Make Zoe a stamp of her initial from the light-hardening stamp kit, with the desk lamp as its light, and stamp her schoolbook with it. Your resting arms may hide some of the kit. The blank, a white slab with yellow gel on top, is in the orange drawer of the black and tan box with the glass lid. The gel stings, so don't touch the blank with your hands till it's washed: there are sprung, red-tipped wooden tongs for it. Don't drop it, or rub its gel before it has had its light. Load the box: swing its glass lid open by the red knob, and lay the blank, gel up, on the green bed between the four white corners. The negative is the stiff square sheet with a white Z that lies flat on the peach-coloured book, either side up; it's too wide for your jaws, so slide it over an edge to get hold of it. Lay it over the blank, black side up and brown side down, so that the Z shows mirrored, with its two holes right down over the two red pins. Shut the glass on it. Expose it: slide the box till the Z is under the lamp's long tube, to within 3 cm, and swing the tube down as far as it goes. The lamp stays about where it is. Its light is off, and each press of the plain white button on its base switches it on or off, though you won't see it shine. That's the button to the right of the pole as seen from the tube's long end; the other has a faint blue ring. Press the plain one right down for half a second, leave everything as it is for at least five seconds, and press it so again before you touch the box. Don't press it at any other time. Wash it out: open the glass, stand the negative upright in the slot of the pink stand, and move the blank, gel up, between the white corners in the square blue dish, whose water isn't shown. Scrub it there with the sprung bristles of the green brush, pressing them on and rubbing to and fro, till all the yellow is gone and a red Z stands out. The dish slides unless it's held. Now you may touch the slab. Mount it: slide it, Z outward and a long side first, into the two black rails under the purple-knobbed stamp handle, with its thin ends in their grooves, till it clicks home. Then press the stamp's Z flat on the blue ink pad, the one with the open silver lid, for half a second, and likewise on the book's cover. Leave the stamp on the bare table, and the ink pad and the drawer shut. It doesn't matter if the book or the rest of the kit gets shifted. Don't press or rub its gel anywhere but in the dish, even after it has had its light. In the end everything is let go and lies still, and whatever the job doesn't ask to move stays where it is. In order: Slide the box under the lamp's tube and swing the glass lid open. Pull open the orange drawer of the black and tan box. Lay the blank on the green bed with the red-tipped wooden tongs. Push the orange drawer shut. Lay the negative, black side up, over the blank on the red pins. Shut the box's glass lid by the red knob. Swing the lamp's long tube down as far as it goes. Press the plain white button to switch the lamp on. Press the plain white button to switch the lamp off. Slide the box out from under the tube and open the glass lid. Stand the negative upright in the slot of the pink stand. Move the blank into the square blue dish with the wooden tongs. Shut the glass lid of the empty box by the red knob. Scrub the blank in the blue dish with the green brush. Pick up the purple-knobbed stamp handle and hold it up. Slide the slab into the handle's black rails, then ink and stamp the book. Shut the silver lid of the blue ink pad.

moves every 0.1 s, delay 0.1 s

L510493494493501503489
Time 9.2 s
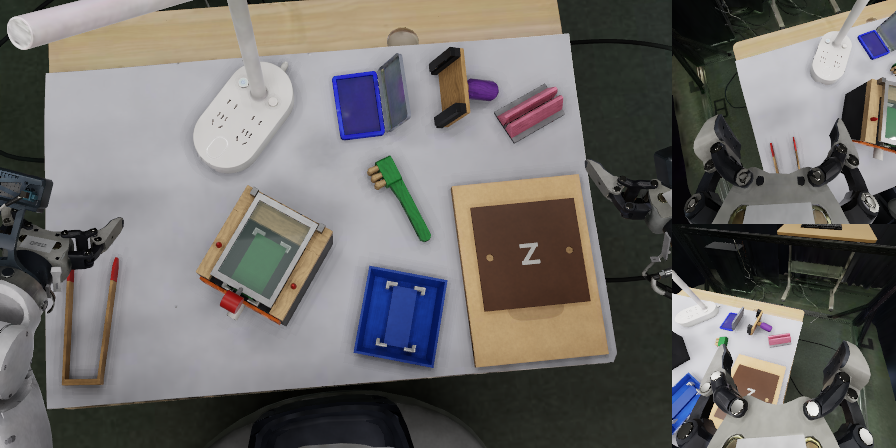C577 R587727328468527591594501533127e605745201 L418752314521560577597496476126e422740192

L519486489486502505489
L526476490485504506483
L526476490485504507489e465482534
L526476490485504507483e427450532
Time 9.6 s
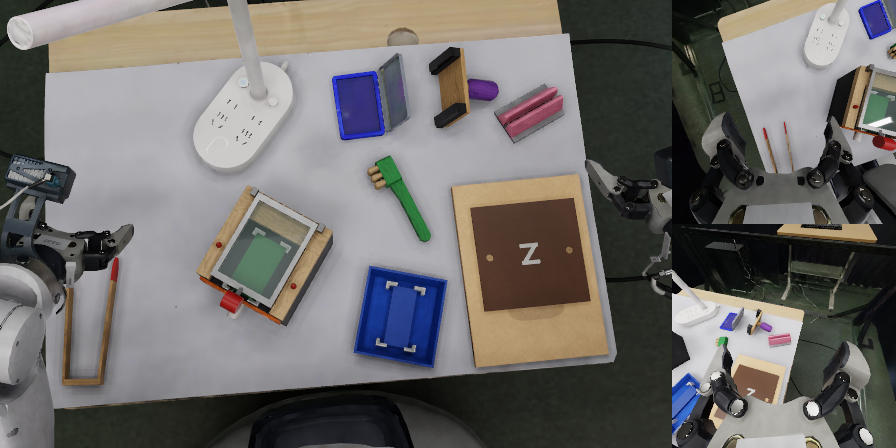C577 R587727328468527591594501533127e605745201 L425748309519576562597496476110e415736200

L524478488484504508488
L519482486483504510483
L520482487484504509488e454410548
L519482488484503509483e474413548
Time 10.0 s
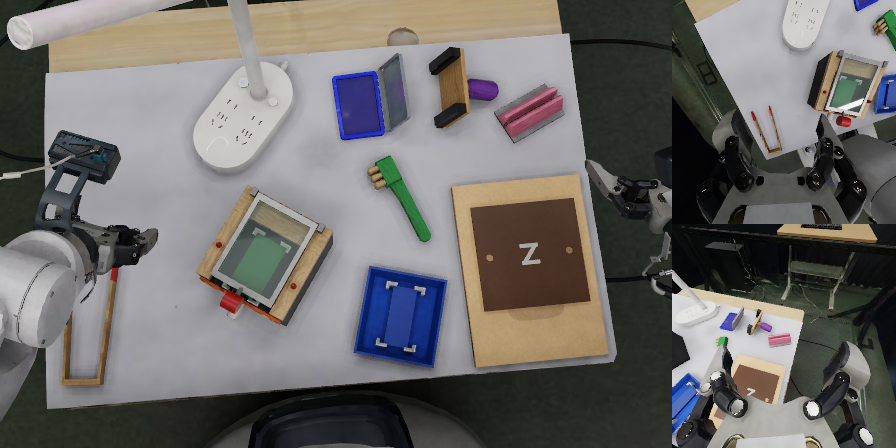C577 R587727328468527591594501533127e605745201 L437740303516590541596496472090e389711215

L518482488484503510488
L522483485483504509482
L524482483482504510487e514422545
L526488481484505509480e520436540
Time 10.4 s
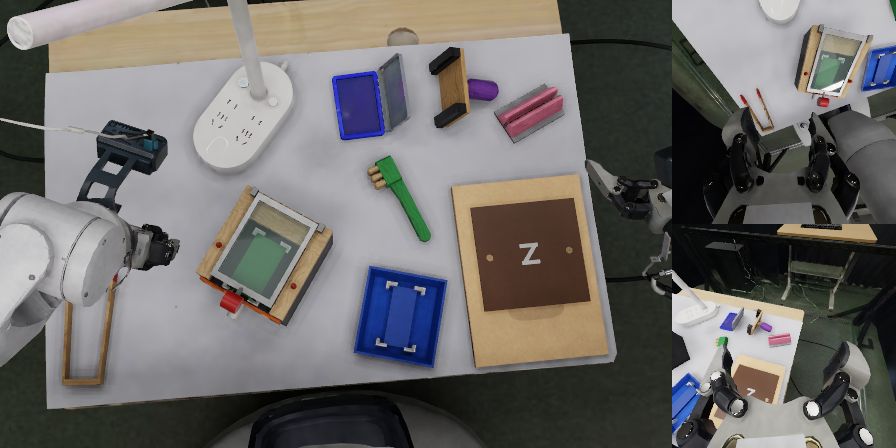C577 R587727328468527591594501533127e605745201 L447734297510598519594496467070e385683232

L526494481487505509485e523450534
L521500485492505507491
L517513486499505502495
L516524485503505498500
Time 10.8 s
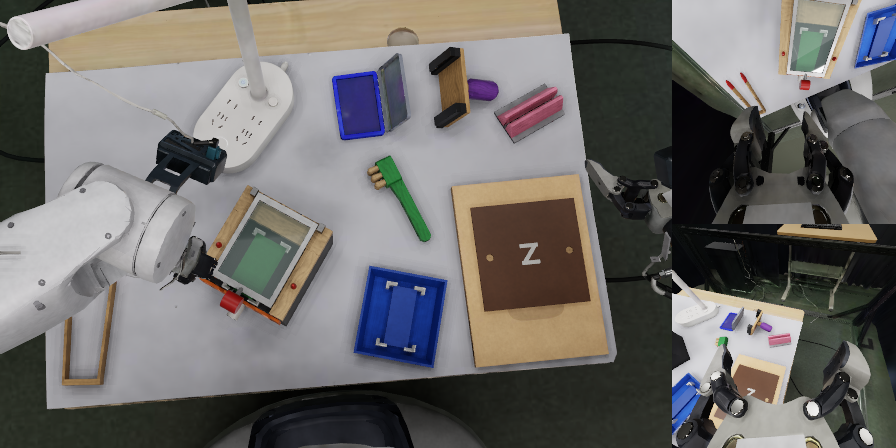C577 R587727328468527591594501533127e605745201 L457733290503600503592498461052e391667244

L515528483504505497500e498501497
L509520487502503498500e499494498
L504516490503503499500
L505516493504503499500
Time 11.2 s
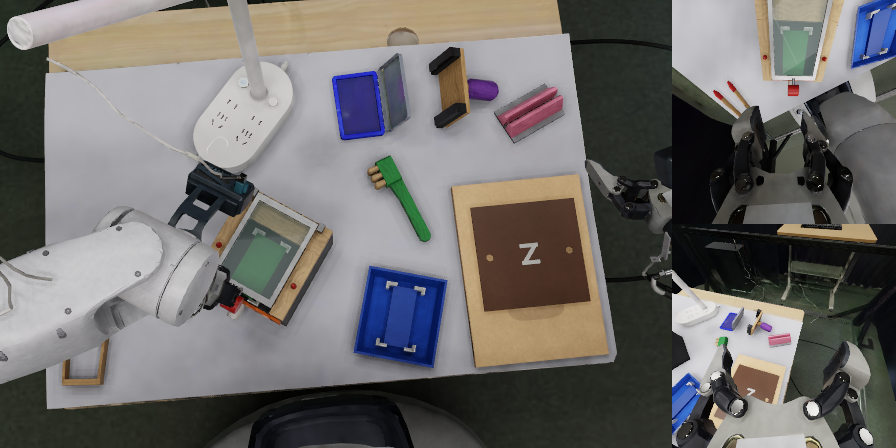C577 R587727328468527591594501533127e605745201 L463741286507599508590498456050e391668243

L505516491503502499500
L504513492503502498500
L503511493
L503510494501501499500e500500500
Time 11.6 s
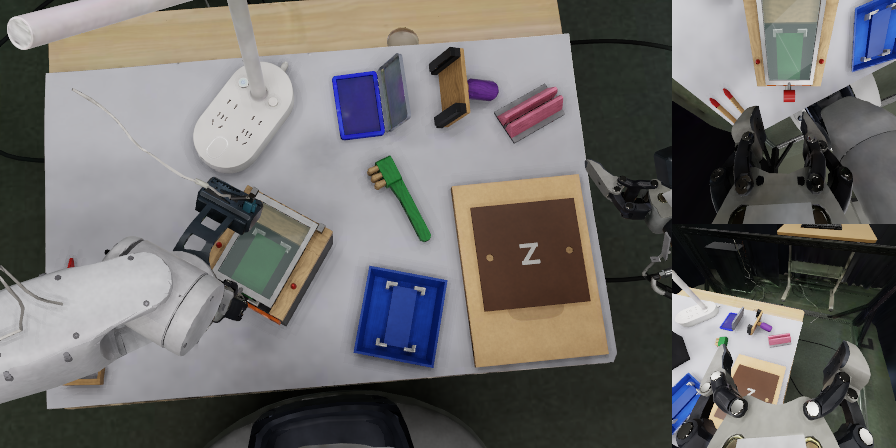C577 R587727328468527591594501533127e605745201 L465747284509599513588498453050e390670242

L503508496
L502506496501501500500
L502505497502501499500
L502506496
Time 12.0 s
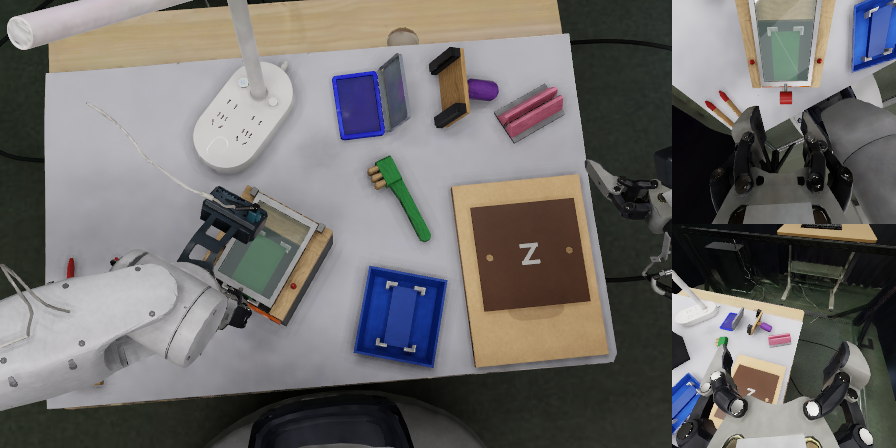C577 R587727328468527591594501533127e605745201 L466749283510598515588498452050e390670242

L501506496501501500500
L501504498
L501502498
hold
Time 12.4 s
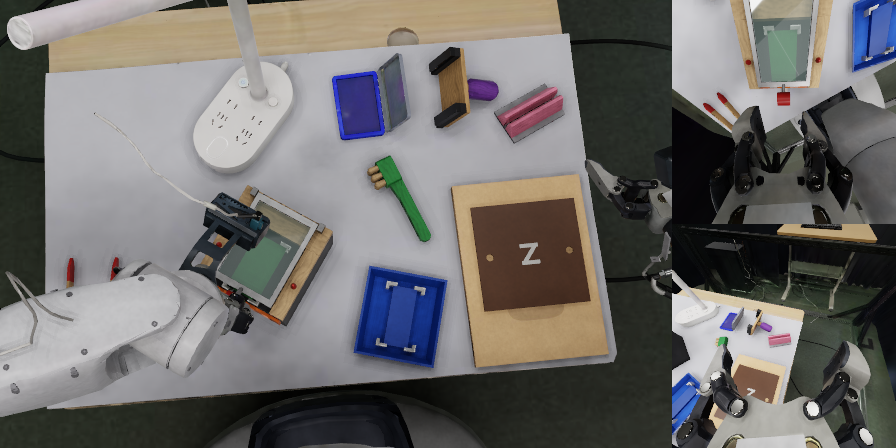C577 R587727328468527591594501533127e605745201 L466751282511598517587499451050e390671242

hold
L501511501
L502519503
L501521502
L500511501
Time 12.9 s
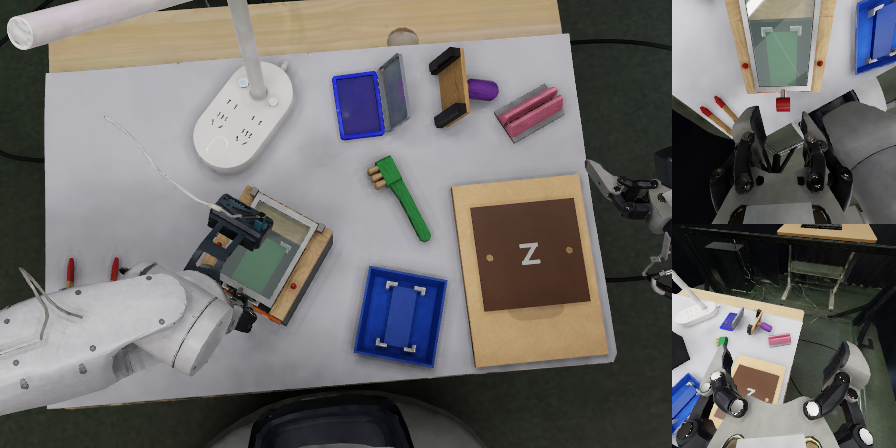C577 R587727328468527591594501533127e605745201 L467755283511598517587499451050e390673243

L500509501
L501510502
L501511501
L501509501
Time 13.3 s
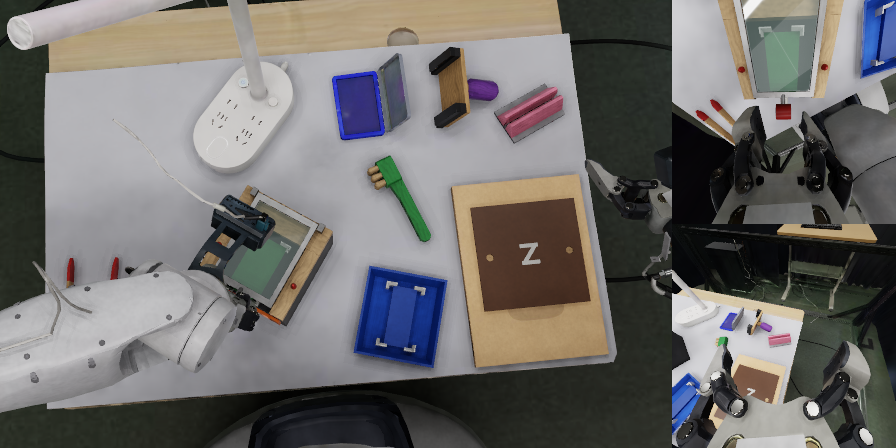C577 R587727328468527591594501533127e605745201 L467760283511598517587499451050e391674244

L500505501
L500505500
L500506501
L500507501
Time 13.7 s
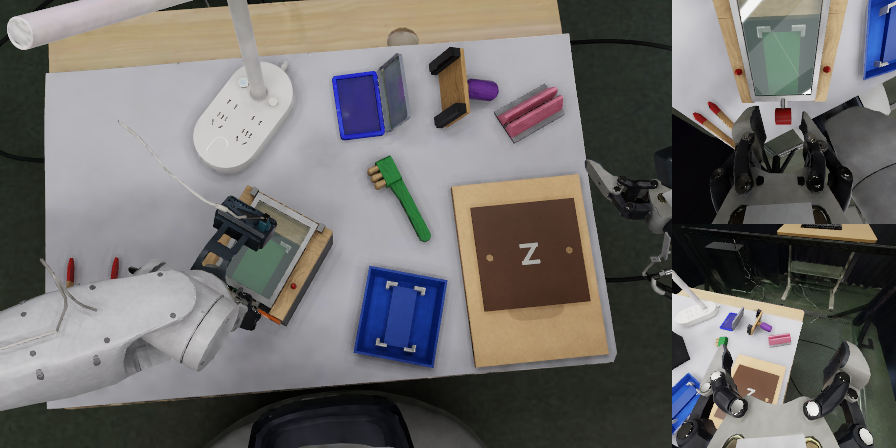C577 R587727328468527591594501533127e605745201 L467762284511598517587499451050e392676245

L501506501
L501504500
hold
L499501501500500500460
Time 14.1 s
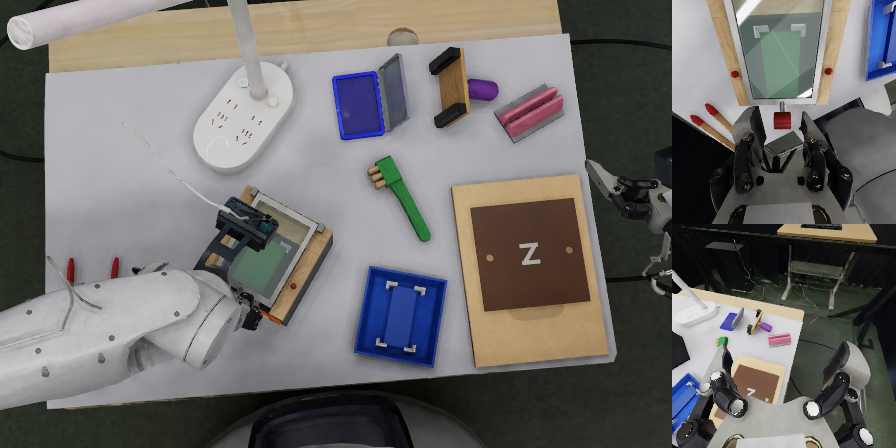C577 R587727328468527591594501533127e605745201 L468764284511598517587499451050e392677246

L499500501500500500460
L500500500500500500462
L500500500500500500476
L500500500500500500476
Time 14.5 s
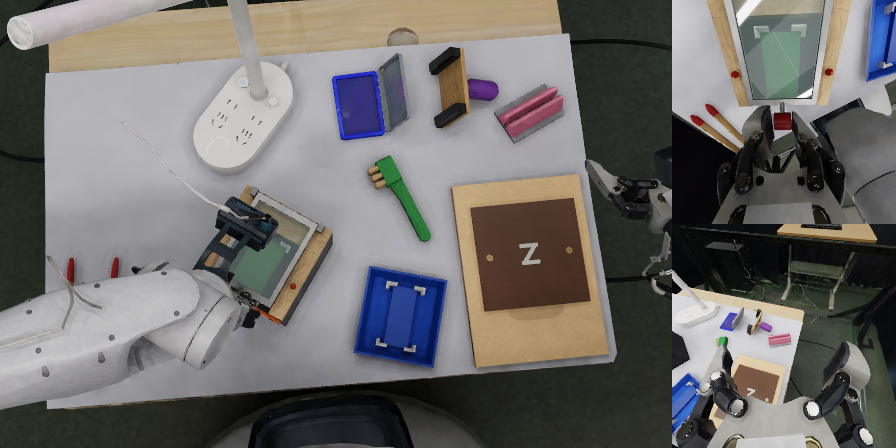C577 R587727328468527591594501533127e605745201 L468764284511598517587499451024e392677245

L500500500500500500476
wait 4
L497500501500493500490
L495499501500486500490
L493499501500483499490
L494499502500483499490
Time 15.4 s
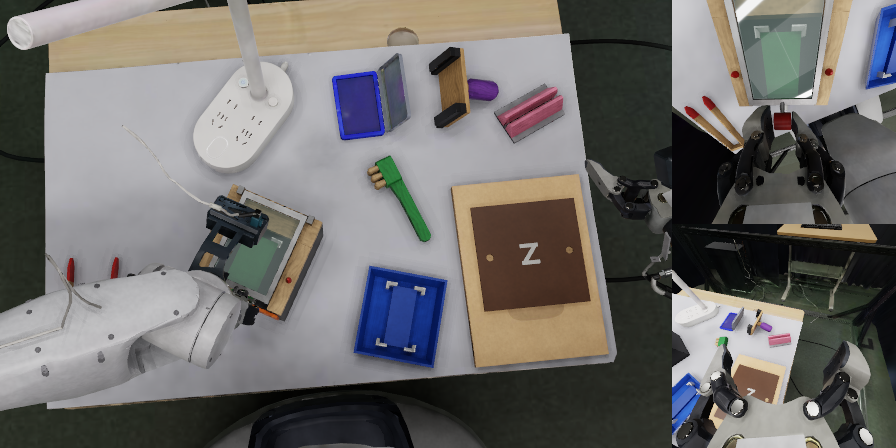C577 R587727328468527591594501533127e605745201 L466764284509598518593499463024e392677245

L493499502499482500490
L494499501499483500490
L494499502500483500490
L492499503501483502490e526432522
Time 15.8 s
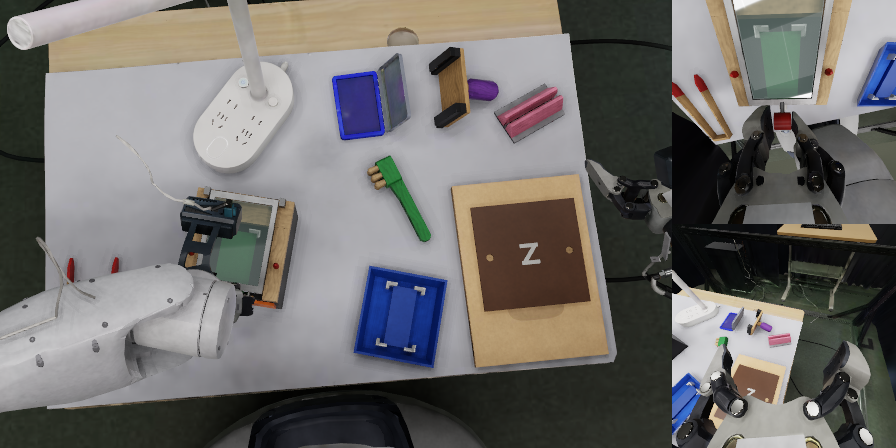C577 R587727328468527591594501533127e605745201 L465764284507598518599496486024e393676246

L486498505502480504490e526441518
L481498506502478504490e521455511
L481497508502478504490e515471506
L484497508501481503490
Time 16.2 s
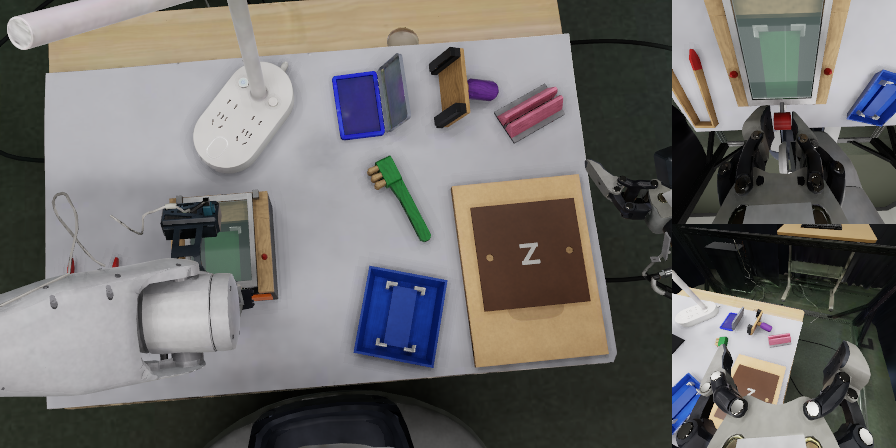C577 R587727328468527591594501533127e605745201 L463764284501598519599496512024e400659251

L487498510501483502490
L488499511501483501490e503495501
L485499516501483500490
L482499521501483500490
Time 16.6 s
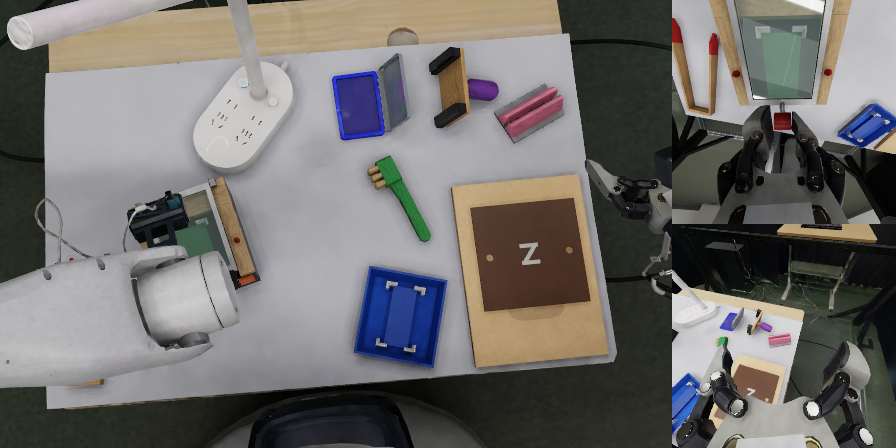C577 R587727328468527591594501533127e605745201 L457763287495598519593498537024e402656252

L482499523501486500490e505491501
L485500521500491501490e509486503
L486498519501494502490
L488498516501495501490
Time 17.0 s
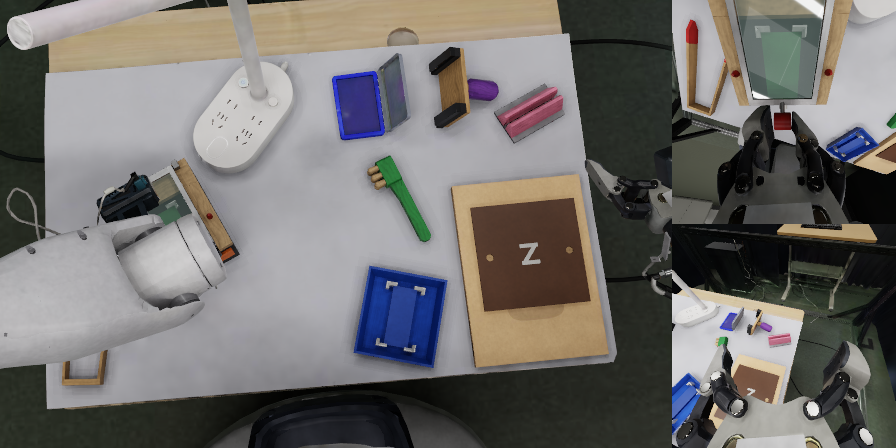C577 R587727328468527591594501533127e605745201 L451763294491598517585498552024e403653253

L493499510501497500490e510486502
L494499509e513482503
L493498509
L493498510
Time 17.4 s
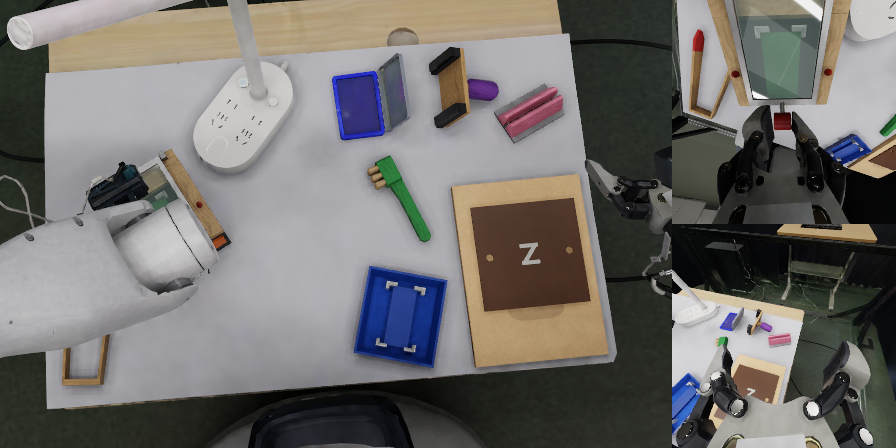C577 R587727328468527591594501533127e605745201 L449763297491598517583498555024e406649254

L494499509e512487502
L495499508501499500490e516484503
L493497509
L494497509
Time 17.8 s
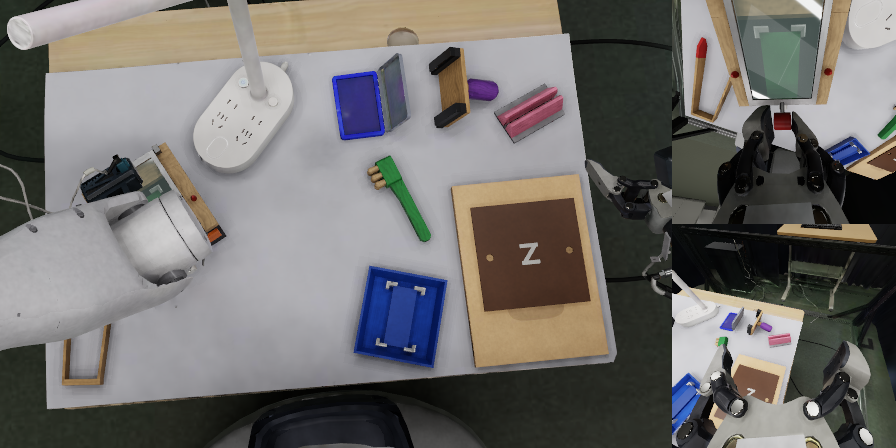C577 R587727328468527591594501533127e605745201 L447763299491598517583498556024e410646255

L496498506e509493502
L498499504e509493502
L498498504
L499498503
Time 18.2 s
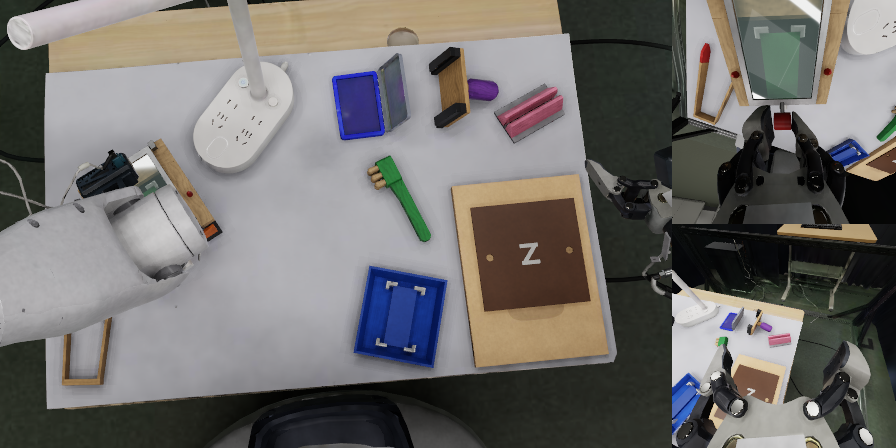C577 R587727328468527591594501533127e605745201 L446763300491598517583498556024e412643255

L499499503
L499499502
L499499502
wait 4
L498480505503500502490
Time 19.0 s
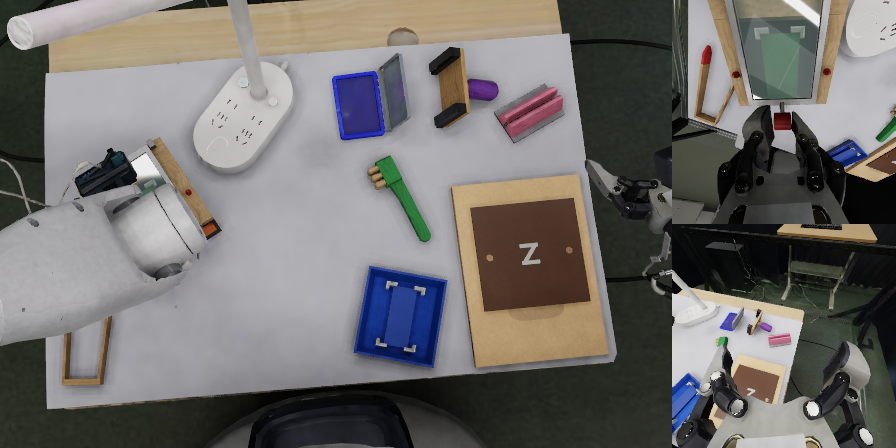C577 R587727328468527591594501533127e605745201 L446763301491598518583498556024e412642254

L495461509506500504490
L491453516508500505490
L489455519507500504490e511467482
L486459525507500504490e515469484
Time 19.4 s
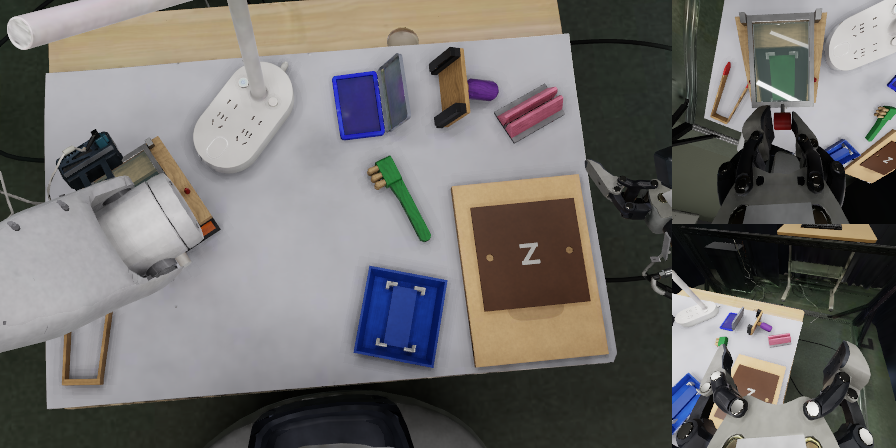C577 R587727328468527591594501533127e605745201 L443749306485596525583498556024e412636249

L482462529508500505490
L481472530507500505490
L483479528506500504490e514488497
L486485523504500503490e517488498
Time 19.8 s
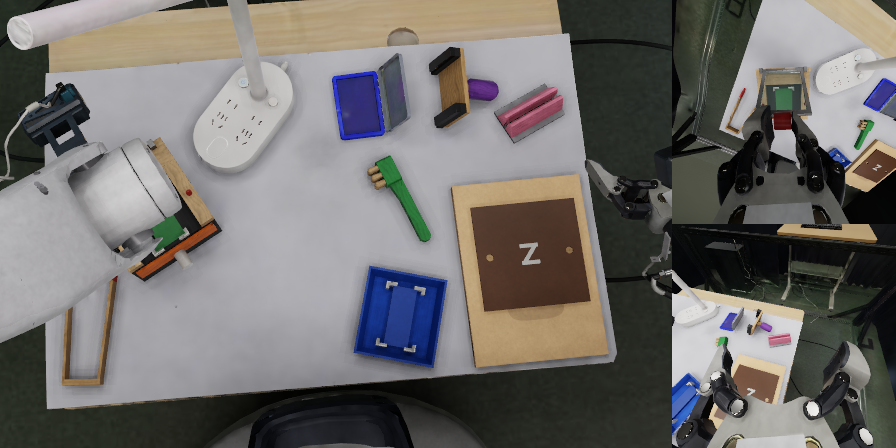C577 R587727328468527591594501533127e605745201 L435736317479592534583498556024e416628245

L484489525505500503490
L481491528505500503490
L483494525504500503490
L486498522504500503490e511501508
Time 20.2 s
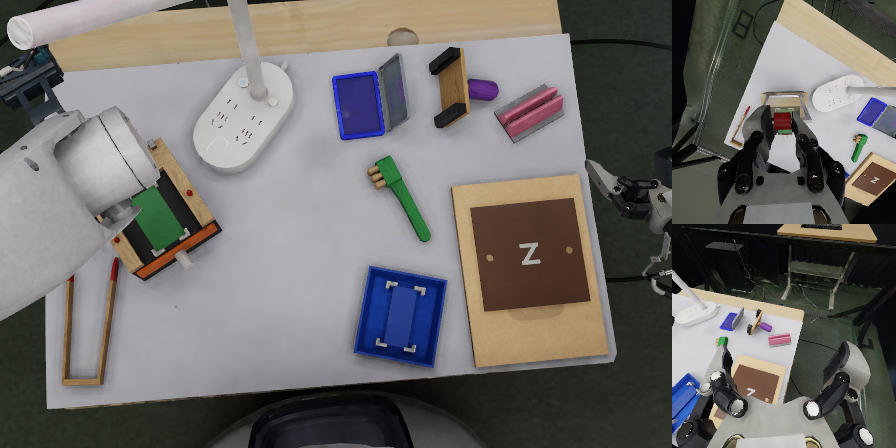C577 R587727328468527591594501533127e605745201 L428731327475588540583498555024e420626246

L489502519503500502490e512502508
L490502516502500502490
L491501513502500502490
L494501510
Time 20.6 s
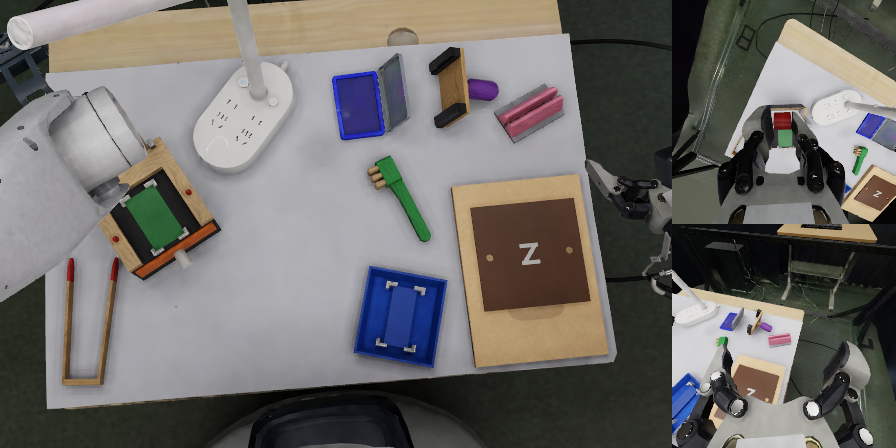C577 R587727328468527591594501533127e605745201 L423731335472585544583499555024e423627249

L496501506
L497501505501500501490
L497502506
L497502506502500501490
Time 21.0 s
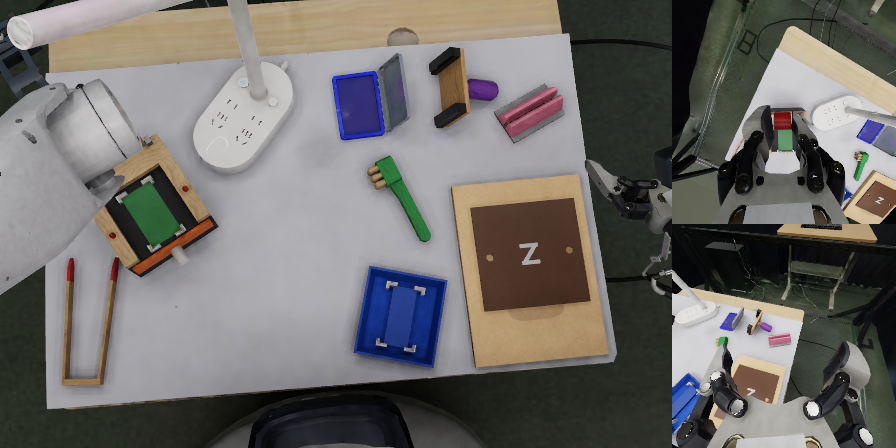C577 R587727328468527591594501533127e605745201 L421731337471585545583499555024e423628250

L497502505
L498502504e506501503
L497502505e506501503
L499502503
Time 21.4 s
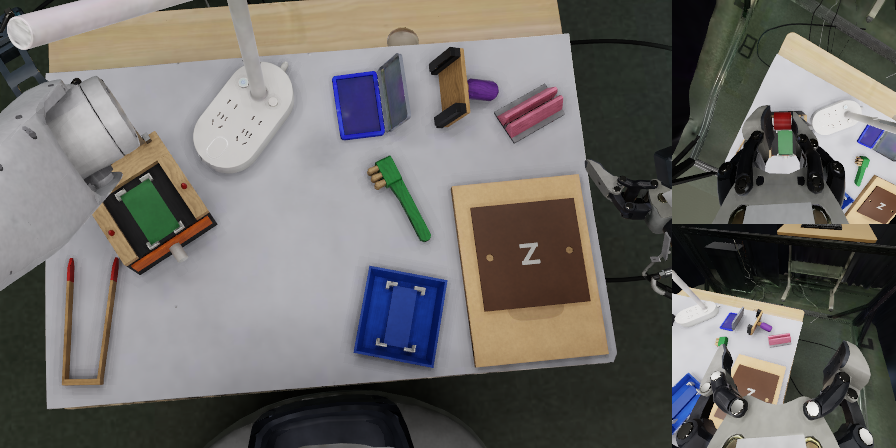C577 R587727328468527591594501533127e605745201 L420732339470583547583499555024e424629251

hold
hold
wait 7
L501501499500500500521
L501501499500500500521
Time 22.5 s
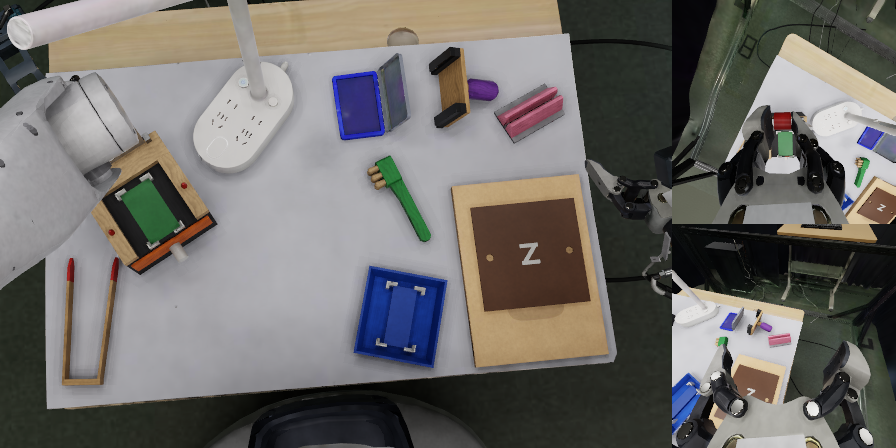C577 R587727328468527591594501533127e605745201 L420732340470583547583499555025e425629252

L501501499500500500518
L499500499500500500505
hold
hold
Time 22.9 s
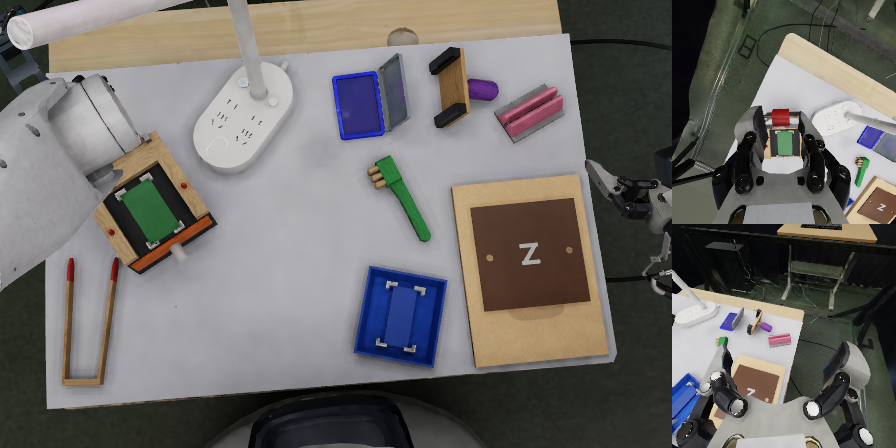C577 R587727328468527591594501533127e605745201 L420732340471583547583499555044e425629252

hold
hold
hold
hold
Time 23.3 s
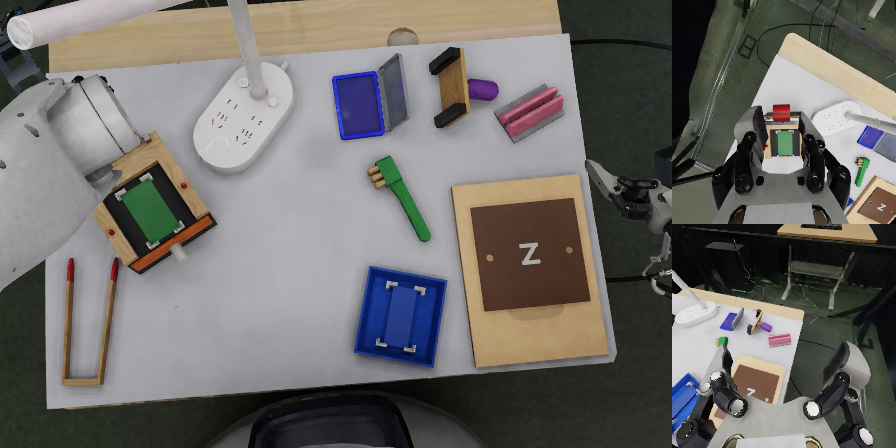C577 R587727328468527591594501533127e605745201 L420732340470583547583499555044e425629252

hold
hold
hold
hold
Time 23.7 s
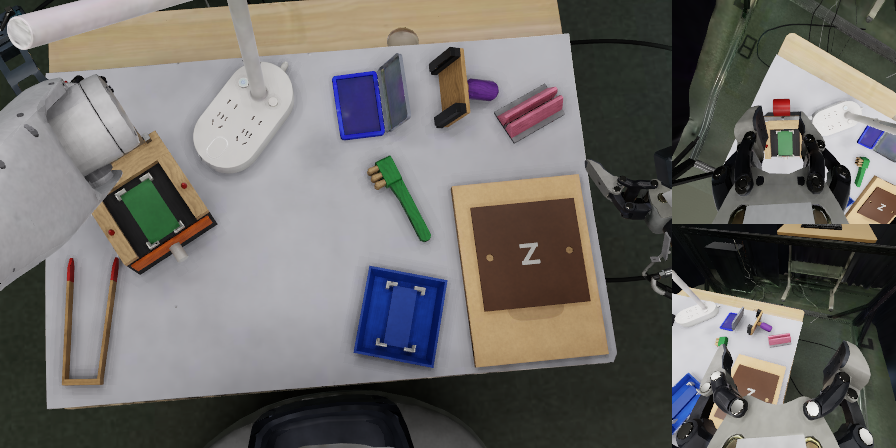C577 R587727328468527591594501533127e605745201 L420732340470583547583499555044e425629251

hold
L504489494
L508477487
L514487479
L518503473
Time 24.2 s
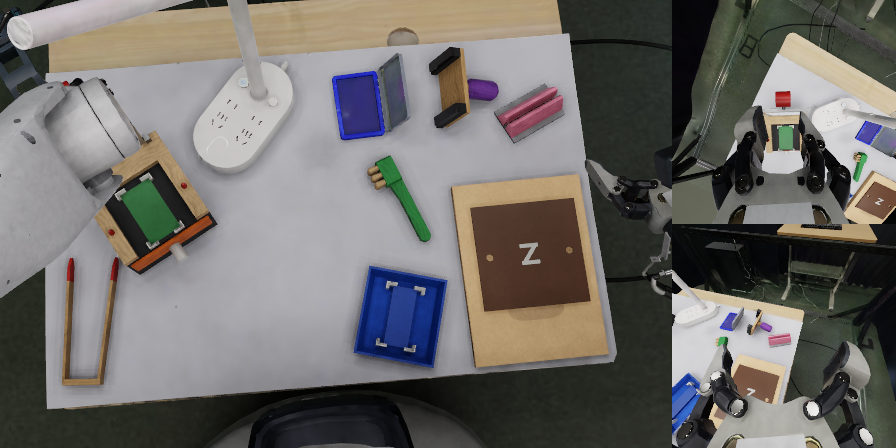C577 R587727328468527591594501533127e605745201 L422727337470583547583499555044e425626249

L520513468
L519516471
L518520473
L518523473
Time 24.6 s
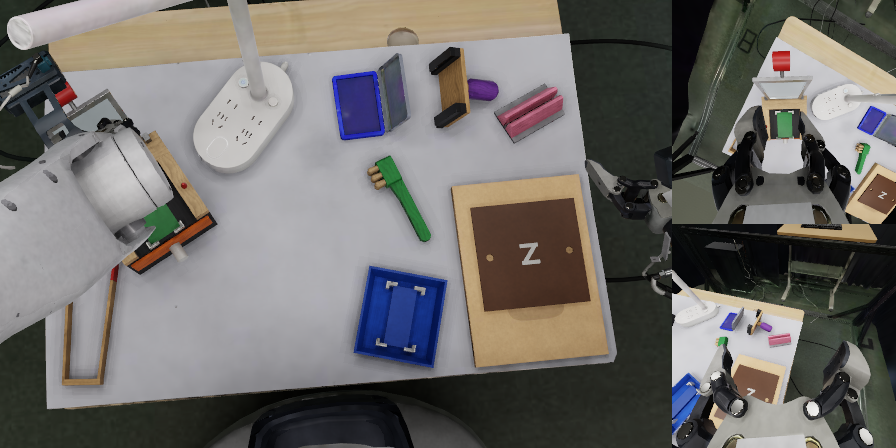C577 R587727328468527591594501533127e605745201 L429732326470583547583498556044e424624246

L512515482
L511516483
L513520480e509504509
L517527473499500500500e511507512
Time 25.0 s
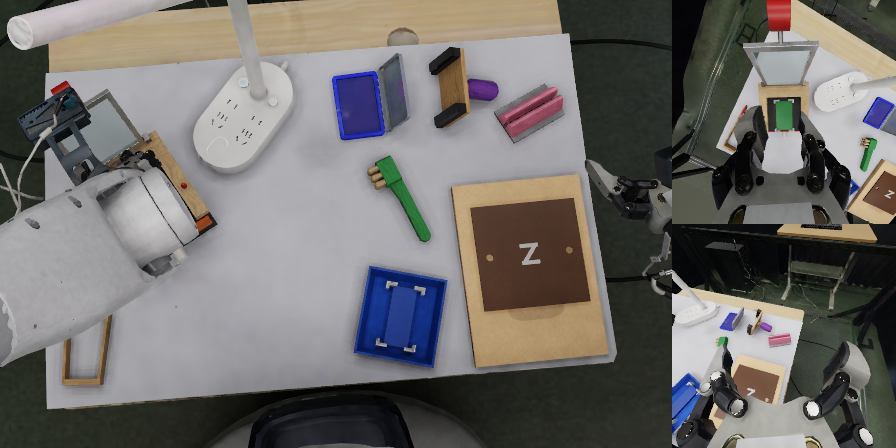C577 R587727328468527591594501533127e605745201 L434738319470583548583498556044e425625248

L510517483
L511518483
L513521481
L516528474499501501500
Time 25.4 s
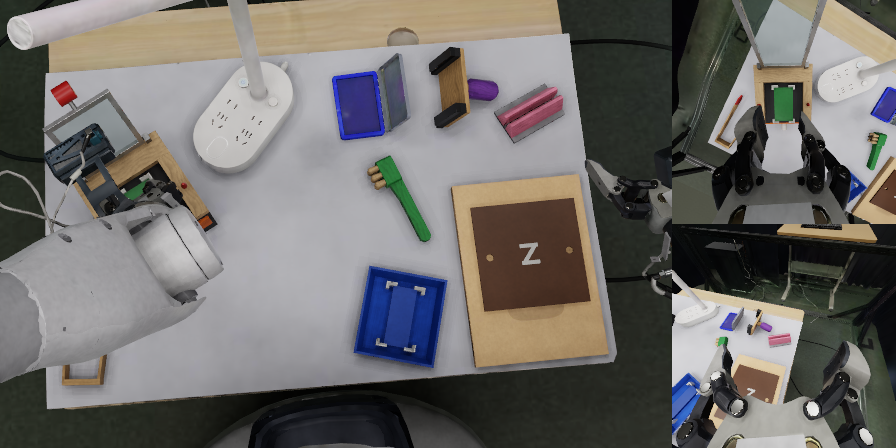C577 R587727328468527591594501533127e605745201 L439746312470582548583498556044e428627251

L510518483
L510519483
L512523482
L514528477
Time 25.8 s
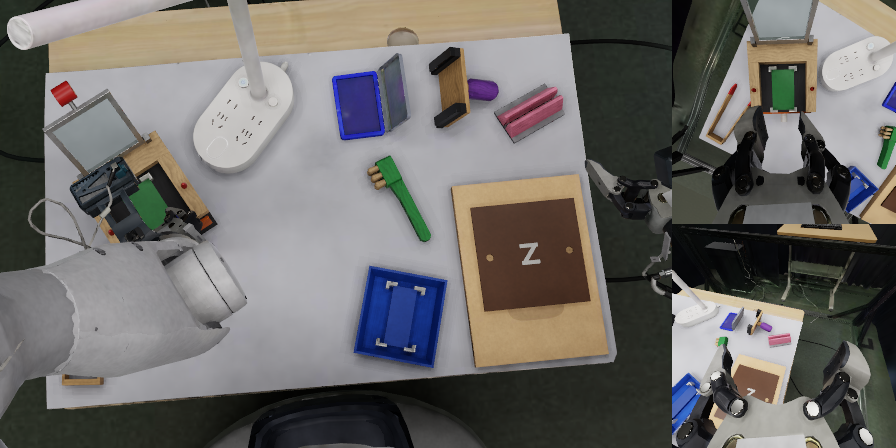C577 R587727328468527591594501533127e605745201 L443754305469582548583498556044e431632256

L510519484e503516511
L507516487e501515509
L507516489
L507516488
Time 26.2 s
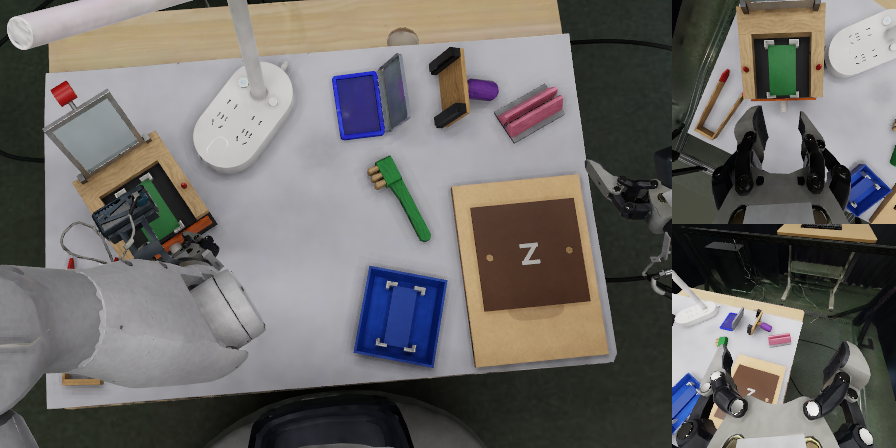C577 R587727328468527591594501533127e605745201 L447761299469582548583498556044e434638261

L506513491
L504510493
L503508495
L503507496
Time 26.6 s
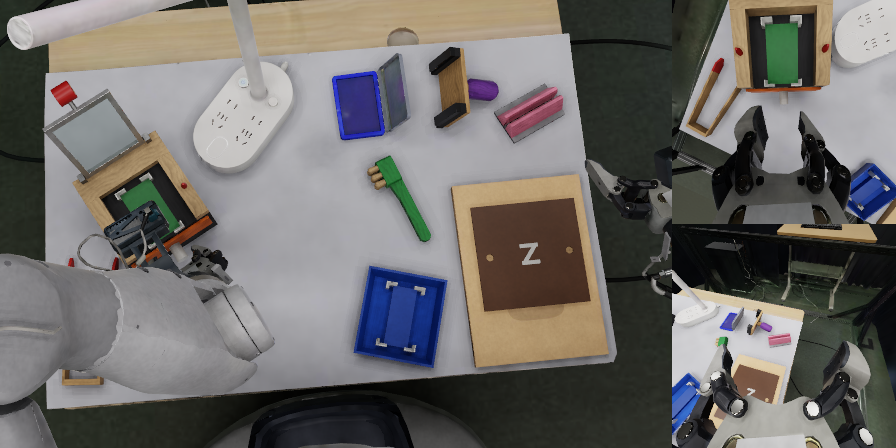C577 R587727328468527591594501533127e605745201 L449766296470582548583499555044e435642264

L503507496
L503506496
L503506496
L503505497
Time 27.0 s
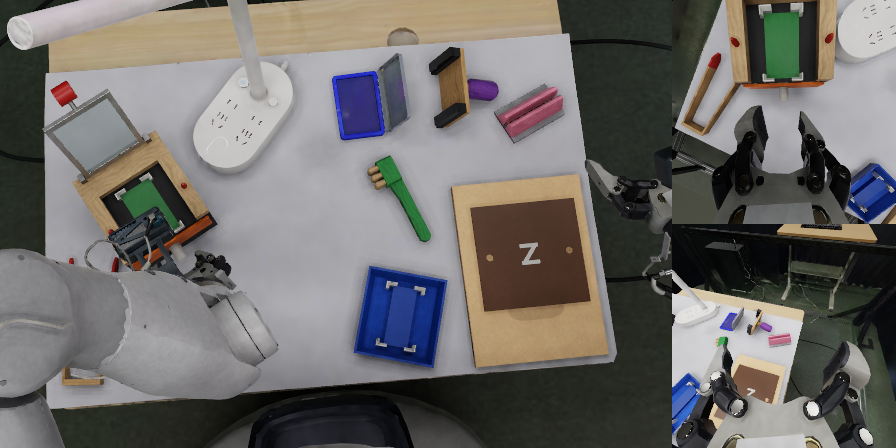C577 R587727328468527591594501533127e605745201 L450768295469582548583499555044e436644265

L502504498
L501502499
hold
hold
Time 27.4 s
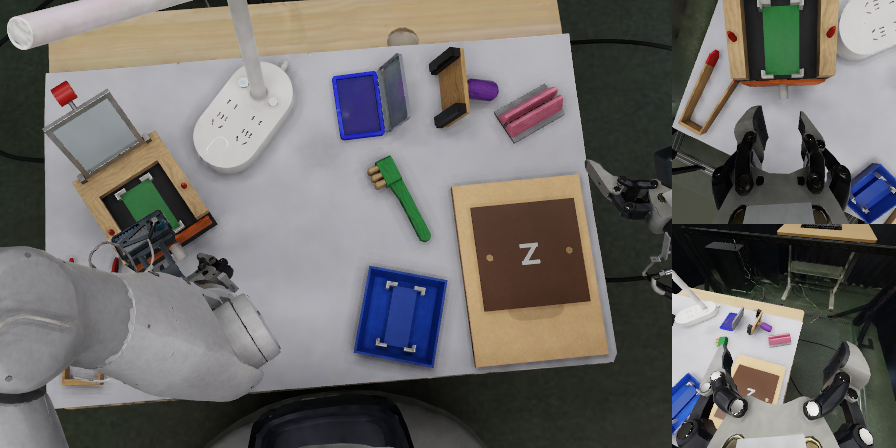C577 R587727328468527591594501533127e605745201 L450769294470583548583499555044e437645266

hold
L498508503
L496513507
L495514507
L496512506
L496510505
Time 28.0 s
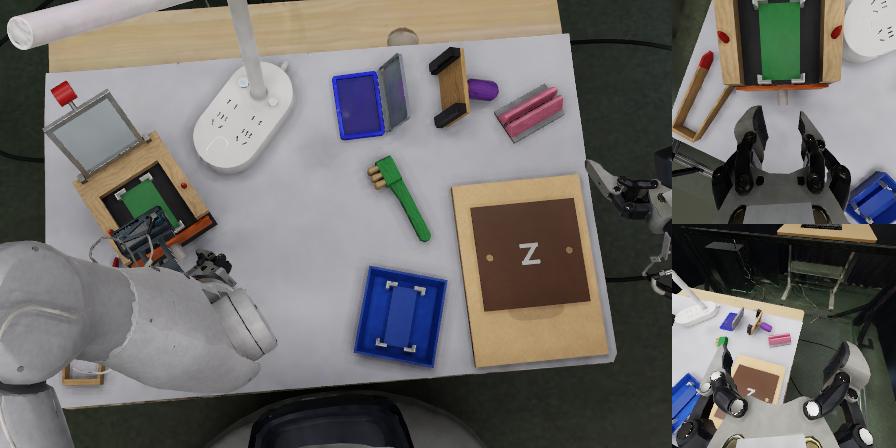C577 R587727328468527591594501533127e605745201 L449773297470583548583499555044e437648267

L497506503
L498505502
L498505502
L498506503
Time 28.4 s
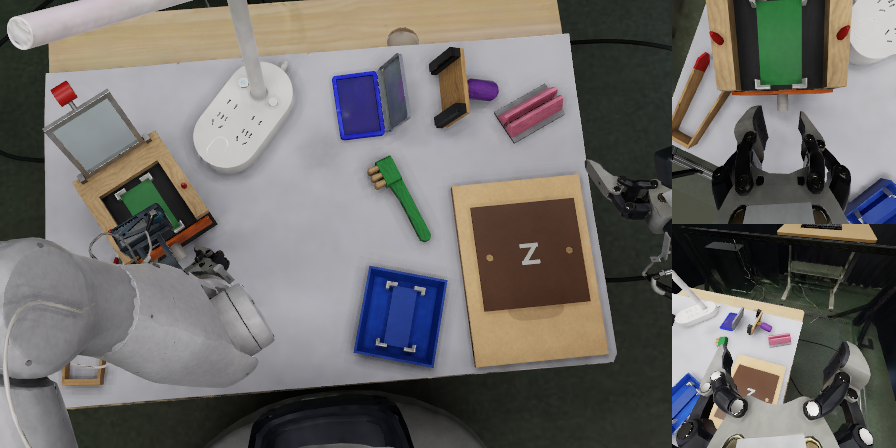C577 R587727328468527591594501533127e605745201 L448775298470583548583499556044e437650268

L498506503
L498506503
L498504502
L499502501
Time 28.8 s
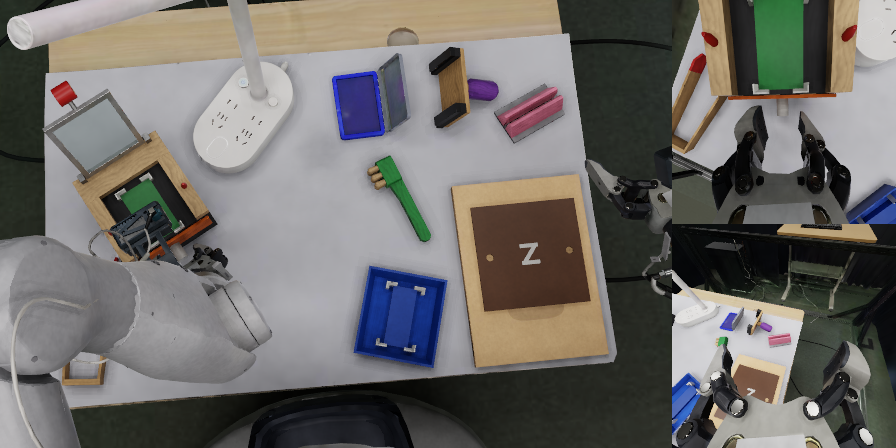C577 R587727328468527591594501533127e605745201 L447777299470583547583499556044e437652268

hold
L500501500500500500460
L500501500500500500460
L500500500500500500468
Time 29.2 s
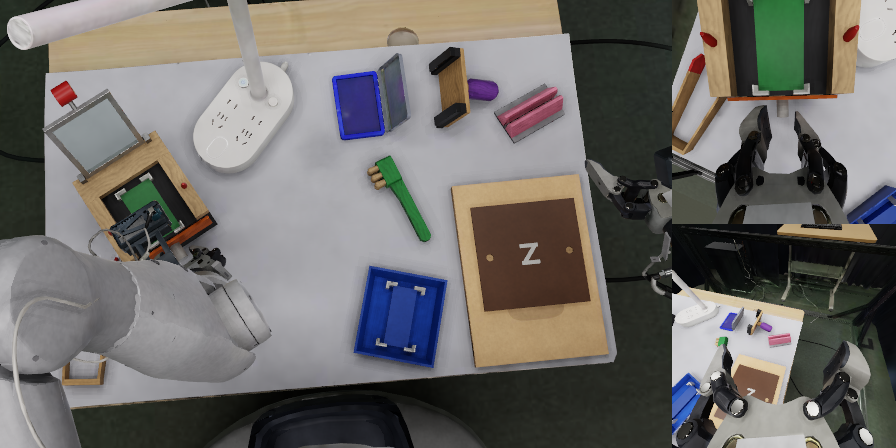C577 R587727328468527591594501533127e605745201 L447778299470583547583499556023e437652268

L500500500500500500485
L500500500500500500485
L500500500500500500485
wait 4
L507500489
L513500479
L518501472
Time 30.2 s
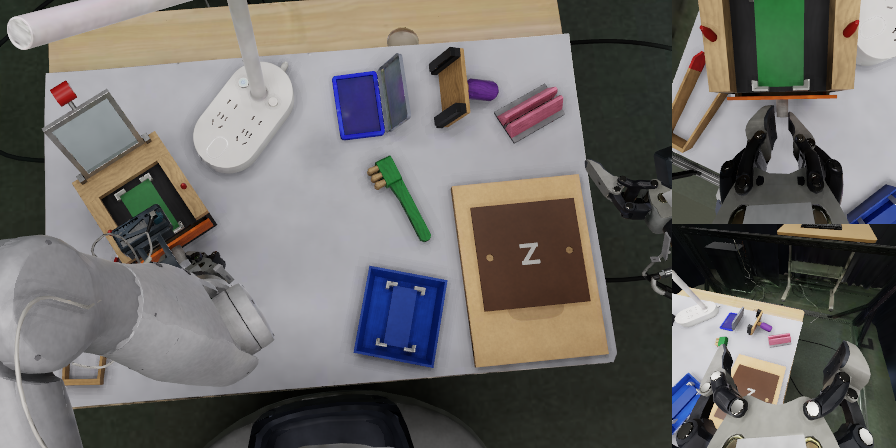C577 R587727328468527591594501533127e605745201 L448778297469582548583499556015e438653269

L519501472
L518501473
L515501477
L512501482e503509502
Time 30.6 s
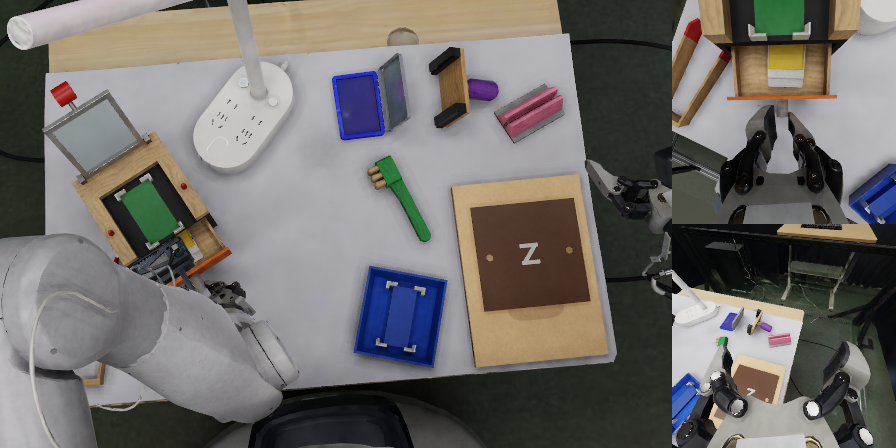C577 R587727328468527591594501533127e605745201 L455778288469582548583499556015e442655270

L508501489e499506502
L507501490
L507500490
L507500490
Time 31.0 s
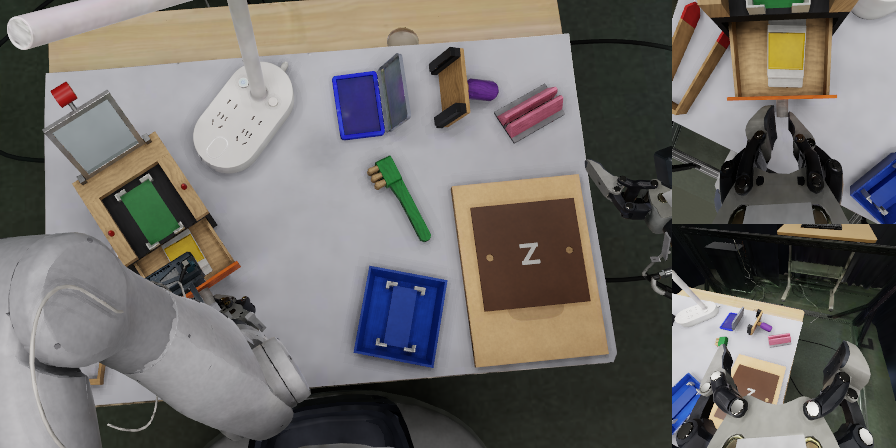C577 R587727328468527591594501533127e605745201 L458778283469582548583499556015e443657270

L506500492
L505501493
L505501493
L505500493
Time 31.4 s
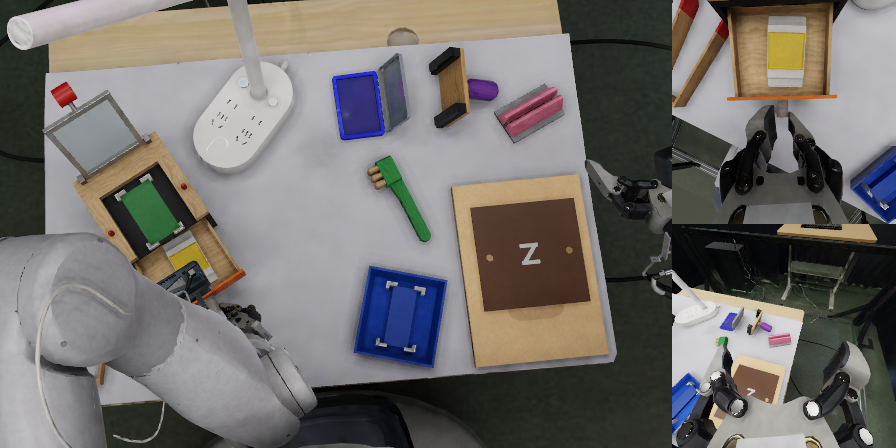C577 R587727328468527591594501533127e605745201 L459778281469582548583499556015e444658271

L505500493
L504500495
L503500497
L502500498
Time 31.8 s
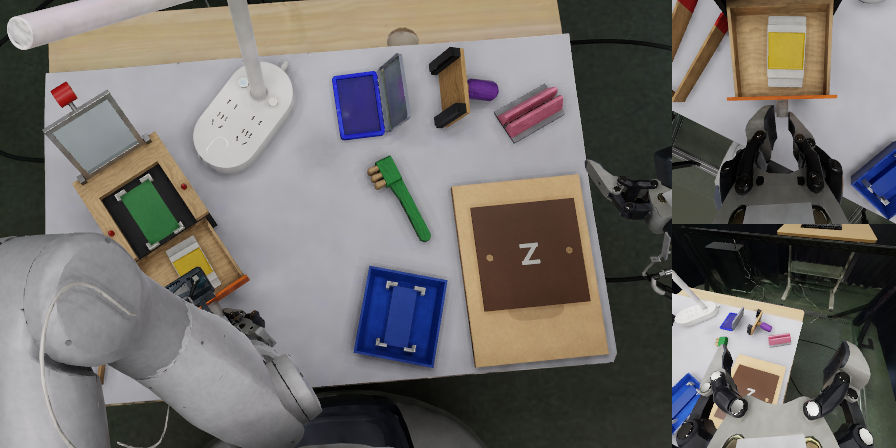C577 R587727328468527591594501533127e605745201 L461778279469582548583499556015e445659271

L501500499
L501500499
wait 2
L501500500500500500530
L501500500500500500530
L500500500500500500525
L499500500500500500507
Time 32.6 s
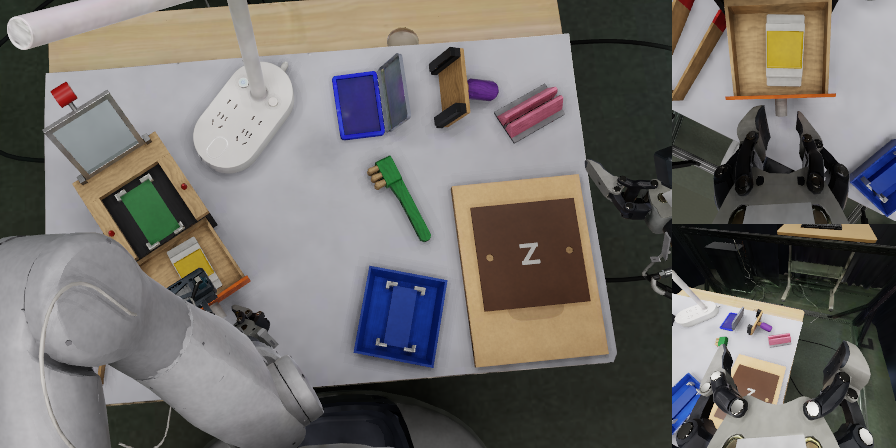C577 R587727328468527591594501533127e605745201 L461778279470583548583499555040e445658271

hold
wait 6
L501485499
L501469498
L497463507495504499506
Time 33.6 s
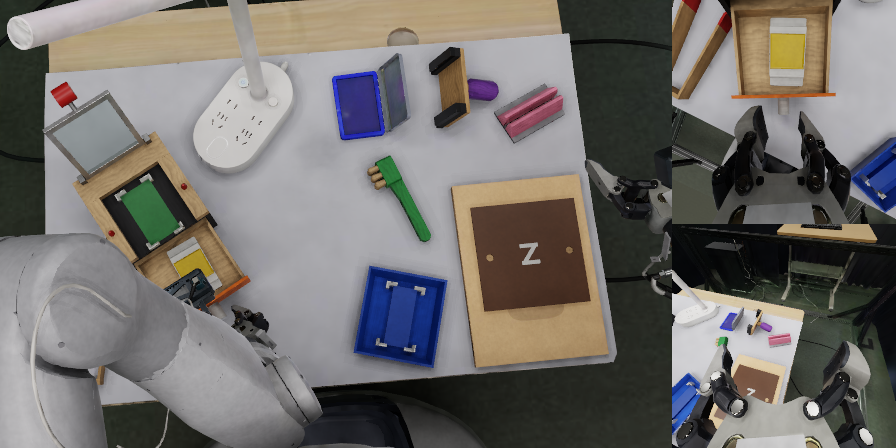C577 R587727328468527591594501533127e605745201 L461774278469583547583499556044e443655270

L491465516490509498506
L477476519492508496516
L466488515494506495514
L463496508493505496509
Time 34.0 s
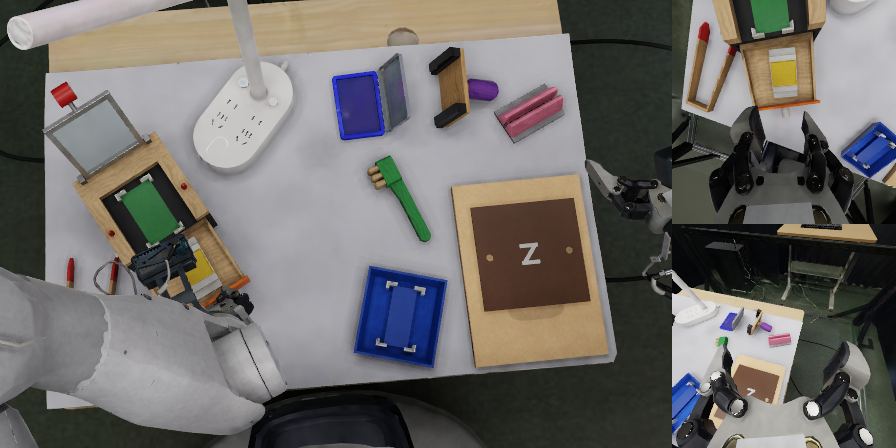C577 R587727328468527591594501533127e605745201 L456764283480589540589500545056e429640261

L463499505495506497512
L462502503497507497511
L461504500497507498507e467496476
L461507497498508499500e473498479
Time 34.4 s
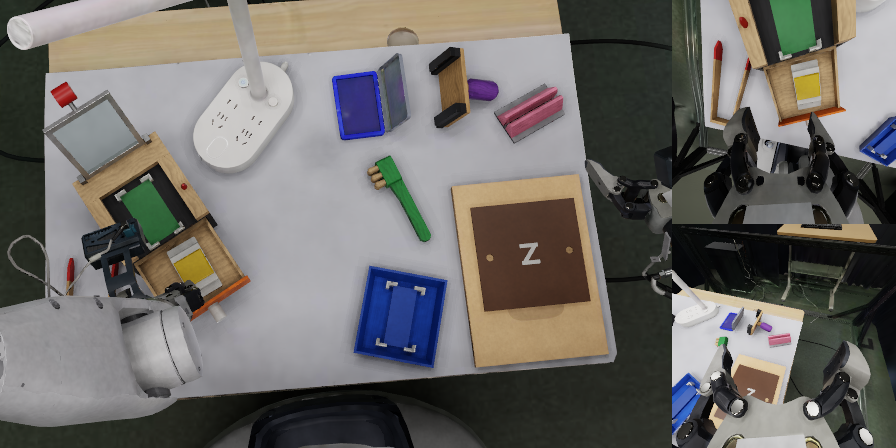C577 R587727328468527591594501533127e605745201 L443764284490593536594498533071e414636251

L462509494499510500500
L463510492499510501500
L465512490500509501500
L466515487502509502500
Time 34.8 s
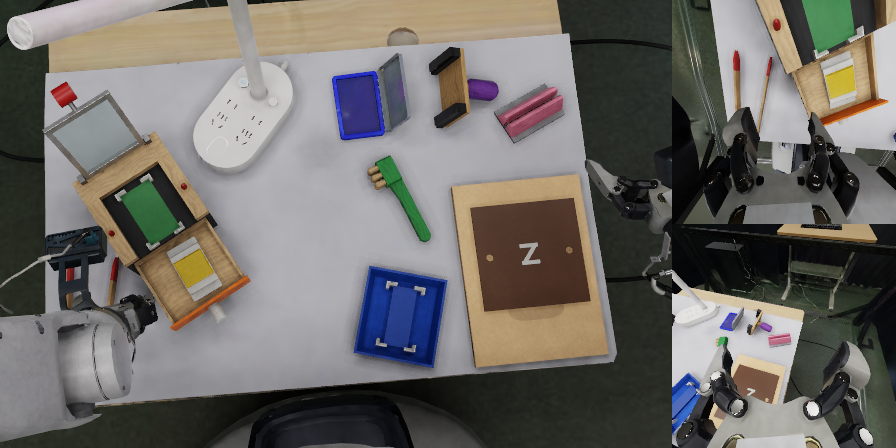C577 R587727328468527591594501533127e605745201 L429768282497593536598497517071e407635245

L469515486501508502500
L480511489500504501500
L484510492501503501500e492507498
L487511492501504500500
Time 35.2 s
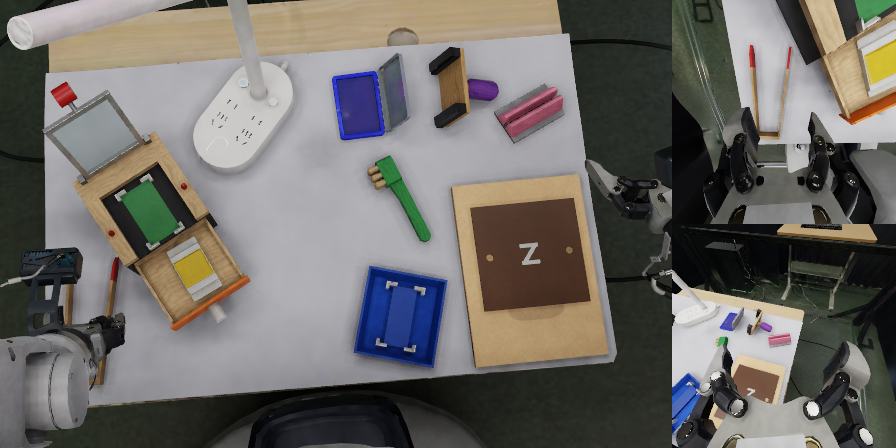C577 R587727328468527591594501533127e605745201 L420772277499592538600498507071e405637244

L487511491500502500500
L489509493500502501500
L492507495
L493506496501501500500
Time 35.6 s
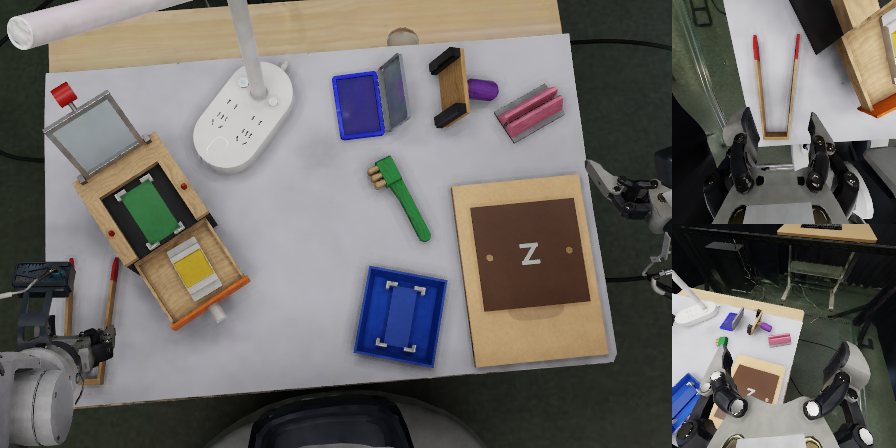C577 R587727328468527591594501533127e605745201 L416776274501592539600498502071e402640244

L494505497
L494505496500501500500
L495504498
L494504498500502501500
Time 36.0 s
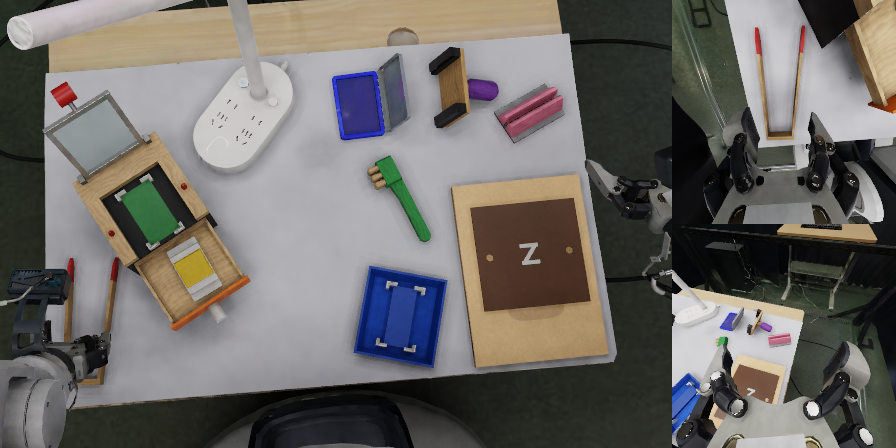C577 R587727328468527591594501533127e605745201 L414778273502592540600498500071e401641244

L495503498
L497502499
hold
hold
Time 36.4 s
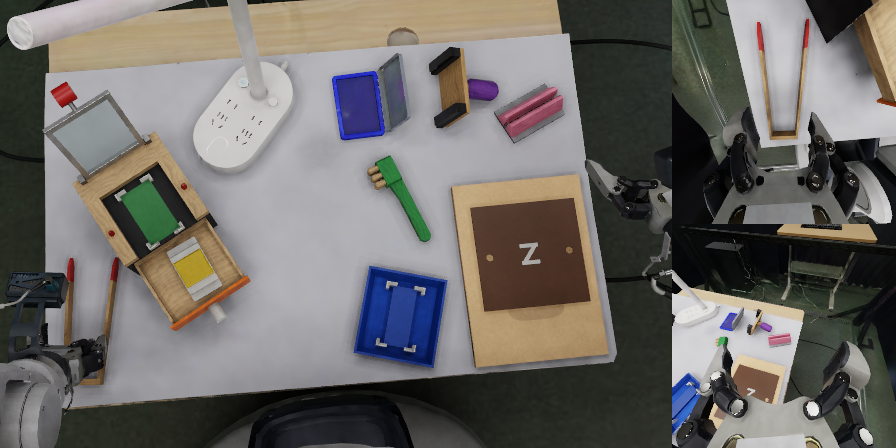C577 R587727328468527591594501533127e605745201 L413779272502592539600498499071e401643245

hold
L500508502
L500515502
L500517501
L500514500
L500511500
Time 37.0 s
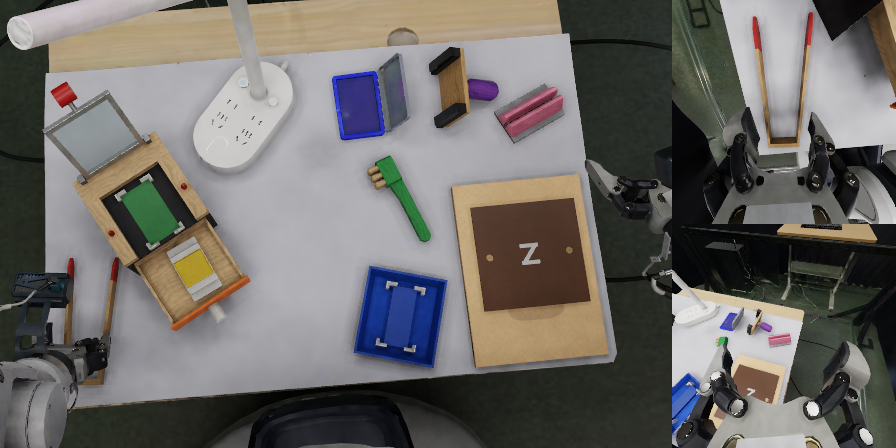C577 R587727328468527591594501533127e605745201 L413784273502592540600498499071e400647247

L500507500
L500505501
L499505501
L499506500
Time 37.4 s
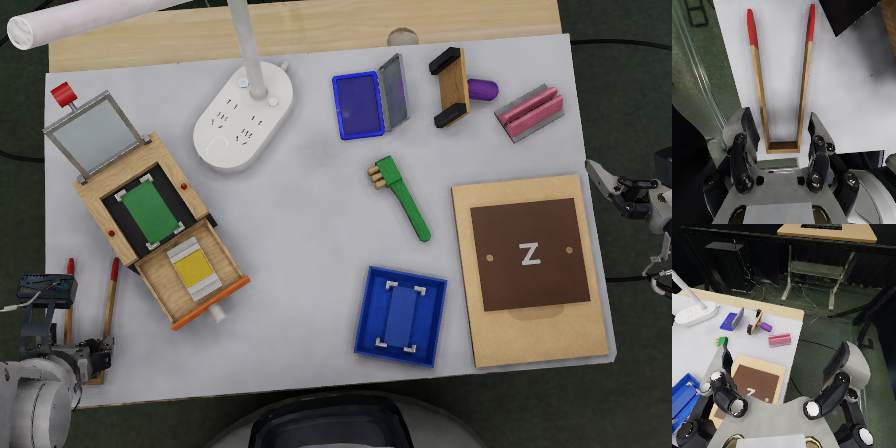C577 R587727328468527591594501533127e605745201 L413787273502592539600498499071e400650248

L499507500
L500507500
L499504500
L499502500
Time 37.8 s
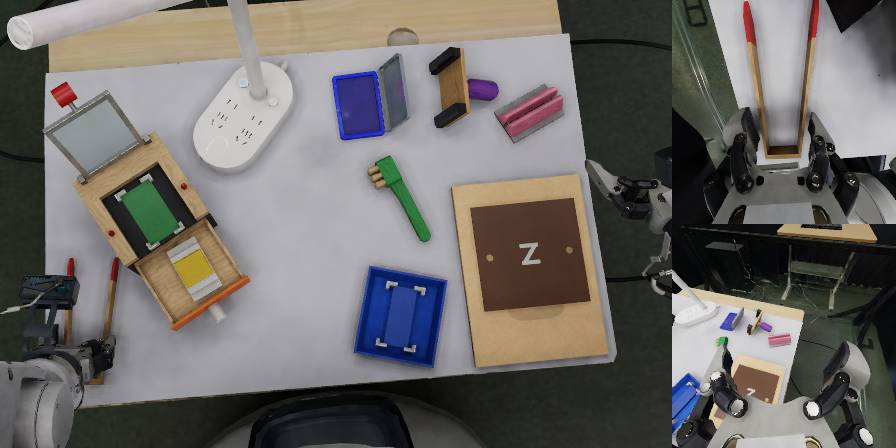C577 R587727328468527591594501533127e605745201 L413789273502592539600498499071e399653249

hold
L500500501501500500483
L500500501501500500483
L500500500500500500489
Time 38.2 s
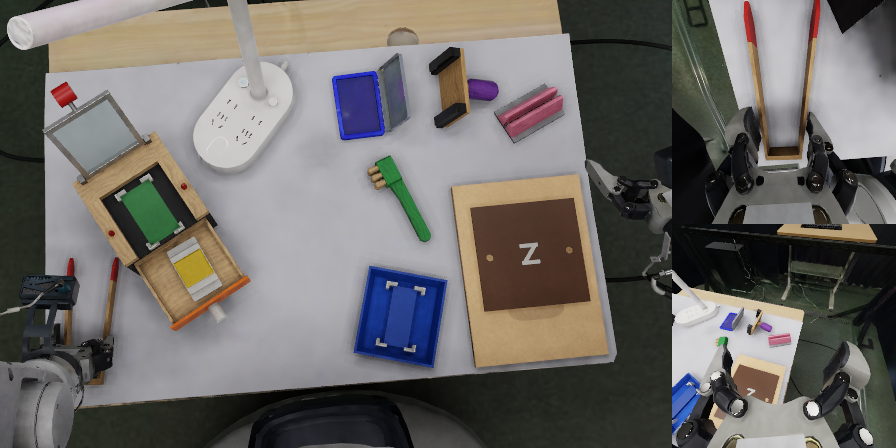C577 R587727328468527591594501533127e605745201 L413789273502592540600499499063e399653249

hold
hold
hold
L500500500500500500506
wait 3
L500490499
L500480500
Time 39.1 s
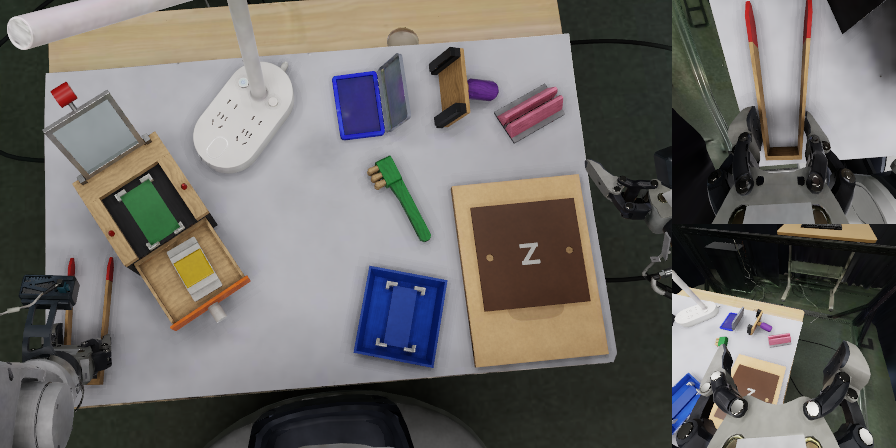C577 R587727328468527591594501533127e605745201 L413789273502592540600499499059e399651248

L501464498496494497500
L501453495491488495500
L505447498490486494500
L508448501491487494500
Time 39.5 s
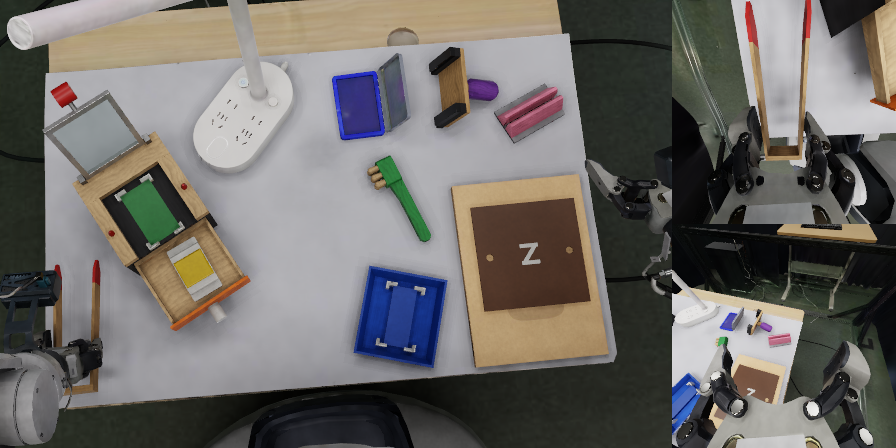C577 R587727328468527591594501533127e605745201 L414775269503595530599493511059e402637241

L517448505491488494500e515458465
L524448507490489494500e517465467
L537454511491492496500
L543461513491494499500
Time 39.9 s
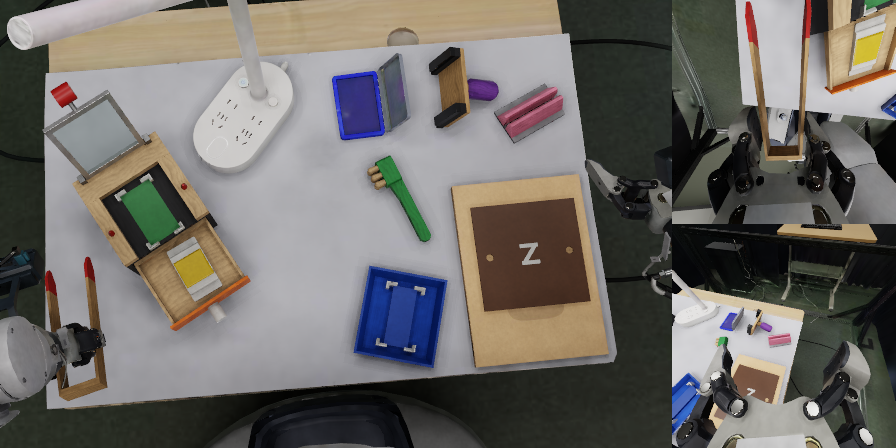C577 R587727328468527591594501533127e605745201 L422756268508599513594488532058e409621230

L543475510492497501500
L538486509494499502500
L537492504493498502500
L524496504495499502500
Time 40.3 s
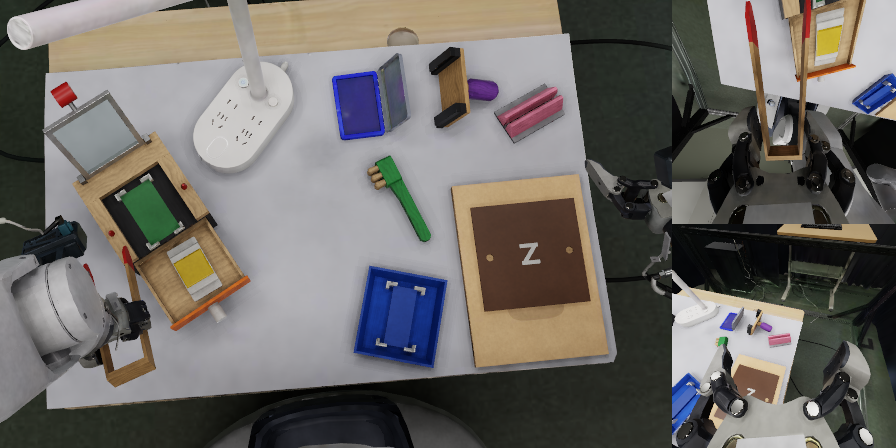C577 R587727328468527591594501533127e605745201 L439746271508600501592493540058e418617232

L523502504495498502500
L529506502493494503500e514510524
L534507503493495502500e516511526
L525505503496497501500
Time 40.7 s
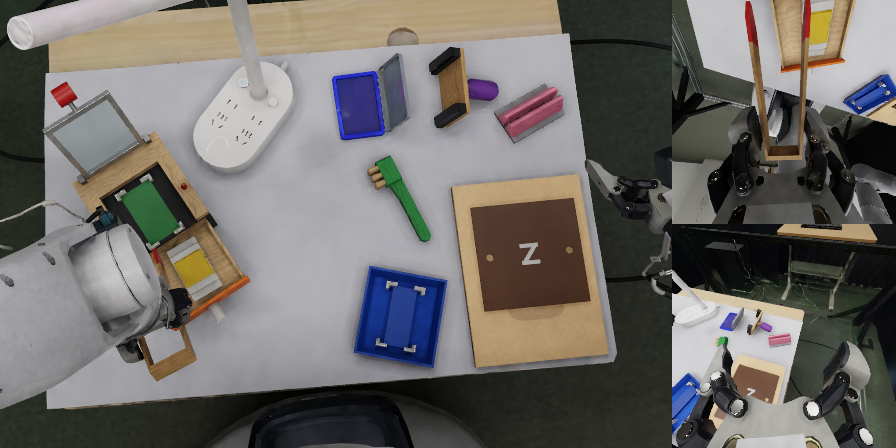C577 R587727328468527591594501533127e605745201 L450747272505600492589499546058e424618239

L517508504498497500500
L515511505498496500500
L513511505498497500500
L511509504499498499500
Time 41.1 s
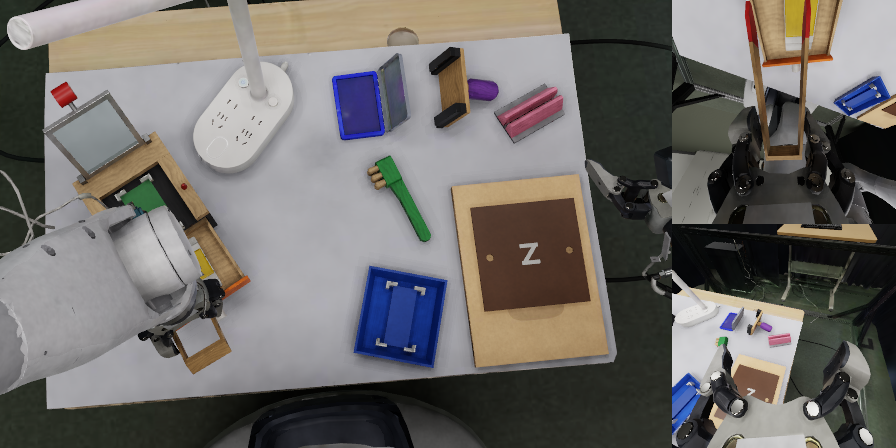C577 R587727328468527591594501533127e605745201 L458750274506599488586501551058e428622246

L508507503500498499500
L507505503500498500500
L506504503
L504504502500499500500
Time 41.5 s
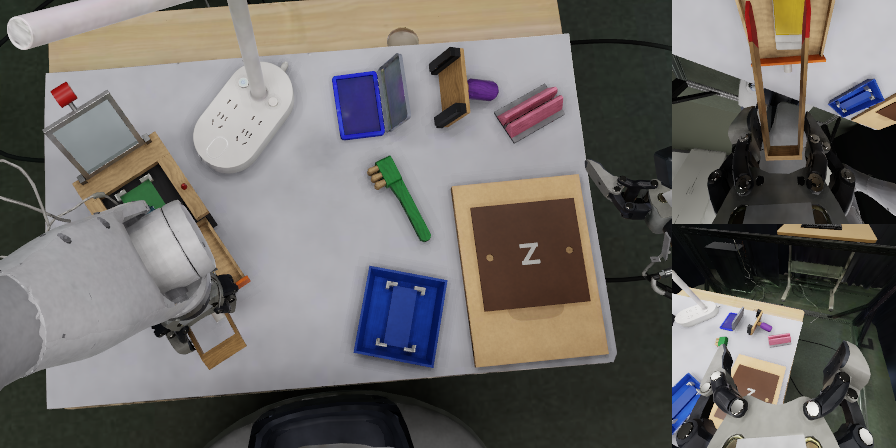C577 R587727328468527591594501533127e605745201 L461753275508599487585500553058e430624249

L504504502499498500500e498506505
L504504502
L505504503500498500500
L502503502
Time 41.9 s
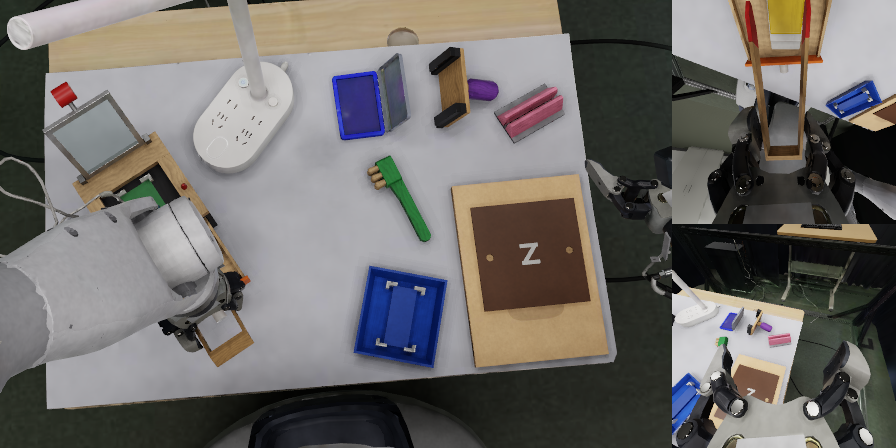C577 R587727328468527591594501533127e605745201 L463754275508599486583501555058e430626251

L500501501
hold
hold
L500506501500502500500
L500511501500503500500
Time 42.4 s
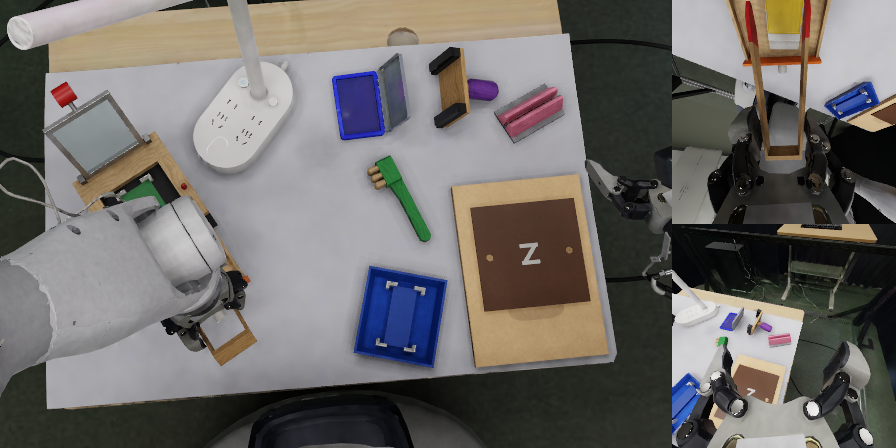C577 R587727328468527591594501533127e605745201 L464755276508599486583501555058e430627252

L500512501500503500500
L500510501
L500508501500502500500
L500507501
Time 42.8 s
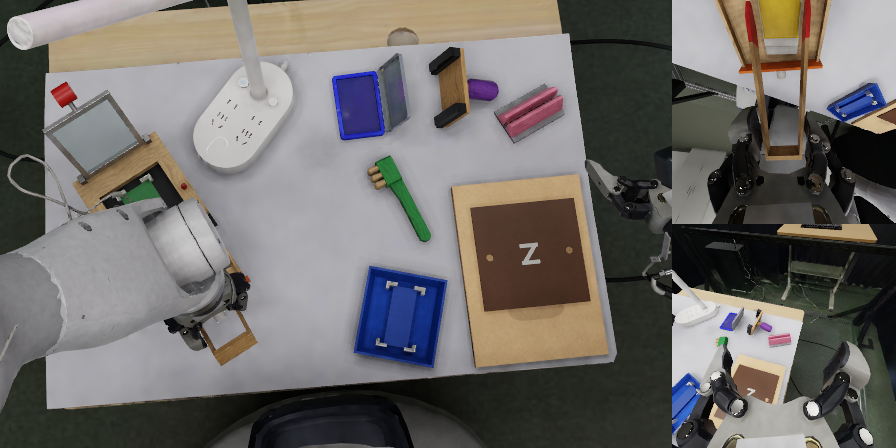C577 R587727328468527591594501533127e605745201 L464759276508599486585501552058e431629255

L500507501
L499507501
L499507500
L499505501
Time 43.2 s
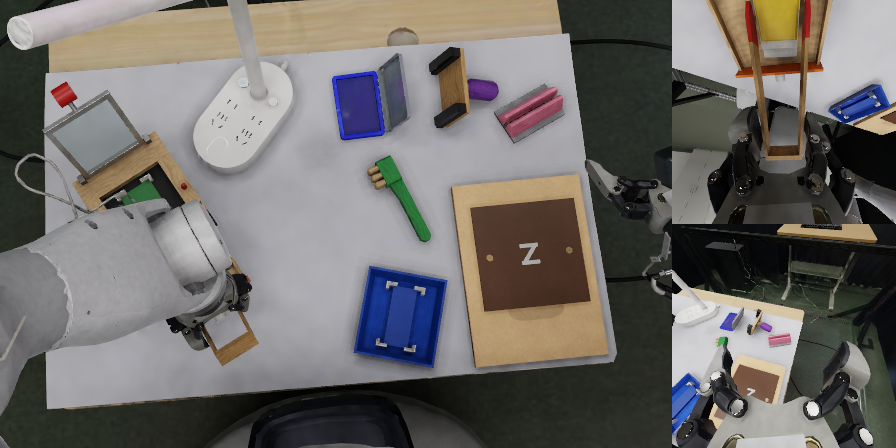C577 R587727328468527591594501533127e605745201 L464761276508599485586500552058e431631256

L499502500
hold
L499500501501500500490
hold
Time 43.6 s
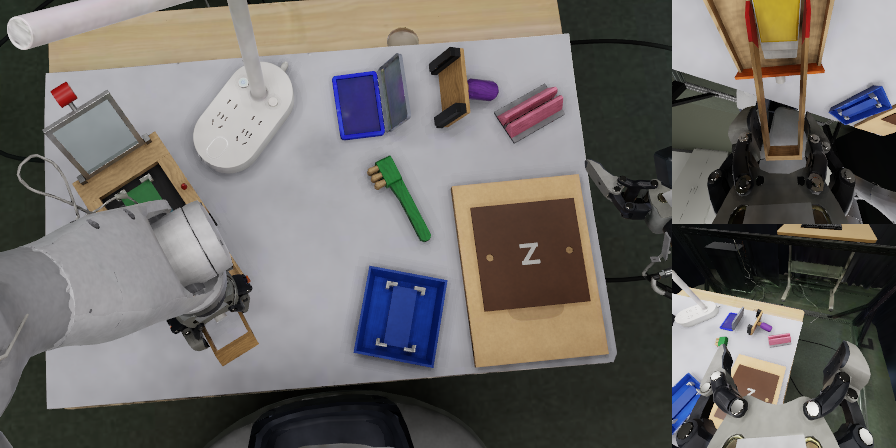C577 R587727328468527591594501533127e605745201 L464762276508599485586500551058e431632257

L499500501500500500460
L499500501500500500460
L499500501500500500460
hold
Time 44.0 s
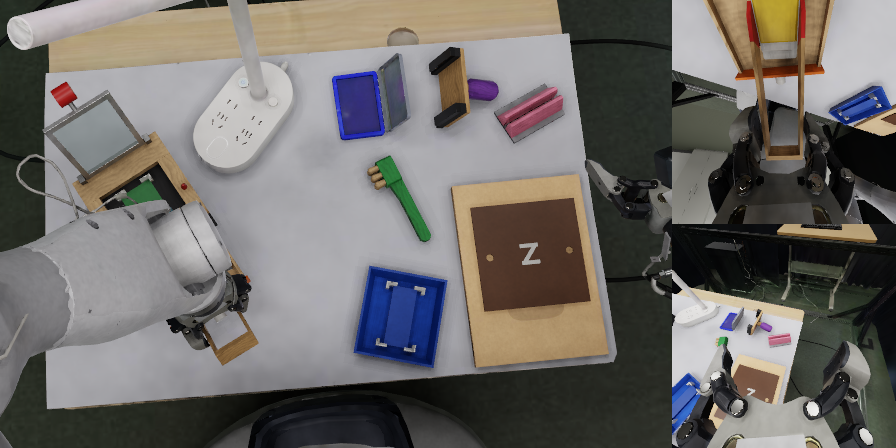C577 R587727328468527591594501533127e605745201 L464762276508599486586500551056e431631256

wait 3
L500488500
L500476500
L501470501
L501470501
L493471511504500503490
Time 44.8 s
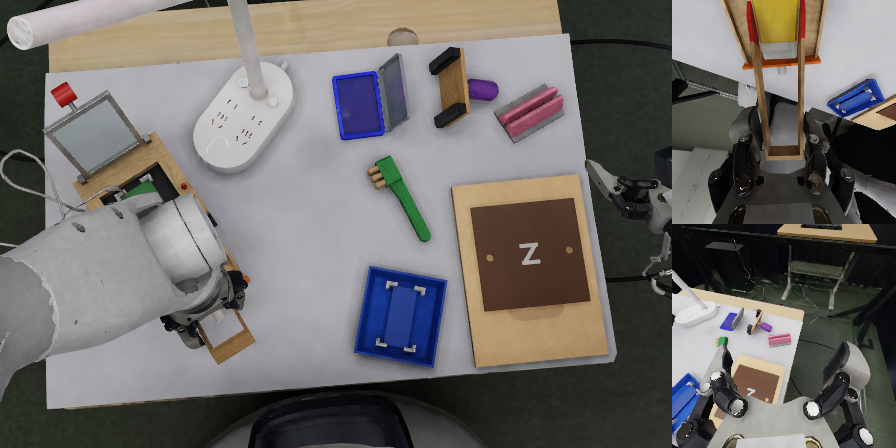C577 R587727328468527591594501533127e605745201 L463753276508599485586501552056e430626252

L484473523508499506490
L481486529506498504490e495496494
L482498528502498502490e494506505
L484504522500497501490
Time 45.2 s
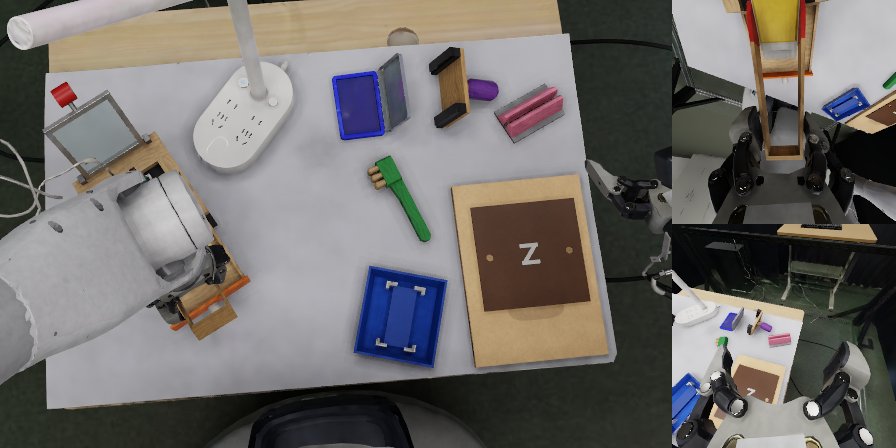C577 R587727328468527591594501533127e605745201 L457746284503600492585502553056e429622247

L491503513
L493505510498498499490
L494507510497499497490
L493507511498499497490
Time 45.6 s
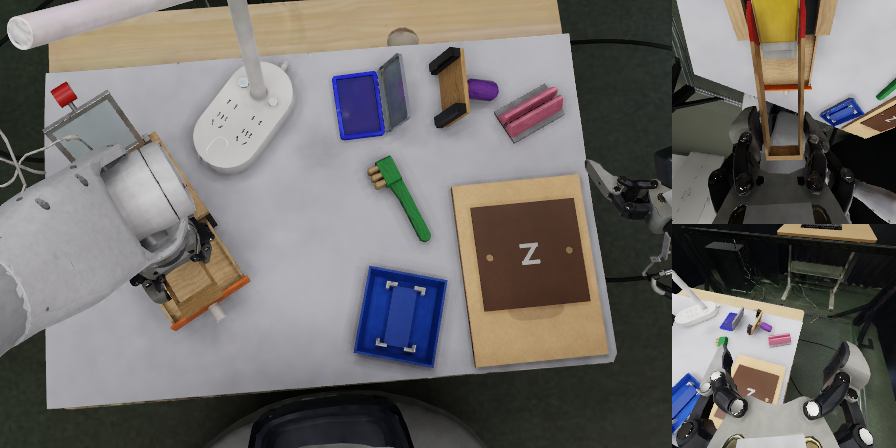C577 R587727328468527591594501533127e605745201 L453747290504599490584502555056e428625250

L495506508
L496505507499499499490
L497504505498499498490
L497503505
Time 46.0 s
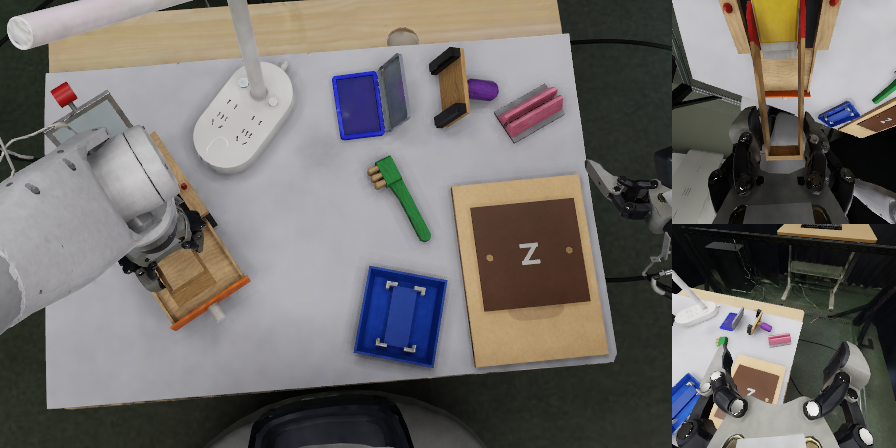C577 R587727328468527591594501533127e605745201 L451749293507599488583501556056e427628252

L497503505
L497503505499500499490
L498503504
L499502502
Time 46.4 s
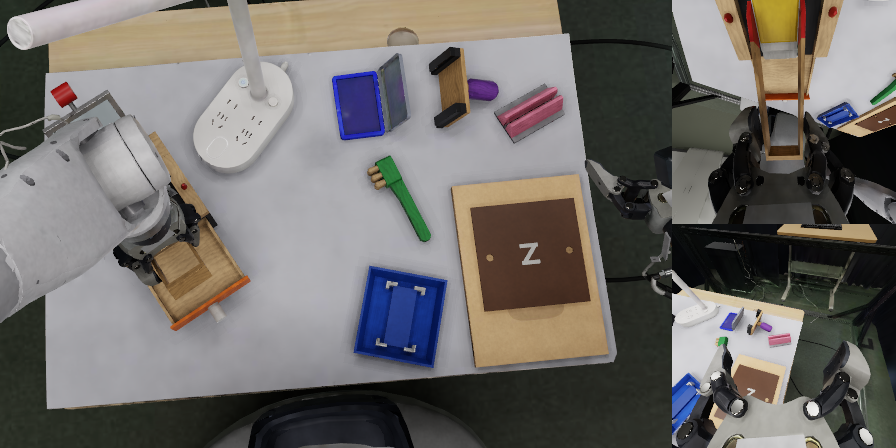C577 R587727328468527591594501533127e605745201 L450750295508599487583500556056e426630253

L500501500
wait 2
L500504500
L501507500
L501508500
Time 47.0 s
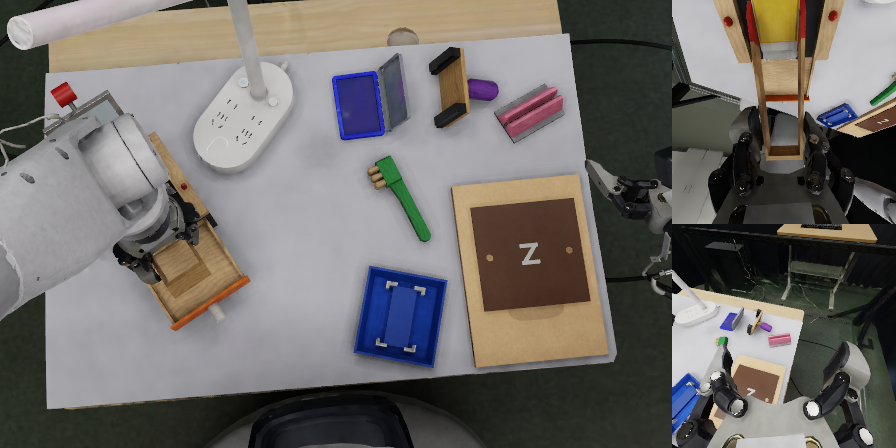C577 R587727328468527591594501533127e605745201 L450751295508599487583500556056e426631254

L501507500500500499490
L502506500
L501506500
L501506500
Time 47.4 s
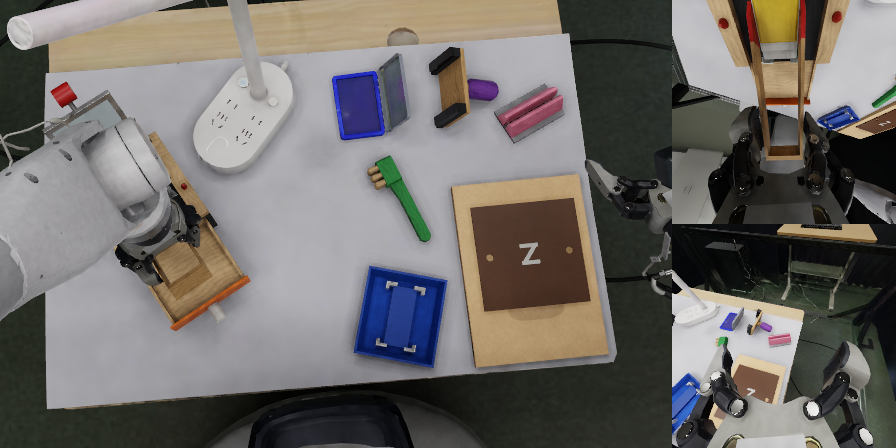C577 R587727328468527591594501533127e605745201 L450754295509599487583500556056e426633255

L502505500
L501503500
hold
hold
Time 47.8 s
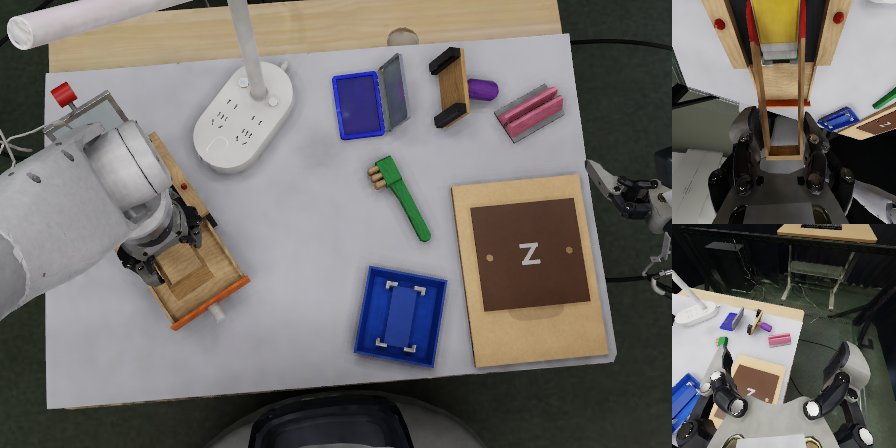C577 R587727328468527591594501533127e605745201 L450755295509599487583500556056e426633256

hold
L501501500500499500509
hold
hold
hold
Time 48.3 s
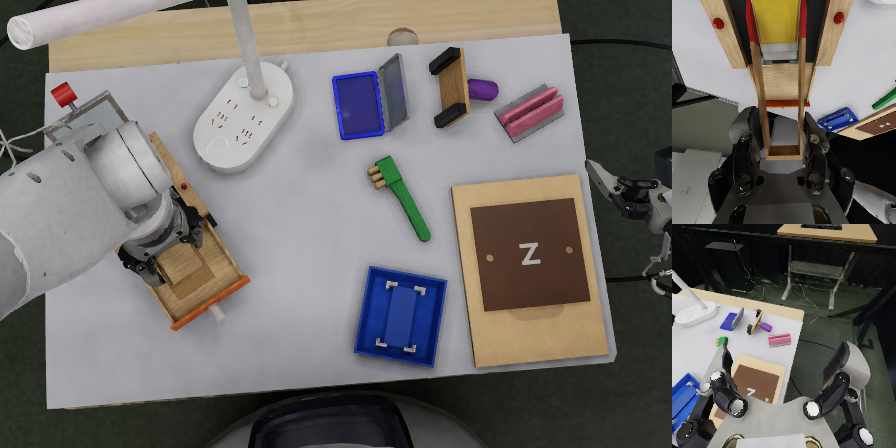C577 R587727328468527591594501533127e605745201 L450756295509599487583500556057e426634256

hold
L501497498
L502494496
L503486495
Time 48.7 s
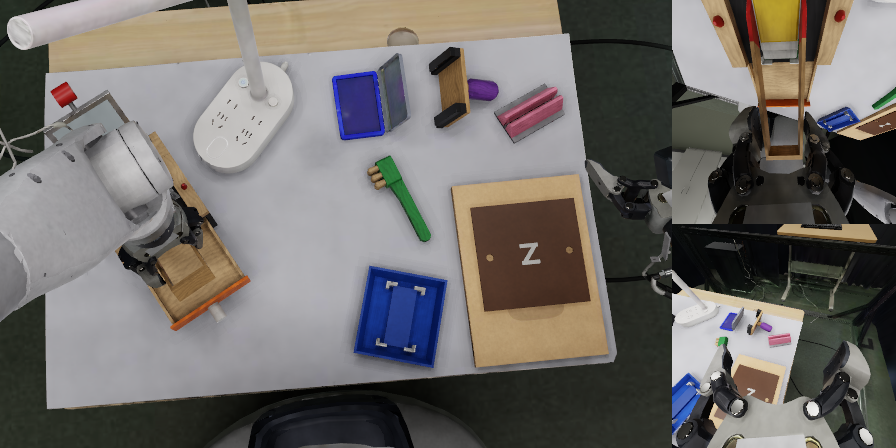C577 R587727328468527591594501533127e605745201 L451755295509599487583500557057e426633256

L503479496
L502485498
L501494500
hold
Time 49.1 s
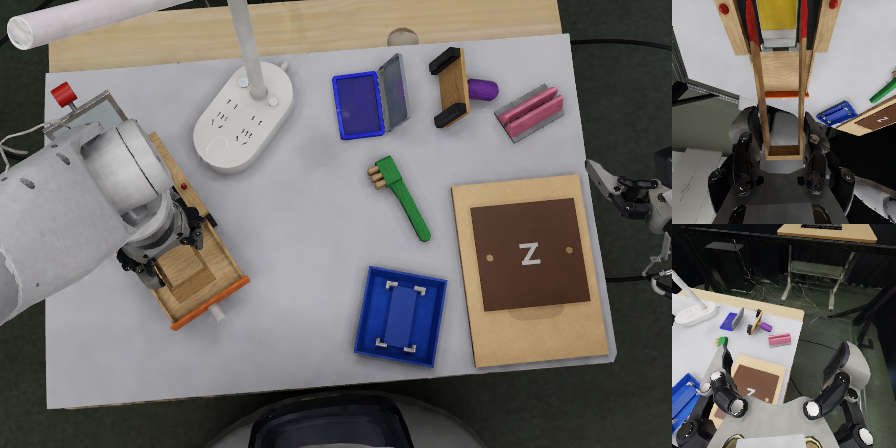C577 R587727328468527591594501533127e605745201 L451750294509599487583500556057e426629252

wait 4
L489494492503504501500
L478488484507508503500
L476487483508508503500
L474493484508507503500
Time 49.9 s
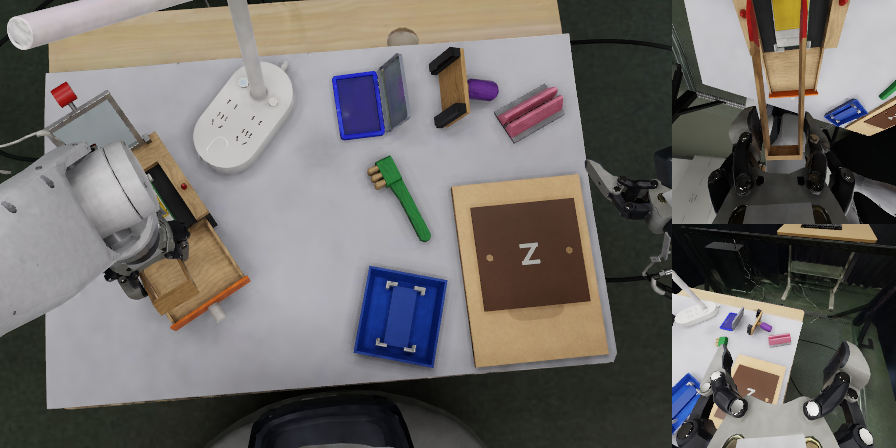C577 R587727328468527591594501533127e605745201 L446747290506600493586499550057e422625247

L468498486508507503500
L467501486507507503500e476495476
L467505488507507504500e477499481
L468509489506507504500
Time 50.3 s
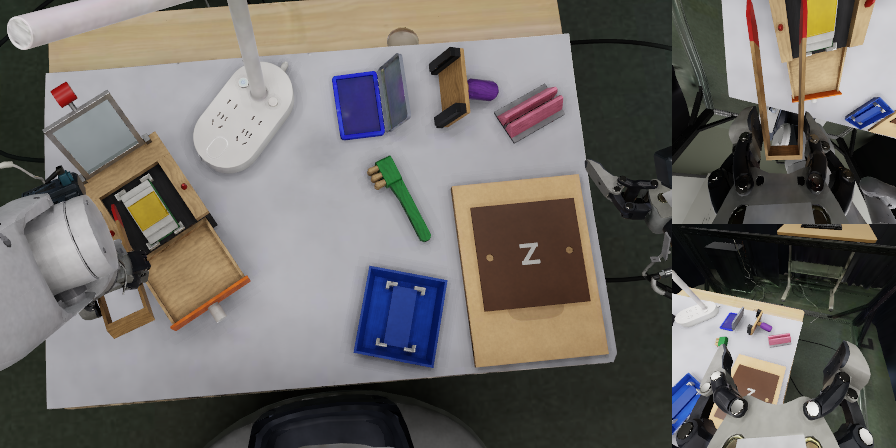C577 R587727328468527591594501533127e605745201 L433746284500600504592499540057e415621237

L468511489506507504500
L469516489506508504500
L471520488506509504500
L474520488505508504500
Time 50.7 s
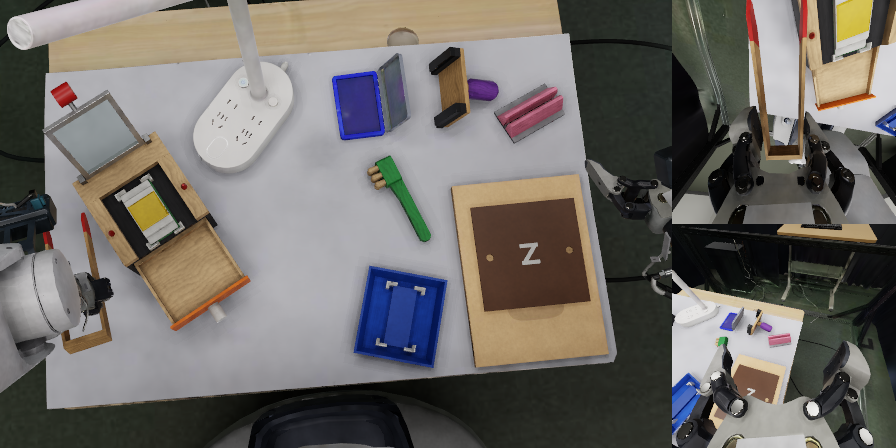C577 R587727328468527591594501533127e605745201 L421751281494599514596502528057e410622233

L478525486505509503500
L482530487506510503500
L486529486504508502500e485519507
L492531486504508500500e483523508
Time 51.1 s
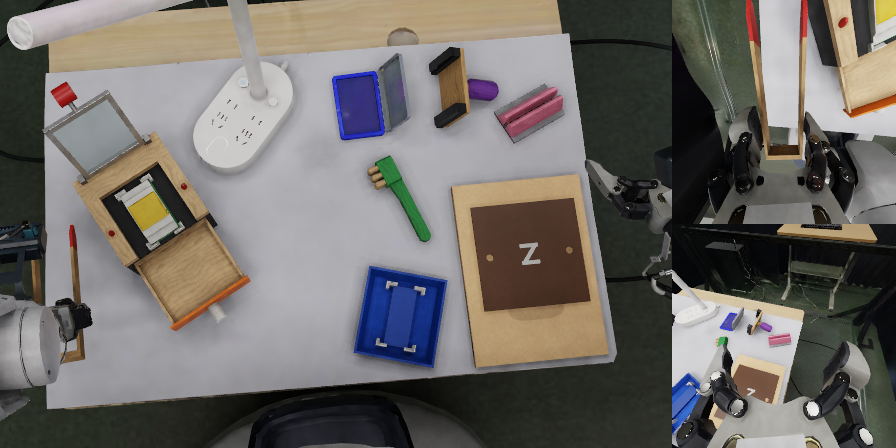C577 R587727328468527591594501533127e605745201 L412761278492597525599505514057e406627234

L496534488505509499500
L499534486504509498500
L502533488504507497500
L504530491504506497500
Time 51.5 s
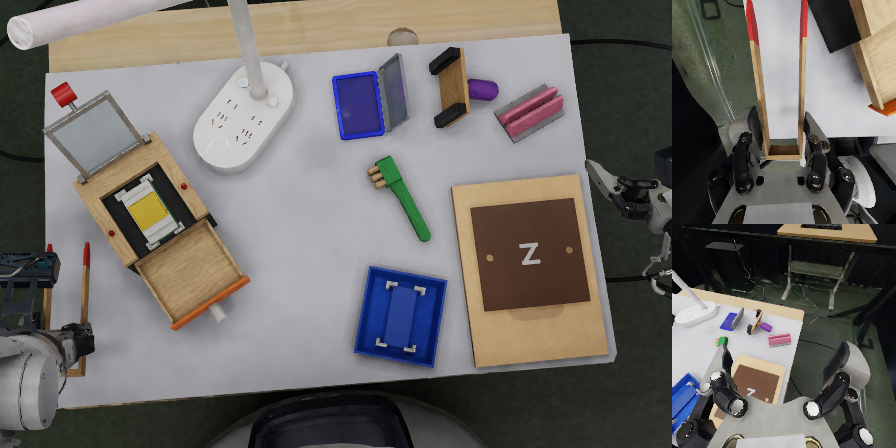C577 R587727328468527591594501533127e605745201 L411773274497594534600503501057e400637238

L505526492503505497500
L504521494503504497500
L503517495502503498500
L502514497
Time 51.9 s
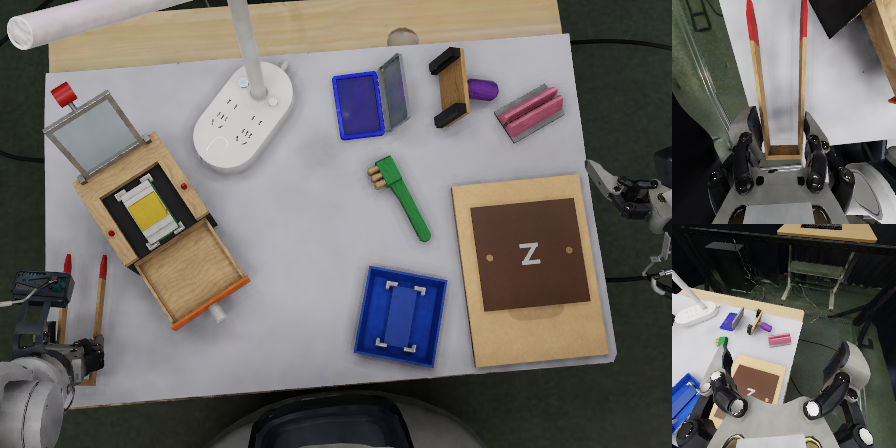C577 R587727328468527591594501533127e605745201 L413783272502592539600500495057e396646241

L501511499
L500509500
L500508500
L500507500
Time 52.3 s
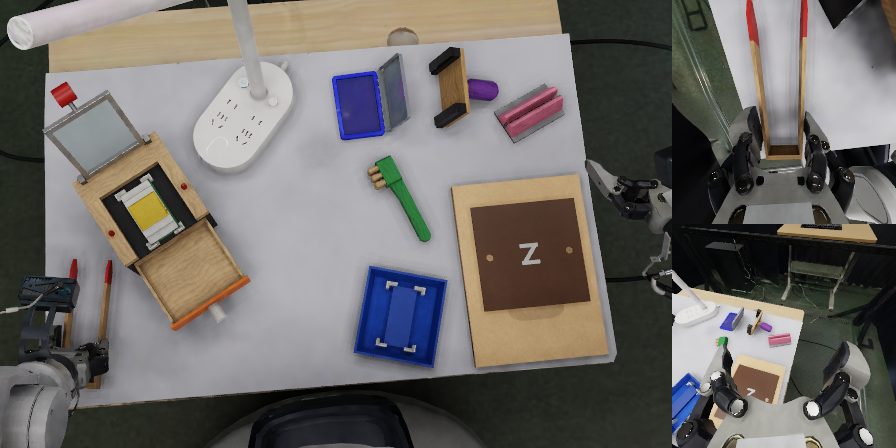C577 R587727328468527591594501533127e605745201 L413787271503592539600499494057e395651243

L500507500e496508499
L500507501e496508499
L500505500
L500503500
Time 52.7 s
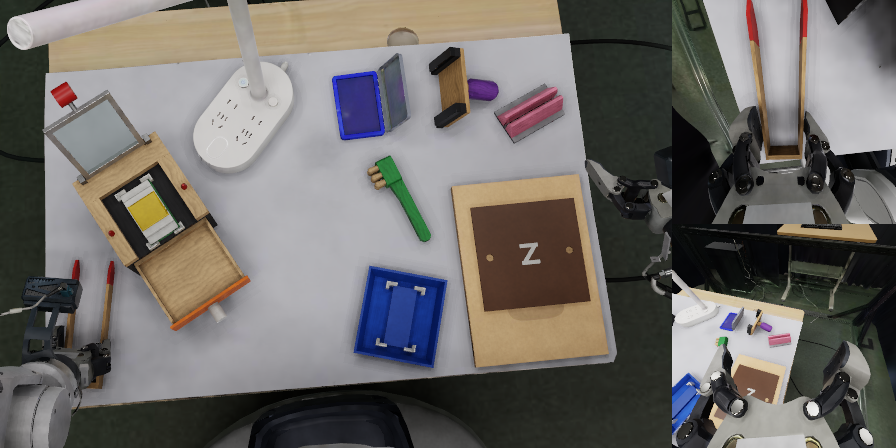C577 R587727328468527591594501533127e605745201 L413789272503592539600499494057e394654243

hold
hold
hold
L500501500500500500518
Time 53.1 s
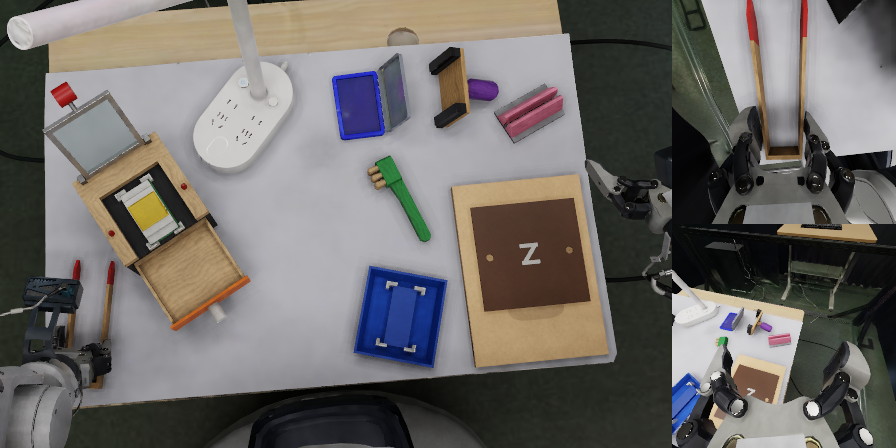C577 R587727328468527591594501533127e605745201 L413789272503592539600499494057e394654243

L500501500500500500518
L500500500500500500511
hold
hold
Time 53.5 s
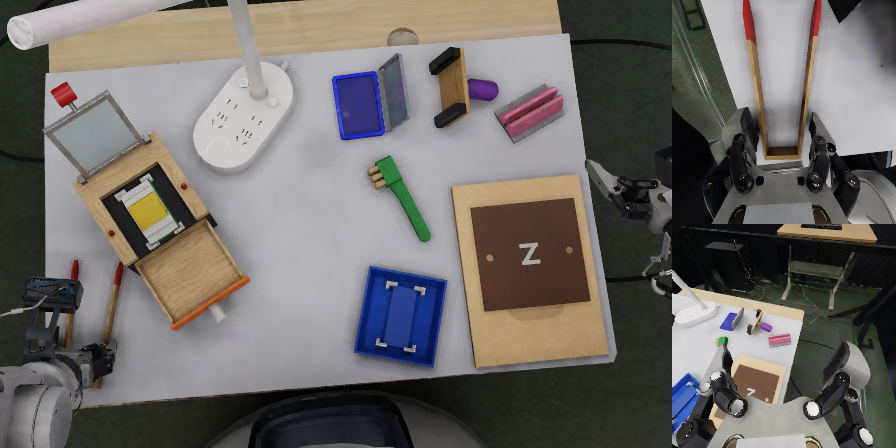C577 R587727328468527591594501533127e605744201 L413790272503592539600499494074e394654243

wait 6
R495508499496495495500 L500485500
R490516497493489490500 L500471500
R490516497493489490494 L512474493498497503485
R492514498493491491494 L523483485495493506485
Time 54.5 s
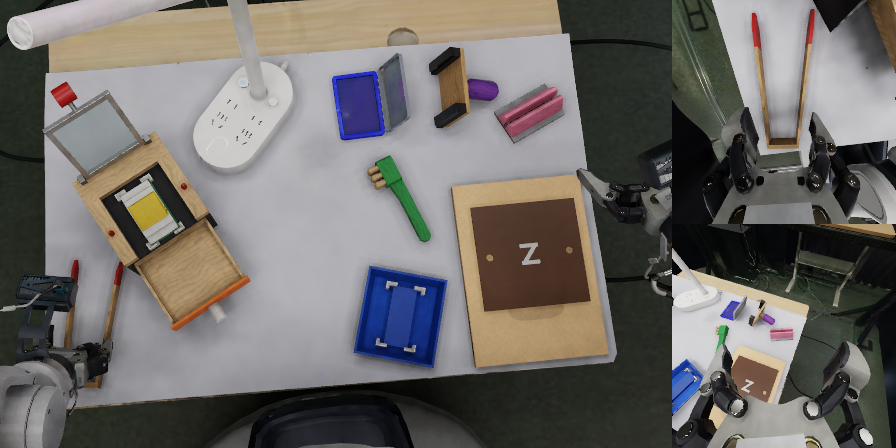C577 R584731327462535586591495542126e609742202 L413783271501592538600501496071e394649241

R493512498494492492495 L532489483494493504490
R494511498495491492490 L535494488496492503470
R494513498494491492490 L537499489498490503471
R494512498494492492494 L539502488498491503482
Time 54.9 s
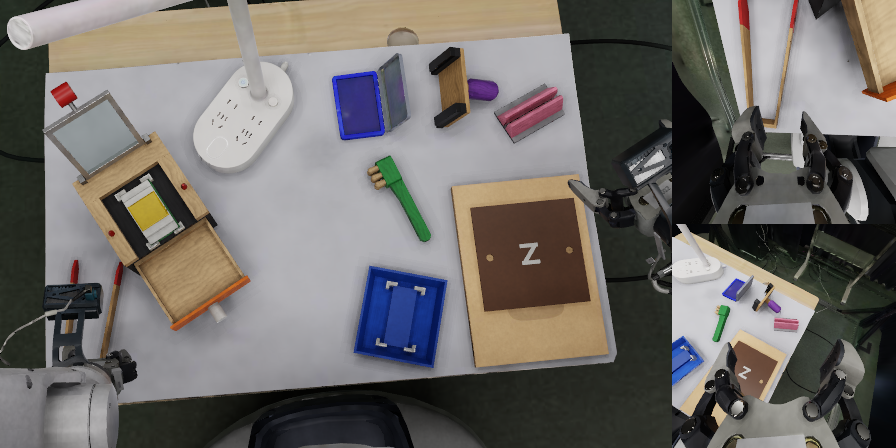C577 R581736326457547577584489554115e615738206 L423779266488594531599509509042e395650243

R494512498494491492489 L541502490500490501472
R494513498494491492490 L542502493502489500475
R495512498494492492494 L539503493502490500485e521530527
R494513497493491491490 L539501498504490499491e534522534
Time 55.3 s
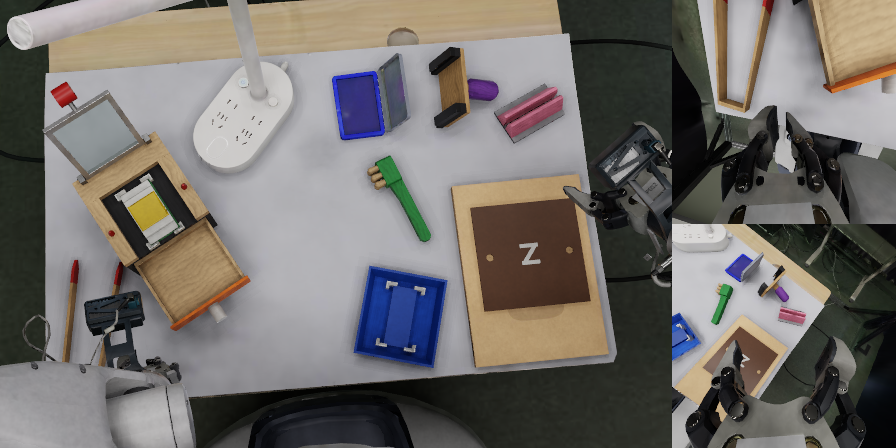C577 R579742325454558567575485565103e621732211 L437779262479593529596513527007e396664249

R494514497493490490490 L539499504507489499493
R495511498495492493493 L531499504506492499500
R495512498494492493489 L530498508508493499500e540507524
R495515497492490490490 L532496513511490499500e548504526
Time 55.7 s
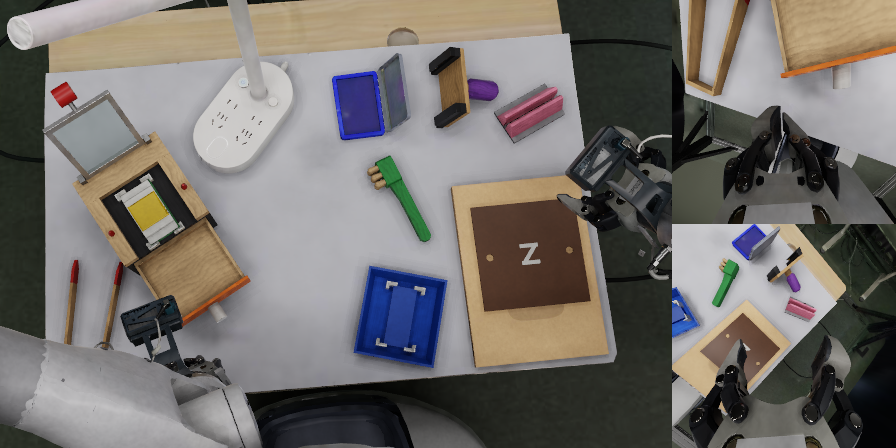C577 R576747324454569556564482575092e625727217 L450779263474591534590510542000e409672260

R497511499495492492494 L526496513509494499500
R497510499495493493490 L522497517509495498500
R496513497493491492491 L522496523511493499500e538497512
R496510499495492493494 L522496520509494499500e541491512
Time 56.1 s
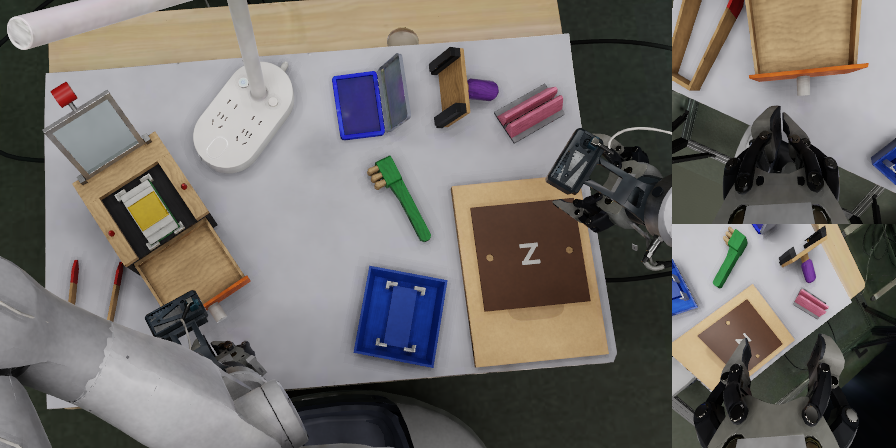C577 R575752322457579544552482584079e627722224 L460777270471585543585502553000e422673268

R496512499494492491491e505484519 L512497513506499500500
R494516497492489489492e503483525 L502499504
R496518496491487487493 Le517485502
R494517497491488488500 Le522480503
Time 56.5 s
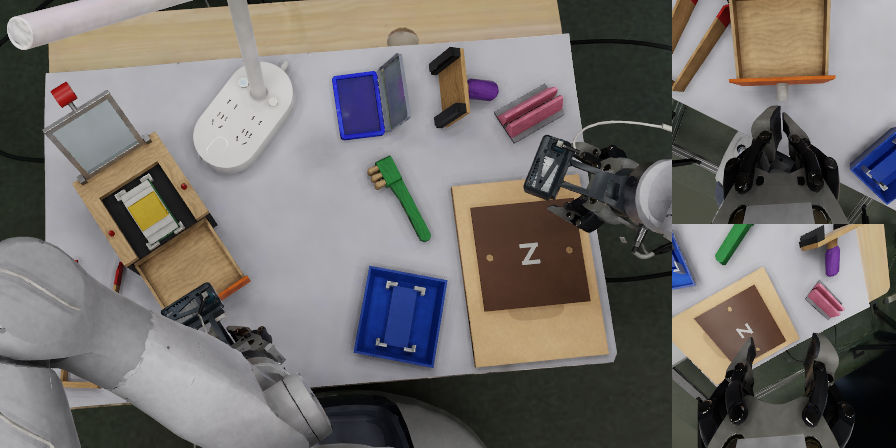C577 R573758321464588529537485592069e627718232 L464776274470583548583498556000e431671271

R492517497491488489500 L500498503
R492517497492488489500e493490528 L499499501
R493518497491488489500e498477529 Le520484500
R496518496491487488500 Le526480500
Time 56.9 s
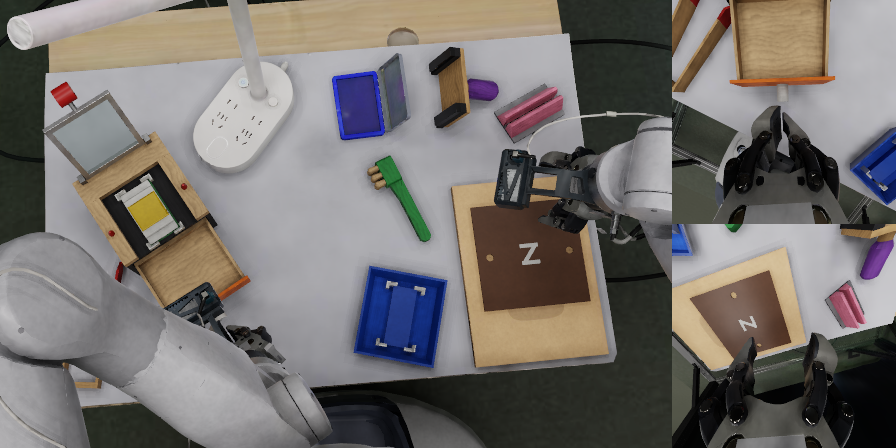C577 R570766319475596512518492598067e623717243 L464776274470583548583498555000e436667271

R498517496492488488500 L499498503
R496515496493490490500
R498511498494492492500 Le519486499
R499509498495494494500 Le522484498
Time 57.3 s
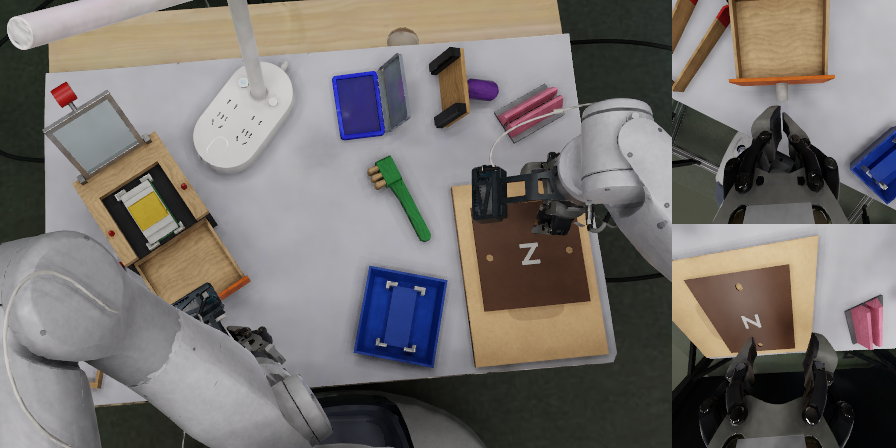C577 R568773317489599499502502600067e620709253 L464776274470582548583498555000e441664272

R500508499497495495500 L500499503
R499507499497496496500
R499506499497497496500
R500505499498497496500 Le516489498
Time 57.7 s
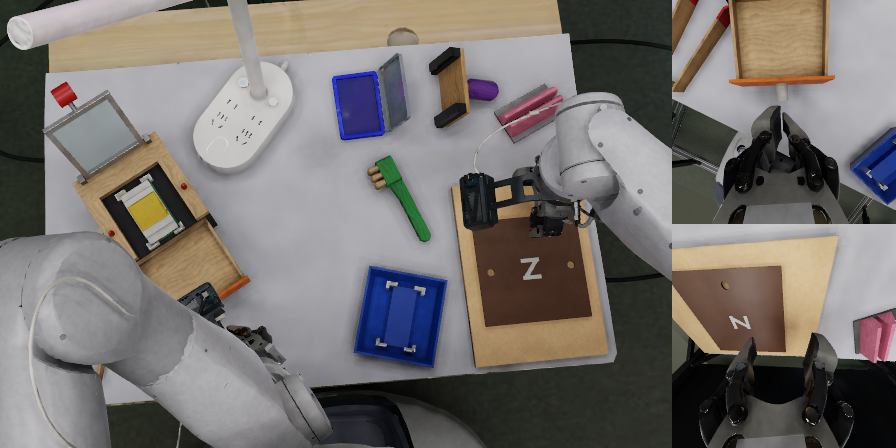C577 R567776316495600493496507600067e618706258 L464776274470582548584499555000e445661271

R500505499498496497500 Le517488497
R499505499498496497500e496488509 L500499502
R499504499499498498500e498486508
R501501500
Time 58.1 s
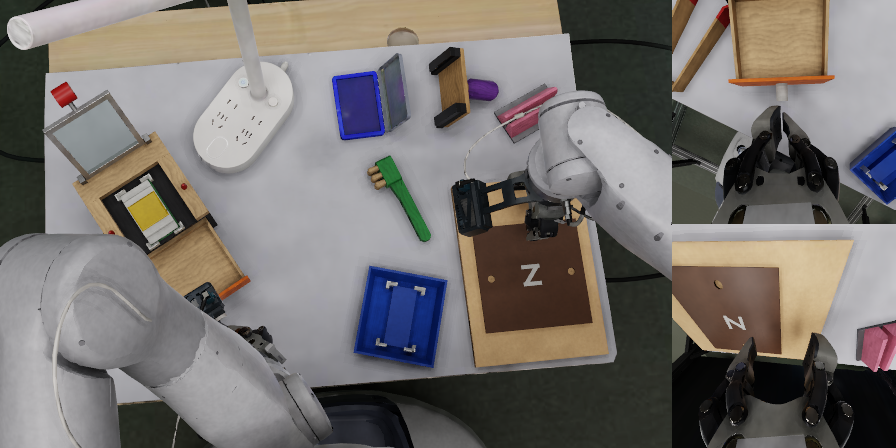C577 R567778315500600490491510599067e616703261 L464776274470582548584498555000e449658271

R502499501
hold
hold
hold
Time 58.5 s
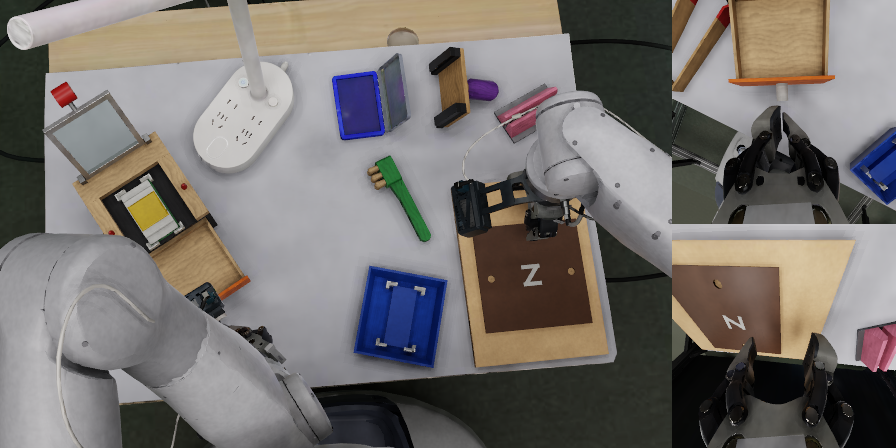C577 R567778315500600490491510599067e616701262 L464776274470582548583498555000e449658271

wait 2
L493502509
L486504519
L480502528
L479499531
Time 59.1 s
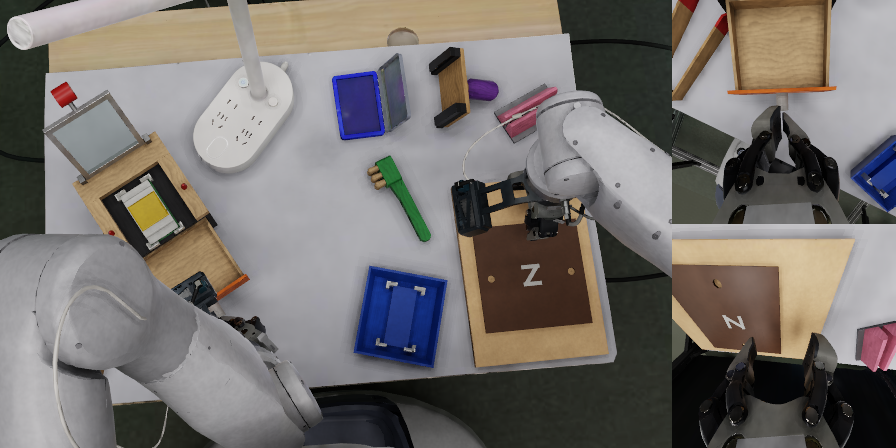C577 R567778315501600490491510599067e616701262 L461777279471583548584498555000e447657271

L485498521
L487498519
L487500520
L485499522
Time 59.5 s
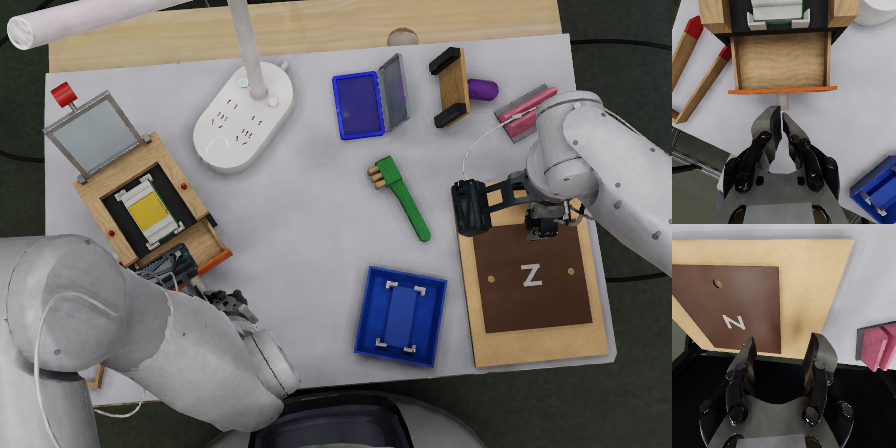C577 R567778315500600490491510599067e616701262 L455777287470583548584498555000e442654270

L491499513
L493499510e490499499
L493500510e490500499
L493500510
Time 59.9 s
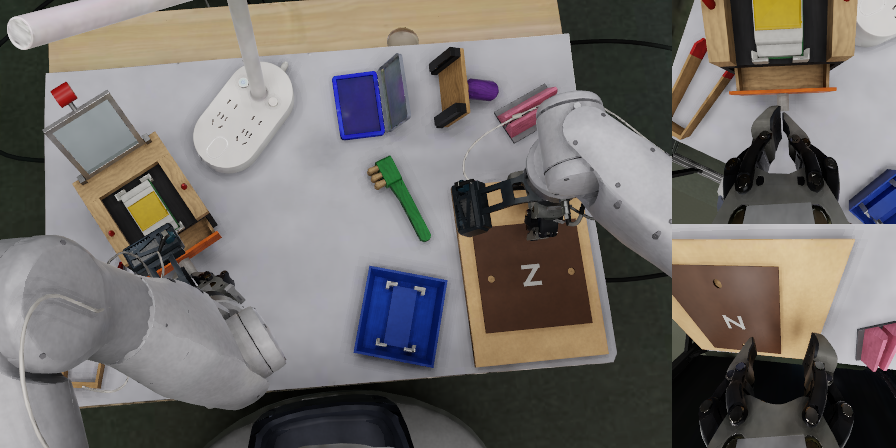C577 R567778315500600490491510599067e616701262 L451777293470582548584498555000e439652269

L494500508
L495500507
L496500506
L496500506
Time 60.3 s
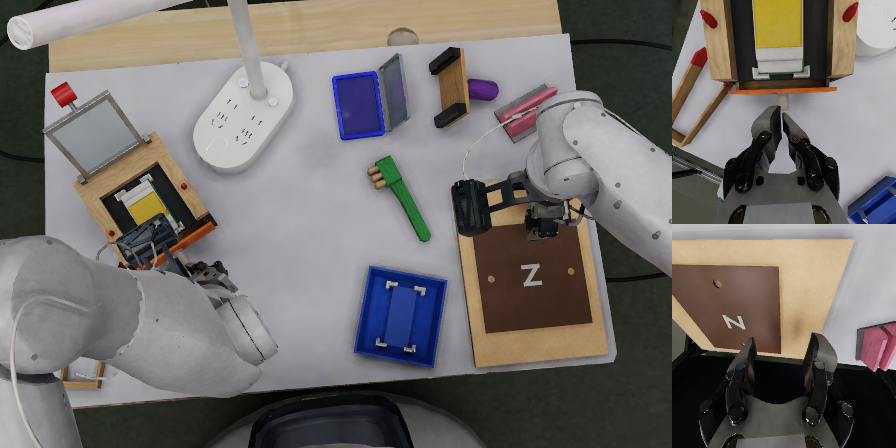C577 R567778315500600490491510599067e616701262 L449777296470582548583498555000e437652268

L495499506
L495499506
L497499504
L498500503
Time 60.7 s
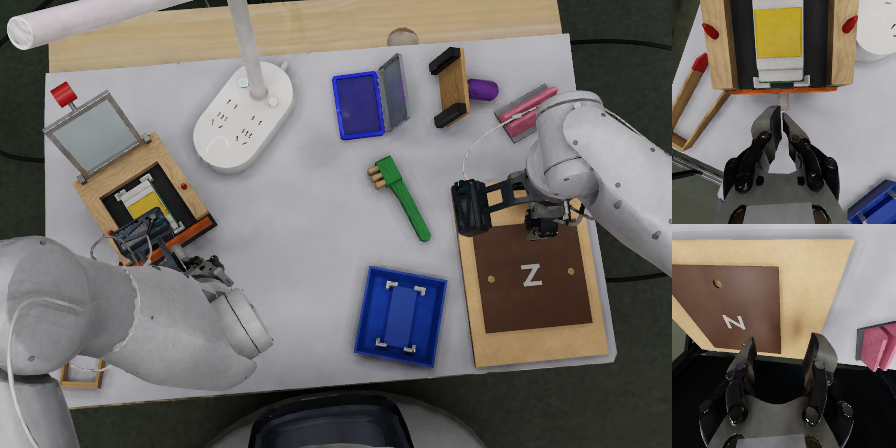C577 R567778315500600490491510599067e616701262 L448777297470583548583498555000e437652268

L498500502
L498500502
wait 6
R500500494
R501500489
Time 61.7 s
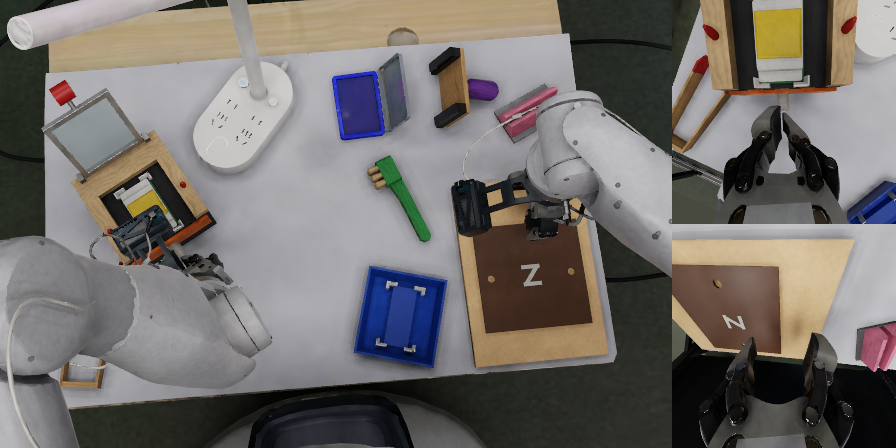C577 R567778315500600491492509599067e616701261 L448777298470582548583498555000e437652268

R500500488
R500500489e505487499
R500500491e504484501
R502499493
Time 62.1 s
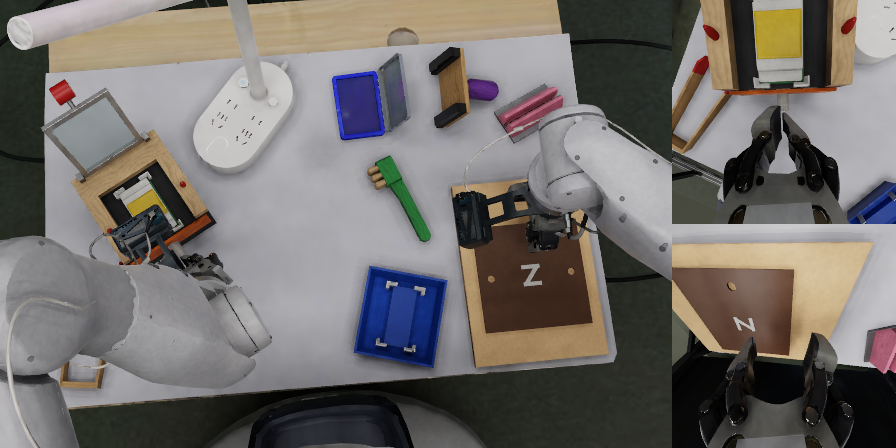C577 R567778311500600490492510599067e618699260 L447777298470582548583498555000e437652268

R501499493
R500499493
R500499495e501487502
R499500498e500487504
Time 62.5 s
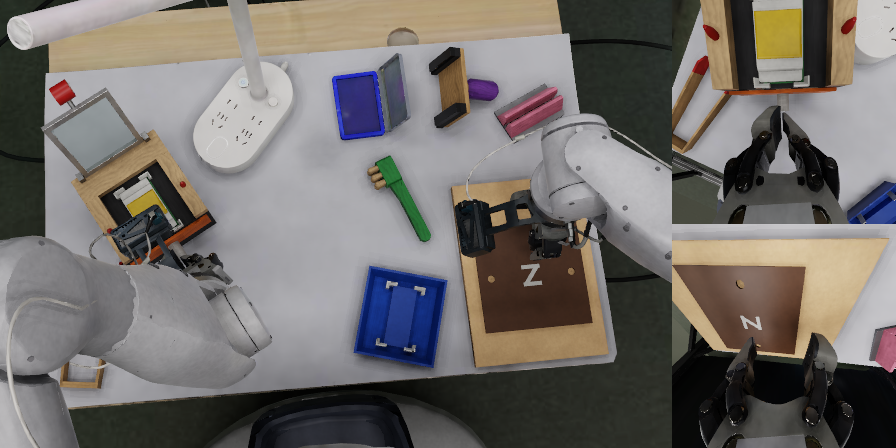C577 R568778308500600490492510599067e620696259 L447777298470582548583498555000e437652268

hold
hold
hold
hold
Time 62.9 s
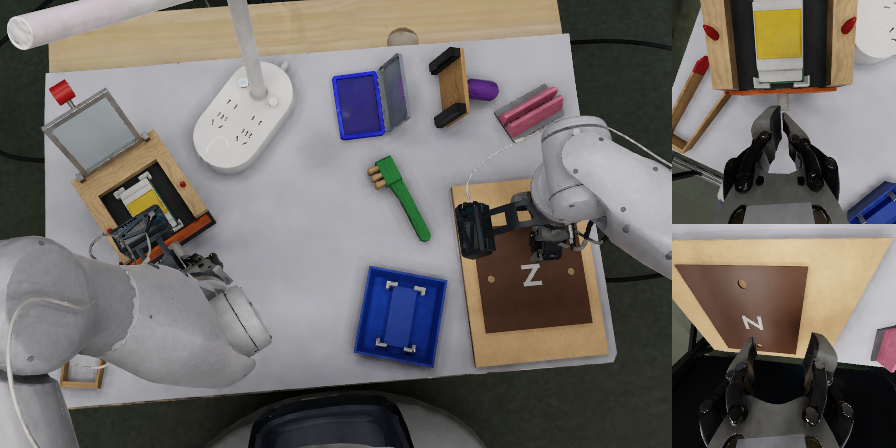C577 R568778308500600490492510599067e620693260 L447777298470582548583498555000e437652268

R499506500
R499510500
R500512498
R501511498e497495505
R501509499e497492505
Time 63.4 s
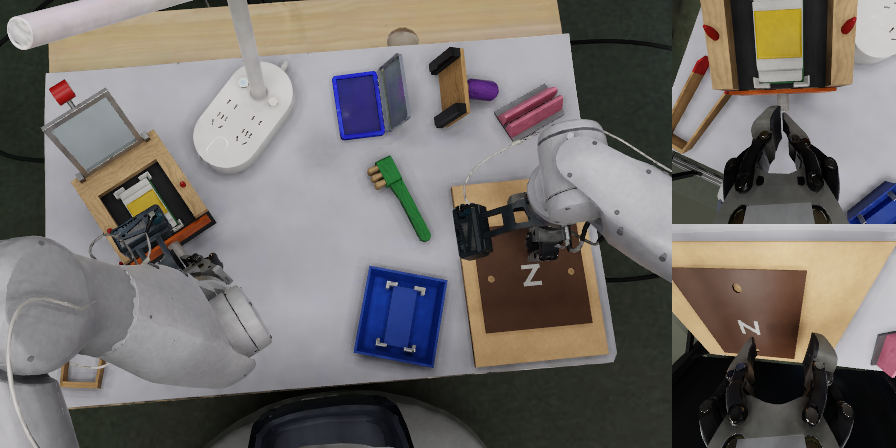C577 R567781308500600491491509599067e619694260 L447777298470582548583498555000e437652268

R503507500
R501505501
R500505500
R500505499
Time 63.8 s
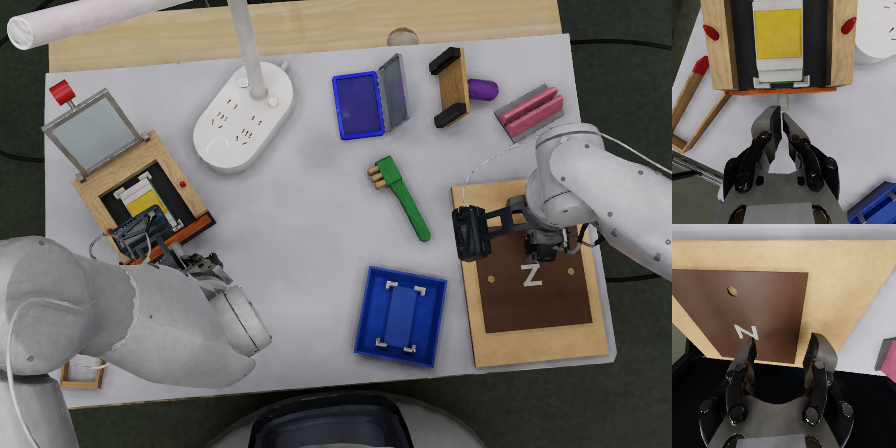C577 R567783308500600491491509599067e618693261 L447777298470582548583498555000e437652268

R500506499
R500504499e498495503
R501502499e498494503
hold
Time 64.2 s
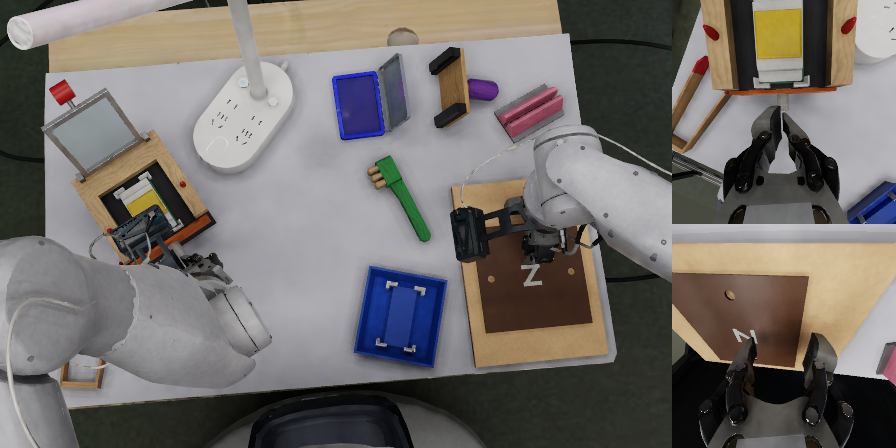C577 R567785308500600491491509599067e618692262 L447777298470582548583498555000e437652268

hold
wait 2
R500500498
R500499496
R501499485
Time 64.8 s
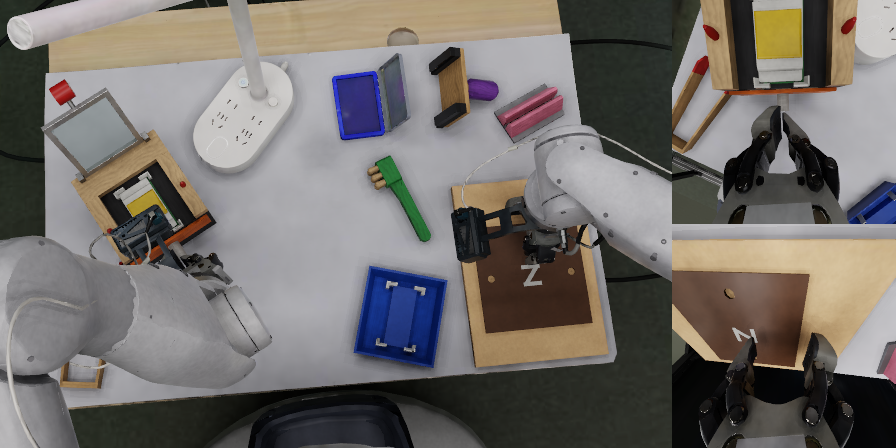C577 R567785307500600491491509599067e618692262 L447777298470582548583498555000e437652268

R502500475
R503500470
R502500469
R502500473
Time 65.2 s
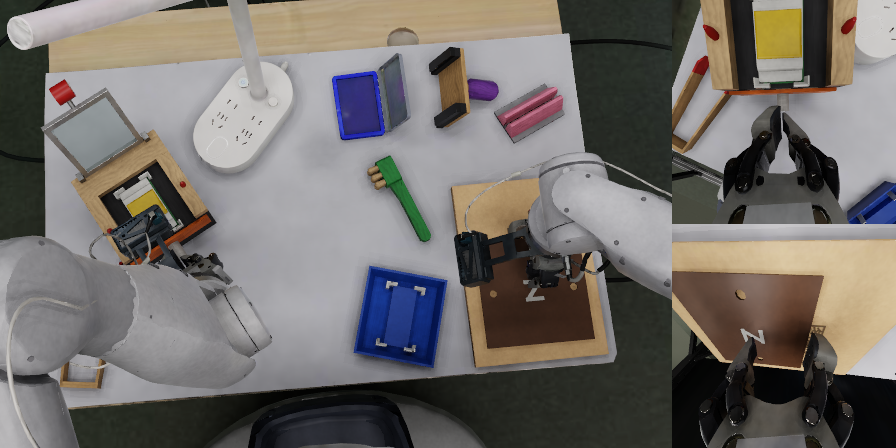C577 R568785298500600490492509599067e623691257 L447777298470582548583498555000e437652268

R502500477
R502500481
R501500488
R501500490
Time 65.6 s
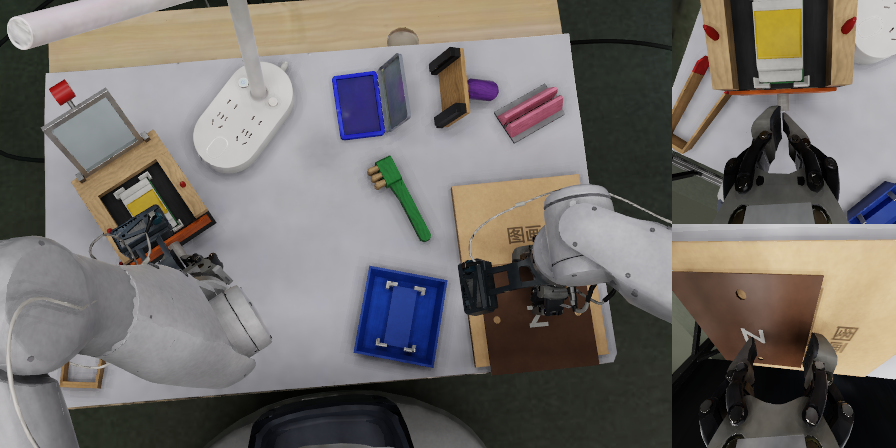C577 R569785290500600491492509599067e626691252 L447777298470582548583498555000e437652268

R502500490e502495497
R502500490e502495497
R501500492
R501500493
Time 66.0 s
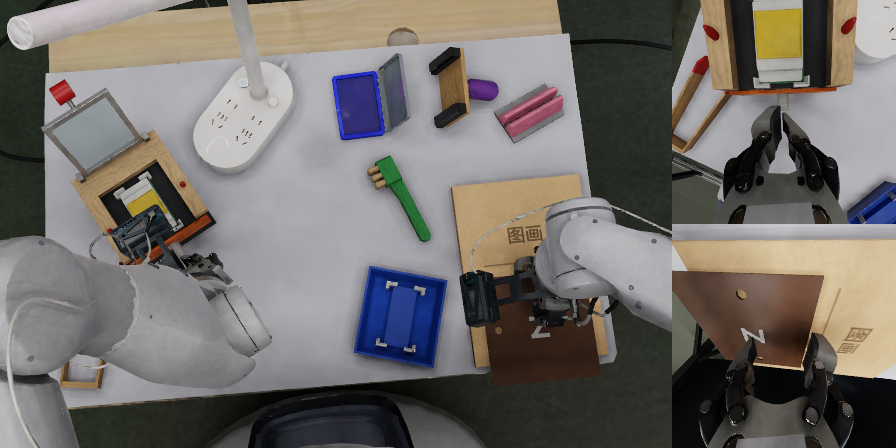C577 R570785286500600490492510599067e628690251 L447777298470582548583498555000e437652268

R501500492
R501500492
R501500494
R501500497
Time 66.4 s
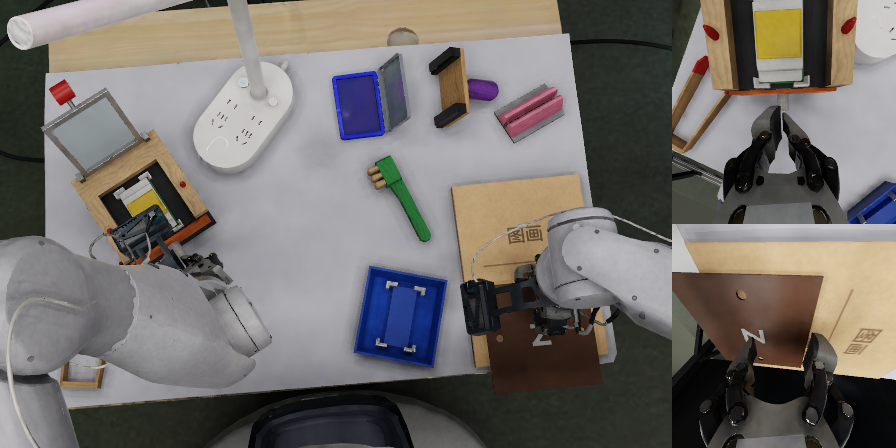C577 R570785284500600490492510599067e629690249 L447777298470582548583498555000e437652268

hold
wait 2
R501488501 L503492494
R500476503 L507484488
R498479503501503504500 L505474496499500499514
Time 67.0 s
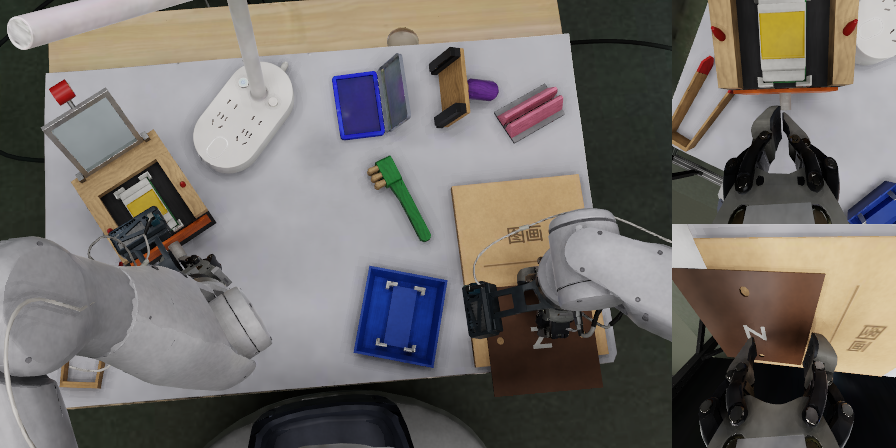C577 R570782283501599490492510599067e630690248 L447775297469582548583499556000e436650267

R499488500501507507500 L498468507499501499508
R500493495500509509500 L494464515501500499505
R499495498501506506500 L496476510
R499496497501506506500 L494478513501500500515
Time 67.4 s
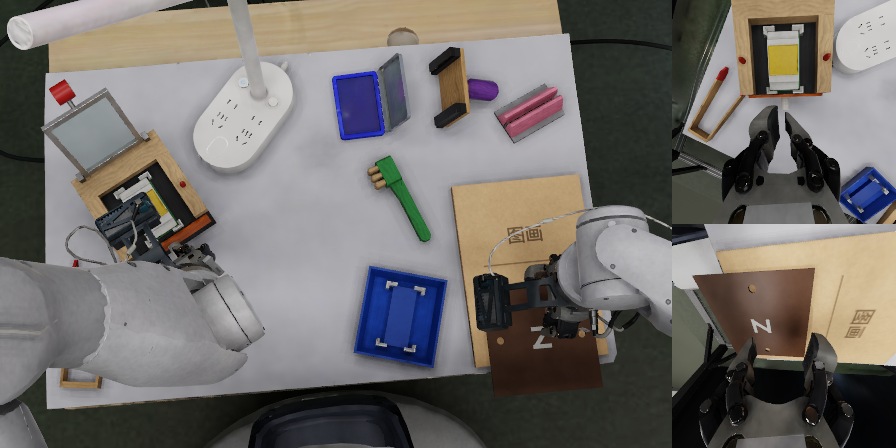C577 R570777282492599490500510600067e633688242 L446764299470583548583498556006e433640262

R498496496501508508500 L491476515499500500516
R501496496501509509500 L489470522501500500511e481482483
R500497497501506506500 L492478516e485489488
R500498496501506505500 L493480515501500499518
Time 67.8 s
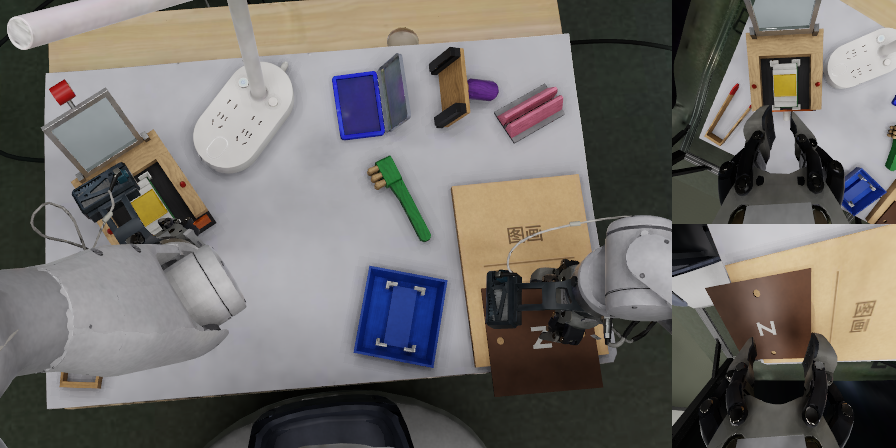C577 R570776281481598493509509599067e636689234 L442755305469582547583499556021e428634257

R499497495501507508500 L491477518500500499517
R500497494500509509500 L487472524501500500511
R500498496500506506500 L491480517
R499499495500506506494 L491480517501499500512
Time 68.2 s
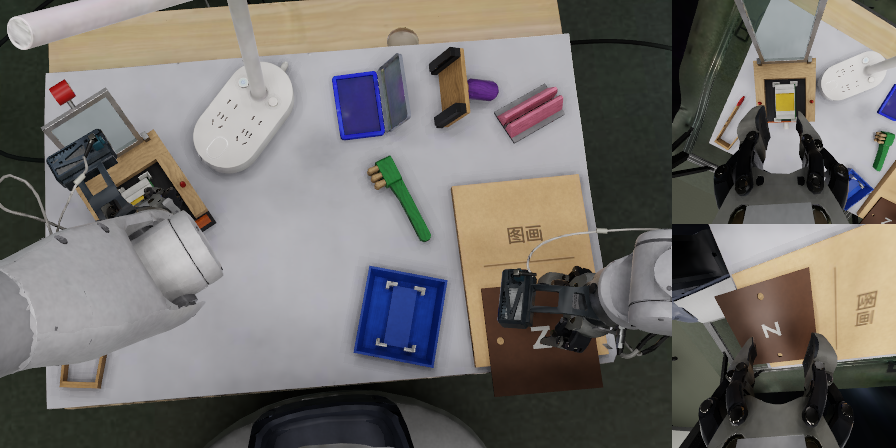C577 R571775279470595496518510598067e639689226 L437746312469583547583499555037e424629252

R499498494500508507494 L489478520500500499512
R501499493500509508500 L487473525501500499508
R500499495500506506500 L490481517
R501500494500506505500 L491481518
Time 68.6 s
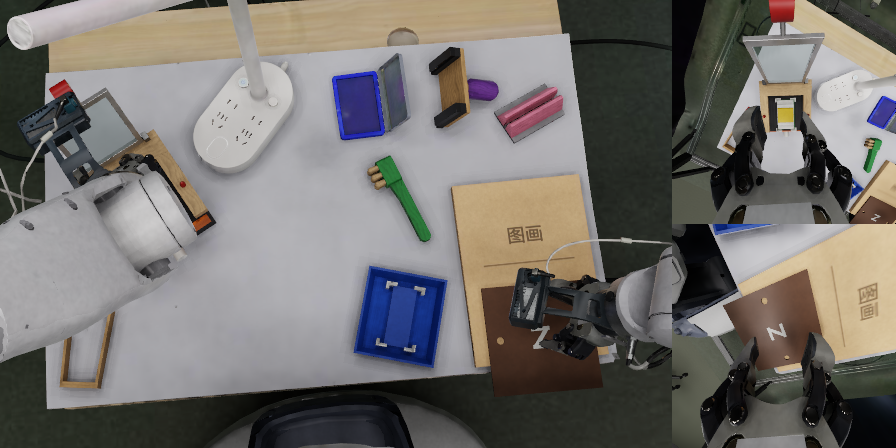C577 R571774277461592499528512595061e640690218 L432738320470583547583499556049e422626248

R499498494501508507500 L489479520e508491495
R500499492500509508500 L486475525e510490495
R500499494500506506500 L490481519
R500500494500506506492 L489484520
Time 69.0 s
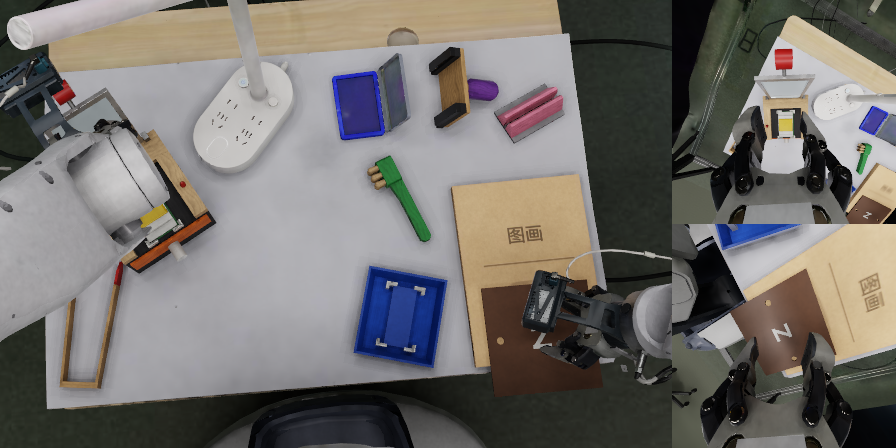C577 R571774275453588504536515592061e640690210 L427730328470583547583499556049e423624246

R500499493500508507492 L488483523
R501499492500509508495 L485480527
R500499495500506506500 L491487519
R500500492500508508500 L497495508
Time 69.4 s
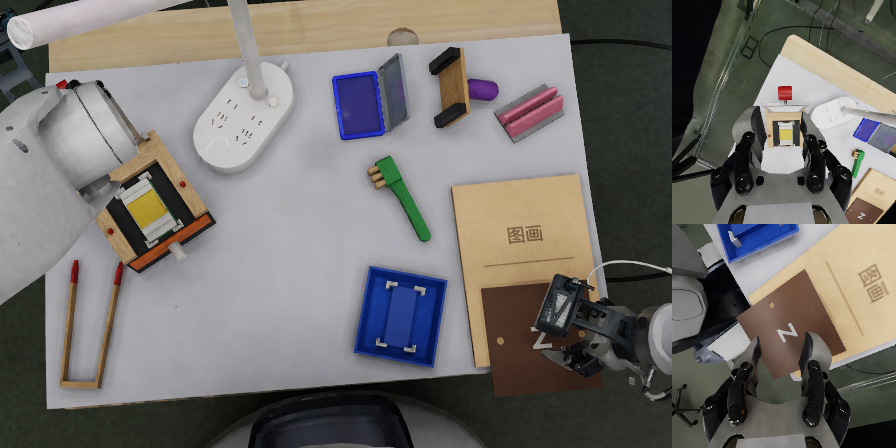C577 R571773273446583510544518588054e640690202 L421723336470583547583498556049e424623246

R500498490500513511500 L502500501
R502499486500515513492 L503501499e509497501
R501499487500515513492 L503501499e510497501
R501500486499515513491e492490475 L502499499
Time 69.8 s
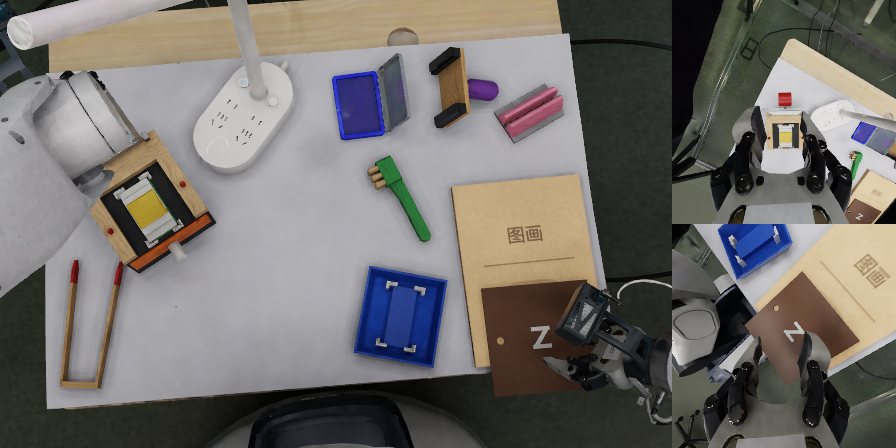C577 R572772270436574521556526579049e638689191 L420723338470583548583498556049e425623246

R501499487500515513495e492489477 L503500499
R503500486500514512493 L503500500
R502500486499515512495
R502500487499515513493
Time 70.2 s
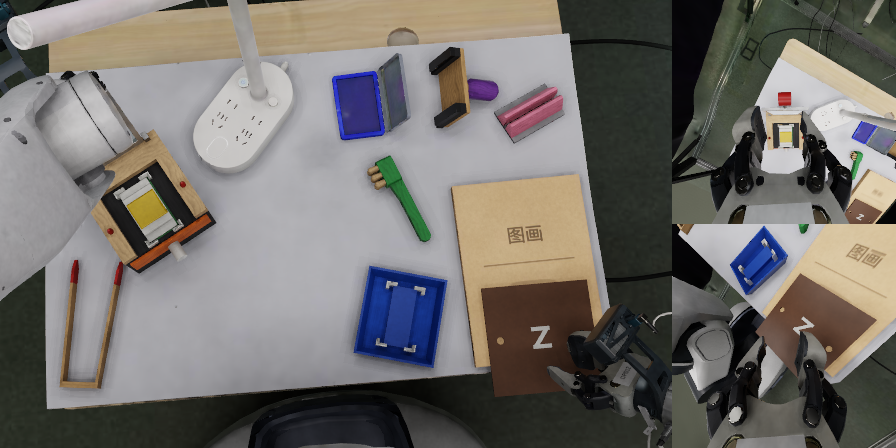C577 R572771265429561536565537566040e634686181 L420723337470583548583498556049e426623246

R502500488500515513495
R503501488500515512493
R502500488500515513495
R502500489500515513494
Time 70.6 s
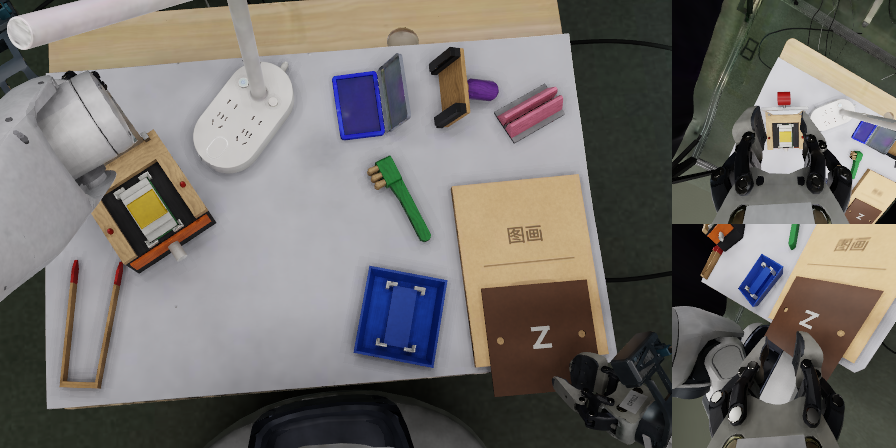C577 R573771260429548551570550551033e630686172 L421723338470583548583498556049e427623246

R503501489500515513500e491499488
R502500490500515513494e492500490
R502502488499515512500 Le506498500
R502501490500516513500 Le506498500
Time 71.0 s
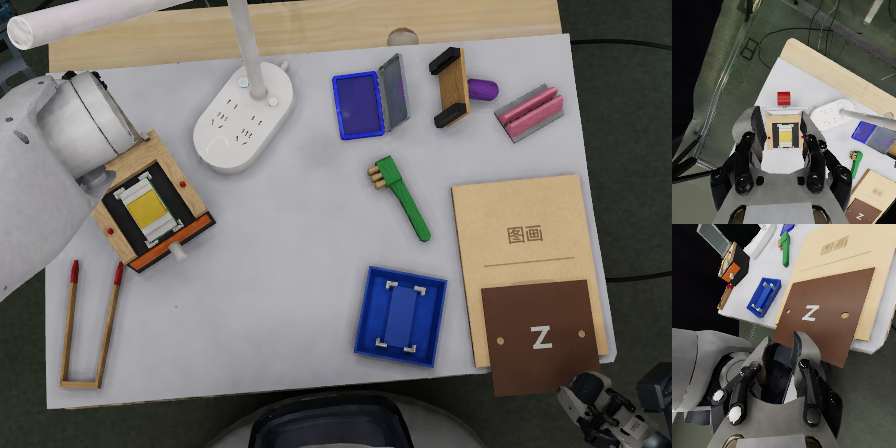C577 R574771256434535566569563536026e626686166 L421723337470583548583498556049e427623246

R501501491500516513500
R501502492500515513500
R501502493501515513500e490509491
R502502494501516513500e490510492
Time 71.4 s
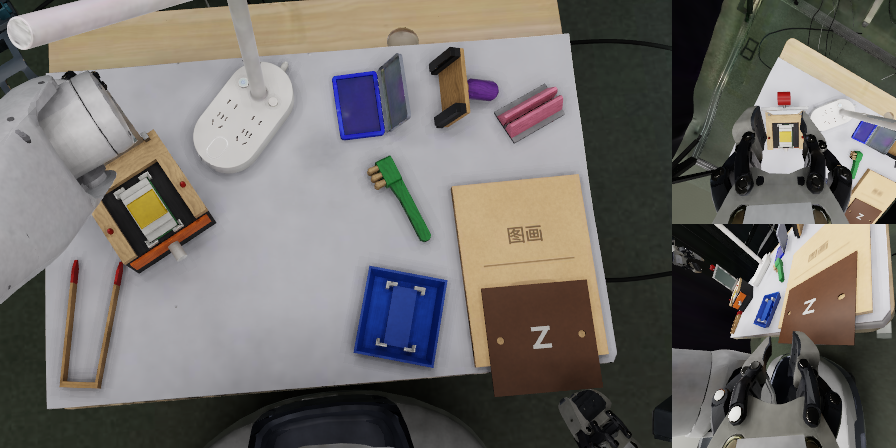C577 R575771253445524580563575521025e620689160 L420723337470583548583498556049e428622246

R500503492501515513500
R500504493501515512500
R500505495501516512500
R500505496502516513500
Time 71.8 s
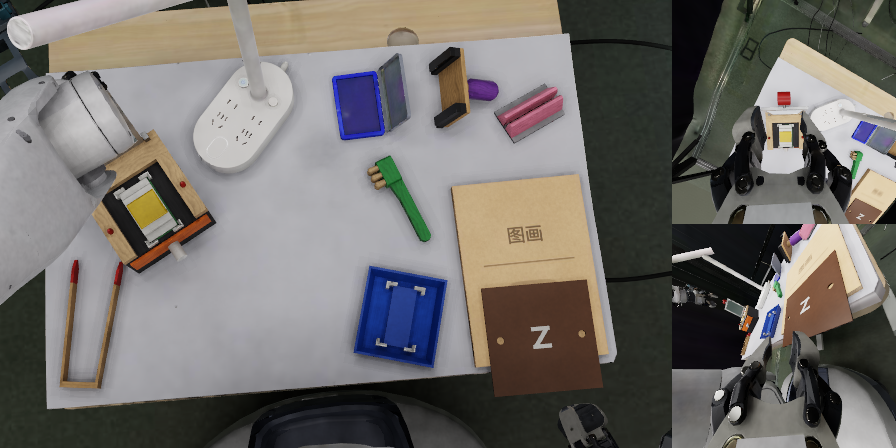C577 R575772250460515591552585509025e614694156 L421723337470583548583498556049e428622246

R499506497502516513500e484517493
R499507498502516512500e485518495
R497508498502515512500
R497509498502516513500
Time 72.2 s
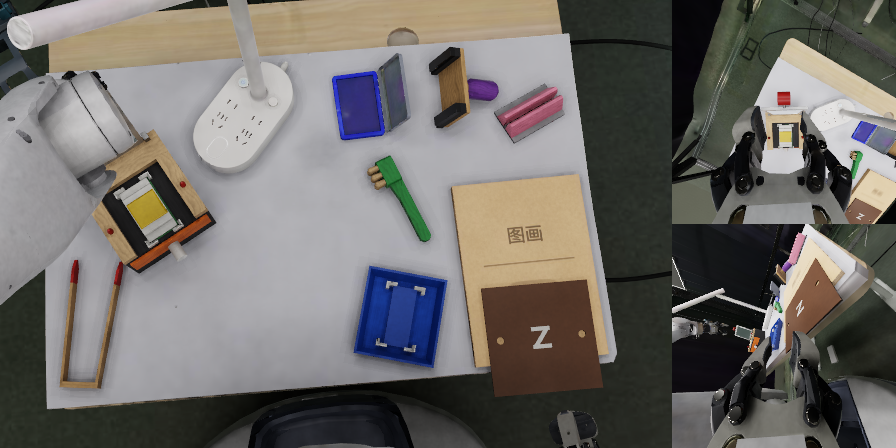C577 R575774249480507598537593501025e606701152 L421723337470583548583498556049e428622246

R497509499503516513500
R497510501503516512500
R497511502503516512500e478523500
R496511502503515512500e480523503
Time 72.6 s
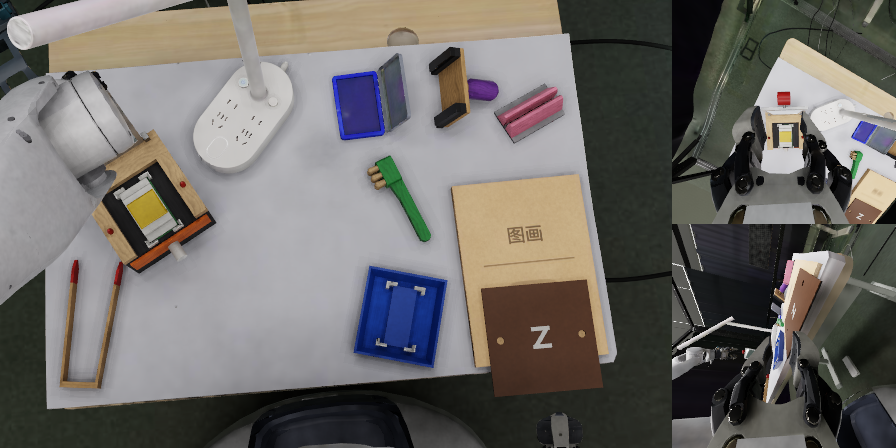C577 R574778248502502600520598497025e596710149 L421723337470583548583498556049e428622246

R495511502503513510500
R496508502502510507500
R498507503502507505500
R499506503502506505500e496512506
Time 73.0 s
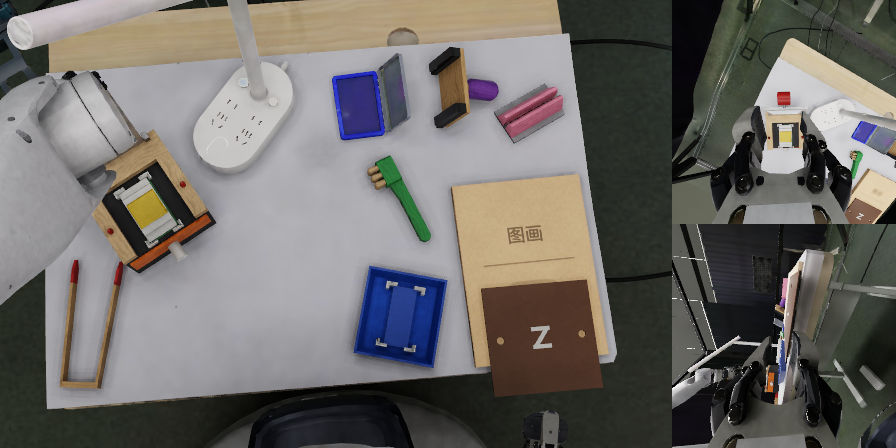C577 R572782249518501598508600498025e588717150 L421723337470583548583498556049e428622246

R499506503502506505500e498512507
R497505503502505504500
R498506502502506504500
R499505502501505504500
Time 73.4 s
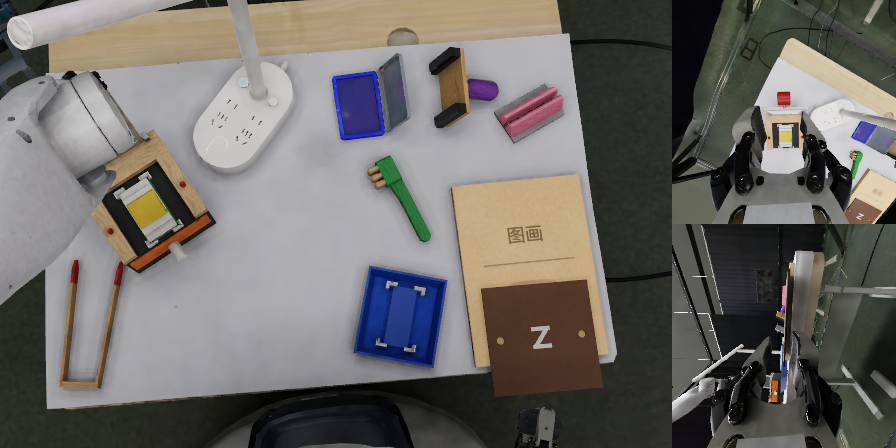C577 R571784250526500597501600500025e586721151 L421723337470583548583498556049e428622246

R500503501e502505504
Re505503503
hold
hold
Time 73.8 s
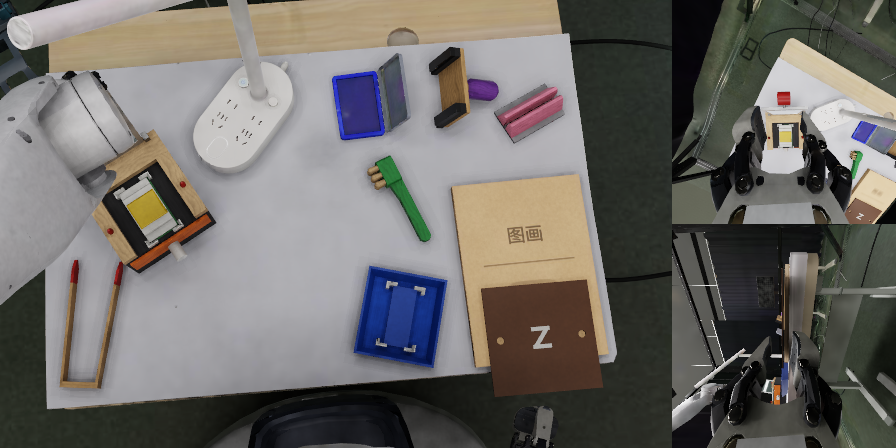C577 R571785250529500596498600501025e585723152 L421723337470583548583498556049e428622246

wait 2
R503500507
R506500512
R506498514
R505498511
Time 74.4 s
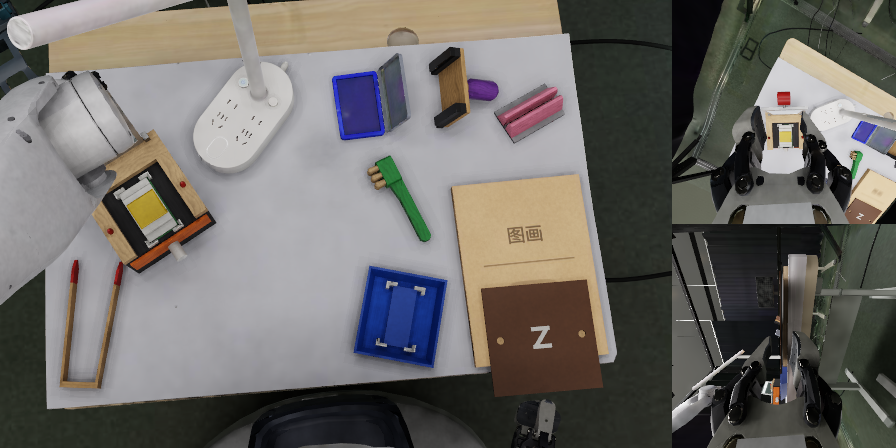C577 R572785253529500596499600500025e586724153 L421723337470583548583498556049e428622246

R503499509
R503499508
R503499508e510506507
R502499508e510506508
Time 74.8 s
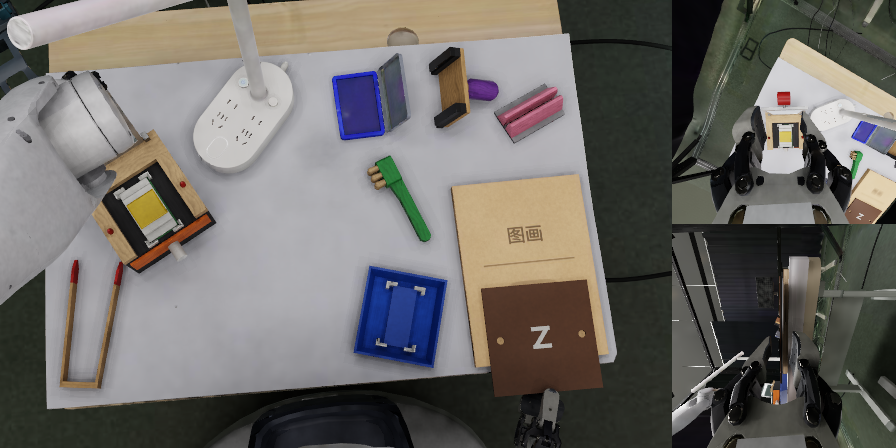C577 R573785256529500596499600500025e587725155 L421723337470583548583498556049e428622246

R501499508501500500500
R501499505
R501500502
hold
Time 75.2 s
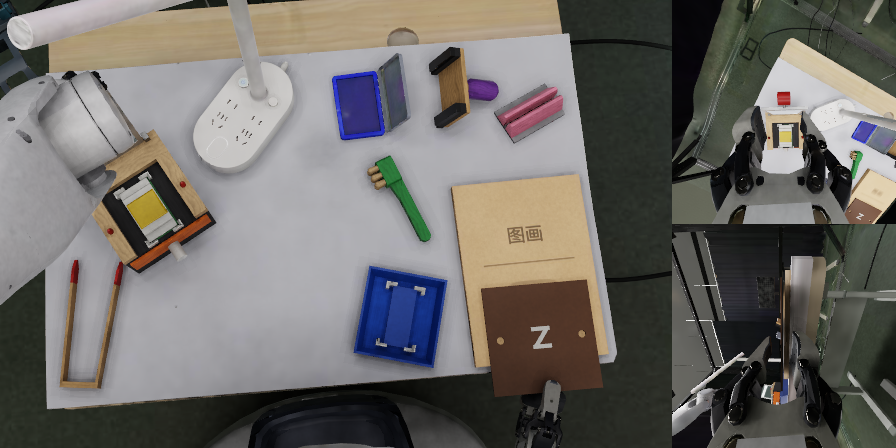C577 R574785259529499596499600501025e590727157 L421723337470583548583498556049e428622246

R501500500500501500475
R501500500500501500475
R500500500500500500487e504500502
Re504500502
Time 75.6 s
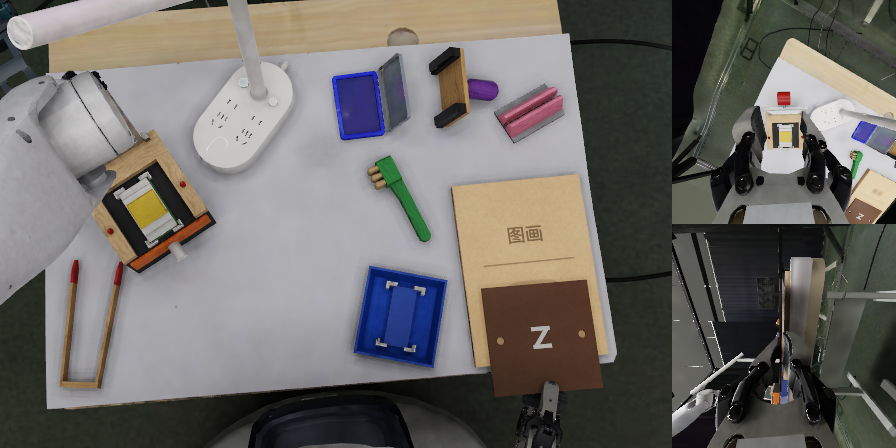C577 R574785259529499596499600501003e590727157 L421723337470583548583498556049e428622246

hold
hold
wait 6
R501487500
R500475500
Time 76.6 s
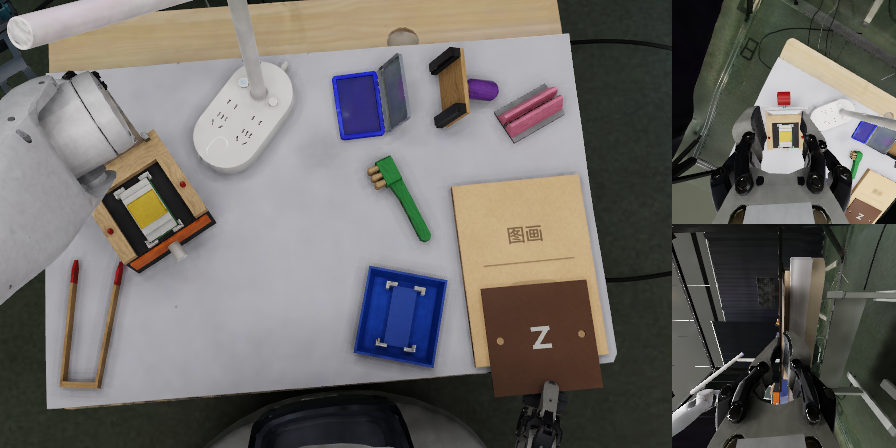C577 R574784259529499596499600501003e591726157 L421723337470583548583498556049e428622246

R497473507499497493497
R493477514497495485497
R492478518497494483497
R492478518498493483497
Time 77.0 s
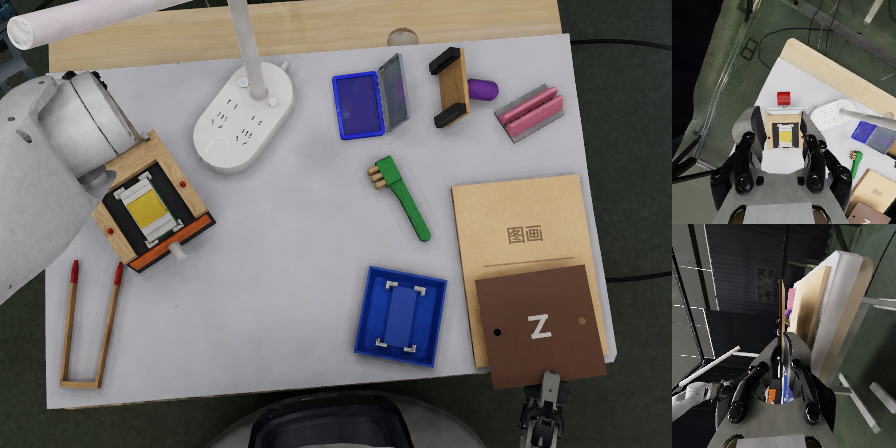C577 R571775263524498597514599499003e593723155 L421723337470583548583498556049e428622246

R493478518498493483497
R492479518497493483497
R491479518498493482497
R491479518498494482497e502497499
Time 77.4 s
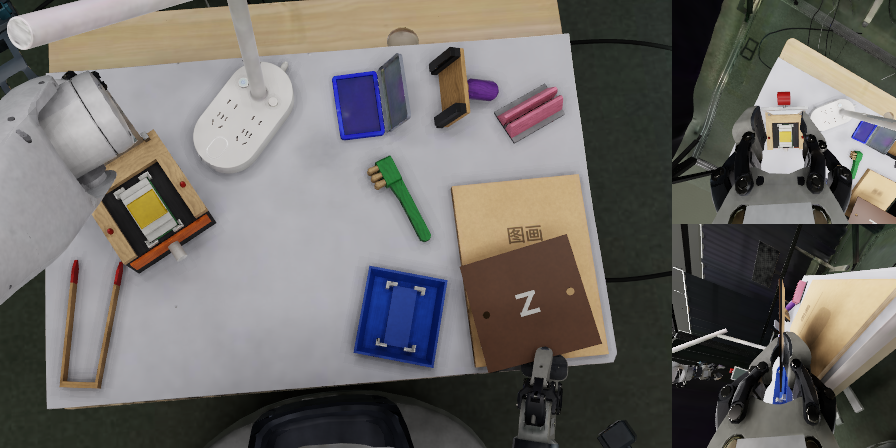C577 R567767270513496599539592498003e596721156 L421723337470583548583498556049e428622246

R490481518499494483497e501500500
R490482517500494483497
R488485517500494482497
R487484518501494482497
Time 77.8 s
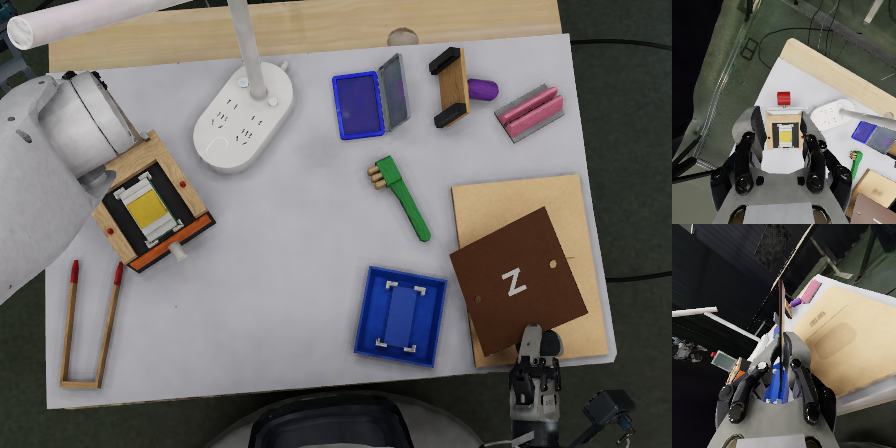C577 R563760277502496600562578502003e598721157 L421723337470583548583498556049e428622246

R486485518501494483497
R486486517502494482497
R485488516503494482497
R484489516502494483497
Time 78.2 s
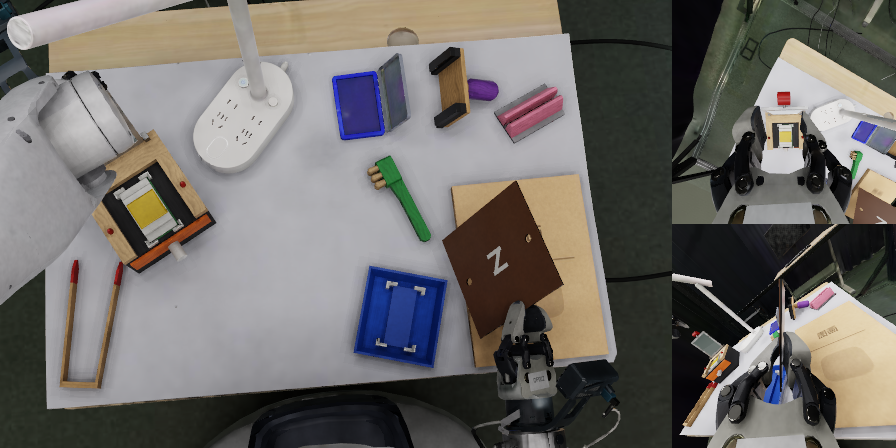C577 R557755284492494600581558510003e601724161 L421723337470583548583498556049e428622246

R483490516502494483497
R482490516504494483497e503512513
R482491515504494483497e503513514
R483493515504495483497
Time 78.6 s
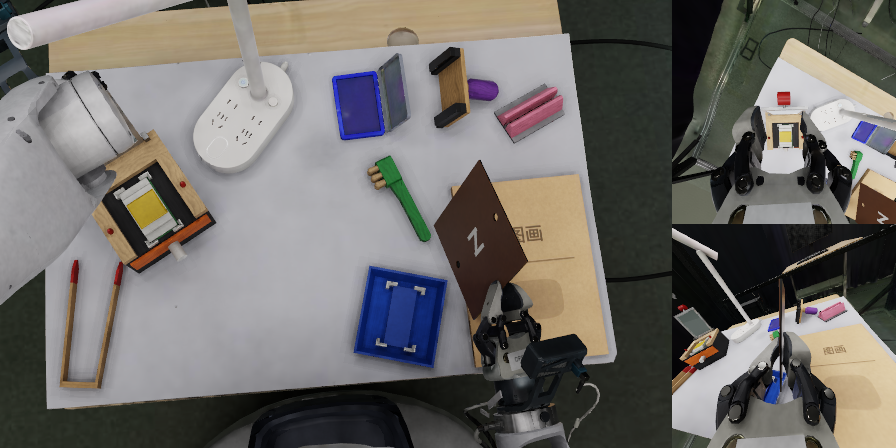C577 R549751290481493598592535520003e603728166 L421723337470583548583498556049e428622246

R481493515504495482497
R481494515504494482497
R480494514504494483497
R480494513505494483497
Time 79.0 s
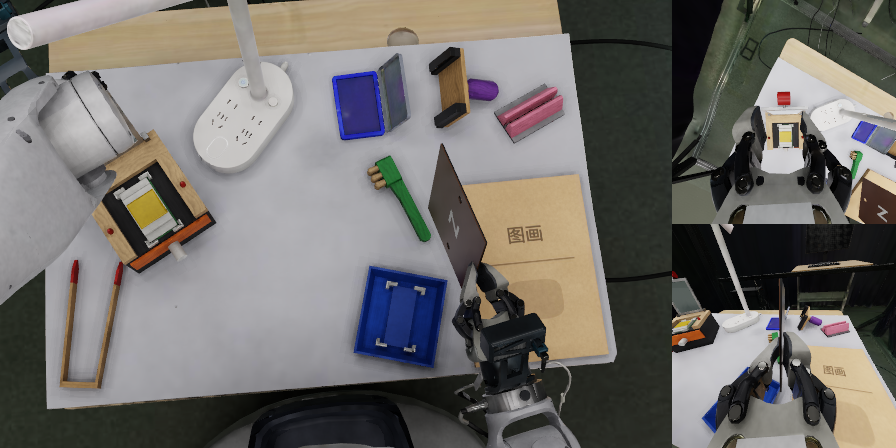C577 R541749295472493596595508529003e606733174 L421723337470583548583498556049e428622246

R478495512506494483497
R477497512506494483497
R476498512506494483497
R475497511506494484497
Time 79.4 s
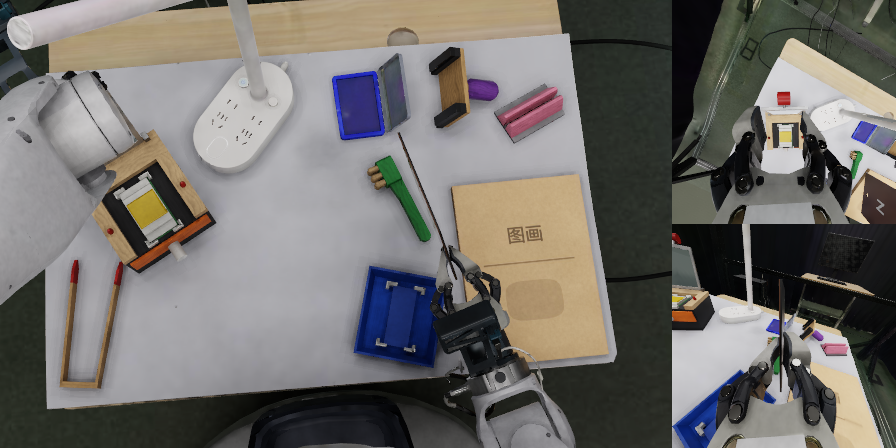C577 R532748300462493592591481536003e608737183 L421723337470583548583498556049e428622246

R473498510506494484497
R472498509507494484497
R471499508508494484497
R470500508508494484497e489512517
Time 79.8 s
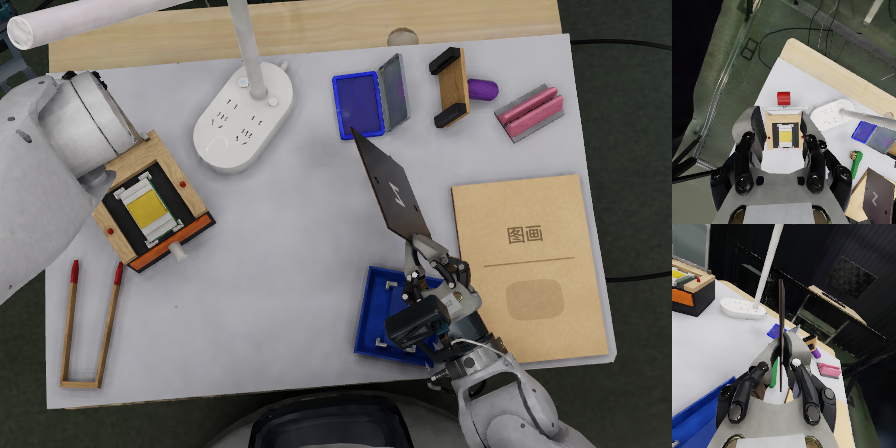C577 R521747303453494588580456540003e606742192 L421723337470583548583498556049e428622246

R468501507508493484497e487512517
R468501506508494485497
R467501505509494486497
R464502503509493486497
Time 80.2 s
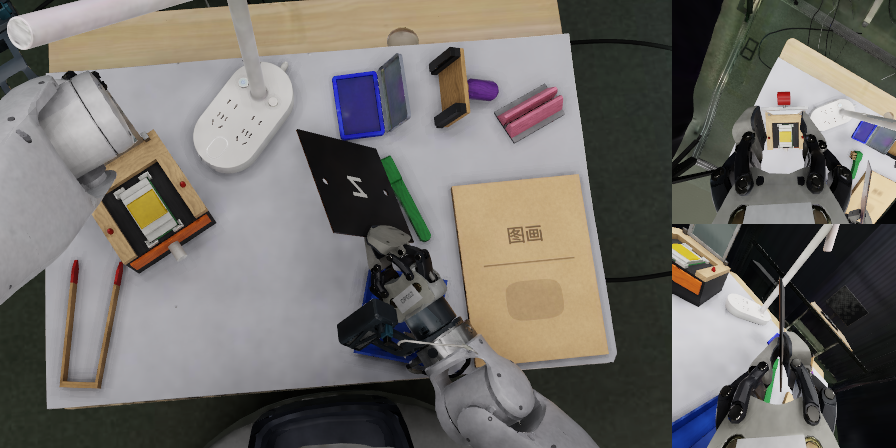C577 R508747305443494582563433539003e602746199 L421723337470583548583498556049e428622246

R463504503509493486497
R463503502510493487497
R477502501506495492497
R477503501506495492497
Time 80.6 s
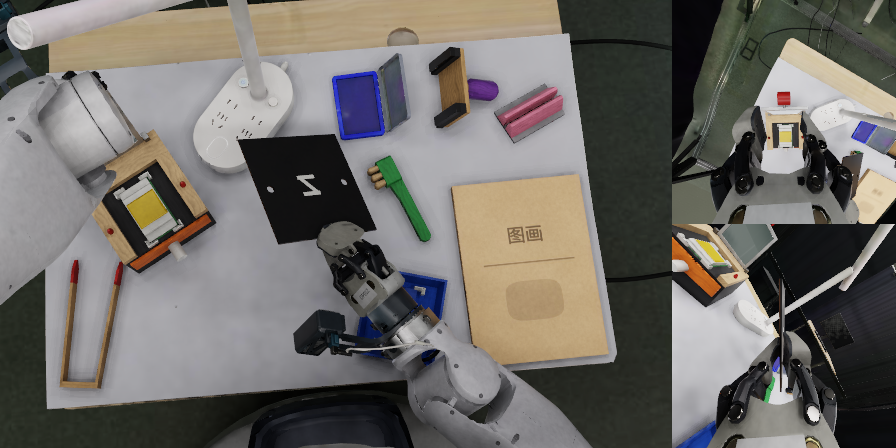C577 R494748305435495575546418534003e596749207 L421723337470583548583498556049e428622246

R469504501509494489497e482507513
R475503500506496492497e484506508
R476503501505496493497
R469506501508495489497
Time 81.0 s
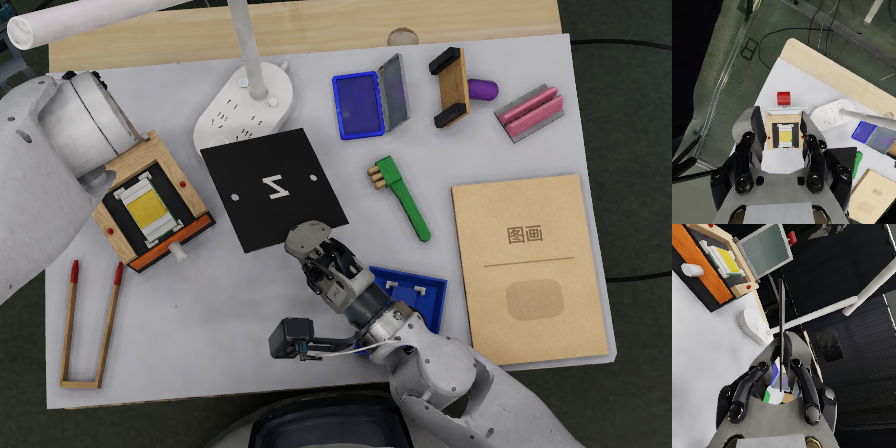C577 R484750305429496570533409527003e591751212 L421723337470583548583498556049e428622246

R473503500506495492497
R473504500506495493497
R468506500508495491497
R468506499507495492497e481503514
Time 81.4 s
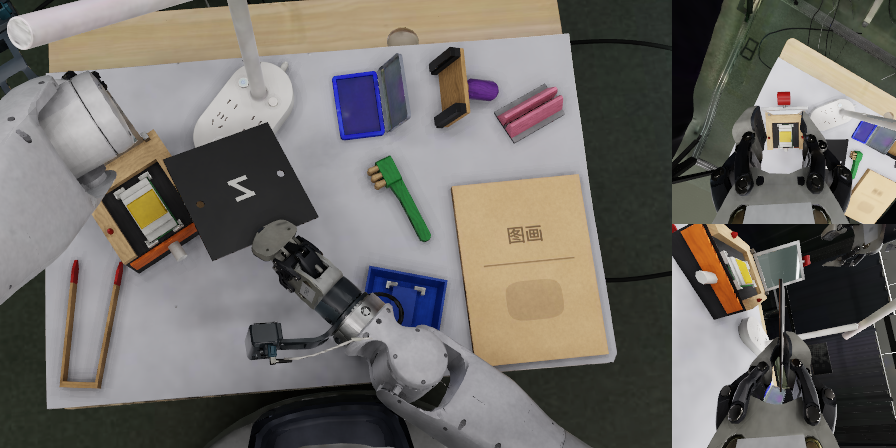C577 R473752304424498565519404519003e586752218 L421723337470583548583498556049e428622246

R468507499506495493497
R466510499506496493497
R466510498506496493497
R477507499504497496497
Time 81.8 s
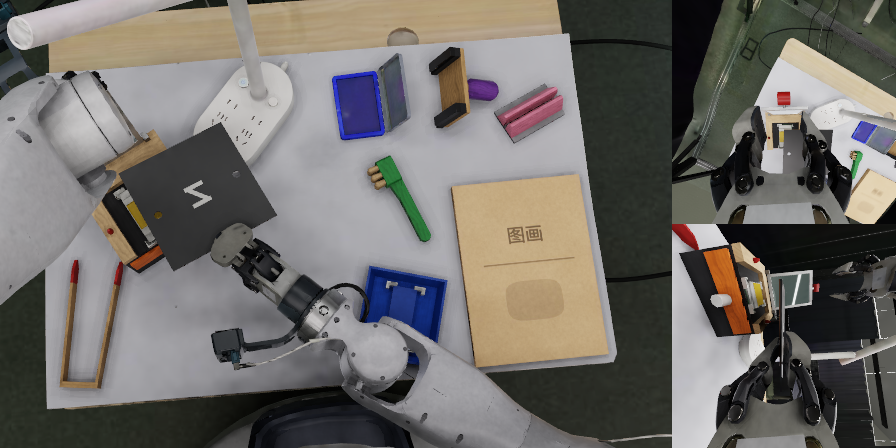C577 R459755303420500559507401509003e578753224 L421723337470583548583498556049e428622246

R482506500503498497497e492496518
R482506500503498498497e493496519
R481505499503498498497
R485504499502499498497
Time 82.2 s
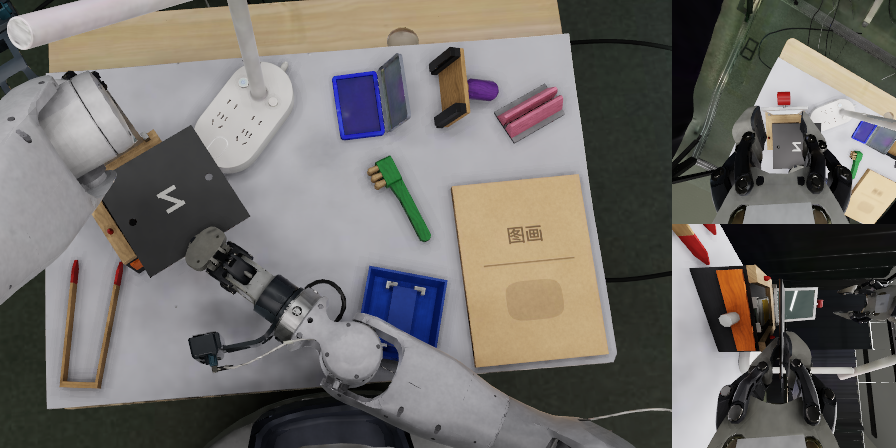C577 R452758303418500557503400504003e574752230 L421723337470583548583498556049e428622246

R488503499
R491502500501499500497e497496512
R492502500501499500497e499496513
R493502501502499498497
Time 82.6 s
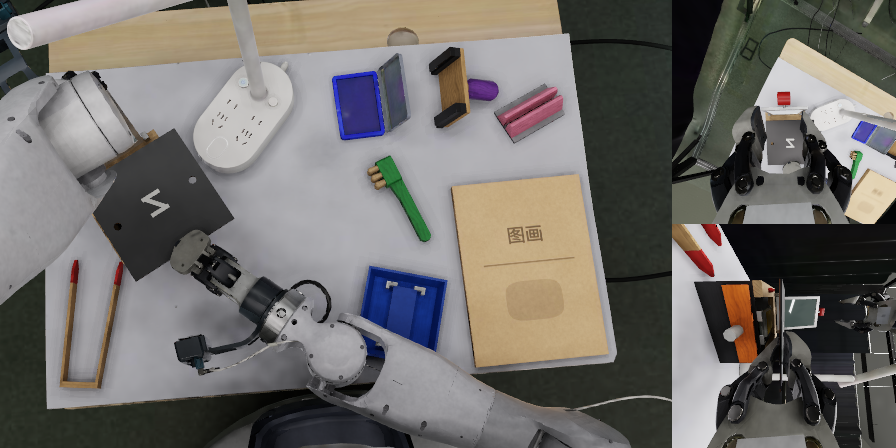C577 R447760302417500555501400503003e571751233 L421723337470583548583498556049e428622246

R493503500
R493502500501500499497
R495501500
R497499500
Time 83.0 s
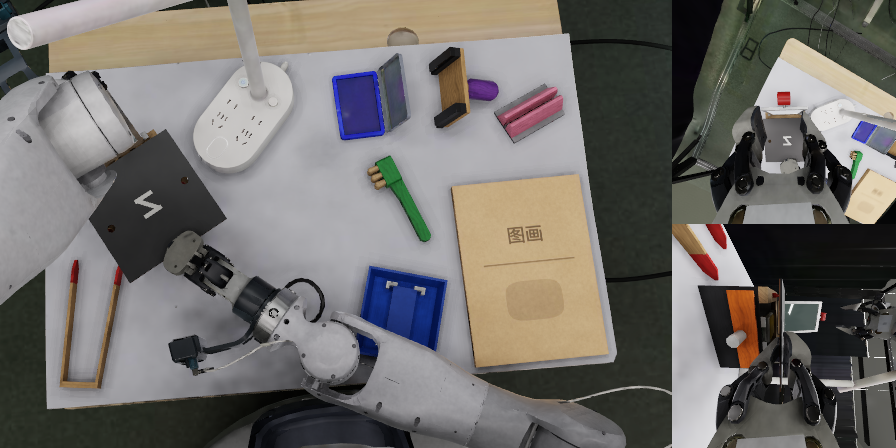C577 R445761302416501555499400501003e569751235 L421723337470583548583498556049e428622246

hold
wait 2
R499502501
R497505502500501501497
R498507501
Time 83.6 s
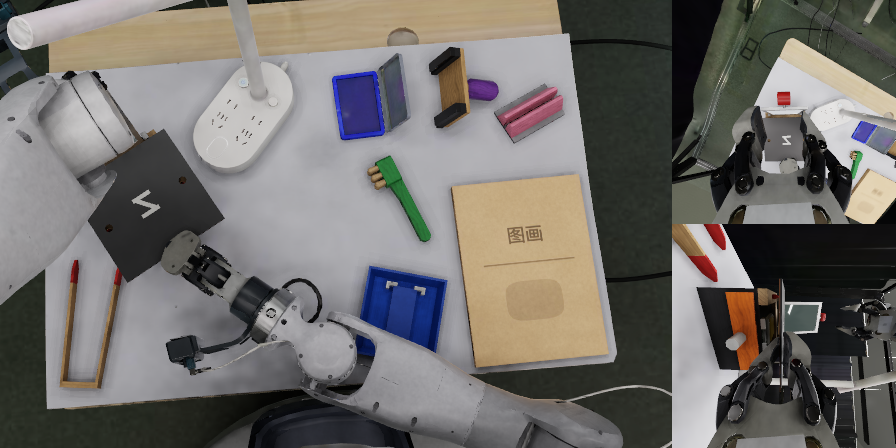C577 R444761302417501555500400501003e568751235 L421723337470583548583498556049e428622246

R499508499
R500506499
R499507499
R500509499
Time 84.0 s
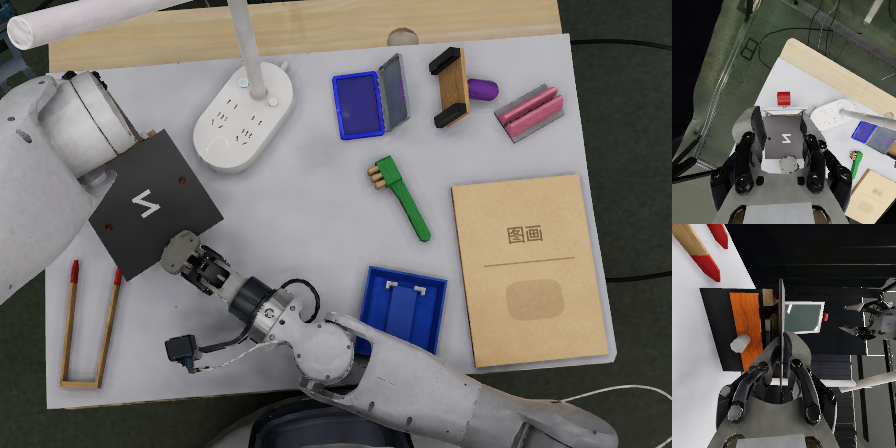C577 R444763302417500556500400500003e567751235 L421723337470583548583498556049e428622246

R500508499
R501506500
R501505500
R501505500
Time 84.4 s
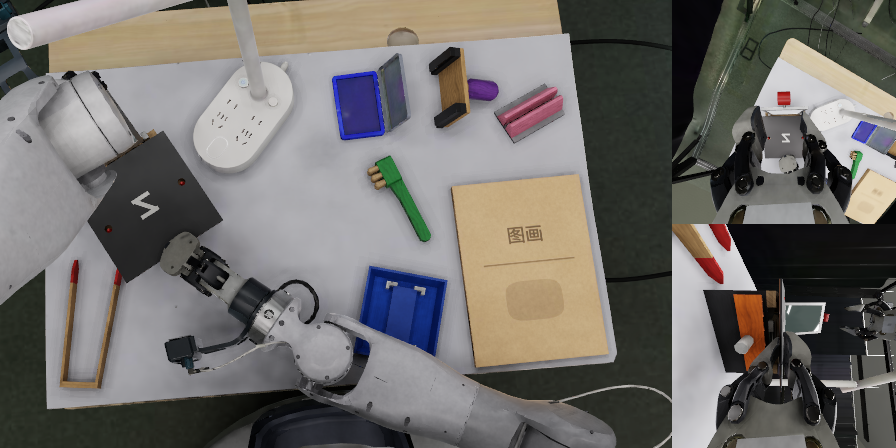C577 R443764302417499555501400500003e567751235 L421723337470583548583498556049e428622246

R501505500
R501505500
R501504500
R501503500
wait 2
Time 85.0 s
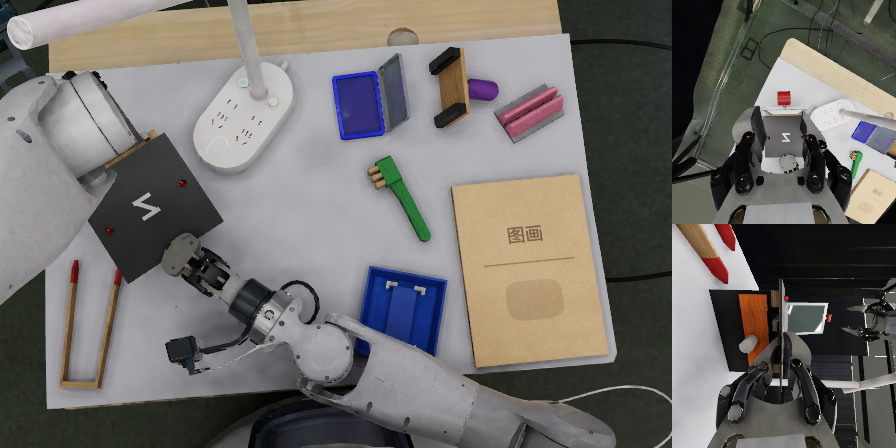C577 R443765302417500555500400501003e567751235 L421723337470583548583498556049e428622246

R501499500500500501514
R501499500500500501514
R500499500500500500512
hold
hold
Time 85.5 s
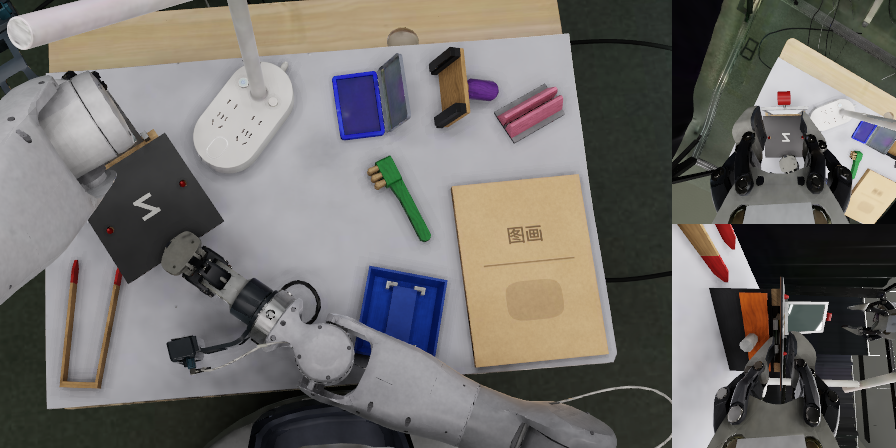C577 R444765302417500556500400501016e567751235 L421723337470583548583498556049e428622247

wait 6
R511500498 L496510506
R522500497 L492521513
R529503497 L490524513
R529502496 L491520511
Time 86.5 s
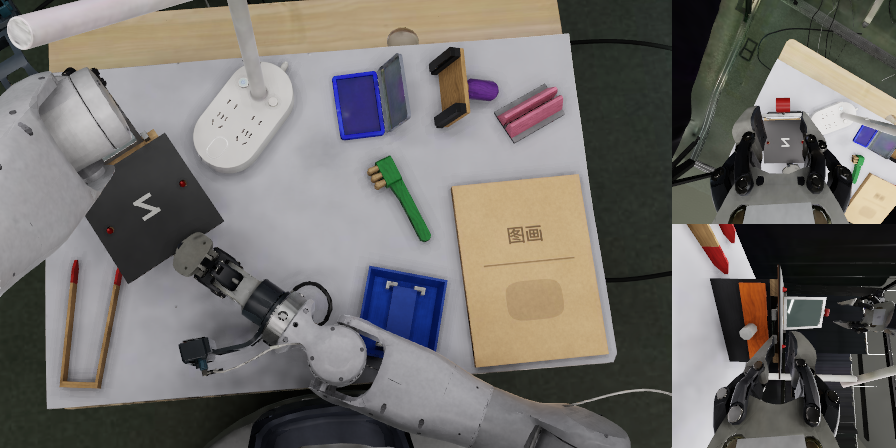C577 R449765302417500556500400500016e572751234 L419728341470583548583498556049e428625250

R527491499497499502508 L494513508
R527480502495499504508 L496509505
R525474505496500504505 L497507504
R523473506495500504522 L497505503
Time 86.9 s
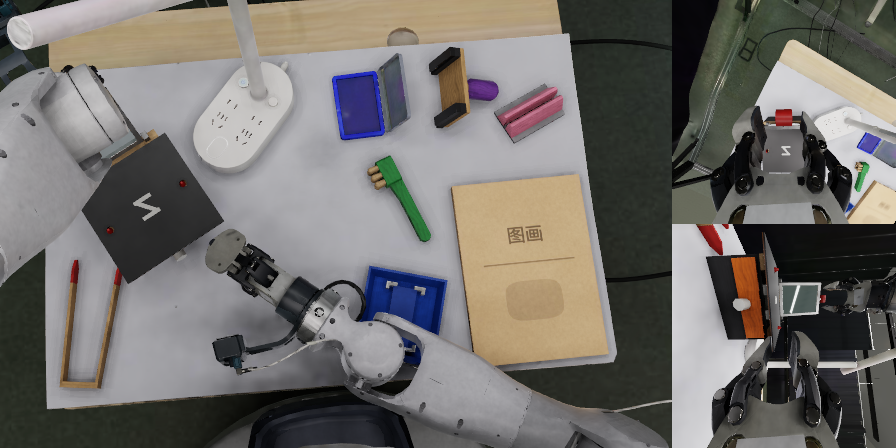C577 R460760302417500555504400505023e583750232 L417733343470583548583498556049e428629253

R520470506494500505522 L498502501
R519469507494500505514
R518469507494500505523 L500500500500500501460
R518468508494501505521e508500493 L500500501500500501460
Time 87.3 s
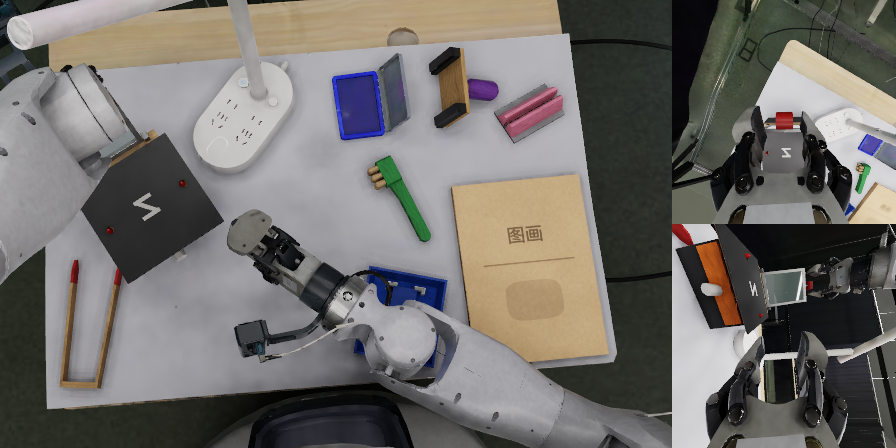C577 R468749305417500555510402515049e589749232 L416733344470583548583498556043e428630254

R517468508494501505513e505501493 L500500500500500500463
R517468508494500505507 L499501500500500500477
R517468508494500505505 L499500500500500500477
R516470508495500505500 L500500500500500500477
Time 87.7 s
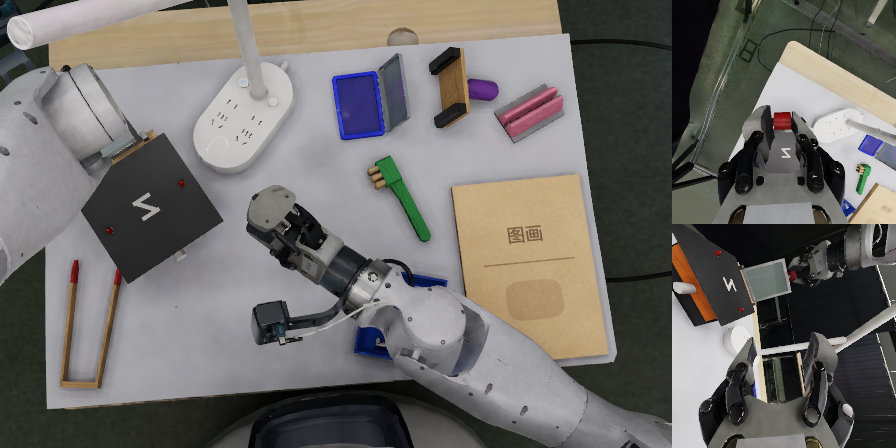C577 R474736308417500555516405525068e592748230 L416733344470582548583499556024e428630254

R510479507497501503500
R509484506498501502500e498501498
R508484504497500502500
R508484504497500503500
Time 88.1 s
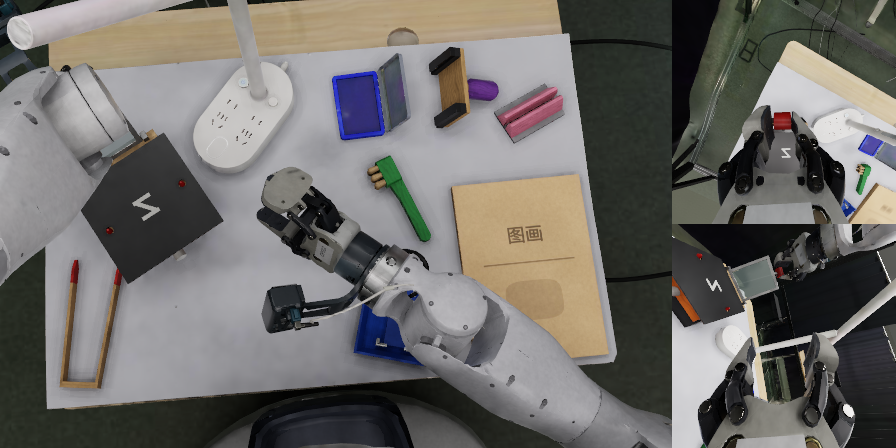C577 R478728311417500556520407530069e593748231 L416733344470582548583498556024e428630254

R506487504498501502500
R505490504498501501500
R504491503
R504492503499500501500
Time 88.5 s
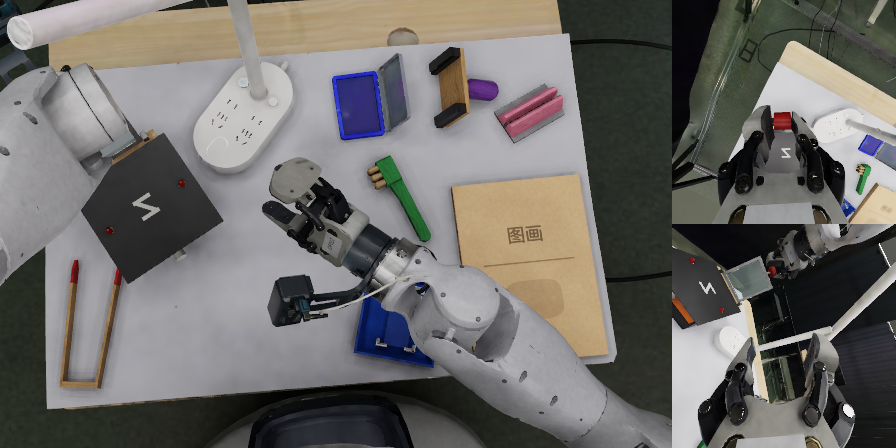C577 R480724312417500556523409534069e592748231 L416733344470582548583498556024e428630254

R504494502
R504494502499500501500
R503494502
R503495503
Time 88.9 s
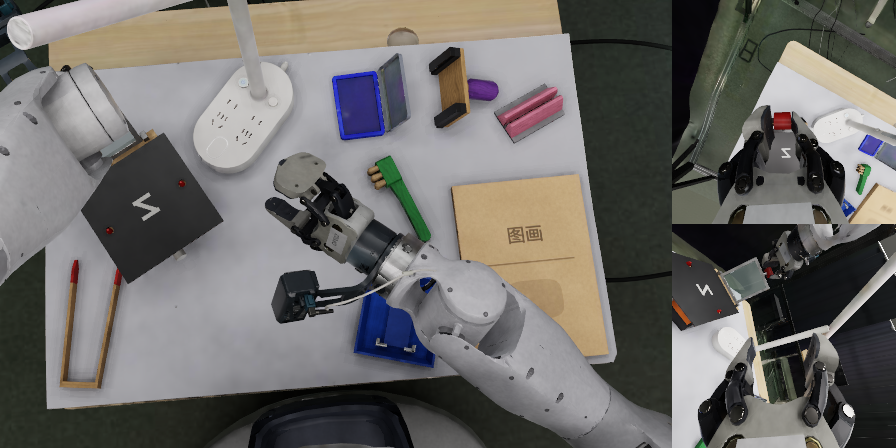C577 R481721312417500556524410535069e593748231 L416733344470582548583498556024e428630254

R502497502
R501499501
hold
hold
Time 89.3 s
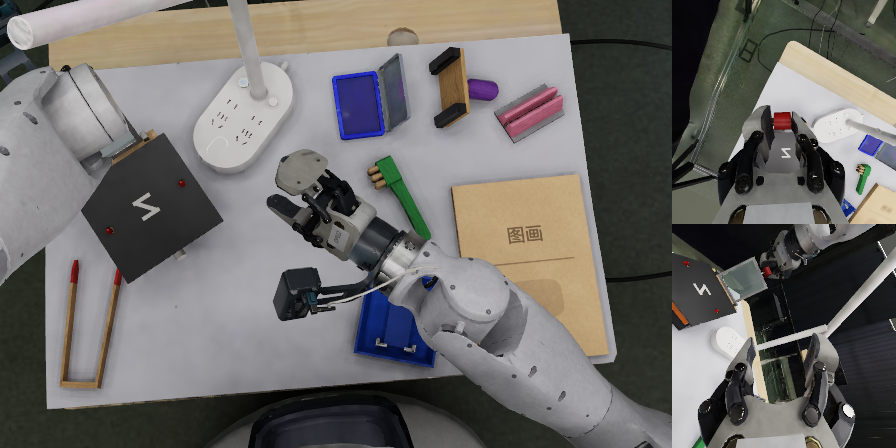C577 R482720313417500556524410535069e593748231 L416733344470582548583498556024e428630254

L508497487497500499490
L516494475495500497490
L518493471495500497490
L518498470495500497490
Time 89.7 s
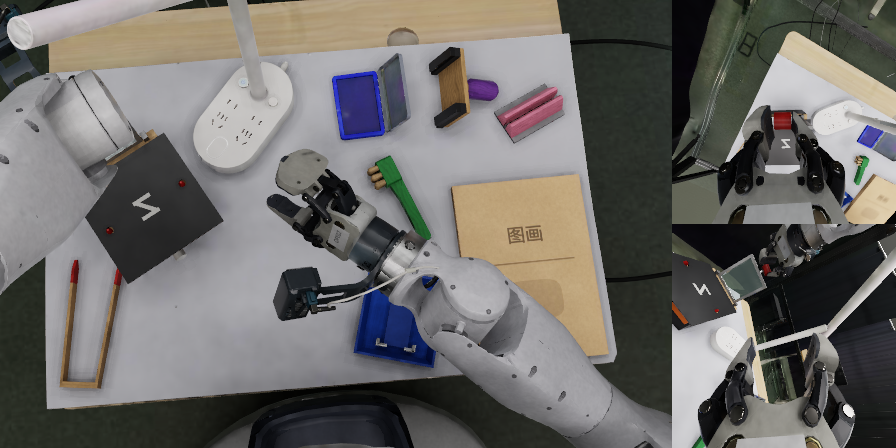C577 R482720313417500556524410535069e593748231 L420732338471585545583499556024e428627251

L520502469494500496490
L518503471495500497490e493494490
L518508471495500497490e493496493
L519512470494500496490
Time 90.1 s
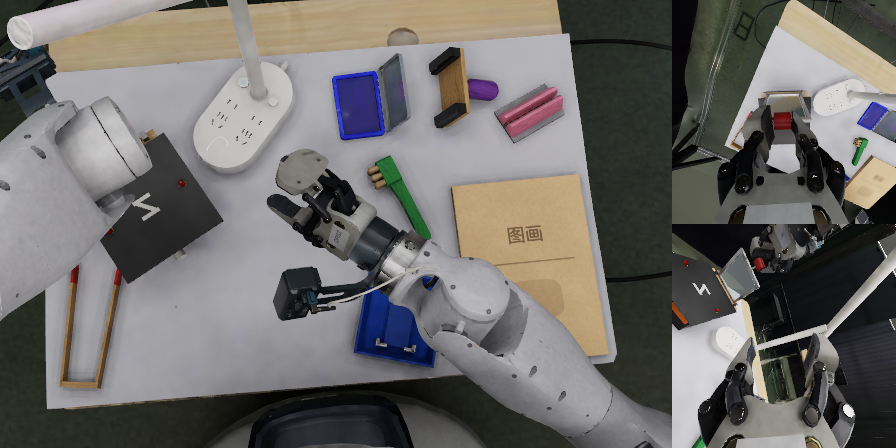C577 R482720313417500556524410535069e593748232 L428732327475589539583499556024e427623247

L518513472494500496490
L516518473495500497490
L516521475495500497490
L515522476494500497490
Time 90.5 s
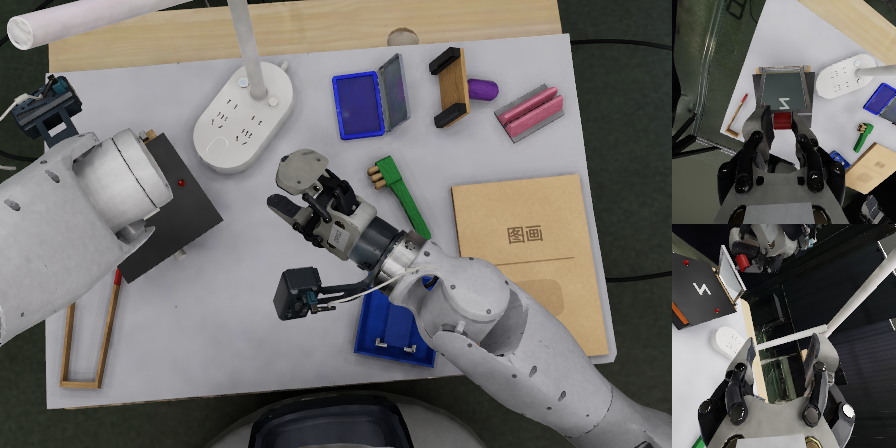C577 R482720313417500556524410535069e593748232 L435738317480592532583498556024e426623246

L512525480495500497490
L512528481495500497490
L511528483495500497490
L507525488495500498490
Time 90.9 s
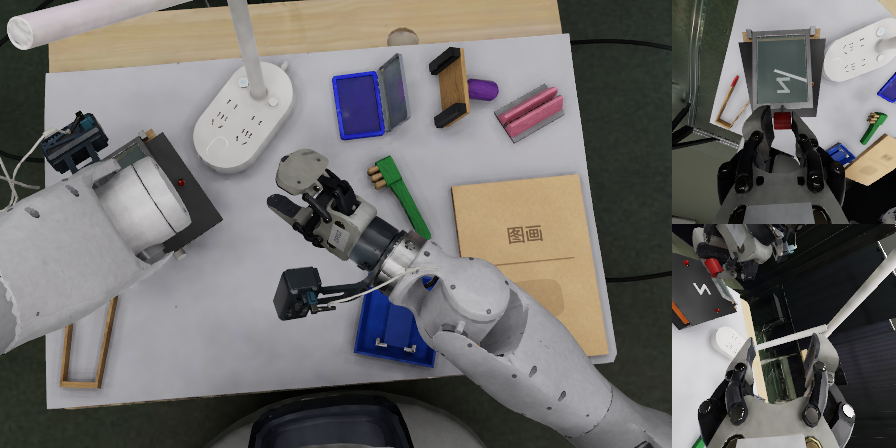C577 R482720313417500556524410535069e593748232 L441748309485595526582498557024e425627250

L505522491496500498490
L504519493497500498490
L503516495
L502512496498500499490
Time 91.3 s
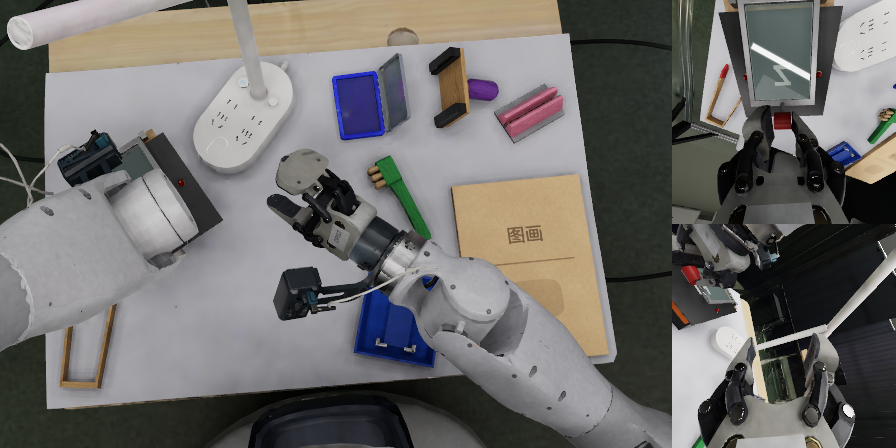C577 R482720313417500556524410535069e593748232 L443757305488597521583498556024e425631254

L501507498
L501506499
L501507499499500499490
L501507499
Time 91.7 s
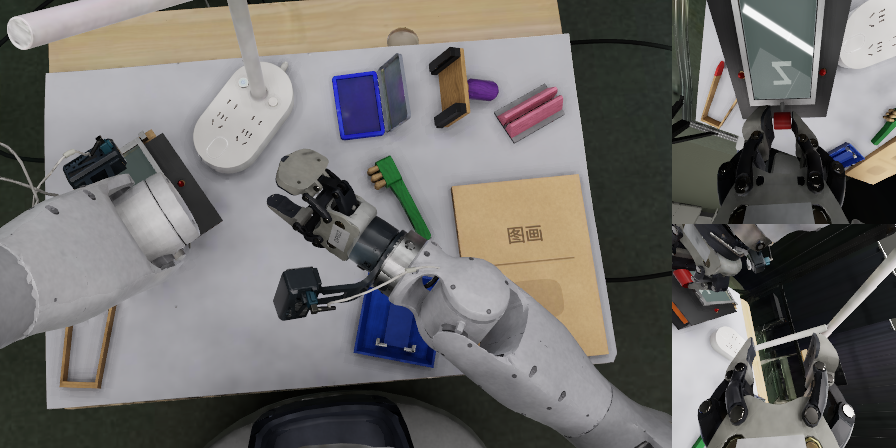C577 R482720313417500556524410535069e593748232 L443760304489597520583498556024e425633255

L501506499499500500490
L501506500499500500490
L501506500e495507503
L501504500e495505502
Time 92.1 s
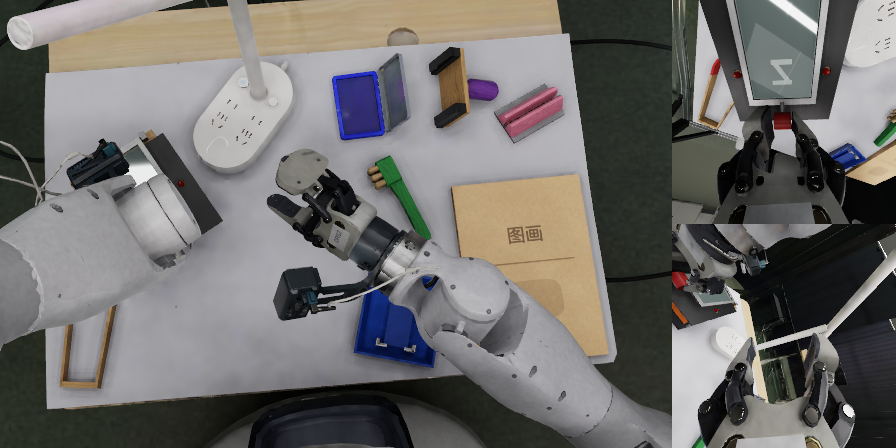C577 R482720313417500556524410535069e593748232 L444763304489598518583499556024e425635257

hold
hold
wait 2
L500499500499500499524
L500499500499500499524
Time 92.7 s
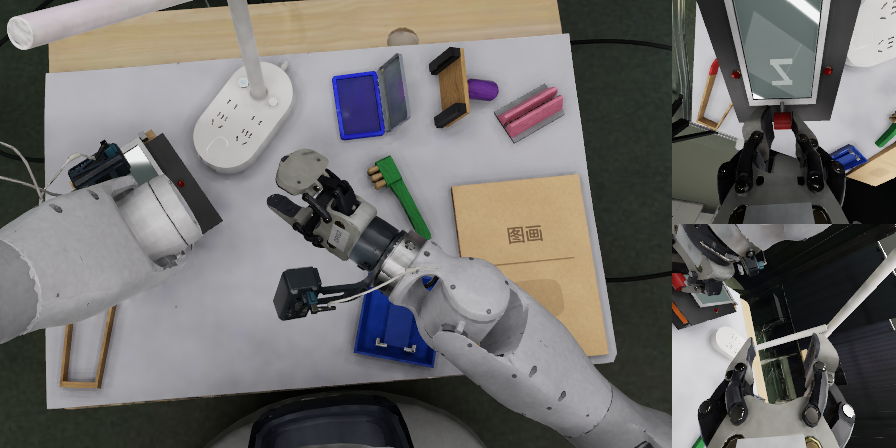C577 R482720313417500556524410535069e593748232 L444763304489598518583499556025e424636257

L500500501500500500521
L500500501500500500505
hold
hold
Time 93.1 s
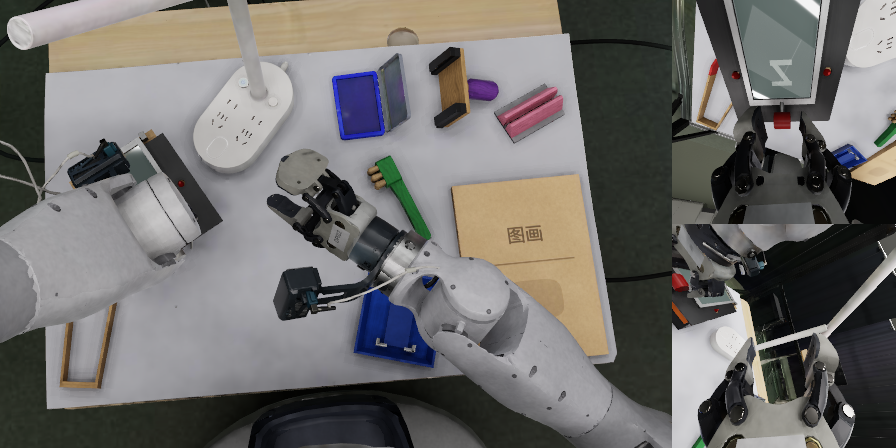C577 R482720313417500556524410535069e592748232 L444763304490598518582498557046e424636257

hold
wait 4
R494480506496500503500 L501489498
R488461511494500505500 L503478496
R487451512496501506500 L496476488501503499500
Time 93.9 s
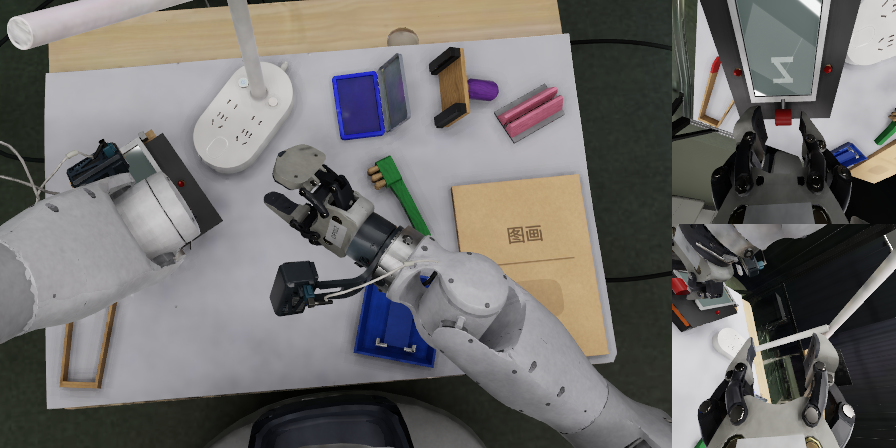C577 R480717314417502556525412540069e589748234 L444761303490598517582499557046e423634255

R488458511496501505500 L488480480501507499500
R489464509497500504500 L483485476500507499500
R490466510497500504500 L480492476499505499500
R490467510496500504500e469494517 L475499475499504499500e474496478
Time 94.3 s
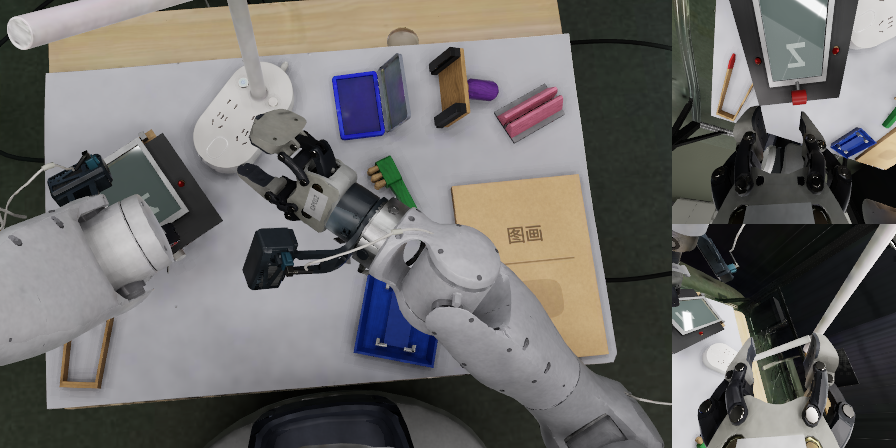C577 R476701318417500556530416545069e576747242 L439754296492598518587498549046e418628247

R490466510496500504500 L473503474499504499500e472499478
R490466511496500504500 L473504475499503499500
R489466511496501504500 L472505476500503499500
R489466510496501504500 L471506477500502500500
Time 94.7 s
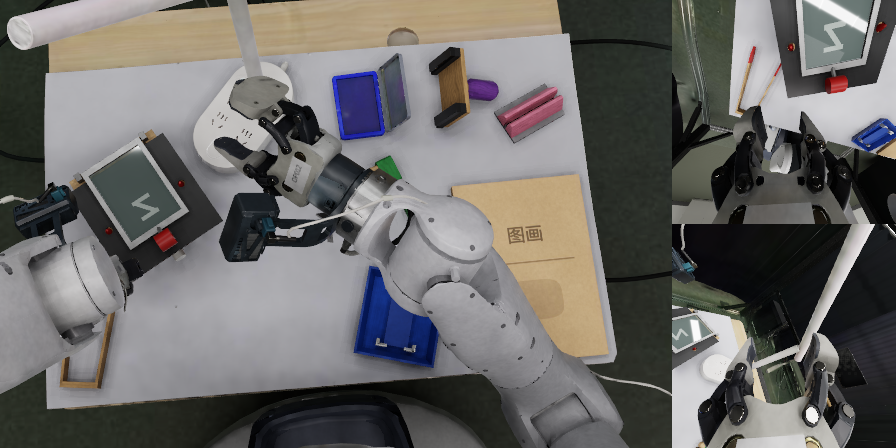C577 R471688322418500557534421550069e565744249 L429755286494598518590497543046e409627238

R488466510496500504500e483480524 L471508475
R489467511496500504500e487478525 L473508476499500500500
R489470510497500503500 L475508478
R492479506498500503500 L483505485
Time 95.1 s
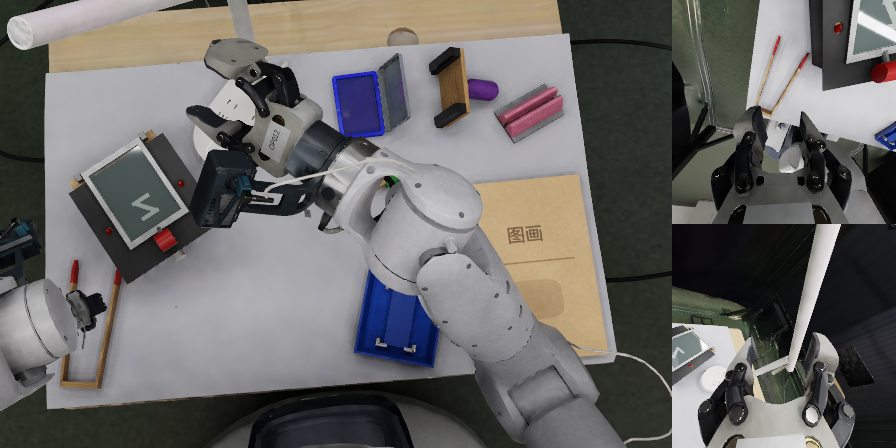C577 R467676326418500557538426555069e556737257 L418758277494598518591498541046e404626232

R493484507 L493502493
R493486507498500502500
R493485506498500502500e497486512
R494488505e501488512
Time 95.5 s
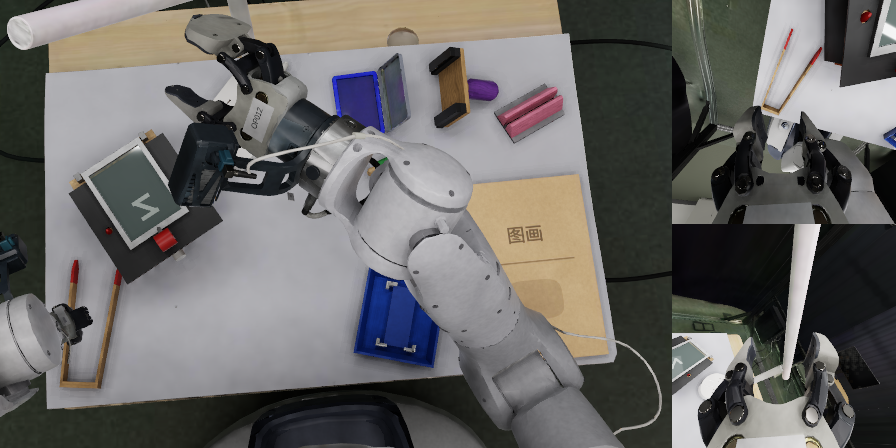C577 R464669328418499557540429557069e552732260 L415759274494598517591498542046e403626230

R495491504499500500500
R495493503
R496493503499500501500
R497495503
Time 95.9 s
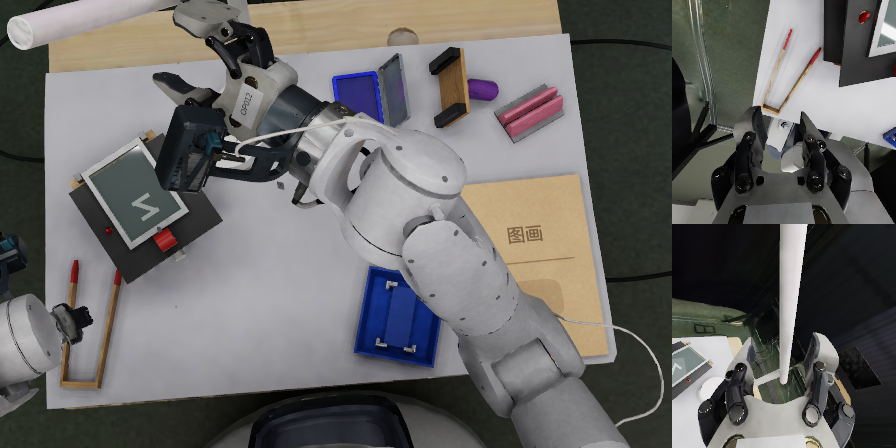C577 R462666330418499557541430558069e551728263 L415759274494598517591498542046e403626230

R497495502499500501500
R497494502e502493506
R497495502e504494506
R499499502
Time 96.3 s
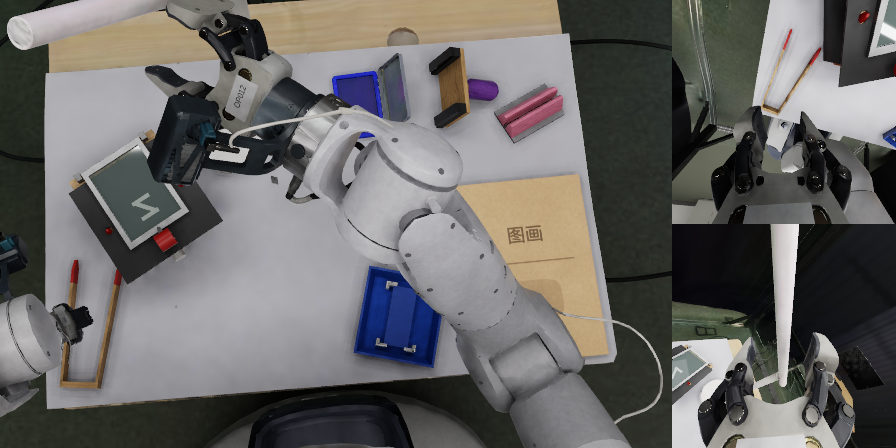C577 R461663331418499557541431559069e550726265 L415759274494598517591498542046e403626230

hold
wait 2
R490500506499500501500
R483500511
R482500511
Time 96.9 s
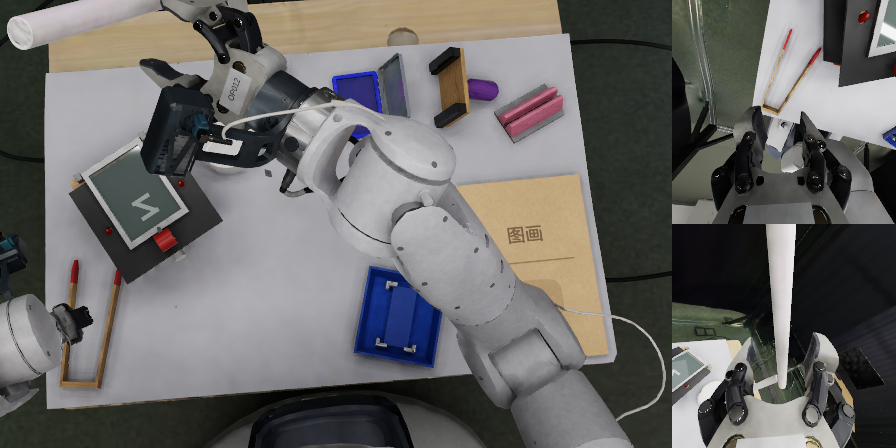C577 R459663333418499557542431559069e550725266 L415759274494598517591498542046e403626230

R486500510
R489500508
R491500506
R492500505e504492506
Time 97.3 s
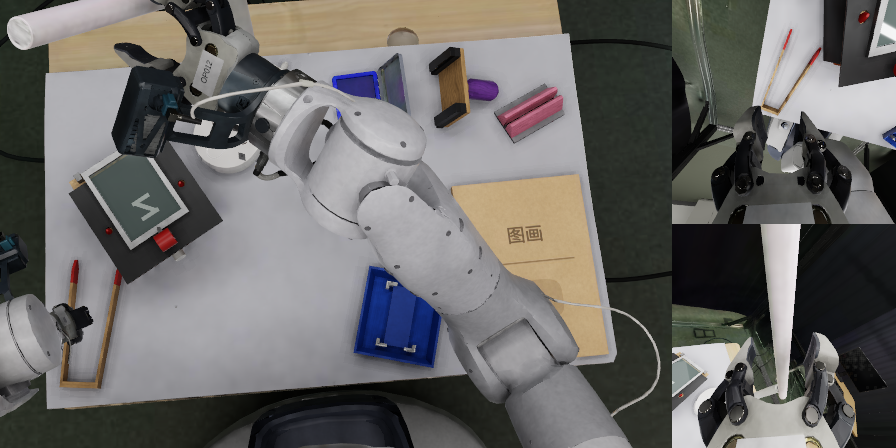C577 R454664336418499557542431559069e548722267 L415759274494598517591498542046e403626230

R494499503e506493506
R496500503
R494500503
R494500504
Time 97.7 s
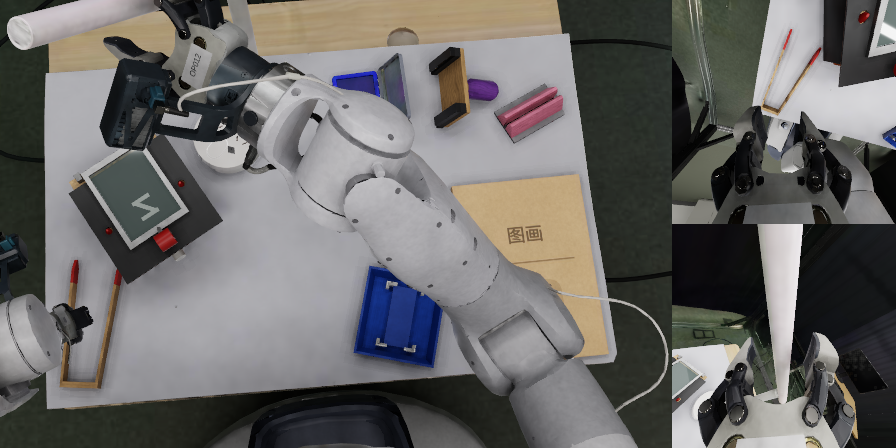C577 R451664338418499557542431559069e549719269 L415759274494598517591498542046e403626230

R494499503
R497499502
Re503497503
R499499499500500501460e504498502
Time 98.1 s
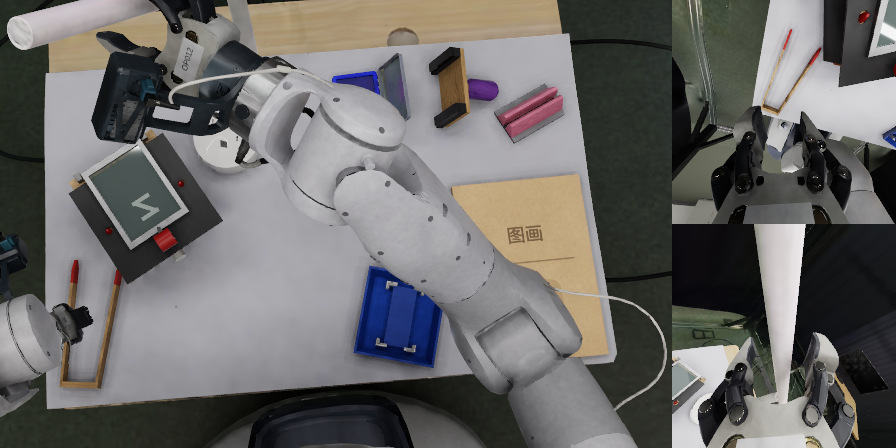C577 R450664339418499557542432560069e548718270 L415759274494598517591498542046e403626230

R500499500500500500460
R499499499500499500470
R500499500500500500489
R500500500
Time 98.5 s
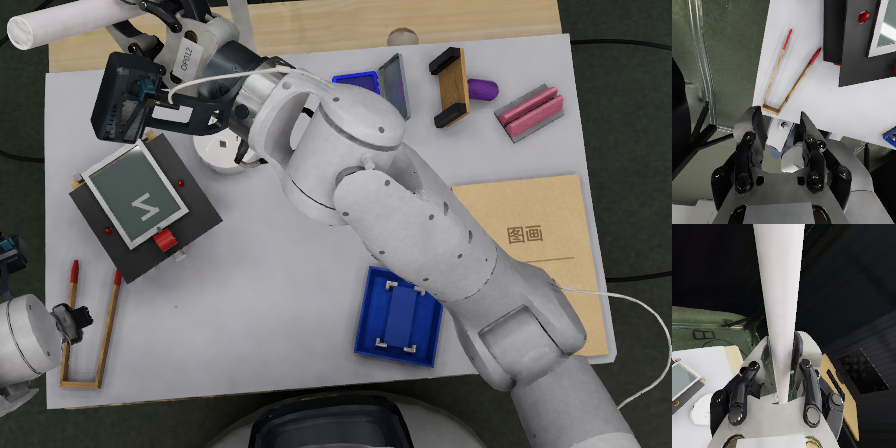C577 R450663339418499557542432560029e549718270 L415759274494598517591498542046e403626230

hold
hold
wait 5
R495509493506500495500
R489518486512500491500
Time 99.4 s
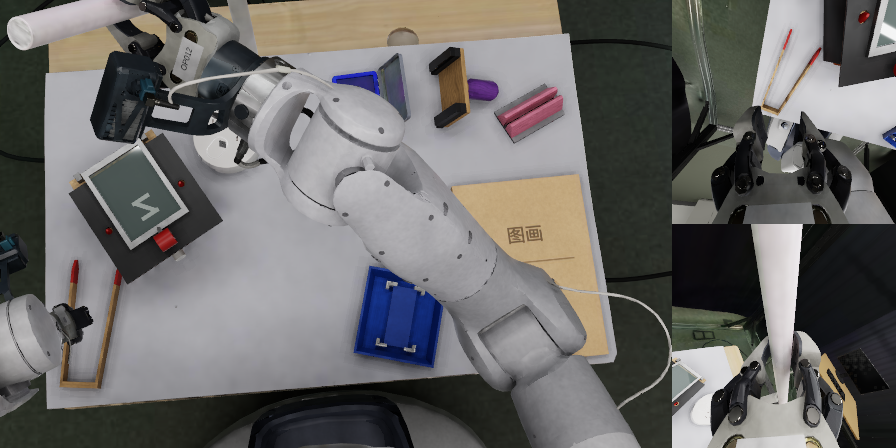C577 R450664339418499557542430558028e549718270 L415759274494598517591498542046e403626230

R486525483514499489500
R487527483514499489500
R489528485514499489500
R489529486514499489500
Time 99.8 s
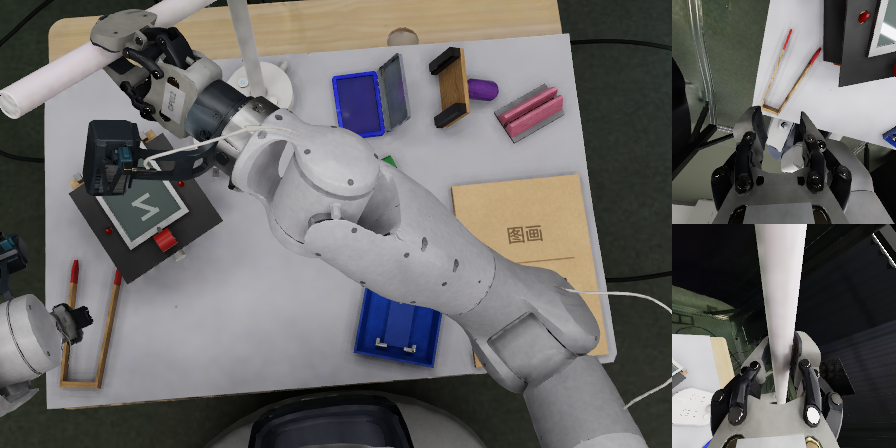C577 R445672332418498557531415542028e554721270 L415759274494598517591498542046e403626230

R491530488514500488500
R492531489513500488500
R493532491513499489500
R494532493514499489500
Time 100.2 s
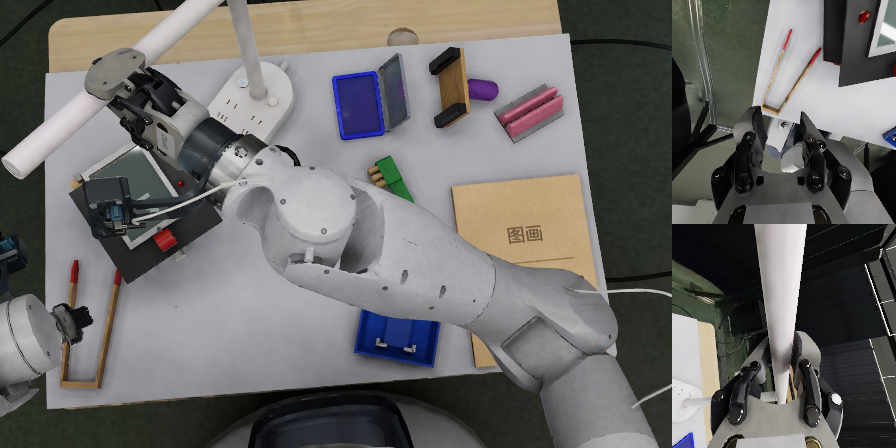C577 R442683328418499557518404523028e559722270 L415759274494598517591498542046e403626230

R496533494514500488500e510506497
R497532496514500488500e508507496
R498523497507499493500
R499521500505500494500
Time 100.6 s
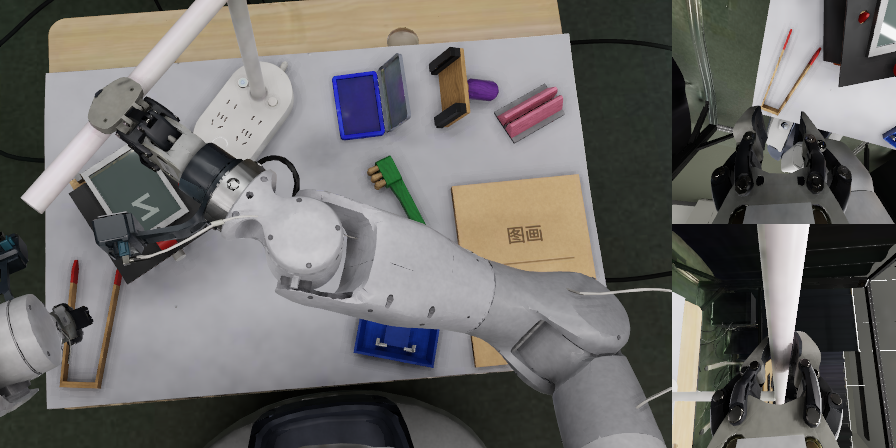C577 R440694325418499557504400503028e563724269 L415759274494598517591498542046e403626230

R500519501508500494500
R501521501508500493500
R501514502505500495500
R501511502504500496500e499508494
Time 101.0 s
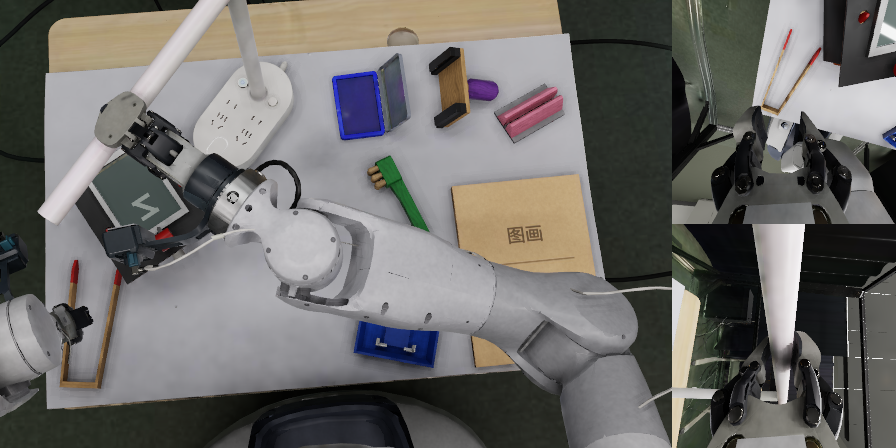C577 R440701325418499557497400494028e565724269 L415759274494598517591498542046e403626230

R501510502504500496500e498510493
R501513502502500497500
R501508502
R501508502502500497500
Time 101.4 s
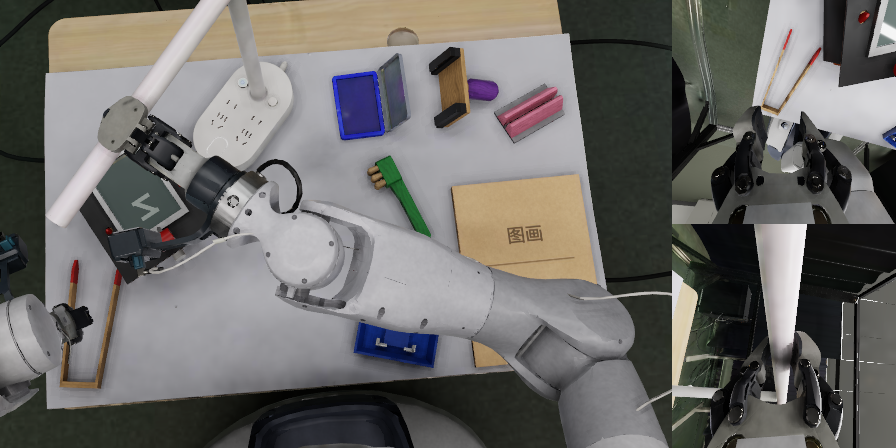C577 R440704325417499556493401488028e565726268 L415759274494598517591498542046e403626230

R502509502503501497500
R502510502504500497500e499508494
R502509503503500497500e498509493
R501508503
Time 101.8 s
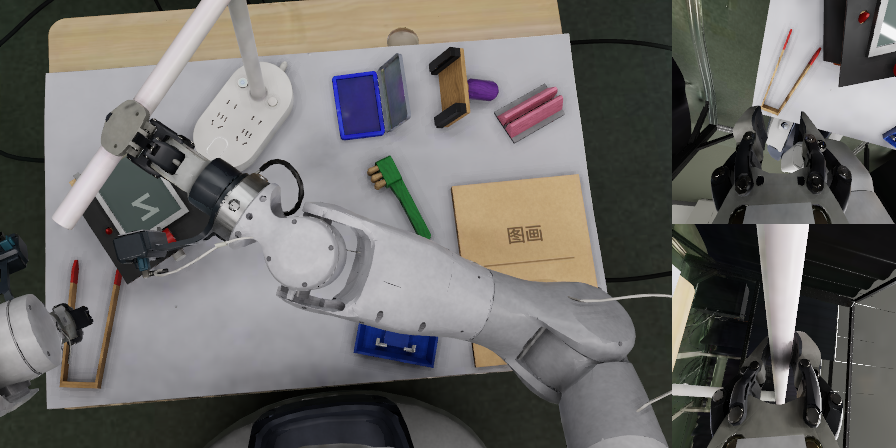C577 R440706325417499556490402482028e565727267 L415759274494598517591498542046e403626230

R501503502
R501503502
R501503502
R501503502
R501503502
R501503502
R501503502
R501503501
R501503501
R501503501
R501503501
R501503501
R501503501
R501503501
R501503501
R501503501500501500534
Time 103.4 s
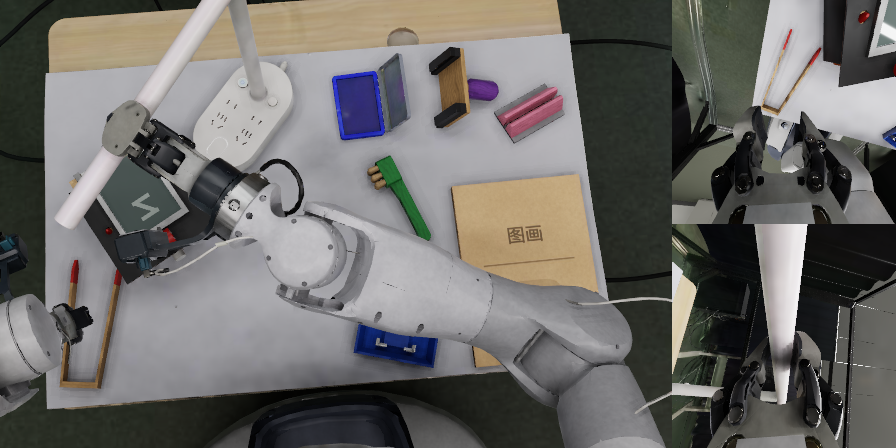C577 R440707326417499556489402482028e565729266 L415759274494598517591498542046e403626230

R501503501500501500534
R500499499500500500523
R499496499501499501505
R499495499
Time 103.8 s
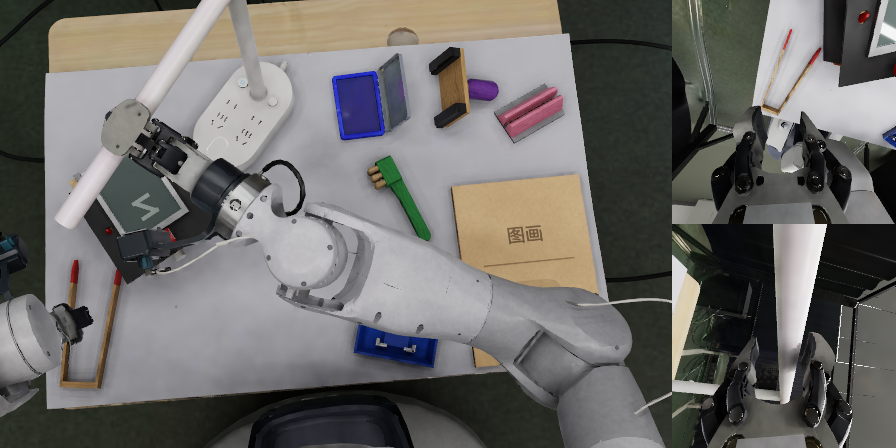C577 R441709326418500557488402483061e565729266 L415759274494598517591498542046e403626230

R500497499
hold
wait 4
R509499493
R519500485
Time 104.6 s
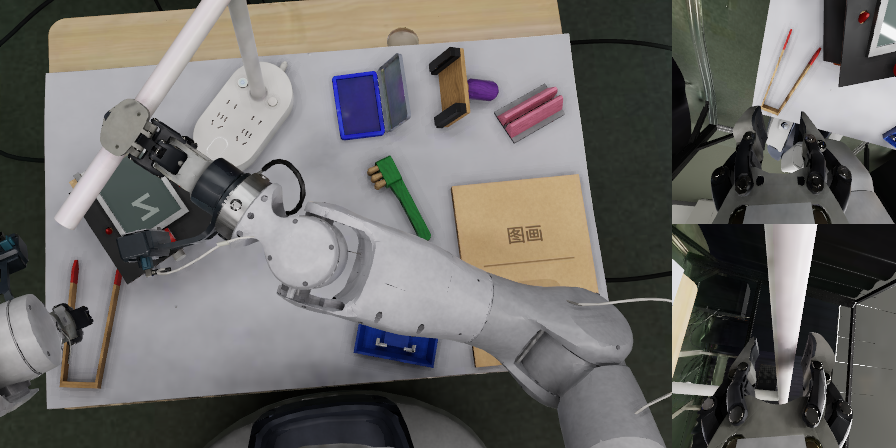C577 R441708325417499556489402482061e566729265 L415759274494598517591498542046e403626230

R525502482
R525502481
R525511493497502497500e517512486
R524523505495503493500e514510488
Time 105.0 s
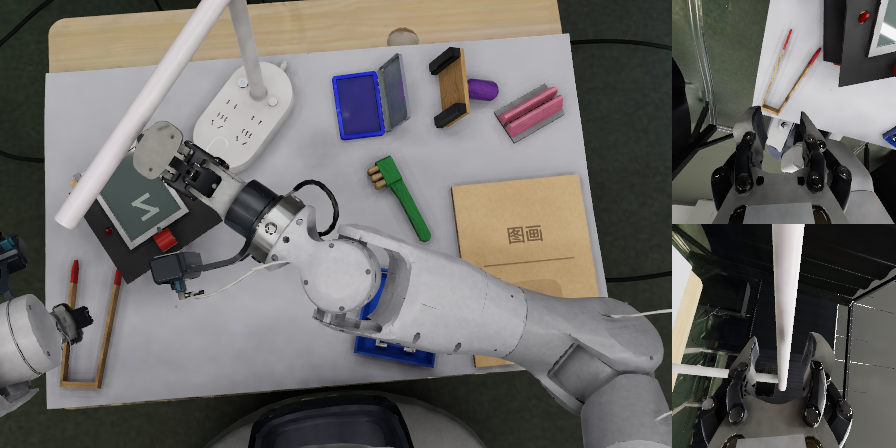C577 R451708320418500557487402482061e575732263 L415759274494598517591498542046e403626230

R524527511495504492500
R516518508497502495500
R513519509495502495478
R515526513493503494478
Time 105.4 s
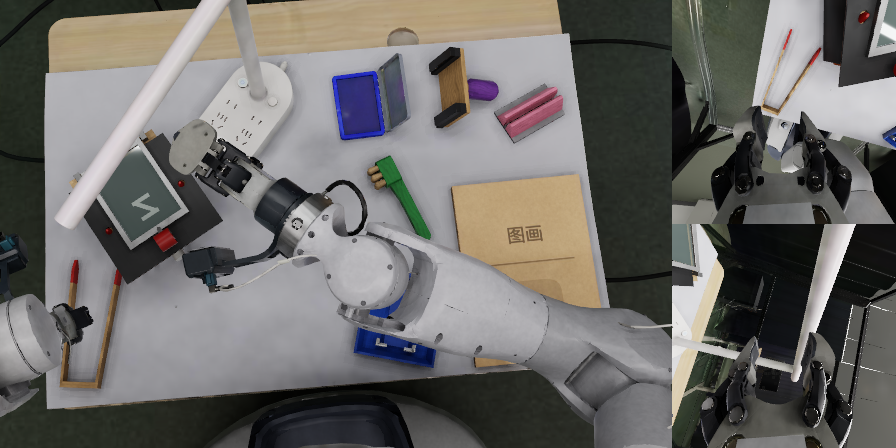C577 R458717323421511560478403488058e580734260 L415759274494598517591498542046e403626230

R518530517492504493486
R512522512494503495500
R511522512494502495481
R512528514491502494481
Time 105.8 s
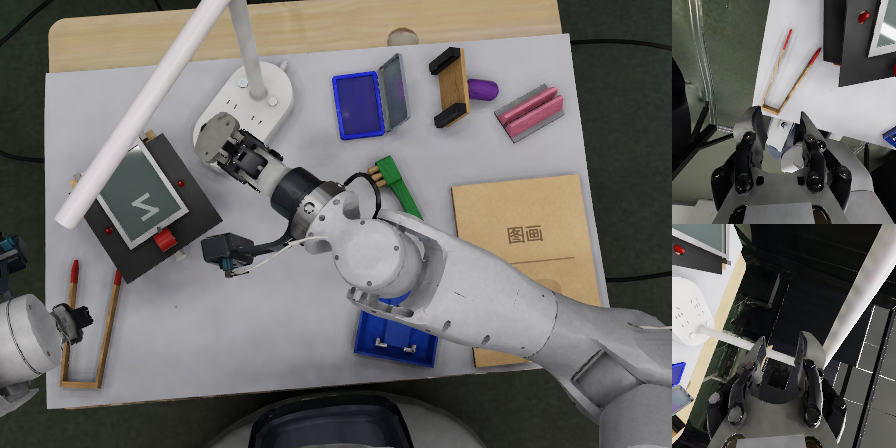C577 R463726328424523561469405497037e581733260 L415759274494598517591498542046e403626230

R516532519490504493488e498501499
R511520513493503496500e497501499
R509521511493502497485
R510528513490501496485
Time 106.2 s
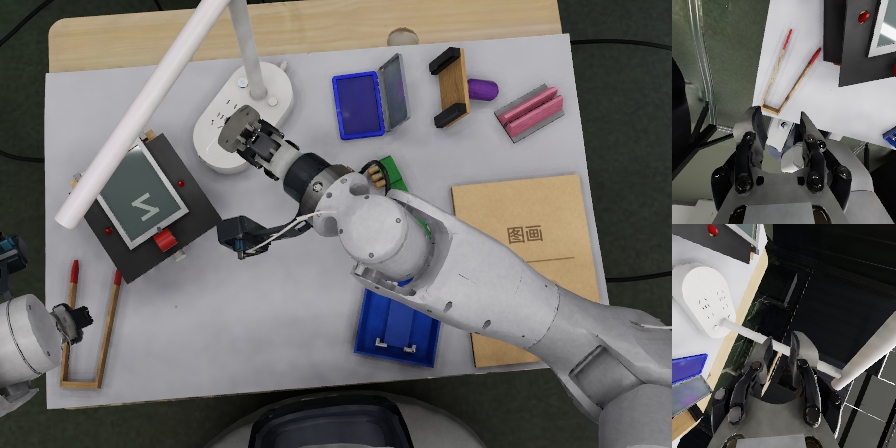C577 R468736334429535561462408509019e581733260 L415759274494598517591498542046e403626230

R514532517489502494492
R510520513493502496500
R508520512493502497496
R509527514491501496500
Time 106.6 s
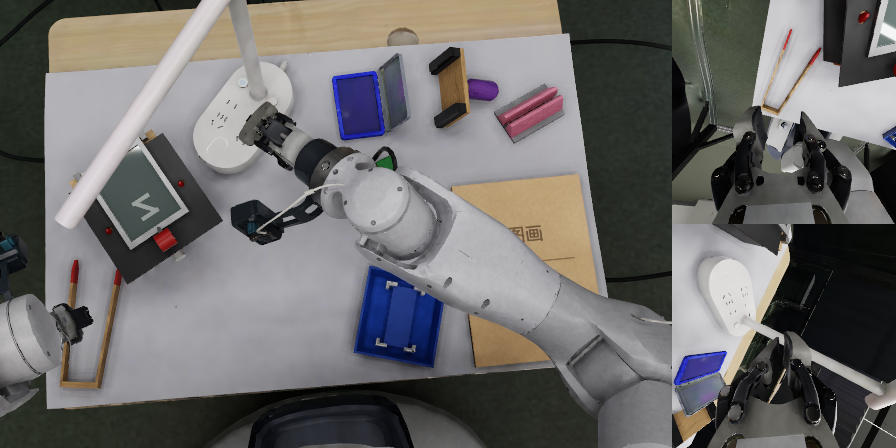C577 R472747339433547557456412520002e580732262 L415759274494598517591498542046e403626230

R512532518490501494500
R508521513493501496500
R505520513493500496500
R505527515490500495500e490482516
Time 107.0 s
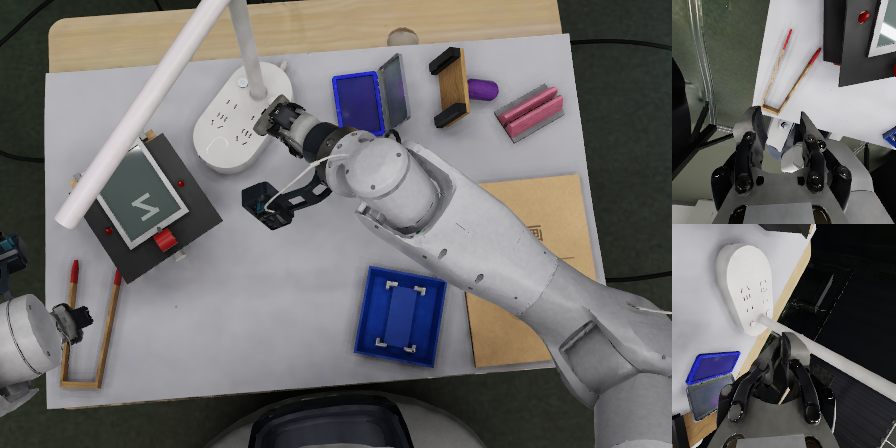C577 R475757345436557552451418530000e578729265 L415759274494598517591498542046e403626230

R508530519490501493500e487480517
R506521516494500494500
R502517513495499496500
R501517512495500496500
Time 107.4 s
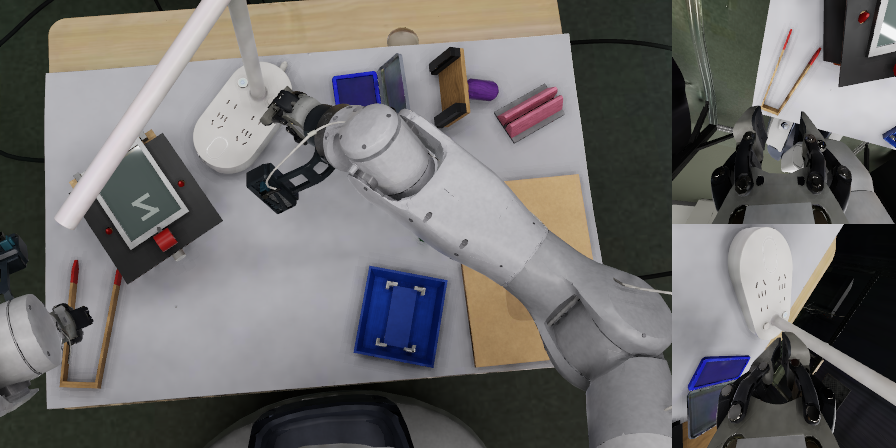C577 R477766351441568544445426539000e573723270 L415759274494598517591498542046e403626230

R501515512495500496500
R499512509496500496500
R500509508498500497500
R500508505498500498500
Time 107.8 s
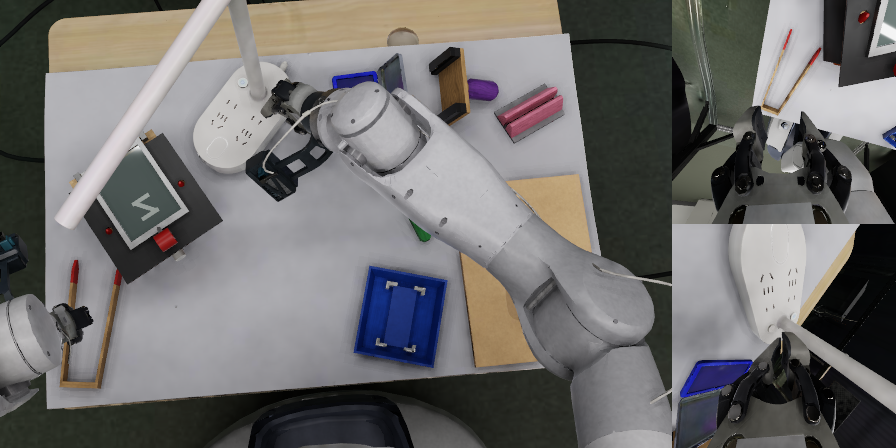C577 R477772355444573540441432543000e567719273 L415759274494598517591498542046e403626230

R501507505498500498500
R500506505498500498500
R499506505498500499500
R500506505498500499500e485498500
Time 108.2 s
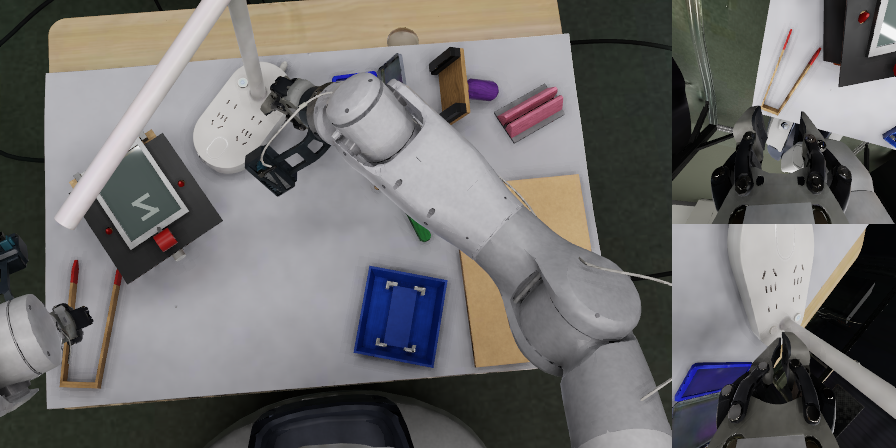C577 R477775357446575538439434544000e563716274 L415759274494598517591498542046e403626230

R500505503e488501499
R499503499
R499503498
R500502498
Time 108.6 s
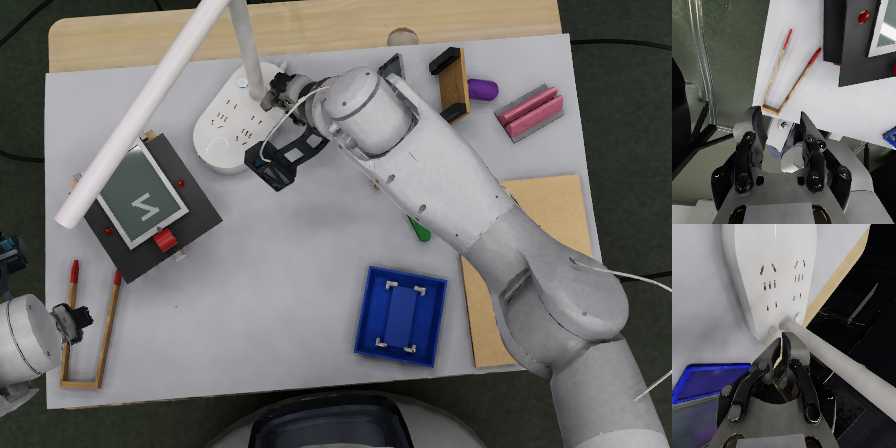C577 R477775358447576537438435545000e560716274 L415759274494598517591498542046e403626230

R500502499
R499502499
hold
hold
hold
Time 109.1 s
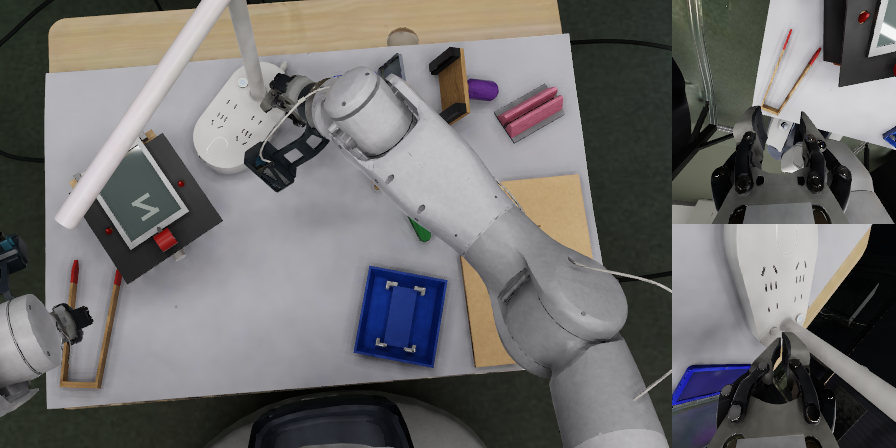C577 R477776358447576537438436545000e559716273 L415759274494598517591498542046e403626230

hold
R500504499
R500508499
R501509499
R501508499
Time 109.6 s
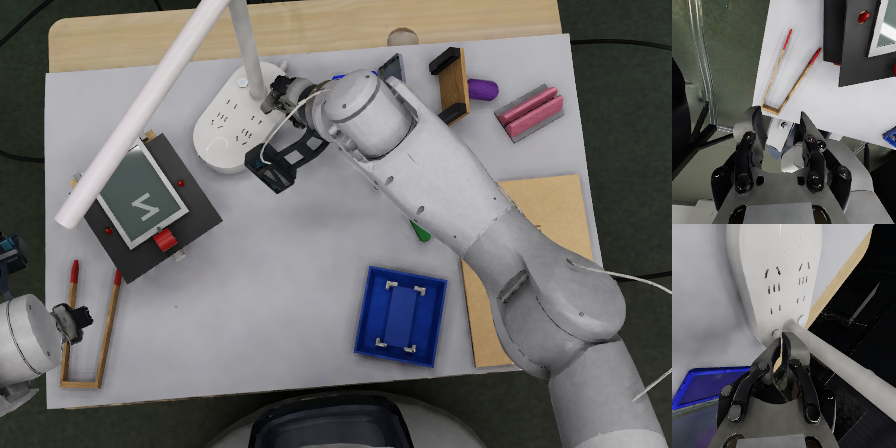C577 R477778358447576537439435545000e559717273 L415759274494598517591498542046e403626230

R500507499
R500507499
R500506499
R500506500
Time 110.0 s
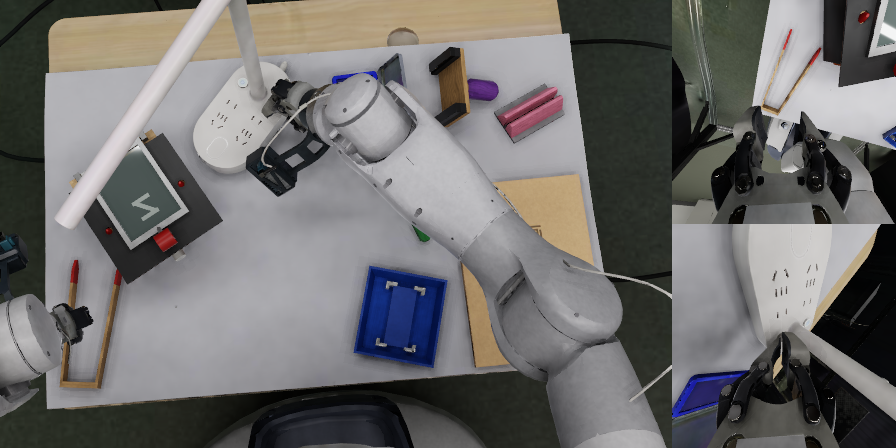C577 R477780358447576537439435545000e558717273 L415759274494598517591498542046e403626230

R500505500e494503498
R501504499
R501504498
R502504498
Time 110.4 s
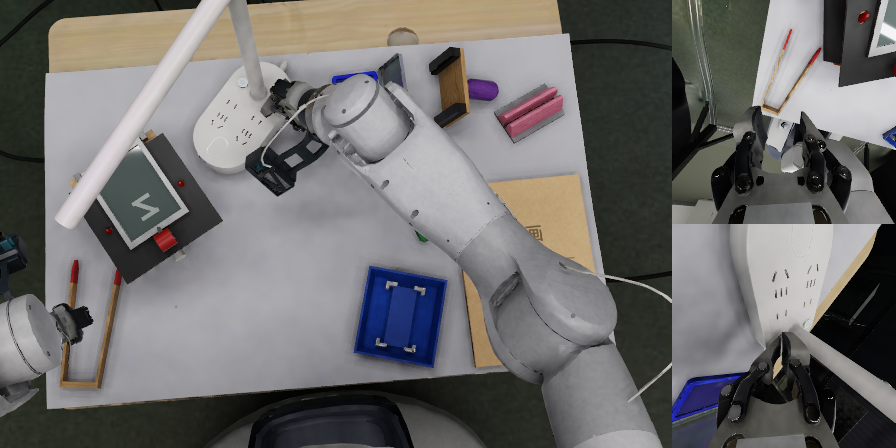C577 R476781358446576537439435545000e557718272 L415759274494598517591498542046e403626230

R502504498
R502504498
R502503499
R502503499
R502503499
R502503499
R502503499
R502503499
R502503499
R502503499
R502503499
R502492499
R502481499
R500482502
R496486504
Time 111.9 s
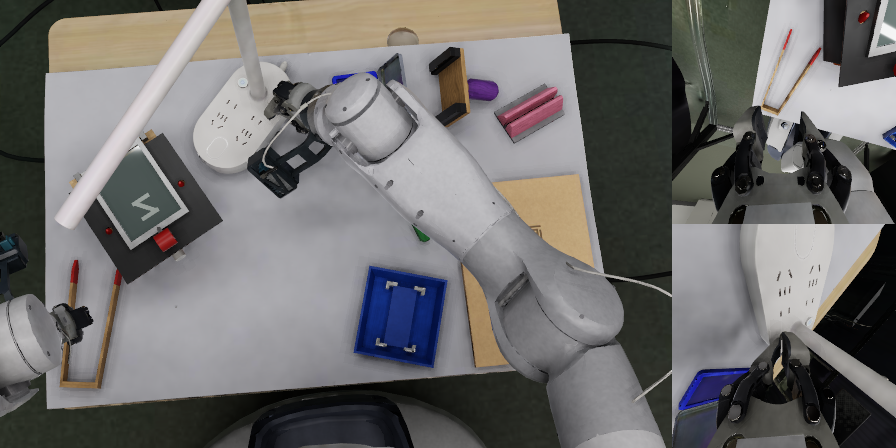C577 R478779357448578536438437546000e559718272 L415759274494598517591498542046e403626230

R498492503
R498492504
R498493504
R498493504
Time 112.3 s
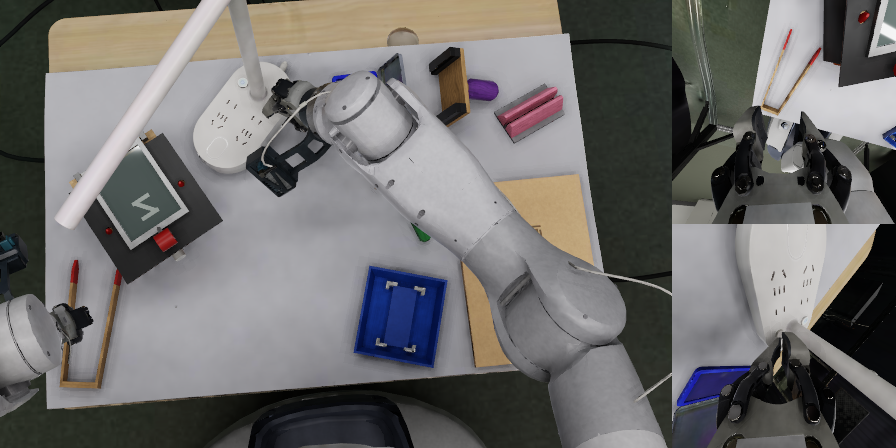C577 R477778357448577536438437546000e560718273 L415759274494598517591498542046e403626230

R498494502
R498497501
R499499501
hold
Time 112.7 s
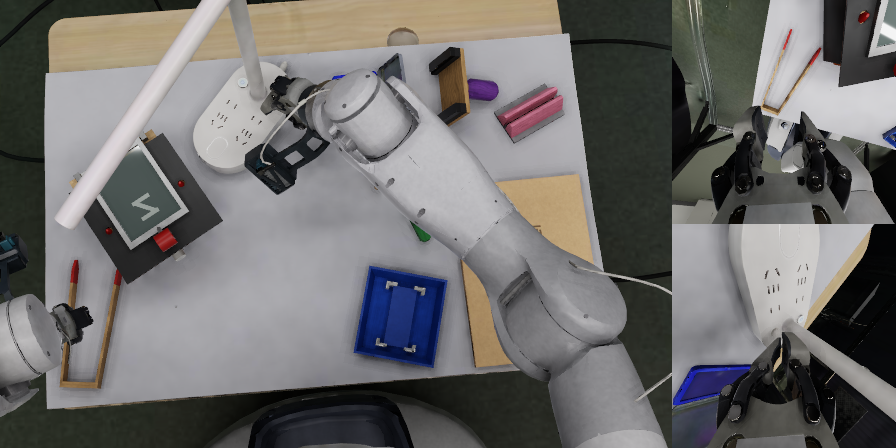C577 R477776357447577537438436545000e560718273 L415759274494598517591498542046e403626230

hold
hold
hold
hold
hold
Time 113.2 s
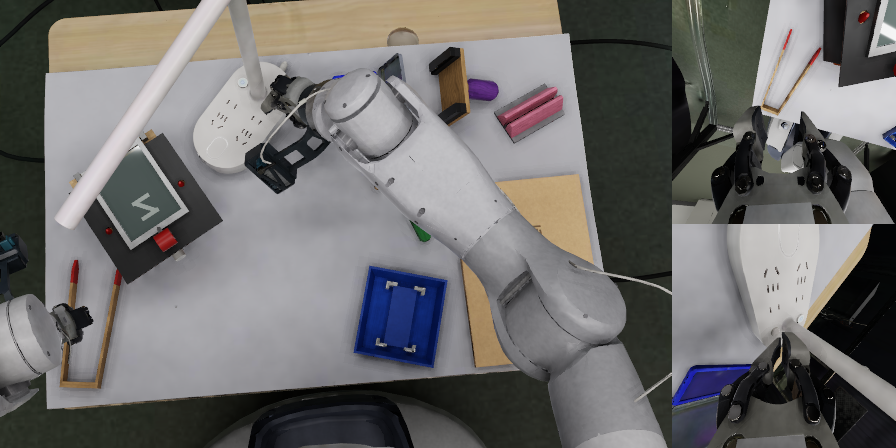C577 R477776358447576537438436545000e559718273 L415759274494598517591498542046e403626230

hold
hold
hold
hold
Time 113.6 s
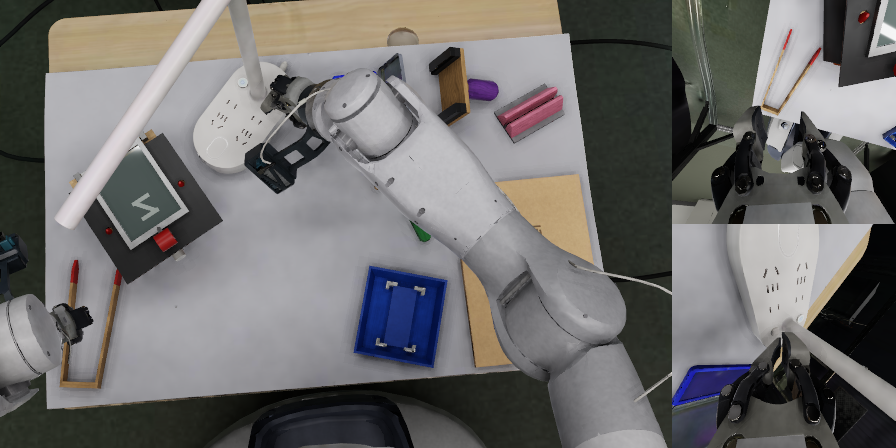C577 R477776358447576537438436545000e559718273 L415759274494598517591498542046e403626230

hold
hold
hold
hold
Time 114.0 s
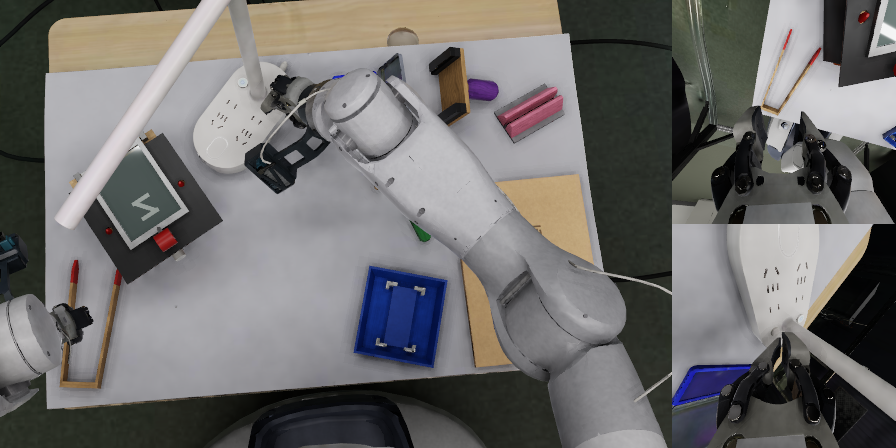C577 R477776358447576537438436545000e559718273 L415759274494598517591498542046e403626230

hold
hold
hold
hold
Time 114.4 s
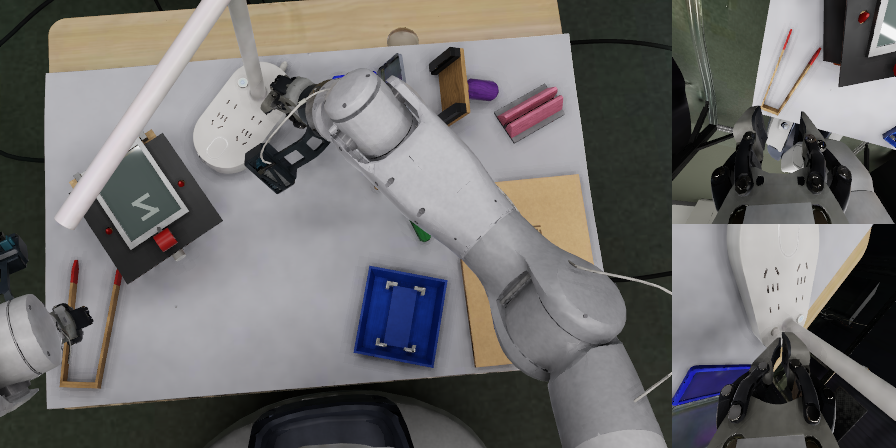C577 R477776358447576537438436545000e559718273 L415759274494598517591498542046e403626230

hold
hold
hold
hold
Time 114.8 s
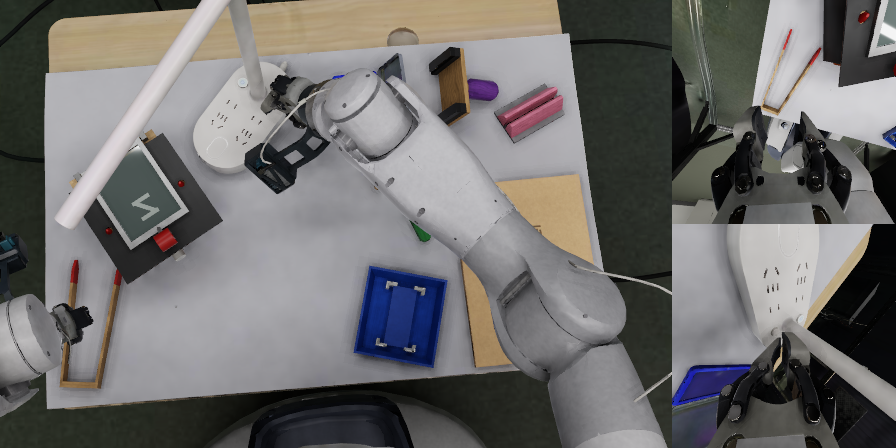C577 R477776358447576537438436545000e559718273 L415759274494598517591498542046e403626230

hold
hold
hold
hold
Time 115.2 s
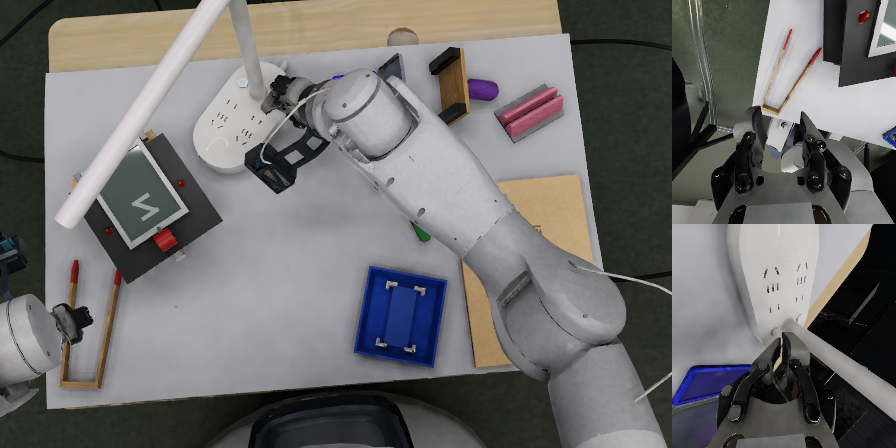C577 R477776358447576537438436545000e559718273 L415759274494598517591498542046e403626230

hold
hold
hold
hold
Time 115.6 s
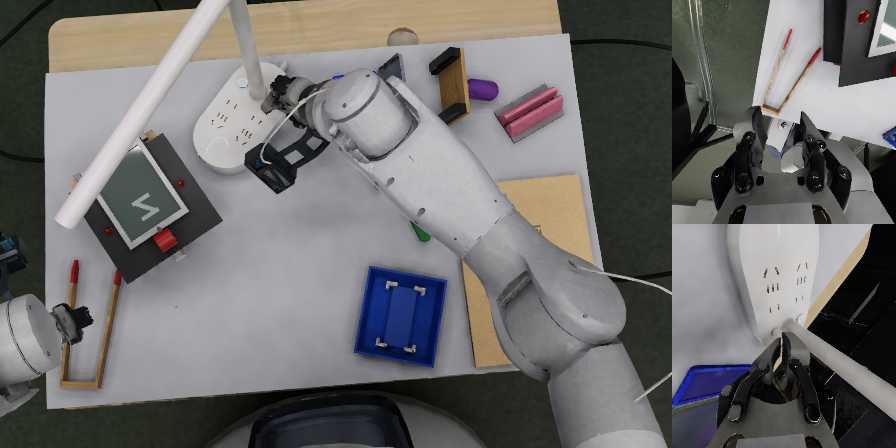C577 R477776358447576537438436545000e559718273 L415759274494598517591498542046e403626230

hold
hold
hold
hold
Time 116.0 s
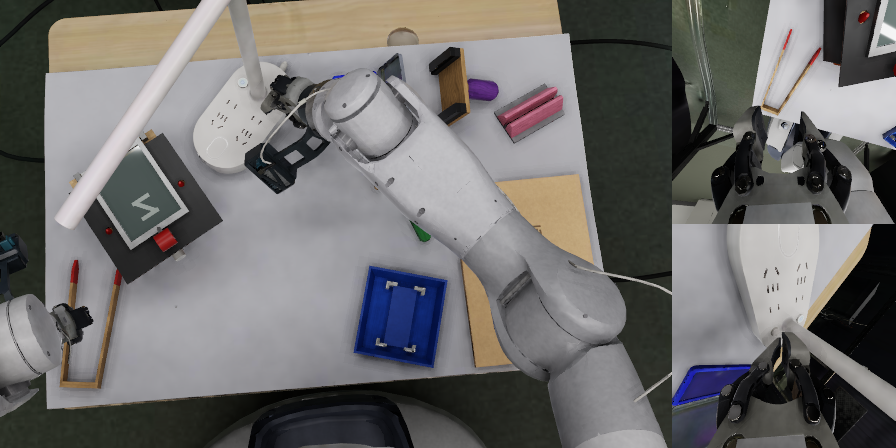C577 R477776358447576537438436545000e559718273 L415759274494598517591498542046e403626230

hold
hold
hold
hold
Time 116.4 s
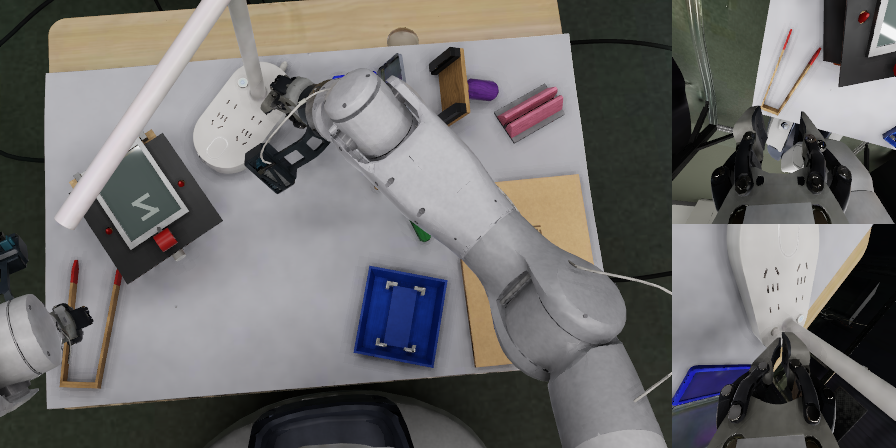C577 R477776358447576537438436545000e559718273 L415759274494598517591498542046e403626230

hold
hold
hold
hold
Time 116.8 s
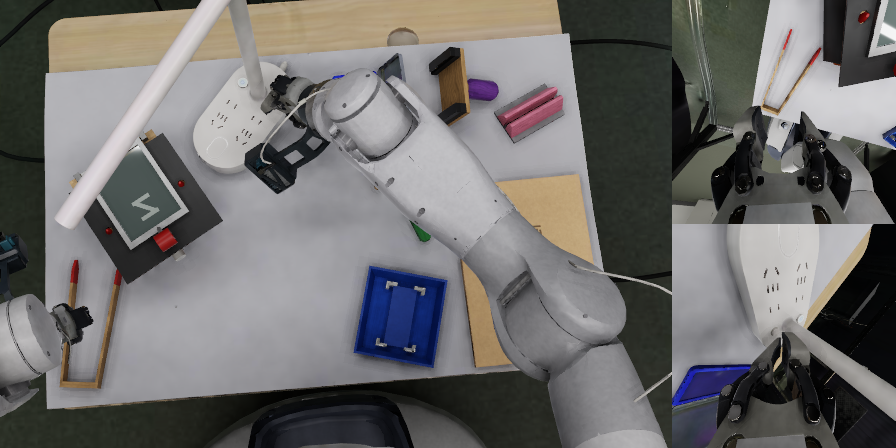C577 R477776358447576537438436545000e559718273 L415759274494598517591498542046e403626230

hold
hold
hold
hold
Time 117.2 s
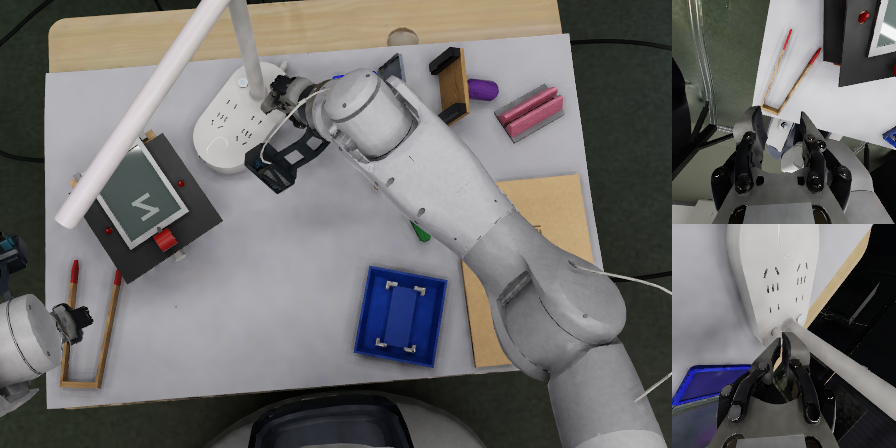C577 R477776358447576537438436545000e559718273 L415759274494598517591498542046e403626230

hold
hold
hold
hold
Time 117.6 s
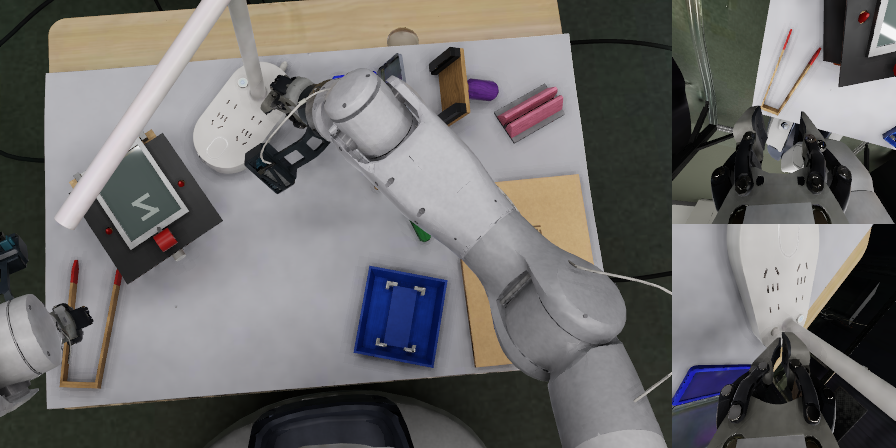C577 R477776358447576537438436545000e559718273 L415759274494598517591498542046e403626230

hold
hold
hold
hold
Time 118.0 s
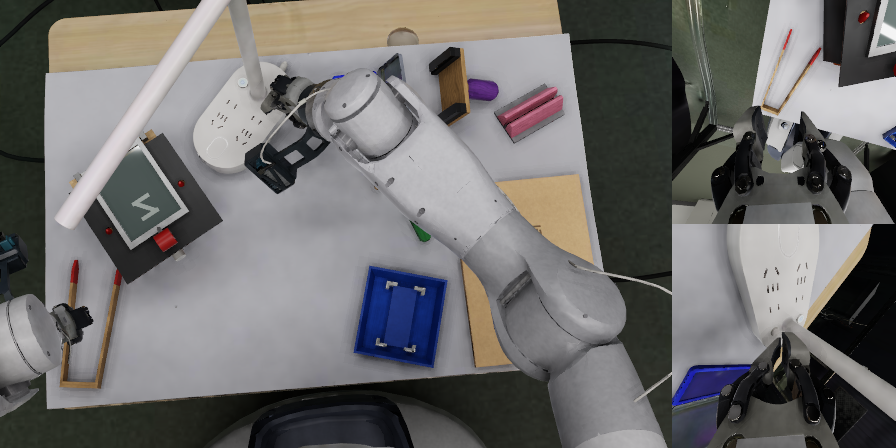C577 R477776358447576537438436545000e559718273 L415759274494598517591498542046e403626230

R500504500
R500508500499500499500
R501509499
R500506500
R501506501
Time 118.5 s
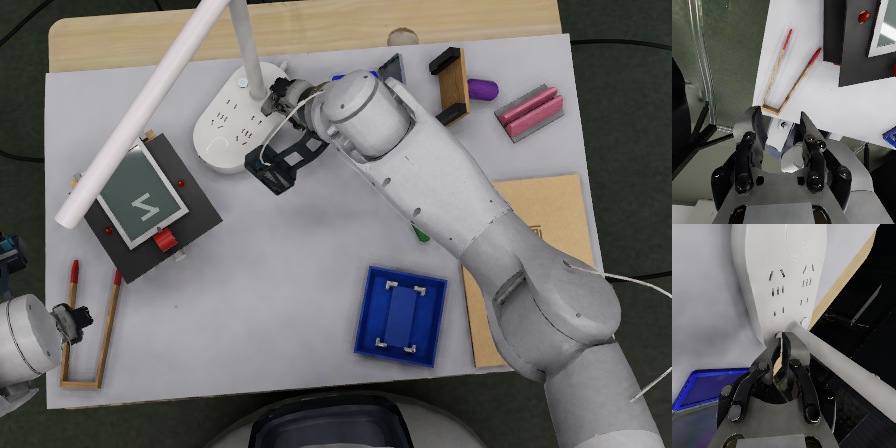C577 R477779357448577536438436546000e558717273 L415759274494598517591498542046e403626230

R500507500
R501507500
R500507499
R500505498
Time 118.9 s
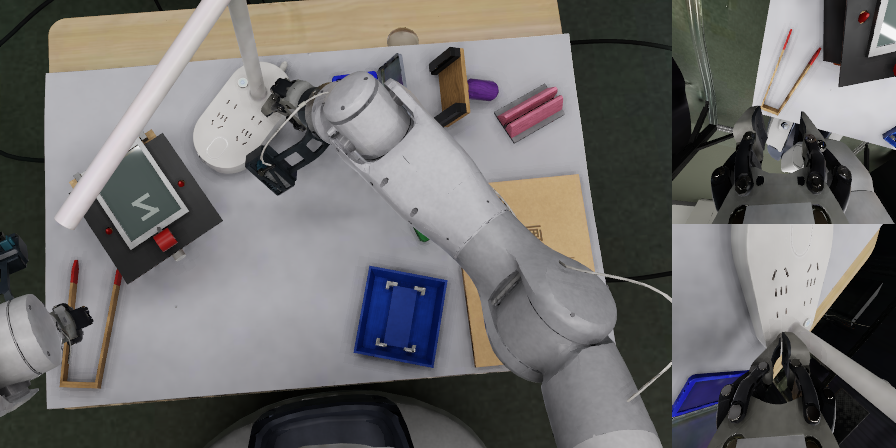C577 R477780358447577536438436545000e557717272 L415759274494598517591498542046e403626230

R501505498
R501504498
R501504498
R501504498
R501504498
R501503498
R501503498
R501503498
R502503499
R501503499
R501503499
R502503499
R502503499
R502503499
R502492499
R502481499
R500482501
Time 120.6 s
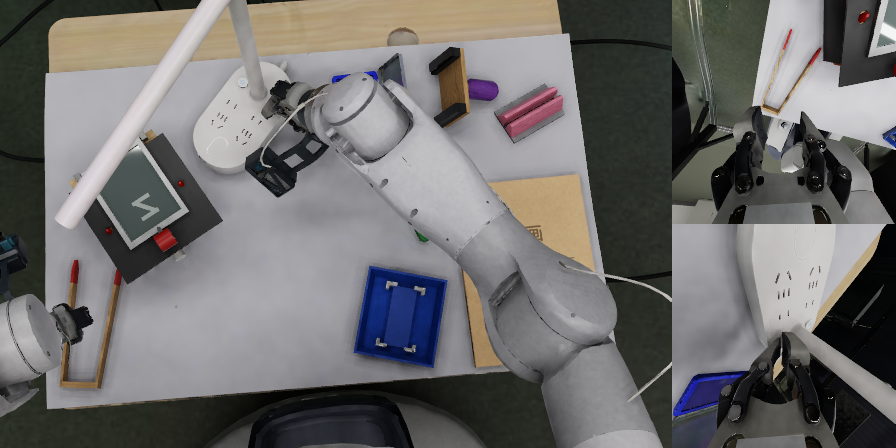C577 R477780357448578535437437546000e557717272 L415759274494598517591498542047e403626230

R498487503
R499493503
R500495503
R499495503
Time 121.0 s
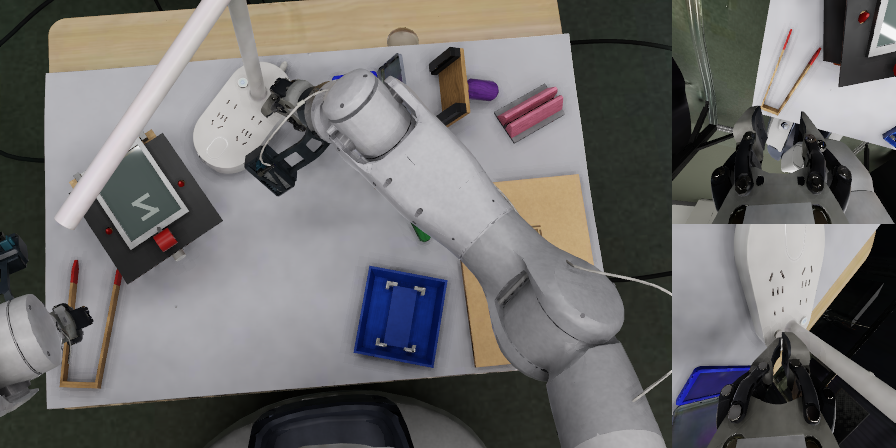C577 R477777357448578535437437546000e559717273 L415759274494598517591498542047e403626230

R499495503
R500495503
R500497502
hold
hold
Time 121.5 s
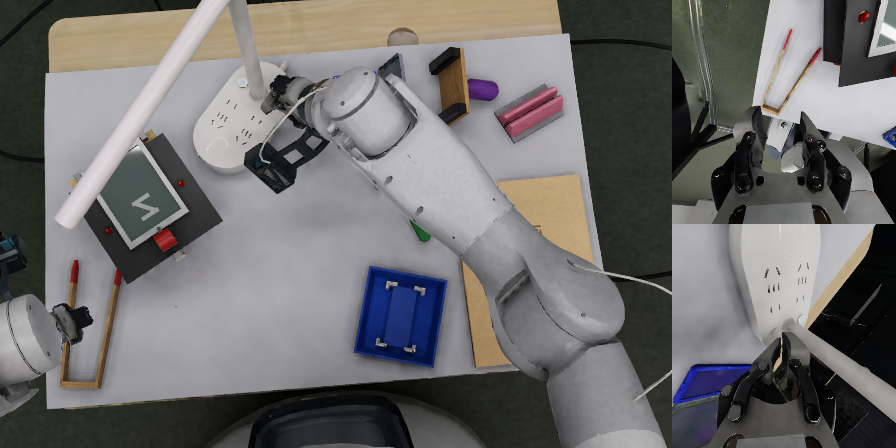C577 R477776357448577536438437546000e561718272 L415759274494598517591498542047e403627231

hold
R506497487503499504514 L514505500500497501500
R512495474505499507505 L528511500501494501500
R517499465504499507500 L538514498501494500500
R507499475502498505500 L525509497500497499500
R507497476503498505506 L525505505499499498500
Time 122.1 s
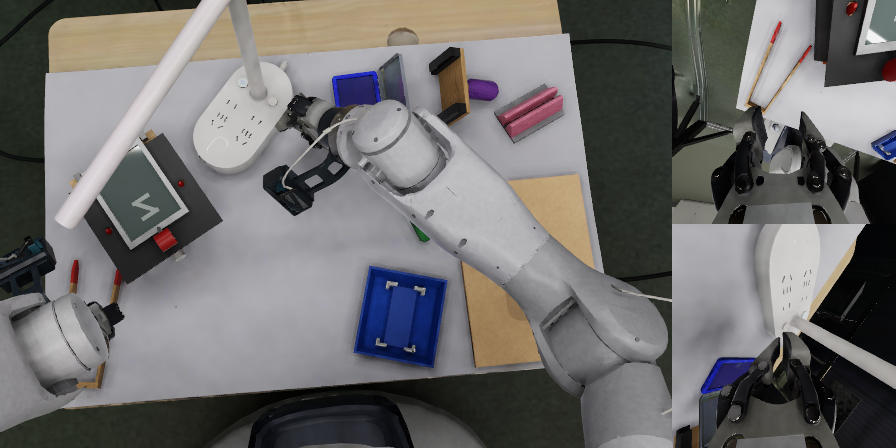C577 R482774349442571540443429542001e575727267 L424762274491598518587498549047e403631237

R512494472505499507507 L529503513500497498500
R516497465505499508506 L535502518500498498500
R509500476502499505500 L522501510
R509499476502499505505 L519497515499500501500e508505512
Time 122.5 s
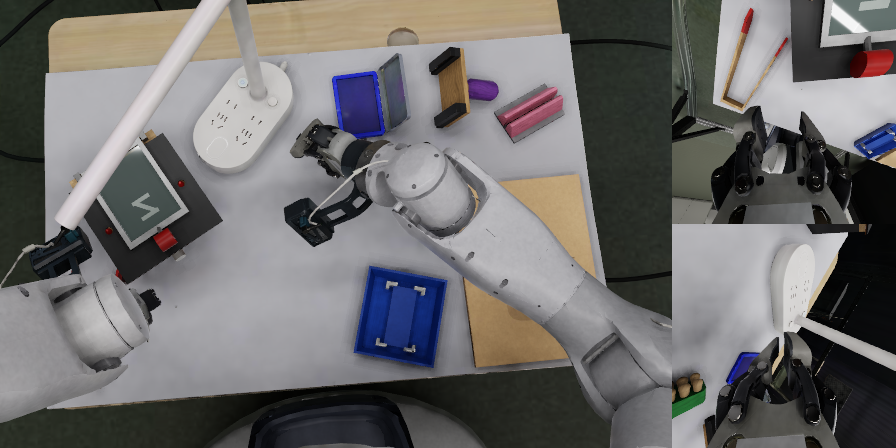C577 R487772340435562543449422536005e587733258 L435764279493598517585497553047e406634243

R512494472505499507500e531506476 L521493520498498502500e516503516
R516498466505499507500e535506470 L529490527499499502500
R509500476503499504500 L518494518
R509499476502499505500 L513494521501500500500
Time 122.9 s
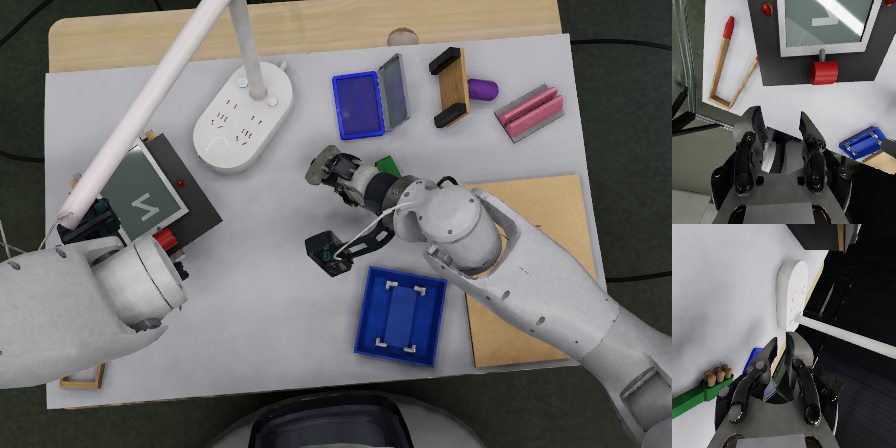C577 R492770330429554546456416531009e598735250 L443761286490598515584500554047e412635249

R513495472505499507500 L511493527501497500500
R518498465505499507500 L514490535503497500500e520497510
R510500476502499504500 L509494522e516496506
R510499477502499504508 L503497509
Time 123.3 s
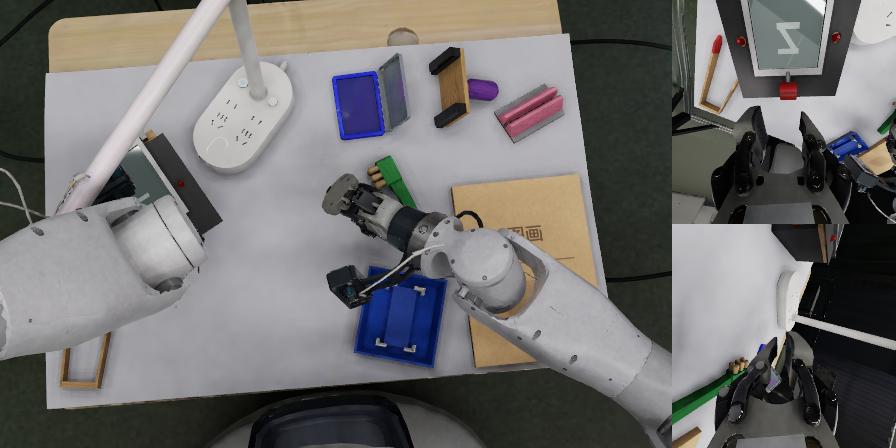C577 R498768320424544548464410525009e608735240 L447758296490598516582499557047e418635253

R512494472505499507508
R517499465505499507505e523495464
R510501476502500504500e512499476
R509500476502500505500 Le509495500
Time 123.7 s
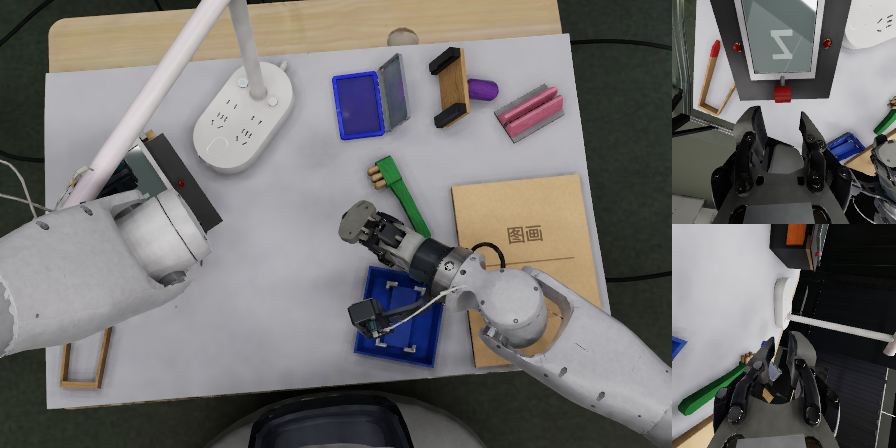C577 R503766310420534550472406519016e616733231 L448758298490598517582499557047e419634253

R512494471505499507500 Le509494500
R516499464504498507500
R510501477502499504500
R509501477502500504500e509493481
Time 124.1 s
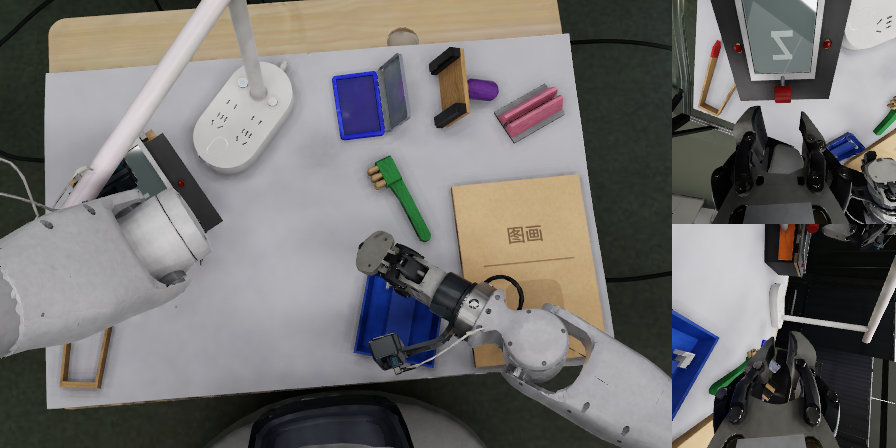C577 R508763300417523550481403514016e623729222 L447758298490598517582499557047e421633253

R512495471505499507500e511489477
R514499466504499507500
R509501477502499504500
R506501481501499503500 Le506496500
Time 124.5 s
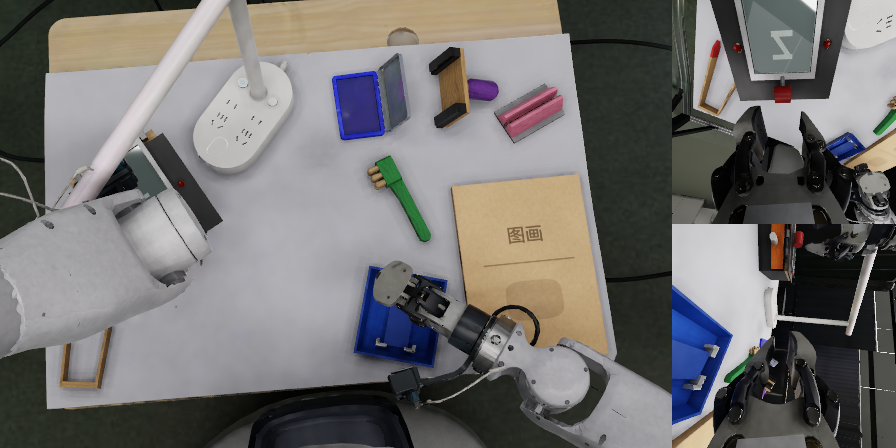C577 R513761290415512551490401507016e627725216 L448758298490598517582499557047e421633253

R505499481503499504500 Le506496500
R505501481502499503500
R504502484501500502500
R504501488501500502500
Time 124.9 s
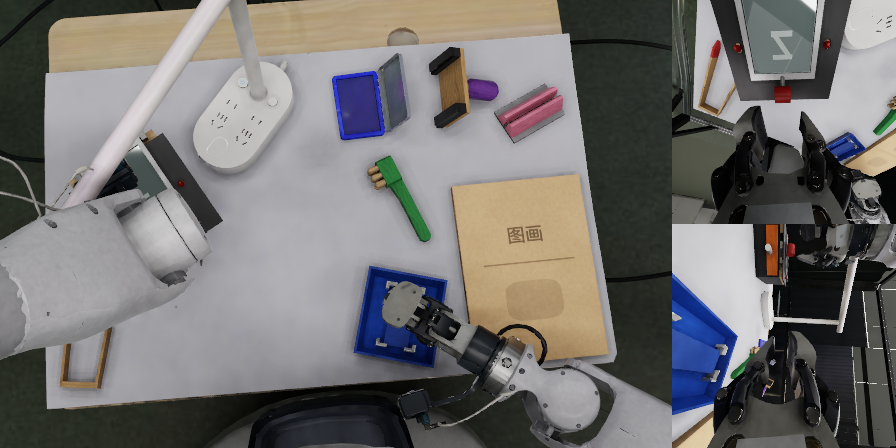C577 R515760284414506551496400504016e629722213 L448758298490598517582499557047e423632253

R502501489
R502501491500499501500
R501500491501499502500e500500492
R501501491e499501492
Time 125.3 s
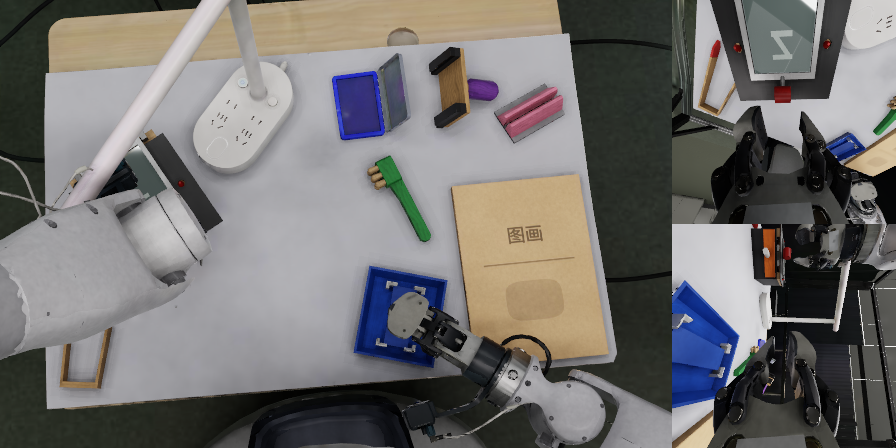C577 R516760281414503550498400502016e630721212 L448758298490598517582499557047e423632253

R502502492500500501500
R502501493
R501501496
hold
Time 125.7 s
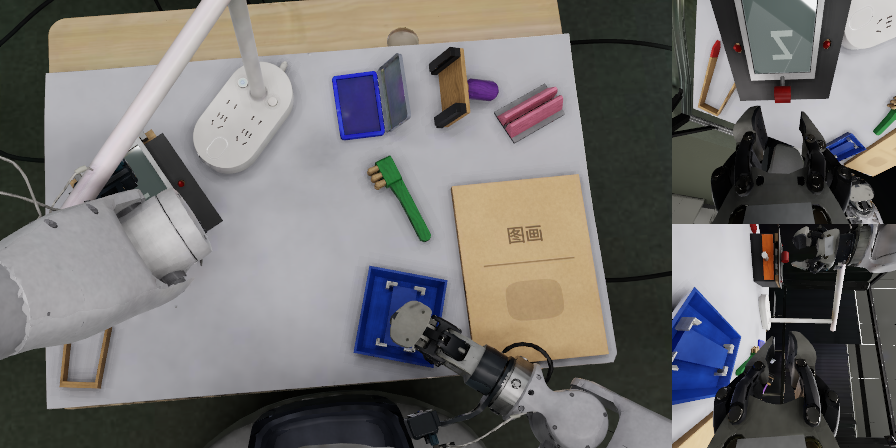C577 R517760278414501550500400502016e630721210 L448758298490598517582499557047e423632253

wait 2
L497505504
L495509508
L493511508
L494509507
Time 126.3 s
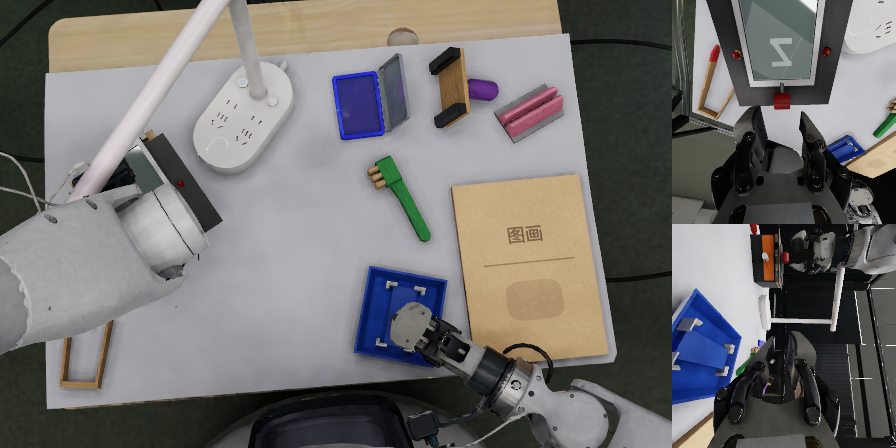C577 R517760278413501550500400502016e630720210 L446760300490598517582499557047e423633254

L495507505
L498504503
L498504502
L498505503
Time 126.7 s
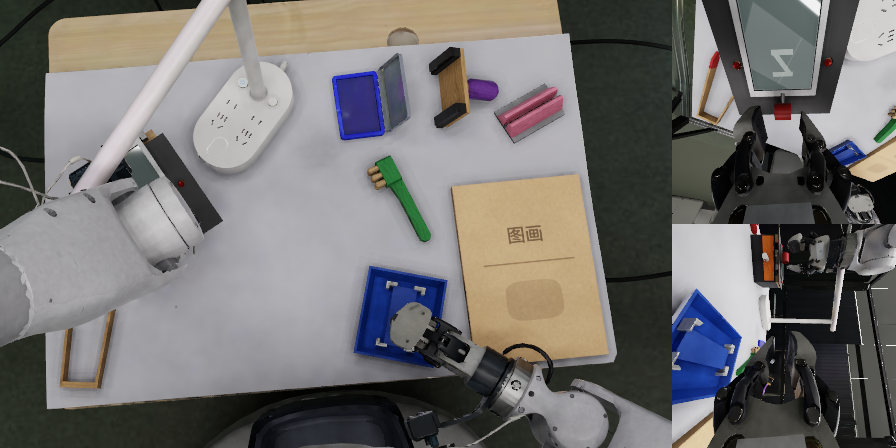C577 R517760278413501550500400502016e630720210 L445762302490598517582499557047e423635256

L497505503
L497505503
L497505503
L498503502
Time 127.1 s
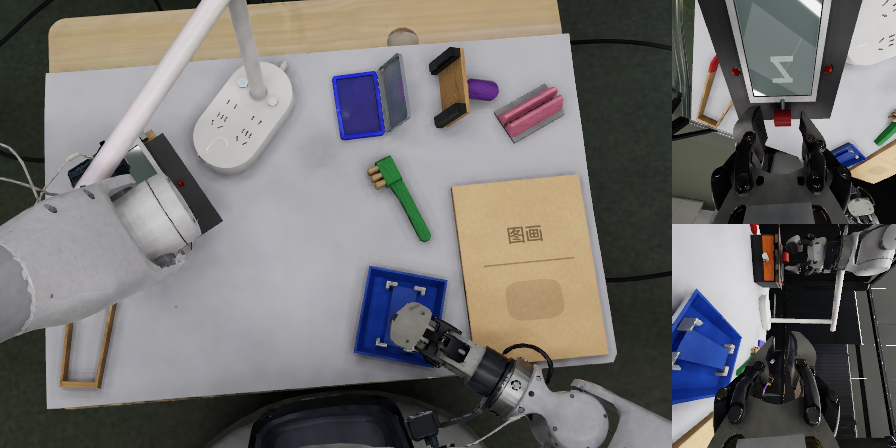C577 R517760278413501550500400502016e630720210 L444763303490598517582499557047e423637257

hold
L500501500501500500460
L500501499500500500460
L500501498500500500465
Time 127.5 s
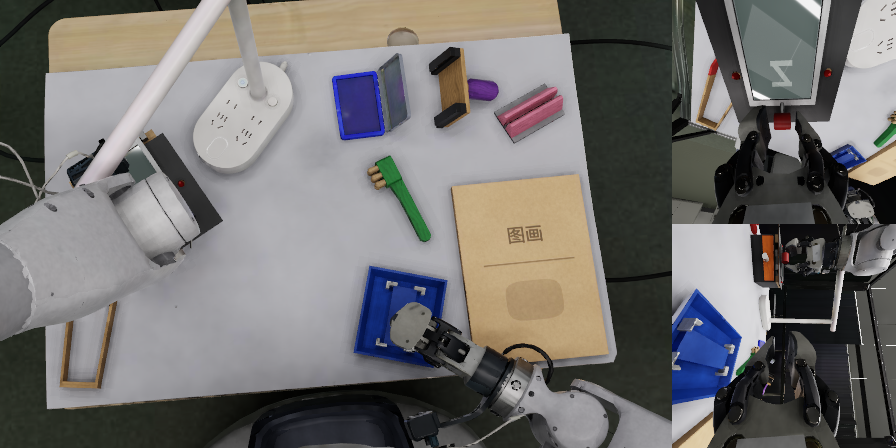C577 R517760278413501550500400502016e630720210 L444763304490598517582498557029e423637257

L499501499500500500476
L500501499500500500476
L500501499500500500476
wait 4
L509500487500502500490
L518499476
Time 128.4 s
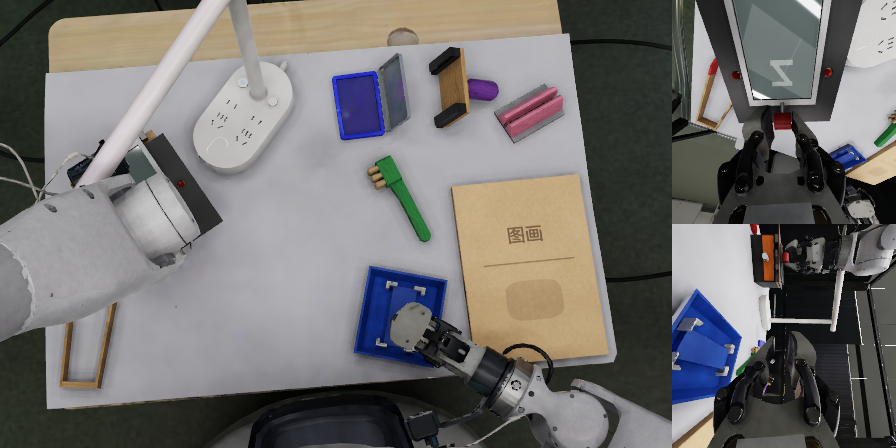C577 R517760278413501550500400502016e630720210 L444763304490598518582498557024e423637257

L518499477498502499490
L519498480499505499490
L523497477500505500490
L521498480499504499490
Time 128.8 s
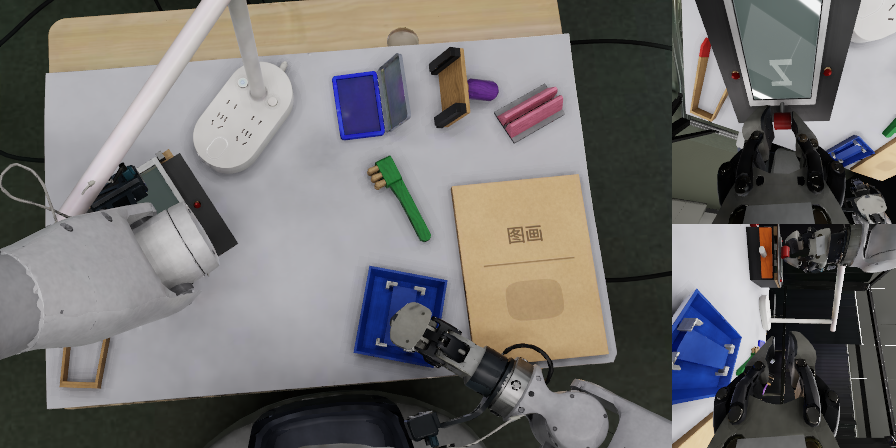C577 R517760278413501550500400502016e630720210 L450763295490598518584499554024e424635256

L522498483500506499490e503500501
L526498482501508500490e505500502
L523499483499506499490
L525499487499506499490
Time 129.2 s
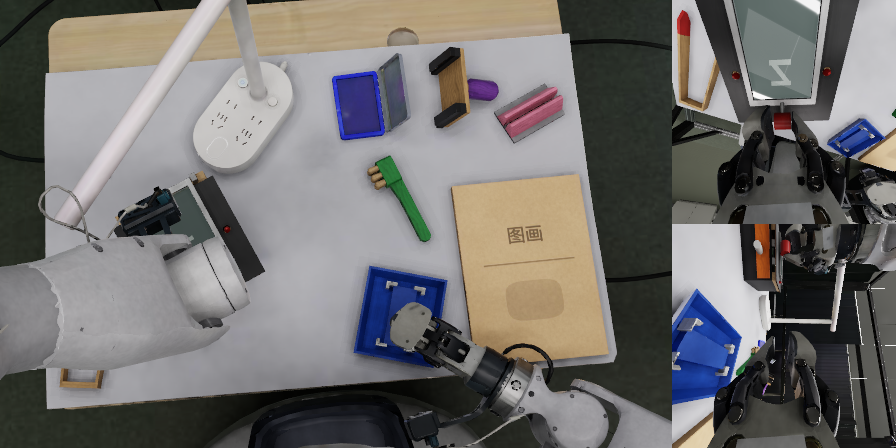C577 R517760278413501550500400502016e630720210 L459763288492598518588499547024e426635257

L530499489500506500490
L527499490500506499490
L527499495500505499490
L532499498501504500490
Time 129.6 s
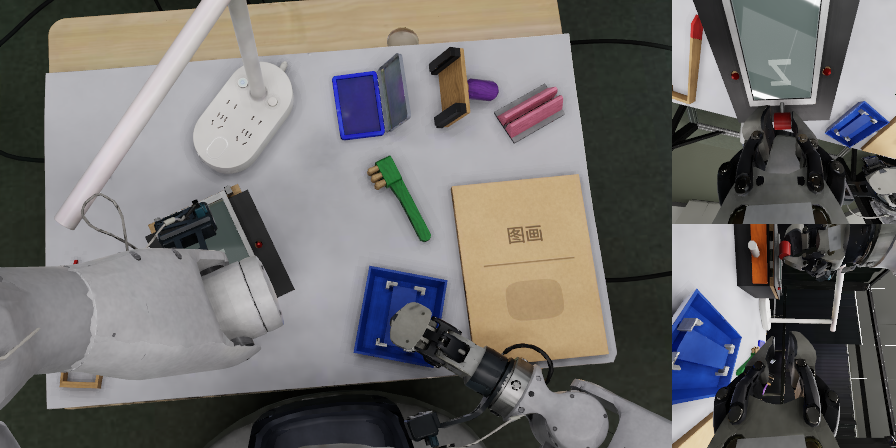C577 R517760278413501550500400502016e630720210 L468763284493598518591499541024e431635259

L529498500501504499490
L525498501501504499490
L523498501501503500490
L524498500501504499490
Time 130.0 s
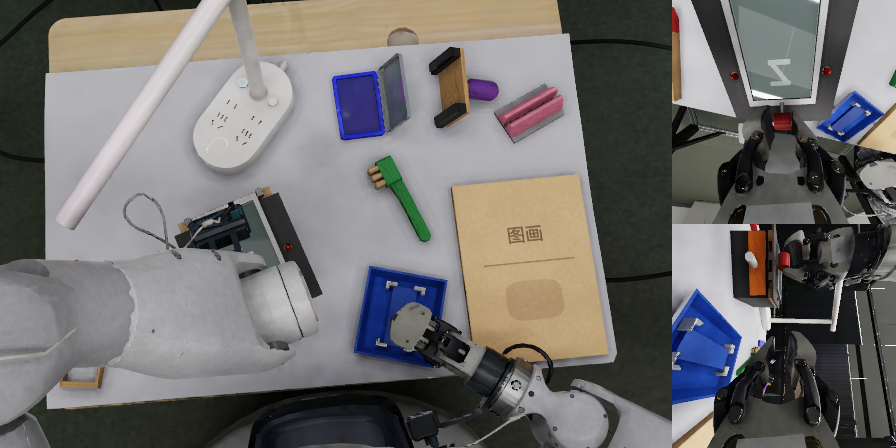C577 R517760278413501550500400502016e630720210 L478763283494598518593499537024e438637261

L520499501501503499490
L513499502
L511498502
L511498502
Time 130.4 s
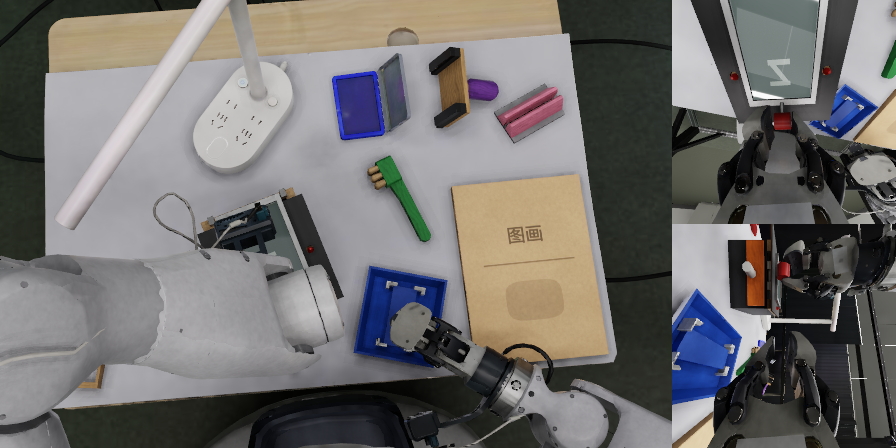C577 R517760278413501550500400502016e630720210 L483763283494598519594499535024e442637262

L512498501
L511498501500502500490
L510498502
L510499502
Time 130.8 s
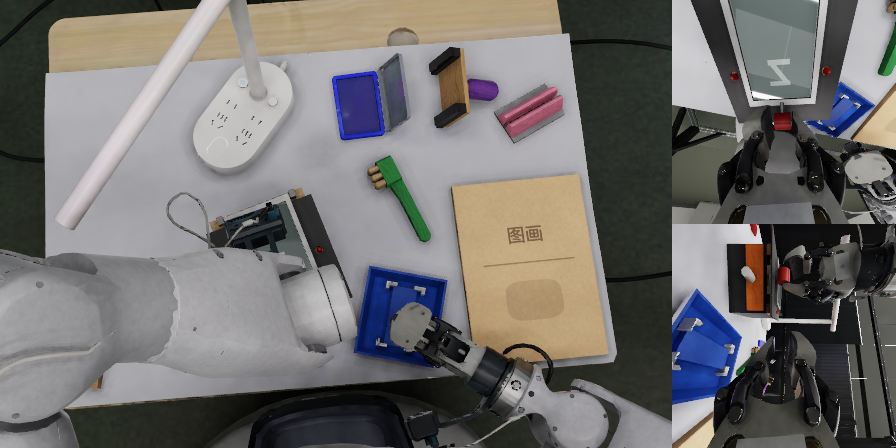C577 R517760278413501550500400502016e630720210 L486763283494598518594499534024e444638263

L509499501
L507498501
L505498502
L504499502
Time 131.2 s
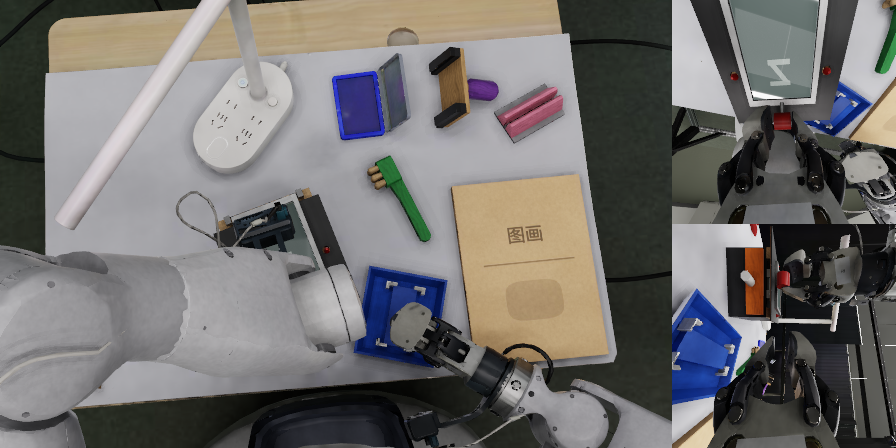C577 R517760278413501550500400502016e630720210 L488763283494598518594499533024e446638263

L503499502
L503498502
L503498502
L502498502
L501499501
hold
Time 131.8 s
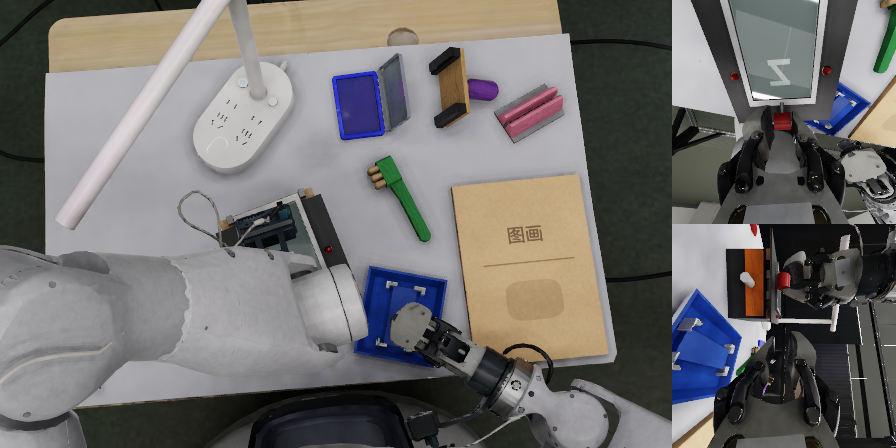C577 R517760278413501550500400502016e630720210 L489763283495598518594499533024e446638263

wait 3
L499480505505499501490
L497460510509497502490
L494453517511498503490
L492455521510499503490
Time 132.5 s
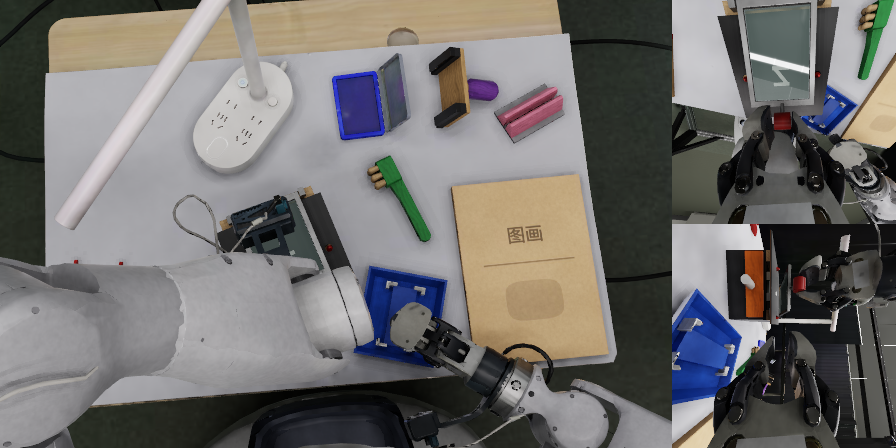C577 R517760278413501550500400502016e630720210 L488753286492596526594498535024e445632259

L490459528510500503490
L488462532510500503490
L488472533509500503490e504483483
L488479532508499503490e509486486
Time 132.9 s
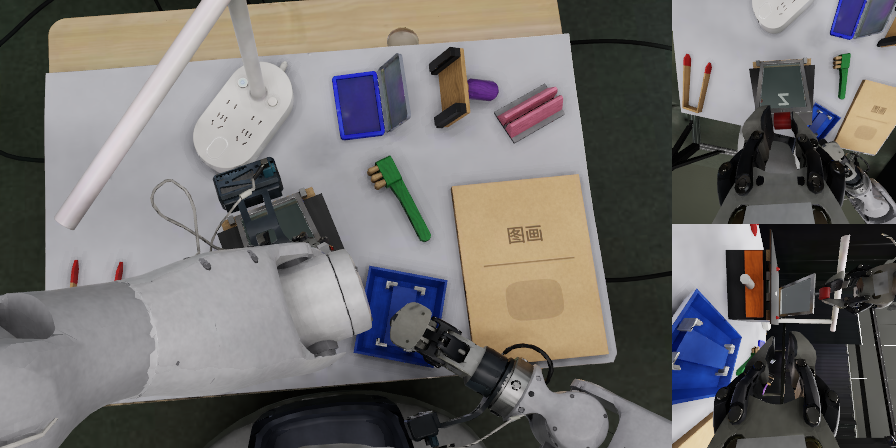C577 R517760278413501550500400502016e630720210 L484738297488591539594498534024e443623251

L488483529507499503490
L487488530506499503490
L486491532507499503490
L487493530506499502490e510498498
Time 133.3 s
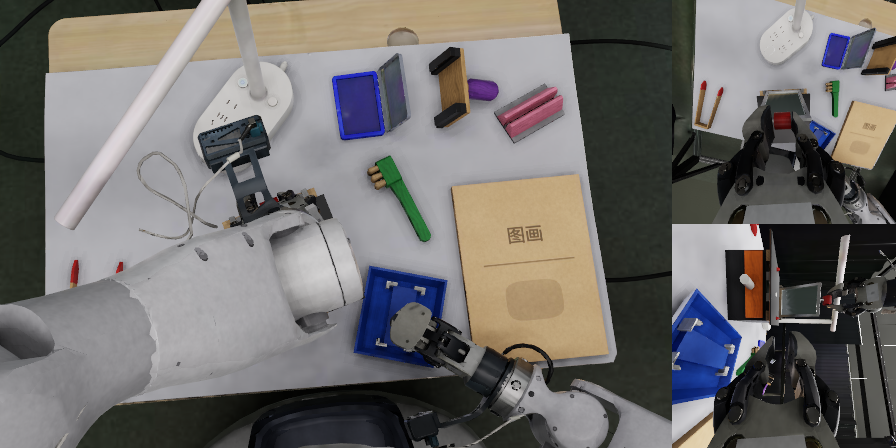C577 R517760278413501550500400502016e630720210 L480731309484586549594498534024e445620248

L488498526505499502490e513499499
L489499524505499502490
L490500520504499502490
L492501516504499502490
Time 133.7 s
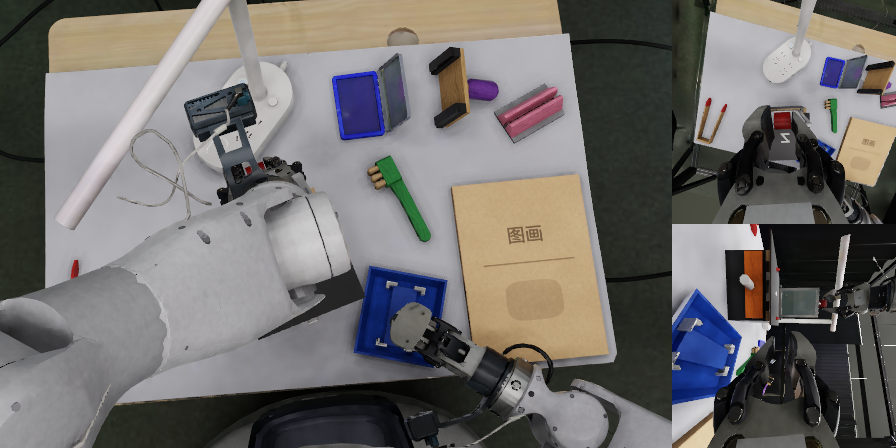C577 R517760278413501550500400502016e630720210 L476730319482582554594498534024e448620249

L493501514503499502490
L495500509e508500499
L495500508501499501490e508499498
L495500507502500501490
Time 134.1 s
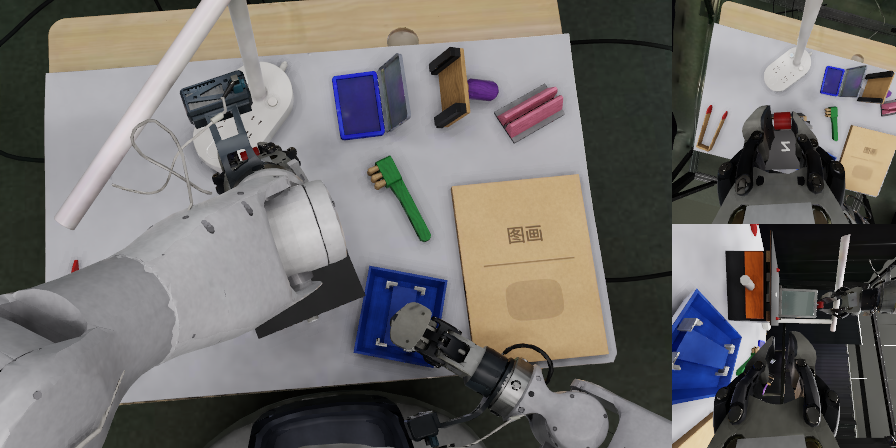C577 R517760278413501550500400502016e630720210 L475731323481580556594499534024e450622250

L494501507
L494501507502499501490
L494501508
L495502507
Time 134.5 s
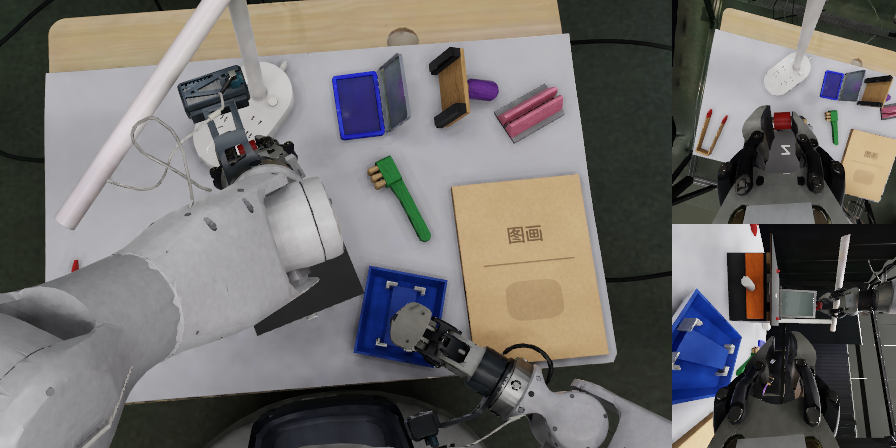C577 R517760278413501550500400502016e630720210 L474731325480579558594498534024e451622251

L496501505
L497500502
L497500501
L497500501
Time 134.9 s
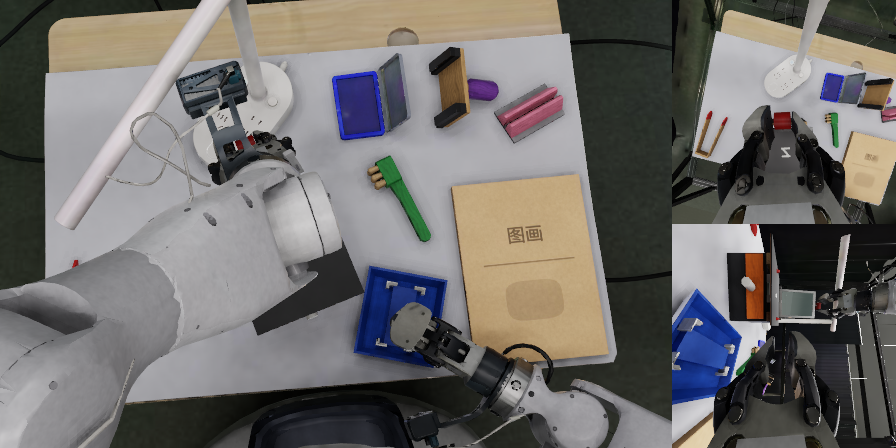C577 R517760278413501550500400502016e630720210 L473732327480579558594498535024e451623251

L497500501
L497500501
L498500501
L498500501
hold
L499500500501500500522
L499500500501500500522
L500501499500500500518
L501501498
L501501499
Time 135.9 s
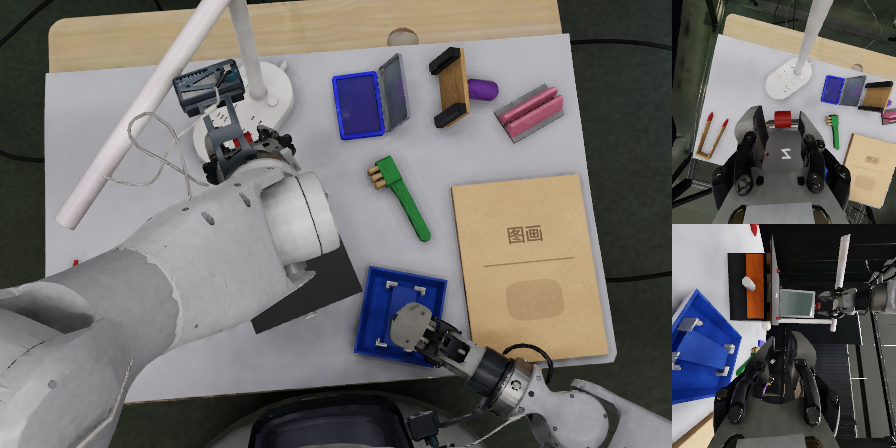C577 R517760278413501550500400502016e630720210 L472731327479578559594498535043e451623251

hold
hold
hold
hold
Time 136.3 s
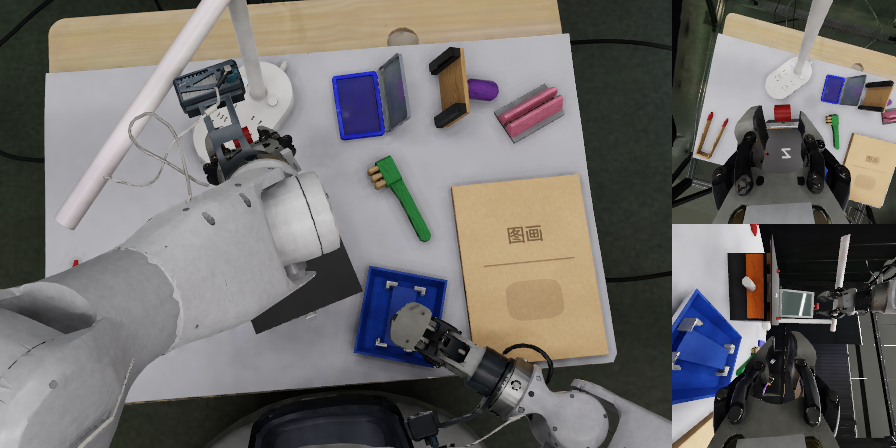C577 R517760278413501550500400502016e630721210 L472731327479578559594498535043e451622251

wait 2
R485502499500502501500 L503493494
R471505498500504500500 L505485488
R466504497499504501500 L505481487
R480501499 L503488493
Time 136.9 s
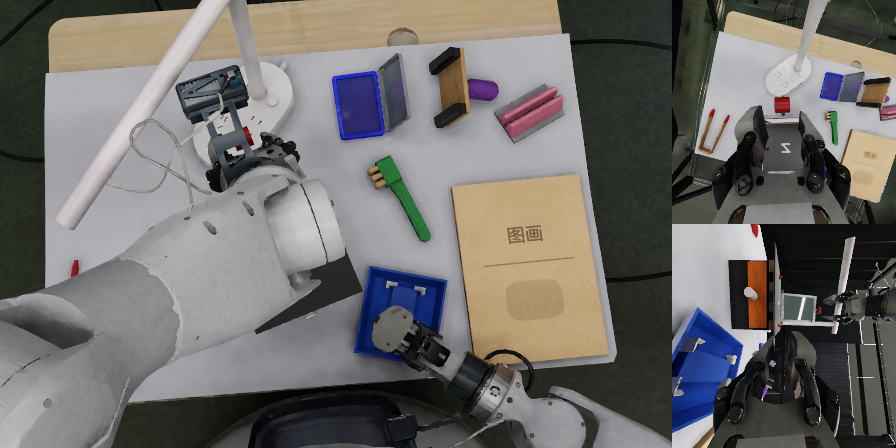C577 R510762277415502553499400502016e626727208 L474728324479578559594499535043e451621249

R485503502 L501495498
R484507504500499500500
R483506503500498500500 Le507497496
R487504503501498500500 Le508497495
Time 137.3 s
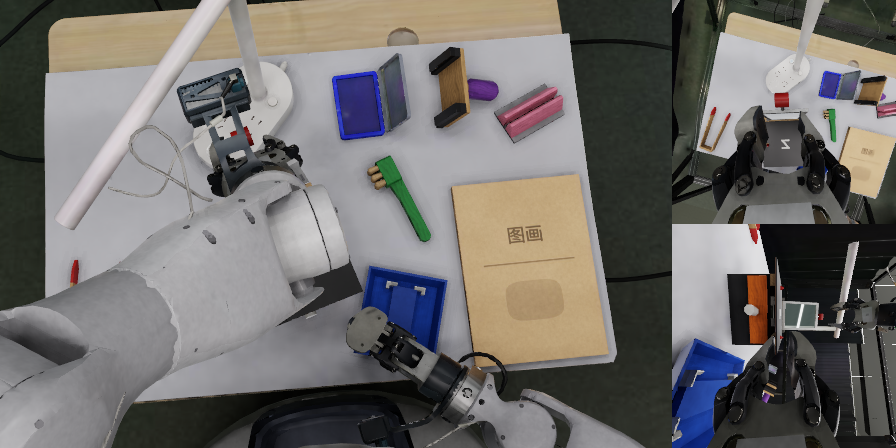C577 R503763277415501553500400502016e620733207 L474726323480578559594498535043e451619247

R489503503 L498499501
R491503502
R492503501500498500500
R493503501
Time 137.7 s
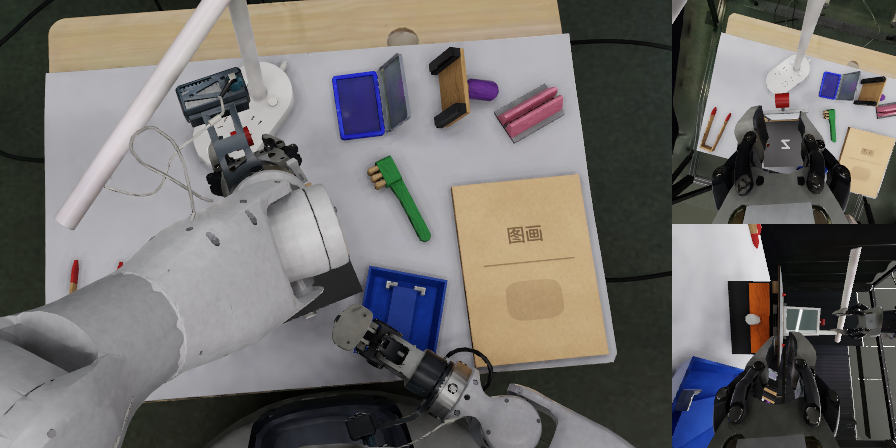C577 R499764278414501552500400502016e617736208 L474726323479578559594498535043e452618246

R494502502
R493502501
R494502501
R496501501 Le505498497
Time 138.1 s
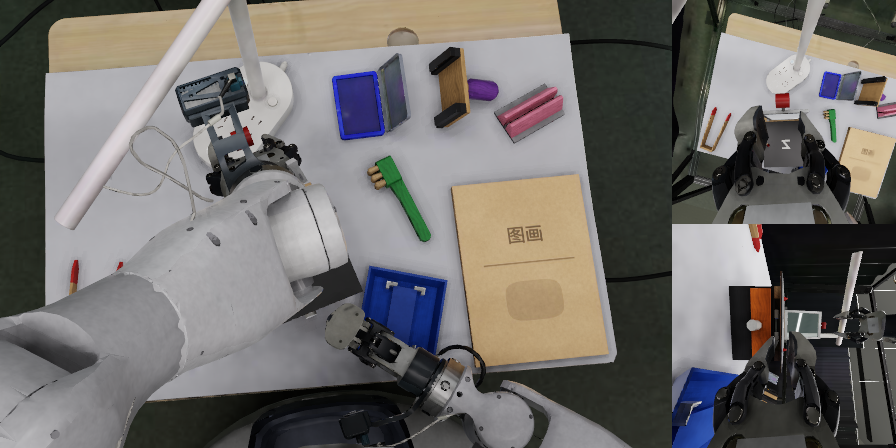C577 R496765278414501551500400502016e615738209 L474726323479578559594498535043e453618246

R498501500e501500505 Le505498497
Re501499505
hold
hold
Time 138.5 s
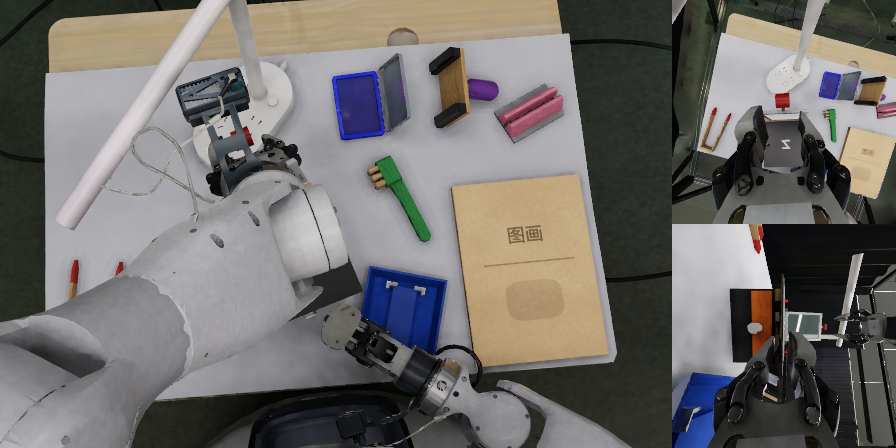C577 R496766278414501551500400502016e615738210 L474726323479578559594499535043e454618246

hold
R495500505501499501500
R491500508
R489499508
R490500505
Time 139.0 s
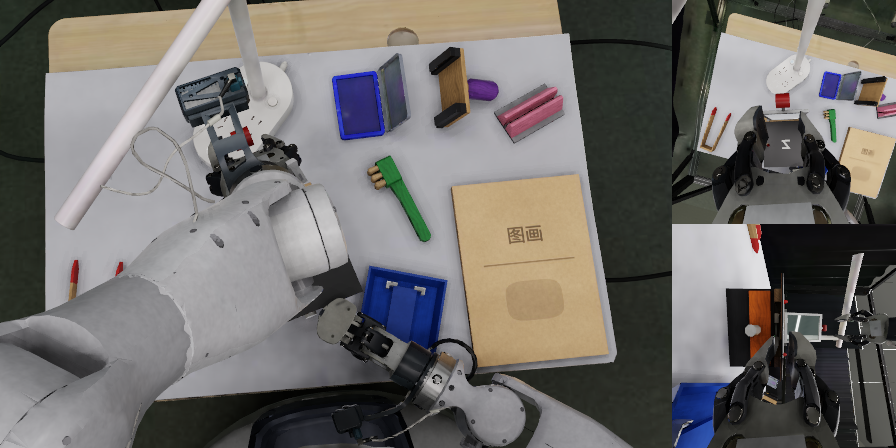C577 R494766280414500550501400501016e613740211 L474726323479578559594498535043e454618245

R492500504
R493500503
R493500503e498501510
R493500503e498501511
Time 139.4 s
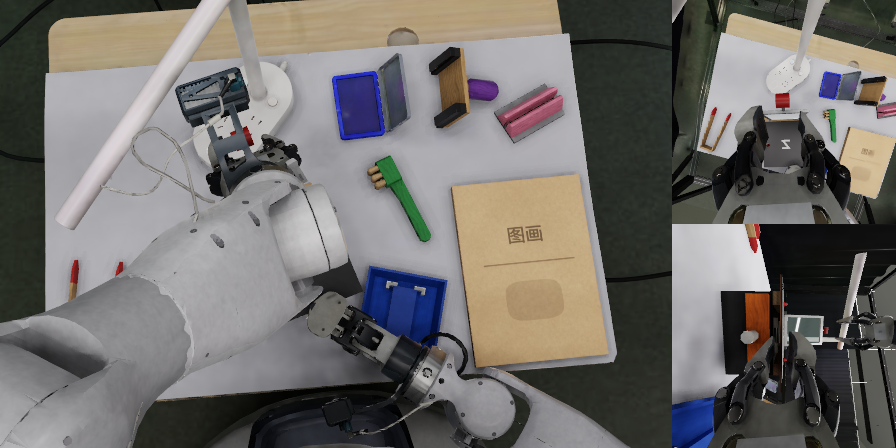C577 R491765282414499550501400501016e611742212 L474726323479578559594498535043e454618245

R493501503
R496501502
R498500500
R499500500500500499484
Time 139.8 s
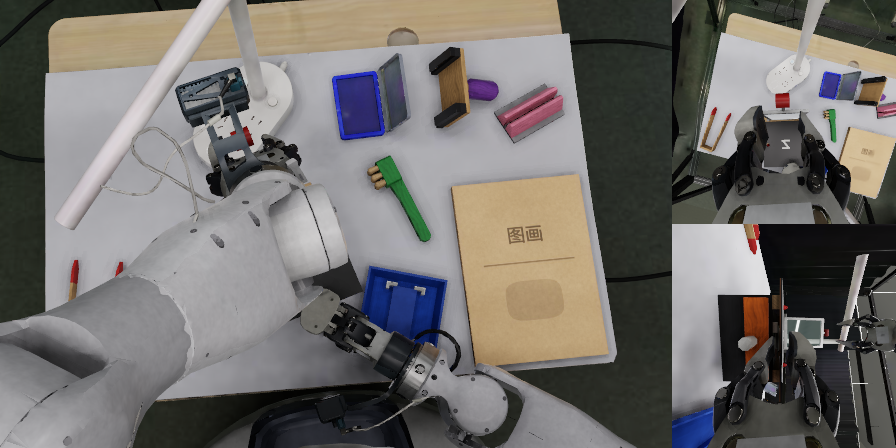C577 R489765283413499550501400501016e610742215 L474726323479578559594498535043e454618245

R499500500500500499484
R499499500500500500493
hold
hold
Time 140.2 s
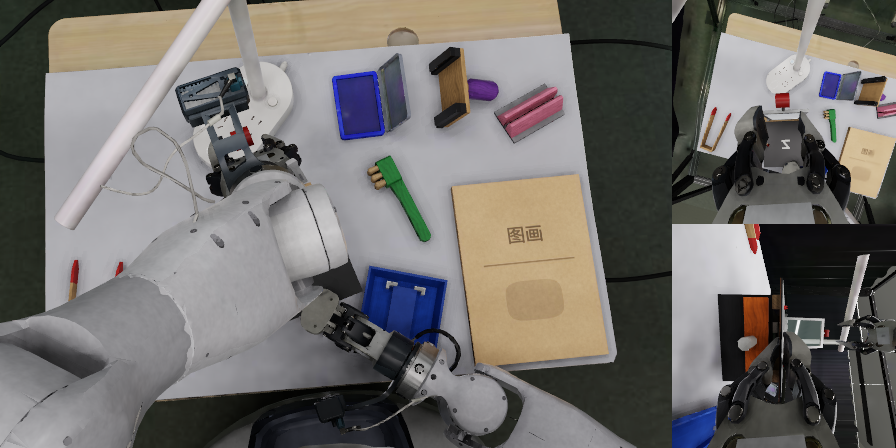C577 R489765283413500550501400501003e610742215 L474726323479578559594498535043e454618245

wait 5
R500498499 L495506487497502499500
R500495499 L490512474494503499500
R500492499 L486516468493503499500
R500492500 L491510479496503499500
R501489500 L491510479496503499505
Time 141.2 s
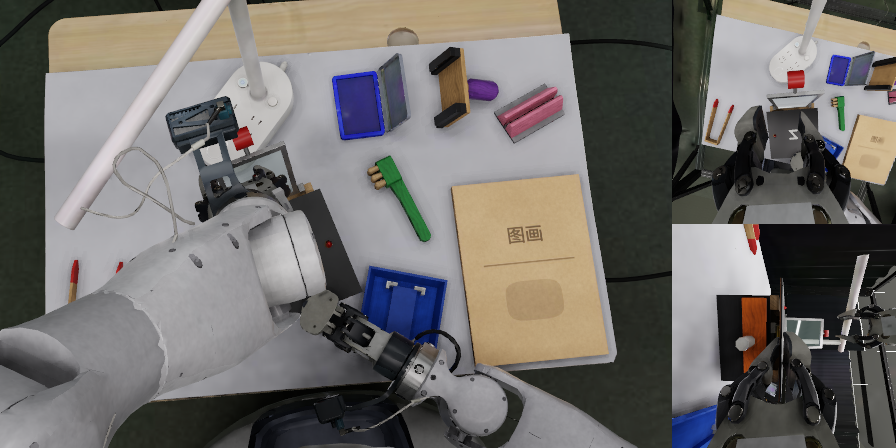C577 R488764283413501550500400502003e610742215 L471731314483582554595499531043e449616244

R503486499e508494505 L489513474495503498505
R504484499e510493505 L486516468493503498500e477500499
R502489499 L490510478495502499500e482501500
R510485500500501505497 L490512479495502499500
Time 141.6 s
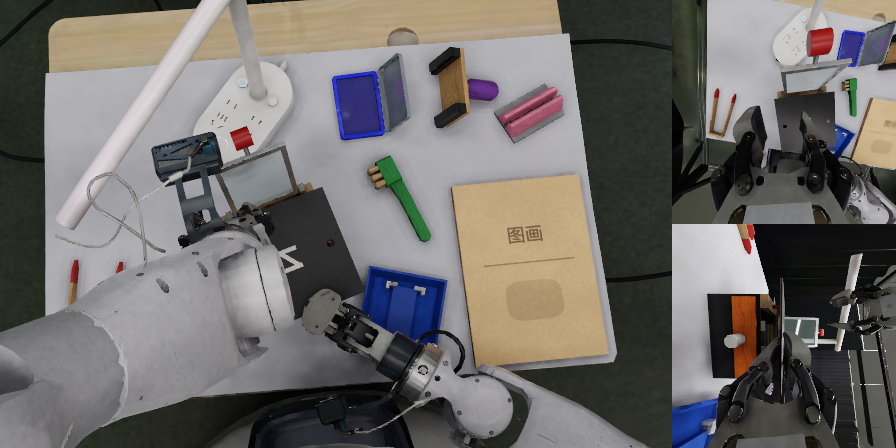C577 R489760282413501550500400502003e613740216 L467735304488586549596498527048e443615242

R520479501499504510497 L487517475495504499500
R524477501499505511497 L484520470493503499500
R515485499499503507497 L489514479495502500500
R516486501499503507497 L488515483497502499507
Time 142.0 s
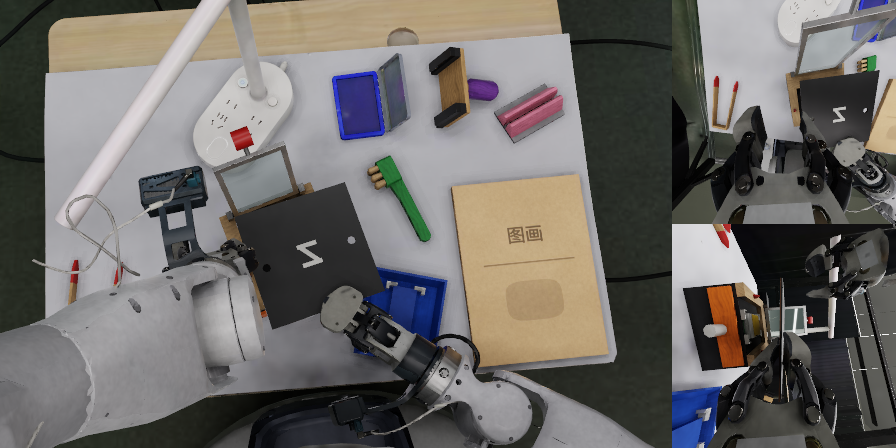C577 R496753283416492554512401503003e617737214 L463741294491590544597499523048e438616242

R520481503498505510497 L484520481497502499507
R524479504498506510497 L479526475495501500505
R515486501499503507497 L487517483496501500500e487509508
R514487503499503507497e503496490 L486519488497500499506e486512510
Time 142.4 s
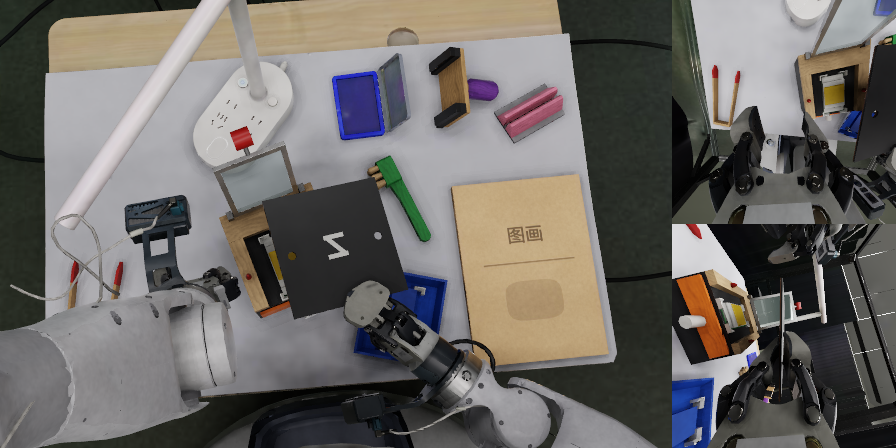C577 R503747284421483560525403506003e620734211 L457748287493591540598499520054e435619245

R518483505498504509497e504496489 L482524490498501499506
R522480506497506511497 L476530485
R514486502498503507497 L484520490
R513488503498503507497 L484520492498500500506
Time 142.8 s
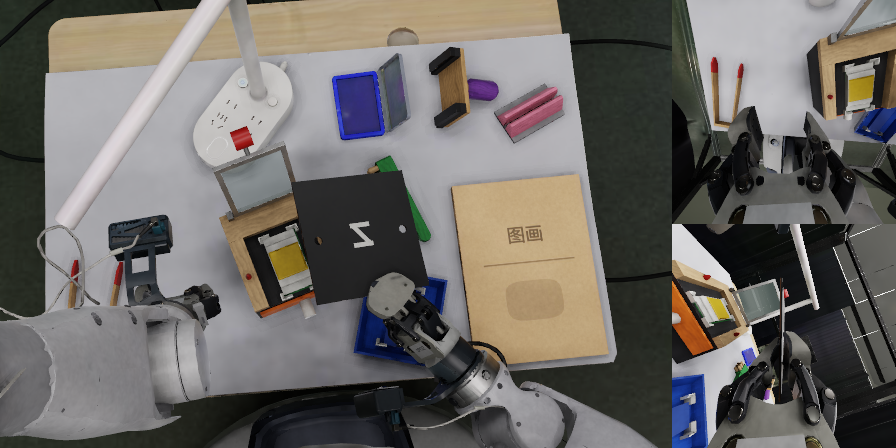C577 R510742286427477565537407508003e622732209 L451757283494592538598498519059e431624249

R517484506497504509497 L480524495500501500506
R520482507497505510497 L473529493
R513486504499503506497 L482520493e488517510
R512488505497504506497 L480517494499502500505e486514506
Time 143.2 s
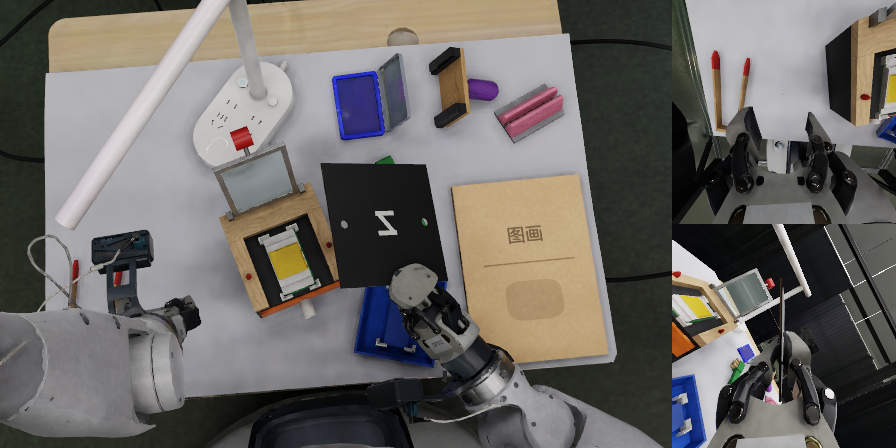C577 R516736289434472570548413510003e623730207 L443766281495592538598498518064e428630254

R516486509495505509497e500499491 L475519494500504500505
R519483510496505510497e500499489 L467522492500503501500
R512488506498503506497 L479514494
R511488506498504506497 L477510493499503500500
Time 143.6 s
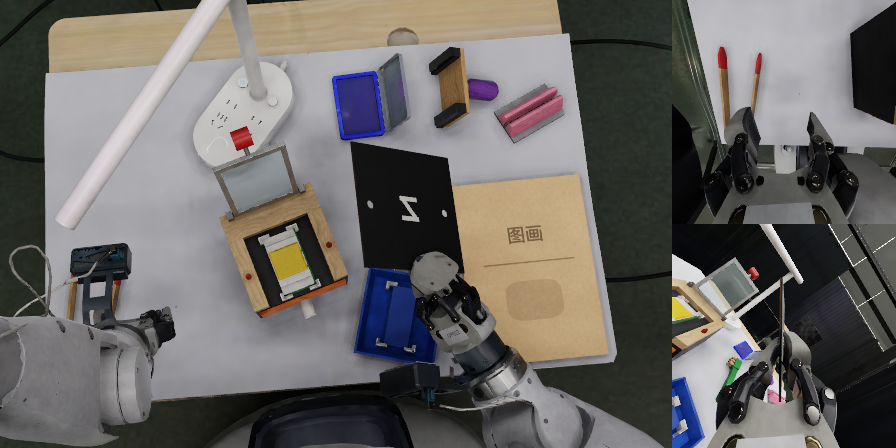C577 R522732293442471576557419513003e624729205 L435773279497592539599498513069e423636256

R515487510495505509497 L472510493500507500500
R517484513494505510497 L462513490500506501500
R517485513495505510497 L462511490501507501506
R517485514495506510497e494505491 L461509490500508501506
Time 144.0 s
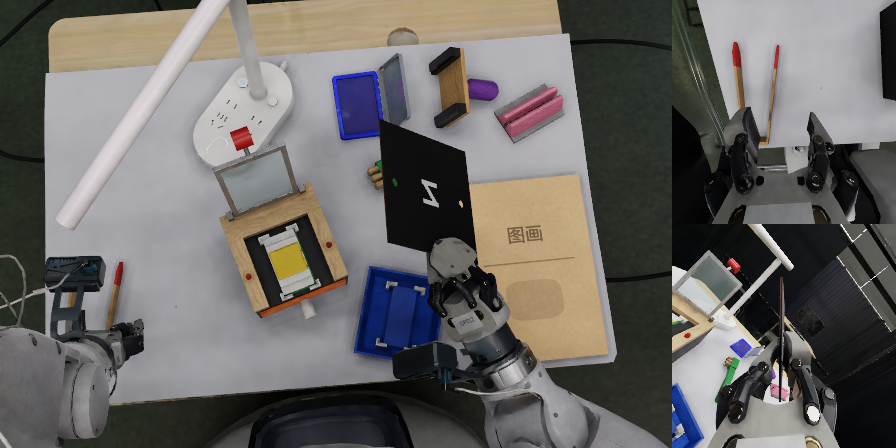C577 R528728297451471582568428515003e624729204 L424776276502592540600497502070e420639257

R516487514494506509497e492507489 L461509490500508501500e483509497
R520485519493508511497 L475505495500504501500e487506497
R522485523491509512497 L490503497
R522483525491510513497
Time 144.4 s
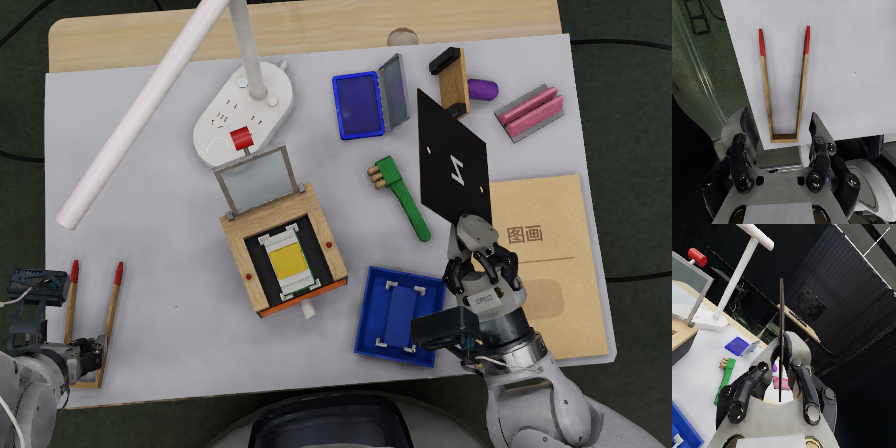C577 R535725305464476590579441516003e621731202 L413779273504592539600498494074e416642256

R521483526492510513497
R520485527492510512497e478521504
R521486527492511512497e474523507
R522488528492512512497
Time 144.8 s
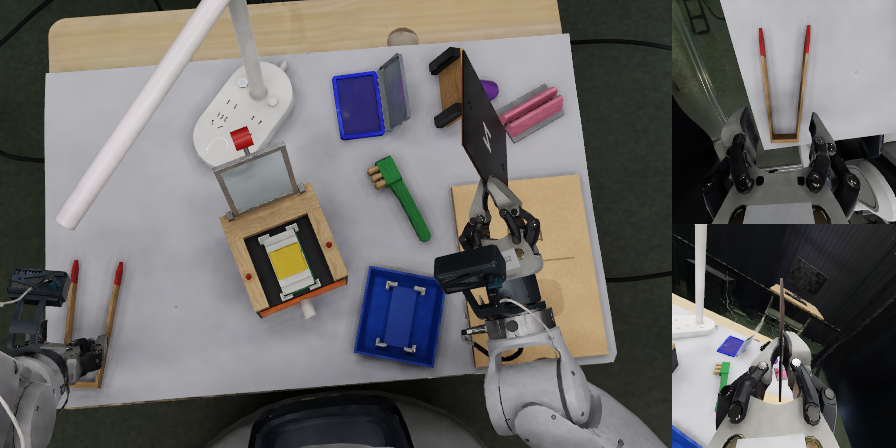C577 R543722316481487597590457512003e615738204 L413779273504592539600498494074e416642256

R520489528492512512497
R520492528492512512497
R519493527492512511497
R519496527492513510497
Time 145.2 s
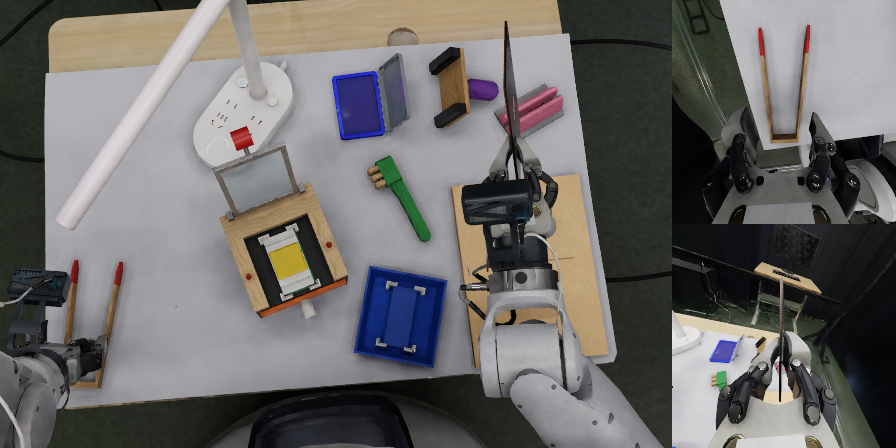C577 R551721327499501600596474501003e603746211 L413779273504592539600498494074e415642256

R519496526492514511497
R519499525492514511497e464510531
R518500524493514510497e464507530
R517504522492514510497
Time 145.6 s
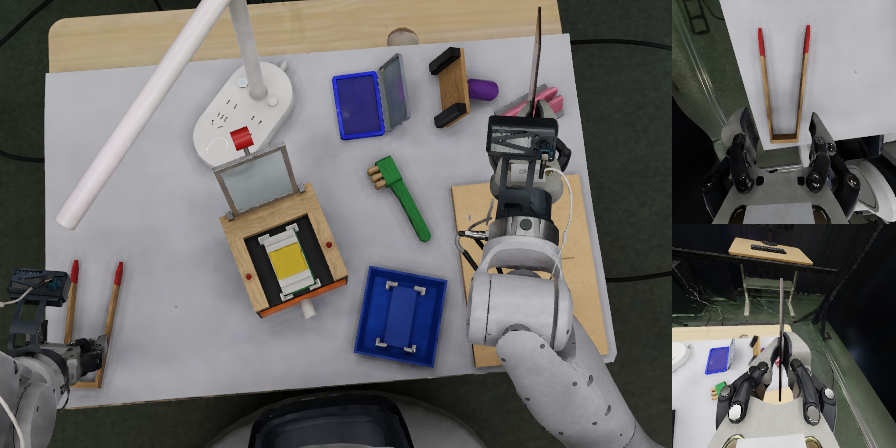C577 R558722338517516597598487485003e590751223 L413779273504592539600498494074e415642256

R517505520492515510497
R516506518492515510497
R515508518492515510497
R515509516493515509497e454495521
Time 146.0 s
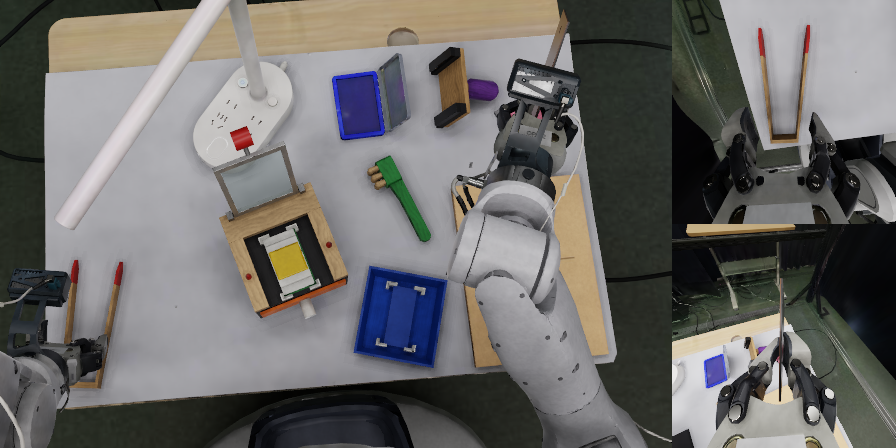C577 R563727345533533589594497466003e576750234 L413779273504592539600498494074e415642256

R514509515492515509497e448493519
R512514513491515511497
R514512513492515510497
R513511511492515509497e463480523
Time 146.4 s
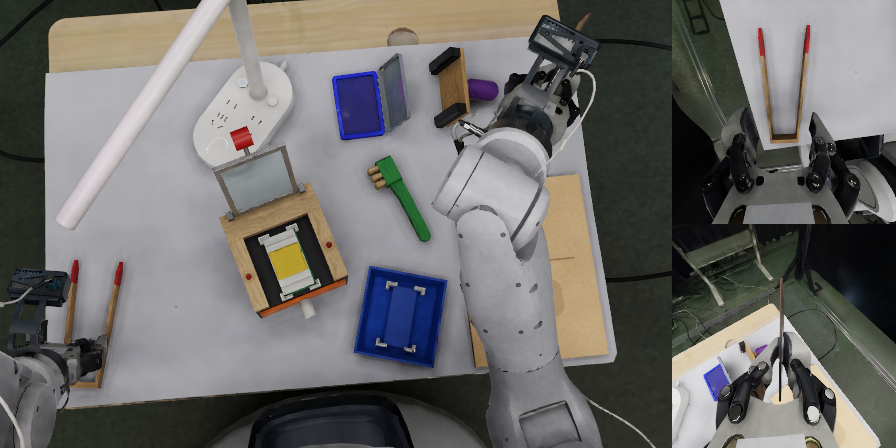C577 R568732351545548575585503447003e559746243 L413779273504592539600498494074e415642256

R512511510491515509497e459477522
R509514510491515510497
R512513509492516510497
R508506506495509506497e479480514
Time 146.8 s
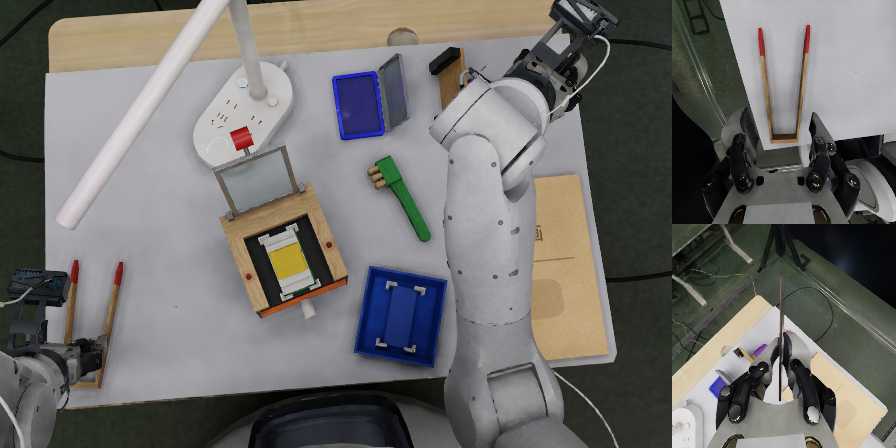C577 R572737355553563557571504430003e547738252 L413779273504592539600498493074e415642256

R506505505496508505497e478479512
R506509504495510506497
R507509504494509506497
R505503503497505503497e487483509
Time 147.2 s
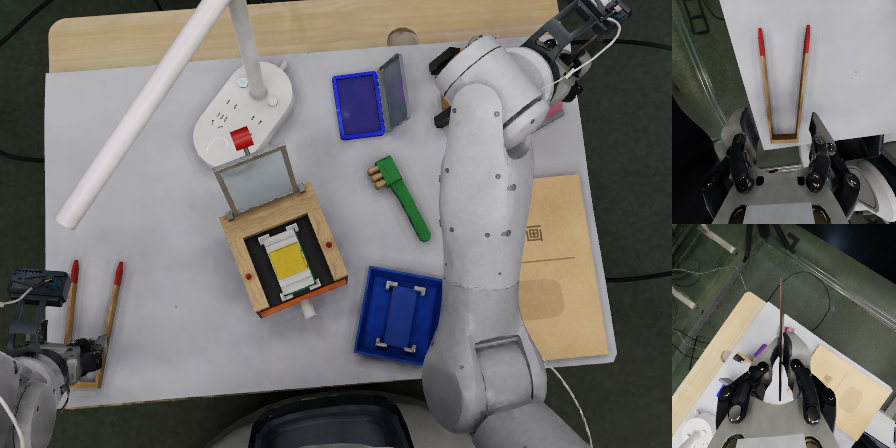C577 R574741357554571545561503421003e540729257 L413779273504592539600498493074e415642256

R504502502498505502497e484483506
R502506501497506504497
R505506502497506504497
R506504502497506503497
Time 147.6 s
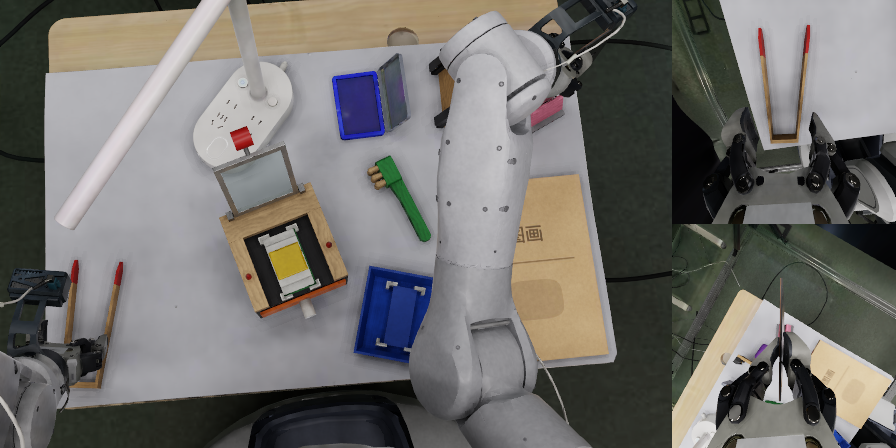C577 R575743358554575538556502417003e537723261 L413779273504592539600498493074e415642256

R507504502497506503497e492480509
R505503502498505502497e489479507
R500503501499502503497
R502501500
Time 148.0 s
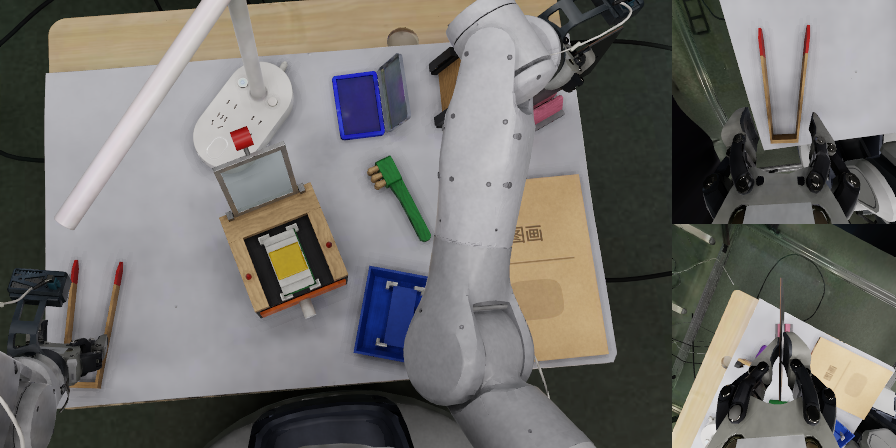C577 R576744359553578532550501413003e535717264 L413779273504592539600498493074e415642256

R503499499
R503499499
R503500499
R502500500
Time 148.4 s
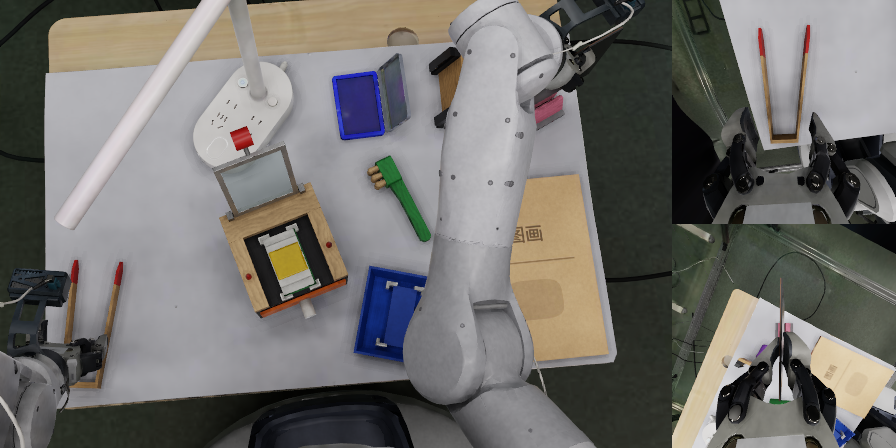C577 R576744359553579532550501413003e535717264 L413779273504592539600498493074e415642256

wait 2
R501506500
R500513500
R498518499
R498516499e496499498
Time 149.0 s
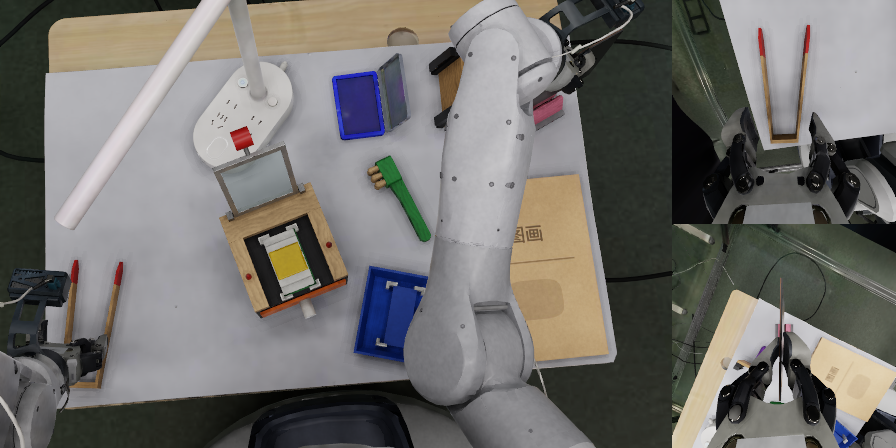C577 R576747359553578532550502413003e535717264 L413779273504592539600498493074e415642256

R499513500e495497499
R497511500
R498508500
R499508500
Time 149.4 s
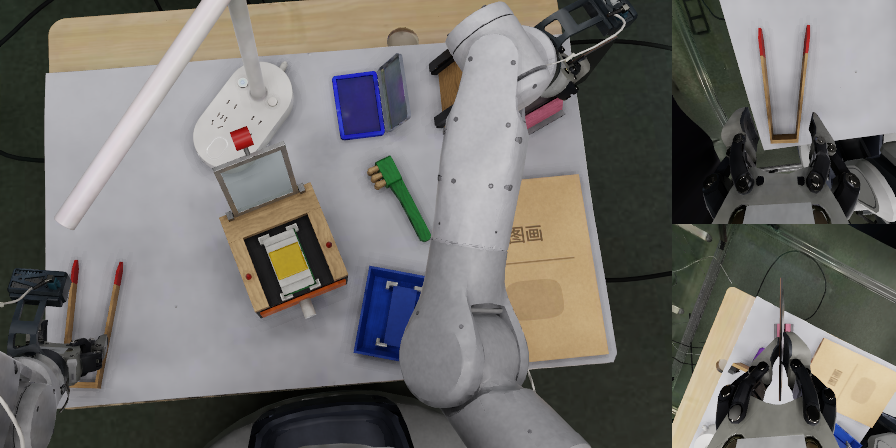C577 R576751359553578532550501413003e534718263 L413779273504592539600498493074e415642256

R499510499
R499510499
R499506499
R499503500
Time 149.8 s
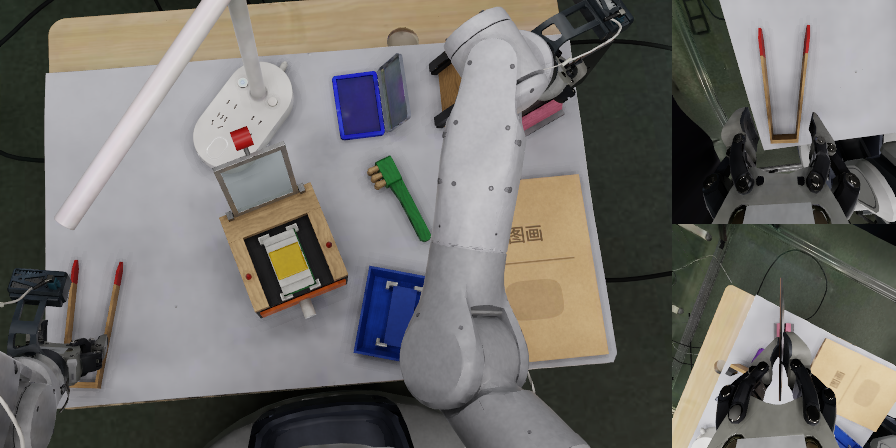C577 R576754359553578532550502413003e534719262 L413779273504592539600498493074e415642256

R499502500
R500502500
R500502500
R499502500
R499502499
R499502499
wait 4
R499501500499500500529
R499501500499500500529
R501499500500500500522
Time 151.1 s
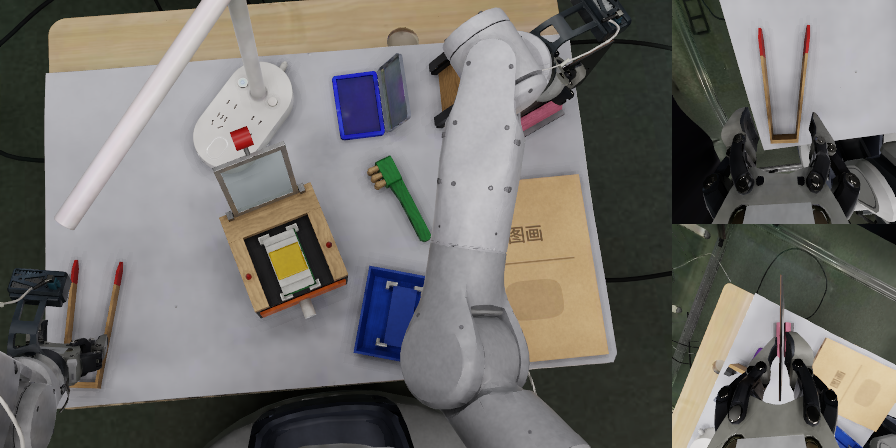C577 R576755358553579531550501413018e534719262 L413779273504592539600498493074e415642256

R502496501500500499506
R501497501
R500498501
hold
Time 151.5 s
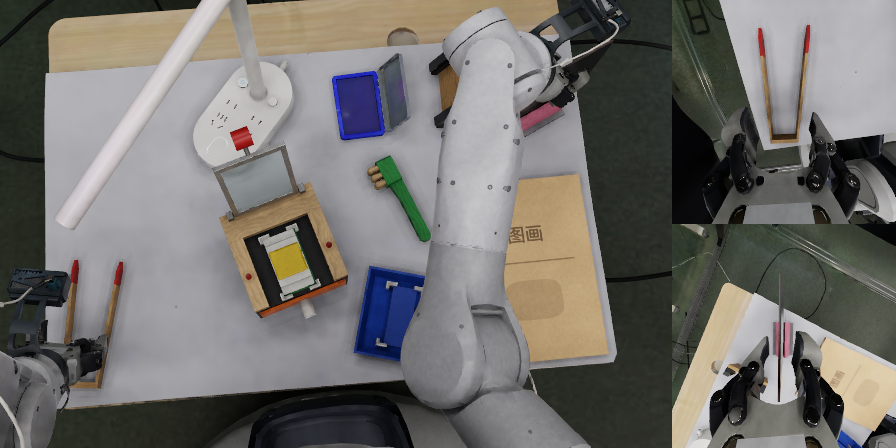C577 R576755358553579531550500413032e534719262 L413779273504592539600498493074e415642256

hold
hold
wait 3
R497486498 L500511500
R494471497 L501523499
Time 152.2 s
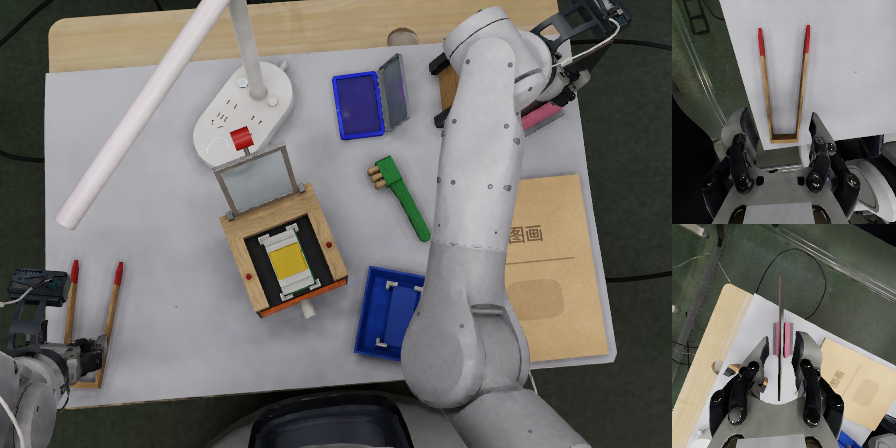C577 R576754358554579530550500413032e534718262 L413780273504592539600498493074e415643256

R493471499 L501522498
R496479487504495502506 L501516498
R497485473505490503506 L500514500
R499490476504493502500 L500510500
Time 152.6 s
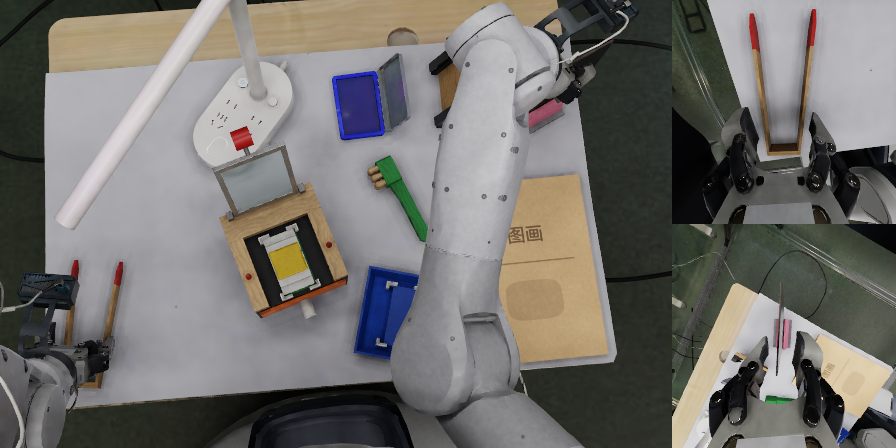C577 R574744355550579535555503416035e531719260 L413787273504592539600498493074e413650259

R504501477504490502500 L500505500
R507509473505485504500
R515518470505485504500 L500500500501500500480
R518523475504485504500 L500500500501500500480
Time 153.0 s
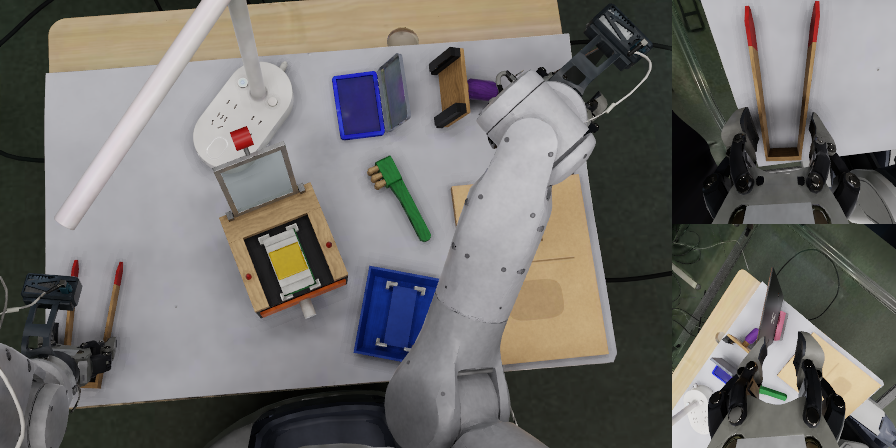C577 R576744345538579549569511429037e532731249 L413789273504592540600498493071e413652259

R520526478503486504500e526534474 L500501498500500500487
R521527479503486504500e533534475 L500501498
R519524480502484502500 L501501498
R515520482502486502500 L501501498
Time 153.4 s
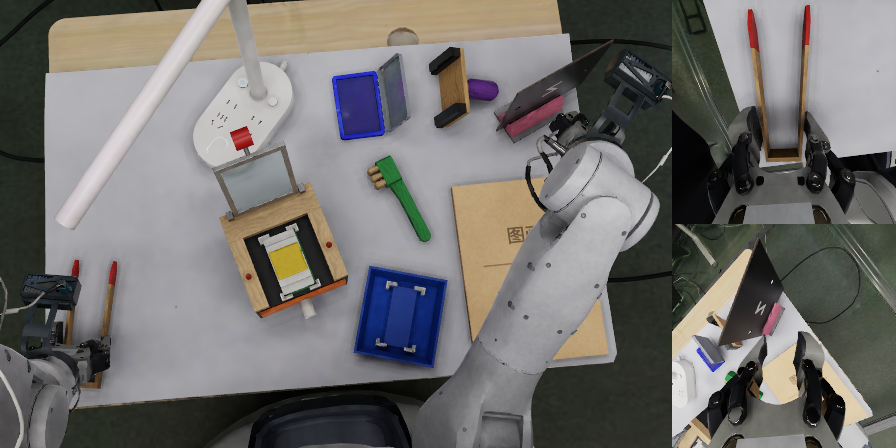C577 R581754338519578560584519449037e540742239 L413789273504591540600498493059e413652259

R511513487501492501500 L500501498499500500506
R508510488501493501500e521514484 L500501498
R505508489502490502500e525515483 L501501498
R508509487502491500500 L501500498
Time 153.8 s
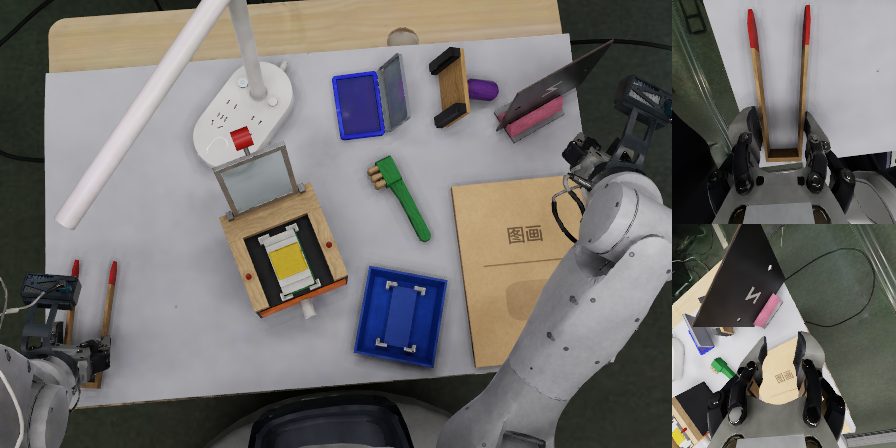C577 R584758334507576565590523463037e546747234 L413789273504591540600498493059e413652259

R505507491501495500500
R504504493501496501500
R502502493501495501500e517507490
R503503492501495501500e520508488
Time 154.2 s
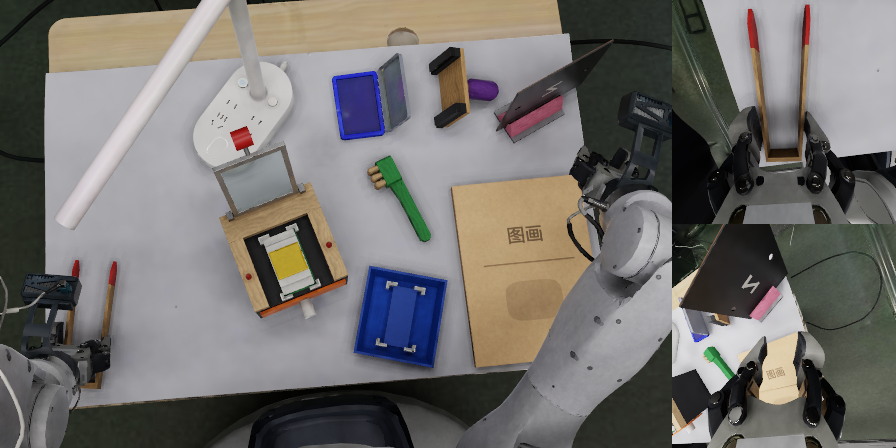C577 R586760331499575567593525473037e552750230 L413789273504592540600498493058e413652259

R502504492501494500500
R502503492501494500500
R503502492501496501500
R503502495e518504490
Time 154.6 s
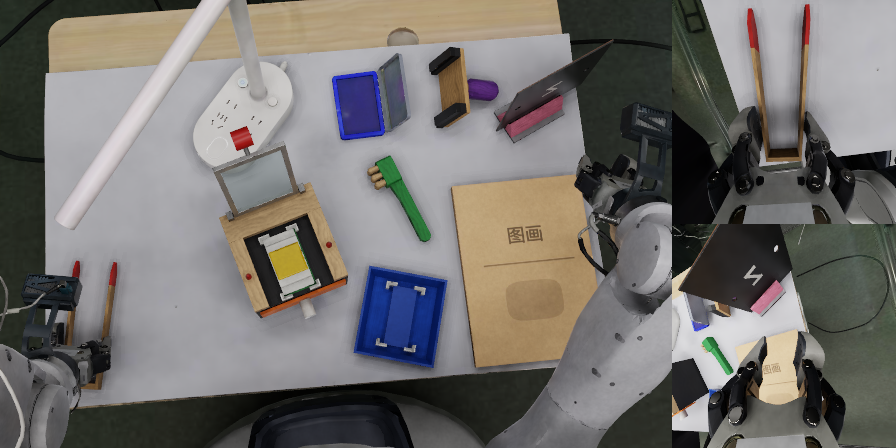C577 R586761328493573568595527481037e558752226 L413789273504592540600498493058e413652259

R502502497e511503494
hold
hold
hold
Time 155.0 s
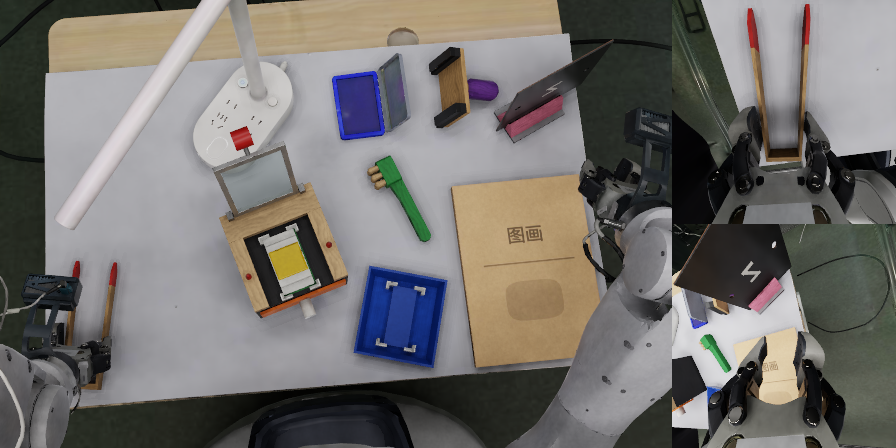C577 R587761327492573568595527482037e562753224 L413789273504592540600498493058e413651259

L500490500
L500480500
L518471506498496500500
L536467508494491499500
L550465513494490497500
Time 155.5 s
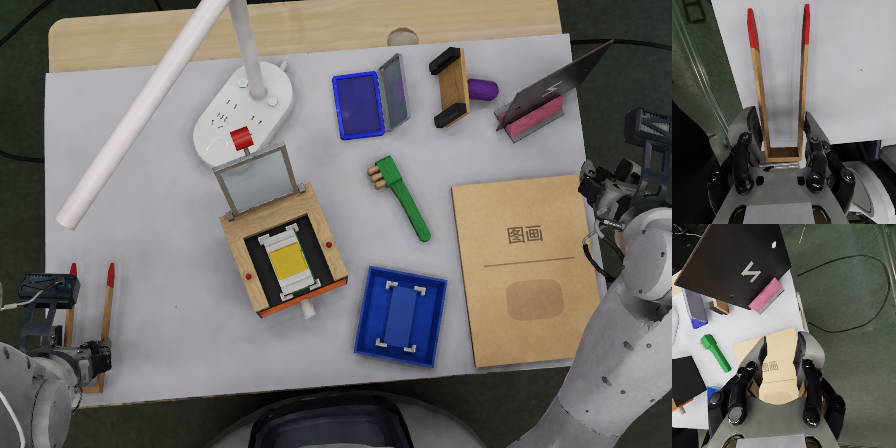C577 R587761327492573568595527482037e562753224 L417781271502594535600498500058e416643257

L551466515495490497500
L552466515496490497500e508471481
L551465515496491497500e505474481
L551463512496492496500
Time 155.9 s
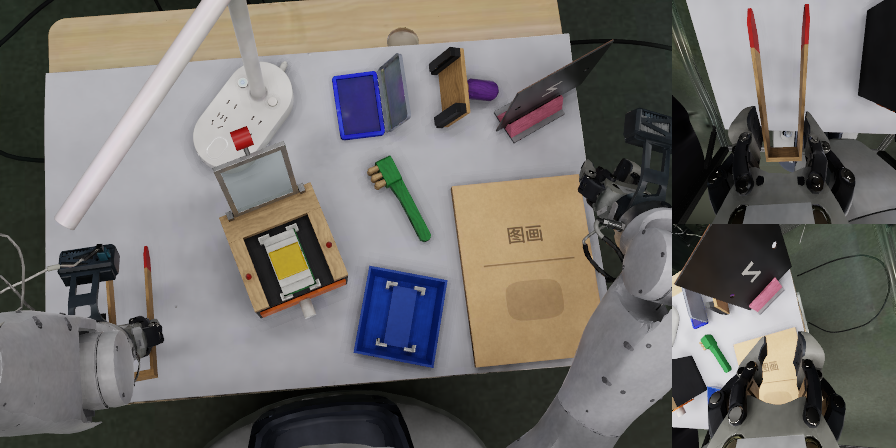C577 R587761327492573568595527482037e562753224 L436769275500597525598495518058e423630251

L549462510495493497500
L549463507494495499500
L549463507495496500500
L544470504495498500500e512490493
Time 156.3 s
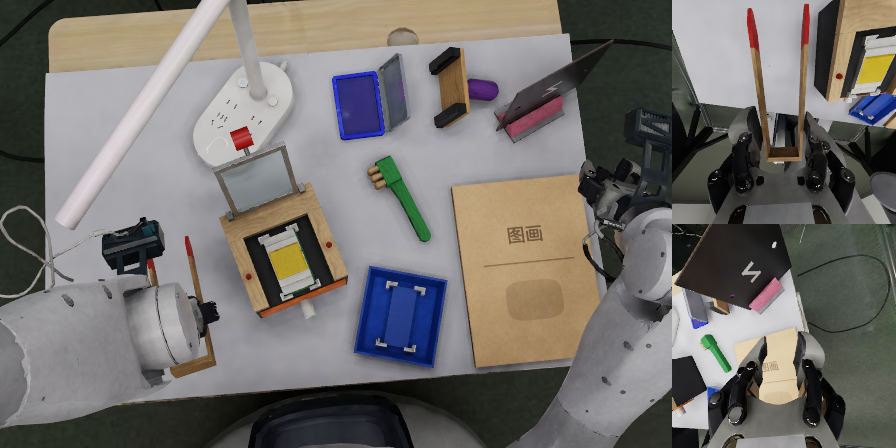C577 R587761327492573568595527482037e562753224 L455755276501599513595495530058e428621246

L537477503495499500500e509496498
L535480501494498500500
L522487503
L524492504497499499500
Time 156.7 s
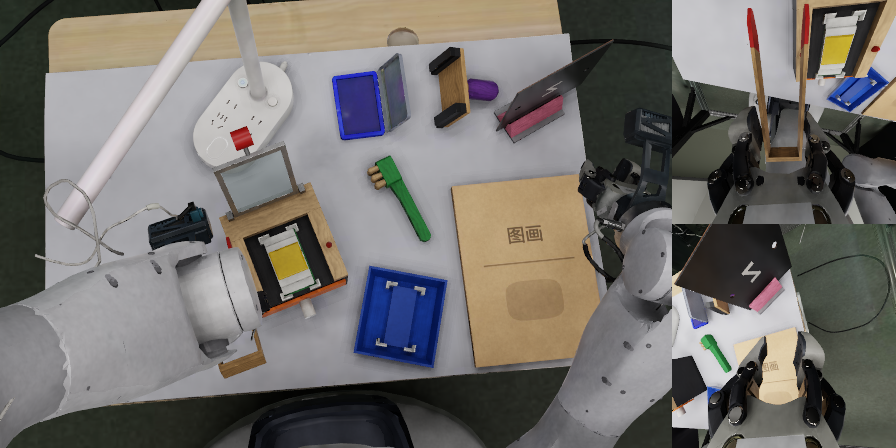C577 R587761327492573568595527482037e562753224 L469746275500600504594498533058e434619245

L530493499493497499500
L535493500493498499500
L524496502496499500500
L520501503497499499500
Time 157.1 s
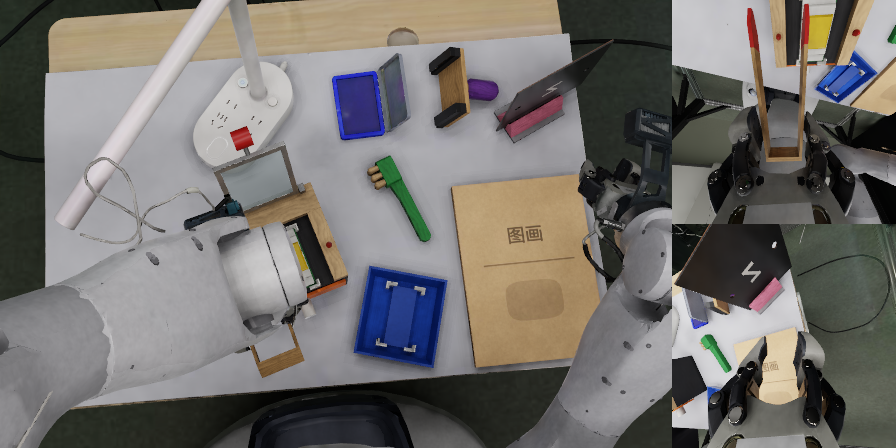C577 R587761327492573568595527482037e562753224 L480744274502600495593500536058e440620248

L518505503496498499500
L517505503496498499500
L514504503497498499500e516503504
L511503503498498499500e515501502
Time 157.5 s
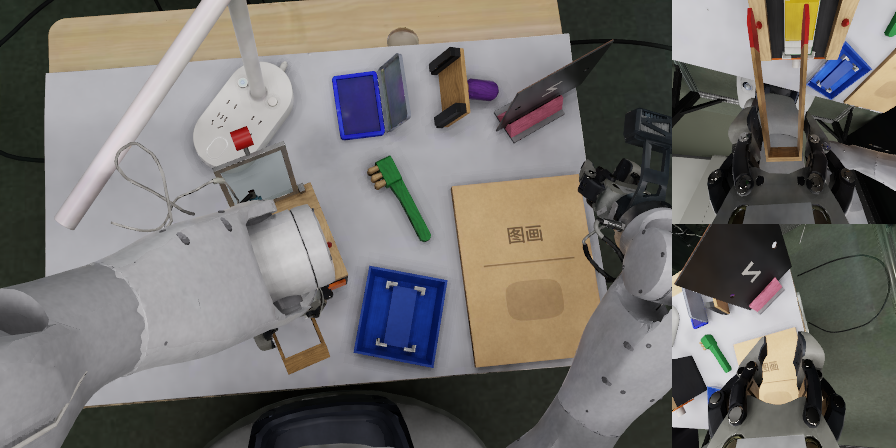C577 R587761327492573568595527482037e562753224 L487745274504599489592501538058e444623251

L507503504
L507502504500499499500
L507502503499499499500
L507502503
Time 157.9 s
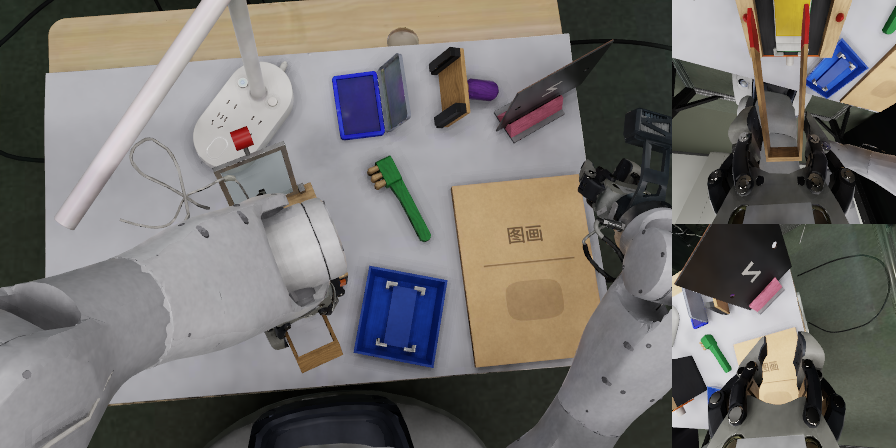C577 R587761327492573568595527482037e562753224 L491746275505599487592501540058e448624252

L506502502499499500500e511500500
L506501502e512500499
L502500504
L501499504
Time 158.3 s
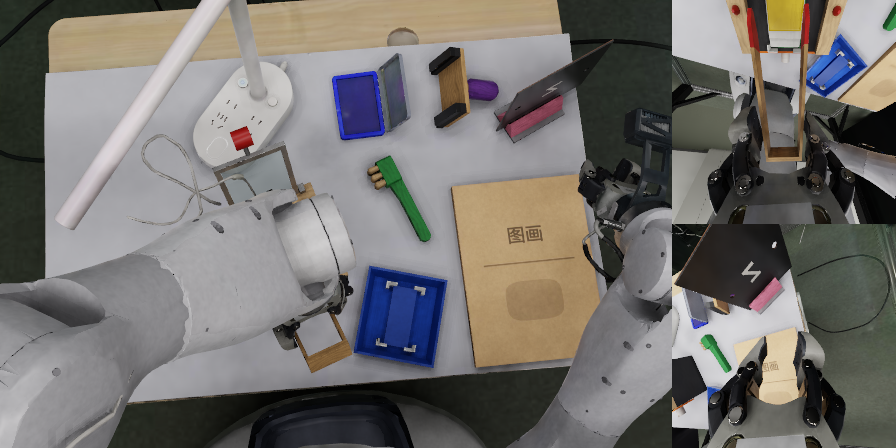C577 R587761327492573568595527482037e562753224 L493747274506599485591501541058e451624253

L500499503
L500499503
L500499503
L500499503
L500499502
hold
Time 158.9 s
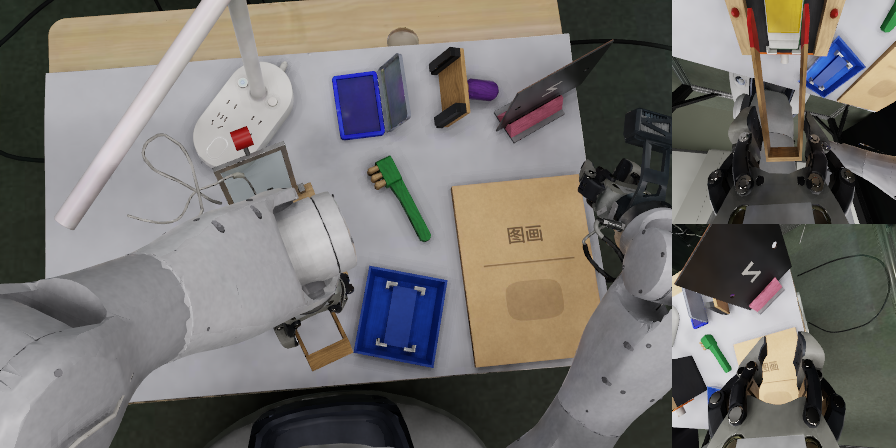C577 R587761327492573568595527482037e562753224 L493747275506599485591501541058e451624253

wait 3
L499507501499502499500
L499513502499503499500
L499515501499503500500
L499512500499503500500
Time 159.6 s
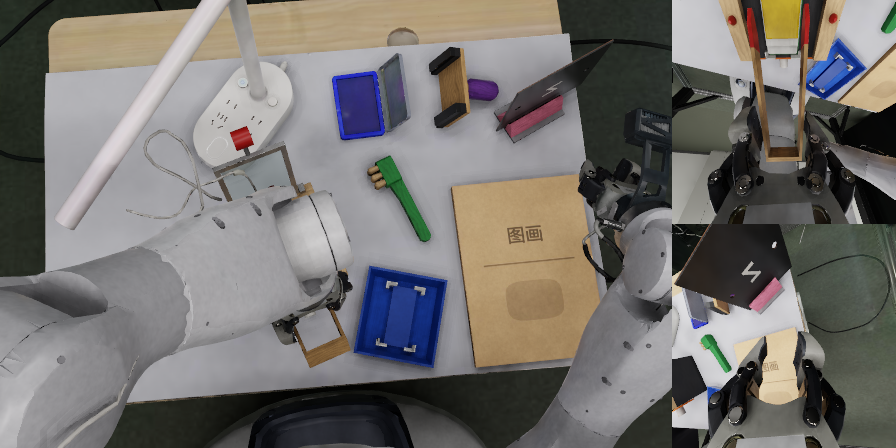C577 R587761327492573568595527482037e562753224 L493750276506599485592500538058e451626254

L499510500499503500500
L499506500
L500506499
L500506499
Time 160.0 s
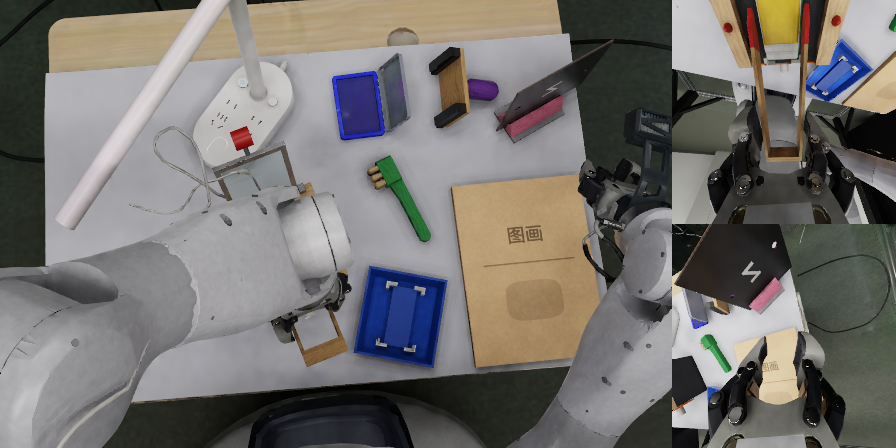C577 R587761327492573568595527482037e562753224 L492753276505599484593501536058e452628256

L500507499
L500507500
L500506499
L500504499
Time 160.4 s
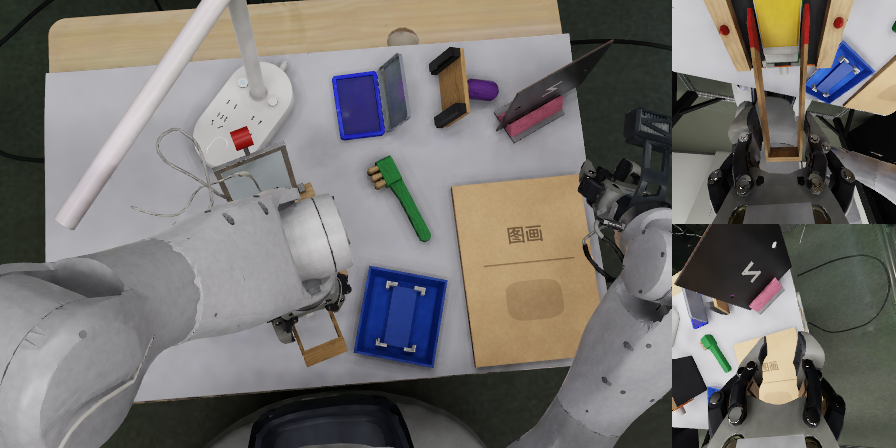C577 R587761327492573568595527482037e562753224 L492755276505599484593501536058e452630257

L500502499
L500501499500500500490
hold
L500501499500501500460
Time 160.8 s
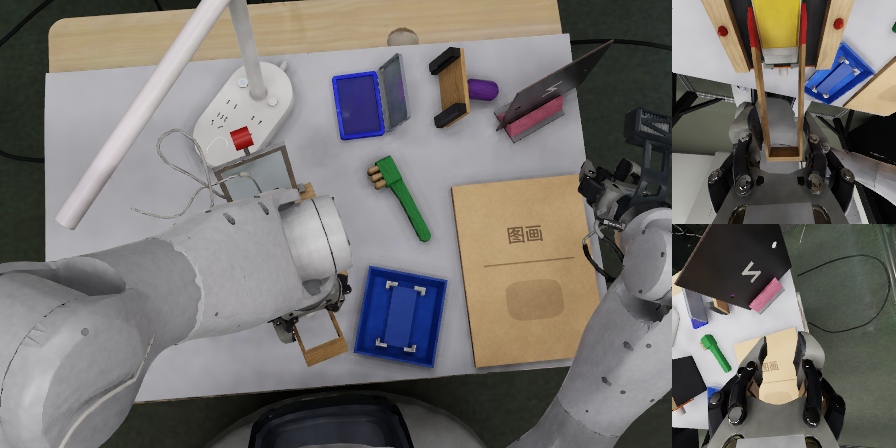C577 R587761327492573568595527482037e562753224 L492756277505599484593501536056e453630258

L500501499500501500460
L500501499500500500460
hold
hold
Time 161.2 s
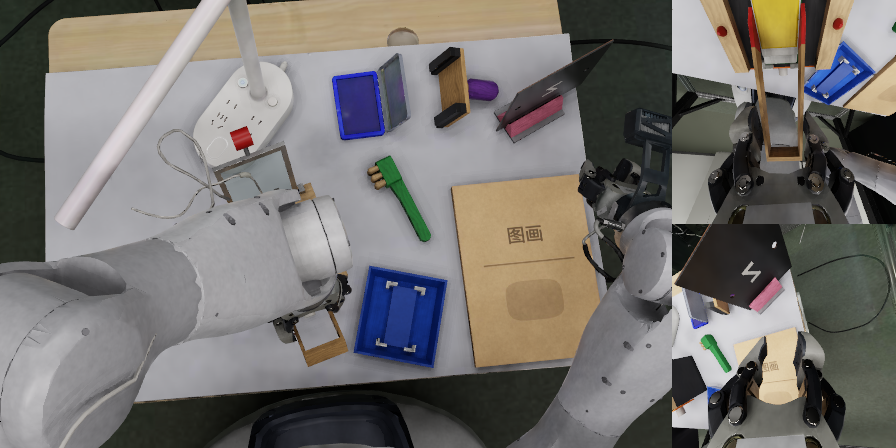C577 R587761327492573568595527482037e562753224 L492756276505599484594500535056e453630258

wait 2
L501500500
L502500500
L502496500
L502493500
L501490501
L501489502
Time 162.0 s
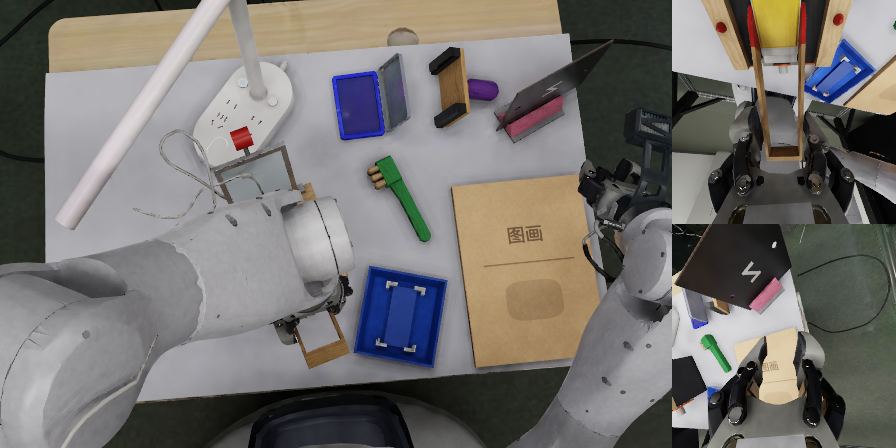C577 R587761327492573568595527482037e562753224 L493755276505599484594501535056e453629257

L501492502
L501496502
L501498502
L501498502
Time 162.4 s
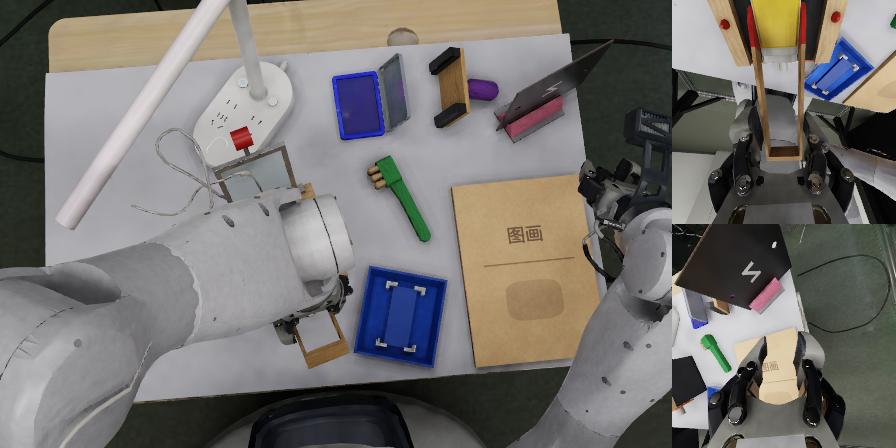C577 R587761327492573568595527482037e562753224 L493753276505599484594501535056e452628256

L501498502
L501498502
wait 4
L500490500
L500479500
L511480492504505498490
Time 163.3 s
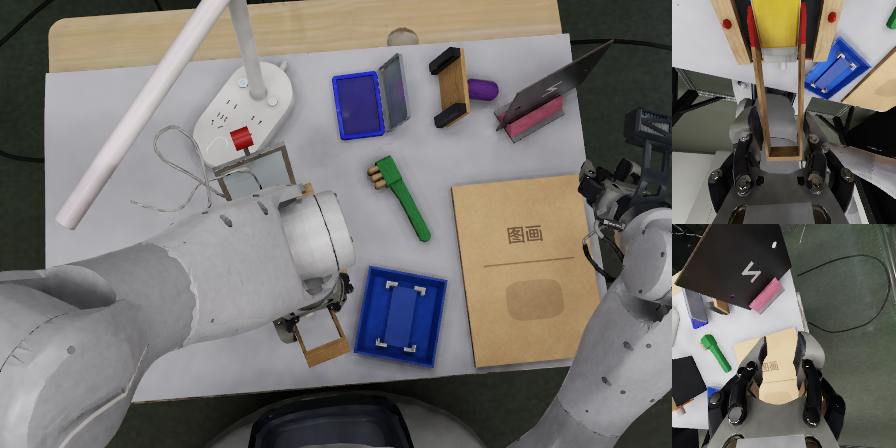C577 R587761327492573568595527482037e562753224 L493750276505599484593501536056e452627255

L522486483507509496490
L524490478506509496490
L525496479505511498490
L528501478504513499490
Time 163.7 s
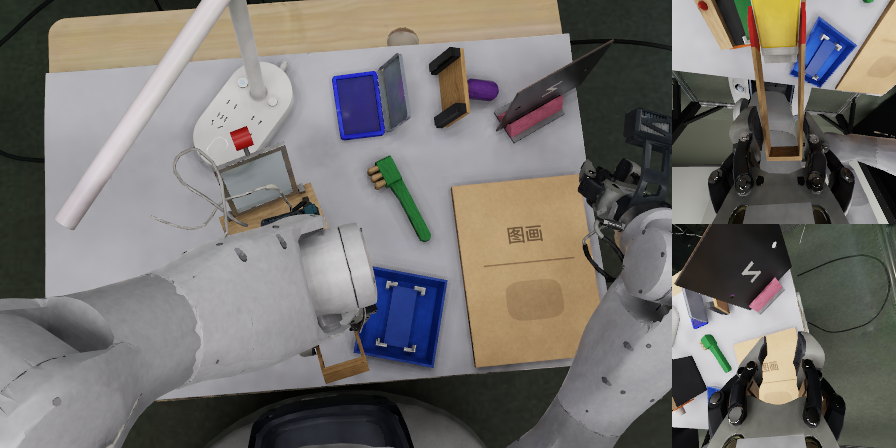C577 R587761327492573568595527482037e562753224 L501744271508599492597494525056e453621250

L527504479503512499490
L525509481502511500490
L526515482501512501490
L525516484500512501490e516519514
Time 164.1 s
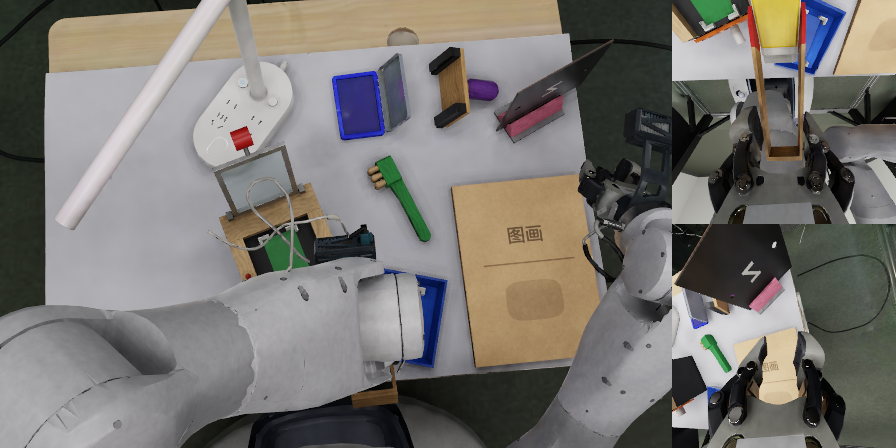C577 R587761327492573568595527482037e562753224 L511747264507600495599493508056e461623249

L521522487499512502490e513527521
L519527488497511502490
L516527488496510503490
L509516493497506502490
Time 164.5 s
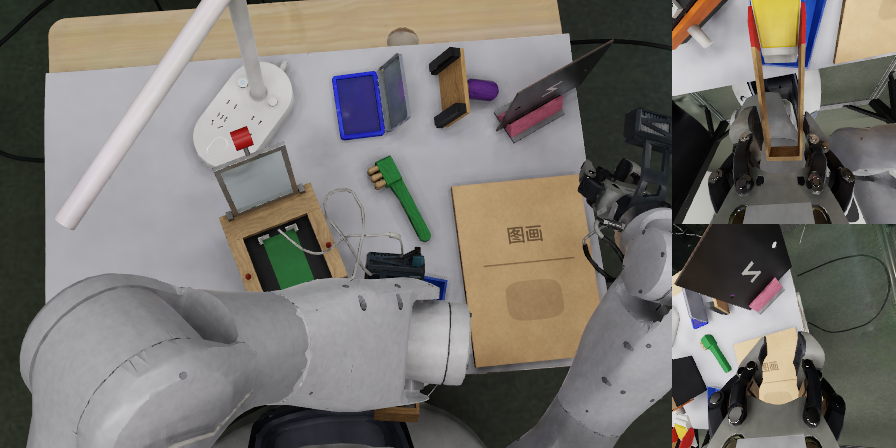C577 R587761327492573568595527482037e562753224 L519755260503600492600497491056e468631255

L501515498497504502490e498520515
L497516500497504502490e494523518
L499516496496503501490
L498513497497502501490
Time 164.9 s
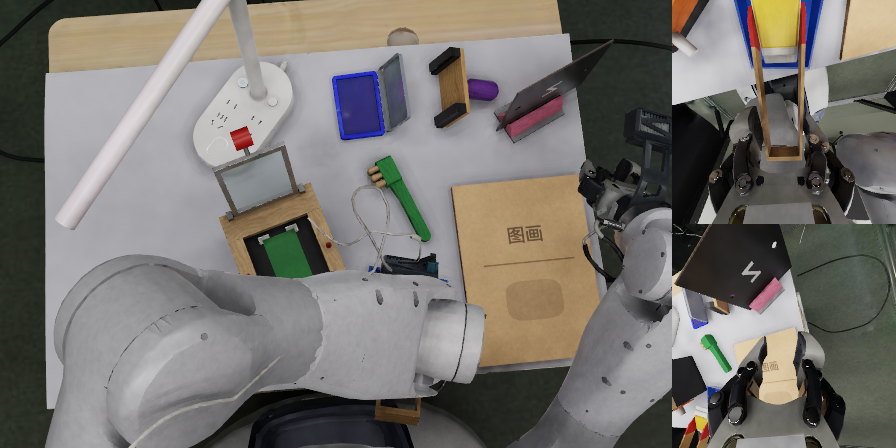C577 R587761327492573568595527482037e562753224 L520761259499599489599499484056e470639260

L498511499498502502490
L498509499498502501490e498514508
L499508499498502501490e495514509
L500508498
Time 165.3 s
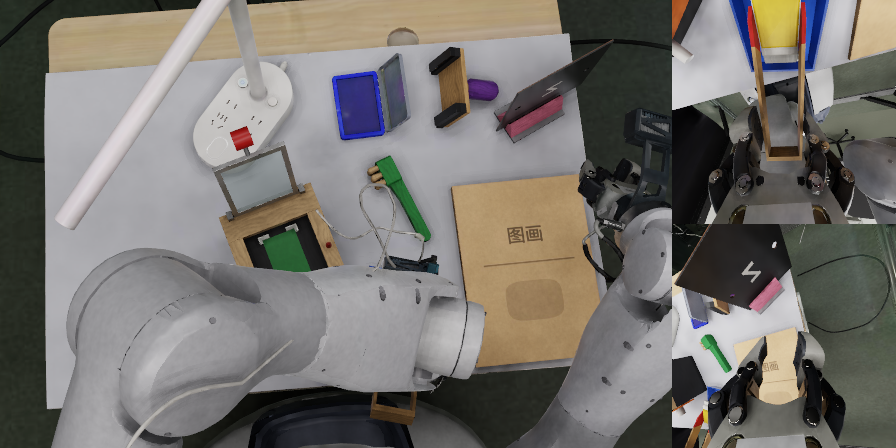C577 R587761327492573568595527482037e562753224 L519765259497599486598500481056e470643262

L500507498498501501490
L498507498498502501490
L499505499
L500503499e497506504
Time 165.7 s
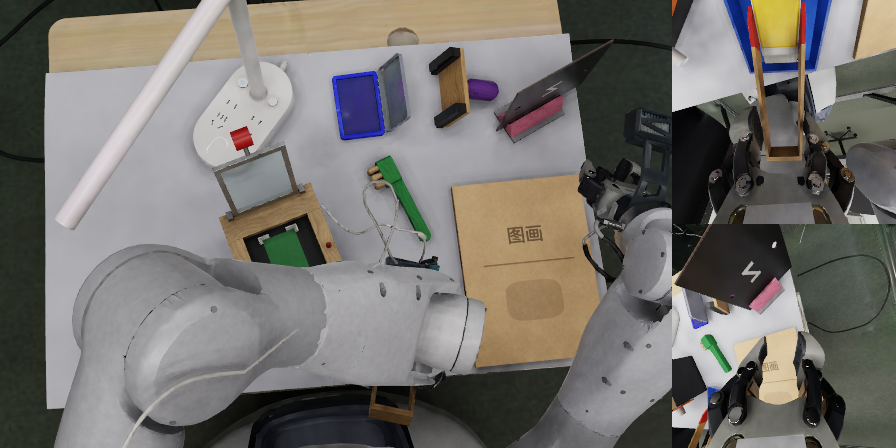C577 R587761327492573568595527482037e562753224 L519767259496599484598501479056e470646263

L500502499e497505504
L501501498
hold
hold
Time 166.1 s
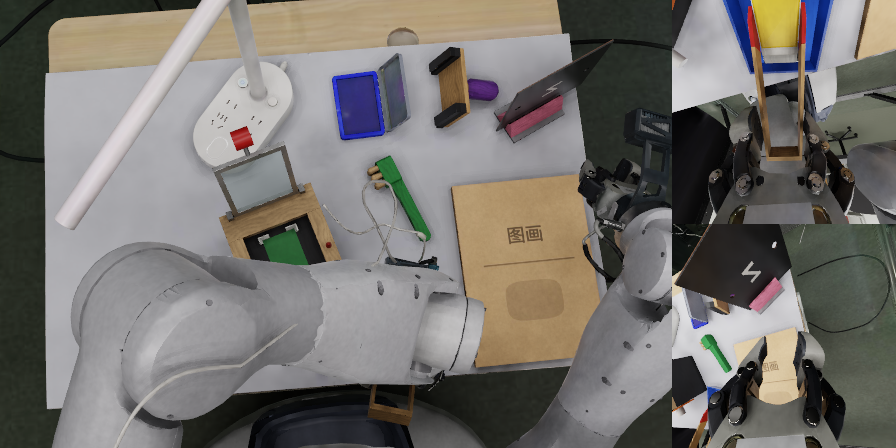C577 R587761327492573568595527482037e562753224 L519768259496599484598501479056e470647264

L500504499
L500507499
L500508499
L500507499
L500506500
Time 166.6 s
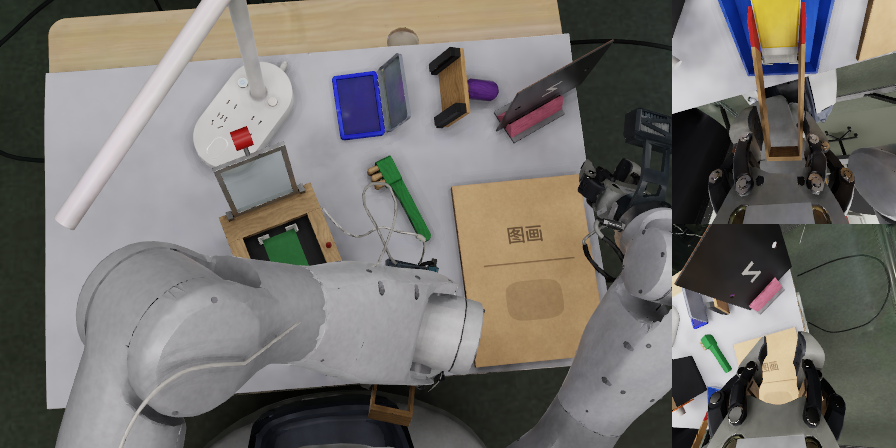C577 R587761327492573568595527482037e562753224 L519770259496599484598501479056e470649265

L500506500e497509505
L500507500e496510505
L500505499
L500502499
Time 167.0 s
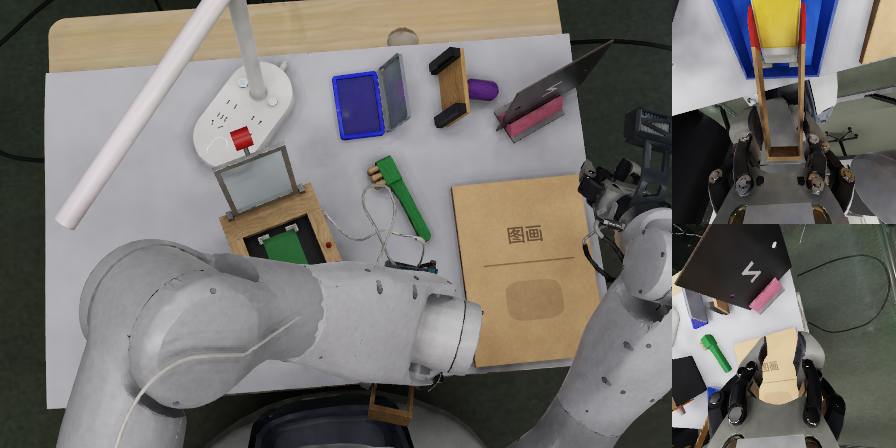C577 R587761327492573568595527482037e562753224 L519772259496599484598501479056e469652266

hold
hold
hold
L500501500501500500509
hold
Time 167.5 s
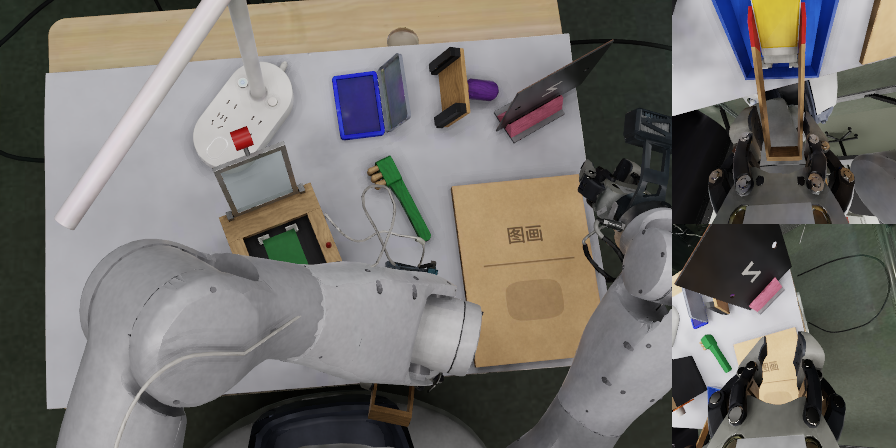C577 R587761327492573568595527482037e562753224 L519773259496599484598501479056e469652266

hold
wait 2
L499497498
L499494496
L499486496
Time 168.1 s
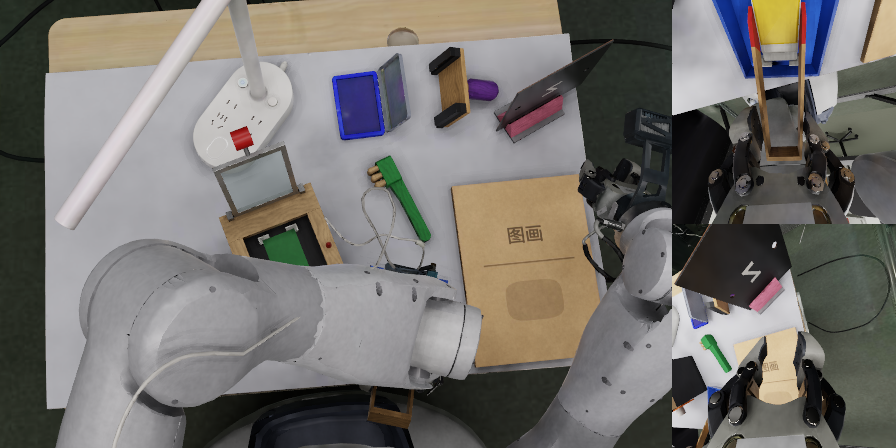C577 R587761327492573568595527482037e562753224 L519772258496599484598501479056e469651266

L499480496
L500486499
L500495500
hold
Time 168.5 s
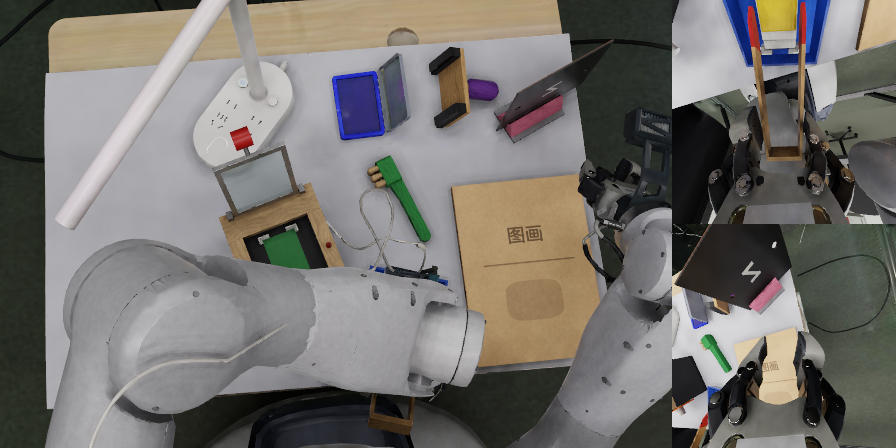C577 R587761327492573568595527482037e562753224 L519767256496599484598501479056e468648265

hold
L500499502
L500499502
hold
hold
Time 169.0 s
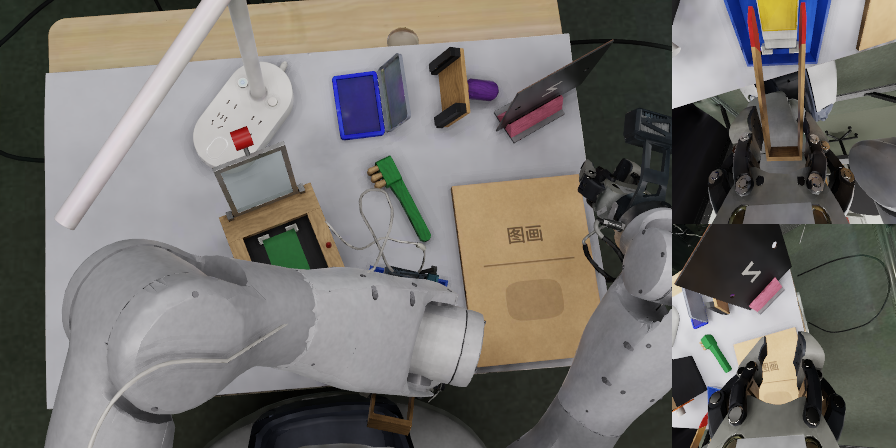C577 R587761327492573568595527482037e562753224 L518767256496599484598501479056e466646265

hold
L485483500502499499500
L471466499504498497500
L461460501506497496500
L459463501507498496500
L462473503506499496500e463462476
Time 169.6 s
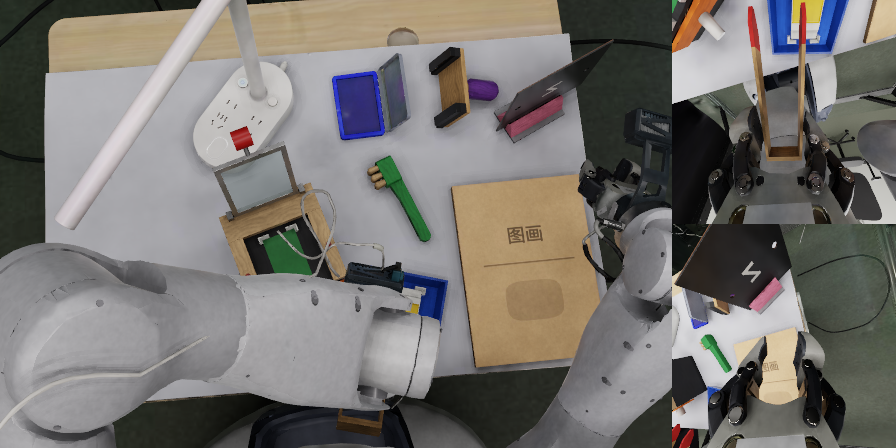C577 R587761327492573568595527482037e562753224 L507755257500600491598498482056e453636261

L466481505505499496500e470469475
L464484508506498498500
L465488509506498498500
L465493509505499498500
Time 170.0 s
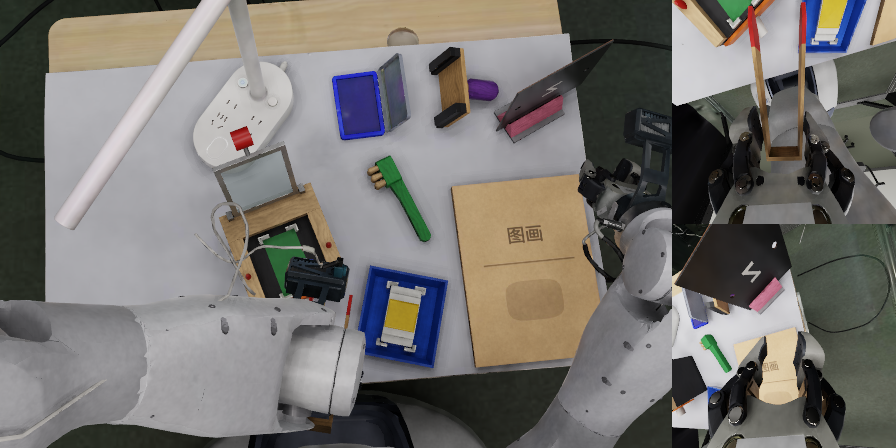C577 R587761327492573568595527482037e562753224 L493747259505600500599495484056e439625252

L464495510505498499500
L464499510505498499500
L464503510505499499500
L463506509505498500500
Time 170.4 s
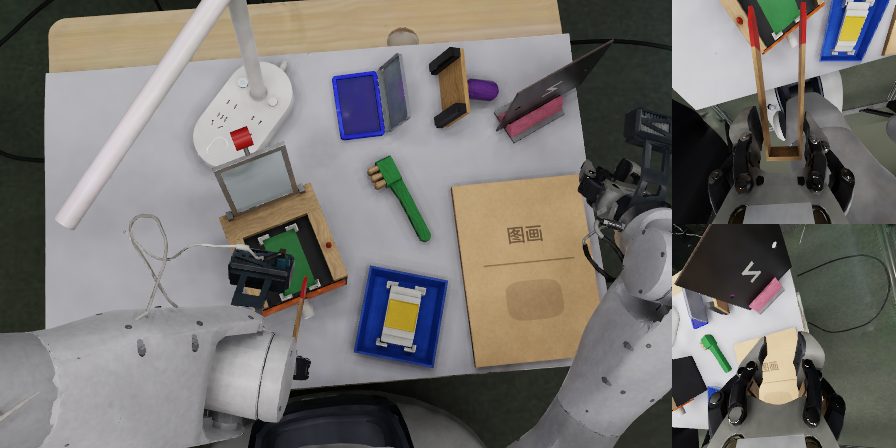C577 R587761327492573568595527482037e562753224 L479745263507599508599494484056e426622245

L464509509504498501500
L465511508504498501500e475508493
L465512508504498501500e474510493
L466516504503497500500
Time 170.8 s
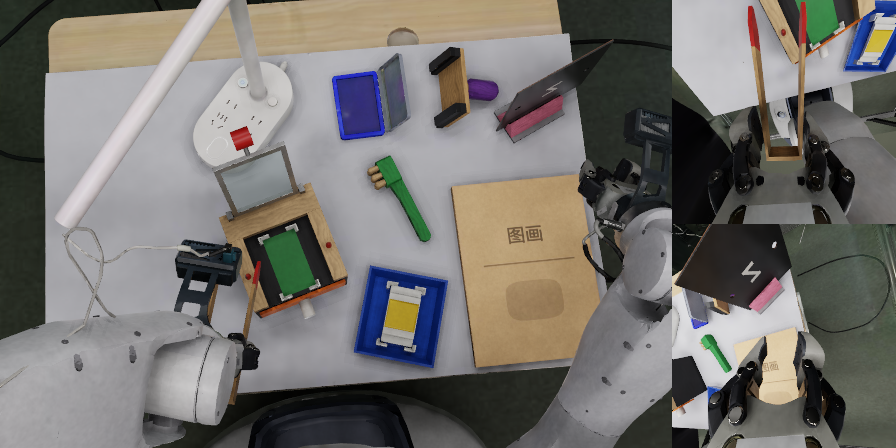C577 R587761327492573568595527482037e562753224 L465748268506598517599497485056e417623241

L466518503503498501500
L466519502502498501500
L467520501502498501500
L467521501503498501500
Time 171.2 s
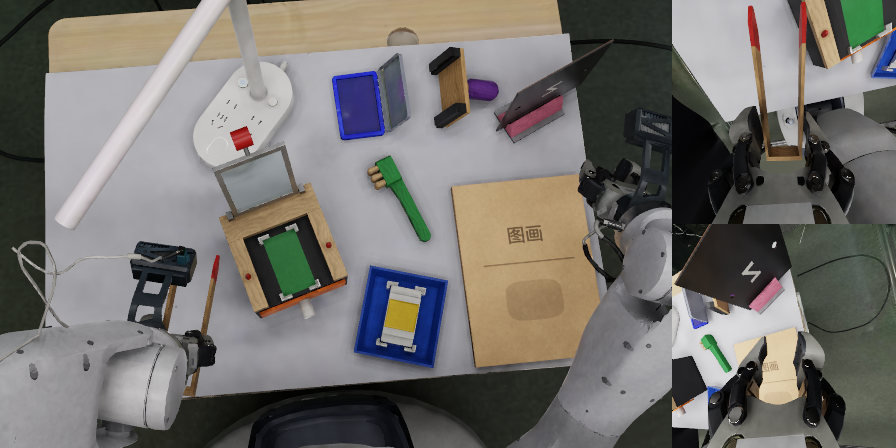C577 R587761327492573568595527482037e562753224 L452755270505597522599498487056e410627239

L467522500503498501500
L467523499502498501500e483516501
L468524499502498501500e483517501
L469524499503498500500
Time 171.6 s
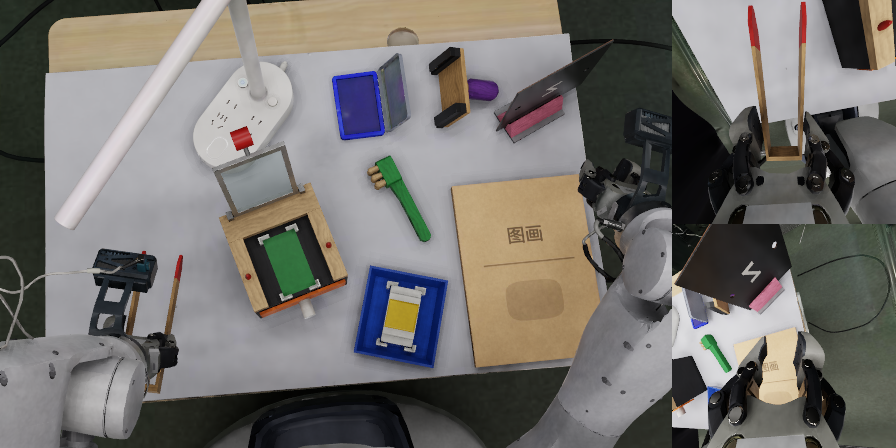C577 R587761327492573568595527482037e562753224 L439763271503596528599500488056e405632239

L470525498503499499500
L469526497502499499500
L469527497502499500500
L472527498502499499500
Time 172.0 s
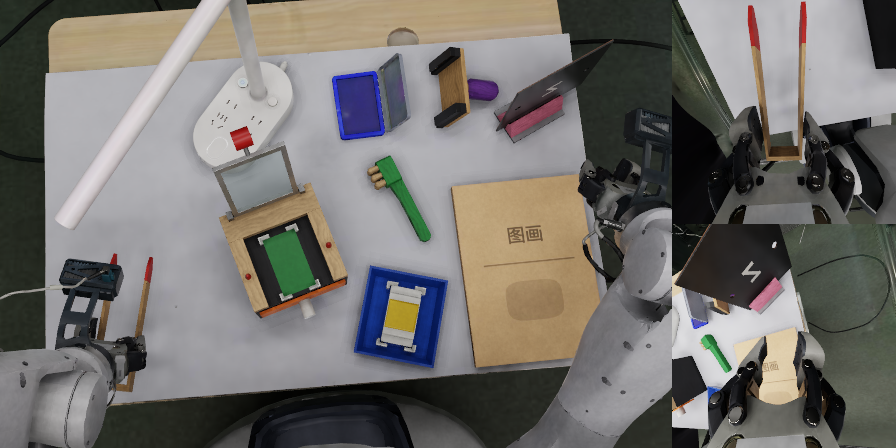C577 R587761327492573568595527482037e562753224 L428772272504594534599500488056e400638240

L477525497502500499500
L480521498
L484517497501500499500
L487514499e491513497
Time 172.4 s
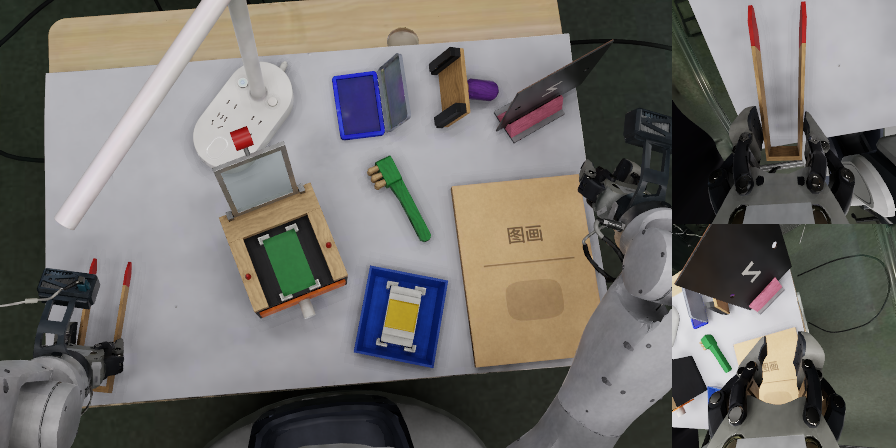C577 R587761327492573568595527482037e562753224 L420781272505593537599499488056e396646241

L492513497
L498511498
L500509499
L499508499
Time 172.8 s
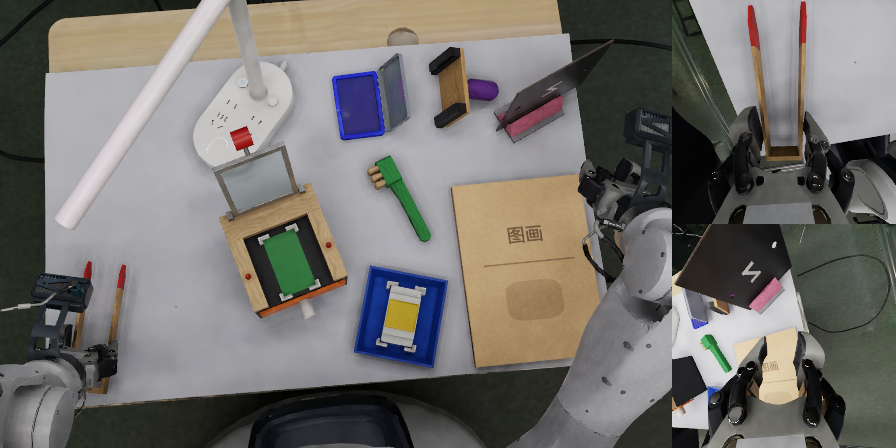C577 R587761327492573568595527482037e562753224 L417785271506593537599499488056e394650241

L499508499
L500507499
L500507499
L500506500
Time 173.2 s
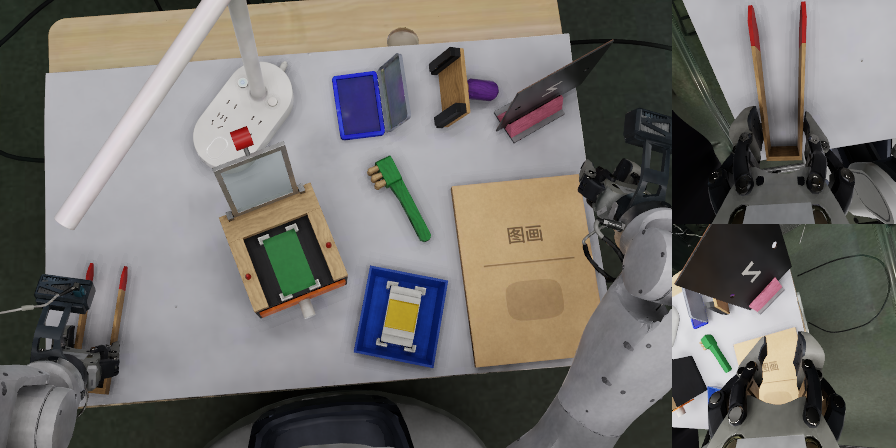C577 R587761327492573568595527482037e562753224 L417788271506593537599499488056e394652242

L499504499
L500501499
hold
hold
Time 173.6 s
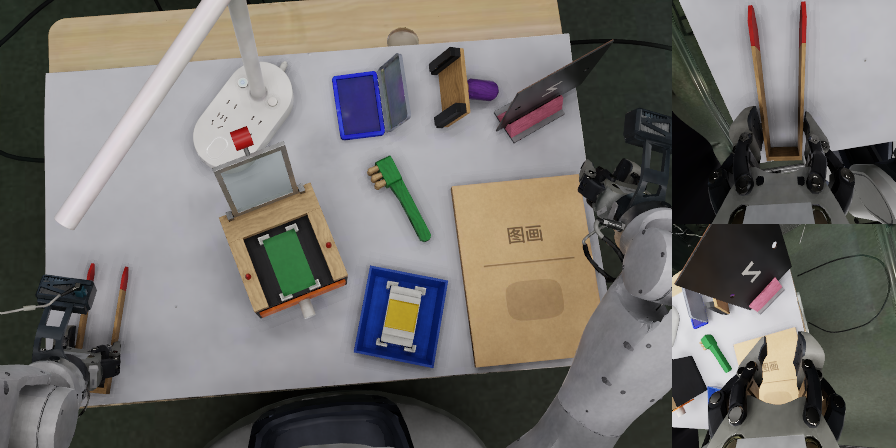C577 R587761327492573568595527482037e562753224 L417789271506593537599499488056e393654242

L500501499500500500518
L500501500500500500518
L500500500500500500511
hold
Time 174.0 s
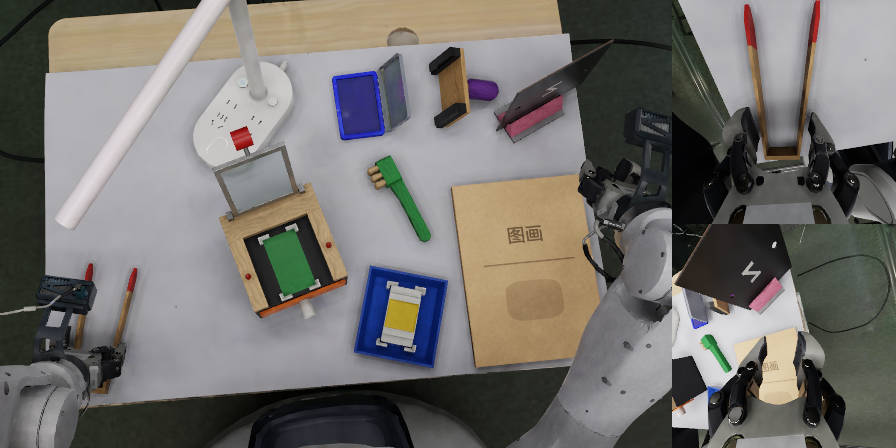C577 R587761327492573568595527482037e562753224 L417789271506593537599499488072e393654242

hold
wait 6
R486505498498495498500 L503487501
R472511496497491495500 L506474503501499500500
R468513495497489495500 L508470505
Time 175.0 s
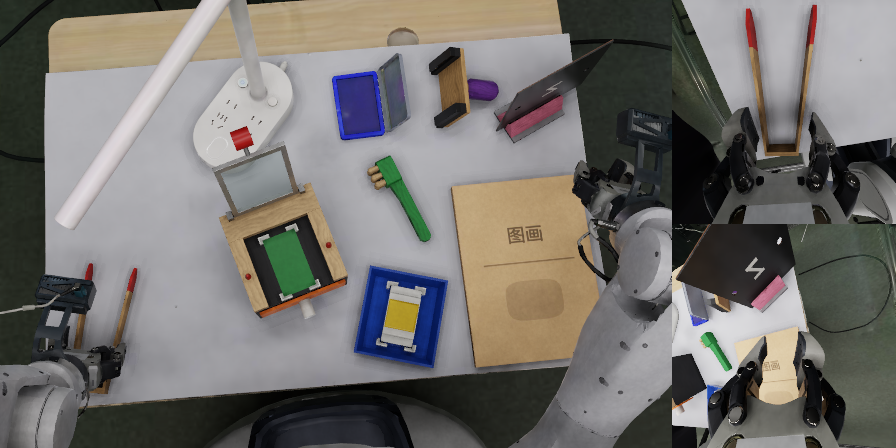C577 R583762327491574566596525485037e562754223 L418786271506593537599499488073e394651241

R468511495497490496500e509503487 L516474508503498502500
R469510495497490495500e512503489 L523477512505496503500
R468510494497489495500 L532477514505497501500
R479507496498493497500 L523485510503498500500
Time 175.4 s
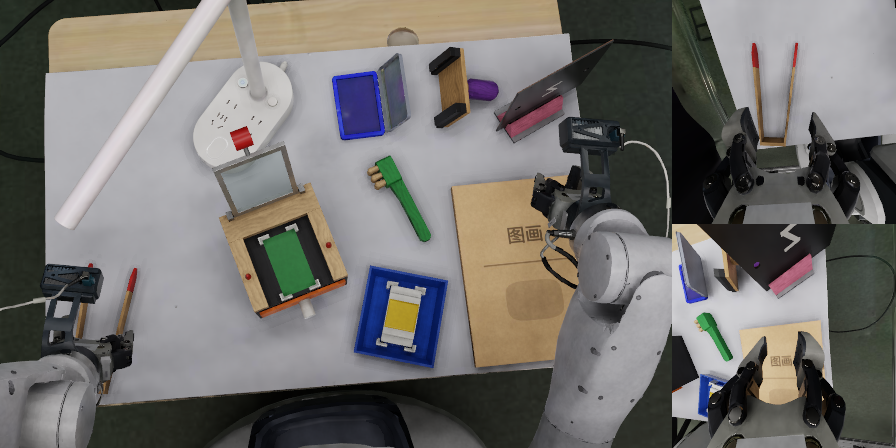C577 R571767325487577562598518498037e564754219 L424776275500591541600503493073e395645239

R480507496498494497500 L522485511503497500491e497503498
R474509495498491496500e512501494 L524481512504495502491e498505501
R467510494497489495500e514501495 L532478513504495501494
R480508496498493496500 L524485508503498500500
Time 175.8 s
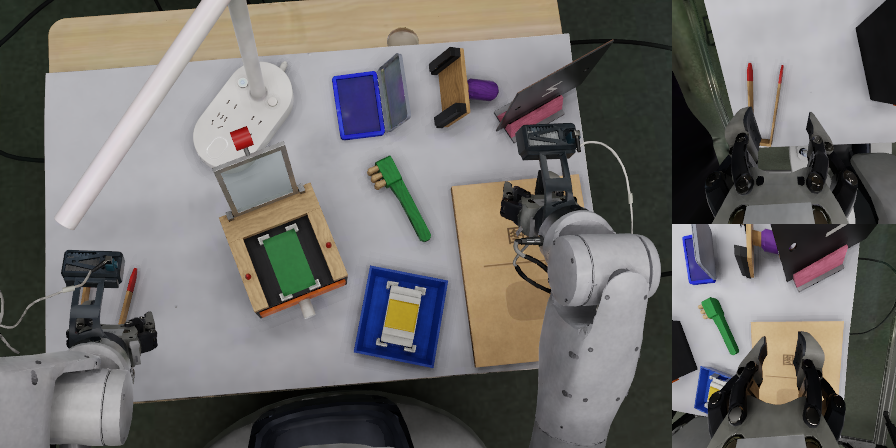C577 R561769323484580558599513509037e566755217 L432768279494589545600506501066e395646239

R479507496498493497500 L523485509503498500492
R475509495498492496500 L523482510503494501492e514498515
R469510494497490496500e509500501 L531477515504494501495e519496520
R478507495498493497500e512500501 L522485511503498501500
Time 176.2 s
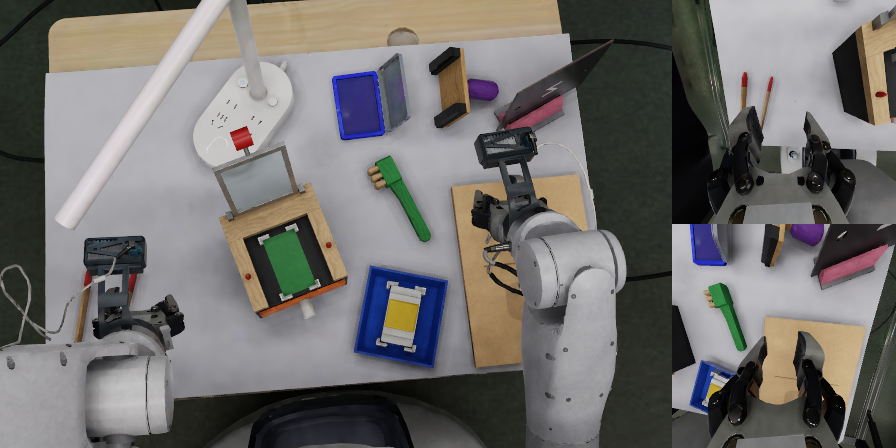C577 R551772321482582555598508519037e568755217 L440761284489587548599508509059e398646243

R480506496498493497500 L522485512503498500492
R474507495498491496500 L521481513503494501492e522491515
R470509494497489495500 L529476518504494500495e531485518
R480506496498493497500 L520483515504498500500
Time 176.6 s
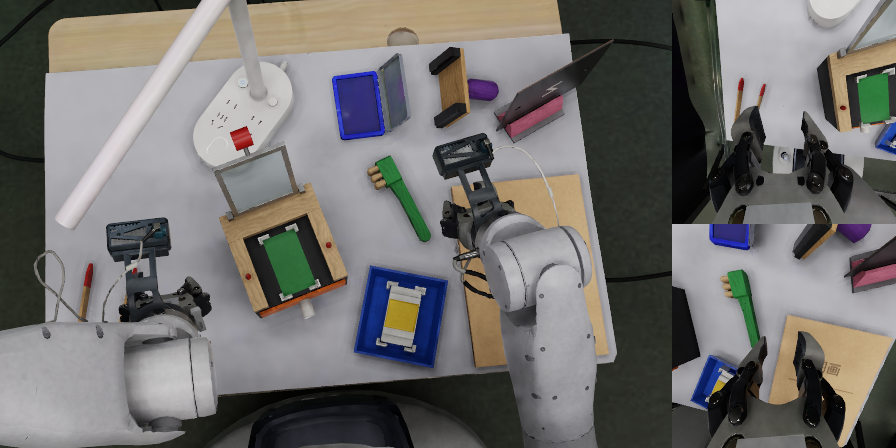C577 R541775319480584550595505530037e571754219 L448755288484585550598509517052e404645249

R482506497498493496500e523495515 L519483516504498500500
R474508496497492496500 L520481517503495500500e532479508
R471509496496490495500 L526476523504495500500e540473507
R481506497497493497500e518491522 L516482517504497501500
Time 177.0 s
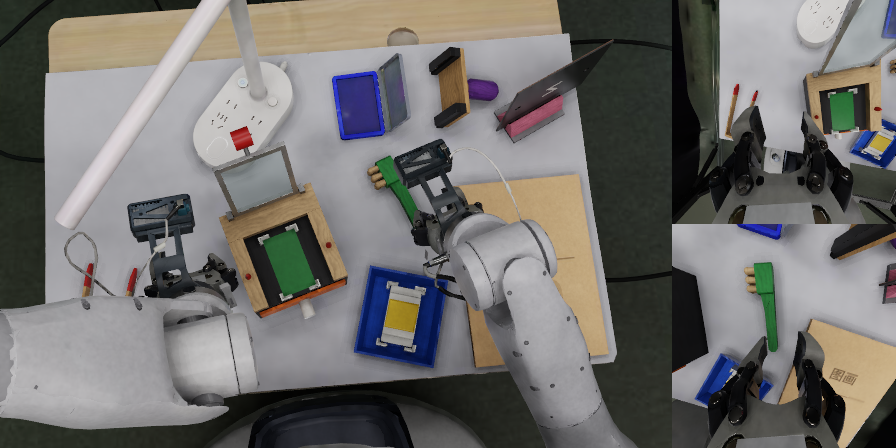C577 R531778316478587544591502540037e580753225 L456748294480584551597508524052e414639253

R496502501500497498500 L516482518504497499500
L518481520503496499500e529479497
L522476526504496499500e536475495
Re514494508 L513482519504498500500
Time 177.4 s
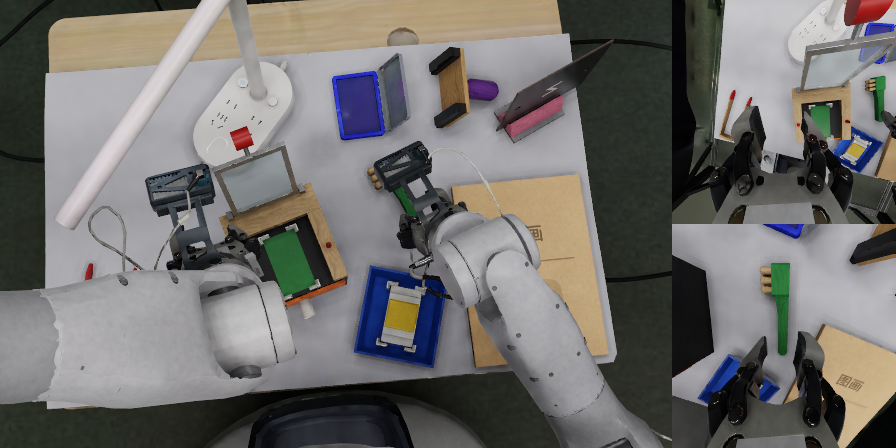C577 R528779316478588542590501544037e585750230 L462740301478582553595507529052e425632254

Re517492510 L512483520504498499500
R502500501 L515483522503497498500e523485493
L518479526503497497500e529482491
L510483520503498499500
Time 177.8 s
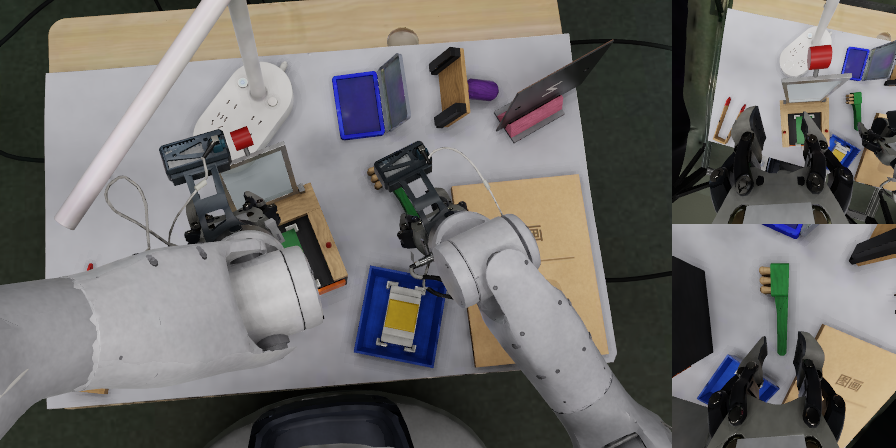C577 R528779316478588543590501544037e588749232 L468734309477580555594504533052e433626252

Re517491510 L507487518503498499500
Re520489512 L508490515e518491494
R502499502 L508490514502499499500e521489492
L505490513
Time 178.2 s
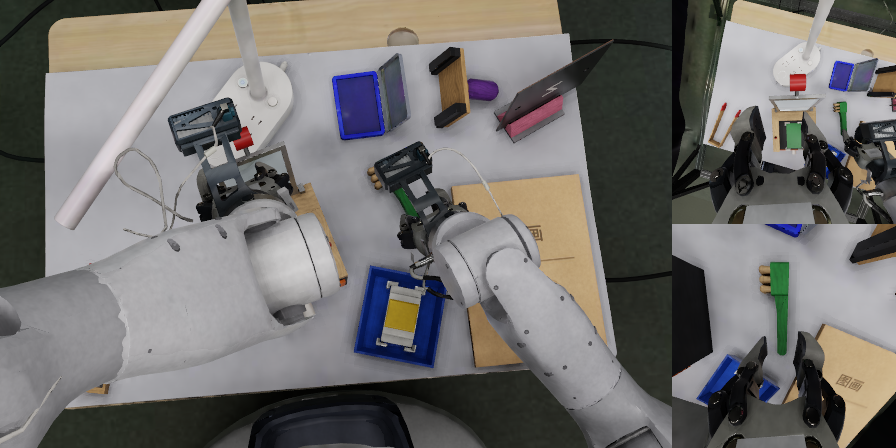C577 R528779316478588543590501544037e592747234 L471729316477579557594501535052e440623251

L504493510501500499500
Re517488511 L504495508
Re519487513 L503496507501499499500e516492492
R503500501 L503496506e520491491
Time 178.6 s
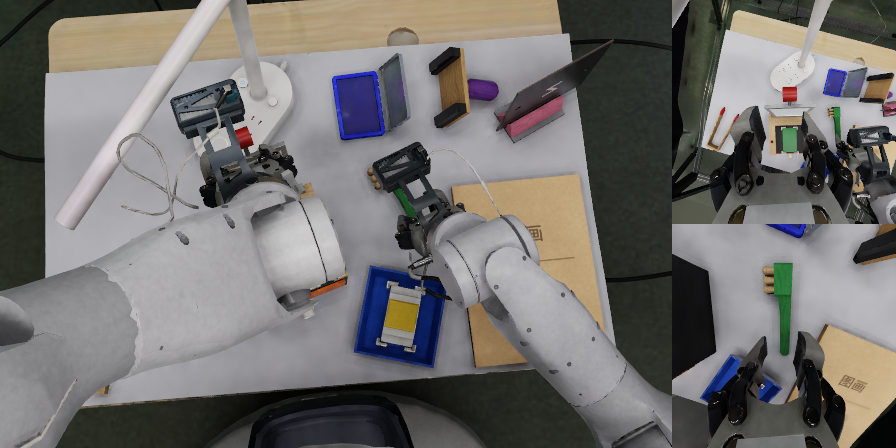C577 R528779316478588542590501544037e594745236 L473726320478578558593500536052e443621249

L501494507
L502496506
Re515487511 L503497505501500499500
Re514488511 L502498503e509497496
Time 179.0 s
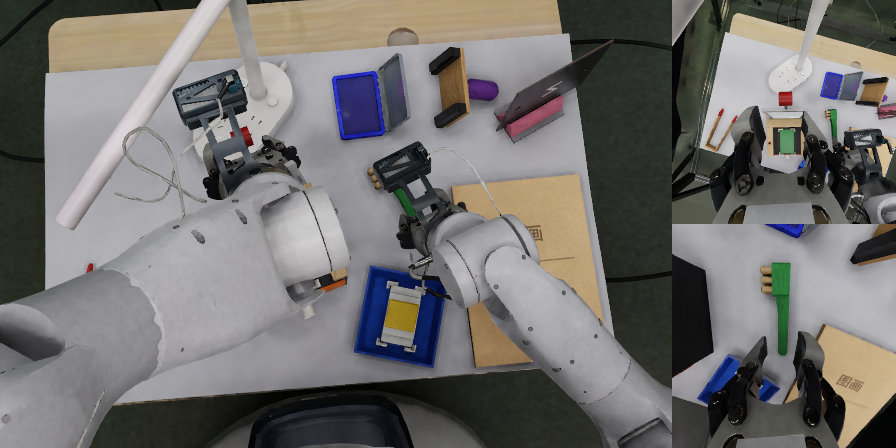C577 R528779316478588542590501544037e596744237 L473725322478578559593499536052e448619247

R503499502 Le509497496
hold
R500501498
R500501498
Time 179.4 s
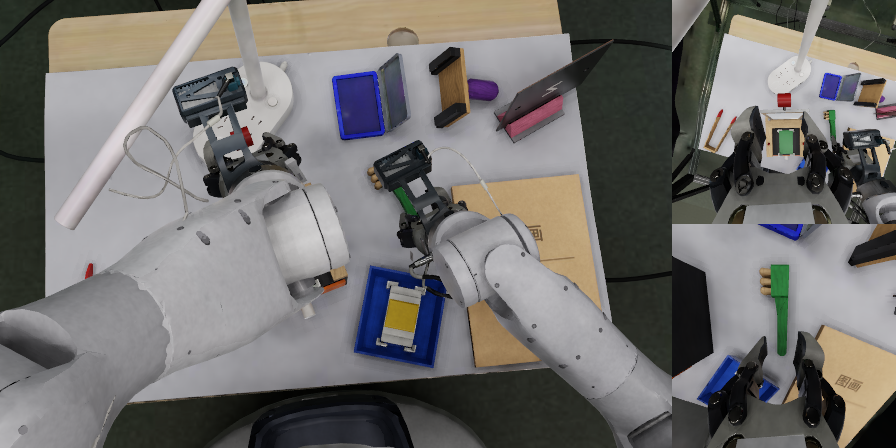C577 R528779316478588543590501544037e599742239 L474724323478578559593499536052e449618247

hold
hold
hold
hold
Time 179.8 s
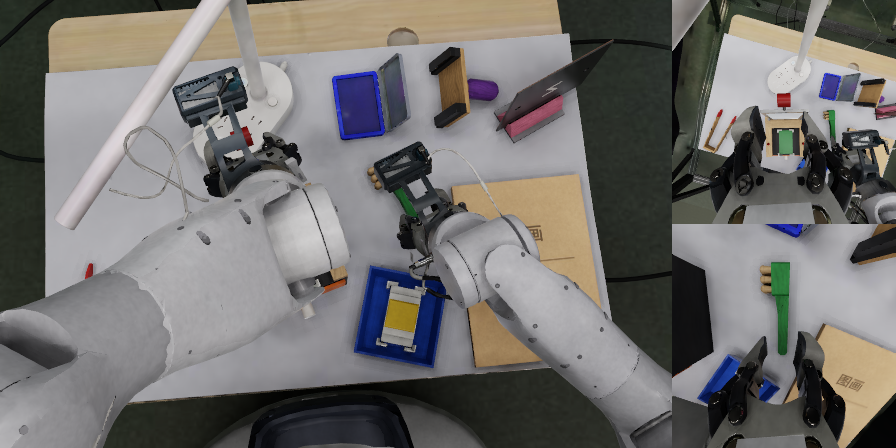C577 R528779316478588542590501544037e599741240 L474724323478578559593499536052e450619247

hold
L498507505
L497512510
L496514510
L497511508
L497509507
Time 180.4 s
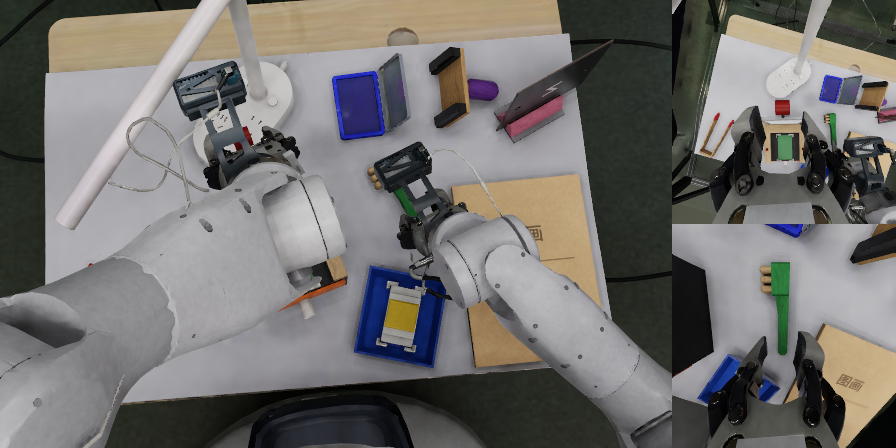C577 R528779316478588542590501544037e599741240 L473728326478578559593498536052e450621250

L498506504e507502501
L498505503e508501500
L497504504
L497504505
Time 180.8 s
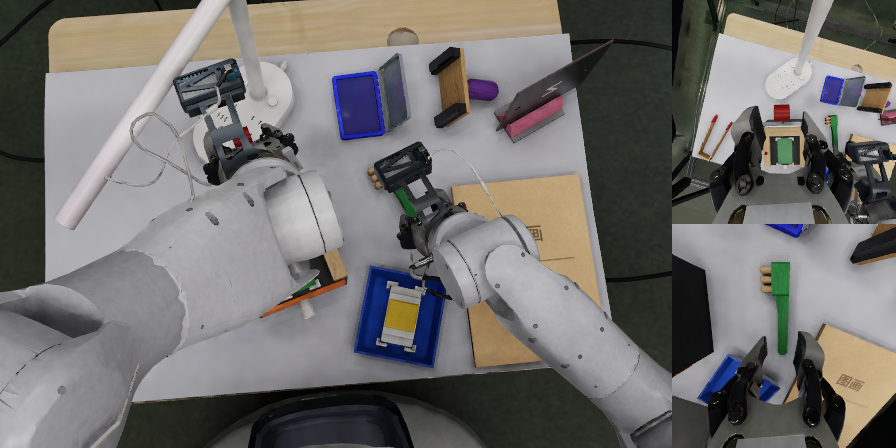C577 R528779316478588542590501544037e599741240 L472731328479578559593498536052e452622251

L498506503
L498506503
L498505502
L499502501
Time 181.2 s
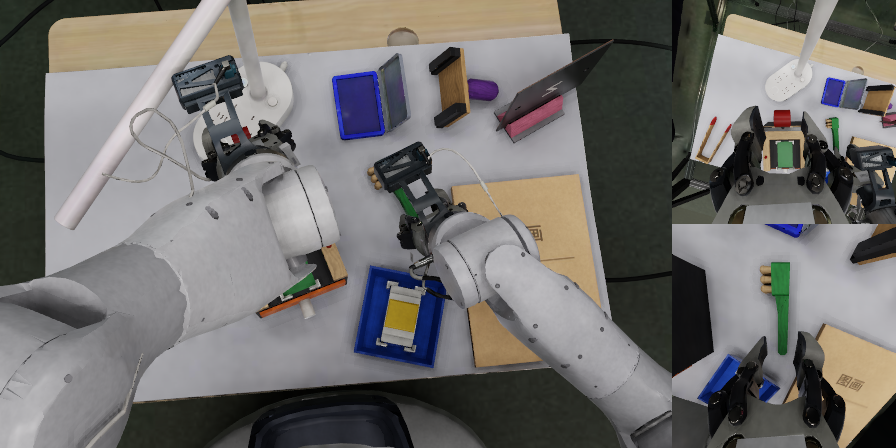C577 R528779316478588542590501544037e599741240 L472732329478578559593498536052e452624252

hold
L500500501500501501460
L499501500500501501460
L499501500500500500460
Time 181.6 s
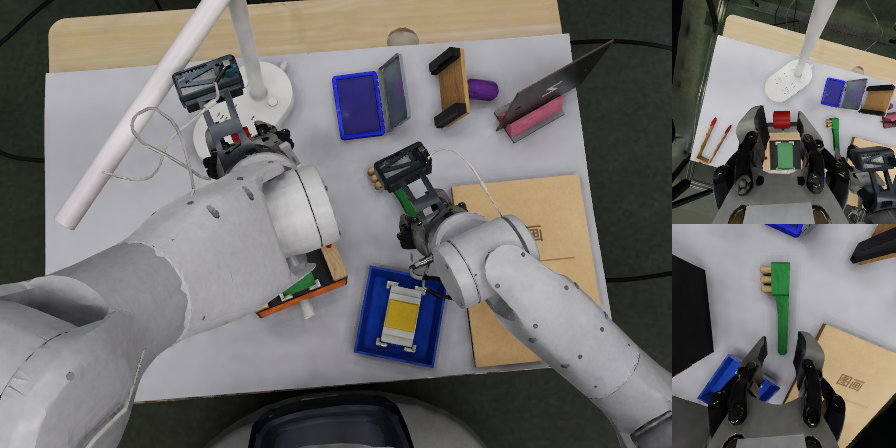C577 R528779316478588542590501544037e599741240 L472733329479577559593499536032e453624252

L499501500500500500476
L499501500500500500476
L500501499500500500476
L500500499
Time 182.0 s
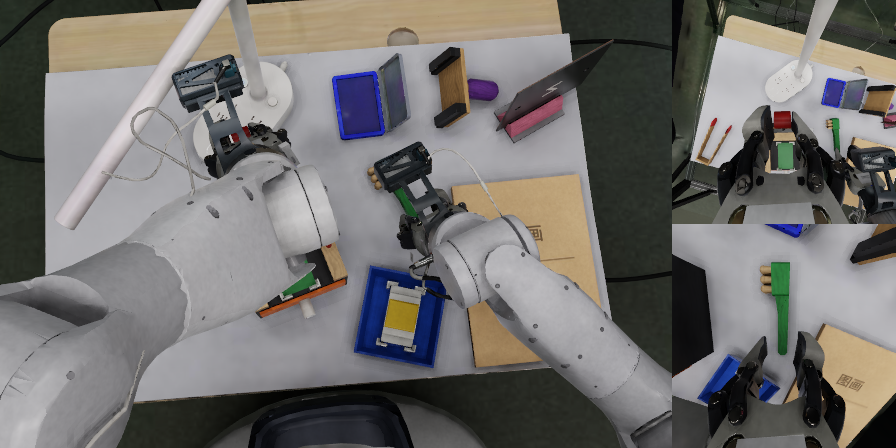C577 R528779316478588542590501544037e599741240 L471733330478577560593499536024e453624252

hold
hold
hold
L505497486497500499490
L510494472494500498490
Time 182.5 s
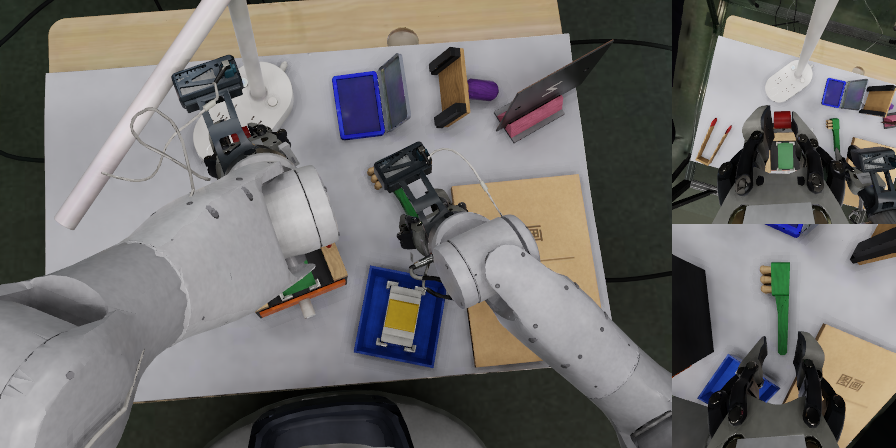C577 R528779316478588542590501544037e599741240 L472732329479578559593498536024e452623252

L511494468493500498490
L512499467493500497490
L513503465492500497490
L512504467493500498490
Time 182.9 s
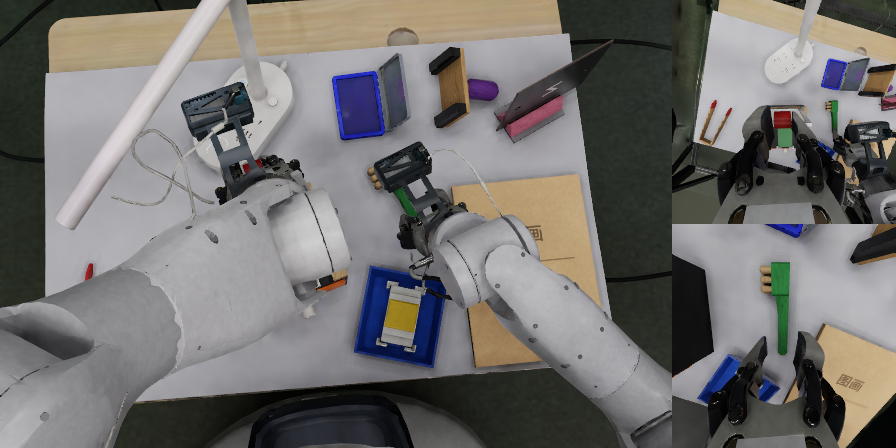C577 R528779316478588542590501544037e599741240 L476731317481583552593498536024e451619248

L512509467493501498490
L511513467492501498490
L510514470493500498490
L510518472493500498490
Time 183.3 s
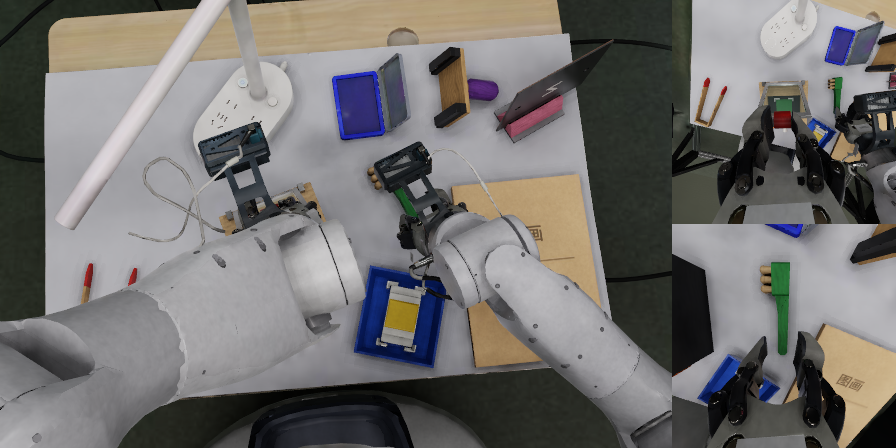C577 R528779316478588542590501544037e599741240 L482734304485589543593498536024e451618246

L510522473493501498490
L508522476494501498490
L507524479494500498490
L507528481493500498490
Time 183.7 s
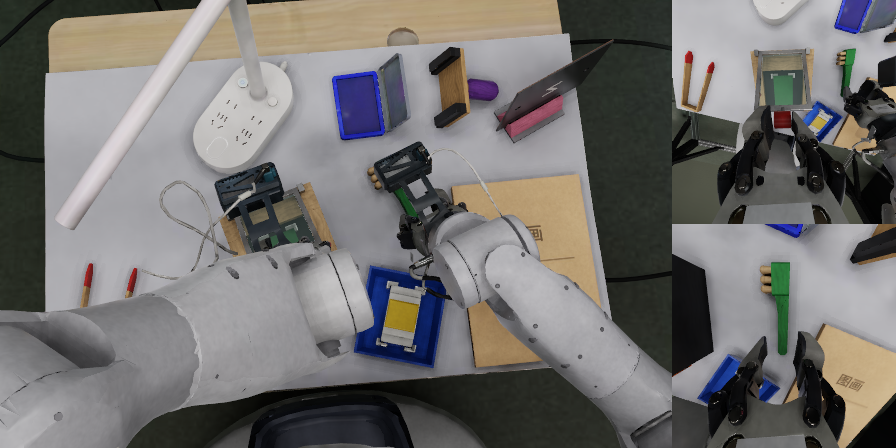C577 R528779316478588542590501544037e599741240 L486743293488593534593498536024e453620249

L506527483494500498490
L504524488495500498490
L503521492495500498490
L503519494496500499490
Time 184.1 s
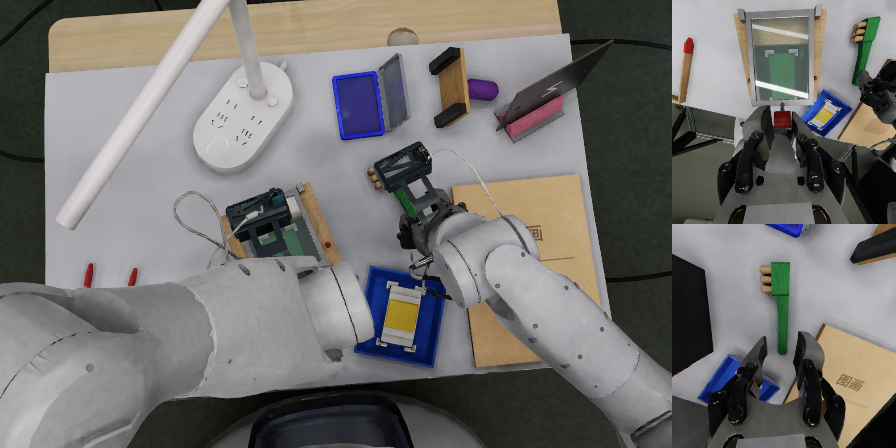C577 R528779316478588542590501544037e599741240 L488753287492596527593498536024e454626254

L502515496497500499490
L502512497
L501507499
L501506499499500500490
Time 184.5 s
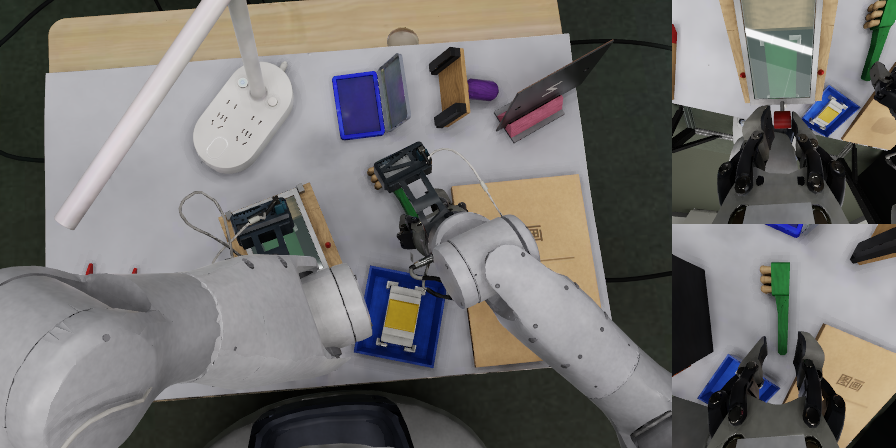C577 R528779316478588542590501544037e599741240 L489758285493597523593498536024e455629257

L501506500
L501507500499500499490
L501507500
L501506501498500500490
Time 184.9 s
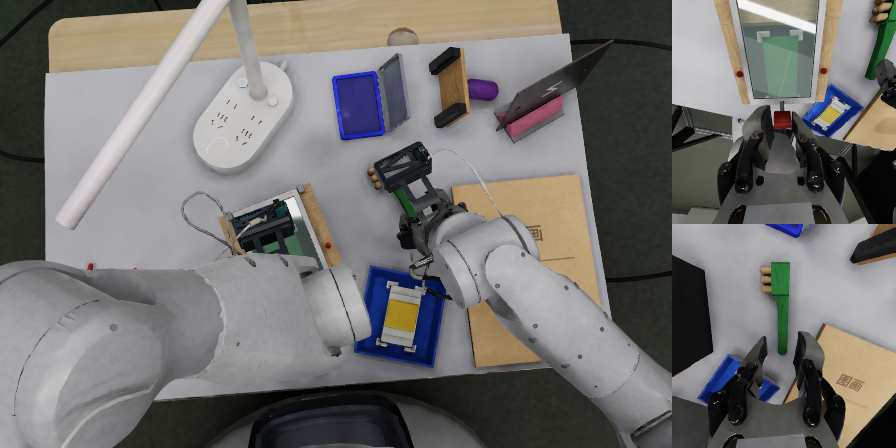C577 R528779316478588542590501544037e599741240 L489761284494598521593498536024e455631258

L501506501
L500504501
hold
hold
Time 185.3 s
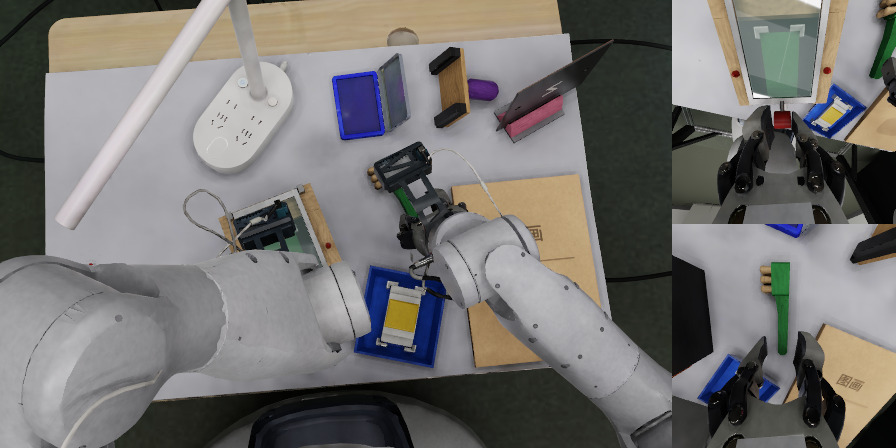C577 R528779316478588542590501544037e599741240 L489763284494598519593499537024e455633259

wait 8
L487499502
L473499503
L464499502
L463500500
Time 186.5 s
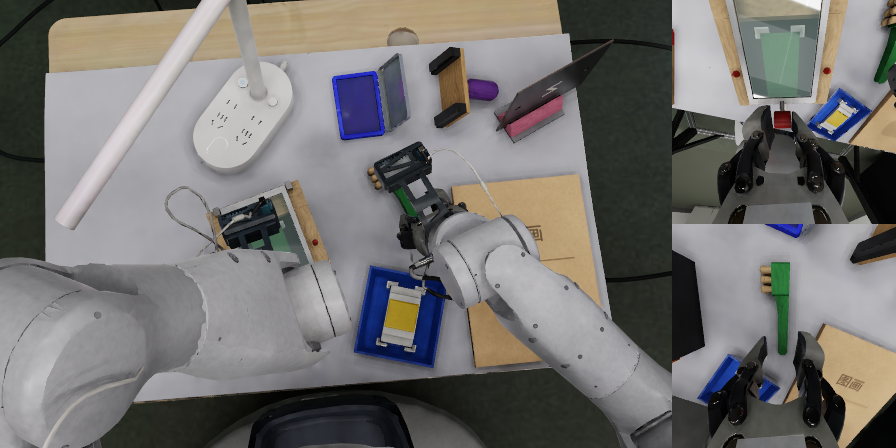C577 R528779316478588542590501544037e599741240 L483763285494598520593498535024e451632259

L464500500499499499490e470497497
L466500500e470498497
L479500499
L483500498
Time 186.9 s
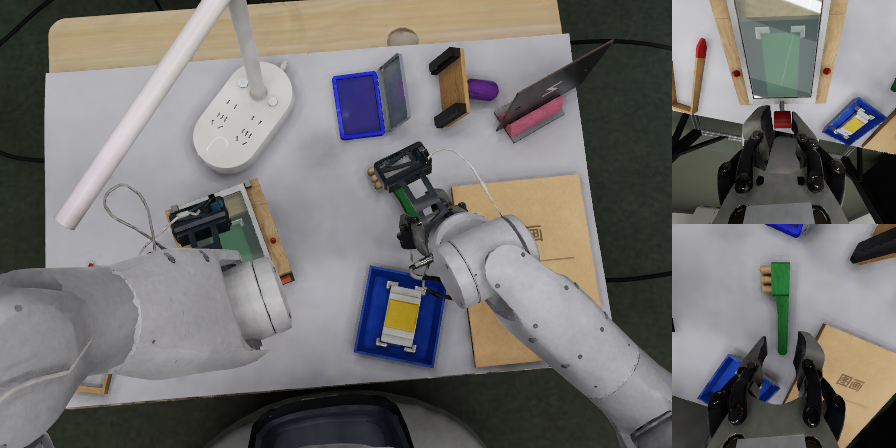C577 R528779316478588542590501544037e599741240 L470763286494598520593498536024e441630258

L483500499
L482500499
L486499499
L491499498
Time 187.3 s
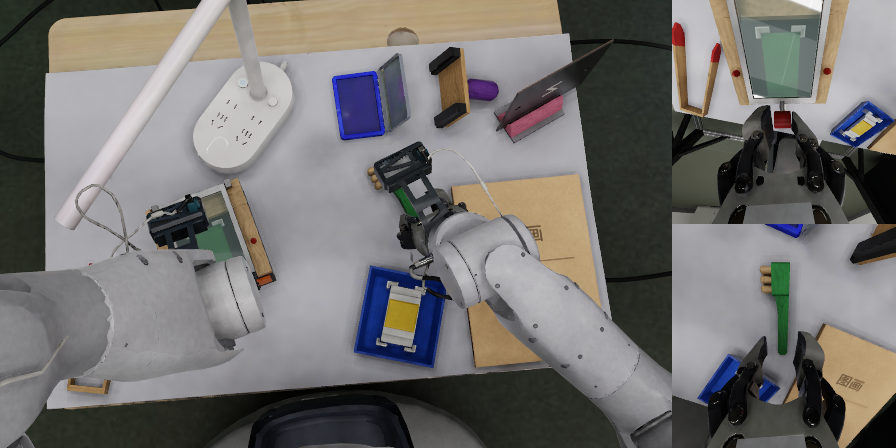C577 R528779316478588542590501544037e599741240 L463763286495598520593498536024e437630257

L492500499
L493500499
L493500499
L493500498
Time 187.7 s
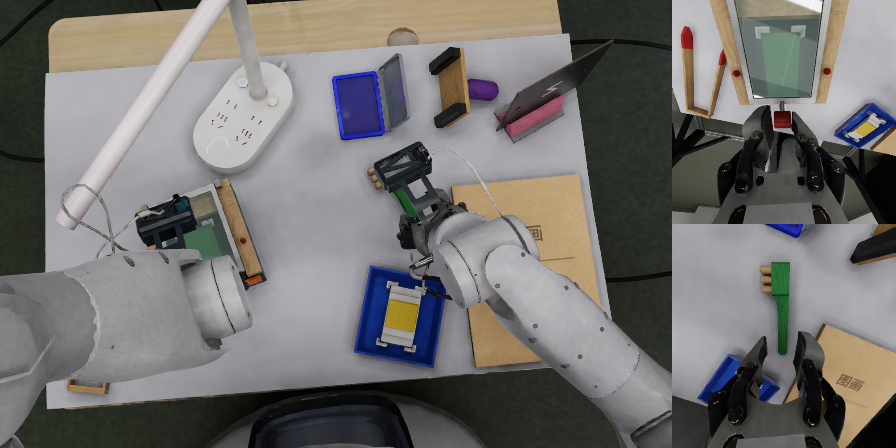C577 R528779316478588542590501544037e599741240 L460763286495598520593498536024e436629256

L493500498
L493499499
L496499499
L498500498
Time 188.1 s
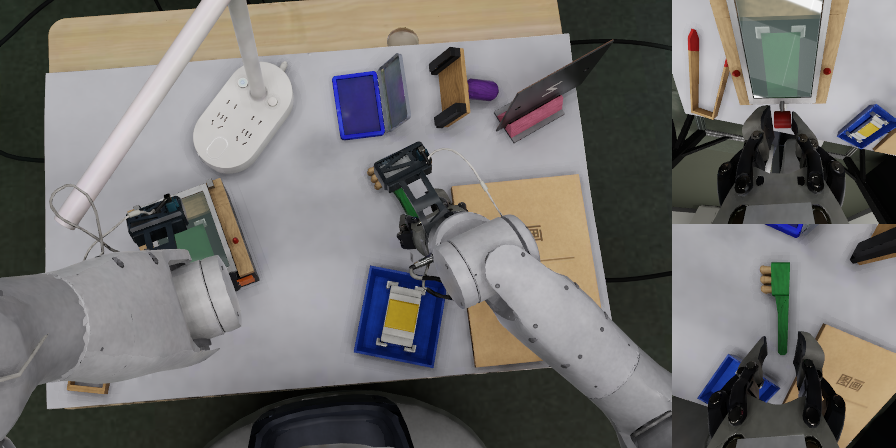C577 R528779316478588542590501544037e599741240 L458763286495598520593498536024e434629255

Le495502500
hold
L501500498
L501500498
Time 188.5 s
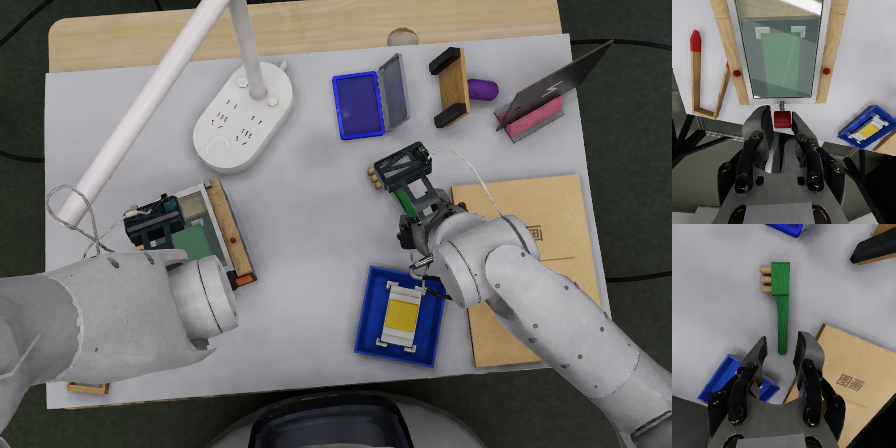C577 R528779316478588542590501544037e599741240 L457763286494598520593498536024e433629255

L501500498
L501500498
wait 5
L500500500499500500521
L500500500499500500521
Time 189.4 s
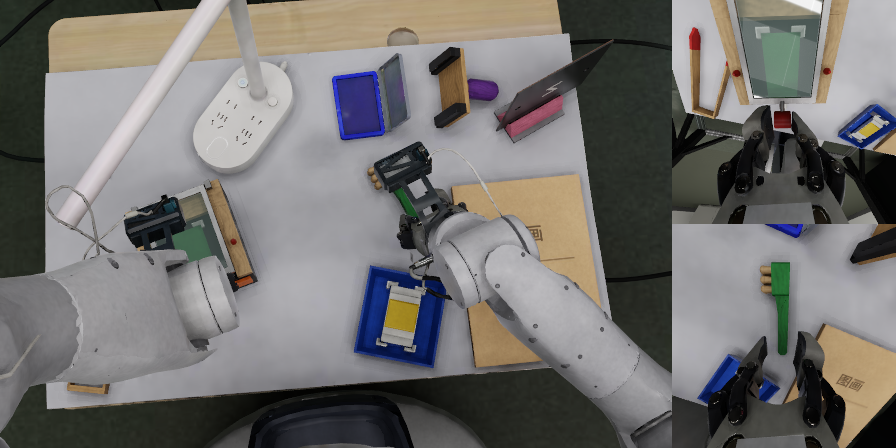C577 R528779316478588542590501544037e599741240 L458763285495598519593498536025e433629255

L500500502501500500518
L500500502501500500505
hold
hold
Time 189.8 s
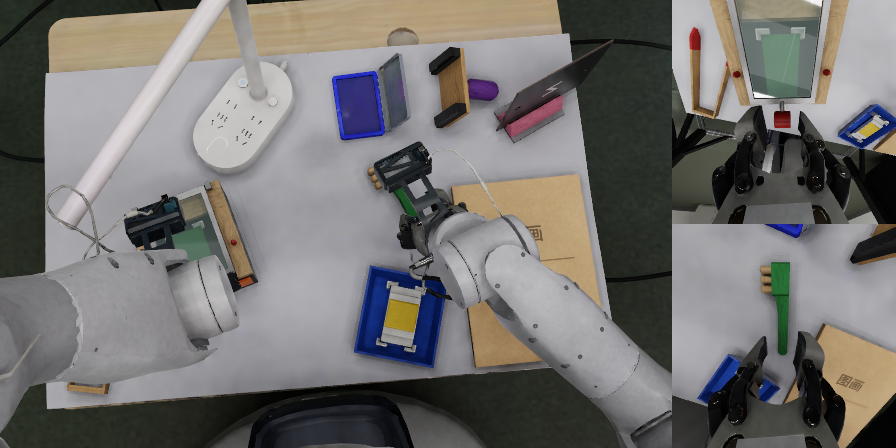C577 R528779316478588542590501544037e599741240 L458763285495598519593498536044e433629255

hold
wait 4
R499507504
R498513506
R497515505499501499500
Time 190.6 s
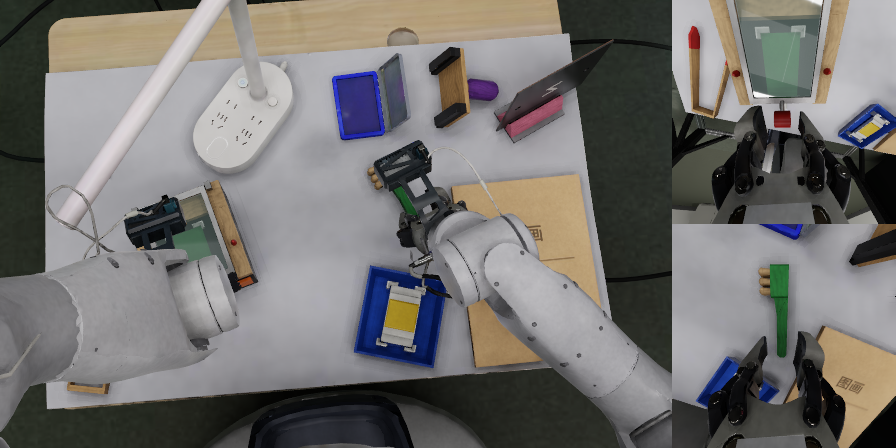C577 R528780317478588543590501544037e599741240 L458763285495598519593498536044e433629255

R497512504e500497507
R497509504e503495507
R501505504
R500505502
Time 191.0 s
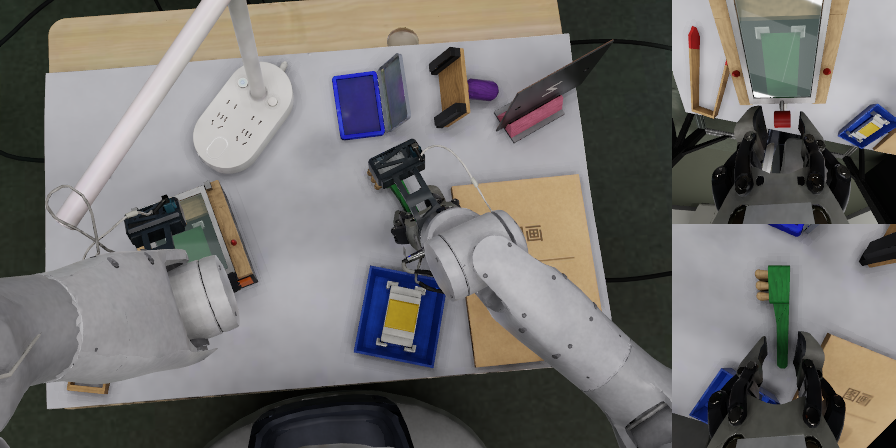C577 R527785319479588542590501544037e598741242 L458763285495598519593498536044e433629255

R499506503
R498507503e502496505
R498507503e503495506
R501504503
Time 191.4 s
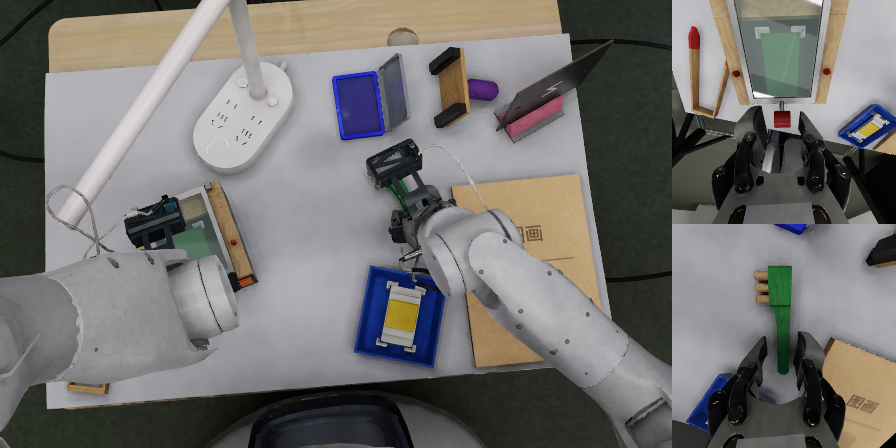C577 R526787320479588542590501544037e598740242 L458763285495598519593498536044e433629255

R501502501
hold
R500501501500501500463
R500500501500501500463
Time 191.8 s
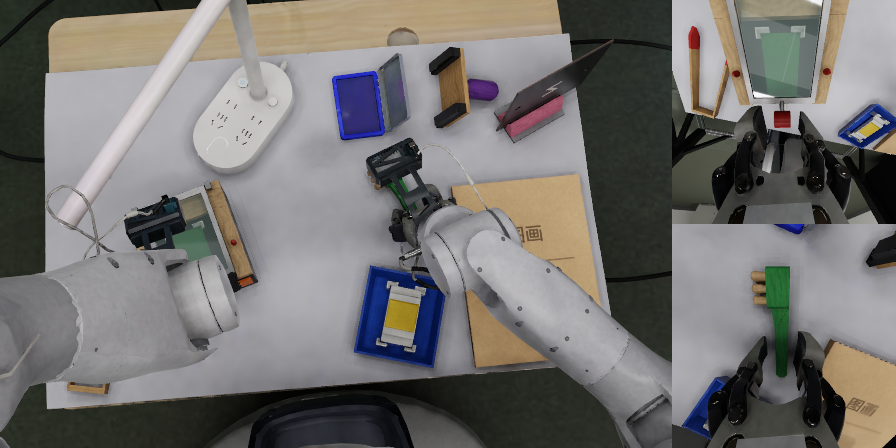C577 R526788320479588542590500543031e599740243 L458763285495598519593498536044e433629255

R500500500500500500476
R500500500500500500484
R500500500500500500484
R500500500500500500484
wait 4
R500485499503497499490
R501471498506495497490
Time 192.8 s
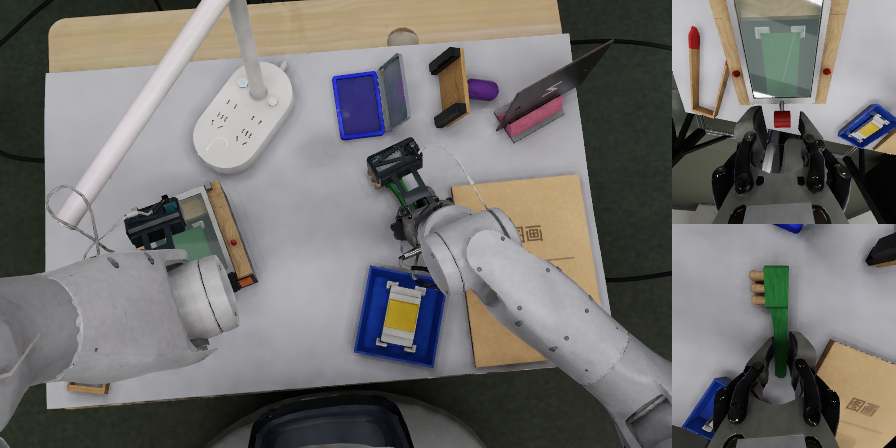C577 R526787320479588543590500544017e599739243 L458763285495598519593498536044e433629255

R502473498510492495490
R502483496512490493490
R503491493513488492490
R502493492513488493490
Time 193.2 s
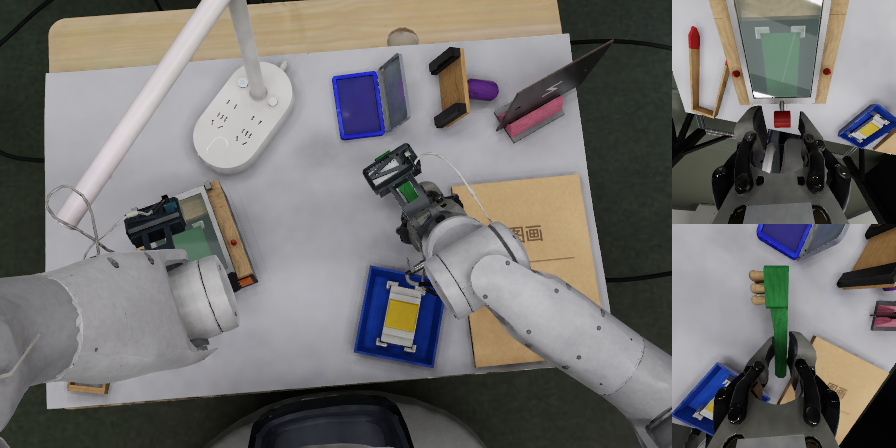C577 R528778320480582554584486553017e604737243 L458763285495598519593498536044e433629255

R503494492512488493490
R503494492512488493490
R504494492512489493490
R504495491512489493490
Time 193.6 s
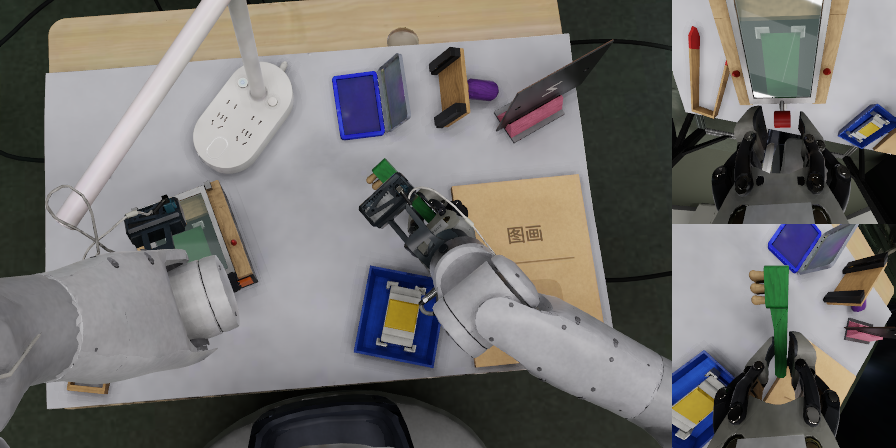C577 R529774318478572565572467561017e611733239 L458763285495598519593498536044e433629255

R504496492513488493490
R504497492512488492490
R505498492512489492490
R505497492512489493490
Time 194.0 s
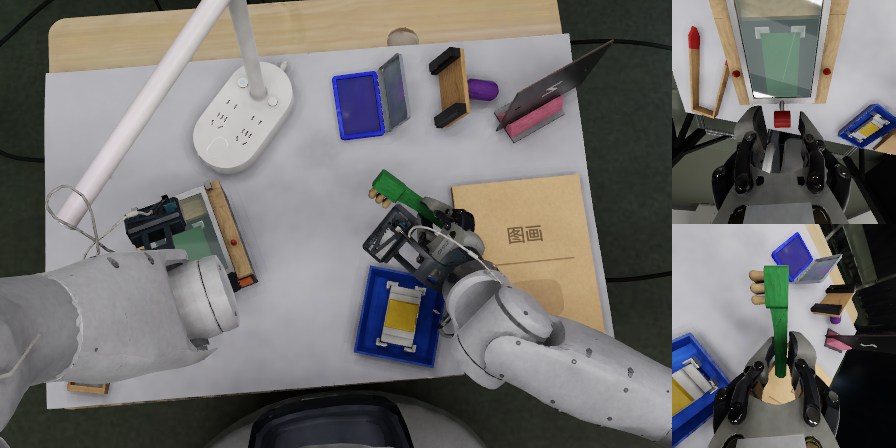C577 R531771316473560575557447563017e618729235 L458763285495598519593498536044e433629255

R507499491512489493490
R507499492512488493490
R508500491511488493490e514488483
R509499492512489493490e513488483
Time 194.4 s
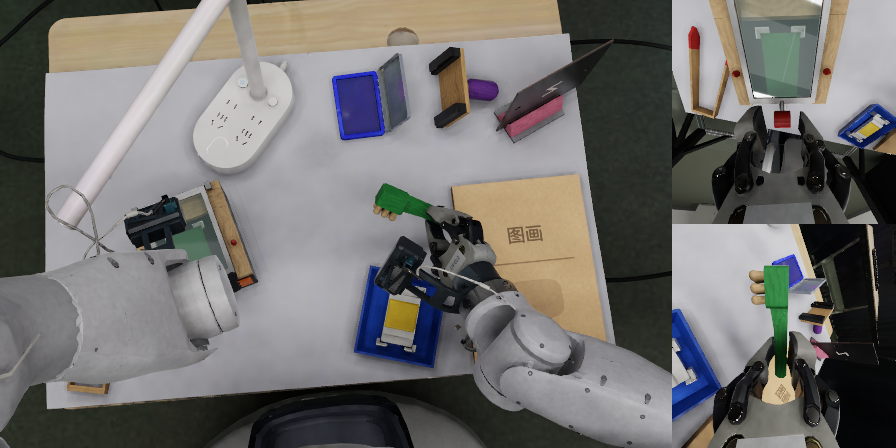C577 R533769314465548580541431559017e625723231 L458763285495598519593498536044e433629255

R510499492512490494490
R511500492512489494490
R512501492511490493490 L508487499501502502500
R513502493510491494490 L517475497501503503500
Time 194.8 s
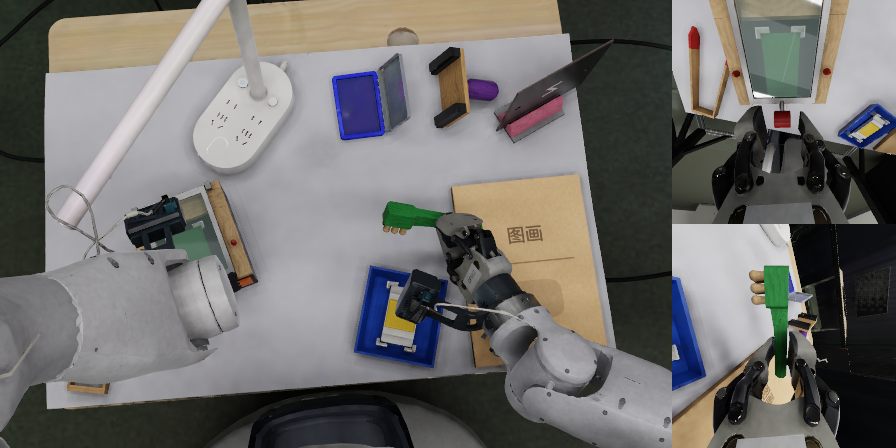C577 R536767311455535582526417550017e630717226 L458762285494598519593499536044e434629255

R509501494507493496490 L518476498502504503500
R510502495506494496490 L524488498502506503495
R508499494507493496490 L532495497502508504495
R511500494507494495490 L538497498502509505500
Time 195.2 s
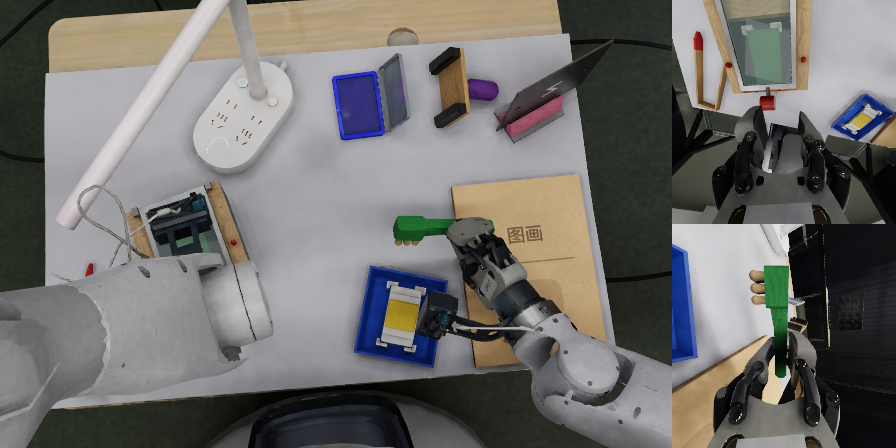C577 R540766309447528580515410541017e633712224 L466755285491597522595502531042e439625252

R507501496505496497490 L526499499501506503500e517505505
R508501495505495497490 L526504498501507501489e511509508
R509498493507493497490 L531508496500509500489
R512499493507493496490 L537511493499510499493
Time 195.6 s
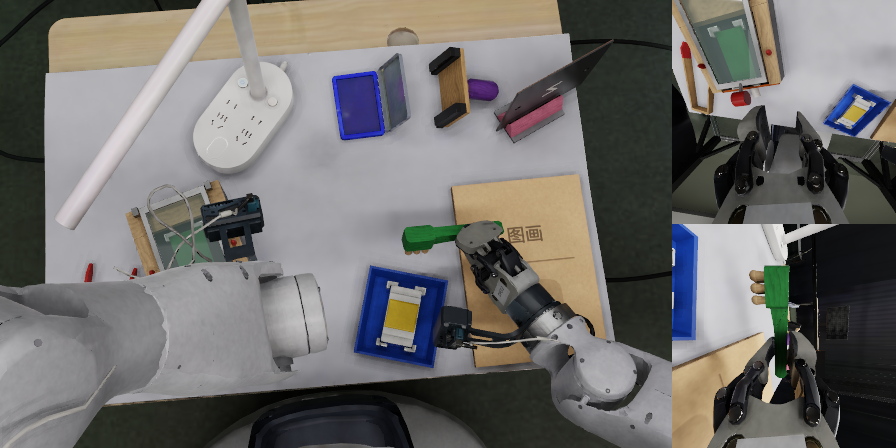C577 R542765307442523578508406533017e635708222 L478756285489596525598505521034e447627255

R509501495504496497490 L524507495499507500500
R509500495505496497490 L522512497498507499492
R510497492507493496490 L527518499497509497492
R513498492507493495490 L531523498496510496494
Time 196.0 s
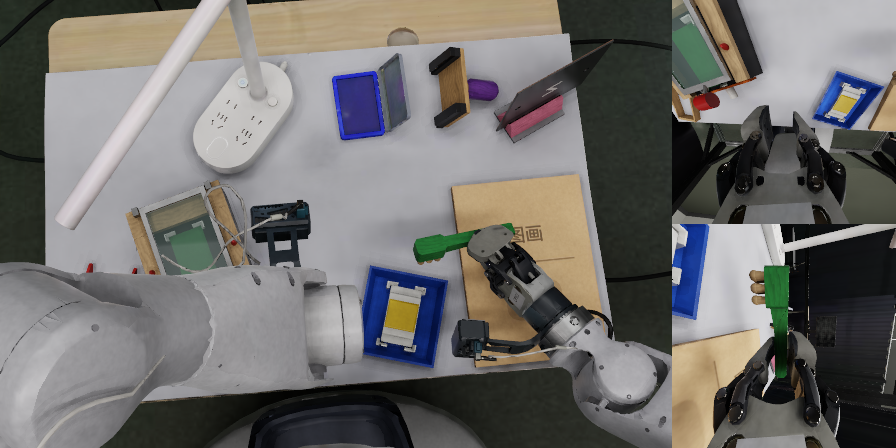C577 R546764305436518575502403525017e637704221 L489760284494597524600504509025e453631258

R510499495505496497490 L520515498497507497500
R509498494505495497490 L519516502496506498500e503520511
R511496491506493496490 L523521507494508498500e505527514
R514497491507494496490 L525525508494508498500
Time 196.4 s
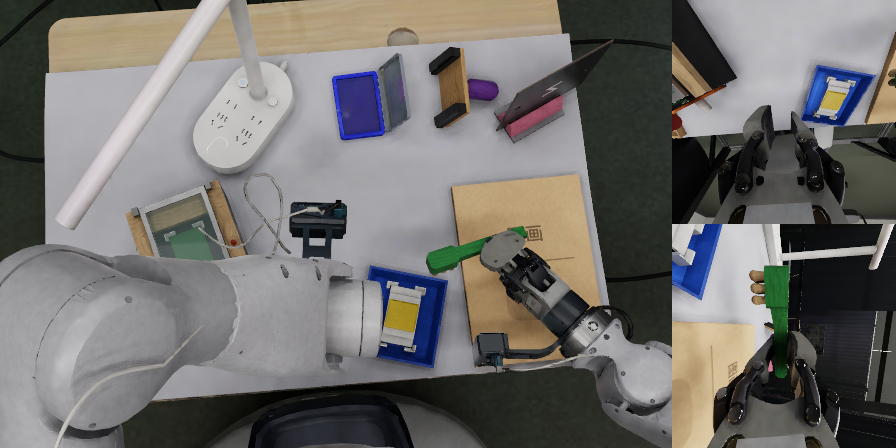C577 R549762302430514570495401515017e638700221 L499767285501598519600500497022e457639263

R510499493505496497490 L517518506496505499500
R505501497 L513514507497504500500
R502500499 L513512509497505500500e502519507
L512511510497504501500e500520508
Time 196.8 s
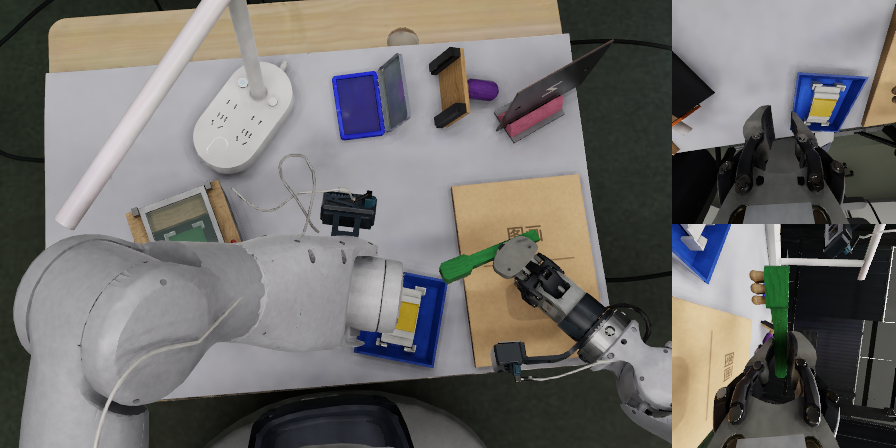C577 R552762301427513567491401509017e639697220 L506774288503599513599498488022e461647266

L510509507497502500500
L509507505498502500500
L506505504
L505504504499502501500e497511504
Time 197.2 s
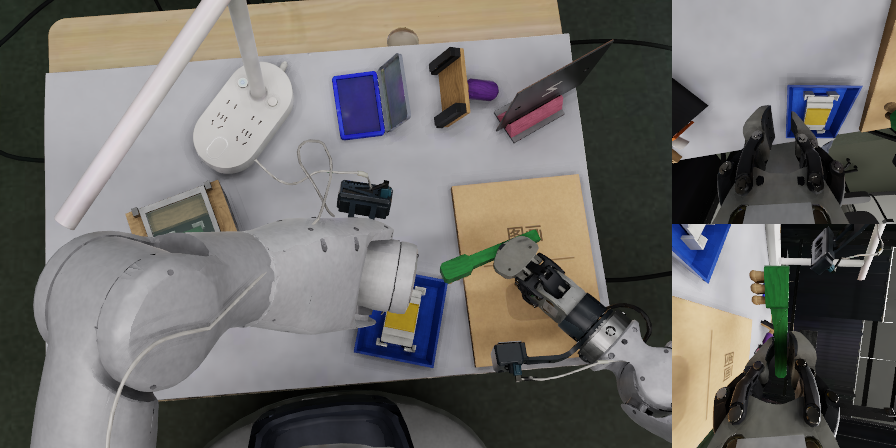C577 R553762301427513567491401509017e639697220 L509778291504600509599498484022e461653268

L504504503e495512505
L506504501498501499500
L505504502
L504504503499501500500
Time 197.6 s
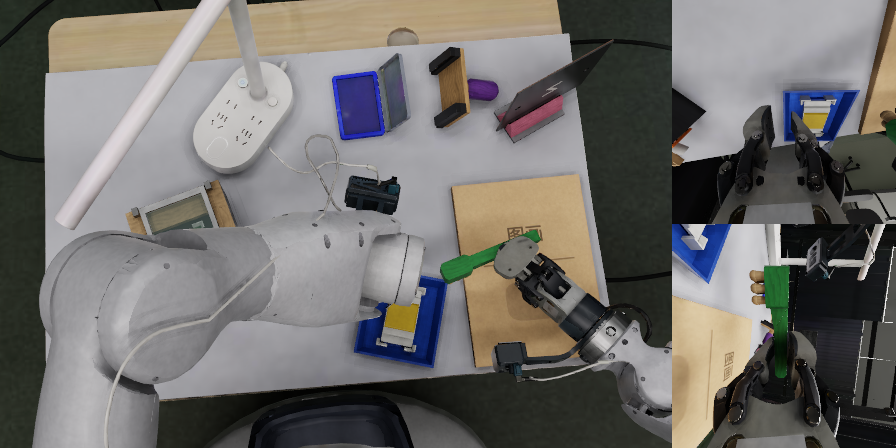C577 R553762300427513567491401509017e639697220 L511779292504600508598498482022e461656269

L502503501
Le497505502
Le496504502
hold
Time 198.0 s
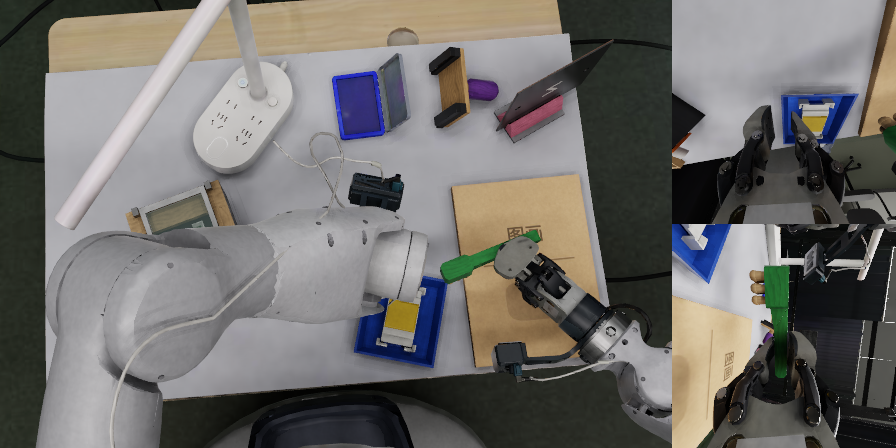C577 R553762300427513567491401509017e639697220 L512780293503600507598498481022e461658270

hold
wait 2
L500507500
L500512500
L500514499500501501500
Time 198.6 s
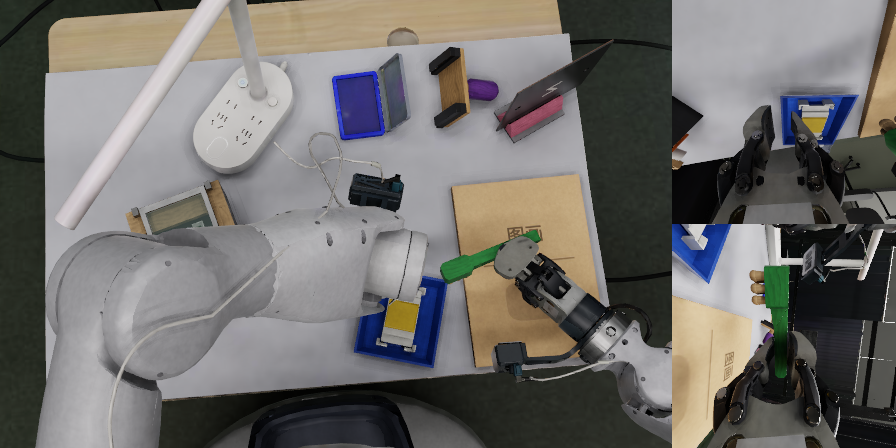C577 R553762300427513567491401509017e639697220 L512781293504600507598498482022e461659270

L500512499
L500509499e494514504
L500508500e491513504
L502507498
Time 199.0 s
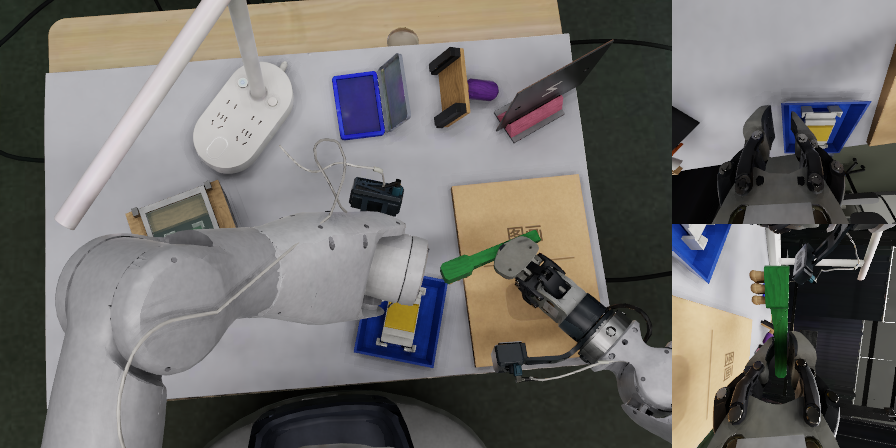C577 R553762300427513567491401509017e639697220 L512786293502600507598499480022e461664271

L501507498
L500507500
L500506500
L500503500
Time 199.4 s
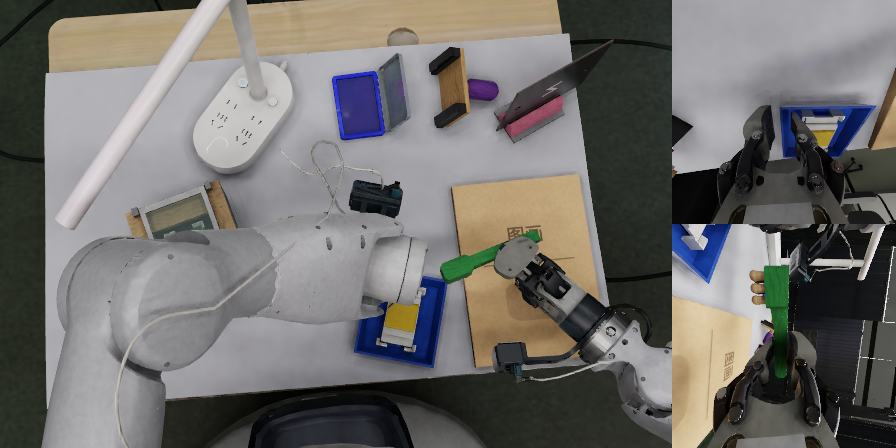C577 R553762300427513567491401509017e639697220 L512788293503600507598499481022e461667271

Le496504501
L500501500501500500478e496503501
L501501498500500499478
L500500499500500500488
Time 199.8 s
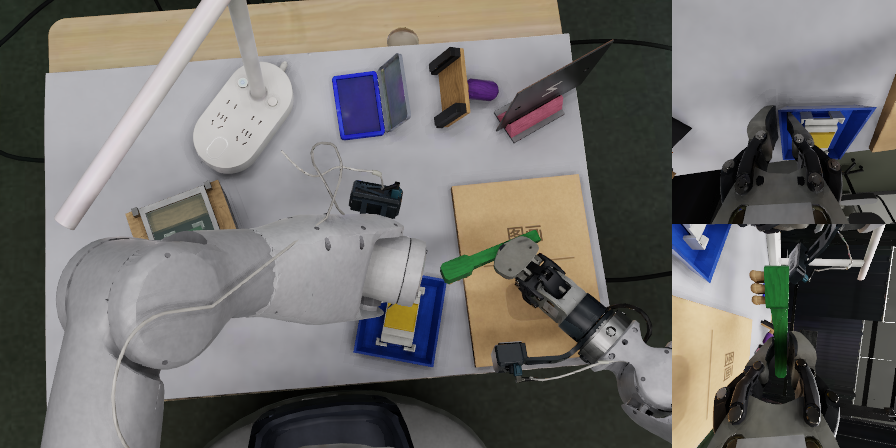C577 R553762300427513567491401509017e639697220 L512789293503600507598498481011e460668271

L499500499500500500490
L499500499500500500490
L499501500500500500490
L500501500
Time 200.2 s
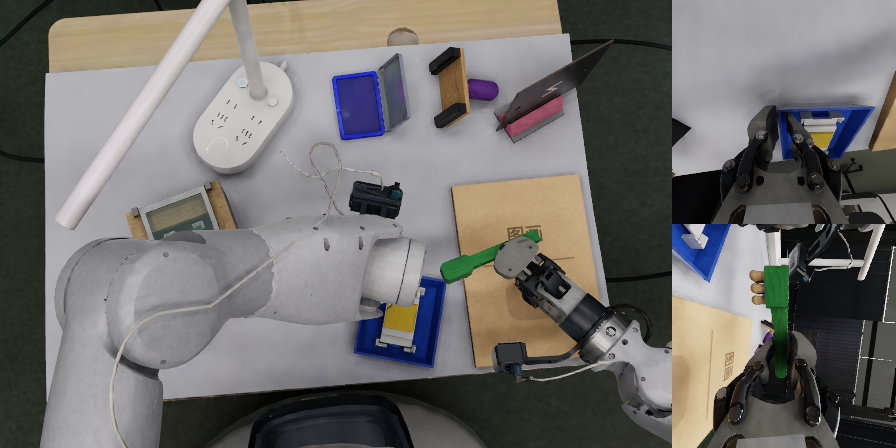C577 R553762300427513567491401509017e639698220 L512788293503600507598498481010e459667272

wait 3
R487504495 L492500502
R473508490 L483500504
R477507491 L484500504
R477507492500499500490 L483501505
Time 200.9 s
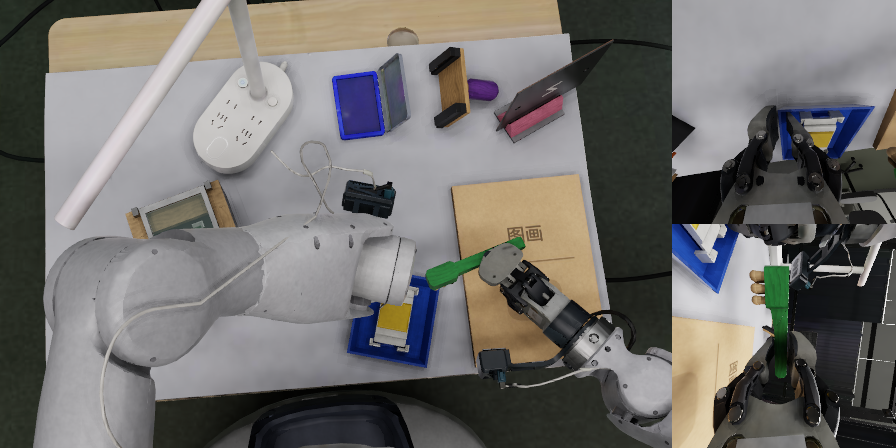C577 R547763298427513567491401509017e638701220 L509788293504600507598498481010e457667272

R473509491 L481501505
R477506491 L483501505
R478506492500500501490e493521493 L481501505
R475508492e491526491 L479501505
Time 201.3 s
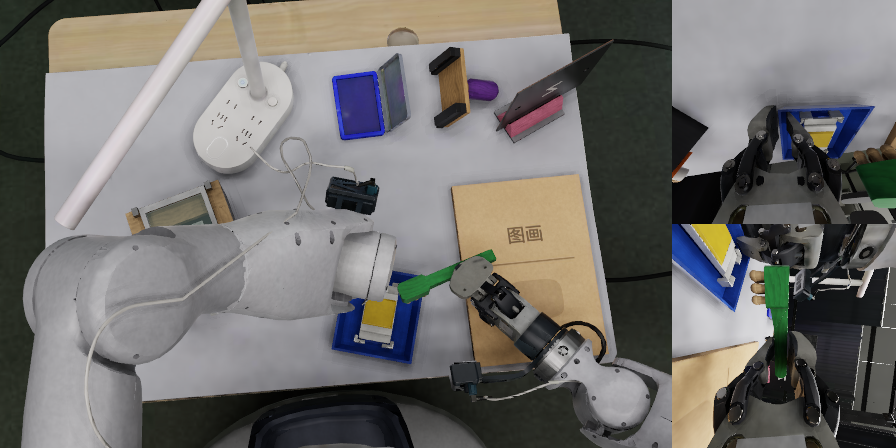C577 R538766294426513567490401508017e636707220 L504788294504600507598497481010e454666272

R482506494 L482501504
R485504495 L490501502e492502501
R484504496501500499490 L495501501e495503501
R482504495 L497501500
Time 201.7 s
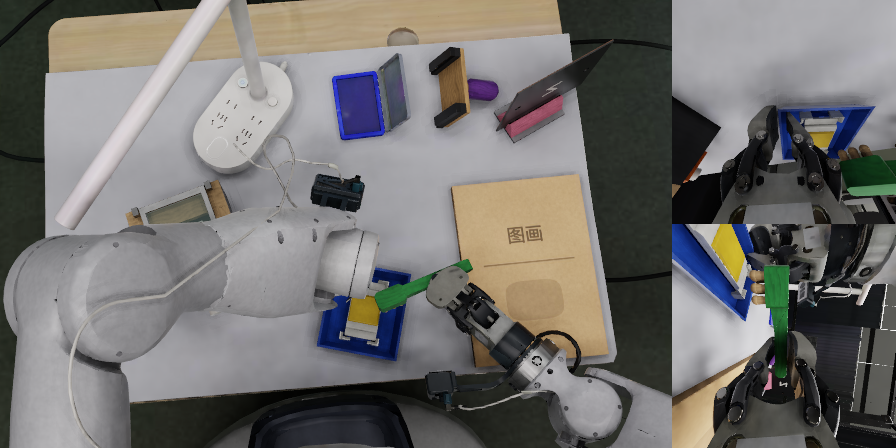C577 R530769292427512567491401508017e633715218 L499788295504600507598498481010e451665272

R490503497
R492503498
R492503498
R492503498
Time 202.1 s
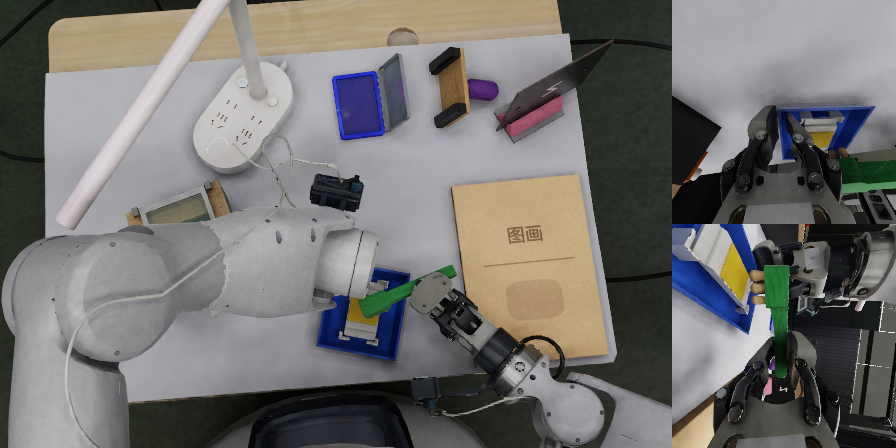C577 R526770290426512566491401508017e631718218 L499788295504600507598498481010e450665272

R494503498
R495503498
R495503499
R494503499e495508495
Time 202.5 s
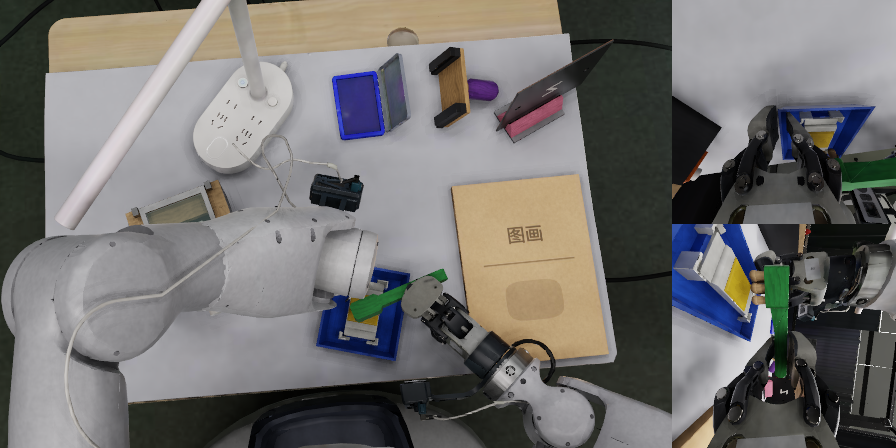C577 R523770289426512566491401508017e630721218 L499788295504600507598498481010e450665272

R495502499e495508495
R497501500
hold
hold
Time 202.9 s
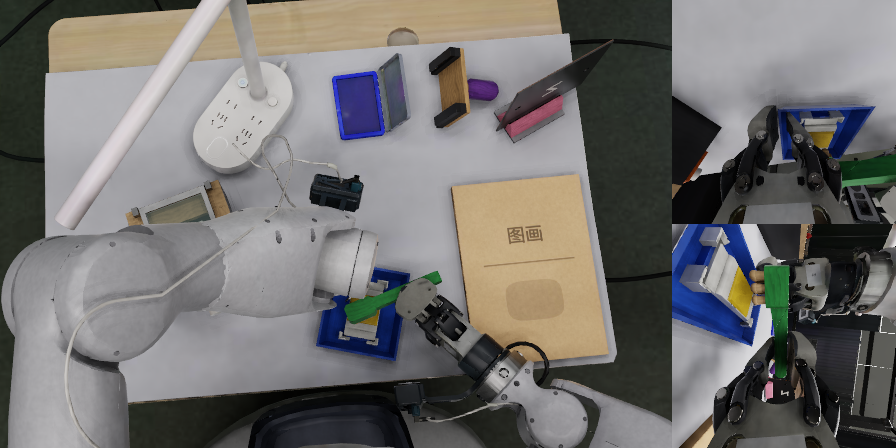C577 R521771288426512567491401508017e629723216 L499788295504600507598498481010e450665272

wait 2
R502507504499500500490
R504512507498500500490
R504511507
R502509504
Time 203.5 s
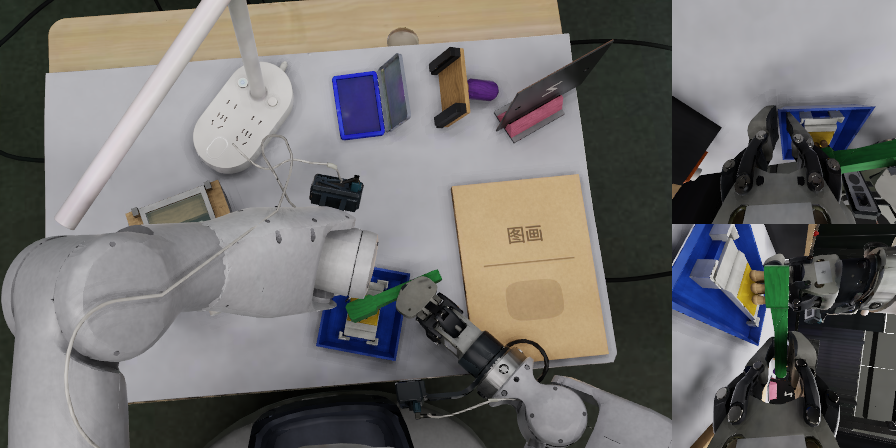C577 R522774289426514566490401510017e628724217 L499788295504600507598498481010e450665272

R502506508
R503503514
R502501505
R500502493
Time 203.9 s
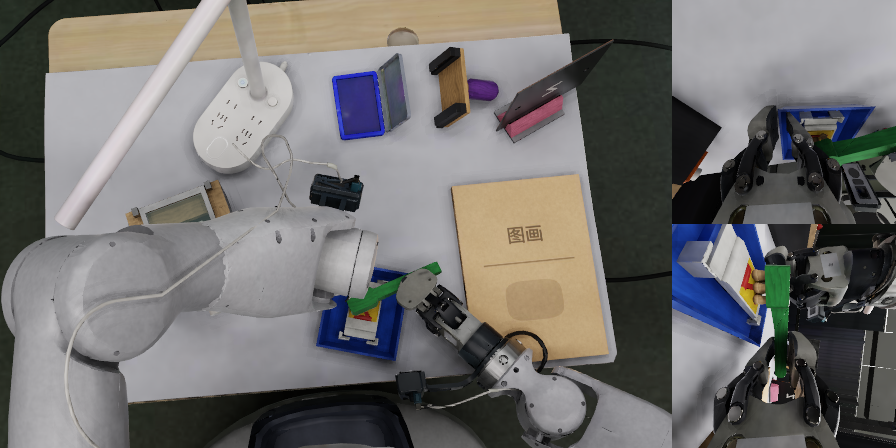C577 R522775292426513566491401509017e627725217 L499788295504600507598498481010e450665272

R498503485
R497503482e501500488
R500502494e499502491
R502503507
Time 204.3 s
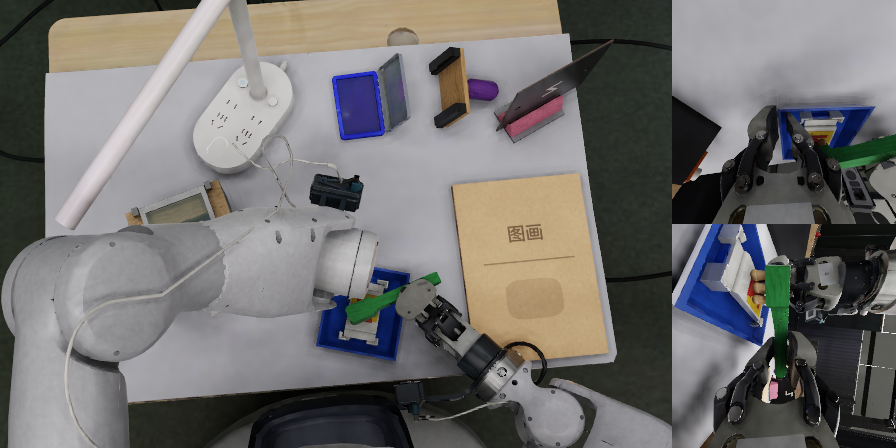C577 R522775288426513566491401509017e627725215 L499788295504600507598498481010e450665272

R504502515
R505502518
R504501507
R501501493
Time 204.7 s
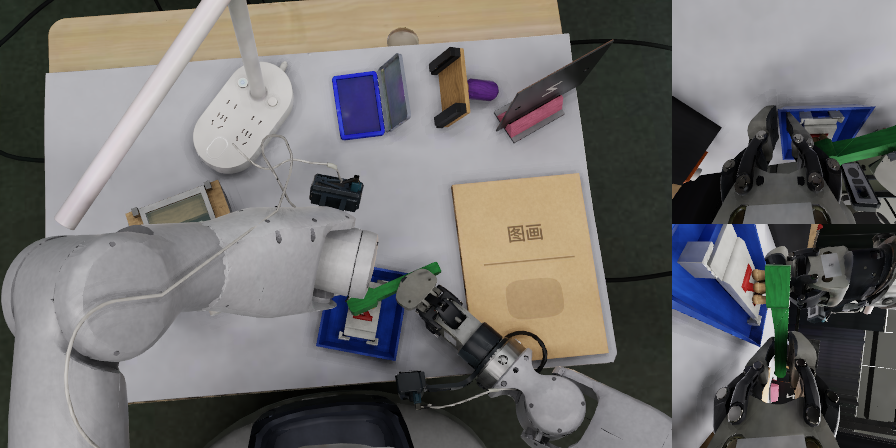C577 R522775292426513566491401509017e626726215 L499788295504600507598498481010e450665272

R498502484
R496503482
R499503494
R503502508
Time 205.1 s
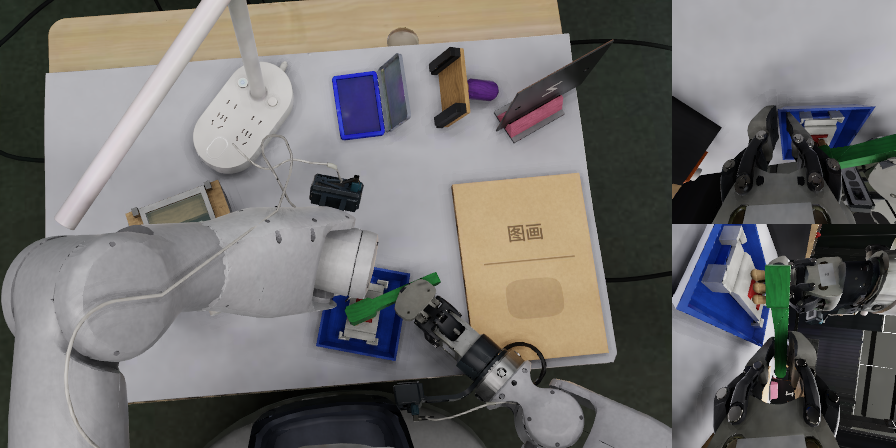C577 R521775288427513567491401509017e627726214 L499788295504600507598498481010e450665272

R504501515e497504498
R506501518e496505498
R504502506
R500502492
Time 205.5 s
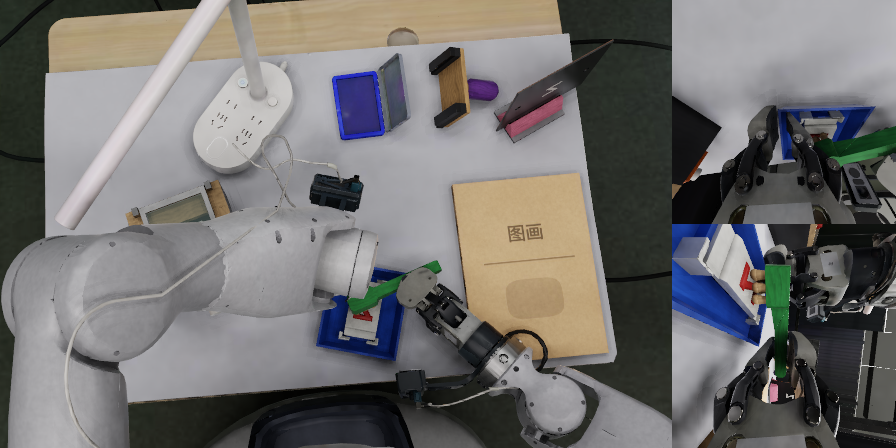C577 R522775293426513566491401509017e626727214 L499788295504600507598498481010e450665272

R497502484
R496502481
R499503494
R503502507
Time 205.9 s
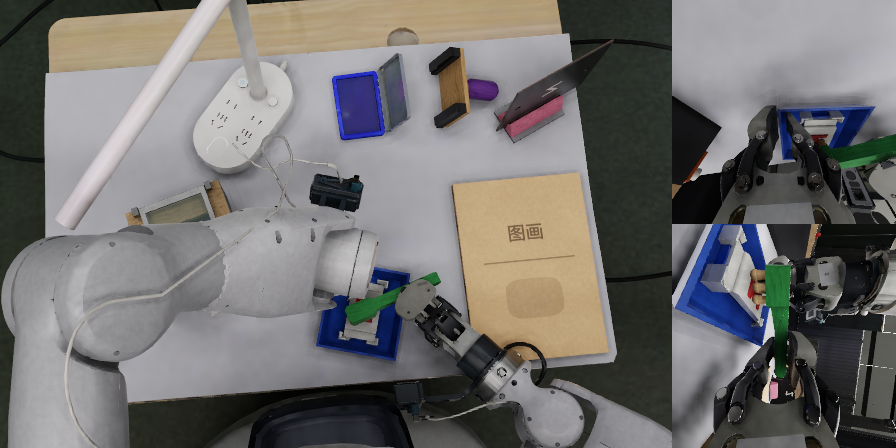C577 R521775288426513567491401509017e626726212 L499788295504600507598498481010e450665272

R505501515
R505501518
R503502507e497503496
R500502493e499501491
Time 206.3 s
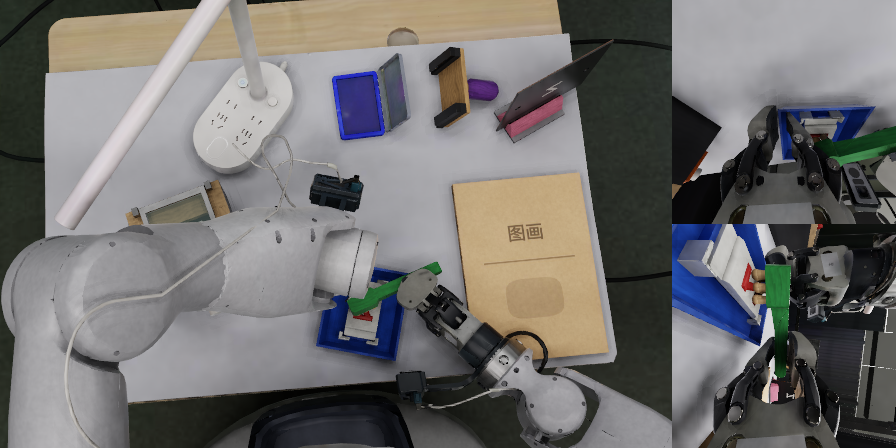C577 R522775292426513566491401509017e626727213 L499788295504600507598498481010e450665272

R498503484
R496502482
R499502494
R502502507
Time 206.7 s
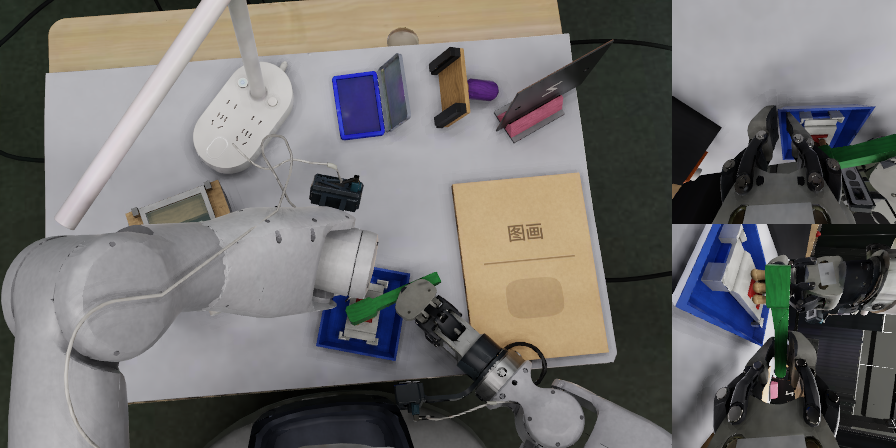C577 R522775288427513567491401509017e626727211 L499788295504600507598498481010e450665272

R504501515
R505501518
R504501507
R500501493e499501491
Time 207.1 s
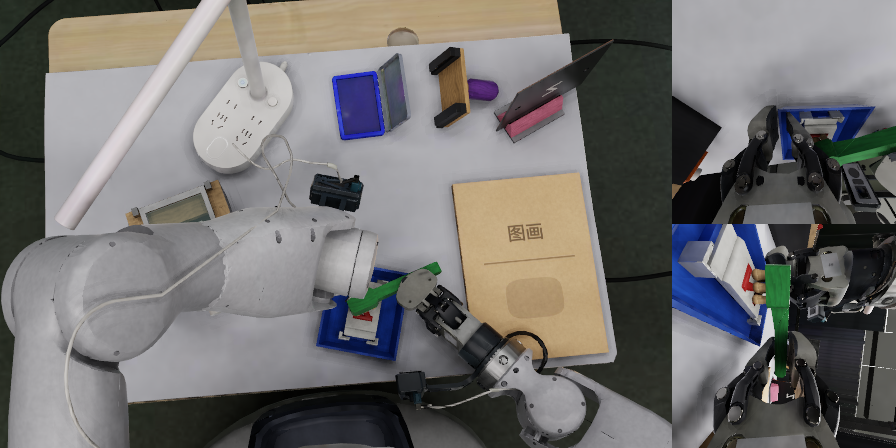C577 R522775292426513566491401509017e625727212 L499788295504600507598498481010e450665272

R498502485e500500488
R496503482
R499502493
R501502504
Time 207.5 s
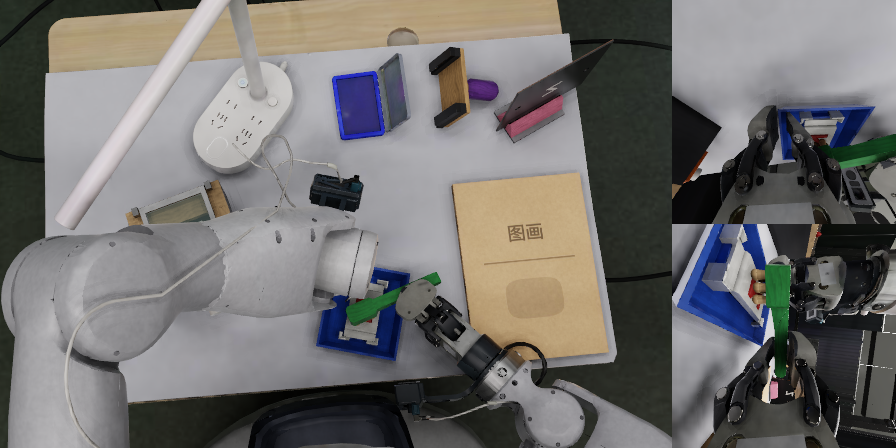C577 R522775288427513567491401509017e626727209 L499788295504600507598498481010e450665272

R505490504
R508477502
R505482500
R501493499
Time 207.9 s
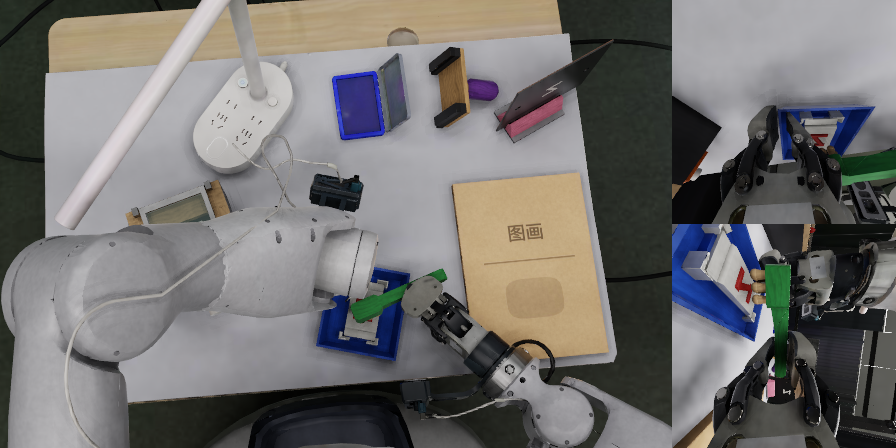C577 R523771289426514566490401510017e628724210 L499788295504600507598498481010e450665272

hold
hold
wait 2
R513492498495504503490 L499501500500500501514
R527486496491507505490 L499501500500500501514
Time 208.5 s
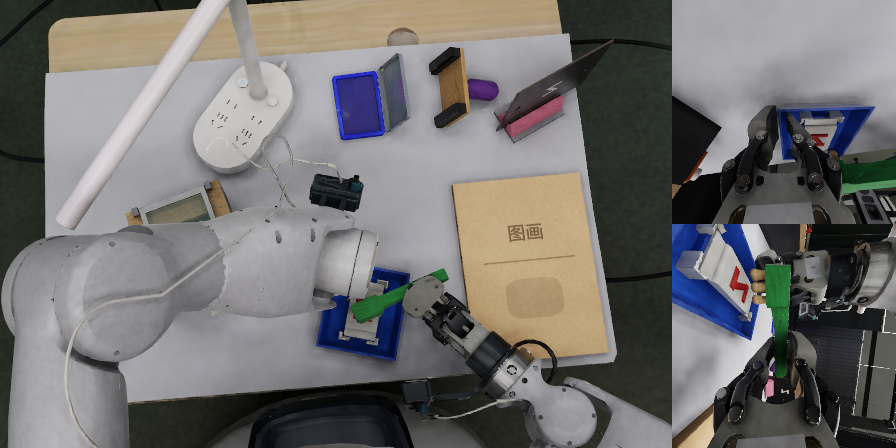C577 R525770289427514567491401511017e629722210 L499788295503600507598498481010e450665272

R526486494492505505490 L499500500500500500512
R527487494491505504490 L502500500
R531487496489507504490 L503500500
R526488496491506503490e513460510 L503500499
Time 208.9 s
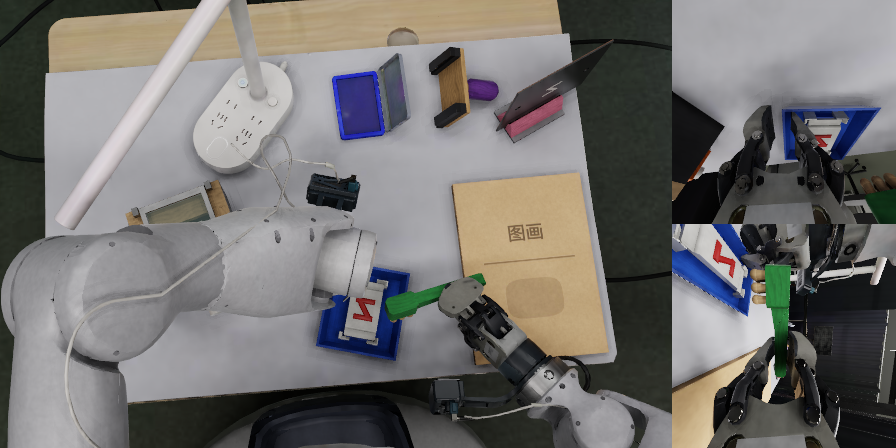C577 R537764288433519572500403526017e636707212 L498789295502600507598499481022e450665272

R526489496491506503490e509455517 L503500499
R531489497488507504490 L503500499
R524492499491505502490 L503500499
R520492500491504502490 L504485500501503498500
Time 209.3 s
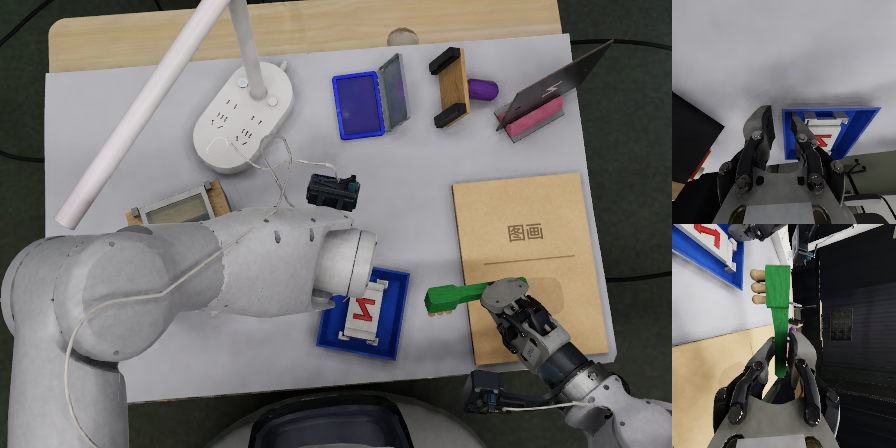C577 R549760288440528575509409540017e639688220 L498789295502600508598499481022e450664272

R524492501489506503490e492448530 L504470500501505497500
R520491502492505501490e491455525 L505468503502504497500
R516494500489505501490 L507472504505508494500
R521494503486508503490 L508474503507514490500
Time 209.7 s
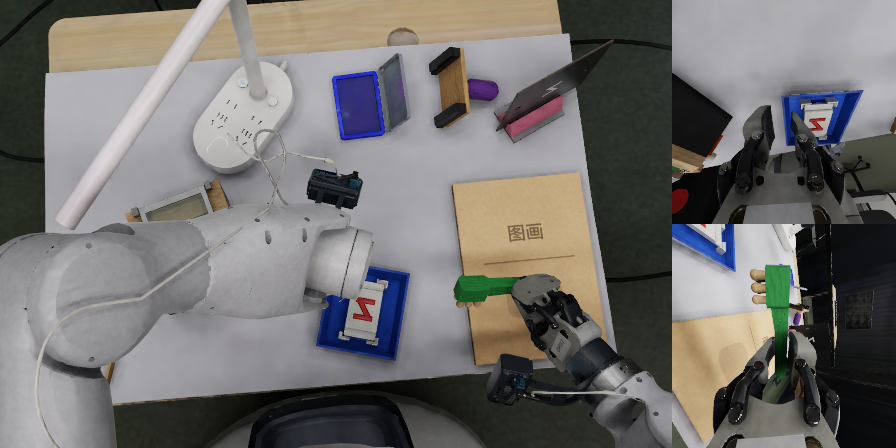C577 R558758289446537575516417553017e637670229 L498780295506599509597497475023e446658271

R518492508486509503490 L507473503508516489508e473482494
R513494510486510503490 L505473502508515490508e473484493
R504495512487510504490 L507473501507515489511
R499497514487510505490 L507473502507515490508
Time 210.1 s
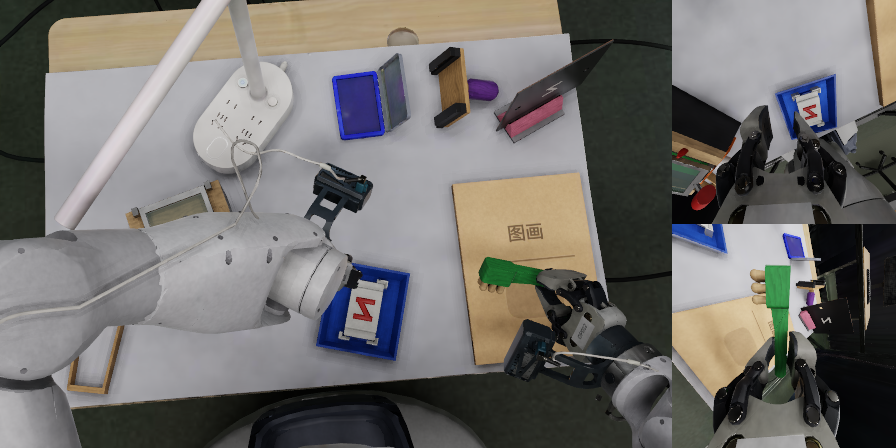C577 R565757291456553572528432567017e633658229 L500771296522596517588488454030e437651268

R491499517487511505490 L505473503508515490511
R485501519488511505490 L506473502508516490508
R475503520489511507490 L505474502507515490510
R473506520489512507490 L505473502507515490507e476493489
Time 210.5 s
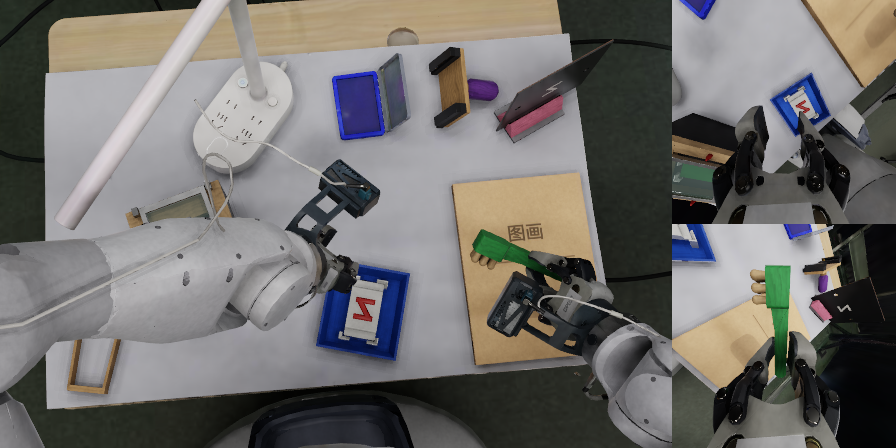C577 R562759297465566567544449574017e636664228 L503761297539590520573483434043e429645264

R470508521490512507490 L504474503508514490505e476495490
R473510522490515507490e477490570 L505475502507513490500
R470511516492509504490e474482571 L504483501505509494500
R461515513491507505490e471497564 L503483503505509494500
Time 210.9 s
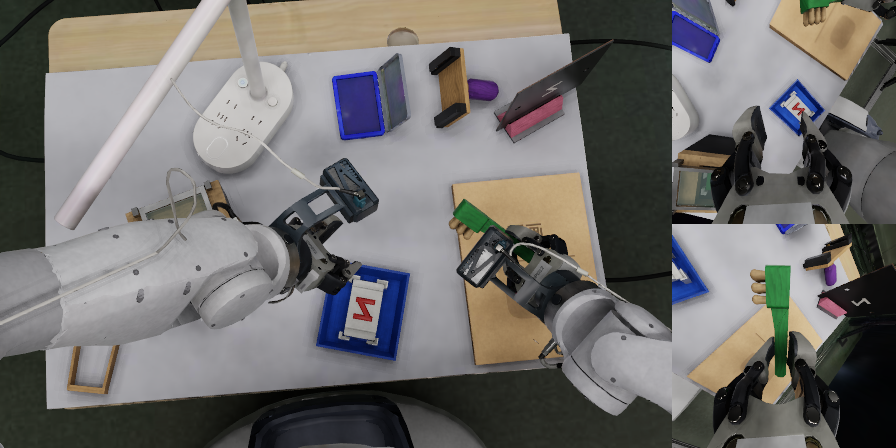C577 R554762304471572563560462571017e635677236 L504752297554582520556482419048e422642260

R464516515491508506490 L505480501505512493500
R474512515494507504490 L503482503505509494500
R476513515494508504490 L504481504506509493500e486502494
R474516516492510505490 L504479503506512492500e484504494
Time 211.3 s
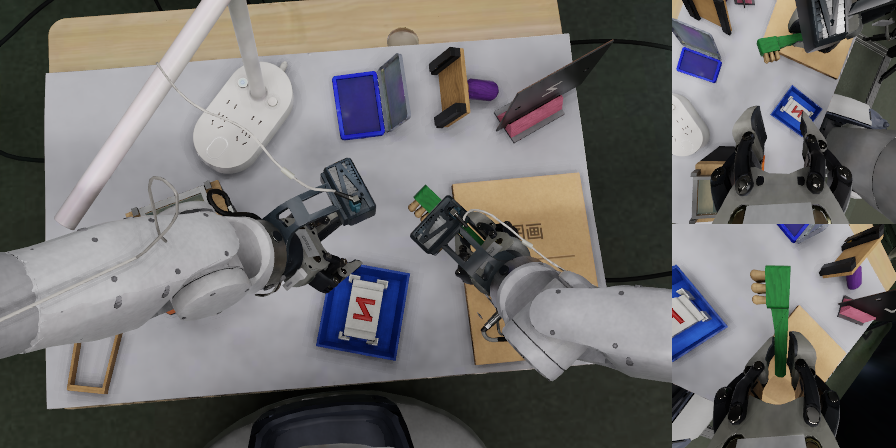C577 R542768308474578557570475567017e624678256 L505746297563576517542485411048e418641257

R477513515493508504490 L504481503505509493500
R478514516493508505490 L504481504505510493500
R478518518491510506490e480522518 L506478502506513492500
R483514515493508504490 L504482505505508493500
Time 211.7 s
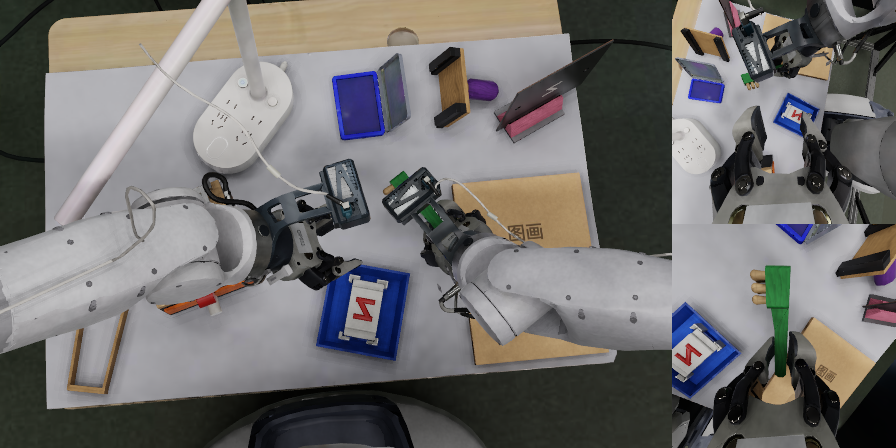C577 R532775313475583550580488559017e615683265 L507739298572568511526488404048e413643255

R486513513494507503490 L502490503502503497500
R487514512494507504490 L501496501
R488513512494507503490 L502496501
R491510510495506503490 L502496501
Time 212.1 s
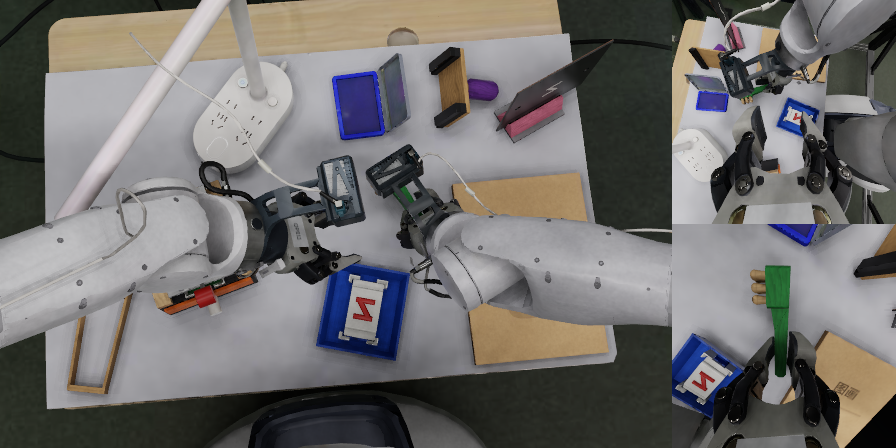C577 R526781318476587543586498551017e609689270 L507737298575565509521490403048e412643254

R494505507497503502490 L502496501
R498506504 L502496501
R499508502 L501497501
R500508501 L501499500
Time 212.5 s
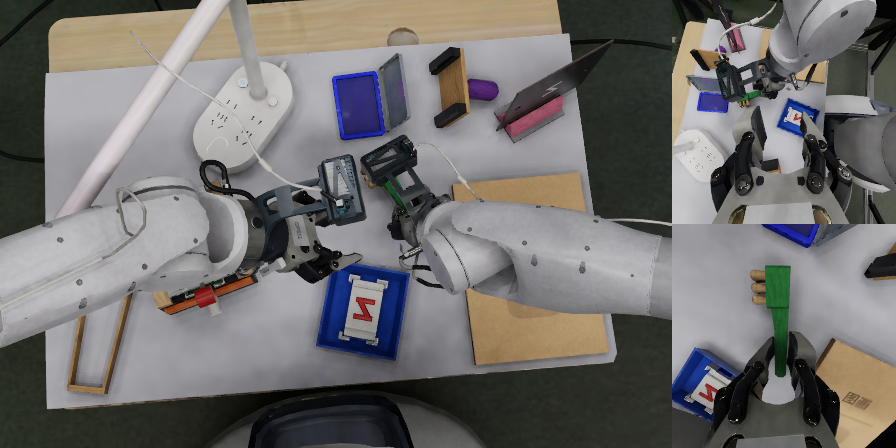C577 R524784319476588541588502548017e606692271 L507736299575565509520490403048e412643254

R501507501
R500506501
R500506501
R500506501
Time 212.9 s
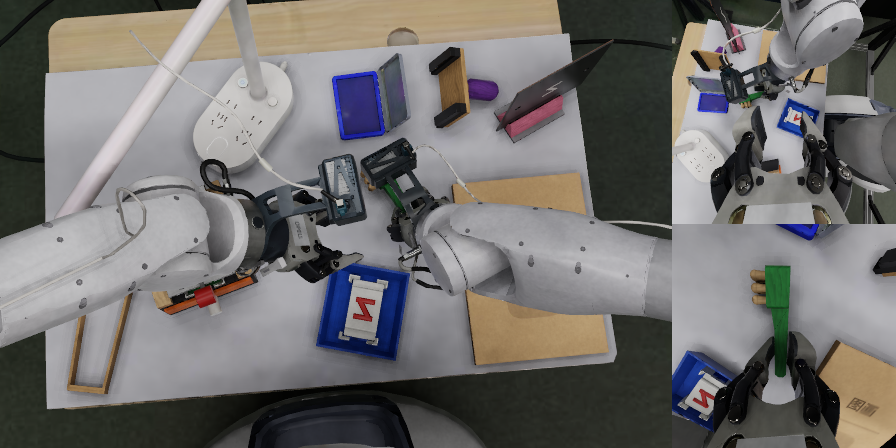C577 R524786319476588541588502548017e605693271 L507736299576565509520490403048e412643254

R501505502
R500502502
hold
hold
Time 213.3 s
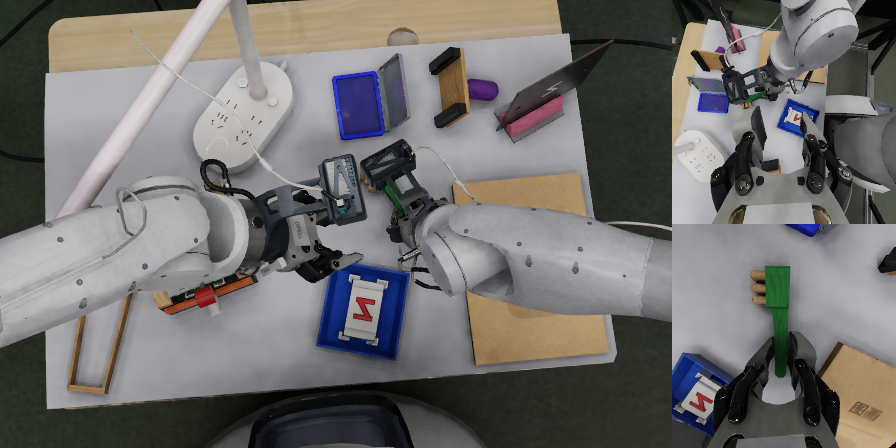C577 R524788319476588541588502548017e605694271 L507736299576565509520490403048e412643254

hold
hold
R501501501501500500522
R501501500501500500522
R501501499500500500518
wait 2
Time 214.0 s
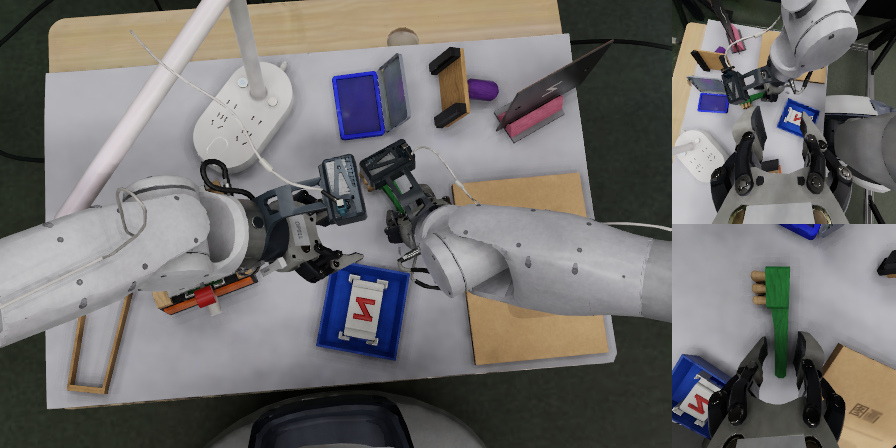C577 R524788320476588541588502548037e605694271 L507736299576565509520490403048e412643254

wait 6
R503486502502502502500
R506472505505505504500
R508473513511508508500
R509484516514509510500
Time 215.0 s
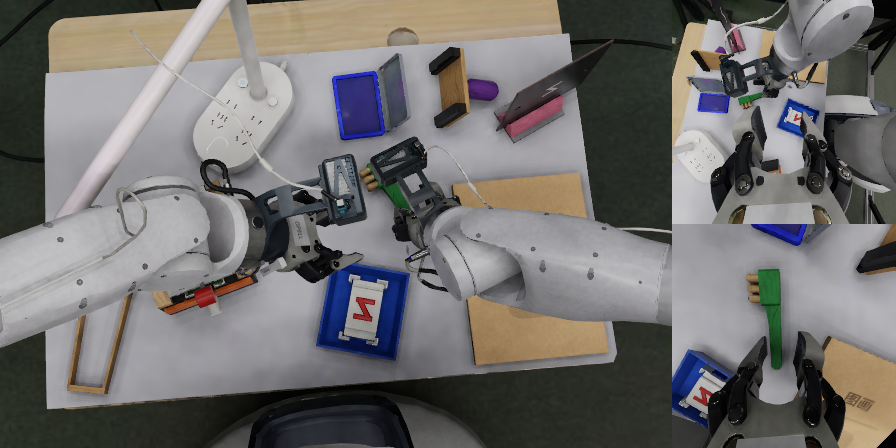C577 R527782321475585547590503544037e609694269 L507736299576565509520490403048e412643254

R515494513513510510500
R514493513512510511500
R516491516513511511500
R516491517513511511500
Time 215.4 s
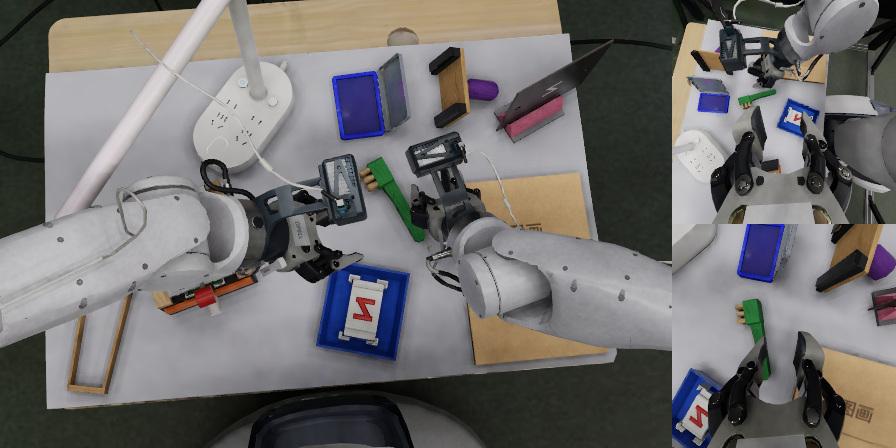C577 R532778328471569566594510531037e617700261 L507736299576565509520490403048e412643254

R517491519513510511500
R517490521512509510500
R513494515507506506500
R509495513508506506500
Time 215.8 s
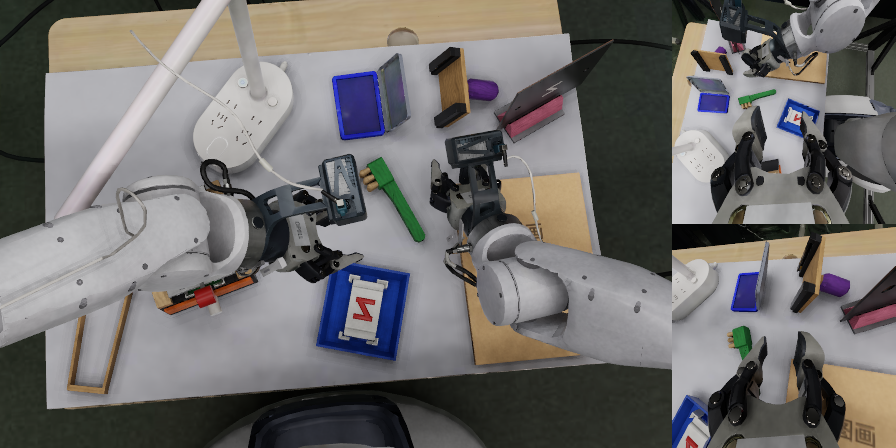C577 R539775335472553580596519521037e621705255 L507736299576565509520490403048e412643254

R508494516510508508500
R507498512507507507500
R504498511508506507500
R504498511509506507500
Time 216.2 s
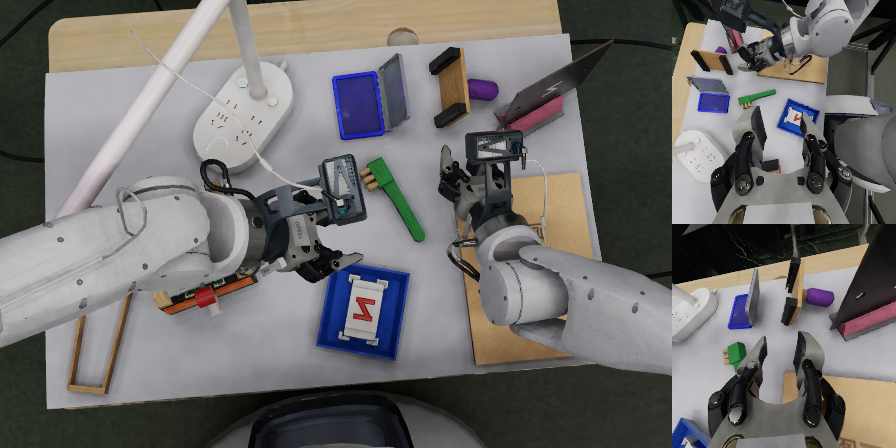C577 R542774340475541588595527515037e620710253 L507736299576565509520490403048e412643254

R504500508507506506500
R502499506504504504500
R501499506505505505500
R503498508508506506500e492517496
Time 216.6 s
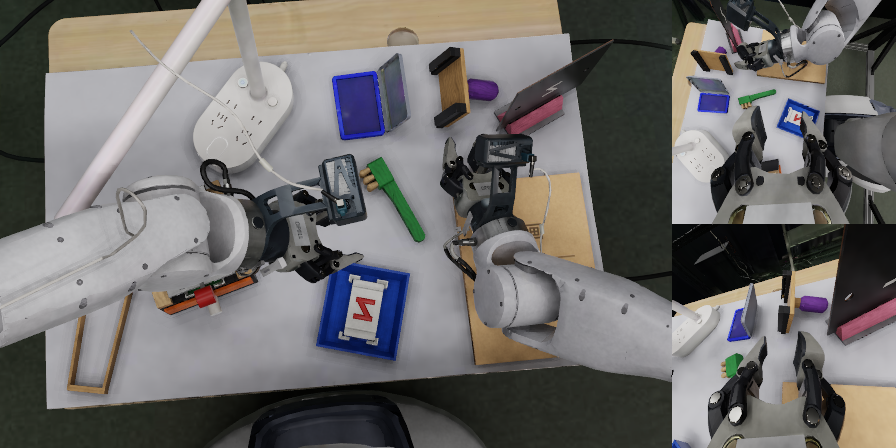C577 R544774342479532592594533510037e618714252 L507736299576565509520490403048e412643254

R503500507508506507500
R503500506506505505500
R501500504502503503500
R499498503
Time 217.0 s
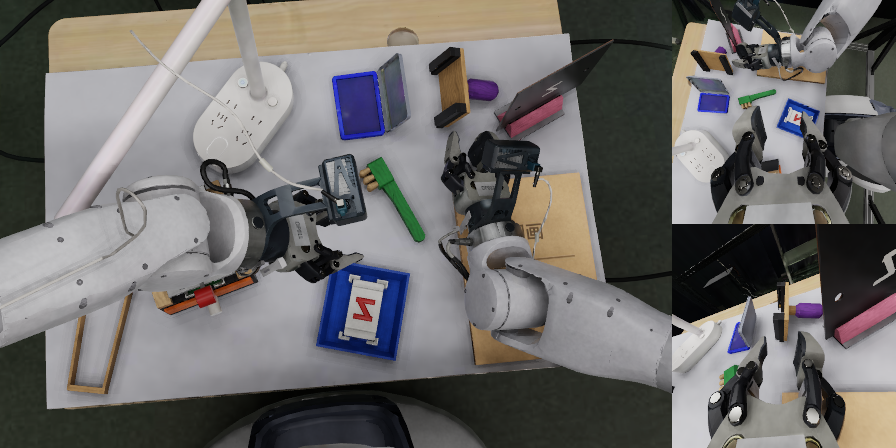C577 R545775344483523596592539507037e616719251 L507736299576565509520490403048e412643254

R499496503
R499496502
R499497502
R499497502
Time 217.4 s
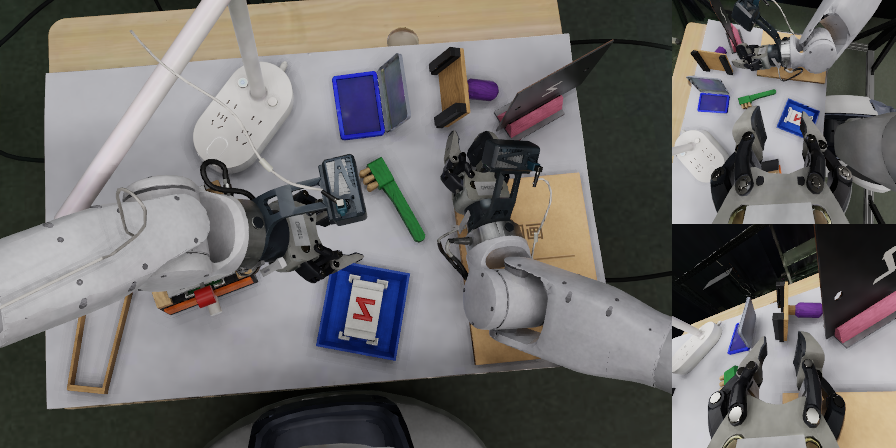C577 R545775344484523596592540506037e615720251 L507736299576565509520490403048e412643254

R499498502
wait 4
R499501507
R499502513
R499502515
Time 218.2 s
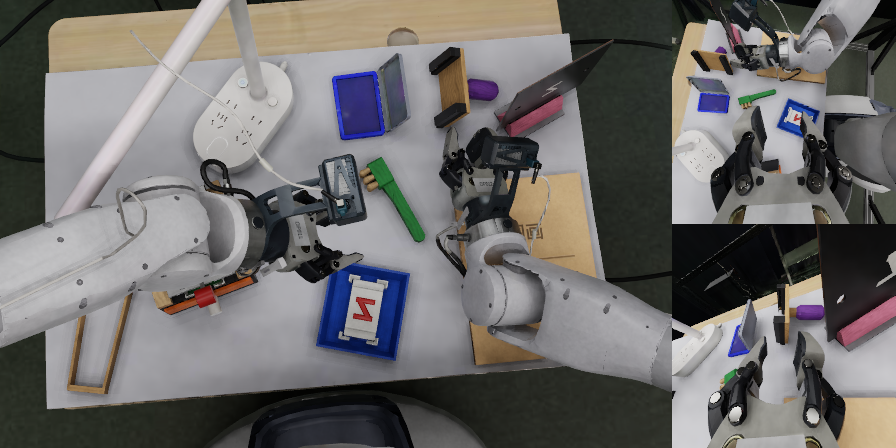C577 R544775346484522596591540506037e614720252 L508736299576565509520490403048e412643254

R499502513
R499502510
R499501505
R500501505
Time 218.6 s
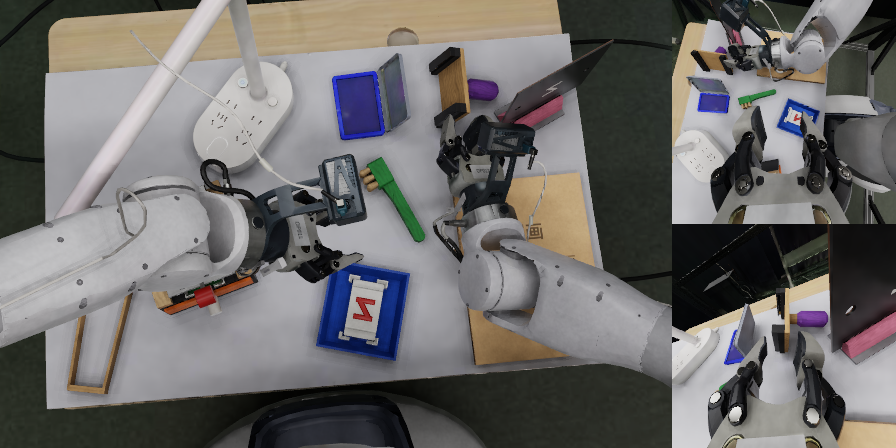C577 R544775351484522596591540506037e612721254 L508736299576565509520490403048e412643254

R499501506
R499501508
R499501508
R499501505
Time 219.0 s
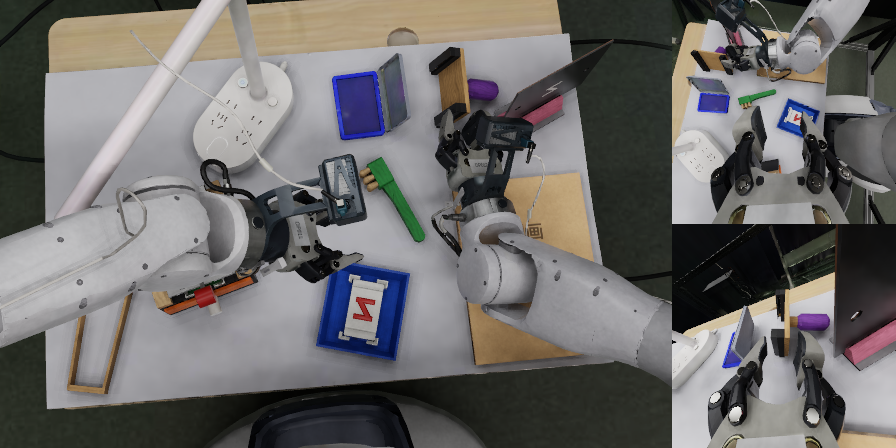C577 R543776353484522596591540506037e611721255 L508736299576565509520490403048e412643254

R500500502
hold
R500500501501500500463
R500500501501500500463
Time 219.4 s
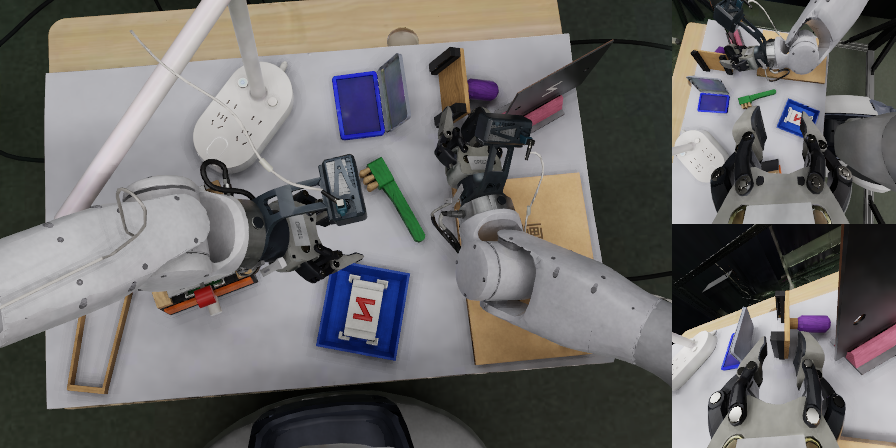C577 R543776354484522596591540506031e610721255 L508736299576565509520490403048e412643254

R500500500500499499476
R500500499500499500476
R500500499500500500476
hold
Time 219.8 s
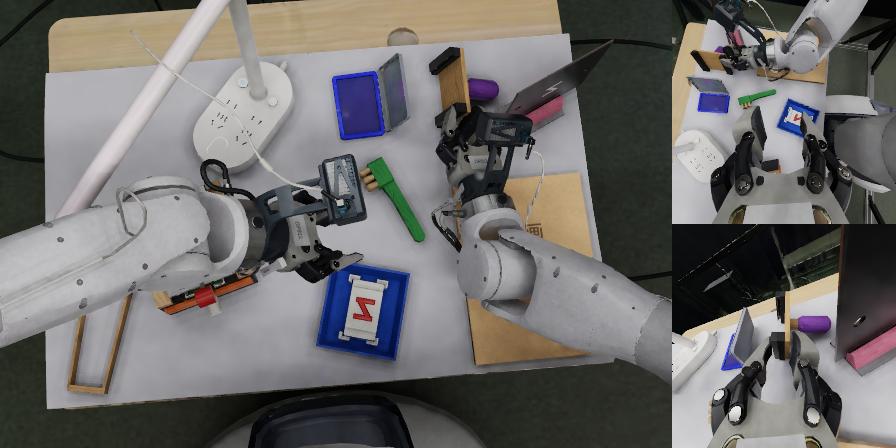C577 R543776354484521596591540507024e610721255 L508736299576565509520490403048e412643254

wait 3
R496488497501499499490
R493476494502498498490
R495473493507494494490
R498477492511491490490
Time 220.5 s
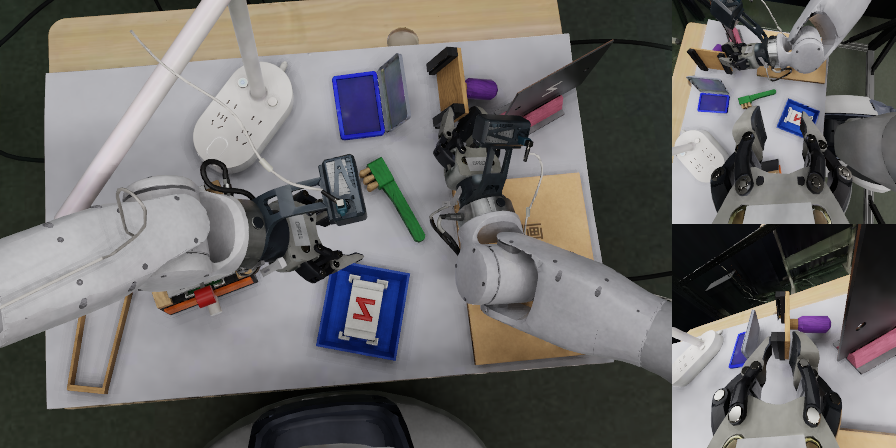C577 R542770352482519596592537510024e612719255 L508736299576565509520490403048e412643254

R501485490512490488490
R500485491512490488490
R500487490512490489490
R500487490513490489490
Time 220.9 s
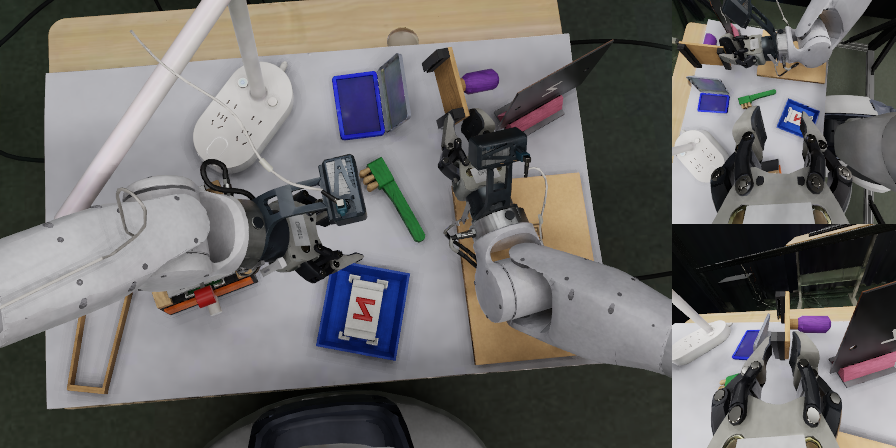C577 R541764348470506595594519529024e616715254 L508736299576565509520490403048e412643254

R501489490512490488490
R502489491512490488490
R502489491513491489490e508496493
R501490490513491489490e507497493
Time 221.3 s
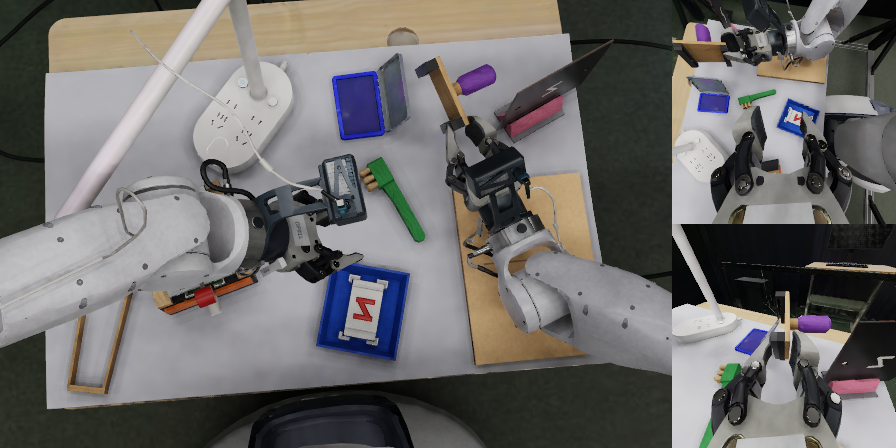C577 R540759343455494589589497545024e619712252 L508736299576565509520490403048e412643254

R501493489513491489490
R501493489513491489490
R501493490513491489490
R500493489513490489490
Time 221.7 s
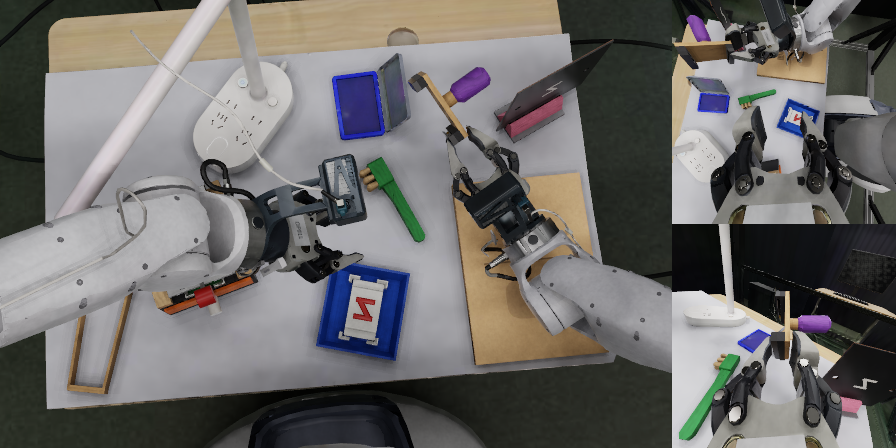C577 R539755338441485580580475554024e621711251 L508736299576565509520490403048e412643254

R500494489513490489490
R500494489513491489490
R499495488514491489490
R499495487514491489490
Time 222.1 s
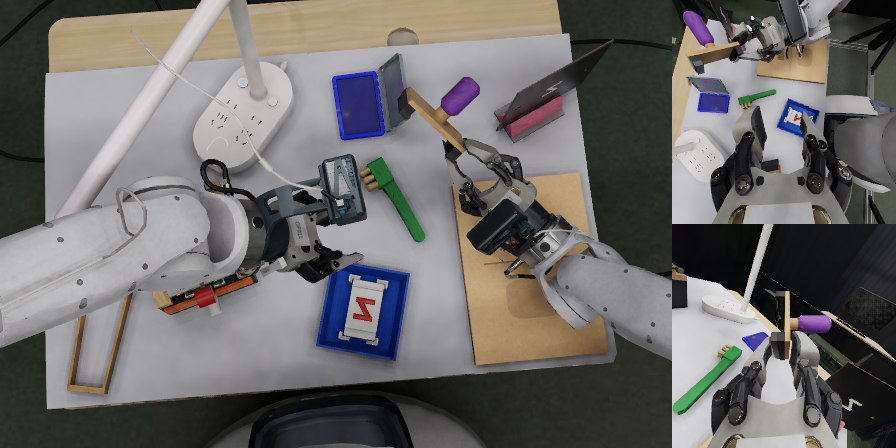C577 R537753332428480566566452558024e622708251 L508736299576565509520490403048e412643254

R499497487514491490490
R499497487514491490490
R497498487514491489490
R496497486514491490490
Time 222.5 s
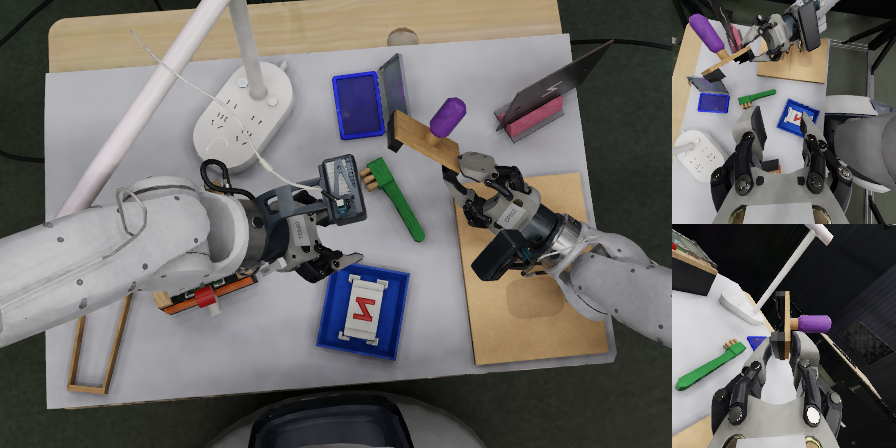C577 R536752325416480550549432555024e623706251 L508736299576565509520490403048e412643254

R496498485514491490490e502498498
R496499484514490490490e503498497
R496499485514491491490
R494499484514491491490
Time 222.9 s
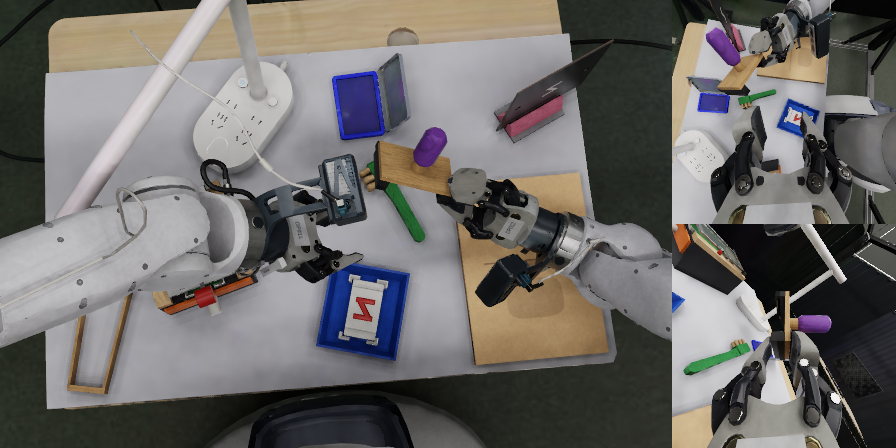C577 R533752317407483533531416545024e624705251 L508736299576565509520490403048e412643254

R492499482515491490490
R491500481515491490490
R490500480513491491490
R491499482511493492490
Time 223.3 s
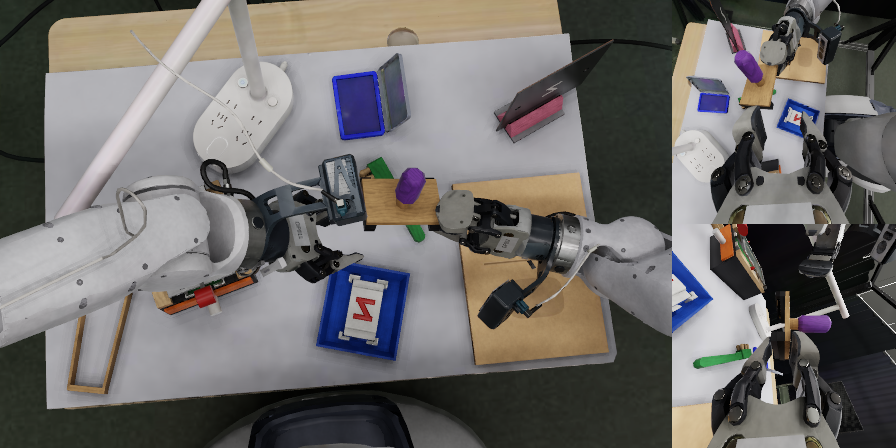C577 R529753308402491516513405529024e624702252 L508736299576565509520490403048e412643254

R493498487509495495490
R494498489507496496490
R494499491506497496490
R495498493505498498490
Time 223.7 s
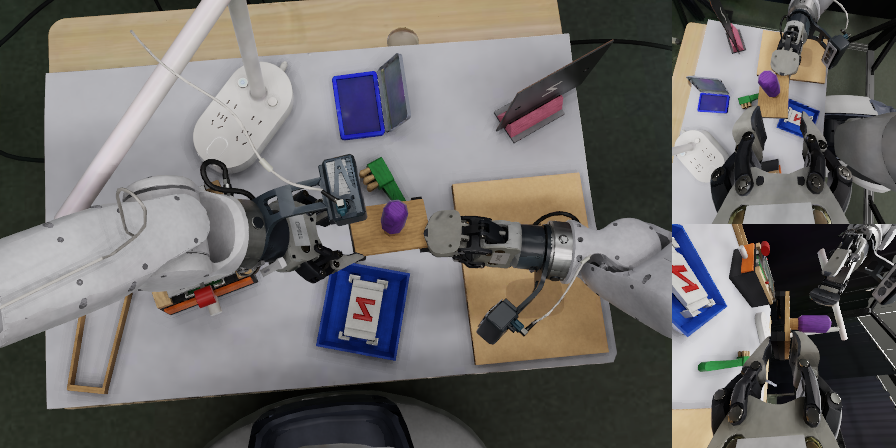C577 R526753301400497507504402518024e625700252 L508736299576565509520490403048e412643254

R497498495504498498490e502502496
R497499495503498498490e503502495
R497499496503499499490
R497500495503499498490
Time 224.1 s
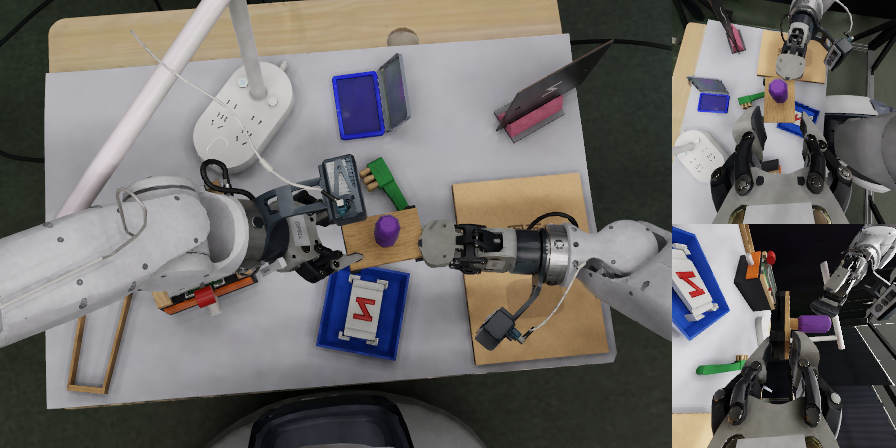C577 R524753298400500503500401513024e626700251 L508736299576565509520490403048e412643254

R497500495503499498490
R499499498
hold
R501499502
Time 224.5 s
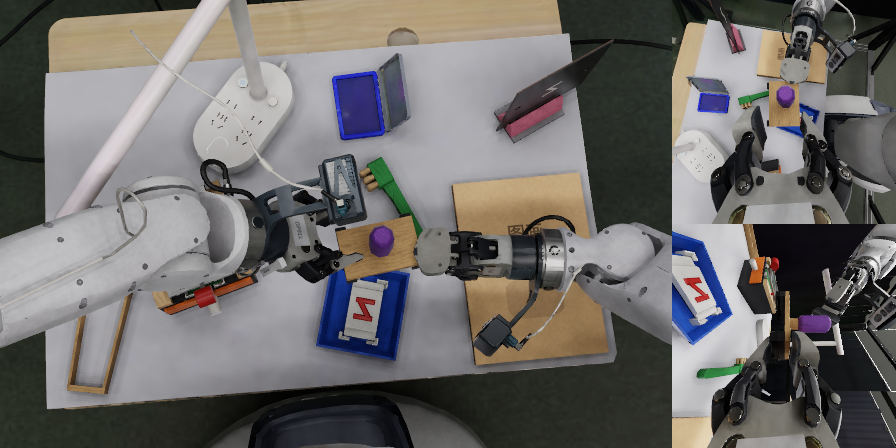C577 R523753296400502502498401510024e626700251 L508736299576565509520490403048e412643255

R501499502
R501499502
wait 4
L508506500
L514511500500501499500
L515512500
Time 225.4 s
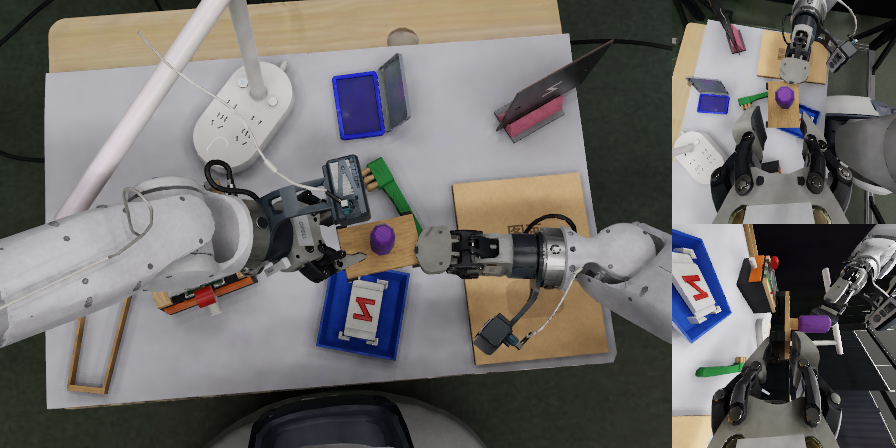C577 R524753297400502502498401510024e626699250 L509737299576565509520490402048e413644256

L512510501
L510507501
L507505500
L505504501
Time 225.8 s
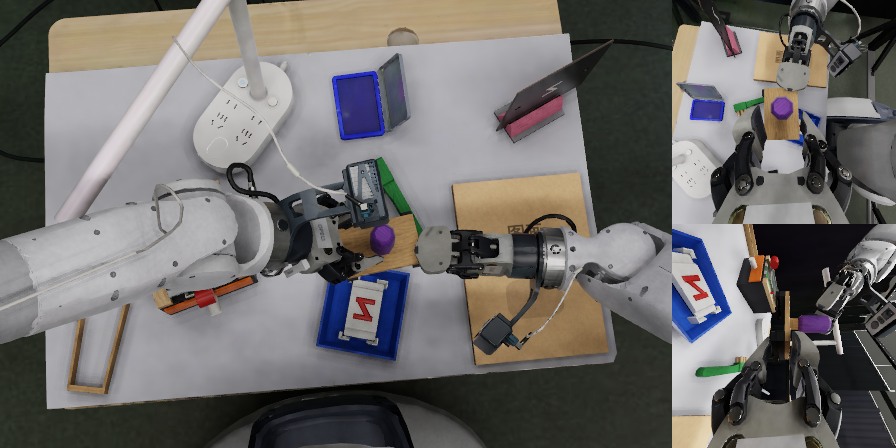C577 R524753297400502502498401510024e626699250 L514741299576564509519490402048e417646259

L505504501
L506504501
L506504501e500508503
L505504501e500508503
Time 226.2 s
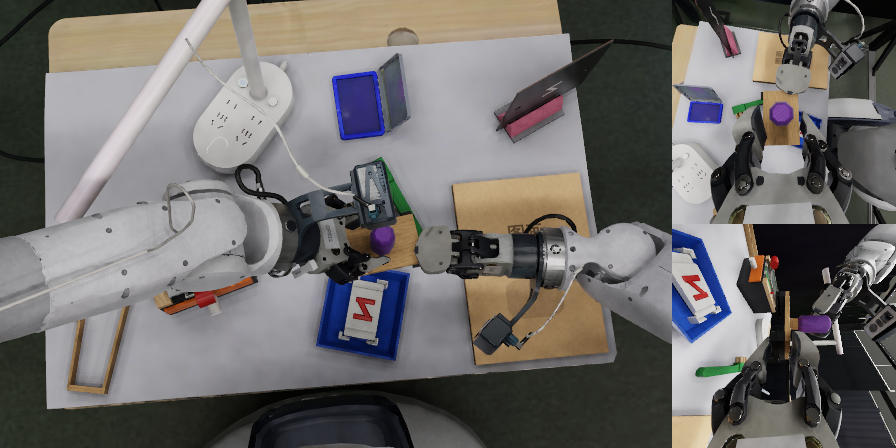C577 R524753297400502502498401510024e626699250 L516743299576564508519490402048e419648261

L504503502
L502501502
hold
L500500501500500499460
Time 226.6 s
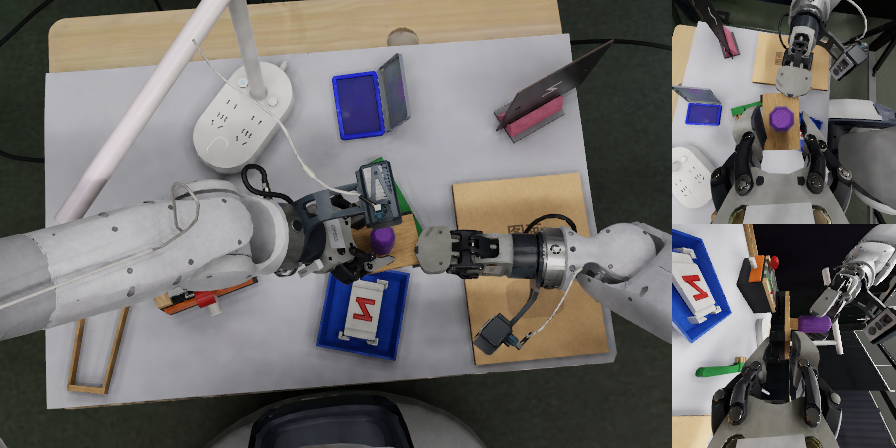C577 R524753297400502502498401510024e626699250 L517744299576564508519490402048e419650262

L500500501500500499460
L500500500500500500463
L500500500500500500470
L500500500500500500470
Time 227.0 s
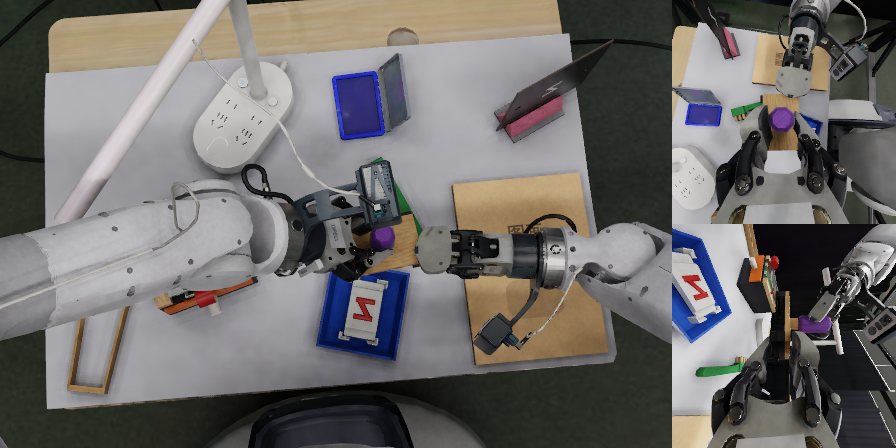C577 R524753297400502502498401510024e626699250 L517744299577564508519490402030e419650262

L500500500500500500470
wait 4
R500500500500500500518
R500500500500500500518
R500500500500500500516
hold
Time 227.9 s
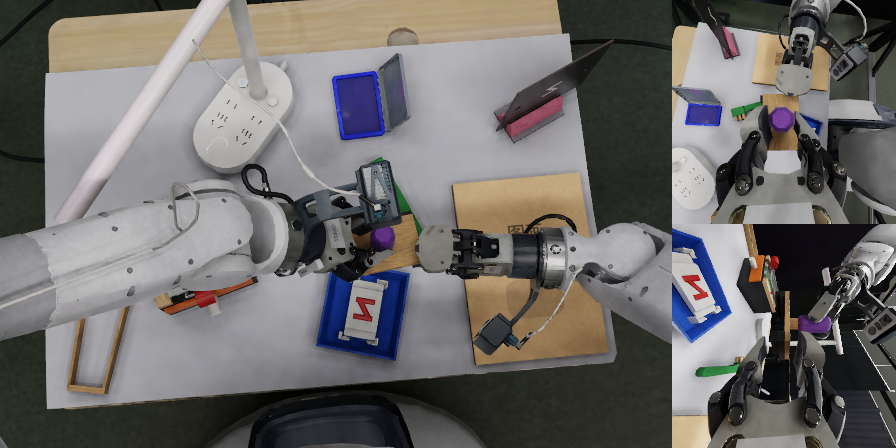C577 R524753297400502502498401510040e626699250 L517744299576564508519490402030e419650262

hold
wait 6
R514500496500500498509
R529500493500500497509
R527500494499501497505
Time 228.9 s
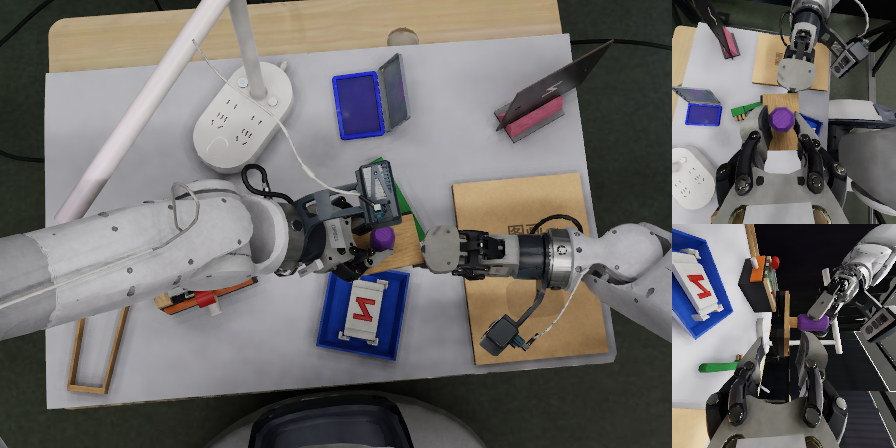C577 R527753296400503502497400510047e628698248 L517744299576564508519490402030e418650262

R521502488499501493509 L499500500496495495490
R519503481499500489508 L499499501491490491490
R518504483499501487506 L498501500488488489490
R513504486499501487500 L500500499489489489490
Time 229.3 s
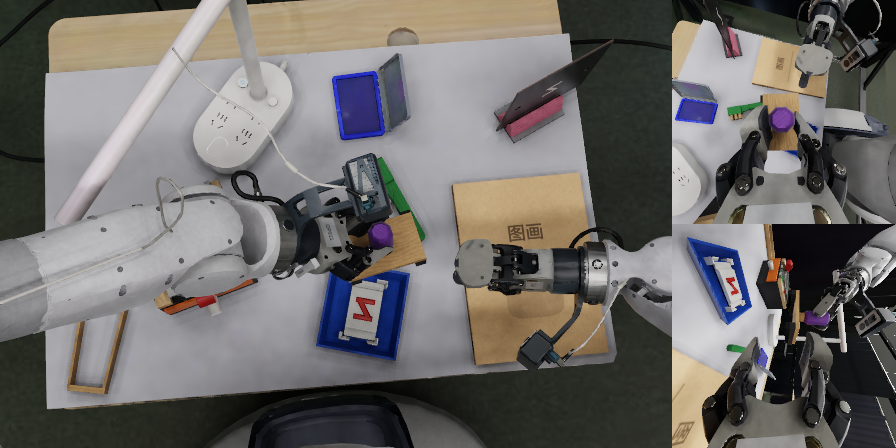C577 R537755291401516503484402511057e634694239 L517743300581558511527481406030e416653261

R508504489499501487500 L499501499489489489490
R506505490499501487500 L499500499489488489490
R504505491499500487500 L498500499488488489490
R502505493499500487500 L498500499488489489490e484522495
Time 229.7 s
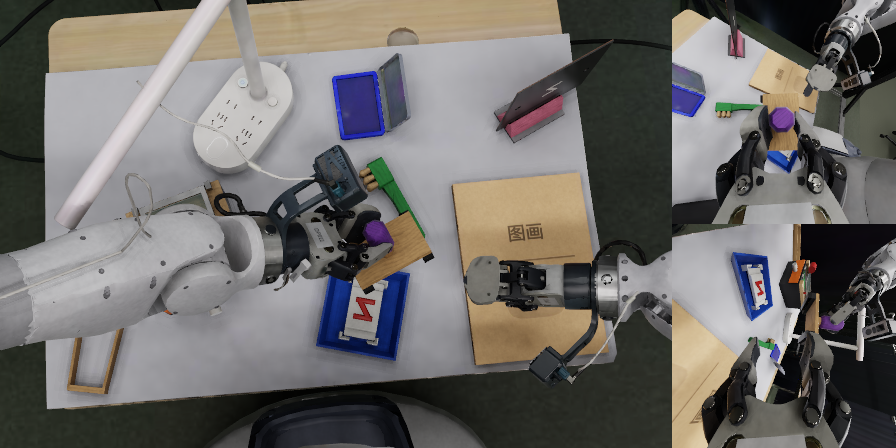C577 R541758286407536503465407512058e638691230 L517743300587546518537461416030e410660260

R500505495500500487500 L498500500489489489490e484523494
R499506495500500487500 L498499500489488488490
R497506495499500487500 L497499499489488488490
R496506495499500487500 L496500499488488489490
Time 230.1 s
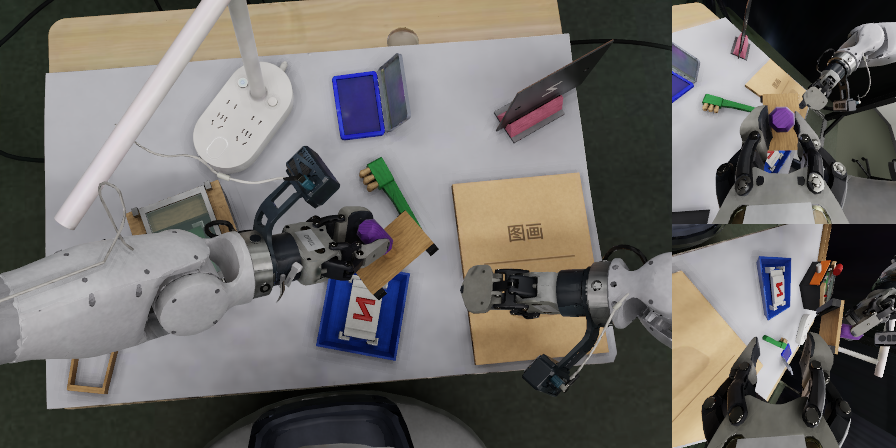C577 R542762284416554504447416513058e638690226 L516742300590534527542443430030e405667257

R494506496499500487500 L496500499488489489490
R492507496499500487500 L496499499489489488490
R490507496499499487500 L494500500489488488490
R490507496499499487500 L493500500489489489490
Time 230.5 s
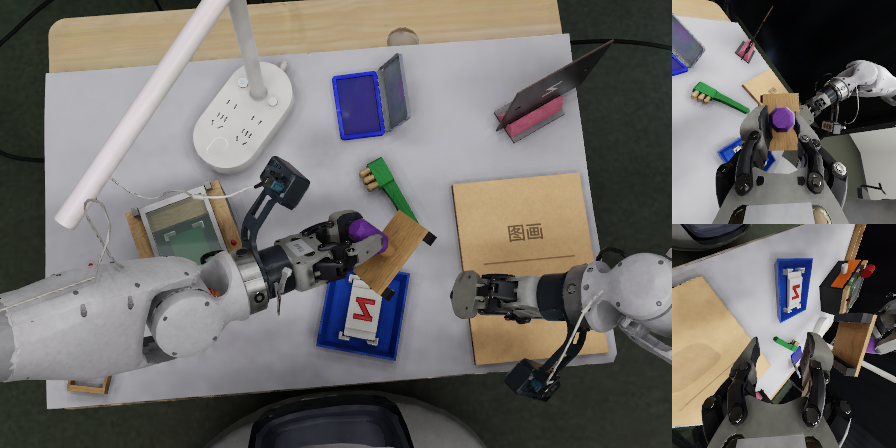C577 R541765283428570503431429516058e638690229 L514742301589524538542426448030e401674255

R488507498499499487500 L491499500489489489490
R487507498499499487500e491505525 L490499501489488489490e488518488
R485506498499499487500e489506528 L488499501488488488490e487517486
R483507497499500487500 L485498502488488488490
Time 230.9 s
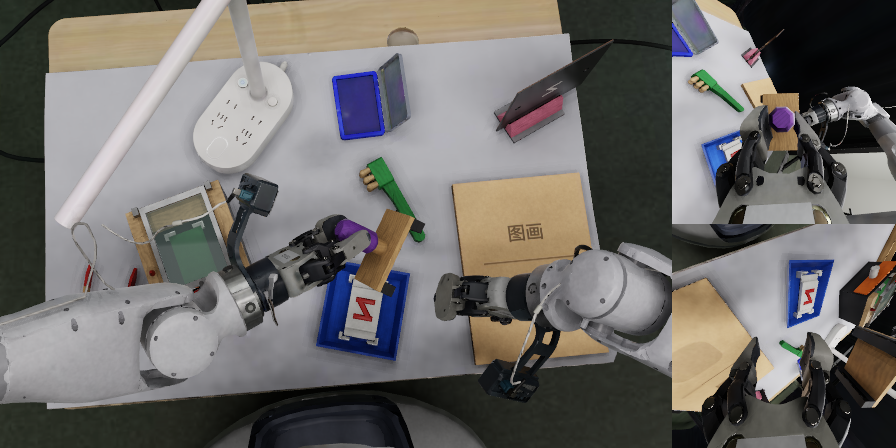C577 R537769283444583503419444516058e634690239 L510742302585516550536413467030e397680251

R482508497498499487500 L481498504489489489490
R481508497498499487500 L479498504489489489490
R481508499499500486500 L473497506489488488490
R479508499499500486500 L470497506489488488490
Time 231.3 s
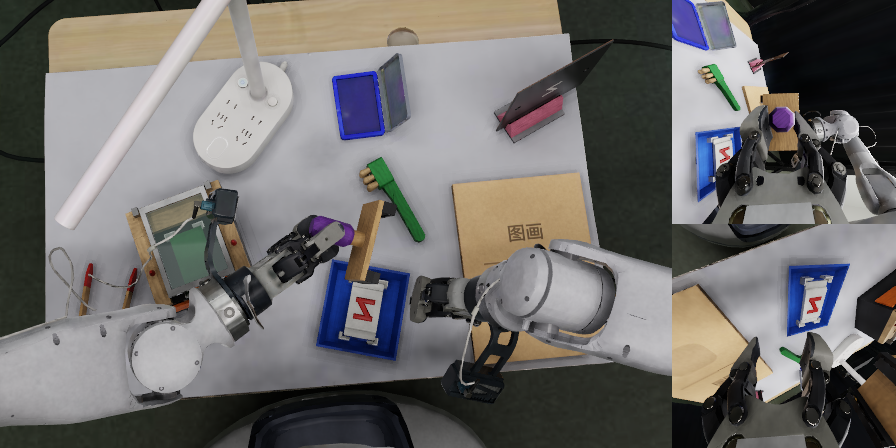C577 R530772282462592502409462518058e625691253 L501741303578511561524404487030e393683245

R478507500498499488500e457473549 L466497508490489490490
R483507504500499487500 L465496507491490491490e482502473
R488505506501500490500 L473497506494493493490e486502478
R487505503500499491500e464481524 L475497506494493493490
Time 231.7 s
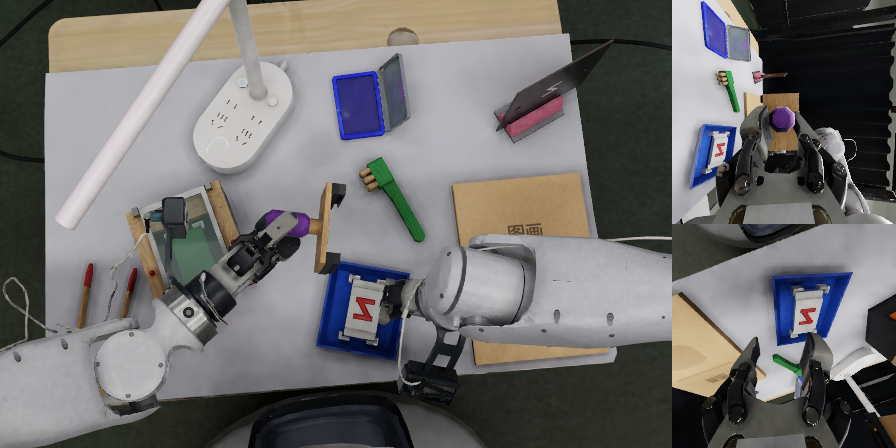C577 R522774282477597500404478519058e609685270 L488740306570509571510401503030e387683236

R487505503499500491500e462481522 L475497506494493494490
R487503504500499493500 L476497505495494495490
R490503504501500494500 L481496504496496495490
R495502501500500496500e478483508 L489497503498498497490
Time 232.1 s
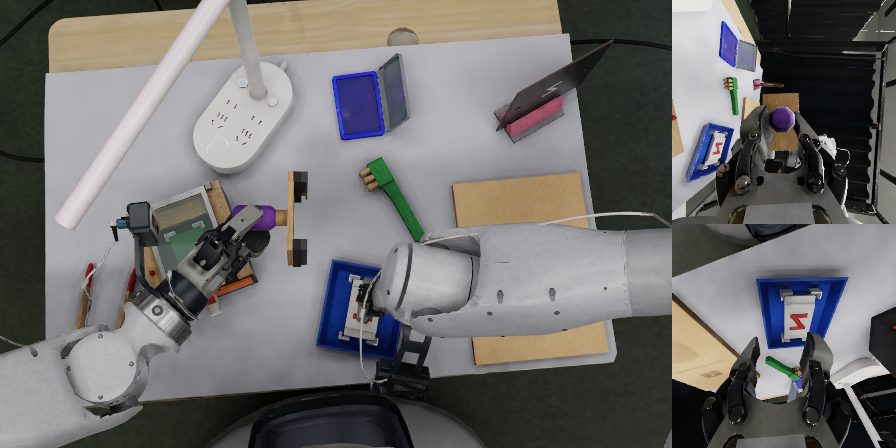C577 R517776282488599500403488519058e595679277 L478739308564510576501401512030e383682230

R493502501500499496500e474480507 L496498502
R494502503500500495500 L500498501
R492502503500500495500 L500498501
R494502502500500496500e474484504 L500498501
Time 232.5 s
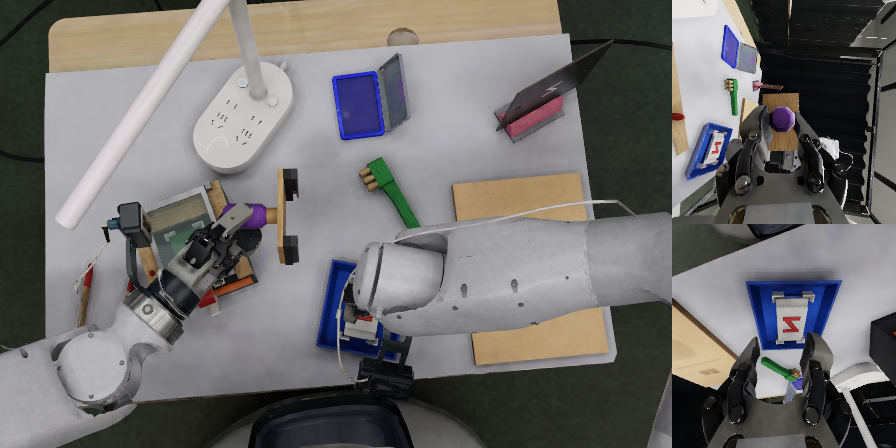C577 R513777282493600499402494519058e586674279 L476739308563510577500401513030e383682228

R493502501500500497500e473480503
R496501503501500496500
R496501502500500497500
R495502501500500497500e476485499
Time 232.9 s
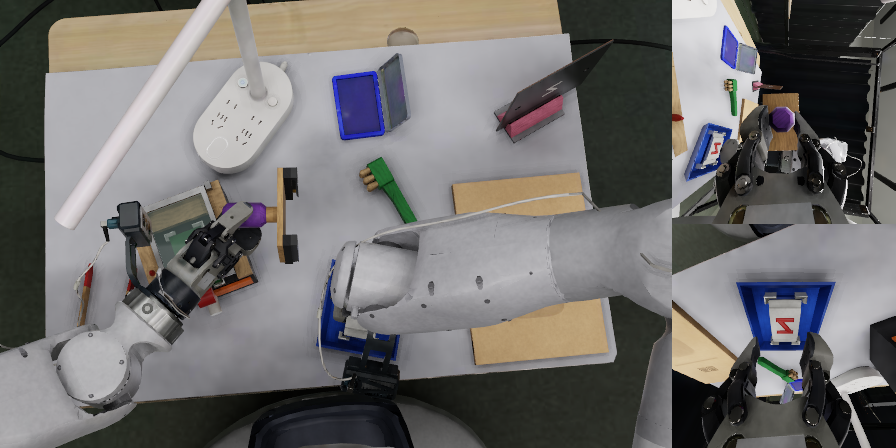C577 R511777283498600499402498520058e577669280 L476739308563509577499401513030e383681228

R496502500e476481498
R501500503
R503500502
hold
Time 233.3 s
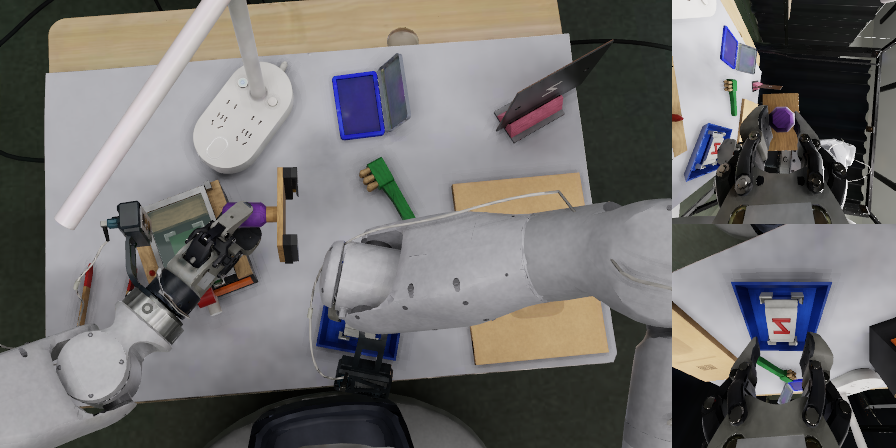C577 R509777283500600499402500520058e571665280 L476739308563509577499401513030e383681228

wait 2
R500508499
R500514499
R501516498e484498500
R501513499e481493498
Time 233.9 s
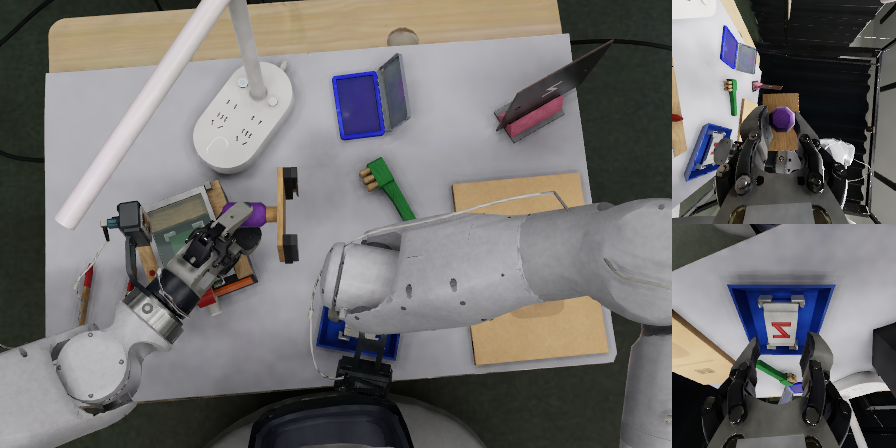C577 R509781283499600499402499520058e569666280 L476739308563509577499401513030e383681228

R503509502
R502505502
R500506500e488496498
R500508499e486495498
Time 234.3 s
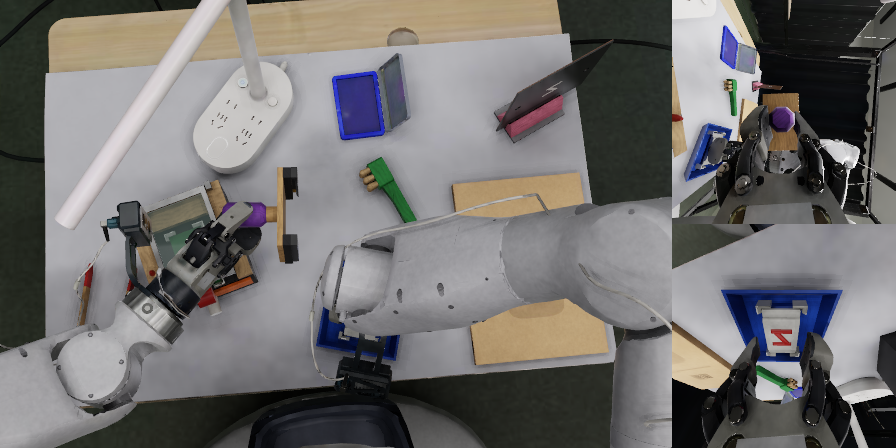C577 R509784283500600499402500520058e565664279 L476739308563509577499401513030e383681228

R502507501
R502507501
R500506500
R500503500e493498499
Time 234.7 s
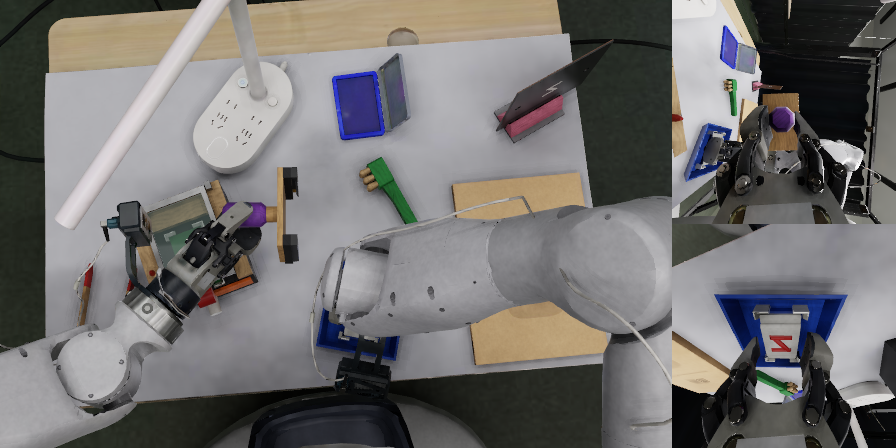C577 R510787283500600499402500520058e561663279 L476739308563509577499401513030e383681228

Re493497499
R501500501500499499460
R501500500500500499460
R501500500500500500460
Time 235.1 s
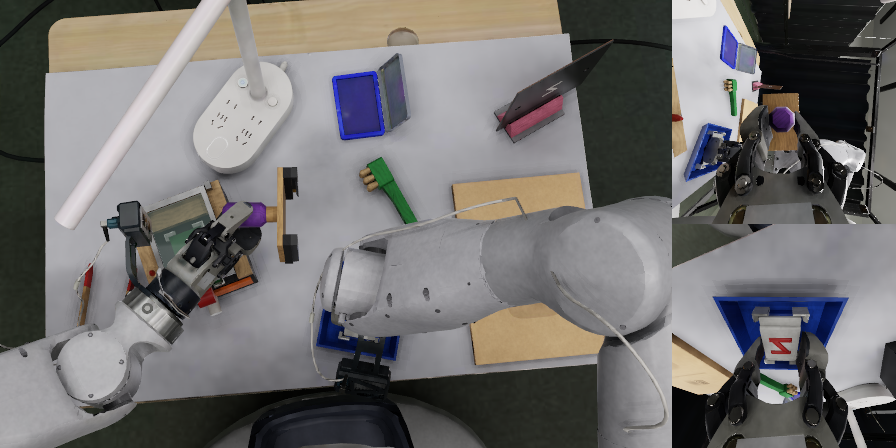C577 R509787283500600499402500520046e560663279 L476739308563509577499401513030e383681228

R500500500500500500460
R500500500500500500460
hold
hold
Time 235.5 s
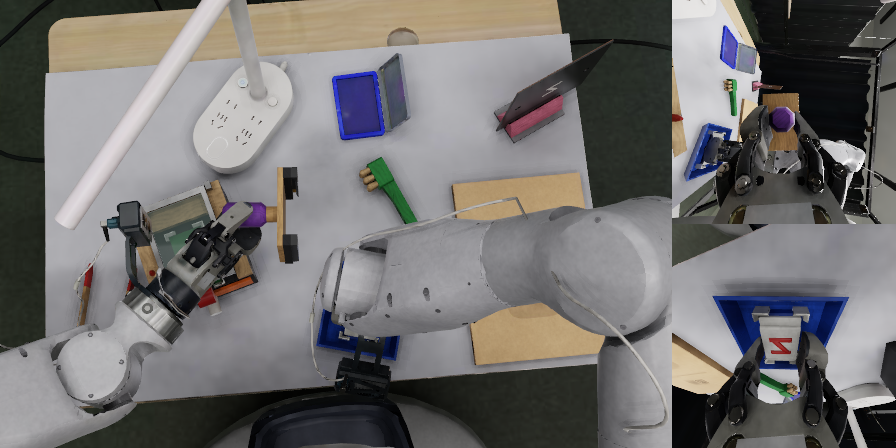C577 R509787283500600499402500520046e560663279 L476739308563509577499401513030e383681228

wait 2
R500491500
R500482500
R495476504500499507490
R490474508500498514490
R489479511501499518490
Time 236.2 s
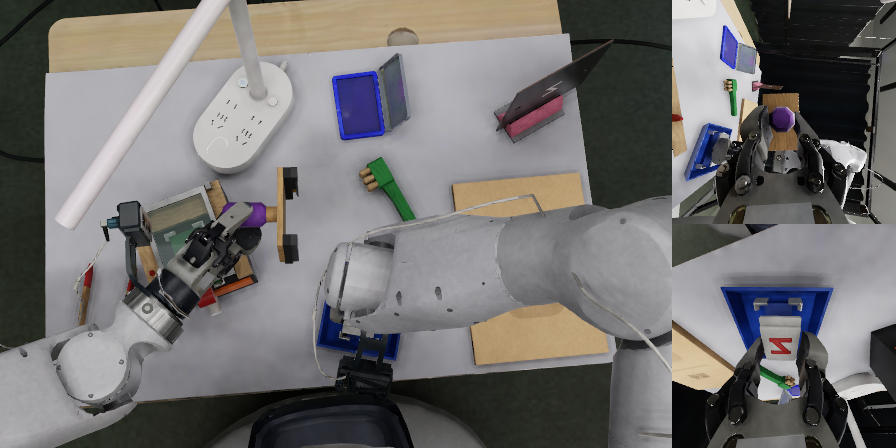C577 R508780284494600499402494518046e564659278 L476739308563509577499401513030e383681228

R489485510501499519490
R491489508500499519490
R492490509500500520490
R492491508499500520490
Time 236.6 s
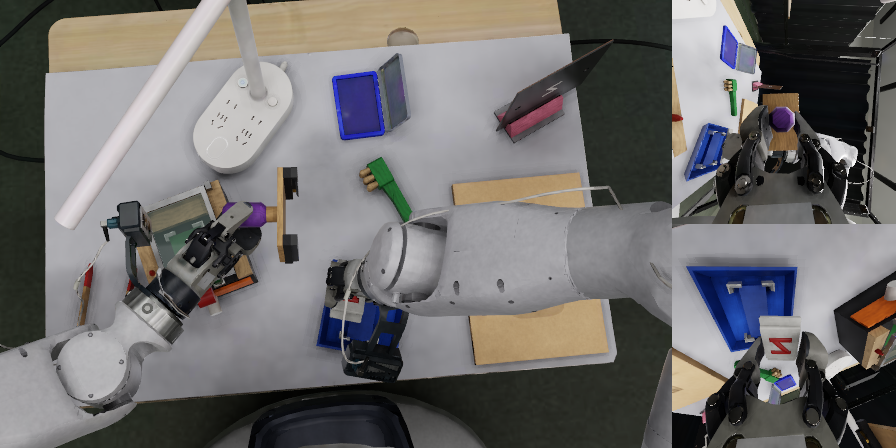C577 R503774288466594499407467516046e579658277 L476739308563509577499401513030e383681228

R493493506499500520490
R493493507500500520490
R493493507499500519490
R493493507499500519490
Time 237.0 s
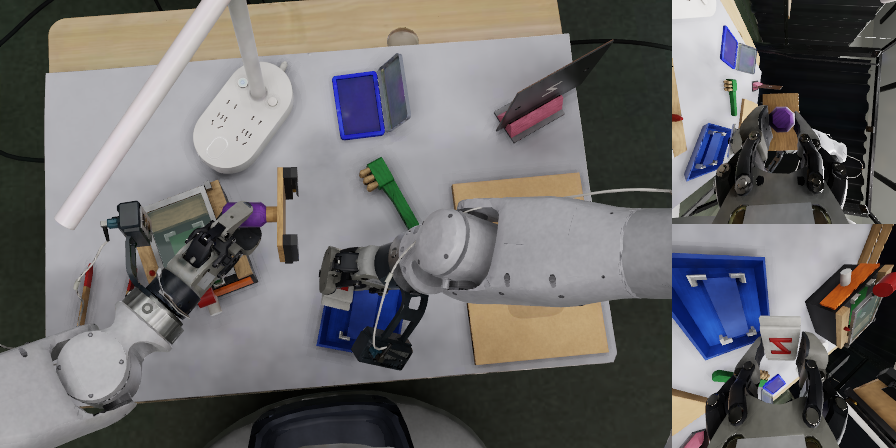C577 R499770291440580498421441516046e591664276 L476739308563509577499401513030e383681228

R493493509500500520490e525528495
R494494508500500520490e523531495
R493493509500501520490
R492493509500500519490
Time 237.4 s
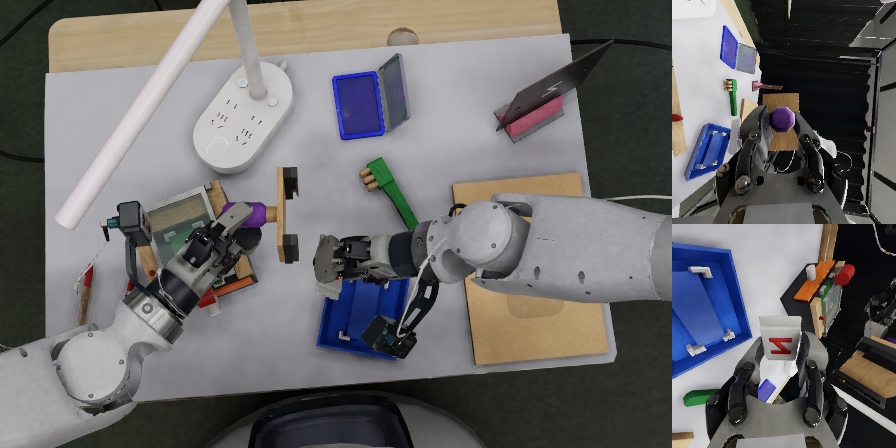C577 R496766295420560497441421515046e600674274 L476739308563509577499401513030e383681228

R492493509500500519490
R492492509500500520490
R492492509500500520490
R491492511501500520490
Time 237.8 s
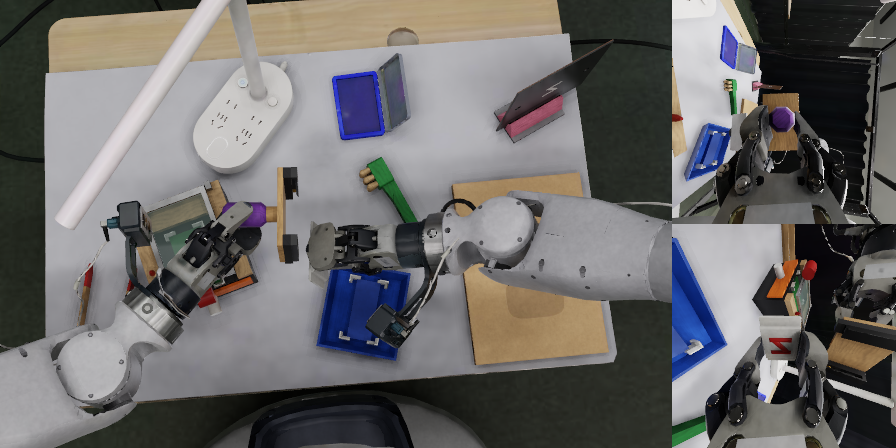C577 R492761298406534496466407515046e602685274 L476739308563509577499401513030e383681228

R490491511501501519490
R488489511501500519490
R487487511501500520490e489538497
R492493508501500512490e494526497
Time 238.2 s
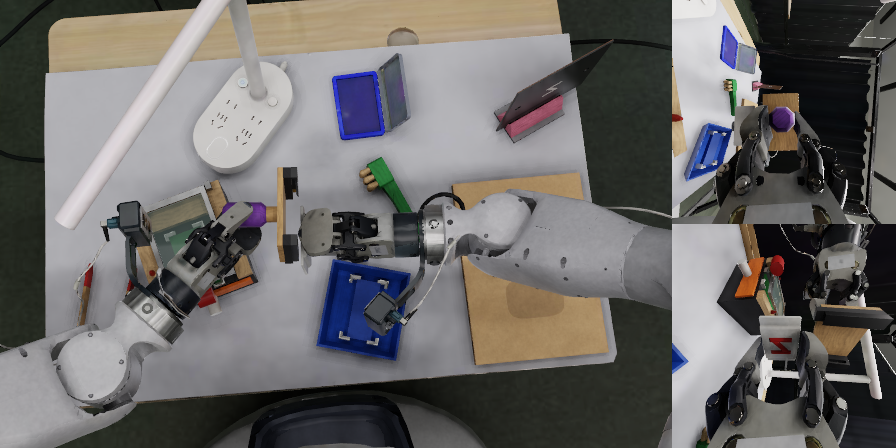C577 R487756302400506496493401514046e599696274 L476739308563509577499401512030e383681228

R497500503500501503490
hold
hold
hold
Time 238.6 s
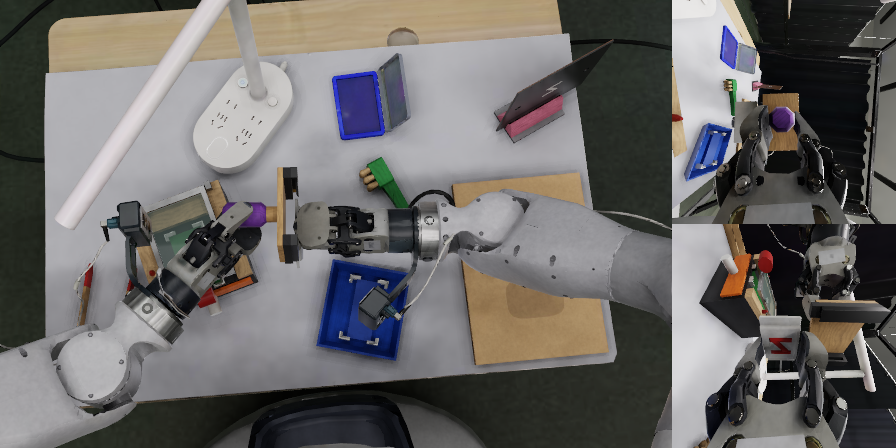C577 R486755304400500496500401514046e598702273 L476739308563509577499401512030e383681228

hold
R500496500
R500493501500499501490
R501492501
R501492502
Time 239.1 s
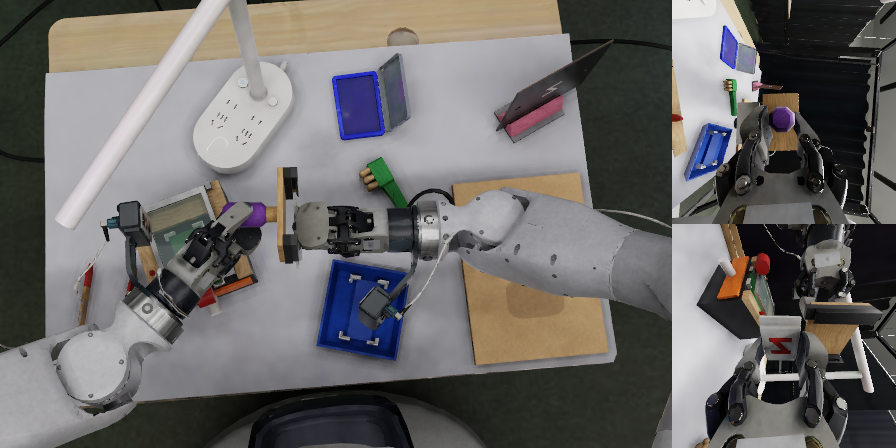C577 R486754303400499495500401514046e598701273 L476738308563509577499401512030e383681228

R501492502
R500491502e505500497
R500491502e505501497
R500491502
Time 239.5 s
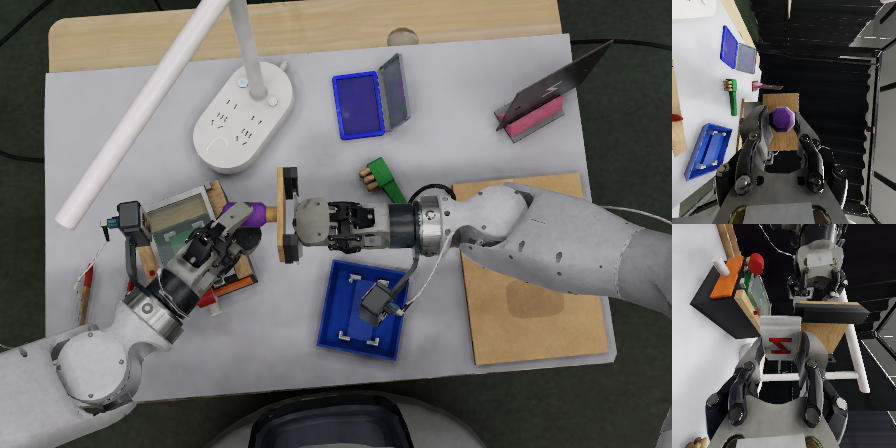C577 R486751304400499495500401514046e599700273 L476738308563509577499401512030e383681228

R500492501
R500491502
R500485503
R500480503 L499502499
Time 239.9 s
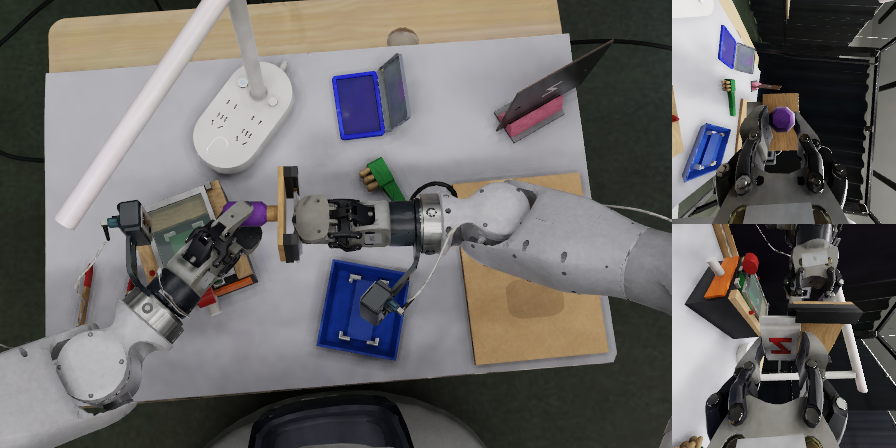C577 R486748304400500495499401515046e601699273 L476738308563509577499401512030e383681228

R500476504 L499503499
R500479503
R500483503
R500487503
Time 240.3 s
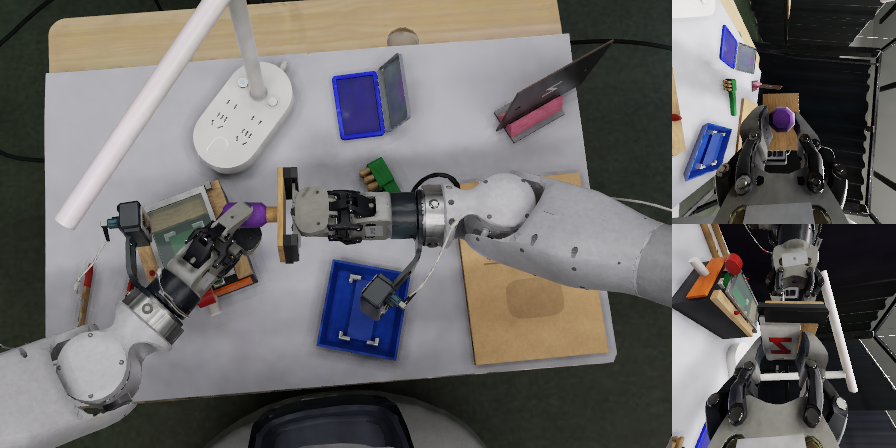C577 R486741305400499495500401514045e603695272 L476738308563509577499401512030e383681228

R501489502
R501489502
R501492502
R500497501
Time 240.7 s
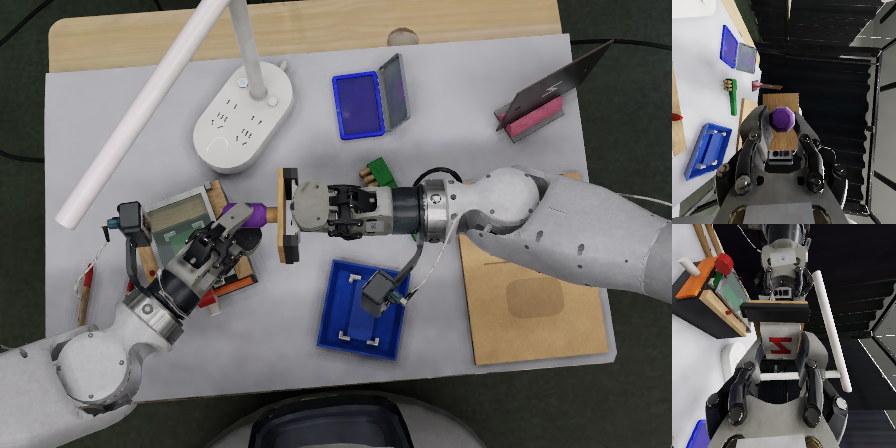C577 R486737306400499495500401514045e604693272 L476738308563509577499401512030e383681228

R500498501
R500498501
R500498501
R500498501
R500498501
hold
hold
R500498501
R500497501
R500498501
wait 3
R500499500500500501515
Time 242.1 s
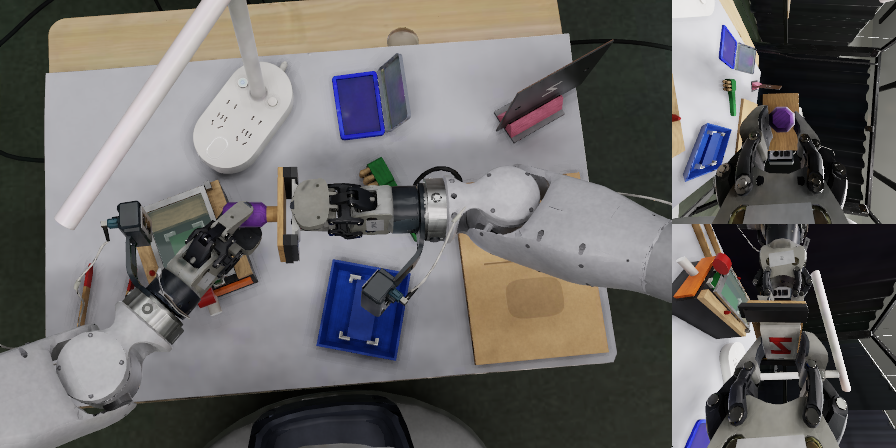C577 R486737306400499495500401514045e604693272 L476738308563509577499401512030e383681228

R500499500500500501515
R500499500500500501514
R501502500
R501503500
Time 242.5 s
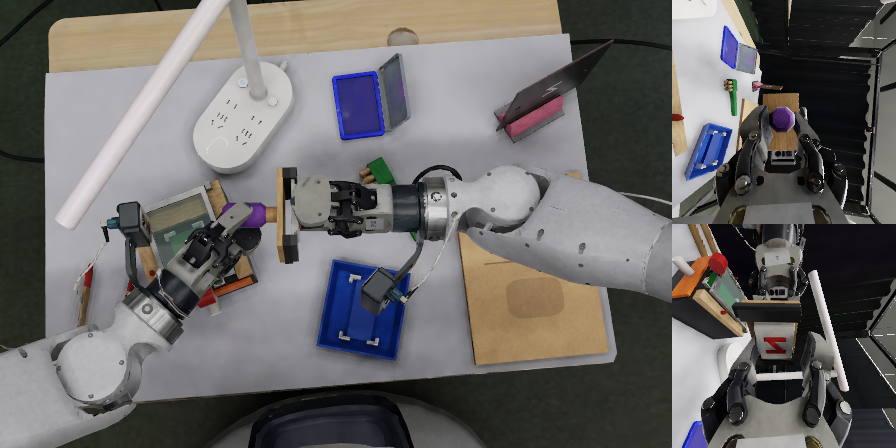C577 R486735306400498495501401514060e604693272 L476739308563509577499401513030e383681228

R500502499
R500502499
R500502499
R500502499
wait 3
R500503499
R500505499
R500504499
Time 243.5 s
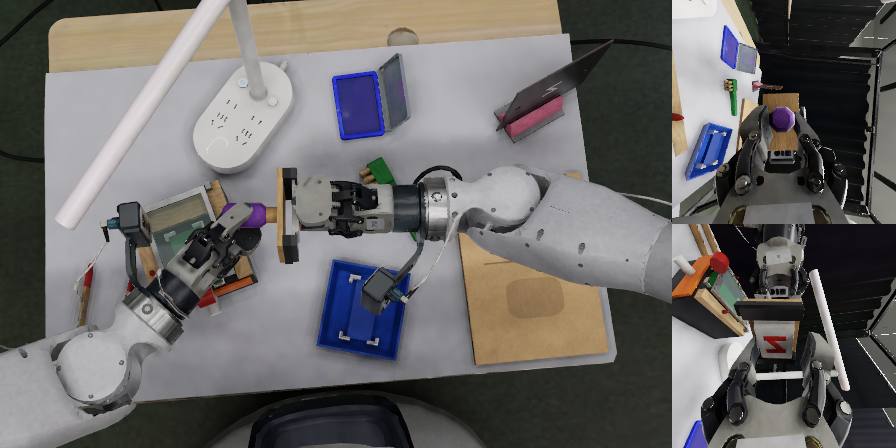C577 R486736306400498496501401514060e604694272 L476739308563509577499401513030e383681228

R500502499
hold
hold
R514501500499501500500
R529501500498502499500
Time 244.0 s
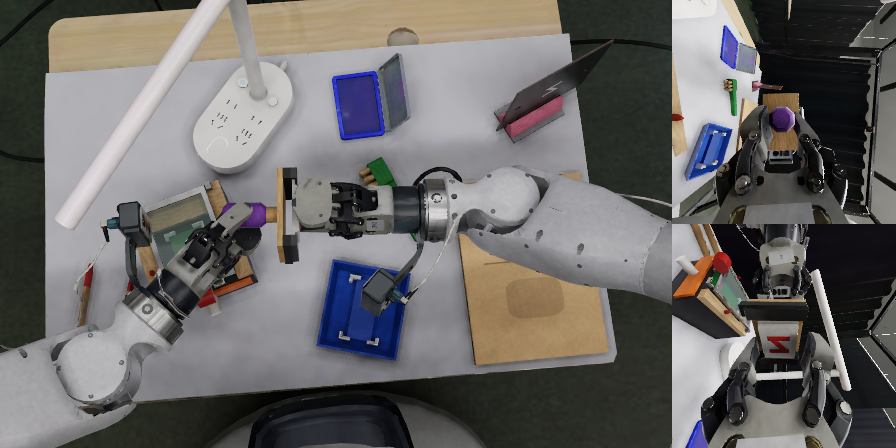C577 R487737306400498495501401515060e605694271 L476739308563509577499401513030e383681228

R533500502498503499500
R533497503494506499500
R535496504489509499500
R528496504491508499500
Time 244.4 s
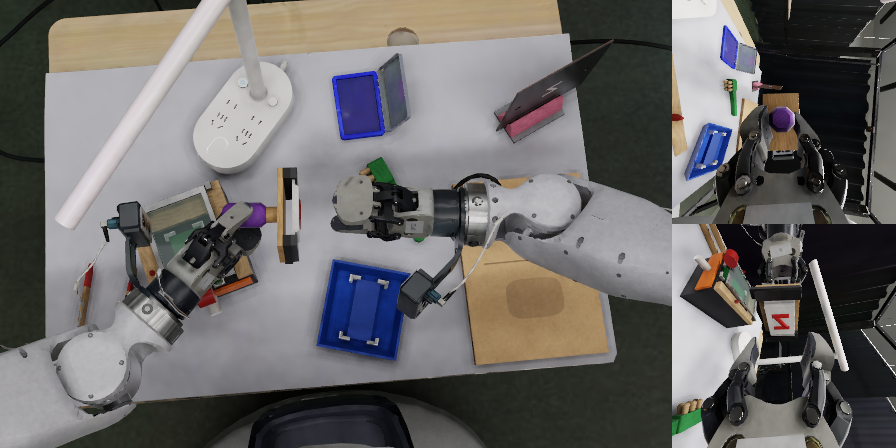C577 R500737307400500502501402522060e614692265 L476739308563509577499401513030e383681229

R528496504492509499500e524500475 L504503505500500507490
R532496505489510499500e526500470 L508507509501500513490
R528496504491509500500 L509503509502501511490
R527495503492509500496 L509504509501501512490
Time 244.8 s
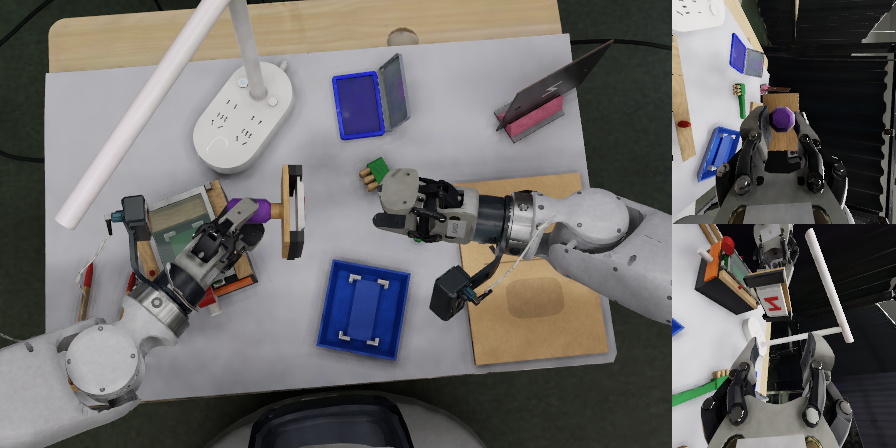C577 R512737309401503515502406535060e624691255 L478741310562516577511401513030e384681231

R532495504489510499500 L509506511501501515490
R529497504491509499500 L509502509501501511490
R528495504492509499500 L508503510501501511490
R532496504489510499500 L509507511501501515490
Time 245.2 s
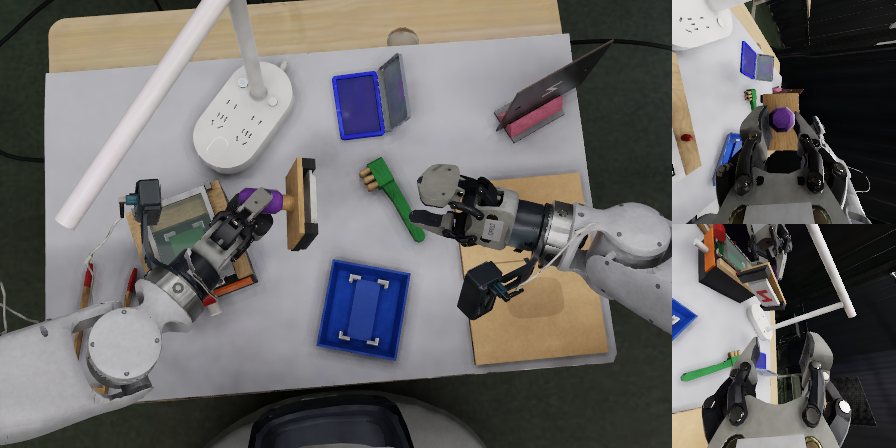C577 R523736311404507526506412547057e631690245 L480744314559527576528405512030e386679236

R528495505492509500500 L508504510502501512490
R528495504492509500495 L508503511502500512490e509502512
R533496504489510499495 L508507514501500515490e511502515
R528496504492508499500 L509504511501501511490
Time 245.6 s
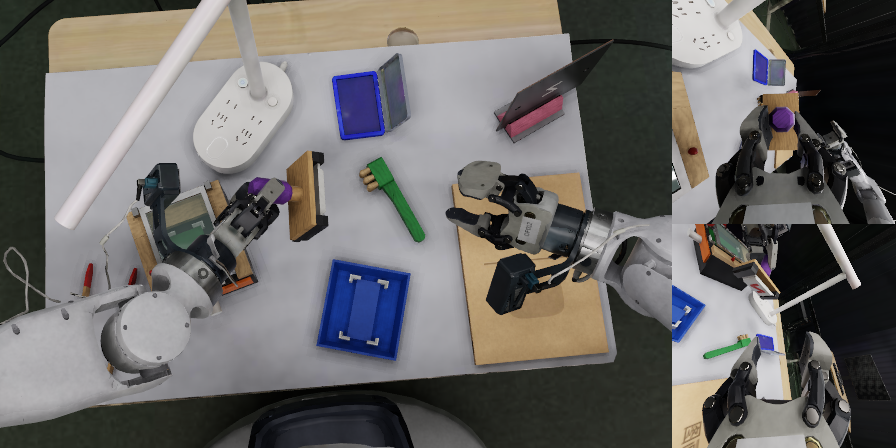C577 R536735313408514537511419558054e636689234 L483747318553538576547412511030e389679241

R528494504492508499500 L509505512501501511490
R533495505490510499500 L508507515501500515490
R529494505493509500500 L509504514501501512490
R527494504492509499500 L509504515502501512490
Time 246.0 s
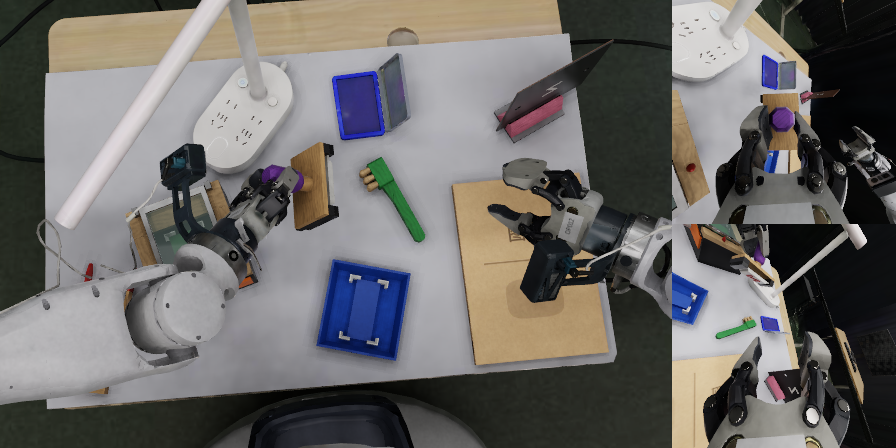C577 R548735314414521546518428567052e639690222 L486750323546547575562422511030e395678249

R532495505489510499500 L508507517501501515490
R528493505493509500500 L509504514501501512490
R528494505493509499500 L509504517502501512490e519502515
R533495504490510499500 L510508520501501515490e525503518
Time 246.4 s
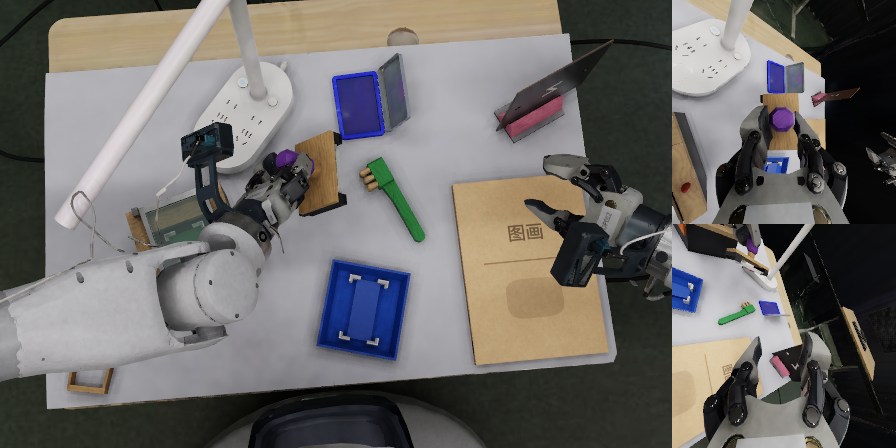C577 R560734316421530553525437573052e640691214 L489752328538555575576435509030e403677256

R528493504492508499500e500496486 L510506517501501511490
R529494504492509499500e500494489 L510506519501501511490
R534498503489510498500 L510509524501501515490
R530498503492508498500 L510507521502501512490
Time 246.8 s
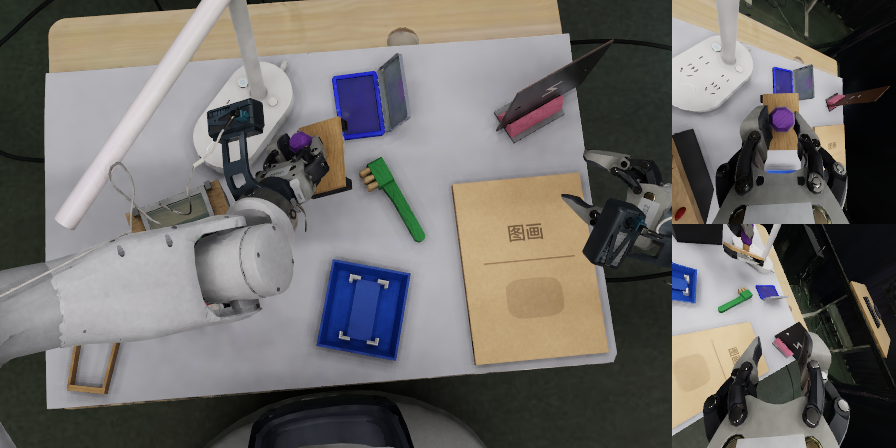C577 R571733318428539558534447578052e640690208 L493756335528561574586450508030e412678262

R529496504493508499500 L511508524502500512490
R533496504490510499500 L512512529501500515490
R530495505492509499500 L513508526501501513490
R515495504497504499500 L512509527502501513490
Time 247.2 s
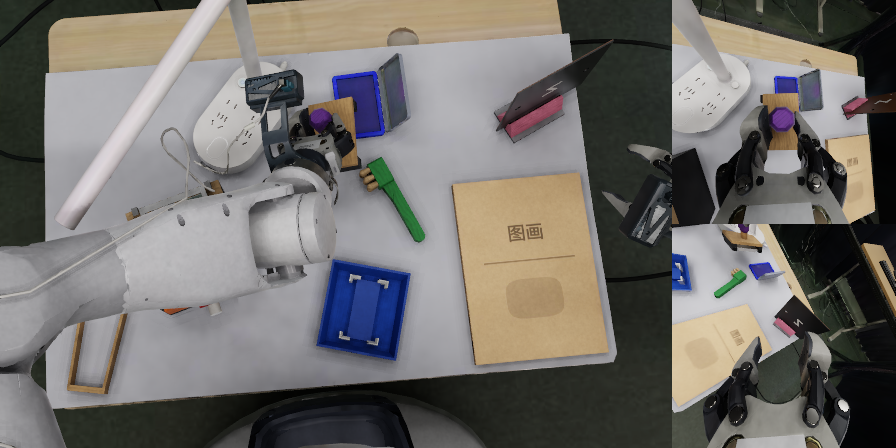C577 R584732319437549560543457579052e640690205 L498760345518565574594467506030e427678269

R505498501 L512511527502500513490
L513510524502500511490
L506507516501500508490
L504506512501500507490
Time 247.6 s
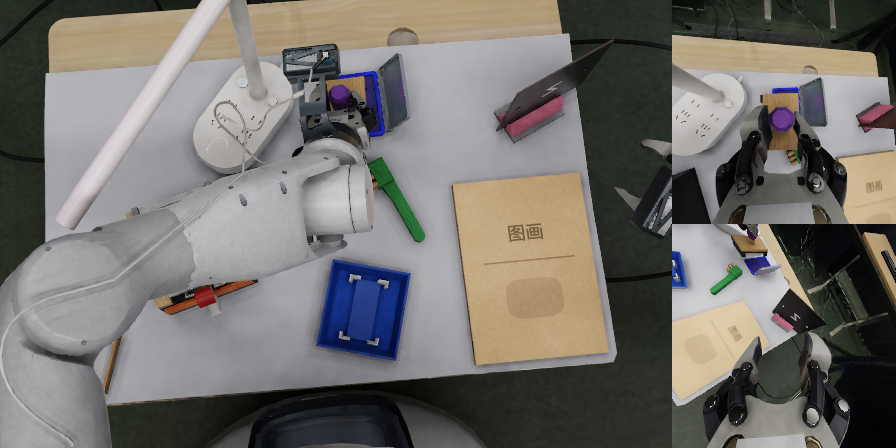C577 R586732320438550561545458579052e640690205 L503764354509566574598482504030e442679272

L505506512501500507490
L506506511501500507490e528500499
L504505509501499506490e525499499
L502501509502500505490
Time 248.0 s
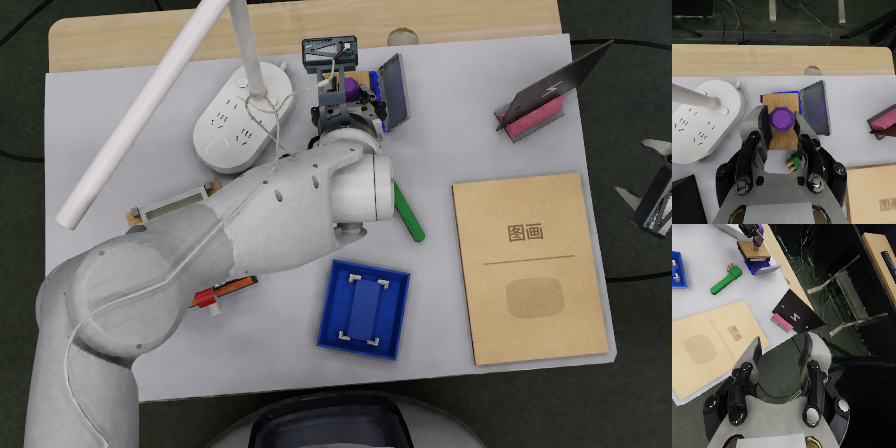C577 R586732320438550561544458579052e640690204 L505767357503567574599490504030e451680272

L502501508501500504490
L501502507501500503490
L502502505501500503490
L502503505501499503490
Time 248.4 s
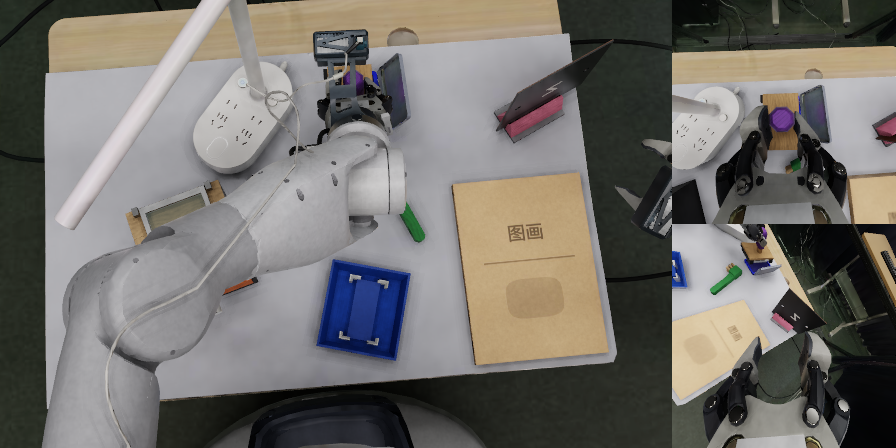C577 R586732320439550561544458579052e640690204 L507768360501566575600495504030e457681272

L502502505501499503490
L500501503
L498499502
L498499501
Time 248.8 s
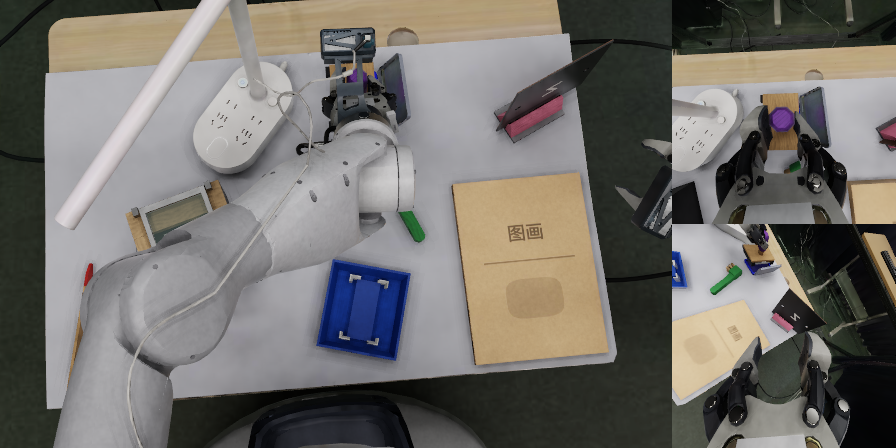C577 R586732320439550561545458579052e640690204 L507769361499566575600497504030e460682271

hold
hold
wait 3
L501504500
L501508500501501500490
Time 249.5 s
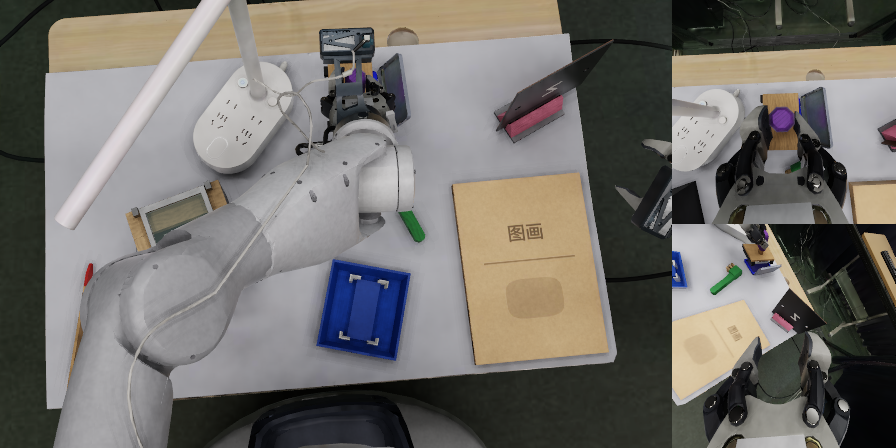C577 R586732320439550561545458579052e640690204 L507769361498566575600498505030e460682271

L501511499
L501510498
L502507499
L501506499
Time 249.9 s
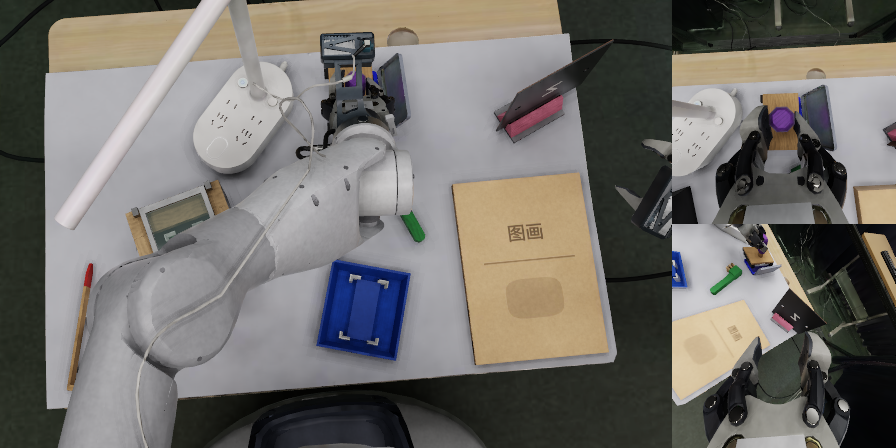C577 R586732320439550561545458579052e640690204 L507772361498565576600498504030e461685271

L500506499
L501507499
L501506499
L501505499
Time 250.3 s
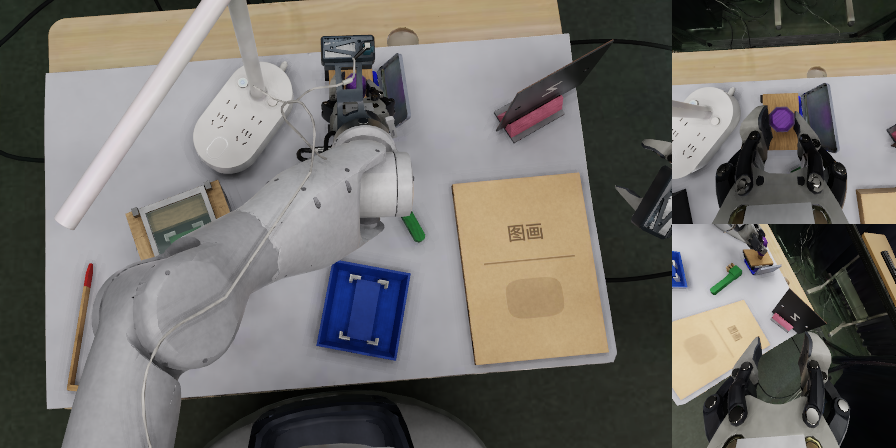C577 R586732320439550561545458579052e640690204 L507773362498565576600498504030e462686270

L500504498
L500504498
L500504497
L500504497
L500504497
L500503498
L500503498
L500503498
L500503498
L500503498
L500503498
L500503498
L500503498
L500503498
L500503498
L500503498
L501487497500501500490
L501472496
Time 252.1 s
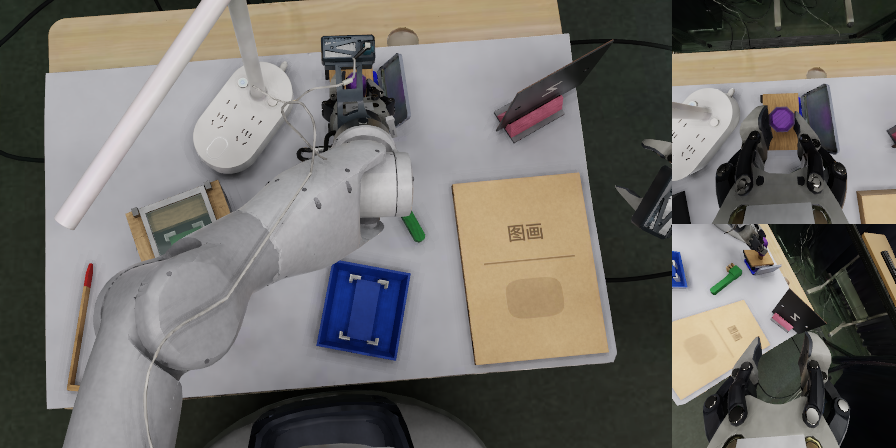C577 R586732320439550561545458579052e640690204 L507773361499565576600498504030e461685271

L506456487503507503490
L511448479506513506490
L519457468505518505490
L524464464504519503490
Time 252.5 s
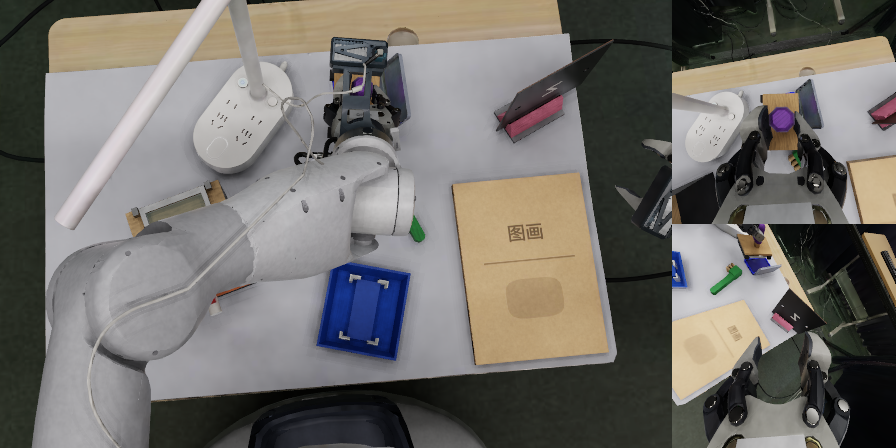C577 R586732320439550561545458579052e640690204 L510759354505563578600504491030e455673272

L525479467502516500490
L527489472502514498490
L525494475501512497490
L525499477500511497490
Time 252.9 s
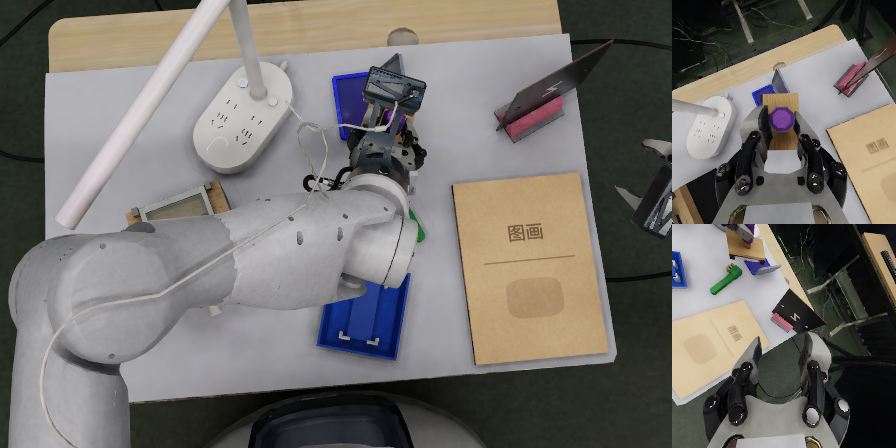C577 R586732320439550561545458579052e640690204 L521754341522562576595504470030e451664272

L527503479500510496490e509498499
L528506478500510496490e511501499
L527508479500510498490
L528510481500510498490
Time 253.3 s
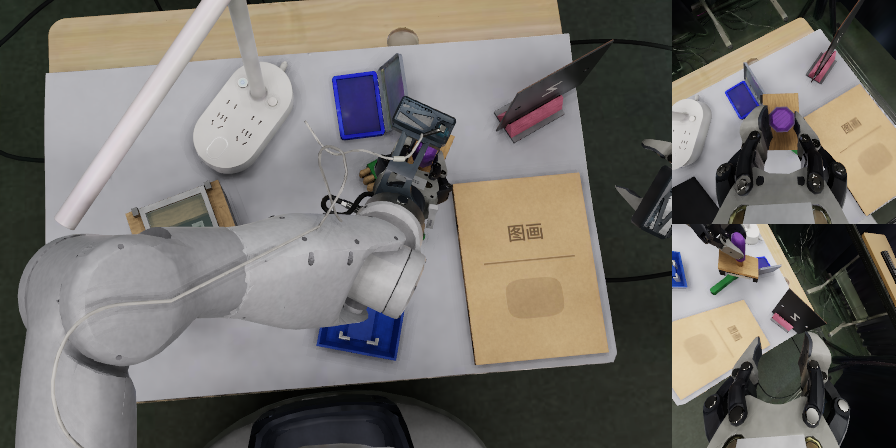C577 R586732320439550561545458579052e640690204 L532756331536561571590499456030e454664272

L529511481499510498490
L528511482499509499490
L528510483500509500490e510514500
L527509484500509500490e508515500
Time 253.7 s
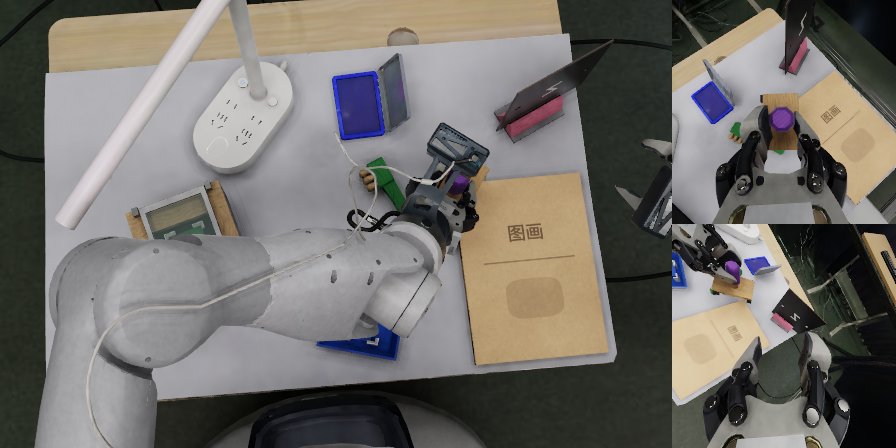C577 R586732320439550561545458579052e640690204 L543762323546562564583496444030e459667272

L518505491499505499490
L516502493500504500490
L516501494501505501490
L516501492501505501490
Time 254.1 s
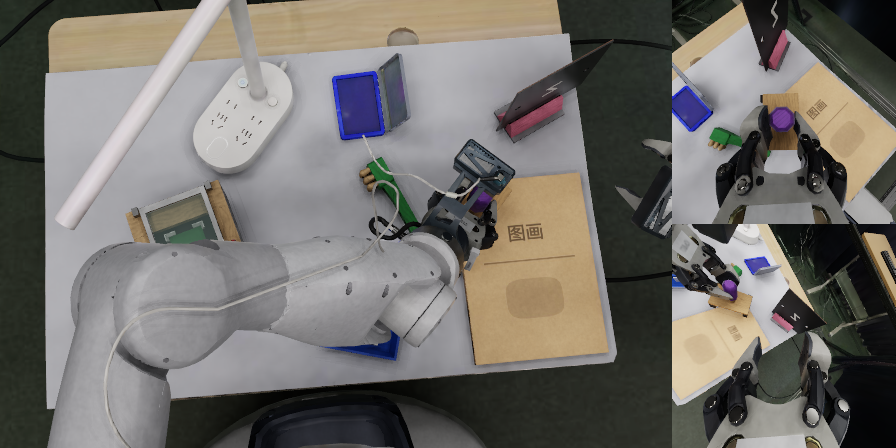C577 R586732320439550561545458579052e640690204 L551765318551563558578496437030e462671271

L512500496501504501490e501509500
L510500497501503501490e497510501
L507499499500501500490
L507498499501502500490
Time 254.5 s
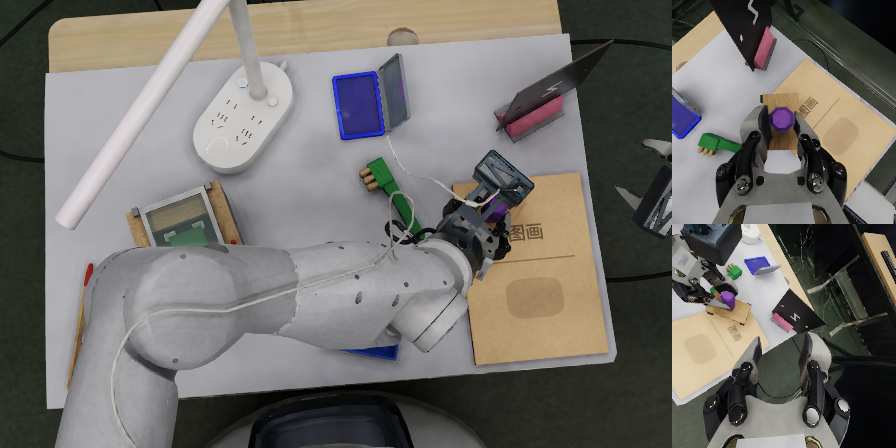C577 R586732320439550561545458579052e640690204 L555767315553565555574497433030e463674271

L508497499
L507498499501502500490
L506499499e497507501
L505498500501502500490e495509501
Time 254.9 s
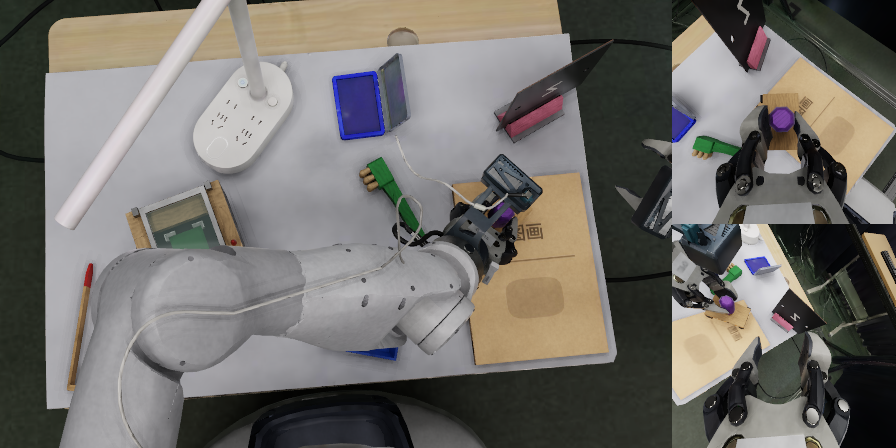C577 R586732320439550561545458579052e640690204 L557767314554565554572498431030e464674271

L504497501
L502496503
L502496504
L502496503
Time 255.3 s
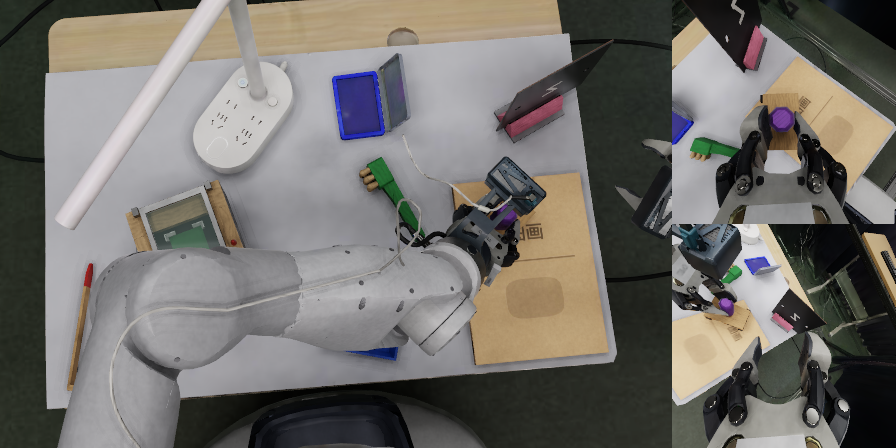C577 R586732320439550561545458579052e640690204 L558768313554565553571498430030e463677271

L501496503
L502496503
L501497502
L501498502
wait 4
L500504501
L499508501
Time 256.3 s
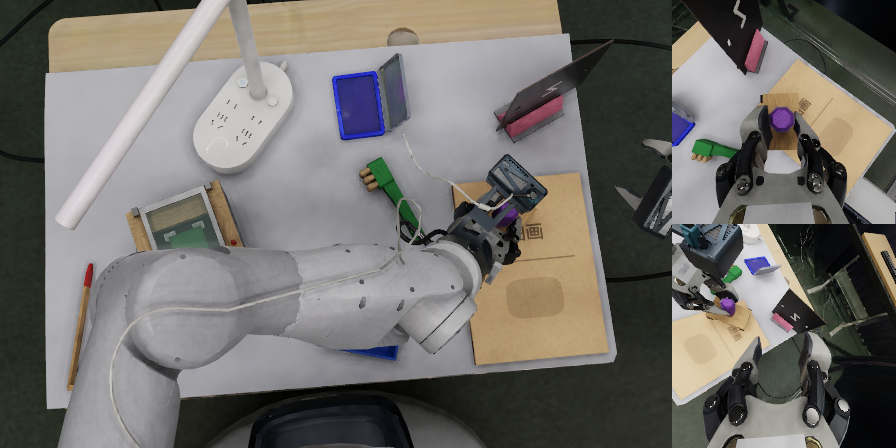C577 R586732320439550561545458579052e640690204 L559767314555564554571498430030e463677271

L498511500
L499510499499499501490
L499507499e496512500
L499507499e494513500
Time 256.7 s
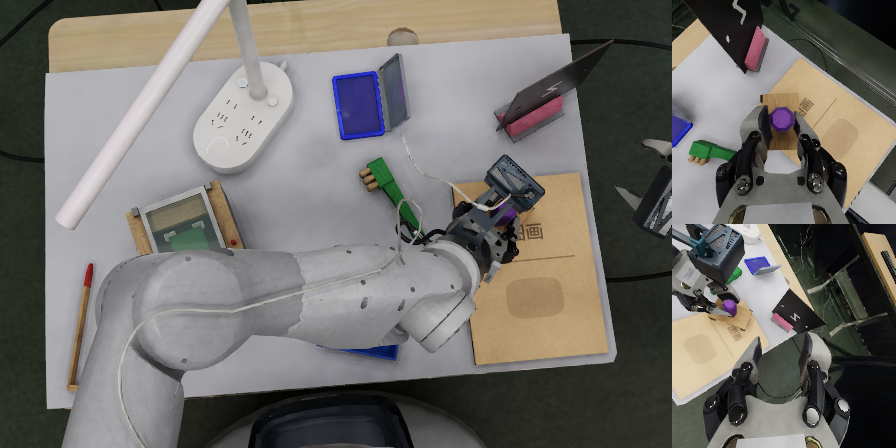C577 R586732320439550561545458579052e640690204 L559770314554564554571499430030e464679271

L499507499
L499507499
L499507499
L500505499
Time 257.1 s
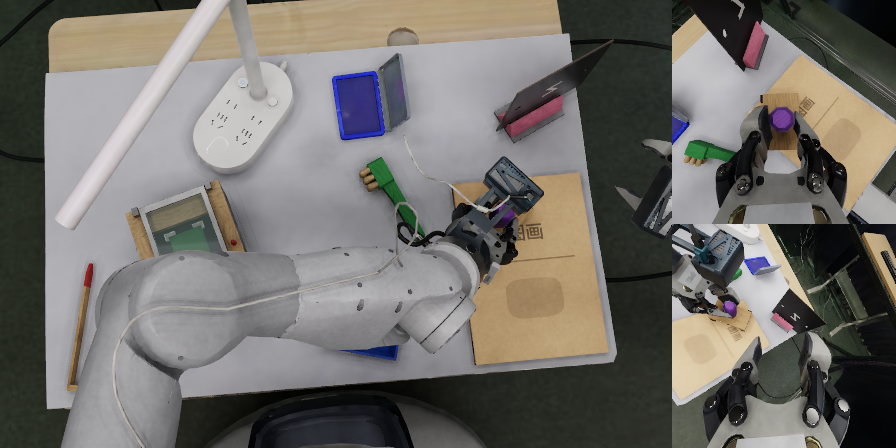C577 R586732320439550561545458579052e640690204 L558771315554565554572498431030e463682271

L500503498e497506500
L499503498e496505500
L498504498
L498504498
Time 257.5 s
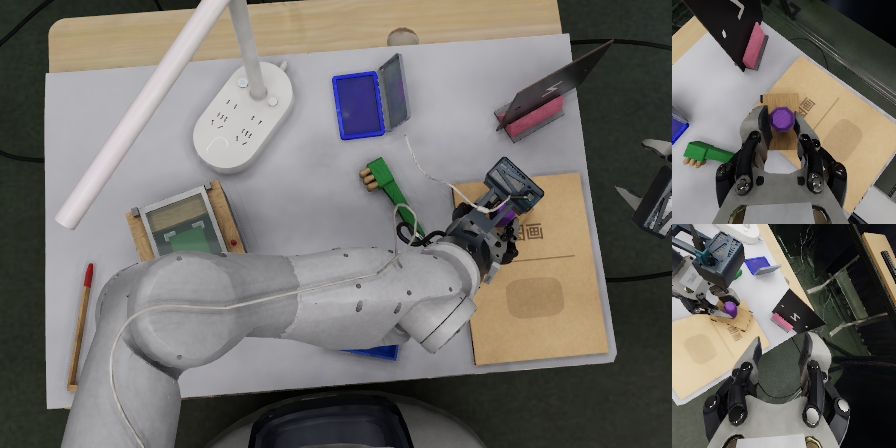C577 R586732320439550561545458579052e640690204 L559772315554564554572499430030e462683271

L499503498
L499503498
L499503498
L499503498
L499503498
L499503498
L499503498
L499503498
L499503498
L499503498
L499503498
L499503498
L499495498
L499487498
R486505501496505504500 L496479501
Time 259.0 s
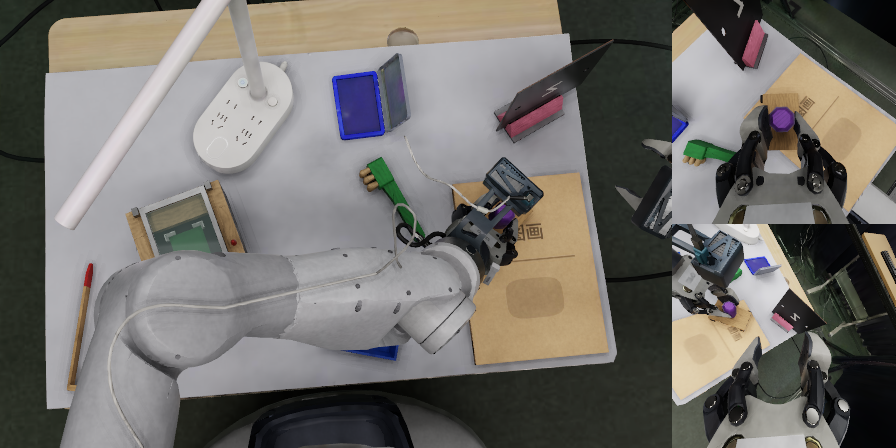C577 R586732320439550561545458579052e640690205 L558771314553565554572498430030e462683271

R472511502492510509500 L495473504501499500490
R475511499494504506500 L496481504e489495503
R479510499495503504495 L486489504500496500490e483501503
R478510503494507505495 L471495506499493501490
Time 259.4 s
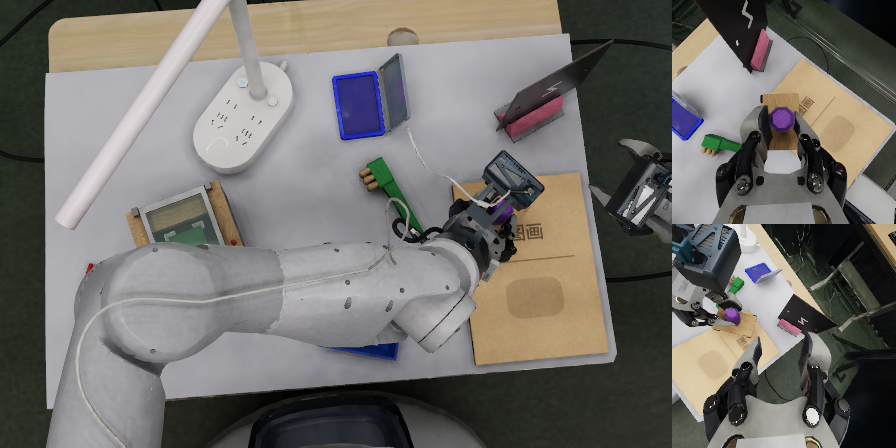C577 R579734321441550563556468577052e640690207 L555765314552566554573499432030e458678272

R470513501493506505500 L465494508499492501490
R481509499495503503500 L481493506500495500490
R481509501495503503495 L482490506501496500490
R477512505494507504495 L474486507501495501490
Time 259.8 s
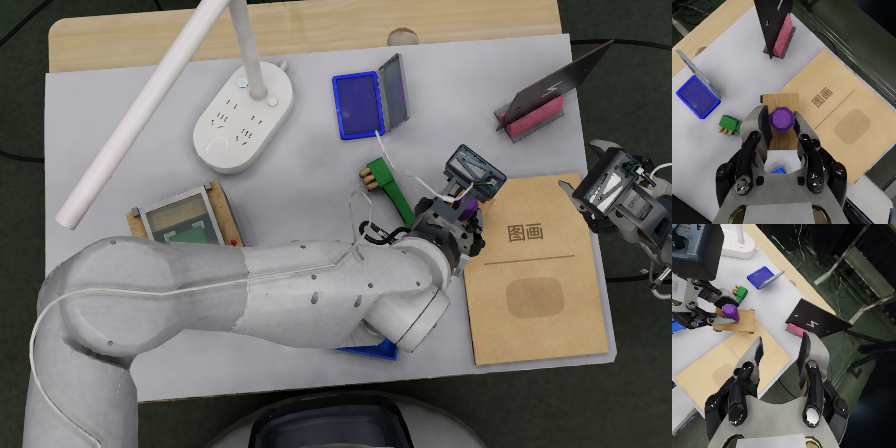C577 R571738322443551564564478574047e640690212 L544764316545568557579499438030e450677273

R469514504492506505500 L466485511501494502490
R480510501495503503500 L481488507501497501490
R481510503495504502495 L481488506502497500490
R477513507493507503495 L473487507502496500490
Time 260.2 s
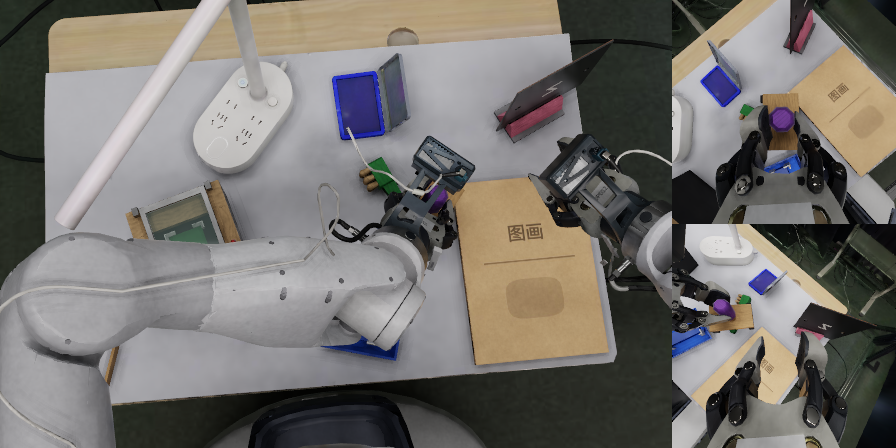C577 R563742324446554565571487569043e640689220 L533761318540569560583501444030e442674272

R469515507492506504500 L466485511503495501490
R480510503495503502500 L480489508502497500490
R483511505495503502500 L480493506502498499490
R480513510493507504500 L472496507503498499490e480491496
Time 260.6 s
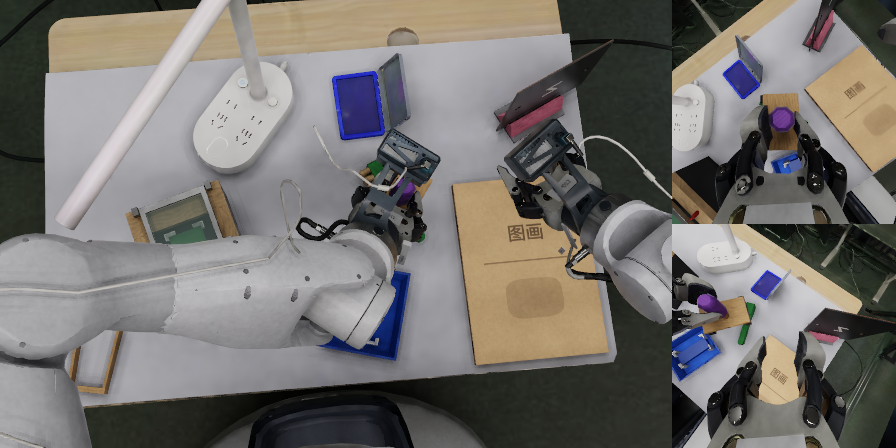C577 R554746327449557564577496564039e637689230 L522758320536568563585503448030e434671271

R474516511492507504500 L463497509503497499490e475490494
R484510507496504502500e492508519 L478496506
R487509509496504502500e492510517 L480503504501498499490
R485513512493507503500 L476509503501498498490
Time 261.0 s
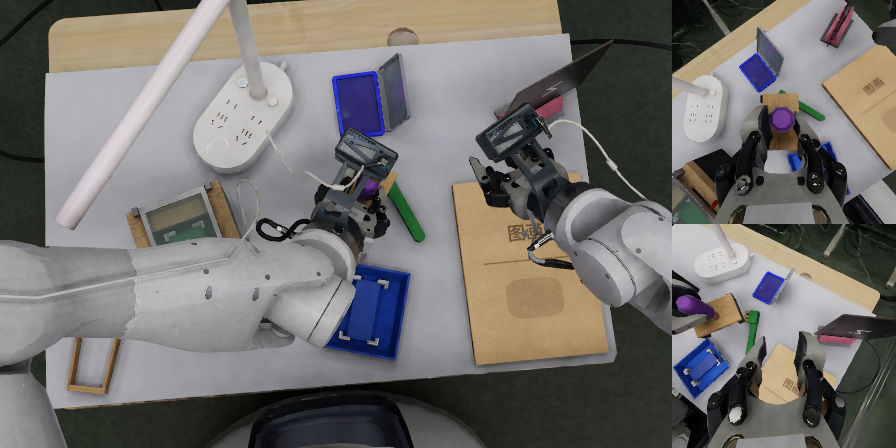C577 R547750330452561564582505557039e633691240 L511758321535567566587503451030e427669269

R478514514492507504500 L466516503501497498490
R486509508495504503500 L480509502
R489508509496504503500 L483513500500498498490
R488511514494507504500 L481517500500498497490
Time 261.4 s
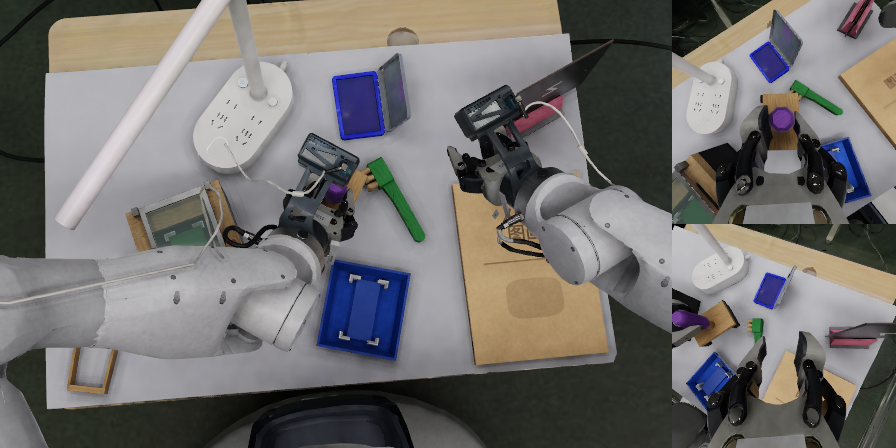C577 R541755334455565562586514549039e629693249 L501763322534566567589501454030e420672267

R483513516493507504500 L471525500499497497490
R490508510496505502500 L482514502
R489510514494507504500 L493513502
R485515520491510507500 L502513503
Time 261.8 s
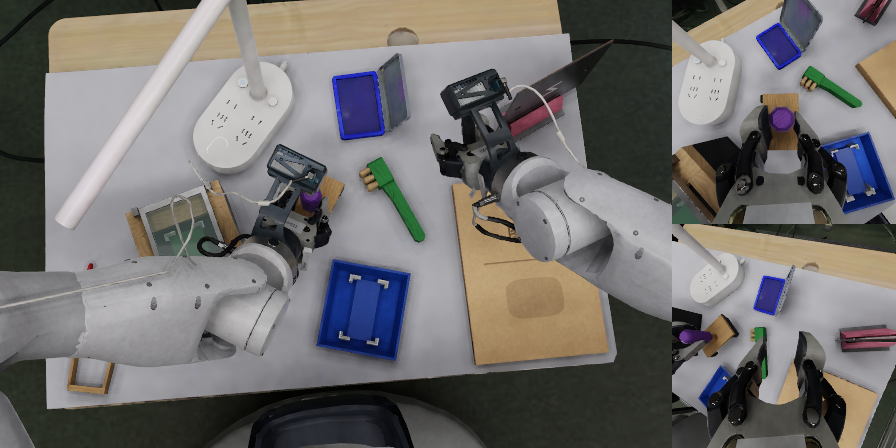C577 R536759339457568560589522539039e623695256 L493771321534565567590498456030e415676265

R488511515494506505500 L501511502
R492510514495506504500 L501505502
R492511515493507505500 L502502502
R490511515494507505500 L502502502
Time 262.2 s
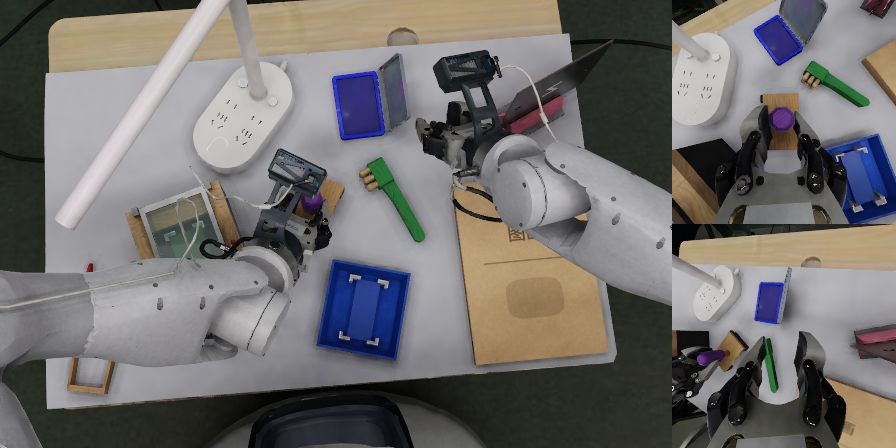C577 R531764345458571557591532527039e617699261 L493775321534565567590498456030e417679265

R495507510496504503500e490511505 L501501502e505498502
R496506508497503502500 Le504497502
R496506508497504503500
R496506507497504503500
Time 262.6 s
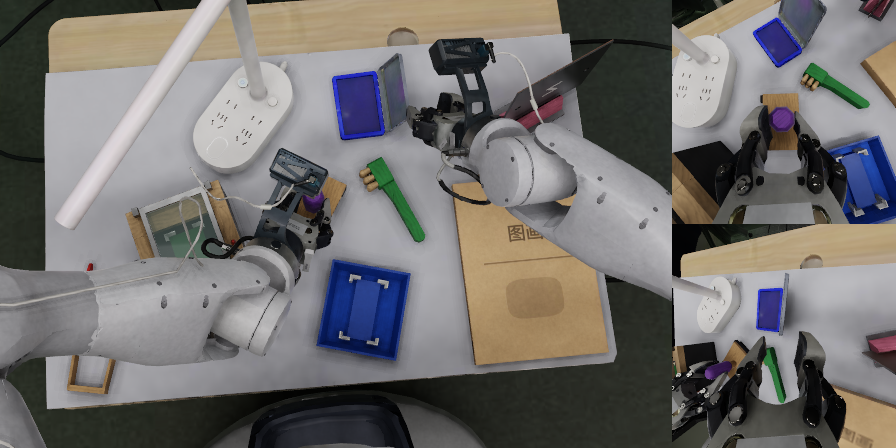C577 R529766350459572555591538519039e612702264 L494775321535564568590498456030e418679266

R497505506497503502500
R498504506497503502500
R497504505498503502500
R498505504498503502500
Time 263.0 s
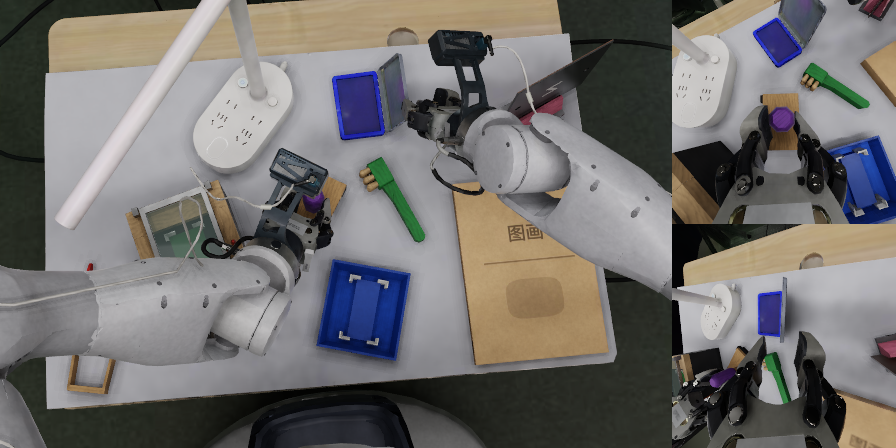C577 R527768352459573554590541513039e610704266 L494775321535564568590498456030e418679266

R497505504498502502500
R498503503
R498501501
hold
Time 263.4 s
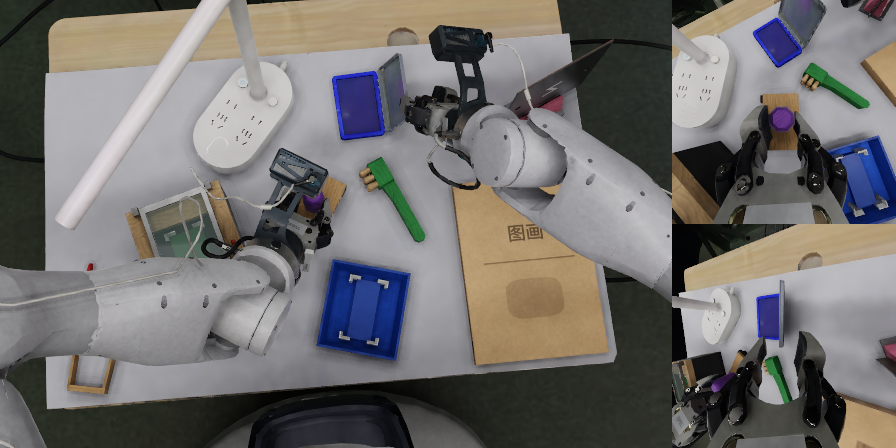C577 R527769354459573554590543510039e608705266 L494775321535564568590498456030e418679266

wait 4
L500501500500500500526
L500501500500500500526
L500500500500500500522
L501498501500500500506
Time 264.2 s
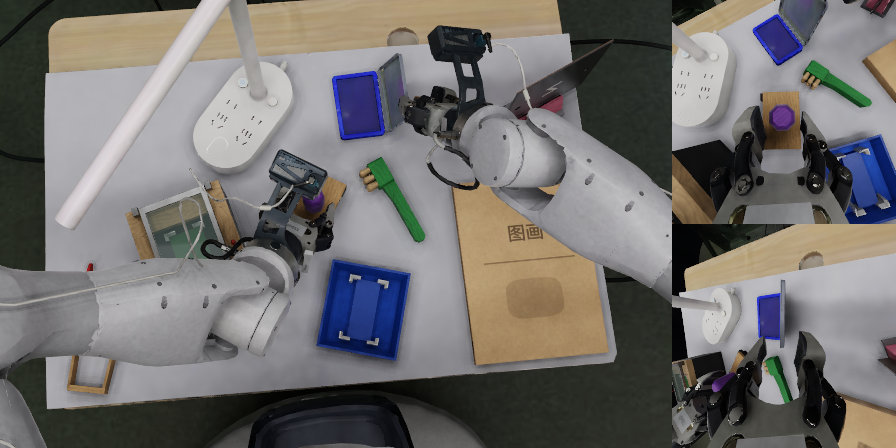C577 R527769353458573554590543510039e608705267 L494776321535565568590498456052e418679266

L501498501
L501497502
L501498501
hold
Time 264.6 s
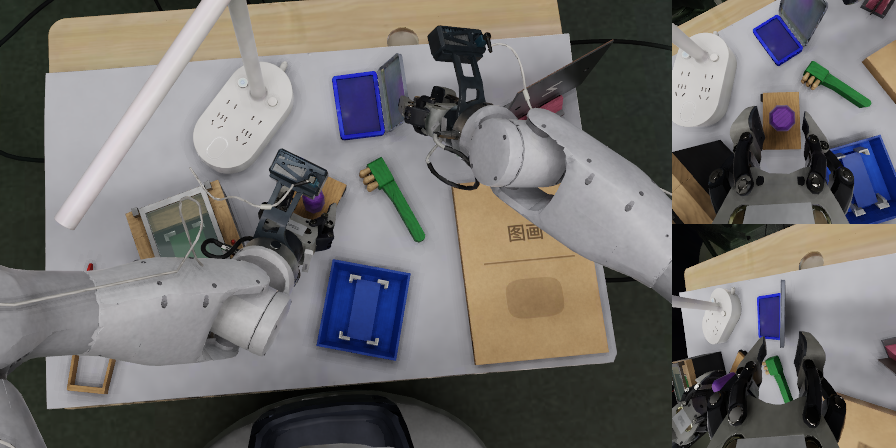C577 R527769353458573554590543510039e608705267 L494776321535565568590498456054e417678265

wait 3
R496508505 L496488492
R492515511 L492476484
R492516511 L491475485
R496512509 L487476486
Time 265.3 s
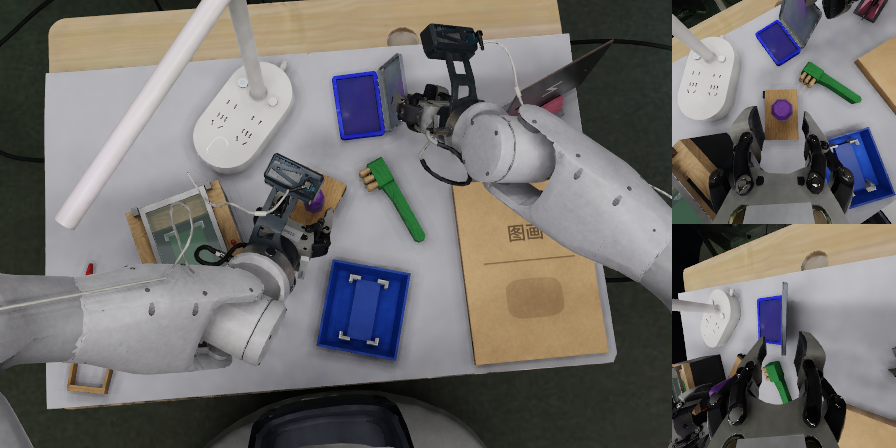C577 R524773356458573553589544510039e605706268 L492770318535565568590498456055e414675264

R497510507 L481475485
R498508506 L482476487
R499505503 L477479490
R501502502 L471481492
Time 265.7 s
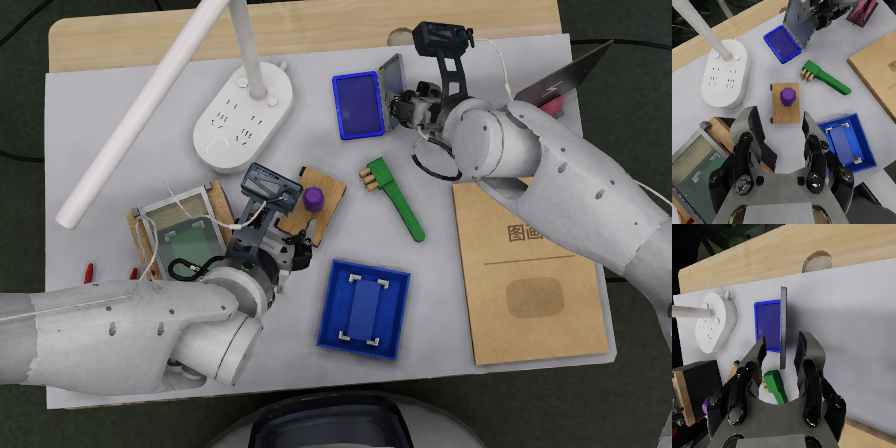C577 R522776358458574553589544510039e601708270 L486760312535565568590498456055e406667258

L469484494
L480489496
L484491497
L485491496
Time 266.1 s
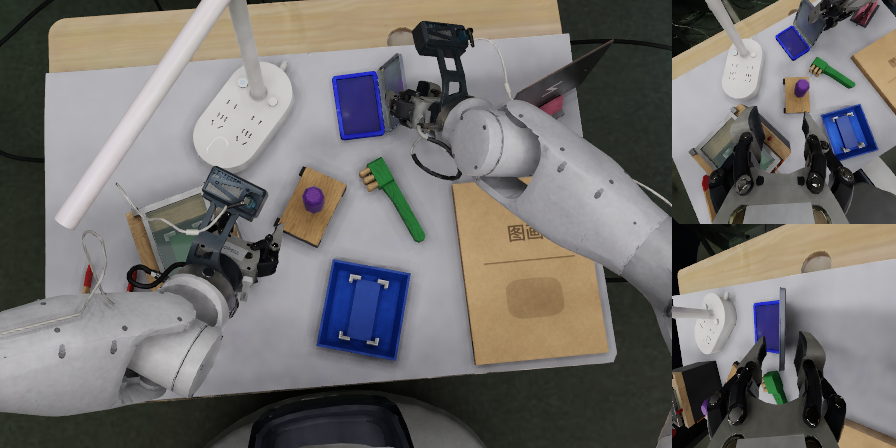C577 R522777358458574553589544510039e601708270 L476754309535565568590498456055e399660251

L484492497
L487494497
L489495498
L492496498
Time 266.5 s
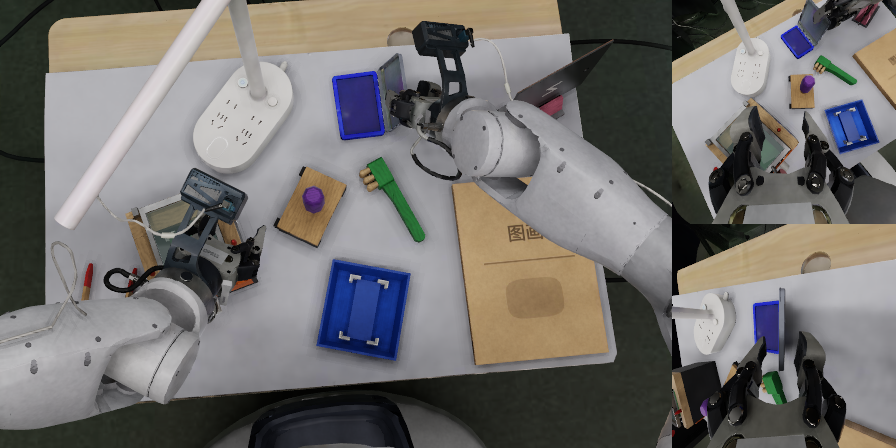C577 R522777358458574553590543510039e601708270 L471751308535565568590498456055e395657246

L493497499
L494497499
L493497499
L494497498
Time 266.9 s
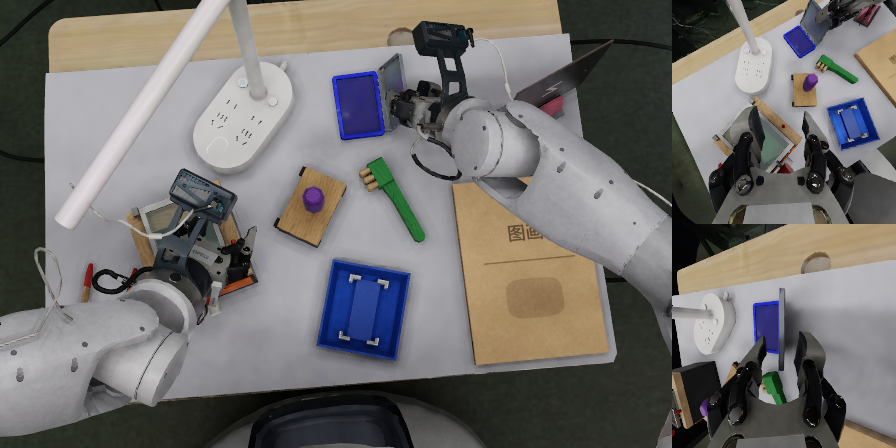C577 R522777358458573554590543510039e601708270 L469750308535565568590498456055e393655243

L495498498
R500500500499500500494 L497499499
R500500500499500500494
R500499500500500500488
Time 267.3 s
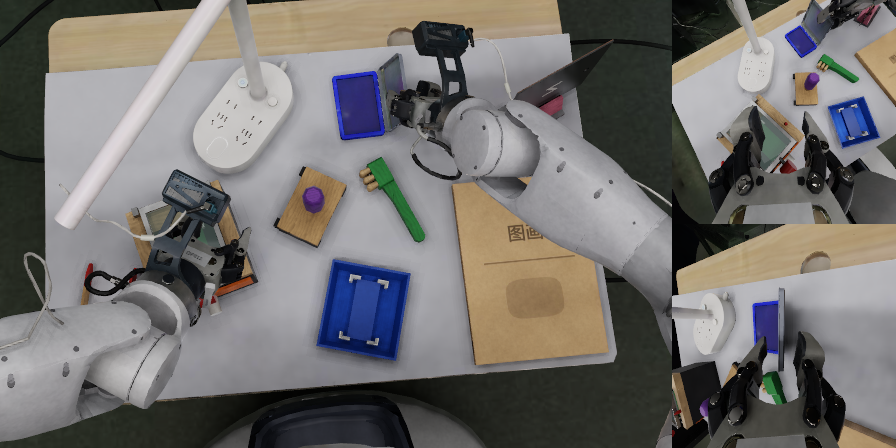C577 R523777358458574553590543510036e601708270 L467749307535565568590498456055e392655241

R500499500500500500488
R500499500500500500488
R500499500500501500488
R500499500500501500488
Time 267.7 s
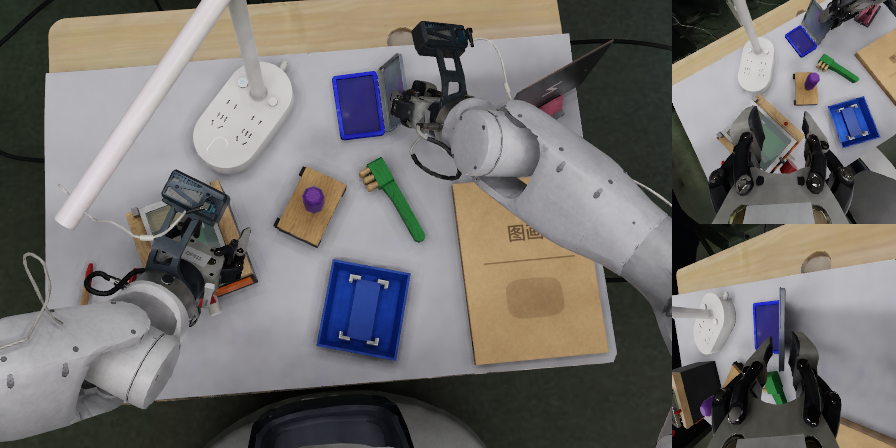C577 R522777358459574553590543510020e601708270 L467749307535565568590498456055e392655241

R500499500500500500490
R501500500500500500492
R500500500500500500494
R500500500500500500495
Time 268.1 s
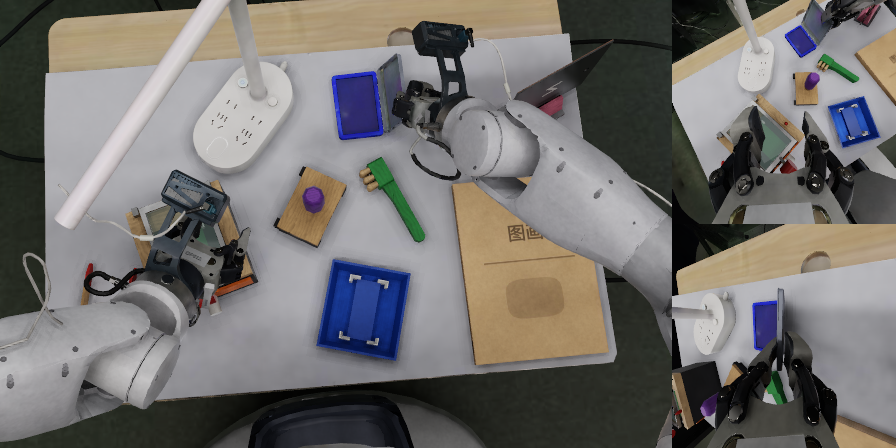C577 R522777358459574553590543510006e600708270 L467749307535565568590498456055e392655241

R500500500500500500495
R500500500500500500495
R500500500500500500504
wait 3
R497499500500500493500
R494498500501501486500
R489497498502500483500
R489497497501499483500
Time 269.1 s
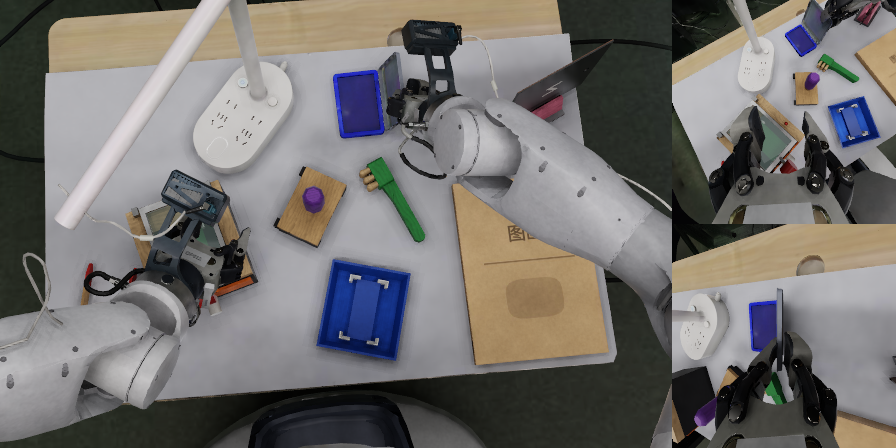C577 R522776359470578555595531508006e597706273 L467749307535565568590498456055e392655241

R489498497501499483500
R491498499501500483500
R492499500501500483500
R492499500502499483500
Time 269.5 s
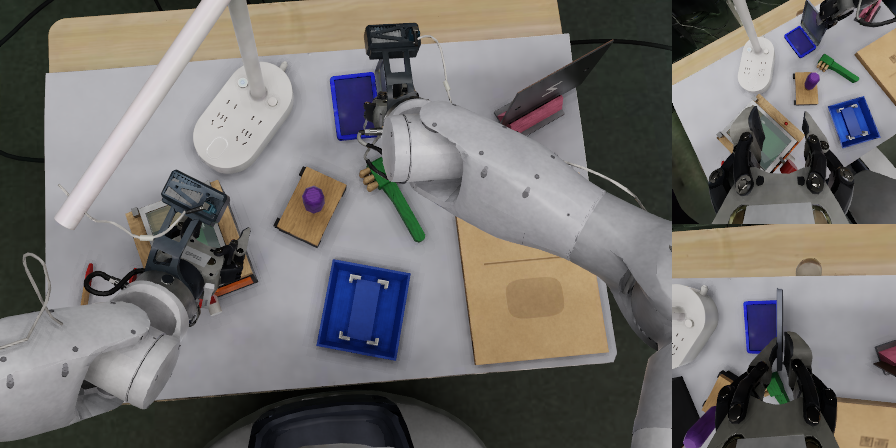C577 R518775358489582557599507509006e586701278 L467749307535565568590498456055e392655241

R493500500502499483500
R493500500501500482500
R494501500501500482500
R494502500502500482500
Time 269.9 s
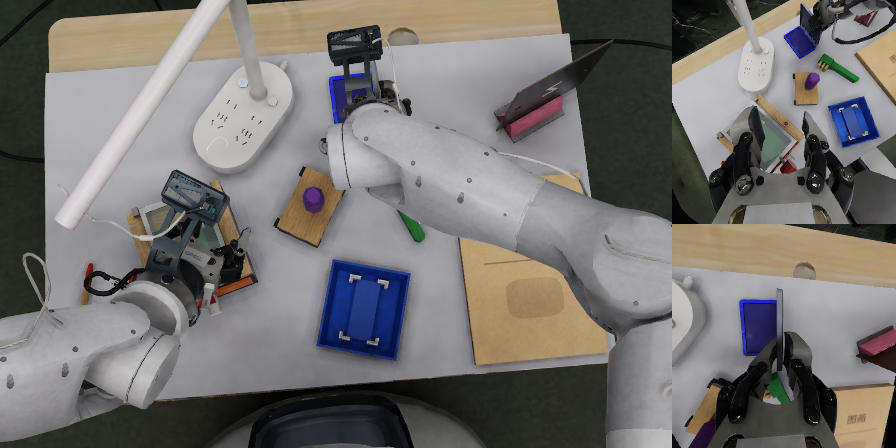C577 R515775357509580559598483509006e571696281 L467749307535565568590498456055e392655241

R495502501502500482500
R495502500501500482500
R499501501501500488534
R501501501501500496534
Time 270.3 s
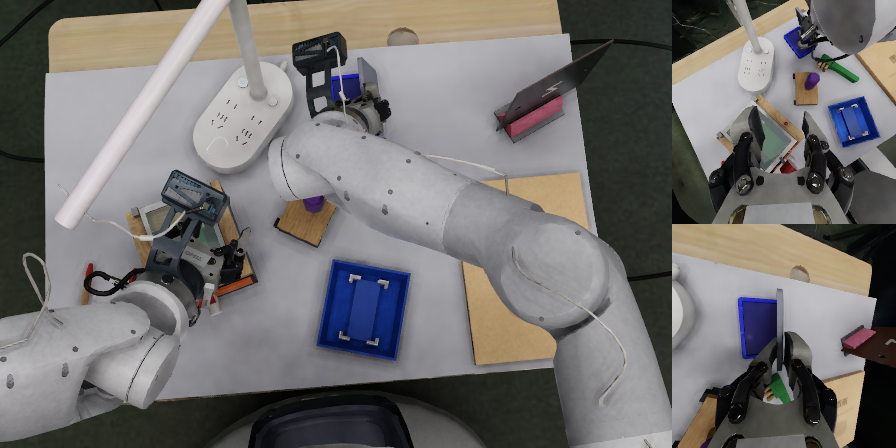C577 R511775357526575561592461509011e554692280 L467749307535565568590498456055e392655241

R503500501500500499524
R501499501500500500506
hold
hold
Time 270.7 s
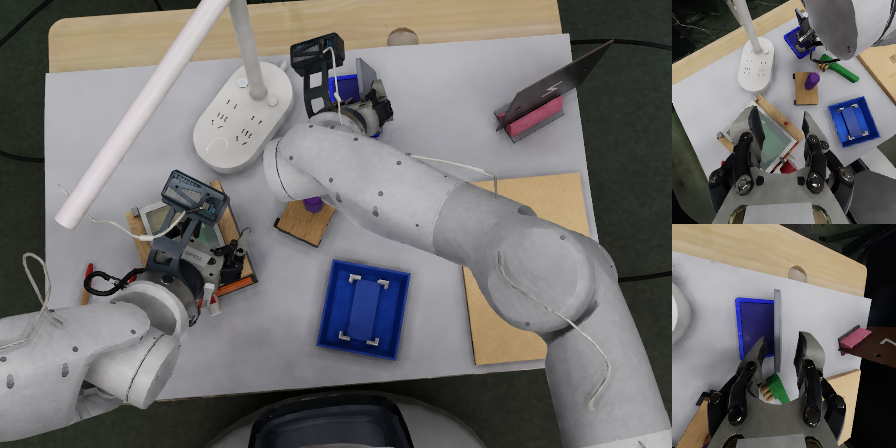C577 R512776357528574561591459509039e551691280 L467749307535565568590498456055e392655241

hold
R497499501500500506500
R493499501499500512500
R491499500498500515500
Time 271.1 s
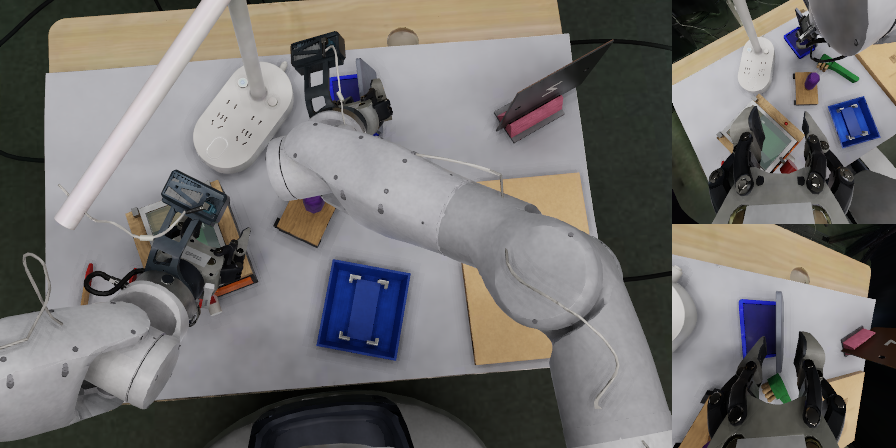C577 R511775358524576561593464509039e554692280 L467749307535565568590498456055e392655241

R489498499499500516500
R489499498499500516500
R490499498498500515500
R490499499498500515500
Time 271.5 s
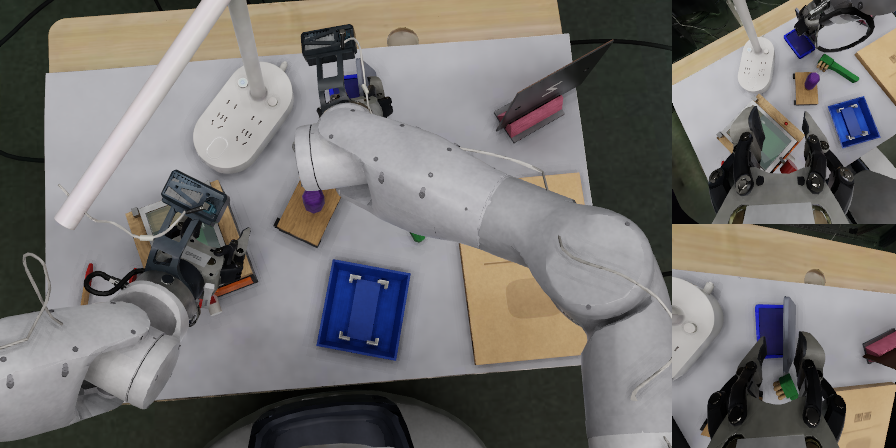C577 R507774358507580559598485509039e564693281 L467749307535565568590498456055e392655241

R490499500498500516500
R485507498499500509500
R482512497
R483511496
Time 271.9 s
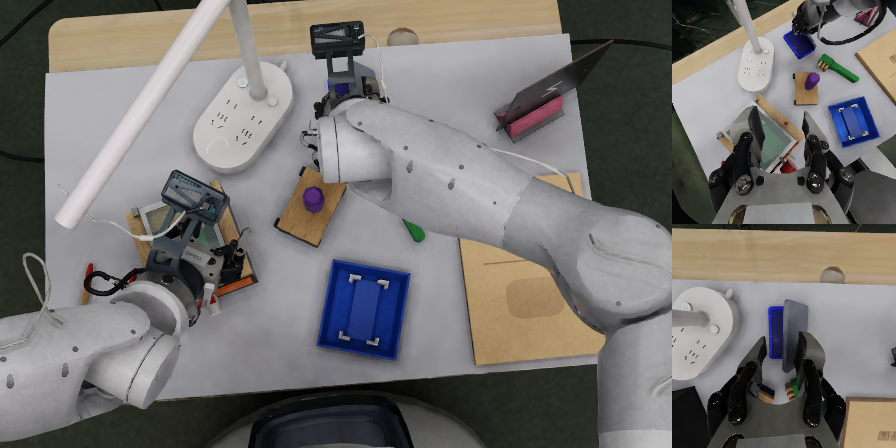C577 R503775358494581558600501509039e569697281 L467749307535565568590498456055e392655241

R490510499
R493510501
R492511498
R494509499
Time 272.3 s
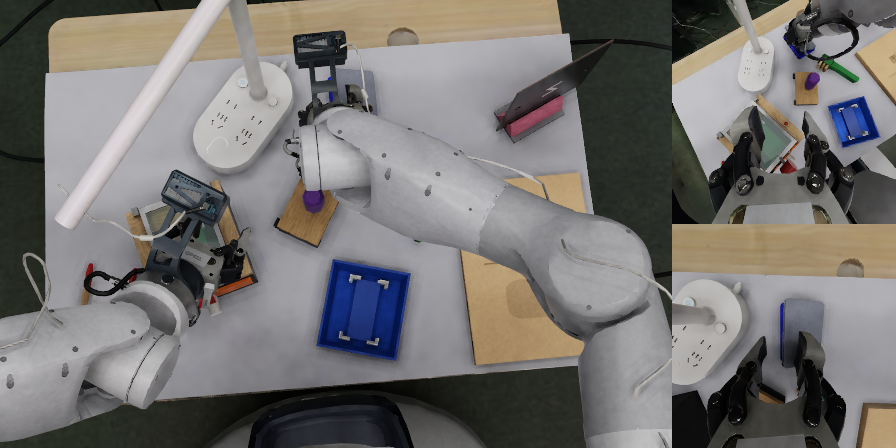C577 R498779357494581558600501509039e564700280 L467749307535565568590498456055e392655241

R495508500
R496507500e492499500
R497508499e493498500
R498506501
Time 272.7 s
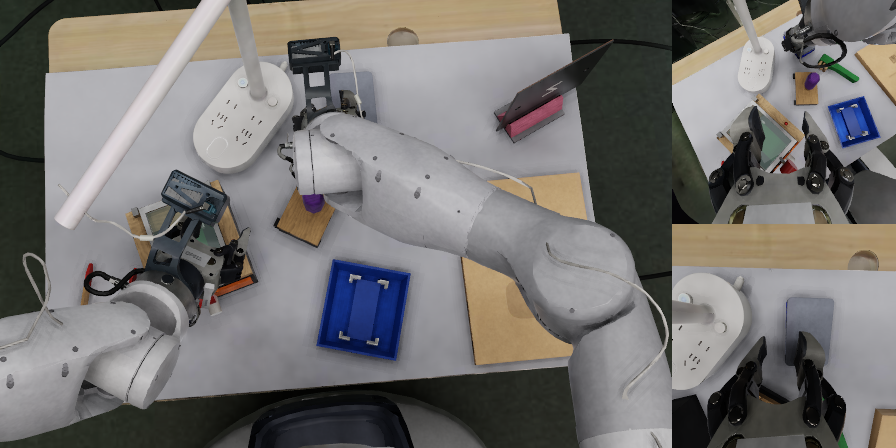C577 R496783356494582557600501509039e561701279 L467749307535565568590498456055e392655241

R498504501
R499503500
R499503499
R499503498
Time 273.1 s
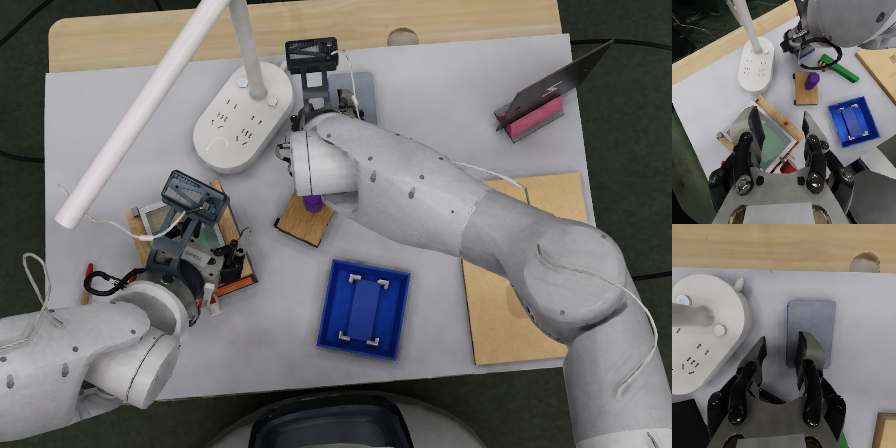C577 R496783357494581558600501509039e559701279 L467749307535565568590498456055e392655241

R500503498
R500503498
R500503498
R500503498
R500502498
R500502498
R500502498
R500502498
R500502498
R500502498
R500502498
R500502498
R501487496
R501472493
R511459491
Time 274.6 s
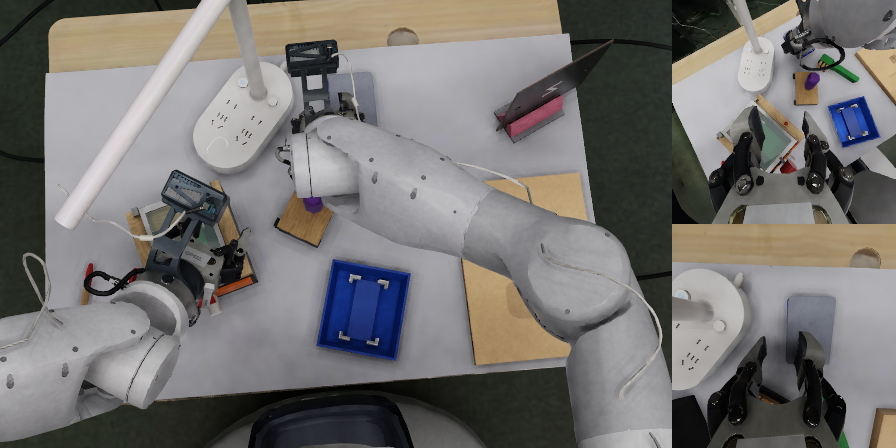C577 R496782355494582557600500509039e562699280 L467749307535565568590498456055e392655241

R520456487
R528459482
R529460480
R532461479
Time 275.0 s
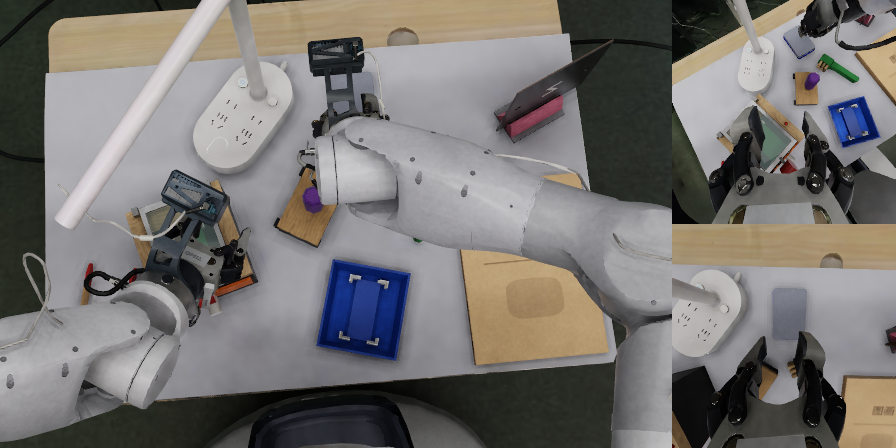C577 R505767348494582556600501509039e576689281 L467749307535565568590498456055e392655241

R535460481
R521474490
R507488499
R500497501
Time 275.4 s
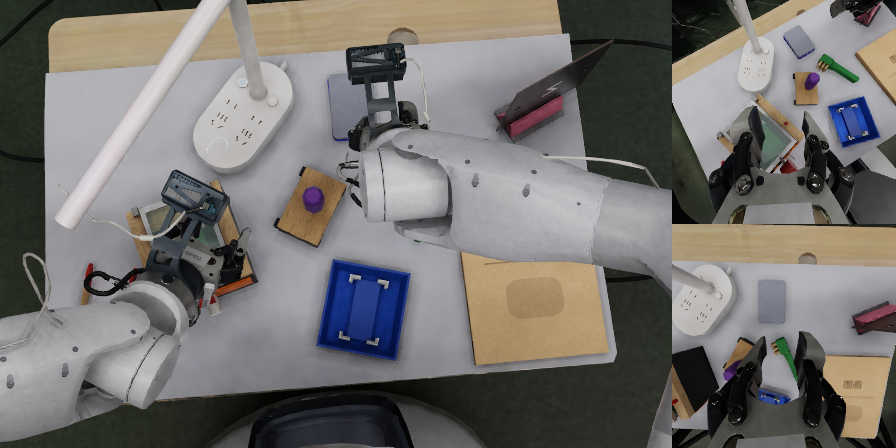C577 R515757342494582557600501509039e587675279 L467749307535565568590498456055e392655241

R500497502
R500496502
R500497501
hold
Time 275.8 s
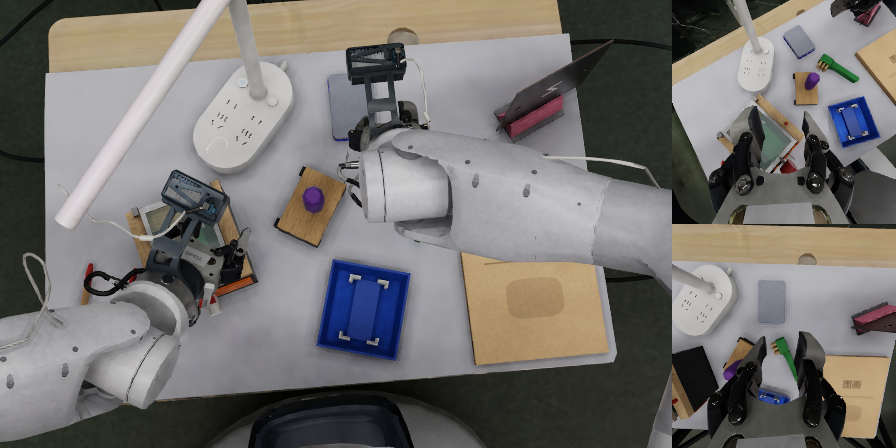C577 R515756342494582558600501510039e587674279 L467749307535565568590498456055e392655241

hold
hold
hold
hold
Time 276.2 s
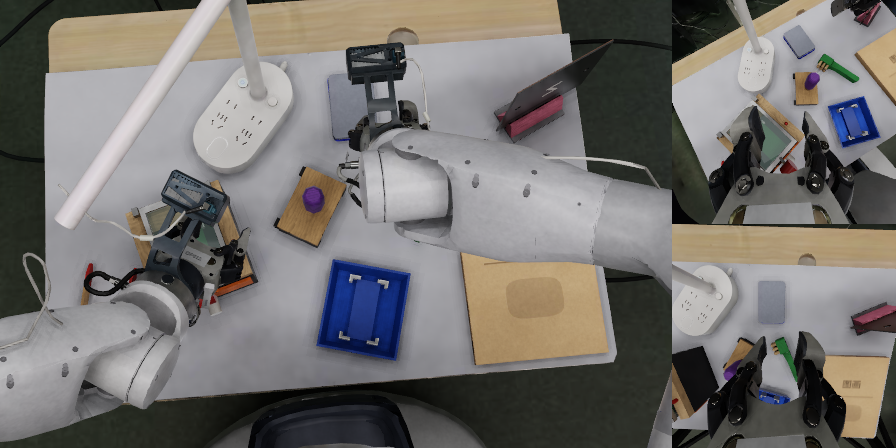C577 R516756342494581558600501510039e587674279 L467749307535565568590498456055e392655241

hold
hold
hold
hold
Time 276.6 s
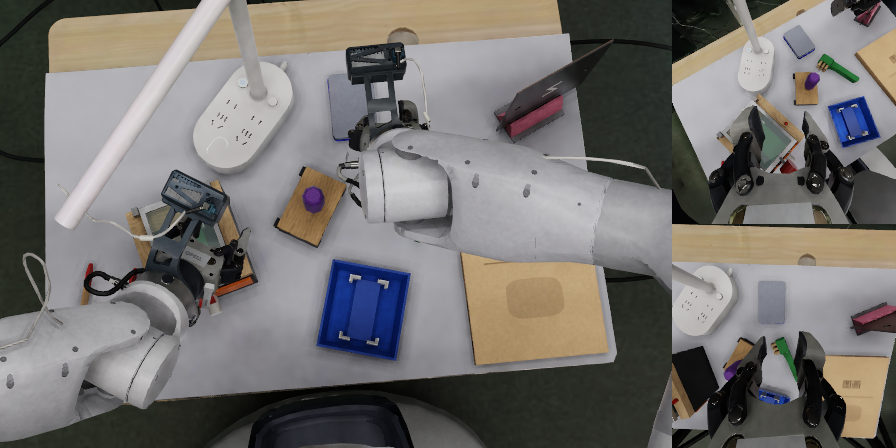C577 R515756342494581558600501510039e587674279 L467749307535565568590498456055e392655241

hold
hold
hold
hold
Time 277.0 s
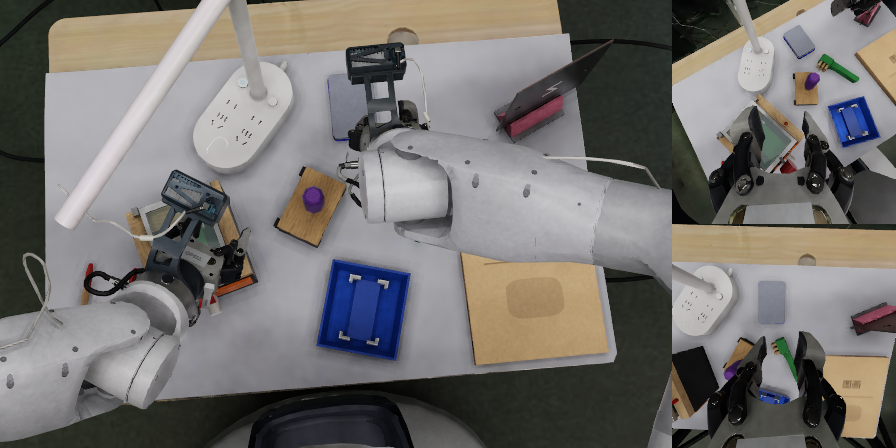C577 R515756342494581558600501510039e587674279 L467749307535565568590498456055e392655241

done
